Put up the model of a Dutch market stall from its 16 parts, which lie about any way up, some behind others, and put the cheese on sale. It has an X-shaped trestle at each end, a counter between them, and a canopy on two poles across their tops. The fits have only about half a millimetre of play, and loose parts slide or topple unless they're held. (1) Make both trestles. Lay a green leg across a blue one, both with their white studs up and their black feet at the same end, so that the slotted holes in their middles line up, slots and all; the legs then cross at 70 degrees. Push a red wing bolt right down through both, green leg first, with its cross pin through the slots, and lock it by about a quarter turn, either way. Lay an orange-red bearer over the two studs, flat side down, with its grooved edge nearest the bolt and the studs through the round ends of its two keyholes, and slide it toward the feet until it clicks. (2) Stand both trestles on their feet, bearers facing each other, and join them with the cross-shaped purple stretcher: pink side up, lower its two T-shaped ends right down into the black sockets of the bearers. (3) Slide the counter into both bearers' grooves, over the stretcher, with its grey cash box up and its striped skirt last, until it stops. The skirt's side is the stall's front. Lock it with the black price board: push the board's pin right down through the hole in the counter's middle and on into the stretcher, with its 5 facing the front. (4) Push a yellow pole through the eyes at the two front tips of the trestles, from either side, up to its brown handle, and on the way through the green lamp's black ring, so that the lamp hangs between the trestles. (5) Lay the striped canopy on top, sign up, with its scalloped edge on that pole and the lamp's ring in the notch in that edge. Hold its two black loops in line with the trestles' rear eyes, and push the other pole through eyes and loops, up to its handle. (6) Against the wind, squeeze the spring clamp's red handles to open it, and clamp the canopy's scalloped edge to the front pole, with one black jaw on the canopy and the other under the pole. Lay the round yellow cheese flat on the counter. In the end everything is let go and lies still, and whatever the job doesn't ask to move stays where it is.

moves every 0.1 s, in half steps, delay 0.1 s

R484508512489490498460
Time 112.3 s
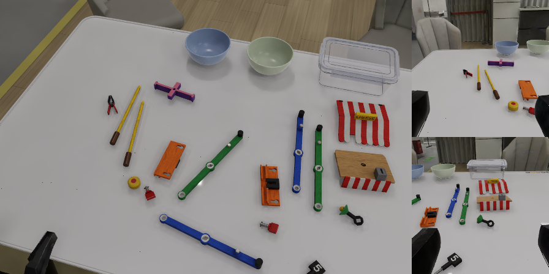C553 R565645278516508598599497484082 L426642314524511597597504476082

R468516522478478495460
R454518532473470492461
R451508536475468490481
R450496541478468485493
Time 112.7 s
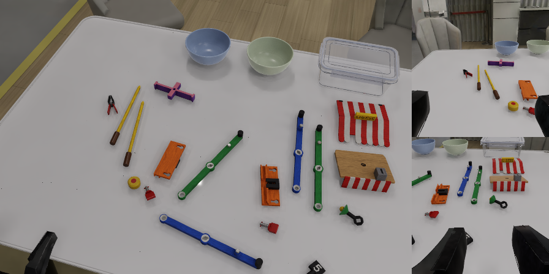C553 R560652280505523597600496496033 L426642314524511597597504476082

R447492546480468484500
R440492551484466483500
R435490555488464482500
R430492560490462484500
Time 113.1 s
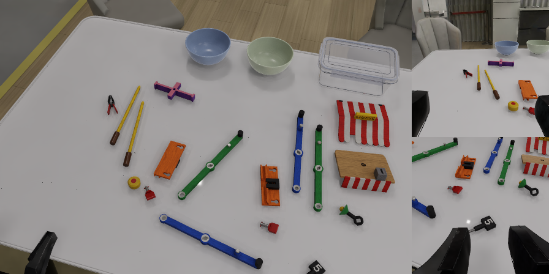C553 R551656284489540591598490516030 L426642314524511597597504476082

R427494563492464483500
R444488550497472488500
R444490550500474492500
R439496554499472494500
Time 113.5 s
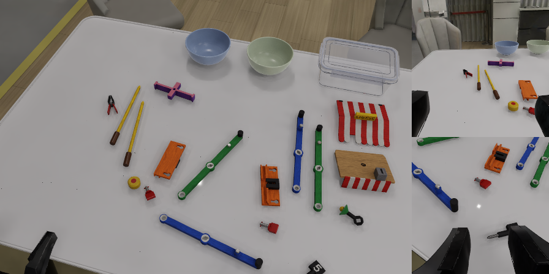C553 R542660290477550583592484535030 L426642314524511597597504476082

R437494554501474496500
R432494558501472498500
R430496560502472500500
R428496560502472501500
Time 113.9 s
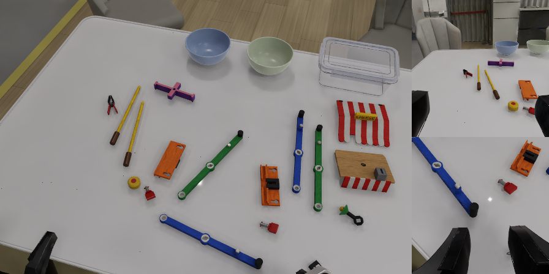C553 R533665296467557575585484549030 L426642314524511597597504476082

R424496561505470505500
R422496562506470507500
R424494561506472509500
R425492563506472509500
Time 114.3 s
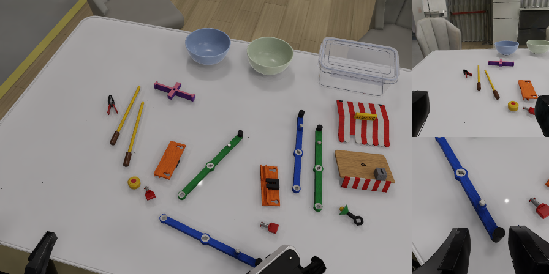C553 R523670303455560566576487564030 L426642314524511597597504476082

R425492565507472511500
R429490564509474512500
R427488565510474514500
R425486565510474516500
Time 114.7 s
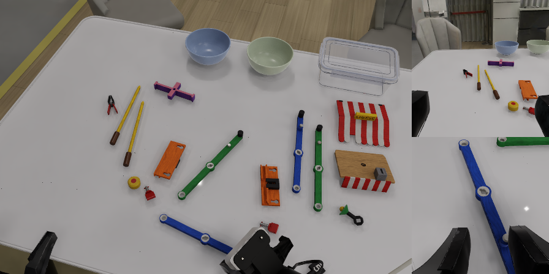C553 R513675309444560557567491574030 L426642314524511597597504476082

R429480564512474516500
R436476559512476516500
R445470552514480515500
R454464548513484513500
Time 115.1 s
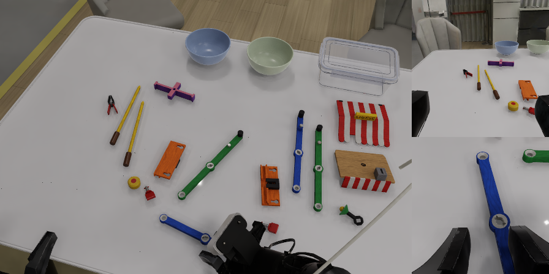C553 R501681317431556546554498584030 L426642314524511597597504476082

R462458546515488513500
R474454539514492509500
R479456534514494509500
R481458531512496507500
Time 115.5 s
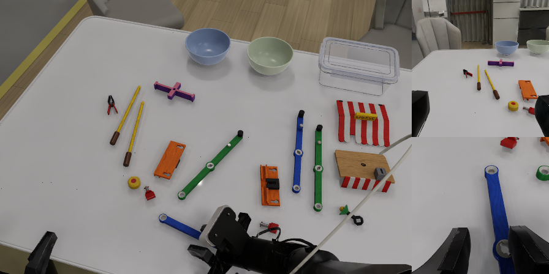C553 R496683320425552540547499588030 L426642314524511597597504476082

R483458533512496507500
R483460533512496505500
R485462530511496504500
R485464530511498504500
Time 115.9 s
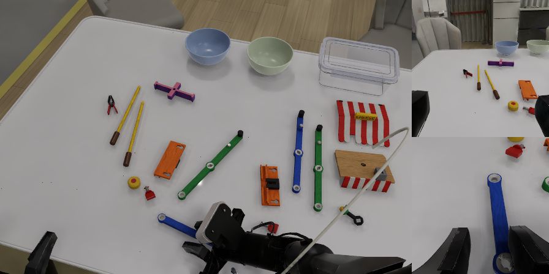C553 R493683322421549537543500590030 L426642314524511597597504476082

R488464528511500504500
R493464524511502502500
R497464523511504502500
R499466523510504500500
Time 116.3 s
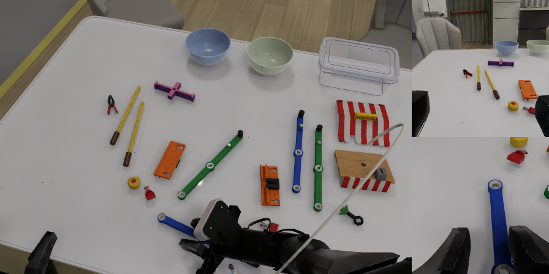C553 R492683323420548536541500591030 L426642314524511597597504476082

R501464522510504500500
R501464522508504500500
R501468520508504500500
R500470516508504500500
R501472512509502502500
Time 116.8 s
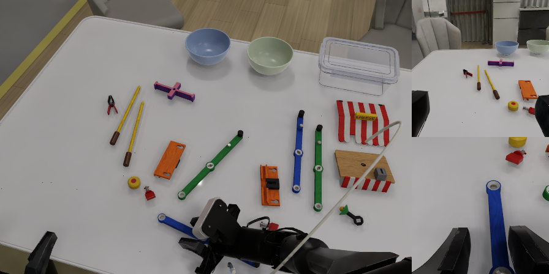C553 R491683324421549536542500591030 L426642314524511597597504476082

R498474511507500502500
R498478509505500503500
R499486506
R500494502
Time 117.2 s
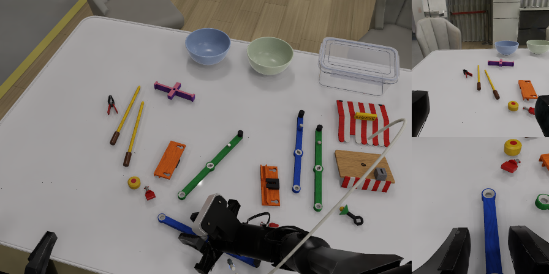C553 R491680326421548538542497591030 L426642314524511597597504476082

hold
hold
R489504507500500502500
R481508515501500504500
R482510512
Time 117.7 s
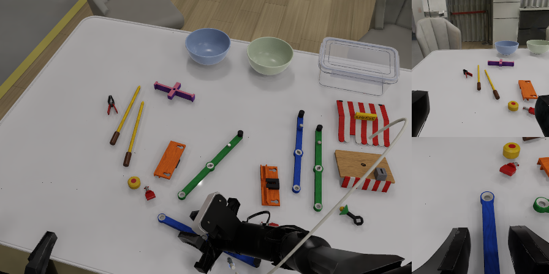C553 R491679327421547539542496591030 L426642314524511597597504476082

R480518509
R479522505
R481518505
R484520504
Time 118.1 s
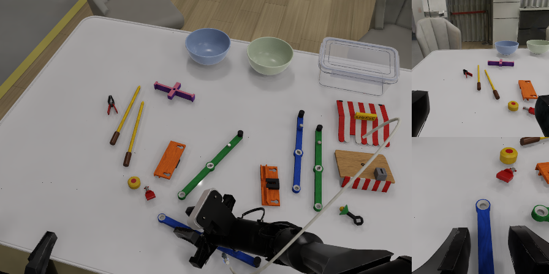C553 R488680329420545539542497591030 L426642314524511597597504476082

R486522503
R488520501
R486520501
R486520501
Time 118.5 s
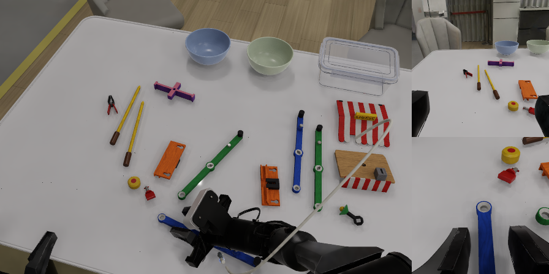C553 R486682330420545539542497591030 L426642314524511597597504476082

R488520503
R492516500
R496514499
R498512499
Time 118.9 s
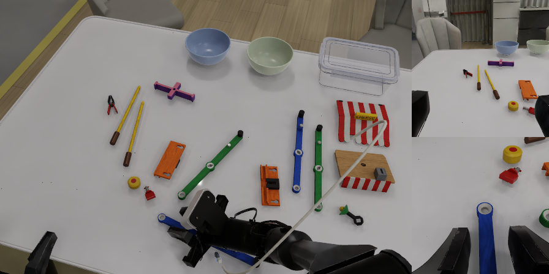C553 R485683330420545539542497591030 L426642314524511597597504476082

R498510499
R498510499
R498508499
R498506499
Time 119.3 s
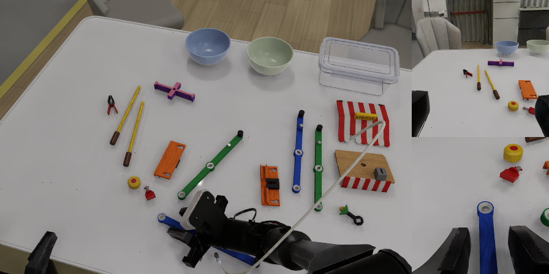C553 R485684330420545539542497591030 L426642314524511597597504476082

hold
hold
hold
R500500500500502502470
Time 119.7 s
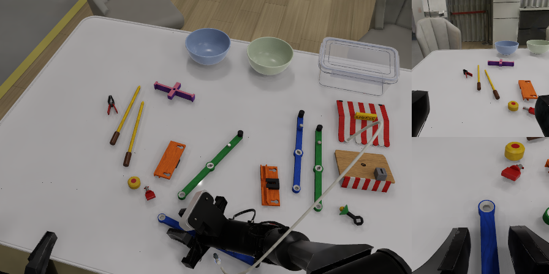C553 R485684330420546538542497591030 L426642314524511597597504476082

R500500500500502502470
R500500498500500500484
R499502496500500500487
R499502496498500500487
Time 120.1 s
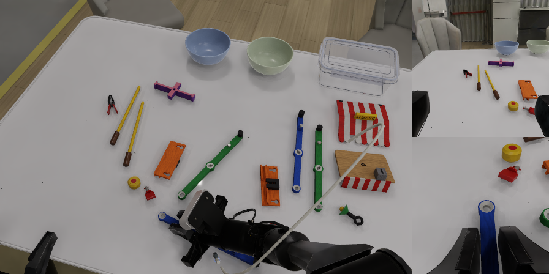C553 R485684330420545539543497590013 L426642314524511597597504476082

R499502496498498500487
R501502496
R501502496
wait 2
R502496500
R505490503
R507478504
R508468506
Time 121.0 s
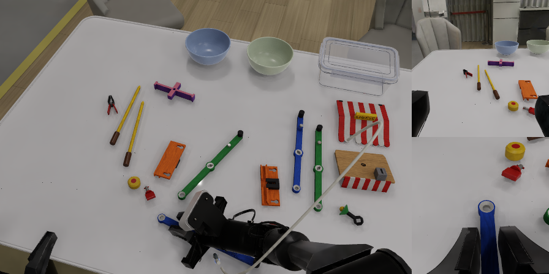C553 R485684330420546538542498591013 L426642314524511597597504476082

R510452514
R514436523
R516458531506502499490
R517482535508502498490
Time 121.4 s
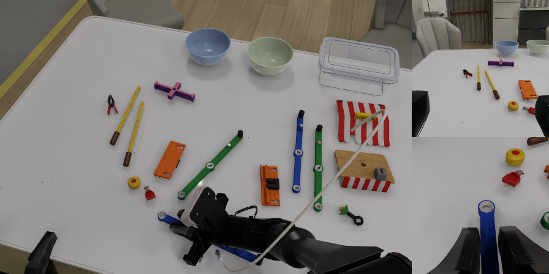C553 R485680330419546536541500591013 L426642314524511597597504476082

R516502533508502498490
R515512529
R512512526
R507502521
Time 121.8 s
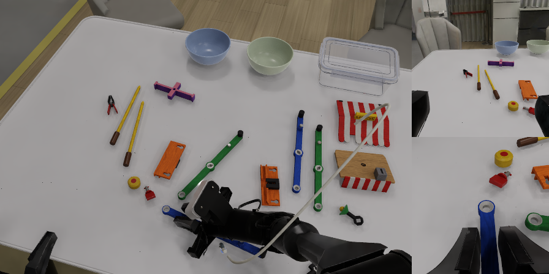C553 R487681333420546537541499591013 L426642314524511597597504476082

R504498518
R503500514
R503502514
R503502514
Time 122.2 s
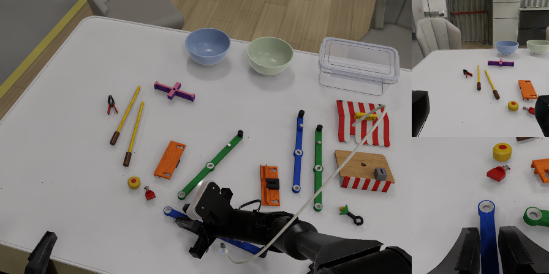C553 R488683333419547536541499591013 L426642314524511597597504476082

R504500516505504503490
R504496516505504503490
R504496516
R506496515
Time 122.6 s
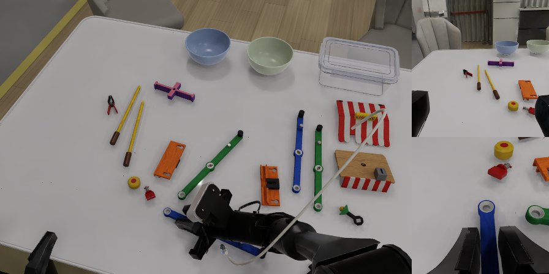C553 R488684334419546536540498592013 L426642314524511597597504476082

R505494513
R505496513
R505496513
R503494514
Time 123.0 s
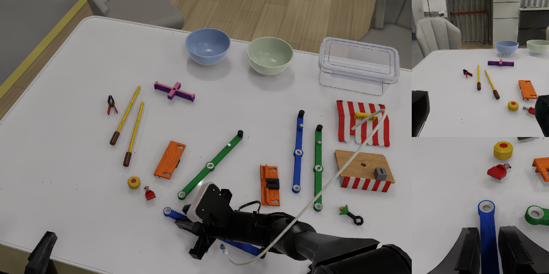C553 R488684334419545537541498591013 L426642314524511597597504476082

R504496509
R503498505
hold
hold
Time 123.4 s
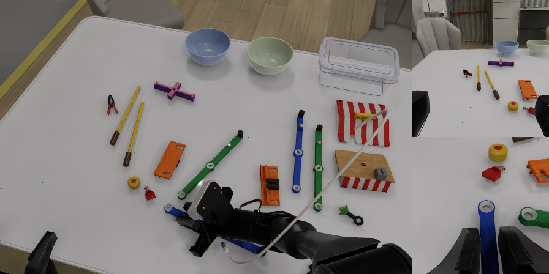C553 R488684335419545538541497591013 L426642314524511597597504476082

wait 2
R500500500500500500525
R500500500500500500525
R500500500500500498519
hold
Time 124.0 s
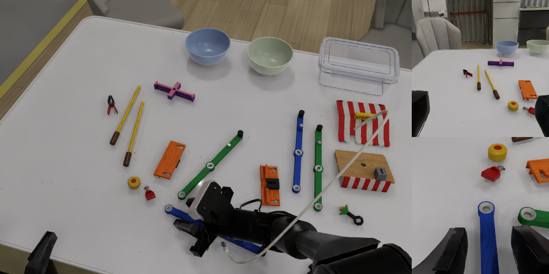C553 R488684335419545538541497591036 L426642314524511597597504476082

hold
hold
hold
R503494497 L514490509486506503460
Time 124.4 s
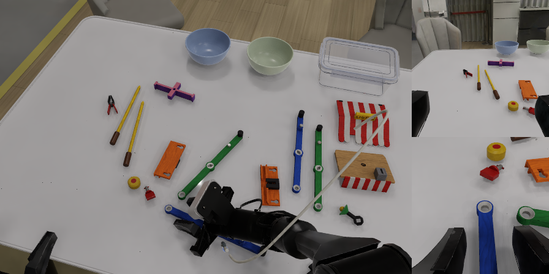C553 R488684335420545539542497591037 L426642314524511597597504476082

R507492494 L527480520475512506460
R514486490500502500500 L544462531467518510460
R522478489 L556428538473520507479
R531470484 L565422546477520508492
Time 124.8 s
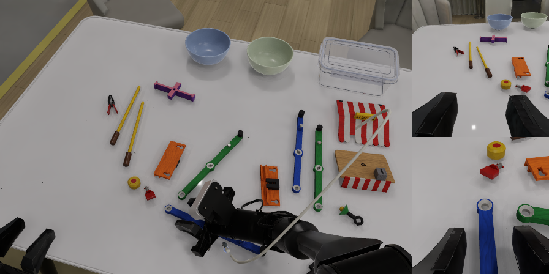C553 R489683335420546539542497591037 L430646316529530591595504469032

R537464483500504500500 L568430552477520508500
R548464478498508500500 L573440555475518508500
R556466474498514500500 L576446558475516508500
R542476480498510500500 L556450544486510503500
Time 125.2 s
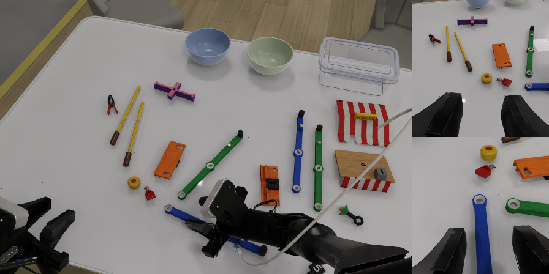C553 R496678333422546542545497589037 L440643322536550579590503457028

R549478480498514499500 L558452546488510503500
R560478477498520499500 L565454550486510503500
R562480477496522499500 L565450550488510503500
R569482477496524499500 L570450553490510502500
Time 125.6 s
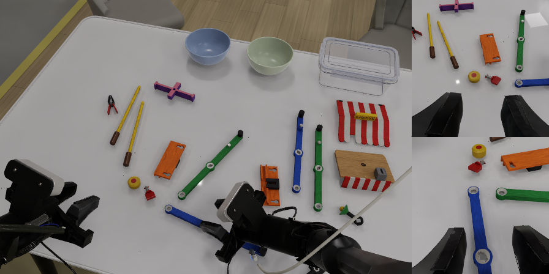C553 R504673329425547547552497585037 L449643328536563569587504451028

R573482478496526499500 L573452555490510502500
R571484477495524497500 L572450553492510500500
R573486476495524497500 L575448554492508500500
R574486474495526497500 L579448553494508499500
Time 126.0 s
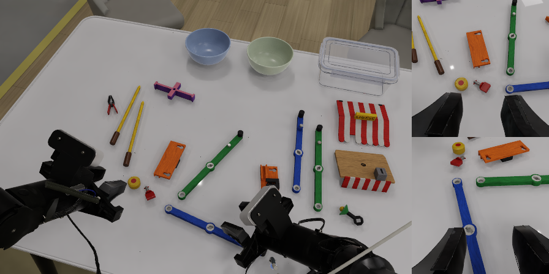C553 R515668326433548557563497578037 L459644336535572560584503446028

R572490475493526498500 L576446550496508499500
R572492475493526498500 L576446550497506497500
R574492474492528500500 L576444552497506497500
R572494473492526500500 L573444548497506497500
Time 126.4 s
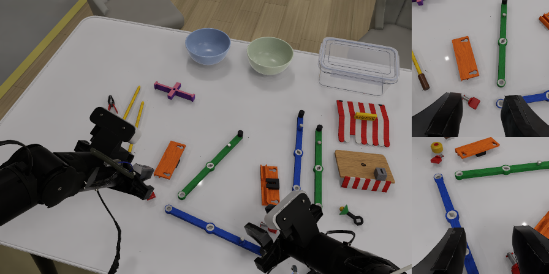C553 R526663323442548566573496568037 L470646344534578552582503442028

R573496470491526498500 L571450547497506497500
R577496469489526496500 L572458544497506497500
R569502471489522496500 L563458538499504496500
R571502471489524496500 L555472532498504499500
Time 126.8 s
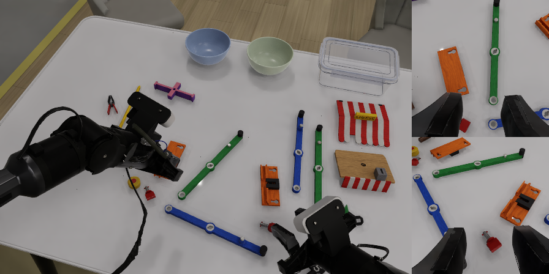C553 R538658320452549573583496556037 L481650352532583545580502440028

R577504469489526496500 L550482527494502499500
R572506473489524496500 L542482523496502499500
R549514480487516499500 L537490518494502499500
R526524488487510499500 L532494515494500499500
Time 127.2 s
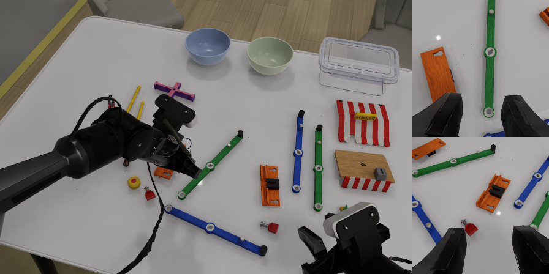C553 R548654316462550578589496546037 L487660356528589537579501438028

R513528493490506500500 L530492513496500499500
R509528496492504500500 L530494513496500501500
R510528498492504500500 L530492513496500499500
R510528498492504500500 L528484514498500499500
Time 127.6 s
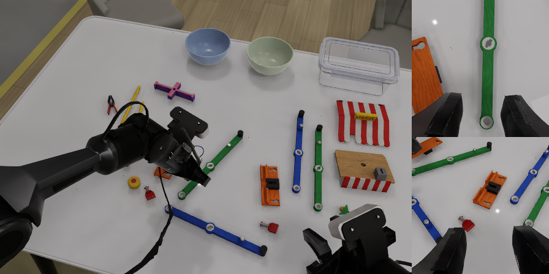C553 R549654315463550578589496545037 L489674358522593529578501438028

R508524500492504500500 L523462511
R506520501494504499500 L523452511503500495500
R504514501 L523446511502500493500
R502508500 L524444513504500493500
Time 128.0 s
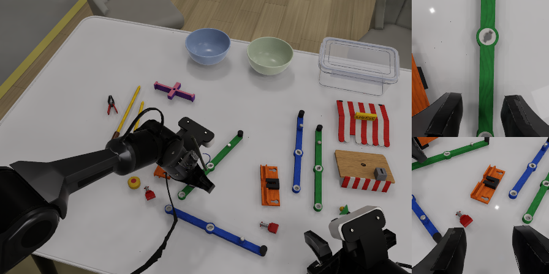C553 R550656315465552577590497543037 L491683359518595524578501437028

R498504500 L521440509504500493500
L521436509504500493500
L523430511506500492500
L523428511506500492500
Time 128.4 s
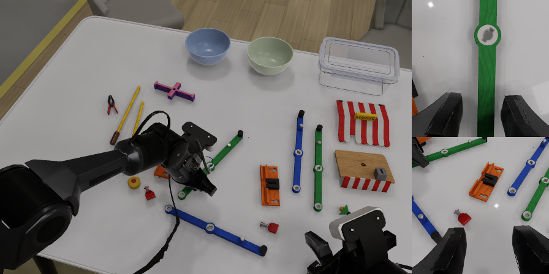C553 R550657315465553577590497543037 L491688359516596522578501437028

L523426509506500492500
L521430509504500493500
L518430506504500493500
L515430505504500493500
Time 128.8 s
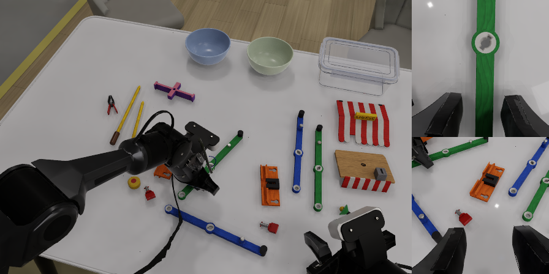C553 R550657315465553577590497543037 L492689360516596522578501437028

L513428501504500493500
L513428501504498493500
L513430501504498493500
L513430501504498493500
L511432504504498493500
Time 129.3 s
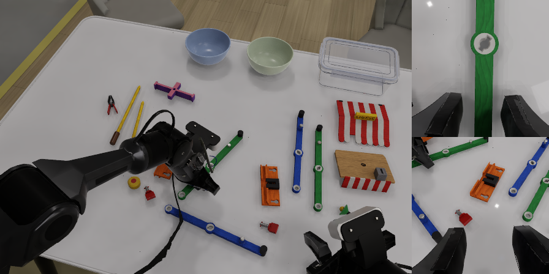C553 R550657315465553577590497543037 L493688360516596521578501437028

L512440505506498492500
L507456504505500495500
L505478503
L500494500
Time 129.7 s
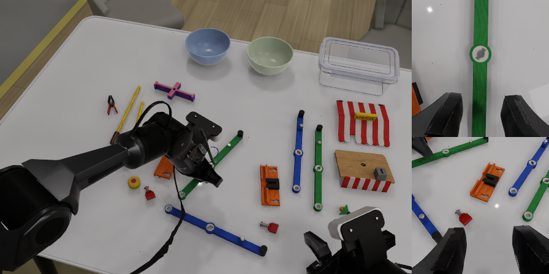C553 R550657315465553577590497543037 L494681361519596523578500437028

hold
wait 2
L502510510502498500500
L504520518503498497500
L505524521
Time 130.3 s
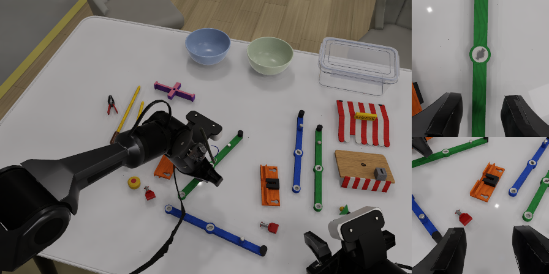C553 R550657315465553577590497543037 L494680361519595523578500437028

L505522519
L504522516
L504520516
L504520516
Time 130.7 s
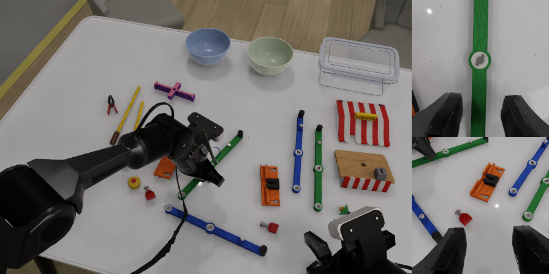C553 R550657315465553577590497543037 L495683362520595524578499438028

L503522514
L503524514
L504522516
L503516514
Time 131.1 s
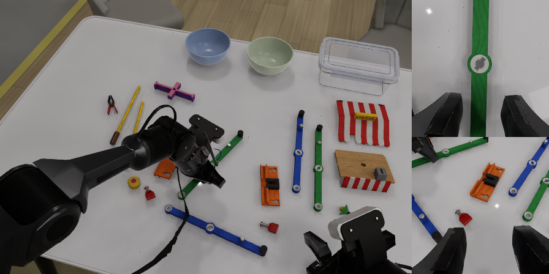C553 R550657315465553577590497543037 L496685363520595523578499438028

L501510512
L500508510
L500506510
L500506510
L500506510
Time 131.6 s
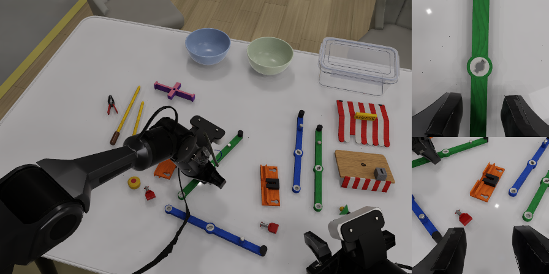C553 R550657315465553577590497543037 L496686363520595524578499438028

L498506509
L499504504
L499500502
hold
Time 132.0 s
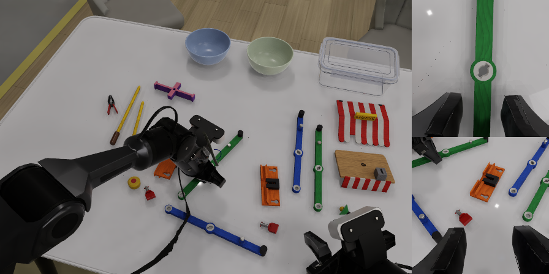C553 R550657315465553577590497543037 L496687364520595524578499438028

hold
L500500500500498500472
L500500500500498500472
L500500500500498500486
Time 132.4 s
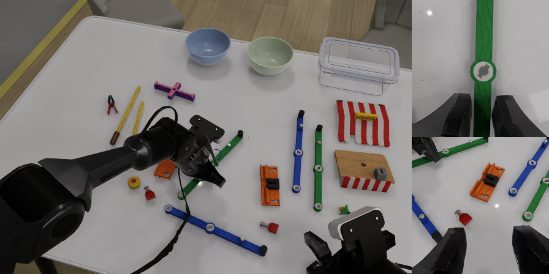C553 R550657315465553577590497543037 L496687364520595524578499438012

L500500500500500500492
L500500500500500500492
L500500500500500500492
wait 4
L501494496
L502490491
L503482485
L500472482
L499452469500504502492
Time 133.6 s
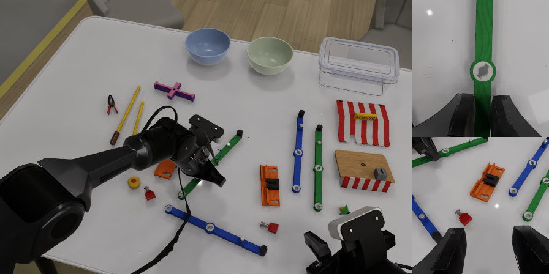C553 R550657315465553577590497543037 L496686364520595525579499439009

L496438458500506502492
L495430435499508502492
L494428417499508502492
L494448405497508503492
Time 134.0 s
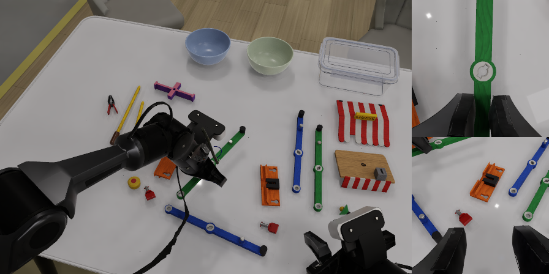C553 R550657315465553577590497543037 L497676358522594525578499437009

L495468401497508505492
L493488419497506505492
L494512423497506505492
L494530423499506502492
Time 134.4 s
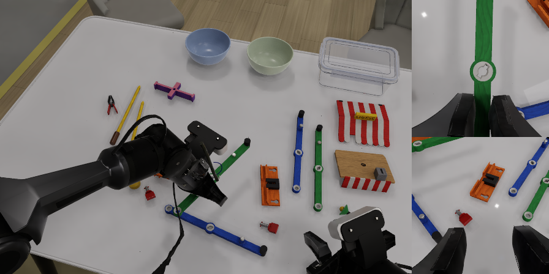C553 R550657315465553577590497543037 L497670344522595523575499434009

L496534433500506502492
L499540445
L500540457500504502492
L499540463
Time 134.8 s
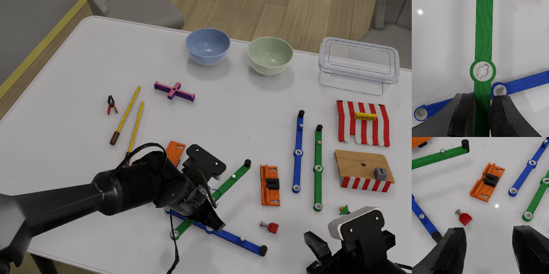C553 R550657315465553577590497543037 L496674334523595522574498433009

L498538467
L498532474500504502492
L497530478
L496526482
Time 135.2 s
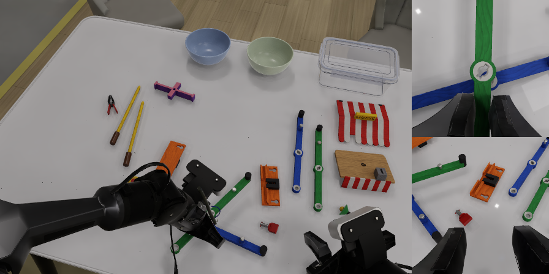C553 R550657315465553577590497543037 L496678329523595522573498432009

L496526484
L496524484
L496526484499504504492
L496526484499504504492
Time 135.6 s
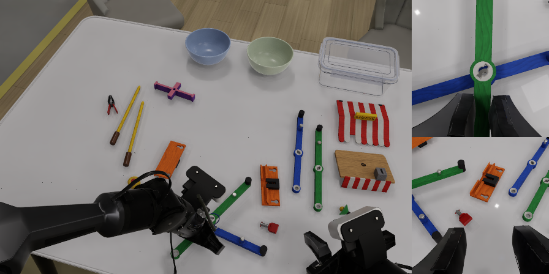C553 R550657315465553577590497543037 L496680327524594523573498432009

L495522487499504504492
L496520491499504504492
L494518493499504506492
L494516493499502506492
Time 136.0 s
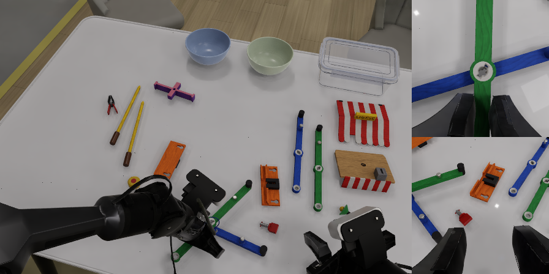C553 R550657315465553577590497543037 L497681326524594523573498431009

L494516493499502504492
L494518493497502505492
L494516493
L497512495
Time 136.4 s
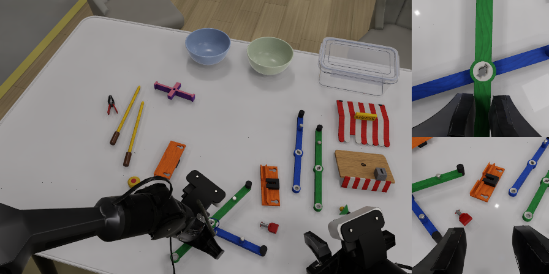C553 R550657315465553577590497543037 L496682326524594523573498431009

L497510497
L498506499
hold
hold
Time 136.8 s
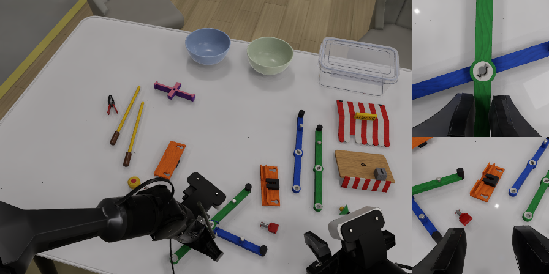C553 R550657315465553577590497543037 L496683326523595522572499430009

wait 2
L499504502
L497506505500502500492
L499510504
L501510504
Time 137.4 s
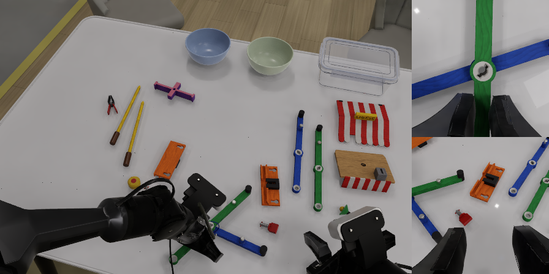C553 R550657315465553577590497543037 L496684326522595522571499429009

L501506506
L501502506
L499502504
hold
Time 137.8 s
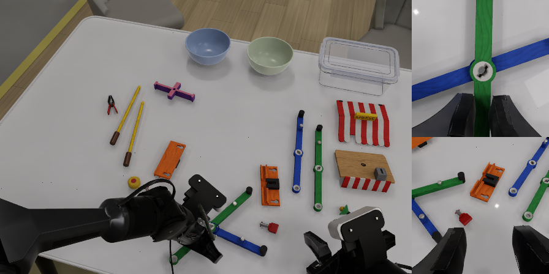C553 R550657315465553577590497543037 L496685326523595522570500429009

hold
hold
L499502502500498500527
L499500502500498500527
L500500500500498500520
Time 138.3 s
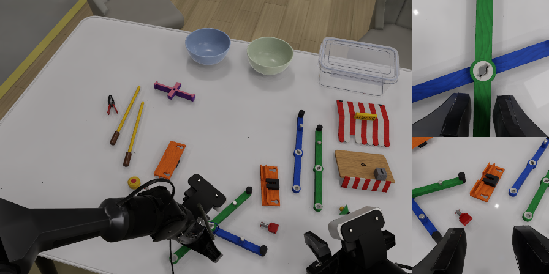C553 R550657315465553577590497543037 L496685326523595522570499429024

hold
hold
hold
hold
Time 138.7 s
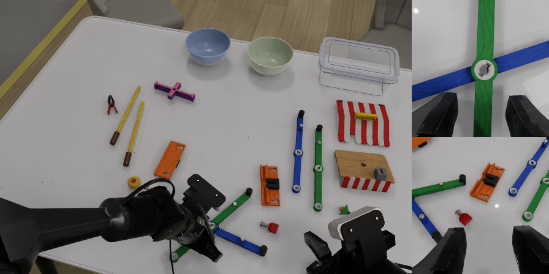C553 R550657315465553577590497543037 L496685326523595522571499430035

L497488497
L493476496
L486464493
L483454488
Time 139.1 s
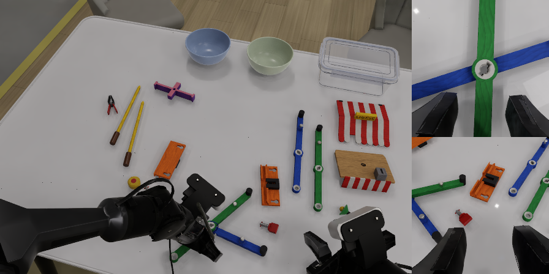C553 R550657315465553577590497543037 L495684326523595522572499430035

R473506508500496498496 L476448487
R445512517497492497500 L472446486
R429516523499490494500 L471448489
R426516528499492494500 L458450489
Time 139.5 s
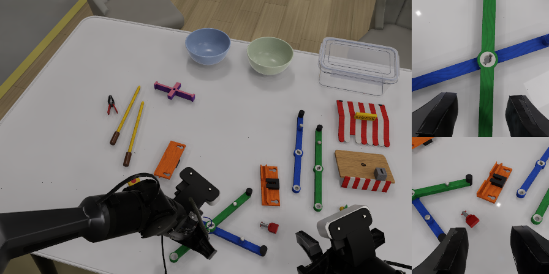C553 R545658316463554575589497546034 L493676325523595523571500430035

R425516528500492492500 L448450488
R430512527500494492500 L446454488
R426510528498494492500 L438466488
R423510529496492493500 L427478489
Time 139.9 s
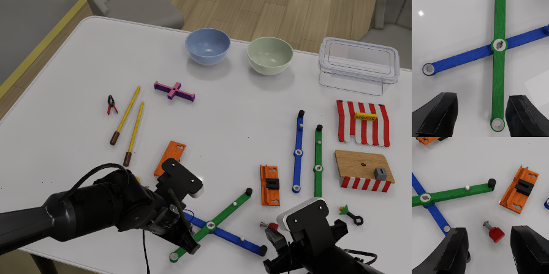C553 R533662320462558572587494550034 L485667324523594523571500430035

R426508528496492493500 L427488489497502503500
R424508526494492493500 L425494487
R420506527494494493500 L423500488
R424502526497494495500 L427504487
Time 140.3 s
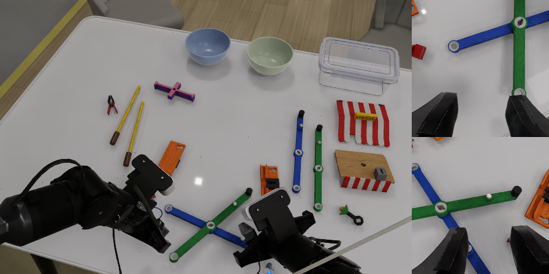C553 R522666323463563568585493552034 L475664323523594523571500430035

R422502527497496495500 L425506487497502503500
R420500527497498495500 L423508488
R426498526499498494500 L427510487
R424494526499500496500 L429510486
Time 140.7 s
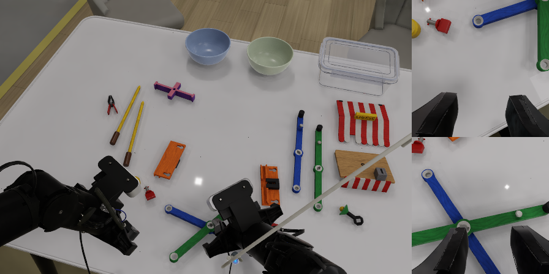C553 R508671328465569564584493554034 L460664322523594524571501430035

R420492527500500498500 L426510485494502501500
R426490528500502498500 L431510486494502501500
R425488530500502498500 L431512486494502501500
R423486531500502498500 L428512484492502502500
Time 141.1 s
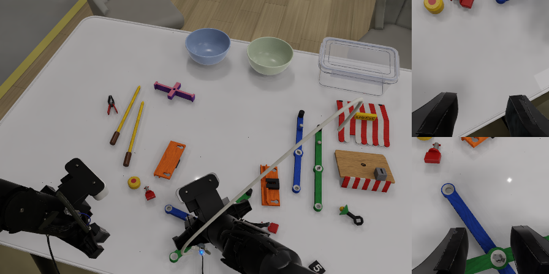C553 R496675331468573561585494552034 L447663321522594525571502430035

R425480530500502500500 L433512485492502500500
R429476529502502501500 L462512487491502498500
R435472528502500501500 L489512488491504498500
R444468526505500503500 L506512490491502496500
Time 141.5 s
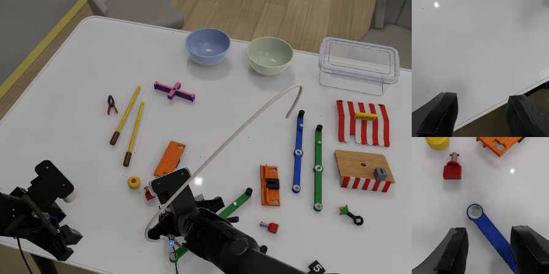C553 R484680335471577557587496549034 L436663320521594526571504430035

R454462523507498502500 L508512490489500496500
R462456521509498502500 L510512489489500496500
R468452520509498502500 L510512489489500496500
R472448519511496504500 L508510492491500496500
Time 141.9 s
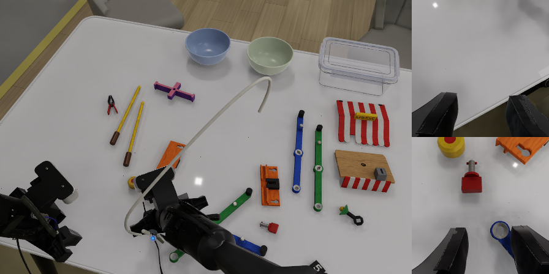C553 R476683337472579555589499547034 L436663319521594525571503429035

R476448518511496504500 L505508497493500498500
R478448518511496504500 L504506499
R479450517511496502500 L500502500
R479452515511496502500
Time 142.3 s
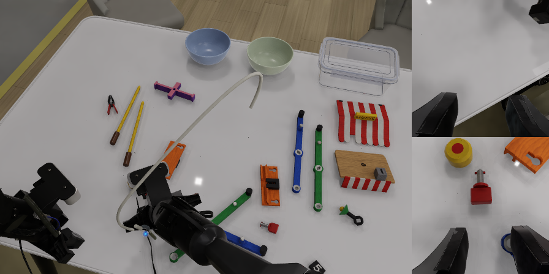C553 R473683338472579554589500545034 L437665319522595522571500429035

R483452514511496502500
R488452511513496501500
R492452508513496501500
R494452508513494501500
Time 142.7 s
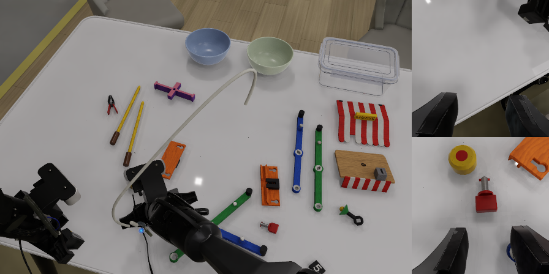C553 R472683340472579554589501545034 L437665318522595521571499429035

R494452508513494501500
R496452507513494501500
R496456507511496502500
R498458507511496502500
R498464507509498502500
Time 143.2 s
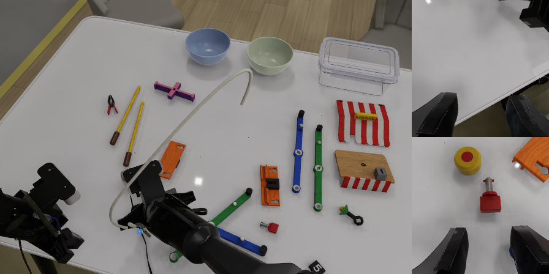C553 R471682339472579555589500546034 L437665318522595522571499429035

R501476506
R501490504
hold
hold
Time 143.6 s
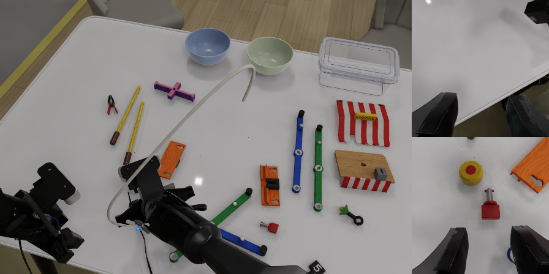C553 R470677340471577557588498547034 L437665319522595522571500429035

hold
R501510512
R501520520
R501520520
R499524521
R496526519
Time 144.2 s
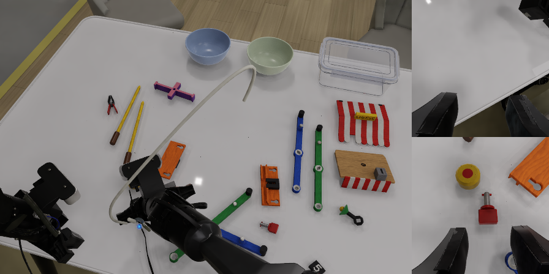C553 R470679342471576558588498547034 L437665319522595522571500429035

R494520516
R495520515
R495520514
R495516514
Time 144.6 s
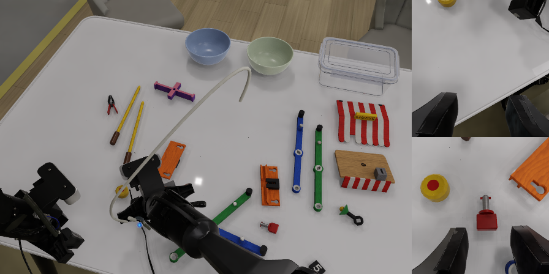C553 R470681343471577557588498547034 L437665319522595522571500429035

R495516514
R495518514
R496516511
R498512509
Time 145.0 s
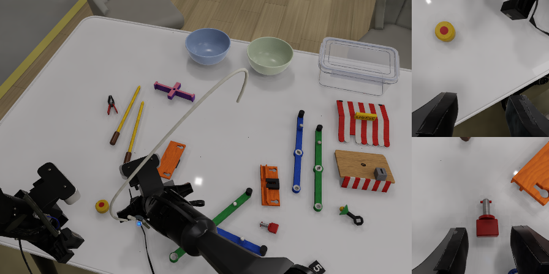C553 R469683345471577557588498547034 L437665319522595522571500429035

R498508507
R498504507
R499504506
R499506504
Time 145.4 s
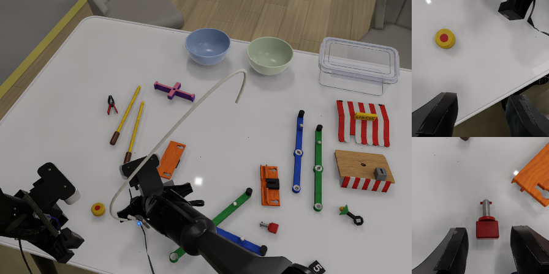C553 R469684345471577557588498548034 L437665319522595522571500429035

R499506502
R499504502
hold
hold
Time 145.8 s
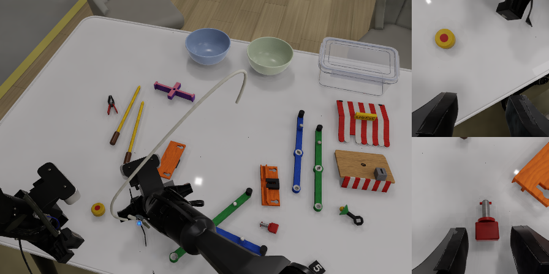C553 R469685346471577557588498547034 L437665319522595522571500429035

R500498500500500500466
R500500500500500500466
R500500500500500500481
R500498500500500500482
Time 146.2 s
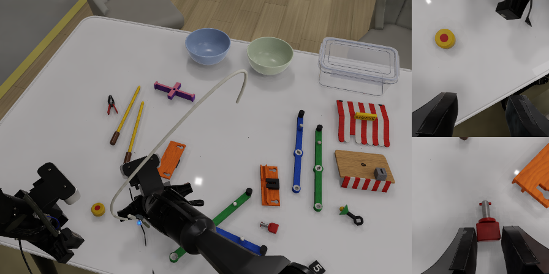C553 R469685346471577557588499547019 L437665319522595522571500429035

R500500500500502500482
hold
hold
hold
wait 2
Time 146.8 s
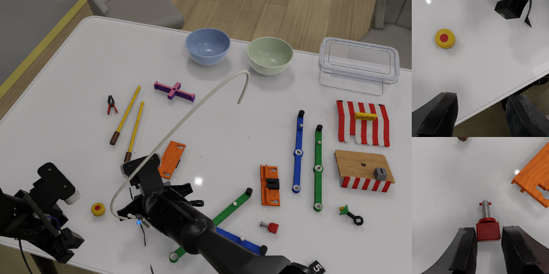C553 R469685346471577557589499546019 L437665319522595522571500429035

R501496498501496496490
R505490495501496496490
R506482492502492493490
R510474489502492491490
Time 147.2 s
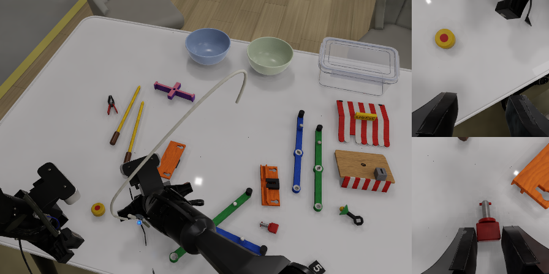C553 R469685346471577557588498548019 L437665319522595522571500429035

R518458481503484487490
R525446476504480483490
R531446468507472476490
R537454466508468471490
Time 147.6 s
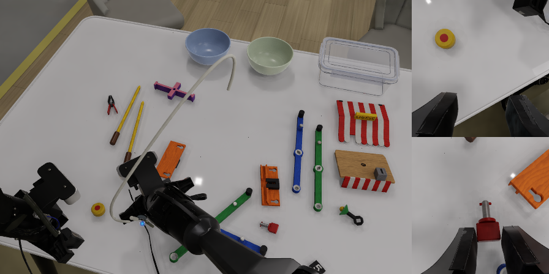C553 R471679344471577556582490556019 L437665319522595522571500429035

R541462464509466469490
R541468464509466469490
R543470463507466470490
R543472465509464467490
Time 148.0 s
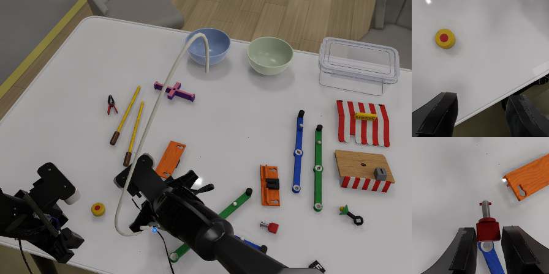C553 R477672339471578555567475570019 L437665319522595522571500429035

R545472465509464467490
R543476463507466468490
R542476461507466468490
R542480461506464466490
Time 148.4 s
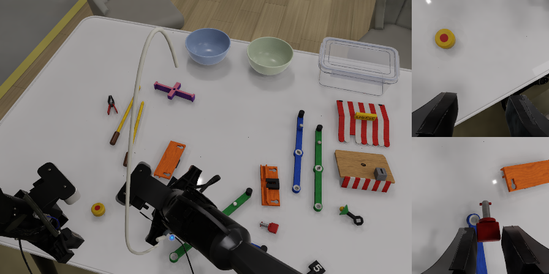C553 R483666334472580554546462580019 L437665319522595522571500429035

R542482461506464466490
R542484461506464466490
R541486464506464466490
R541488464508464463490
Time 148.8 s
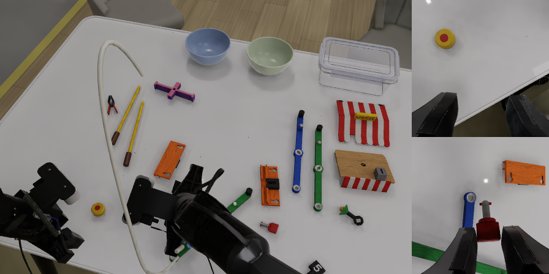C553 R489660329474581553521451585019 L437665319522595522571500429035

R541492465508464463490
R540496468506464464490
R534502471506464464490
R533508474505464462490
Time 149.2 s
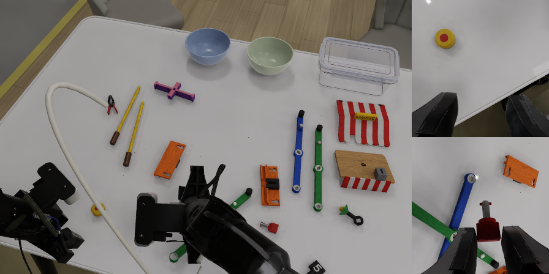C553 R494654325476581553495444583019 L437665319522595522571499429035

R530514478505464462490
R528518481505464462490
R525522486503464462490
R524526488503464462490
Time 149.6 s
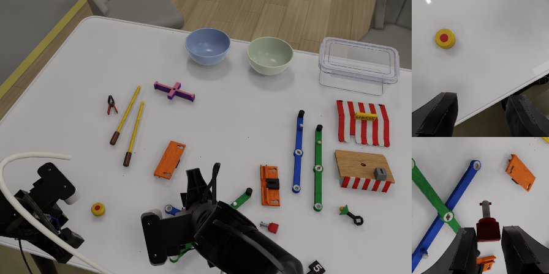C553 R498652323478581554470442576019 L437665319522595522571499429035

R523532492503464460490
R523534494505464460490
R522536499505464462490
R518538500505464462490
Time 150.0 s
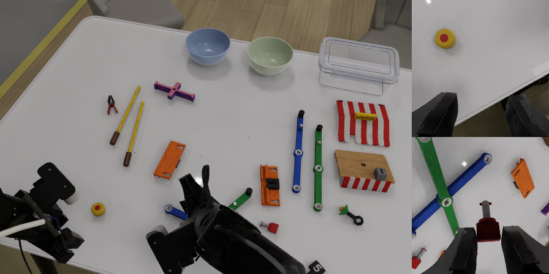C553 R501653323481582554445446564019 L437665319522595522571499429035

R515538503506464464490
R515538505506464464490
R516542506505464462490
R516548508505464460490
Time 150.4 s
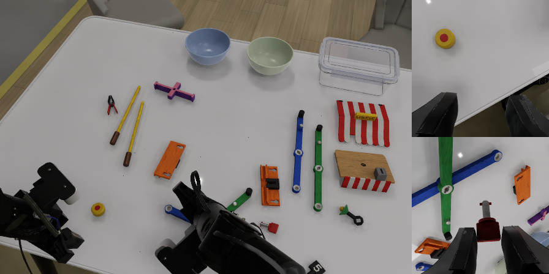C553 R502653325483582555428452549019 L437665319522595522571499429035

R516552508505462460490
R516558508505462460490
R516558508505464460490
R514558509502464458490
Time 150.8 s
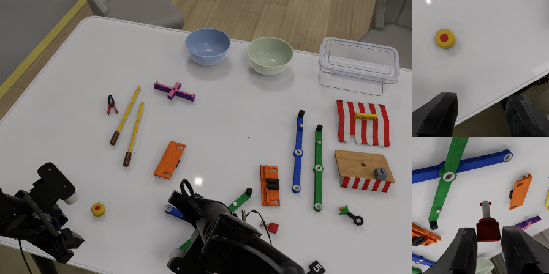C553 R503655327484580558411463527019 L437665319522595522571499429035

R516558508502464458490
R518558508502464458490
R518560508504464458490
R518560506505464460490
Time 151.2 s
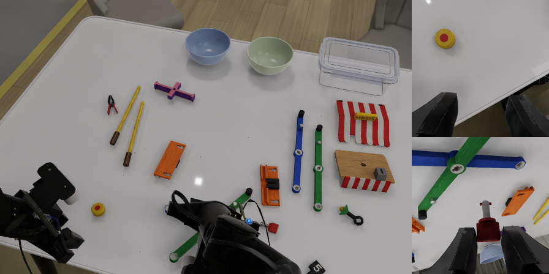C553 R503658330486579559403478506019 L437665319522595522571499429035

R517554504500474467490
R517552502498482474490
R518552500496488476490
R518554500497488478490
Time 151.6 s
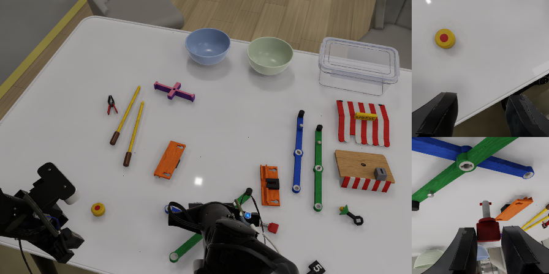C553 R503660332486578561401489491019 L437665319522595522571499429035

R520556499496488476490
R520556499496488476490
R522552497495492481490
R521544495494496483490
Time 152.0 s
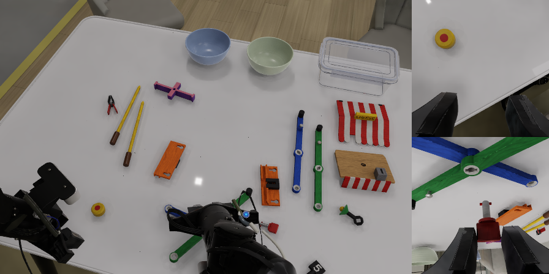C553 R502663332486578562402496483019 L437665319522595522571499429035

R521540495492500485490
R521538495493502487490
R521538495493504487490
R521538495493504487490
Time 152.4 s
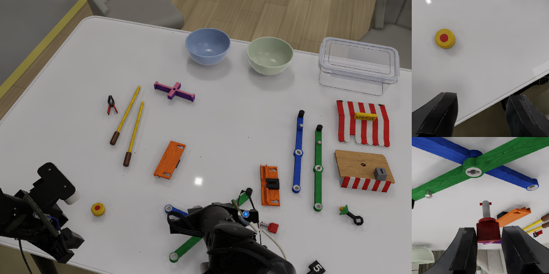C553 R502664333486578561402497481019 L437665319522595522571499429035

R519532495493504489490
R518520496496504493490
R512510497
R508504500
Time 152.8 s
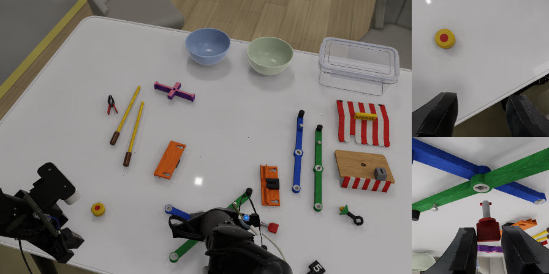C553 R504668332489580559402500481019 L437665319522595522571499429035

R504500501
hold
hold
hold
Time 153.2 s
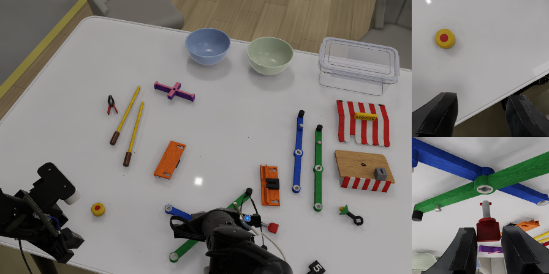C553 R505668332490580560402501482019 L437665319522595522571499429035

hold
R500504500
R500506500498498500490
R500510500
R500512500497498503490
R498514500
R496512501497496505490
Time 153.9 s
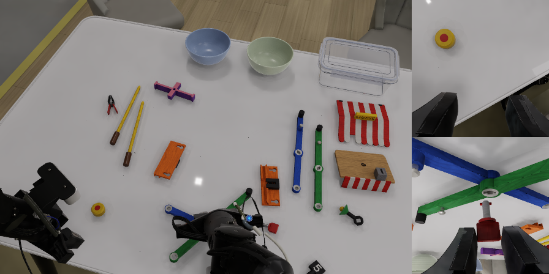C553 R506669332491580559402502482019 L437665319522595522571499429035

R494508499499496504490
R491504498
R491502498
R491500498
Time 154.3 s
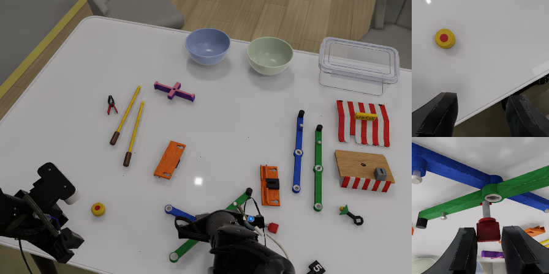C553 R506671332490581558402501482019 L437665319522595522571499429035

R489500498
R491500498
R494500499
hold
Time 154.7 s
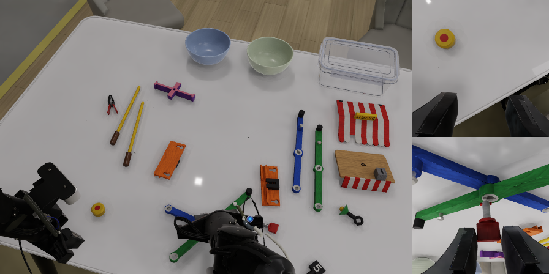C553 R506671332489581558402500481019 L437665319522595522571499429035

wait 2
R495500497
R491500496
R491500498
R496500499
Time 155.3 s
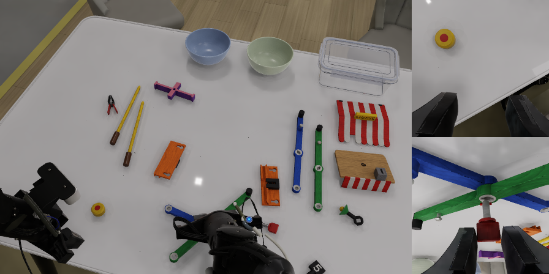C553 R505671332488581558402499481019 L437665319522595522571499429035

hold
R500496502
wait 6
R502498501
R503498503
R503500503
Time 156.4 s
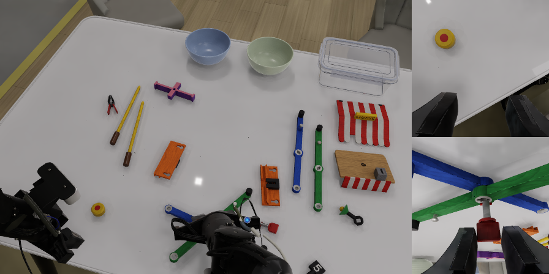C553 R504671332488581558402499481019 L437665319522595522571499429035

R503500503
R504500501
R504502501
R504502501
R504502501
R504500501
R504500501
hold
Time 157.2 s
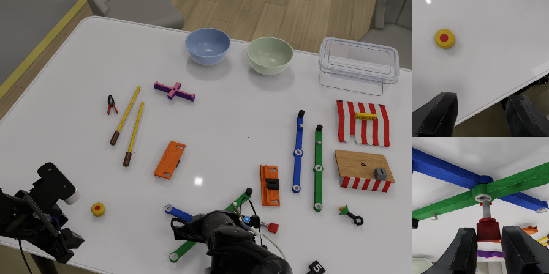C553 R504671332488580558402500480019 L437665319522595522571499429035

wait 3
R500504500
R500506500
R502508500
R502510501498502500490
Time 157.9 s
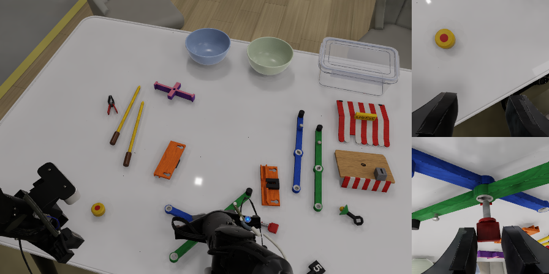C553 R504671332488581558402499481019 L437665319522595522571499429035

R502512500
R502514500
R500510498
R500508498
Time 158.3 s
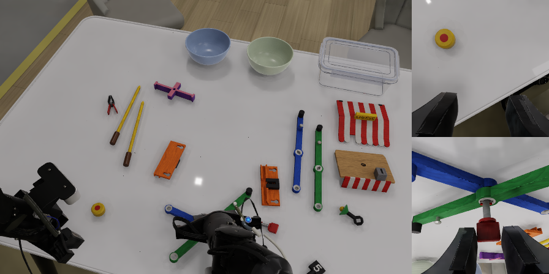C553 R505672332489581558402499482019 L437665319522595522571499429035

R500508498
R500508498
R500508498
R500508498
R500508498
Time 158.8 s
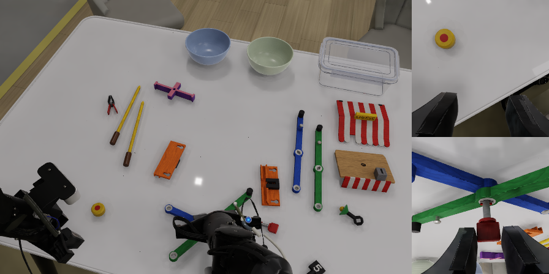C553 R505672332489581558402499482019 L437665319522595522571499429035

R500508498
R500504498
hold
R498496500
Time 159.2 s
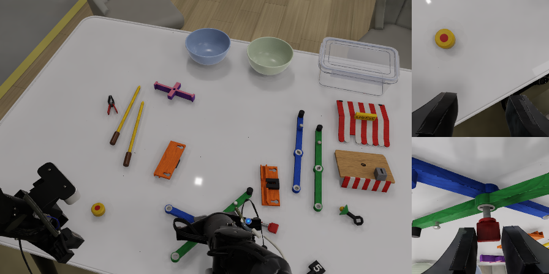C553 R505673332489581557402499482019 L437665319522595522571499429035

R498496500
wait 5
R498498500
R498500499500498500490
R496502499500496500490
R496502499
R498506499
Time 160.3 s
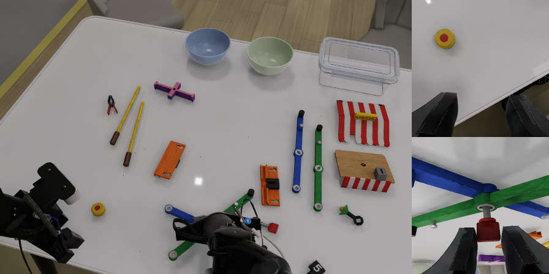C553 R505673332488581557402499481019 L437665319522595522571499429035

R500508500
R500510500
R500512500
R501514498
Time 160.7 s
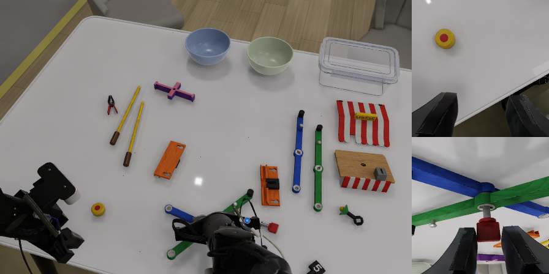C553 R504673332487581558402499480019 L437665319522595522571499429035

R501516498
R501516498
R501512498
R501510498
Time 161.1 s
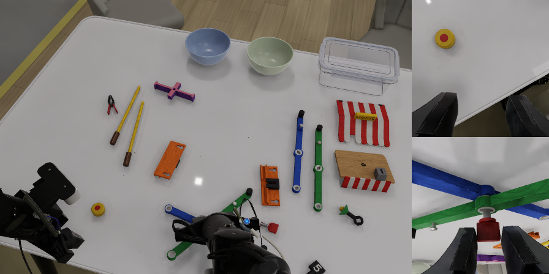C553 R504674332487581558402499480019 L437665319522595522571499429035

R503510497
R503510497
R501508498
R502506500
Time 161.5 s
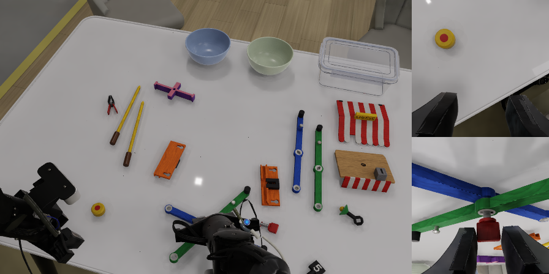C553 R504675332487581558402499480019 L437665319522595522571499429035

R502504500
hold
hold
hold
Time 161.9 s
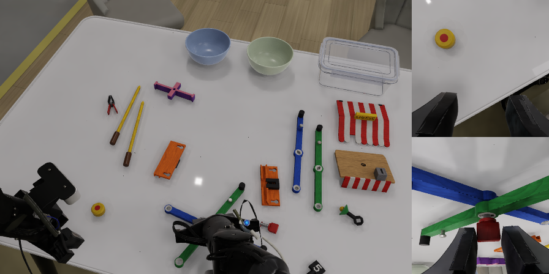C553 R504675332487581557402499480019 L437665319522595522571499429035

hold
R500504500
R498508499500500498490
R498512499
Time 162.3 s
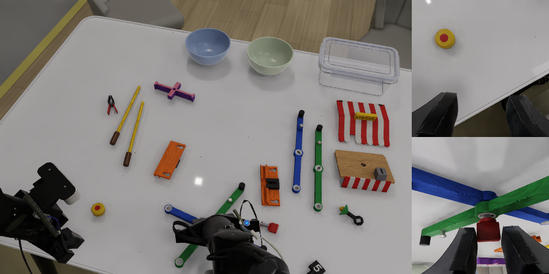C553 R504675332488581557402499480019 L437665319522595522571499429035

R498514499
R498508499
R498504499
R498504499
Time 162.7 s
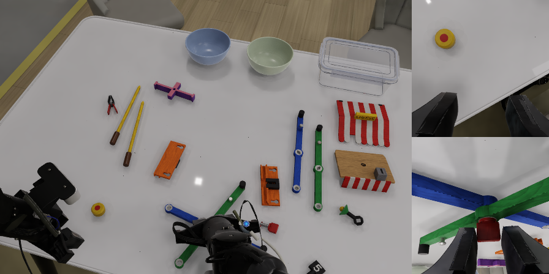C553 R504677332488581557402499481019 L437665319522595522571499429035

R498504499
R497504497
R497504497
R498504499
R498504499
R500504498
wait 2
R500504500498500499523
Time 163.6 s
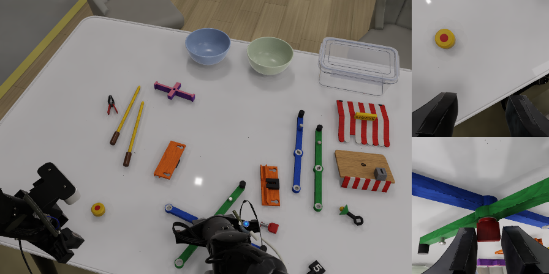C553 R504677332488581558402499480019 L437665319522595522571499429035

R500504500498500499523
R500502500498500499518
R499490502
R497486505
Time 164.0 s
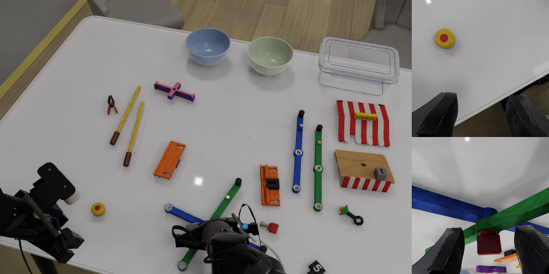C553 R504679331489583555402500479040 L437665319522595522571499429035

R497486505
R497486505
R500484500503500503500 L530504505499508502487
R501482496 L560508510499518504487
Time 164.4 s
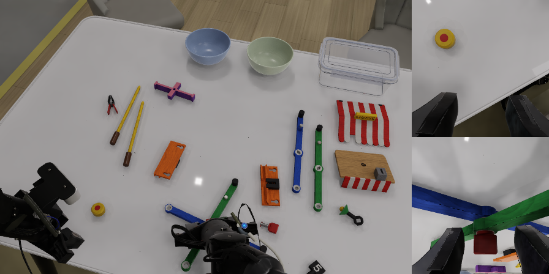C553 R504679332488582555402500479040 L437665319522595521570499429033

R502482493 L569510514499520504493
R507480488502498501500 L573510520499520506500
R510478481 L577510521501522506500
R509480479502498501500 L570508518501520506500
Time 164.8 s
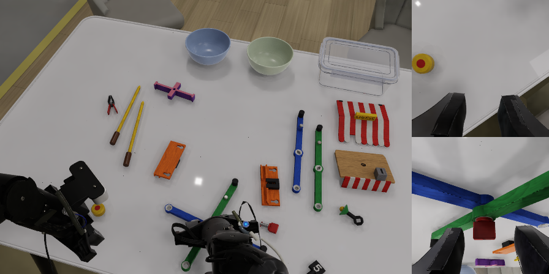C553 R504675331487581557402499479040 L448667320522596516562499421023

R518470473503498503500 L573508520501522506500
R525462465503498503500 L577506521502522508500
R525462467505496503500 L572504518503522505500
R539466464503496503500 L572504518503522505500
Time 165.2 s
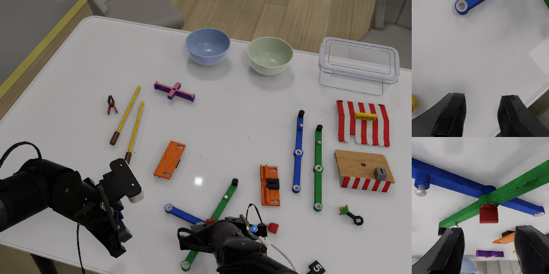C553 R507669327485580559402498478040 L461669323521597512551499414023

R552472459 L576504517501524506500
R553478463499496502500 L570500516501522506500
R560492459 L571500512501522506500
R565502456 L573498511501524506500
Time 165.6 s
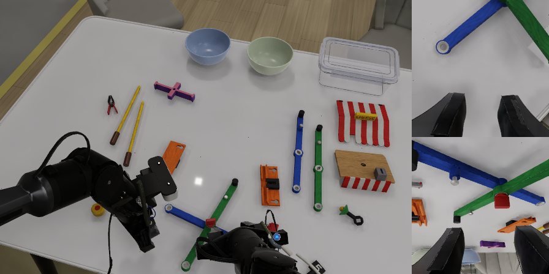C553 R514663321484579560403497477040 L474671326520598508541500409023

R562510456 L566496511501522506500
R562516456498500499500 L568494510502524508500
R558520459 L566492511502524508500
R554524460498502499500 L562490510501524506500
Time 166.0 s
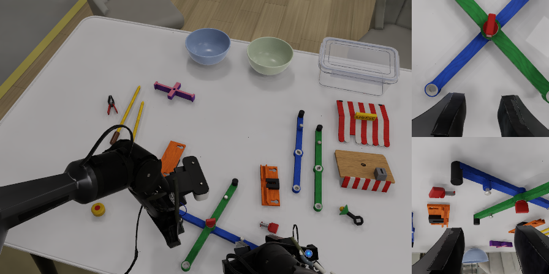C553 R524662315484579560403497477040 L484673329517598505532499405023

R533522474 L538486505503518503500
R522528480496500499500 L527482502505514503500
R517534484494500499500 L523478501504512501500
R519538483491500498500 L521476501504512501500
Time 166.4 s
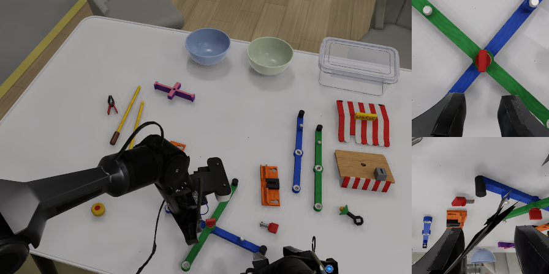C553 R532663310486579560402499479040 L494676331514599501522498403023

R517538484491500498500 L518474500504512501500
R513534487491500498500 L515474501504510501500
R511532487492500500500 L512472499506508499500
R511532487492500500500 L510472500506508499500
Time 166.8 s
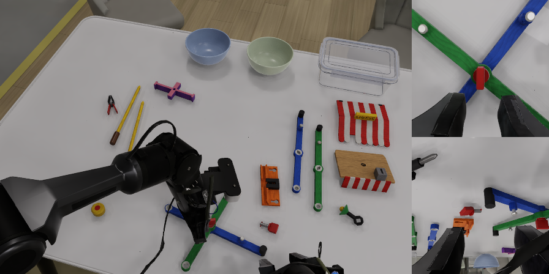C553 R535666308488580559402500480040 L497677331513599500518498402023

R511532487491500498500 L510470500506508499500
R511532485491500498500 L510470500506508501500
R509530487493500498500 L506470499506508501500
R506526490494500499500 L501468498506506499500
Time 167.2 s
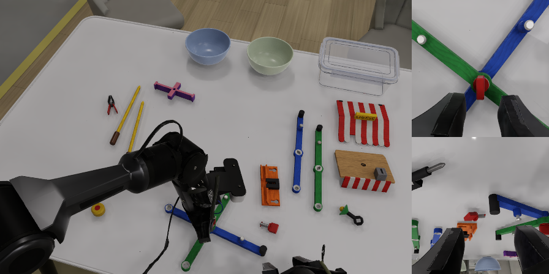C553 R537668307488580558402500480040 L499677332513599500516498401023

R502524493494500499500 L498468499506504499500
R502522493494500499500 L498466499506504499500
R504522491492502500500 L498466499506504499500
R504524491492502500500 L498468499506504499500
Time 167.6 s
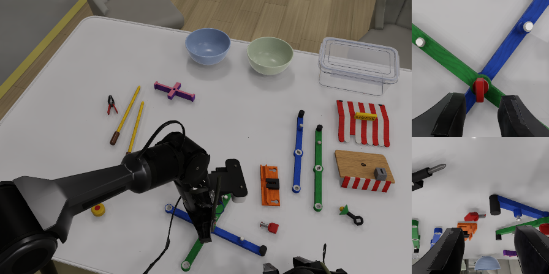C553 R537668307488580559402500479040 L500677332512599500515498401023

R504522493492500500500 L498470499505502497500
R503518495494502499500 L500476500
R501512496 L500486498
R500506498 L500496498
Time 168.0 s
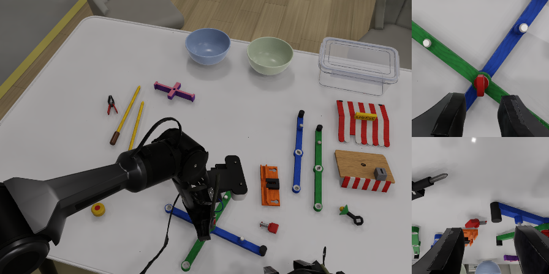C553 R537670306488581557402500480040 L500674332514599502514500401023

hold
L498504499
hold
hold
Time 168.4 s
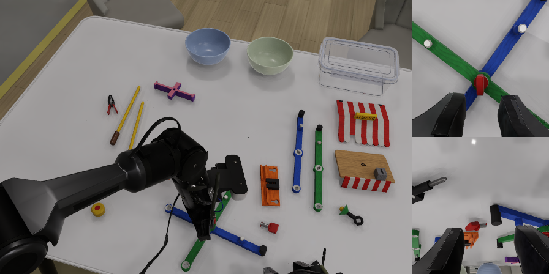C553 R537671306488582556402499480040 L500673332514599502514500401023

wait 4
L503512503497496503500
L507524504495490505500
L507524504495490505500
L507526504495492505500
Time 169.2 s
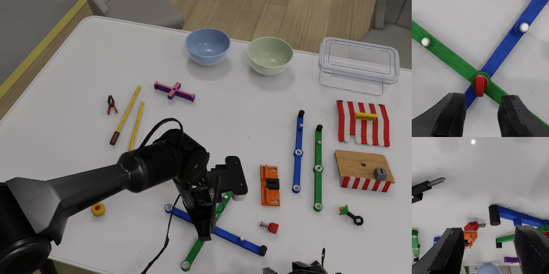C553 R537671306488582556402499480040 L500675332512599501516499401023

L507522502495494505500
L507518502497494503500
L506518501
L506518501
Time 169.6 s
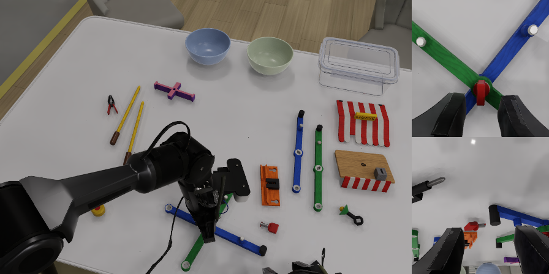C553 R537671306488582556402499480040 L500678332510599499519497402023

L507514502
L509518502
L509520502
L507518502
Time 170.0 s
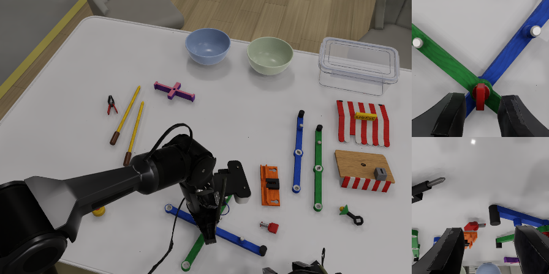C553 R537671306488582556402499480040 L500680332510600499519497402023

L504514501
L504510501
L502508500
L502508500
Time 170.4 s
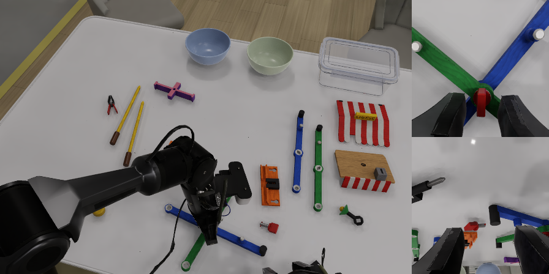C553 R537671306488582556402499480040 L501681332510599499520497402023

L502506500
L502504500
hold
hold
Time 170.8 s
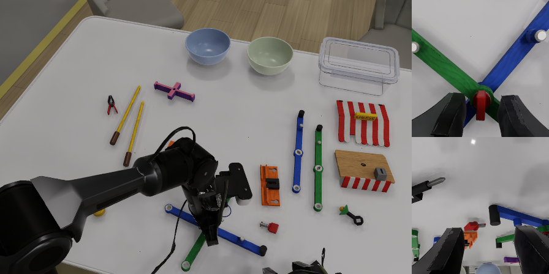C553 R537671306488582556402499480040 L501682332510600499520497402023

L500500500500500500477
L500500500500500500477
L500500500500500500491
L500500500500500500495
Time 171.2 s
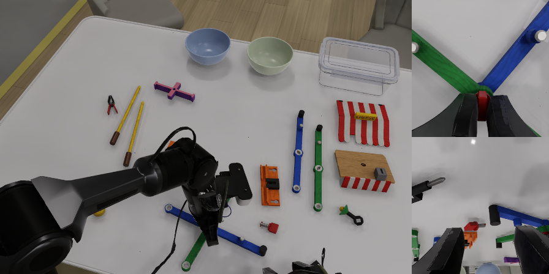C553 R537671306488582556402499480040 L501682332510600499520497402006

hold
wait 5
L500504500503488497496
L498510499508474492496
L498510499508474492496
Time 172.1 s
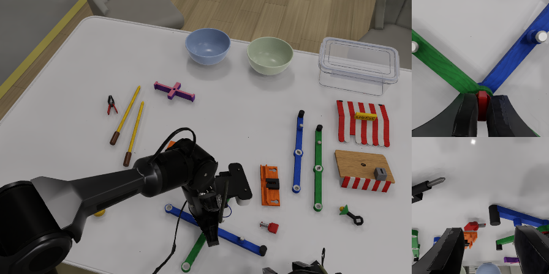C553 R537671306488582556402499480040 L501682332511599500524498403006

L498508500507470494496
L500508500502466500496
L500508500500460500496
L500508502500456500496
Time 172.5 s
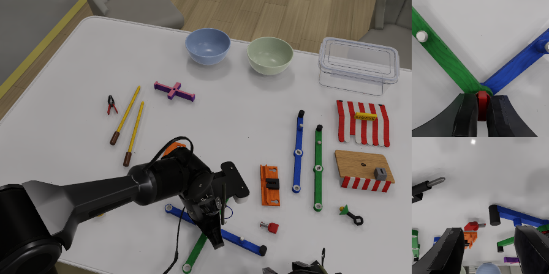C553 R537671306488582556402499480040 L501683331513599506538500408006

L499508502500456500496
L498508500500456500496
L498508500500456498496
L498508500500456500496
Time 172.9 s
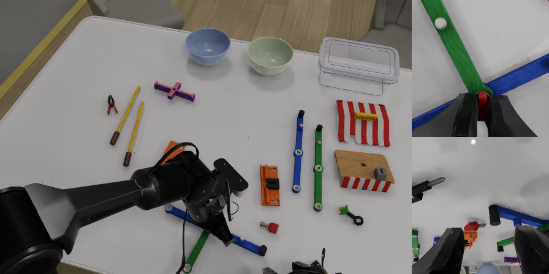C553 R537671306488582556402499480040 L501683331511599509562500422006

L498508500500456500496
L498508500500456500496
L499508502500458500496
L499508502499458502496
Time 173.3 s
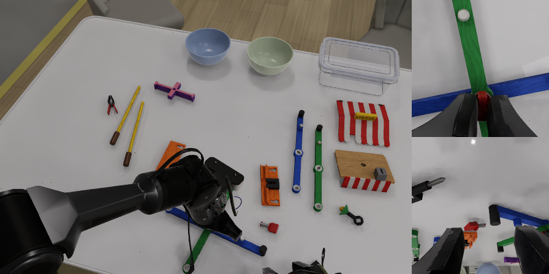C553 R537671306488582556402499480040 L500683330509599512580499440006

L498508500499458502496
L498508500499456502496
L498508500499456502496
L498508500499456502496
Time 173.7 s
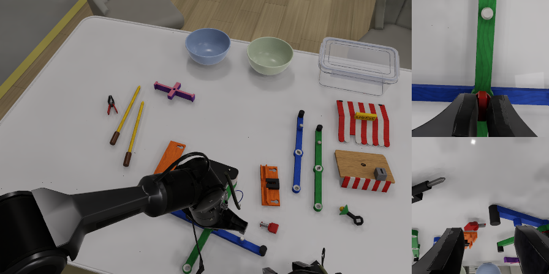C553 R537671306488582556402499480040 L500683330507599513592499462006

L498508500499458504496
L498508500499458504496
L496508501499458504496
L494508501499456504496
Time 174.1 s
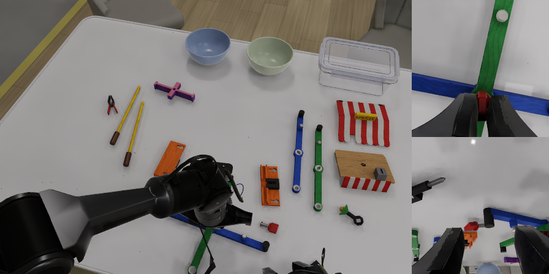C553 R537671306488582556402499480040 L501683330504599514599498486006

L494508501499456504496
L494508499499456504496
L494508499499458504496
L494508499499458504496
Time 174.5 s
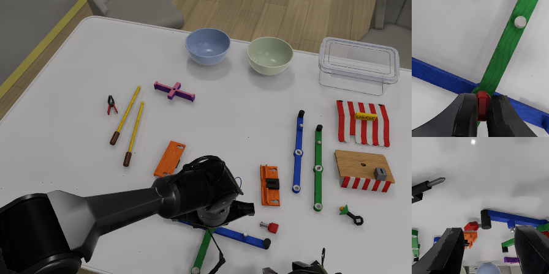C553 R537671306488582556402499480040 L502683329501599514599498512006

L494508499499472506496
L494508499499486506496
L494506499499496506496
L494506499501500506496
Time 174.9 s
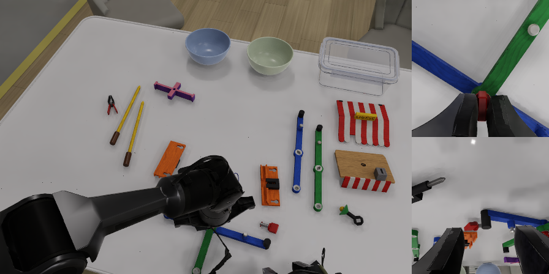C553 R537671306488582556402499480040 L502683329499599513596498527005

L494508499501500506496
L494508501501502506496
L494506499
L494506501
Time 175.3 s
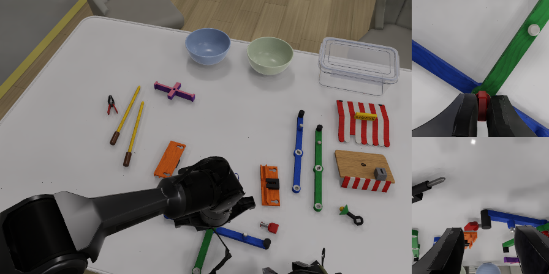C553 R537671306488582556402499480040 L502683329498599514596498527005

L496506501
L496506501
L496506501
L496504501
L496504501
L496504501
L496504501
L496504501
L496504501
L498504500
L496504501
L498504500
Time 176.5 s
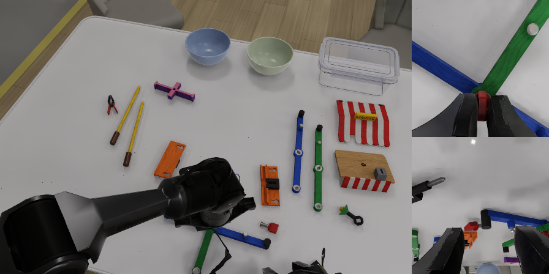C553 R537671306488582556402499480040 L502683329498599514597499526006

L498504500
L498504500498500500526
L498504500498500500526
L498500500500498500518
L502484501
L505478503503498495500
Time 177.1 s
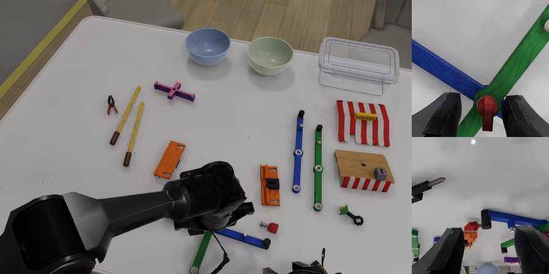C553 R537671306488582556402499480040 L501686328495599513597502525030

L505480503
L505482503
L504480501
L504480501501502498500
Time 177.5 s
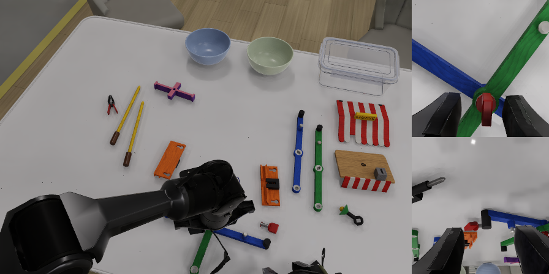C553 R537671306488582556402499480040 L501685328496599513597500526030

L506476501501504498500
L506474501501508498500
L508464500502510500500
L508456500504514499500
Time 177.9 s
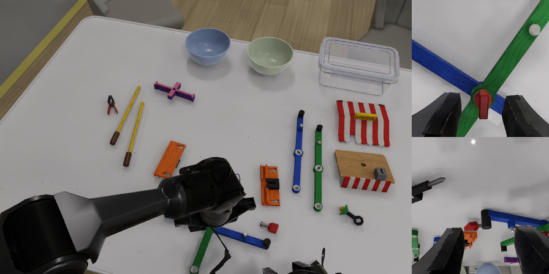C553 R537671306488582556402499480040 L502682329498599515597499524030

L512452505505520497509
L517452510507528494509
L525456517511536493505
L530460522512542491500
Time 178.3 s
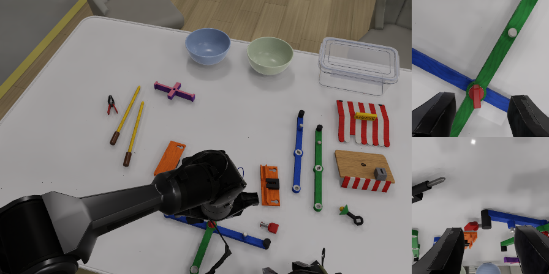C553 R537671306488582556402499480040 L503675330501599517599496514038

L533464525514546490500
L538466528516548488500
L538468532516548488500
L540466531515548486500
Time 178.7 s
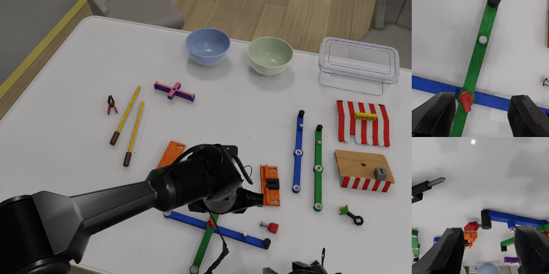C553 R537671306488582556402499480040 L506671333508598521599494490039

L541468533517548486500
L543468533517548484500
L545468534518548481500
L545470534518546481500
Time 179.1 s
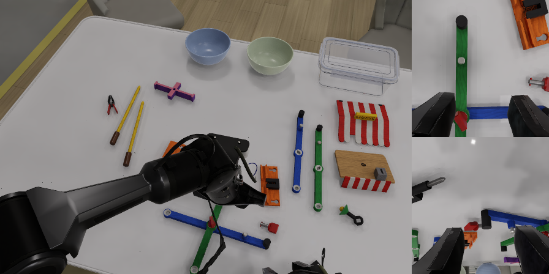C553 R537671306488582556402499480040 L510669338518596522593491464039

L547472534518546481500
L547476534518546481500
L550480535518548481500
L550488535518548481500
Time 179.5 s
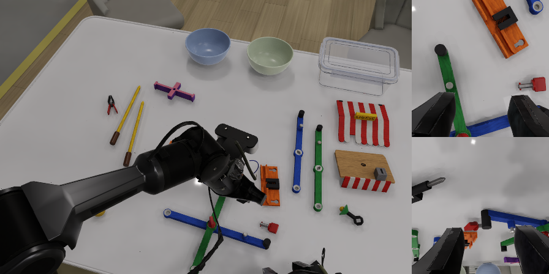C553 R537671306488582556402499480040 L514668342529593521581489442039

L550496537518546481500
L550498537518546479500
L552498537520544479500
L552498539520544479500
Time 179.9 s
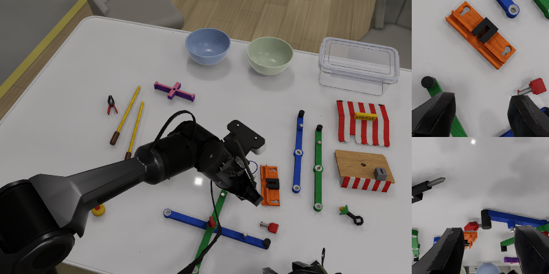C553 R537671306488582556402499480040 L519670346538591517561489422039

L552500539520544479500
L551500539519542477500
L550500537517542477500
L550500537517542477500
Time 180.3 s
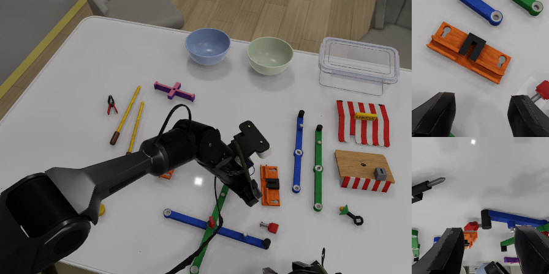C553 R537671306488582556402499480040 L524675350547588510538491408039

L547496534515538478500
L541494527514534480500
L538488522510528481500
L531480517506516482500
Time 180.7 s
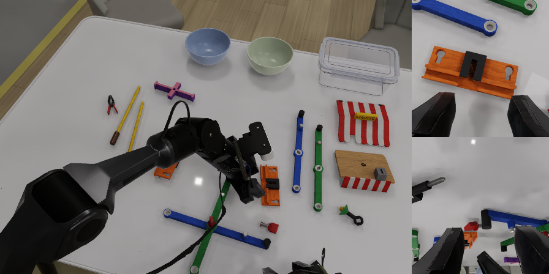C553 R537671306488582556402499480040 L529680355553585504515495401039

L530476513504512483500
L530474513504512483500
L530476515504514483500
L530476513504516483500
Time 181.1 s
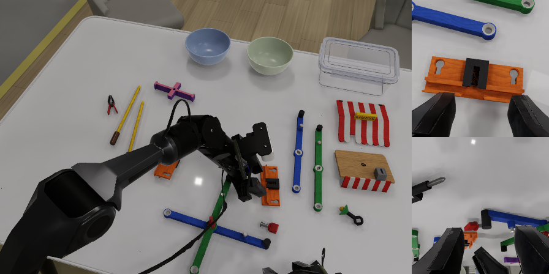C553 R537671306488582556402499480040 L531682357555583501505497400039

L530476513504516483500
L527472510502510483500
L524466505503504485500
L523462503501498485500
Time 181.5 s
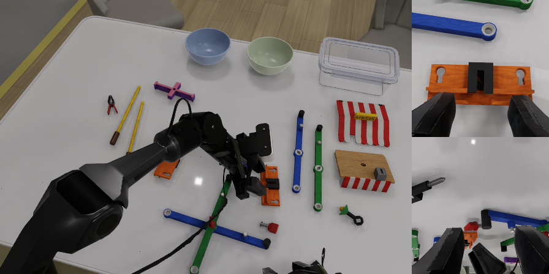C553 R537671306488582556402499480040 L532684358556583497496499400039

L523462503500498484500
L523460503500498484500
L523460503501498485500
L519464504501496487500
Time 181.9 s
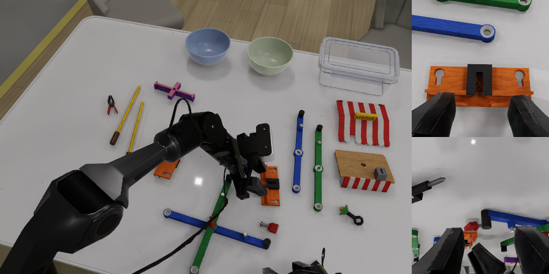C553 R537671306488582556402499480040 L533683358557582497496499400039

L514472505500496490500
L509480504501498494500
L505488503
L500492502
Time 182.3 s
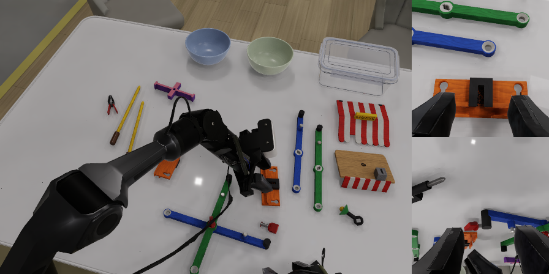C553 R537671306488582556402499480040 L535680358561579497497499400039

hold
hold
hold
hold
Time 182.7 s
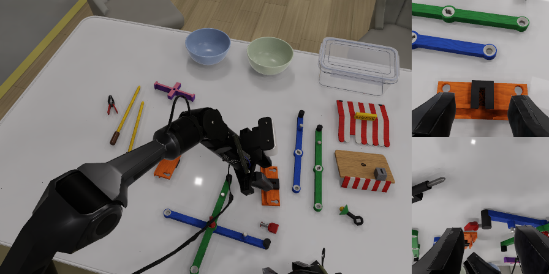C553 R537671306488582556402499480040 L535679359561579498497499400039

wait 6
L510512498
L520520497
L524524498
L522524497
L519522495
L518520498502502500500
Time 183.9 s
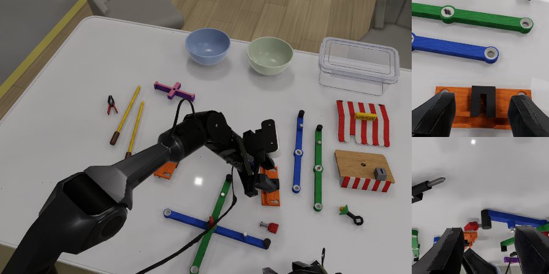C553 R537671306488582556402499480040 L537682359562579498498499400039

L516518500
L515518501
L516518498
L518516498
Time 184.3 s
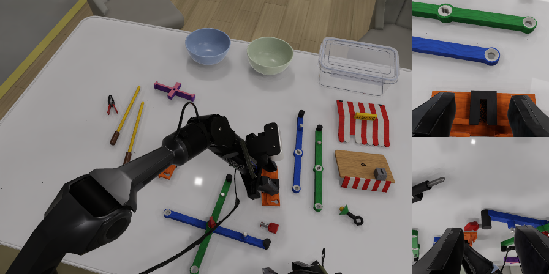C553 R537671306488582556402499480040 L539684359562579498497499400039

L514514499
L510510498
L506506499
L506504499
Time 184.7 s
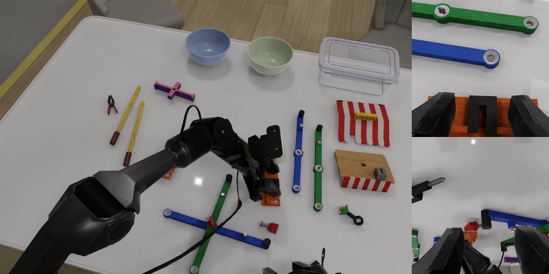C553 R537671306488582556402499480040 L540685358562579497497499400039

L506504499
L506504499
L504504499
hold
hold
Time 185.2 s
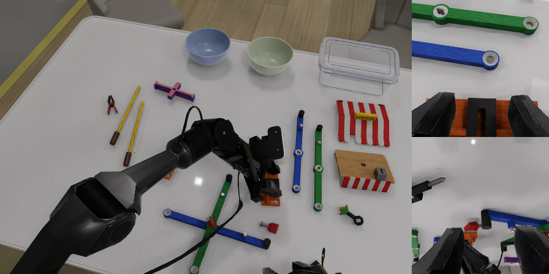C553 R537671306488582556402499480040 L541686358562579498497500400039

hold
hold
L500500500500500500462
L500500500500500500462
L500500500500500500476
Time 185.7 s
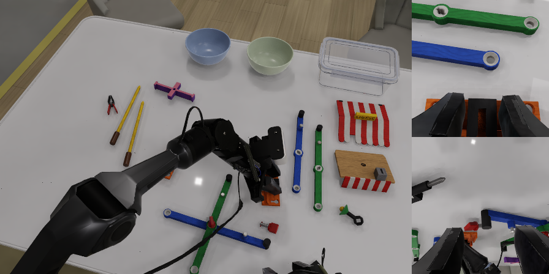C553 R537671306488582556402499480040 L541686358562579498497500400022

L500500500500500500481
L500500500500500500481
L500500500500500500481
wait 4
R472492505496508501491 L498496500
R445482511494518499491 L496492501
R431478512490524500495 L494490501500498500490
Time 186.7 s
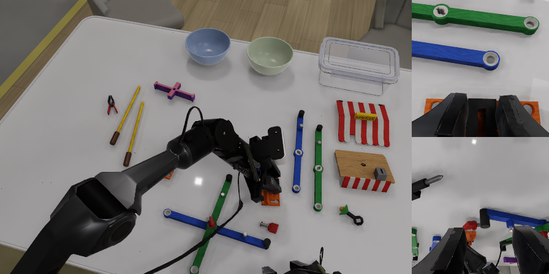C553 R534670306489582556402500481034 L541686358562579498497500400020

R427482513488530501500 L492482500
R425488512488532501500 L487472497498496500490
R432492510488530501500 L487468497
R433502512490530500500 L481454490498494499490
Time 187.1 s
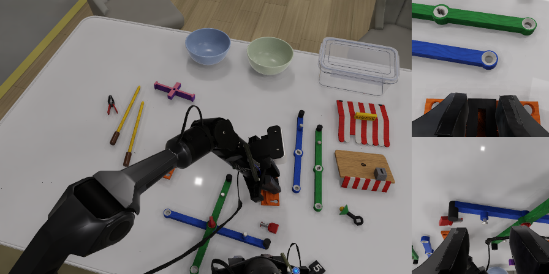C553 R521667309497585552400499496032 L540684358561579498498499400020

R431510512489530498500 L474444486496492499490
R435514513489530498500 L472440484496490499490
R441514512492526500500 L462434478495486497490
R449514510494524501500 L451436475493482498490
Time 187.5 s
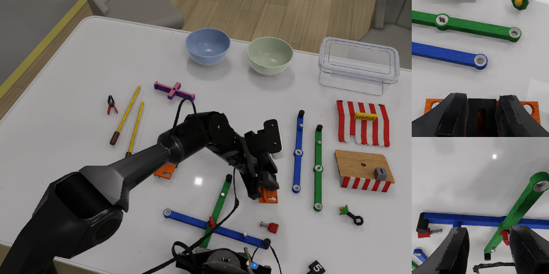C553 R509671311506589546401501512032 L537676355561579499501498400020

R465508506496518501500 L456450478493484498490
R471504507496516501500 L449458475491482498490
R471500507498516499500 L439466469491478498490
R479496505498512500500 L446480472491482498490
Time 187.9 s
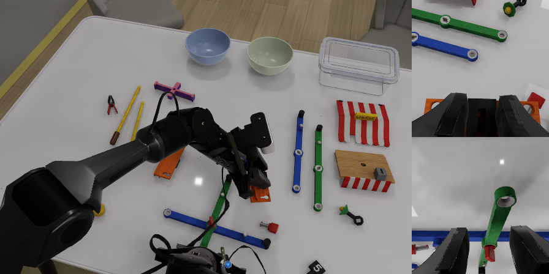C553 R501675313511590542402502522032 L530667350562579502510495401020

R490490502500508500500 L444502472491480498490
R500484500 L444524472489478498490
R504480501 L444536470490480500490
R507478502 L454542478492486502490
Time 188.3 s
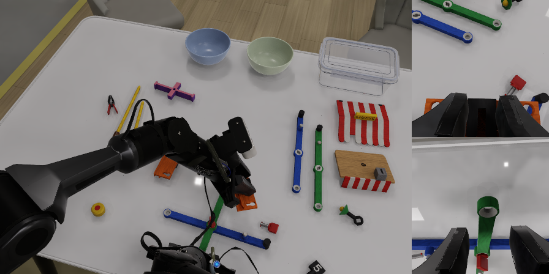C553 R499677313512591539403502525032 L522665345562578506520492402020

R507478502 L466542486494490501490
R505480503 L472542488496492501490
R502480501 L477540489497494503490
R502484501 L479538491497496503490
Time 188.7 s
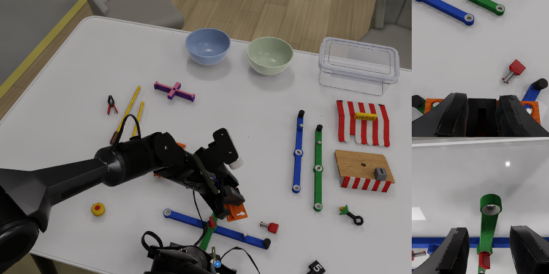C553 R499676313513591540403503526032 L516669342562578509527489404020

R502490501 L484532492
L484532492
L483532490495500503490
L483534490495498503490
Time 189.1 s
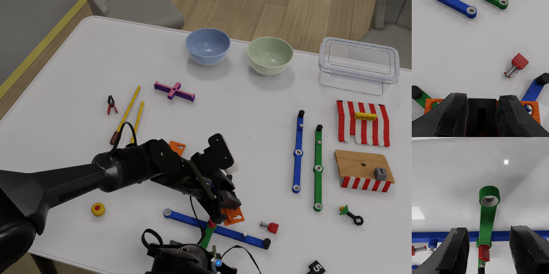C553 R499674313512591540403502526032 L514672341562577511530489405020

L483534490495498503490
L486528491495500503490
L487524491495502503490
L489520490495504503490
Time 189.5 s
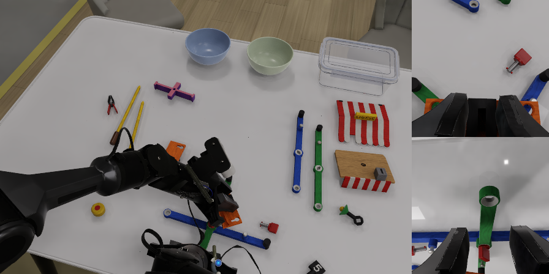C553 R499674313512591540403502526032 L513673341562577512532489406020

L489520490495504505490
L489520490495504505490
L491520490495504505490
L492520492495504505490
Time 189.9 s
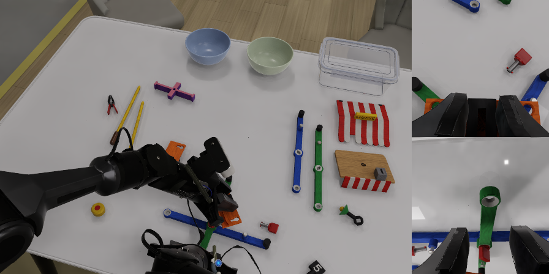C553 R499674313513591540403502526032 L513673341562577512532489406020

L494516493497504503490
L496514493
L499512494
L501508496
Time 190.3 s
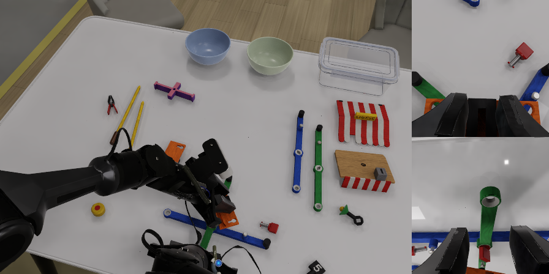C553 R499674313513591540403502526032 L512675341561578511531489406020

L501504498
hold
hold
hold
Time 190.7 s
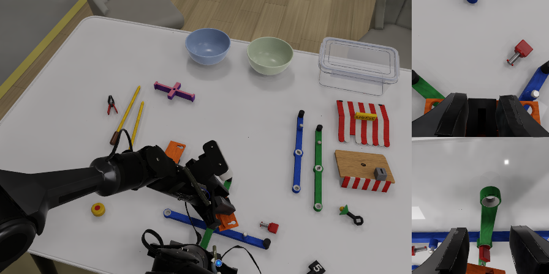C553 R499674313513591540403502526032 L512676340561578510531488406020

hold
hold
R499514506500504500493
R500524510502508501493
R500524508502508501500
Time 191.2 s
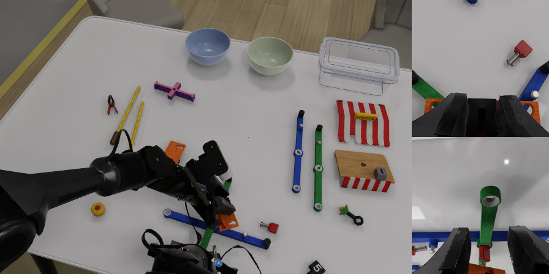C553 R500675313513590541404502527027 L512676340562578510531488406020

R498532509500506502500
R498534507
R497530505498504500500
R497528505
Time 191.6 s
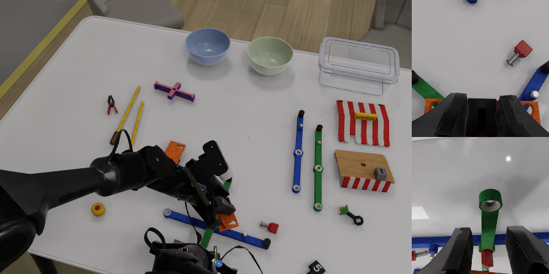C553 R500677314514590541405501530026 L512676340562578510531488406020

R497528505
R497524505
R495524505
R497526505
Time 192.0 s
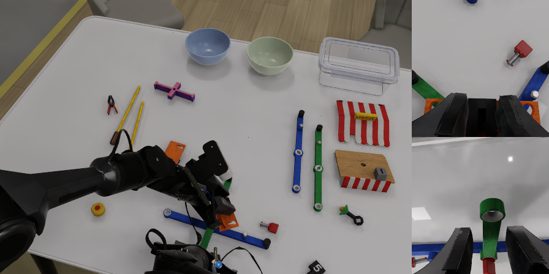C553 R500680315515590541405502531026 L512676340562578510531488406020

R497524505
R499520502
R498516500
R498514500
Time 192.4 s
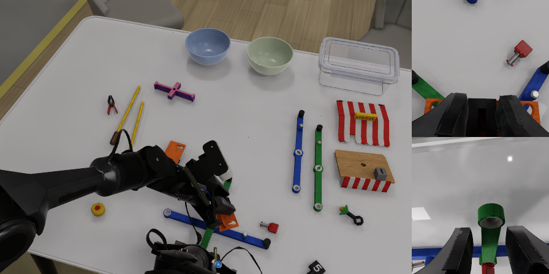C553 R500681315515590541405501531026 L512676340562578510531488406020

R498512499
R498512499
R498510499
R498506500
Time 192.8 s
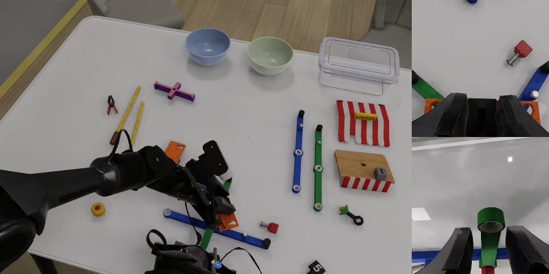C553 R500682315515590541405501531026 L512676340562578510531488406020

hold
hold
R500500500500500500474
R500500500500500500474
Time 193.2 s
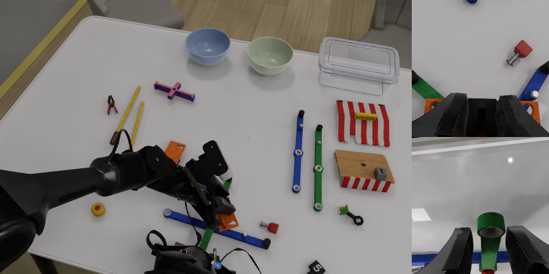C553 R500683315515590541405502531020 L512676340562578510531488406020

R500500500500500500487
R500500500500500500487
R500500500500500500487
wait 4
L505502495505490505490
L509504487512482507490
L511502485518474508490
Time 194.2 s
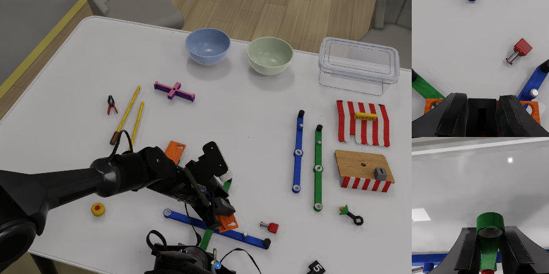C553 R500683315515590541405502531014 L511677339560579511533488406020

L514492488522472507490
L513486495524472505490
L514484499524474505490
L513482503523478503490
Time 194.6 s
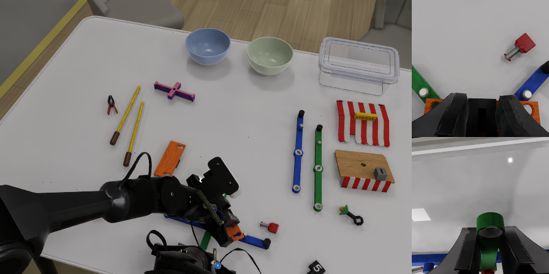C553 R500683315515590541405501531014 L512679335552582524546497411020

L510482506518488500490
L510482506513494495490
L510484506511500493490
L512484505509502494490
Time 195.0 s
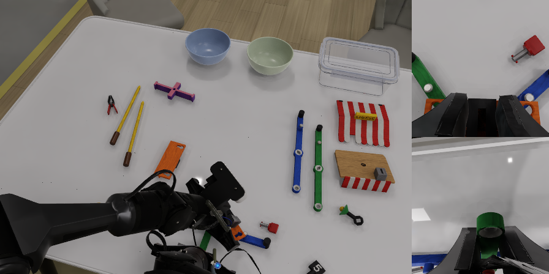C553 R500683315514590541405501531014 L512678335547582533553504415020

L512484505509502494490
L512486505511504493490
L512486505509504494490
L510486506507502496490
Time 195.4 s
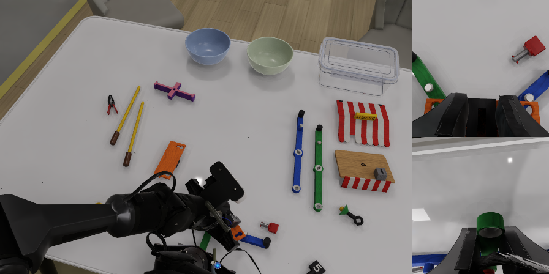C553 R500683315514590541405501531014 L512678335547582533553504415020

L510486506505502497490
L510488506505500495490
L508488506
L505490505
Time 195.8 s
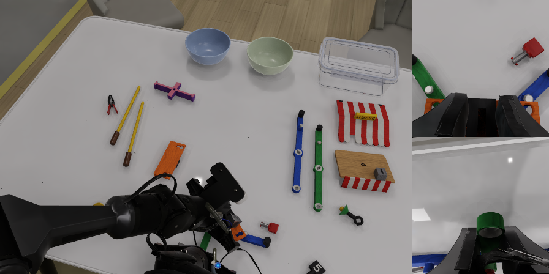C553 R500683315514590541405501531014 L513678336548580535552505415020

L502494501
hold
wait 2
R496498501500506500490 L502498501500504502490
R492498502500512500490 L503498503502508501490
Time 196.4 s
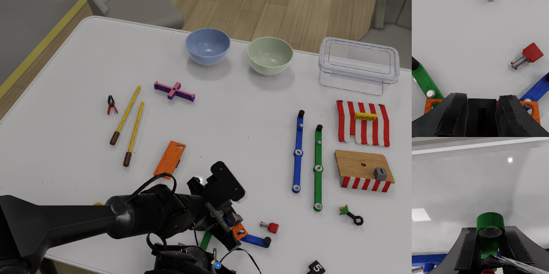C553 R500683315515590541405501531014 L513677336549580535552505415020

R488498503500518500490 L505498503502512501490
R488498501500520500490 L505502503503514503490
R487498499498520500490 L505502503503514503490
R487496499498520500490 L505506503501514504490
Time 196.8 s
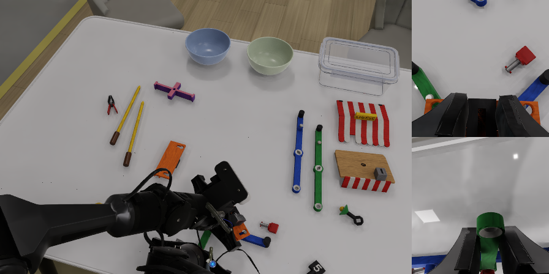C553 R499683317518590540408501539014 L515675336552578534545508411020

R487496499498520500490 L504510501499514504490
R487496499498520500490 L504512499499514504490
R487496499498520500490 L503514497497514505490
R487496499500520500490 L503514497497514505490
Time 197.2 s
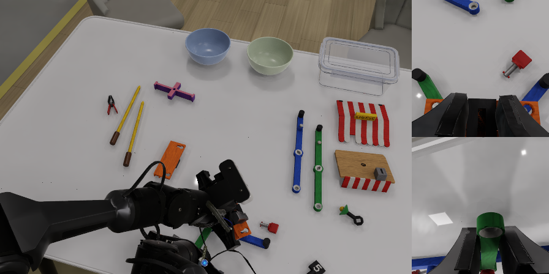C553 R497683317522590537413501549014 L517674337555578532538511408020

R487496499500520500490 L503514497497514505490
R489496498498520500490 L503514495497514505490
R491496496498514500490 L502514493495510505490
R495496495498508500490 L501514494493506504490
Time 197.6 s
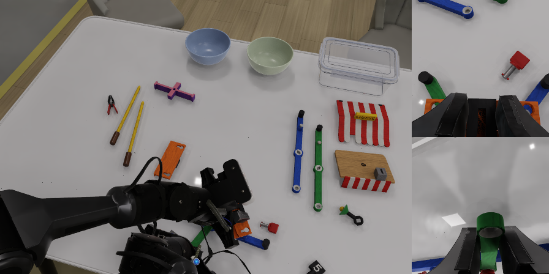C553 R495683318526590535418501558014 L518674337556577530531514406020

R496496493 L498514492492502502490
R498496492 L496516493492502502490
R498496492 L496516493492502502490
R498496492 L494516493490500502490
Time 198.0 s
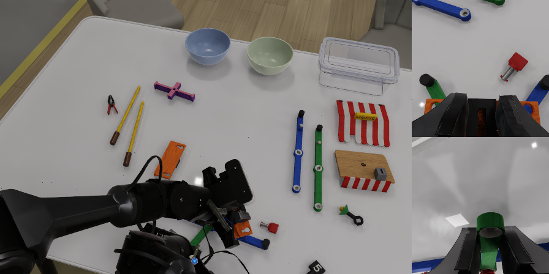C553 R495683318526590535420501559014 L519674337556577529529515405020

R498496492 L494514493493500504490
R499498494 L497510495494500501490
R499498496 L499504496
hold
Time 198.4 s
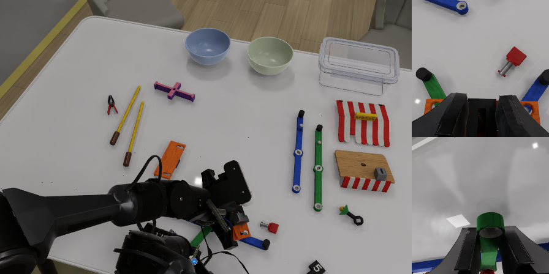C553 R495683318527590534420501560014 L518676336556579527529512405020

hold
hold
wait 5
L498504500494502499490
L496508501489502498490
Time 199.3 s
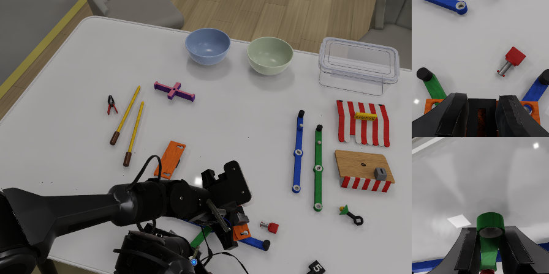C553 R495683318527590534420501560014 L518676336556579526529511405020

L499508502491502498490
hold
L504498501
L506496499
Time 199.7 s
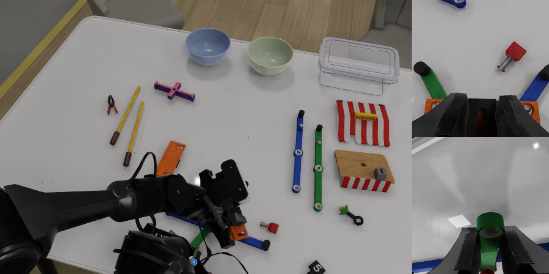C553 R495683318527590534420501560014 L517678336556580523529507404020

L504496499
L504498499
hold
hold
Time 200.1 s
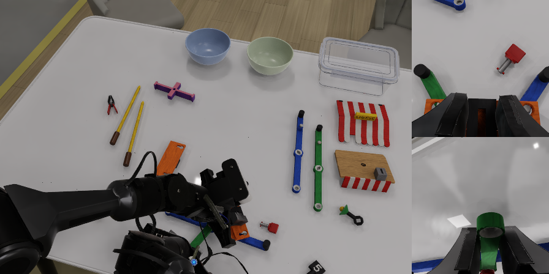C553 R495683318527590534420501560014 L518677336557579523528507404020

hold
hold
L503500497
L505500495498500499490
L505500495
L503500497
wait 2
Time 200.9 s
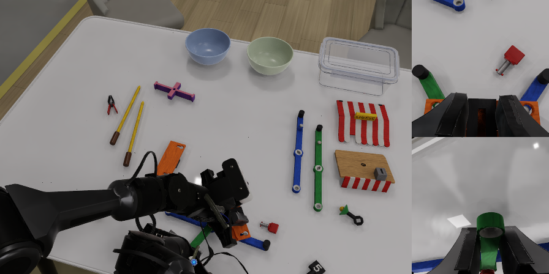C553 R495683318527590534420501560014 L518677336557579522529506404019

hold
L500502498
L500506498
L500508498
L498510500
L498512500
L496512501
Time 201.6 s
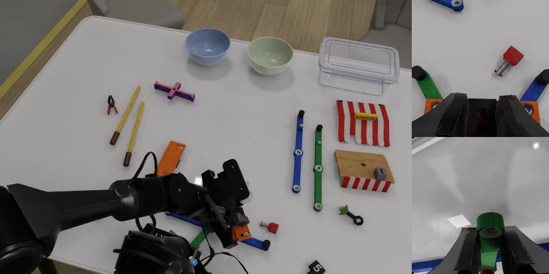C553 R495683318527590534420501560014 L519678336558579521528505404019

L495510503
L493508506
L495508505
L495508505
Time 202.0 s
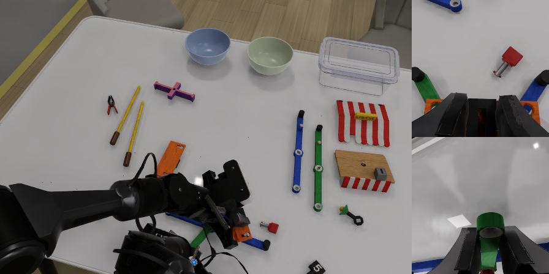C553 R495683318527590534420501560014 L519678336558579521528505404019

L495508505
L495508505
L495508505
L495508505
L495508505
L495508503
L495506503
L495506503
L497506503
L497506503
L497506503
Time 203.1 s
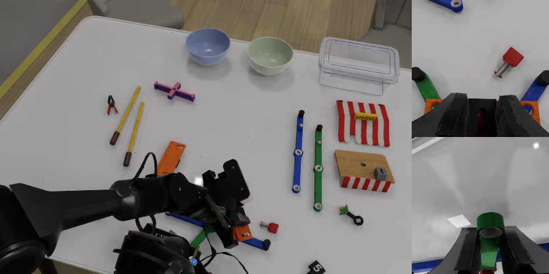C553 R495683318527590534420501560014 L519678336558579521528505404019

L497504503
L497504503
L497506503
L497504503
L497504503
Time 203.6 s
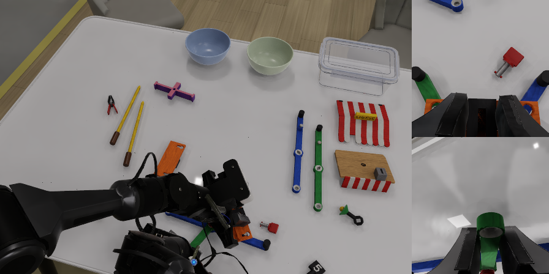C553 R495683318527590534420501560014 L519678336558579521529505404019

L497504503
L499504502
L499504502
L499502502
L498504500
L498504500
L498504500
L498504500
L498504499
hold
L498504499502500501490
L499506496
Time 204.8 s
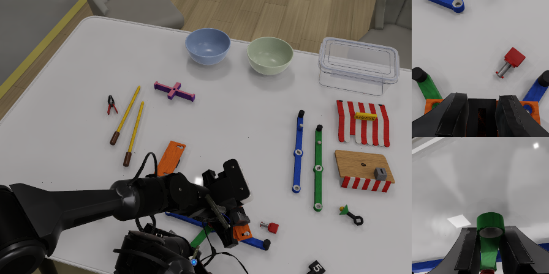C553 R495683318527590534420501560014 L519678337558578522529506404019

L497508497
L499508494
L499508494
L499506494
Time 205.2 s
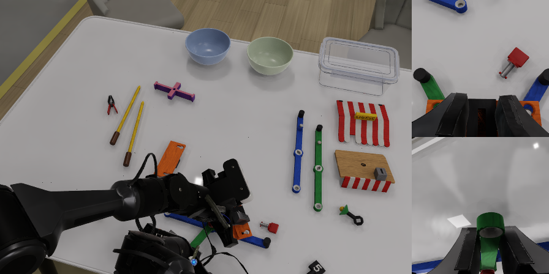C553 R495683318527590534420501560014 L519678337558578523529507404019

L499506494
L499508494
L499506494
L499506494
L499506494
L499506494
L499506494
L499504494
L499504494
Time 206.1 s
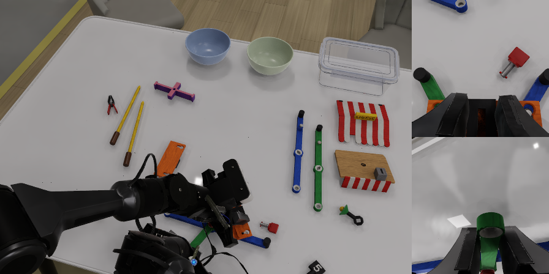C553 R495683318527590534420501560014 L519678337558578524529507405019

L499504494
L499504494
L499504494
L499504494
L499504494
L499504494
L499504494
L499504494
L499504494
L499504494
L499504494
L501504494
L501502494
L501502494
L501502494
L501502494
L499502496
R500500500500500500514 L501498496
R500500500500500500509 L499492496
R502498501512500491506 L501492496
R502498501522500482500 L503490495
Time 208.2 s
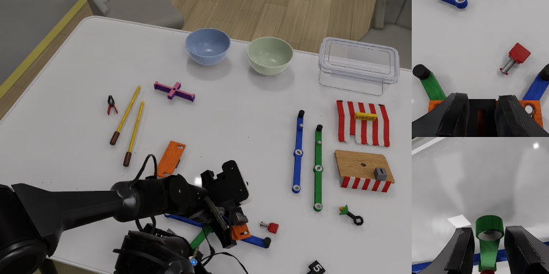C553 R495683318527590534420501560023 L518680337556579523528508404019

R504500501519500483477 L510478500
R508506500511500487477 L510478500
R509508502504500493486 L510478498
R509508502502498493487 L510478498
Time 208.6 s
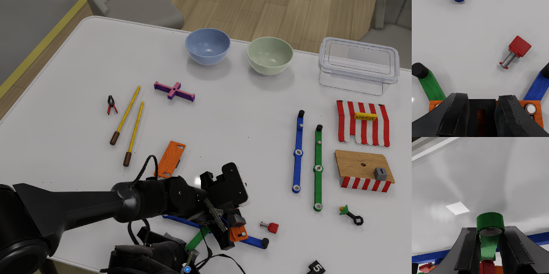C553 R494682317531586541421500561014 L517681337555580523528508404018

R509508504501500494487 L510480498
R509508504501500494490 L510482498
R509506502501498494490 L508482498
R507506502 L508484498
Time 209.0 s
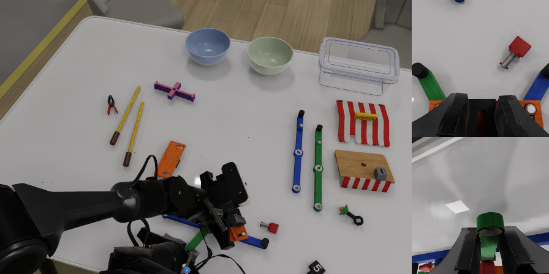C553 R494682317532585542420500561014 L517680337556580523528508404018

R507504502 L508486500
R507504502 L506486501
R504504501 L506488501
R504502501 L504490501
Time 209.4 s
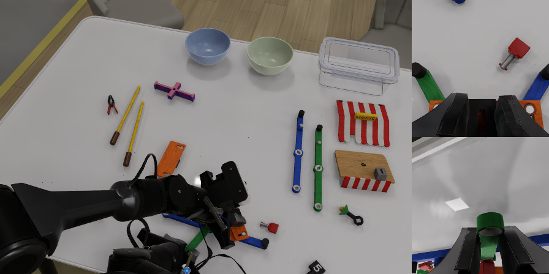C553 R494682317533584543420501560014 L517680337556580522528507404018

L505490503
L505492503
L503492503
L503492503
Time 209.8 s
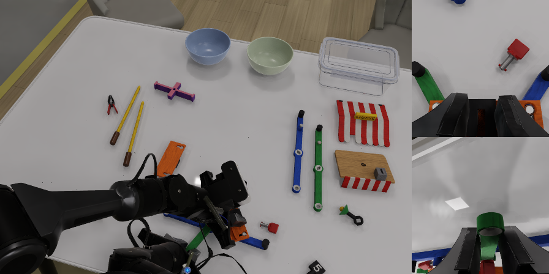C553 R494682317533584543420501560014 L517680337556580522529506404018

L502494501
L502494501
L502494501
L502494501
L502496501
L500496502
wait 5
L499498502
L498500500
hold
L498502499
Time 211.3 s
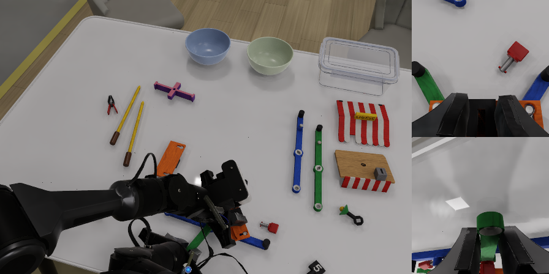C553 R495682318534584543420502560014 L518679337557579522529507404018

L496502499500502500490
L497504497504502499490
L497508497504502501490
L497510497507500502490
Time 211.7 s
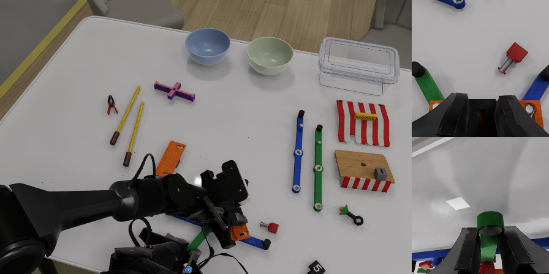C553 R495682318534584542420502560014 L518679337557579522528507404018

L497510497507500502490
L497510497507500504490
L497512497507500504490
L497510497
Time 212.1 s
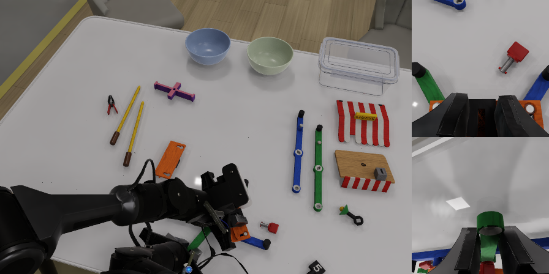C553 R495682318534584542420502560014 L518679337557578526528511405018

L497508497
L497508497
L497508497
L497508497
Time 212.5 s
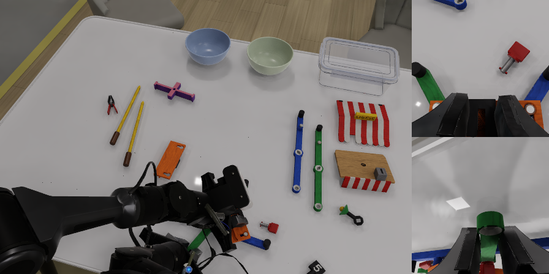C553 R495682318534584542420502560014 L518679337557578527528513405018

L495508497
L497508497
L497506497
L498504499
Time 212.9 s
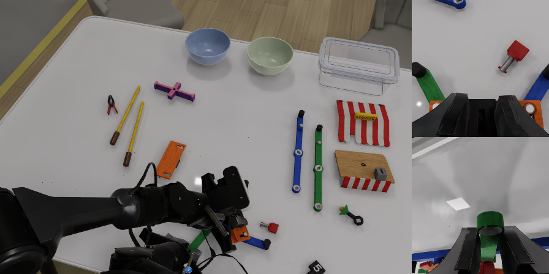C553 R495682317534584542420502560014 L518680337556578528528514405018

L498504499
L498504499
hold
L499502496
L501502494500502498490
L502502491
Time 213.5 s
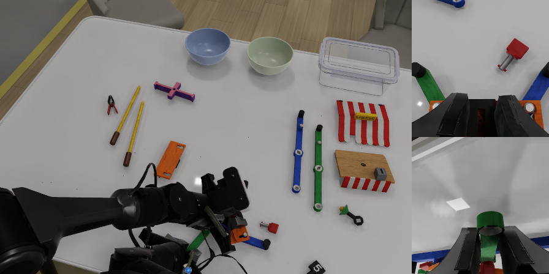C553 R495683317534584542420502560014 L518680336556578528527514405018

L503504487501504498490
L504502491502510500490
L505502495500516500490
L507502496499520502490
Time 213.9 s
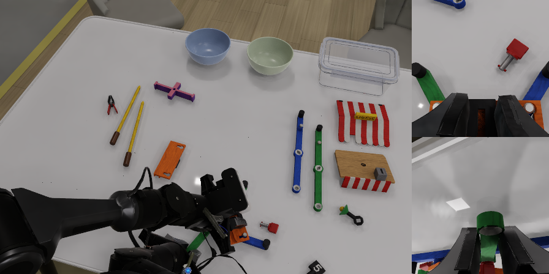C553 R495683317533584542420502560014 L518680336557577529527515405018

L510502498499524502490
L510502500498518500490
L509500504500512500490
L508502506500508498490
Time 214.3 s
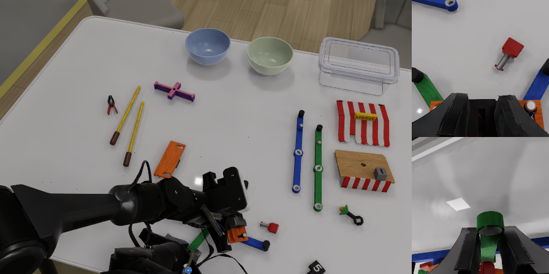C553 R495683317534584542420502560014 L518680336558577524520515403018

L504506507498504499490
L504510507496496499500
L507510504493488498500
L500500500500500500500
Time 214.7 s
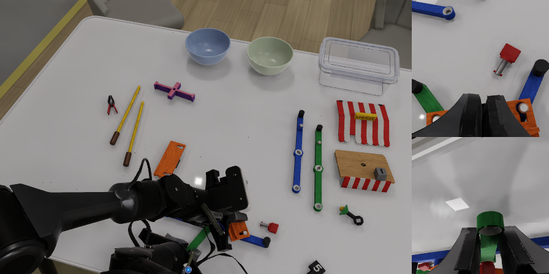C553 R495683318533584542420502560014 L519678337560576524517517403000

L500500500500500500500
hold
L500504498
L500506498
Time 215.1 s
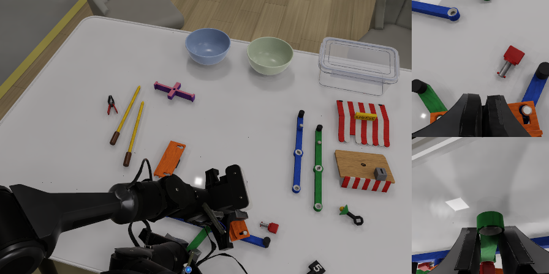C553 R495683317533584542420502560014 L519678337560576525518518403000

L500506498
L500502498498500500536
L500500498498500500536
L498500499492496500526
L498500500487494497506
L498498500485492495500
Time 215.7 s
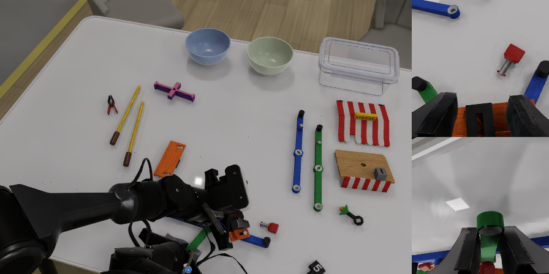C553 R495683317533584542420502560014 L519678337559577525519516403036

L499496502483490496500
L499496504483488496500
L498498507483488496500
L498498507483488496500
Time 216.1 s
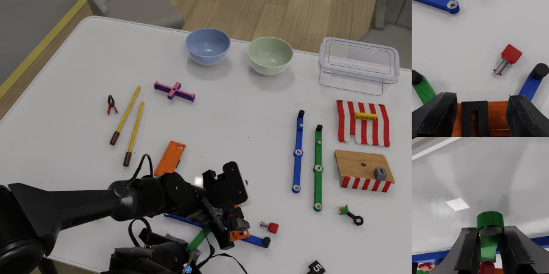C553 R495683317533584542420502560014 L519678336559578521524507403036

L498500507483488496500
L498500507489492498500
L499502504494496499500
L501504504
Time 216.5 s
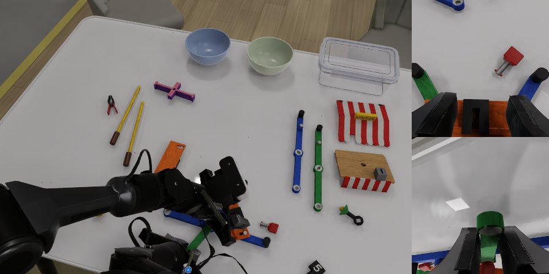C553 R495683317533584542420502560014 L518678336559578519529500404036

L501502504
L501502506
L501504504
L500506502
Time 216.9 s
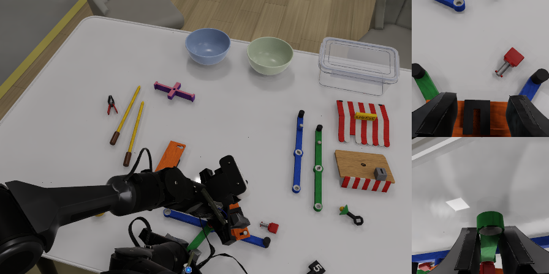C553 R495683317533584542420502560014 L518677337559578518530500405036

L500504500
hold
hold
hold
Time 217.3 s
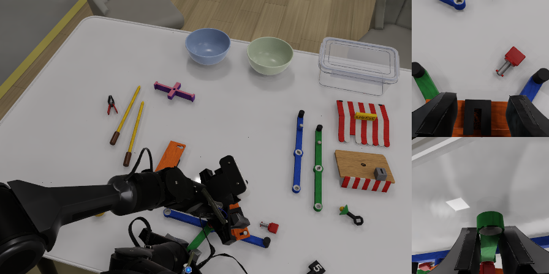C553 R495683317533584542420502560014 L518678337559579518530499405036

L500504502
L499508502
L499510502
L499510504502500500500
L499512504
L499514504504498499500
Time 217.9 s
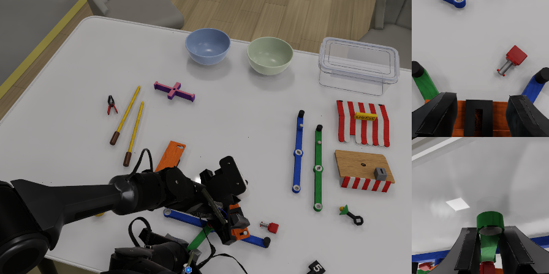C553 R495683317533584542420502560014 L518679337559578518530499405036

L497510503
L497508503
L496508499
L495508497
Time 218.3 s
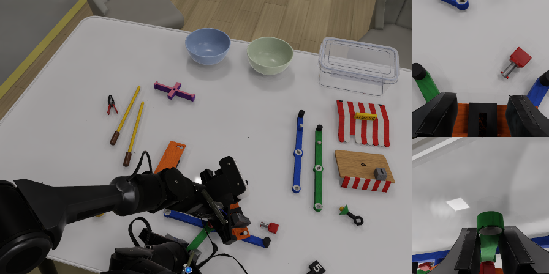C553 R495683317533584542420502560014 L519680338560577519530500405036

L495506497
L495506497
L495506497
L497504497
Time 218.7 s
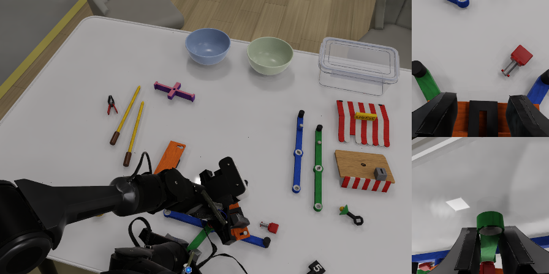C553 R495683317533584542420502560014 L518680338560578520531500405036

hold
hold
hold
hold
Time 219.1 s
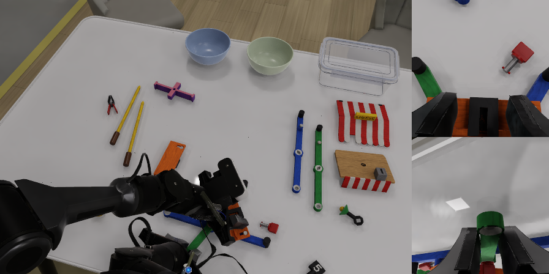C553 R495683317533584542420502560014 L518681338559578520531501405036

L500498500500500500464
L500498500500500500464
L500498502500500500479
L500498502500500500480
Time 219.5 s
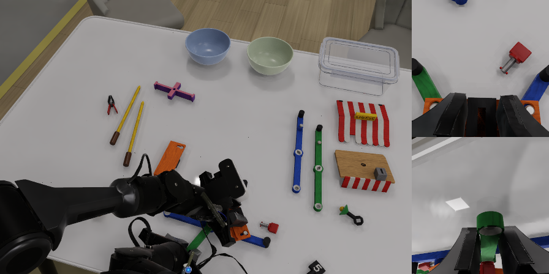C553 R495683317533584542420502560014 L518681337559578519530500405021

L500498502500500500480
L500498502500500500480
hold
hold
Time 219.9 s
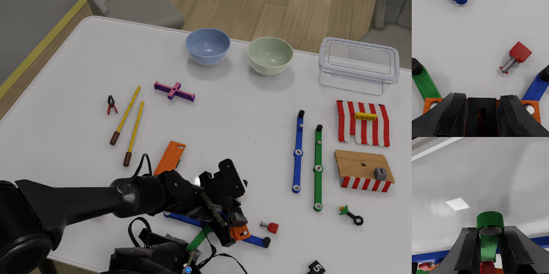C553 R495683317533584542420502560014 L518681337559578519531500405021

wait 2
L501500496
L502500491
L501500487
L501502485500500498490
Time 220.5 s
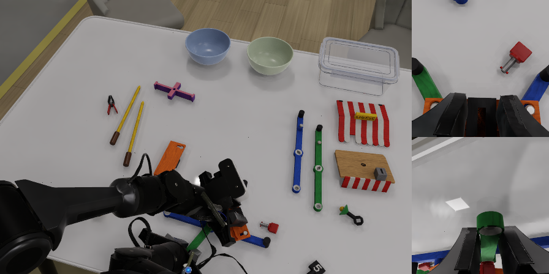C553 R495683317533584542420502560014 L518681337559578519531500405021

L500502490500506498490
L502500493500512500490
L503502495500518502490
L505500497499520502490
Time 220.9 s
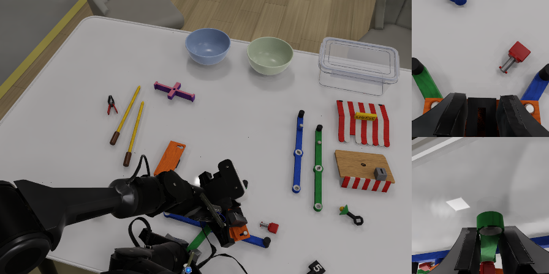C553 R495683317534584542420502560014 L518681337560578519529501404021

L506502501500516500490
L507500502500510500490
L505500505
L506500507
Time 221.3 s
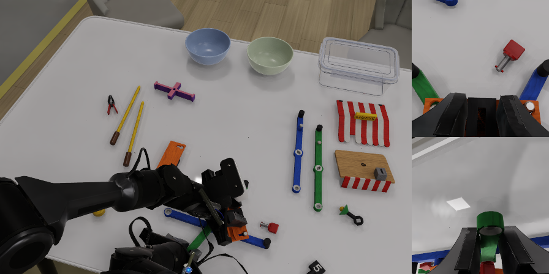C553 R495683317534584542420502560014 L518681337561578514522500402021

L508500506501496498490
L509500504501490496490
L510500506501484496490
L508502506501480498490
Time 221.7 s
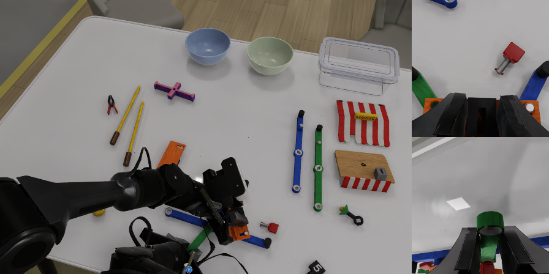C553 R495683318534584542420502560014 L519681337561578514523500403021

L510500506502484500490
L510498506500490498490
L512498505500494498490
L516496506
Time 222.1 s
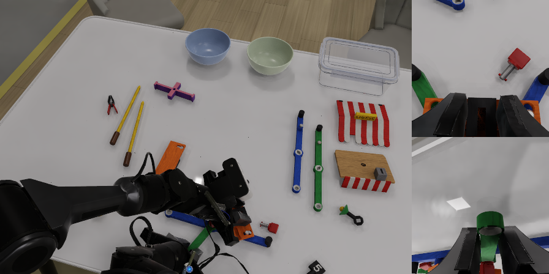C553 R496683318534584542420502560014 L520681338560578518529500404021

L516496506
L514496505
R495500497 L509496504
R495500497 L509498504
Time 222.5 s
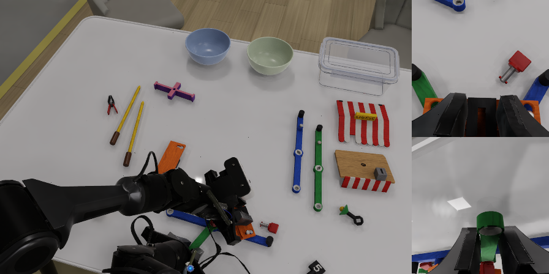C553 R496683318534584542421502561014 L521681338560578519529500404021

R495500497 L509496504
R495500497 L509496504
R495500497 L509496504
R495500497 L507498504
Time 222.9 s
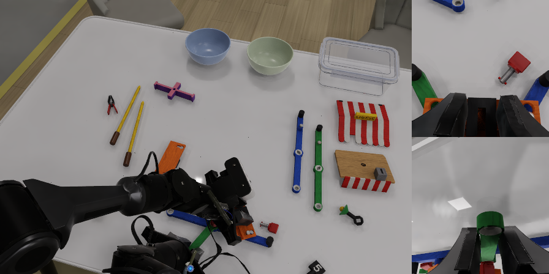C553 R496683318534584542421502561014 L521681338560578518529500404021

R496500499 L503498503
R496500499 L501498504
R496500499 L501498504
R496500499
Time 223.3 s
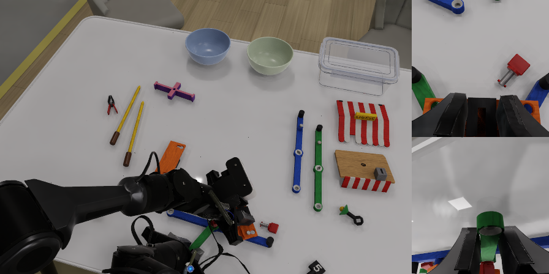C553 R496683318535584542421502561014 L522681338560577519530500404021

R496500499
hold
R496500499
L494500501500498502490
L488502501
L486502501499496502490
L486502501
L488502501
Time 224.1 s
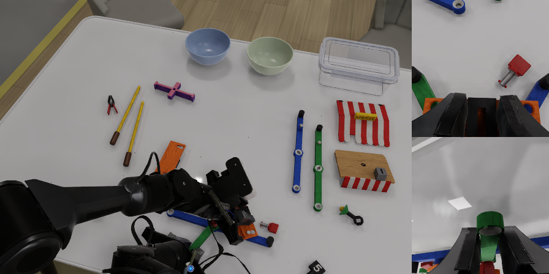C553 R496683318535584542421503561014 L522681338560577519530500405021

L489502498
L490502500
L490502500
L492502500
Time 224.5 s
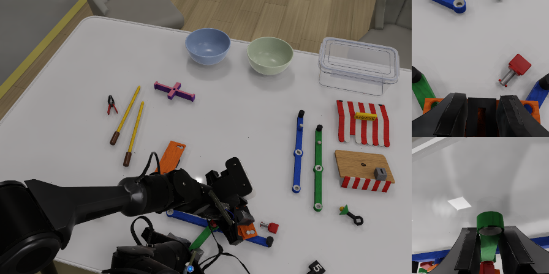C553 R496683318535584542420503560014 L521681338560578519531500405021

L494502499
L496502499
L496502499
hold
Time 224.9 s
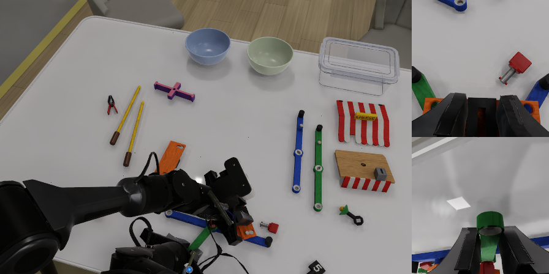C553 R496683317534584542420503560014 L521681338560578519531500405021

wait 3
R502500501500502500525
R502500501500502500525
R503500503500502500519
R515500505 L502500493
R520500506 L502500493
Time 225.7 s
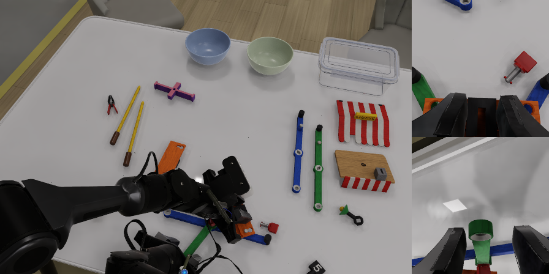C553 R493683317531585543419500559037 L520681339559578521533500406021

R518500506 L502500493
R515500505 L502500493
R517490502 L502486493
R516480500 L502470493
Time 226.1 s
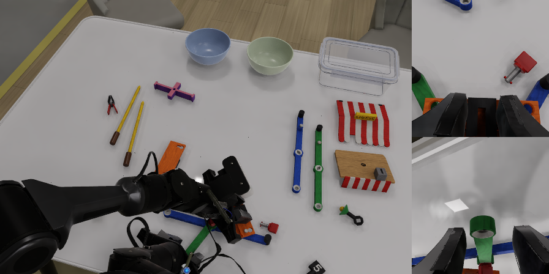C553 R494683317532585542420501560037 L520681339559578521533500406021

R516472498 L501456496
R514466497 L504446499
R511474495 L522440523509500494490
R507484496 L540442546512498489490
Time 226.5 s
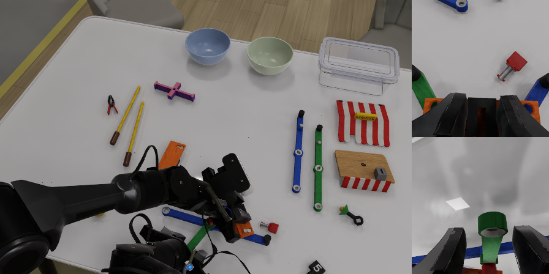C553 R496679318533584542420501560037 L520677338558579518532499405021

R505492497 L550432554515496484490
R505494497 L551430549517494484490
R505494497 L543434543515494484490
R503494497 L536424530515494484490
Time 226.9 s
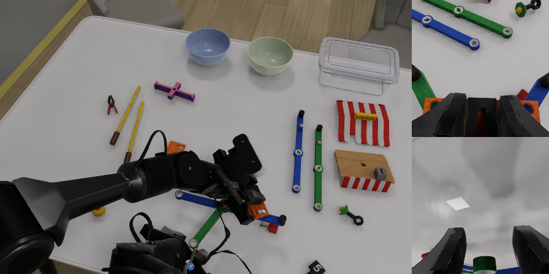C553 R496679318533584542420502560037 L527667344563574524533502406021

R503496497 L531412519514492482490
L529400511516492482490
L525414510515492484490
L508404515515488484490
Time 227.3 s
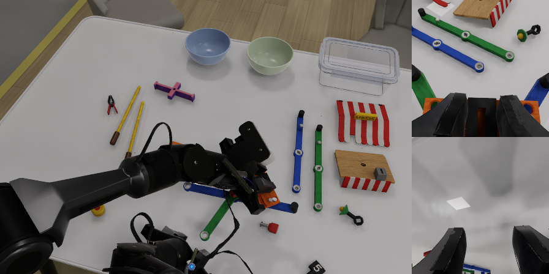C553 R497678317534584542420502560037 L531659346566569528535503406021

L492396516514484482490
L486398518514484482490
L465414525513480485490
L442438534510476489490
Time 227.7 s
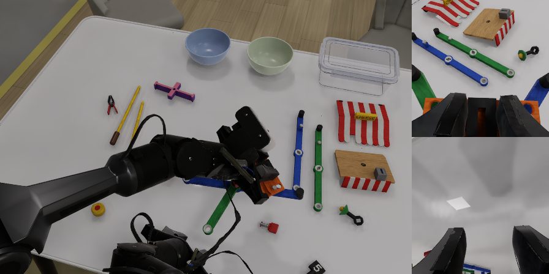C553 R497678317534584542420502560037 L529648346568565533541504409021

L436452540510476491490
L426460551510474491490
L424468553509474494490
L420474554509472494490
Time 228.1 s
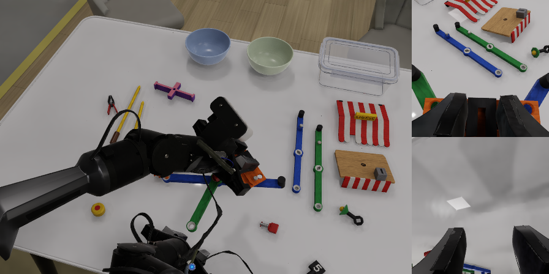C553 R497678317534584542420502560037 L520644348565566538549503413021

L445476546509478494490
L443478545509480496490
L437480548511478495490
L422482552509474496490
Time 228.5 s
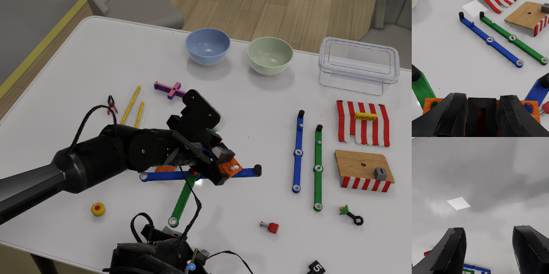C553 R497678317534584542420502560037 L507644353559567544559502419021

L443482545511480495490
L443482547511480495490
L435482548511478495490
L424484551510474498490
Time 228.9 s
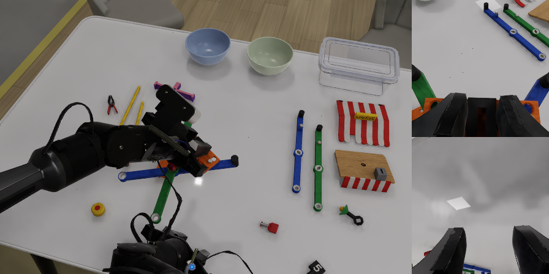C553 R497678317534584542420502560037 L495645357554569549567501425021

L441482547512478497490
L441484547512478497490
L434488549512478497490
L422488552510474498490
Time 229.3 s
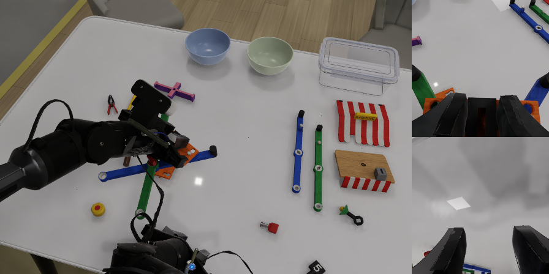C553 R497678317534584542420502560037 L484645361547570554574501433021

L441486547512478497490
L441486545512478497490
L434488549512478497490
L420488552512474497490
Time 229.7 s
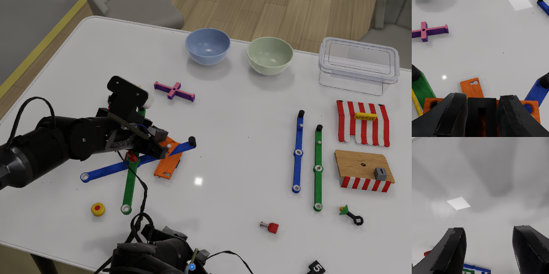C553 R497678317534584542420502560037 L473646365541571558582500442021

L439486547514480499490
L439486545514478499490
L432486549512476499490
L420488552512474499490
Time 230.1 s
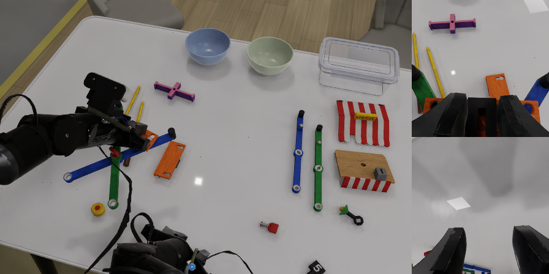C553 R497678317534584542420502560037 L462647369534571562588500452021

L437488546512480499490
L439490545513480501490
L431490547513478501490
L418490553513476501490
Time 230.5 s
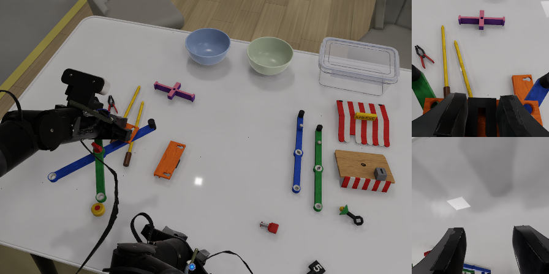C553 R497678317534584542420502560037 L451647373526571565593500463021

L435490546513482501490
R520484499500502502500 L435492548513482501490
R540468497500504502500 L430494552513478501490
R555456497501506504500 L419494558513476501490
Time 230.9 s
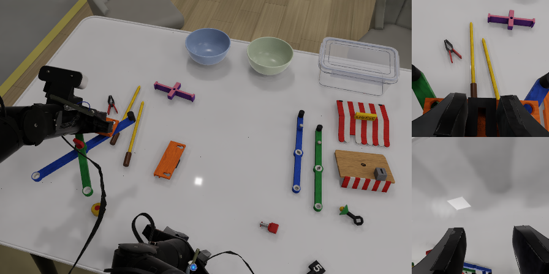C553 R498677317534584542421502561037 L440648376519572567596500473021

R541466500501504504500 L436488552515480501490
R532476507501510506500 L436486552515482501490
R529486509502514510500 L431486554515480503490
R529490511502518510500 L425488557515480503490
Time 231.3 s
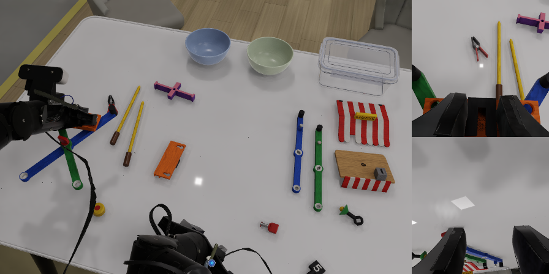C553 R505670317534584541424499565037 L429649379511572568599499485021

R525492510504518509500 L434486553515482503490
R517496510504516509500 L446490548515486503490
R513500509502514508500 L457492545515488503490
R511502510502512508500 L461494542515490503490
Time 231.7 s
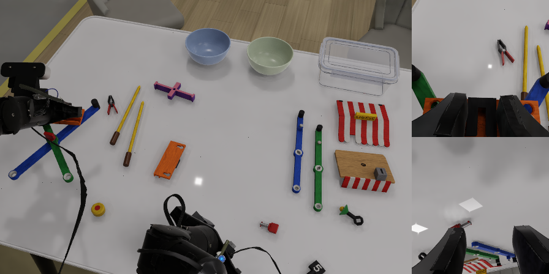C553 R509668318534585541430494571037 L420650382505572569600499494021

R509502510501512506500 L467492541513490503490
R506500509501510506500 L472488540513492503490
R504500507501508506500 L476486537515494503490
R502500508501508506500 L477488534514496505490
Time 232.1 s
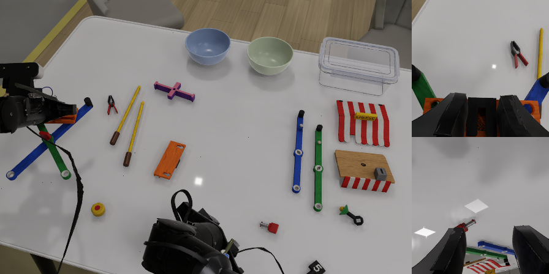C553 R511668319534586539435492575037 L415653384501573569600498500021

R502498510501508506500 L477488534514496505490
R502498510501508506500 L478486536515494503490
R500500508503506503500 L481484533515496505490
R499500506 L487480532515498505490
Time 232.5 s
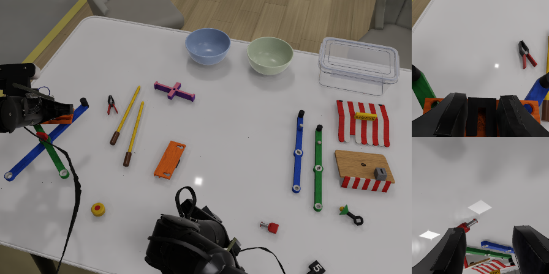C553 R512668319534586538438490578037 L412654385499573568600498504021

R497500505 L493478530515500505490
R497500505 L495478530515502505490
R497500505 L495478530515502505490
R497500505 L495478530515502505490
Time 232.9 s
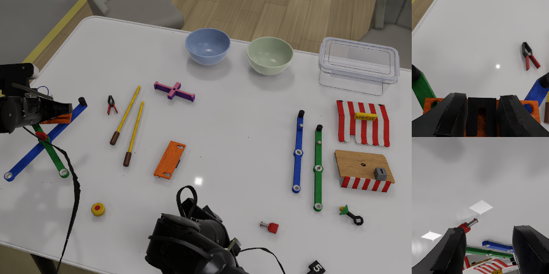C553 R512668319534586538439489579037 L411654386498573568600498505021

L496480526514502505490
L498486517509502504490
R500504502 L498492509
R502504500 L499496504
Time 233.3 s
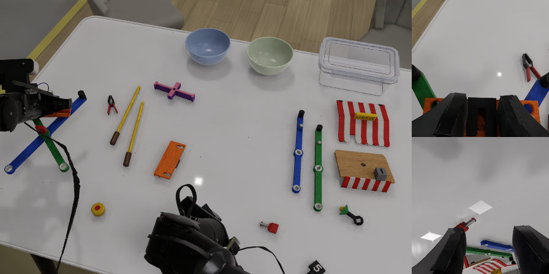C553 R512667320533586539439488579037 L411652389497569572600500504021

R502504500
R502504500
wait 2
R510500508501510506500 L500528502495494497490
R516498517503522512500 L499560504490488494490
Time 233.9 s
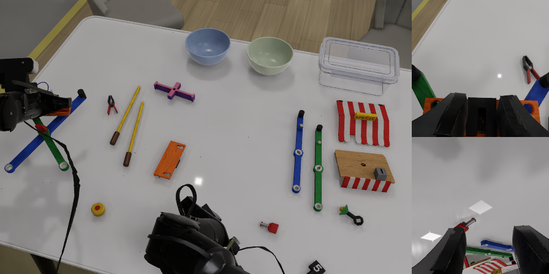C553 R512667320533586539440488579037 L411652390497569572600499505021

R517496519505524513500 L499566504490486492490
R514496517506524515500 L512574499488490493490
R512496514504524516500 L527580492486494493490
R512496514504526518500 L536588485484496494490
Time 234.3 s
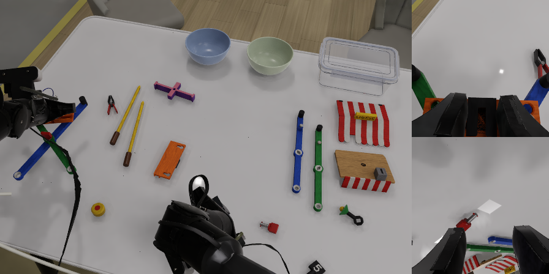C553 R515667323533587537451482585037 L410662391494572569599497512021

R507496511503520514500 L529570485486498495490
R510496514506524515500 L523570484485498497490
R515496519507530519500 L519574485483498498490
R518494524508538523500 L515568484485498497490
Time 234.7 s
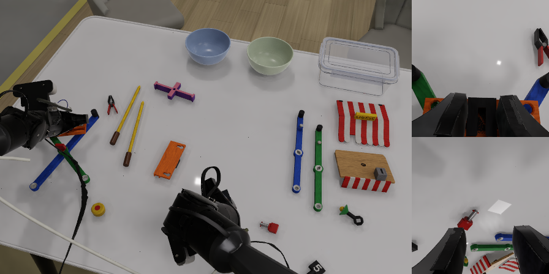C553 R518666325532588535463477590037 L414673390495576565599494514021

R519494528508542525500 L509552486489498498490
R519492528508542527500 L505532486
R519492526508542527500 L503524487
R517492527510540526500 L503520485495500503490
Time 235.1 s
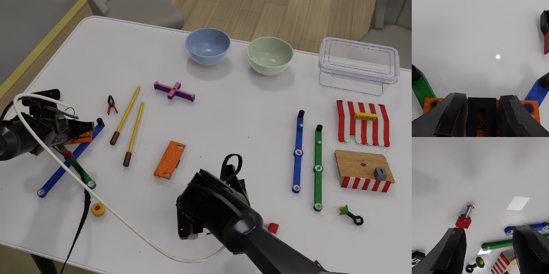C553 R522666329530590532488470595037 L416680390496578562599493515021

R515492527510540526500 L500516484495500503490
R515492529510540526500 L500514482492500502490
R515490529511542528500 L500514482492500502490
R513488530511542528500 L500514482492498502490
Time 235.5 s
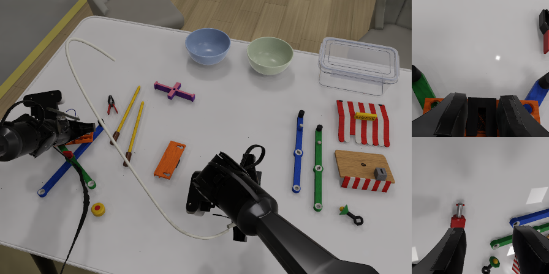C553 R526666334528591530513465593037 L416680390496578563599494513021

R513488530513542528500 L498514482492498502490
R512488532513540530500 L498512484494496501490
R512488532513540530500 L497510486494498501490
R512486534513540530500 L497508488
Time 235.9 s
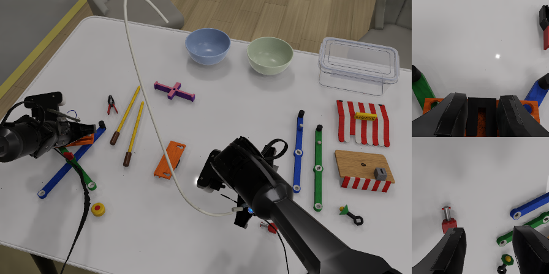C553 R530665338525593529538464585037 L416681389496578562599494514020

R511484536515540529500 L496506491
R509482537516540531500 L496506493
R508482535516540531500 L497506495
R509482537516542531500 L497506495
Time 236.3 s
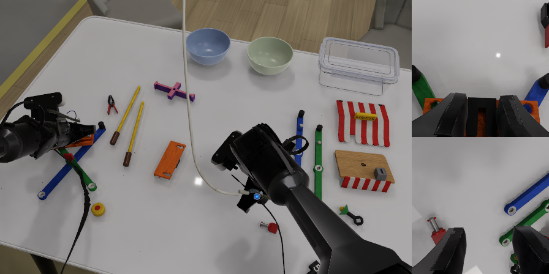C553 R534665342521594528561465571037 L416681389496579562599493515020

R509480537516542531500 L497504497
R509480537516542531500 L497504497
R507478539518540531500 L497504497
R507476539518540531500 L497504497
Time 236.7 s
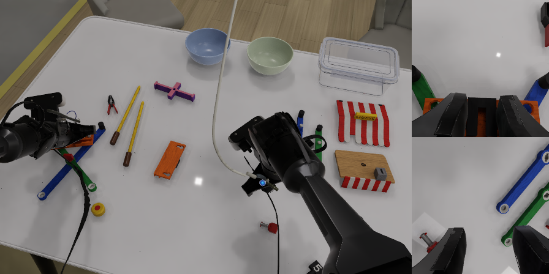C553 R538664347518594528579470553037 L416681388496579561599494514020

R507476539520540530500 L498504499
R506474542520540532500 L498504499
R506472542520540532500 L498504499
R507470546522540532500 L500504498
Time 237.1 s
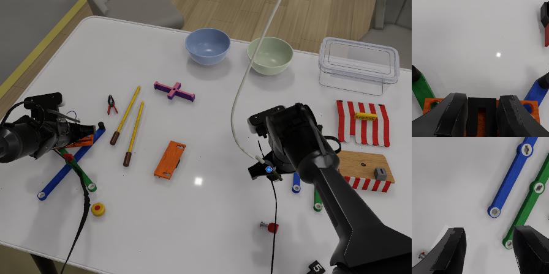C553 R542664351515595529592476531037 L416681388496579561599494514020

R505470546522540532500 L500504498
R497472538518528524500
R494470536518524524500
R494470534520522524500 L500504498
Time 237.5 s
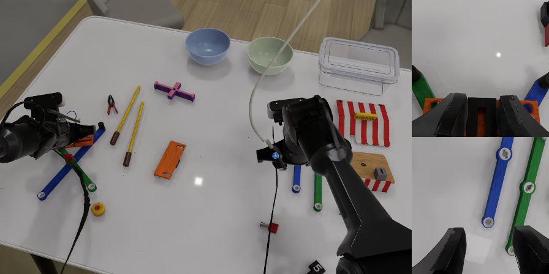C553 R545664355512595530598484511037 L416681388496579561599494514020

R496468534520524524500
R491468531519518520500
R489466533519514518500
R488464536521514518500
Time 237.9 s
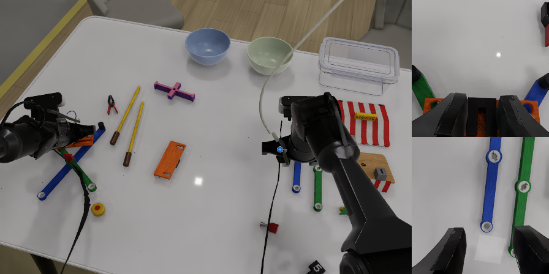C553 R547664357511595530599489498037 L416681388496579561599494514020

R490464535521516520500
R492464535521518520500
R490464535521514518500
R487464532520508516500
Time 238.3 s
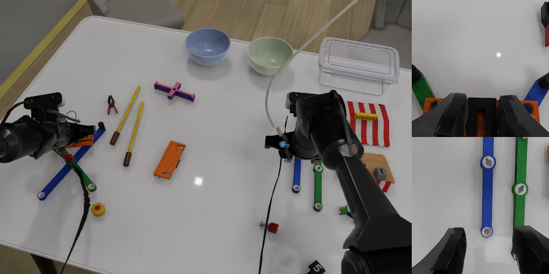C553 R548663359510594532599494488037 L416681388496579561599494514020

R482466529518504514500
R481466525517500512500
R479464526519500510500
R481464523517500510500
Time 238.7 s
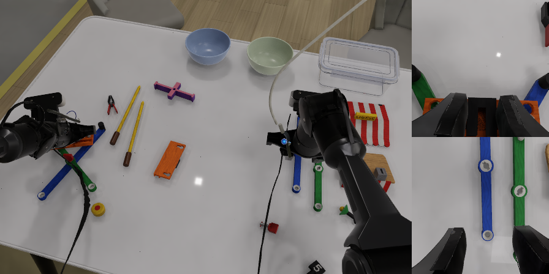C553 R549663360509594532599495485037 L416681388496579561599494515020

R481466523517500510500
R482468521516498508500
R488472517514498505500
R492476510509500502500
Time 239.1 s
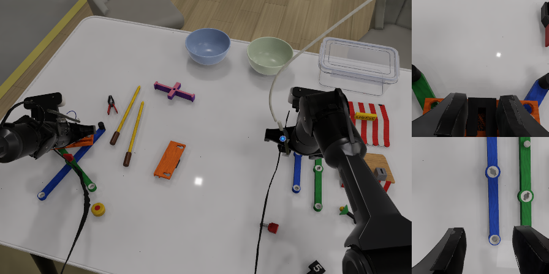C553 R547662362506593536599499485037 L416681388496579561599494515020

R497486503
R496494501
R498496500
R498498500
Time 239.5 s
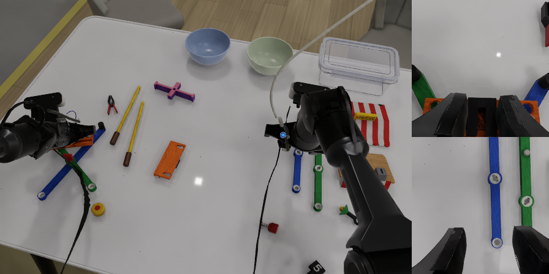C553 R547660363506592539599500484037 L416681388496579561599494515020

hold
L500500500500500500527
L500500500500500500527
L500498502500500500522
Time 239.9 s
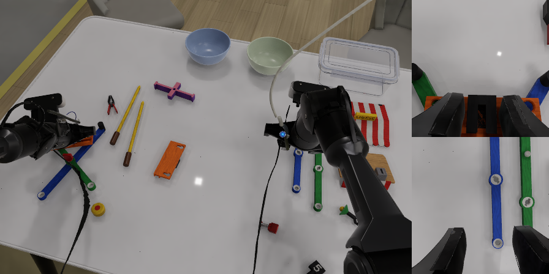C553 R547659363506592539599501484037 L416682388495579560599495515033

L505496505504500499506
L506496507
L508496506503498495500
L508496506
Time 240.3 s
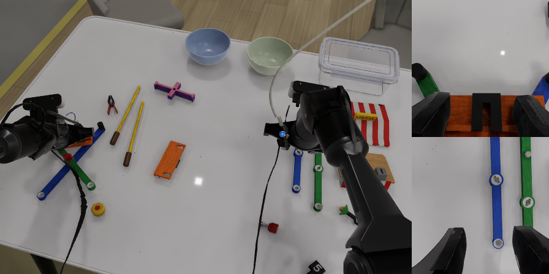C553 R546659363506592539599501484037 L415682387494580560599497514046

L508496506
L507496504
L507496504
L507496504
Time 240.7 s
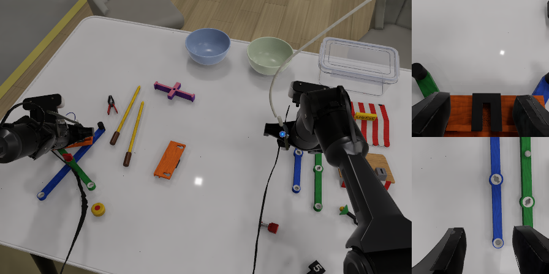C553 R547659363506592539599501484037 L415682387494580560599496515046

L505496505
L505498505
L505498505
L505498503
L503498503
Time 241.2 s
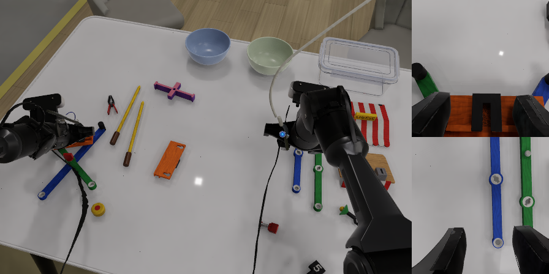C553 R547659363506592539599501484037 L415682388495579560599495515046

hold
hold
hold
hold
R508528508500500500490 L499494496
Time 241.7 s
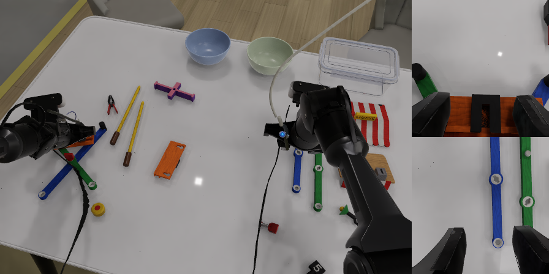C553 R547659363506592539599501484037 L416682388495579561599495515047

R519556518500500498490 L501492494
R522564522500498498494 L500490492
R528582524 L500486490
R533586527497500497500 L499484486
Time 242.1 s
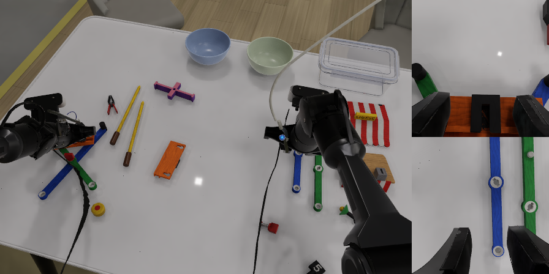C553 R548665365506592539599500485028 L416682388495579561599495514047

R530574524 L496482484
R520548516 L494478483
R513520511 L492474483
R508502508 L489464480500500502500
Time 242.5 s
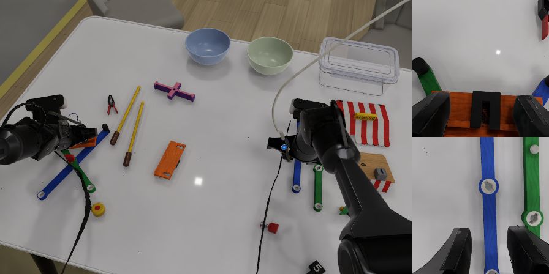C553 R551676367506593536599499484028 L417682386496580560599494514047

R508500508 L489454478
R510500506 L490434465499502504500
R508500506 L492418457499504504500
R507502502 L494408450497508505534
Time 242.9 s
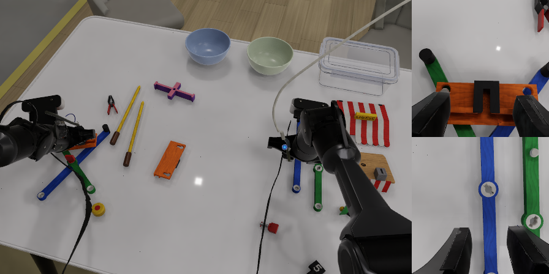C553 R551676368506592537599499484028 L418677381497581558599494514047

R502502501 L497406445497510503535
L499416451497508503521
L498420447495508503500
L497422445495510503500
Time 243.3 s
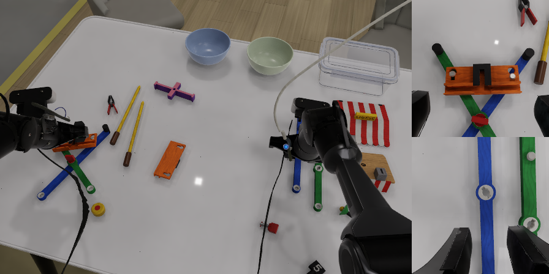C553 R552676368507592538599499484028 L419666374499583556599495509081

L498428447495510503500
L499432443495512503500
L498436441493512504500
L499440443493510504500
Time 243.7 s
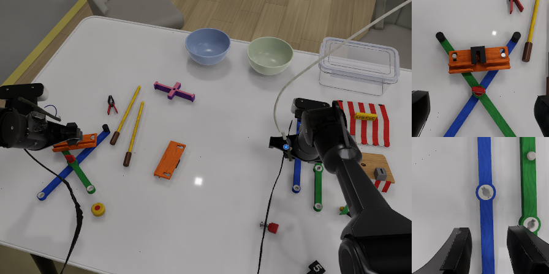C553 R552676368507592538599499484028 L420655364501586551600497503081

L497456462497506503500
L496464468497506503500
L497468472499506502500
L497470470497506503500
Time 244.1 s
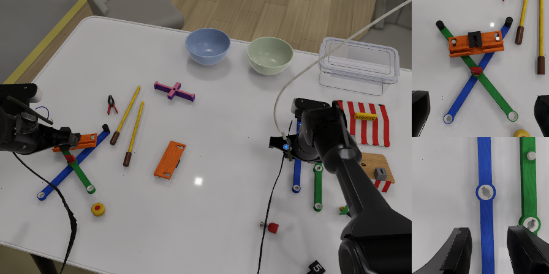C553 R552676368507592538599499484028 L421650357503588547600498499081

L498472474499506502500
L497478478
L496480482498504500500
L496484484
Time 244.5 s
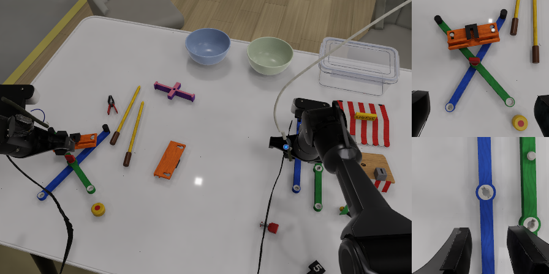C553 R552676368507592538599499484028 L422647353504589545600498495081

L496486482496502501500
L494482485499502502500
L495484489
L494486493
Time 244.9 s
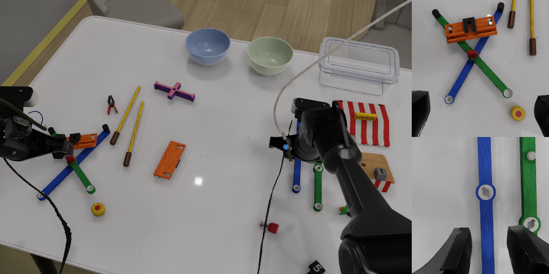C553 R552676368507592538599499484028 L422646350504590543600498494081

L491488498
L492490500
L492492502
L492492502
L492492502
L492494502
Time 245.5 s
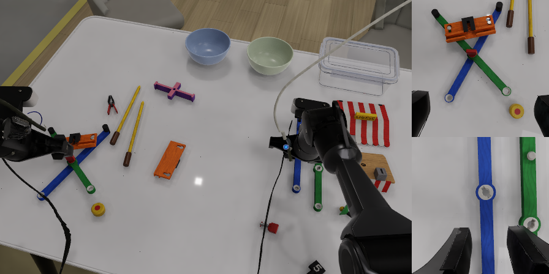C553 R552676368507592538599499484028 L422645349505590543600498493081

L494494501
L494496501
L494498499
L496500501
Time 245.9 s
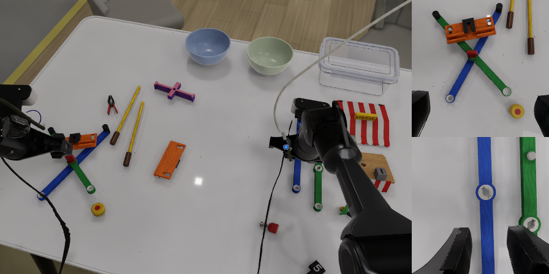C553 R552676368507592538599499484028 L422644349504590544600499493081

hold
hold
hold
L493514512497514505460
L487526524494528510460
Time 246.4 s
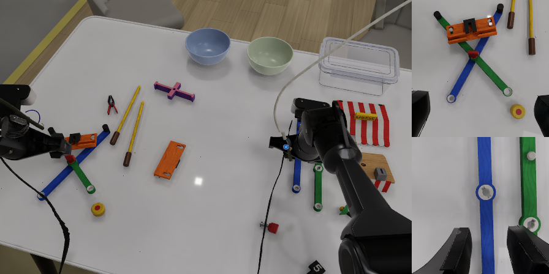C553 R552676368507592538599499484028 L421644350504590544600499492074

L485536532493538512467
L490542535491542513487
L490542537491542513500
L491542539493542512500
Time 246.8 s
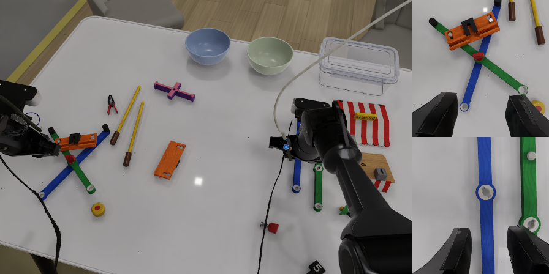C553 R552676368507592538599499484028 L418649354506592539596506472035

L492542537490542511500
L492540535490542511500
L493538532490542511500
L493538530490542511500
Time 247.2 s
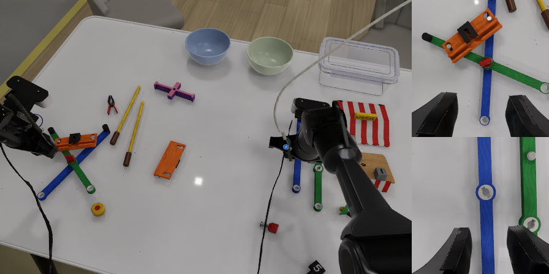C553 R552676368507592538599499484028 L415655361507594533586512450035

L494538528490542509500
L494538526490540509500
L494536526488540509500
L494534526488540509500
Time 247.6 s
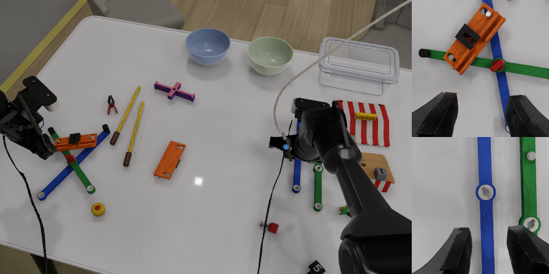C553 R552676368507592538599499484028 L412662368506596527570515430035

L493534524488542509500
L493534522488542511500
L491532523488542511500
L491530521488542511500
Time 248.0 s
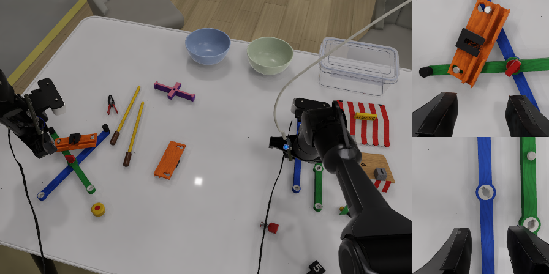C553 R552676368507592538599499484028 L410669375506598521551515415035

L492530518488540511500
L495526514490536509500
L501518506491526506500
L504512499493520504500
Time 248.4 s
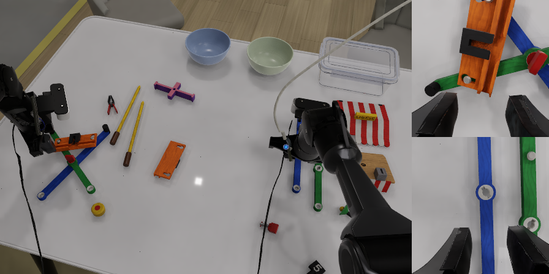C553 R552676368507592538599499484028 L408675380503599516530514406035

L505508497494514501500
L505504495494512501500
L507502494494510501500
L508496492496508499500
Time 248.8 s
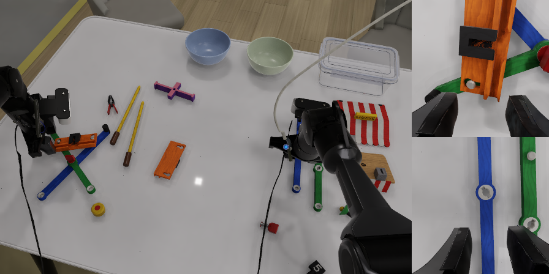C553 R552676368507592538599499484028 L407679382501599514522513403035

L508496492496508499500
L508498492496508499500
L509500494496508499500
L508496492496506499500
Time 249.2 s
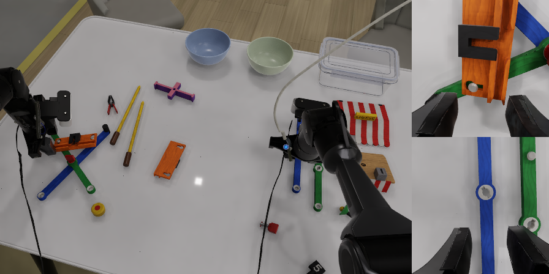C553 R552676368507592538599499484028 L406681383501599513517513402035

L510490489
L510484489
L509482487
L509482487
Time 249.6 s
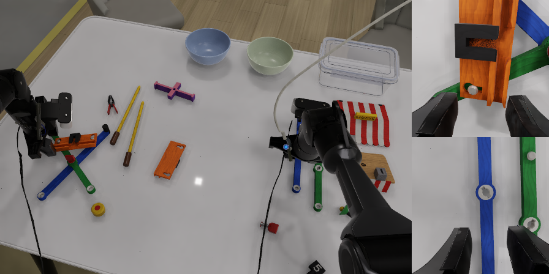C553 R552676368507592538599499484028 L406683383500599513515512402035

L509484487
L510484489
L508486492
L507490494
L505496497
L505500497
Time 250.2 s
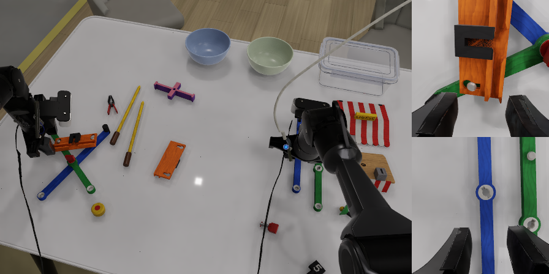C553 R552676368507592538599499484028 L406680383501599512515512402035

L503502497
hold
hold
hold
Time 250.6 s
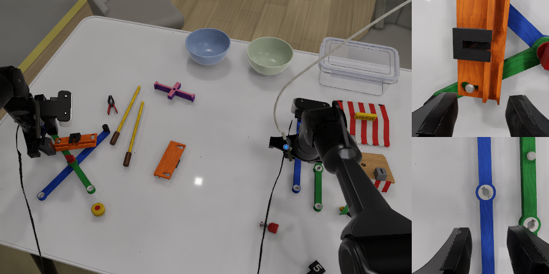C553 R552676368507592538599499484028 L407680382501599512515512402035

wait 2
L500504500498500499500
L502510500
L502514501494502499500
L502516501494502499500
L502520501491502498500
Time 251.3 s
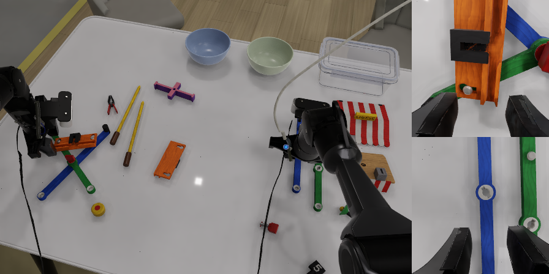C553 R552676368507592538599499484028 L407681382502599511515510402035

L502520501493504498500
L503514503
L500510502
L499506502
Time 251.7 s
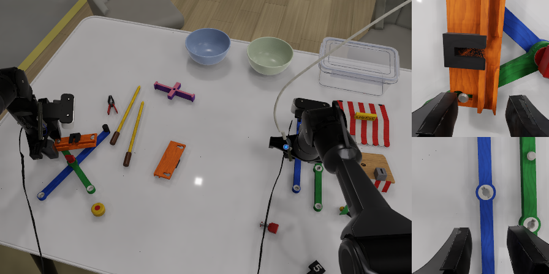C553 R552676368507592538599499484028 L408683382503600508514507401035

L499504502
L499504502
L499504502
L499504502
L499504502
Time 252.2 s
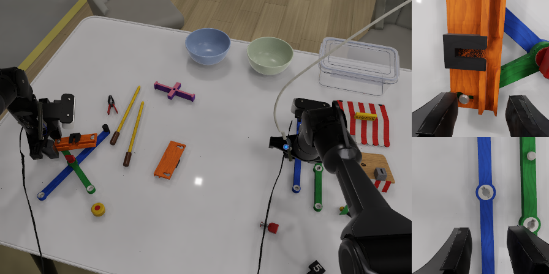C553 R552676368507592538599499484028 L408684382503600507514507401035

hold
hold
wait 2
L500500500500500500494
L500500500500500500494
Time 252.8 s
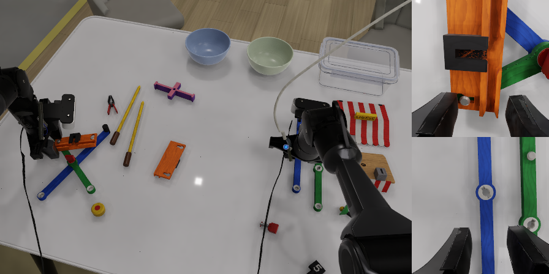C553 R552676368507592538599499484028 L408684382503600507513507401034

L500500500500500500489
L500500498500500500489
L500500498500500500489
L500500498500500500489
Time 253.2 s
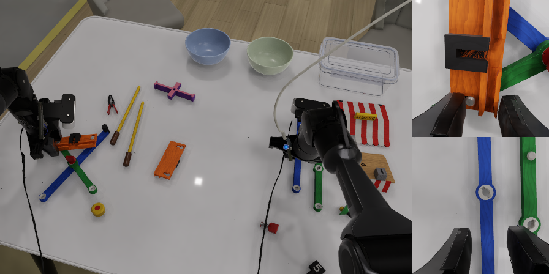C553 R552676368507592538599499484028 L408684382503600507513507401023

L502500500500500500494
L502500500500500500494
L500500500500500500494
L500500498500498500505
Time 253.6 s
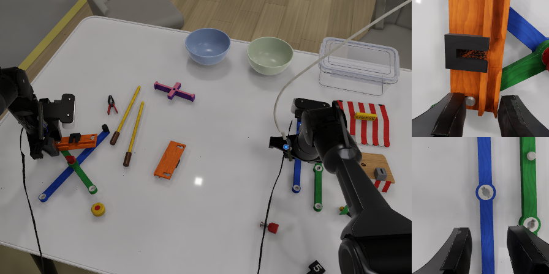C553 R552676368507592538599499484028 L408684382503600507513507401023

hold
hold
L500500500500500500514
L500498498500500500509
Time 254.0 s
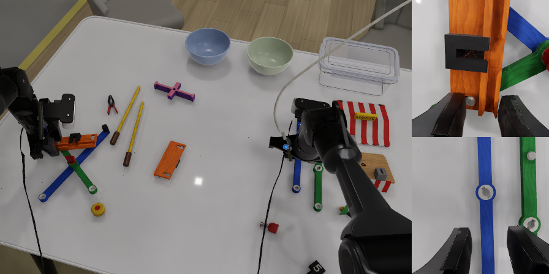C553 R552676368507592538599499484028 L408684382503600507513507401025

hold
hold
L497486503504500501500
L495476503506502501500
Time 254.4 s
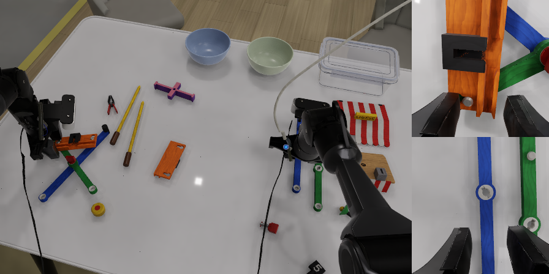C553 R552676368507592538599499484028 L408684382503600507513506401032

L495470505511502502500
L495466505511504502500
L495476505508504500500
L496486507506502501500
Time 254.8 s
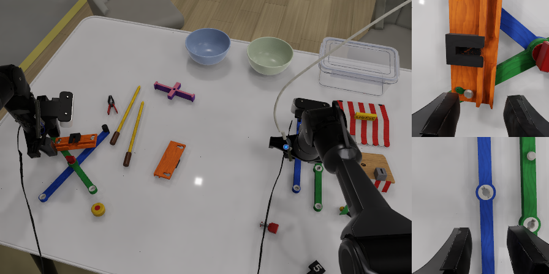C553 R552676368507592538599499484028 L408680381503599510512509401032

L495496505
L495498505
L495496505
L496496507
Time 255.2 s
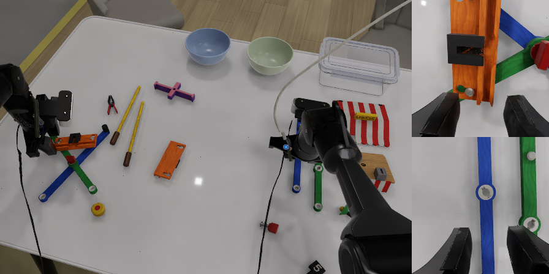C553 R552676368507592538599499484028 L408680381503599510512510401032

L495496505
L497498505
L497498503
hold
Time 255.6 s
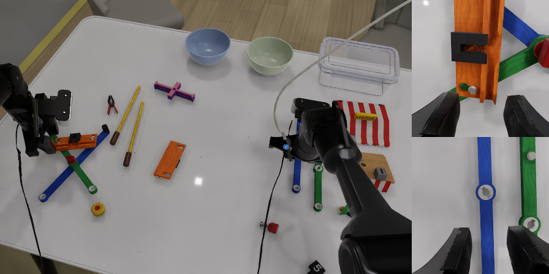C553 R552676368507592538599499484028 L408679382503599511512511401032

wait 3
R501512504
R502524508
R502522508
R503522512
R503518514
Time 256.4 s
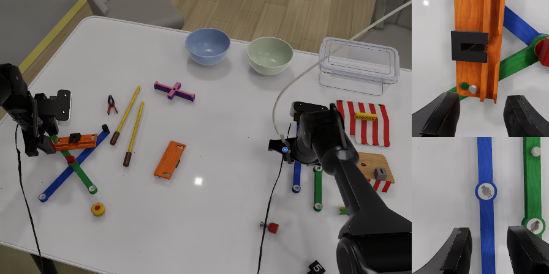C553 R552679368507593537599499484028 L408679382503599512512511401032

R503510514
R505510511
R505510511
R505508511
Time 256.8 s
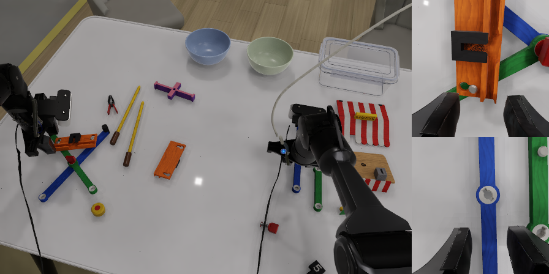C553 R552682369507593536599499485028 L408679382503599512512511401032

R505510511
R505510511
R507508511
R506502509
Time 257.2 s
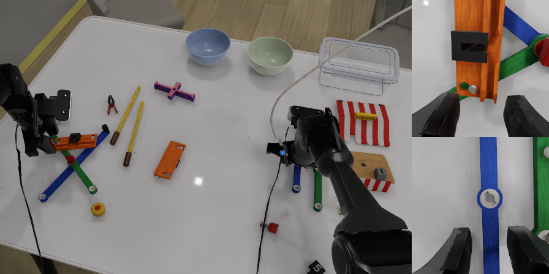C553 R552685370507593536599499485028 L408679382503599512512511401032

R506498507
R506494507
R506496507
R506494507
R505496505
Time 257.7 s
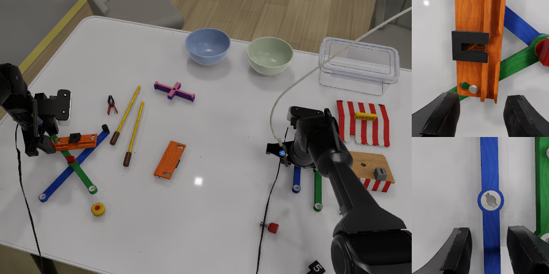C553 R552685370507593537599499485028 L408679382503599512512511401032

R505498503
R504498501
hold
hold
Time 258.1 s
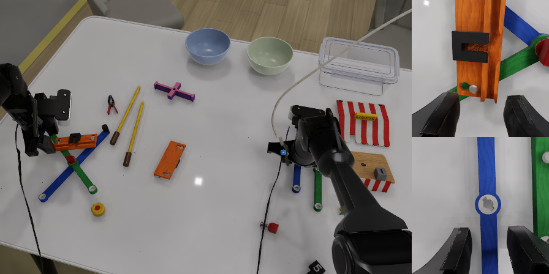C553 R553685371507592538599499484028 L408679382503599512512511401032

hold
R500500500500498500472
R500500500500498500472
R500500500500500500486
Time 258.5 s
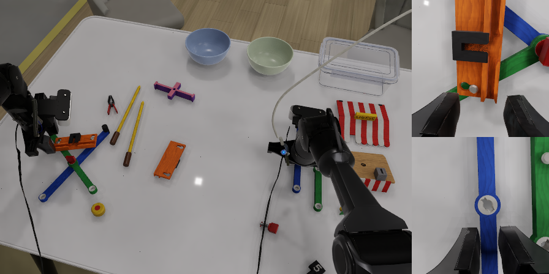C553 R553685371507592538599499485014 L408679382503599512512511401032

R500500498500500500487
R498500499500500500487
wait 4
R493496498 L499496486
R490492494498502500490 L495492472
R486486491 L493490452
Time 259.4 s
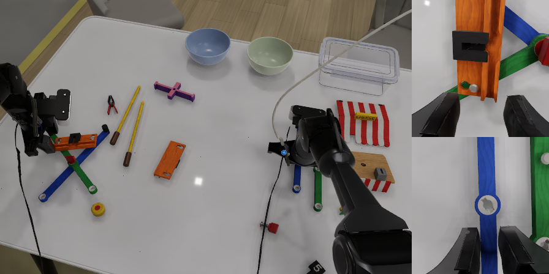C553 R553685371507592538599499485014 L407678382503599512512512401032

R481482488499504502490 L489494439
R471468480500506502490 L487502429
R463458474500508500490 L488508425
R450456463500514500490 L493512446
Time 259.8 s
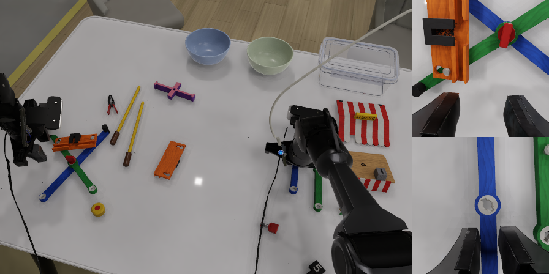C553 R550683369507592538598500482014 L405675372503599513512513402032

R440458455498518500490 L497514472
R437468451498518500490 L501514487
R434476448496518501490 L502516491
R432480446496520501490 L502516491
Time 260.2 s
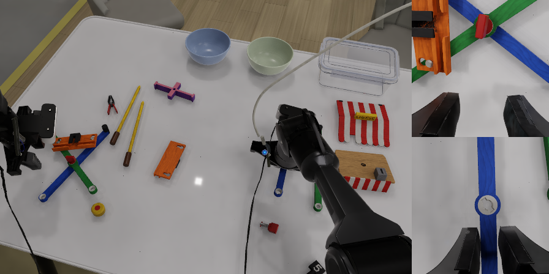C553 R541677363510592537596500473014 L405674368502599514511514402032

R436484446496522499490 L502516491
R437490443498522499490 L502516491
R437498441498522499490 L501512496
R437504443496522499490 L500510498
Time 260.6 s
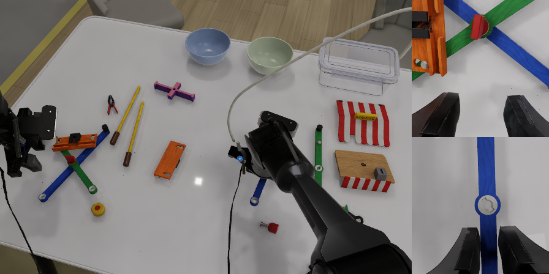C553 R529674355514592536593501462014 L405675368503599513512513402032

R437510443495522497490 L500508498
R438516441495522495490 L500506498
R443518442495522495490
R445526443495522495490
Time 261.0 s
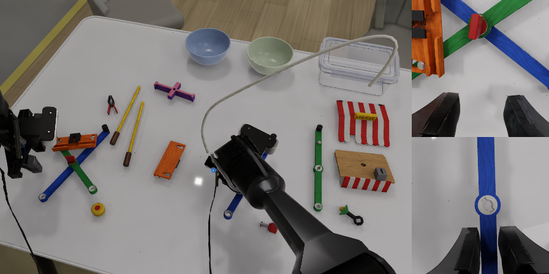C553 R517675347516592534588502452014 L405676367503599513512512401032

R452530448494520493490
R462532452494518493490
R479530462494512491490
R488536468491510490490
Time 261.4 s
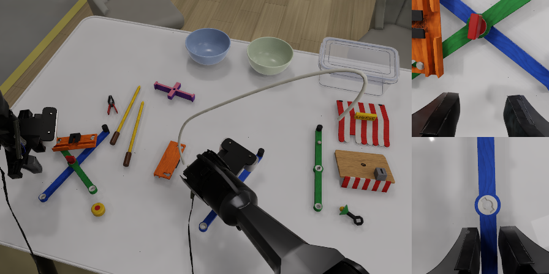C553 R507676342518592534583505444014 L405676367503599512512512401032

R495538472491510488490
R498538474491508488490
R496534476493506487490
R501528479493504487490
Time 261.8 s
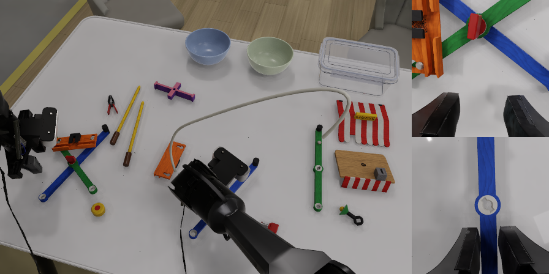C553 R503679338519593533580505440014 L405676367503599512512512401032

R508528484493504487490
R514532488493502487490
R518532490493502487490
R516532490493500487490
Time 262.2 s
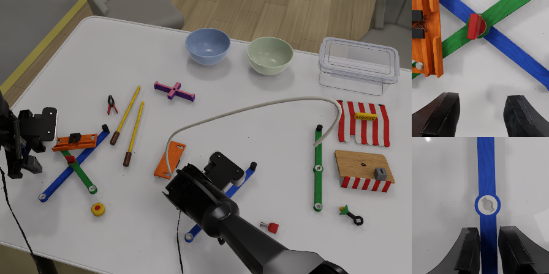C553 R501681337519593532579505438014 L405676367503599512512512401032

R518534490493500487490
R516530490493500489490
R517526492495500489490
R515522492495500489490
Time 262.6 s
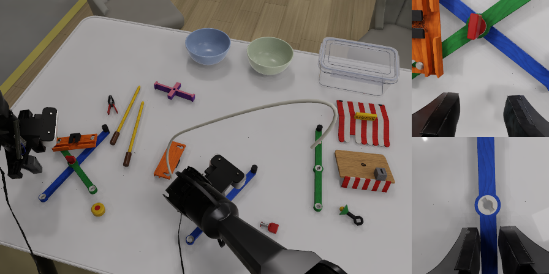C553 R502683337520593531578504438014 L405676367503599512512512401032

R515520492495500489490
R515520492493500489490
R515520492493500489490
R513516493496500491490
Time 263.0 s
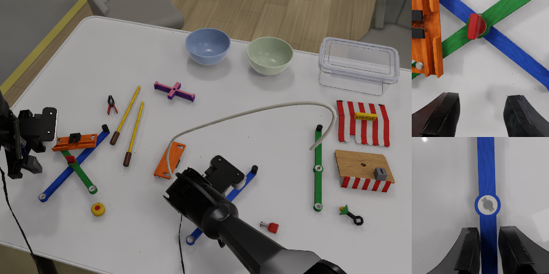C553 R502684337521593531578503438014 L405676367503599512512512401032

R509508496496500493490
R507502494
R505502495
R503500497
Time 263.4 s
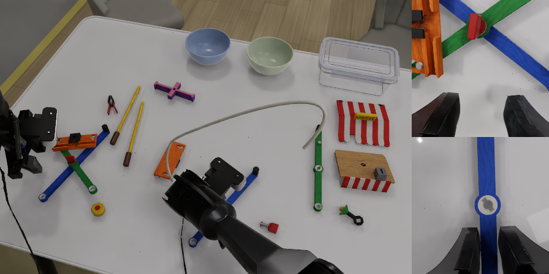C553 R503685336524592530579500438014 L405676367503599512512512401032

hold
hold
hold
hold
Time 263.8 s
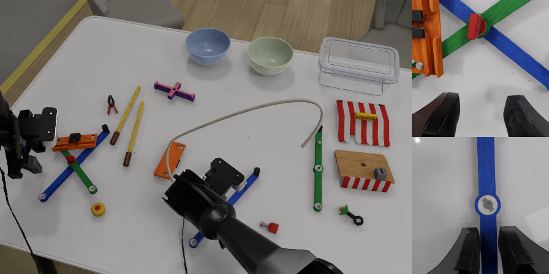C553 R503685336524592530578499438014 L405676367503599512512512401032

R498500500500498500522
R498500500500500500522
R498500500500500502517
hold
hold
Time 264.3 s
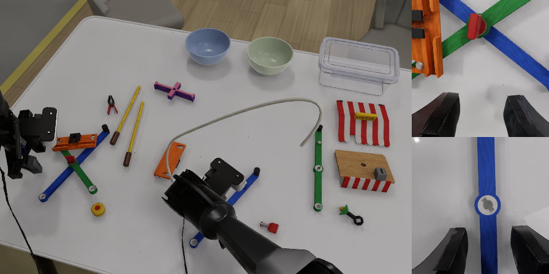C553 R504685336525592529579499438034 L405676367503599512512512401032

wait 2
R500492498
R500486498
R501474494500498500500
R501462494
R510442491500496500500
R517426492498494500500
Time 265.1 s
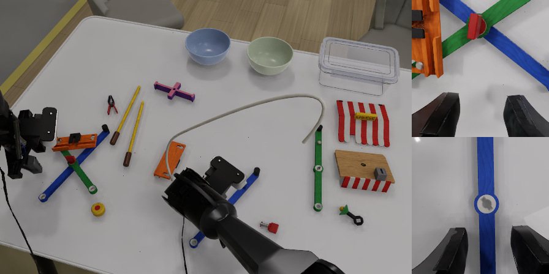C553 R504683336524592529579499439034 L405676367503599512512512401032

R539428501499488502493
R564436509497486503493
R571452514496486501495
R578472518494484501500
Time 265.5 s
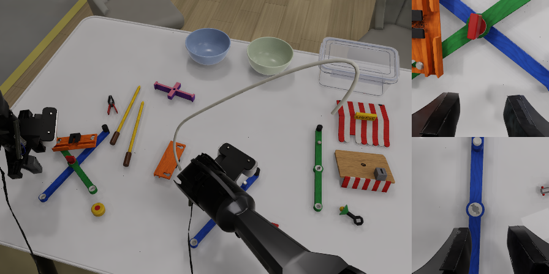C553 R509672336521593530583499444028 L405677367503599512512512401032

R579484520494480501500
R576492519495480503500
R577494523497478503500
R578494526497478505500
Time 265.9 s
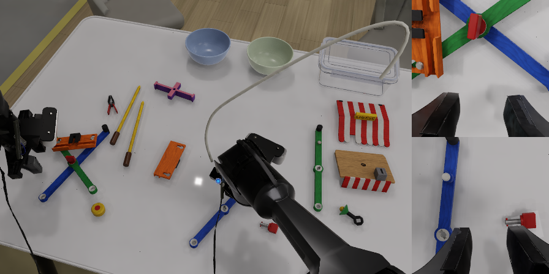C553 R523670338519595526588496453027 L405677367503599512512512401032

R574496525497478505500
R576496527498478507500
R576496527498478507500
R572496528499480506500
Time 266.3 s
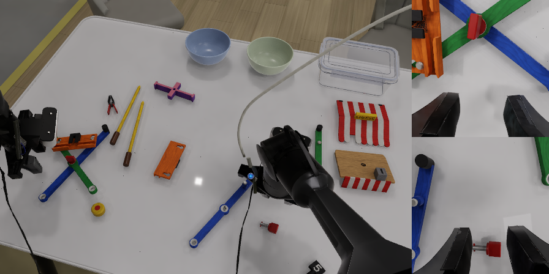C553 R536670341514596524593495464027 L405677367503599512512512401032

R572500528499480506500
R567502531499480506500
R561506531501480506500
R543508525501486506500
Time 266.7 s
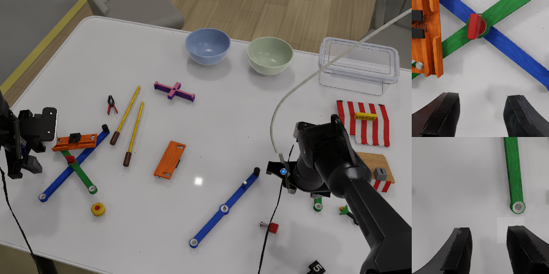C553 R549669343510597523597496475027 L405677367503599512512512401032

R531518519499490506500
R521520520501492506500
R519522520501494506500
R517520519501496506500
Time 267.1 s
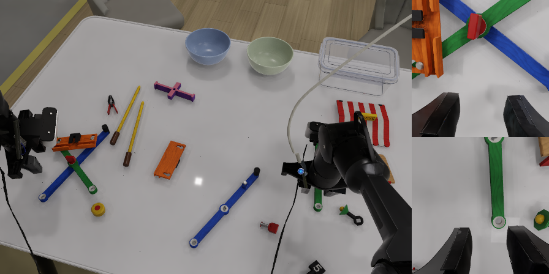C553 R556672344507598521598496482027 L405677367503599512512512401032

R513516520504498507500
R511514520506498507500
R509512520506498507500
R509512519506498507500
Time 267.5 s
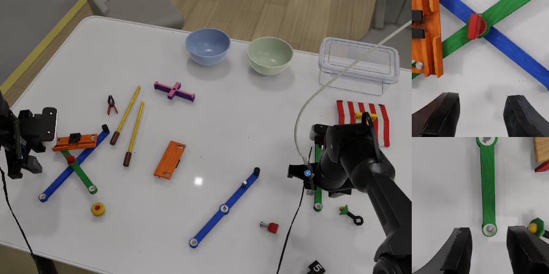C553 R559674345506598520599497485027 L405677367503599512512512401032

R509512519503498505500
R504508518505500505500
R500504516506502507500
R497502513506502507500
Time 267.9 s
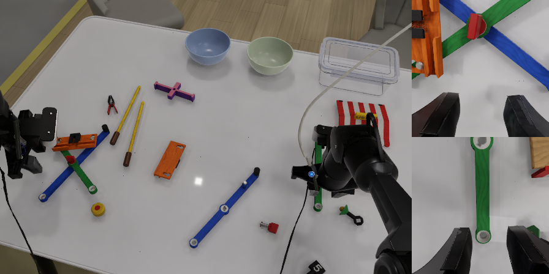C553 R561676346506598519599497487027 L405677367503599512512512401032

R497500513506502507500
R495500514505502505500
R495500514505504505500
R496500511505502505500
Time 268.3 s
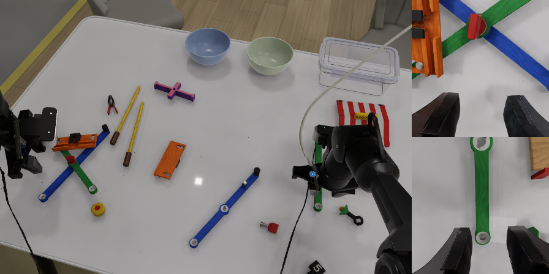C553 R561676346505598520599497487027 L405677367503599512512512401032

R498500507
R499500504
hold
hold
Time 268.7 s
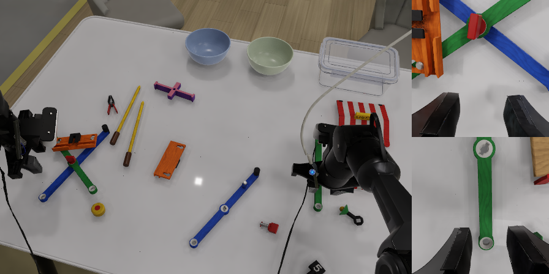C553 R561676348503597522599500486027 L405677367503599512512512401032

hold
R500514502
R501526504
R500526502
R500526500
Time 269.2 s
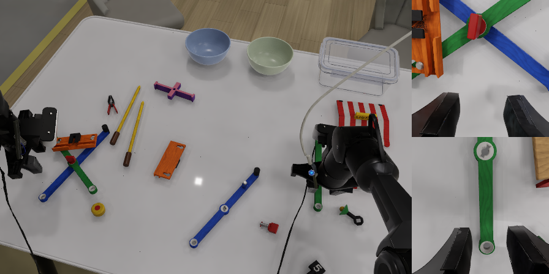C553 R561677348503597523599500486027 L405677367503599512512512401032

R500524502
R500518502
R500518500
R500518500
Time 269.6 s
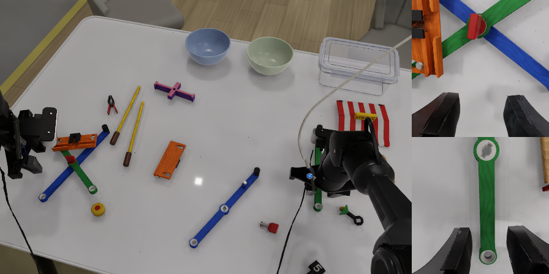C553 R561681349503597522599500486027 L405677367503599512512512401032

R500514500
R500516500
R500518500
R500514500
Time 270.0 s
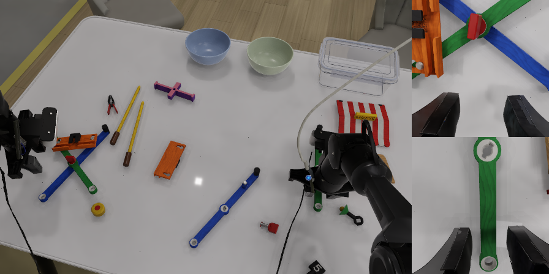C553 R561683349503597522599500486027 L405677367503599512512512401032

R501510498
R501504498
hold
hold
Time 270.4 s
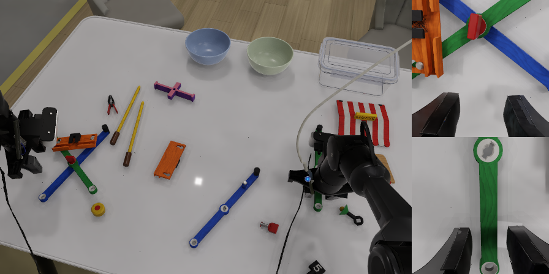C553 R561685349503597522599500486027 L405677367503599512512512401032

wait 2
R500502498498502500473
R500502498498502500473
R500500498500502500486
R500500498500502500487
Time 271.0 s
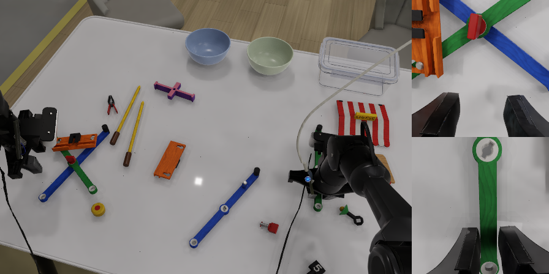C553 R561685349503597522599500486013 L405677367503599512512512401032

R500502498498500500487
hold
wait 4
R498494499
R495488497
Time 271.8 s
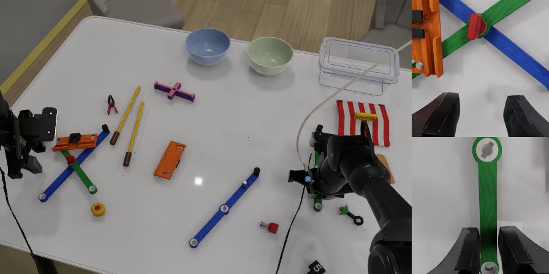C553 R561685349503597522599500486013 L405677367503599512512512401032

R493478496500496500490
R490468494
R476442487500490500490
R465418482502484500490
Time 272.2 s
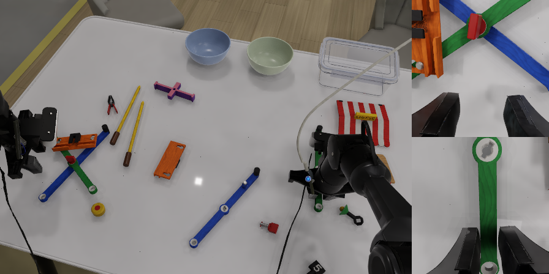C553 R561684349503598521599500486013 L405677367503599512512512401032

R443414475504476499490
R429420472506470501490
R439446476504474501490
R437468468502472500490
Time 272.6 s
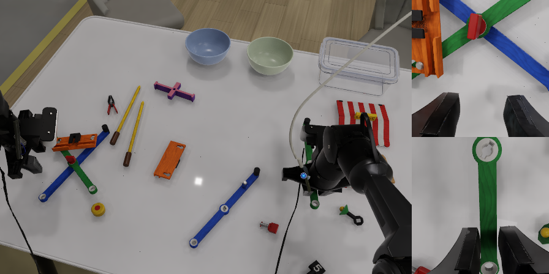C553 R554673344501598521600499498013 L405677367503599512512512401032

R431482463502470500490
R444486470502476500490
R436486472504472501490
R426488473507468502490
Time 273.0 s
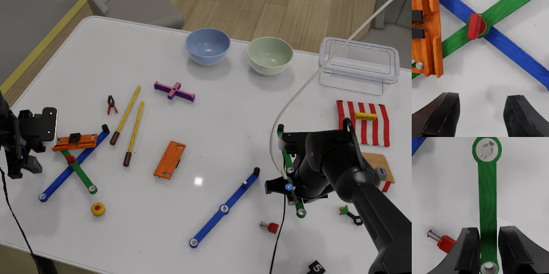C553 R545671338498598519599499513013 L405677367503599512512512401032

R441488477507474502490
R437490476507474502490
R427492470504470501490
R439492478504476501490
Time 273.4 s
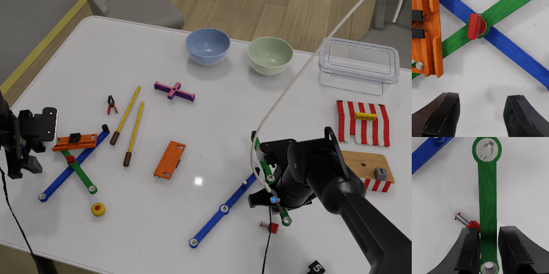C553 R536670333495598519596500527013 L405677367503599512512512401032

R434500475505472503490
R434508473505472503490
R448508480505478503490
R456516486505482503490
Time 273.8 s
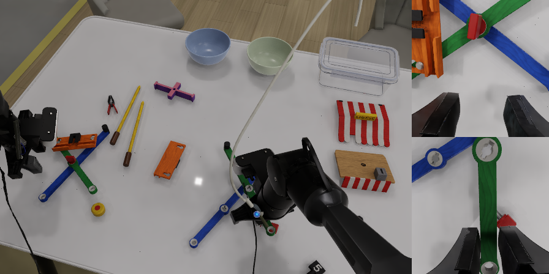C553 R527672327492598517591500541014 L405677367503599512512512401032

R463520490505486503490
R467524491505488503490
R470524493505490503490
R474522496504492501490
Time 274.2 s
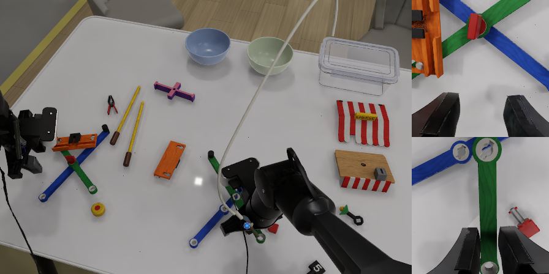C553 R523675325490598518588500548014 L405677367503599512512512401032

R479520497502494501490
R483522498
R485524497500496502490
R485526497500494502490
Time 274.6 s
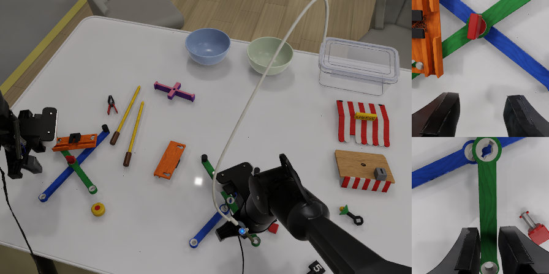C553 R521677324489598518586500551014 L405677367503599512512512401032

R483524496502494501490
R485520497
R487514499
R490510500
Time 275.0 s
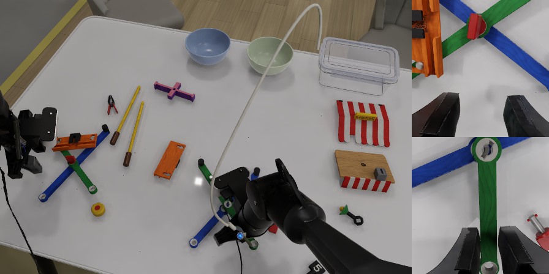C553 R520679323489598519585500552014 L405677367503599512512512401032

R490508500
R492508500
R494508499
R496506499
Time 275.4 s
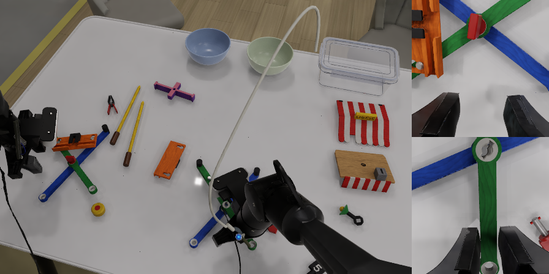C553 R519680323489598519585500553014 L405677367503599512512512401032

hold
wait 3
R498502500501500498490
R497506503503500495490
R499510502
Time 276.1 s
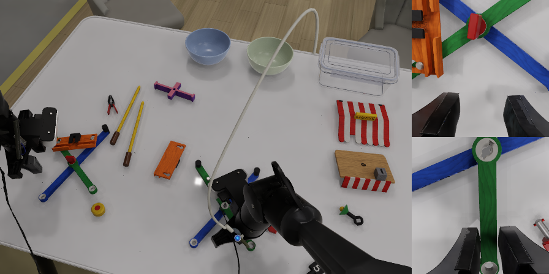C553 R518681323488597519585500553014 L405677367503599512512512401032

R503512503
R502508501
R505504503
R505500503
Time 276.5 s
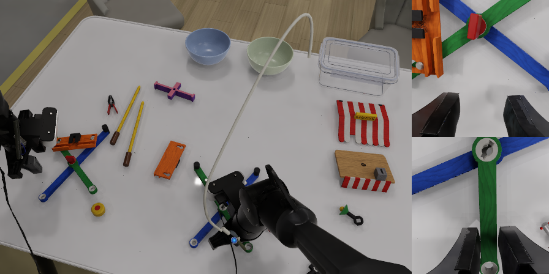C553 R517682323489597520585499553014 L405677367503599512512512401032

R505500503
R505500503
R505500503
R504500501
R504500501
hold
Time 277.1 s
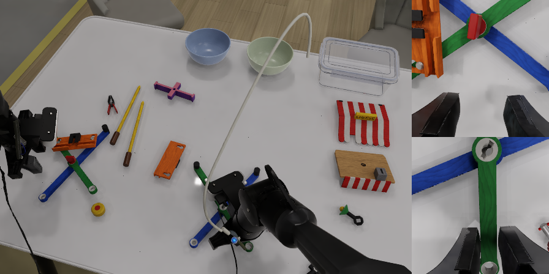C553 R517682324490597520585498553014 L405677367503599512512512401032

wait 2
R506496501
R511492504500500498490
R509496502
R506502501
R504502501
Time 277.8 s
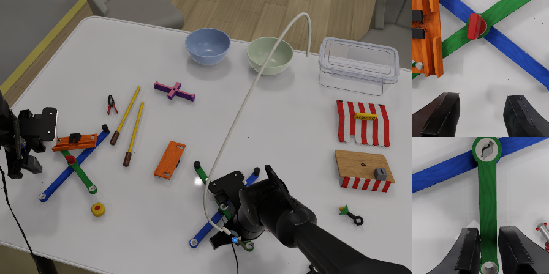C553 R518682324490597521585497553014 L405677367503599512512512401032

R504500501
R504500501
R504500501
R504500501
R504500501
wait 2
R502500500500502500522
R502500500500500500522
R500500500500500500517
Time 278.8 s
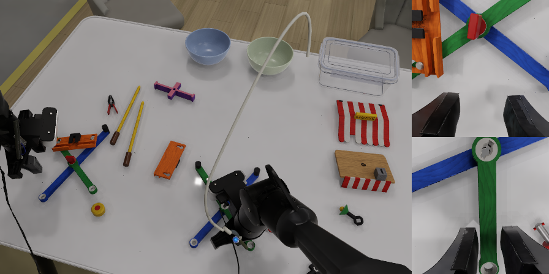C553 R519682324491597521585497553025 L405677367503599512512512401032

hold
hold
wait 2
R501488498498504500500
R505476495497508503500
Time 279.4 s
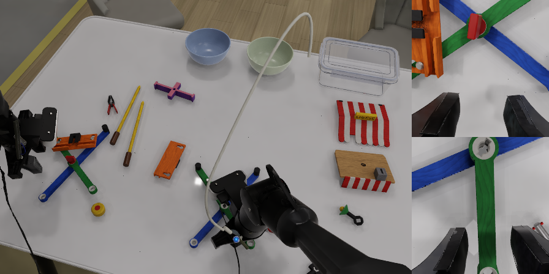C553 R519683324491597520585497552034 L405677367503599512512512401032

R506464492495512503500
R507454494498514507500
R507450496496522509500
R508454498495530514500
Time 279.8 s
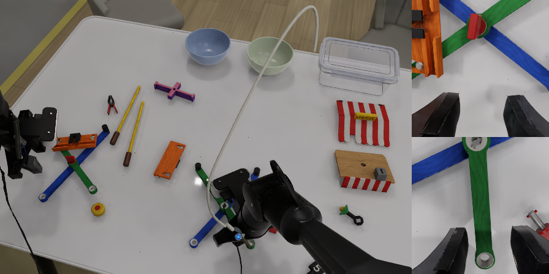C553 R520679323492598518587498549034 L405677367503599512512512401032

R510462498489538515500
R510468498488542517500
R510472498488544517500
R510476498488546519500
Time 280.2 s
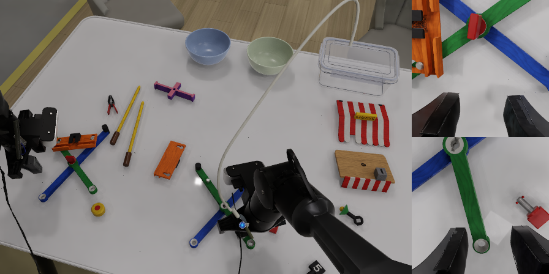C553 R522675323489598514595506531034 L405677367503599512512512401032

R510476498486546520500
R510476498486546520500
R508478498486546520500
R508480498486546520500
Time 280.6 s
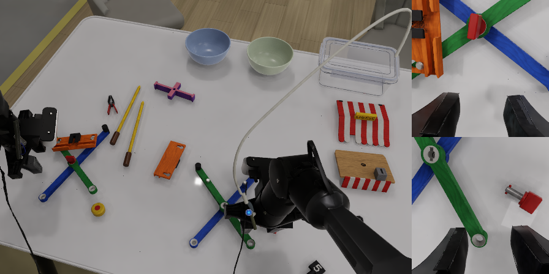C553 R524673324486598511599513509034 L405677367503599512512512401032

R506480499486546520500
R506482499486544520500
R506482499486544520500
R505484497484544520500
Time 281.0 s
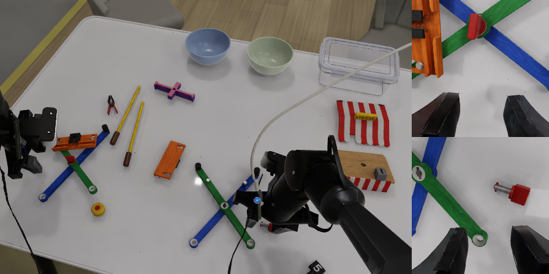C553 R526671325480598509596521480034 L405677367503599512512512401032

R505486497484546520500
R503486497484546520500
R503488497484546520500
R503490495484546520500
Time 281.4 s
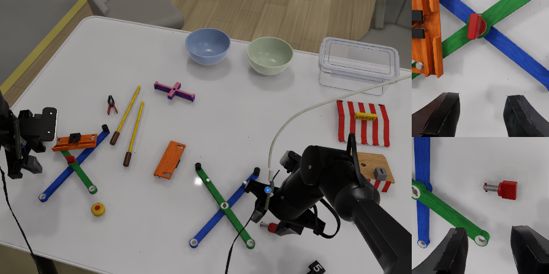C553 R528670326475596508586526456034 L405677367503599512512512401032

R505492495484544520500
R504496493483544523500
R502496493483546523500
R502496493483546523500
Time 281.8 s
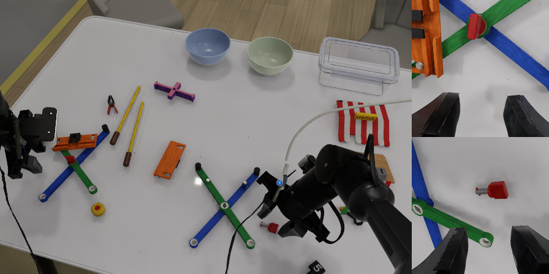C553 R531670327469595508571528435034 L405677367503599512512512401032

R501496496485546522500
R501496498485546522500
R502496500485546522500
R502496501487546522500
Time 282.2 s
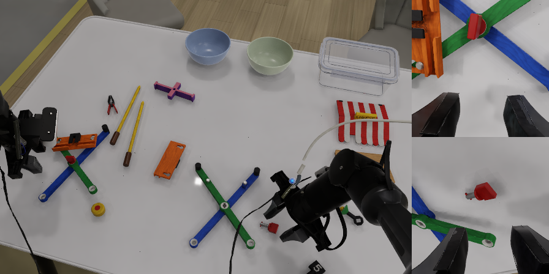C553 R533671327464593507551526418034 L405677367503599512512512401032

R502496500487548522500
R502498500487548522500
R502498500487548524500
R502498501487546524500
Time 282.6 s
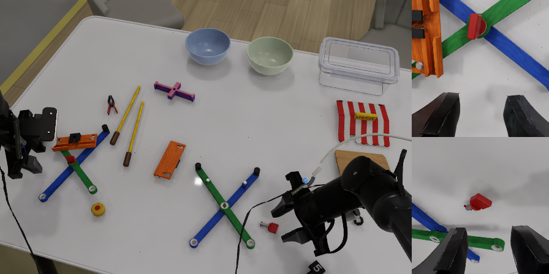C553 R536672328460591511527523407034 L405677367503599512512512401032

R502498501487546524500
R503498503487548522500
R501498504485548524500
R500498502485548524500
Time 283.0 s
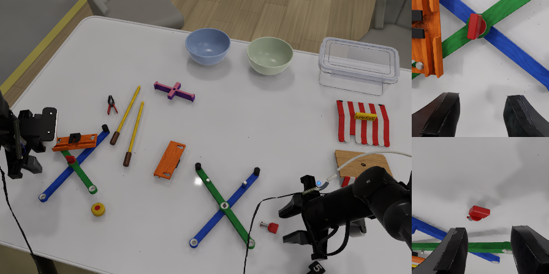C553 R539674329456588515502518402034 L405677367503599512512512401032

R502498501487546524500
R502500501487546522500
R499496502490534519500
R499494502490534519500
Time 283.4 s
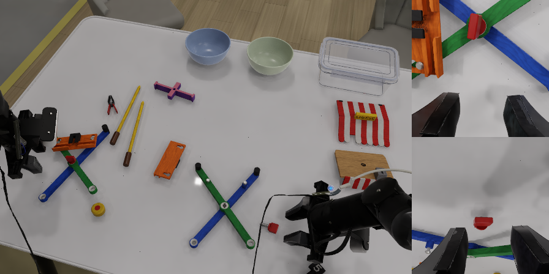C553 R542676329454586520478510403034 L405677367503599512512512401032

R499496502489538521500
R498496500490532519500
R494492499493520514500
R490490500496510511500
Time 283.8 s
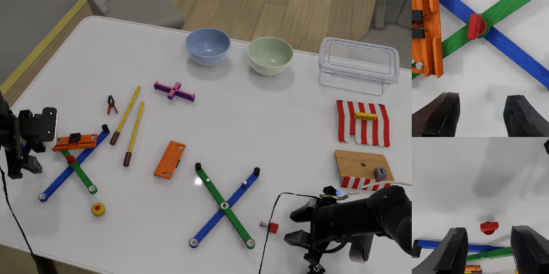C553 R543677330453585523462505407034 L405677367503599512512512401032

R487488499498506511500
R487488499500504508500
R489488498500504508500
R491490498500502508500
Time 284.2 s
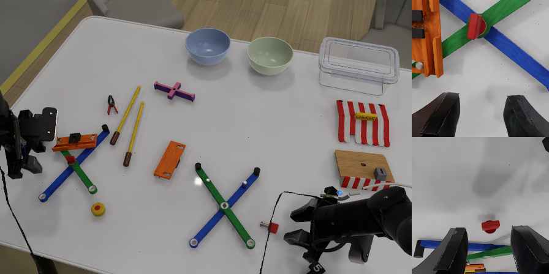C553 R543677330452584524460504408034 L405677367503599512512512401032

R493494498499502506500
R493498496
R495498495
R497498497
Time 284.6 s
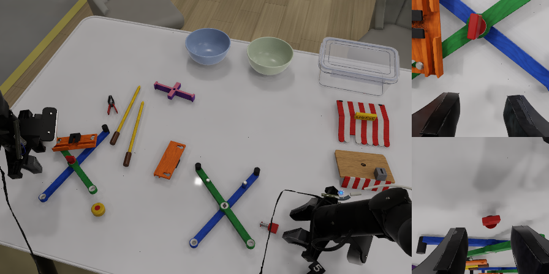C553 R543676330451583525458503409034 L405677367503599512512512401032

R497500497
hold
hold
hold
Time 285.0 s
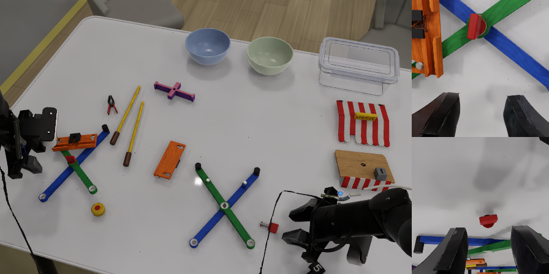C553 R542676330450583525459502409034 L405677367503599512512512401032

R490510502500498500496
R481518507500496500500
R481518507
R481524507
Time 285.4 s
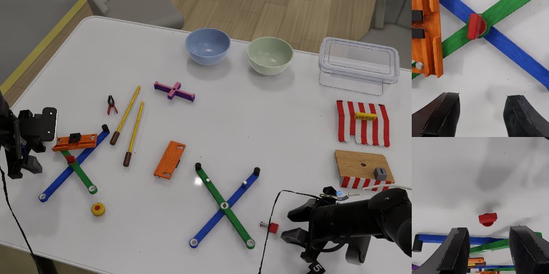C553 R541676330449583525460503409031 L405677367503599512512512401032

R486526510498498500500
R490524511
R492524510
R491522513
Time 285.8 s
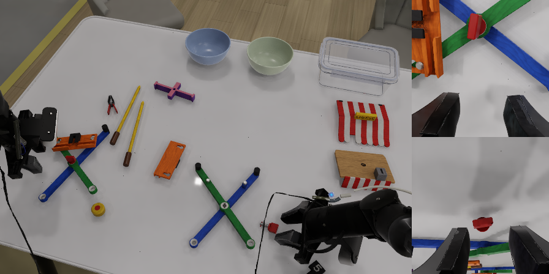C553 R539678330448582523461501408031 L405677367503599512512512401032

R493518512
R493520512
R491520513
R493520512
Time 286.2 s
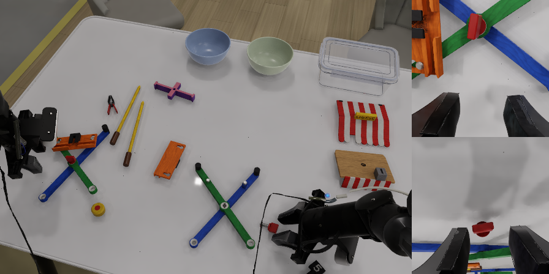C553 R537680330448582523461501408031 L405677367503599512512512401032

R494514510
R498510509
R500508508
R500508508
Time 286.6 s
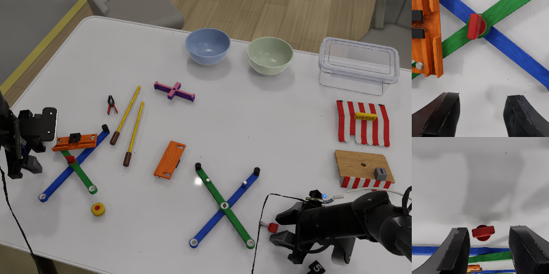C553 R537681331448582523461501408031 L405677367503599512512512401032

R500508508
R499508506
R499504502
hold
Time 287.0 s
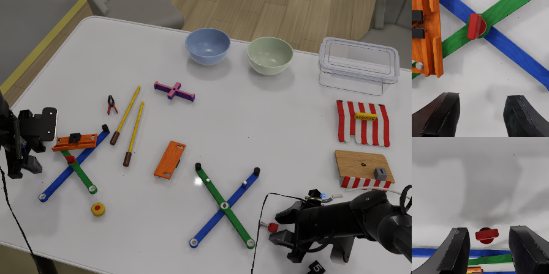C553 R537682332448583523461501408031 L405677367503599512512512401032

hold
hold
R500500500500500500469
R500500500500500500469
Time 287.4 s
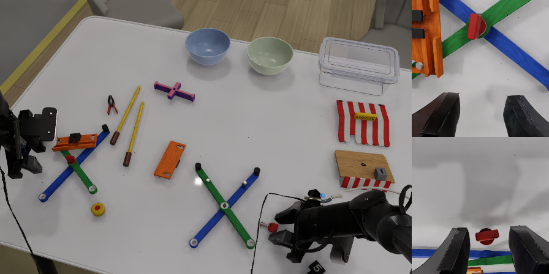C553 R537682332449583523461502408025 L405677367503599512512512401032

R500500500500500500481
R500500500500500500481
R500500500500500500481
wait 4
R500494500502500500490
R500490500504498499490
R500480500508496498490
R498472500512496497490
R496448501519490495490
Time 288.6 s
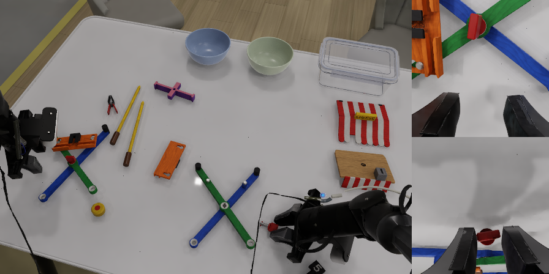C553 R537682332449583524462503407019 L405677367503599512512512401032

R494430499527486493490
R492424500533478490490
R489428498534474488490
R489438498534470488490
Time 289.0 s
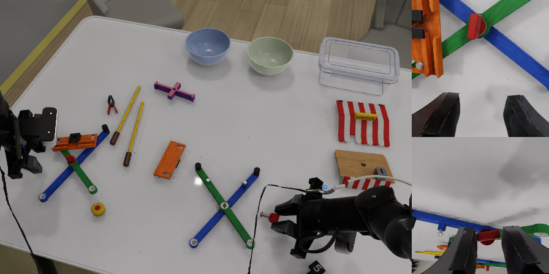C553 R535672333450580532470518406019 L405677367503599512512512401032

R489446496534468486490
R487458497531464484490
R485464497529464485490
R485470499529462483490
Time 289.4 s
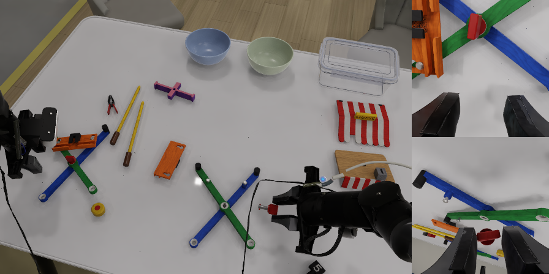C553 R534664333449578537485535407019 L405677367503599512512512401032

R486470503531462482490
R487472505531462482490
R487474505531460482490
R487478505531460482490
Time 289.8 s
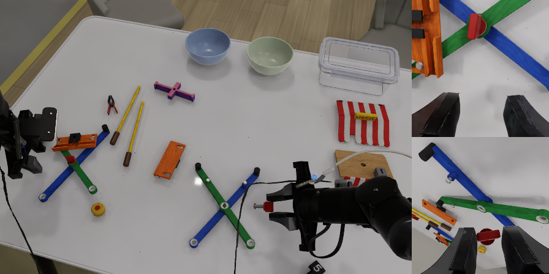C553 R531661333448576538510549414019 L405677367503599512512512401032

R487478505531460482490
R487482505531462482490
R487484505531462482490
R487486505529462483490
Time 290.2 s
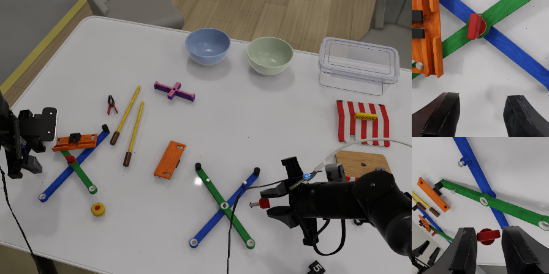C553 R528659333446575538532560427019 L405677367503599512512512401032

R487488507529460483490
R487490507529460483490
R487494507529462483490
R487496505529462483490
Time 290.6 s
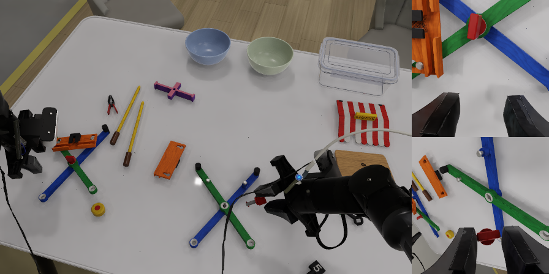C553 R526657334444574538551567446019 L405677367503599512512512401032

R487496505529462483490
R487496507529462483490
R487496507529462483490
R491496506520474487490
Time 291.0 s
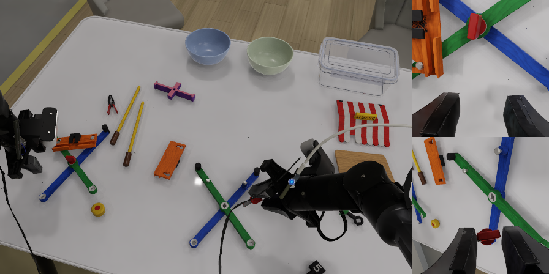C553 R523657334442573537566568468019 L405677367503599512512512401032

R497498503511486493490
R499498502503494497490
hold
R500496502
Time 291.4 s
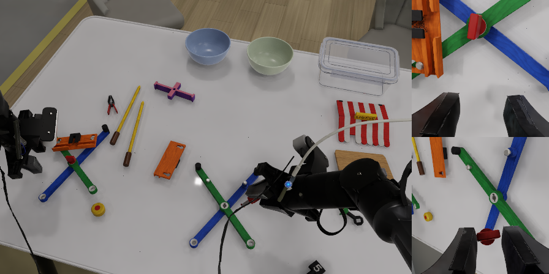C553 R523657334442573536571567478019 L405677367503599512512512401032

R500496502
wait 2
R497498503509488496490
R491498504519476491490
R487500505525466486490
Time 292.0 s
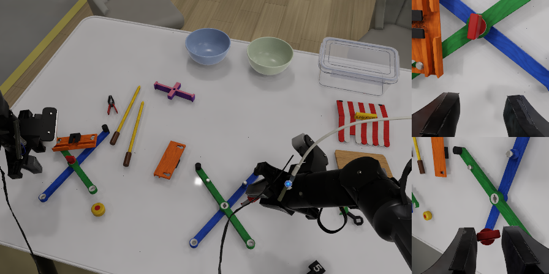C553 R522657334441573536572567483019 L405677367503599512512512401032

R485500506525464486490
R485500506525462486490
R487500505527462485490
R487500505527462485490
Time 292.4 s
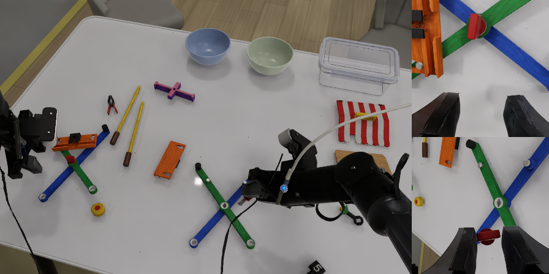C553 R520657335439572534578562507019 L405677367503599512512512401032

R485500506528464487490
R485500506528464487490
R484500504528464487490
R485500506528464487490
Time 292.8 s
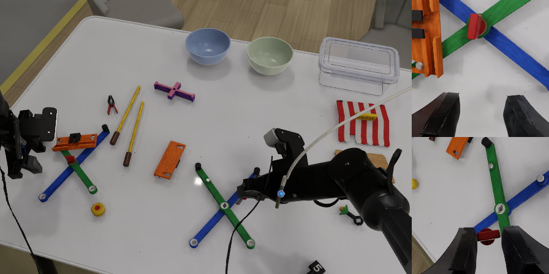C553 R519658335438571532578553533019 L405677367503599512512512401032

R485500506528462487490
R485500506526462488490
R484500504526464488490
R484500504526464488490
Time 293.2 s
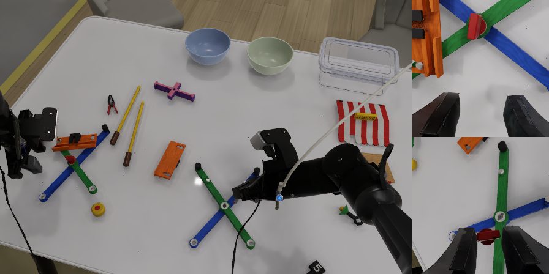C553 R517659336436571529571541557019 L405677367503599512512512401032

R484500504528464489490
R484500504528462489490
R485500506528462489490
R483500506526464490490
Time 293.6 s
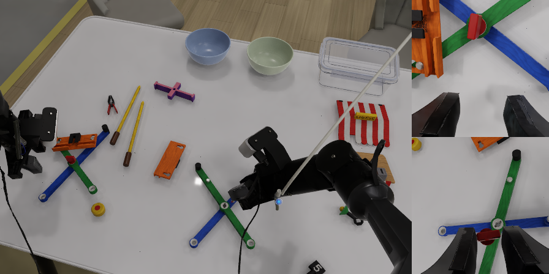C553 R515660337435571526559526576019 L405677367503599512512512401032

R482500504526464490490
R482502504526464490490
R484504504526462490490
R484512504527462492490
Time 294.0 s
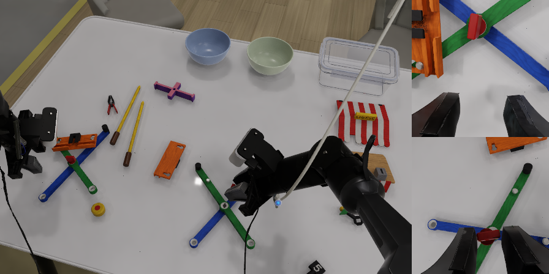C553 R514661338434572523542510590019 L405677367503599512512512401032

R484516504525462492490
R486520503517470494490
R488516503511478495490
R490514500506486499490
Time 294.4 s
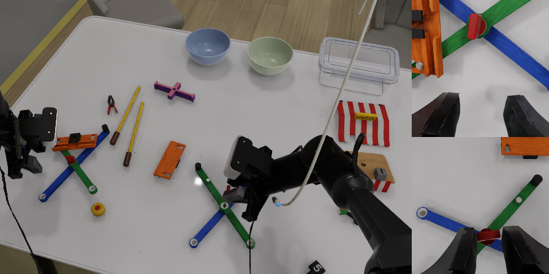C553 R512666339434573518523497597019 L405677367503599512512512401032

R491510498504490499490
R491510498504490499490
R492508500504490499490
R494506499504492499490
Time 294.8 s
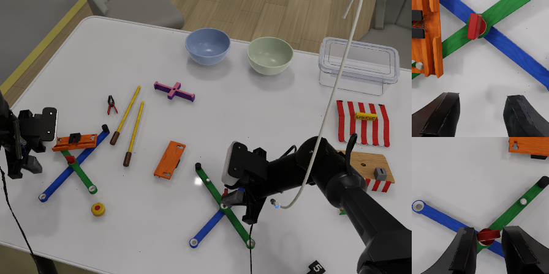C553 R512669340434573515516494599019 L405677367503599512512512401032

R496500499
R495494497
R495492497
R495490497
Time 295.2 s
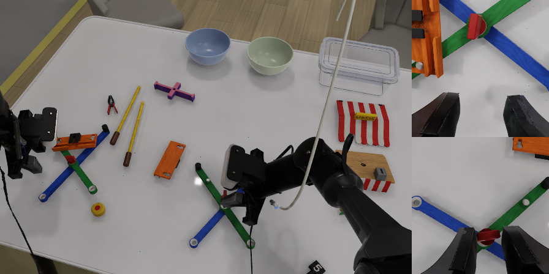C553 R511671340434574514512492599019 L405677367503599512512512401032

R498490499
R498492499
R498492499
R498492499
R498492499
R498494499
R498494499
R500496500
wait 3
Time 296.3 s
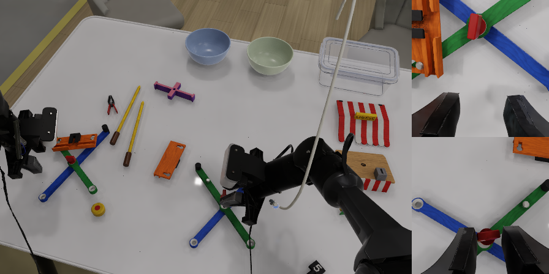C553 R511670340434573514513492599019 L405677367503599512512512401032

R502504500
R504508501498502500490
R504510501
R504514501
R507516502
R507518504498502500490
R507516504
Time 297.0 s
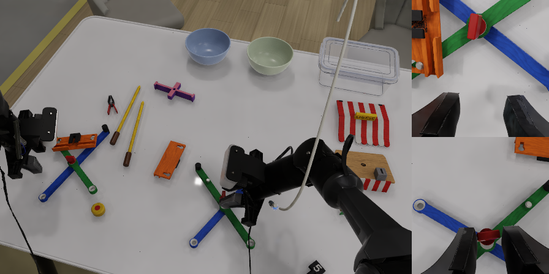C553 R511670339433573514513493599019 L405677367503599512512512401032

R509516504
R509518504
R510516506
R508516506
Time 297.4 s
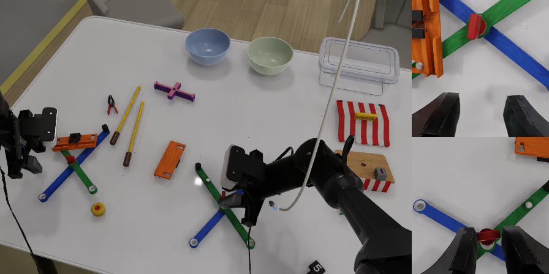C553 R511670339433573514513493599019 L405677367503599512512512401032

R507516504
R507514504
R505508505
R503504503
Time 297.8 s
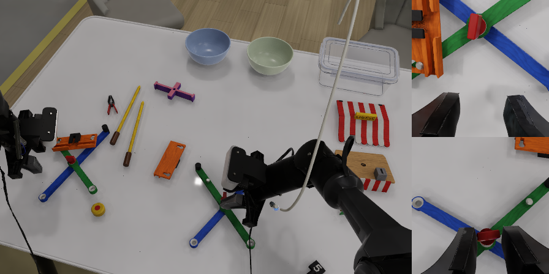C553 R511672339433573514513494599019 L405677367503599512512512401032

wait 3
R498502500
R498504499
R498506499
R498508499500498500490
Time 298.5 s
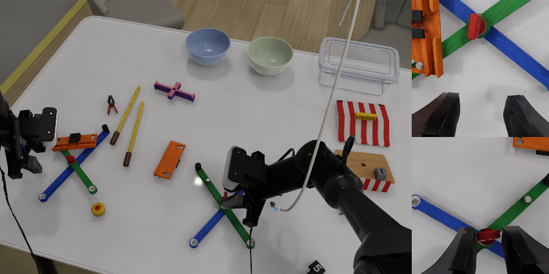C553 R512672340433573514514494599019 L405677367503599512512512401032

R498510499
R498510499
R498508499500498498490
R498508499
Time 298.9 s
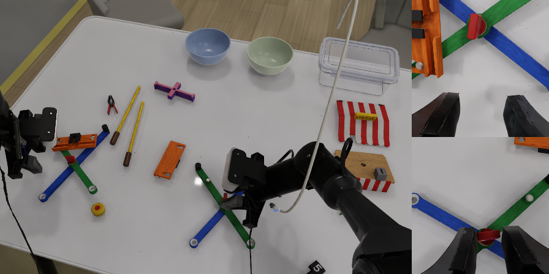C553 R512674340433573514513494599019 L405677367503599512512512401032

R498506499
R498504499
hold
hold
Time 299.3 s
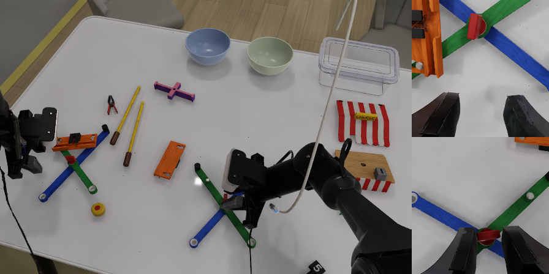C553 R512675340433573514514494599019 L405677367503599512512512401032

hold
hold
hold
hold
hold
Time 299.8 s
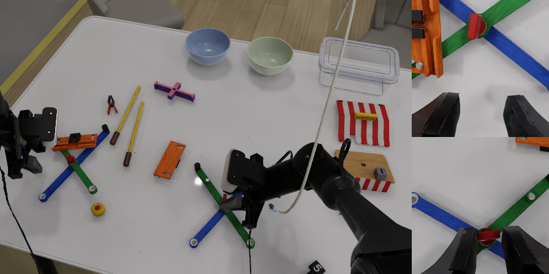C553 R511675340433573513513494599019 L405677367503599512512512401032

hold
hold
hold
hold
hold
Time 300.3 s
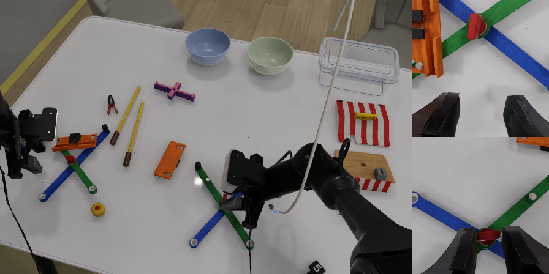C553 R511675340434574513513494599019 L405677367503599512512512401032

R502500500
R502502500
R501504498
R503506497
R501508498
R501510498
R502510500
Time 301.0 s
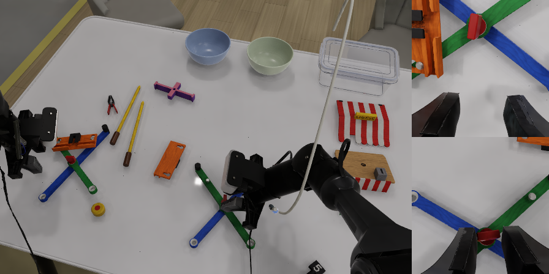C553 R512675340434574513512493599019 L405677367503599512512512401032

R502510500
R501512498
R501512498
R500508498
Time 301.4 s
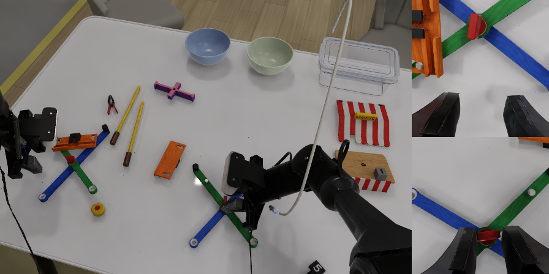C553 R512676340434574513512493599019 L405677367503599512512512401032

R500506500
R502506500
R502506500
R500506500
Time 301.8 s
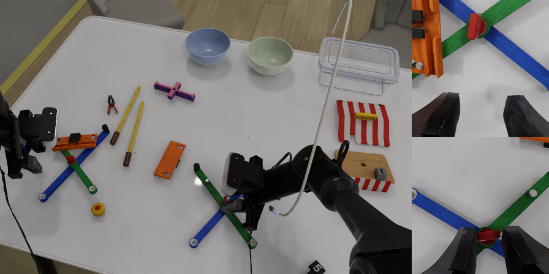C553 R512676339434574513512493599019 L405677367503599512512512401032

R500506500
R502504500
R502504500
hold
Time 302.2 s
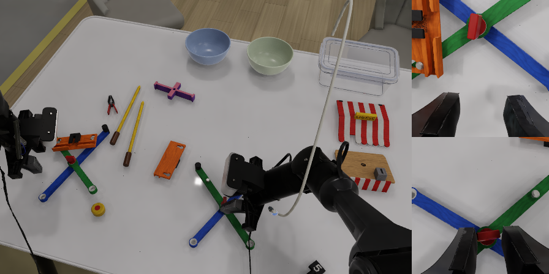C553 R511677339434574513513494599019 L405677367503599512512512401032

hold
hold
hold
hold
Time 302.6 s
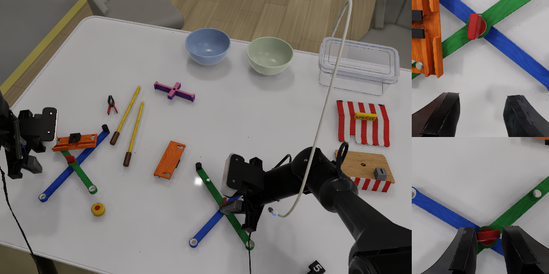C553 R512678339434574513513494599019 L405677367503599512512512401032

R500502500500500502490
R500506500
R500510500499502502490
R498514500
R500510500
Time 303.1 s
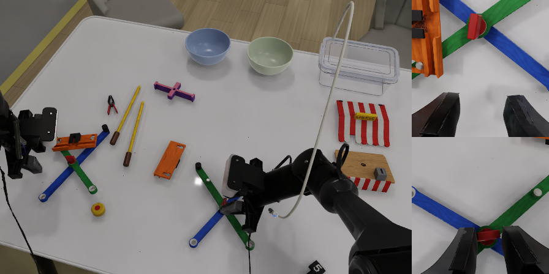C553 R512678339433573513513494599019 L405677367503599512512512401032

R500506500
R500506500
R500506500
R500506500
R500506500
R500506500
R500506500
R500504500
R500504500
R500504500
R500504500
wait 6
R500502500500502500522
R500502500500502500522
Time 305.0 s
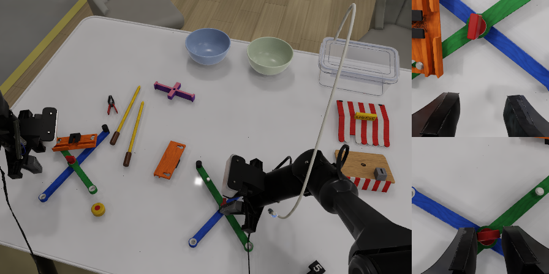C553 R511679339433573514514494599021 L405677367503599512512512401032

R500502500500500500517
R497488497
R497490497
R497490497
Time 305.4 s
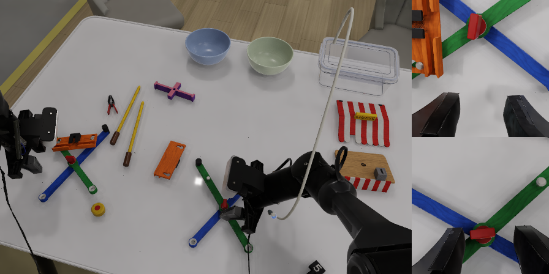C553 R512681340433573514515495599039 L405677367503599512512512401032

R497490497
R501488494 L523480494498502499500
R502486493500500502500 L547462489497504497500
R505484495 L558450486
R511478495 L572448485499504494500
R516474496502504500500 L579452485501504494500
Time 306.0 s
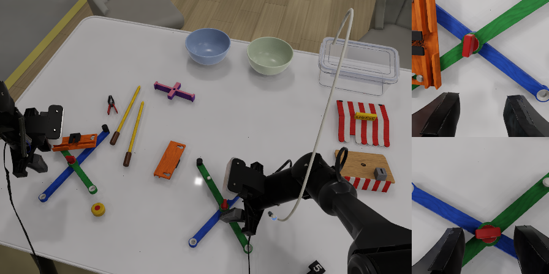C553 R512681339433573513515496599039 L411673366504599511510510401032

R516474498 L574460484500504492500
R528464495502508500500 L580468483498502492500
R537456493500510500500 L586476479498502492500
R541454490500510500500 L582482480498502492500
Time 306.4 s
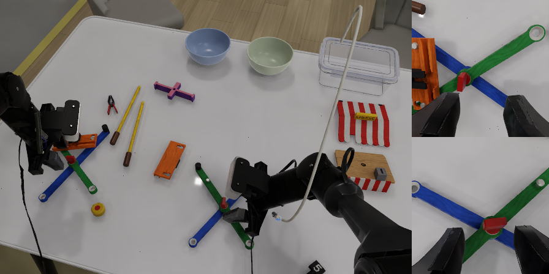C553 R514678337433573515517496598039 L422668364507599511508510401032

R546458485500518498500 L583488478498504490500
R548464478497526497500 L587494475496504491500
R548470478497528495500 L582496474494502491500
R550474484499534494500 L584496474496502491500
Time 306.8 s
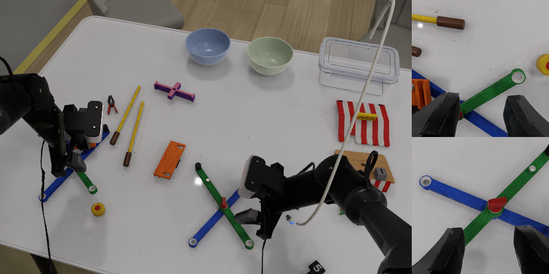C553 R519672334435574518524497597039 L434666362511599510506509401032

R552476485499536494500 L586496473496502491500
R550480486499534494500 L583496476496502493500
R550482486499534494500 L585494476496502491500
R552482485498536492500 L587494477496502491500
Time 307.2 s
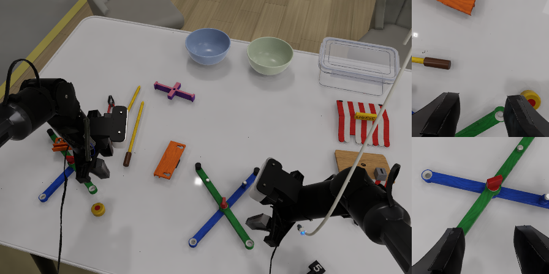C553 R526668329441576527541500591039 L449666357515599507504506400032

R551484488498534492500 L584494480496502491500
R553484487498536492500 L588494481498504490500
R556484486498536492500 L590496480496504491500
R555486489500534492500 L584498482496502491500
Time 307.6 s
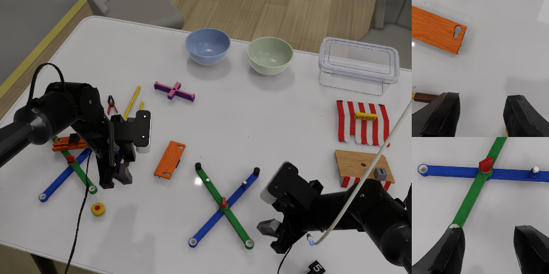C553 R531665324448578534556502583039 L461666354518598505502505400032

R555488489500536492500 L587496483498502490500
R557488488500538490500 L590496482498502490500
R555488491500536490500 L587496483498502490500
R558488492500536490500 L590496482498502490500
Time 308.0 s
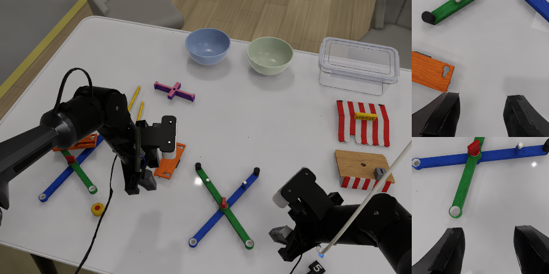C553 R537662319456581539569503572039 L474666350521598503500503400032

R562488491500536490500 L593496484497502488500
R558488494502534489500 L587496485500502490500
R560488494502536489500 L589500485499502488500
R560488494502536489500 L587502485499502488500
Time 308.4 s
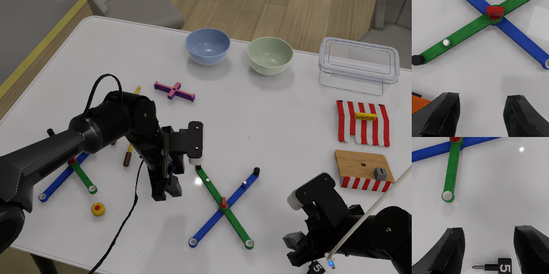C553 R542659315465583543580503560039 L487668347524597500497501400032

R559488496502534489500 L583502486499502488500
R547492505504524491500 L562498491500500490500
R534498512504514493500 L552500494500500492500
R525502517504508493500 L547500497502498491500
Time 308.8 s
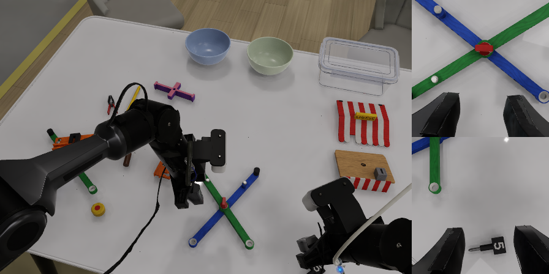C553 R547657312473585545588502548039 L497670344527596498496499400032

R521504518504506493500 L547502497502500491500
R521504518506504492500 L545498498502500491500
R519504518506504492500 L539494499502500491500
R516502517507504494500 L534492498502498491500
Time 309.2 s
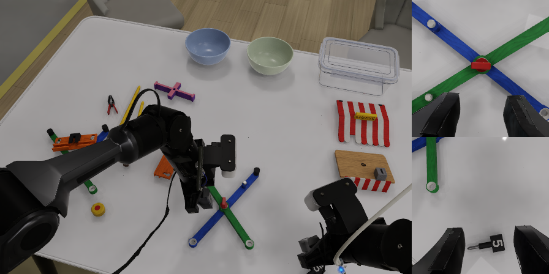C553 R548657311474585546589502546039 L502673344527596497495499400032

R512502516505502495500 L533492498502498491500
R509504510 L533492498502498491500
R503504505 L533490500502500491500
R501504504 L529488501504500491500
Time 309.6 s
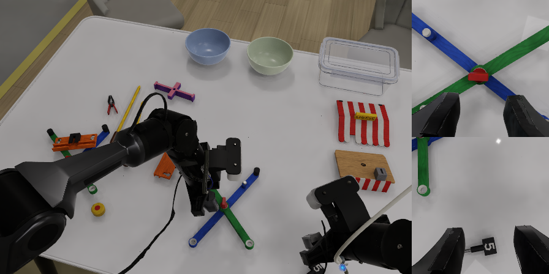C553 R550657313477585548589499545039 L504675343528596497495498400032

L525484502504498491500
L521482501504498493500
L517482502502498493500
L515482501502500493500
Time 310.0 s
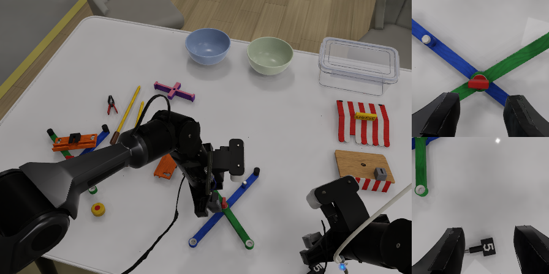C553 R550657313477585548589498545039 L506675343529596497495499400032

L515482503502500493500
L513484501503500495500
L511486502
L506492501
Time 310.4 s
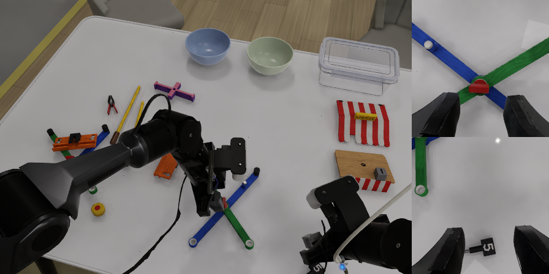C553 R550657313477585548589498545039 L507674343530595498495499400032

L502494501
L500494502
L500496502
L500496502
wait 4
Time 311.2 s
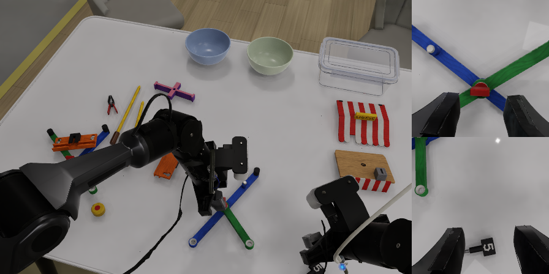C553 R550657313477585548589498545039 L508674343531595498495500400032

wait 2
L502512501494502493500
L505524505491502488500
L507532504488504486500
L505540503490504492500
L503542497493504498500
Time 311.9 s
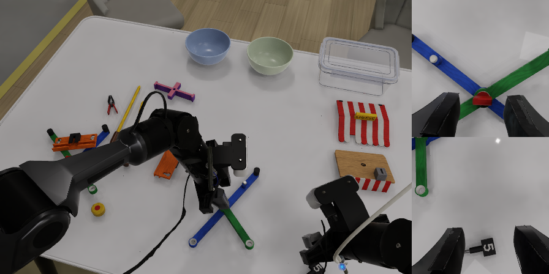C553 R550657313477585548589498545039 L510674344538593495494498400032

L502538493494504501500
L502534493
L502534493
L502534493
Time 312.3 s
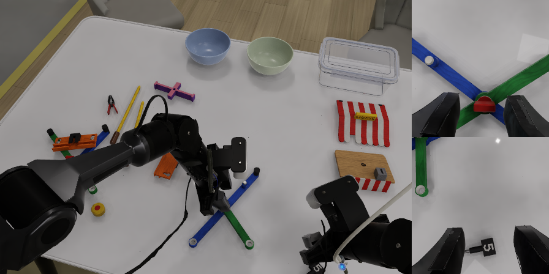C553 R550657313477585548589498545039 L511678344538592494493496400032

L501526496
L501522494
L500518492
L498516492
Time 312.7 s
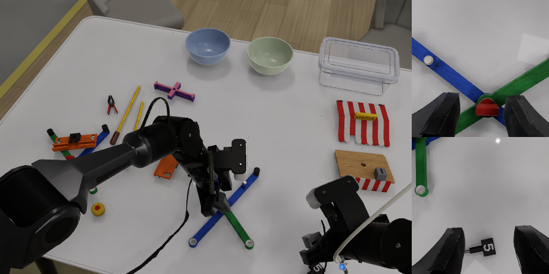C553 R550657313477585548589498545039 L511679344538592494494496400032

L498516490
L498516490
L498514492
L499512494
L499506496
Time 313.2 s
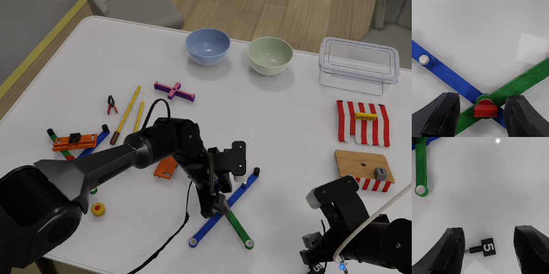C553 R550657313477585548589498545039 L511681344538592493493495400032

L499502496
hold
L500500498500500500468
L500500500500500500468
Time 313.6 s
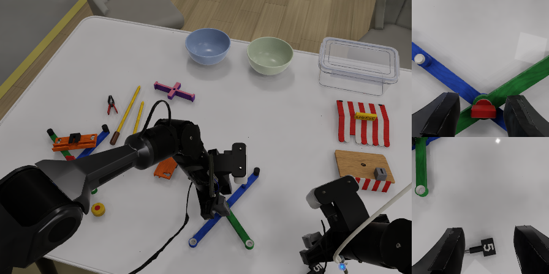C553 R550657313477585548589498545039 L511682343537592492493494400025

L500498500500500500483
L500498500502500500483
L500498500502500500483
hold
hold
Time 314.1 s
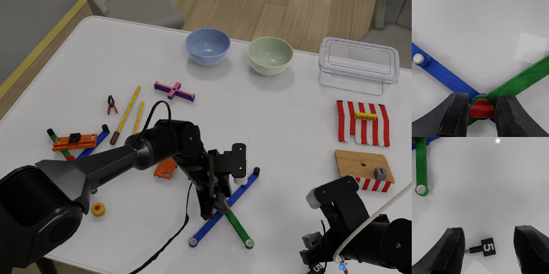C553 R550657313477585548589498545039 L511682343537592492493494400018

hold
hold
L502504500506486507490
L502510500512470514490
L502508500509458512490
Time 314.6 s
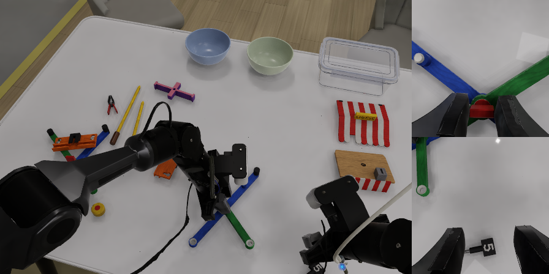C553 R550657313477585548589498545039 L511682343536593495496496400018

L500508502504452507490
L497508505499452504490
L496506507499452502490
L496508507499452502490
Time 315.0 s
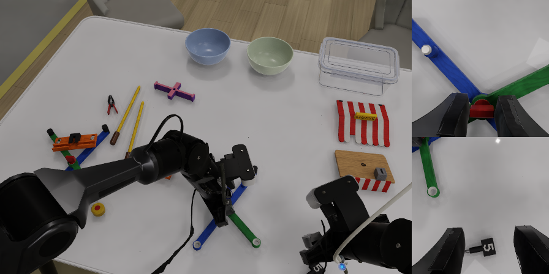C553 R550657313477585548589498545039 L511682343532594506521499402018

L495508505499452502490
L494508508500452500490
L494508508500452500490
L490508511500452502490
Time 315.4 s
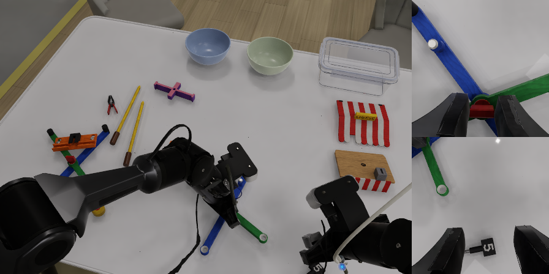C553 R550657313477585548589498545039 L511682342530594513545498411018

L490508511500452502490
L490508511500452502490
L488508511500452502490
L488508511501452504490
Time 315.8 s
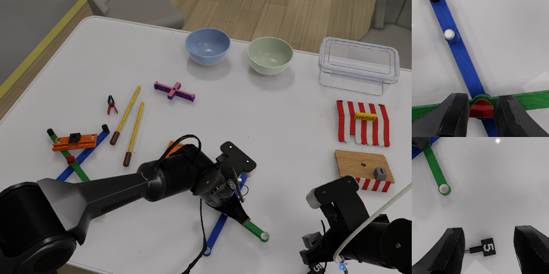C553 R550657313477585548589498545039 L511682342526594520567497426018

L490508511501454504490
L490508511501454504490
L491508513501454506490
L491508514501454506490
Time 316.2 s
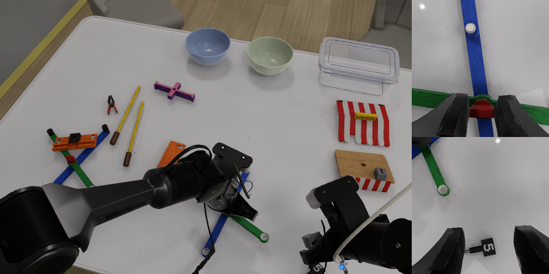C553 R550657313477585548589498545039 L510682342521595524585495447018

L491508514501456506490
L491508513503456505490
L491508513503456505490
L491508513504454507490
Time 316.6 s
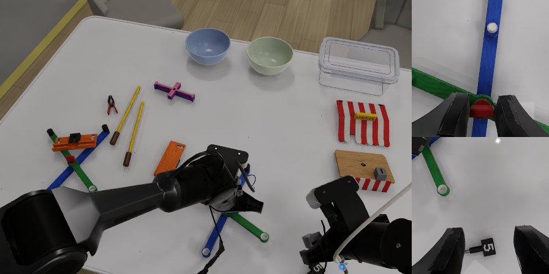C553 R550657313477585548589498545039 L510682341514595527595495471018

L489508513504454507490
L489508513506470507490
L491508514506486507490
L491506514506496509490
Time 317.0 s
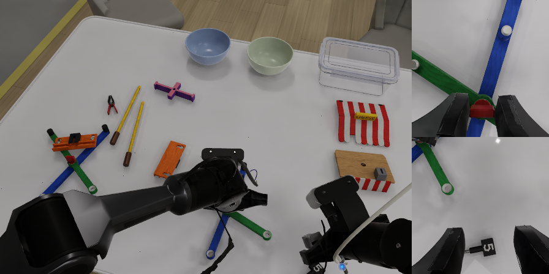C553 R550657313477585548589498545039 L510682341508596529600494492018

L491506514506500509490
L491506514506500509490
L491506514506500509490
L491506514506500507490
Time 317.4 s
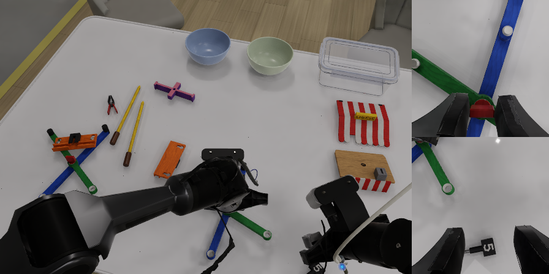C553 R550657313477585548589498545039 L510682341506596529600495494018

L491506513505500505490
L492506510
L494506510
L495506505
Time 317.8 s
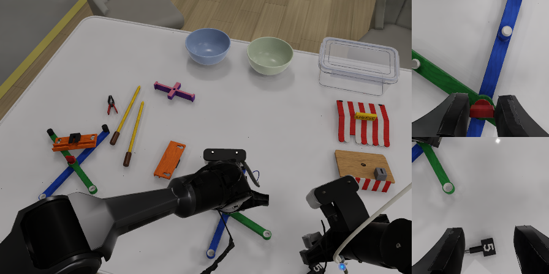C553 R550657313477585548589498545039 L510682341505595531600497493018

L495504505
L495504503
L495504503
L495504503
L497504503
L496504501
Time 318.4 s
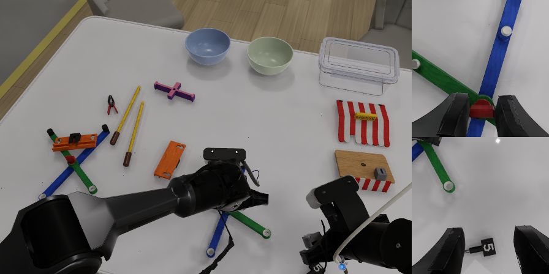C553 R550657313477585548589498545039 L509682342505595531600497493018

L496504501
L498504499
L498504499
L498504499
L498504499
L498504499
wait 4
L498506499499486502490
L498508499499472504490
L498508499497460505490
L499506496497458503490
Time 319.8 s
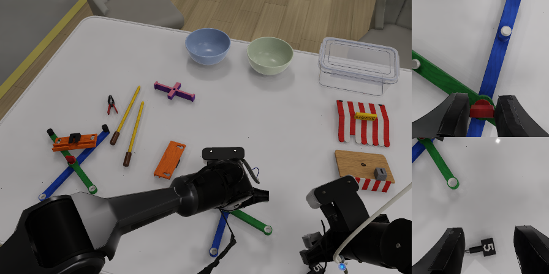C553 R550657313477585548589498545039 L509682342502595532600497501018

L496508493497456503490
L494508491495456503490
L498506490497470503490
L500506490497484503490
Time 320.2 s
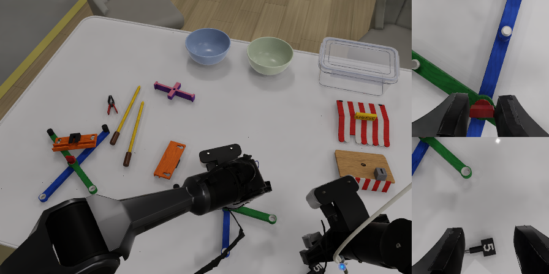C553 R550657313477585548589498545039 L509682343494595531597498524018

L500506490497494503490
L500506490
L499506488
L500506490
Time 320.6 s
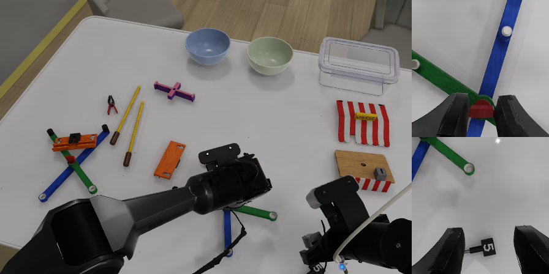C553 R550657313477585548589498545039 L509682343493595531596498528018

L500506490
L500506490
L499506488
L499506488
L500508490
L500506490
L499506488
L499506488497498503526
L500506490497498503526
L500506490497498503520
L506482490
L506482490
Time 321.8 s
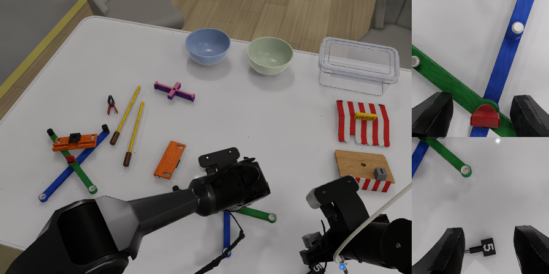C553 R550657313477585548589498545039 L508685342490595530596501529042

L506482492
L508482492
L507476494501502496500
L507470496502502493500
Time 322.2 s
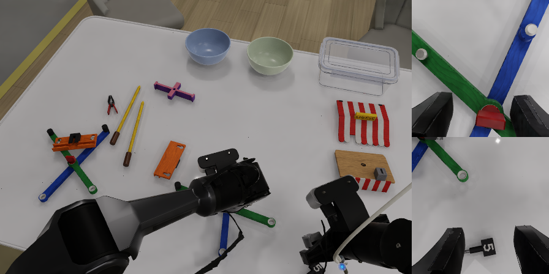C553 R550657313477585548589498545039 L508686342489595529595502530042

L505464497504502493500
L505460495504504493500
L504456493506504492500
L504452493506504490500
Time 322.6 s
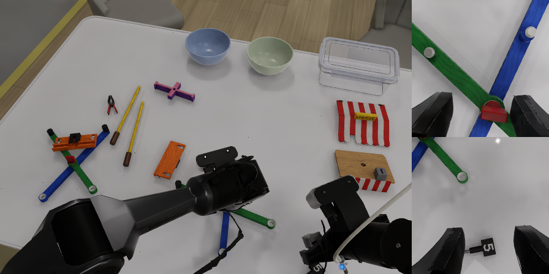C553 R550657313477585548589498545039 L507683341490595529595501530042

L501436494507506488500
L495424495509506486500
R480506513500502500496 L480416501511506485500
R459512526500504500500 L465416506511508485500
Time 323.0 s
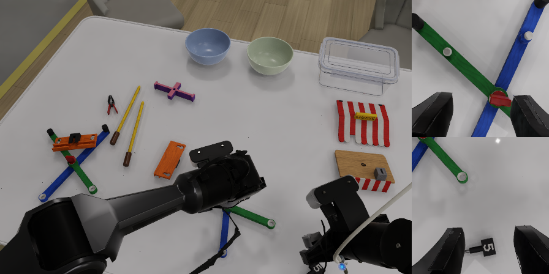C553 R550657314477585548589498545039 L505675340493595531595497530042

R452516532500506502500 L464426511511508487500
R453516534502508500500 L449446518508506492500
R453514536504508499500 L437464521507506494500
R453512536504508499500 L431476521507508496500
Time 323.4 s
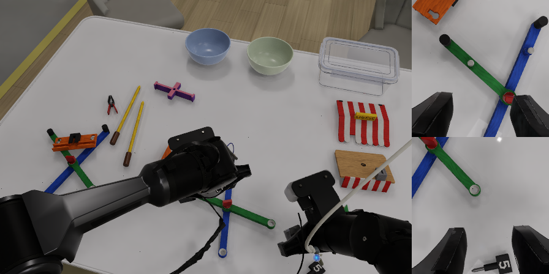C553 R542661318478585547590499543036 L497665340498594533596492528042

R452512538504506499500 L427484522507508496500
R450510541506506499500 L427488522507506496500
R452508540506506499500 L429492523508506498500
R452506540508506498500 L430496525508504498500
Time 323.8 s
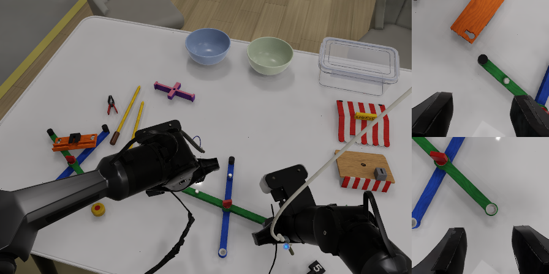C553 R533665323480586547592500540036 L483663342498594534596492528042

R450506541508506498500 L428500525508504498500
R452504540508506498500 L430502525508504498500
R451502543508506498500 L432516527506504501500
R451498543508504500500 L438526525502504501500
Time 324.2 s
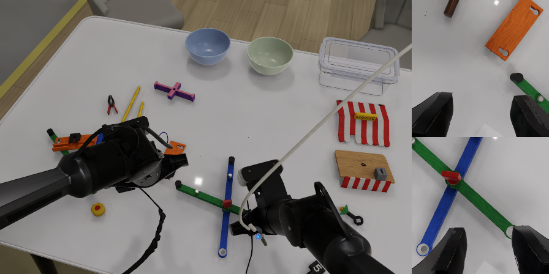C553 R525668327483587547593499536036 L471663344497594535595492530042

R452496540508504500500 L444532524501504504500
R470490528508502500500 L466524521
R475486524508502498500 L481528517500504502500
R480484521508500498500 L491530514499504502500
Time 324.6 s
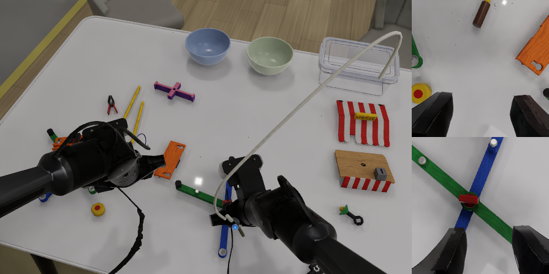C553 R517672333485587548595499532036 L459667346494594533595495531043

R480482521508500498500 L493536514
R484482518508500498500 L495540512497504503500
R489482515507498496500 L496538511497504503500
R491480513507498496500 L496532511497506503500
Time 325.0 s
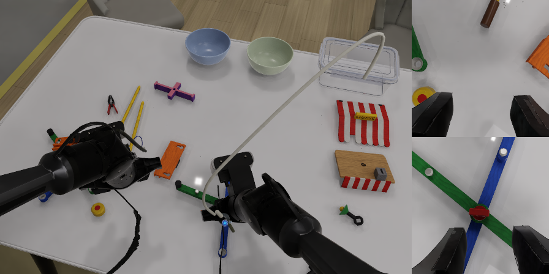C553 R513674336485586548595499531036 L457671347492595532595497532042

R493478512508498498500 L498530511499506502500
R493476512508498498500 L498528511499506502500
R493476512508498498500 L500528510499504502500
R495474512508498498500 L500526510
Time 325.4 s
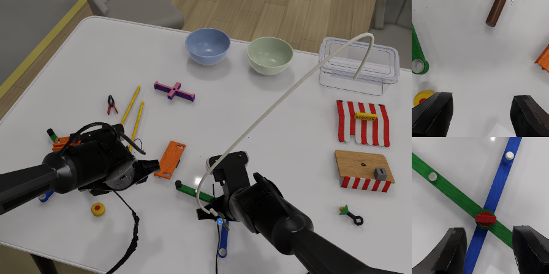C553 R511675337486587548595499530036 L455673347491595530595499531042

R498474509508498498500 L502522508
R502472508508498498500 L504518507
R504470507509498496500 L504514507
R504470507509496496500 L504514507
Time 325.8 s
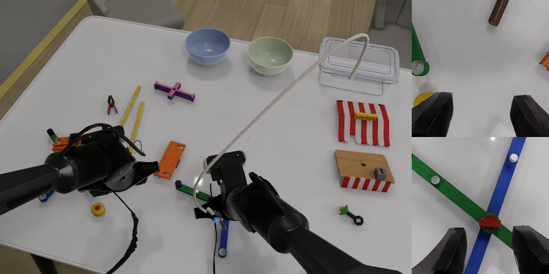C553 R510675337486587548595499530036 L455675347490595529595500531042

R504470507508496498500 L504514507
R503472505508498498500 L503510505
R503476503506498499500 L503506503
R503480503
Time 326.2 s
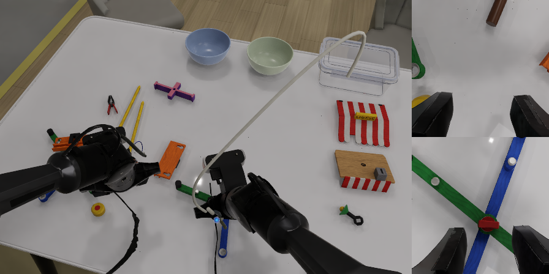C553 R511674338487586550595496531036 L455676348491595530595500530042

R500490502
R500496500
hold
hold
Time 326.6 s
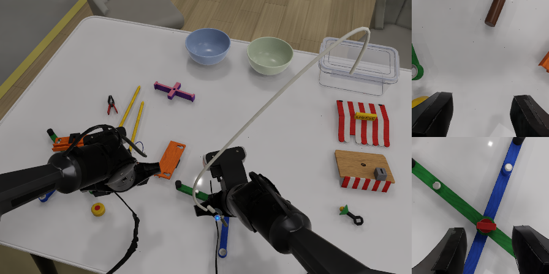C553 R511672338487585551595496531036 L455677348491595530596500530043

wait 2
R500500502490508500500
R503498503482514500500
R503498503473520500500
R504508499469524501500
R505516495475518500500
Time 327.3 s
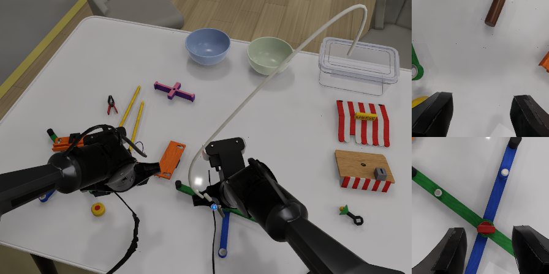C553 R510669340490588546597498526036 L455677348491595530596500530043

R506518492484512500500
R507518494490506500500
R505516497494504499500
R505516497494502499500
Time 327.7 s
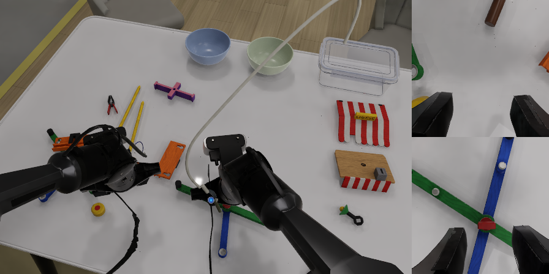C553 R510669339492591540598499520036 L455677348491595530596500530043

R505516497494502499500
R503512497
R501508498
hold
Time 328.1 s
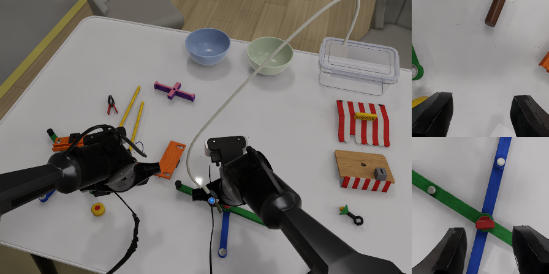C553 R511670339493592538598500519036 L455677348491595530596500530043

hold
hold
R497512505501498498500
R496524507504498493500
R494522508504498493500
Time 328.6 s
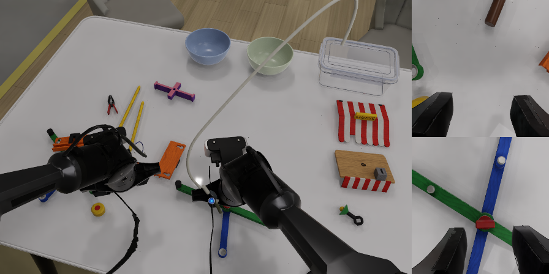C553 R511671339493592538598499519036 L455677348491595530596500530043

R492522510505498495500
R492518510505496497500
R490514509505496497500
R492512510506498499500
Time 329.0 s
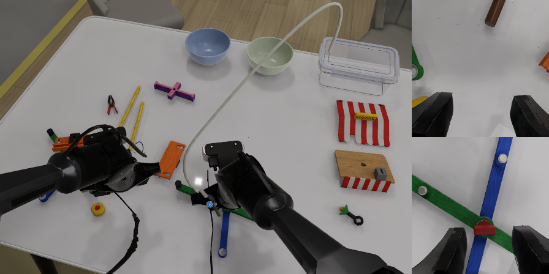C553 R511676340496592538598496520036 L455677348491595530596500530043

R494512510
R494508510
R494510510
R494512510
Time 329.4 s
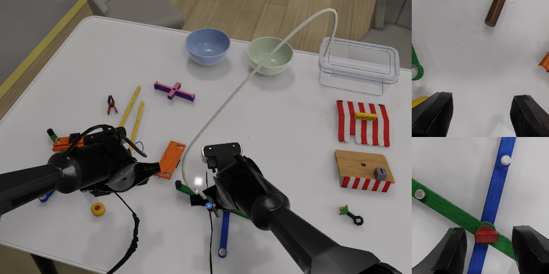C553 R510678341496592538598496520036 L455677348491595530596500530043

R496508509
R496502509
R496496507
R496494507
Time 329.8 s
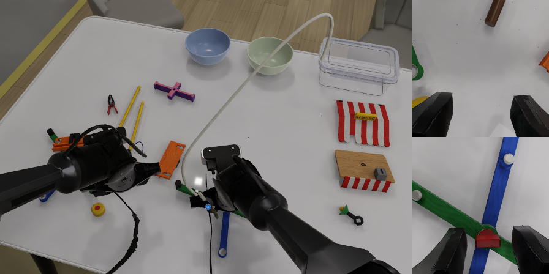C553 R510680341496592538598496520036 L455677348491595530596500530043

R498494507
R496494507
R497496505
R497496503
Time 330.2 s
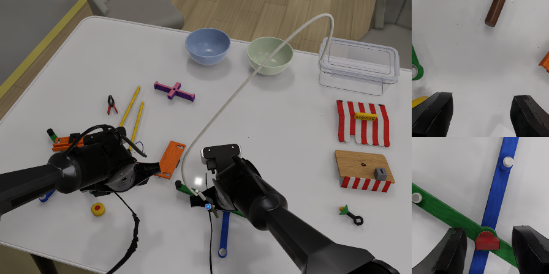C553 R510680342496592539598495520036 L455677348491595530596500530043

hold
hold
R498498499500498500464
R500500500500500500464
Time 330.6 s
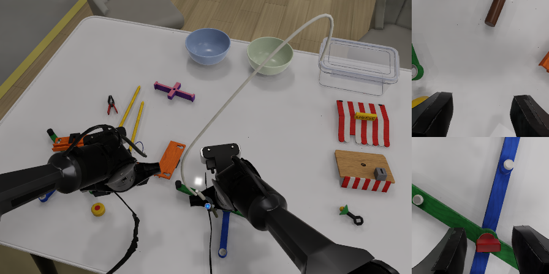C553 R510680342496592540598495520029 L455677348491595530596500530043

R500500500500500500478
R500500500500500500482
R500500500500500500482
R500500500500500500482
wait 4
R500504500497486505490
R500510500496472507490
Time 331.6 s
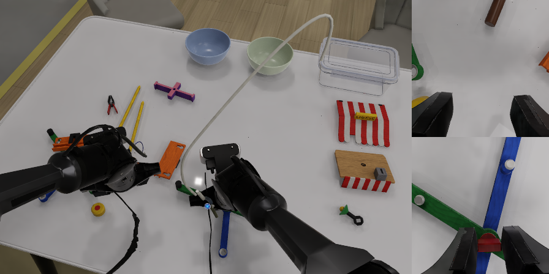C553 R510680342496592540598495521019 L455677348491595530596500530043

R500510500496462507490
R500508498497460505490
R501510494499458502490
R498510492498458500490
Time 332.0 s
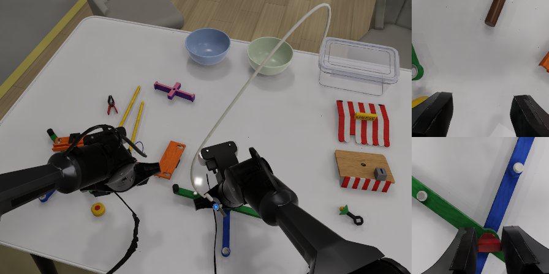C553 R510679342487592537592498538019 L455677348491595530596500530043

R501508494498472500490
R501508494497486503490
R502510493
R503510495495502503490
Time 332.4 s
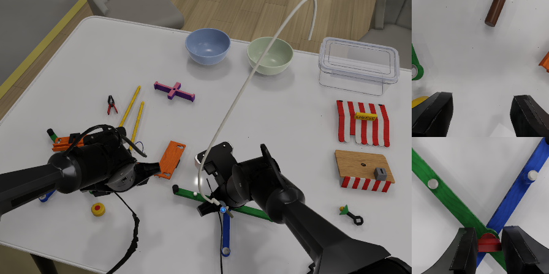C553 R510679342480592534583497556019 L455677348491595530596500530043

R503508495495504503490
R503508495495504503490
R503508495497504503490
R501508496
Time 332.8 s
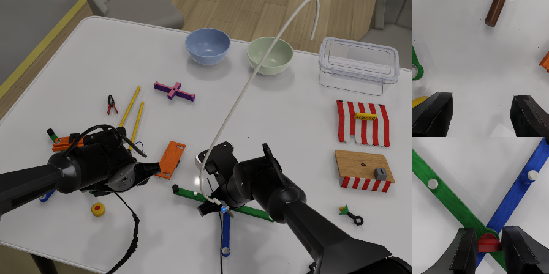C553 R510679342479592534583499555019 L455677348491595530596500530043

R501508496
R501506496
R501506496
R501506496
R501506496
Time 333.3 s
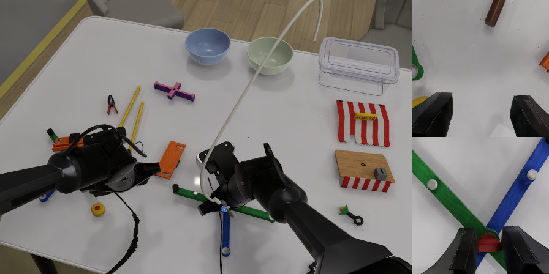C553 R510679342479592534584499555019 L455677348491595530596500530043

R501506496
R501506496
R501506496
R501504496
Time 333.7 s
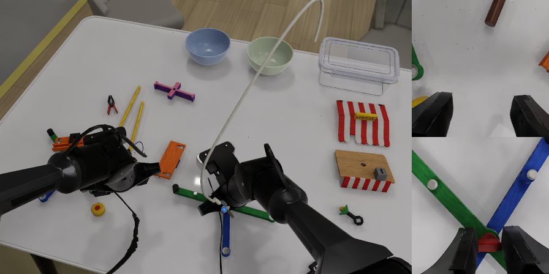C553 R510680342478591535584499555019 L455677348491595530596500530043

R501504496
R501504498
R501504498
R501504498
R501504498
R501504498
R500504498
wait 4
R500502498498500499525
R500502498498500499525
R500502498498498500519
R498488507
R495474514509498502500
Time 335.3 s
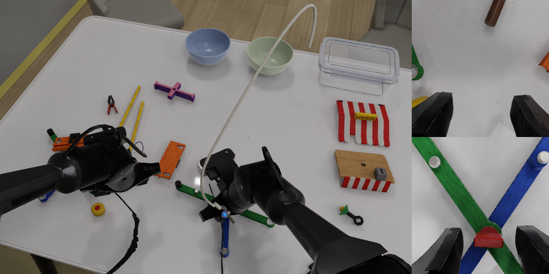C553 R511684339480594529584501554042 L455677348491595530596500530043

R494472516509500502500
R495474515509500504500
R500468510507500502500 L510494508500508490513
R505466503507500502500 L518490516503516479513
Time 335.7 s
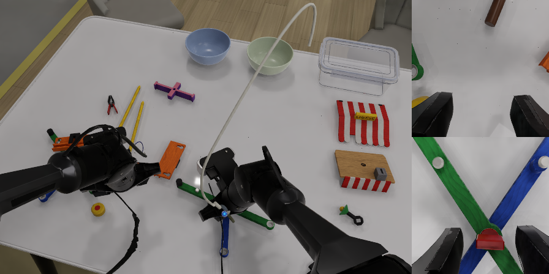C553 R511683340480593530584500555042 L455677348491595530596500530043

R510464498 L528484522508524471507
R517464492 L535478525514526466500
R527468485 L538474528521526466500
R537472481 L540472529525524467500
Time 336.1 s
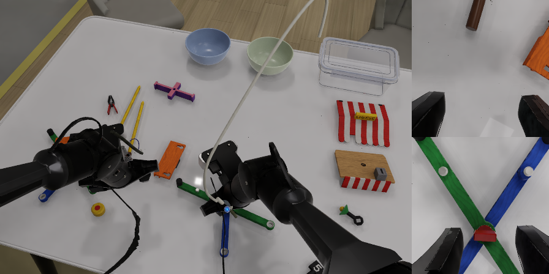C553 R512676340479592534584499555042 L457677351507595531598487518055

R555482479 L543472535528524473500
R569488477 L544472539533524476500
R579498479496500499500 L545474541538524479500
R582502480 L545476543541522482500
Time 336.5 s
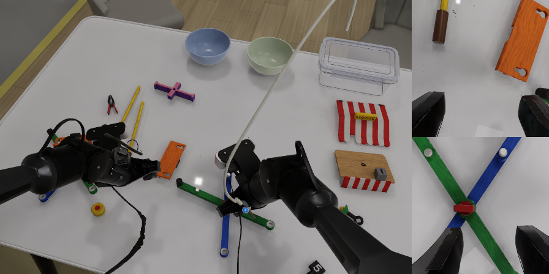C553 R520672338479592534584499555042 L463676354523589539597475501055

R556506486 L534476537532512486500
R528506489 L533482542534510494500
R506508492 L535490543536510497500
R499508494 L538498546542512504500
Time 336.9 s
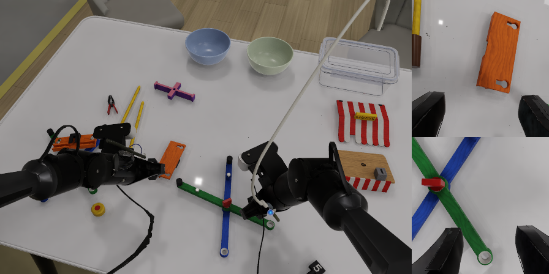C553 R529671336479592533584499555042 L467676358531583547595472487055

R499508494 L537498545543512508500
R499508496 L528490539534506506500
R499508496 L521486538530500507500
R500506498 L517484535529496508500
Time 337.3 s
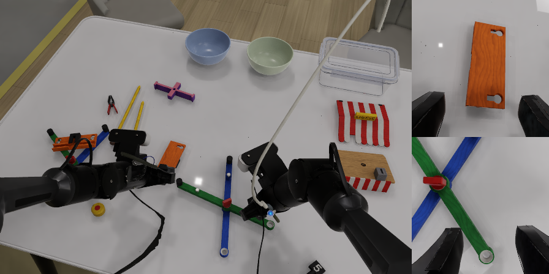C553 R529672336479592533584500555042 L471680362532577556594481473055

R500504498 L515484536529498508500
L512480534526498506500
L512478534524496507500
L514476534525498508500
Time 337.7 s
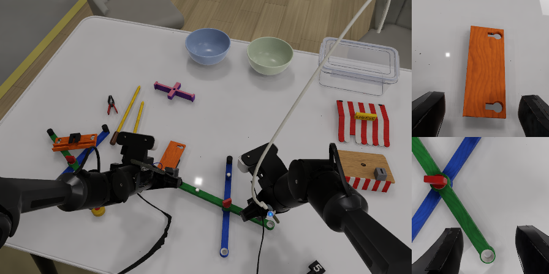C553 R529672335478592532584500555042 L473683364528574561595489470055

L515476536527498510500
L513472536526496506500
L508470533521494501500
L505466528518494498500
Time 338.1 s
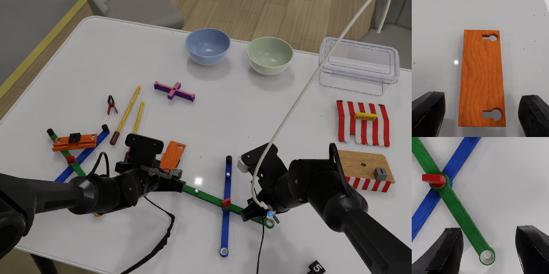C553 R529672335478592532584500555042 L475684366525572565594497466055

L504466526516492496500
L504464524516492496500
L504466524514494497500
L503470520511494495500
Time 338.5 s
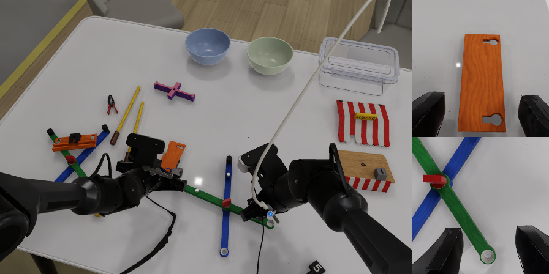C553 R529672335478592532584500555042 L475683367524570567594499467055

L501478514507496496500
L502486508505498497500
L501490504
L502492501
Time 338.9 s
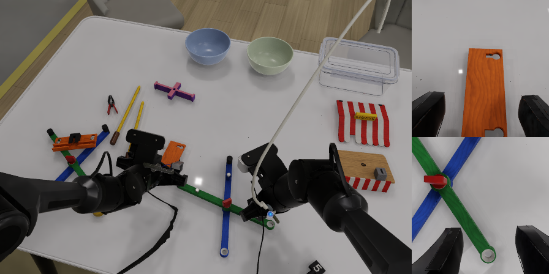C553 R529672335478592532584500555042 L475681369524568570595499469055

L502494500
L502496500
hold
hold
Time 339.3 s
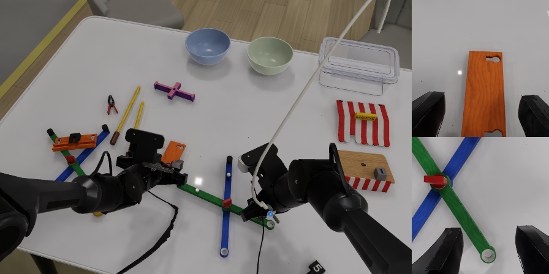C553 R529672335478592532584500555042 L475680370524567570595498469055

hold
hold
L502510510
L506516517
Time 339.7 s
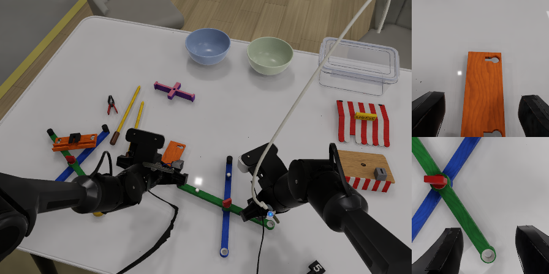C553 R529672335478592532584500555042 L475680370524567570595498469055

L508522523
L504522518
L501522514
L499522515
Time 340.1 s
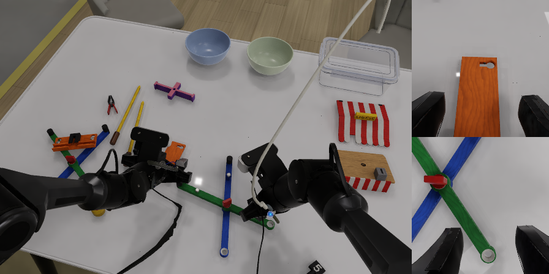C553 R529672335478592532584500555042 L478682372525567570595498468055

L497520515
L497520515
L498520517
L498520517
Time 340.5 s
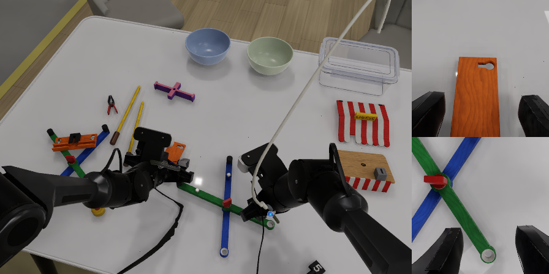C553 R529672335478592532584500555042 L479684373525567570595498468055

L495516514
L492510510
L491506506
L493504506
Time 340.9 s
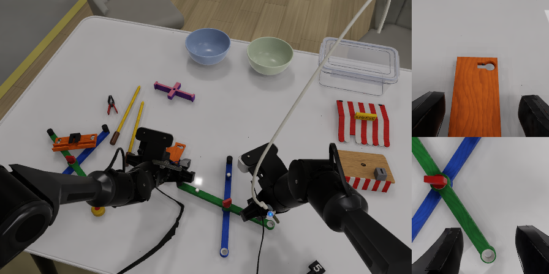C553 R529672335478592532584500555042 L479686375525567570595498468055

L493504506
L493504506
L493504506
L495504503
L496502501
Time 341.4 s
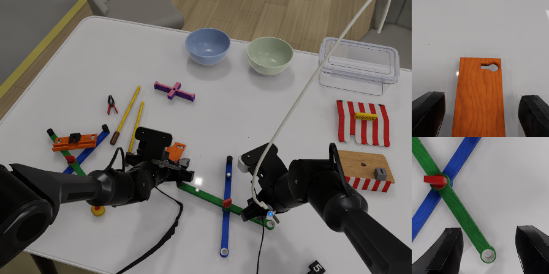C553 R529672335478592532584500555042 L478686375525567570595498468055

hold
hold
L500500500502500500460
L500500500502500500460
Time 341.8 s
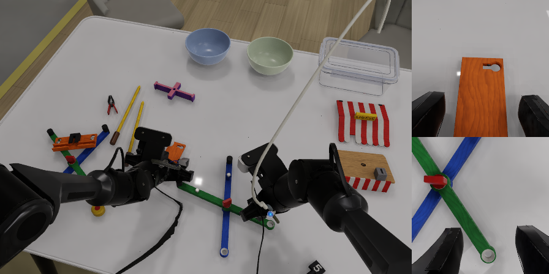C553 R529672335478592532584500555042 L478686375524567570595498469048

L500502500500500500460
L500504498500500502463
L499504496500502502463
L501502498500502502463
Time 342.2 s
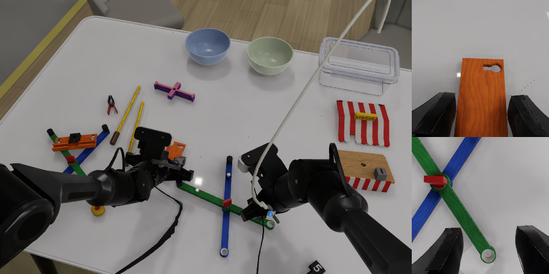C553 R529672335478592532584500555042 L478686376524566571595498469038

hold
hold
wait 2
R497472505503502512495 L500496498
R494444508506504525495 L500490498500500498490
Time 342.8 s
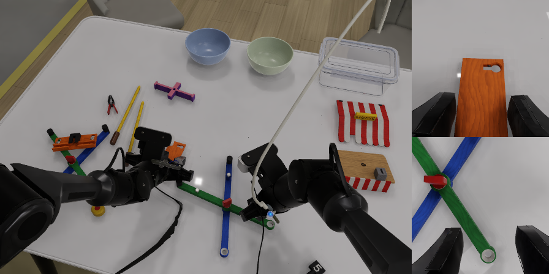C553 R529672335478592532584501555041 L478686376525566571595499468038

R490420509508504535500 L500482498501500496490
R488400509512502540500 L500472498503498495490
R484392510512502542500 L501452498504498491490
R481390509512502542500 L503434497507498488490
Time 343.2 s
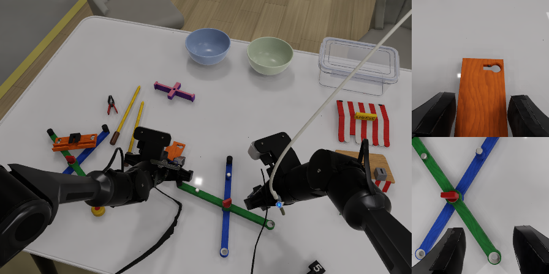C553 R528663337464586537585514551038 L478685375525566571595498468038

R480390509510502543500 L503410497510498483490
R479390507511500545500 L505396495511498479490
R477390506511500545500 L506378492512498474490
R476388504511500547500 L506366492513496470490
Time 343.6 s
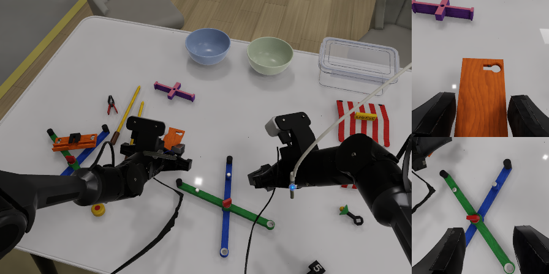C553 R526649340448574543582529549038 L478671376529559576595493469038

R474386502511500547500 L506360492513498470490
R474384502512500549500 L504360493513498468490
R474382502512498549500 L504358493514498466490
R471378501514498550500 L507352496516498465490
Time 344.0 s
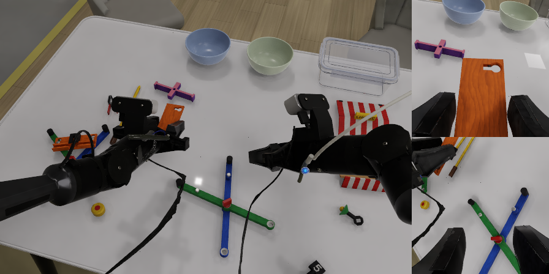C553 R525635343436559549576544547038 L480650375536548580593481469038

R471376499514498550500 L507350496516500463490
R470374497514496550500 L509350496516500463490
R470372497514496550500 L511362493507502459490
R470372497515496552500 L514372490503504460490
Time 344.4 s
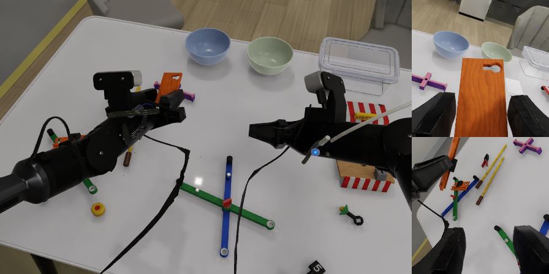C553 R523621346427542555568557547038 L482627374543533584589466468038

R463372501515496552500 L518400490492504457490
R454372505516496552500 L520424487483506457490
R461400499514494540500 L521450487475506457490
R470432493508492527500 L523464486471508458490
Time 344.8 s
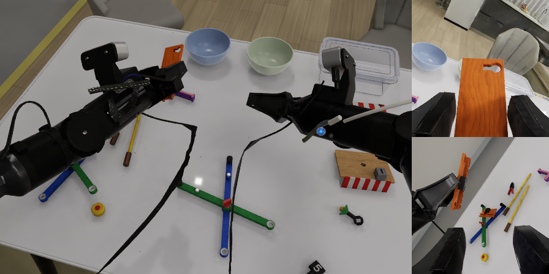C553 R520609349423525559558566548038 L485613373549526583580450468038

R479458489506492517500 L525472486470510460490
R483466490505492513500 L527476485468510460490
R485468489503492514500 L529480483464510463490
R485468489503492514500 L528482481463510464490
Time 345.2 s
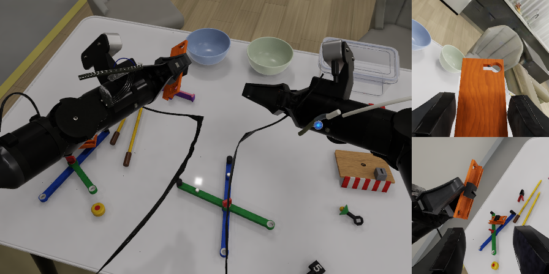C553 R518604349422518560554568549038 L489610370558527577565427477038

R485472489505492511500 L528488481463510466490
R487482491504492507500 L527492483462510468490
R492490492501494504500 L529494485462510468490
R495498495 L529494485459510467490
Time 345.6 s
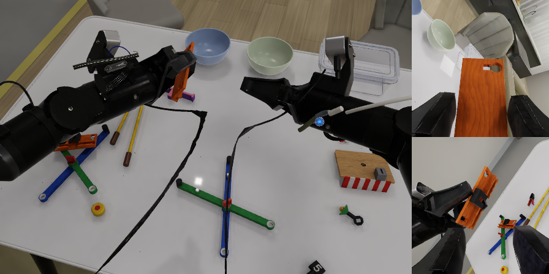C553 R517601349420513558549570551038 L492608367564531570553416489038

L531500484457510467490
L531500484455510468490
L533500484453510468490
L533498482453512468490
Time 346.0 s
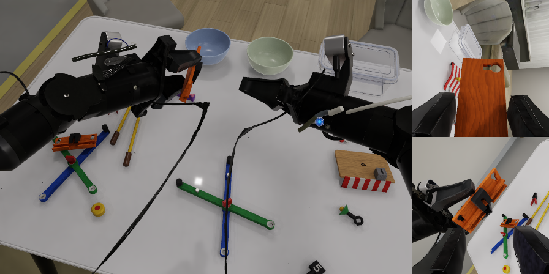C553 R516600348419513557548570552038 L496608364572534561537407508038

L532498480453512468490
L534496478453512468490
L536494477451514468490
L535494475449514469490
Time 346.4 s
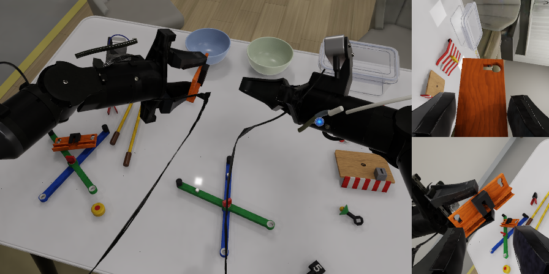C553 R516600348419513557548571552038 L500608362578536551525407527038

L535492473449514469490
L536492471447514469490
L536490471447516469490
L536488469447516469490
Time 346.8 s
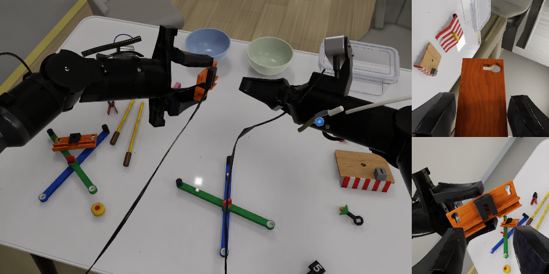C553 R516600348419513557548571552038 L504608359583537541515413548038

L534486469450518473490
L533484467453518474490
L529484468458516477490
L529482466460516479490
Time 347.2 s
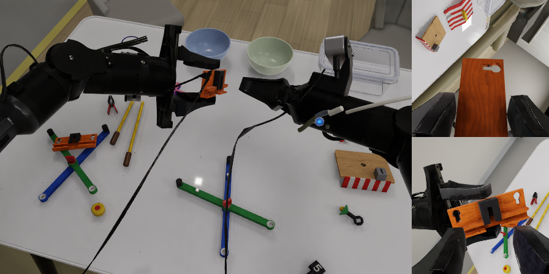C553 R516600348419513557548571552038 L507609358588537530510424565038

L529480466460516479490
L529478466459518477490
L523478468468516479490
L518478471477514483490
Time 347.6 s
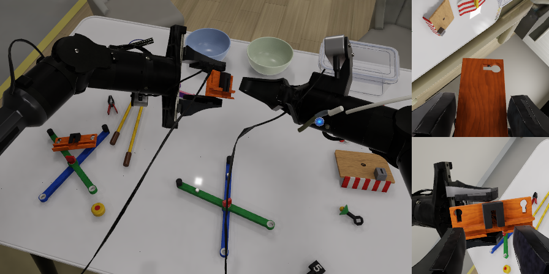C553 R516600348419513557548571552038 L509609356590537523509434574038

L514476474484512485490
L512474474487510487490
L512476474487510487490
L512476474488510486490
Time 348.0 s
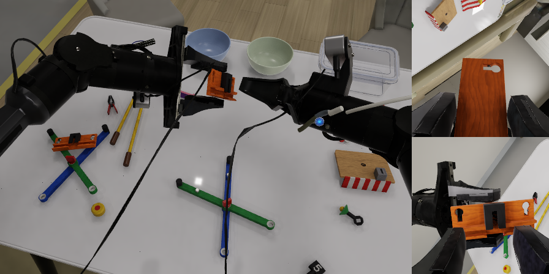C553 R516600348419513557548571552038 L510609355591536520508437578038

L511478479491510488490
L509484486491506490490
L506490490494504493490
L503496495
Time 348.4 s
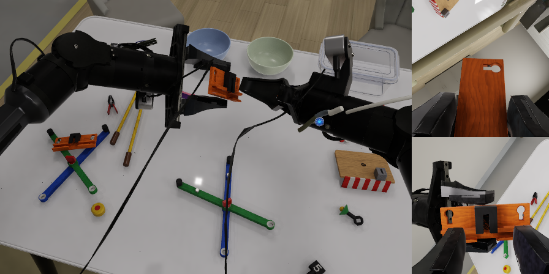C553 R516600348419513557548571552038 L511606353593533515508440579038

hold
hold
hold
R489500507502502500494
R480500511502502501494
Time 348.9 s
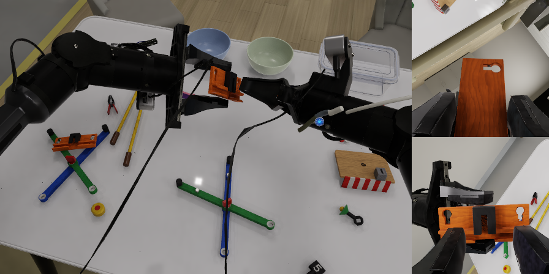C553 R516600348419513557548571552037 L511605352594532514508441580038

R477500516
R485498516504504501500
R489494515504504501500
R494492516504506501500
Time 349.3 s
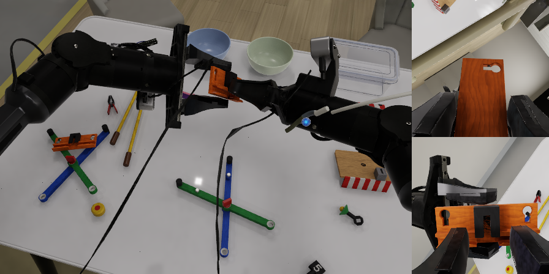C553 R512602349418513556547571552032 L511605352594532514508441580038

R493492514504504501500
R491492514
R491492514
R492492516
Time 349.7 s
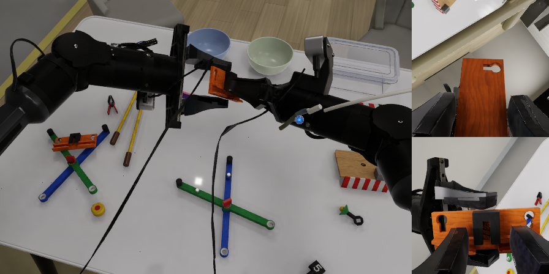C553 R510602351418512556547571552032 L511605352594532514508441580038

R495492512
R498490509
R501490506 L503500497
R501490506 L503500497
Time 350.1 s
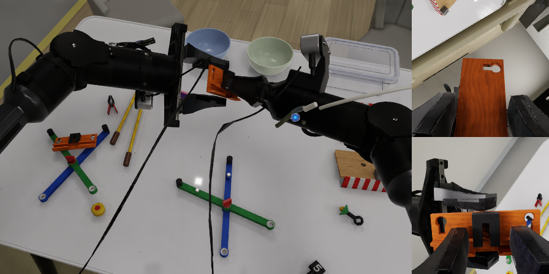C553 R509602352418512557547571552032 L511606353594532515507441580038

R501492506 L503500497
R503492505 L501500498
R501492504
R500494502
R500496502
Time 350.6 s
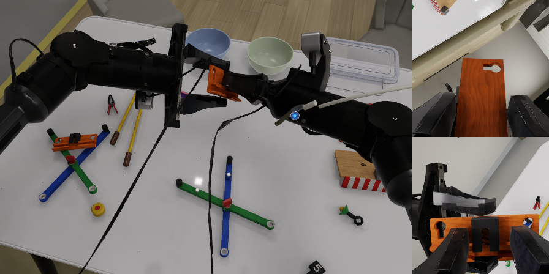C553 R510602353419512558548571552032 L511606353594532515507441581038

hold
hold
hold
R502500500500500500467
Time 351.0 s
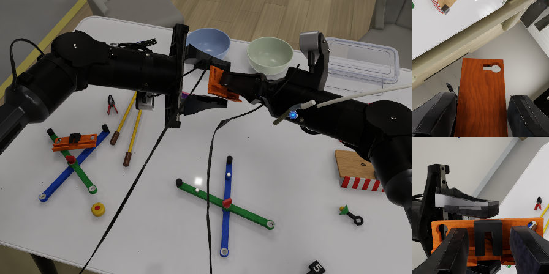C553 R509601353419511558548570553032 L511606353594532514508441581038

R502500500500500500467
R502500500500500500477
R502500500500500500477
R502500500500500500477
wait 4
L500500500500500500514
L500500500500500502511
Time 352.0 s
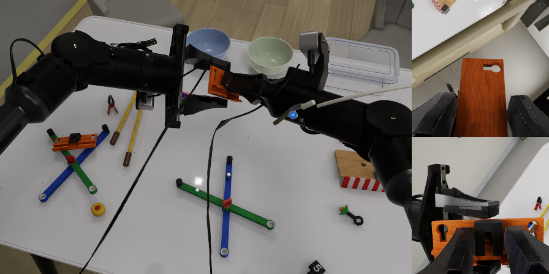C553 R509601353419511558548570553023 L511606353594532514508441581038

L500500500500500500509
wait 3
L489496496
L476492495
L478492495
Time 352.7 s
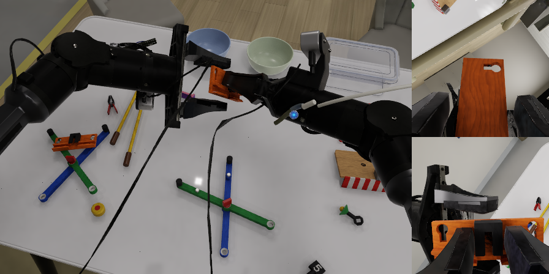C553 R509601353419511558548570553023 L511606353594532514508441581048

L475490492
L475490492
L475492490
L482494492
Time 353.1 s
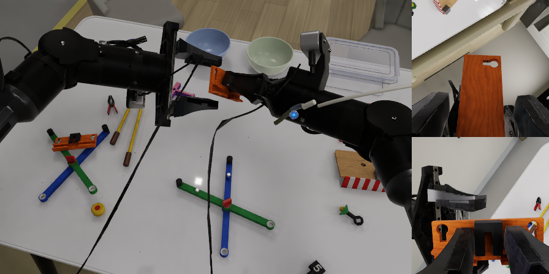C553 R509601353419511558548570553023 L507604352594532514508441581048

L484494494
L484496494
L482496494
L480494493
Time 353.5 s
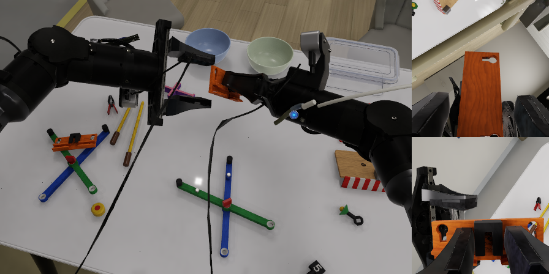C553 R509601353419511558548570553023 L505603352594532514508441581048

L484496494
L488498495
L495500495
L497502497
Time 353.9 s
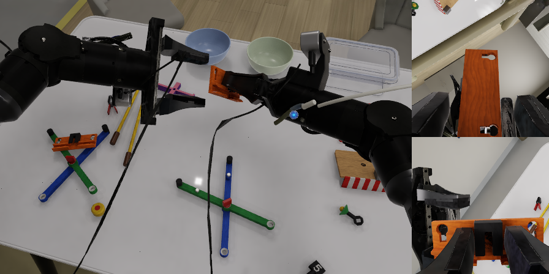C553 R509601353419511558548570553023 L502602351594532515508441580048

L497502497
L497502497
hold
hold
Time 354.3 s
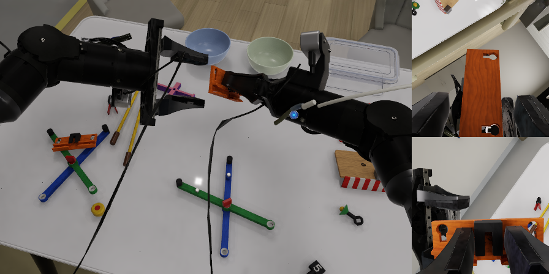C553 R509601353419511558548570553023 L502602351594532514508441581048

hold
hold
L476486510504492501483
L451470518508486500483
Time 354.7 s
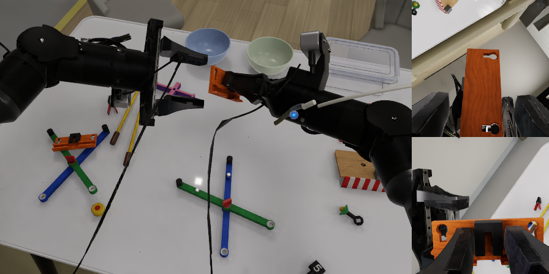C553 R509601353419511558548570553023 L502602351594532515507441581044

L432460525512480499491
L447472521510486500500
L444482507516488508500
L435486495525488517500
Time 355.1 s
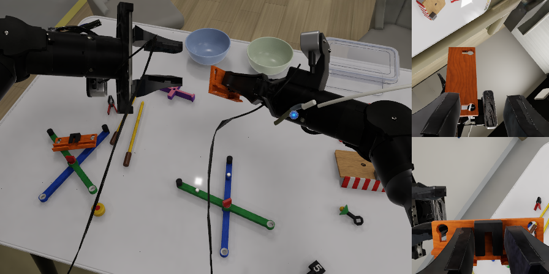C553 R509601353419511558548570553023 L493596354593529524500436577032

L443500475531492527500
L455512459535498533500
L470528454536506537500
L477536454534508539500
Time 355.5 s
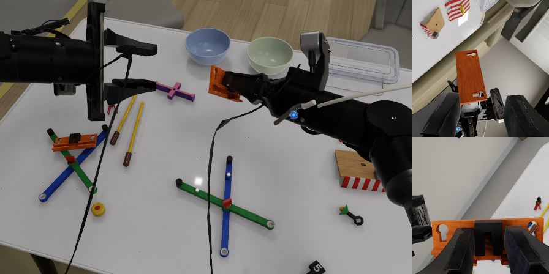C553 R509601353419511558548570553023 L484594348588535531507425566032

L481540455534510539500
L483540455534512539500
L482540459534512537500
L482540461534514537500
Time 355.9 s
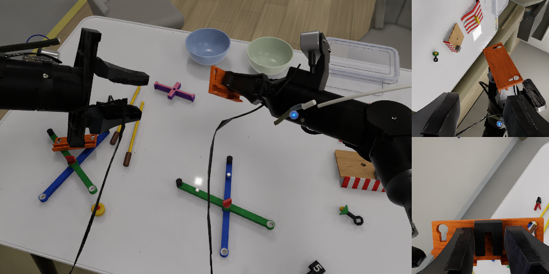C553 R509601353419511558548570553023 L480598337583546532527417549032

L481542465534514537500
L482542467536516537500
L483542471536516537500
L484540475536516537500
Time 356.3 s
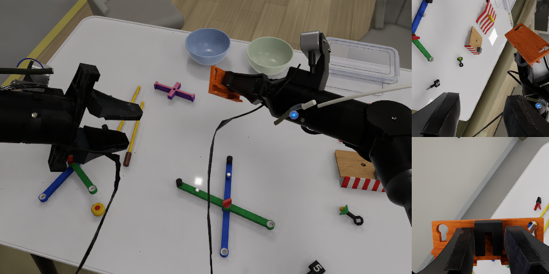C553 R509601353419511558548570553023 L477602326578554531546416529032

L485540479536518537500
L486540485536518537500
L489542490535520535500
L491542496535520535500
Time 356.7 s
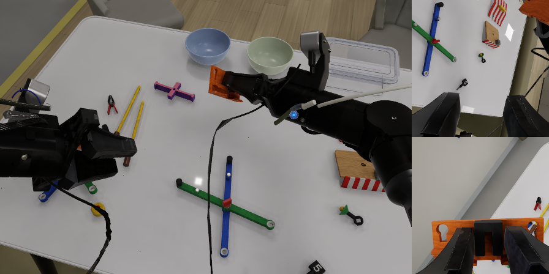C553 R509601353419511558548570553023 L474607317573561530562422507032

L497542505533522535500
L501542512533522535500
L507544521533524535500
L508546527532524538500
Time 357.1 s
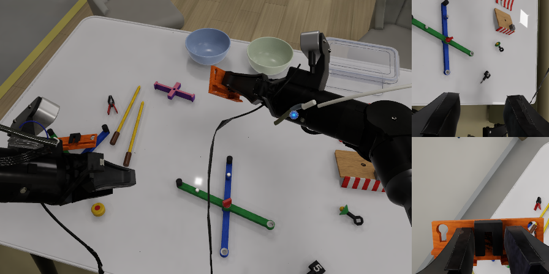C553 R509601353419511558548570553023 L473612311568567528573433485032

L514546534532526538500
L517548537532526538500
L520552542532528538500
L523552544532528538500
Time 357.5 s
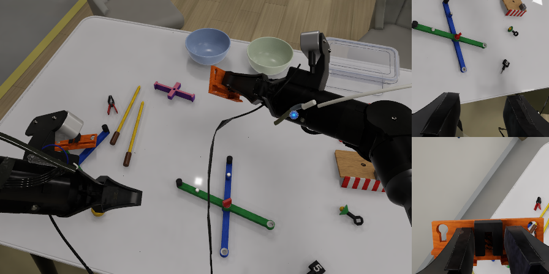C553 R509601353419511558548570553023 L474617309562574526577448463032

L523552546532528538500
L525552545532530538500
L525550545532530538500
L527548545534532537500
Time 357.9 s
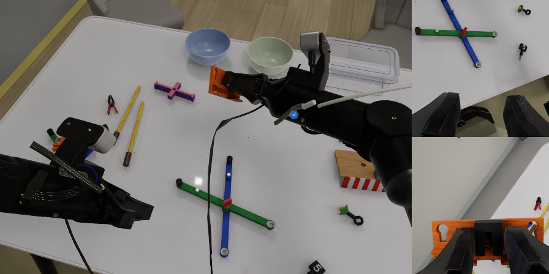C553 R509601353419511558548570553023 L476623310554581523576466444032

L521534544527520526500
L521528544528520524500
L521526544528518522500
L523526544528520522500
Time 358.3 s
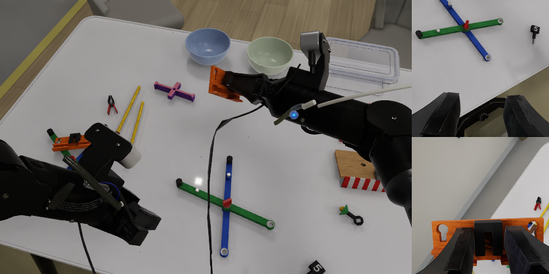C553 R509601353419511558548570553023 L477628310547585522571478433032

L519520545525514517500
L519516543523512517500
L519516543523514517500
L519520543525516519500
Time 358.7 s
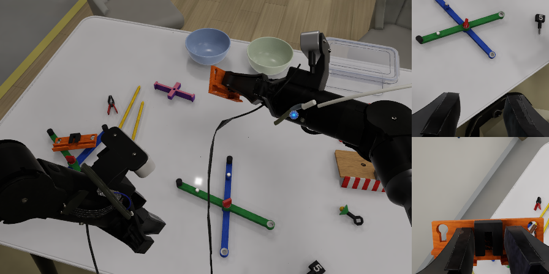C553 R509601353419511558548570553023 L479631311543587523564488424032

L518522541525516519500
L516520539523514517500
L514514540521508511500
L512510540518504508500
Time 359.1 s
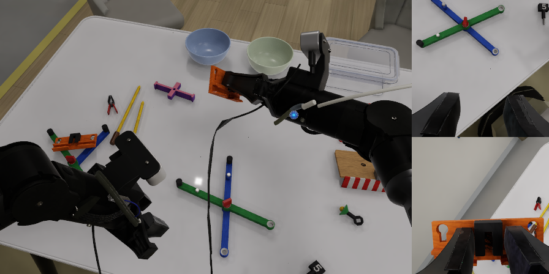C553 R509601353419511558548570553023 L480633312540589523559495419032

L512506540516502506500
L511508538516502508500
L509508539516502508500
L508504533514500505500
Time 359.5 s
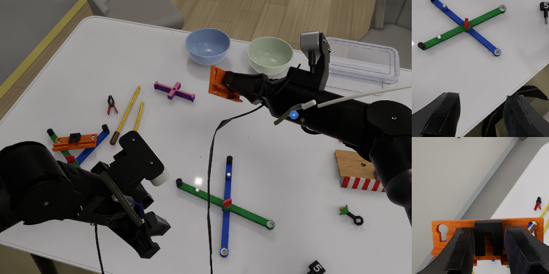C553 R509601353419511558548570553023 L481634313538589525558498418032

L504498524511500504500
L501496512506500501500
L499498506
hold
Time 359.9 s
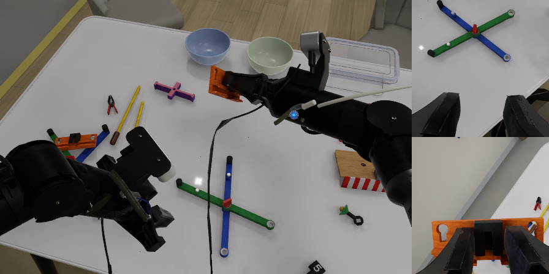C553 R509601353419511558548570553023 L481634317537588529557503418032

L504510501507510511500
L511522502513522520500
L517532502519532526500
L517534504520536530500
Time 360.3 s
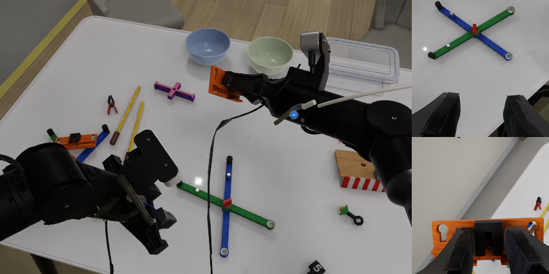C553 R509601353419511558548570553023 L483636317534589530551509415032

R496526501497500486490 L517534504520536530500
R494552501493498471490 L515532505520536530500
R491574504490498459490 L514530505522536530500
R492584508489498455490 L514530505522538530500
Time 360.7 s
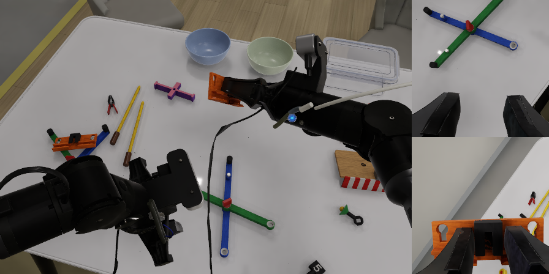C553 R509605352420519557552568552023 L486641318526591532530524408032

R493586512491500453490 L514530505522538530500
R495586514491502453490 L512530505520536530500
R497584515493502452490 L511528504520536530500
R500582518493504454490 L509528504520536530500
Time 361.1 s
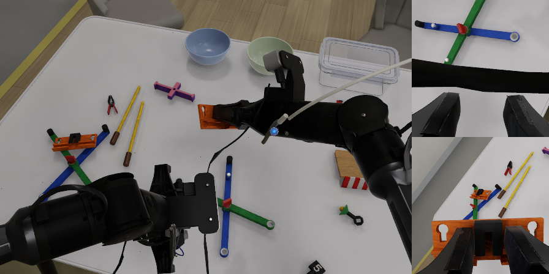C553 R506619350424542549565557551023 L490647319519591537505536407032

R503580520495504454490 L510526506522536532500
R501578522497506453490 L510524506522536532500
R504576524499506453490 L508524508522536532500
R504574524499504453490 L506524509520536532500
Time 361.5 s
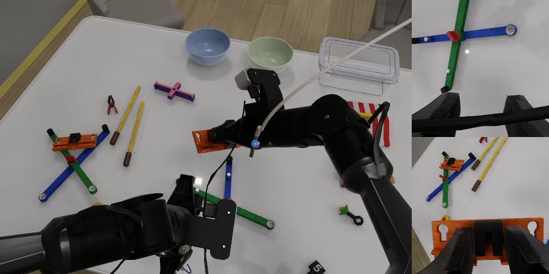C553 R505633349435563543575543550023 L494652319513590542480544413032

R504572526501504452490 L506522509520536532500
R506570525500502451490 L504522509521536534500
R506570523500502451490 L504520509522536534500
R506568523502502450490 L504520509522536534500
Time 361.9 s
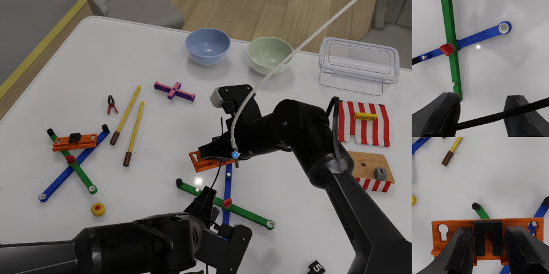C553 R504647349451579537582527550023 L497658320509588547455546424032

R506566525505500452490 L502518510522536534500
R506564525505500452490 L500518510522534534500
R507566527505498452490 L501516512522534534500
R508566527507498451490 L501516512523534536500
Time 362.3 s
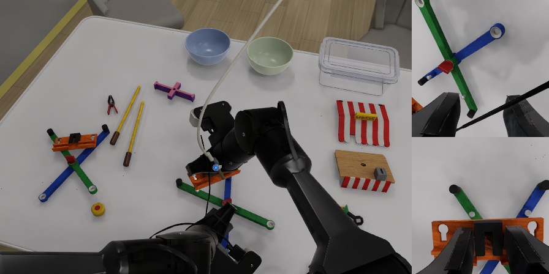C553 R503661349471591530585510552023 L502663320507584553433543440032

R511560528508498457490 L499516513523534536500
R511550528511498460490 L499514515523534536500
R513522530514500472490 L499512515523534536500
R516498531516500482490 L500510516523534536500
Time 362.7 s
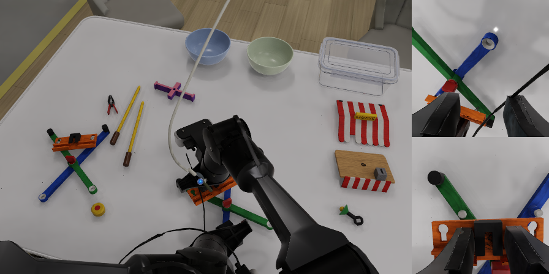C553 R502674348488596524584497554023 L506669320506581559416535460032

R518480531518500490490 L498508517525534537500
R518474531519500491490 L498506517525532537500
R518474531519500491490 L496502517525530535500
R518474531519500491490 L494498518524526531500
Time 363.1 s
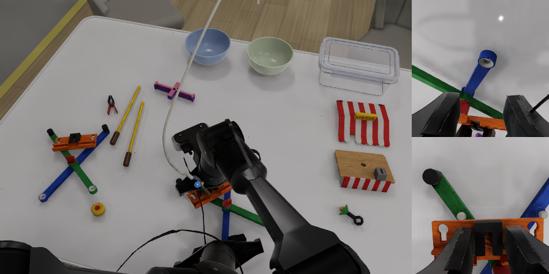C553 R502676348491597524584495554023 L510675320506577563404523482032

R515476529517498492490 L492492518523520525500
R512478524515498494490 L486482520519512518500
R506482517511498495490 L486478518516508517500
R502488510506500499490 L484478520519508518500
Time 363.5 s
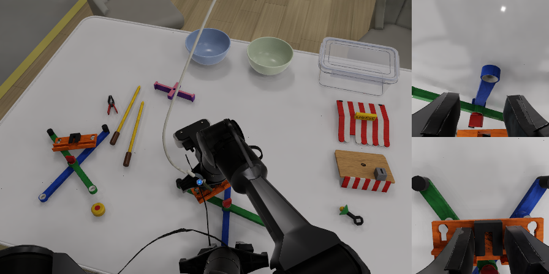C553 R504674351494595529584489554023 L512679320508575566401514496032

R500496502 L484482520519510520500
L484484520520512522500
L484478520519508518500
L482472519517504512500
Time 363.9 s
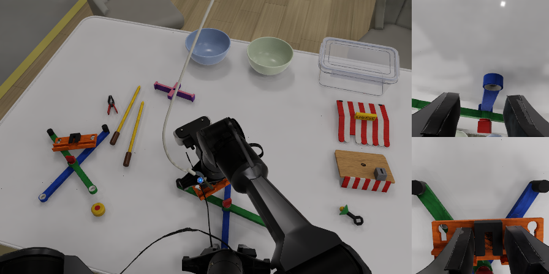C553 R504673352494595531584488554023 L514682320509573568400507505032

L480466519514498509500
L478464520514496507500
L476466520514494507500
L474466519514494507500
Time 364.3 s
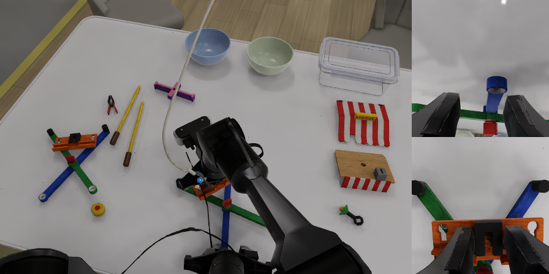C553 R504673352494595531584488554023 L515682320510573568401505509032

L476468518512494507500
L477474514510494506500
L481484509507494504500
L487492505
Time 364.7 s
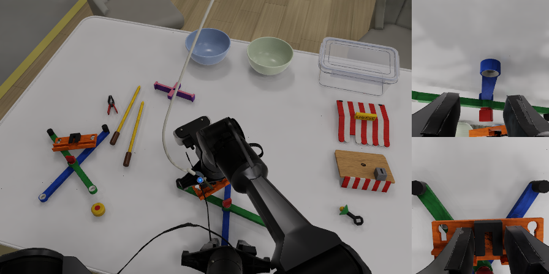C553 R504673352494595531584488554023 L513678322507570571400503507032

L492498502
L496502501
hold
hold
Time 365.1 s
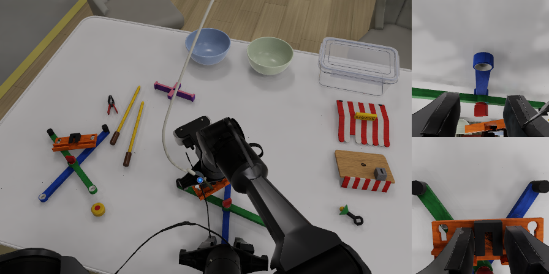C553 R504673352494595531584488554023 L512678322506569573400502506032

hold
R500504500502500500490
R500510500504500501490
R500510500
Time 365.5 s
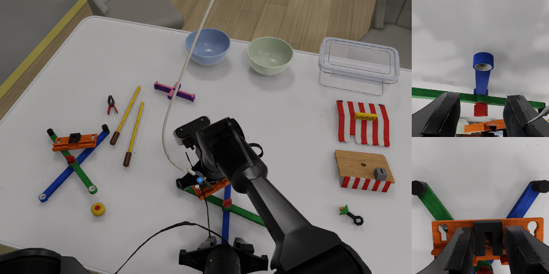C553 R504673352494595531584488553023 L512678322506569573400502506032

R500508502
R502504501
hold
R502502501
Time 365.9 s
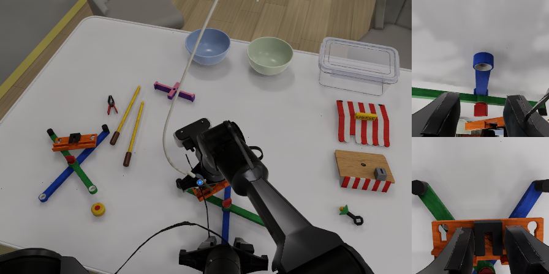C553 R503674352493594532584488553023 L512678322506569573400502506032

R500504502
R502504501
hold
hold
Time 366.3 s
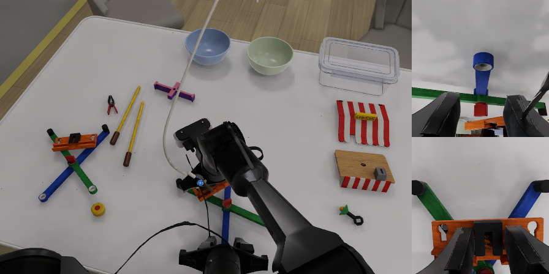C553 R504674352493594533584487553023 L512678322506569573400502506032

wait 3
R500504502
R500508502
R500510502
R502514500498500499490
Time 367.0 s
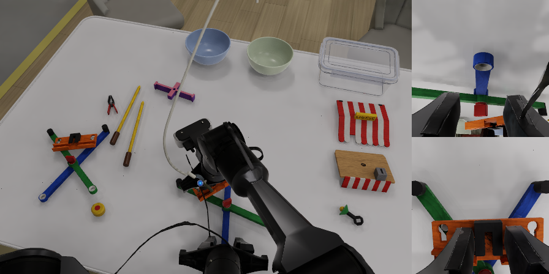C553 R504675352493594533584487553023 L512678322506569573400502506032

R502516500
R502518500
R500520498499502494490
R497520497498502490490
R497522495497502486490
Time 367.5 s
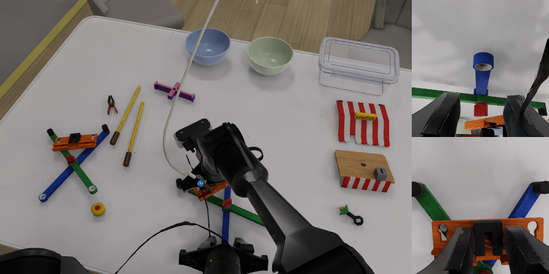C553 R504675352494594534584486553023 L512678322506569573400502506032

R496522493496502484490
R498518492497502488490
R502514493496500493490
R503514495497500495490
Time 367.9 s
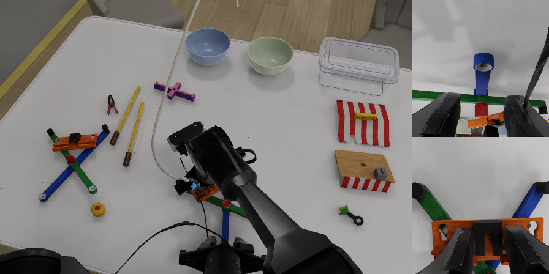C553 R502676352499594535583481553023 L512678322506569573400502506032

R507514496495502495490
R507514496495502497490
R505512497
R505508497
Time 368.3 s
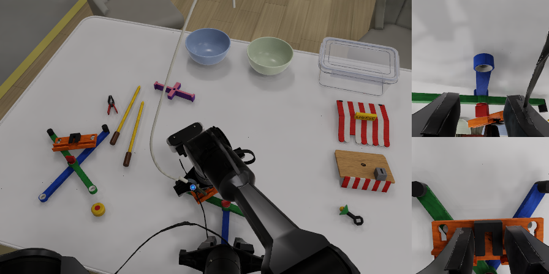C553 R502676352500594534583481553023 L512678322506569573400502506032

R505508497
R503508497
R503506497
R503506497
R504506499
R504506499
R504504499
R502504500
R502504500
R502504500
R502504500
R502504500
R502504500
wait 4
R504504499
R504506499498500500490
R504508499497500503490
R504510499
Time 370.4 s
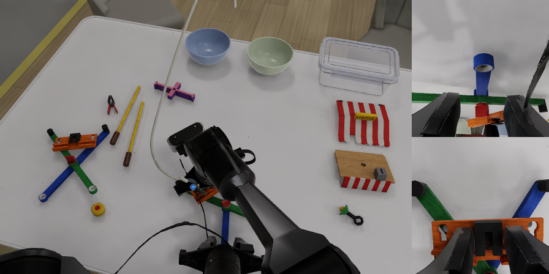C553 R502677352500594534583481552023 L512678322506569573400502506032

R504512499495500503490
R504514499495500503490
R506512501497504503490
R500502500499508504490
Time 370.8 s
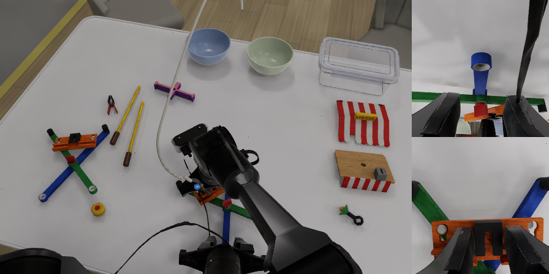C553 R504678352499595531584483552023 L512678322506569573400502506032

R494500499499498502490
R491500498498488500490
R493500496499494502490
R492500494501504504490
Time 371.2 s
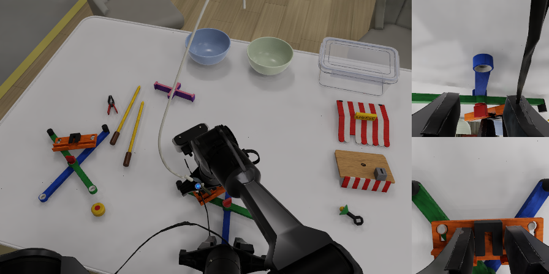C553 R504679352498595530583485553023 L512678322506569573400502506032

R496500499501504504490
R497500503499500502490
R492500500499496502490
R488502493499492502490
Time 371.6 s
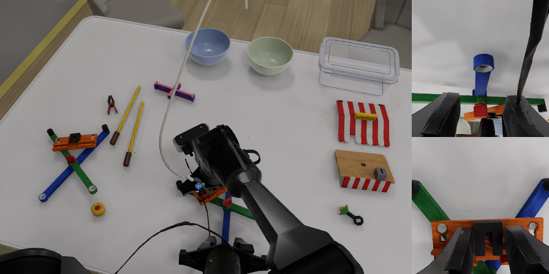C553 R504679352498595530584486553023 L512678322506569573400502506032

R488500493500494502490
R493500498501502504490
R498500500501510504490
R496502499501506504490
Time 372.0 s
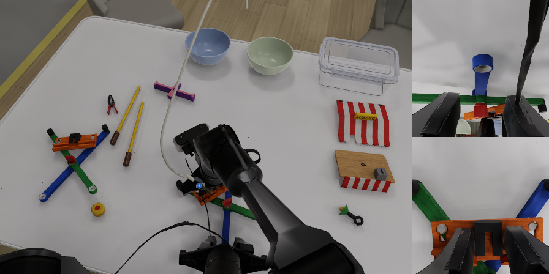C553 R504679352497596529583486553023 L512678322506569573400502506032

R493502498499500504490
R494504499498496509490
R494508499495498512490
R494506499496498509490
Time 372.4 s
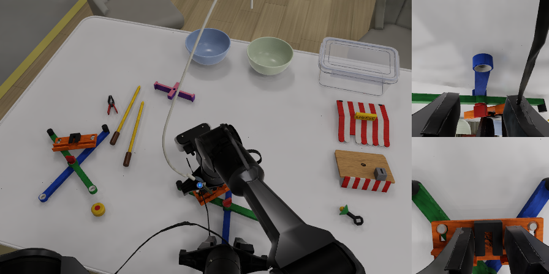C553 R504679352495596528584489552023 L512678322506569573400502506032

R494504499498498507490
R493502498
R493502498
R493502498
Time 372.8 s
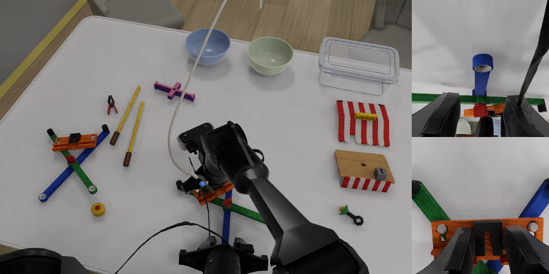C553 R504679352492596527585492553023 L512678322506569573400502506032

R494502499
R494502499
R494502499
R496502499
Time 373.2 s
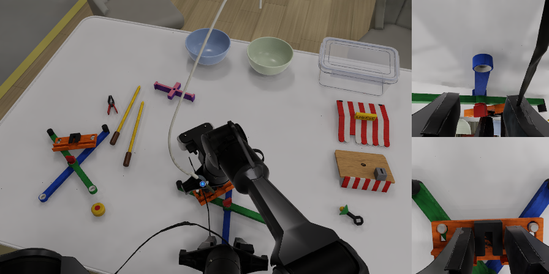C553 R504679352492596527584492553023 L512678322506569573400502506032

R496502499
R496502499
R496502499
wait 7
L500508510499502494492
L501516520500502490492
L502516518500504490500
L503516520500502492500
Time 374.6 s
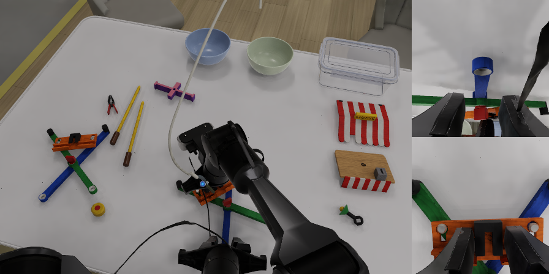C553 R504679352492596527584492553023 L512679323508568573400504507024

L504518518498502492500
L503516514499500494500
L503514512
L503512512
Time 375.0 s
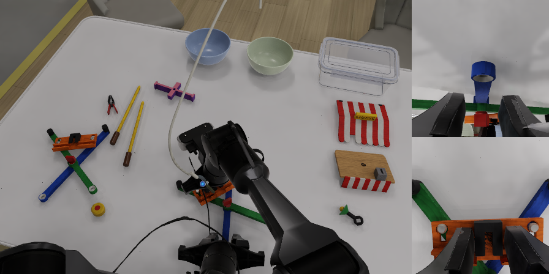C553 R504679352492596527584492553023 L512681326511568573401507508024

L500510510
L501510512
L503512514
L503510512
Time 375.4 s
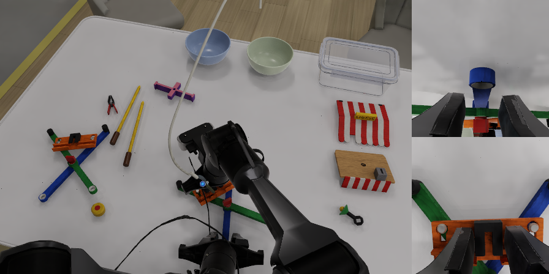C553 R504679352492596527584492553023 L512683327511568573401507508024

L502506508
L503500505
L503498503
L503498503
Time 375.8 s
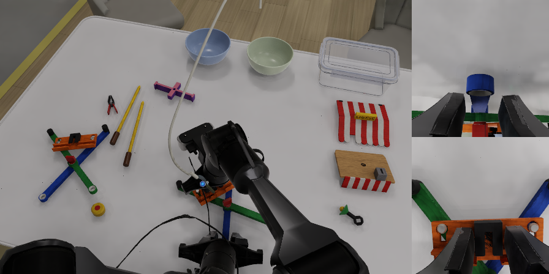C553 R504679352492596527584492553023 L512684328511568573401507509024

L503498503
L503498503
L503498503
L502498501
L502498501
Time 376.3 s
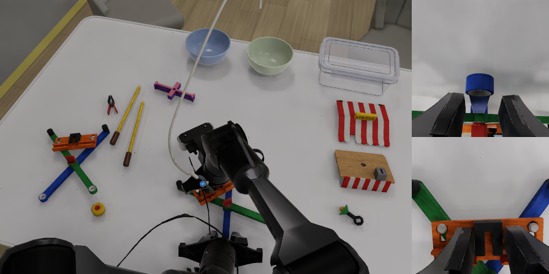C553 R504679352492596527584492553023 L512684328511568572401507508024

L502498500
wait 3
L500498500500500500476
L500500500500500500476
L500500500500500500490
L500500500500500500490
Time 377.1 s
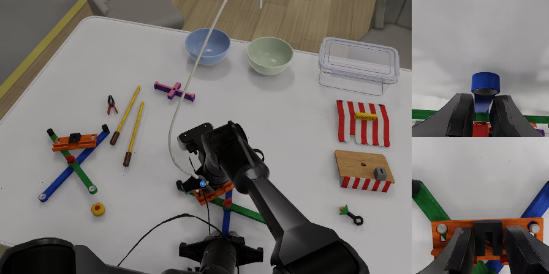C553 R504679352492596527584492553023 L512684328511568572401508508011

L500500500500500500490
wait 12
R495502497
R491502496500502500490
R490502494
R488502493498504500490
R491502496498498500490
R494500499500492500490
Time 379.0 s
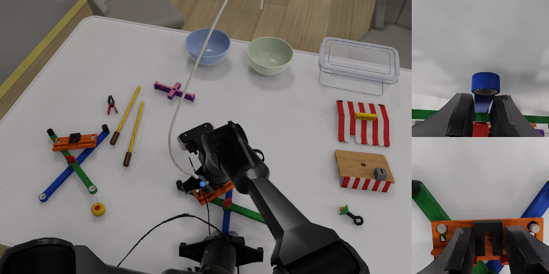C553 R504679352492596527584492553023 L512684328511568572401508508011

R492500502500486500490
R492502502500482500490
R495500503500484500490
R496500507500488500490
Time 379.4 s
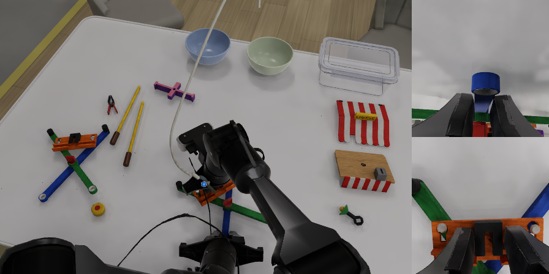C553 R504679352490596526582493557023 L512684328511568572401509507011

R496500509500492498490
R498500511500492498490
R498502509500500498490
R496502509501504498490
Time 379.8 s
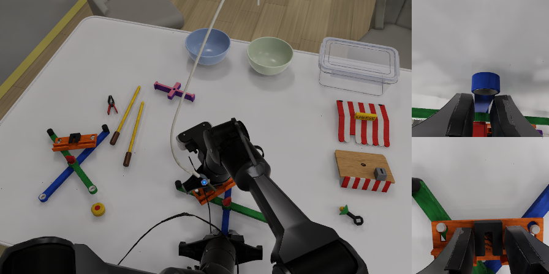C553 R504679352490596525581494558023 L512684329511568572401509507011

R494502510501510498490
R492500510502516500490
R492502510502512500490
R490500509502506500490
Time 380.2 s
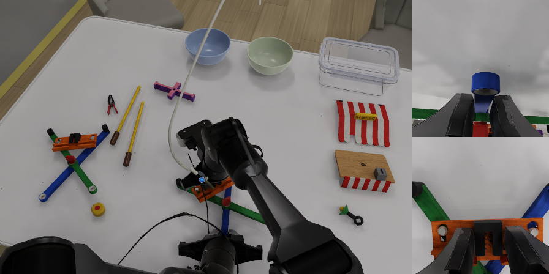C553 R504679354491596525584494553023 L512684329511568572401508507011

R490500511
R488500511
R487500513
R487498513504498499490
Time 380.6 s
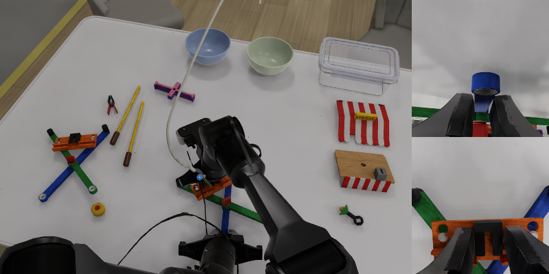C553 R503679355492596525586494551023 L512684329511568572401508507011

R488498509
R489500507 L501500496
R491500506 L503500495
R491498506 L503500495
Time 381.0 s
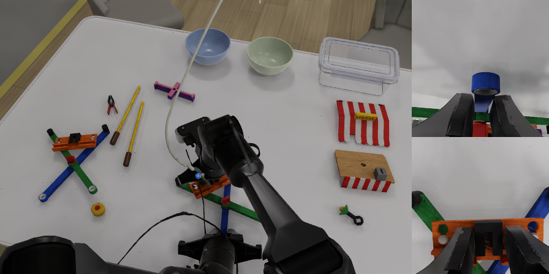C553 R502679355492596526586494551023 L511684330510568573401508506011

R491498506 L503500495
R491498506 L503500495
R491500506 L503500495
R491498506 L503500495
R493500504 L503500495
R493500504 L503500495
R491500506 L503500495
R493500506 L503500495
R493498506 L503500497
R496500501 L503500495
R501502496501496496490 L503500495
R504504493499496494490 L503500497
R503504495
R503502497
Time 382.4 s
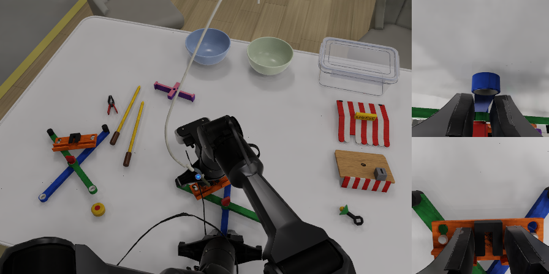C553 R502679355492596525586494551023 L511684329510568573401508506011

hold
R501502498
R502502500
R502502500
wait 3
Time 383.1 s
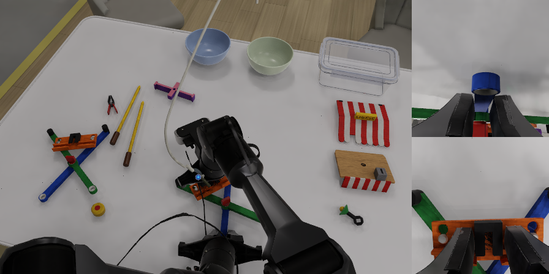C553 R502679355492596525585493552023 L511684329510568573401508506011

hold
hold
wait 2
R502502500500500500514 L500500500500500500517
R502502500500500500510 L500500500500500500517
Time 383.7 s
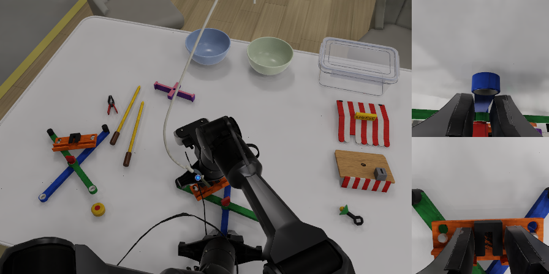C553 R502679355493596526585492552023 L511684329510568573401508507011

R502500500500500500508 L500500502500500498513
R498496500 L489498513501492498500
R500496500 L487496513502492500500
R500496500 L489496513502492500500
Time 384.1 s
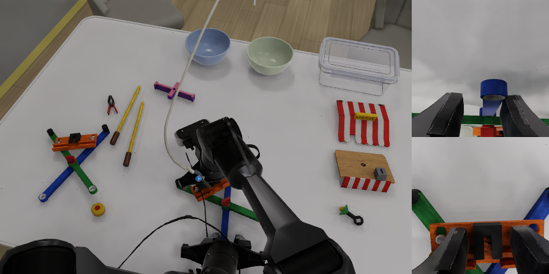C553 R503680355493597525585492552033 L513685327513569571401508511027

L488496511502494500500
R501492496 L485492508
R502488493 L483488506
R504484491 L480486503
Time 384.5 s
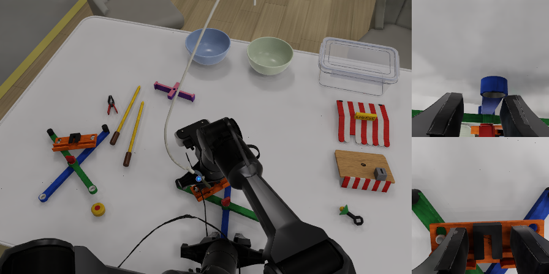C553 R503680355493596526585492552033 L513684327513569572401509509027

R505480488 L476488502
R506476484 L473490500501498506500
R508472484 L473490500501498506500
R510462483500498502500 L471488499501498506500
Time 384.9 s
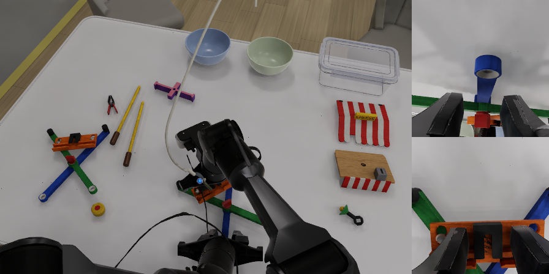C553 R504680353493597525585492552033 L512681328514568572401511509027

R510452483 L468486497500498508500
R518436479507490504500 L453480495500498508500
R523418476511484510500 L440476492500500508500
R524414480513478513500 L421482488502500508500
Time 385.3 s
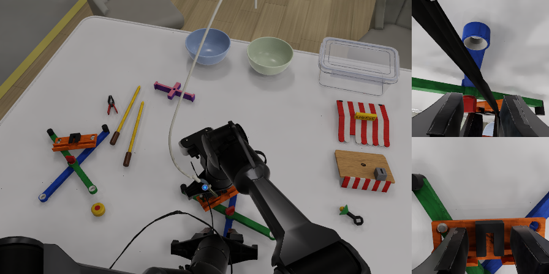C553 R507679347494598521583493556033 L508677327514568572401511508027

R523420486516476517500 L410488485502498508500
R519434493516478515500 L418496485501498506500
R518448496516476515500 L418508485
R517456494516476515500 L416518483
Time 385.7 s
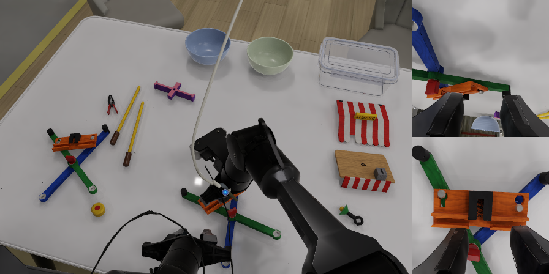C553 R512672343486597522575496566033 L496673324512568572401510507027

R515460494516476515500 L418526483499502506500
R516462496514476517500 L418536485499502506500
R516464496514474517500 L418542485499502506500
R514466497514476517500 L422544484499500506500
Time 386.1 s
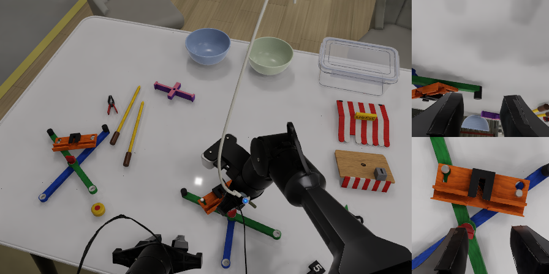C553 R517671339478595522565498576033 L483674321513568572401511508027

R517474492516474517500 L446534490500500508500
R519480491516472517500 L468524497500500508500
R512480497514478515500 L482518500500498508500
R507484502512484514500 L484518500500498508500
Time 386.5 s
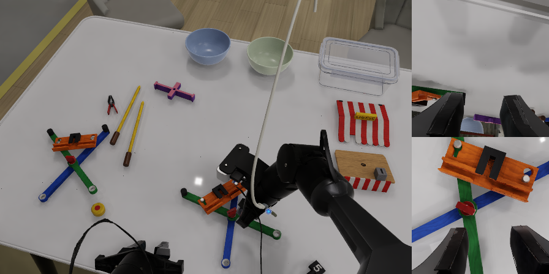C553 R522672335468593521552499586033 L477677320514568572401512509027

R499488506512490514500 L484518500500498510500
R499490506509492512500 L482518500500498510500
R498490507509494512500 L486516501500498510500
R496488507507496511500 L486512501500498508500
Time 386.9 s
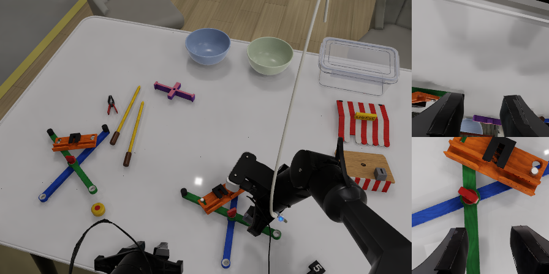C553 R525674333463591520544498590033 L476678319513568572401511508027

R496488509507496511500 L490506502
R496488509507496511500 L494504501
R496488509507498511500 L496502501
R494486510504500509500
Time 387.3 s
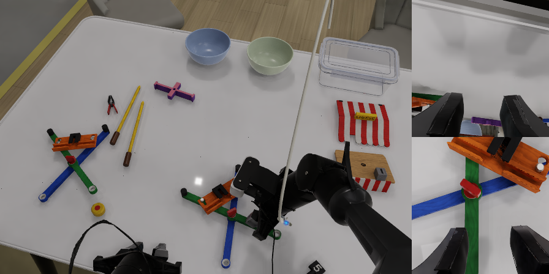C553 R526676333461590519540497592033 L475679320512568572401508508027

R490482511504502509500
R490480511504504509500
R490480511502504510500
R489478513502506510500
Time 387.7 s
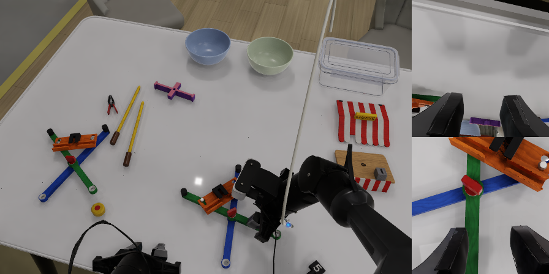C553 R526677332460590519539497592033 L475679320511568572401508508027

R489478513504506509500
R490480511504504507500
R494484508
R498488507
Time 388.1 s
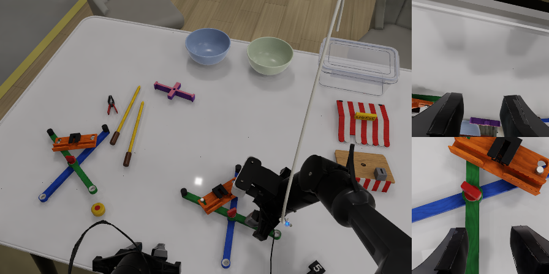C553 R525675333458588521541498591033 L475679320511568572401508508027

R499492504
hold
hold
hold
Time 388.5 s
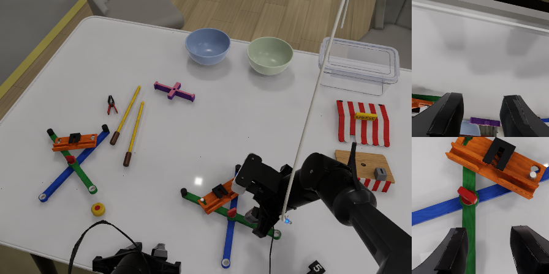C553 R525674334457588522541497591033 L475679320511568572401508508027

hold
R504498489
R507498480498502499500
R508498475
R508502475
R509506477498504499500
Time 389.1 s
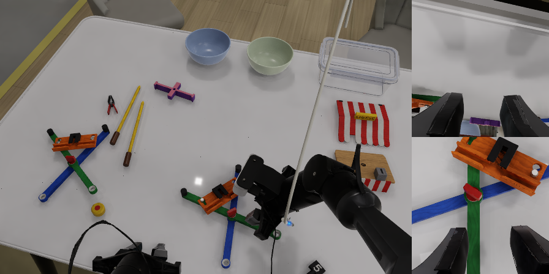C553 R526672332457588522541497591033 L475679320511568572401508508027

R509508479
R510506481
R510506483500504498500
R507508486
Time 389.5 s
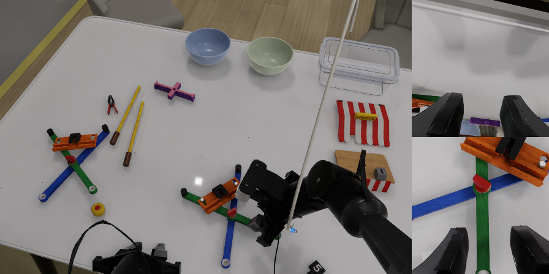C553 R527672329458588522542497591033 L475679320511568572401508508027

R504508493
R503510497
R503510497
R503510497
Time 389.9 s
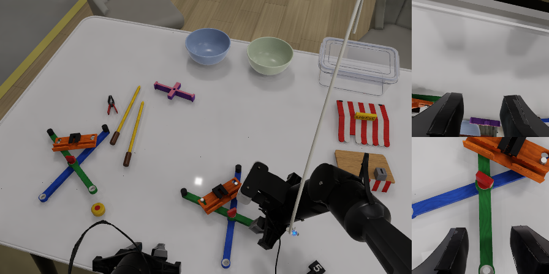C553 R527671328458588523542497590033 L475679320511568572401508508027

R503510497
R501510498
R502508500
R500506500
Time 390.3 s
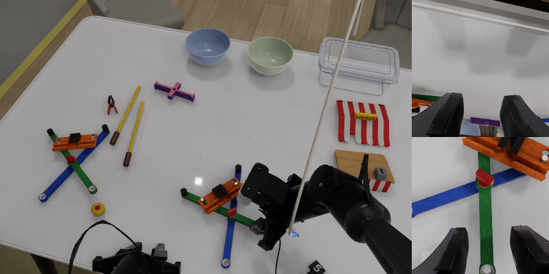C553 R527672328459588523543496590033 L475679320511568572401508508027

hold
R500504498
hold
hold
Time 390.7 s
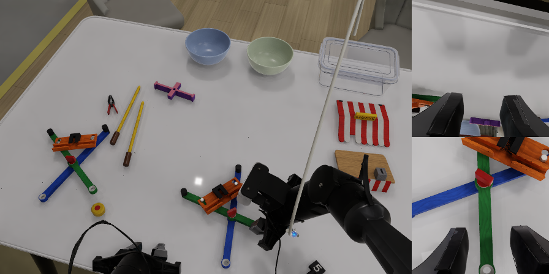C553 R527672328459588523543496590033 L475679320511568572401508508027

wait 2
R496518501500500498495
R495534503500500498495
R493540504
R490538502
R488530501
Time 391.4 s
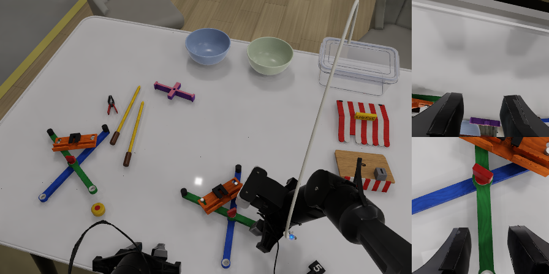C553 R527677328460589523544496590029 L475679320511568572401508508027

R488524503
R490522502
R490520502
R492518500
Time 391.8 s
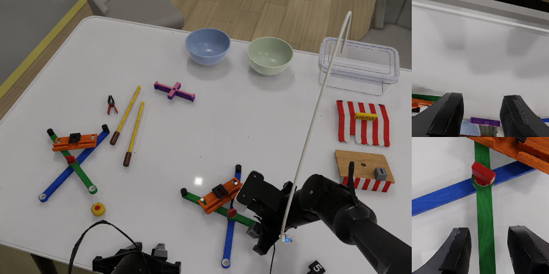C553 R526681329460588524544496589029 L475679320511568572401508508027

R492518500
R492518500
R492516500
R491510498
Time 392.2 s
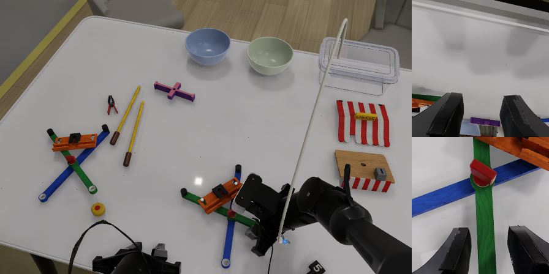C553 R526683329460588524545496589029 L475679320511568572401508508027

R493504498
R493502498
R495500497
R495500497
R495500497
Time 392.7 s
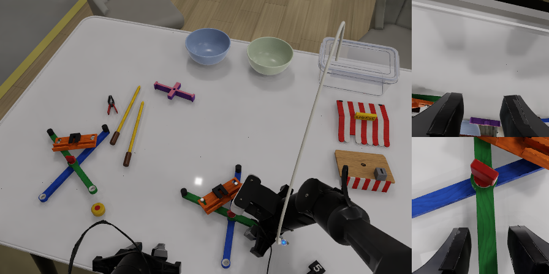C553 R526684329460588524544496590029 L475679320511568572401508508027

R497500497
hold
hold
R500500500498500500471
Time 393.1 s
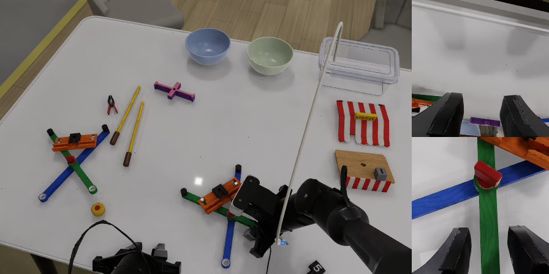C553 R525684329460588523543496590029 L475679320511568572401508508027

R500500500498500500471
R500500500498500500485
R500500502500500500487
R500500502500500500487
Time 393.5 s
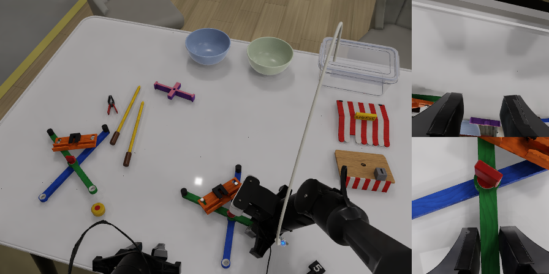C553 R525684329460588523543496590014 L475679320511568572401508508027

R500500502500500500487
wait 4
R500494500 L498494511495490489500
R500488500502502501490 L496490519489482478500
R498482500 L498486525484474469500
R499476502504502501490 L502484524481472463500
R497454503507506504490 L506484523481470463500
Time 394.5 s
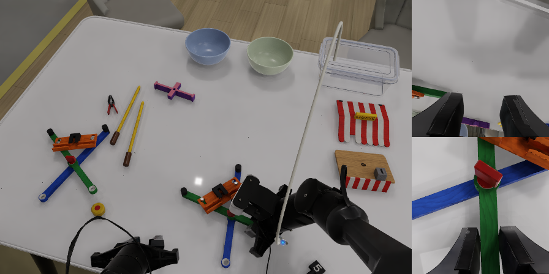C553 R525684329459588523544496590014 L474677323510571570402517497027

R497432505512508505490 L507484521479470462500
R494412508517510510490 L509486519481474465500
R492402508517514512490 L510488514482480467500
R492398508518516514490 L511488512485484471500
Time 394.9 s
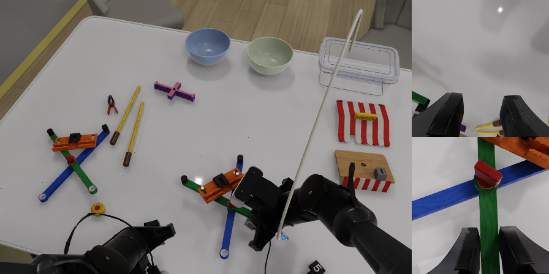C553 R524676330458586530548493588014 L472675328509575566408532477027

R490396511515520519490 L515488511485484471500
R487396513513522521490 L517486512484484469500
R487402515513522521490 L519484512486486468500
R485402524510528526490 L520482514485484464500
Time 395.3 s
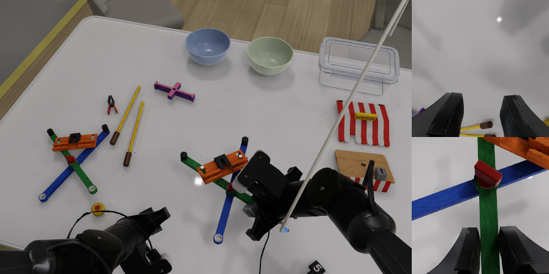C553 R522663331454580538556493582014 L471674331510578562416540463027

R482400529507532531490 L523480517484480461500
R479414534500534535490 L526476521481478455500
R477428534496534536490 L528474522483476453500
R477444532490534537490 L532470523484478450500
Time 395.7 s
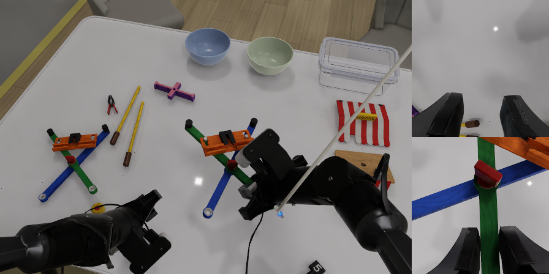C553 R520653335451575545568500574014 L468673335511581558427546449027

R477458534488534536490 L535468527486476450500
R475470535484534537490 L536464530488476449500
R475476535482532535490 L537460532489476447500
R475478535482532535490 L537458536491476447500
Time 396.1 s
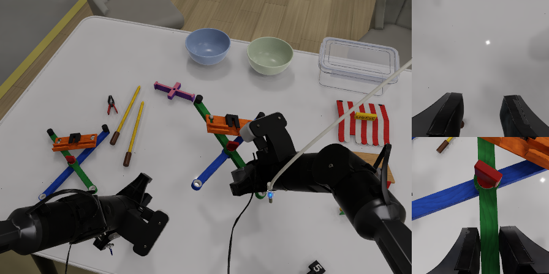C553 R516647339447570548579518559014 L467672338514585551446550432027

R475476533482530535490 L537454543496474448500
R473476533482530535490 L536452549498472447500
R473474533482530537490 L531452554500468449500
R473474533482530537490 L526452557500466451500
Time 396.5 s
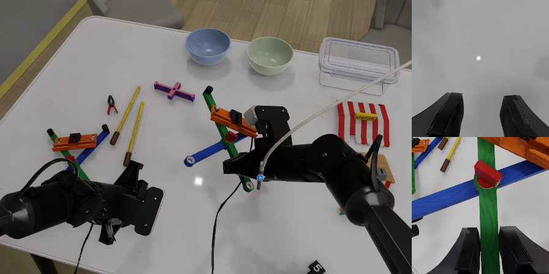C553 R512647344444568548583539541014 L468671340523587543467549419027

R475472533482528535490 L521454561501464452500
R473470533480528536490 L517452562499462453500
R473470531480528536490 L513454563499460455500
R473468531480528536490 L509454564498458457500
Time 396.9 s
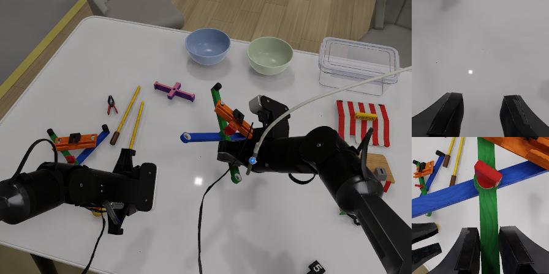C553 R508647349441565548579559517014 L470668344535585539493544410027

R473468531480526536490 L505456565498458457500
R473466531480526538490 L503456563498458457500
R472464529480526538490 L501456564497456460500
R472462529480524538490 L498456562495454460500
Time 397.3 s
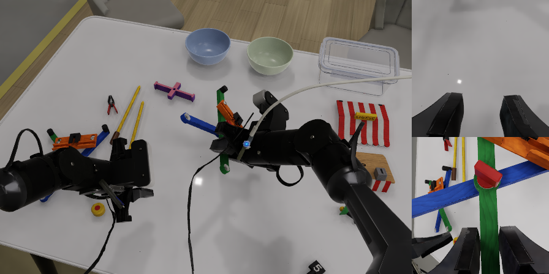C553 R505647354438563547569572495014 L471665348544581538516535408027

R472462529480524536490 L496458561495454460500
R472460529480522536490 L494458561493454461500
R472458529480522538490 L494458559493454461500
R472456527480522538490 L494458559491454461500
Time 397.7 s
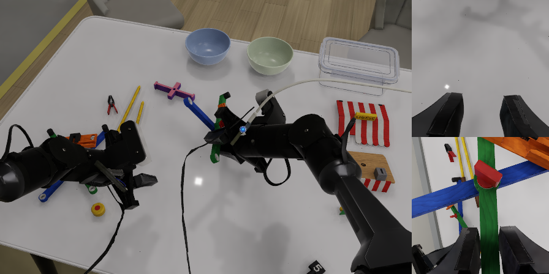C553 R502647359435560547554580474014 L471663353550577540538522410027

R472454527478522538490 L493458557491454461500
R471452525478520538490 L493460557489452462500
R469450526478520538490 L491458556489452462500
R469448526479518540490 L490464546493464471500
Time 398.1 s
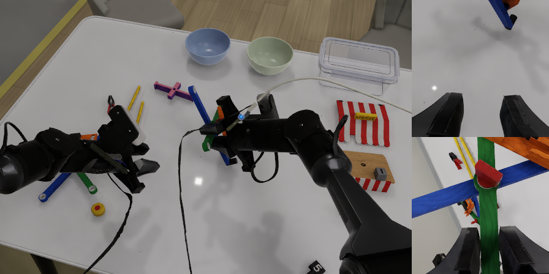C553 R499648365431556546536581454014 L471660359555572543556507418027

R469448526479518540490 L492470535500474482500
R469446526479518540490 L492474527504482489500
R469444524479516540490 L493474524506484490500
R469442524479516540490 L493474524506484492500
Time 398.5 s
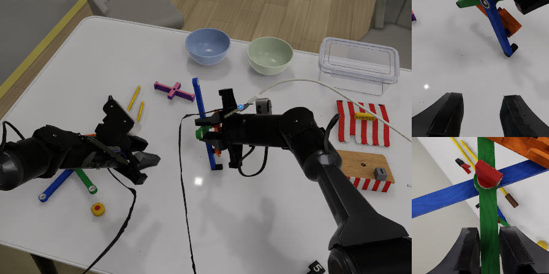C553 R496648371428552546515576437014 L471659360556570544562499422027

R470444520480514538490 L492476525506484492500
R474446510489508529490 L491478523507488496500
R479452505493504522490 L492482516505490497500
R480456501496502519490 L494486510504496499500
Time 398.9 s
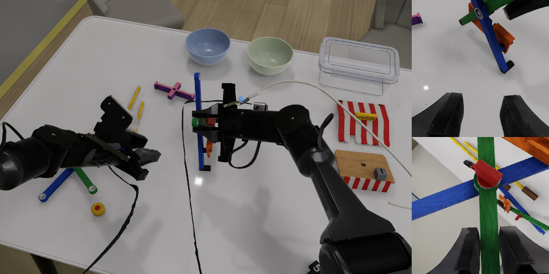C553 R494648375426548547497568427014 L471658362556568547566498425027

R482462500496502517490 L499490502
R481466498496502517490 L500494500
R482468500494502516490
R484472500494500516490
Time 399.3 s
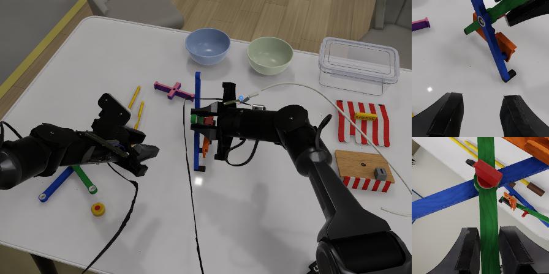C553 R493648377424545547491564424014 L470656364555567549568499426027

R485470495496500511490
R486468491502496508490
R486468491504496507490
R486468491504496507490
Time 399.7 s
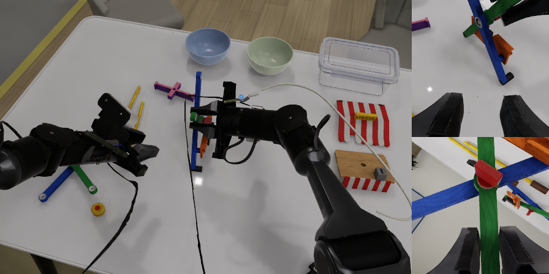C553 R493649378424545547488562422014 L470656364555567549568499426027

R487468491503496505490
R487468489503496505490
R487470491503496505490
R490472492503498505490
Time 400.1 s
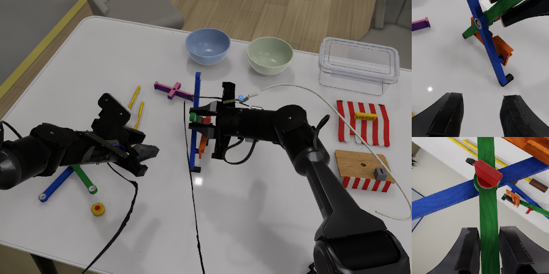C553 R492649377423544546488561422014 L470656364555567549568499426027

R497472497
R502476501
R507478504
R507480504
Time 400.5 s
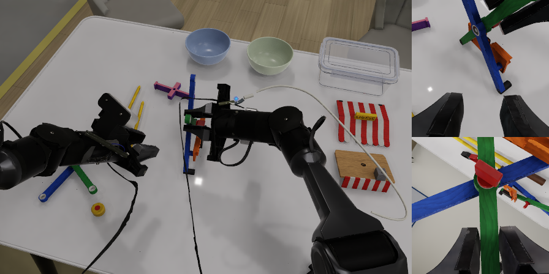C553 R490648376421543544489560421014 L470656364555567549568499426027

R507484504
R505490505
R505496505
R505498503
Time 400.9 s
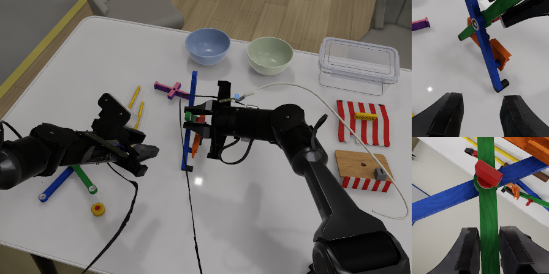C553 R490646376421542545488561422014 L470656364555567549567499426027

R503498503
hold
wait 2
R499506502495500497490
R497512505490500494490
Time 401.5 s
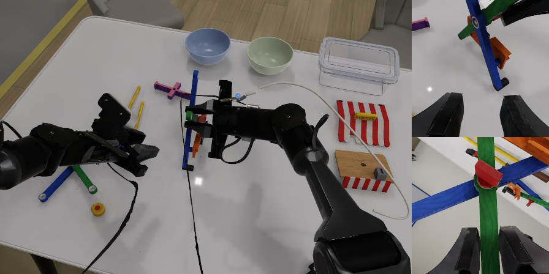C553 R490645376422542546488562422014 L470656364555567549567499426027

R497516505490500494490
R498526499490498494490
R497530495493498496490
R495528495495498495490
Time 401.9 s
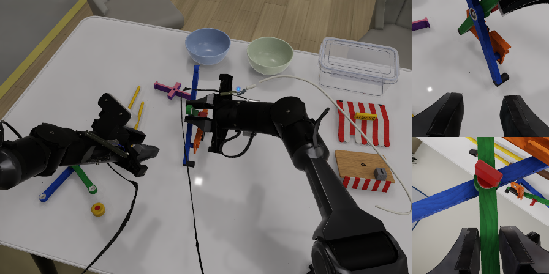C553 R491644378422544545488560421014 L470656364555567549567499426027

R495524497
R495524495495498497490
R495520497
R495514497
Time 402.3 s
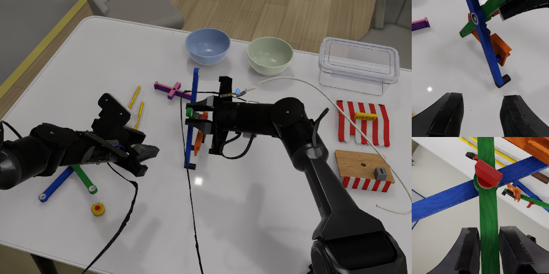C553 R491645378423545545489560421014 L470656364555567549567499426027

R495508497
R498504499
hold
hold
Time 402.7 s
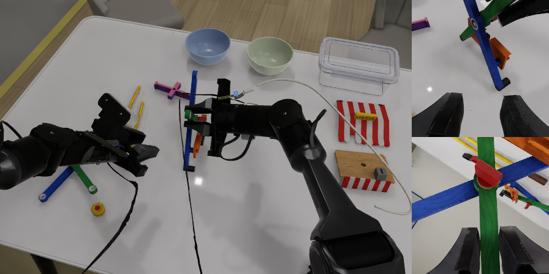C553 R490647377423546544490559420014 L470656364555567549567499426027

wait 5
R500502500
R500504500
R500506500
R500506500
R498506500
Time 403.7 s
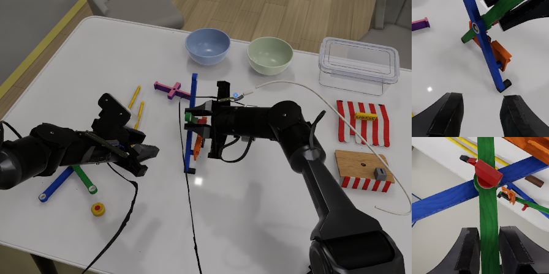C553 R490648377423547543491559420014 L470656364555567549567499426027

R498504500
hold
hold
hold
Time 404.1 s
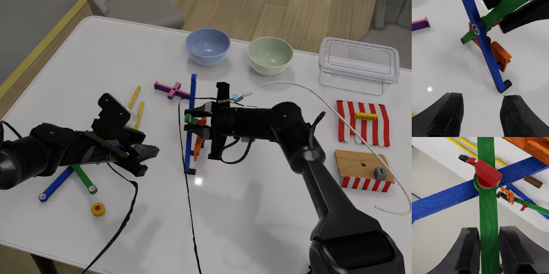C553 R490649376423546543491559420014 L470656364555567549567499426027

hold
hold
hold
hold
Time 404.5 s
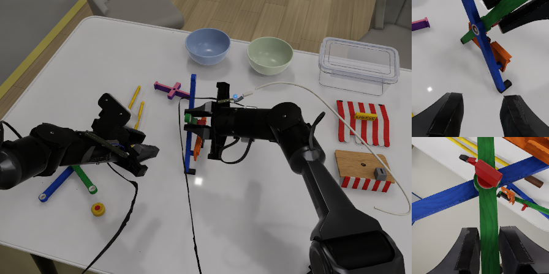C553 R490649377422546543491559420014 L470656364555567549567499426027

hold
R500502500498500499537
R500502500498500499537
R500502500498500499528
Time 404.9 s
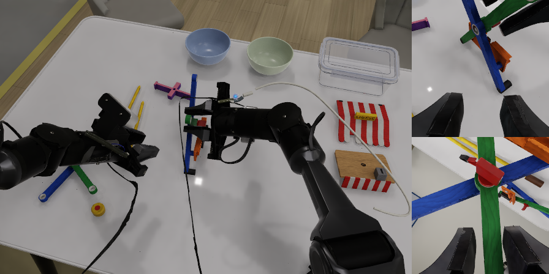C553 R490649377422546543490558419031 L470656364555567549567499426027

R500500500501498498509
hold
hold
hold
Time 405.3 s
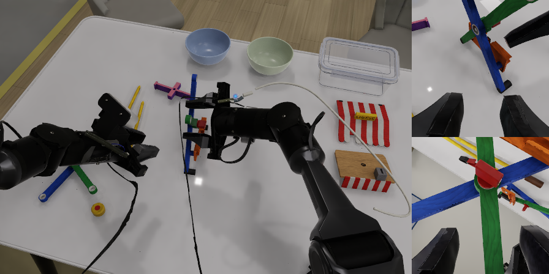C553 R490649377423546543490558419049 L470656364555567549567499426027

R506498499
R511496495
R513496495
R519494491
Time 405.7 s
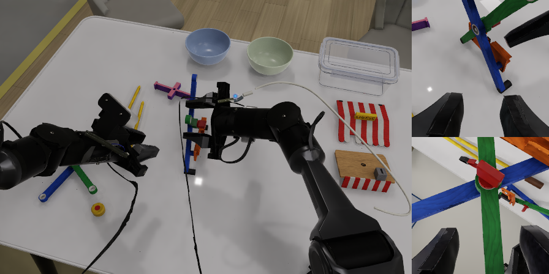C553 R490649377423547543490558419049 L470656364555567549567499426027

R521484493
R521476493
R516476496
R511480495
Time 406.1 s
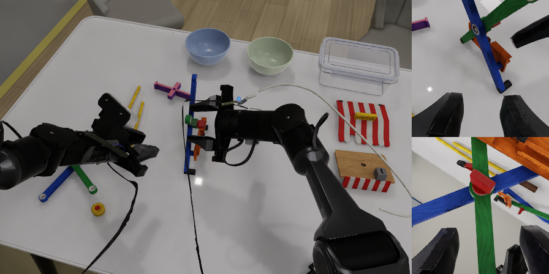C553 R492650376424548543491558419049 L470656364555567549567499426027

R507484496
R505486497
R505484497
R506484499
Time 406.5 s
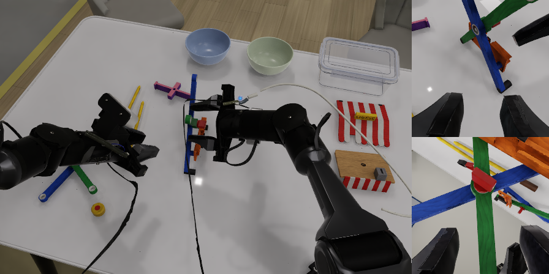C553 R492649376423548543491558419049 L470656364555567549567499426027

R506486499
R504492499
hold
hold
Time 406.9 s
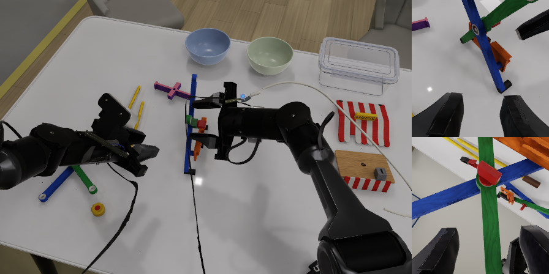C553 R493647376423547543490559420049 L470656364555567549567499426027

hold
hold
R521498493 L485502499489488496500
R540494486 L471504499476478493500
R566490482 L460504497469470491500
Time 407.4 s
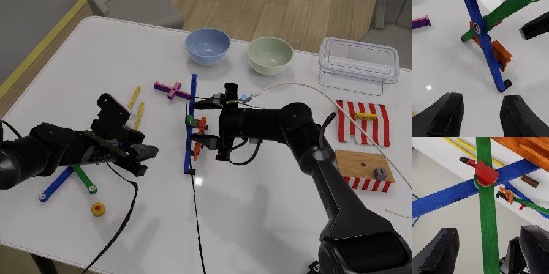C553 R494648375423547543490559419049 L470657363555568549568497427027

R580488481 L456504498467466491500
R558492486 L471504499476476495500
R558498486 L471504501479476497500
R562504483 L469504501479474497500
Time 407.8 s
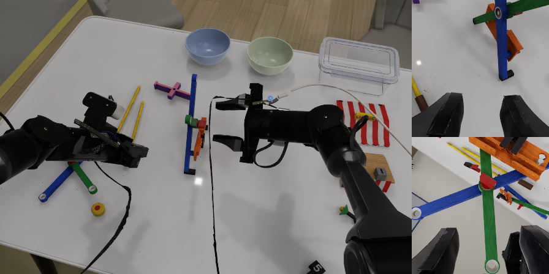C553 R505645373423547544489559420049 L464657362551573545578482441027

R555506483 L468504504483474498500
R537506491 L464506505481470498500
R513504495 L460506503480464501500
R494506493 L456508504476458502500
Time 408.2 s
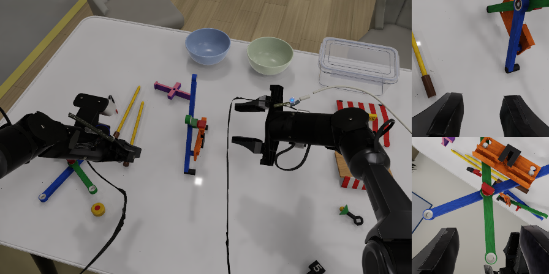C553 R515645371424546545489560420049 L460658360547578542584475453027

R490506494 L456510504476456504500
R492506494 L454514507479456505500
R492506494 L454516507481454507500
R493506496 L455520509483454508500
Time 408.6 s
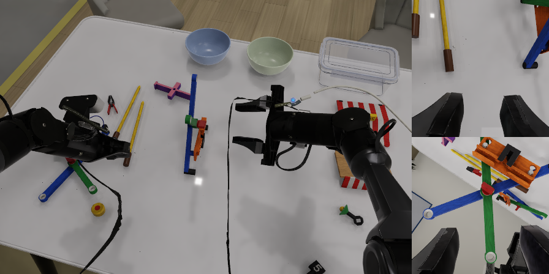C553 R515644371423546545489560420049 L453660358535586537594470481027

R493506498 L455524509484454510500
R496506499 L457528510486454512500
R496506499 L459534510487454513500
R498506500 L459538510490454517500
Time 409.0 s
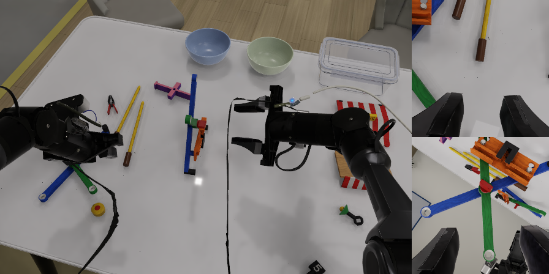C553 R515644370423546544490559420049 L445662357521591535596474510027

R500506500 L459540510492456518500
R500506500 L459540510494456520500
R500506500 L459540510497456521500
R500506500 L461538509501460520500
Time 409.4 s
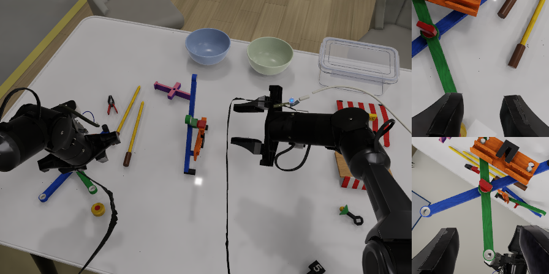C553 R515644370423546544490559420049 L439667356504595531591484538027

R500504500 L463536509503468520500
L469532507503474520500
L479526505502486516500
L481522505502492516500
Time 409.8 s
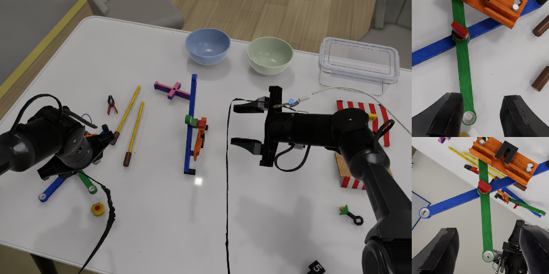C553 R515645370423546544490559420049 L435671356490595530582490557027

L481520505504494516500
L478522503504492516500
L476524504502492516500
L475526500500492518500
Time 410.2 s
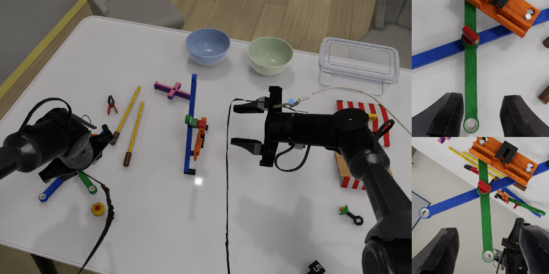C553 R515645370423546544490559420049 L433672357485594531577492563027

L477526497500494516500
L483520498499500515500
L485518497499504513500
L487516499499506513500
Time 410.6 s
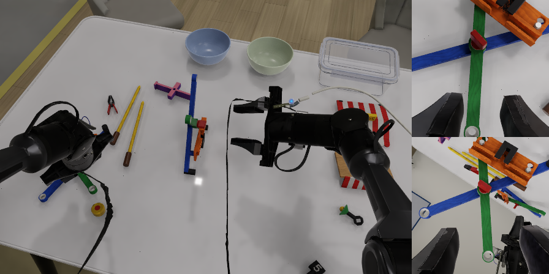C553 R514645370423546544490559420049 L432673357481593531573492568027

L487516499497508513500
L489516498497508513500
L489514498497508513500
L489512498498508511500
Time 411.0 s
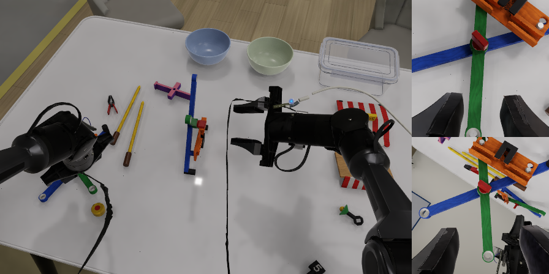C553 R514645370423546544490559420049 L431674357479593531573494568027

L491506498499504506500
L496504499
hold
hold
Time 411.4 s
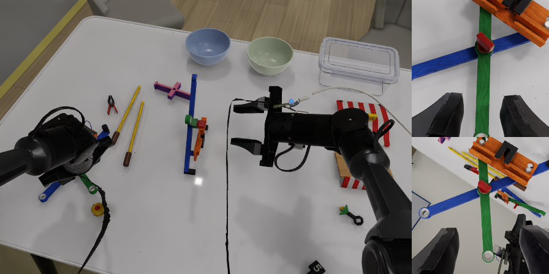C553 R514645370423546544490559420049 L430675356476592530575498566027

hold
hold
L499516504
L496530509
L494534510
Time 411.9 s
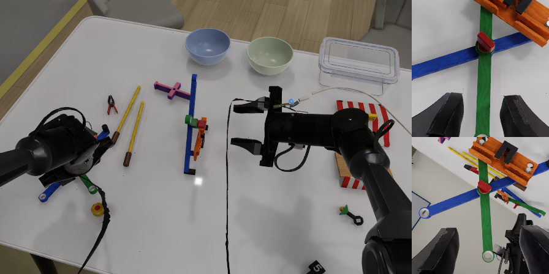C553 R514645370423546544490559420049 L430677356476592530575498566027

L494530510
L494524510
L494522508
L494520508
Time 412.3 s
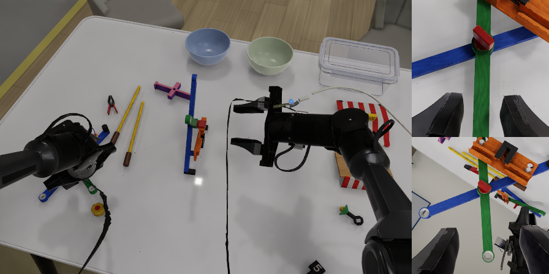C553 R514645370423546544490559420049 L430682357476592530576498565027

L493518506
L493514506
L493512506
L493514506
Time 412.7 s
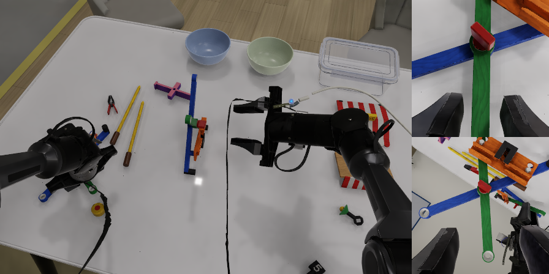C553 R514645370423546544490559420049 L429685358476592530576498565027

L493512504
L495508503
L494502501
L494498501
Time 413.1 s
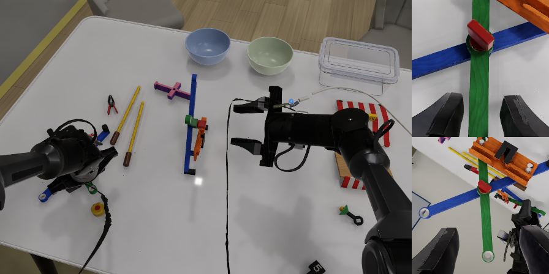C553 R514645370423546544490559420049 L429687359476592531576498565027

L494498501
L494496501
L496496501
L496496501
hold
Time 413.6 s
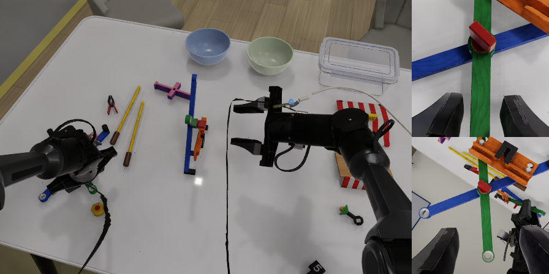C553 R514645370423546544490559420049 L429687359476592531576498565027

hold
L500498500501500498474
L502498500501500498474
L502498500502500500487
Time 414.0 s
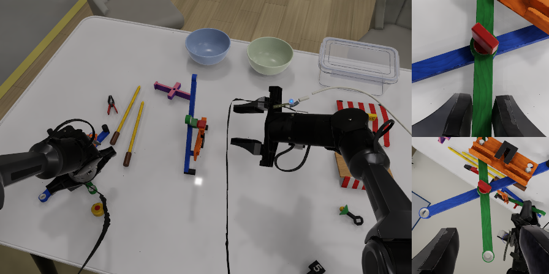C553 R514645370423546544490559420049 L428687359476592531575498566013

L502498500500500500488
L502498500500500500488
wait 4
L500492502
L500488502504500499490
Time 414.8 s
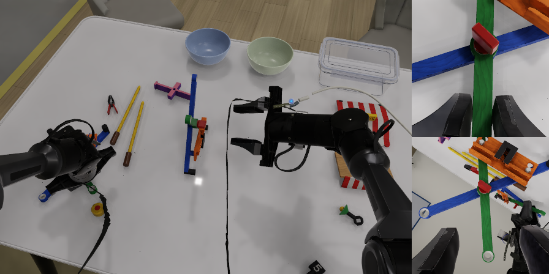C553 R514645370423546544490559420049 L428687359476592531575497566013

L500482500
L500480500505498497490
L500470500507498496490
L502460500509498496490
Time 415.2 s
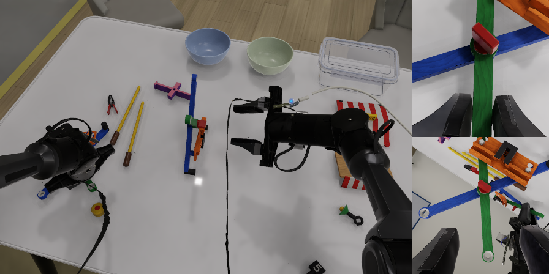C553 R514645370423546544490559420049 L429685359478592533575495566013

L506440501515498492490
L508424500520498489490
L508420498520498489490
L510418500521498487490
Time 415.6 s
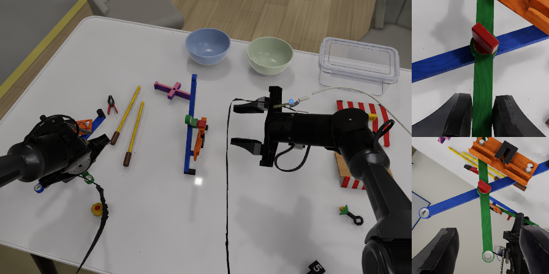C553 R514645370423546544490559420049 L429674360481589541574485566013

L512418499521498487490
L513416501521498485490
L513440503516500488490
L514438505518500488490
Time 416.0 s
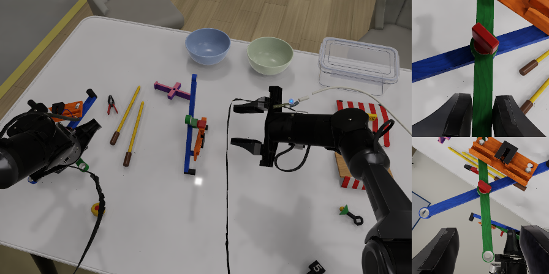C553 R514645370423546544490559420049 L430661359486585550570473566013

L514428509520502489490
L517412510525502486490
L515430513520502489490
L518426516522504489490
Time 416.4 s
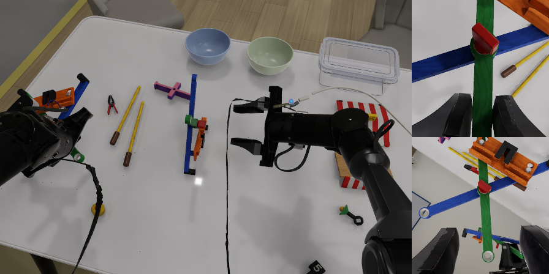C553 R514645370423546544490559420049 L431651358491581558567462564013

L520420516523504486490
L523406517527504483490
L521424518524504488490
L521422520524504488490
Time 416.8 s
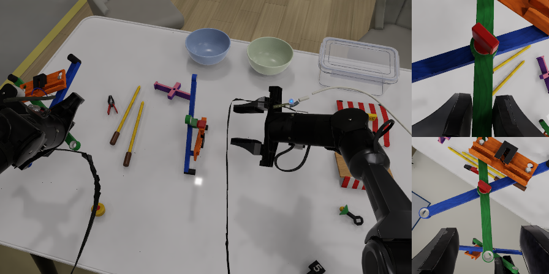C553 R514645370423546544490559420049 L433640358495576565563452561013

L523414519525504486490
L523400519529504483490
L523418519525506486490
L523416519525506486490
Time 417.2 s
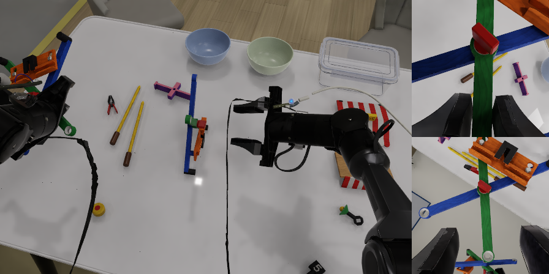C553 R514645370423546544490559420049 L434628359499569572559442556013

L526410521525506486490
L526394523529506483490
L524414521526506488490
L529414520525508484490
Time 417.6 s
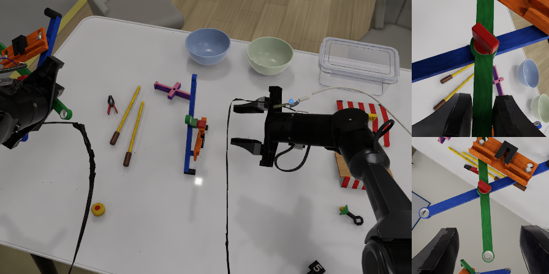C553 R514645370423546544490559420049 L436617359504563578554433551013

L536408520526508479490
L540402521525508477490
L548408521522510472490
L554424520518512471490
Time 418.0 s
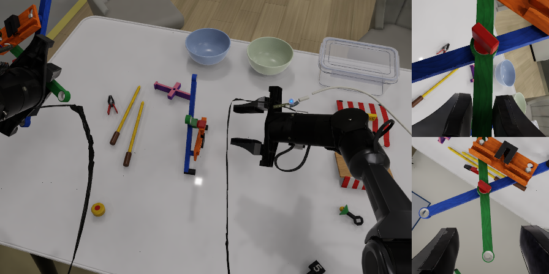C553 R514645370423546544490559420049 L439607359510557582547425546013

L554436520514512472490
L546448522513510478490
L545458524512510481490
L543468527508510482490
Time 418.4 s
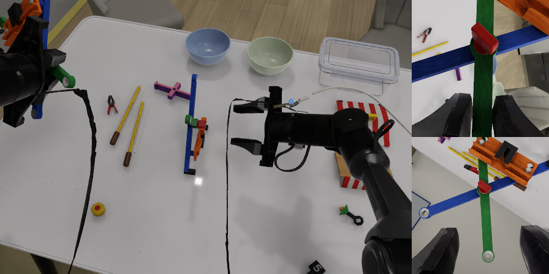C553 R514645370423546544490559420049 L444600358519554582539419544013

L543472527508508482490
L541474527508508484490
L540472528508508484490
L540472528510508481490
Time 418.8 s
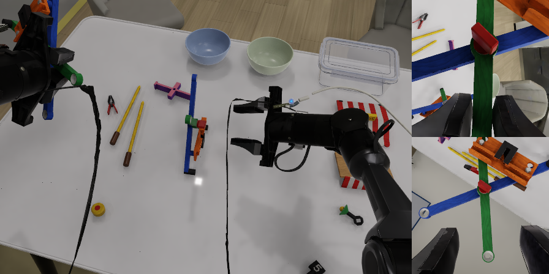C553 R514645370423546544490559420049 L448599358524554580534418546013

L540470528510508481490
L530470530511506487490
L523470529514504490490
L519472528515502492490
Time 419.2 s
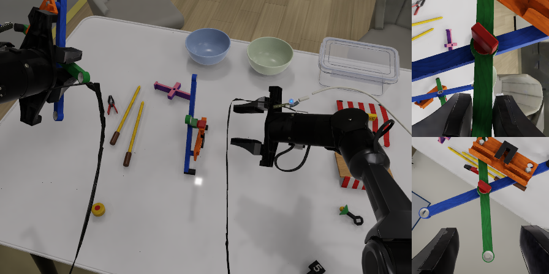C553 R514645370423546544490559420049 L451599358529555578530417547013

L517472529515502494490
L517472529515502492490
L517472529515504492490
L516474525513502495490
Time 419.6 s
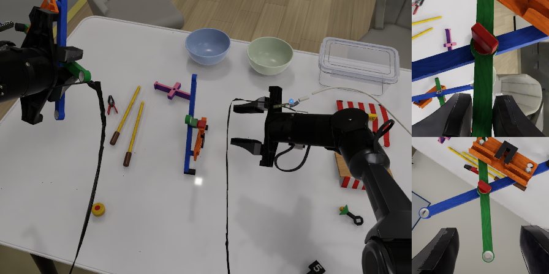C553 R514645370423546544490559420049 L452599359529554579529416547013

L512476518511502495490
L507480511510500498490
L503488505506500499490
L500494502
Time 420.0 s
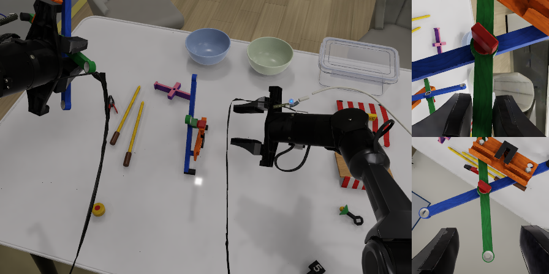C553 R514645370423546544490559420049 L454596362531550581528414543013

hold
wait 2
L521498501492504485490
L543498500487508470490
L563500497480512461490
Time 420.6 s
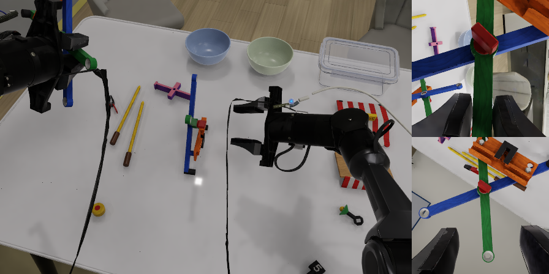C553 R514645370423546544490559420049 L456595362534549581525413542013

L570504493476516459490
L572504493474518459490
L574504491473518457490
L573502489471518458490
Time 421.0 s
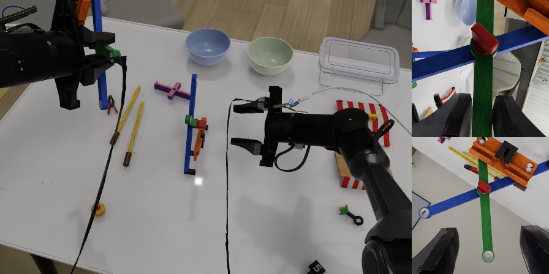C553 R514645370423546544490559420049 L467595362550548572509414551013

L573500489471518458490
L573498487471520458490
L572496485469520456490
L575494480469522456490
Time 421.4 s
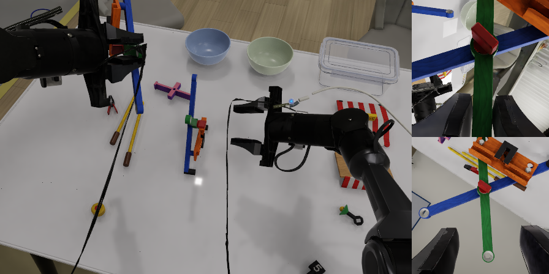C553 R514645370423546544490559420049 L479595362564545562496422562013

L577490477468522454490
L576490476466524455490
L577488471466524455490
L576494467463526455490
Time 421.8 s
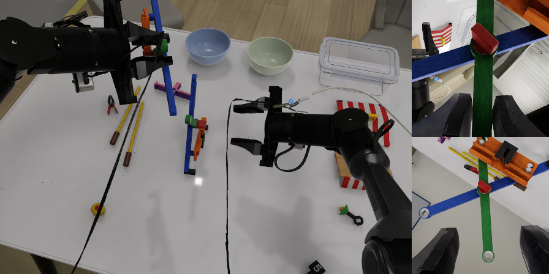C553 R514645370423546544490559420049 L490596363577539551485434573013

L576496465463526455490
R505496495515498492479 L573510462459526458490
R508490490529494485479 L569520461458524461490
R511482487539492482489 L560536459455522468490
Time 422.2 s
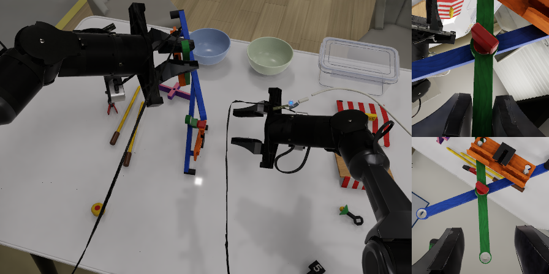C553 R514646370423546543491559420040 L498599364585533542479448583013

R514470488545492481500 L551550457454520472490
R513470493536496487500 L539536456462520478490
R515472492536496487500 L536536454462518480490
R517474492537496485500 L536538452462518478490
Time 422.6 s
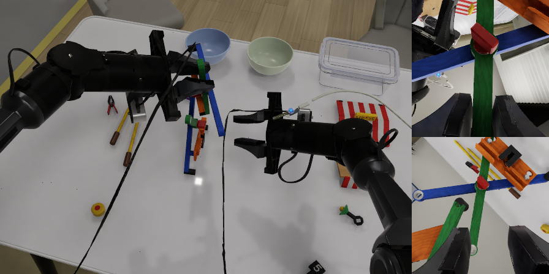C553 R515644366424544548502575434029 L505612365588533533478467592013

R517476494534496486500 L533526449466518479490
R517474494536496485500 L532524451466516479490
R517476492537494485500 L530514452468516479490
R515480492532494486500 L526498453473516480490
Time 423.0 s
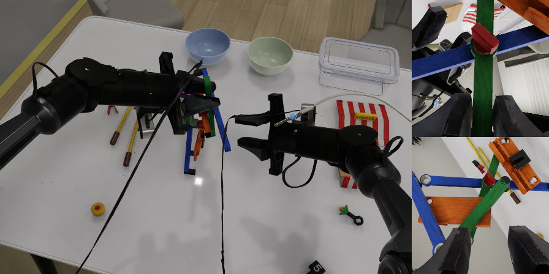C553 R516642364425541553510585448029 L508622364589535529478479595013

R510482498526496490500 L525504451471514480490
R506484501521498493500 L525514451467514481490
R504488501517498494500 L525520451465514482490
R502488501515498494500 L525524449463516482490
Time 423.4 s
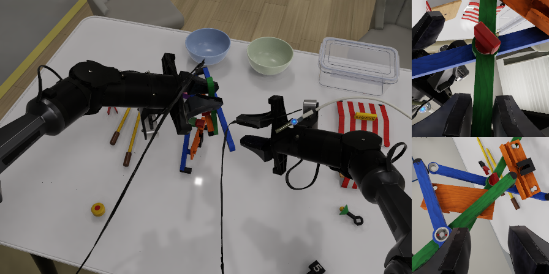C553 R517641363426538555516590459029 L509623365590534529477479595013

R500488500513496495500 L524524447461516483490
R500488498513496495500 L524524445461516483490
R497488497513496495500 L523524443458516481490
R497490497511496495500 L523526443458516481490
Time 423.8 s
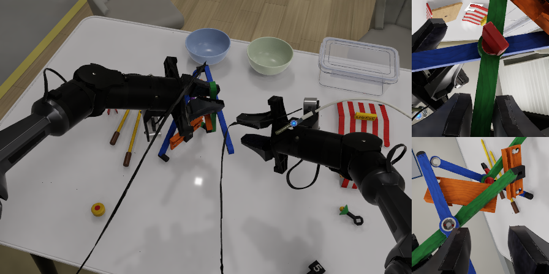C553 R517641363426536557519592466029 L510625366590533529477481595014

R495488497510496498500 L525524441458516481490
R495490497508498498500 L522520439459516483490
R495490497 L522516439461516483490
R497490497 L520516440461516483490
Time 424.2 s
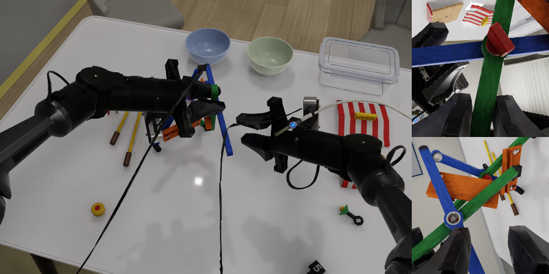C553 R517641363427536558521593469029 L510627366590533528476482596014

R497490497 L520514440461516483490
R497492497 L520514440461516483490
R498494499 L519510442463516484490
R498498499 L517506449471514489490
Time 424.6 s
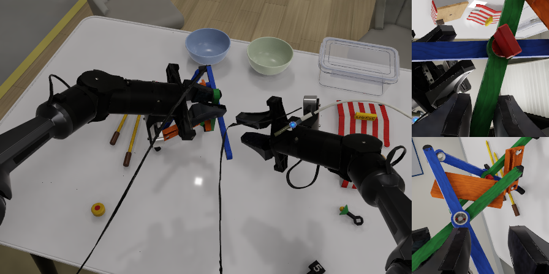C553 R517640363427535559521593471029 L511627365591532526476488596015

L513504458477512491490
L507508470483510496490
L501510479485508497490
L498512484487506499490
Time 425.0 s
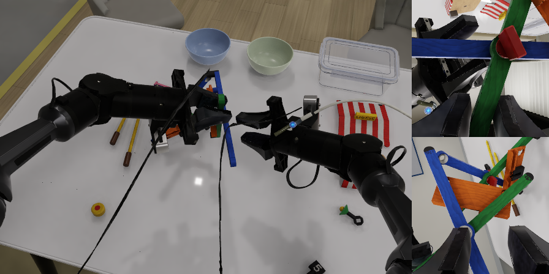C553 R517640363427535559521593471029 L513626361593530521480494598015

L497512486487504499490
L497512488487504499490
L497512488487504499490
L497512488487504499490
L497512488487504499490
L497512486487504499490
L497512488487504499490
L497512488487504499490
L497512488487504499490
L497512488487504499490
L494512491487504499490
L490512494487504499490
L488510495487504499490
L488510495487504499490
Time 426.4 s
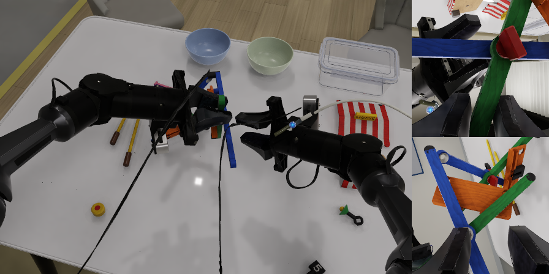C553 R516639363427535558521593471029 L513626360594529520481495598015

L487512497487502499490
L485512499487502499490
L485512499490502500490
L485512499490502500490
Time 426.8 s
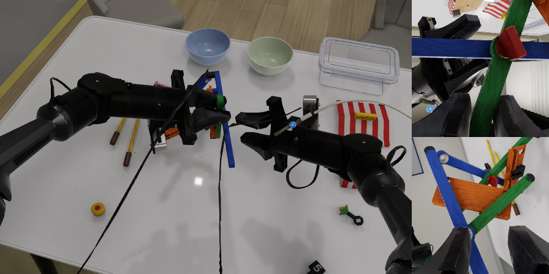C553 R516639363427535558521593471029 L512626360594529520481495598015

L485512499490504500490
L485510499490504500490
L487510497490504500490
L489512496490504500490
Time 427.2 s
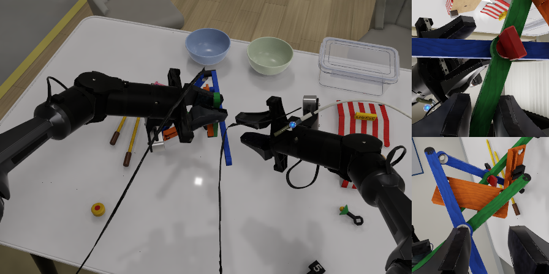C553 R516639363427535558521593471029 L511626361593529521480496598015

L491512496490506500490
L494512493490506500490
L494512491490506500490
L496512491490506500490
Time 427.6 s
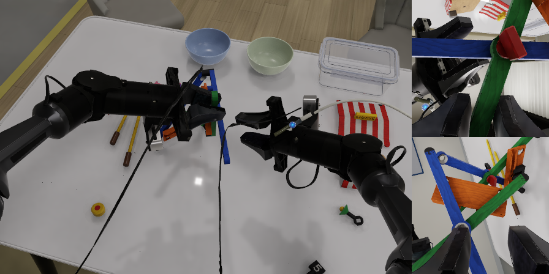C553 R516639363427535558521593471029 L510626362593529521479496598015

L496512491490506500490
L496512491490506500490
L496512493490506500490
L496512491490506500490
L496512491490506500490
L496512493492504500490
L497512495492504500490
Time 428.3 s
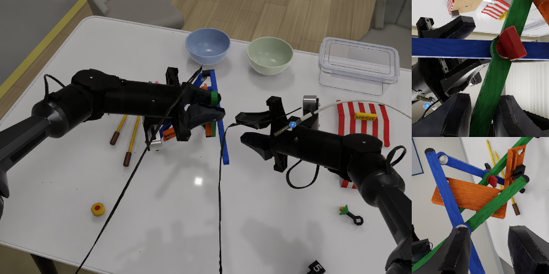C553 R516639363427535558521593471029 L510626361594529519481497598015

L497512495492504500490
L497512495492502500490
L497512497492502500490
L497514497492502500490
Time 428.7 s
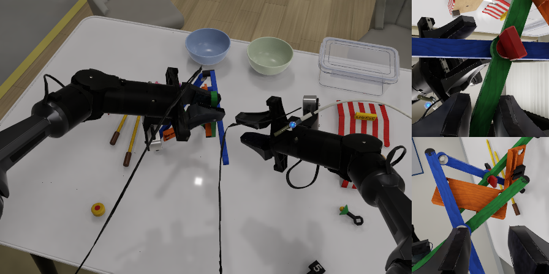C553 R516639363427535558521593471029 L510626361594529519481497598015

L496512499492502500490
L494512501492502500490
L493512504492502500490
L493510504492502500490
L493510504492502500490
L492510502492504500490
L492510502492504502490
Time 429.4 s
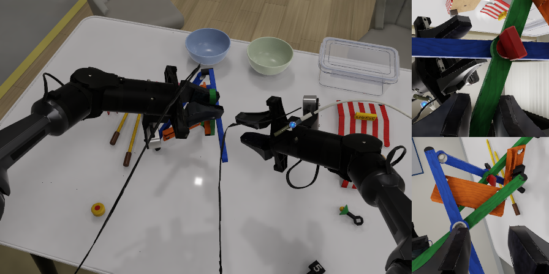C553 R516639363427535558521593471029 L509625363594529520480497598015

L492510502492504502490
L492510500494504501490
L492508500494504499490
L494508499494504499490
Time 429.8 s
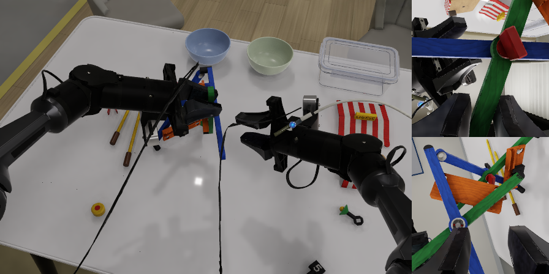C553 R516639363427535558521593471029 L509626364594529519480497598015

L494508501494504499490
L492508502494504501490
L494506499494504501490
L493506498494504499490
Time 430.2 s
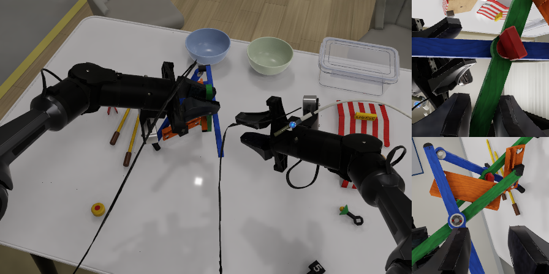C553 R516639363427535558521593471029 L508626366594529520480497598015

L493504498492504500490
L495504495494504499490
L497504495494504499490
L498506492494504499490
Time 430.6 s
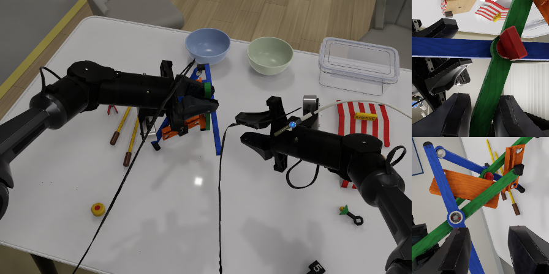C553 R516639363427535558521593471029 L507626367593530520480498598015

L498506492494504499490
L498506492494504499490
L498506492494504499490
L498506492494504499490
L499506494494504501490
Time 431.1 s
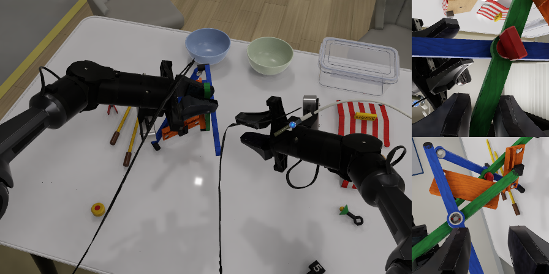C553 R516639363427535558521593471029 L507626366594529519481498598015

L499506496
L499506496
L499506496
L499506496
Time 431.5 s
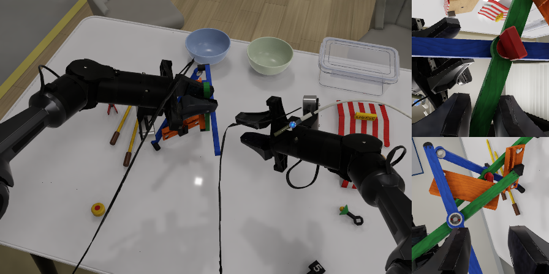C553 R516639363427535558521593471029 L507625366594530518481499598015

L499508494
L501502496
L501498496
L499494496
L499492496
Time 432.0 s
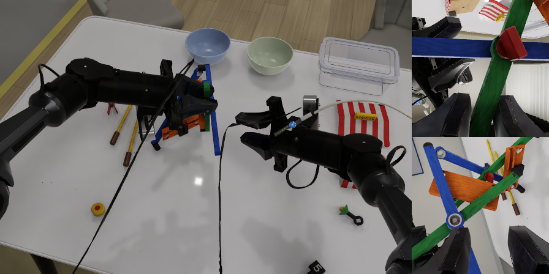C553 R516639363427535558521593471029 L507625366594530518482500598015

L500490498
L500486498
L500484498
L500482498
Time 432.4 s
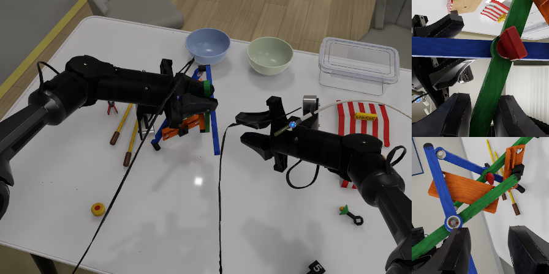C553 R516639363427535558521593471029 L507624366594531517482501598015

L500480500
L500476500
L498474500
L498472500506500499490
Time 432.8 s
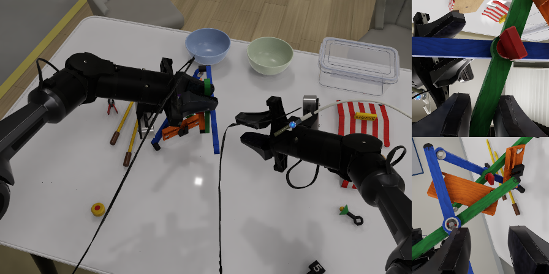C553 R516639363427535558521593471029 L507624366594531516482504598015

L498474500508500498490
L498474500510500498490
L498476500510500498490
L499476502510500498490
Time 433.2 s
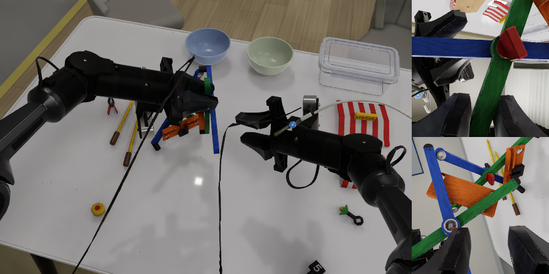C553 R516639363427535558521593471029 L507623366593532516482504598015

L498476500510500498490
L498476500510500498490
L498478500510500498490
L499478502510500498490
L499480502508500498490
L498480500508500498490
L500482500508500498490
L500482500508500498490
L500484500508500498490
L500486502506500499490
L500486502506500499490
L500488500
L500488502
L500490502
L500492502
L500492502
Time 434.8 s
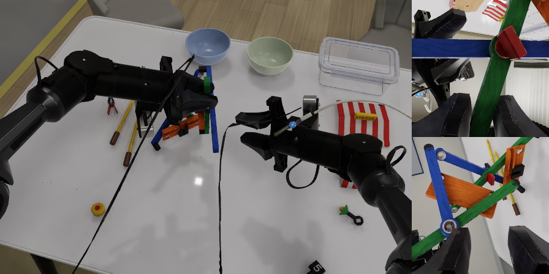C553 R516639363427535558521593471029 L507623366593532516482503598015

L500492502
L500494502
L500494502
L500496502
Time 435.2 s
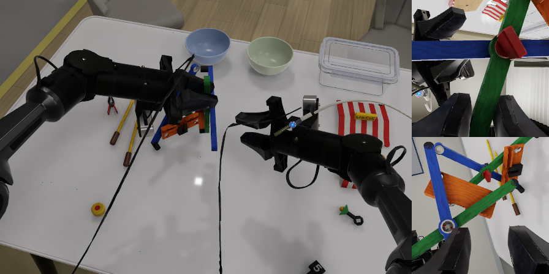C553 R516639363427535558521593471029 L507622366594531516482502598015

hold
hold
hold
hold
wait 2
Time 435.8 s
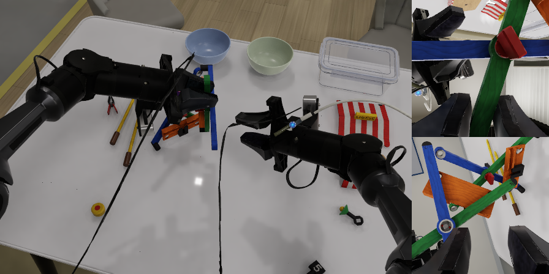C553 R516639363427535558521593471029 L507622366594531517482502598015

hold
hold
hold
hold
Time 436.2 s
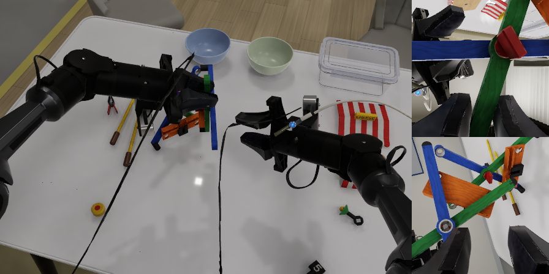C553 R516639363427535558521593471029 L507622366594531517482502598015

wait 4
R507494494498502500500 L504494493
R514490488 L509488487
R519486483496504501500 L514484480
R524486480494506501500 L519486475494500499490
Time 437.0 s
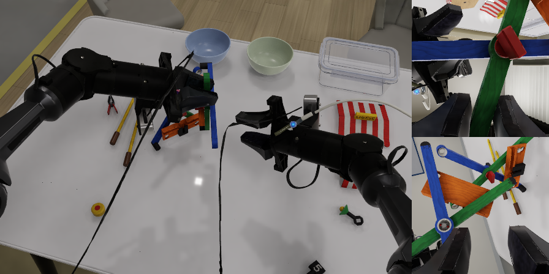C553 R517638362427534559521593471029 L507620366594530518481501598015

R526488479494508501500 L528496462485502495490
R526492479494508499500 L534506455476502493490
R526494479494508499500 L539512449470500493490
R526494481493508498500 L541512449467500491490
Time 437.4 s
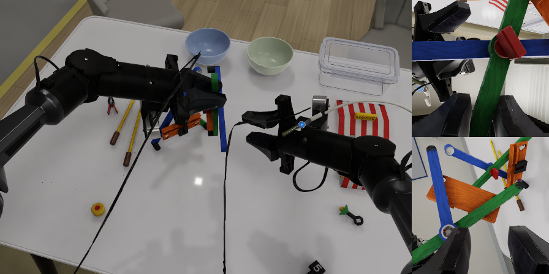C553 R519634359428534560518593469029 L511617360595528516482507598015

R527496483493508498500 L538510452469500491490
R525500486493508498500 L533510457471500492490
R524504488493506498500 L528512462476500493490
R521510493493506498500 L519512475483500496490
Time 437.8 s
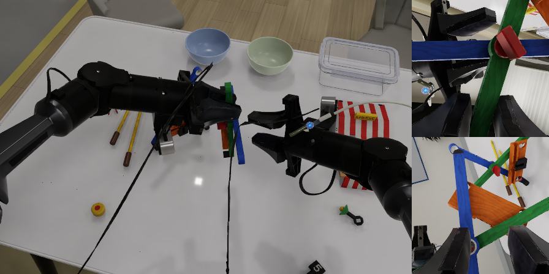C553 R521631356429535561518593468029 L517617354596525513482522596015

R519510495493506498500 L515512478485500497490
R518510496496506499500 L515512478485502497490
R518510496496506499500 L515512476485502497490
R518510496495506497500 L517512475485502497490
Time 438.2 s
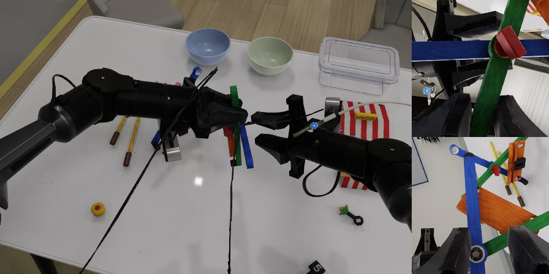C553 R522630355430535562517593466029 L519616351596524512481527594015

R518510496496506499500 L515512476485502497490
R518510498496506499500 L515514476485502497490
R518514498495506497500 L511514479487504499490
R516514500495504497500 L508514484490504500490
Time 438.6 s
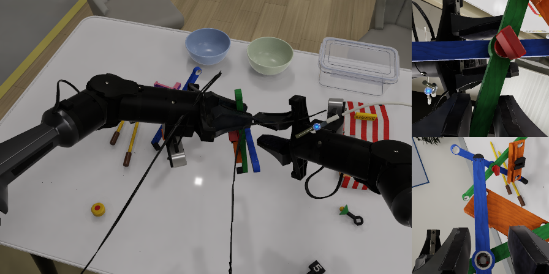C553 R523629354430535562517593466029 L521616349597522512481532593015

R515514501496504499500 L505512486492504502490
R513516503496504499500 L505512488492504502490
R513516503496504499500 L505512488494504501490
R511516502496504499500 L505512488494504501490
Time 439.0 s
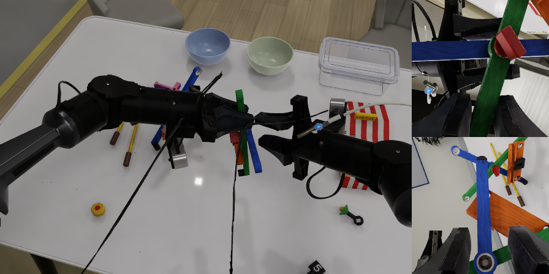C553 R524629354430536562517593466029 L521616349597522512481534592015

R509514502496504499500 L504512489496504501490
R507512502 L502512491
R505508503 L502510493
R505506503 L501504496
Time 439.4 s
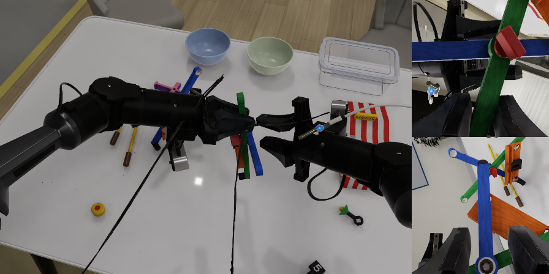C553 R524630354431536563516592465029 L522617348597523511482535592015

R502504501 L501502498
hold
hold
hold
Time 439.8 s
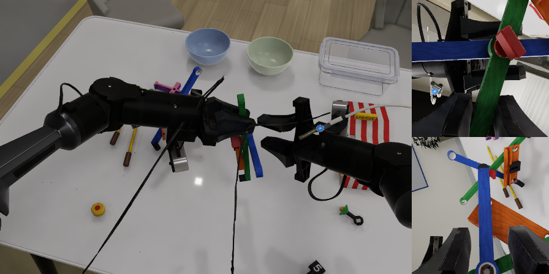C553 R525631354432537563516592464029 L522617347597523510483535592015

hold
hold
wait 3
R490504509498498499495
R481508515498496499495
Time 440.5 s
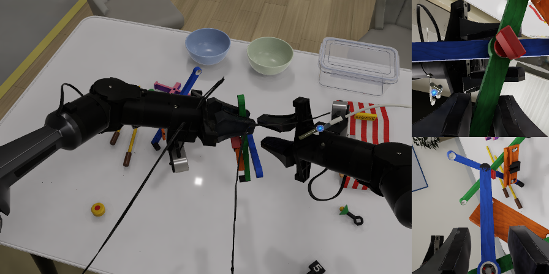C553 R525631354432537563517592464028 L522618347597523510483536592015

R479508515
R477508516
R477506516
R483502514
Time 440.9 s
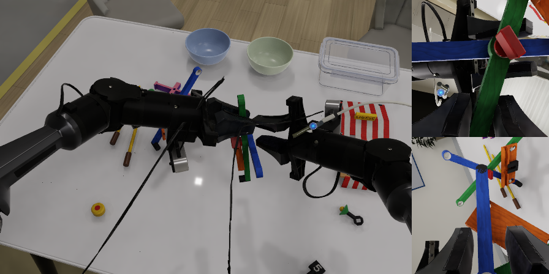C553 R523633356431539561518591463025 L522618347597523510483535592015

R484500512
R482498512
R484496512
R484498512
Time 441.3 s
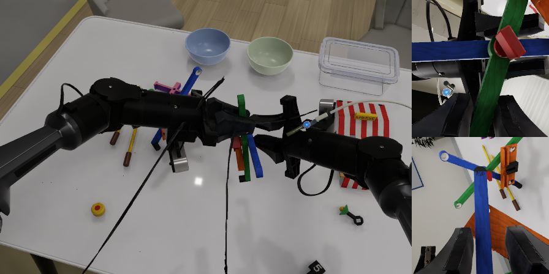C553 R521634358431539561518591462025 L522618347597523510483535592015

R482498512
R484496512
R488494509
R491492506
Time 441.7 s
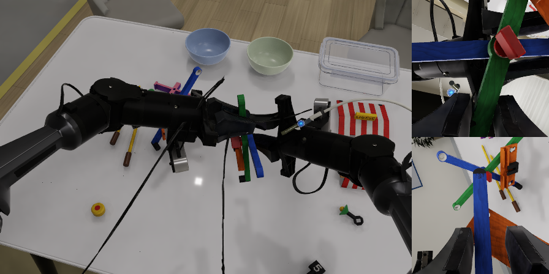C553 R519635359431539561519591462025 L522618347597523510483535592015

R493490504
R495490503
R493490504
R495492503
R497494503
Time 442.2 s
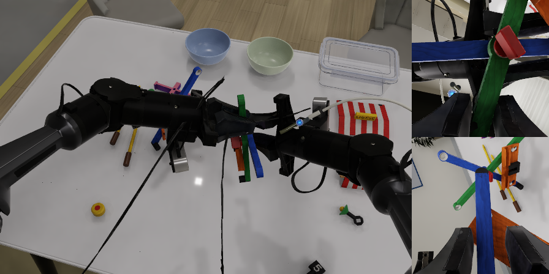C553 R519635359431539561519591463025 L522618347597523510483535592015

hold
hold
R500500500500498500475
R500500500500498500475
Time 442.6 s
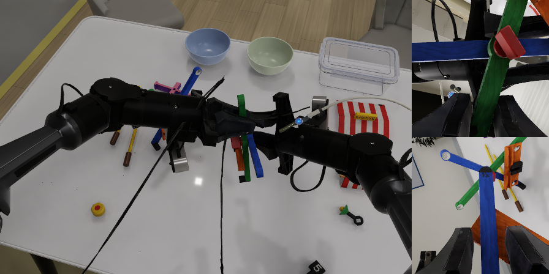C553 R518634360431538561518591463019 L522618347597523510483535592015

R500500498500498500487
R500500498500498500487
R500500498498500500487
hold
hold
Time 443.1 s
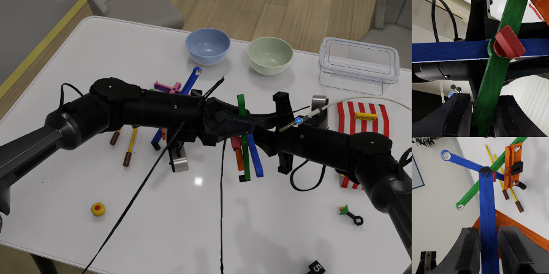C553 R518634360431538561518591463014 L522618347597523510483535592015

hold
hold
L500500498498500500520
L500500500498500500520
L500500500498500500516
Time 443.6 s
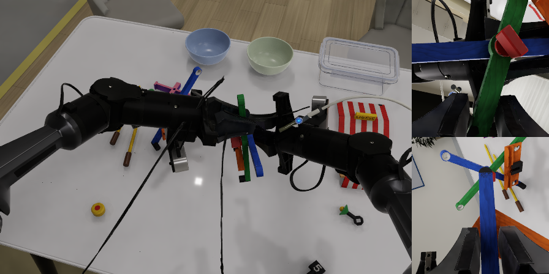C553 R518634360431539561518591463014 L522618347597523510482535592025

hold
hold
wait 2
L485500499
L471498499
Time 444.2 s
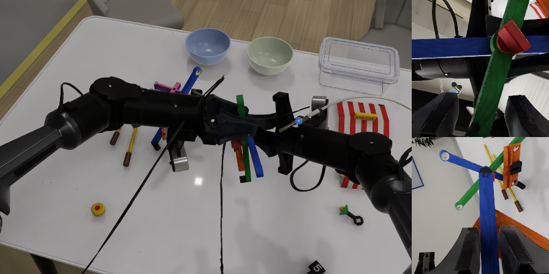C553 R518634360431539561518591462014 L522617347597522510483536592034

L475498498
L469496499
L470498497
L470500495
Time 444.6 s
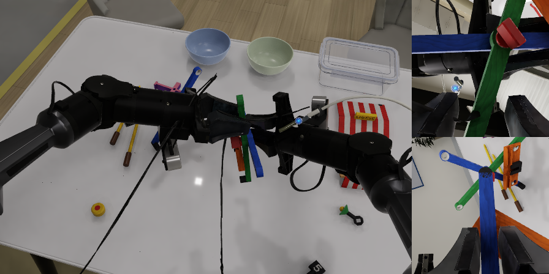C553 R518634360431539561518591462014 L519616347597522509483537591034

L479500497
L481502496
L481502496
L477504497
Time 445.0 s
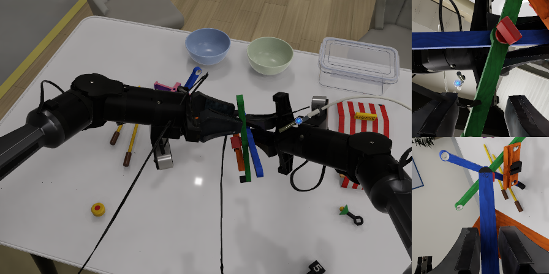C553 R518634360431539561518591462014 L516615347597522509483537591034

L477504497
L479504499
L485504497
L491506498
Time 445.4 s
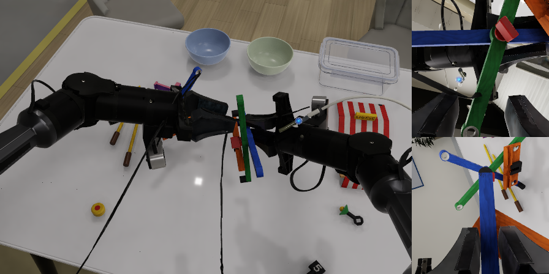C553 R518634360431539561518591462014 L513614347597522509483537592034

L494508499
L496510499
L494510499
L494510499
L496506501
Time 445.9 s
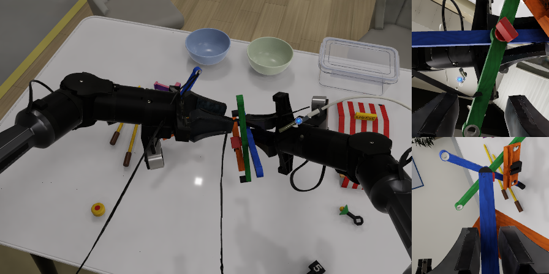C553 R518634360431539561518591462014 L512614346597522509483537592034

hold
hold
hold
R507512513494504501490 L473508490501494506500
R516526523486508503490 L445516478500488510500
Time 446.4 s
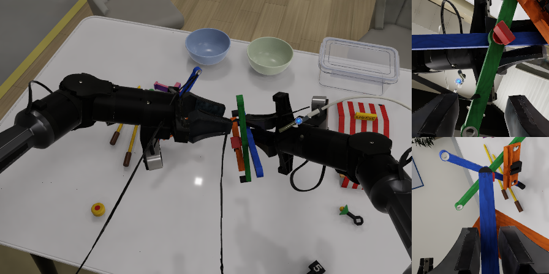C553 R518634360431539561518591462014 L511615346597523509483536592034

R520536532481512505490 L428520474501484512500
R525544537477514506490 L422522475503482512500
R530546540477514506490 L421524478503480512500
R533544542476516504490 L421528480503480512500
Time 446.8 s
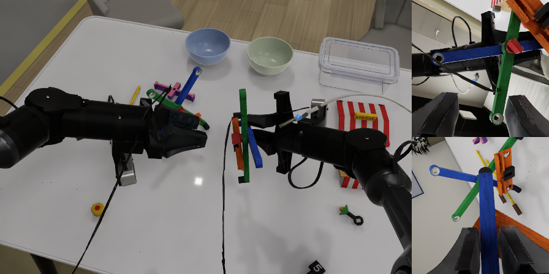C553 R520639364432543560512587452014 L500616340595528516475534590034

R533542542476516504490 L422530482503478514500
R530540540476516504490 L420534482503478514500
R530538540478516503490 L420536482503476514500
R530538538478516503490 L419538487505474513500
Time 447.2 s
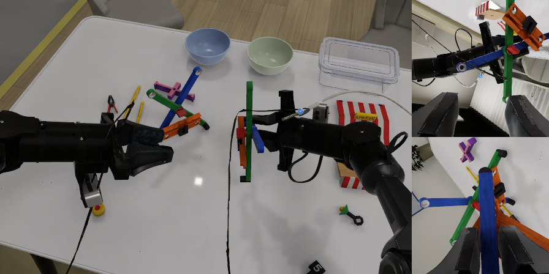C553 R523646371435549558506580440014 L486618335591532527463529588034

R532538540478516503490 L419540489505474513500
R532536538479516505490 L418542493506472515500
R529530534482514504490 L427550520500476518500
R528526530486512501490 L433558547496478519500
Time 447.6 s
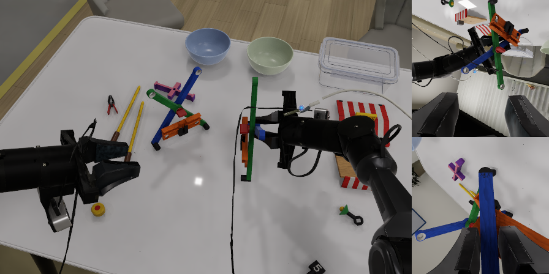C553 R526654376437554556498571429014 L473621331584535541450522584034

R522516523492510500490 L449554555494482518500
R522512522494510499490 L465558570492488516500
R522510523496510499490 L475560586492494516500
R524510523496512499490 L481558593492496516500
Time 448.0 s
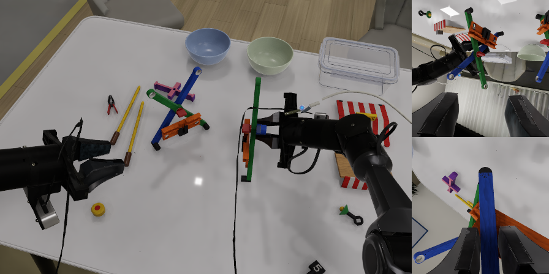C553 R527659379438557553495565424014 L466627337578541547443517580034

R524510523496510499490 L486556598494498516500
R524510521498510499490 L491554599495498515500
R524510521498510499490 L495554600497500515500
R522512522498510499490 L495550592499502515500
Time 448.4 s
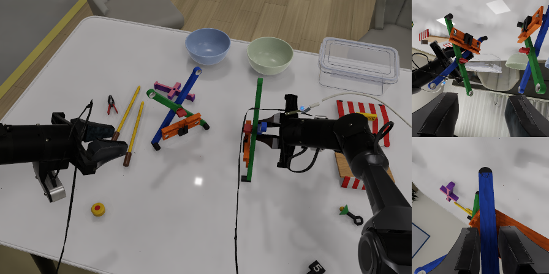C553 R529663381438559552492561421014 L465633351575547546442515580034

R522514523496510499490 L497548583499502515500
R521506520500510498490 L500544576501502514500
R520496516501508498490 L499542574503502514500
R518486514505506497490 L505540571503502512500
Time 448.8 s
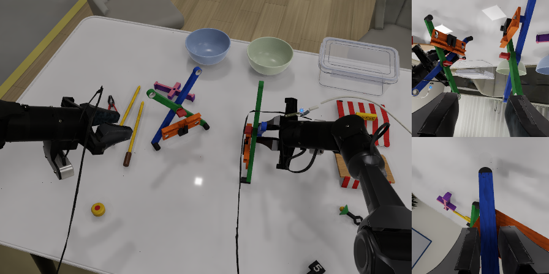C553 R530667383439561550489557418014 L464638363574550545442512581034

R518482514507506496490 L508536568505504511500
R517482512507506496490 L511532563505504511500
R517484512507506494490 L512528557507504511500
R515484511505506495490 L509524547506504509500
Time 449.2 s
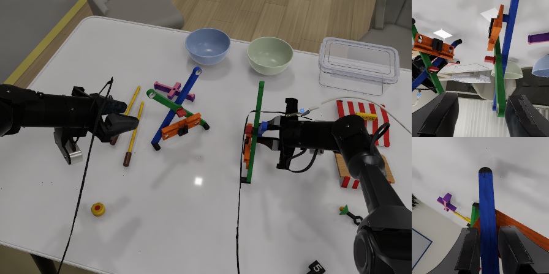C553 R530668383439561550489557418014 L466642372573552544444509582034

R510484508505504497490 L509520539506502509500
R508484508504504499490 L510518535506502509500
R504484507 L509514531506502507500
R503490503 L506512523506502507500
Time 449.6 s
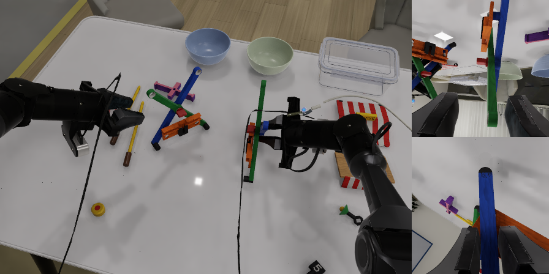C553 R531667384440561552489558419014 L468644377573552544446506584034

R500494502 L503510522504500507500
L506510523506502507500
L508510525506502507500
L508510525505500505500
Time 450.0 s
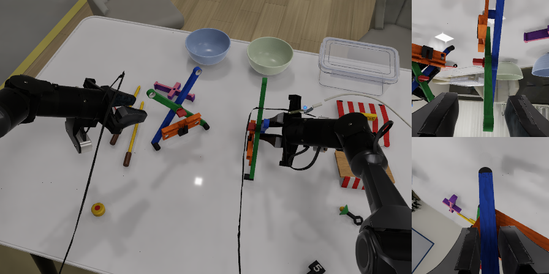C553 R532666384441561553489558420014 L469645379573553543447505584034

L507508519503500505500
L504506516503500505500
L501504514503498505500
L500504510503498505500
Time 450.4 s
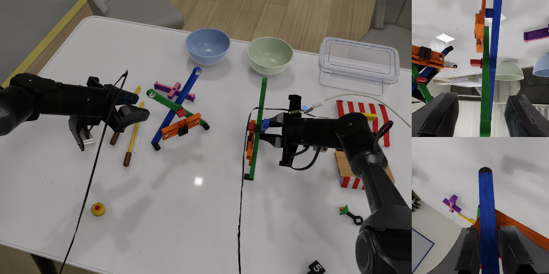C553 R532666384441561553489558420014 L470646380574553543448504585034

L500504510
L498504511
L498504511
L498502507
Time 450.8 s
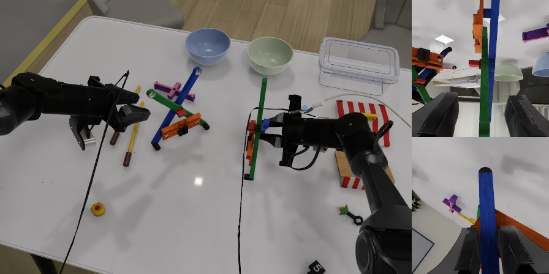C553 R532666384441561553489558420014 L470646381573553543447503585034

hold
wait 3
R500506500
R499512502502500500490
R499516502
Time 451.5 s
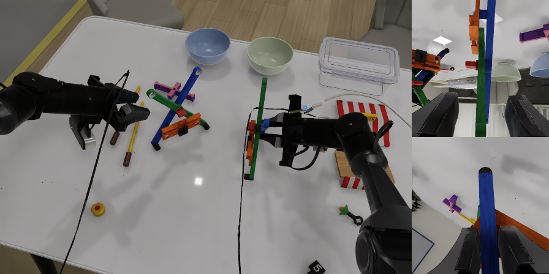C553 R532666384441561553489558420014 L469647382572554544447502585034

R499520502502502500490
R498520500
R498520499
R495514497
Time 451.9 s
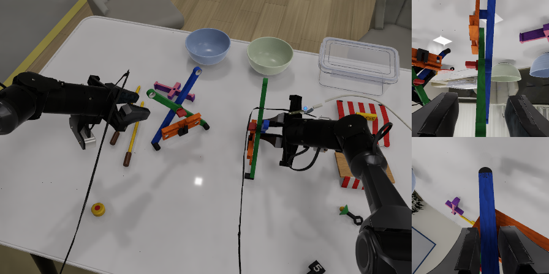C553 R532666385442560555488560421014 L469647382572554544447502585034

R495514497
R495514495
R495514497
R495512497
R495508497
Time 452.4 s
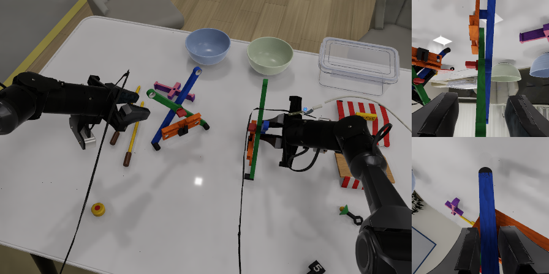C553 R532667385442560555488560421014 L469647382572554544447502585034

R496506499
R496504499
R496502499
hold
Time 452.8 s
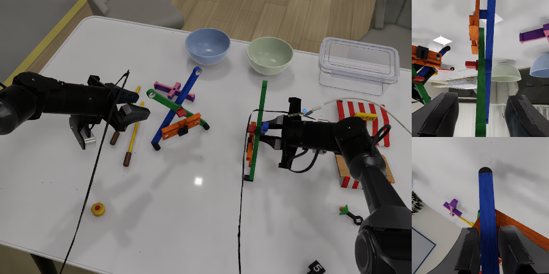C553 R532668385442561554488559421014 L469647382572554544447502585034

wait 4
R502504500
R502508500
R500512500
R500514500
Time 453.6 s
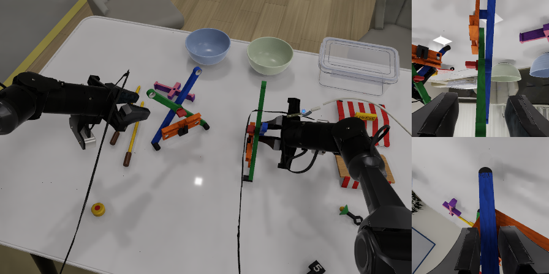C553 R532668384442560554488560421014 L469647382572554544447502585034

R502510500
R502506500
R500504498
R500504498
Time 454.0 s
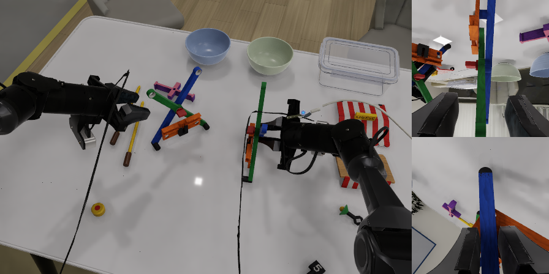C553 R532670385442560554488560421014 L469647382572554544447502585034

R501504498
R500504498
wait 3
R500502500500498500536 L514500509500502500492
R500502500500500500536 L527500516500502500492
R507498494500500500528 L533502519
R512492491500500500508 L531506517
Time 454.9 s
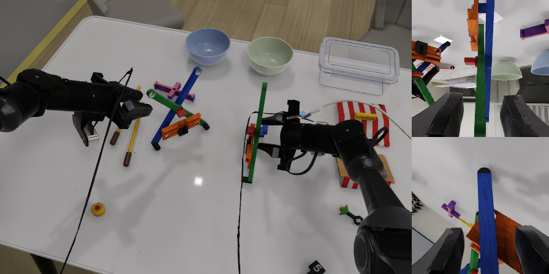C553 R532670384442560554488560421044 L472646383572553544448501585027

R516486488 L524506515
R522474489 L522504515
R519472493 L520502514
R514476497 L517502512
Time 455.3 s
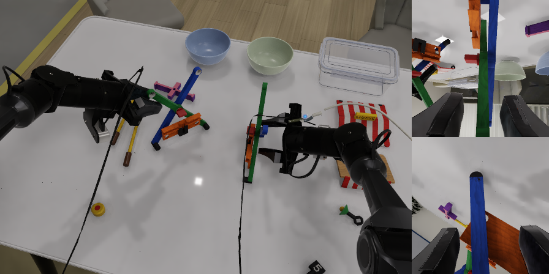C553 R533671383442561554488559420048 L476647386573554543448502586027

R508482498 L513502511
R506486499 L511500512
R506486499 L511500512
R506486499 L511500512
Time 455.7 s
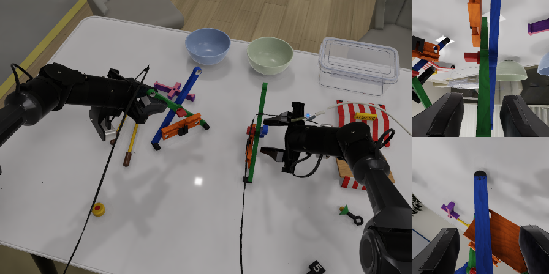C553 R534670383442561554488559420048 L479647387573554543448502586027

R504488499 L508500508
R501492498 L503498505
L501498504
L499496504
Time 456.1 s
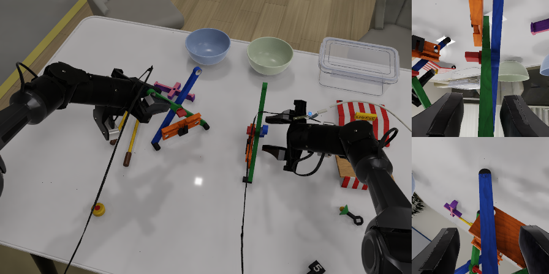C553 R535668383442560555487560421048 L480648387573554542449503586027

L499496502
L499496502
hold
hold
L500498500500500500474
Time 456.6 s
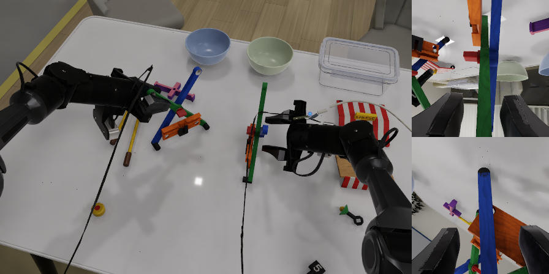C553 R534668383442560555488560421048 L480648388573554542448502586027

L500498500500500500474
L500498500500500500488
L500498500500500500492
L500498500500500498492
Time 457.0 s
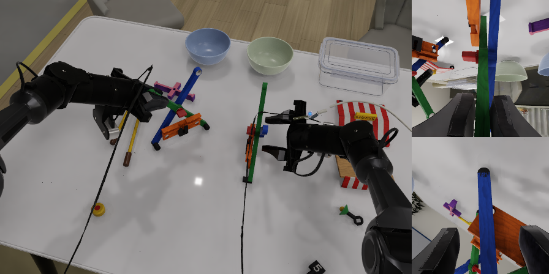C553 R534668383442560555488560421048 L480648388572554543448502585009

L500498500500500498492
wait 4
L500498502500500500532
L500500500500500500532
L500500500500500500523
L500502500500500500505
hold
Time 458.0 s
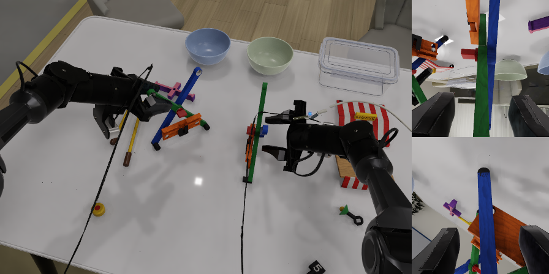C553 R534668383442560555488560421048 L480647388573554543448502585040

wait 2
L488496495
L479490491
L472484484
L468478479
L462470472
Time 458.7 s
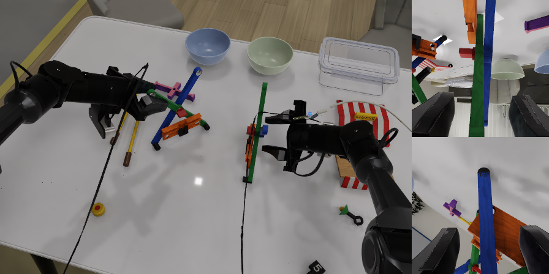C553 R534668383442560555488560421048 L478646388572554544447502585040

L457466465
L452464462
L449466461
L466480469530526524500
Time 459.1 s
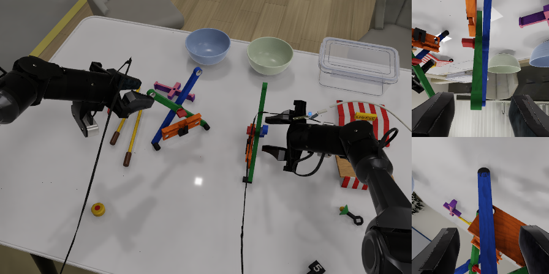C553 R534668383442560555488560421048 L471639384573552545447502585040

L481496480562550543500
L493506489586570558500
L498512490593576564500
L500512492595576564500
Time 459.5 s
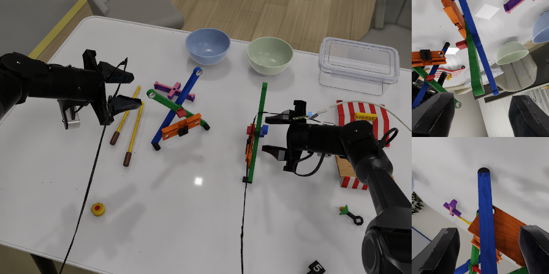C553 R534668383442560555488560421048 L467637381573553543473464589040

L500510492598578565500
L499508494598578565500
L499506494600578565500
L499508494600576565500
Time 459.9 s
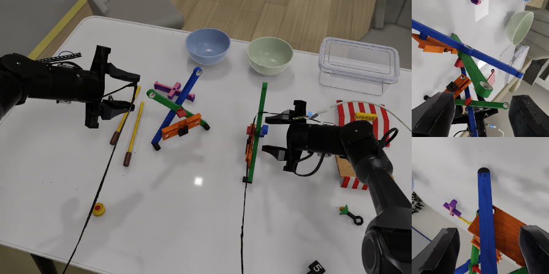C553 R534668383442560555488560421048 L466639380573555541527422557040

L499508494600578565500
L499506496600578565500
L501504496600578565500
L501506496600576565500
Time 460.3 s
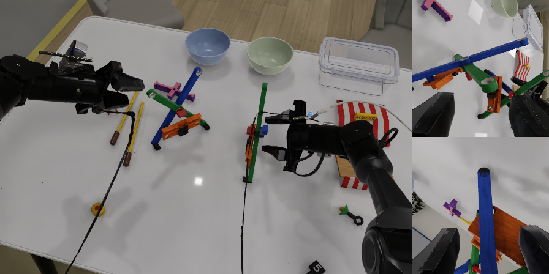C553 R534668383442560555488560421048 L465640381572557540563422499040

L499506496599576563500
L501506498599578563500
L500504500601578562500
L509506502565554548500
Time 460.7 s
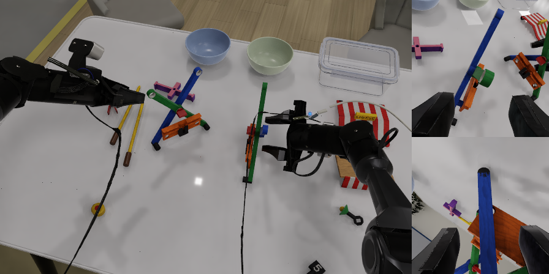C553 R534668383442560555488560421048 L464640382570560540565472429040

L515508505528530532500
L518508508503510520500
L514512507495504514500
L512516507493502512500
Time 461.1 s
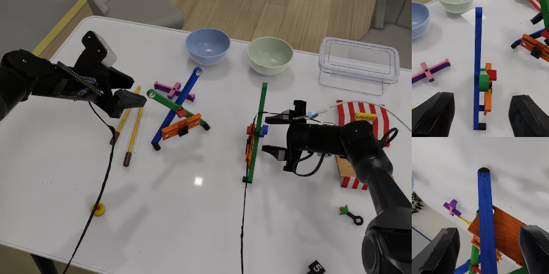C553 R534668383442560555488560421048 L465639384566563540553499415040

L512516507491500513500
L514514509489500515500
L513514509491500514500
L508512506494500510500
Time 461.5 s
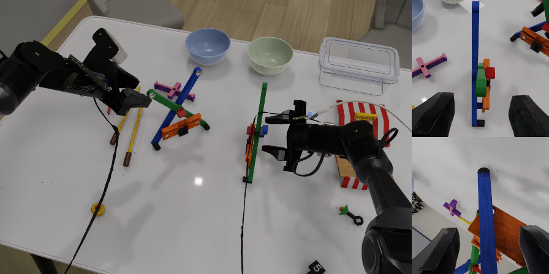C553 R534668383442560555488560421048 L468640384562569536552498415040

L501510506497500505500
L499508506
L499506506
L498506507
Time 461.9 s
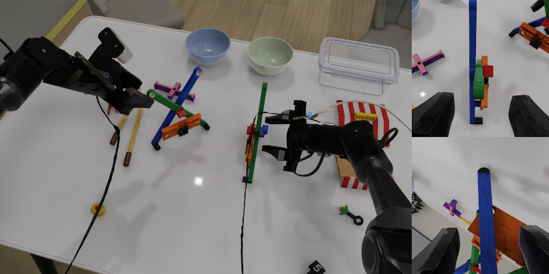C553 R534668383442560555488560421048 L468641384561572534551497414040

L498506507
L499504506
L499502504
hold
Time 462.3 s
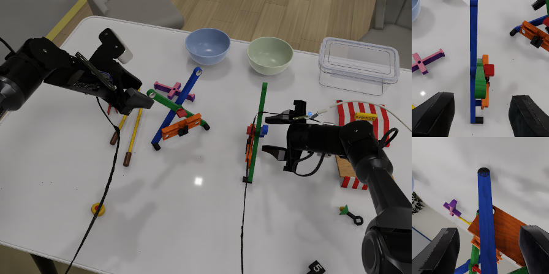C553 R534668383442560555488560421048 L468641384560572534552497414040

hold
hold
L511510510502498501486
L520522516502498501486
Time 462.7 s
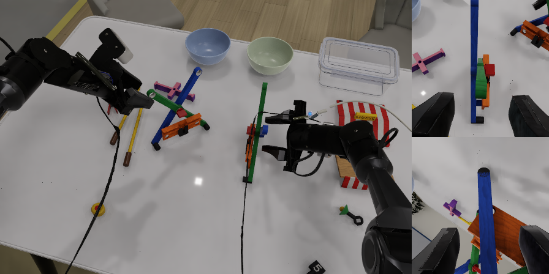C553 R534668383442560555488560421048 L468642385560572534552498414037

L525526517502498501492
L520526516
L516518515
L513514513
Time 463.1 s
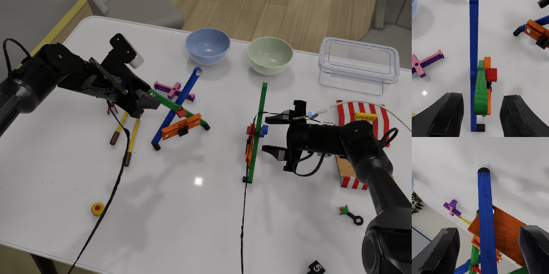C553 R534668383442560555488560421048 L472646387559573535552498415026

L513510511
L513510509
L512506507
L510504508
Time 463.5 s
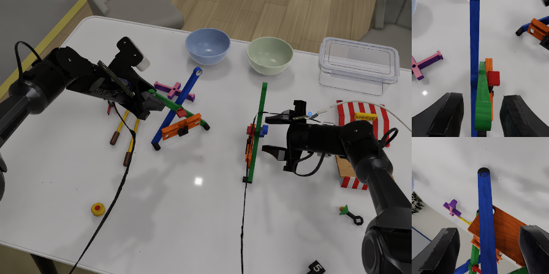C553 R534668383442560555488560421048 L474649388559573535552499415026

L510504508
L510504508
L507500504
L505496503
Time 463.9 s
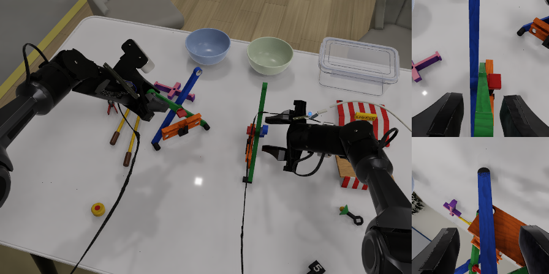C553 R534668383442560555488560421048 L475651389559573535552499415026

L502492501
L500490502
L500492502
L500492502
L500492500
L500492500
L500494500
L500494500
L500494500
L500494500
L500496500
L500496500
hold
L500498500500500500474
L500498500500500500474
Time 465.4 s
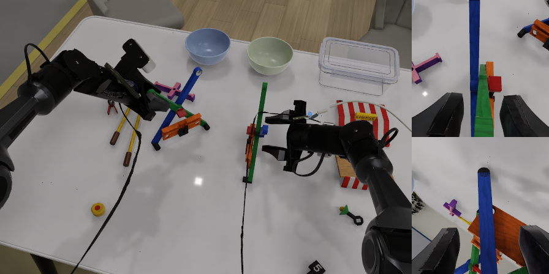C553 R534668383442560555488560421048 L476651390559572535552499415020

L500500500500500500488
L500500500500502500492
L500500500500502500492
L500500500500502500492
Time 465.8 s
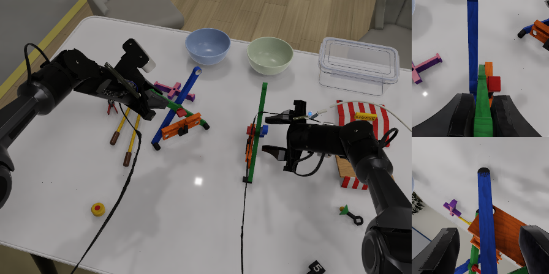C553 R534668383442560555488560421048 L476651390559572536553499415009

hold
hold
hold
hold
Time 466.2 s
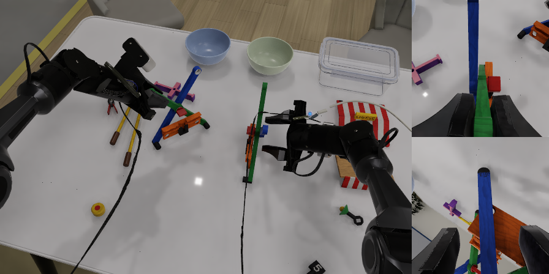C553 R534668383442560555488560421048 L476650390559572536552499415009

hold
hold
hold
R507494494 L500492500
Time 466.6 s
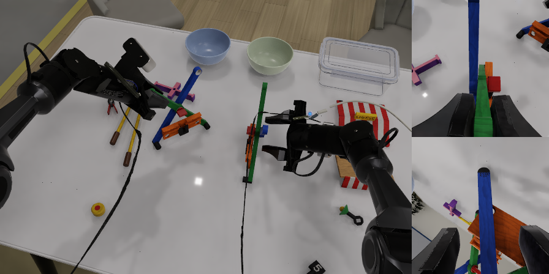C553 R534668383442560555488560421048 L476650390560572535552499414009

R514490490 L500480498
R519484485 L503474495500492500492
R521482485 L504472493500486500492
R528476479 L509478487500476500492
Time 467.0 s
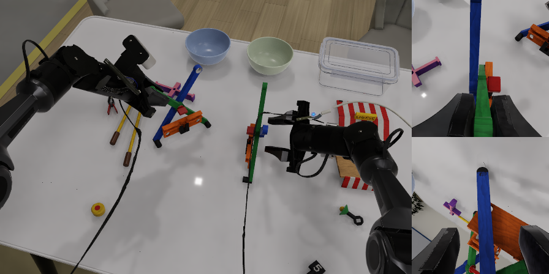C553 R536666381442561555487560421048 L477648389560572535553498415009

R533472474 L515484484502468500492
R538470470 L519494483502464500492
R540468470 L517496486502462500492
R540470468 L516496488504460499492
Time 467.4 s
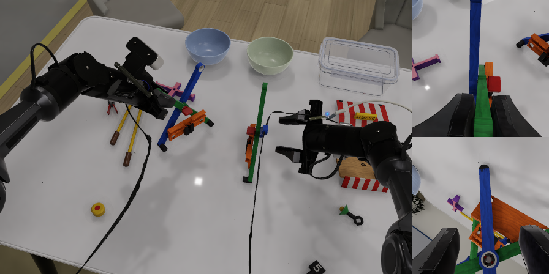C553 R542661377442560555487560421048 L480647386554573542564497424009

R538472468498498499500 L512494491506460501492
R525484477 L512492491508460500492
R511496487 L513488493510460500492
R502508493 L513486495510462500492
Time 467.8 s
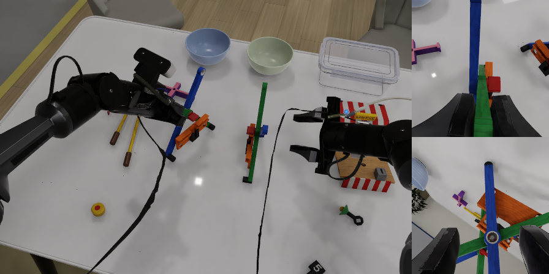C553 R547655374442560556487561422048 L484648381544574550579495438009

R499514494 L516484496513462501492
R499514494 L516484496515464501492
R499514496 L518482496515466501492
R499512496 L513482501515480501492
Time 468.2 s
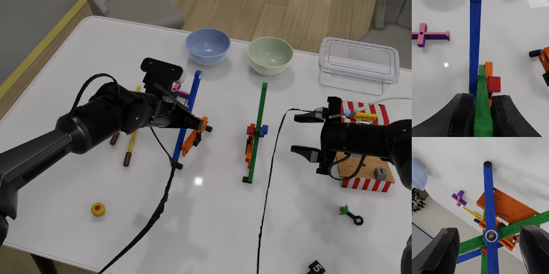C553 R547655373442560555488561421048 L486649377531575558591495458009

R500508498 L511482502515482503492
R500508498 L511482502515484505492
R500506500 L509484504514482505492
R500506500 L508482508514492507492
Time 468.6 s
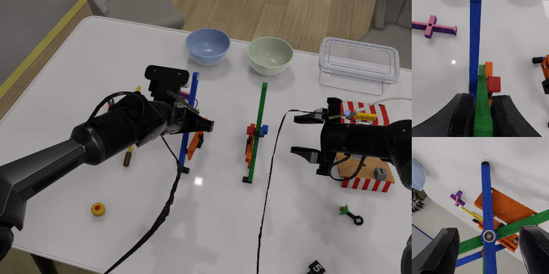C553 R547656373442560555488560421048 L488648374523575562596494472009

R500504500 L509484510514492507492
R500504500 L508488508514490509492
R500504500 L510490506514486509492
R500504500 L508490508514490509492
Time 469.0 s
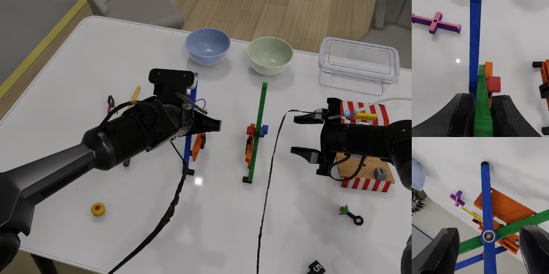C553 R547656373442561555488560421048 L490648372518575564598493480009

L503488514514496509492
L498486517515502511492
L494486520515504511492
L494484520515504513492
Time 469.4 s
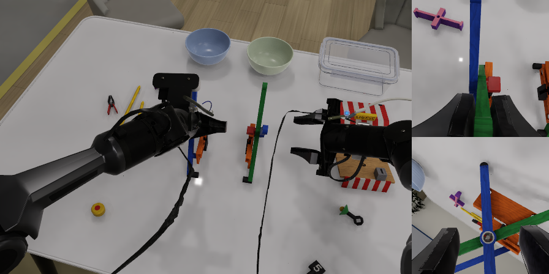C553 R547656373442561554488560421048 L491648371515575565599493486009

L494484520515506513492
L496486517513506511492
L497490513511504510492
L498490509508504506492
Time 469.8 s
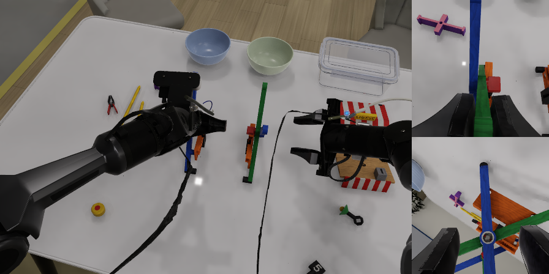C553 R547656373442561554488560421048 L491647373513573567599496485009

L499492506505502505492
L499496504
hold
hold
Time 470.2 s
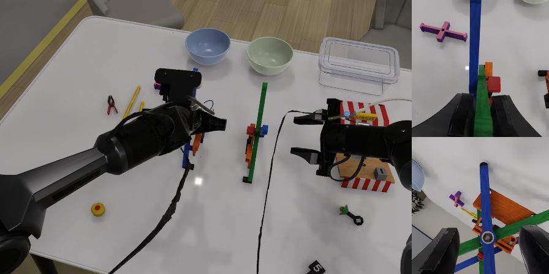C553 R547656373442561554488560421048 L491646374512572569599499484009

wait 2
L500506500498498500492
L500512502496496499492
L501516504494494499492
L499518502494492499492
L496514499494492499492
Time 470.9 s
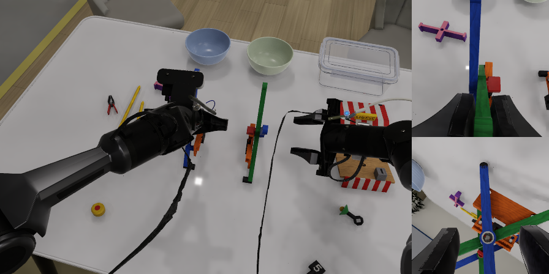C553 R547656373442561554488560421048 L491648375512572568599499484009

L495508497496494499492
L495504497498496499492
L497502497
L497502497
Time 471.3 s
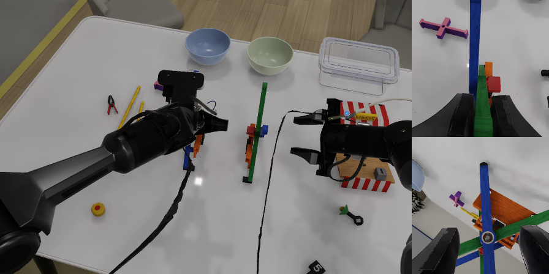C553 R547656373442561554488560421048 L491649375510573568599499486009

L497502497
L497502497
L497502497
L497502497
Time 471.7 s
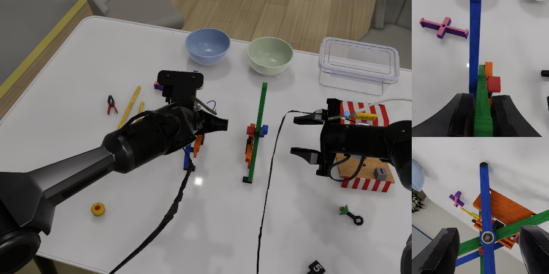C553 R547656373442561554488560421048 L491649375510573568599499486009

hold
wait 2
L498504499
L498506499
L500508500
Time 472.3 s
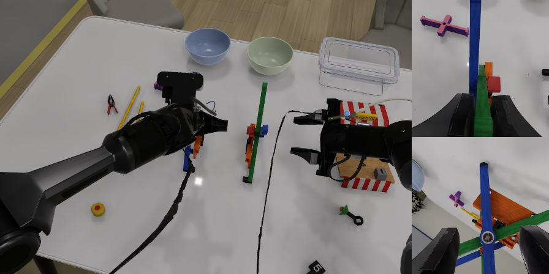C553 R547656373442561554488560421048 L491650375510573567599499487009

L500508500
L502504501
L502504501
L502502501
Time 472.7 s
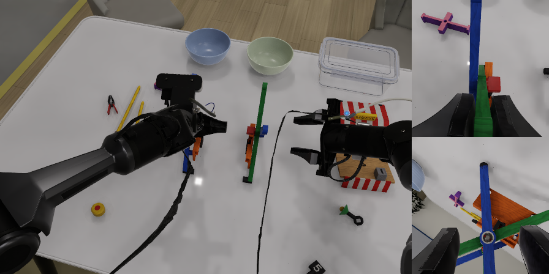C553 R547656373442561554488560421048 L490650374510574567599498488009

L502504501
L502504501
L502502501
hold
hold
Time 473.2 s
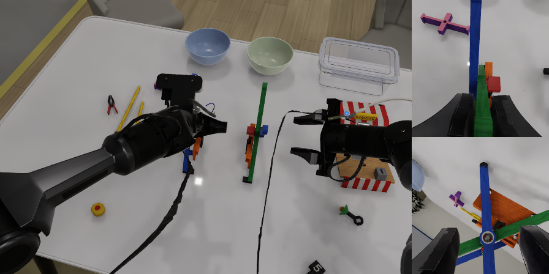C553 R547656373442561554488560421048 L491651374510573567599498488009

hold
L500502502500500500538
L500502502500500500538
L500502500500500500528
L500502500498500500508
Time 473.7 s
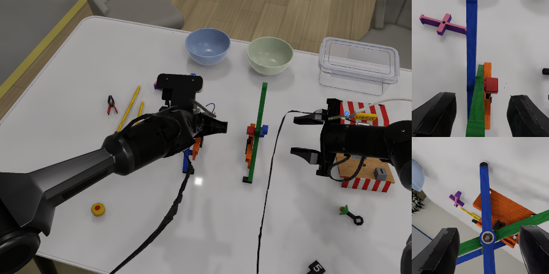C553 R547656373442561554488560421048 L491651374510573567599498487041

hold
hold
hold
L497496495
L496490491
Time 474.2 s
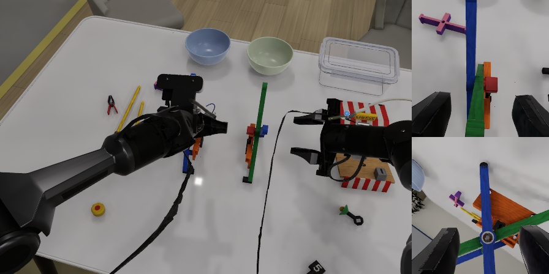C553 R547656373442561554488560421048 L491651374511573567599498487045

L494484485
L495480481
L494462465
L489450453
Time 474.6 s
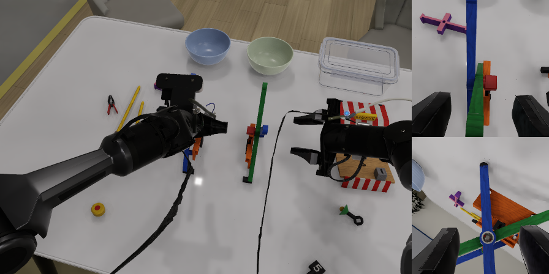C553 R547656373442561554488560421048 L491649373510573567599498487045

L485436438
L484428432
L478418427500502502500
L472410426
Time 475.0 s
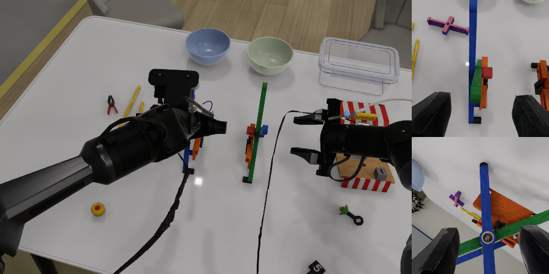C553 R547656373442561554488560421048 L490639365511573568599497487045

L454416455500502502482
L441424485501502504483
L441448527500504502491
L441470555
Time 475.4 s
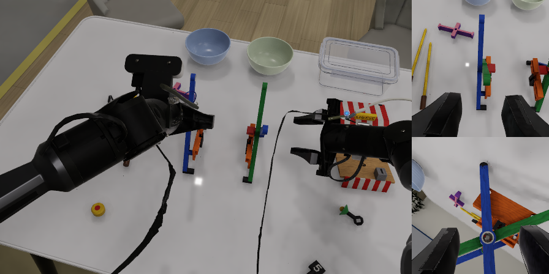C553 R547656373442561554488560421048 L483623357513572568599497485029

L445488571500504502500
L469496553
L477500557502506501500
L475502566504506499500
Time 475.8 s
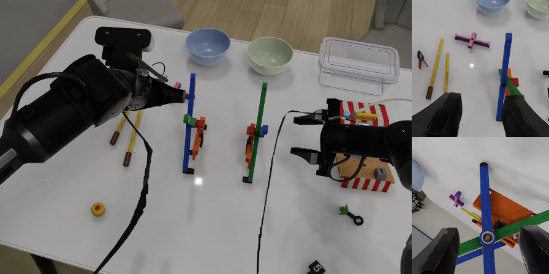C553 R547656373442561554488560421048 L473620365511573567599499485029

L468502580504506499500
L478502563
L480500562503504497500
L475496568503504495500
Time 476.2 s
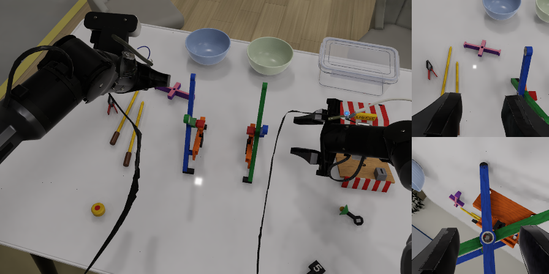C553 R547656373442561554488560421048 L467620375511573567599500484029

L470494579505506495500
L478496561505506495500
L480500562505506495500
L480500571507506494500
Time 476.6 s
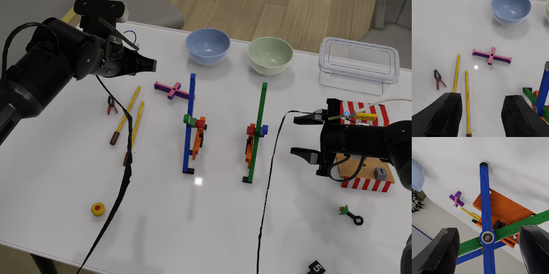C553 R547656373442561554488560421048 L461621384511574566598501482029

L478500579507506494500
L484518580509508494500
L496534577508508492500
L505538571510508491500
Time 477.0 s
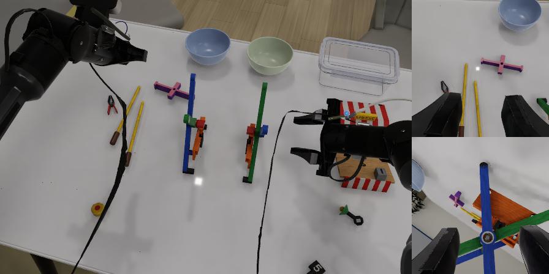C553 R547656373442561554488560421048 L455625395512574566598502479029

L520544559510510489500
L531546550512510489500
L537550545512510489500
L530532532512506489500
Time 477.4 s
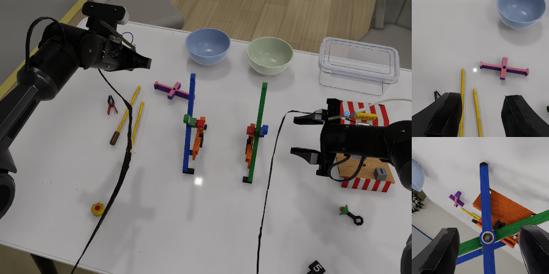C553 R547656373442561554488560421048 L457637404516574566597502474029

L532536529510506489500
L535538533512506489500
L537548536512508489500
L533534527510506489500
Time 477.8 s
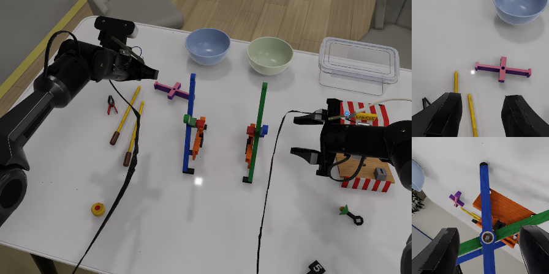C553 R547656373442561554488560421048 L459647408518573566596502472029

L535534527510506489500
L538534530511506487500
L541542535513506487500
L534524529512504489500
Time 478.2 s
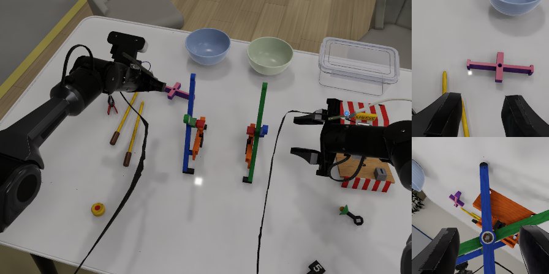C553 R547656373442561554488560421048 L463659412521573566595502467029

L531518527512504489500
L531512527511504487500
L533512535515504486500
L533512535515504486500
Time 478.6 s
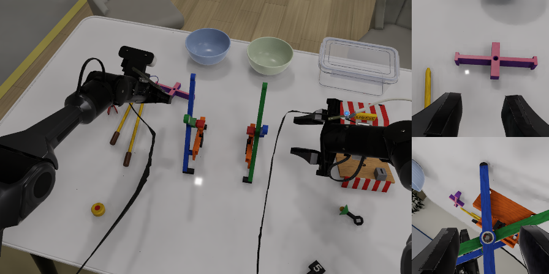C553 R547656373442561554488560421048 L466670414523573564593502464029

L527494528516502488500
L527486526513500487500
L525480529515500486500
L525478529515500486500
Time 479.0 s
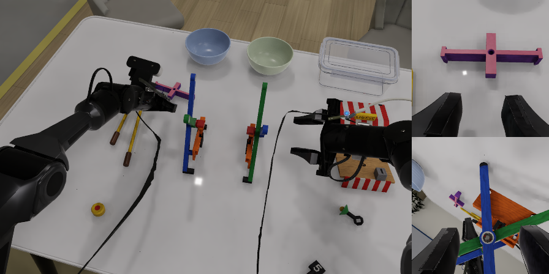C553 R547656373442561554488560421048 L468678416525573564592502461029

L520470524513498487500
L520468522513498487500
L520462522513498487500
L520462522513498487500
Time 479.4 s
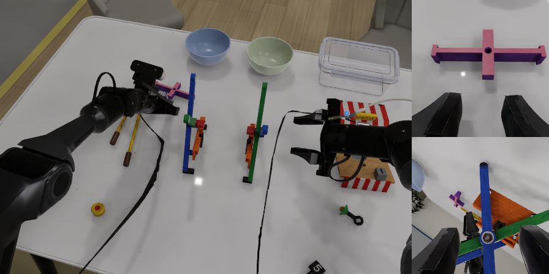C553 R547656373442561554488560421048 L470682418527573564591502460029

L520464522513498487500
L520464522513498487500
L518464522513498487500
L517460521513496487500
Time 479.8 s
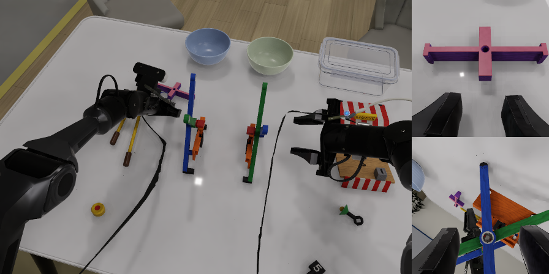C553 R547656373442561554488560421048 L471685419527572563591502458029

L515454519513496487500
L512448518513496487500
L512446518515496486500
L512446518515494486500
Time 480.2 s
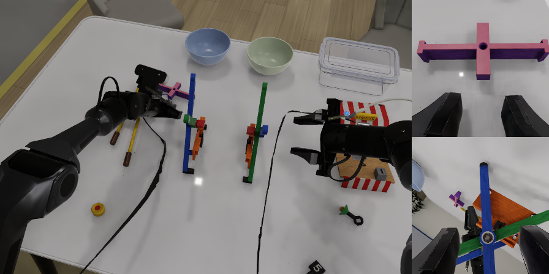C553 R547656373442561554488560421048 L471687419528572563591502458029

L510446518513494487500
L509454512510496489500
L506462509506496492500
L504472507505498495500
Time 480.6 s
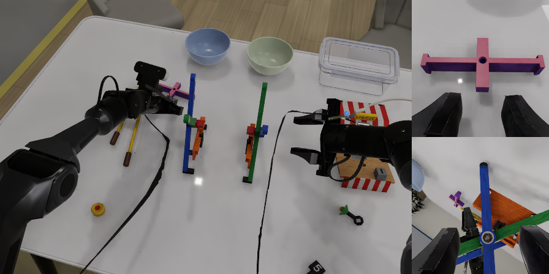C553 R547656373442561554488560421048 L472683421529569566591500459029

L503482503
L500494502
hold
hold
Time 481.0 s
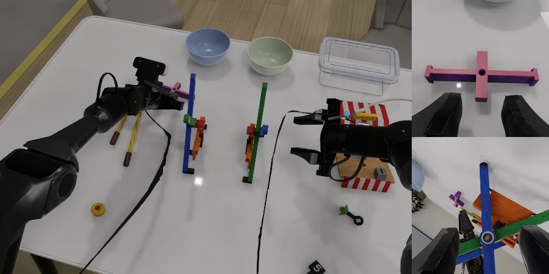C553 R547656373442561554488560421048 L473680422530567568592499460029

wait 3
L502512508
L506520515
L507528519
L502530510
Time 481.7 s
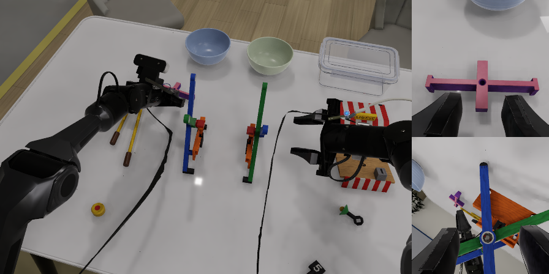C553 R547656373442561554488560421048 L474679424531565569592499460029

L503532505497500503500
L503526505
L503524505
L504524507
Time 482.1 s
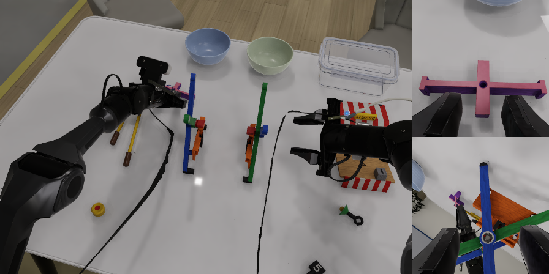C553 R547656373442561554488560421048 L474682426531565569592499460029

L504524507
L504524507
L502520501
L500516498
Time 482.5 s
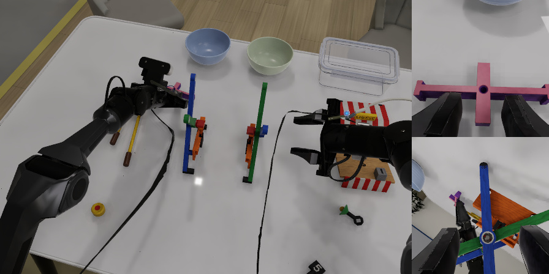C553 R547656373442561554488560421048 L475684428531565570592499460029

L499512496
L500510498
L499510496
L499510496
L499510496
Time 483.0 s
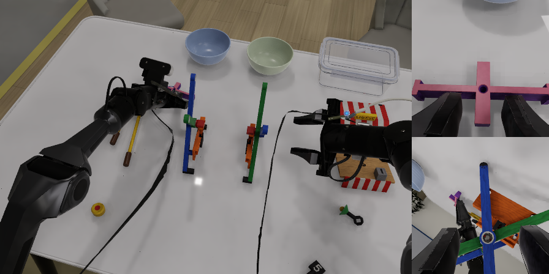C553 R547656373442561554488560421048 L475685428530565569592499460029

L499510496
L500508498
L500506498
L500504498
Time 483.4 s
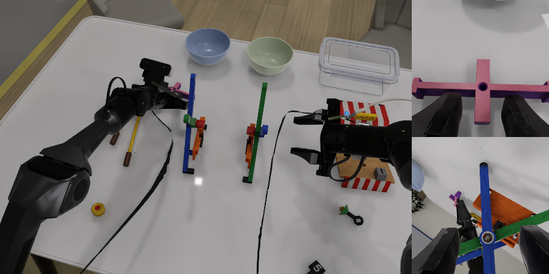C553 R547656373442561554488560421048 L475686427530566569592500460029

hold
hold
L500500500500500500472
L500500500500500500472
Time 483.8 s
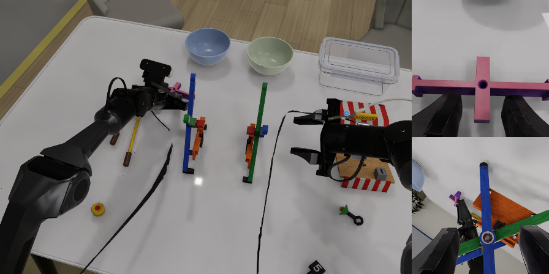C553 R547656373442561554488560421048 L475686427530566568592500460022

L500500500500500500486
L500498500500500500490
L500498500500500500490
L500500500500500500490
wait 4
R499470496509500487500 L494494501
R498442490516500473500 L488488503
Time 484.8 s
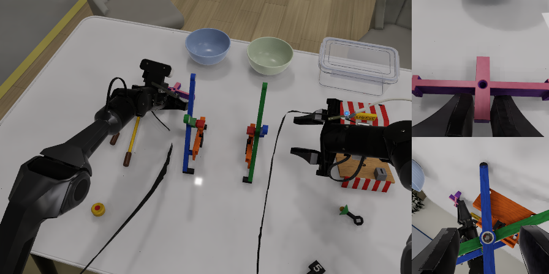C553 R547656372442561554488560421048 L475686427530566568592499460011

R498444492517500475500 L488488503
R498426492522500472500 L485474499
R498422492525502467500 L476458502
R502432489524502463500 L459438502
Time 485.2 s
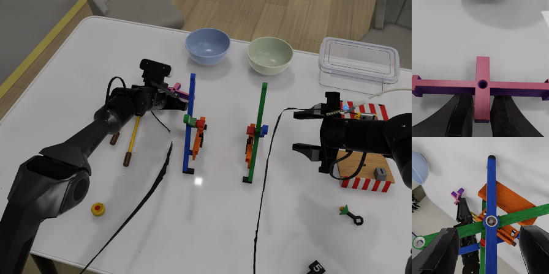C553 R546648370448563558497566425048 L475686427530567567592500460011

R504440493524502463500 L445422501
R505454495521502466500 L443422501
R507464496521502466500 L441426487
R507468496522504464500 L444432472501498498490
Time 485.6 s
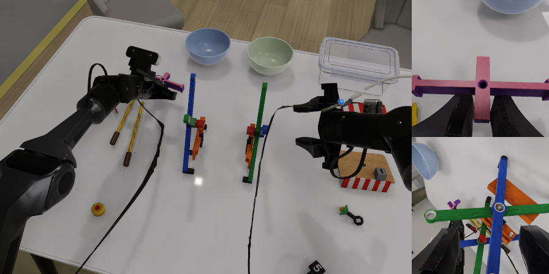C553 R545640367458565563511572432048 L467675427530567568592500460011

R510472498521504466500 L454444470
R510472500522502464500 L469446456
R513474501524502463500 L480452443
R513476503522502464500 L489458439503496497490
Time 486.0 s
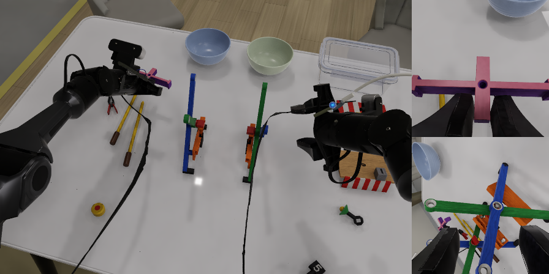C553 R543638364467567567523574437048 L461667420530568567592499460011

R513476503524500463500 L497464435
R513476503524500463500 L504472429
R514476505526500463500 L510478423
R514476505526498463500 L512482423500496498490
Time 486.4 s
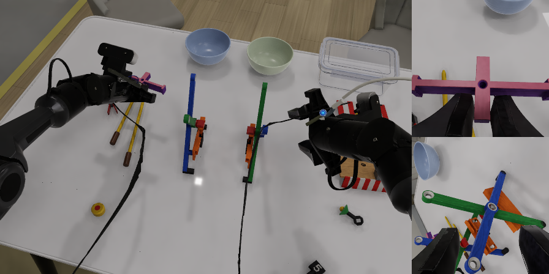C553 R542638361475567570537574443048 L459660408529567568592500461011

R514474507528498462500 L512484421
R514474507528496462500 L511488425
R514472507530496462500 L510490423
R512472507530494462500 L510492423
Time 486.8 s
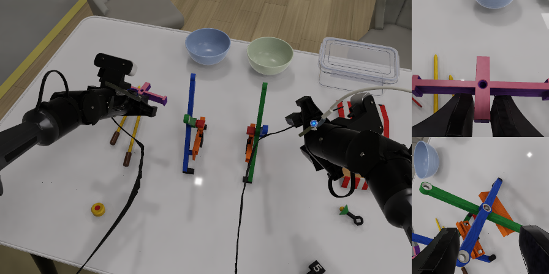C553 R542638358481565573550571450048 L461655394528567569593500462011

R511472510530494462500 L511494425500496498490
R511470510532492462500 L513496425
R509470510532490463500 L513500425
R507468511533490465500 L513502425
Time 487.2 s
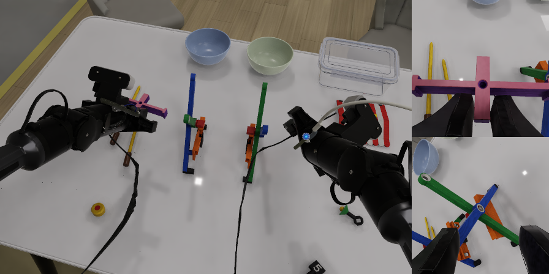C553 R542638355487563577563565457048 L463650380528566570593499464011

R505468511534488463500 L515504424496500501490
R502466510534486463500 L514506423
R502466510535486465500 L512510423493498504490
R500464510535484467500 L508516422491496506490
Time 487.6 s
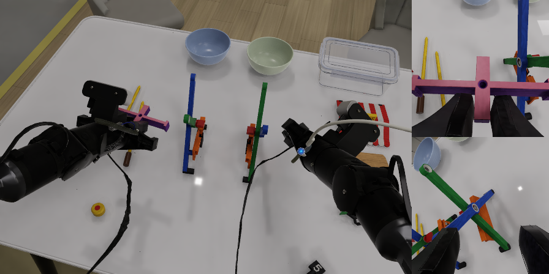C553 R542639352490559580574558466048 L465644366529564571593497464011

R496464511537482466500 L506518422492496508490
R495464512537482466500 L505522425492496508490
R492464508537480464500 L511526427490494511490
R491464506538476462500 L520532427491492513490
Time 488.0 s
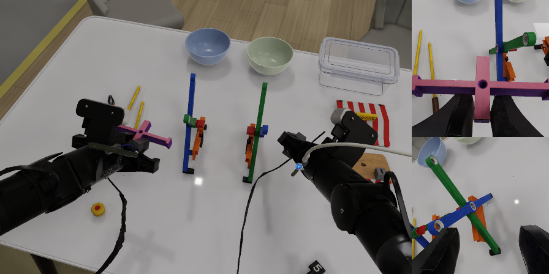C553 R542639350491553584583550477048 L468640352531563572593495465011

R490464509535478467500 L516536445491492514490
R487464507538476468500 L529552468491488514490
R484464504538472470500 L547564489492486516490
R483464506535474475500 L541566500494486518490
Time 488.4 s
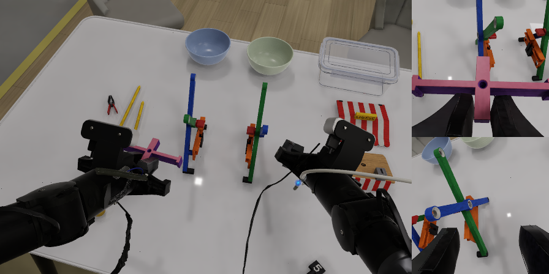C553 R542640347491547588592538489048 L474640341531563571594491467011

R481464507534474478500 L544568522497486521490
R479466505534472478500 L546570538499484521490
R478468501532472480500 L550574548501484522490
R475472498533468476500 L551576551501484522490
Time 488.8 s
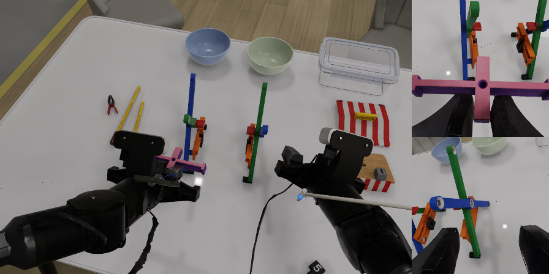C553 R542640345487541590596528501048 L485646341528565570595490471011

R472474496532466478500 L550574554503482522490
R472474496532466478500 L544572553503482522490
R470478493530464480500 L540572556503482522490
R467480489528462481500 L537570559505484521490
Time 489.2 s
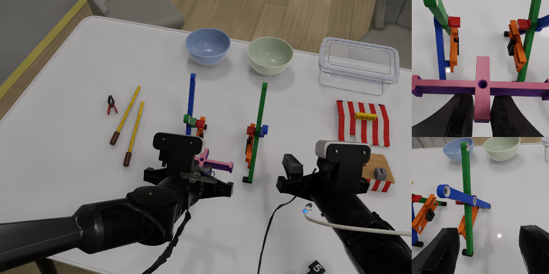C553 R543640342481536591598515515048 L498654347525567570596489476011

R467484489527462483500 L531566560505484521490
R463496484525458484500 L520566565505484521490
R463504482521456487500 L508560568507486521490
R463506484518458490500 L496554563507486519490
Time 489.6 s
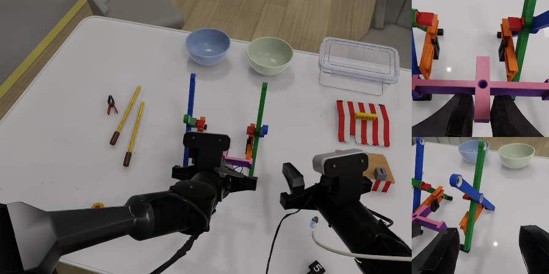C553 R542641340471531591596503529048 L508662354522567571597490479011

R464518486511462495500 L481540548507488519490
R465530490506466499500 L473526533507490519490
R467534489502470501500 L471518523507492519490
R469530491501474504500 L470514522507492519490
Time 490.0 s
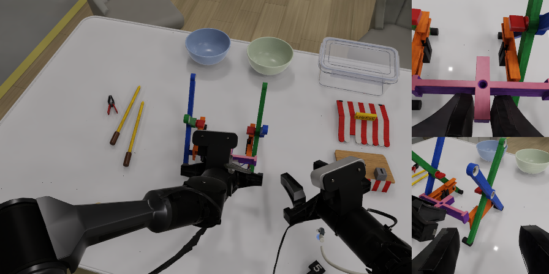C553 R541644337461530587591495542048 L510666358520568571598491481011

R471524492501476506500 L470516520507492519490
R472522494502478508500 L470518520507492519490
R471520492502480508500 L471514517506492517490
R471520492500480508500 L477506514505494513490
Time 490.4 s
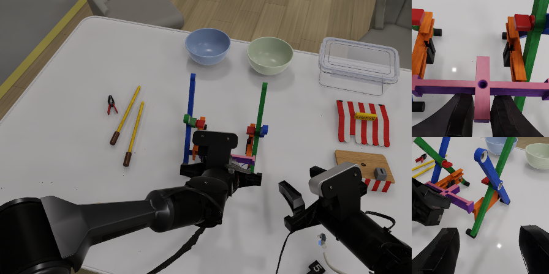C553 R541647336457531585588494547048 L509667359518568571598493482011

R473520492499480506500 L485500508504496507490
R474514494502482508500 L493498504
R474508496502484510500
R474504496502486510500
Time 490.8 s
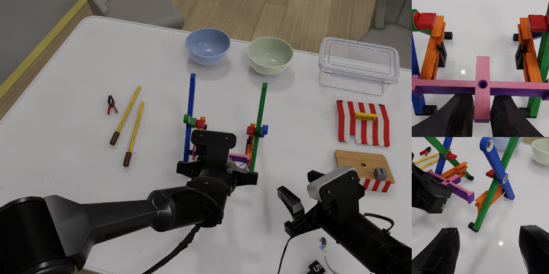C553 R540650335454533582586493551048 L506667360513567573599499484011

R475504498502486510500
R475504498502486510500
R475502498502486510500
R479496497502488510500
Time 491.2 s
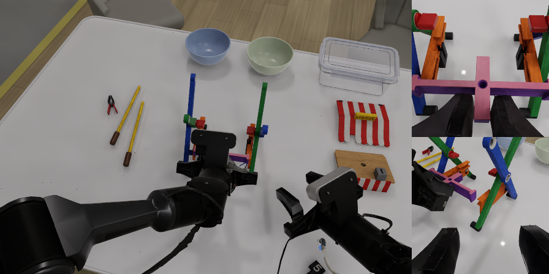C553 R540652335452533581585494552048 L506667361513567573599499484011

R484492500504492509500
R490490500504496507500
R494492501
R499494502
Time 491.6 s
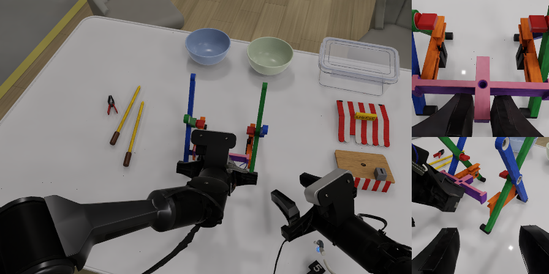C553 R537652334448531579583496556048 L506667361513567573599499484011

R500496502
R500496502
R500498502
L501502506
L501502512
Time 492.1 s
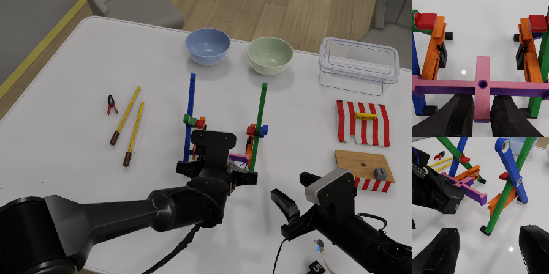C553 R537651335448530580583497556048 L506667361513567573599499484011

L502502518
L501500520
L503500520
L504500518
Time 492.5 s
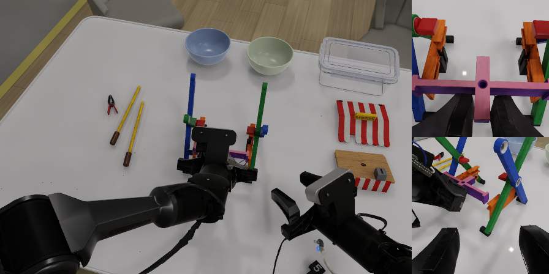C553 R537651335448530580583497555048 L506668363512566574599500485011

L504502518
L506502517
L508502515
L509500512
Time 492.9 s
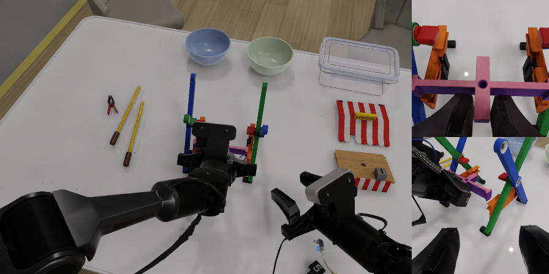C553 R537651335448530580583497555048 L506668366511566574599501485011

L509498510
L509498510
L509498510
L510498508
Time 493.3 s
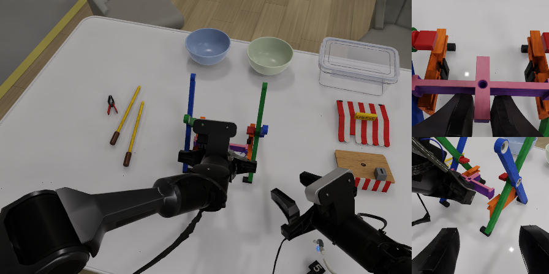C553 R537651335448530580583497556048 L506669368510567574599501485011

L510496508
L510496508
L511496510
L511496510
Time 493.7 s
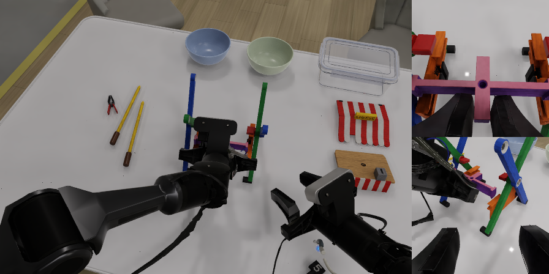C553 R537651335448530580583497556048 L506669370510567574599501486011

L510496506
L509494502
L510494500
L510494500
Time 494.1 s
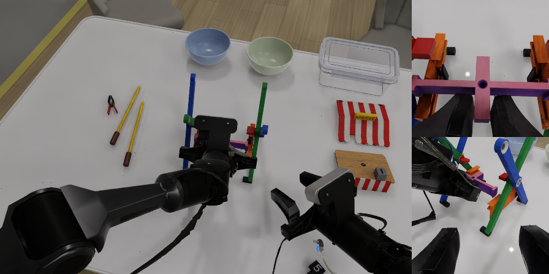C553 R537651335448530580583497556048 L506669371510567574599501486011

L510494500
L508494500
L504496501
L502496501
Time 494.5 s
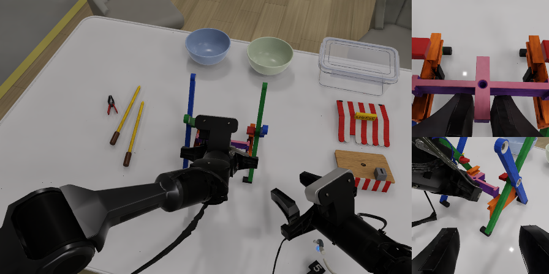C553 R537651335448530580583497556048 L507669371512567573599500485011

L500496500
L500496500
hold
hold
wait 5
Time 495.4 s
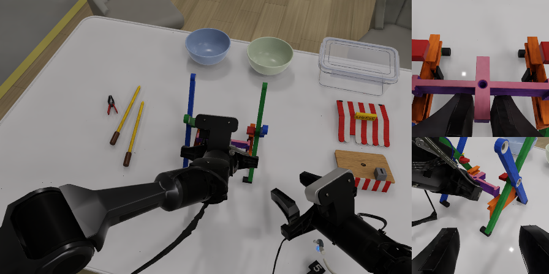C553 R537651335448530580583497556048 L507669371512567573599499484011

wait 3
L500500502
hold
L501500504
L503500505
L504500507
L504502507
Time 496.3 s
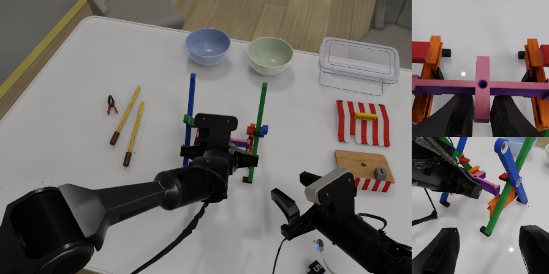C553 R537651335448530580583497556048 L507668371513567573599499484011

L502504508
L502508508
L502510508
L502510508
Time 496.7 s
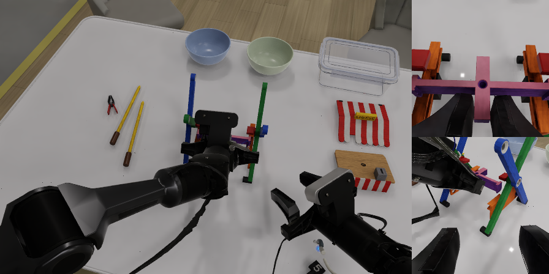C553 R537651335448530580583497556048 L508667372513566574599498484011

L504510507
L504510509
L502510510
L502510510
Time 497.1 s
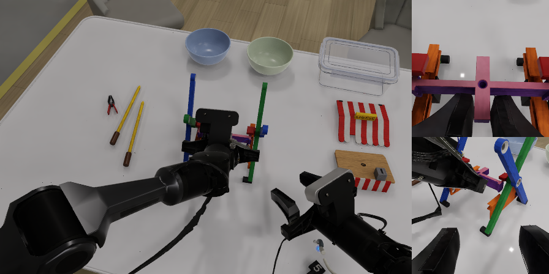C553 R537651335448530580583497556048 L508667374513567574599498484011

L502510510
L502508508
L502508508
L502508508
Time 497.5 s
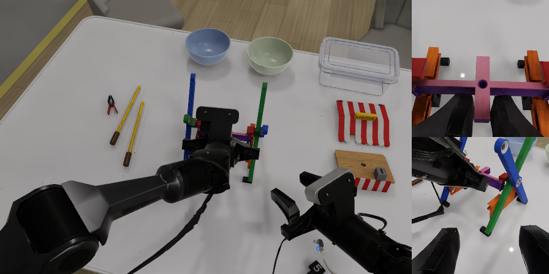C553 R537651335448530580583497556048 L508667375513567573599498484011

L502508510
L502508510
L502508510
L502508508
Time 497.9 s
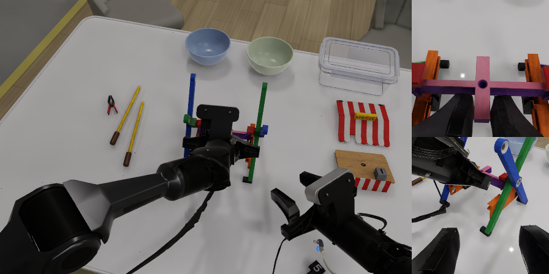C553 R537651335448530580583497556048 L508668376513567573599498484011

L501508506
L501508504
L502508501
L502508501
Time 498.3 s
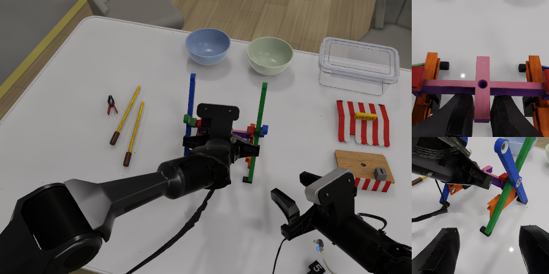C553 R537651335448530580583497556048 L508668377513567573599499484011

L502508501
L502506500
hold
hold
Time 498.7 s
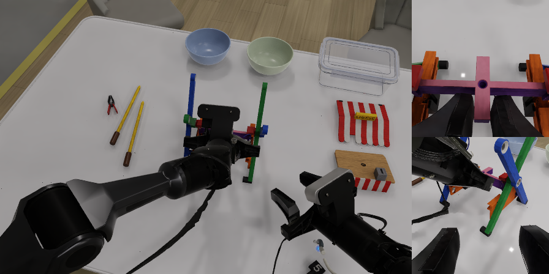C553 R537651335448530580583497556048 L509669377513567573599499484011

hold
L502502500
L503504497
L501506498
L500506498
L500508500502502500490
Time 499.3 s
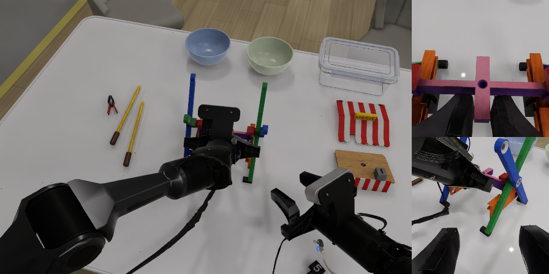C553 R537651335448530580583497556048 L509669377512567573599499484011

L500508500
L500512498
L499512496
L499514496
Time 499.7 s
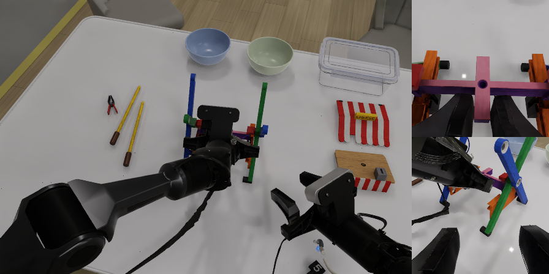C553 R537651335448530580583497556048 L508669377512566574599499485011

L500514498
L501512498
L501510498
L501508498
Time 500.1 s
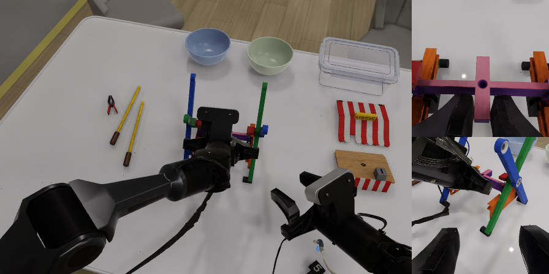C553 R537651335448530580583497556048 L508670377512566574599499485011

L501508498
L500506498
L500506498
L500504498
hold
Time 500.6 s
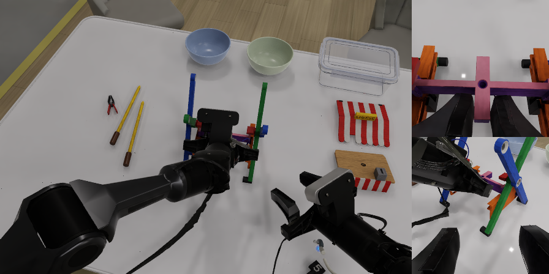C553 R537651335448530580583497556048 L508671377513566574599499484011

hold
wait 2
L502500500502498500490
hold
hold
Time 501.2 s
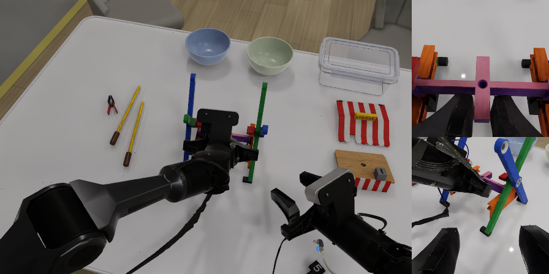C553 R537651335448530580583497556048 L508671377513566574599499484011

hold
hold
hold
hold
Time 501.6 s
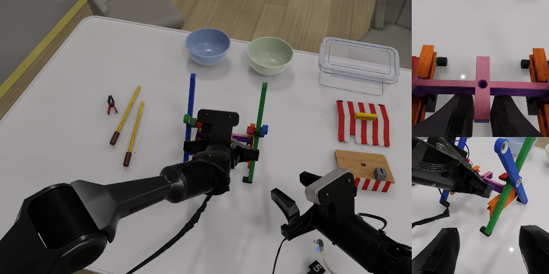C553 R537651335448530580583497556048 L509672377513566574599499484011

hold
hold
hold
hold
L498498500
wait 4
L498502500
L497504503
L497506503
L496510501
L498512500
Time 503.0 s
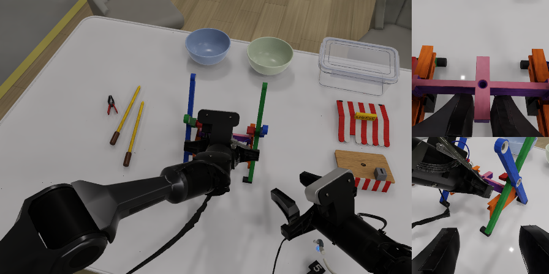C553 R537651335448530580583497556048 L509672377513565575599499484011

L498514500498500500490
L498514500
L498516500
L498516500496500501490
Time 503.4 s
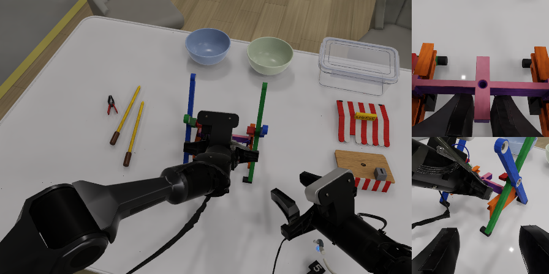C553 R537651335448530580583497556048 L508672377512566574599499485011

L498516500
L498514500
L500510500
L500508500
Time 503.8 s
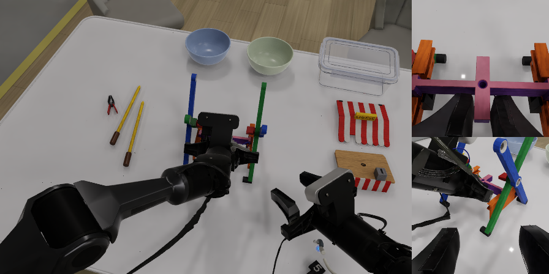C553 R537651335448530580583497556048 L509674377512566574599499484011

L500508500
L500508500
L500508500
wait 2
L500496502
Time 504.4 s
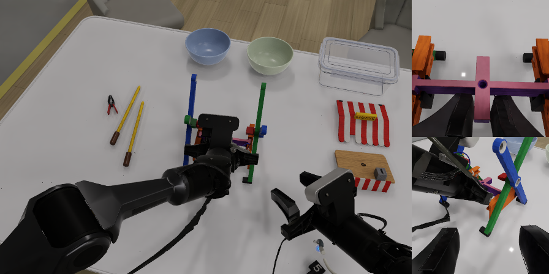C553 R537651335448530580583497556048 L508675377512567573599499484011

L500496502
hold
hold
hold
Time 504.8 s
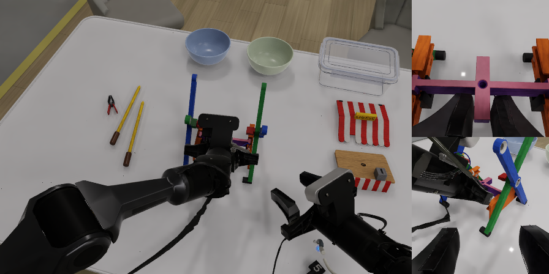C553 R537651335448530580583497556048 L509675377512567573599499484011

hold
L500500500
L501504498
L501508498
L503512497
L501514498
L503516495
L503514495
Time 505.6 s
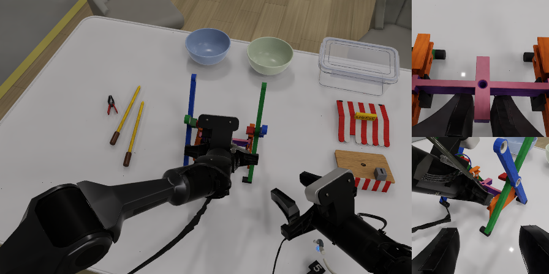C553 R537651335448530580583497556048 L509676377512567573599499485011

L501516496
L501514494
L501512494
L501512494
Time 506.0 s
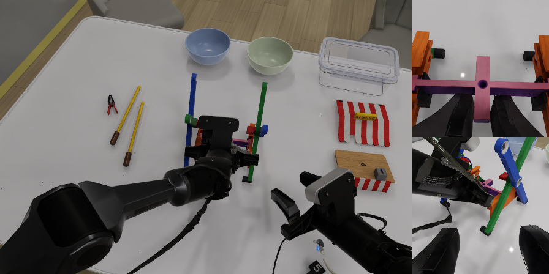C553 R537651335448530580583497556048 L509677377512566574599498485011

L499512494
L499510494
L499510494
L499508494
L499506496
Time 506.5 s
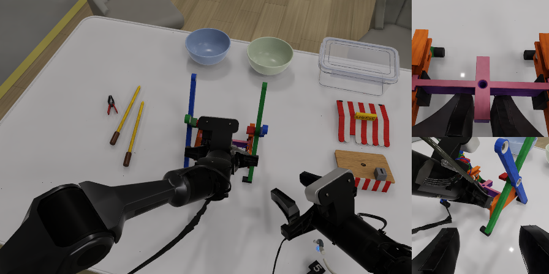C553 R537651335448530580583497556048 L509677377513567574599498485011

L500504498
L500504498
hold
hold
hold
hold
L500500498
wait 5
L498500499500500502526
L498500499500500502526
L498498500500500500519
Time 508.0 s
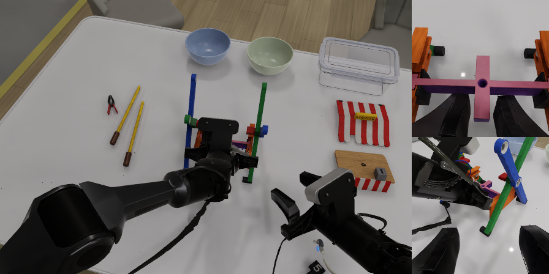C553 R537651335448530580583497556048 L509678376512567573599499484025

L499494504
L497492505
L497494505
L499494504
R529508509496510499487 L500492498
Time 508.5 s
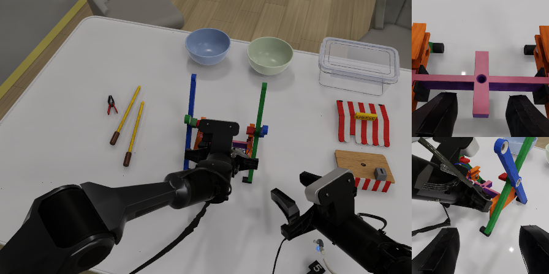C553 R537651335448530580583497556048 L509678376512567573599499484036

R557518521493518498487 L499490494
R572524526491524498493 L498490492
R586530531487528497500 L497486488
R589530530487530499500 L498482484
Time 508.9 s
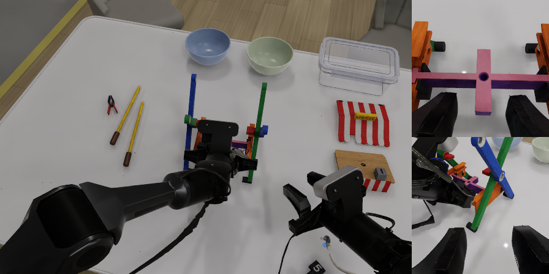C553 R544653337454532583587497550036 L508678375512567573599500484036

R585528529487530499500 L498482484
R587528528489530498500 L498478476
R589528528489530498500 L496476468
R585524527489528498500 L496476466
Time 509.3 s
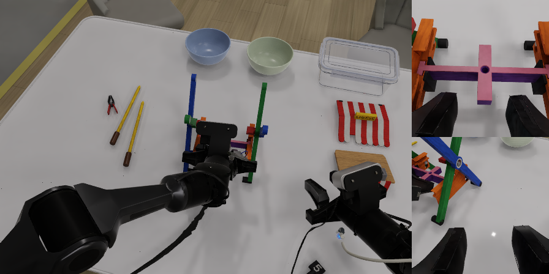C553 R556658342467538587593499536036 L507677372512568573599499484036

R587524527489530496500 L495478460
R589524526489530496500 L494480456
R584522525489530498500 L492484457
R586522525489530498500 L489490447
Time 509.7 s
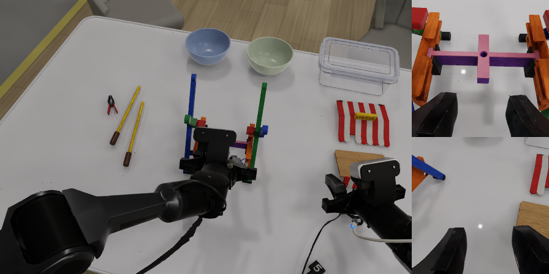C553 R568662347480543588598500522036 L507673366513567573599499484036

R589522526489530496500 L487494439
R586518523489528496500 L487498437
R581516520491526496500 L491498461
R570510516493522498500 L494500483
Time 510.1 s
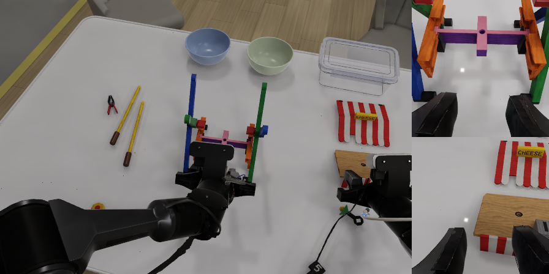C553 R580667352494548587600500507036 L505672356513567573599498483036

R561506514493520498500 L493500498
R552502510495516495500 L492502502
R538496505497512495500 L492502502
R533494502497510497500 L492502502
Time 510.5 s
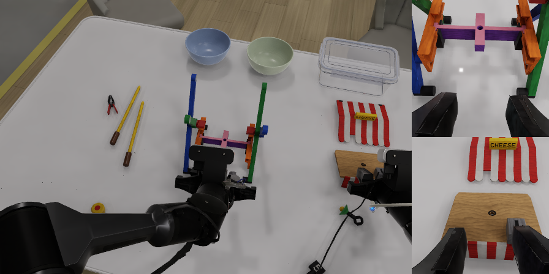C553 R588670355502552586600500497036 L506672355514567573599498483036

R532492503497508497500 L494504501
R532492503499508494500 L496504501
R530492503499508494500 L498504500
R529492501497506495500 L500504498
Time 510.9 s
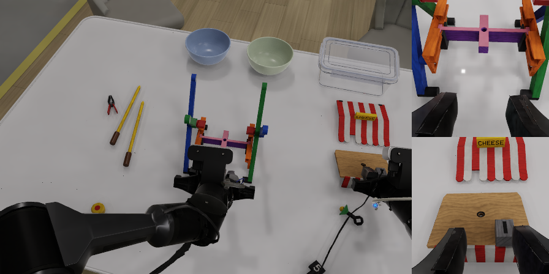C553 R591671356506553585600500493036 L505671355513566574599499484036

R529490501497506495500
R527488500499506494500
R520486499499504494500
R514484499501502494500
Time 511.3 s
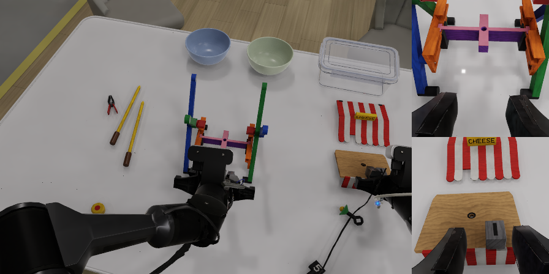C553 R593672357508554584599500490036 L505671355513566574599499484036

R512482497
R512482497
R511484495
R509484496
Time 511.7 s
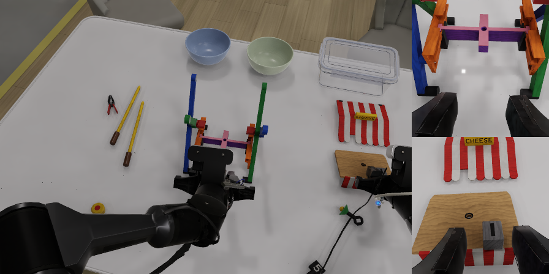C553 R594673357509554584599500489036 L505671355513566574599499484036

R508484498
R502486500
R500488500
R500492500
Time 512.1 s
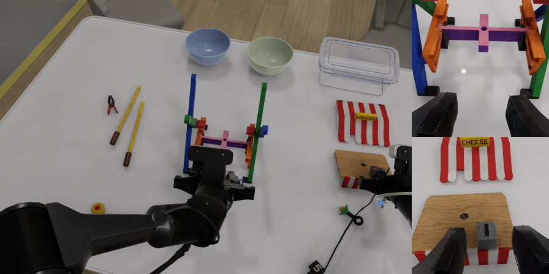C553 R595671356510554584599498489036 L505672355512566574599499484036

hold
hold
hold
hold
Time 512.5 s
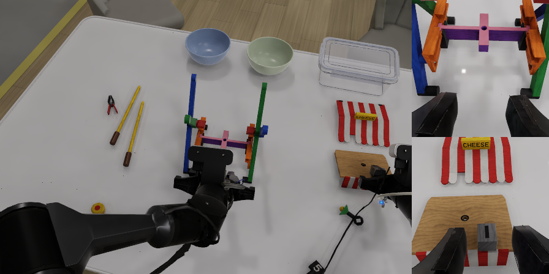C553 R595671356510554584599497489036 L505672355512566574599499484036

R500510510
R502518518
R502522524
R498526517
R495528514498498500500
R493526514
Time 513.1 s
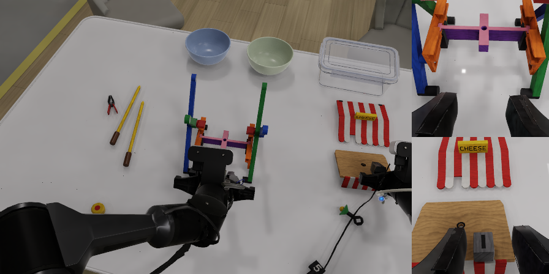C553 R597672359511553584599497489036 L505672355512566574599499484036

R494524516
R494522516
R492522516
R492520516
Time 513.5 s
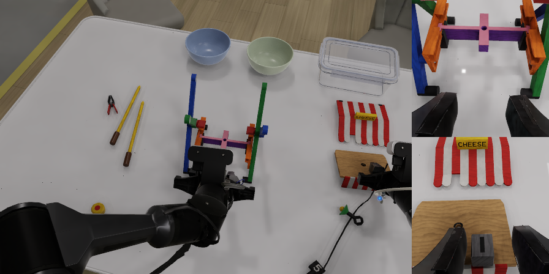C553 R597674361511553584599496489036 L505672355512566574599499484036

R491516513
R490512509
R491510506
R491508506
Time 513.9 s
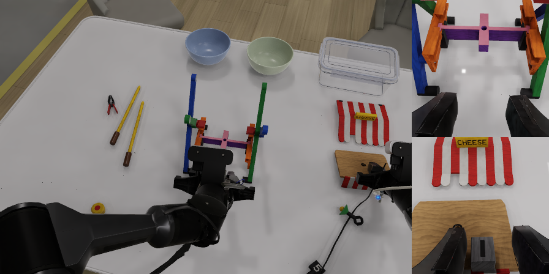C553 R597676362511553584599496489036 L505672355512566574599499484036

R491508506
R491508504
R491506504
R495504503
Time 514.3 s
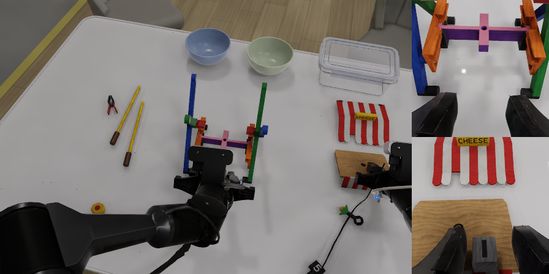C553 R597677362511554584599496490036 L505672355512566574599499484036

R497500503
hold
hold
hold
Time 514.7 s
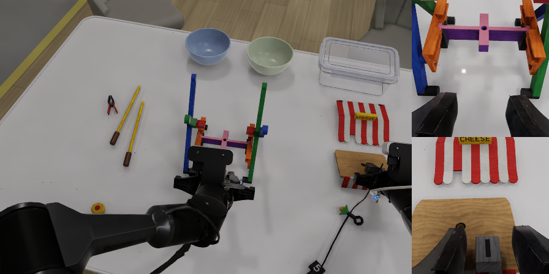C553 R596677362510554584599497490036 L505672355512566574599499484036

hold
R500500500500500500464
R500500500500500500464
R500500500500500500478
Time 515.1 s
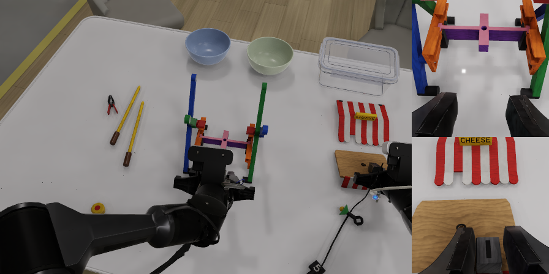C553 R596677362510554584599497490021 L505672355512566574599499484036

R500500500500500500481
R500500500500500500481
R500500500500500500481
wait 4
R500496498 L500476484495498497500
R499494494 L500450467492496492500
R500490492502500500490 L499430455489496490500
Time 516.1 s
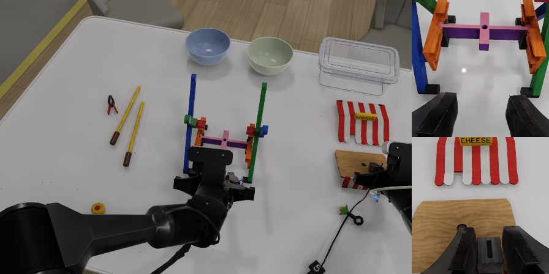C553 R596677362510554584599497490020 L505672355512567573599499485036

R500486490 L500416451490496486500
R499482486504502499490 L502416448490496484500
R499478486 L506416449490496484500
R499464480506502499490 L509416451490496482500
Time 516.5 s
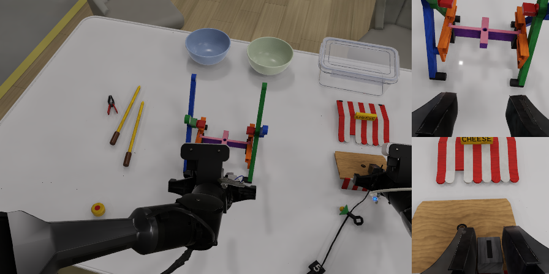C553 R596677361510554584599497490020 L504660346513570570599492490036

R496450476510502500490 L511416450490498482500
R495442472512500499490 L511418450490498482500
R490442465514502499490 L513416450490498482500
R483448457516502498490 L513414452490498482500
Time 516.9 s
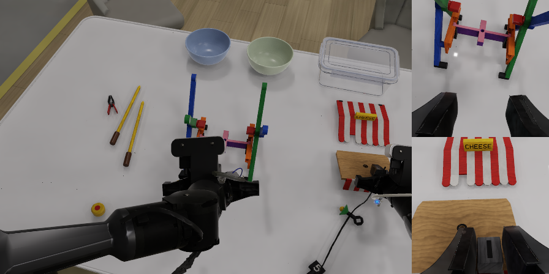C553 R594671358511551585599497490020 L503647337514573566599485496036

R478452452516504498490 L514416454489500480500
R460456452516504498490 L508426471486498477500
R442460456516502498490 L503436487483496473500
R442466465514502499490 L504448499485496473500
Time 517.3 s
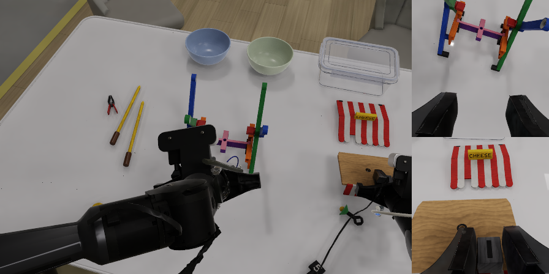C553 R590665350513545588599497487020 L502635330517577562597477503036

R432472473512500497490 L502462516487496472500
R425478477510500498490 L501472529487496470500
R421482478510502498490 L503476536486496468500
R419486480508502500490 L506478544488498466500
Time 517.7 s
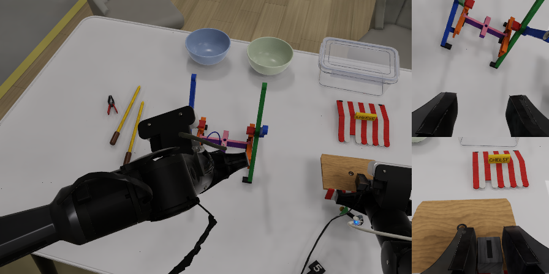C553 R578661345513541590599497487020 L498631331520581555594468513036

R418486483508502500490 L511478547489498464500
R418488485508502498490 L512478549491498461500
R420490484505502497490 L512476551491498461500
R420490482505502497490 L513476553491496461500
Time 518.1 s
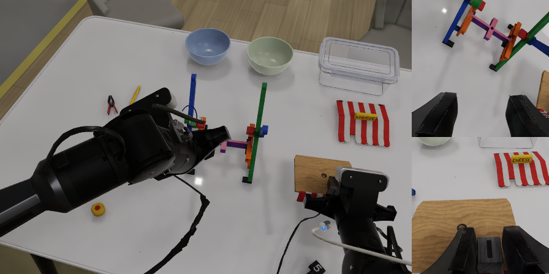C553 R565659343513539591599498487020 L495632336525584549589461522036

R420492482505502497490 L513476554491496461500
R418492483505502497490 L514474558492494459500
R418494483505502495490 L515476562492494459500
R420494484505500495490 L515478562492494459500
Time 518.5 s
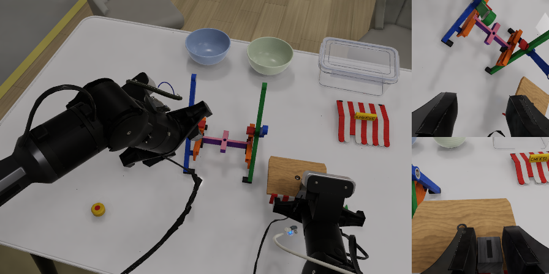C553 R549658339514537592599499485020 L490631343533585541581452533036

R421492486505500495490 L513480565492492459500
R417492489505498495490 L513478565492492459500
R415496488502498493490 L514476567494490458500
R413500488502498493490 L512476567494488458500
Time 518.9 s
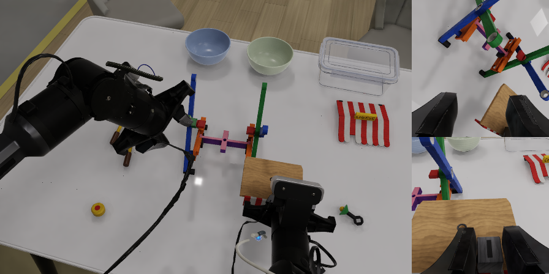C553 R537655337515534593599500484020 L488632349540584536574447542036

R410502487502498491490 L510476568492488457500
R411504488502496491490 L508474568492488457500
R409508491502496491490 L506474568492486457500
R408510493504494491490 L506474568489484455500
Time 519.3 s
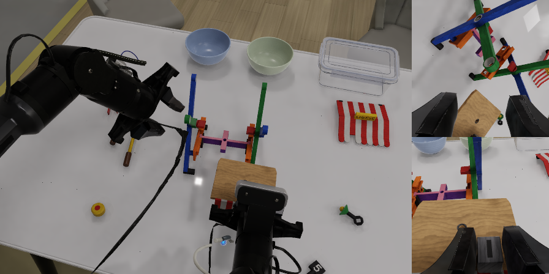C553 R521654334516533593598501482020 L485632358549581531562442553036

R419512495504494491490 L507474564492486459500
R435534511505494488490 L506478567489484455500
R451554528505494488490 L505484571486482450500
R479564548506492490490 L508500566485480448500
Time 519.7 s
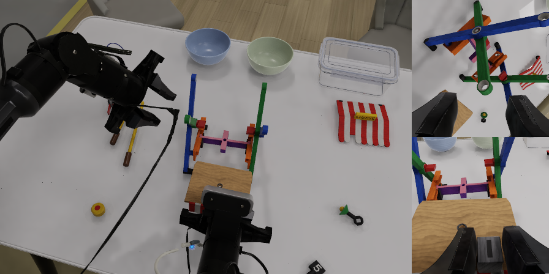C553 R510657333518532593598500481020 L482634365558578526551441563036

R498560562504490493490 L514512556486478450500
R509542564506490492490 L517510547491480455500
R501524545505490495490 L522518542492480459500
R489512523503488495490 L521522538495480460500
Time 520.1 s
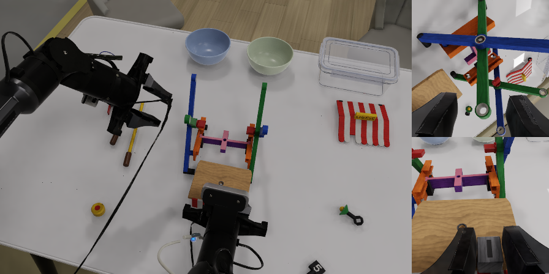C553 R511666340520531593598498479020 L481639369566572522539443572036

R484502512503488495490 L521520536495478462500
R485500508503488495490 L521510534496480466500
R486500510503488495490 L518502533499480469500
R488500509503490495490 L516496531500482473500
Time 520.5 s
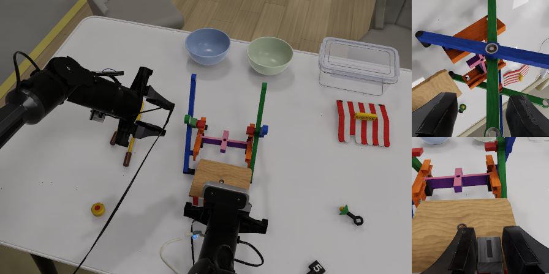C553 R512667342519531593598499480020 L483648370572566520529444578036

R489502507502490493490 L514494532500482475500
R495502503501494496490 L513492530500482475500
L511490530498482476500
L511488530498482476500
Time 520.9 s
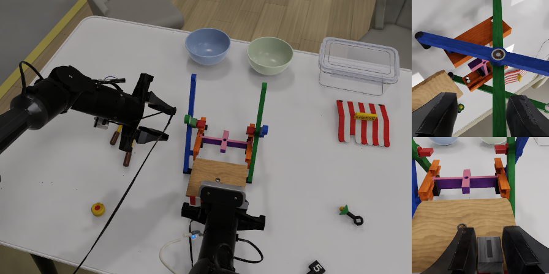C553 R510667343516529594599497484020 L484652370575564520526445579036

L511488530499482478500
L511486528501482477500
L509482529501482479500
L509476529502482481500
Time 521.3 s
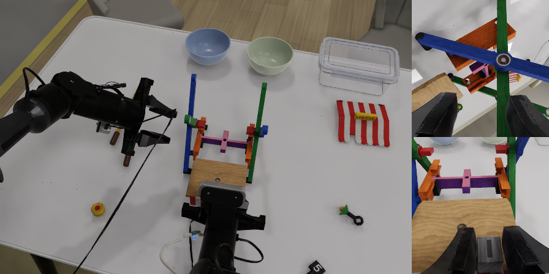C553 R510667343516530594599497485020 L484654370576562520524445580036

L507474529502484481500
L508472527502484481500
L508472527502484481500
L508474523500486484500
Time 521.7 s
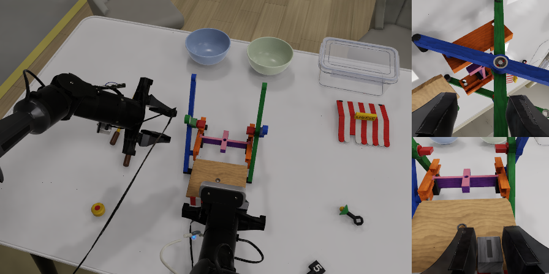C553 R510667343516530594599497485020 L484654371576561522521444580036

L508478517499490486500
L506484509500494490500
L505488505499496494500
L503492503
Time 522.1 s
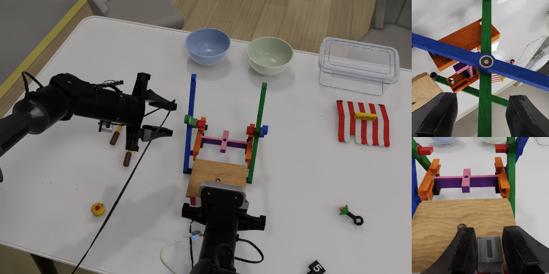C553 R510667343516530594599497485020 L485652374578557526514443581036

L502496500
L502496500
L502496500
L502496500
hold
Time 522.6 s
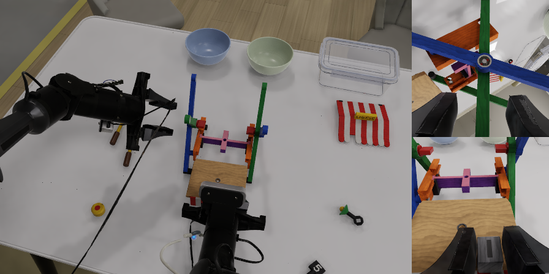C553 R510667343516530594599497485020 L485652374578556527513443581036

hold
hold
L518500498502502500495
L534502496501502498495
L530504497
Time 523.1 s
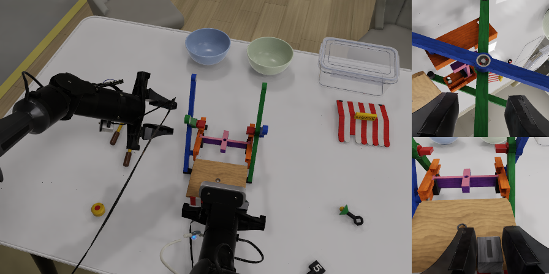C553 R510667343516530594599497485020 L486651374578556527513443581033

L530506497
L527508500
L527508502
L527508500
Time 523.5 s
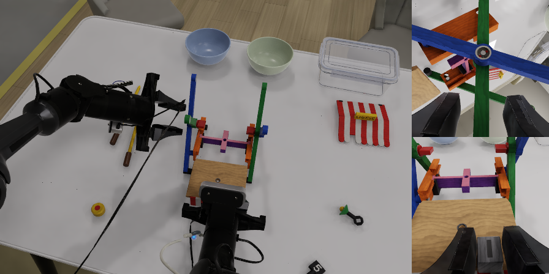C553 R510667343516530594599497485020 L490652374579555527513443581031

L518506500
L516506500
L517504502
L517504502
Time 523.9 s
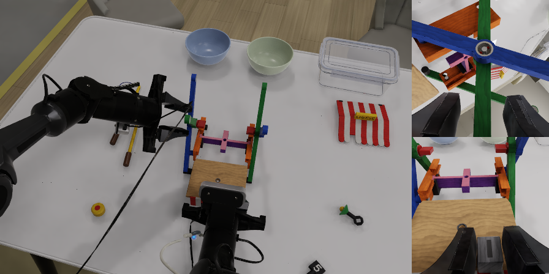C553 R510667343516530594599497485020 L493652373579555527513443581031

L518504500
L518506500
L516506500
L511504502
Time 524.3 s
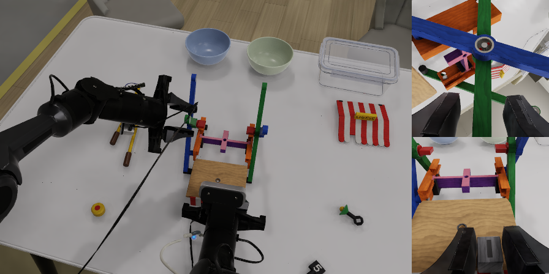C553 R510667343516530594599497485020 L496653373579555527513443581031

L506502501
hold
hold
L502500501500500500494
L502500501500500500494
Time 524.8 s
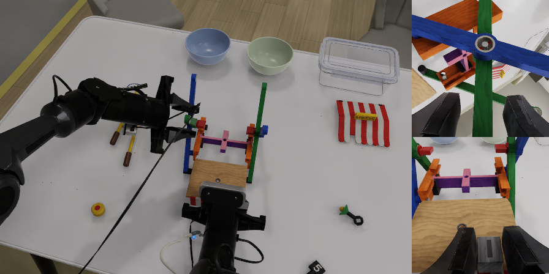C553 R510667343516530594599497485020 L497653373579555527513443581030

L502500500500500500488
L502502500500500500488
L500502500500500502488
L500502500500500500491
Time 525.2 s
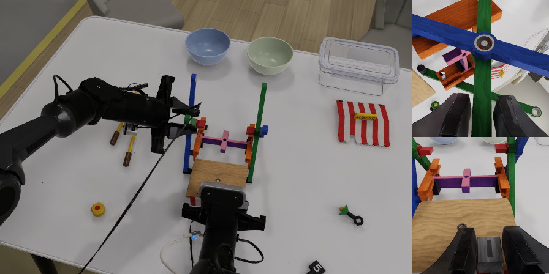C553 R510667343516530594599497485020 L497653374579555527512443581015

L500500500500500500492
L500500500500500500495
L500500500500500500495
L500500500500500500504
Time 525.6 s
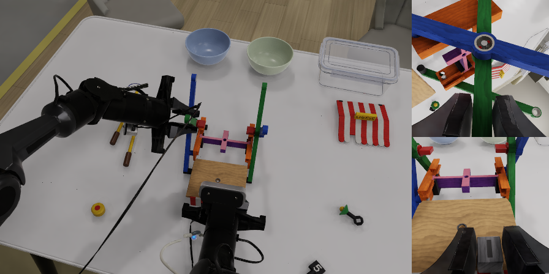C553 R510667343516530594599497485020 L497653374579555527512443581013

hold
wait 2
R499498504
R498498509
R499498513
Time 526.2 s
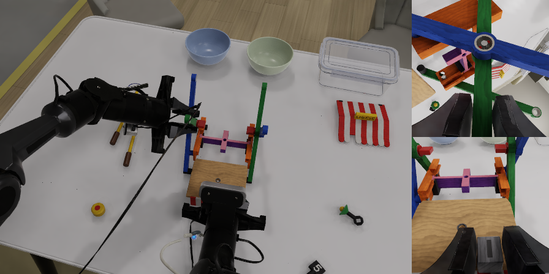C553 R510667343516530594599497484020 L497653374579555527512443581013

R498498517
R495500514
R494502508
R493502504
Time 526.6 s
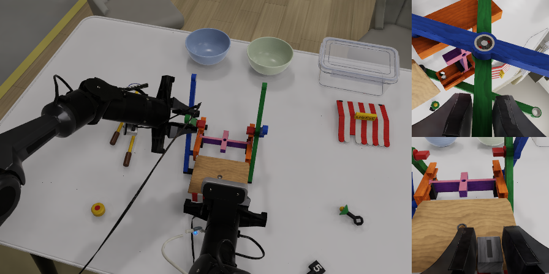C553 R511667345517529594599497483020 L497653374579555527512443581013

R493502504
R493500504
R493500504
R495500503
R496500501
hold
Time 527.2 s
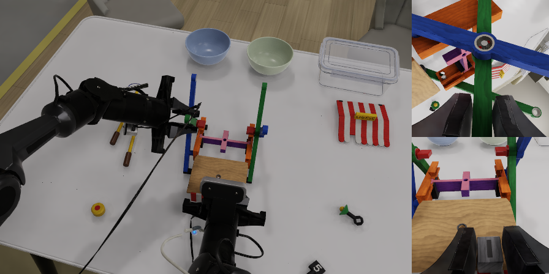C553 R510667345516530594599497484020 L497653374579555527512443581013

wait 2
R499500502
R499500506
R500500508
R502500508
R502498508
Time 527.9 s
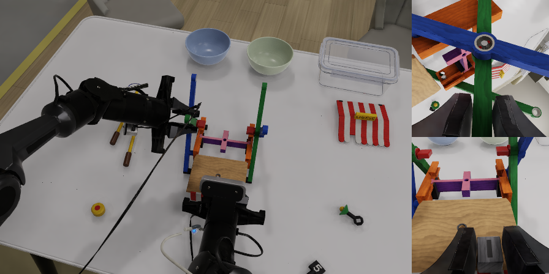C553 R510667346516530594599497484020 L497653374579555527512443581013

R500498508
R500498508
R500498508
R500498508
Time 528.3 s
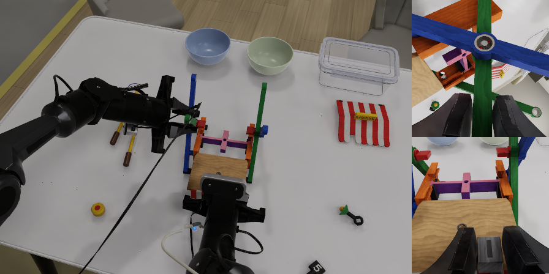C553 R510667347516530594599497484020 L497653374579555527512443581013

R500498508
R500498508
R500498508
R501500506
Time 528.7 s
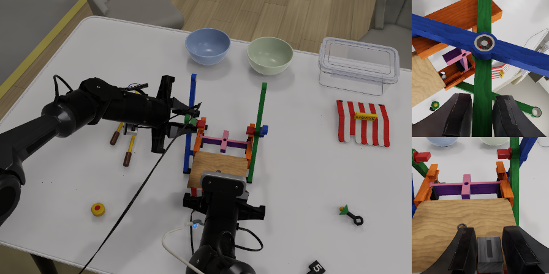C553 R511667348516530594599497484020 L497653374579555527512443581013

hold
hold
hold
hold
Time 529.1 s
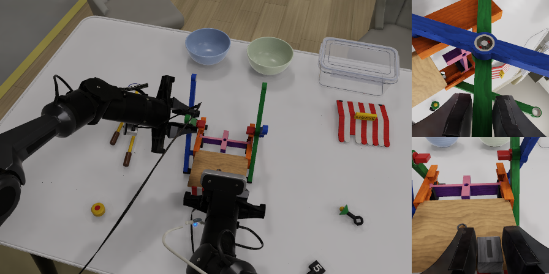C553 R511667349516530594599497484020 L497653374579555527512443581013

R501500506
R503500512
R502500516
R502500518
R502500516
R504500516500498498490
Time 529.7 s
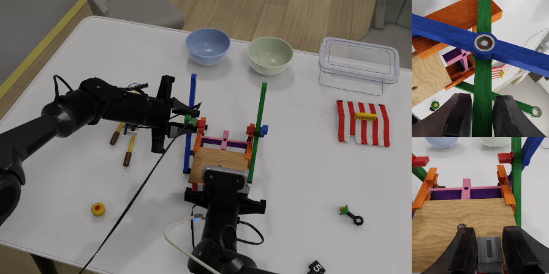C553 R511667352516530594599497484020 L497653374579555527512443581013

R504500516
R502500518
R502500518
R502500518
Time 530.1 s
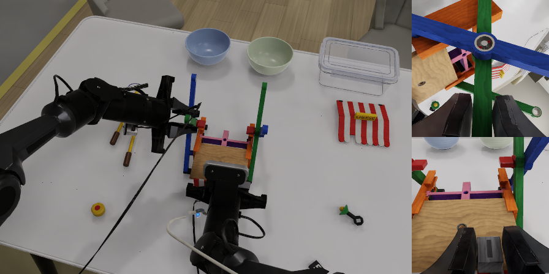C553 R512667354516530594599497485020 L497653374579555527512443581013

R502500510
R501500504
hold
hold
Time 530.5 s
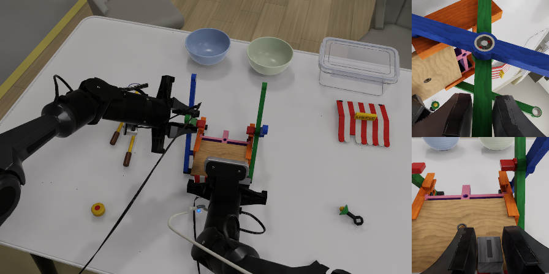C553 R512667356515530594599497485020 L497653374579555527512443581013

R501500506
R501500512
R502500516
R502500516
R502500516
R502500516
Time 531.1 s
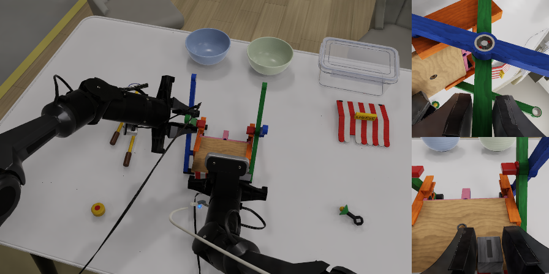C553 R512667359515530594599497485020 L497653374579555527512443581013

R502500516
R504500516
R504500516
R502500518
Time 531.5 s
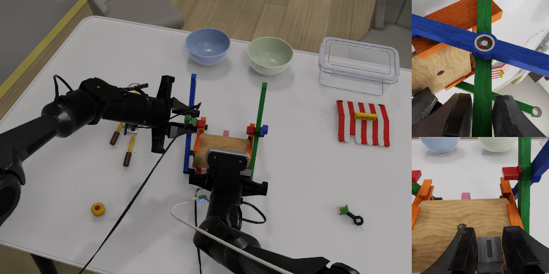C553 R513667361515530594599497485020 L497653374579555527512443581013

R502500518
R504500518
R502500510
R499500504
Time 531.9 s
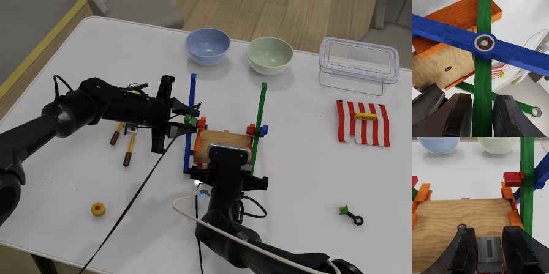C553 R513667364515529594599497485020 L497653374579555527512443581013

hold
hold
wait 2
R501500504
R502500510
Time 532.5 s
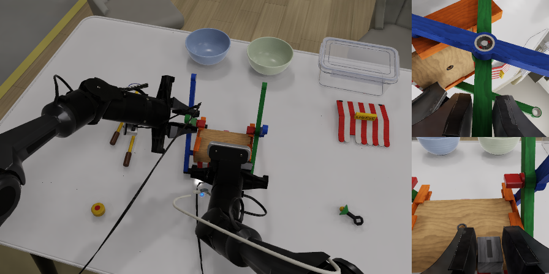C553 R513667365515529594599497485020 L497653374579555527512443581013

R501500514
R501500514
R501500514
R503500514
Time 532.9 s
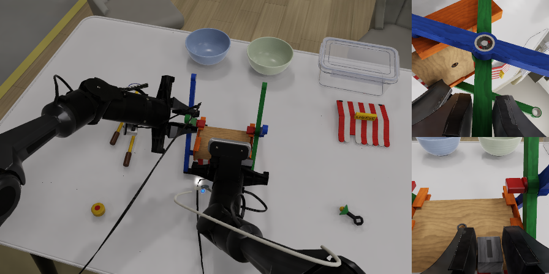C553 R514667367515529594599496485020 L497653374579555527512443581013

R503500514
R503500514
R502500516
R504500516500502500490
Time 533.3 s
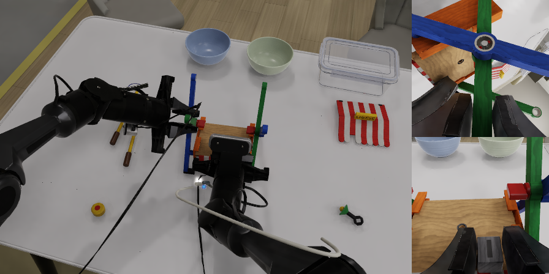C553 R514667369515529594599496486020 L497653374579555527512443581013

R503500514
R503500514
R502500510
R501500504
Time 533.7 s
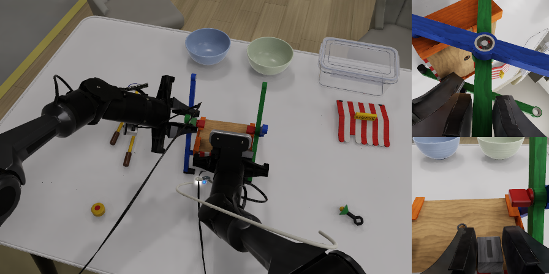C553 R514667372515529594599496485020 L497653374579555527512443581013

hold
hold
R502500501500500502515 L501500498500502500525
R502500501500500502515 L501502498500502500525
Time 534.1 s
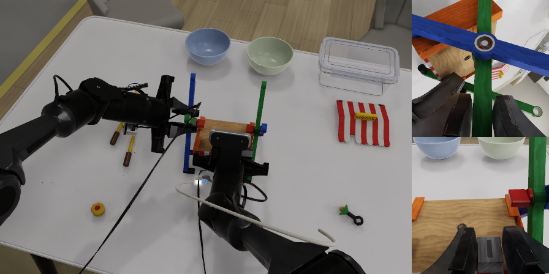C553 R514667372515529594599496485020 L497653374579555527512443581018

R502500501500502502512 L500500498500500500516
R500494500
R498492499
R498492499
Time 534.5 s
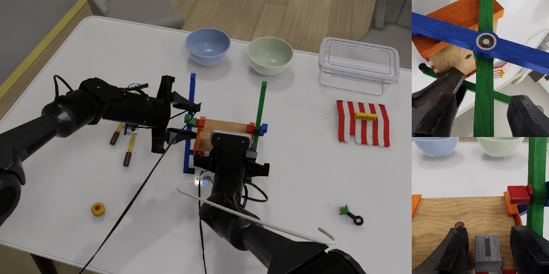C553 R515668372516530594599496485033 L497653373579555527512443581038

R498494500
R499494494500498502500 L487492499
R497492488 L476486495
R498492484497496503500 L467476491
R497492480496496501500 L460470489
R495492479496494501500 L458468489
R495492481497494503500 L458470487
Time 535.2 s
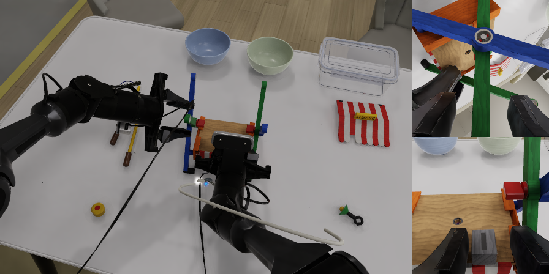C553 R515668370515531594599497485033 L494650372579555527512443581038

R493492479497494503500 L458466489
R493490479499494502500 L461462491
R495490479498494500500 L457452494
R494490477496494501500 L454442497
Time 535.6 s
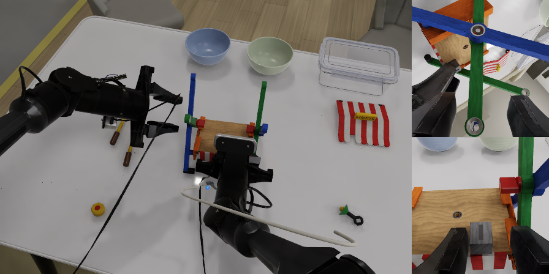C553 R516667367513533593599498487033 L488644371579555527512443581038

R497492472493492504500 L459426508
R501494469492492508500 L464416515
R503498470492492508500 L471424517500498502500
R513502468489492513505 L502448533
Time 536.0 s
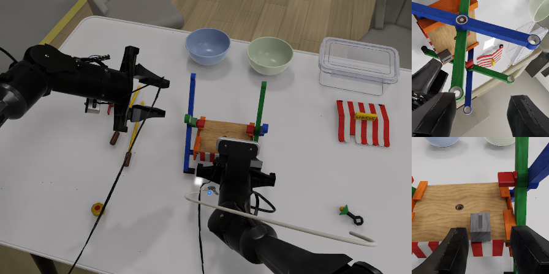C553 R515666363509537592599501490033 L482632372580555526513442581038

R522508464484490520505 L531470550
R522510464482492521500 L542488556
R524512463481494523500 L542526556
R524514463479494524500 L535552553
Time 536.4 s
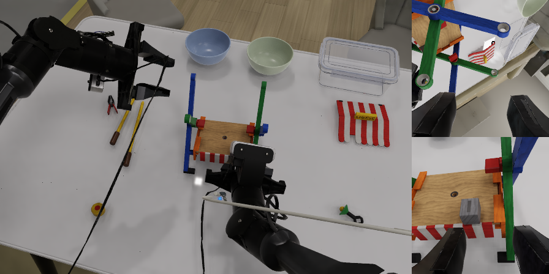C553 R518666358502544590599511493037 L486626378579555526514442581038

R523516466481496523500 L527556551
R528520460475498524500 L516536539502494500500
R532524453470498528500 L507508529506494499500
R537526448464500531500 L501490520508494498500
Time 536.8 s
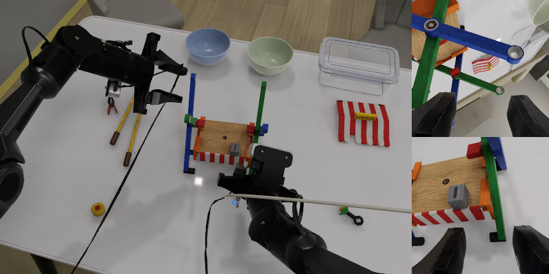C553 R522666352494553585597523492037 L491635382579557522515446583038

R540530445462504532500 L498486517508494498500
R538530444462506530500 L498488517508494498500
R535532442460508530500 L498488517508494498500
R535534440456512531500 L499490513506496499500
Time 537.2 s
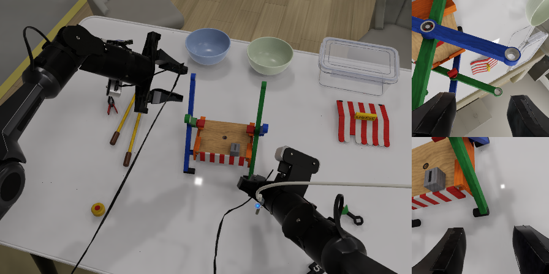C553 R529667345486565575592536486037 L491635383579557524514445582038

R535536438454514530500 L500492508
R536538434452514524500 L501494504
R534536436452514522500
R532534437452518522500
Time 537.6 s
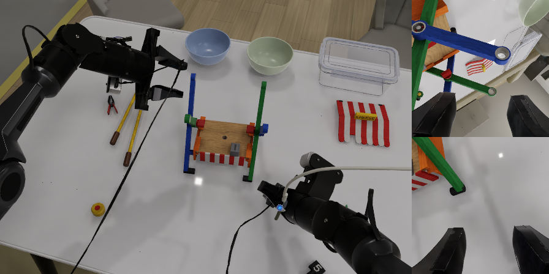C553 R535668338482575563586543473037 L491634384579556526513443581038

R533534439451518520500
R531532439451520518500
R529530440448520516500
R528530438447520513500
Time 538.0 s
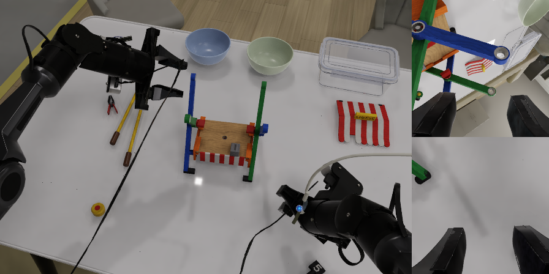C553 R543670329481587545578542453037 L491634385579556526513443581038

R526530436447520511500
R525536432445522509500
R522540431444522507500
R511538444454516507500
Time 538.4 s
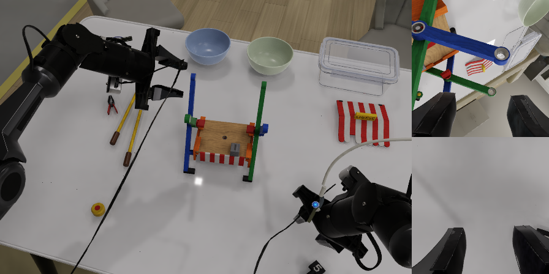C553 R549670324484594529571531437037 L491634385579556526513443581038

R508538447456514504500
R506536447456512504500
R505536445456512504500
R500534451462510505500
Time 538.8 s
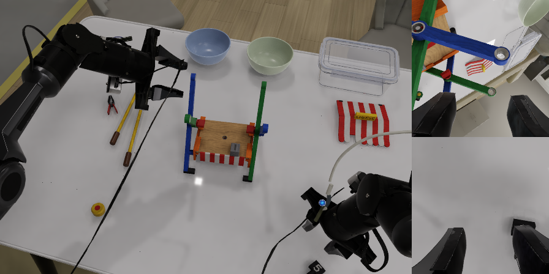C553 R553671320488598517566521428037 L491634385579556526513443581038

R499532451465508506500
R497532453466508506500
R499532451464508505500
R498532449462510505500
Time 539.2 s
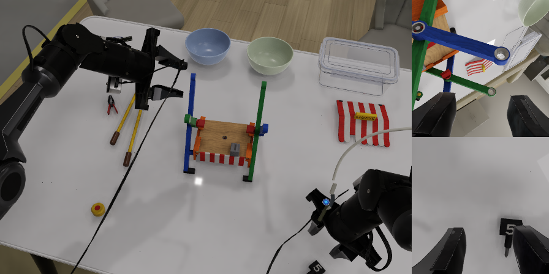C553 R555672318490599510564514424037 L491634385579556526513443581038

R498532447462510505500
R496530450464508505500
R491528455468506506500
R488526460473504507500
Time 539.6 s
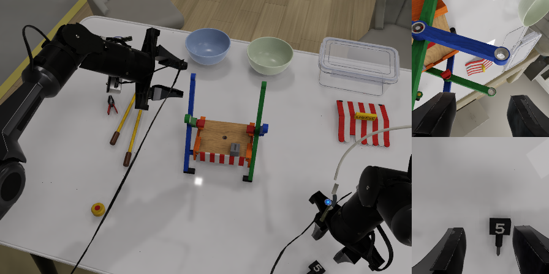C553 R557672317492600504561508421037 L491634385579556526513443581038

R486526460475502508500
R486526460476500510500
R486526460476500510500
R488522466479500507500
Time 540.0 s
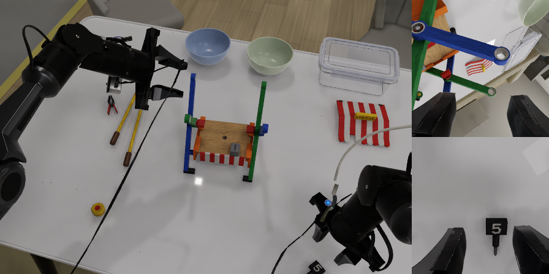C553 R557674315492600500560505420037 L491634385579556526513443581038

R488512476487500505500
R492506483493500504500
R493504489
R496502493
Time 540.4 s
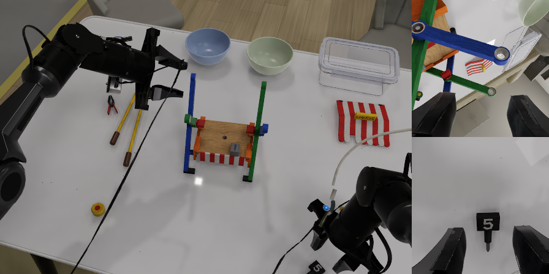C553 R556675313490599494560501420037 L491634385579556526513443581038

R499500496
hold
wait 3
R496512499
R493524498
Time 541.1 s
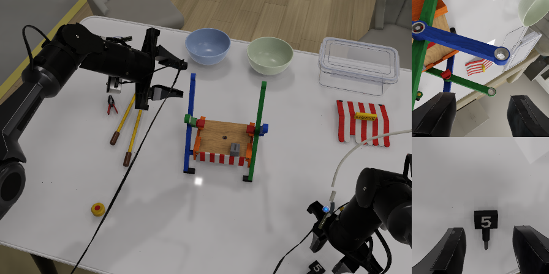C553 R555676312489599493560500420037 L491634385579556526513443581038

R494524499
R493526504
R493524506
R496520507
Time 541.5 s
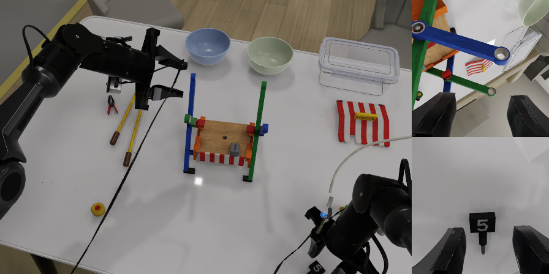C553 R555679310489599491560500420037 L491634385579556526513443581038

R496518507
R496518507
R495516505
R495516505
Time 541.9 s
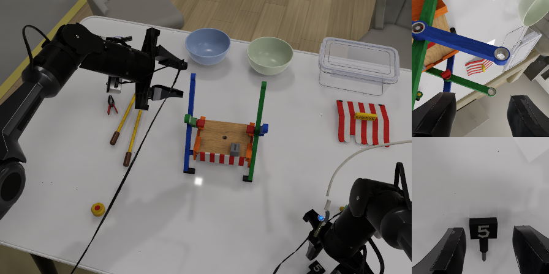C553 R554681310489599492560500420037 L491634385579556526513443581038

R495518505
R496516507
R498512507
R498506507
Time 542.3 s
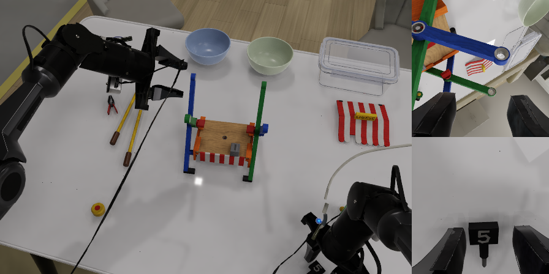C553 R554684310489599492560500420037 L491634385579556526513443581038

R498504507
R498504507
R498504507
R498502507
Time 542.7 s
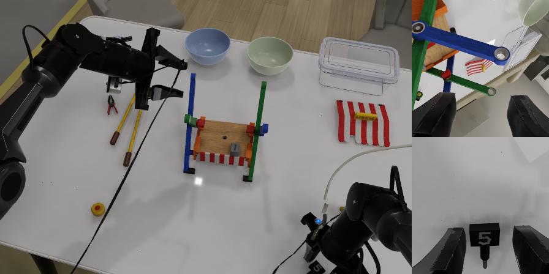C553 R554684310489599492560500420037 L491634385579556526513443581038

R499502504
hold
R500500502502500500462
R500498502500500500462
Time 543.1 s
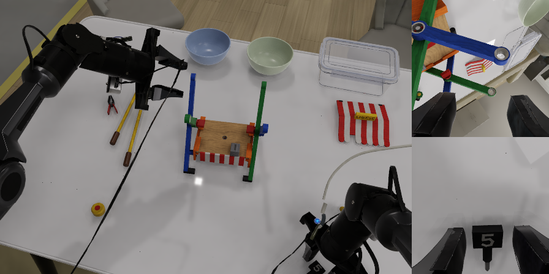C553 R554684311489599493560501420031 L491634385579556526513443581038

R500498500500500500476
R500498500500500500476
R500500500500500500476
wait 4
R500494500502500500490 L496494491512508505500
R500490500504500501490 L494486483524516513500
R499484502506500501490 L490480476533524519500
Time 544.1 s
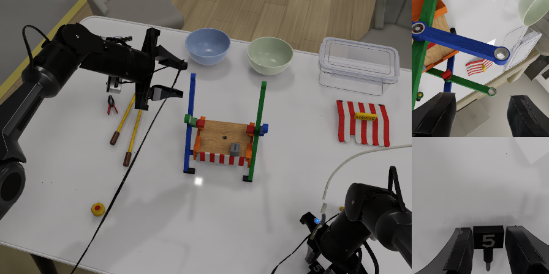C553 R554684311489599493560501420025 L491634385579556526514443581038

R499478502508500500490 L491472471536526520500
R499464504515500501490 L491472469536528520500
R498454507518498500490 L490476467534528523500
R495434512529496499490 L490480467534528523500
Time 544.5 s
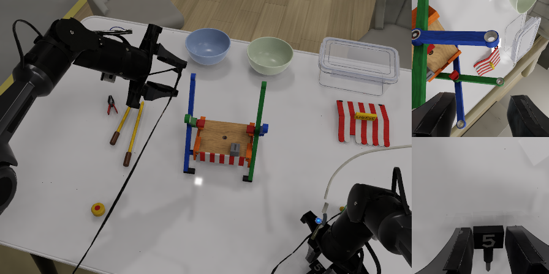C553 R553682310489599495560503420025 L489630382577558527530431566038

R491418514537494499490 L488482468532526521500
R493432514533496500490 L490488476522520515500
R492430518535496502490 L491490478525518517500
R489424521539494501490 L491490478527520518500
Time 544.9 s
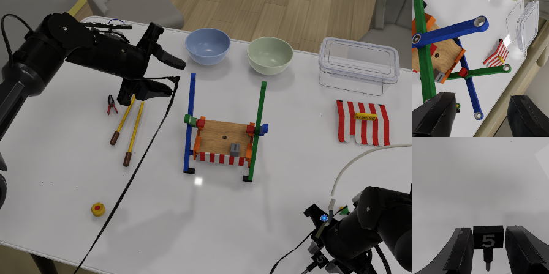C553 R552671311489599511562515423025 L487626377575561526546424546038

R493438520533494500490 L491494481522516515500
R490430525539494499490 L492492483524518515500
R488424528543494500490 L490492482527520518500
R492438525537496499490 L492496485522516515500
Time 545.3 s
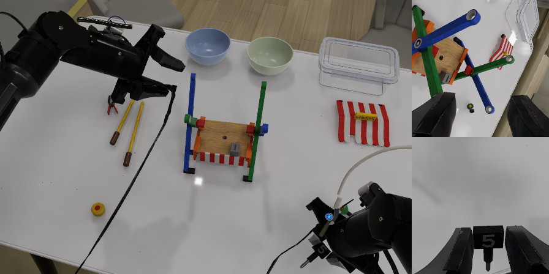C553 R550661312487596526565528429025 L486624374573563527556423531038

R489434531539494501490 L491498481525518517500
R484430537545492499490 L491500480527522518500
R476428547551488498490 L489500478534524521500
R472430554555486497490 L487500479536526522500
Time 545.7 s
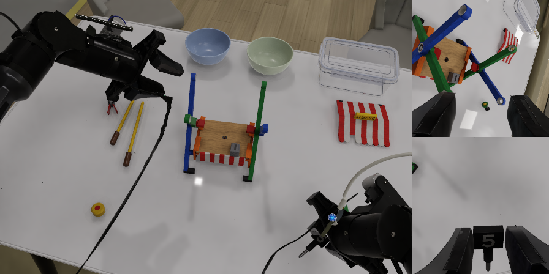C553 R548652314485590542568540438025 L485623371571565527565425513038

R467442561556484495490 L487504480539524524500
R462452567556482495490 L488508484539524524500
R460458573555484491490 L488512486538524522500
R457462576557484488490 L487514487538524522500
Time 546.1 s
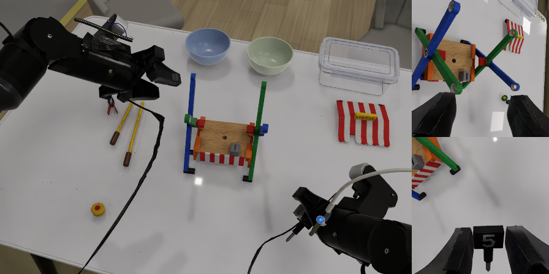C553 R541646319480578559575551458025 L483622366568567528572432488038

R456466581556486485490 L487518487538524522500
R456472583555488481490 L487520489539524524500
R458474584554494477490 L487524489539524524500
R460472584554496475490 L487528489539524524500
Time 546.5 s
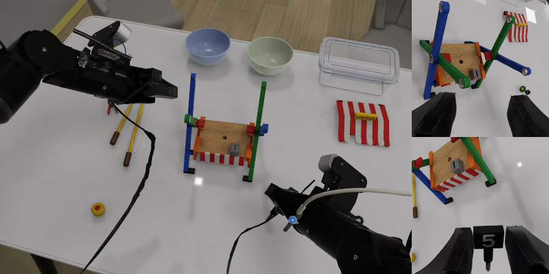C553 R531646327476564573582553480025 L482623363566568531575444464038

R460466582555500470490 L487530489539524524500
R458462582554500467490 L487532491541524523500
R464460581553508465490 L487532491539524524500
R468456582553512463490 L487532491538524522500
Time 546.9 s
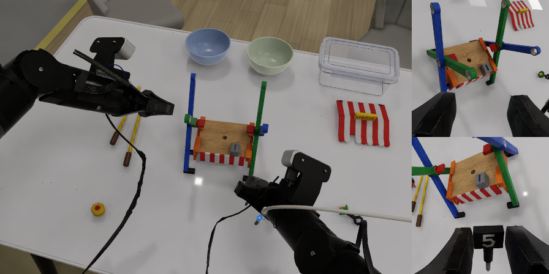C553 R522648336478552583589544496025 L480626359563569535573462443038

R469452577552514461490 L489532490538524522500
R471450575550516461490 L491532490538524522500
R472452571548520460490 L491534490536524522500
R473454568548522460490 L489534490536524522500
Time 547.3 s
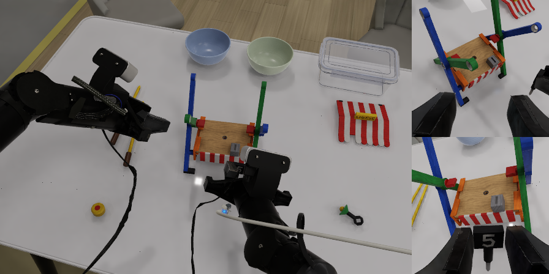C553 R513650346488539591597526501025 L478629356562568539565483426038

R479460565544524461490 L491528496524514515500
R485462559541524465490 L495522503513506509500
R493456549536520471490 L496518509
R502450545532518480490 L496518511
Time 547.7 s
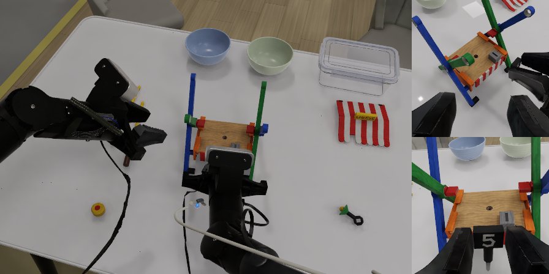C553 R507656354502530596600506496025 L477630354562566542558498419038

R508444541530516487490 L496520511
R509440539529514491490 L496520511
R510436535529512491490 L498518509
R509434531527510493490 L498516507
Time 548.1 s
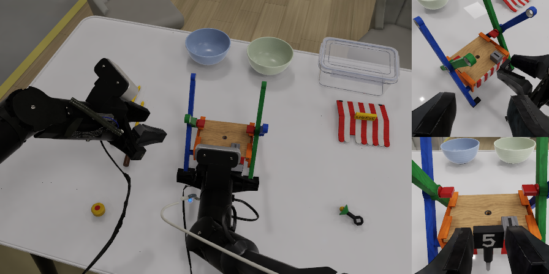C553 R506660359509526596600500491025 L477630355561566543559498419038

R511432528527510493490 L499514504
R510430526527510493490 L499510502
R513430528529510493490 L499504502
R512428524527510493490
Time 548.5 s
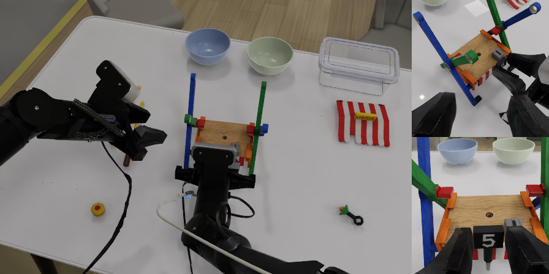C553 R505662362511525596599498489025 L477632355561567543559498419038

R512424518528508495490
R513420513526506496490
R513416511526506496490
R513418511526506496490
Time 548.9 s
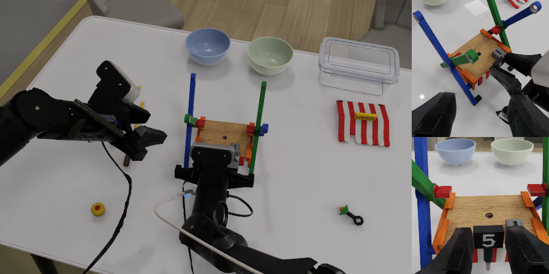C553 R505663363513524596599497488025 L477632355561567543559498419038

R513418511526506496490
R511426510524506496490
R508440506518504498490
R507458502512502499490
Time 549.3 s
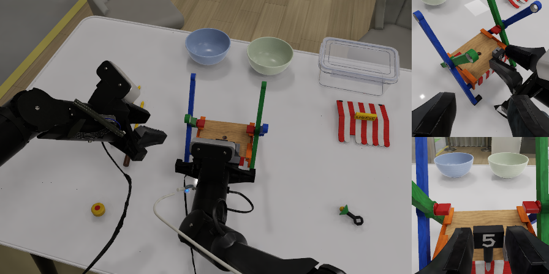C553 R506657365515517597599496486025 L477632355561567543559498419038

R504480501
R502494501
hold
R502504500
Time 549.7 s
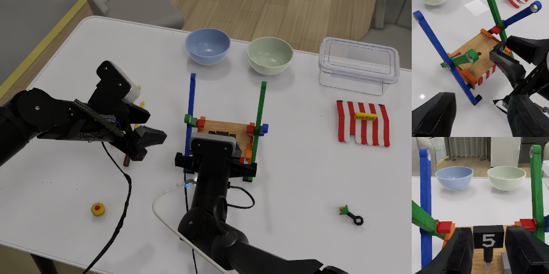C553 R507653365515512598599496485025 L477632355561567543559498419038

R502504500
R502504500
R502504500
R500504500
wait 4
R500506508
R502510516
R503512522
R502516526
R498518527
R496518528
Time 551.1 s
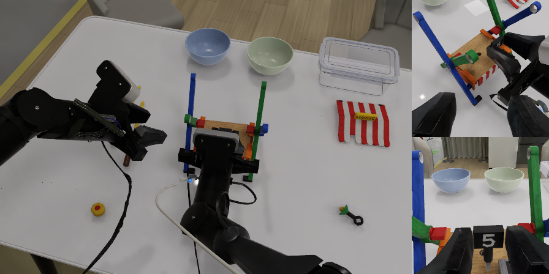C553 R508653368517512598599497484025 L477632355561567543559498419038

R496518528500496498490
R498518527
R497514523
R496510519
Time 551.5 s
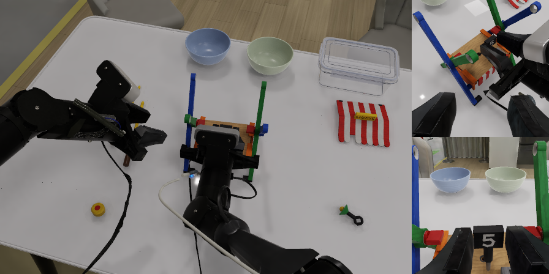C553 R509655372516512598599496484025 L477632355561567543559498419038

R495506515
R495504515
R495504514
R495504514
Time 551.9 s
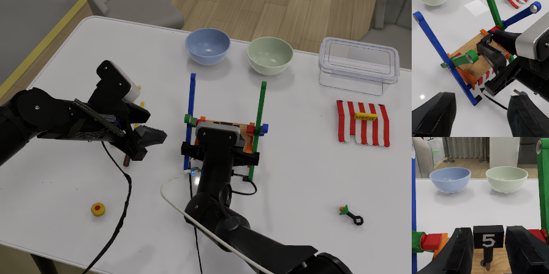C553 R509656375516512598599497484025 L477632355561567543559498419038

R497506513
R497506515
R497504515
R495504515
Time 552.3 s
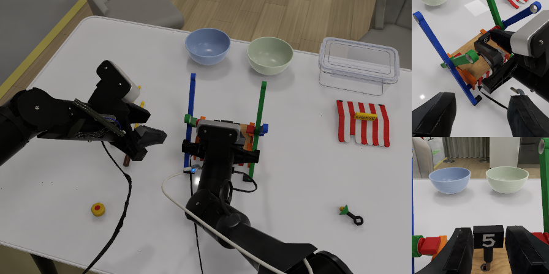C553 R509656376516512598599497484025 L477632355561567543559498419038

R495504514
R495504514
R496504511
R496502507
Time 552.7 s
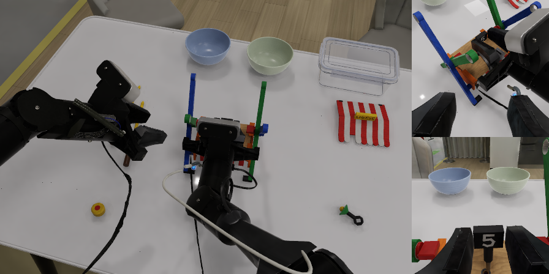C553 R509657378516512598599497485025 L477632355561567543559498419038

R495500505
R495500503
R495500503
R495502503
R497502503
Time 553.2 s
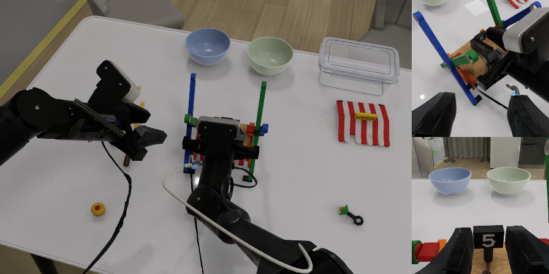C553 R509657379515512598599496485025 L477632355561567543559498419038

hold
hold
hold
hold
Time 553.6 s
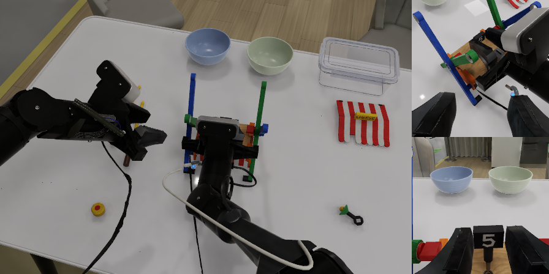C553 R509657379515512598599496486025 L477632355561567543559498419038

R500502500
R500504500
R500508500
R500508500
R500508500
R500506500
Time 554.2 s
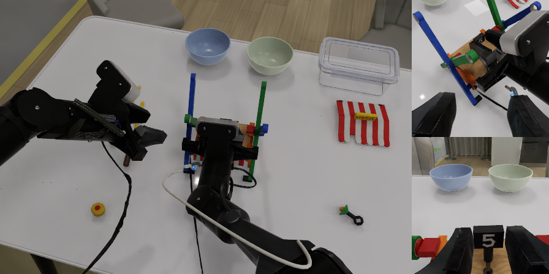C553 R509659379515513598599496486025 L477632355561567543559498419038

R500506500
R500506500
R502506500
R502506500
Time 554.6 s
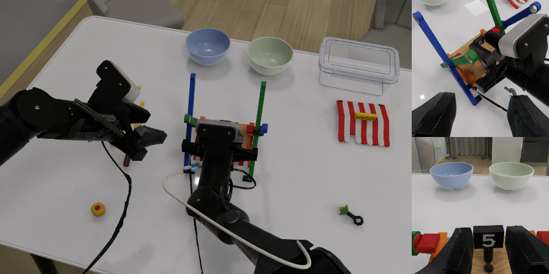C553 R509660379514513598599496486025 L477632355561567543559498419038

R502508500
R502510500
R502512500
R504508499
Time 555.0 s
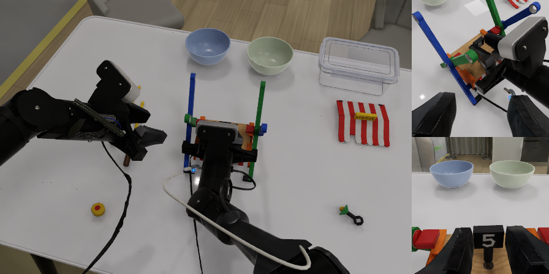C553 R509661379514513598599496486025 L477632355561567543559498419038

R501504498
hold
hold
R501498498
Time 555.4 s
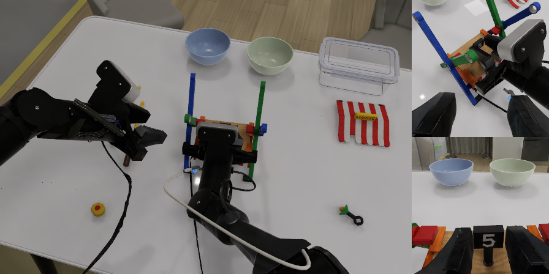C553 R509662379514514598599496486025 L477632355561567543559498419038

R501498498
R501496498
hold
hold
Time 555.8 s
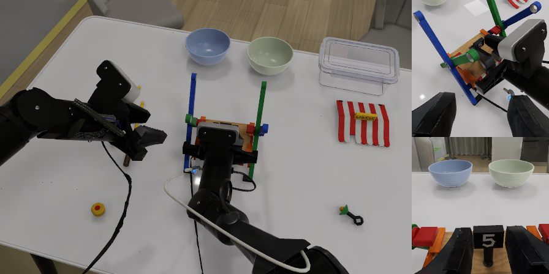C553 R509662379515513598599496486025 L477632355561567543559498419038

hold
R500502500
R500504500
R498508500498500500490
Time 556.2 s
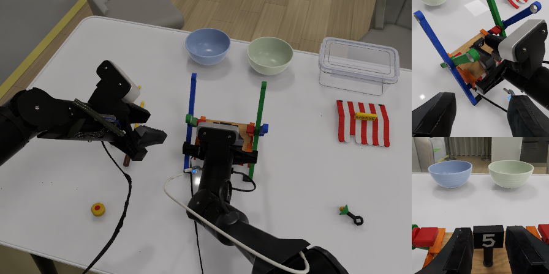C553 R509662379515512598599496486025 L477632355561567543559498419038

R498510500
R498512500
R498512500
R498510500
R499506502
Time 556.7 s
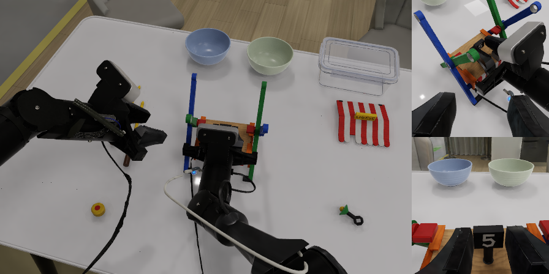C553 R509663379515513598599496486025 L477632355561567543559498419038

R498504500
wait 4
R499502502500500502514
R498502500500500502510
R500502500498500500507
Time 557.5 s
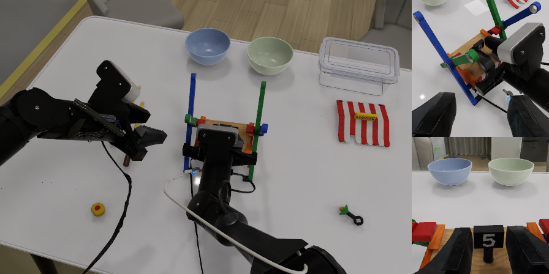C553 R509664379515513598599496485030 L477632355561567543559498419038

hold
R500496500
hold
R500496500
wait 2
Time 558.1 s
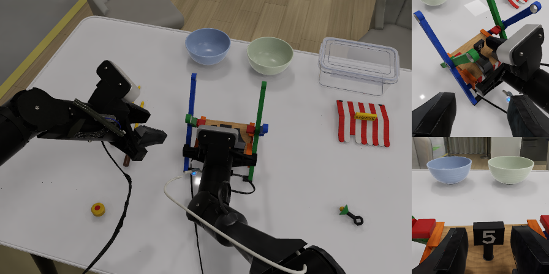C553 R509665379515513598599496485034 L477632355561567543559498419038

R498496500
R498496500
R498494500
R500494500
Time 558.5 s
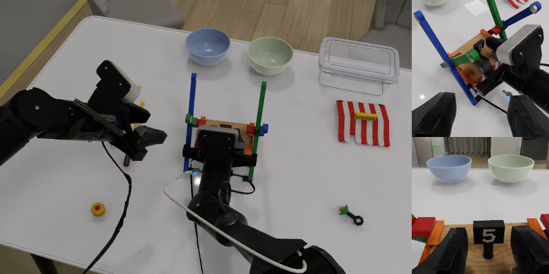C553 R509665379515514598599496485034 L477632355561567543559498419038

R500496500
hold
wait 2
R499498494
R498498490498498500500
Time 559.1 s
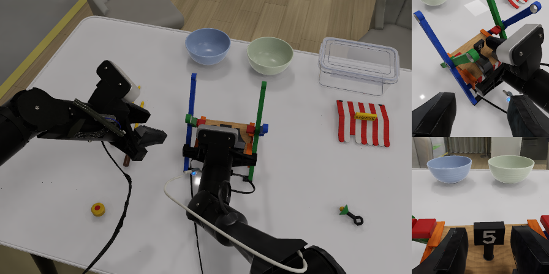C553 R509664379515514598599496485034 L477632355561567543559498419038

R498498484498496499500
R499502480495496497500
R499506478495496497500
R496506476495496495500
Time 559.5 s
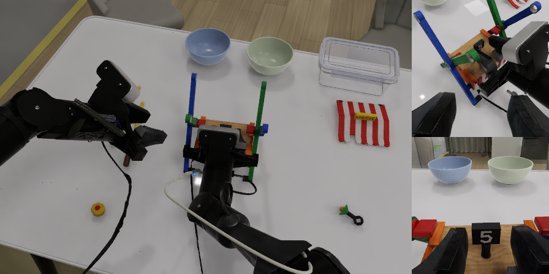C553 R509663377514515598599496486034 L477632355561567543559498419038

R494504475495494495500
R495504472493494496500
R497504470492494494507
R496506466492492494507
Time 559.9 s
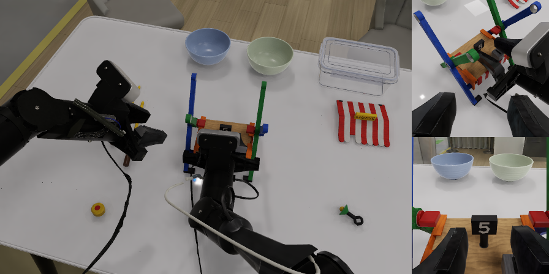C553 R509662373512517598599494488035 L477632355561567543559498419038

R502506465490492492500
R508506465487490491500
R518504463485488489500
R523504459483486488500
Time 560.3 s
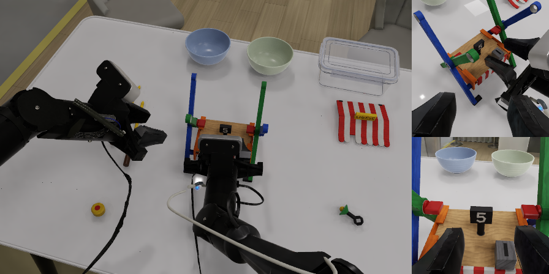C553 R509660367509521597599492493040 L477632355561567543559498419038

R540504453478482487500
R551504449476482485500
R561502444473480484500
R564504441473480484500
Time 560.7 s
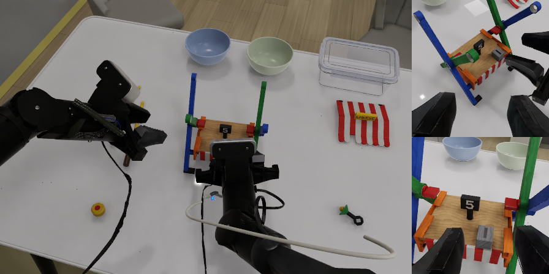C553 R514657360501529596599488503040 L477632355561567543559498419038

R554510450476482487500
R554514450476484487500
R557516447476484487500
R559518447476484487500
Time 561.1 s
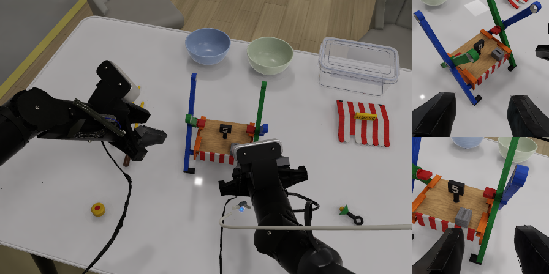C553 R524651350492539592597482516040 L477632355561567543559498419038

R563520446474484486500
R565524443472484486500
R561528446472486486500
R566538451468486487500
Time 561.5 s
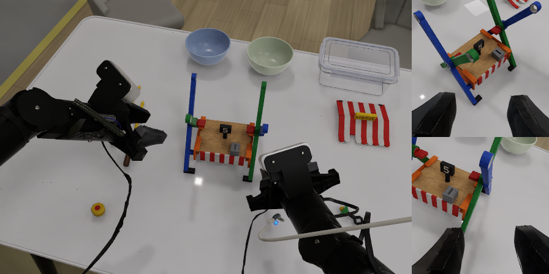C553 R534646341486547587593477528040 L477632355561567543559498419038

R571548454463486484500
R556552466467490489500
R553568479463490490500
R553576491459490491500
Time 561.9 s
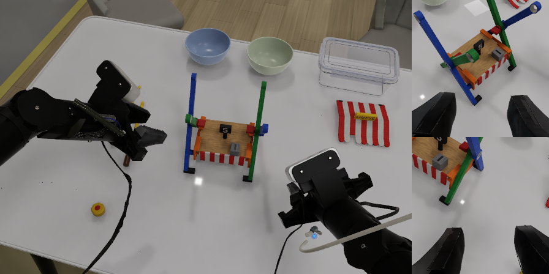C553 R545647334484558580587471539040 L477632355561567543559498419038

R558586503453488493500
R558600509449484494500
R554610510446482497500
R549610509446482499500
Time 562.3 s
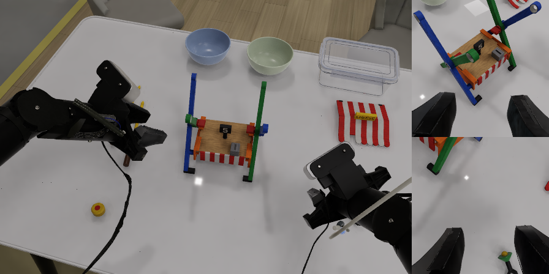C553 R556652334483572567581471551040 L477632355561567543559498419038

R547608507447482500500
R544604504447480502500
R524586496458488506500
R519580491461488509500
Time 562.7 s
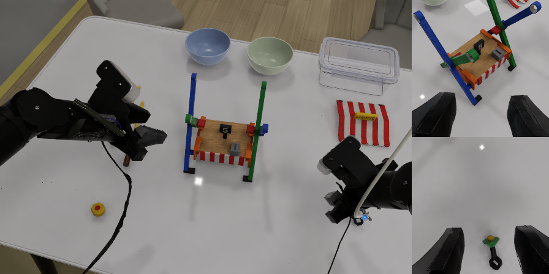C553 R566661337483585549573477565040 L477632355561567543559498419038

R515578492463488509500
R515576492464488511500
R507568486468492512500
R500564484470494513500
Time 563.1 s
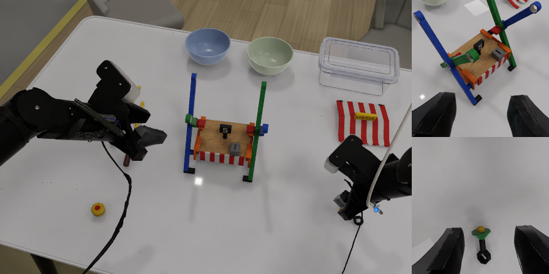C553 R571665339482590539567482572040 L477632355561567543559498419038

R498560482472494513500
R496558482472496513500
R495556481472496513500
R493554481473496515500
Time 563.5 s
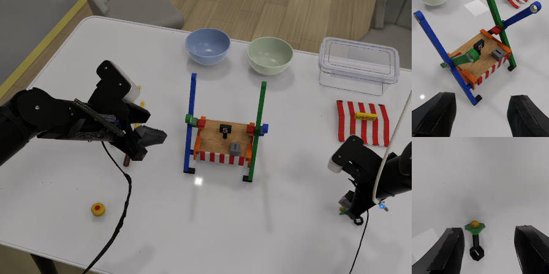C553 R575669340482593532564486576040 L477632355561567543559498419038

R493554479475496514500
R493554479475496514500
R488550476477498516500
R482546476479500515500
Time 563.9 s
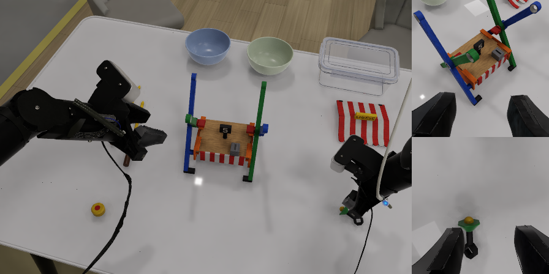C553 R577671341483595527561489578040 L477632355561567543559498419038

R479540474481500517500
R477538475481502517500
R477538475481502517500
R477540475481502517500
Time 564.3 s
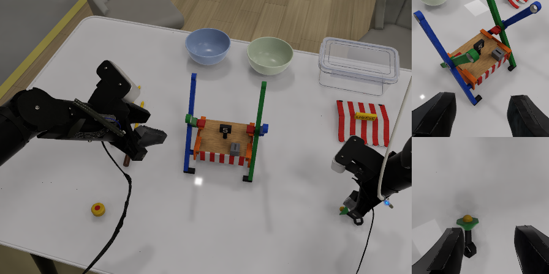C553 R577672341482595526560489579040 L477632355561567543559498419038

R481532480485502514500
R484520485490502511500
R490508492495502505500
R495502495
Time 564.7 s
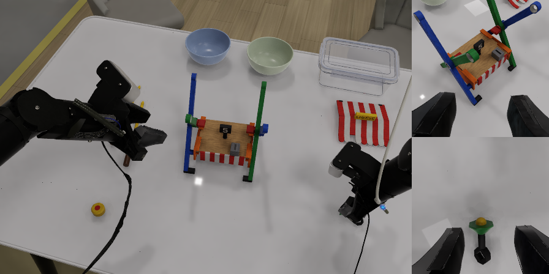C553 R575676339478595521562498579040 L477632355561567543559498419038

R497502497
R499502496
hold
hold
hold
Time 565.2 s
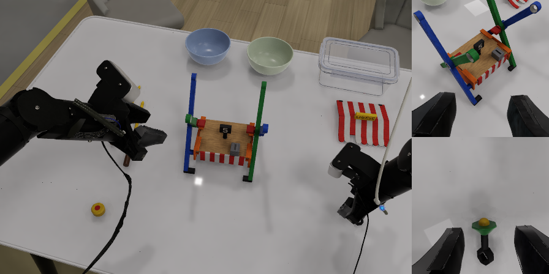C553 R575676338477595520562499579040 L477632355561567543559498419038

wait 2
R494512501500498502500
R490524502
R493522504
R493526506
R492524508502496500500
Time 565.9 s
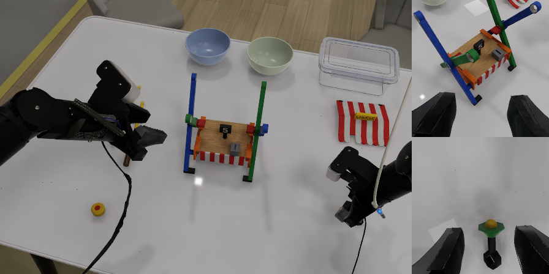C553 R574678337475595518562501578040 L477632355561567543559498419038

R492520508
R492520508
R492520510
R494516510
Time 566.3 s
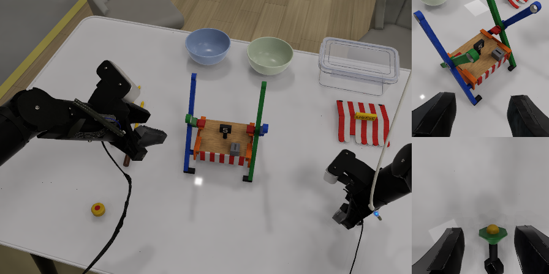C553 R573681337475595518562501578040 L477632355561567543559498419038

R494518510
R494518510
R494516508
R494512508
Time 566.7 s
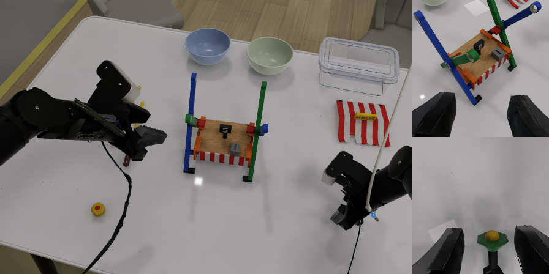C553 R573683338475595518562501578040 L477632355561567543559498419038

R495506505
R496504507
R496504507
R496502507
R497502505
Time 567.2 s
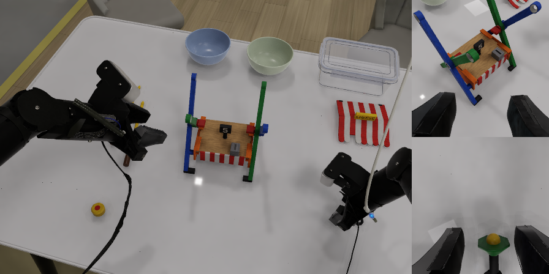C553 R573684338475595518562501579040 L477632355561567543559498419038

R499500504
hold
R500500500500500500460
R500500500500500500460
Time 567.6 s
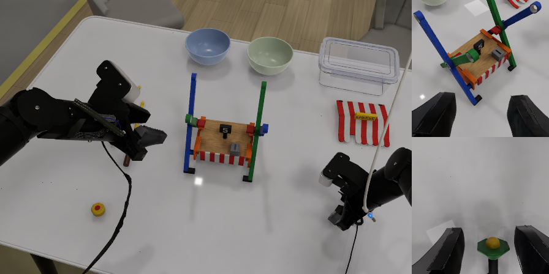C553 R572685339475595518561501579033 L477632355561567543559498419038

R500500500500500500474
R500500500500500500476
R500500500500500500476
R500500500500500500476
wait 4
R500494498
R500488498
R501474494
R500460490498498500490
R495438472500492500490
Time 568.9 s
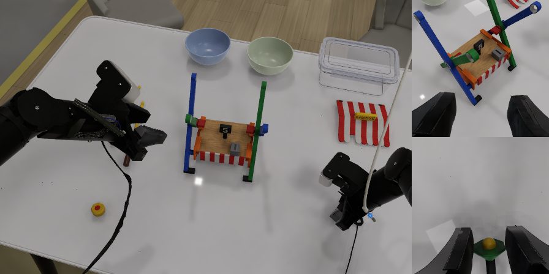C553 R572684339475595518561501579025 L477632355561567543559498419038

R493422452500488500490
R491432430500480498490
R492452414498476499490
R496474425498480499490
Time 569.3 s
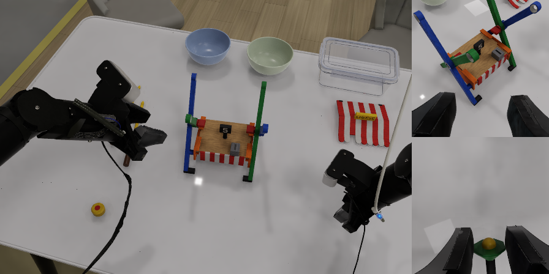C553 R571674332474595518555499584025 L477632355561567543559498419038

R496492423498480499490
R493502417496478499490
R493504428498480499490
R494518432498482499490
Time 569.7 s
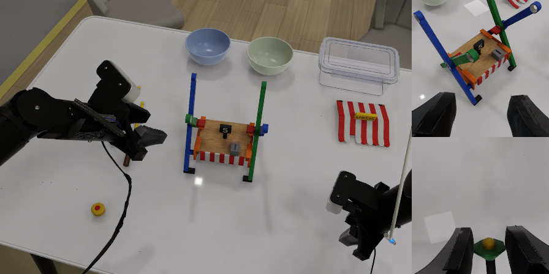C553 R569672319472595513543500590025 L477632355561567543559498419038

R495526435498482500490
R494530442498486500490
R498536455498490500490
R499538469498494500490
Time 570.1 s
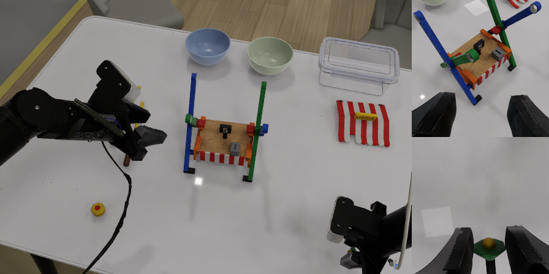C553 R568674311472595511535499594025 L477632355561567543559498419038

R501540477
R502536481496498501490
R502534481
R500528484494498501490
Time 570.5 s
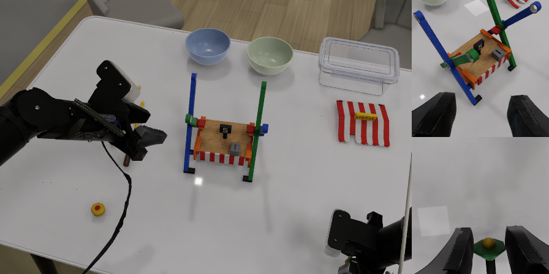C553 R568679308472595512531497595025 L477632355561567543559498419038

R501530485493500504490
R501532487493500504490
R501534487493500504490
R501532485490500502490
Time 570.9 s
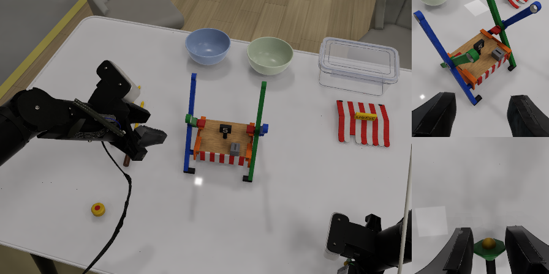C553 R568681308472595513530496595025 L477632355561567543559498419038

R501530485490502502490
R501526485490502502490
R501522485492502502490
R500520484490500502490
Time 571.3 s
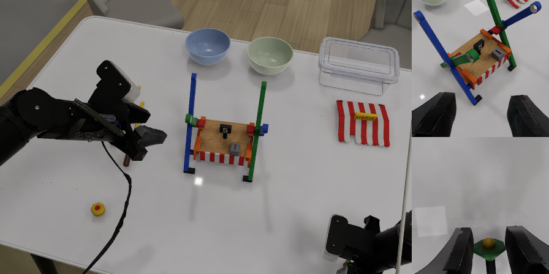C553 R568683308472595513530496595025 L477632355561567543559498419038

R500520484490500502490
R498518484491500504490
R498518484491500504490
R499514486492500502490
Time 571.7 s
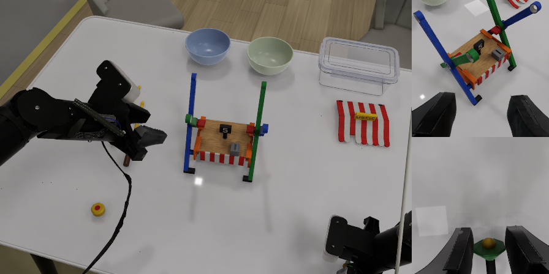C553 R568684308472595512531497595025 L477632355561567543559498419038

R499510488
R498504492
R499502494
R499500496
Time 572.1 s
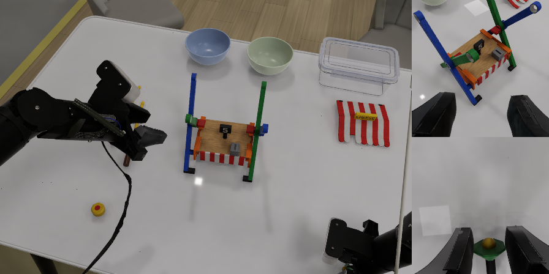C553 R568685307472595511531499595025 L477632355561567543559498419038

hold
hold
hold
hold
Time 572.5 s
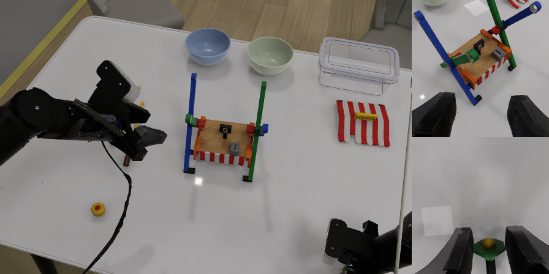C553 R568685306471595510531500595025 L477632355561567543559498419038

hold
R502500500500500500525
R502500500500500500525
R502500500500500500520
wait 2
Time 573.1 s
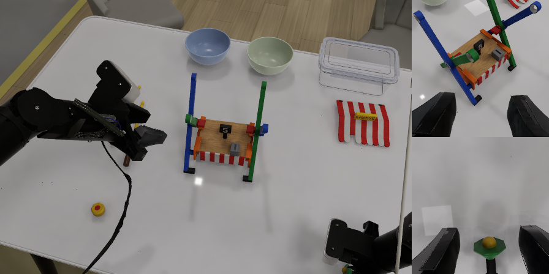C553 R568685306471595510531500595048 L477632355561567543559498419038

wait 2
R500494502502502500500 L490522509493490504494
R502490500504504499500 L479544517483478508494
R504480499504508499500 L469560526478470511490
R506470499506512499500 L466566529477466514493
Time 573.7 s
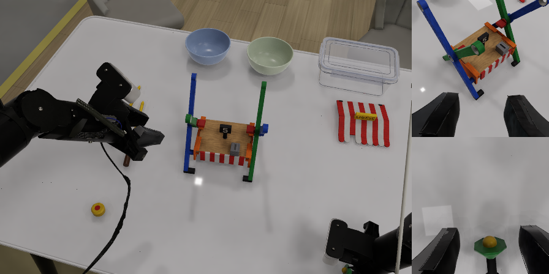C553 R568685306471595510532500595048 L475636356556571542563496423031

R509458502510520498500 L466564531477464514500
R510452500510526498500 L466560531479464513500
R508458498504534501493 L467558533479464513500
R504466501500542502493 L466558531479466513500
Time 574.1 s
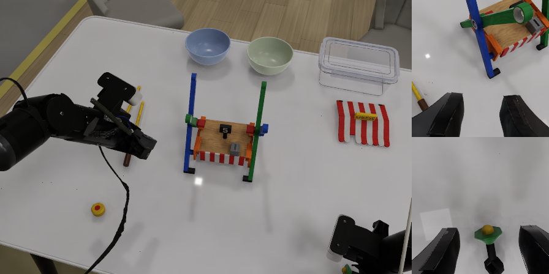C553 R569680306473595515541497591047 L469648360542581540577491437026

R502474501497546505500 L464560529479466515500
R502478501497548505500 L461560528477466516500
R500480502495548505500 L459560526477466516500
R499480504495548505500 L459560526477468516500
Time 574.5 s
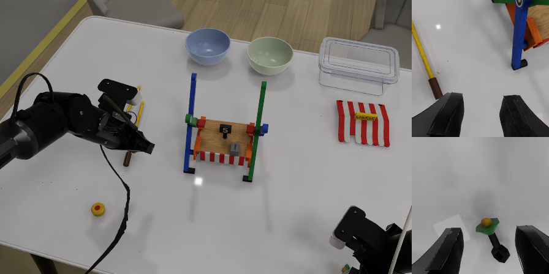C553 R569676305475595519563501578042 L463658364529589535588490454026

R499482504495548505500 L459558524478468518500
R498480507497548505500 L457558525478468518500
R498480509497546505500 L454554523479468517500
R498482511499540504500 L456546521481470517500
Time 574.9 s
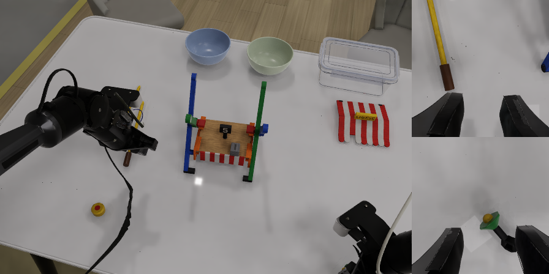C553 R568675304478596519581507558042 L459669367517595525595491472026

R498484511499532504500 L461534516485476516500
R499484513502526501500 L464526511487482515500
R499484513502522501500 L467518508489486513500
R499484515504518499500 L468514506491488513500
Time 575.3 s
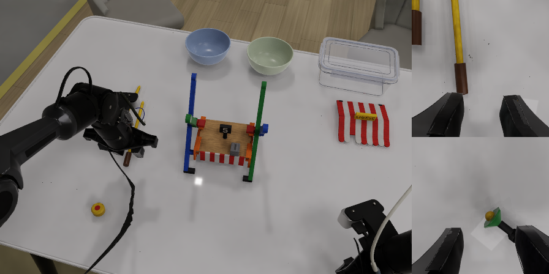C553 R568674304479596519590512541042 L456676369509598518599494485026

R501484514504516499500 L470510503493488512500
R501484514506512499500 L470506503495490512500
R501484514506512499500 L469504501495492512500
R499484515506508499500 L471500501496494511500
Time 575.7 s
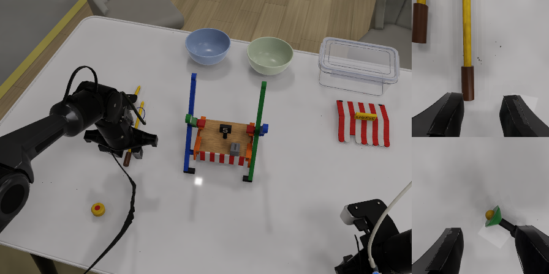C553 R567674304479596519594514533042 L454680370506599514600496491026

R499484515504520499500 L475496498498496511500
R499482515502532501500 L477492497500498508500
R500480516501542504500 L478488495500498508500
R502480516499546504500 L478488495500500508500
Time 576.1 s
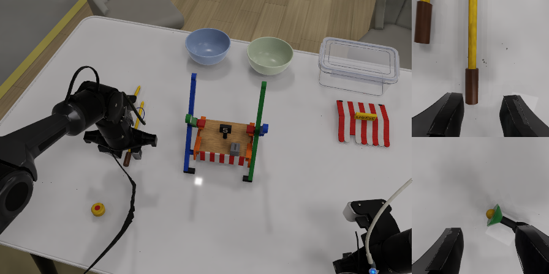C553 R567673304481596519597516520042 L453681370504599512600497493026

R500482516499546504500 L478488495500500508500
R500482516499546502500 L478488495500500508500
R500484516502532500500 L483488496500500508500
R502486516506516499500 L487488499
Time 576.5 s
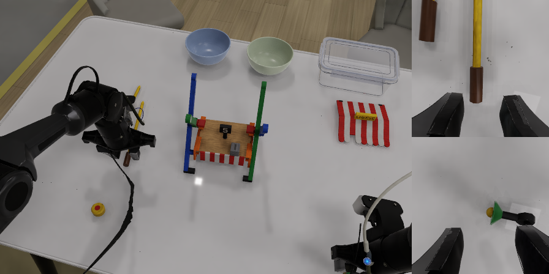C553 R566672305483597518598519494042 L452681370502599512600498493026

R502486516508504498500 L494490499
R502486516507500496500 L498492500
R502486516507500496500 L500496500
R502486516509500496500
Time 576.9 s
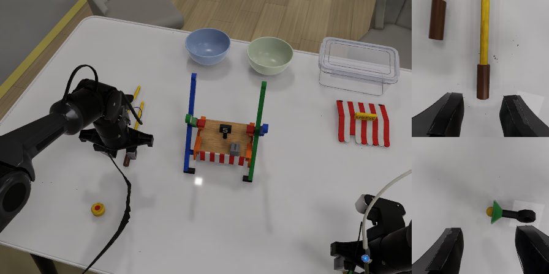C553 R566672305483597518598519489042 L451679370500599512600500493026

R503488512508500498500
R502492510
R501496506
R501498506
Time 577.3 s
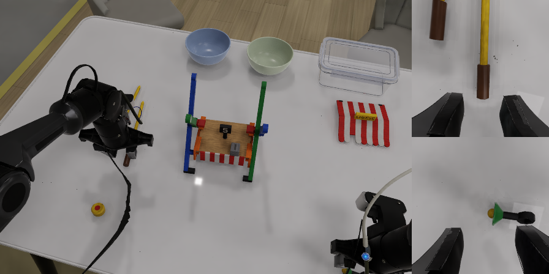C553 R566671306484597520598518490042 L451679370501599512600500493026

R501498504
hold
R501500504499516502500
R500498502495530503500
R500498502493542506500
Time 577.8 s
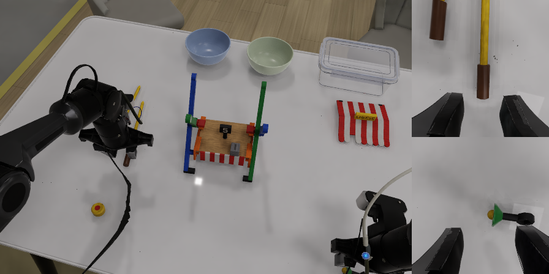C553 R566671306484597521597519487042 L451679370501599512600500493026

R500500500491548506500
R500502498489548507500
R500502498489548507500
R500504498487548507500
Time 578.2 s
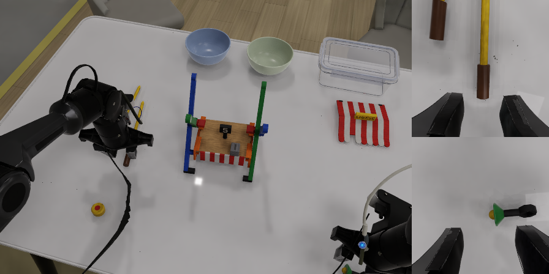C553 R566670307486597520591520464042 L451679370501599512600500493026

R499506496487548507500
R499508494485546508500
R498512490483546506500
R498516490483546506500
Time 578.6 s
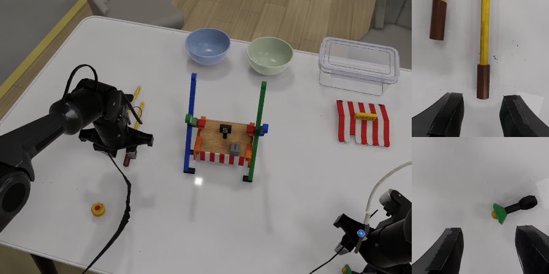C553 R566669309489597520576521438042 L451679370501599512600500493026

R500518490483548506500
R500518490483548506500
R500518492483546506500
R500518490483546506500
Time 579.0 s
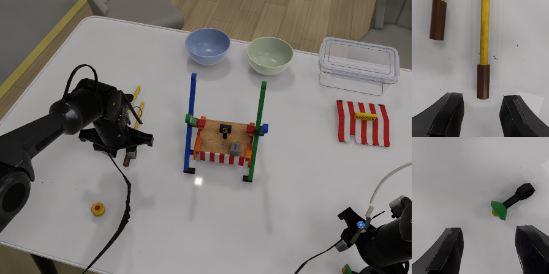C553 R566670310491598517555520419042 L451679370501599512600500493026

R500520490481546505500
R499520488481546505500
R500520490482546504500
R501518487482546502500
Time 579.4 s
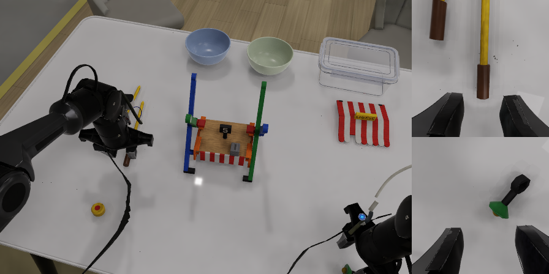C553 R566671311492599515535517408042 L451679370501599512600500493026

R501518487482548502500
R501518487482548502500
R501520487482548502500
R501520487482546502500
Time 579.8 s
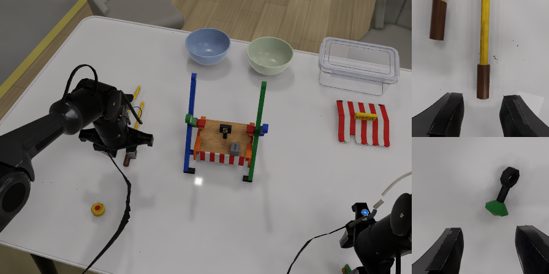C553 R566672311494599511505511401042 L451679370501599512600500493026

R501520487482546500500
R501518485482546500500
R503518485482546500500
R502516483484532500500
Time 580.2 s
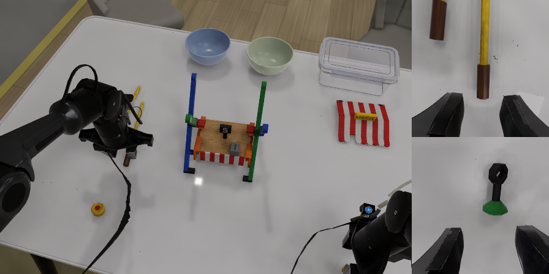C553 R566674312495600507479506402042 L451679370501599512600500493026

R503514485487516499500
R502512483489504498500
R502510483489500498500
R503510485489498498500
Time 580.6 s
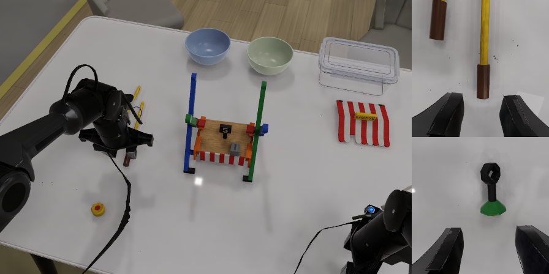C553 R567674312495600505468504405042 L451679370500599512600500493026

R503510485489498498500
R503508487491498498500
R502506491
R501504494
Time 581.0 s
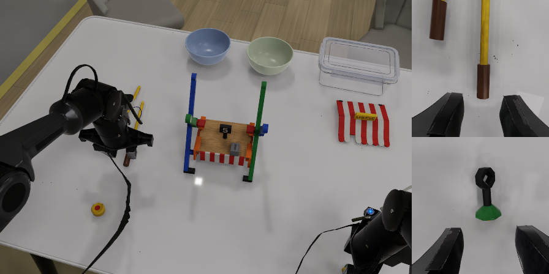C553 R567676311496600502469500405042 L451679370500599512600500493026

hold
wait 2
R498518499499494502500 L501512504
R498530500497490505500 L501522506501498498500
R496532501497488505500 L502524508
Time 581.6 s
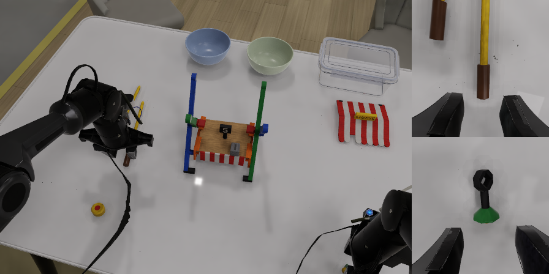C553 R567677310496600500471499404042 L451679370501599512600500493026

R497530503501492504500 L501530506
R497524505 L501532506
R499518504 L499526506
R499516504 L499522506
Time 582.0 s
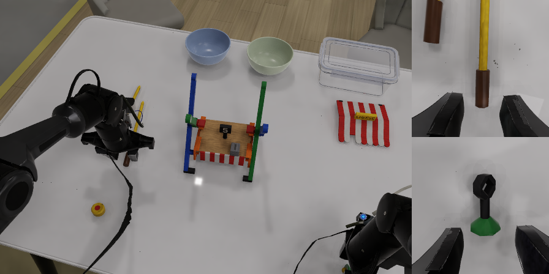C553 R566681310495600498476497403042 L451683371501599513600500494026

R499518504 L499520504
R499518504 L499520504
R499514504 L499522504
R499508502 L499522506
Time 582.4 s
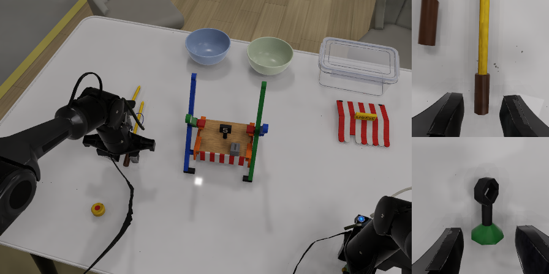C553 R566684310495600498476497403042 L451685371501599513600500493026

R499504502 L499520504
L499514504
L499508504
L499506502
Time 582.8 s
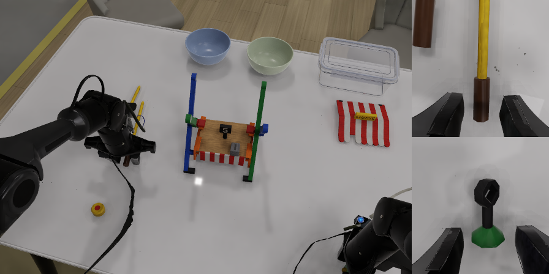C553 R566684310495600498476497403042 L451687371501599513600500493026

L499506502
L499506502
L499504502
hold
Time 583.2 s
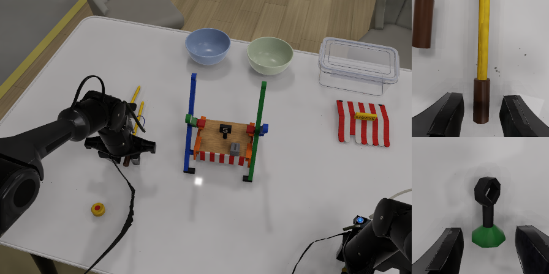C553 R566685310494600499476498403042 L451688371501599513600500494026

hold
R500498500500500500460 L500500500500500500474
R500498500500500500460 L500500502500500500474
R500498500500500500473 L500500500500500500488
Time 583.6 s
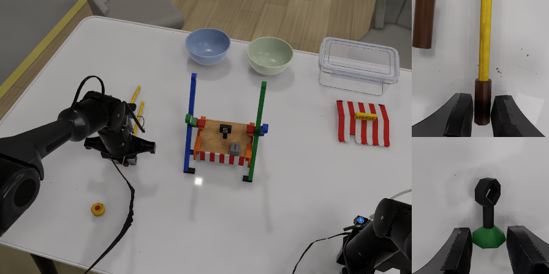C553 R566685310494600499475498403026 L451688371501599513600500494011

R500498500500500500476 L500500500500500500491
R500498500500500500476 L500500500500500500491
R500498500500500500476 L500500500500500500491
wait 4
R500494500 L500494500500502502491
R499488502503498497490 L498488500500504502491
R497482503507498496490 L496478501502508501491
R497474503510496498490 L496466501503510503491
R493456504518492496490 L492440500505520505491
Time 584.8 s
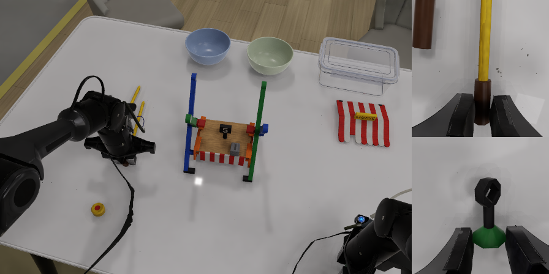C553 R566683311494600501475499403025 L451688372501599513600500493010

R490440509525488492490 L488418501508528506491
R483426514534482488490 L482408502513536509491
R480420519540476486490 L481410505515542511491
R479420524541472484490 L478418503515544513491
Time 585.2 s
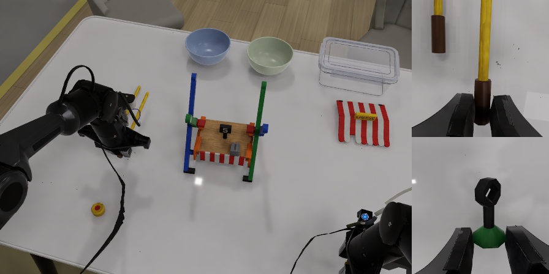C553 R564675310496599510479509403025 L449679372500599515598502481010

R477422526543472483490 L478424503513546513491
R476428530543470481490 L478426501513546513491
R475432533543468481490 L478428501513546513491
R472440538542466480490 L480428503515544513491
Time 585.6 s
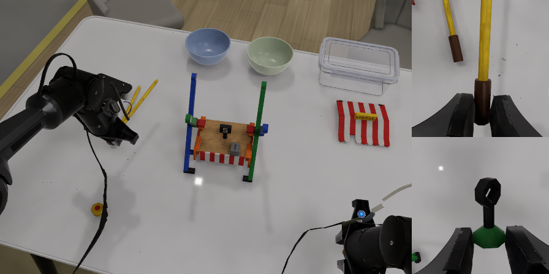C553 R560663312500595530494530405025 L446668374500597523591510459010

R469448540542464480490 L480430503515544513491
R463458544540462478490 L480436503515546511491
R462464548538460477490 L481440505515546511491
R459470551538458477490 L482446504515546511491
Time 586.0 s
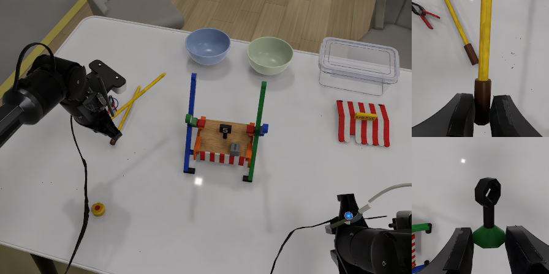C553 R554655314500588547517547413025 L441657375500595530575520437010

R457472551538458477490 L486452503515544511491
R453474552538456477490 L489458505515544511491
R451474555540456476490 L489464505514544509491
R449474555540456476490 L489472507516546508491
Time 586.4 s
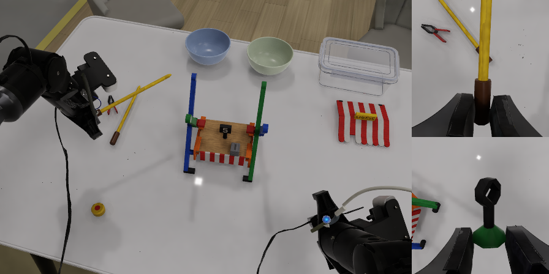C553 R547654318497581558540554426025 L438650376502593536556528422010

R446476556540458476490 L490474509518546508491
R444480557540458476490 L490476511518546508491
R442482557540458476490 L491478513518544506491
R440480558540456478490 L493480512518544506491
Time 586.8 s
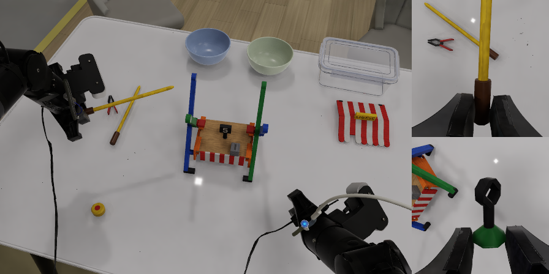C553 R541654321493574566558557442025 L435647377506592539536535414010

R435476557542456478490 L493480512518544506491
R432474558542456480490 L495480512520544506491
R429472556543456481490 L496480511520544506491
R427470555545456481490 L507480511520544506491
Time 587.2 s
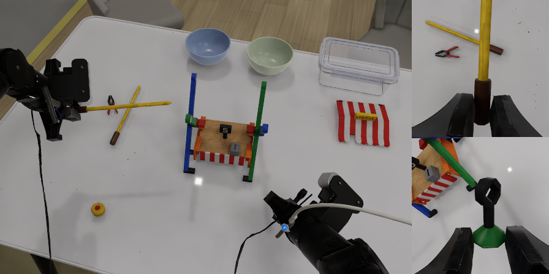C553 R533655327486566574577555466025 L432645378513589543509542410010

R425466555547456483490 L516480508518544506491
R423462556550458484490 L518484508515530501491
R423460556551460488490 L516486508509514496491
R420454554553458487490 L514488507506504492491
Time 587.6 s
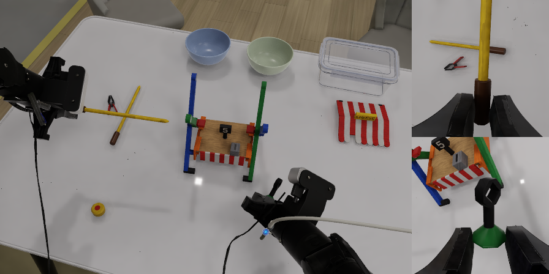C553 R525657331476557578587548491025 L432644379518587545487547413010

R418448555555458489490 L512488507506500492491
R417444555555458491490 L512490507504500493491
R414442553558460492490 L512490507504498493491
R414440552558460494490 L510490508505498495491
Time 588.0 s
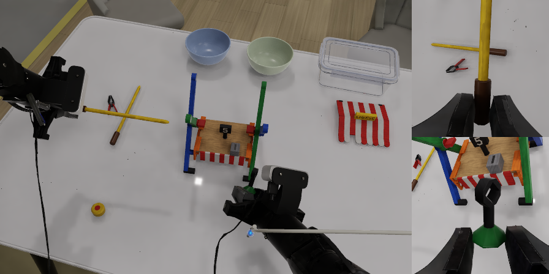C553 R517659337465547581591538517025 L433643379519587545487548413010

R413438548561460496490 L508492506
R414434545561462498490 L505494503
R419432540560466500490 L504498501
R433430530550472504490
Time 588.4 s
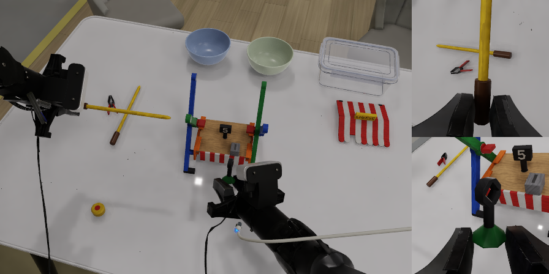C553 R507660343453535581588525540025 L434642380520586547488550414010

R448428531545478508490
R457428533540484511490
R463426534538488513490
R470426530534490514490
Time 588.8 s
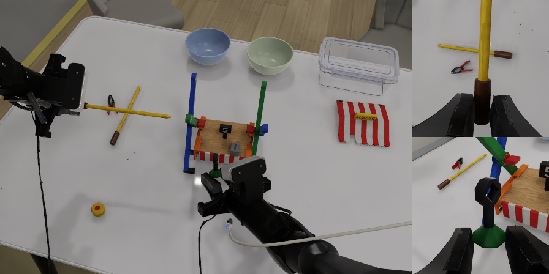C553 R502661347447528580584517551025 L434642380520586548489550414010

R474424527534490514490
R475424524532490515490
R475422524532490515490
R475422524532492515490
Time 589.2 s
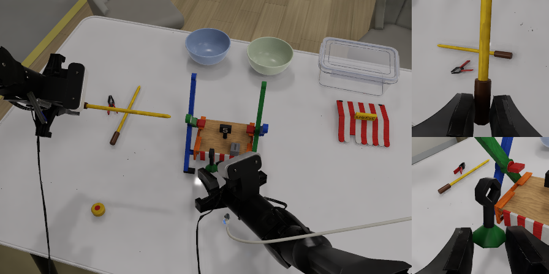C553 R501662350445525579583514553025 L434642380520586548489550414010

R478422520530492515490
R480422513528494516490
R483420508527494516490
R483420508527494516490
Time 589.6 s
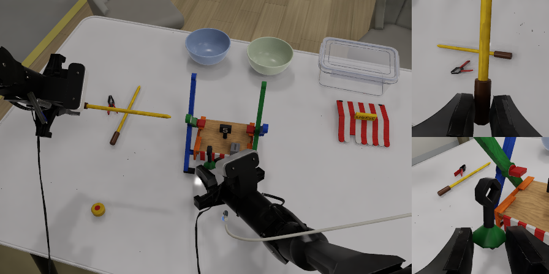C553 R500662352444524579583512555025 L434642380521586547489550414010

R483420508527494518490
R483420506527494518490
R485428506524494515490
R488444503517496512490
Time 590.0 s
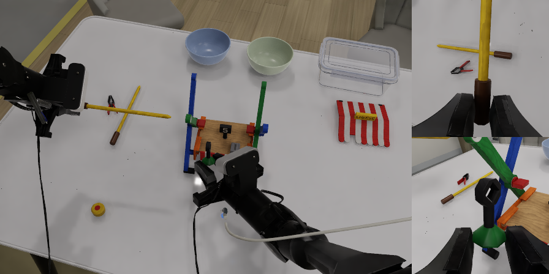C553 R499658353442518580582512556025 L434642380521586547489550414010

R492460500512498507490
R496472499508498506490
R498482499
R500490498
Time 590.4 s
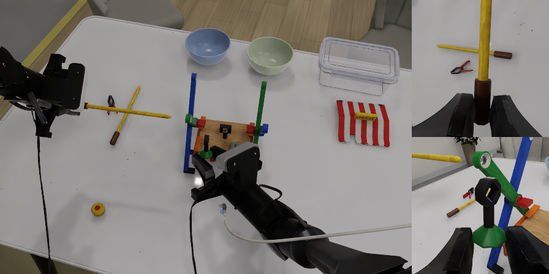C553 R498654354441511580580512558025 L434642380521586547489550414010

R500496500
hold
hold
hold
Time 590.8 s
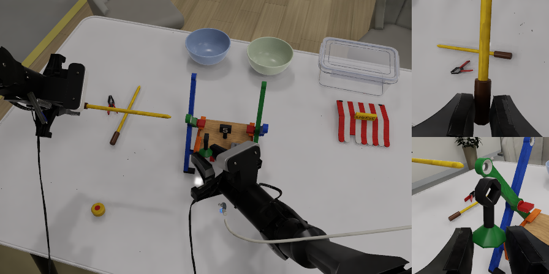C553 R497652354440510580580512558025 L434642380521586547489550414010

R502502508 L506500499
R504502516498498499490 L514500497
R503504522 L518498498
R506510525493496498490 L520498497
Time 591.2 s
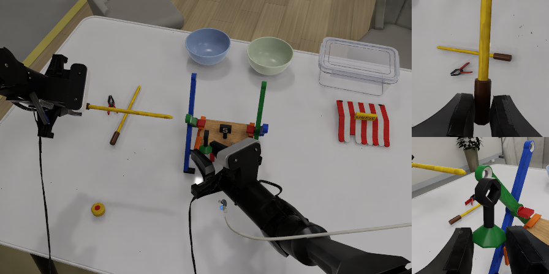C553 R497650355440508579580512559025 L435643380521586547489550414010

R506520525491498496490 L518498498
R506526525488498495490 L516498498
R506526525490498494490 L514498499
R508526523491498496490 L512498499
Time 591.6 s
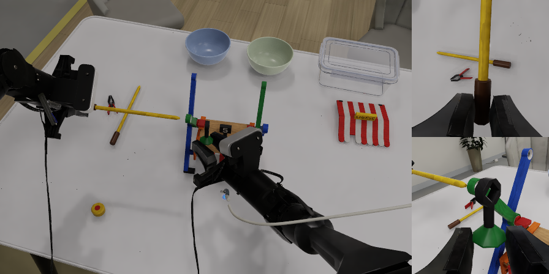C553 R498649359438509578578512561025 L438643379521586547489550414010

R509524519491500496490 L510498500
R509524519491500496490 L504498501
R507522521491500496490
R509522520491500498490
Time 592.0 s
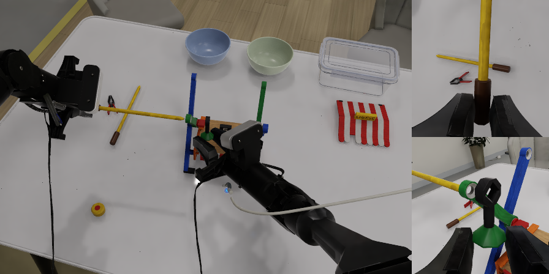C553 R498649362436510576577513563025 L440643379521586547489550414010

R508522515491502498490
R508522508493504498490
R508522506493504498490
R508522506493504498490
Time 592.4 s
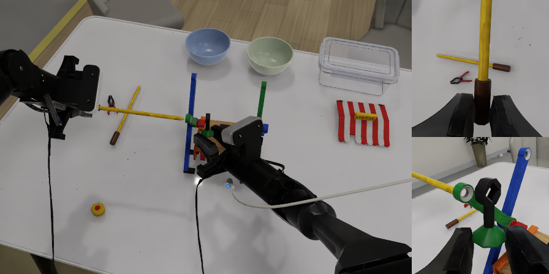C553 R498649363435511575576513564025 L440643379520586547489550414010

R508522506493504498490
R505518505495504497490
R505510503
R502504501
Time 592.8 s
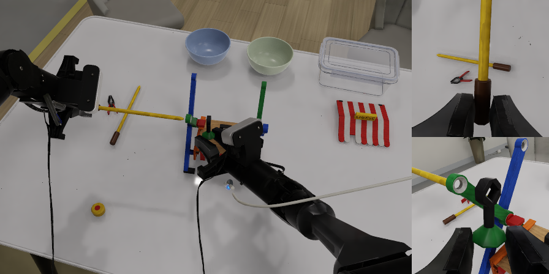C553 R499652364436514576577514562025 L440643379520586547489550414010

hold
hold
L500498500500500498491
R500502500500502500490 L498498500
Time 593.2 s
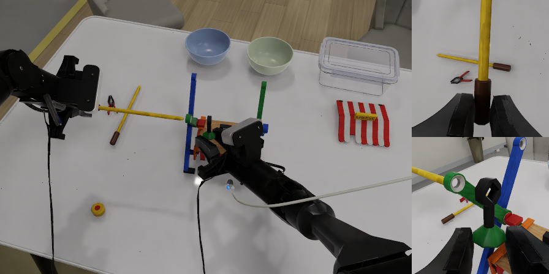C553 R499652364437514576577514562025 L440643379520586547489550414010

hold
hold
R497504497
R495504497
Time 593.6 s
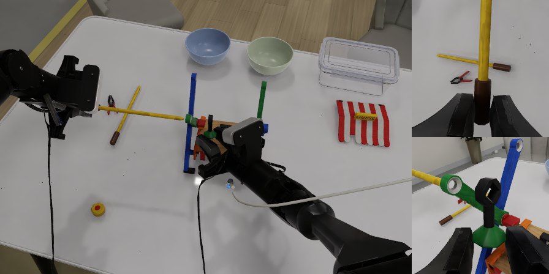C553 R500652364438514577578514561025 L440643379521586547489550414010

R495504497
R497504497
hold
hold
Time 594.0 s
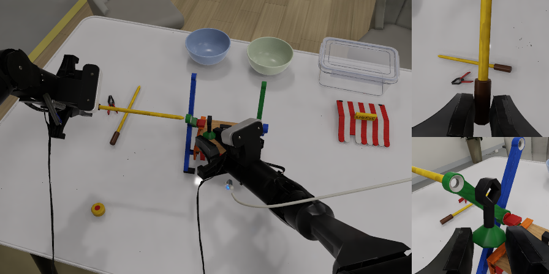C553 R499652364437514577578514561025 L440642379521585547489550414010

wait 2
L503500497
L510500498
L512500497
L512500497
L512500497
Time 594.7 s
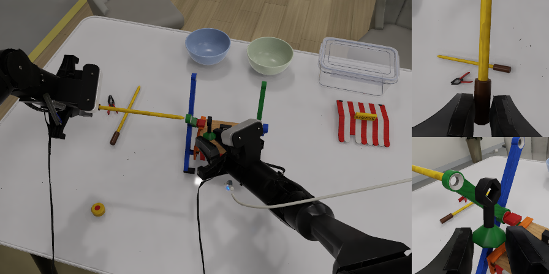C553 R499652364437514577578514561025 L441642379521586547489550414010

L512500497
L512500497
L512500499
L512500499
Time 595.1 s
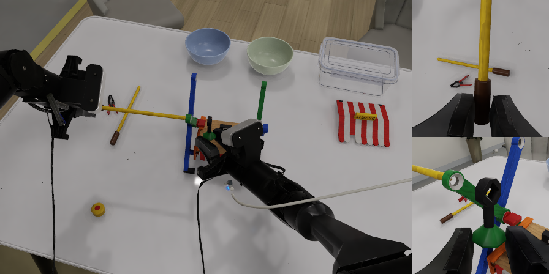C553 R499652364437514577578514561025 L442642379522586547489550414010

L510500500
L510500500
L510500500
L512500499
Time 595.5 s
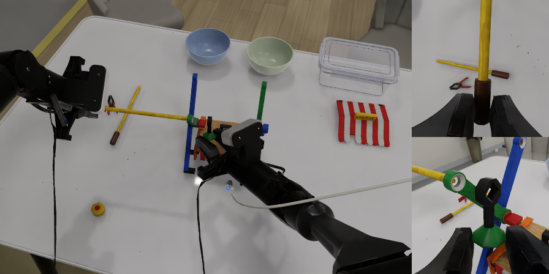C553 R499652364437514577578514561025 L443642378521586546489549414010

L512500499
L509500502
L507498502
L505498503
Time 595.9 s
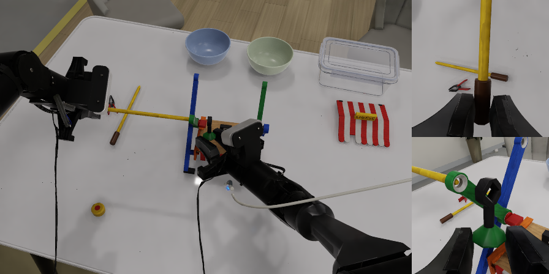C553 R499652364437514577578514561025 L445643378521586546490549413010

L505498503
L505498503
L503498503
hold
hold
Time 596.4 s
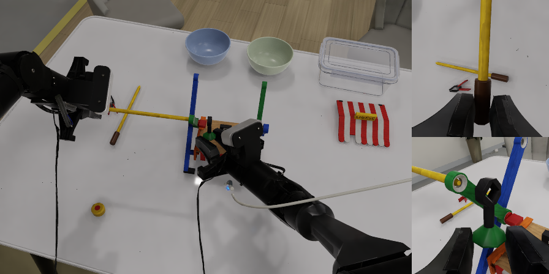C553 R499652364437514577578514561025 L445642378521586546489549414010

hold
hold
hold
R502500501 L506500499
R504498501 L514500499
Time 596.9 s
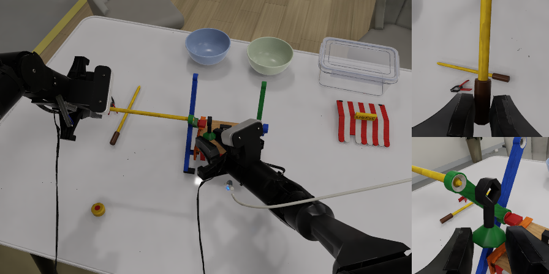C553 R499652364437514577578514561025 L445642378521586547489550414010

R504498501 L512500499
R506500501 L512500499
R508500500500502500490 L512500499501500498491
R508500500 L512500499
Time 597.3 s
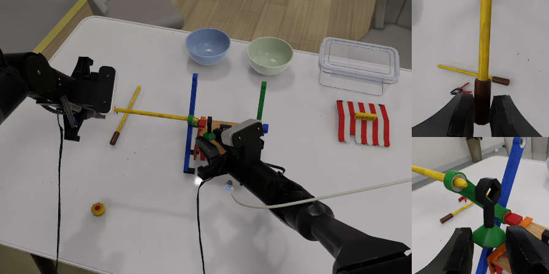C553 R499653364437514577578514561025 L447642378521586547489550414010

R509498502 L514502499
R507494502 L516502496
R507494502 L516502496
R507494502 L510502498
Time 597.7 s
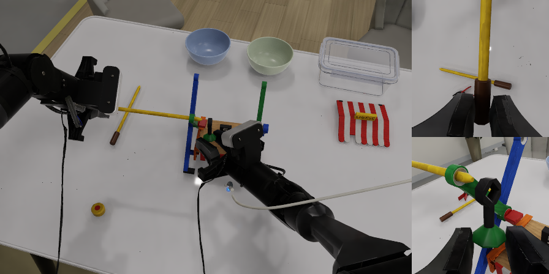C553 R499653363438515577578514561025 L449642378521585548489551415010

R507494502 L506502499
R507494502
R505494503
R502496501
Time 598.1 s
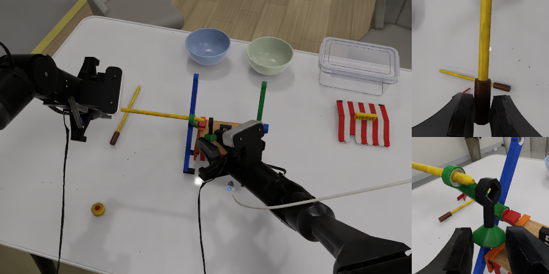C553 R500653364438515577578514561025 L450642378521585548489551414010

R500496500
R500496500
R500496500
R500496500
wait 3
R500496500
R500494500
R500492500
R500492500
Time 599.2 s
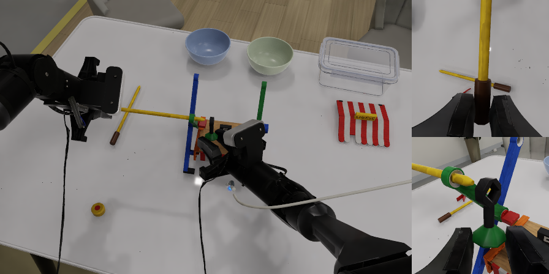C553 R500653364438515577578514561025 L451642378521585548489551415010

R500496500
hold
hold
hold
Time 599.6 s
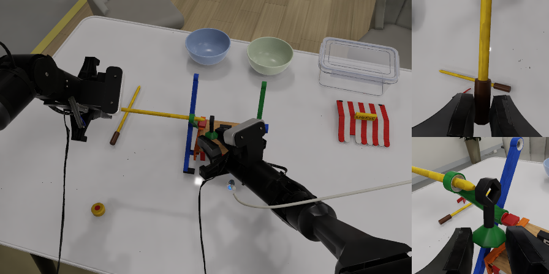C553 R500652364438514577578514561025 L451642378521585548489551415010

L502502500
L504502499
L508502498
L510502498
L510502498
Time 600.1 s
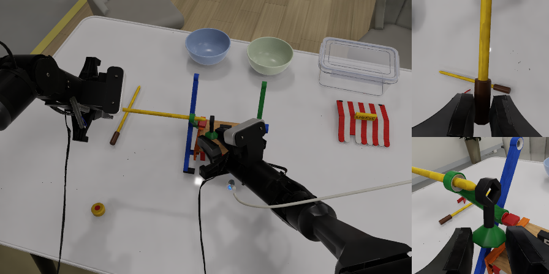C553 R500652364438514577578514560025 L451642377522585548490551414010

L508500498
L508500500
L508500500
L508500500
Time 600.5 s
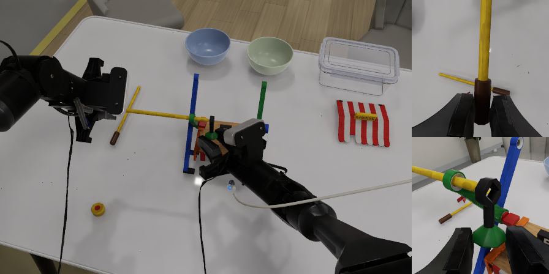C553 R500652364438515577578514560025 L453642377522585548490551414010

L508500500
L509500502
L509500502
L511500502
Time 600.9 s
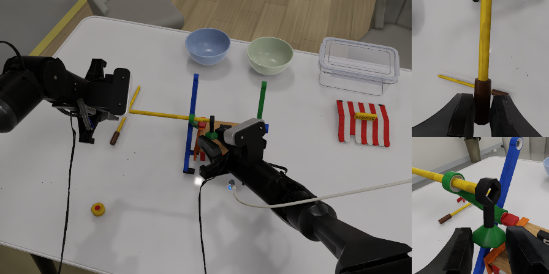C553 R500652364438514577578514560025 L454642376522585548490550414010

L511498502
L511500502
L511498502
L513498501
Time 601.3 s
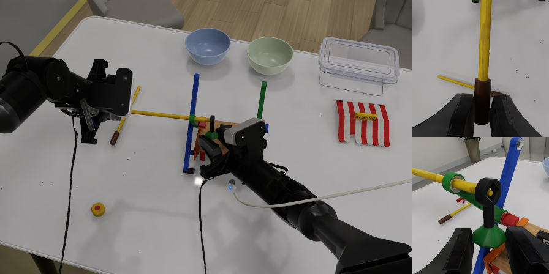C553 R500652364438514577579514560025 L455642376521585548491550414010

L515498503
L513498503
L509498502
L503498503
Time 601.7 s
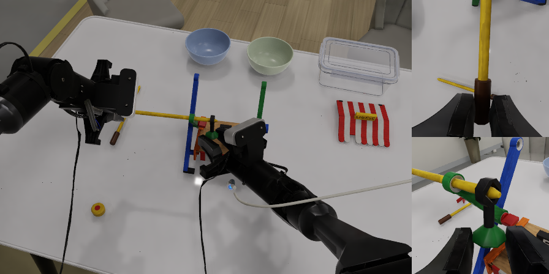C553 R500652364438514577579514560025 L457642376522585547491550414010

L503498503
L501498504
L501498504
hold
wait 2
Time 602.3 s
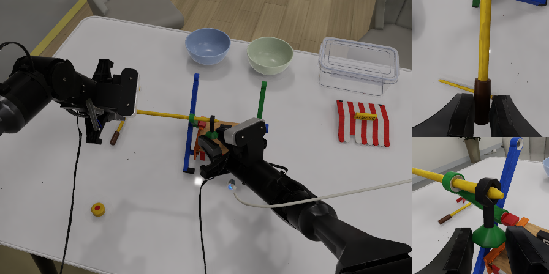C553 R500652364438514577579514560025 L457642376522585548490551414010

hold
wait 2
R500502500500504498490 L506502499
R500506498500506498490 L512502497
R502506500500506498490 L519502495
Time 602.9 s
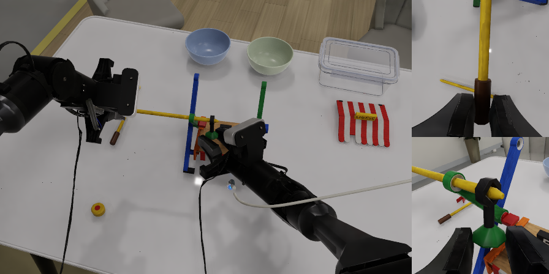C553 R500652364438515577579514560025 L457642377521585548489551415010

R504506499 L523504494
R501504498 L525504494
R504504499 L523502494
R503504497 L523502494
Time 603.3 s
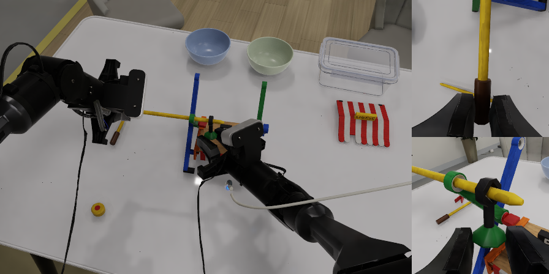C553 R500652364440515578580513559025 L460642376521585548489551415010

R503504497 L523502494
R502502500 L523502494
R502502500 L521500495
L518500496
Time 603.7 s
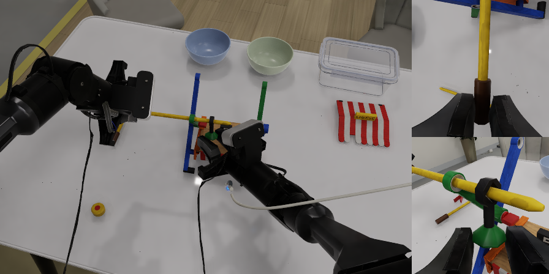C553 R500652364440515579580513558025 L464642375521585548489551415010

L518500496
L518500496
L516502496
L509502496
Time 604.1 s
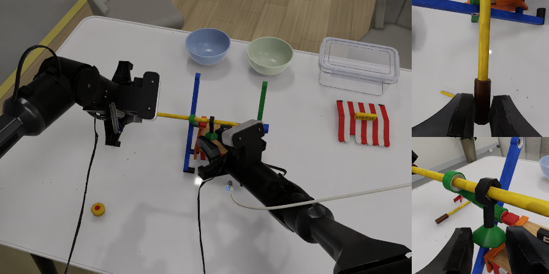C553 R500652364440515579580513558025 L466642375521585548488551415010

L505500497
L503500497
hold
hold
R502502500 L510500498
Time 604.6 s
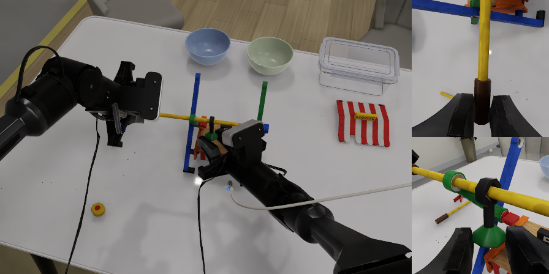C553 R500652364440515579580513558025 L467642375521585548489551415010

R504502501500502500490 L516500496
R504502501 L519500495498500499491
R504502501 L521500495
L523500494
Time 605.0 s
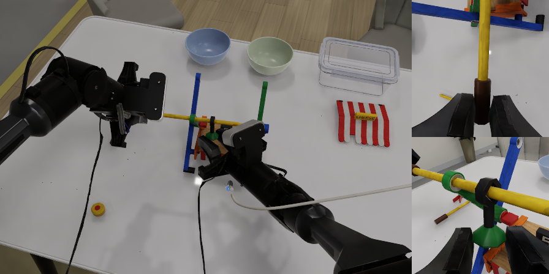C553 R501652364441515579581513558025 L469642375521585548489551415010

L523500494
L523500494
L521500495
L519500495
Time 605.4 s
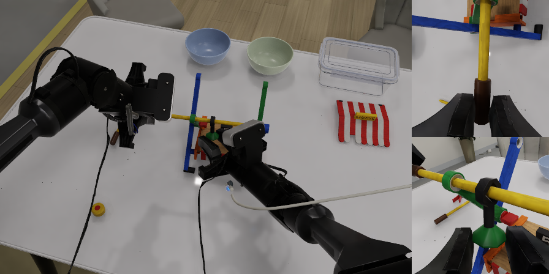C553 R501652364441515579581513558025 L472642374521585548489551414010

L519500495
L516500496
L516500496
L518500496
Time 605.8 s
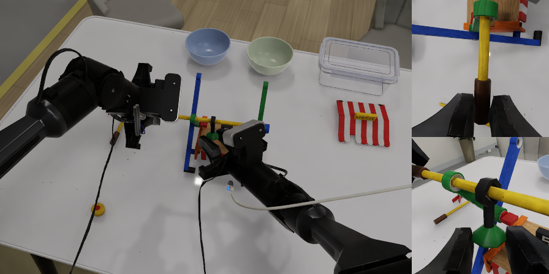C553 R501652364441515579581513558025 L475642374521585548489550414010

L516500496
L511500495
L505500497
L503500497
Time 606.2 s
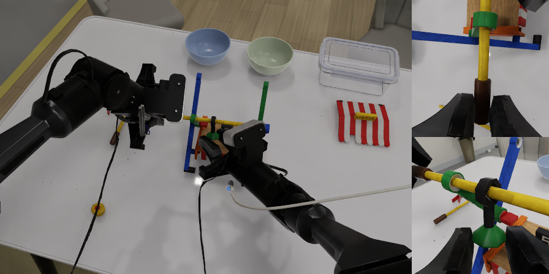C553 R501652364441515579581513558025 L477642373521585548489550414010

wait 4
L504500499500502498492
L504500499499504496492
hold
hold
hold
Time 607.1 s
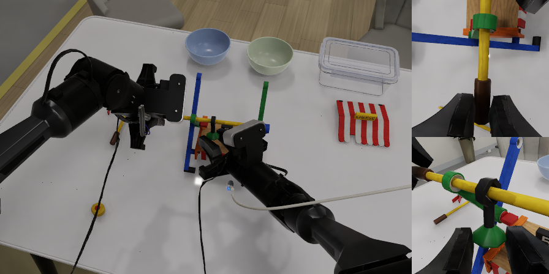C553 R501652364441515579581513558025 L477642373522585547489550414010

hold
hold
hold
hold
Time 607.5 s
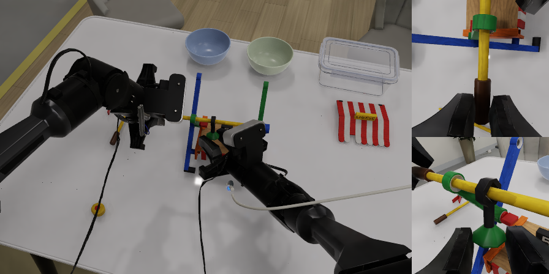C553 R501652364441515579581513558025 L477642374523585547489550414010

hold
R502502500 L506500499
R504502499500502498490 L509500496
L511500495
L513500495
L514500497
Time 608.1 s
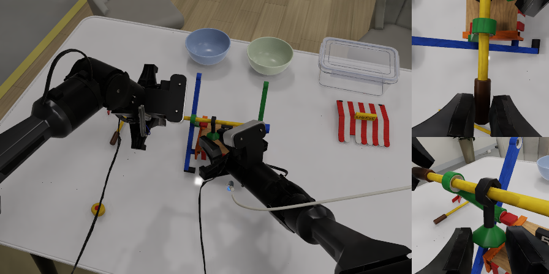C553 R501652364441515579581512558025 L478642373523585547489550414009

L514500497
L514498499
L516498498
L516498498
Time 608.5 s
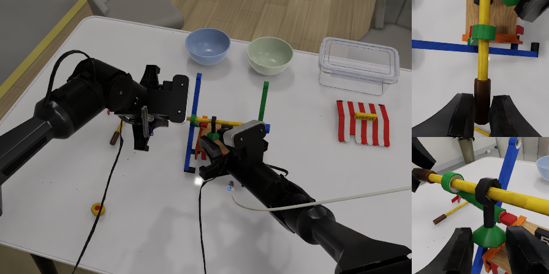C553 R501652364441515580581512557025 L479643373523585547490550414009

L514498497
L514498497
L514498497
L516500496
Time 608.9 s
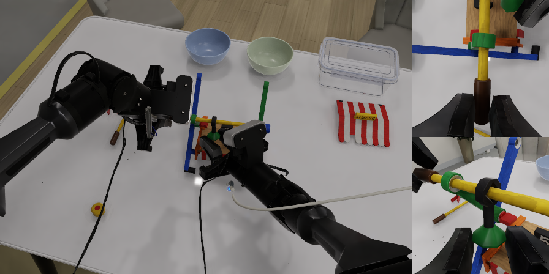C553 R501652364442515580581512557025 L481642373523585547489550414009

L516500496
L516500496
L518500496
L515500494
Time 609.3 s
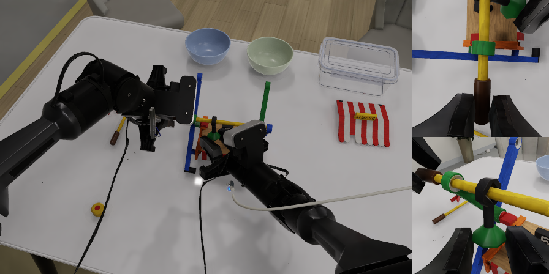C553 R501652364442515580581512557025 L482642373523585547489551415009

L515500494
L513500495
L511500495
L509500496
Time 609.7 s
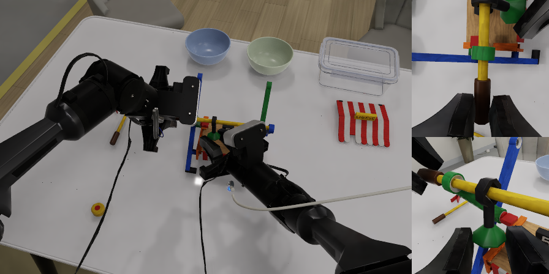C553 R501652364442515580581512557025 L483642372523585547489551415009

L507500496
L507500496
L507500496
L506500499
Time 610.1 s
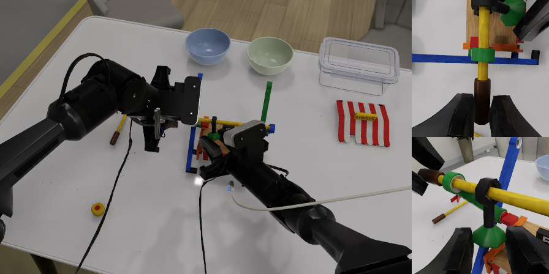C553 R501652364442515580581512557025 L484642372523585547489551414009

hold
hold
hold
hold
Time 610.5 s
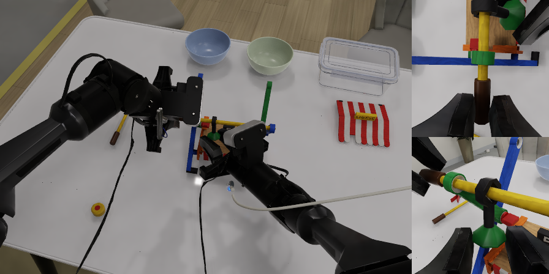C553 R501652364442515580581512557025 L485642372523585547489550414009

hold
R502500500 L502500500
R506500499500500502490 L504500499
R510500500499500504490 L508500500500502500492
R514500499 L510500500
R512500499 L510500500
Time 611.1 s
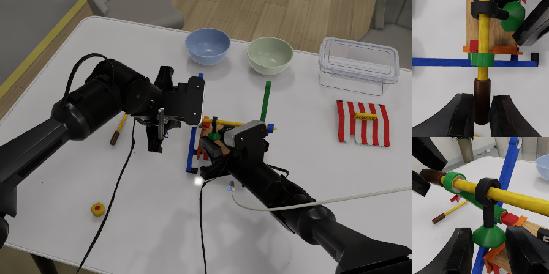C553 R502652364442515580581513557025 L486642372523585547489550414009

R508500500 L510500500
R506500501 L510500500
R504500499 L512500499500502498492
R504500499 L514500499
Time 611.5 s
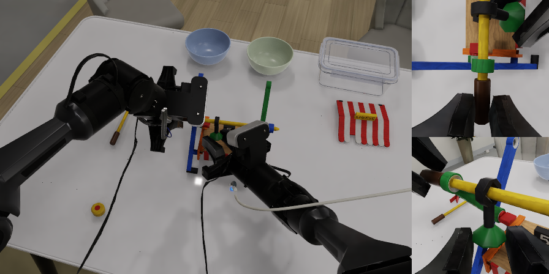C553 R503652364442515580581513557025 L487642372523585547488550414009

L514500499
L512500499
L508500500
L506500499
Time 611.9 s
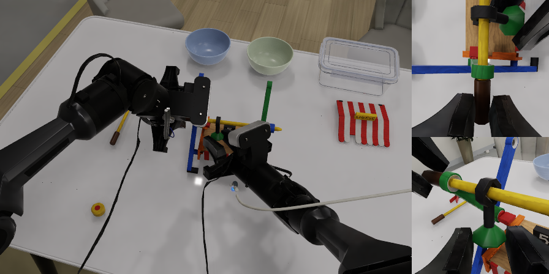C553 R503652364442515580581514557025 L488642372523585547488550414009

L504500499
hold
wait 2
R500500500502500500525 L502500500500500498525
R500500500502500500525 L502500501500500500525
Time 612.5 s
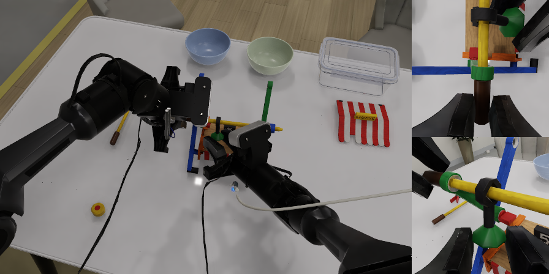C553 R503652364442515580581514557026 L489642372524585546488550414012

R500500502502500500520 L500500502500500500518
R499494502 L484498512
R499490502 L481494515502496501500
R499490502 L483494514
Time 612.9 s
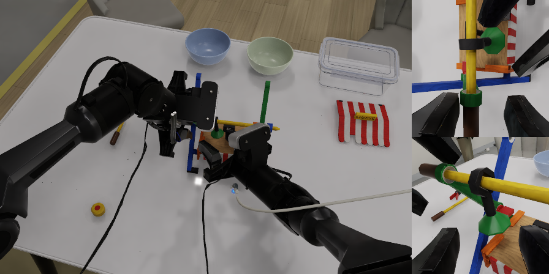C553 R503654363442516580581514557048 L491643370526586544487549414033

R500490502 L486494512
R500492502 L491496506
R499492502 L497498503
R500492502
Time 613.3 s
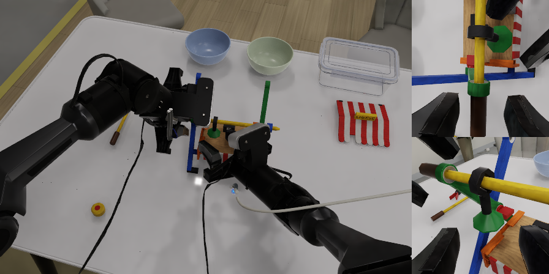C553 R503654363442516580581513557048 L490643371525586545488549414033

R500492502
R500494502
hold
hold
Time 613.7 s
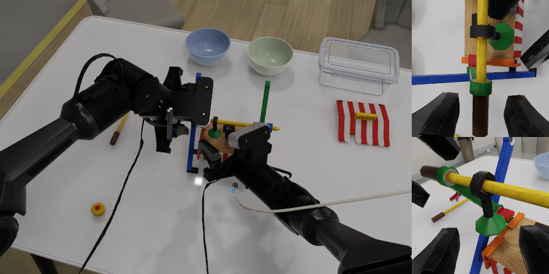C553 R503653363442515580581513557048 L490643371525585546488550414033

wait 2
R505498488 L493490496500498500500
R511498477 L488482495500496500500
R516496465 L481464488500494498500
R519494458 L477448483499490494500
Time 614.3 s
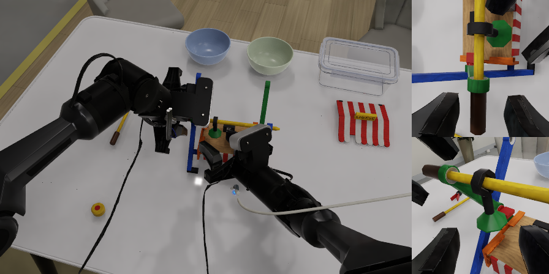C553 R504653362442515580581514557048 L489642371524586545488549414033

R518492444 L468436487498482490493
R517494432 L461432493497474486493
R506498420 L455446502494468485500
R496502413 L455460509492466483500
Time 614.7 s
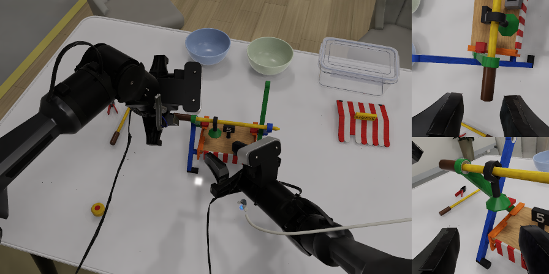C553 R506652354442515580581514557048 L485634369523586546495548413027

R488504425 L464474511492470485500
R488506451 L462482513492468483500
R490506476 L461486516491464481500
R495508489 L455488519491458480500
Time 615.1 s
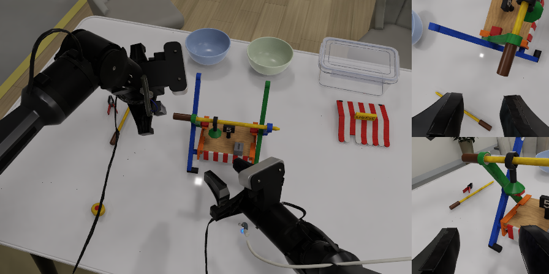C553 R506650343442514580582514556048 L477629372520586547517545412026

R494510491 L453490519491456478500
R494512491 L453492519491456478500
R494514491 L453492519491456478500
R494510493 L455494519491456478500
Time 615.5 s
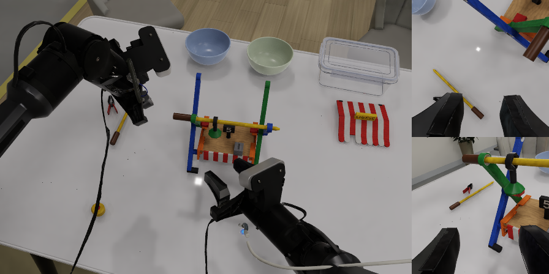C553 R506650343442513581582514556048 L468629375517586548541538417026

R495508495 L455494519492456477500
R497506497 L455496519491456478500
R498504499 L453498519491456478500
L454502521491456478500
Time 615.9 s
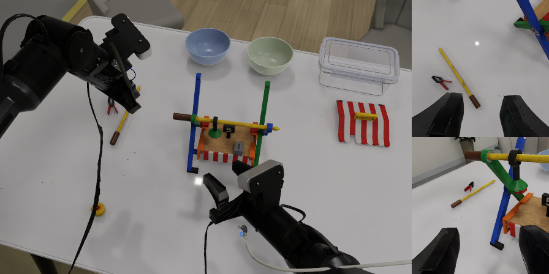C553 R506651342442514580581514557048 L460628378514586548564529429026

L454508521491456478500
L456516523489456478500
L456522523489458478500
L456540523489458478500
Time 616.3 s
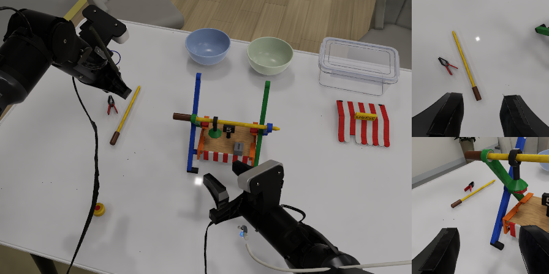C553 R506651342442514580581514557048 L452629381512587548582519446026

L459554524489460478500
L468576522491468481500
L478592518495476487500
L485596516495480489500
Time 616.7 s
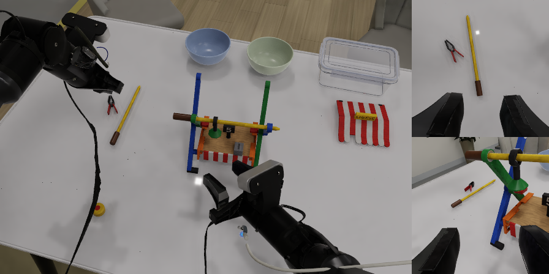C553 R506651342442514580581513557048 L445636383510588546593508464026

L491596514498484490500
L491594513498488492500
L493596512499490494500
L492596510499490494500
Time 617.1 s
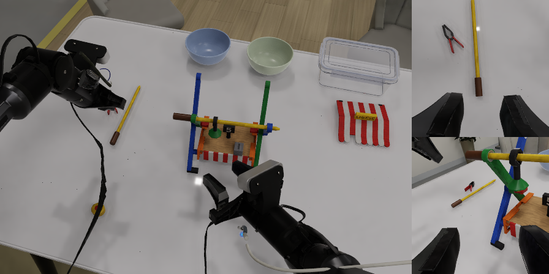C553 R506651342442514580581513557048 L443651384509589545596505471026

L492596510499490494500
L492588508499490494500
L493566506499492494500
L495556503499492494500
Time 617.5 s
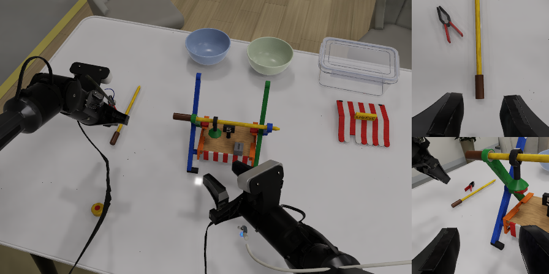C553 R506651342442514580581513557048 L441665385509589545597503475026

L497548503499494496500
L497546503499494496500
L496542501499494496500
L496536499
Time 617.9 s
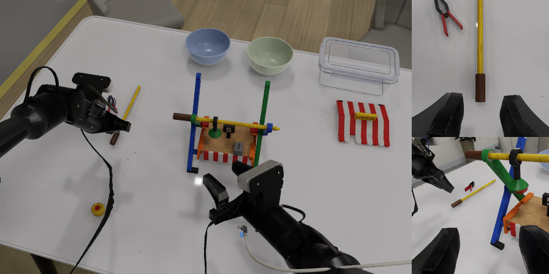C553 R506651342442514580581513557048 L441672386509589545597501478026

L496530499
L496526499
L498526499
L498526499499496496500
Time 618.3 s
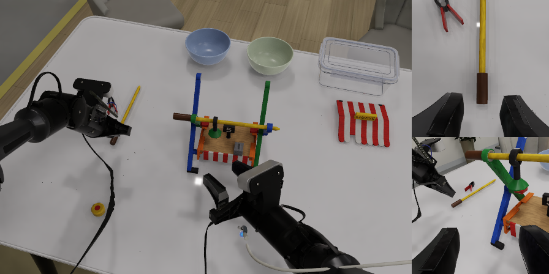C553 R506651342442514580581514557048 L440676386509589545598501479026

L498524499
L497518497
L497514497
L499510496
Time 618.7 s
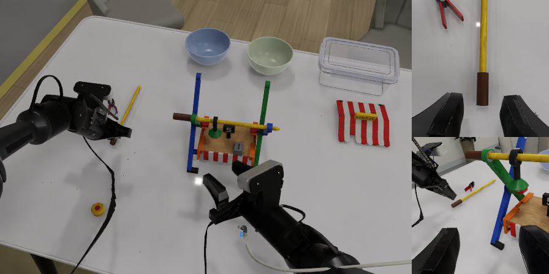C553 R506651342442514580581514557048 L440678386509589545598500480026

L499510496
L499508496
L499508496
L499508496
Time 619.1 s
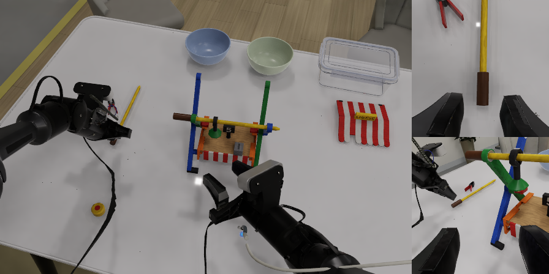C553 R506651342442514580581514557048 L440679386510589545598500480026

L500506498
hold
hold
hold
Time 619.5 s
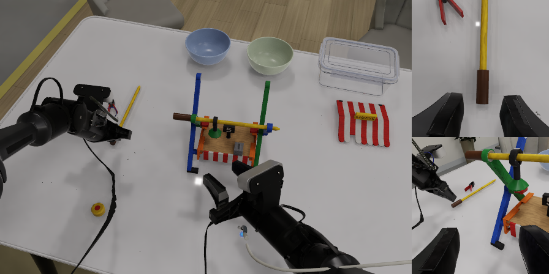C553 R506651342442514580581514557048 L440679386510589545598499480026

hold
L503512505
L507522511
L507520511
L510516514
L510508516
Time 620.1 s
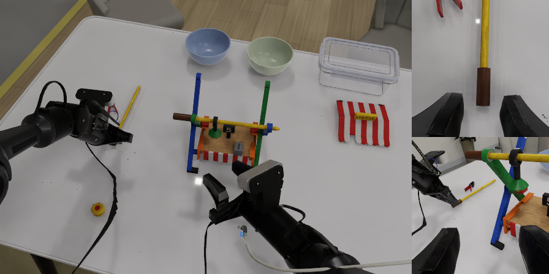C553 R506651342442514580581514557048 L440684386509590543598499481026

L508502517
L508502517
L508502517
L508500515
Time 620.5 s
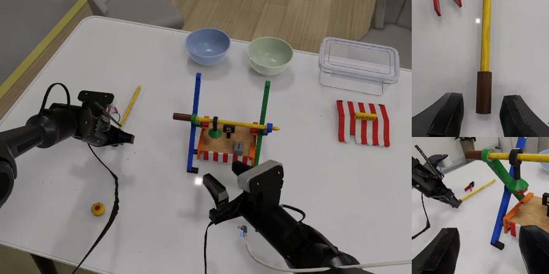C553 R506651342442514580581514557048 L440687387509590543598499482026

L508500515
L508500517
L508498515
L507496511
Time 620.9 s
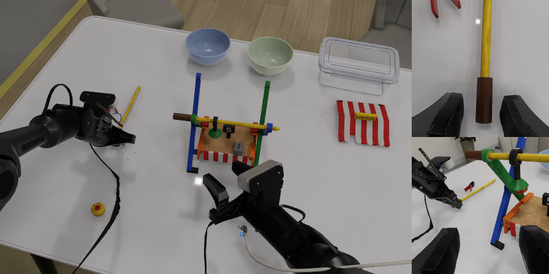C553 R506651342442514580581513557048 L441688389509590544598499482026

L506496507
L505496505
L505496503
L505496503
L505496503
L505496503
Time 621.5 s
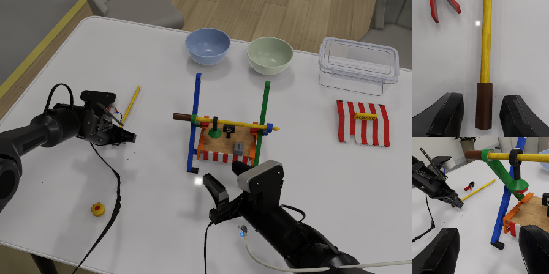C553 R506651342442514580581514557048 L441688390510589544598499482026

L502498501
hold
hold
L500498500500500500474
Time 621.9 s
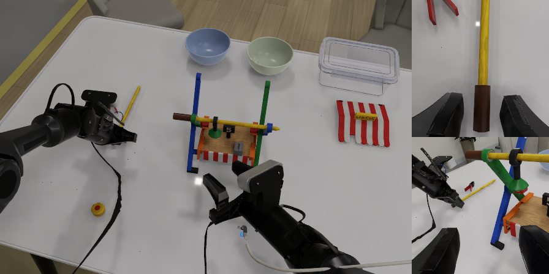C553 R506651342442514580581513557048 L441688390510589544598499481026

L500498500500500500474
L500498500500500500488
L500498500500500500490
L500498500500500500490
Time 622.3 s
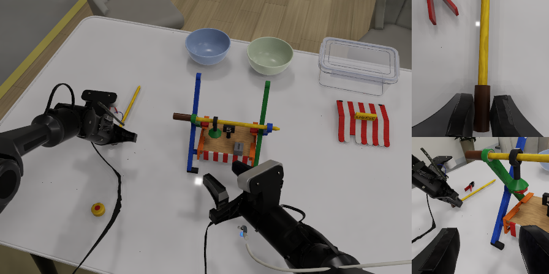C553 R506651342442514580581514557048 L441688390510589544598499481011

L500498500500500500490
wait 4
L496492499
L493486496500502500490
L490474492500504502490
L489464490500506502490
L476444477500512500490
L462432462500520500490
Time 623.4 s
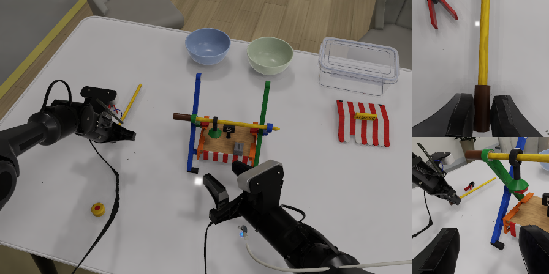C553 R506651342442514580581513557048 L441684389510589544598500478011

L448444447500528500490
L441464436498534500490
L452486444498530500490
L451500442496532499490
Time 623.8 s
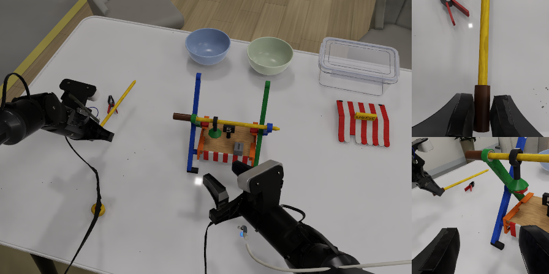C553 R506651342442514580581513557048 L433674382516589543593501463011

L450508438496534499490
L458510444495530497490
L459514440495532497490
L456516435495534495490
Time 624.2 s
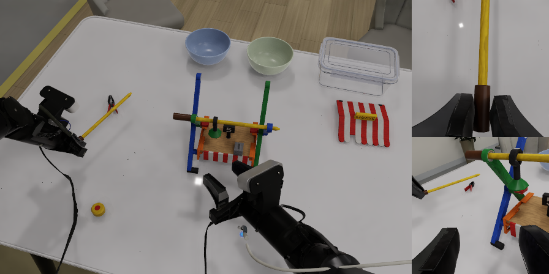C553 R506651342442514580581513557048 L424673375523589539584502447011

L463518439495530495490
L465530439492530494490
L469540440492528492490
L478542442491526490490
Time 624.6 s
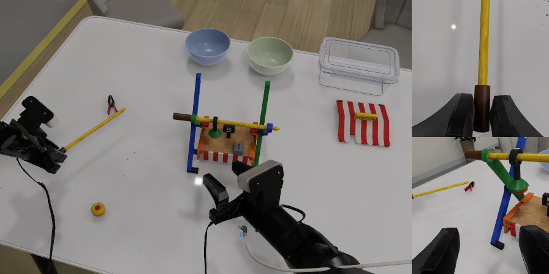C553 R506651342442514580581513557048 L415674367527589536574505433011

L488548451491520490490
L499550461491514488490
L506552466488510486490
L509552467488508486490
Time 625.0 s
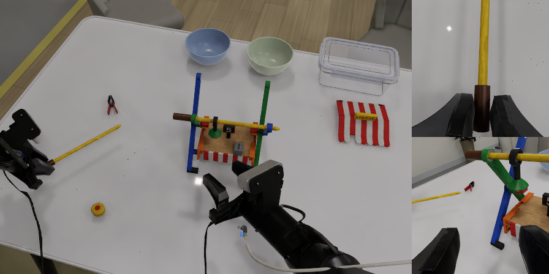C553 R506651342442514580581513557048 L410678363529590534565507424011

L509546471488504486490
L512540474488502486490
L514536480488500486490
L516538482490498486490
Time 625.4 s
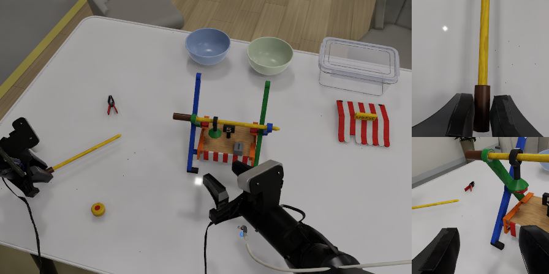C553 R506651342442514580581513557048 L409682361530590532562507422011

L518538481490498484490
L520536481490498484490
L522534480488498484490
L522530480488498486490
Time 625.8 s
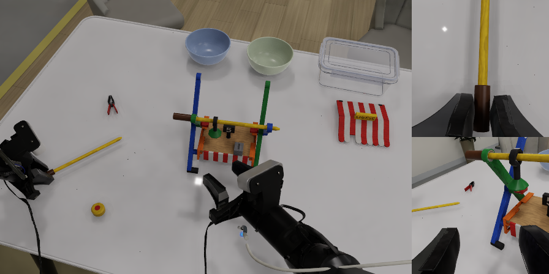C553 R506651342442514580581513557048 L409684361531590532561507421011

L522526480488498486490
L522524480488498486490
L523522478488498484490
L522522478488498484490
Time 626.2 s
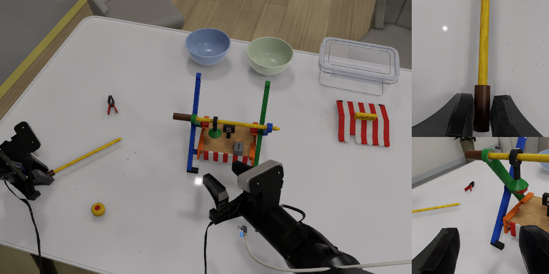C553 R506651342442514580581513557048 L408685362530590532561507421011

L522522478488498484490
L522518480491498488490
L515510486494500491490
L509504494497500495490
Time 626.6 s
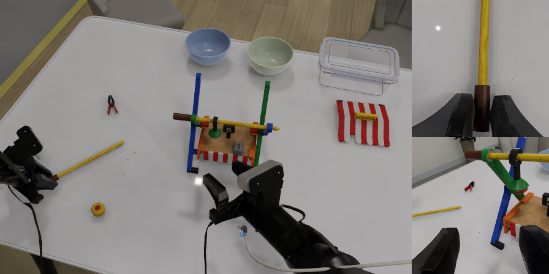C553 R506651342442514580581513557048 L410688359534589529563502422011

L505500497
hold
hold
hold
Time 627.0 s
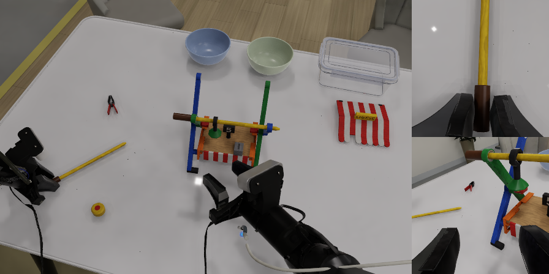C553 R506651342442514580581513557048 L411688359536589528563499422011

hold
L500500500500500500524
L500500500500500500524
L498500500500500500518
hold
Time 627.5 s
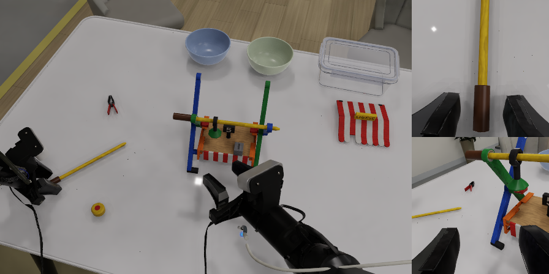C553 R506651342442514580581513557048 L412688359536589528563499422032

hold
hold
hold
R530504503498508499517 L498496499
R559508506500514498517 L496494499500496500500
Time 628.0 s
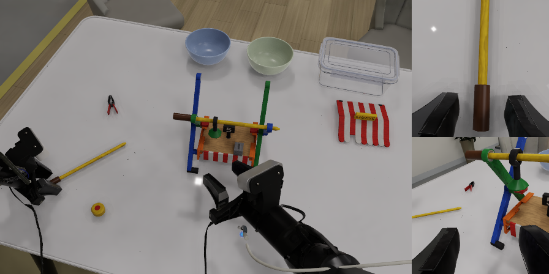C553 R506651342442514580581513557052 L411688359536589528563499422033

R582512509499520496509 L493490498
R595510510501522496500 L493486496502492500500
R597502510503522495500 L493482496502492500500
R593496509505520497500 L495480495502492500500
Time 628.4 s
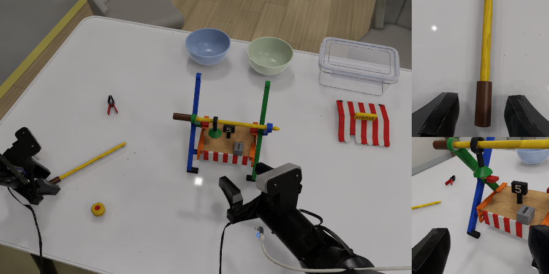C553 R517655343450518584586512549065 L410687358536589528564499424033

R593494509505520497500 L492474494502488500500
R593494509505520497500 L489470490502486500500
R590494507505520495500 L489468488502484500500
R589496510505520495500 L491474490497478497492
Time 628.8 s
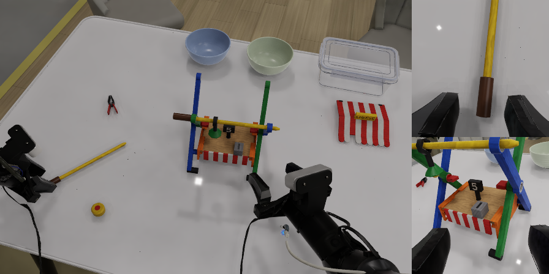C553 R530656345459519589591511540065 L409684358534589531568499427033

R589498510505520495500 L494478491494474493492
R587500512505518495500 L494482493491472490495
R586504523505518495500 L497486495489470490500
R582510534503518495500 L499488494489470490500
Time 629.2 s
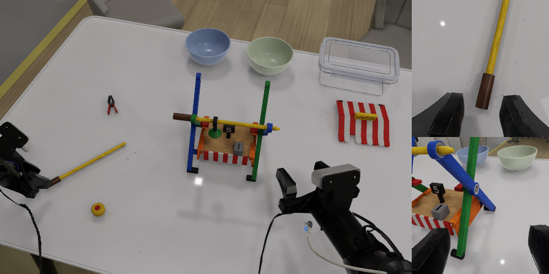C553 R546657348471519594596508528065 L408680357533588533578494438026

R575510540503516495500 L499488496489472490500
R571512547503516495500 L500488498489472490500
R572514553501516496500 L500488498489472490500
R568516554501516496500 L498486500492472492500
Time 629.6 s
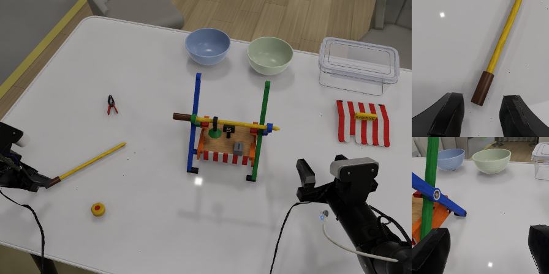C553 R557659355479519596598505520065 L408679355534588532586485452026

R571516557501516496500 L499486502492470492500
R570514559501516496500 L499486502492470492500
R567510558501516496500 L497488503492472492500
R570508559501516498500 L499488504492472492500
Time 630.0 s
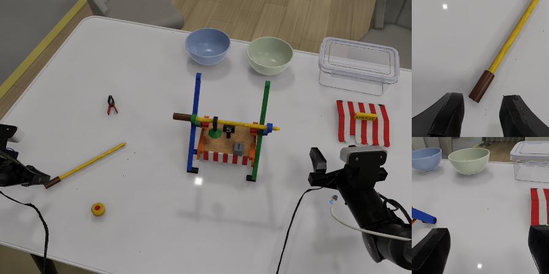C553 R566663365486519597599503513065 L408678354533589532592477469026

R570506561501518498500 L499488504492472492500
R570504559503518497500 L499486506492472492500
R570500559503518497500 L498486507492472492500
R570498561503516495500 L498484509492472492500
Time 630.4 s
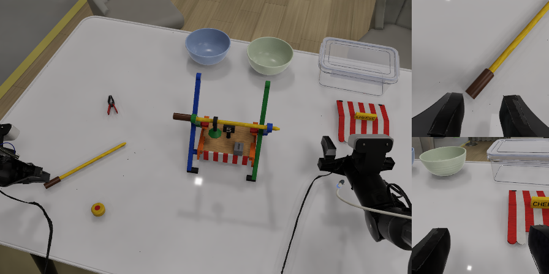C553 R575667374493520598600502507065 L408678354534589531594470483026

R569494557503516495500 L498484509492472494500
R570490559503516495500 L498484509492472494500
R567488556505516497500 L498486509494472493500
R562484551505514497500 L498488509495476495500
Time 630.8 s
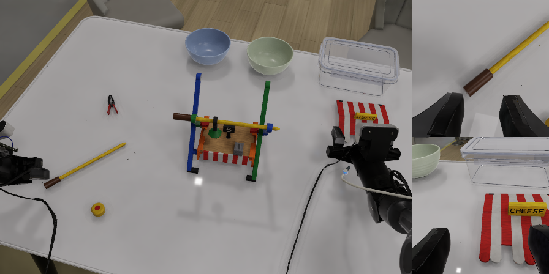C553 R585672386502521598600500499065 L408677353534589531593463503026

R550478537505512497500 L498488509498482499500
R542472531505510497500 L498488509500484498500
R537466526505510497500 L496488509500486498500
R535462525507508496500 L496488509500486498500
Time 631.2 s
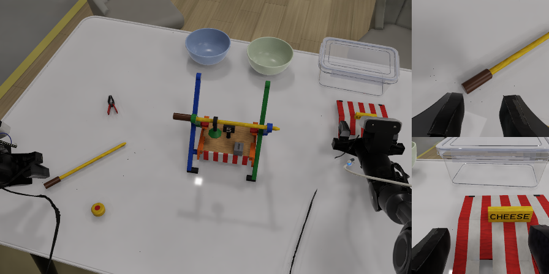C553 R591676393507522597600499493065 L409676353534589530591460515026

R531460519508508498500 L496490509500488500500
R528458516508506498500 L496490509500490502500
R528456514508506498500 L496490509502490501500
R526454514507506496500 L496490511502492501500
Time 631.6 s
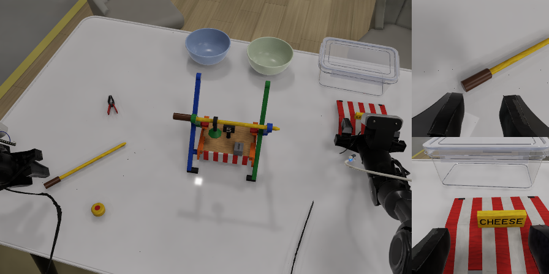C553 R594678395509522597600498491065 L409676352534589530588459522026

R526454514508506498500 L496490511502492501500
R523452511508504498500 L496490511503494503500
R518450506508504498500 L496488511498482499500
R515448503508504498500 L496488509492472494500
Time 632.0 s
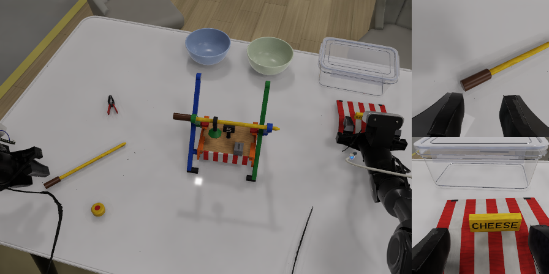C553 R596679398511522597599498489065 L409676353534589530586458527026

R513448503508502498500 L494488510495476495500
R513448503508502498500 L496490509500486500500
R511446504508502498500 L496492509503496503500
R509452502508502498500 L496492511505498505500
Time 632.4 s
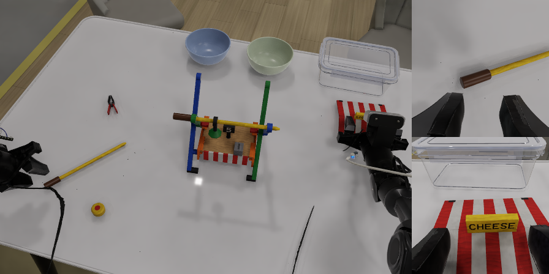C553 R597678398512522597599498488065 L410676352534589530581456539026

R506458501507500496500 L496492511505500505500
R502468501 L495492512505500505500
R502482501 L494492510505500505500
R500494500 L496494507
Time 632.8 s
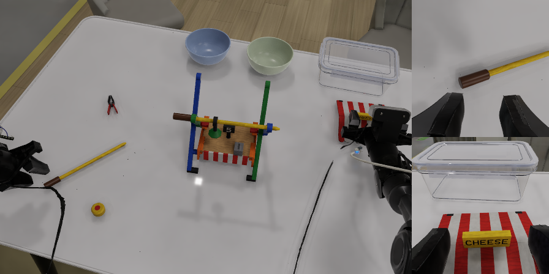C553 R598673398513519597599497488065 L410675353534589530581456539026

L497496505
L497500503
hold
hold
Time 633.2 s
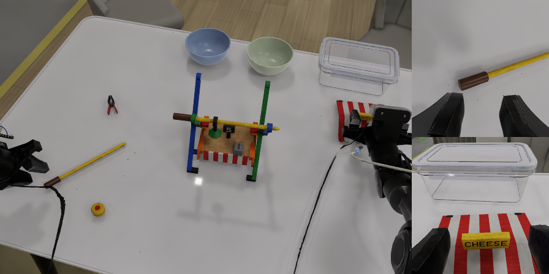C553 R598673398513519597599497488065 L409675353533589531582456538026

L500500500495486495500
L500500500489472490500
L500500500484462485500
L500498500482458484500
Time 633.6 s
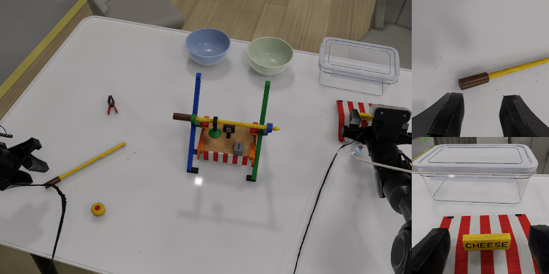C553 R598673398512519597599497488065 L409675353533589531577456547026

L500500500482458484500
L501502498482458484500
L503506495480458484500
L503508495479458482500
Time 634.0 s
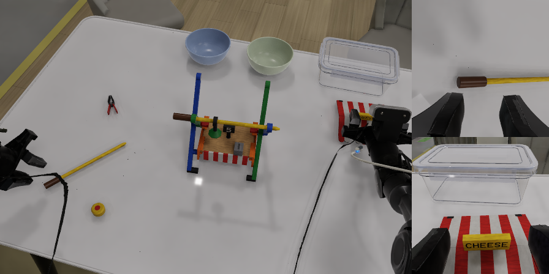C553 R598673398512519597599497488065 L409674354532589532562455565026

L503508495479458482500
L503510495479458482500
L504514493477458483500
L504516493475458483500
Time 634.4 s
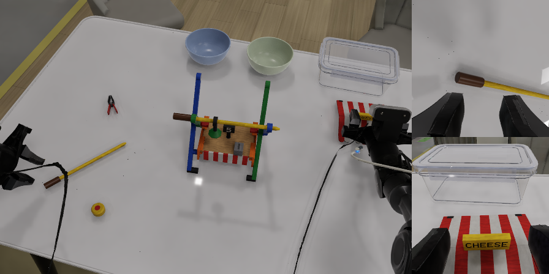C553 R598673398512519597599497488065 L410673354531590532537458583026

L504516493475458483500
L504516493475458483500
L504518493476458485500
L504518491476458485500
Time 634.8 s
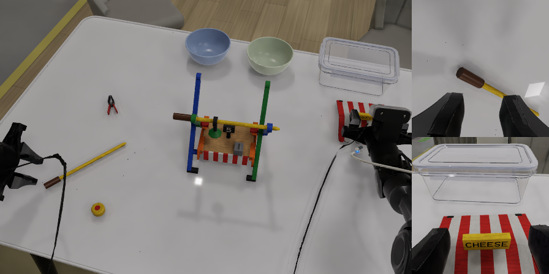C553 R598673398512519597599497488065 L410674355530590530512465593026

L502518491476458485500
L502518491476458485500
L504518491476458485500
L504518491476458485500
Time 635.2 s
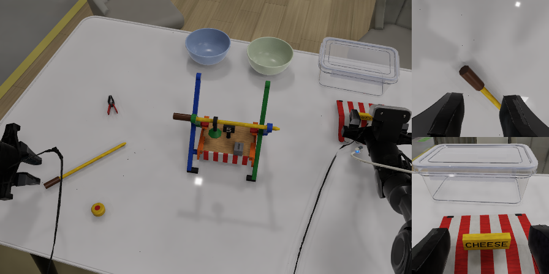C553 R598673398512519597599497488065 L411675355530591529487474596026

L504518489476456485500
L504518489476456487500
L504518489476456487500
L504520489476458487500
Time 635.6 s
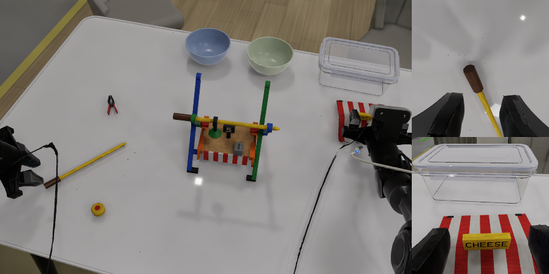C553 R598673398512519597599497488065 L411676356529592528462485591026

L504520489476458487500
L504520489474456488500
L504516489479470491500
L505512486486486495500
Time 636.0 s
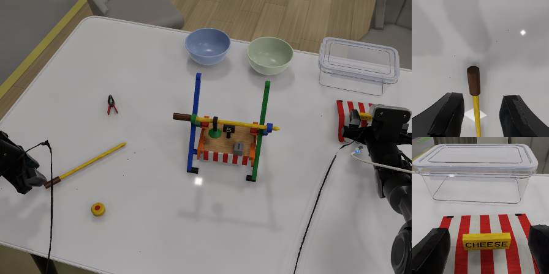C553 R598673398512519597599497488065 L411677356527593526440495580026

L505510486491496498500
L505510486491500498500
L503510487491500498500
L503510487493502498500
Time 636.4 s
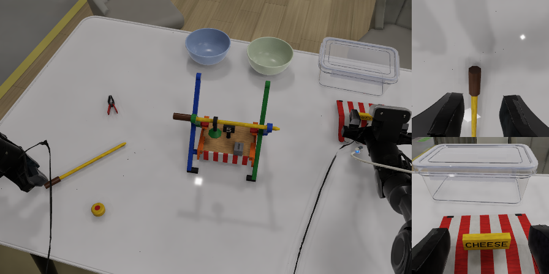C553 R598673398512519597599497488065 L411677356527593525437498577026

L502510489494502499500
L500506492
L501504494
L501502496
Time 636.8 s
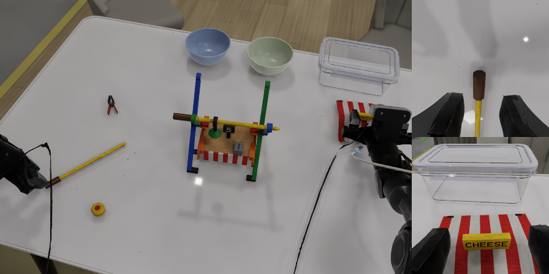C553 R598673398512519597599497488065 L412678355527593523437499578026

hold
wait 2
R499512515 L505514503
R500520525 L510524506501500498500
R502522524 L510524506
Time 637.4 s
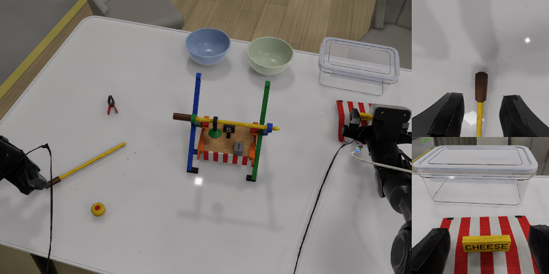C553 R598672399512517598599497488065 L412679355528594521437501578026

R499536521 L508524508
R496540517495500503500 L509522510
R495534514495500503500 L506518509
R493530514495500503500 L506516507
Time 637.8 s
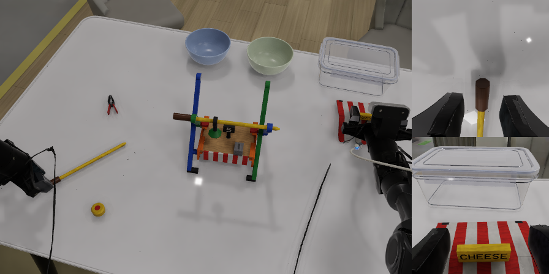C553 R599674402513516598599496488065 L413683356528593522437501578026

R493526514 L505514505
R494526516 L505514505
R492524510 L505514505
R491520506 L506516507
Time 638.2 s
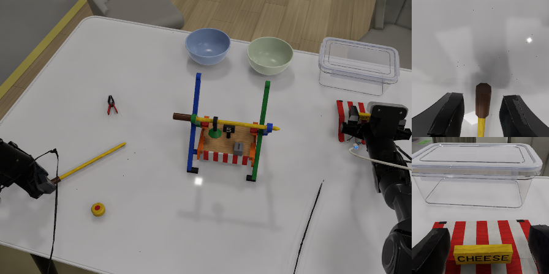C553 R600676404513517598599496488065 L414685356529593522437501578026

R491518504 L504514507
R491514504 L503508505
R491514504 L501504504
R491516504
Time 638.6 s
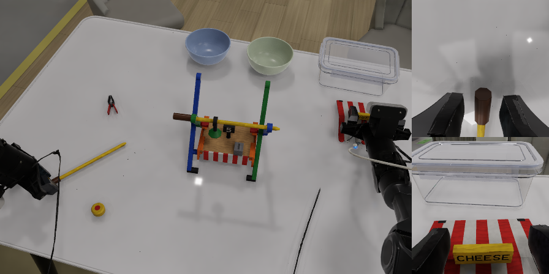C553 R600677405513517598599496488065 L414687357529593522437501578026

R492514502
R494510501
hold
hold
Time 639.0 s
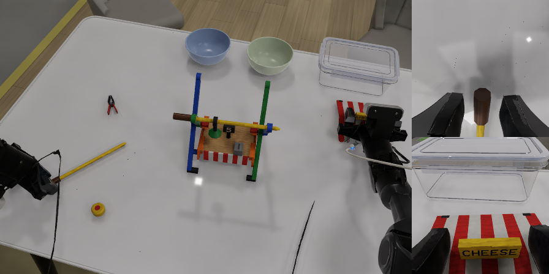C553 R599679405512519597599497488065 L414687357529593522437501578026

hold
R502498500500500500460 L500498500500502500475
R502498500500500500460 L500498500500502500475
R502498500500500500460 L500498500500500500488
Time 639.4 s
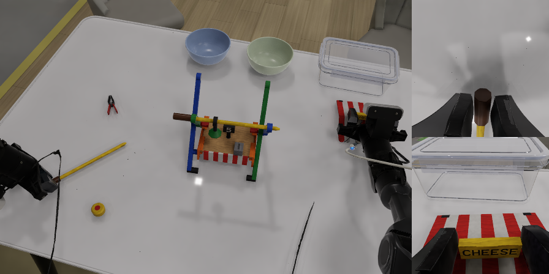C553 R599679405512519597599497488050 L414687357529593523438500578011

R502498500500500500460 L500498500500500500491
R502498500500500500460 L500498500500500500491
R502498500500500500460 L502498500500500500491
hold
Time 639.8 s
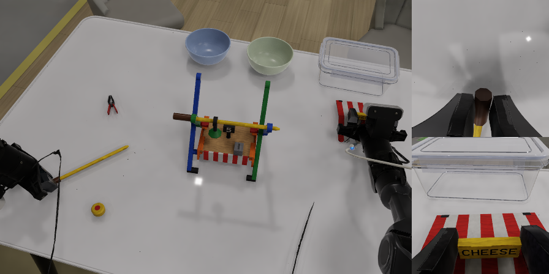C553 R598679405512519597599497488050 L414687357529593523438500578010

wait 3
R502492500 L500494502
R500486498 L501488504502502500491
R498474499502500500490 L503480505502504501491
R497460497 L505470511504506501491
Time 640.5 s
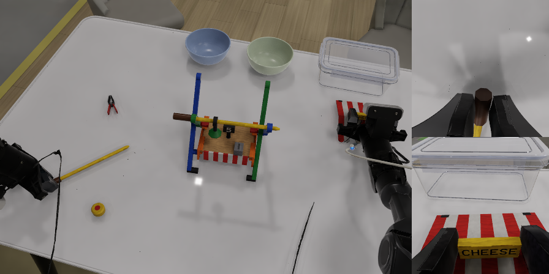C553 R598679405512519597599497488050 L415687357529593522438501578010

R490420494508500498490 L510446524511510504491
R484386494512498497490 L514426534517514504491
R475360492514498497490 L522412550524522507491
R467350491514496499490 L527410561529526509491
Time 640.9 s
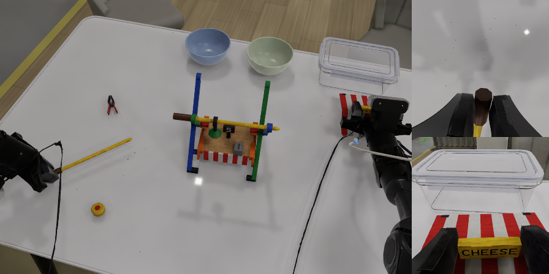C553 R598669404513517598599496488050 L417679360529592526442496581010

R460352489514496499490 L531412569533532511491
R460358489514496499490 L531412571535532510491
R456366488514496497490 L530414573536532512491
R454372486514496497490 L532412575538532512491
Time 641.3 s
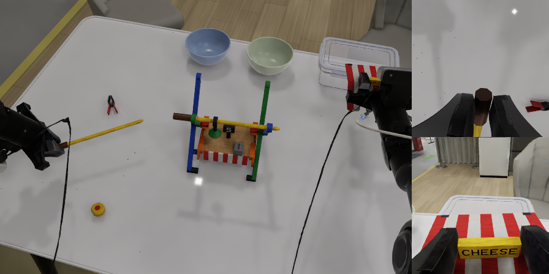C553 R594645403512509599599496489050 L422667370530589535456481588010

R445394484508494500490 L529422571535528510491
R436414482502494501490 L527434568533526509491
R439438484499494502490 L522448558528520506491
R428466482490494502490 L522454556528520506491
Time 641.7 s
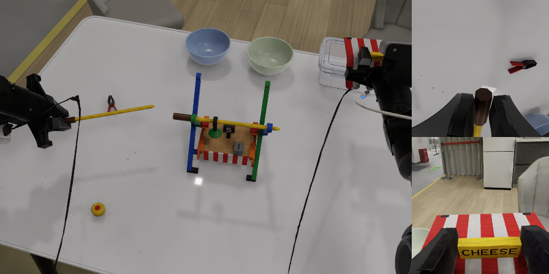C553 R587626402510504599599497490050 L427657379533584543472465590010

R419484480484494504490 L522454556528520506491
R413494480481494505490 L520452559530520505491
R409500479481496505490 L521450561530518505491
R407506479481496505490 L521450563532518505491
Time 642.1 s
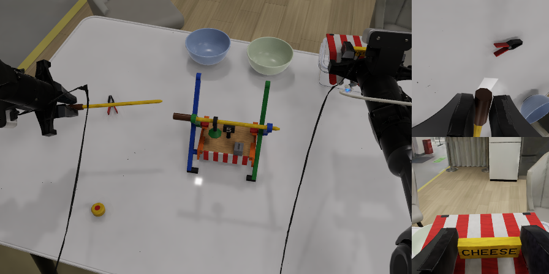C553 R575622399507511599600499493050 L430654386536581547483456588010

R408510477480498503490 L521450563532518507491
R410514476482498502490 L521448563534518506491
R410514476484500502490 L522444565534518506491
R412514478485500499490 L522442565536518506491
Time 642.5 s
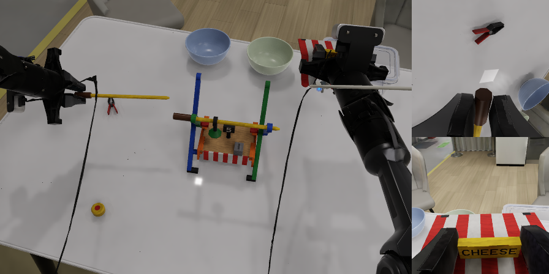C553 R559621395505520598600501495050 L434651393540577550495447585010

R414514477487502497490 L529440563536516506491
R416516477486504495490 L535438560536516504491
R420516476486506495490 L539436561536516504491
R420516476486506495490 L526442547532510503491
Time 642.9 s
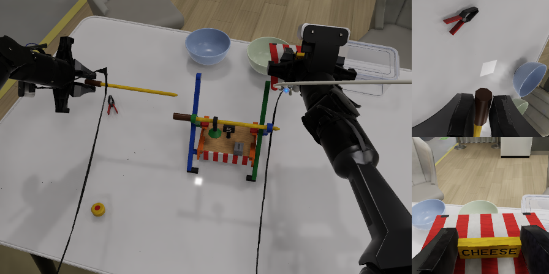C553 R544621391504525597600503495050 L440649400544572553506439579010

R422512475490508494490 L512448532525502500491
R426508476492508494490 L500452525520498499491
R429510478494510493490 L495452524518496498491
R438514480496510491490 L495452524518496498491
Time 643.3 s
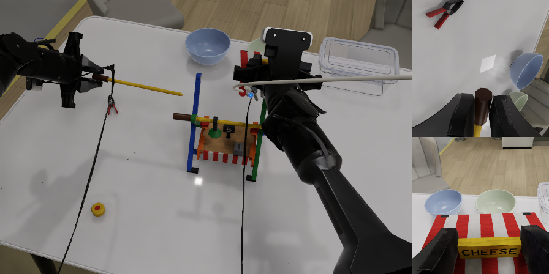C553 R529621387504529596600504494050 L442648402546571553510436576010

R449520483497512488490 L495452522518496498491
R460528489497512486490 L496458517516496498491
R485530495495510487490 L496468511512496499491
R493532498494510485490 L497476505508498500491
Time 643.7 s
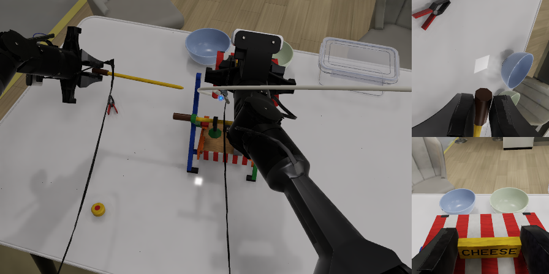C553 R518620384506528596600506493050 L443646404546568557509432573010

R498532499496510484490 L499484502
R495530497496510484490 L500492500
R495530497496510484490
R498530499496510484490
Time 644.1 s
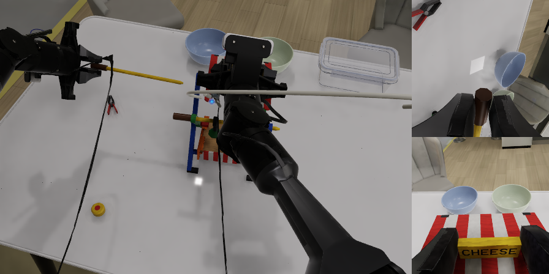C553 R515621383507529596599506491050 L442643405546566560509430571010

R498528499496510484490
R502528500496510484490
R504526499496510482490
R508524500498510482490
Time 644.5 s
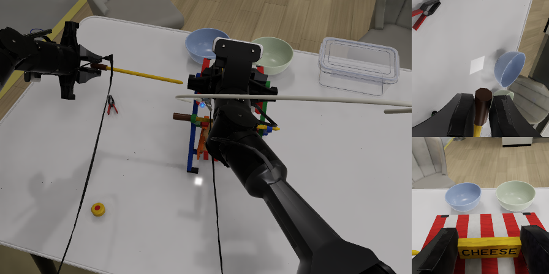C553 R511623382507529595599506491050 L442643405546566560509430571010

R513520501498510482490
R517520502498508484490
R519518502498508484490
R519518502498508484490
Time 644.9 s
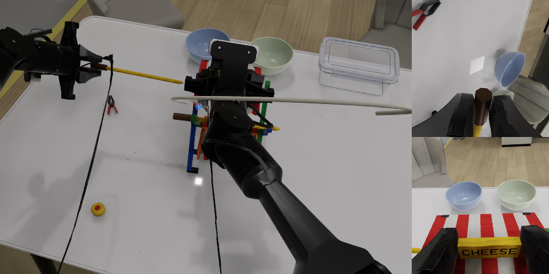C553 R510623382507529595599505491050 L442643405546566560509430571010

R519518502498508484490
R515518501497508486490
R510518500496506491490
R506512499497504495490
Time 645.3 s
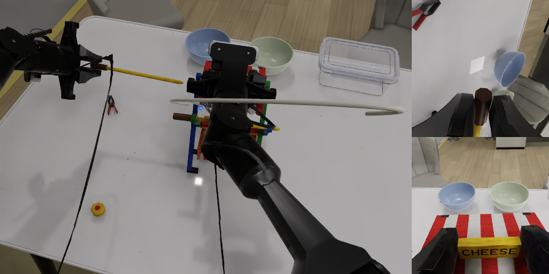C553 R512625382511529595599500488050 L442643405546566560509430571010

hold
hold
hold
hold
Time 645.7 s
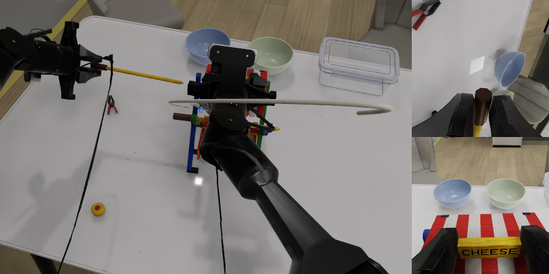C553 R512626382513530594599499487050 L442643405546566560509430571010

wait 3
R499502504 L506502501499496496491
R500506508502498500490 L515502501499494494491
R499512513 L518502500498490490491
R499514515 L524504498498490490491
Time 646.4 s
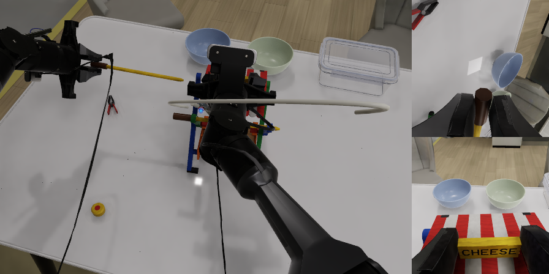C553 R512627382513530594599497487050 L443642406546565561506429570010

R499512513500496502490 L518506498498492492491
R501510512 L512506499499496494491
R501506514 L506506499
R503506512 L503506497
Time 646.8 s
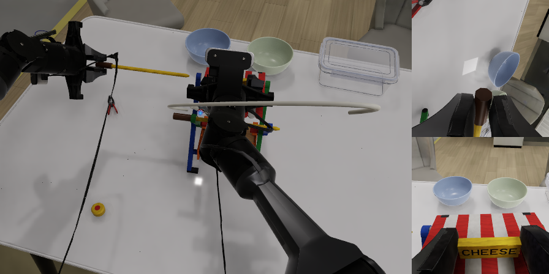C553 R512629384512530595599496488050 L445642406545563563502429570010

R503508514503496503490 L503506497
R503508514 L501506498
R503506512 L502504500
R504508507
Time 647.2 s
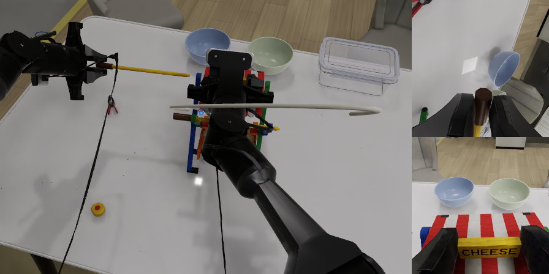C553 R512630385511529595599497490050 L446642406546563563501429571010

R503506505
R503504503
R503504503
R503504503
R505504503
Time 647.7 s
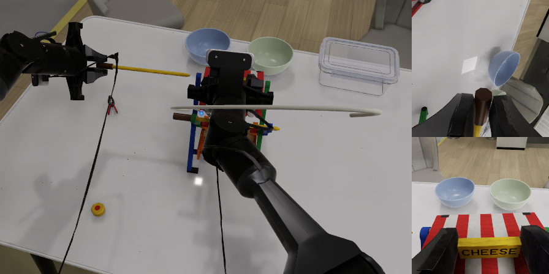C553 R512631386510529595599497490050 L446642406546563563501429571010

R503504503
R502502501
hold
hold
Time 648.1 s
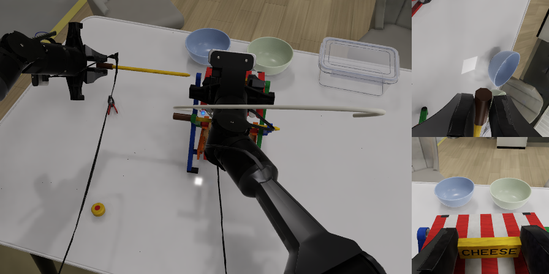C553 R512631386510529595599498490050 L446642406546563563501429571010

hold
R500502498 L502502500
R497504497 L506502499
R497508497 L508502498
R497506495 L508500498
R497506495 L506498499
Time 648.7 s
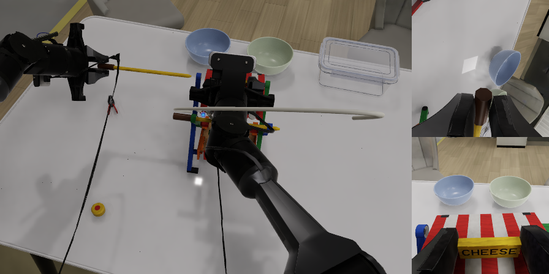C553 R513633386510530595599498490050 L447643405546563562501430571010

R496504493 L506498499
R496498493
R496494491
R495490489
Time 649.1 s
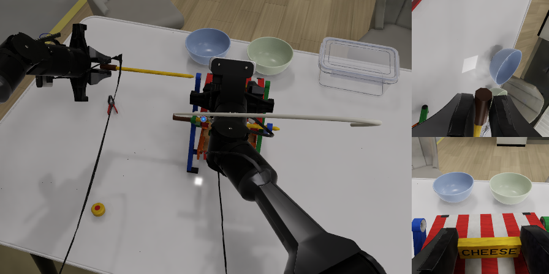C553 R513635385510530595599498490050 L448643405546563562501430571010

R495488487
R494486485
R494484485
R492482485
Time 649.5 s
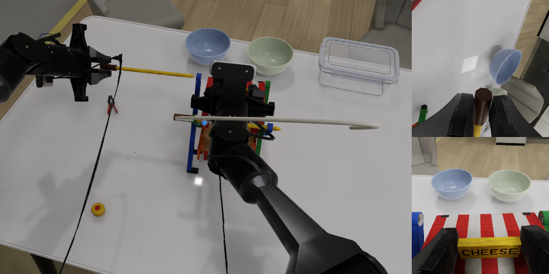C553 R513637384510531595599497490050 L448643405546563562500430571010

R493482487
R497480488502506500490
R500478490502510500490
R500476490502510501490
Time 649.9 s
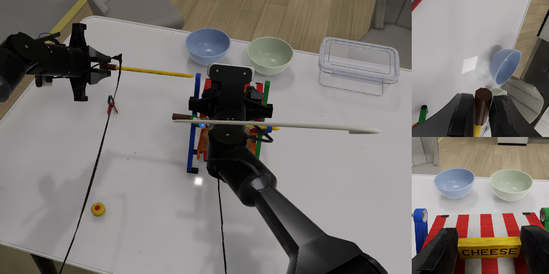C553 R512636383510530595600497490050 L448643405546563562501430571010

R504480493502508501490
R502484493502506500490
R503484495
R503484495
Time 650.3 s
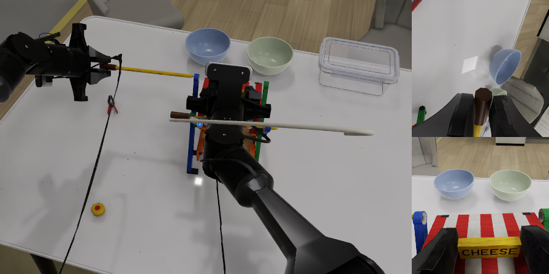C553 R511636383511530595599498489050 L448643405546563562501430571010

R503484497
R501486498
R502490500
R500492500
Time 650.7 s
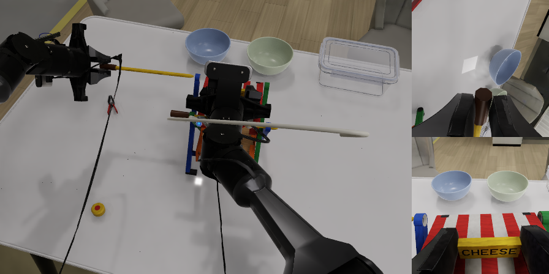C553 R512635382513530594599497487050 L448643405546563562501430571010

R500494500
R500496500
hold
hold
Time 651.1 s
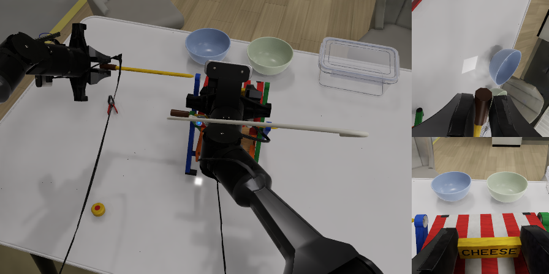C553 R512634382513530595599497487050 L448643405546563562501430571010

R500496498499500502490
R499494496
R499490496497502503490
R499488494495502503490
R499488496
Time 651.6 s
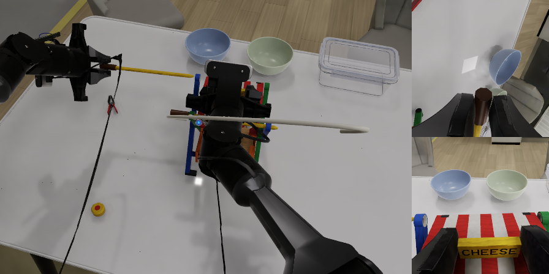C553 R512634382514531594599498486050 L448643405546563562501430571010

R497494497
R498494499
R496494501
R498494500
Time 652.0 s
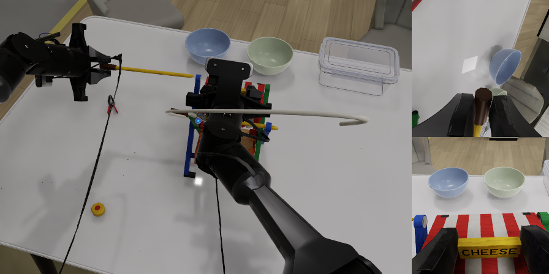C553 R512634381515533593599498485050 L448643405546563562501430571010

R498494500
R498496500
R498496500
R498496500
R498496500
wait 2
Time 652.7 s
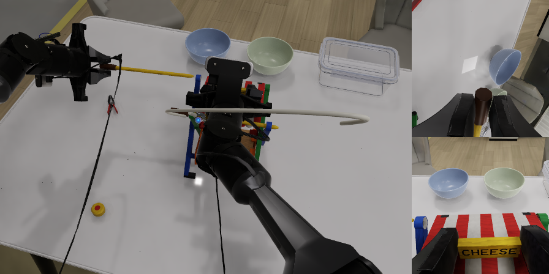C553 R512633381515533593599498485050 L448643405546563562501430571010

hold
hold
R498498499502500500490
R497498495502502500490
R496498493
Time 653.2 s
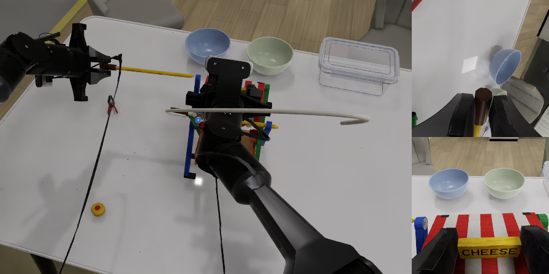C553 R512633381515533593599498485050 L448643405546563562501430571010

R496500491500504498490
R500502492
R502504493499504496490
R503504497
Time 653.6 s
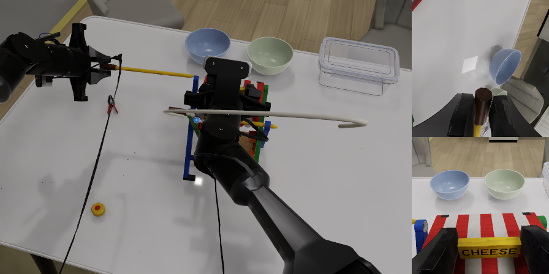C553 R511632381515532593599498484050 L448643405546563562501430571010

R503504497
R505504497
R505504497
R505504497
R504504499
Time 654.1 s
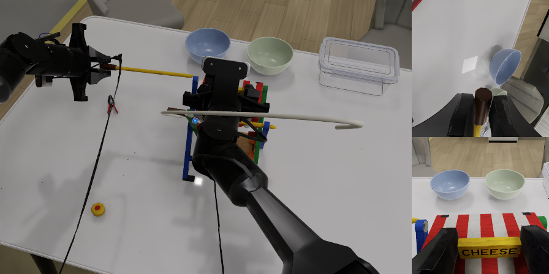C553 R511632380516532593599498484050 L448643405546563562501430571010

R502504500
hold
R500500498 L494500499498504500492
R497498497 L487500499
R497496495500502500490 L485502497498508499492
R496492493 L483502498498508499492
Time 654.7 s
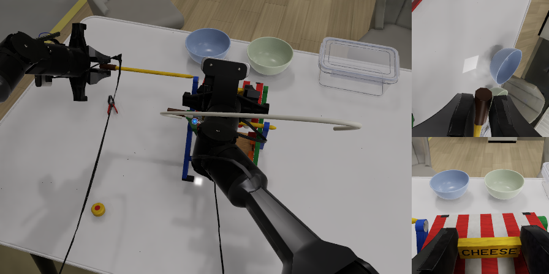C553 R511632380516532593599497484050 L447642405546564562502430571009

R498492500 L488502501500506498492
R500490508500498500490 L496504501
R501490514 L500506500
R504494518500496500490 L500508500
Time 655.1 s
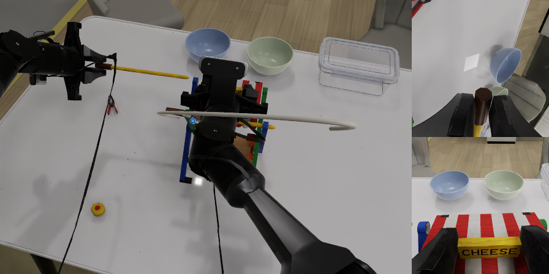C553 R510631380517532593599497484050 L445642405548563561503429571009

R507500521498496500490 L500508500
R507508521 L500506500
R502512518 L500504500
R499512515
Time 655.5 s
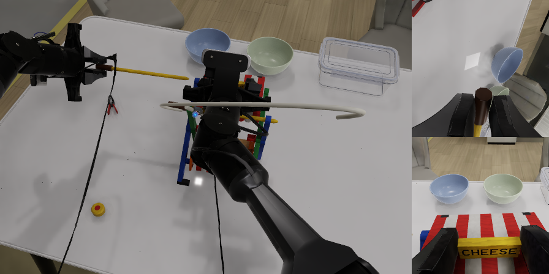C553 R511629381516532593599497484050 L445642405548563560503430571009

R497512513
R498512511
R498512511
R498512511
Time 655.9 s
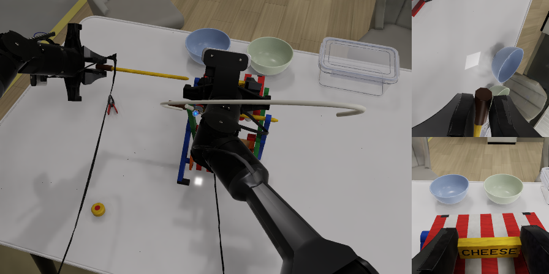C553 R511629382516532593599497484050 L445643405549563560503430571009

R498512509
R499512506
R499510502
R498506500
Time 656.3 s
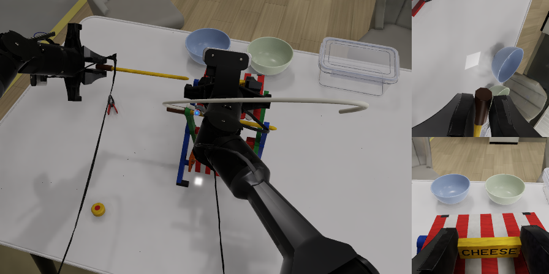C553 R511629383515532594599497485050 L445643405549563560503430571009

R498506499
R498504499
R498504499
R498504499
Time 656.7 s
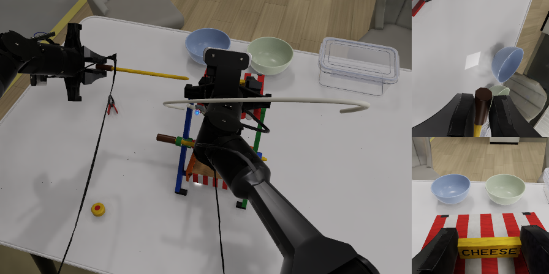C553 R511629383515532594599497485050 L445642405549563560503430571009

R498504499
hold
hold
hold
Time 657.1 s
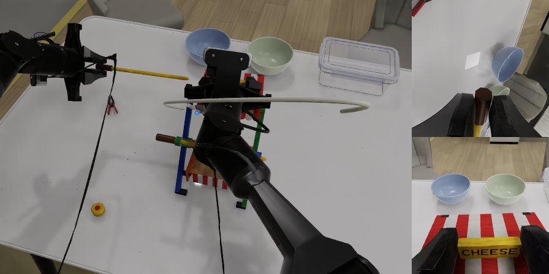C553 R511629383515532594599497485050 L445642405549563560503430571009

hold
hold
hold
hold
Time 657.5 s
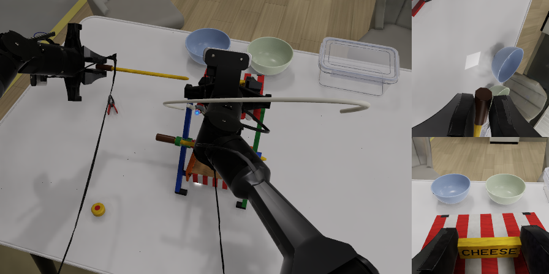C553 R511630383515532594599497485050 L445642405549563560503430571009

hold
hold
hold
hold
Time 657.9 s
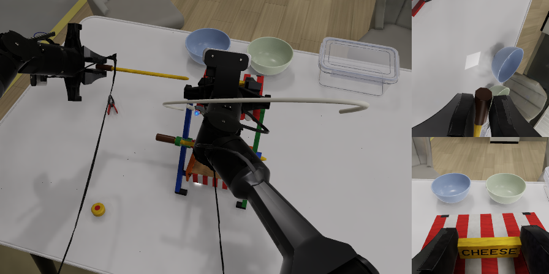C553 R511630383515532593599497485050 L445642405549563560503430571009

hold
hold
hold
R497500495
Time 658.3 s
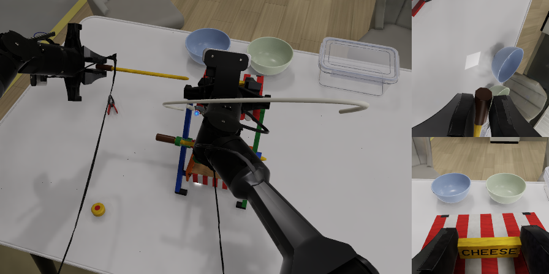C553 R511630383515532593599497485050 L445642405549563560503430571009

R493500487500500498490
R491500481
R491492478501500496490
R492482477503500495490
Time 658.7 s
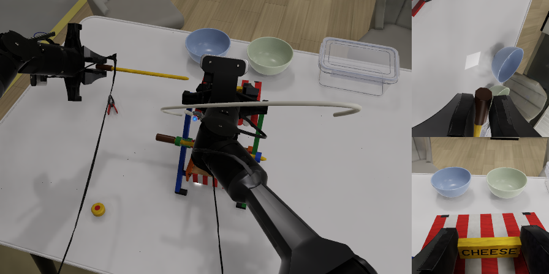C553 R510633381514534593599496486050 L445642405549563560503430571009

R496476476503502495490
R498476476503504495490
R500478475503504495490
R506480482503504495490
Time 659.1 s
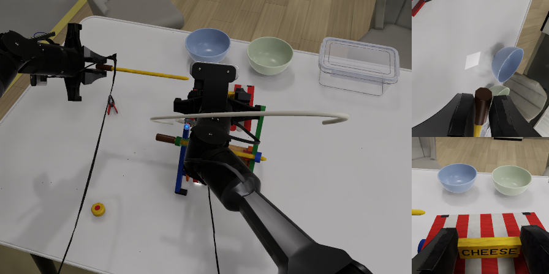C553 R506633378513534593599494488050 L445642405549563560503430571009

R506480484503504495490
R506482484503504495490
R506482484503504497490
R506482482501504498490
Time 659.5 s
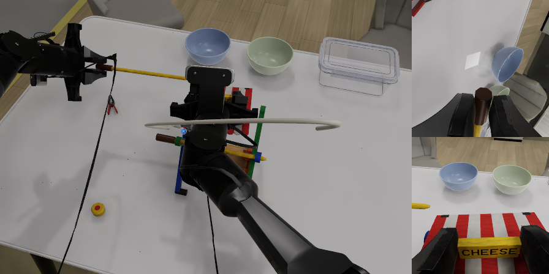C553 R505633376513534593599493489050 L445642405549563560503430571009

R506482482501506496490
R506484484503506495490
R509486487503506495490
R510486491
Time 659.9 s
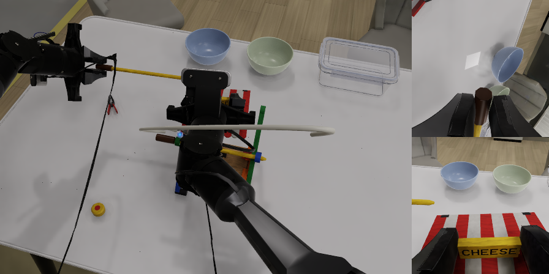C553 R504632373513534593599492489050 L445642405549563560503430571009

R511486495
R513486495
R514486497
R514488497
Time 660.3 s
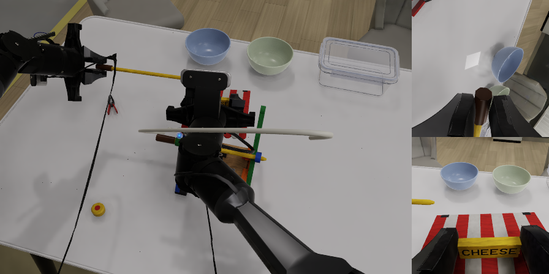C553 R504632373514533593599492488050 L445642405549563560503430571009

R512488497
R508490498
R504494499
hold
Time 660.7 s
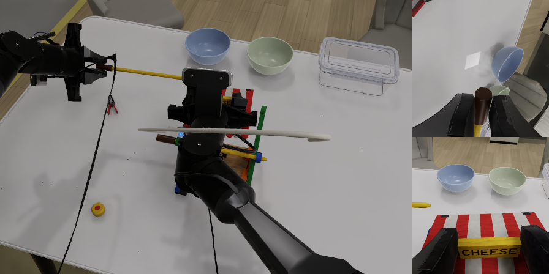C553 R505631373516532593599491487050 L445642405549563560503430571009

hold
hold
R500494500 L488500503
R500486500 L477500506
R502488491501502504490 L479502497500502500492
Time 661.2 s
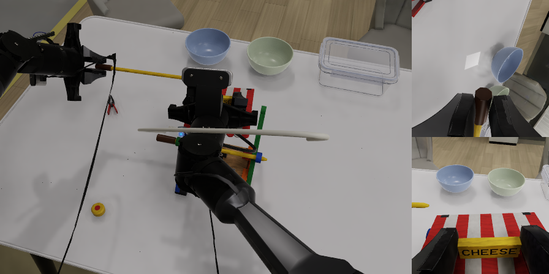C553 R505630372516532593599490487050 L445642405549563560503430571009

R505490485502506508490 L488504484500504502492
R505496478505510511490 L498506474499506502492
R507502478505512511490 L502504467498508500492
R507504478504512509490 L501500469500506500492
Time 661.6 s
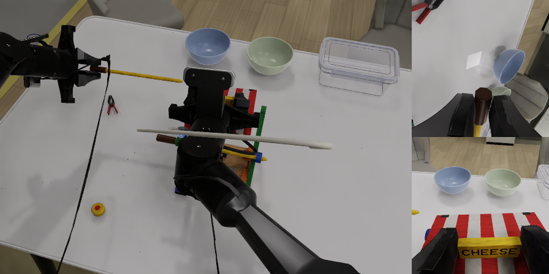C553 R506629370518532593598492484050 L442643403549564559504430572009

R508504482504510507490 L501500471
R508502484503510505490 L502502473500504500492
R508504490503508503490 L501502477
R505508497 L499502480500504500492
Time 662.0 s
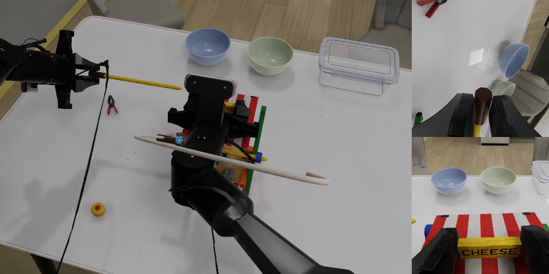C553 R506629367521531593598496480050 L442643399551564558506430572009

R504512499 L499502480
R504512501 L500502484
R504510501 L501502487
R502508501 L501502494
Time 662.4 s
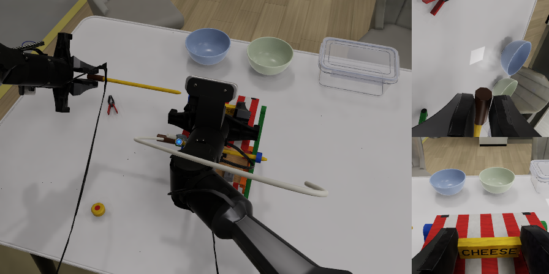C553 R506629367522530593597497478050 L442643396552564557507430571009

R502508501 L501504496
R502508501 L501504496
R504508501 L499504496
R504506501
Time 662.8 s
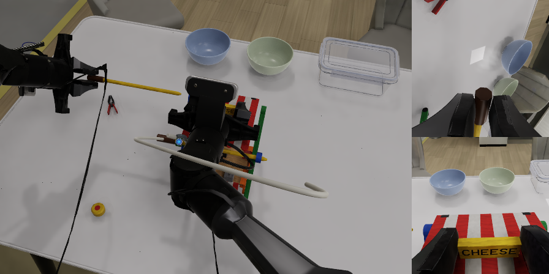C553 R506629367522530593597497478050 L442643396552564557507430571009

R502508500
R502508500
R500506500
R500504500
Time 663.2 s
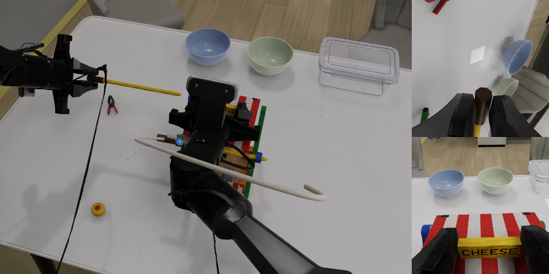C553 R507629367523529593597497477050 L442643396552564557507430571009

R498504500
R498504500
hold
hold
hold
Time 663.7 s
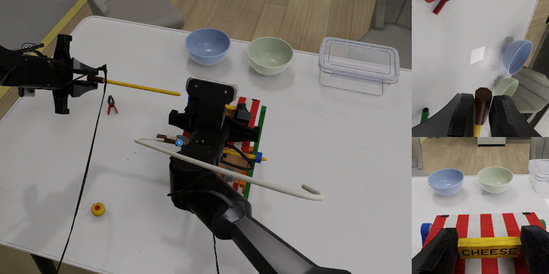C553 R507630367523530593597497477050 L442643396552564557507430571009

hold
R500502500 L506500499
R500506500 L512500497
R500508500 L514498497
R500510500 L514500497
R500510500 L517500494
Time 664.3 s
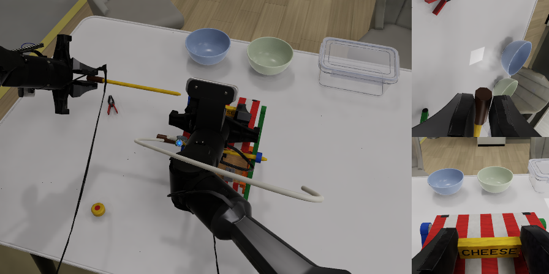C553 R507630367523530593597497477050 L442643395551563558507430571009

R500510498 L517500494
R500510498 L514500497
R500510498 L510500498
R500510500500498500490 L508502498
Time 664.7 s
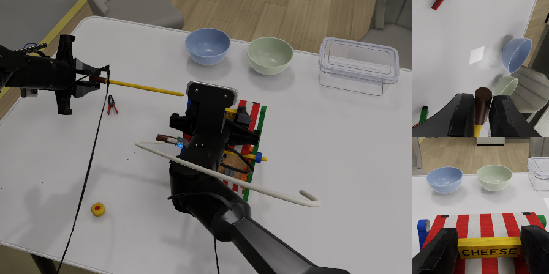C553 R507632366523530593597497476050 L444642395552563558507430571009

R498510500 L506502499
R498506500 L506502499
R498504500 L506502499
R496502501
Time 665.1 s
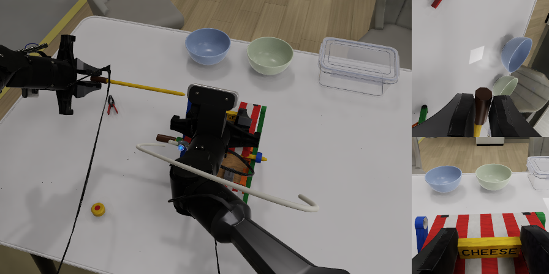C553 R507633366524530592597496476050 L445642395552563558506430571009

R496502501
hold
hold
hold
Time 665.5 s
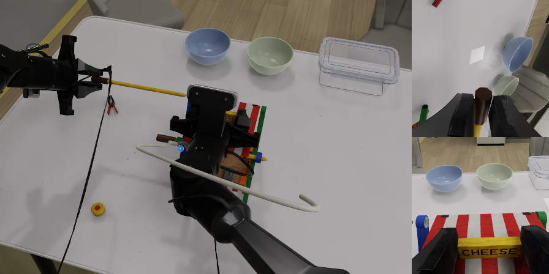C553 R507633366523530593597497477050 L445643395552564557507430571009

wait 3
L502500500
L506500499
L508500498
L510500498
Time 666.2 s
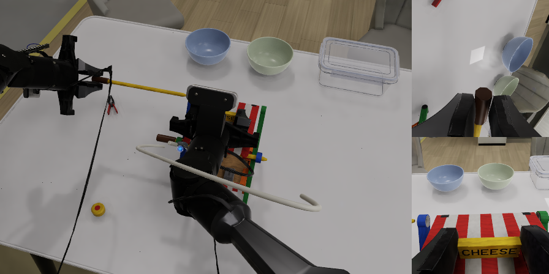C553 R507633366523530593597497477050 L445643395552564557507430571009

L510500498
L510502498
L509500496
L507500496
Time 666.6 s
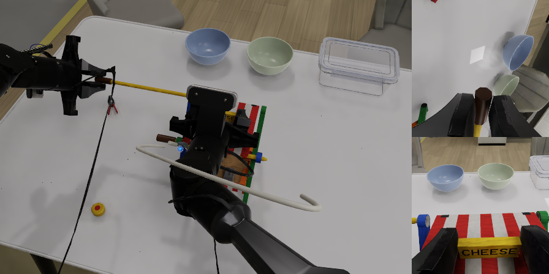C553 R507633366523530593597497477050 L447643394552564557507430571009

L507500496
L508500498
L510500498
L510500498
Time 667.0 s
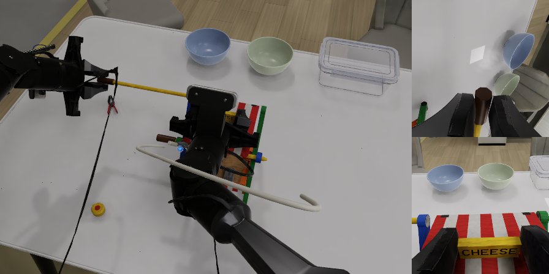C553 R507633366523530593597497477050 L448643394552564557507430571009

L510500498
L508500498
L508500498
L507500496
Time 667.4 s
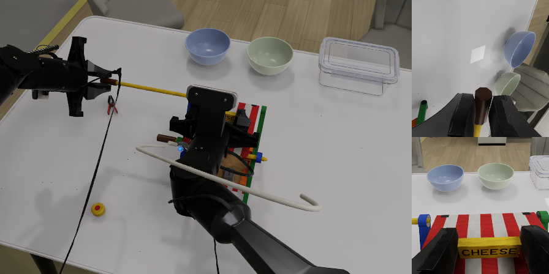C553 R507633366523530593597497477050 L450643394552564557507430571009

L505500497
hold
hold
hold
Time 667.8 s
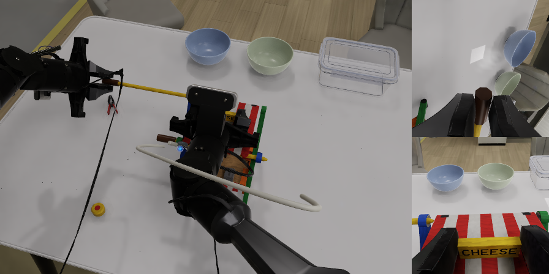C553 R507634366523530593597497477050 L451643393552564557507430571009

hold
R502500500 L506500499
R506498501 L512500497
R504498501 L510500498
R504498501 L504500499
R504498499
hold
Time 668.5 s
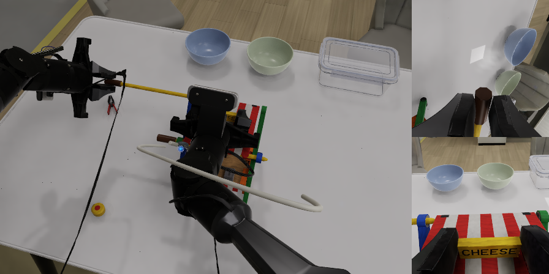C553 R507634366523530593597497477050 L452643393552564557507430571009

hold
R504498499
hold
hold
hold
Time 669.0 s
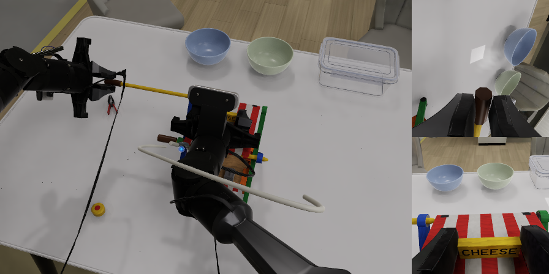C553 R507634366523530593597497477050 L452643393552564557507430571009

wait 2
L502502500
R504498499502500500490 L504500499
hold
L504500499
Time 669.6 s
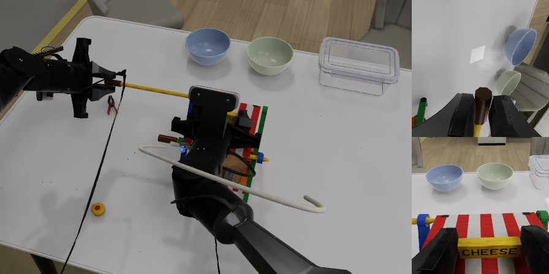C553 R508634366523530593597497477050 L452643393552564557507430571009

hold
hold
hold
hold
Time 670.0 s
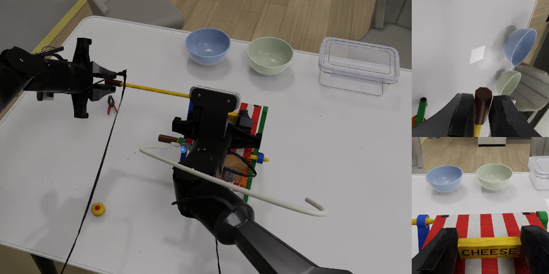C553 R508634366523529593597497477050 L452643393551564557507430571009

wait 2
L504500499
L506500499
L508500498
L508500498
L508500498
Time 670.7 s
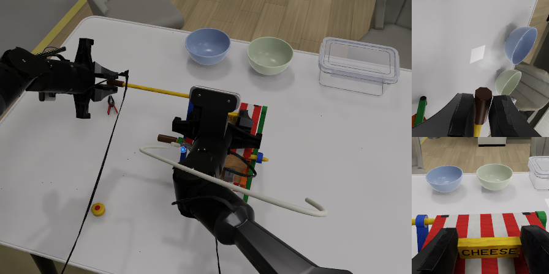C553 R508634366523529593597497477050 L454643393552564557507430571009

L510500498
L510500498
L508500498
L508500498
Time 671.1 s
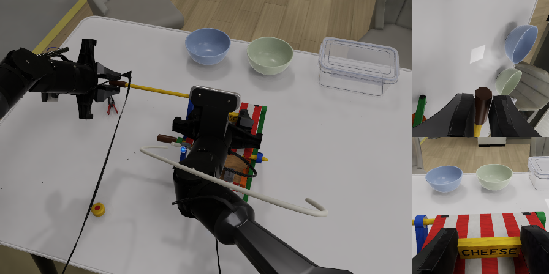C553 R508634366523529593597497477050 L455643392552564557507430571009

L508500498
L508500498
L510500498
L510500498
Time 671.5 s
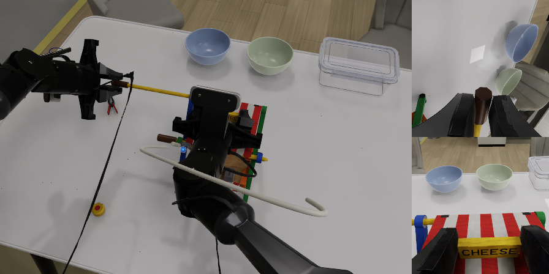C553 R508634366523529593597497477050 L456643392551564558507430571009

L512500497
L514502497
L513502495
L509502496
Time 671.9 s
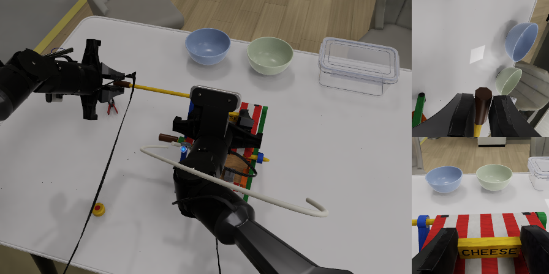C553 R508633366523529593597497477050 L457643392551564558507430571009

L508502498
L506502499
L506502499
L504500499
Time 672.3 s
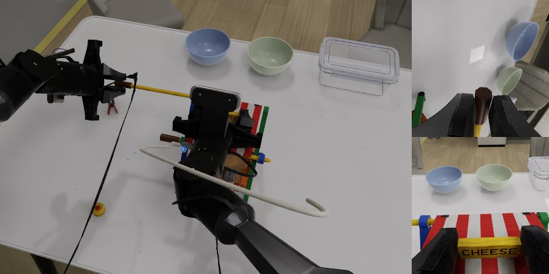C553 R508633366523529593597497477050 L458643392551564558507430571009

L504500499
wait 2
R501500498 L510500498
R503502497 L516500496
R503502497 L519500495
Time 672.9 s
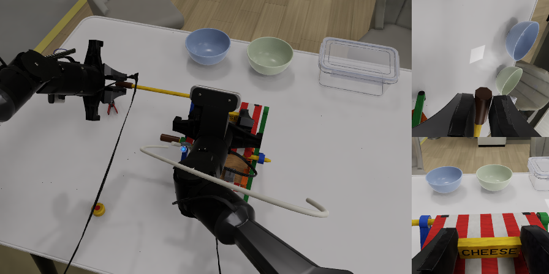C553 R508633366523529593597497477050 L459643391551564558507430571009

L518500496
L518500496
L515500494
L515502494
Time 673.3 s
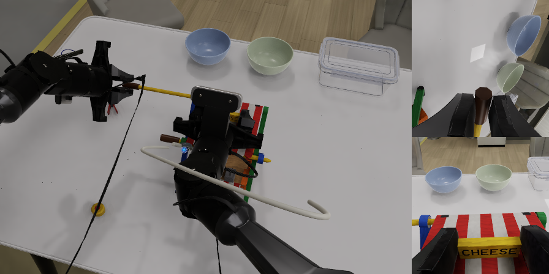C553 R508633366523529593597497477050 L462643391552564557507430571009

L515502494
L509502496
L509502496
L509502496
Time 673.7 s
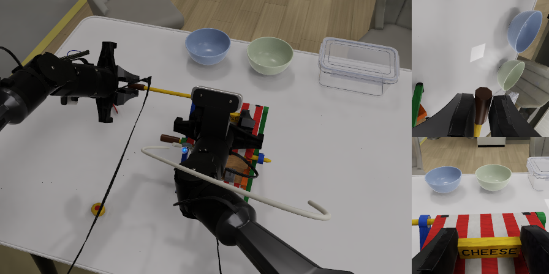C553 R509633366523529593597497477050 L465643390552564557507430571009

L509502496
L509502496
L511502495500500498492
L509502496
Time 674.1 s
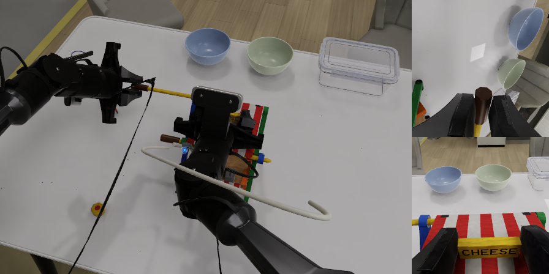C553 R509633366523529593597497477050 L467643389552564557507430571009

L505502497
hold
hold
hold
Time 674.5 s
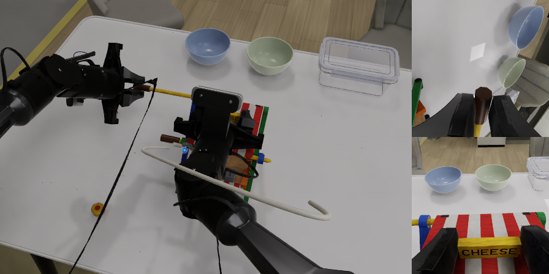C553 R509633366523529593597497477050 L468643389552563557507430571009

hold
hold
hold
L508500498
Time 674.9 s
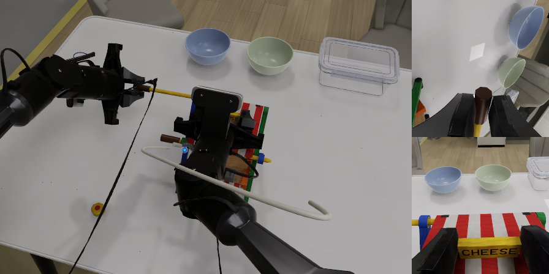C553 R509633366523529593597497477050 L468643389552563558506430571009

L514500497
L521500495
L523500494
L521500495
L519500495
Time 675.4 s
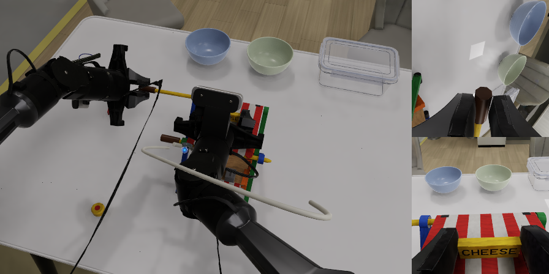C553 R509633366523529593597497477050 L471643388553563557506430571009

L519500495
L521500495
L514500497
L514500499
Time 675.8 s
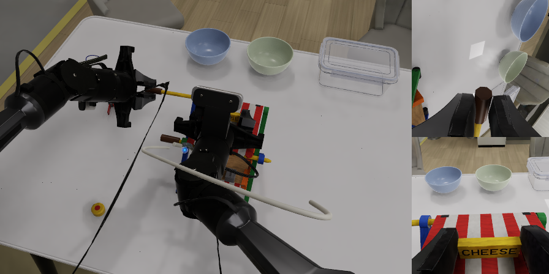C553 R509633366523529593597497477050 L475643387552563557505430572009

L514500499
L514500499
L516500498
L518500498
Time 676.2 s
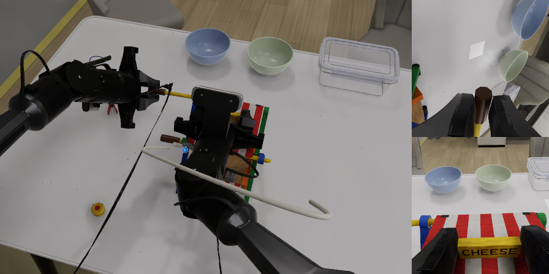C553 R509633366523529593597497477050 L476643387552563557505430572009

L518500498
L512500499
L508500500
L506502501
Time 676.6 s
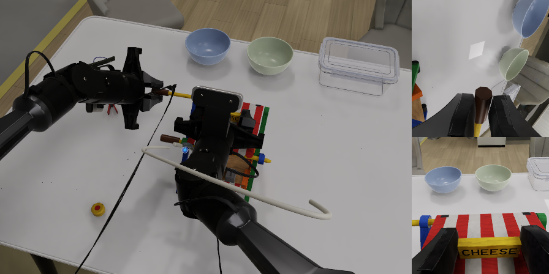C553 R509633366523529593597497477050 L478643386552563558505430572009

L506500501
L504500501
L504500501
hold
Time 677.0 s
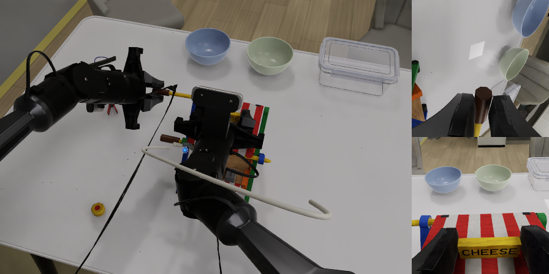C553 R509633366523529593597497477050 L478643386552563558506430571009

hold
L499502502
L497502503
L495502503
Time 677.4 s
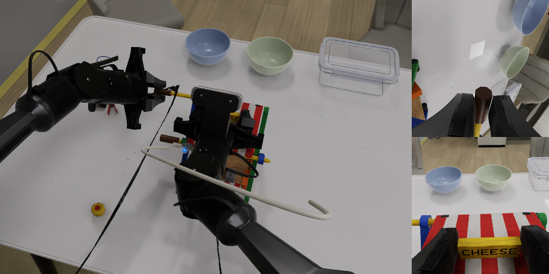C553 R509633366523529593597497477050 L479642386552563557507430571009

L495502503
L495502503
R502502500 L497502503500502498492
R501502498 L499504502500504498492
L500504502
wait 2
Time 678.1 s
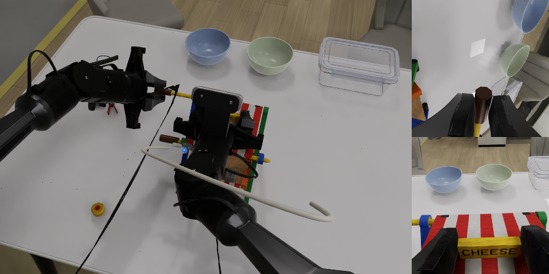C553 R508633366523529593597498477050 L479643386553563557508430571009

hold
hold
L504502499
R502500501 L508502498
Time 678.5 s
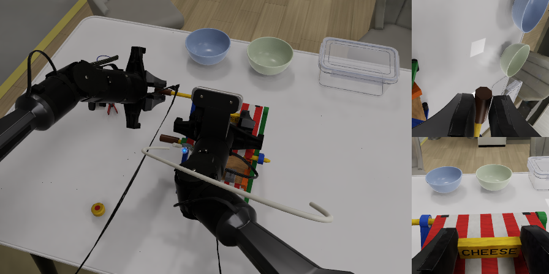C553 R509633365523529593597497477050 L479643386554563557508430571009

R500502502 L511502495
R500502502 L513502495
R500500500 L515502494
L518502496
L521502495
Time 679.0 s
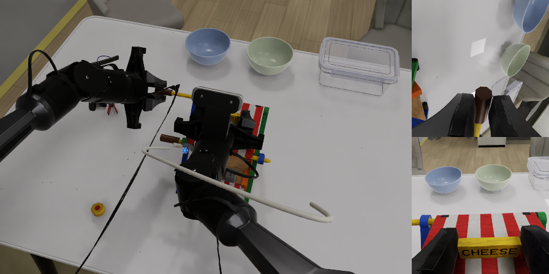C553 R509633365523529593597497477050 L480643386553563556507430571009

L523502494500502498492
L525502494
L525502492
L525502492
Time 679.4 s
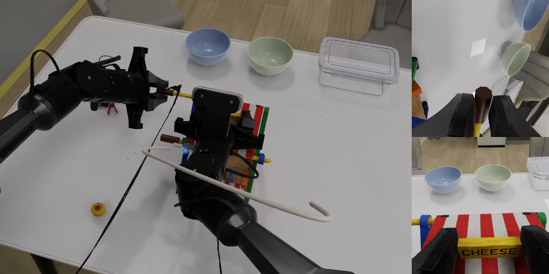C553 R509633366523529593597497477050 L481643386554563556508430571009

L527502492
L525502492
L523502492
L521502493
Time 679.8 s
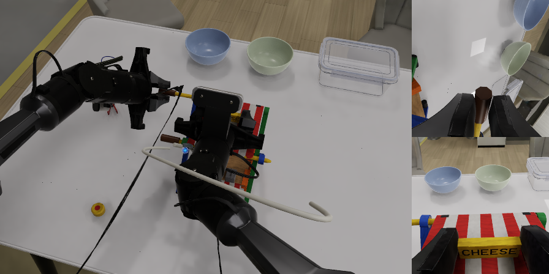C553 R509633365523529593597497477050 L482643386554563556507430571009

L519502493
L515502494
L509502496
hold
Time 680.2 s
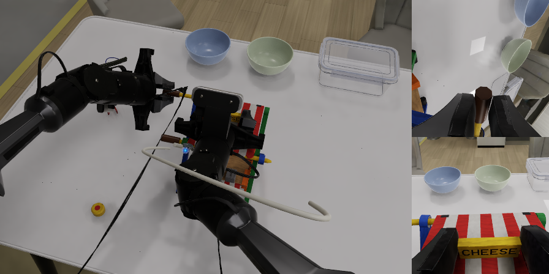C553 R509633365523529593597496477050 L484643385554562556507430571009

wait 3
R500502500 L502500500
R502502500 L504500499
L508500498
L507500496
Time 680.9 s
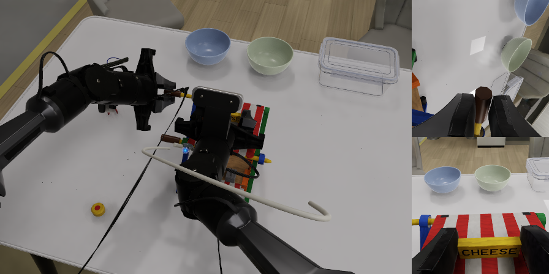C553 R509633365523529593597496477050 L484643385554562556507430571009

L509500496
L510502498
L510500498
L511500495
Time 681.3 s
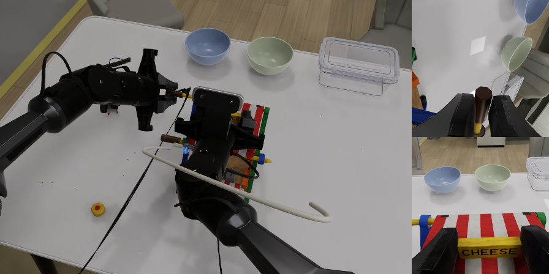C553 R509633365523529593597497477050 L485643385554562556507430571009

L511502495
L511502495
L513502495
L513500495
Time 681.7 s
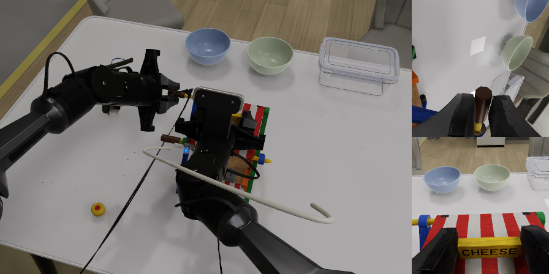C553 R509633365523529593597497477050 L487643384554562556507430571009

L513500495
L513500495
L514500497
L514500497
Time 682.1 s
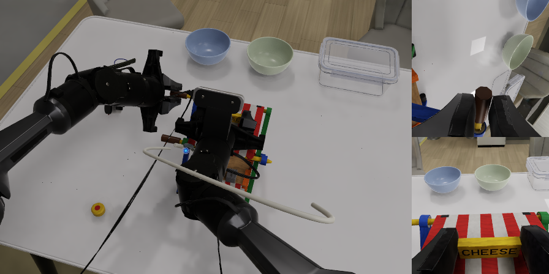C553 R509633365523529593597497477050 L488643384554563556508430571009

L512500497
L507500496
L508500498
L506500499
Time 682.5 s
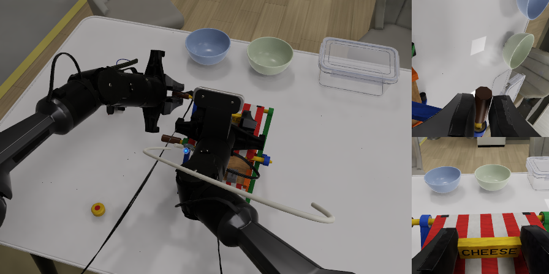C553 R509633365523529593597497477050 L489643384554563556508430571009

L506500499
L506500499
L506500499
L504500499
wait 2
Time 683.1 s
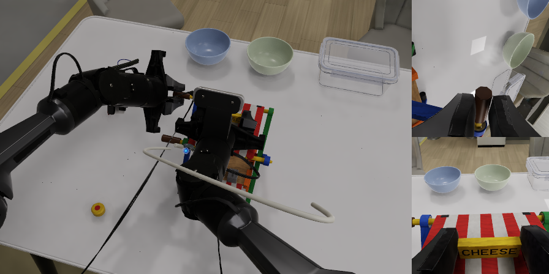C553 R509633365523529593597497477050 L489643384554563556507430571009

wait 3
R502500500 L502500500
R504500499 L506500499
R506500499 L508500498
R508502498 L510500498
R506502499 L510500498
L510500498
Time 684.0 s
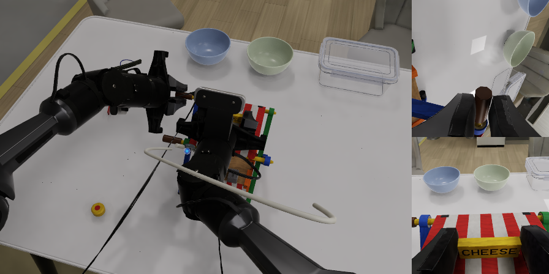C553 R510633365523529593597497477050 L491643383554563556508430571009

L506500499
hold
hold
hold
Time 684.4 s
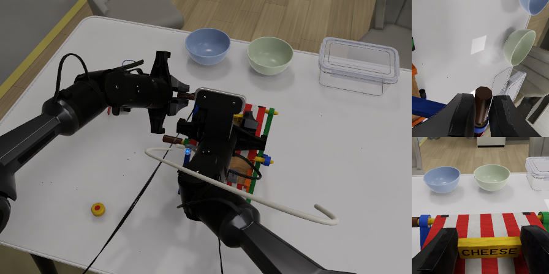C553 R510633365523529593597497477050 L492643383554563556508430571009

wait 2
L502500500
L504500499
L506500499
L506500499
hold
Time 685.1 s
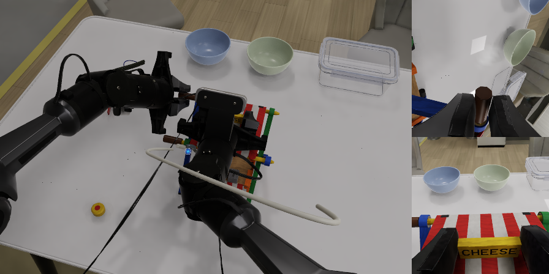C553 R510633365523529593597497477050 L492643383554563556507430571009

hold
hold
hold
R500500500500500500524 L500500500500502500525
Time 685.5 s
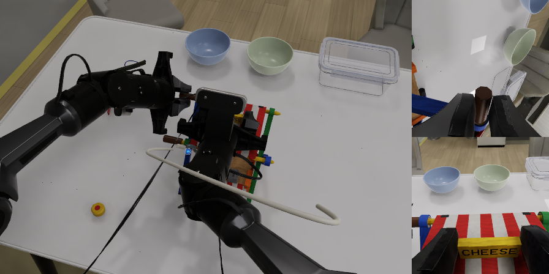C553 R510633365523529593597497477050 L493643383554563556507430571009

R500500500500500500524 L500500500500502500525
R502500500500502500520 L498500500500500500519
R504496499 L486492510
R504496499 L487492507
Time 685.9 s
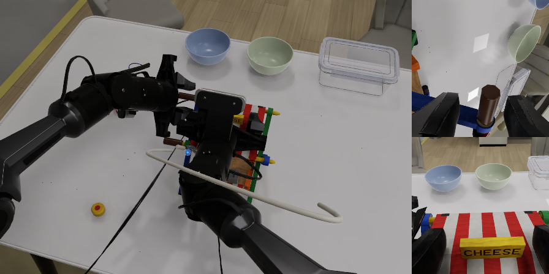C553 R510634365522529593598497478072 L494644381555563554508431572033

R504496499 L487492507
R504496499 L487494507
R504496499 L491494506
R504496499 L493494504
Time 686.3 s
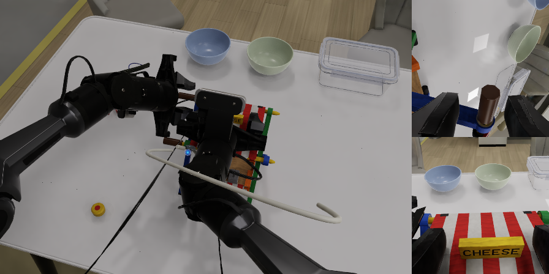C553 R510634365522529593597497478072 L494644382555563554508431572033

R502496500 L495494503
L497494503
L498494500
L500494500
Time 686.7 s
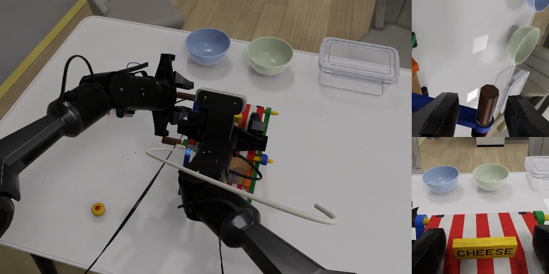C553 R510634365523529593597497477072 L494644382555563555508431572033

L500496500
L500496500
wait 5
R499496496 L494496499
R498494490 L485494499
R496490484 L481492498502502501500
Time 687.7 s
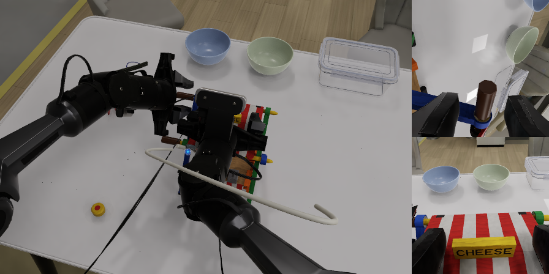C553 R510634365523529593597497477072 L493643382555563555508431571033

R497486480 L481494496
R500480473 L483496496
R501474469 L484496494500504500500
R505464470 L480494493
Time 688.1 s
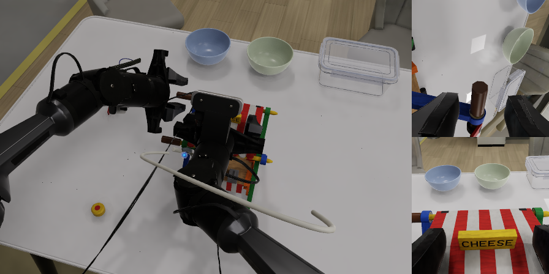C553 R509632362523529593597497477072 L490641382555562556509429570033

R510454473 L476492493500504502500
R524442488 L465484492503508503500
R537432501 L456474490507512502500
R557444521 L449464485514520505500
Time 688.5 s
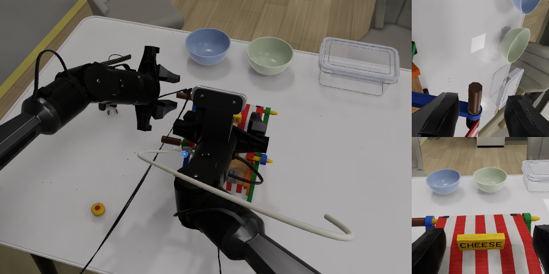C553 R510625359523529593597497477072 L486637381556562556512428568033

R572456536 L449456485518526506500
R557474534 L464466488515522505500
R554486536500494502500 L471478472514524505467
R555488540500492502500 L473486455514526505467
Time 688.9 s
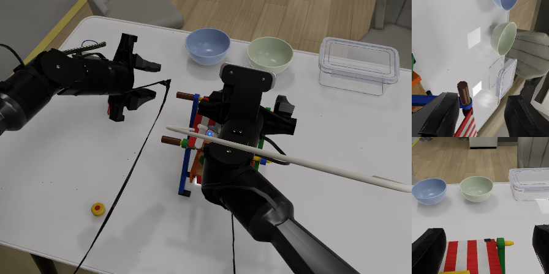C553 R521620364527530592596495473072 L477629380560557556521421558026

R545488534502492501500 L479494456511524504481
R524488523502492501500 L485506444509520502500
R500488510503492503500 L491518430506518501500
R489488507503490503500 L493528419504518501500
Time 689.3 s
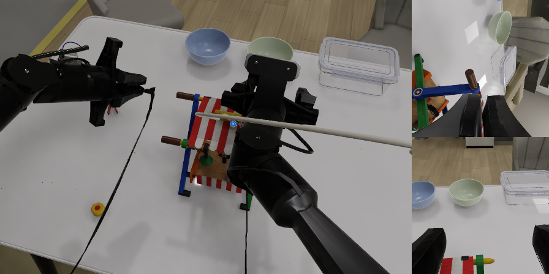C553 R530620368527530591596495473072 L472626372564554554530417547000

R489490505503492503500 L495534419504518499500
R489490505503492503500 L496538423504516499500
R491488504503492505500 L498540431501514498500
R493490504503494503500 L500536451499510496500
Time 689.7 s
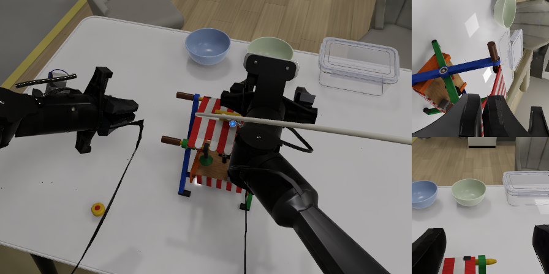C553 R529620368526530592597495475072 L469629358568553552536415539000

R496492501 L506542472499510496500
R500496500 L509548487497510497500
L512552491497512497500
L513548493495510497500
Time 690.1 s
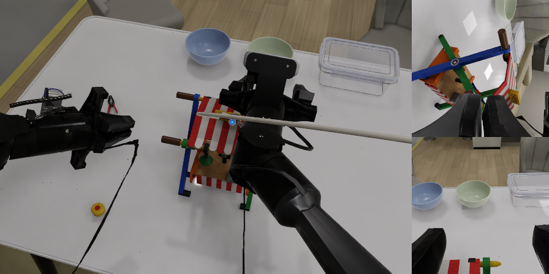C553 R528619368523530593597496477072 L468632353569551551539414533000

L513546495495510495500
L513546495492510494500
L515546494490510494500
L517548494490510494500
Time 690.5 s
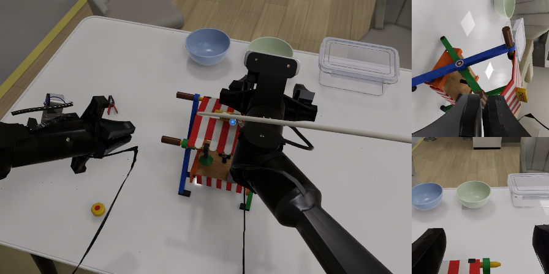C553 R528619368523530593597496477072 L468635352570550552541413528000

L517546492490510494500
L517542492488508493500
L517534494488508493500
L515530494486506491500
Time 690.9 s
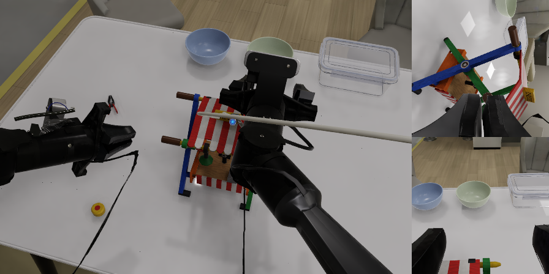C553 R528619368523530593597496477072 L468638352570550552543413526000

L517528494486506491500
L517528494486506491500
L517528494486506491500
L517522492488508493500
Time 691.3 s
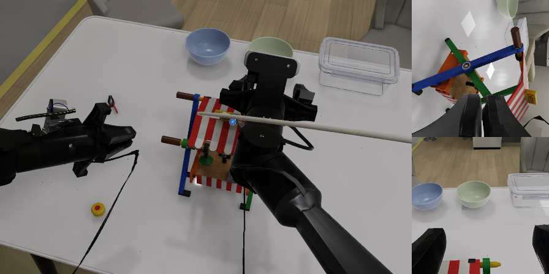C553 R528619368523530593597496477072 L468639353570550552542413527000

L512512491493506496500
L508504492497506497500
L505500495
hold
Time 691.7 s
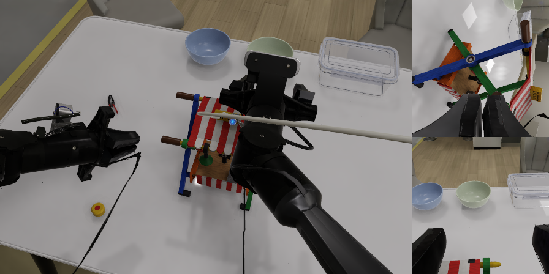C553 R528619368523530593597496477072 L469641352572550547540413530000

hold
hold
hold
L510506506
L519512512
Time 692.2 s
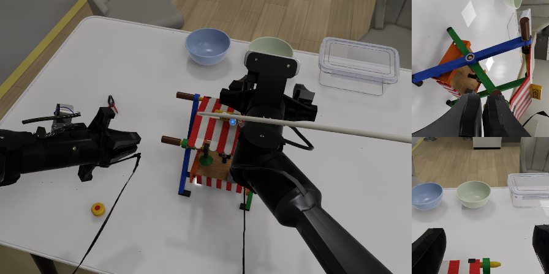C553 R528619368523530593597496477072 L470642351573550547540413530000

L525516517
L526514521
L526508525502498500500
L526504525
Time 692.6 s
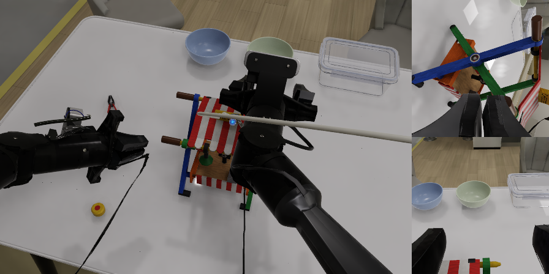C553 R528619368523530593597496477072 L473646353573551546540414532000

L521498518
L517492510
L518488506
L517486504
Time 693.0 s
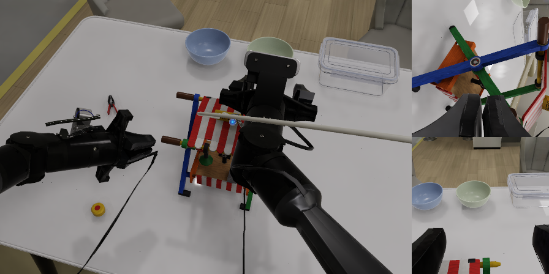C553 R528619368523530593597496477072 L475648355573551546539414533000

L517486504
L515486503
L513486503
L513486503
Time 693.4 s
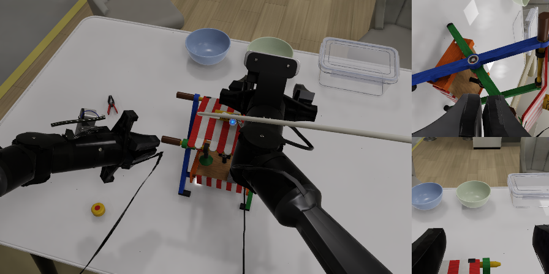C553 R528619368523530593597496477072 L478648355573551546539414533000

L513486503
L515484503
L515484501
L513484501
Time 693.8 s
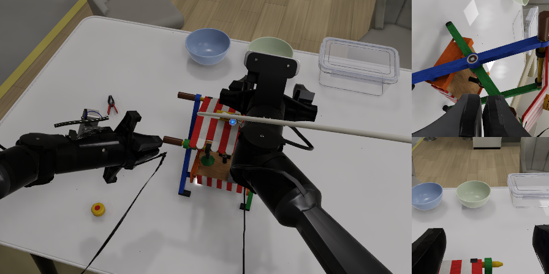C553 R528619368523530593597496477072 L479648354573551546540414533000

L509486502
L507486502
L505486503
L505486503
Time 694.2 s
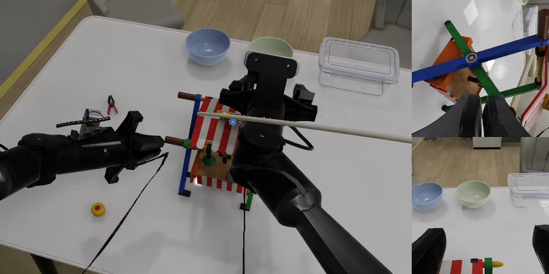C553 R528619368523530593597496477072 L480648354573551546539414533000

L505486503
L505486503
L502490501
L502494500
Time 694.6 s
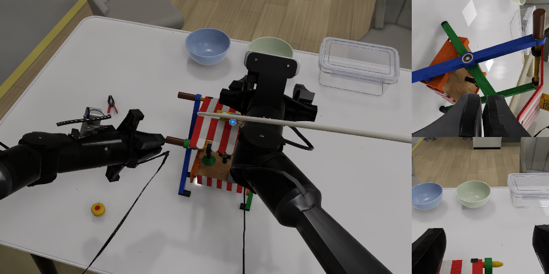C553 R528619368523530593597496477072 L480647355573550547539414532000

L500496498
L500496498
hold
hold
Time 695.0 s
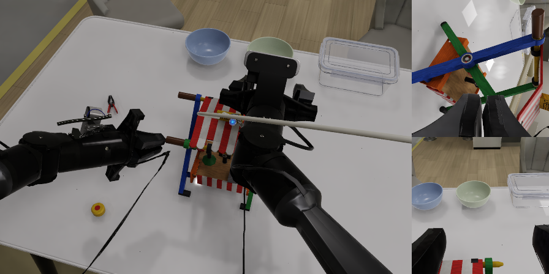C553 R528619368523530593597496477072 L480647355573550547540414531000

hold
L494498501
L488498503
L488500503
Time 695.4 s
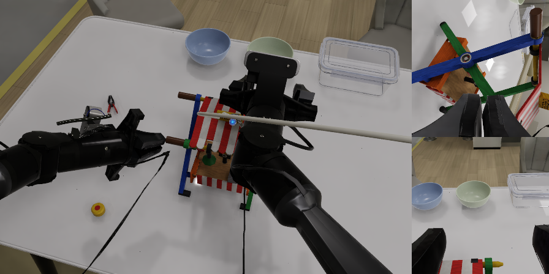C553 R528619368523530593597496477072 L480647355573550547540414530000

L486500503
L484500504
L480500503
L480500503
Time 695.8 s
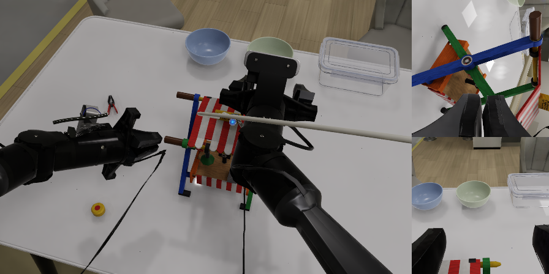C553 R528619368523530593597496477072 L478646356573550547540414530000

L486500501
L492502500
L496502499
hold
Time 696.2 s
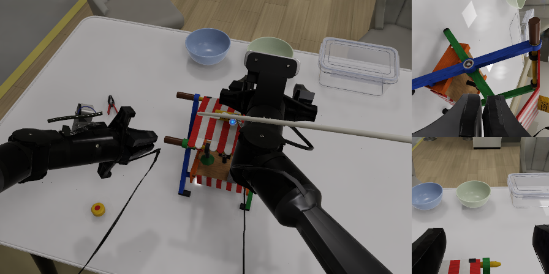C553 R528619368523530593597496477072 L476646356573550547540414530000

hold
hold
hold
hold
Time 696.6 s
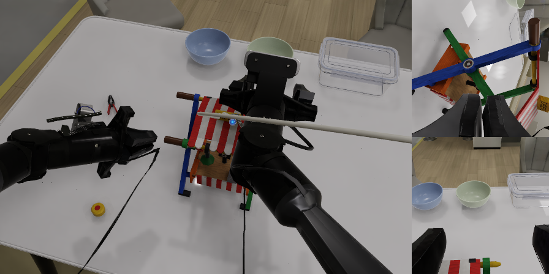C553 R528619368523530593597496477072 L476646356573550547540413530000

hold
hold
L488492493500500500540
L476480487500500500540
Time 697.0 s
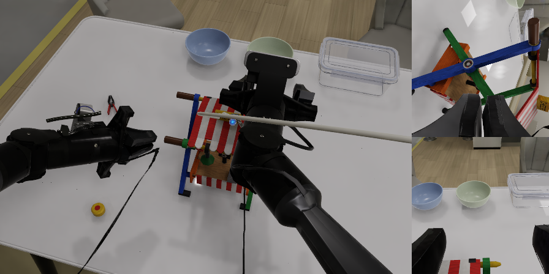C553 R528619368523530593597496477072 L476646356573550547540413530005

L454452478498500500530
L436430474496498501510
L430408484
L432392498
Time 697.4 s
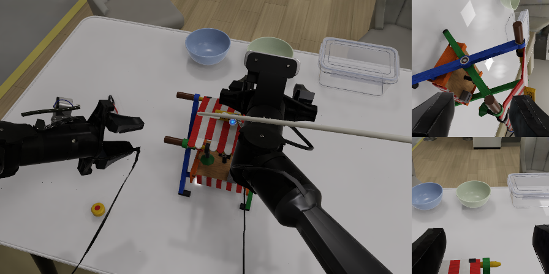C553 R528619368523530593597496477072 L468637353573550546540413529040

L436400517499496504500
L438414533500496508500
L452464557501494514500
L463510577500492518500
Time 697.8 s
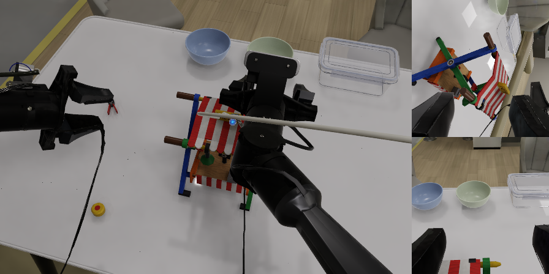C553 R528619368523530593597496477072 L459622354573551546543414528040

L473538583500490516500
L479552585502488516500
L486556586506488517500
L488558589509488519500
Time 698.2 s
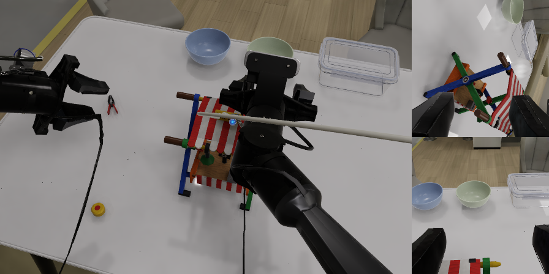C553 R528619368523530593597496477072 L454627363567561543553421529040

L492540570510490514500
L490538568512488514500
L491542574512490516500
L489550585513490520500
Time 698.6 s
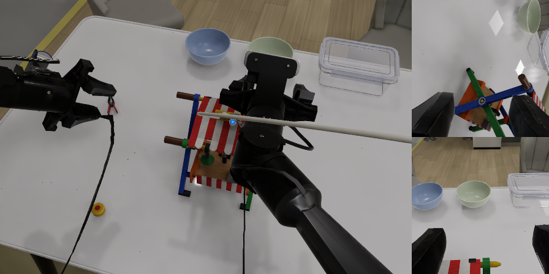C553 R528619368523530593597496477072 L453636371561566544560426529040

L490534568512490516500
L489534566514490515500
L489536573514490517500
L489544585515490521500
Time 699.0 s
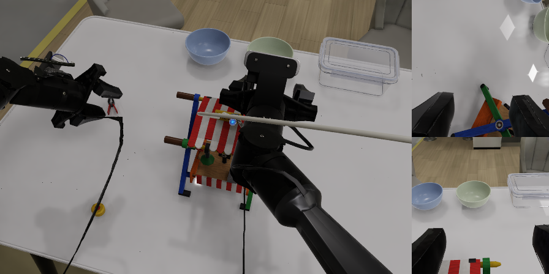C553 R528619368523530593597496477072 L452645379555571544566431529040

L490528568514490517500
L488526569516488517500
L487528573517488519500
L488536585520490522500
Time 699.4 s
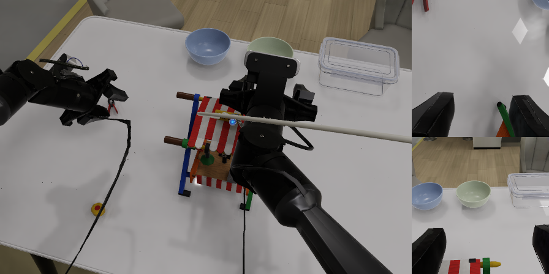C553 R528619368523530593597496477072 L451655386548576544573437529040

L487518567518490516500
L485518567519490520500
L485518576522490523500
L485520582523490527500
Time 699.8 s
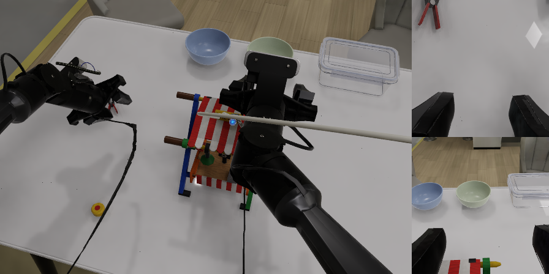C553 R528619368523530593597496477072 L450665393540580545578445529040

L479522577525490535500
L474516572526492541500
L480494560528494530500
L480482554531496534500
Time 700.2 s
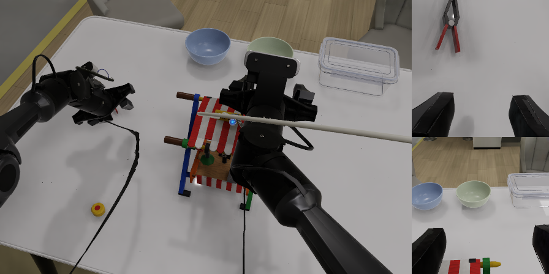C553 R528619368523530593597496477072 L446677400524586545587461530040

L479476550531496536500
L487466548532498529500
L488466546532500529500
L490464546531502527500
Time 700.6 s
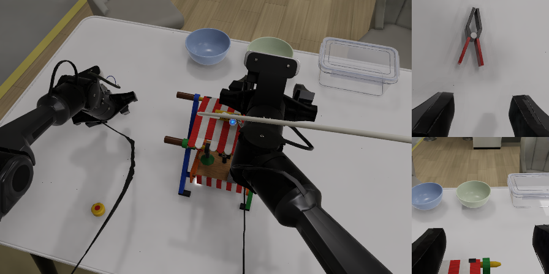C553 R528619368523530593597496477072 L441682402507588547592477531040

L492462545531502527500
L500458541529506520500
L503456540527508518500
L505456538527508518500
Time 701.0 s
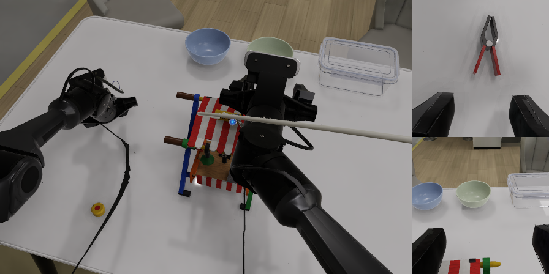C553 R528619368523530593597496477072 L437684403494587549594489532040

L503460538526508521500
L502462534524508521500
L504462534523510519500
L507458531522510513500
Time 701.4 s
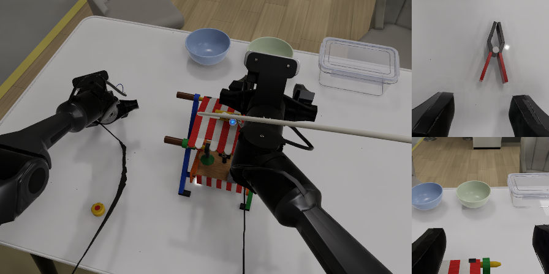C553 R528619368523530593597496477072 L435685404485585551595497532040

L511452530520510507500
L513450530520510506500
L515450529519510504500
L515452529519512504500
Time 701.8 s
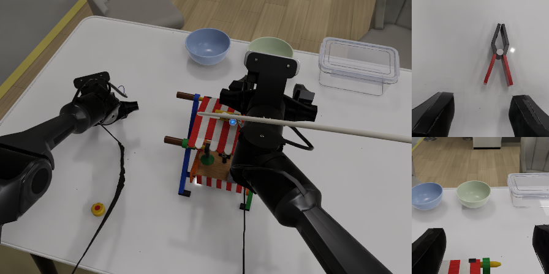C553 R528619368523530593597496477072 L434686405482584552595500532040

L517452527519512504500
L514456525519510502500
L511462520515508501500
L507474511508504500500
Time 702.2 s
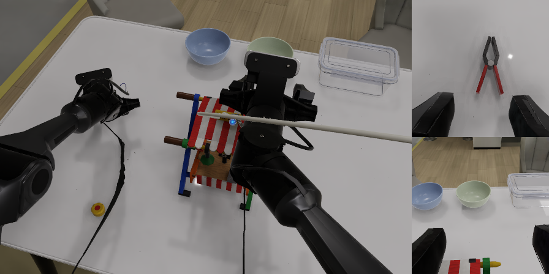C553 R528619368523530593597496477072 L436682407483580557596500529040

L503488503
L500496502
hold
hold
hold
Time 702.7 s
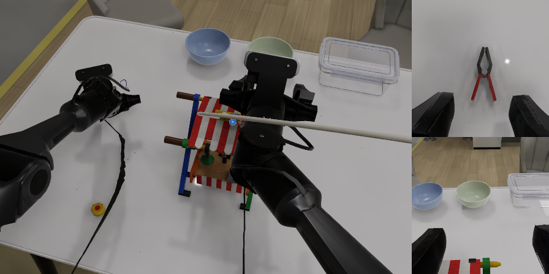C553 R528619368523530593597496477072 L436680408484579559596499528040

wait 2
L498510509
L496520517
L494522516
L493532512498500500500
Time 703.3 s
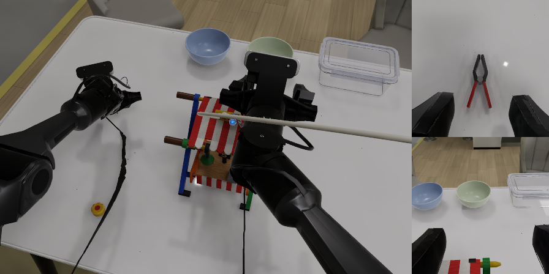C553 R528619368523530593597496477072 L437679411484578561596499527040

L492532510
L492526510
L493522512
L493520512
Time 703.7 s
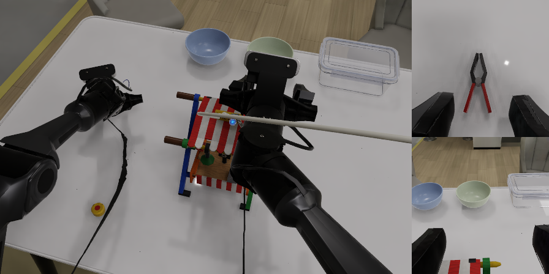C553 R528619368523530593597496477072 L437683412484578560596499526041

L492518510
L492520508
L490522511
L492520508
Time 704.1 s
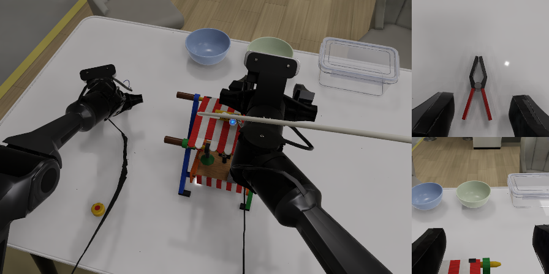C553 R528619368523530593597496477072 L436684414484578560596500527041

L493516506
L495512503
L497508503
L496508501
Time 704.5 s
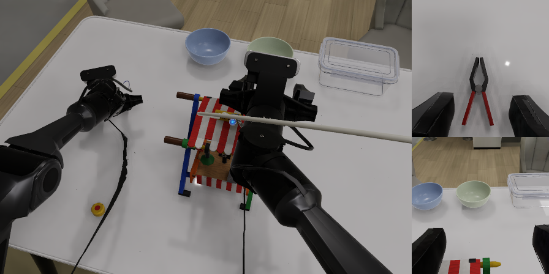C553 R528619368523530593597496477072 L436686414484578560596500526041

L496510499
L496508499
L498506499
L498506499
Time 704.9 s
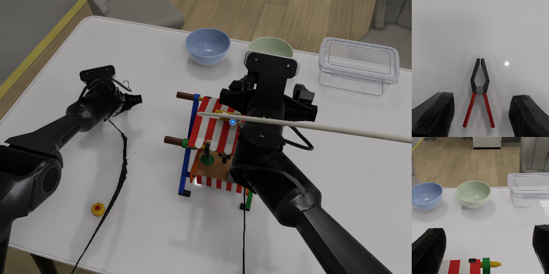C553 R528619368523530593597496477072 L436686415484578560596499527040

L500504498
hold
L500502498500500500460
L500502498500500500460
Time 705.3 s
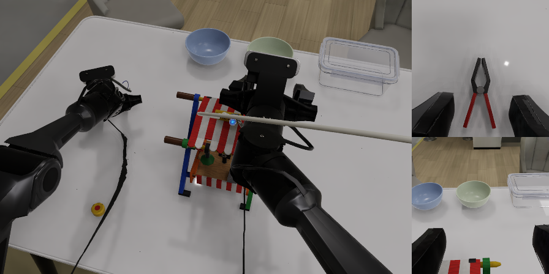C553 R528619368523530593597496477072 L436686415484578560596499527033

L500502498500500500474
L498504499498498500494
L498504499
L498502499
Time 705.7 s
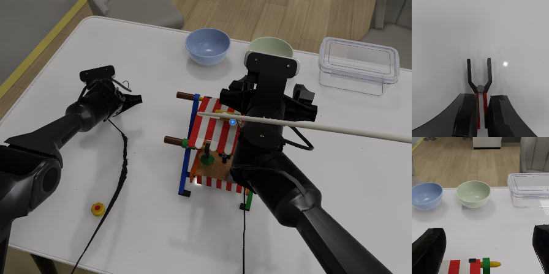C553 R528619368523530593597496477072 L436686415485578561596498527005

L498502499
L498502499
hold
hold
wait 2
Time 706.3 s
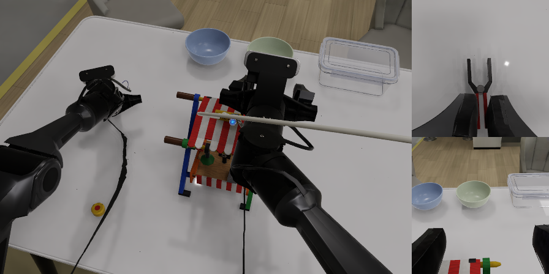C553 R528619368523530593597496477072 L435686415484578560596499527005

hold
R496508484494488501500 L501496498
R494518468486476503500 L501490498502502500496
R491524455482466504500 L505482497503502497496
R488528449483462506500 L507474494
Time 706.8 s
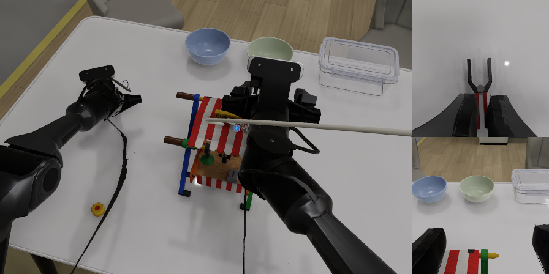C553 R528620365517534593599496484072 L435686415484578560596499527005

R483532445487460507500 L511444493509502494496
R480536441490458511500 L513416493515504492496
R478526460494470510500 L514422497515504494496
R477524464499474513500 L518414496517504492496
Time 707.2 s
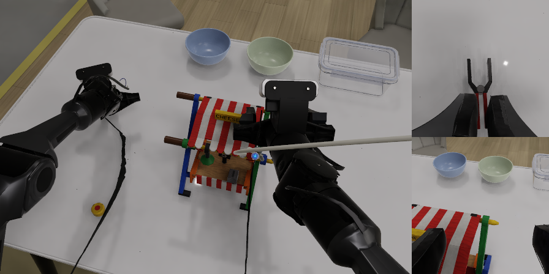C553 R529624355498541591600497503072 L435681413485578561596497528005

R477524462501474514500 L519410491518504490496
R475530455502470516500 L521400487520506489496
R476528452506472517500 L526390488523506486496
R476524452506470517500 L528388487525508484496
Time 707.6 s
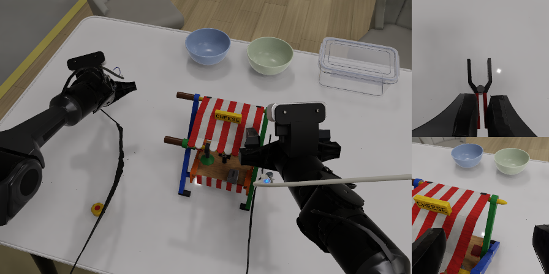C553 R528627347485540590599501516072 L436669411487574566596492528005

R476518469508482515500 L525420494520506487496
R477518471510484516500 L525424492518506490496
R478520466512488518500 L526418490520508487496
R482522461515490519500 L529404485523508486496
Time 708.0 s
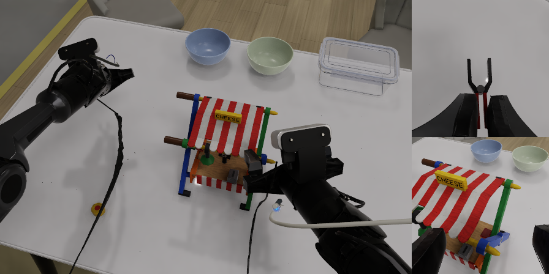C553 R527631338474538588596501528072 L438658409492570571595485527005

R485516464517490521500 L532392486527510483496
R486512460523490519500 L535392483527510483496
R485512454529492518500 L536396479527512483496
R486512450531494517500 L540400476526512481496
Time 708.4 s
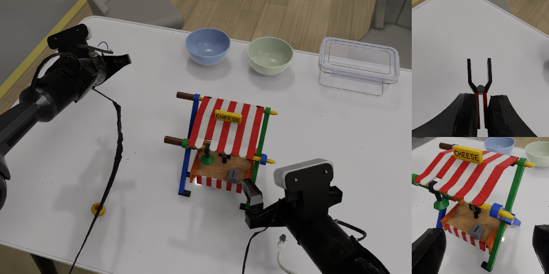C553 R526636330467535588594503534072 L440645407496564577594477523005

R489512447534500512500 L549412466525514476496
R492512442537502508500 L561426455524516470496
R497506453534506504500 L560442457520516471496
R506494480526508506500 L566458451517520469496
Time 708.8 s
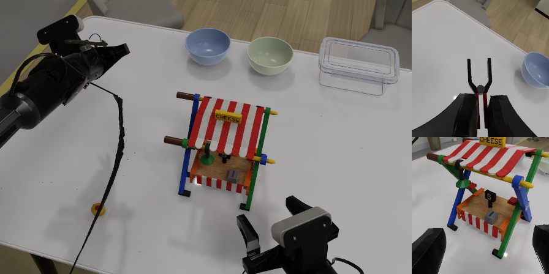C553 R523642316460522589591497541072 L446632401506555583592464517005

R511484504518510508500 L571468446515522468496
R510482516513510511500 L568476449513520468496
R508486517509510512500 L571478446512520464496
R508488517507510513500 L574480441512522462496
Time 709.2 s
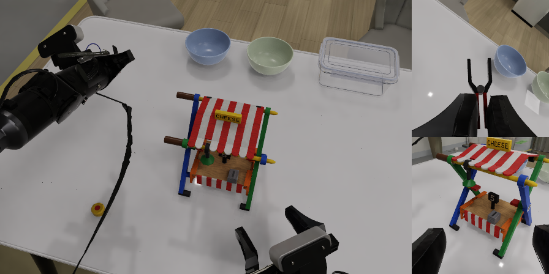C553 R523642313460517590591493542072 L454629392520550585587451509005

R510490516507510511500 L569482446512520464496
R510492516506508509500 L571484446510520463496
R505494511506506507500 L572484442509522461496
R502494508505502505500 L566484449508520465496
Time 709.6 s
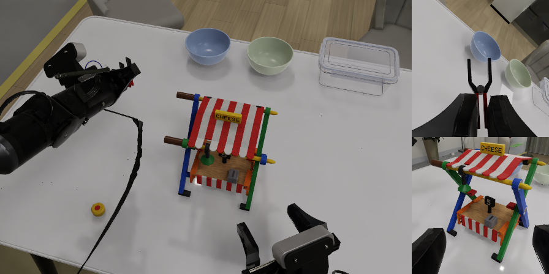C553 R524642314462514592592496538072 L463628382533544583578438502005

R501494504 L569484446507522461496
R500496502 L572482442507524461496
L567486447506522466496
L569486444504524464496
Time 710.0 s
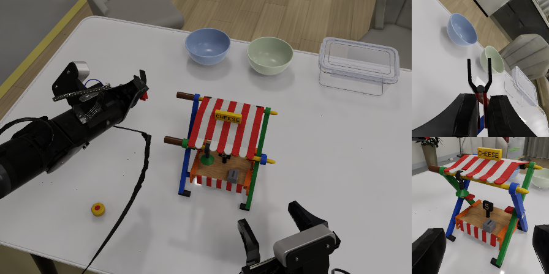C553 R524641315463512592593496537072 L471628372546537581567425496005

L570488440503524460496
L564488448501522463496
L565486443501522463496
L568486439498524459496
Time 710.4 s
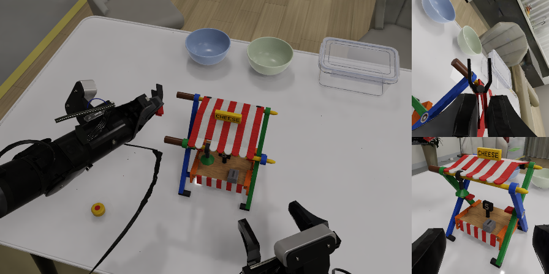C553 R524641315463512592593496538072 L480627363559530575554417491005

L560486449499520463496
L561486446497522462496
L564486439495522460496
L555484448495520462496
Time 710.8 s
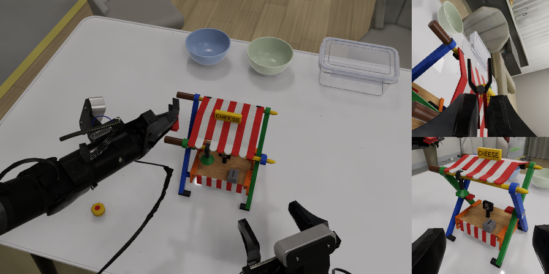C553 R524641315463512592593496538072 L487627354568524569543410489005

L557486445493522461496
L558488443490522459496
L552488451492520465496
L553498448490520465496
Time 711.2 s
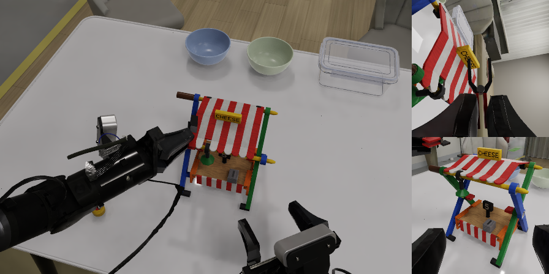C553 R524641315463512592593496538072 L496627343579516559526404491005

L555510446486522466496
L550512453484520469496
L547524458481518472496
L545530465482514476496
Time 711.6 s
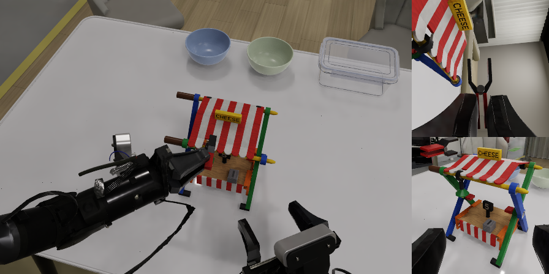C553 R524641315463512592593496538072 L503628335585511551516401495005

L542532467482514478496
L532522480487508480496
L527518492490506482496
L524516498490504484496
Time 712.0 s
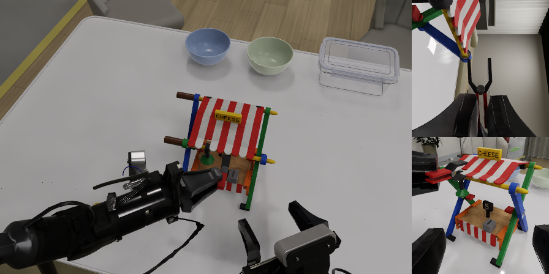C553 R524641315463512592593496538072 L509634328590511543510401504005

L523516503490504484496
L523512503492502483496
L521506503494502483496
L521500503496502482496
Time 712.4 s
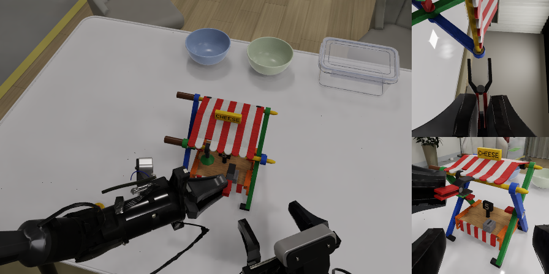C553 R524641315463512592593496538072 L511639327590512541509401509005

L519498504496502482496
L519496504496502482496
L518492506496500484496
L515486505498500484496
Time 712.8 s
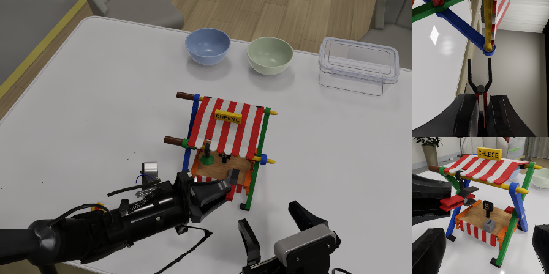C553 R524641315463512592593496538072 L512642327591513540509401512005

L514482505500500484496
L510484506501498485496
L510484506501498485496
L510482506501498485496
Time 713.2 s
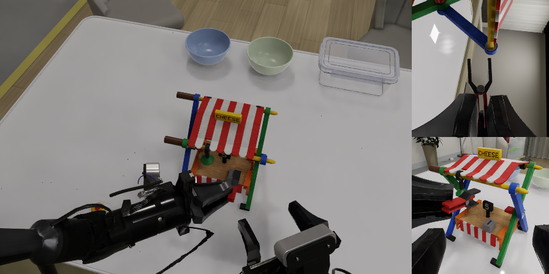C553 R524641315463512592593496538072 L513642327591513539508401513005

L508482506503500487496
L505484503504500489496
L502488501502500493496
L500492500
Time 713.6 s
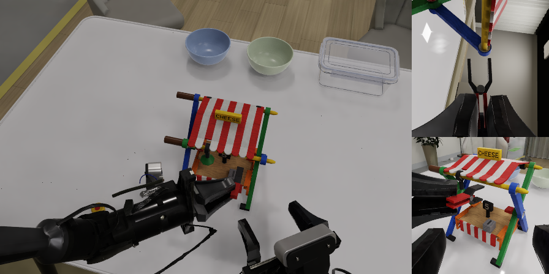C553 R524641315463512592593496538072 L514640328591508540503401513005

hold
hold
hold
L499500506504500499496
L499500513508500498496
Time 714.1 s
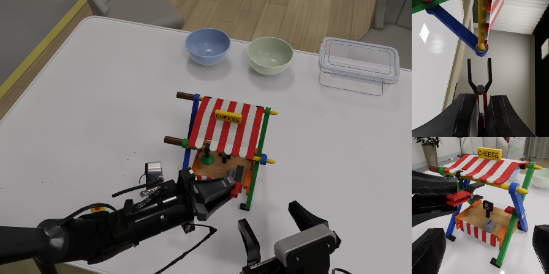C553 R524641315463512592593496538072 L514640328591507540502401513005

L499500513506500499496
L499502513508500498496
L499504515508500498496
L500504516510500498496
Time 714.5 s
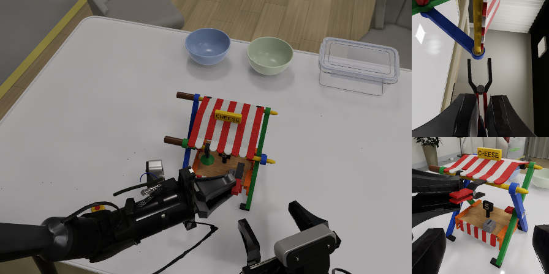C553 R524641315463512592593496538072 L515640329591504540500400509005

L500502518510500498496
L499502513508502498496
L498500507
hold
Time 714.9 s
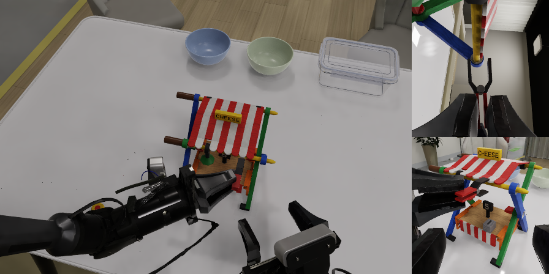C553 R524641315463512592593496538072 L515640332591501540499400505005

hold
hold
hold
hold
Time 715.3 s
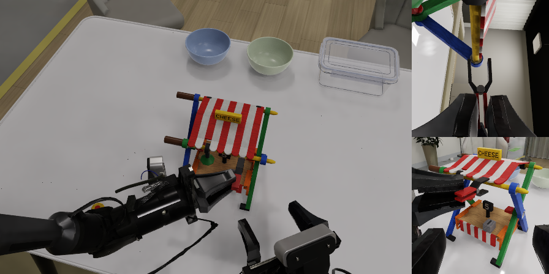C553 R524641315463512592593496538072 L515640332592501540499400505005

hold
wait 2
L503500503
L503500505
L504502507
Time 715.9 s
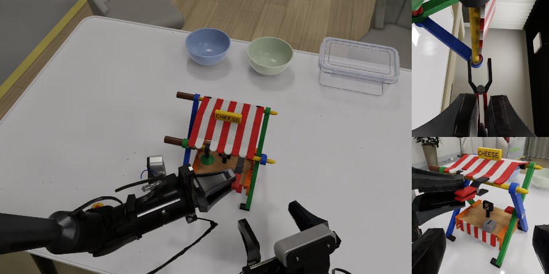C553 R524641315463512592593496538072 L515640332592501540499400504005

L502502508499498502496
L502502508
L502502508
L502504510
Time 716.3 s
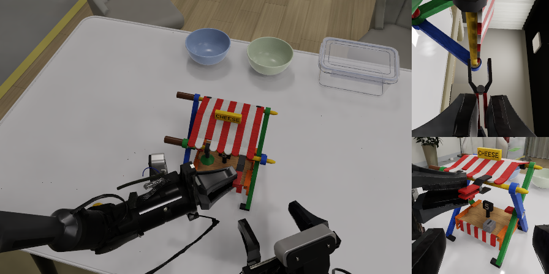C553 R524641315463512592593496538072 L516640333592500540499400503005

L502506510
L502508508
L499508504
L499508502
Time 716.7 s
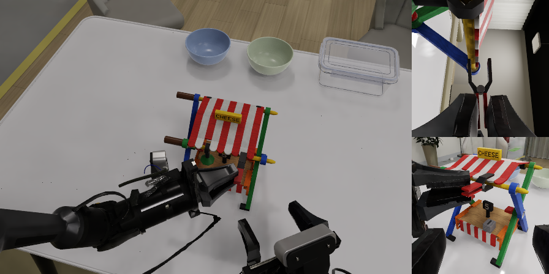C553 R524641315463512592593496538072 L516639334592500540499400503005

L499506502
L499506502
L499506502
L500502500
hold
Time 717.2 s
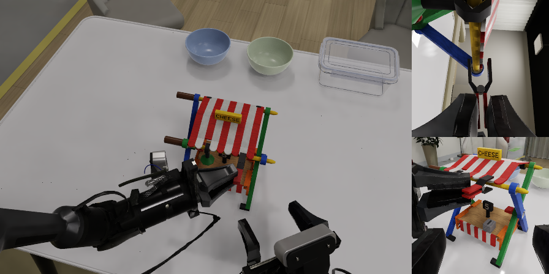C553 R524641315463512592593496538072 L516640335591501540500400504005

hold
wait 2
L500498502
L501498506
L502498508
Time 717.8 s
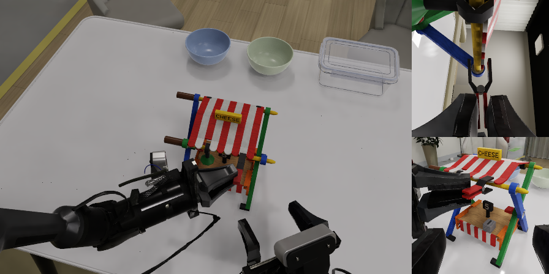C553 R524641315463512592593496538072 L516640335591502541500400505005

L500502510
L500504510500500498496
L500504510
L500502510
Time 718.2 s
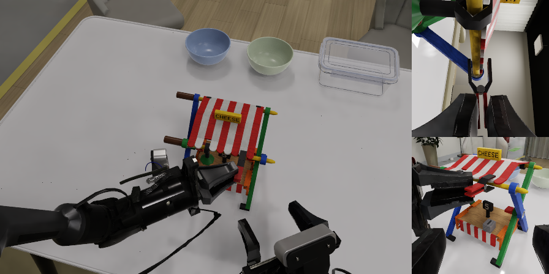C553 R524641315463512592593496538072 L516640336591501541500400505005

L500498510
L501496506
L500496502
L500496500
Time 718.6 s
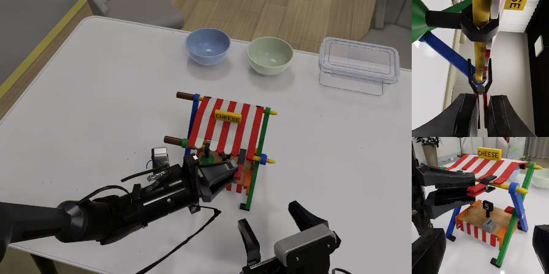C553 R524641315463512592593496538072 L516641338591502541500400505005

hold
hold
hold
hold
hold
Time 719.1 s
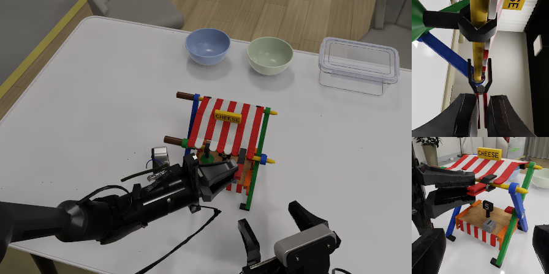C553 R524641315463512592593496538072 L516641338591501541499400505005

hold
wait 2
L500500500502500500514
L500500500502500500508
hold
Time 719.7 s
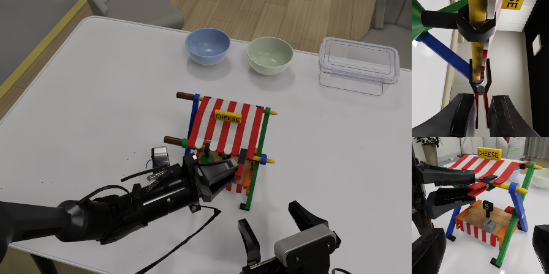C553 R524641315463512592593496538072 L516641338591500540498400505011

hold
hold
hold
hold
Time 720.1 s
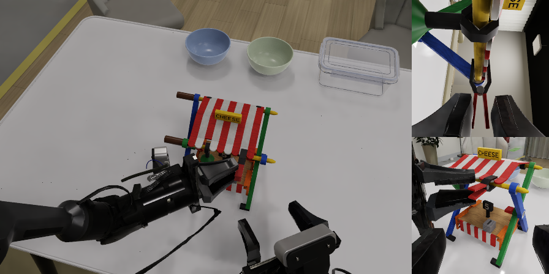C553 R524641315463512592593496538072 L516641338591500540499400504013

L500498500500500500507
L500500500500500500507
hold
hold
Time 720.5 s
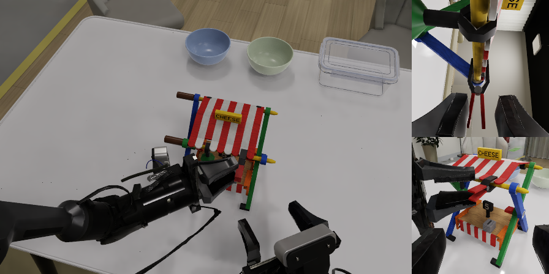C553 R524641315463512592593496538072 L516641338591500540499400504019

hold
hold
L500500500500500500536
L500500500500500500536
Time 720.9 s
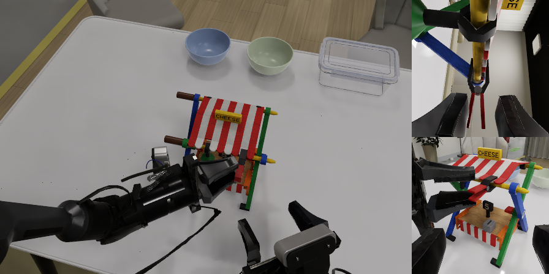C553 R524641315463512592593496538072 L516641338591500540498400504026

L500500500500500500522
hold
hold
hold
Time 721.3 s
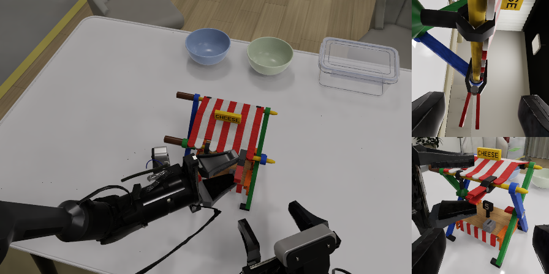C553 R524641315463512592593496538072 L516641337591500540498400504055

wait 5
L489502488501500504500
L476506477504500507500
L457510465510502514500
L445516458513502520500
L439518469523502525489
L440522481529502528489
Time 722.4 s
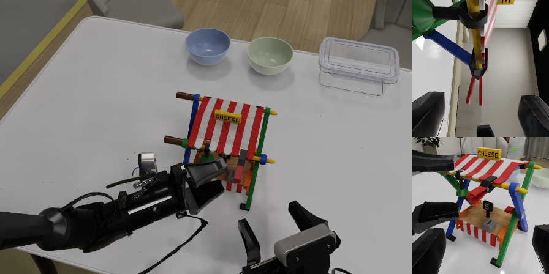C553 R524641315463512592593496538072 L510641333592504540505400498052

L443528493532502531494
L444532497534502531500
L444532499532502531500
L444532499532502531500
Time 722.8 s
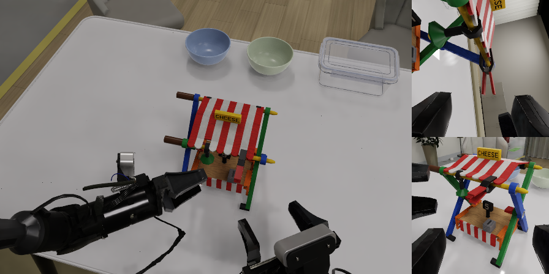C553 R524641315463512592593496538072 L500644333591510540519404479044

L444532499532502531500
L444534499532502531500
L443534501532500531500
L443534501530500532500
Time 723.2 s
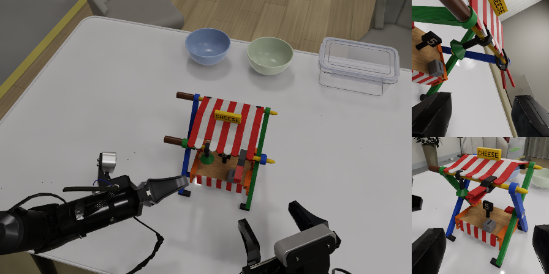C553 R524641315463512592593496538072 L490647334590516541534415460044

L443536501530502532500
L441540502528502532500
L440546500527502535500
L438548500527502535500
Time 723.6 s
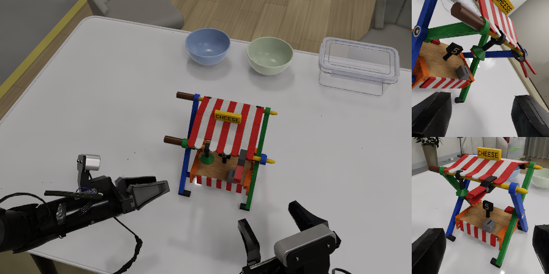C553 R524641315463512592593496538072 L480650336587522544546431444044

L436554501525502535500
L434560501523504538500
L431566502520506539500
L428574501518506539500
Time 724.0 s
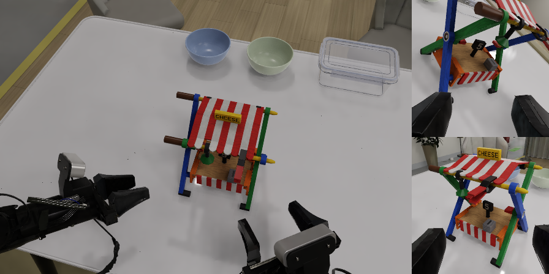C553 R524641315463512592593496538072 L470655338583530547555453432044

L428580501513508538500
L428582499511508536500
L448566496504506524500
L448564498506508523500
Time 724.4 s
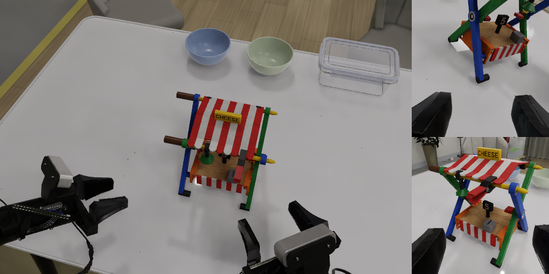C553 R524641315463512592593496538072 L458664339578541547559474424044

L445564501506508523500
L449560500505508521500
L456556498504508518500
L462552497501508514500
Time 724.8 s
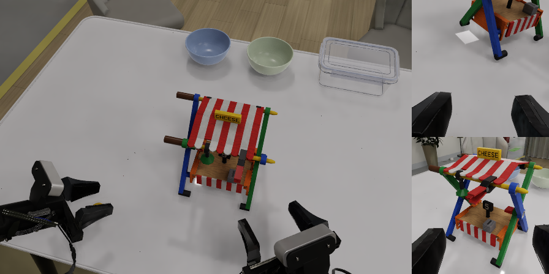C553 R524641315463512592593496538072 L449670340576546546557487419044

L466546496501508512500
L472542494498506509500
L484532492495504505500
L488530493495502503500
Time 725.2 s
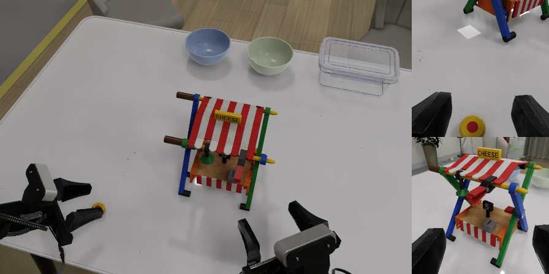C553 R524641315463512592593496538072 L444674341574550545554496416044

L488530493495502503500
L488532493495502503500
L486532491495502503500
L487532491495502503500
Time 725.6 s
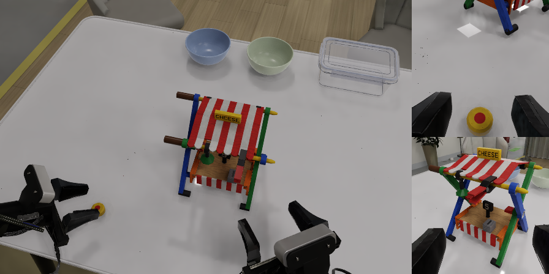C553 R524641315463512592593496538072 L441676342574551544551500414044

L487530491492502502500
L494526491492500500500
L498524490489498498500
L502522489489498498500
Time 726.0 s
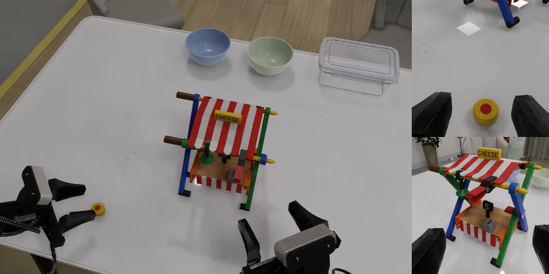C553 R524641315463512592593496538072 L440677342574552544550503413044

L502520489489498498500
L502520489489498498500
L502520489489498498500
L500518490491498498500
L500514492494498499500
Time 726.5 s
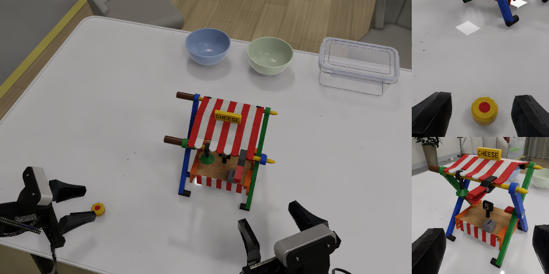C553 R524641315463512592593496538072 L440678341574552543549501413044

L501510494
L501506494
L499504496
hold
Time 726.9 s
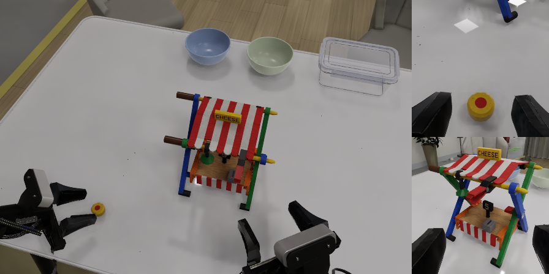C553 R524641315463512592593496538072 L440679340574553542550500413044

hold
hold
L508510506
L515518511
L515516511
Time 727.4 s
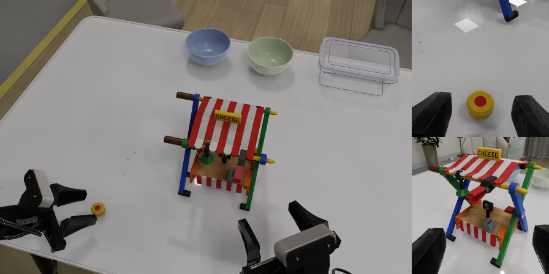C553 R524641315463512592593496538072 L440680341574553542551498414044

L515514511500500500500
L514512509
L512510507
L513508509
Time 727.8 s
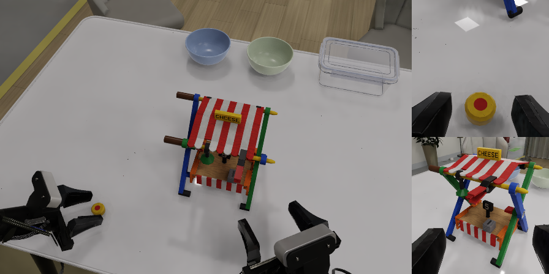C553 R524641315463512592593496538072 L442684342573553542552497415044

L513508509
L510504508
L511504510
L513504511
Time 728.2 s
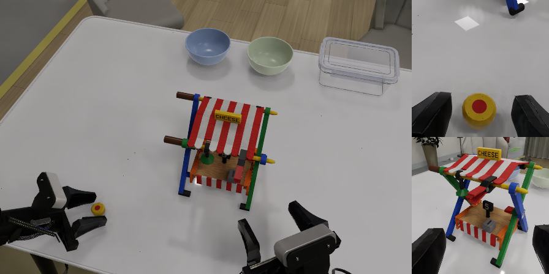C553 R524641315463512592593496538072 L443686342573553542552496415044

L511504510504504501500
L506500509506504501500
L504496509506504501500
L504496507
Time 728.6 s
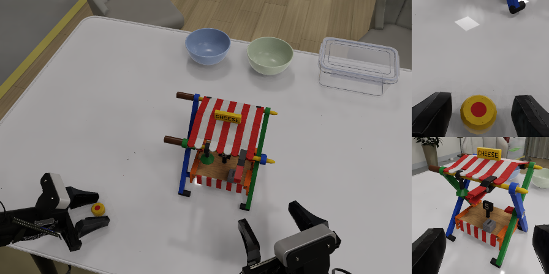C553 R524641315463512592593496538072 L444687343573553543552497415044

L503496505
L503496505
L503496503
L503496503
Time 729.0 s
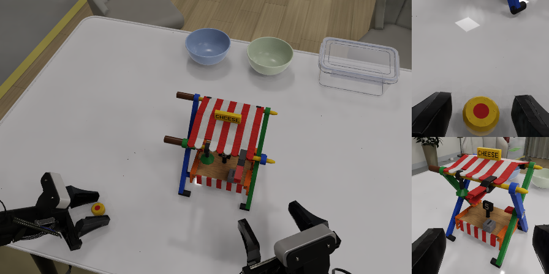C553 R524641315463512592593496538072 L444687343573553543552497414044

L502496501
L502496500
L502496500
L502498500
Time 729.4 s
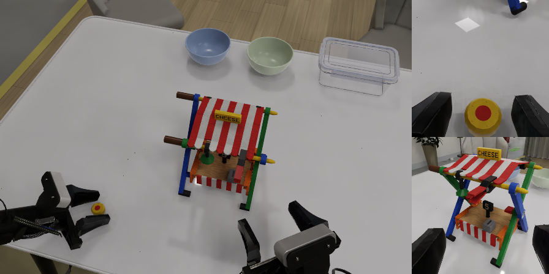C553 R524641315463512592593496538072 L444687344573553543551498414044

hold
hold
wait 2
L502498500500500500460
L502498500500500500460
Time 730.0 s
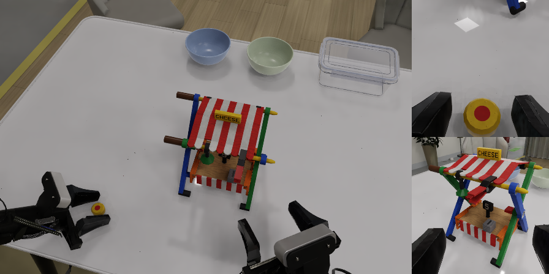C553 R524641315463512592593496538072 L445687344574553542551498414037

L500498500500500500471
L500498500500498500474
L498498500500498500474
L500498500500500500474
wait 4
R496486511489502488500 L500496498
R494470520480502476500 L501490498502500501490
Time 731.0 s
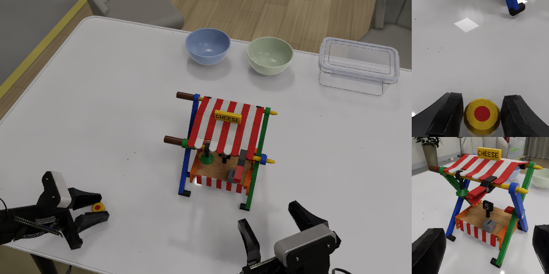C553 R524641315463512592593496538072 L445686344574553542551498414027

R493460524468500469500 L503484495504500501490
R493458522464498470500 L504484493504500501490
R492462518459492473500 L507472486509502502490
R493466514457488475500 L508458484513502503490
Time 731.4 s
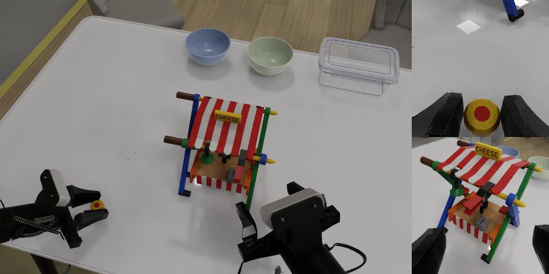C553 R523635321466532589591488539072 L445683344573552544551501414027

R494470510458486481500 L515440478520504506490
R496478507461484485500 L522430470524506507490
R495490503464486488500 L522436470524506505490
R492492500465482490500 L523436468524506507490
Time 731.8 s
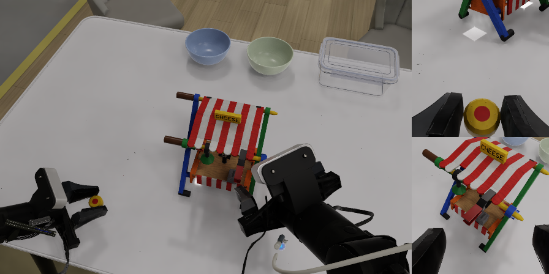C553 R523628324465552578587487547072 L447672341573549548549513414027

R492488500465480492500 L525434465526506506490
R491488496470480493500 L522444470524506505490
R490486494470476495500 L522446470523504503490
R488484493468472495500 L524440472527504502490
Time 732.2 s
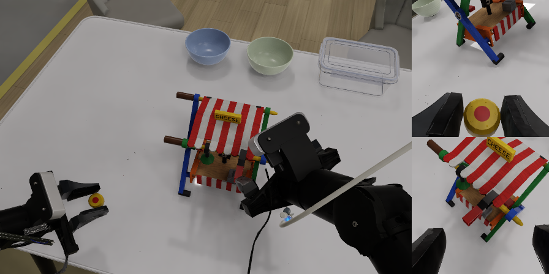C553 R523625327462565566582490556072 L451660336574543552543529415027

R487486489471474499500 L521450476523504501490
R487492480478482501500 L532452486519502495490
R488498474486488503500 L544450494518502488490
R488498474491492504500 L533464500509498487490
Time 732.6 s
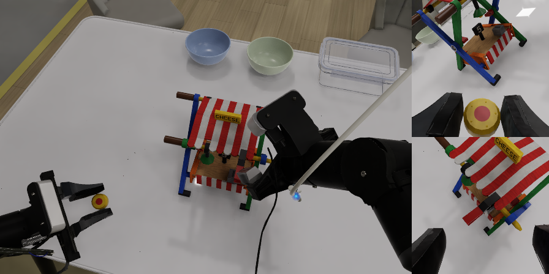C553 R523623329459572555576494565072 L457650331577536553537543418027

R488496474491494506500 L540480519500492482490
R488496476491494506500 L555490530492490475490
R489496480493496506500 L543500533489488478490
R492494485 L542514546483484479490
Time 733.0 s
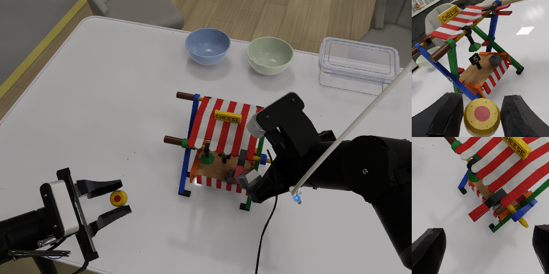C553 R522623327457574552575497566072 L467644330581526552539542418027

R496494493 L550524554481482480490
R499494494 L552524555481482482490
R499494496 L556524561484476483490
R499496496 L560524562484474483490
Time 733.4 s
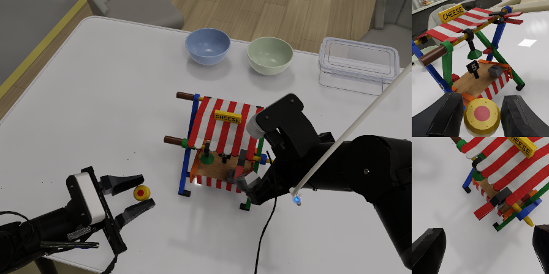C553 R521623326456574551574498567072 L476648334581522554548529417027

L554524555487474487490
L551524551487468487490
L555526549485464487490
L549528542485460489490
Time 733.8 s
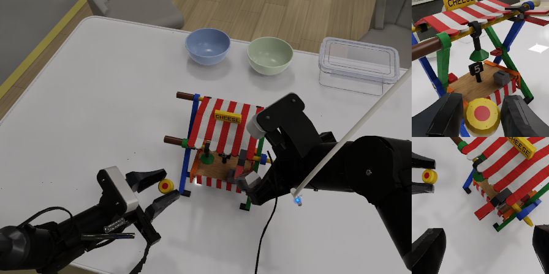C553 R521622326456573551574498567072 L486653341575522563560518422027

L539528536486456491490
L529526526486456493490
L525524519486456493490
L520522514488458493490
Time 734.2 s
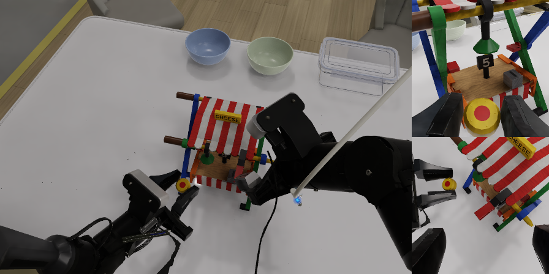C553 R521622326456573551574498567072 L491659345559526577578509438027

L519520512487460491490
L519518512487462491490
L522514513487462489490
L521506520491472490490
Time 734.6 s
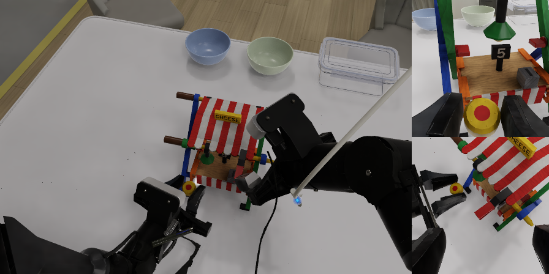C553 R521622326456573551574498567072 L492664346539531587591500459027

L519502520494482493490
L519498520499490496490
L521496518499494496490
L523494517501496498490
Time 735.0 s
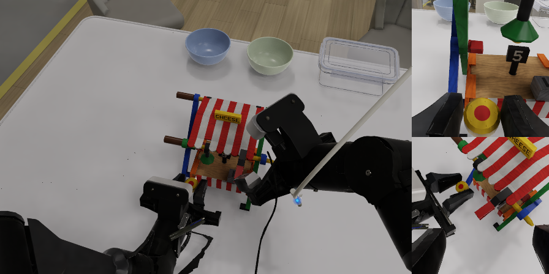C553 R521622326456574551574498567072 L493666349527533590596494473027

L523492517501498498490
L522492515501500498490
L519490510
L518490506
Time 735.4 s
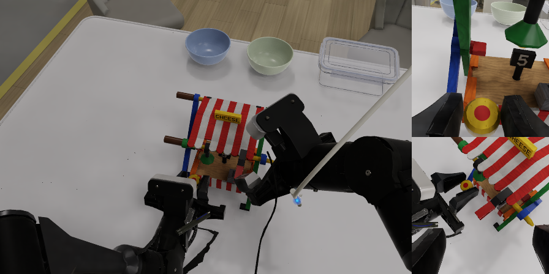C553 R521622326456574551574498567072 L494667351523533591597492478027

L517490502502506501490
L519490502504506501490
L519488502504506501490
L517488504504508501490
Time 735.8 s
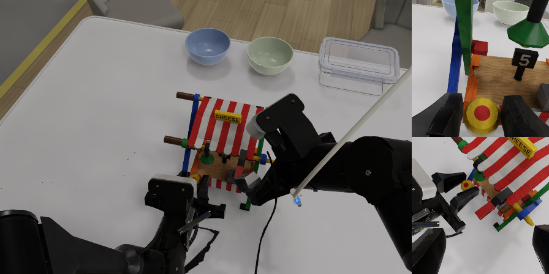C553 R521622326456574551574498567072 L493667352523534591597491479027

L515486503504506501490
L512490499502506501490
L508494500
L504496499
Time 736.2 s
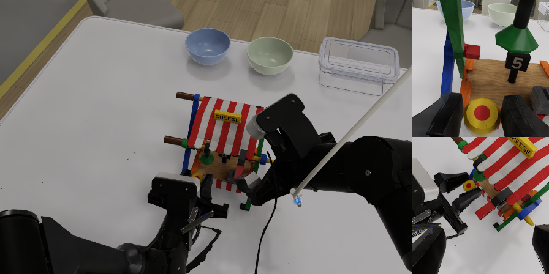C553 R521622326456574551574498567072 L495666352525533591597492477027

L502496500
hold
hold
hold
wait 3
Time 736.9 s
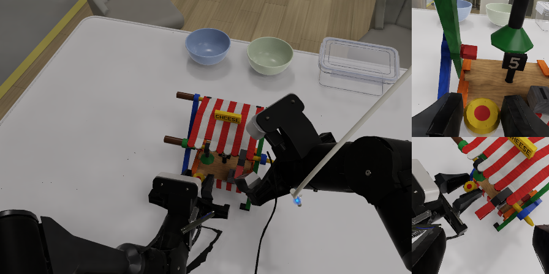C553 R521622326456574551574498567072 L496666352525533591597493476027

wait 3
L503502505
L507502511
L507502511
L507506513
L507512513
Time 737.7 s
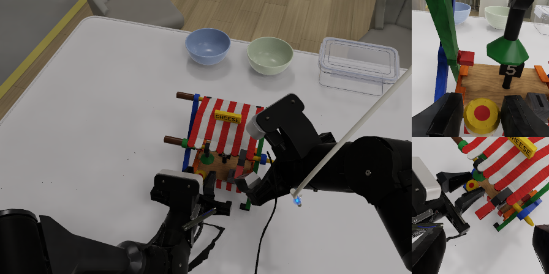C553 R521622326456574551574498567072 L497664353526532591597491476027

L507514511
L504512507
L501510504
L499510502
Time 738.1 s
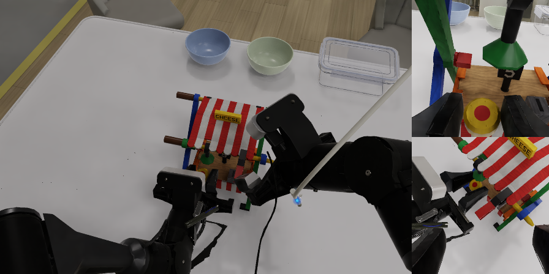C553 R521622326456574551574498567072 L498665354526532591597491476027

L499510502
L499510502
L500508500
L500506500
hold
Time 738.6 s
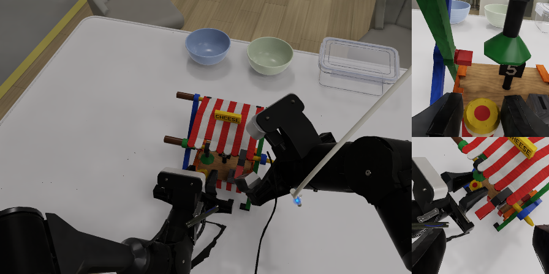C553 R521622326456574551574498567072 L498666354525532591597492476027

hold
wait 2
L503500505
L507502513
L508502517
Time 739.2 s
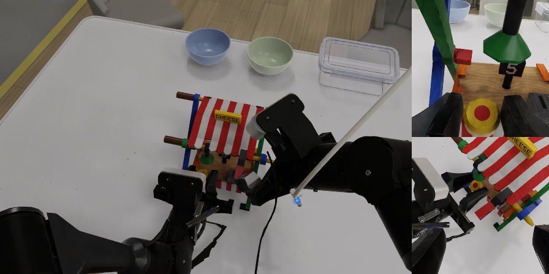C553 R521622326456574551574498567072 L498666355525532591597492476027

L508502517
L508502517
L510502518
L510502518
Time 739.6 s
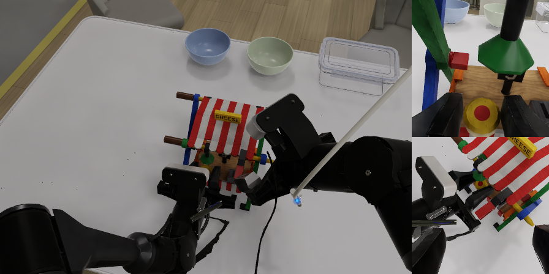C553 R521622326456574551574498567072 L500667358525533591597492476027

L508502517
L505500511
L507498511
L507498513
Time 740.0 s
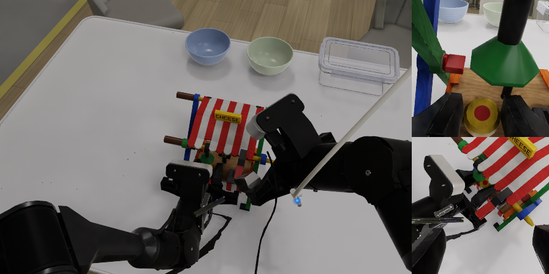C553 R521622326456574551574498567072 L501668360525533591597492476027

L507498511
L504500507
L500500502
L500502502
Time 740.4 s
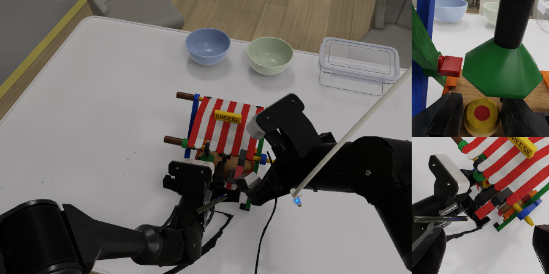C553 R521622326456574551574498567072 L502669361525533591597493476027

L500502502
hold
hold
hold
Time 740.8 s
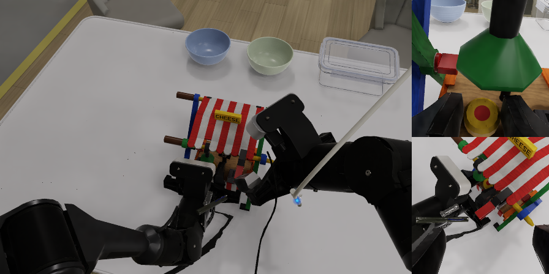C553 R521622326456574551574498567072 L502669362526533591597494475027

hold
hold
L498498500500498498514
L498498500500498498514
L498498500500500498511
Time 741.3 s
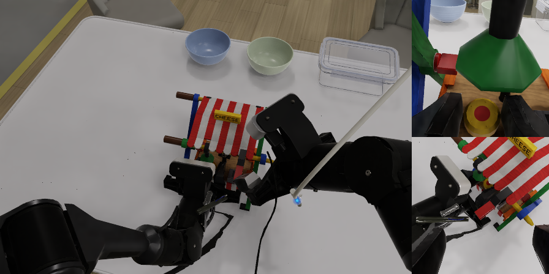C553 R521622326456574551574498567072 L502669362526533591597493475033

hold
hold
hold
L497496488
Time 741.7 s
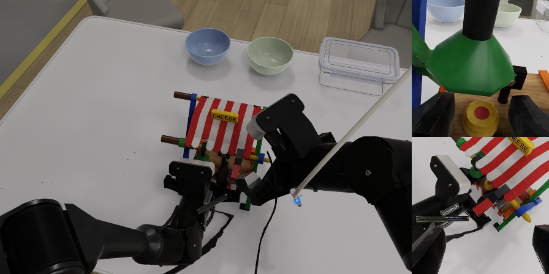C553 R521622326456574551574498567072 L502669362526533591597492475039

L497490478
L495486470
L494482468
L494478468
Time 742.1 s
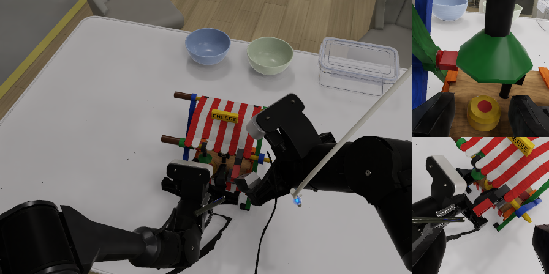C553 R521622326456574551574498567072 L501669359526534591597492476039

L493476469
L493478469
L493478469
L493480469
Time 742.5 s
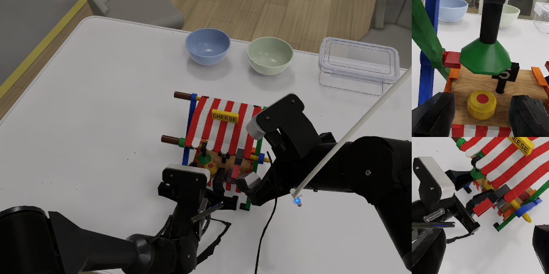C553 R521622326456574551574498567072 L500665355526533591597491476039

L492480467
L493482469
L493484469
L493484469
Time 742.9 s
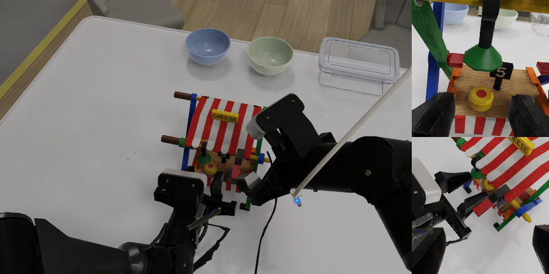C553 R521622326456574551574498567072 L499662351526533591597490476039

L493484469
L493486469
L492486467
L492488465
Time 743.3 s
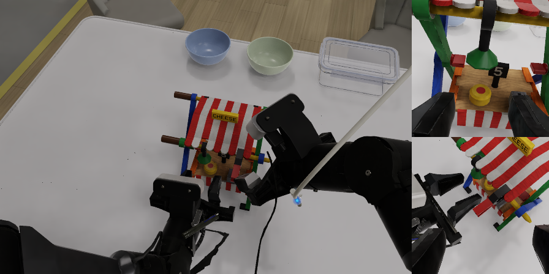C553 R521622326456574551574498567072 L498659346526532591597490476039

L491490461
L493496471
L493502473499502506500
L496506474499502506500
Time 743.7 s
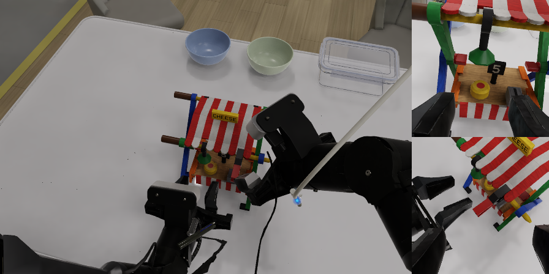C553 R521622326456574551574498567072 L496657342526532591597489477039

L495506472501502506500
L496506474501502506500
L496506476501502506500
L497508478501502506500
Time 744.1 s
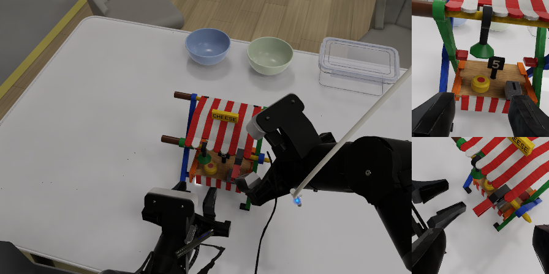C553 R521622326456573551574498567072 L495656339525532591597490477039

L496508476501502506500
L497508480501502506500
L499508486501502506500
L500508492
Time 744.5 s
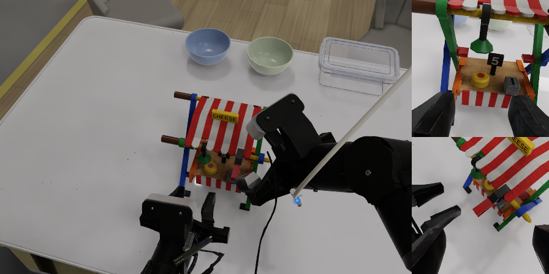C553 R521622326456573551574498567072 L495656336525532591597490477039

L499508494501502506500
L501508494499502506500
L501508494499504506500
L501508496
L501506498
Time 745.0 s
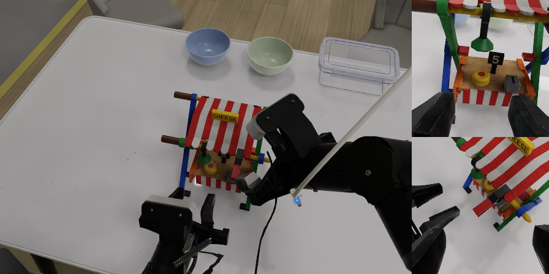C553 R521622326456573551574498567072 L494657335525532591597491477039

L504504499
L504502499
L504502499
L504502499
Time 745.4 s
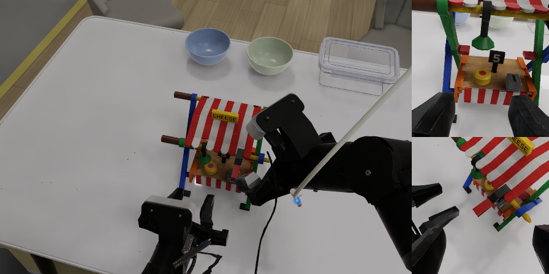C553 R521622326456573551574498567072 L494657335525533591597492476039

hold
hold
hold
hold
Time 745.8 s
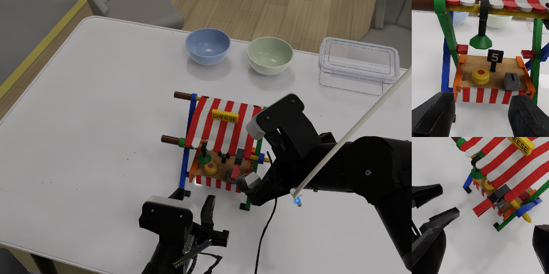C553 R521622326456573551574498567072 L495657335526533591597492476039

hold
L469494501
L441488502
L436486501
L429482505
L423482504
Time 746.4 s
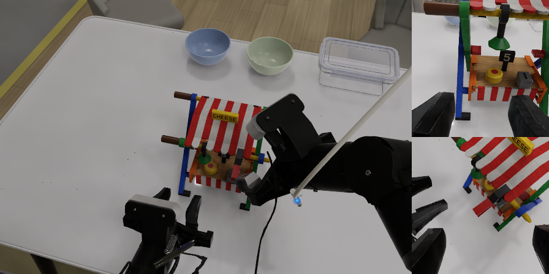C553 R521622326456573551574498567072 L487655335527533591596494474039

L433486504
L433486502500496498500
L434488501
L434490501
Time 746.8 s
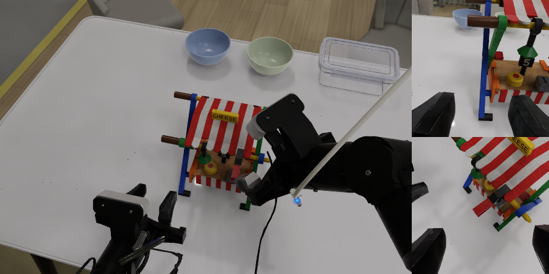C553 R521622326456573551574498567072 L476652335527533591596492474039

L455496502
L466498502
L468500504
L468500504
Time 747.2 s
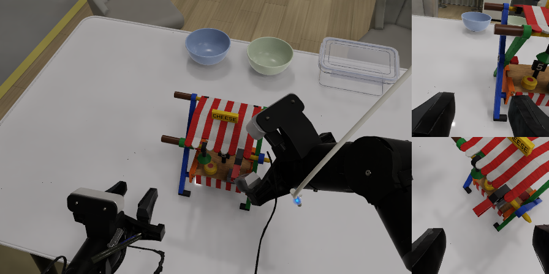C553 R521622326456573551574498567072 L469650334526532591596491475039

L472502503
L478504501
L480506503
L480506503
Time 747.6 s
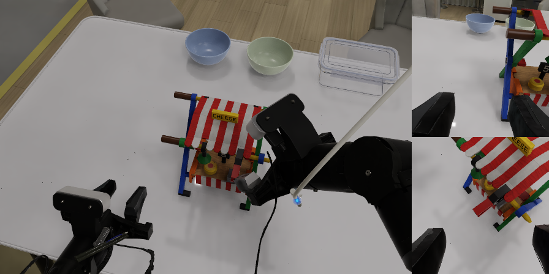C553 R521622326456573551574498567072 L464648334527532591596490475039

L480506503
L482506502
L488508503
L495508503
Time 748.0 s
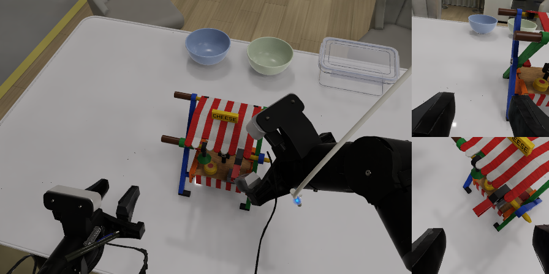C553 R521622326456573551574498567072 L461647334527532591596490475039

L499510504
L499510504
L499510504
L499510502
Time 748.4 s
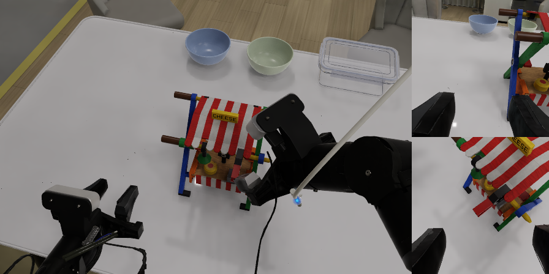C553 R521622326456573551574498567072 L461647334527532591596490475039

L500510502
L500508502
L500506502
hold
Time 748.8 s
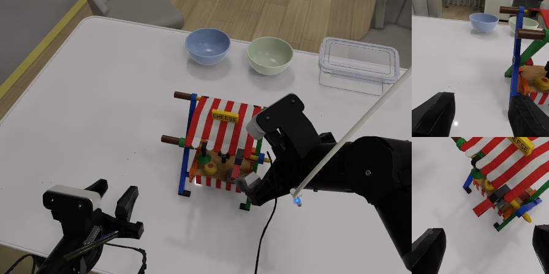C553 R521622326456573551574498567072 L460648335526533591597491475039

hold
hold
hold
hold
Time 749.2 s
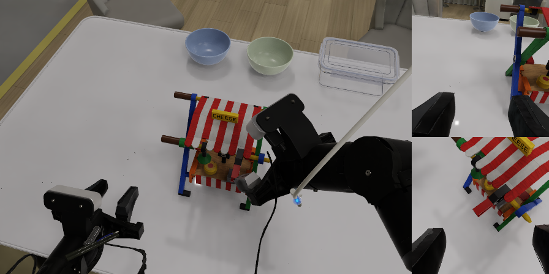C553 R521622326456573551574498567072 L460649335526533591597492475039

hold
hold
hold
hold
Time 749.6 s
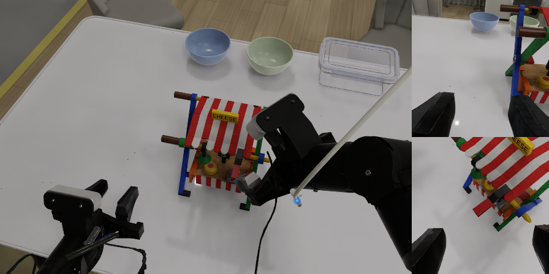C553 R521622326456573551574498567072 L460649335526533591597492475039

hold
hold
hold
hold
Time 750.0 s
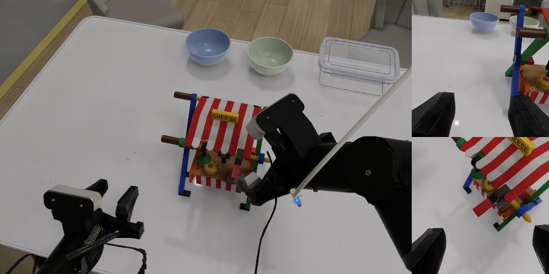C553 R521622326456573551574498567072 L460648335526533591597492476039

hold
hold
hold
hold
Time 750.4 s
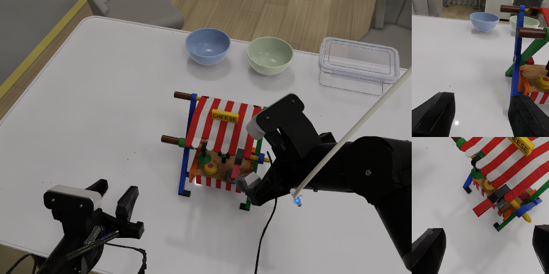C553 R521622326456573551574498567072 L460648335526533591597492476039

done
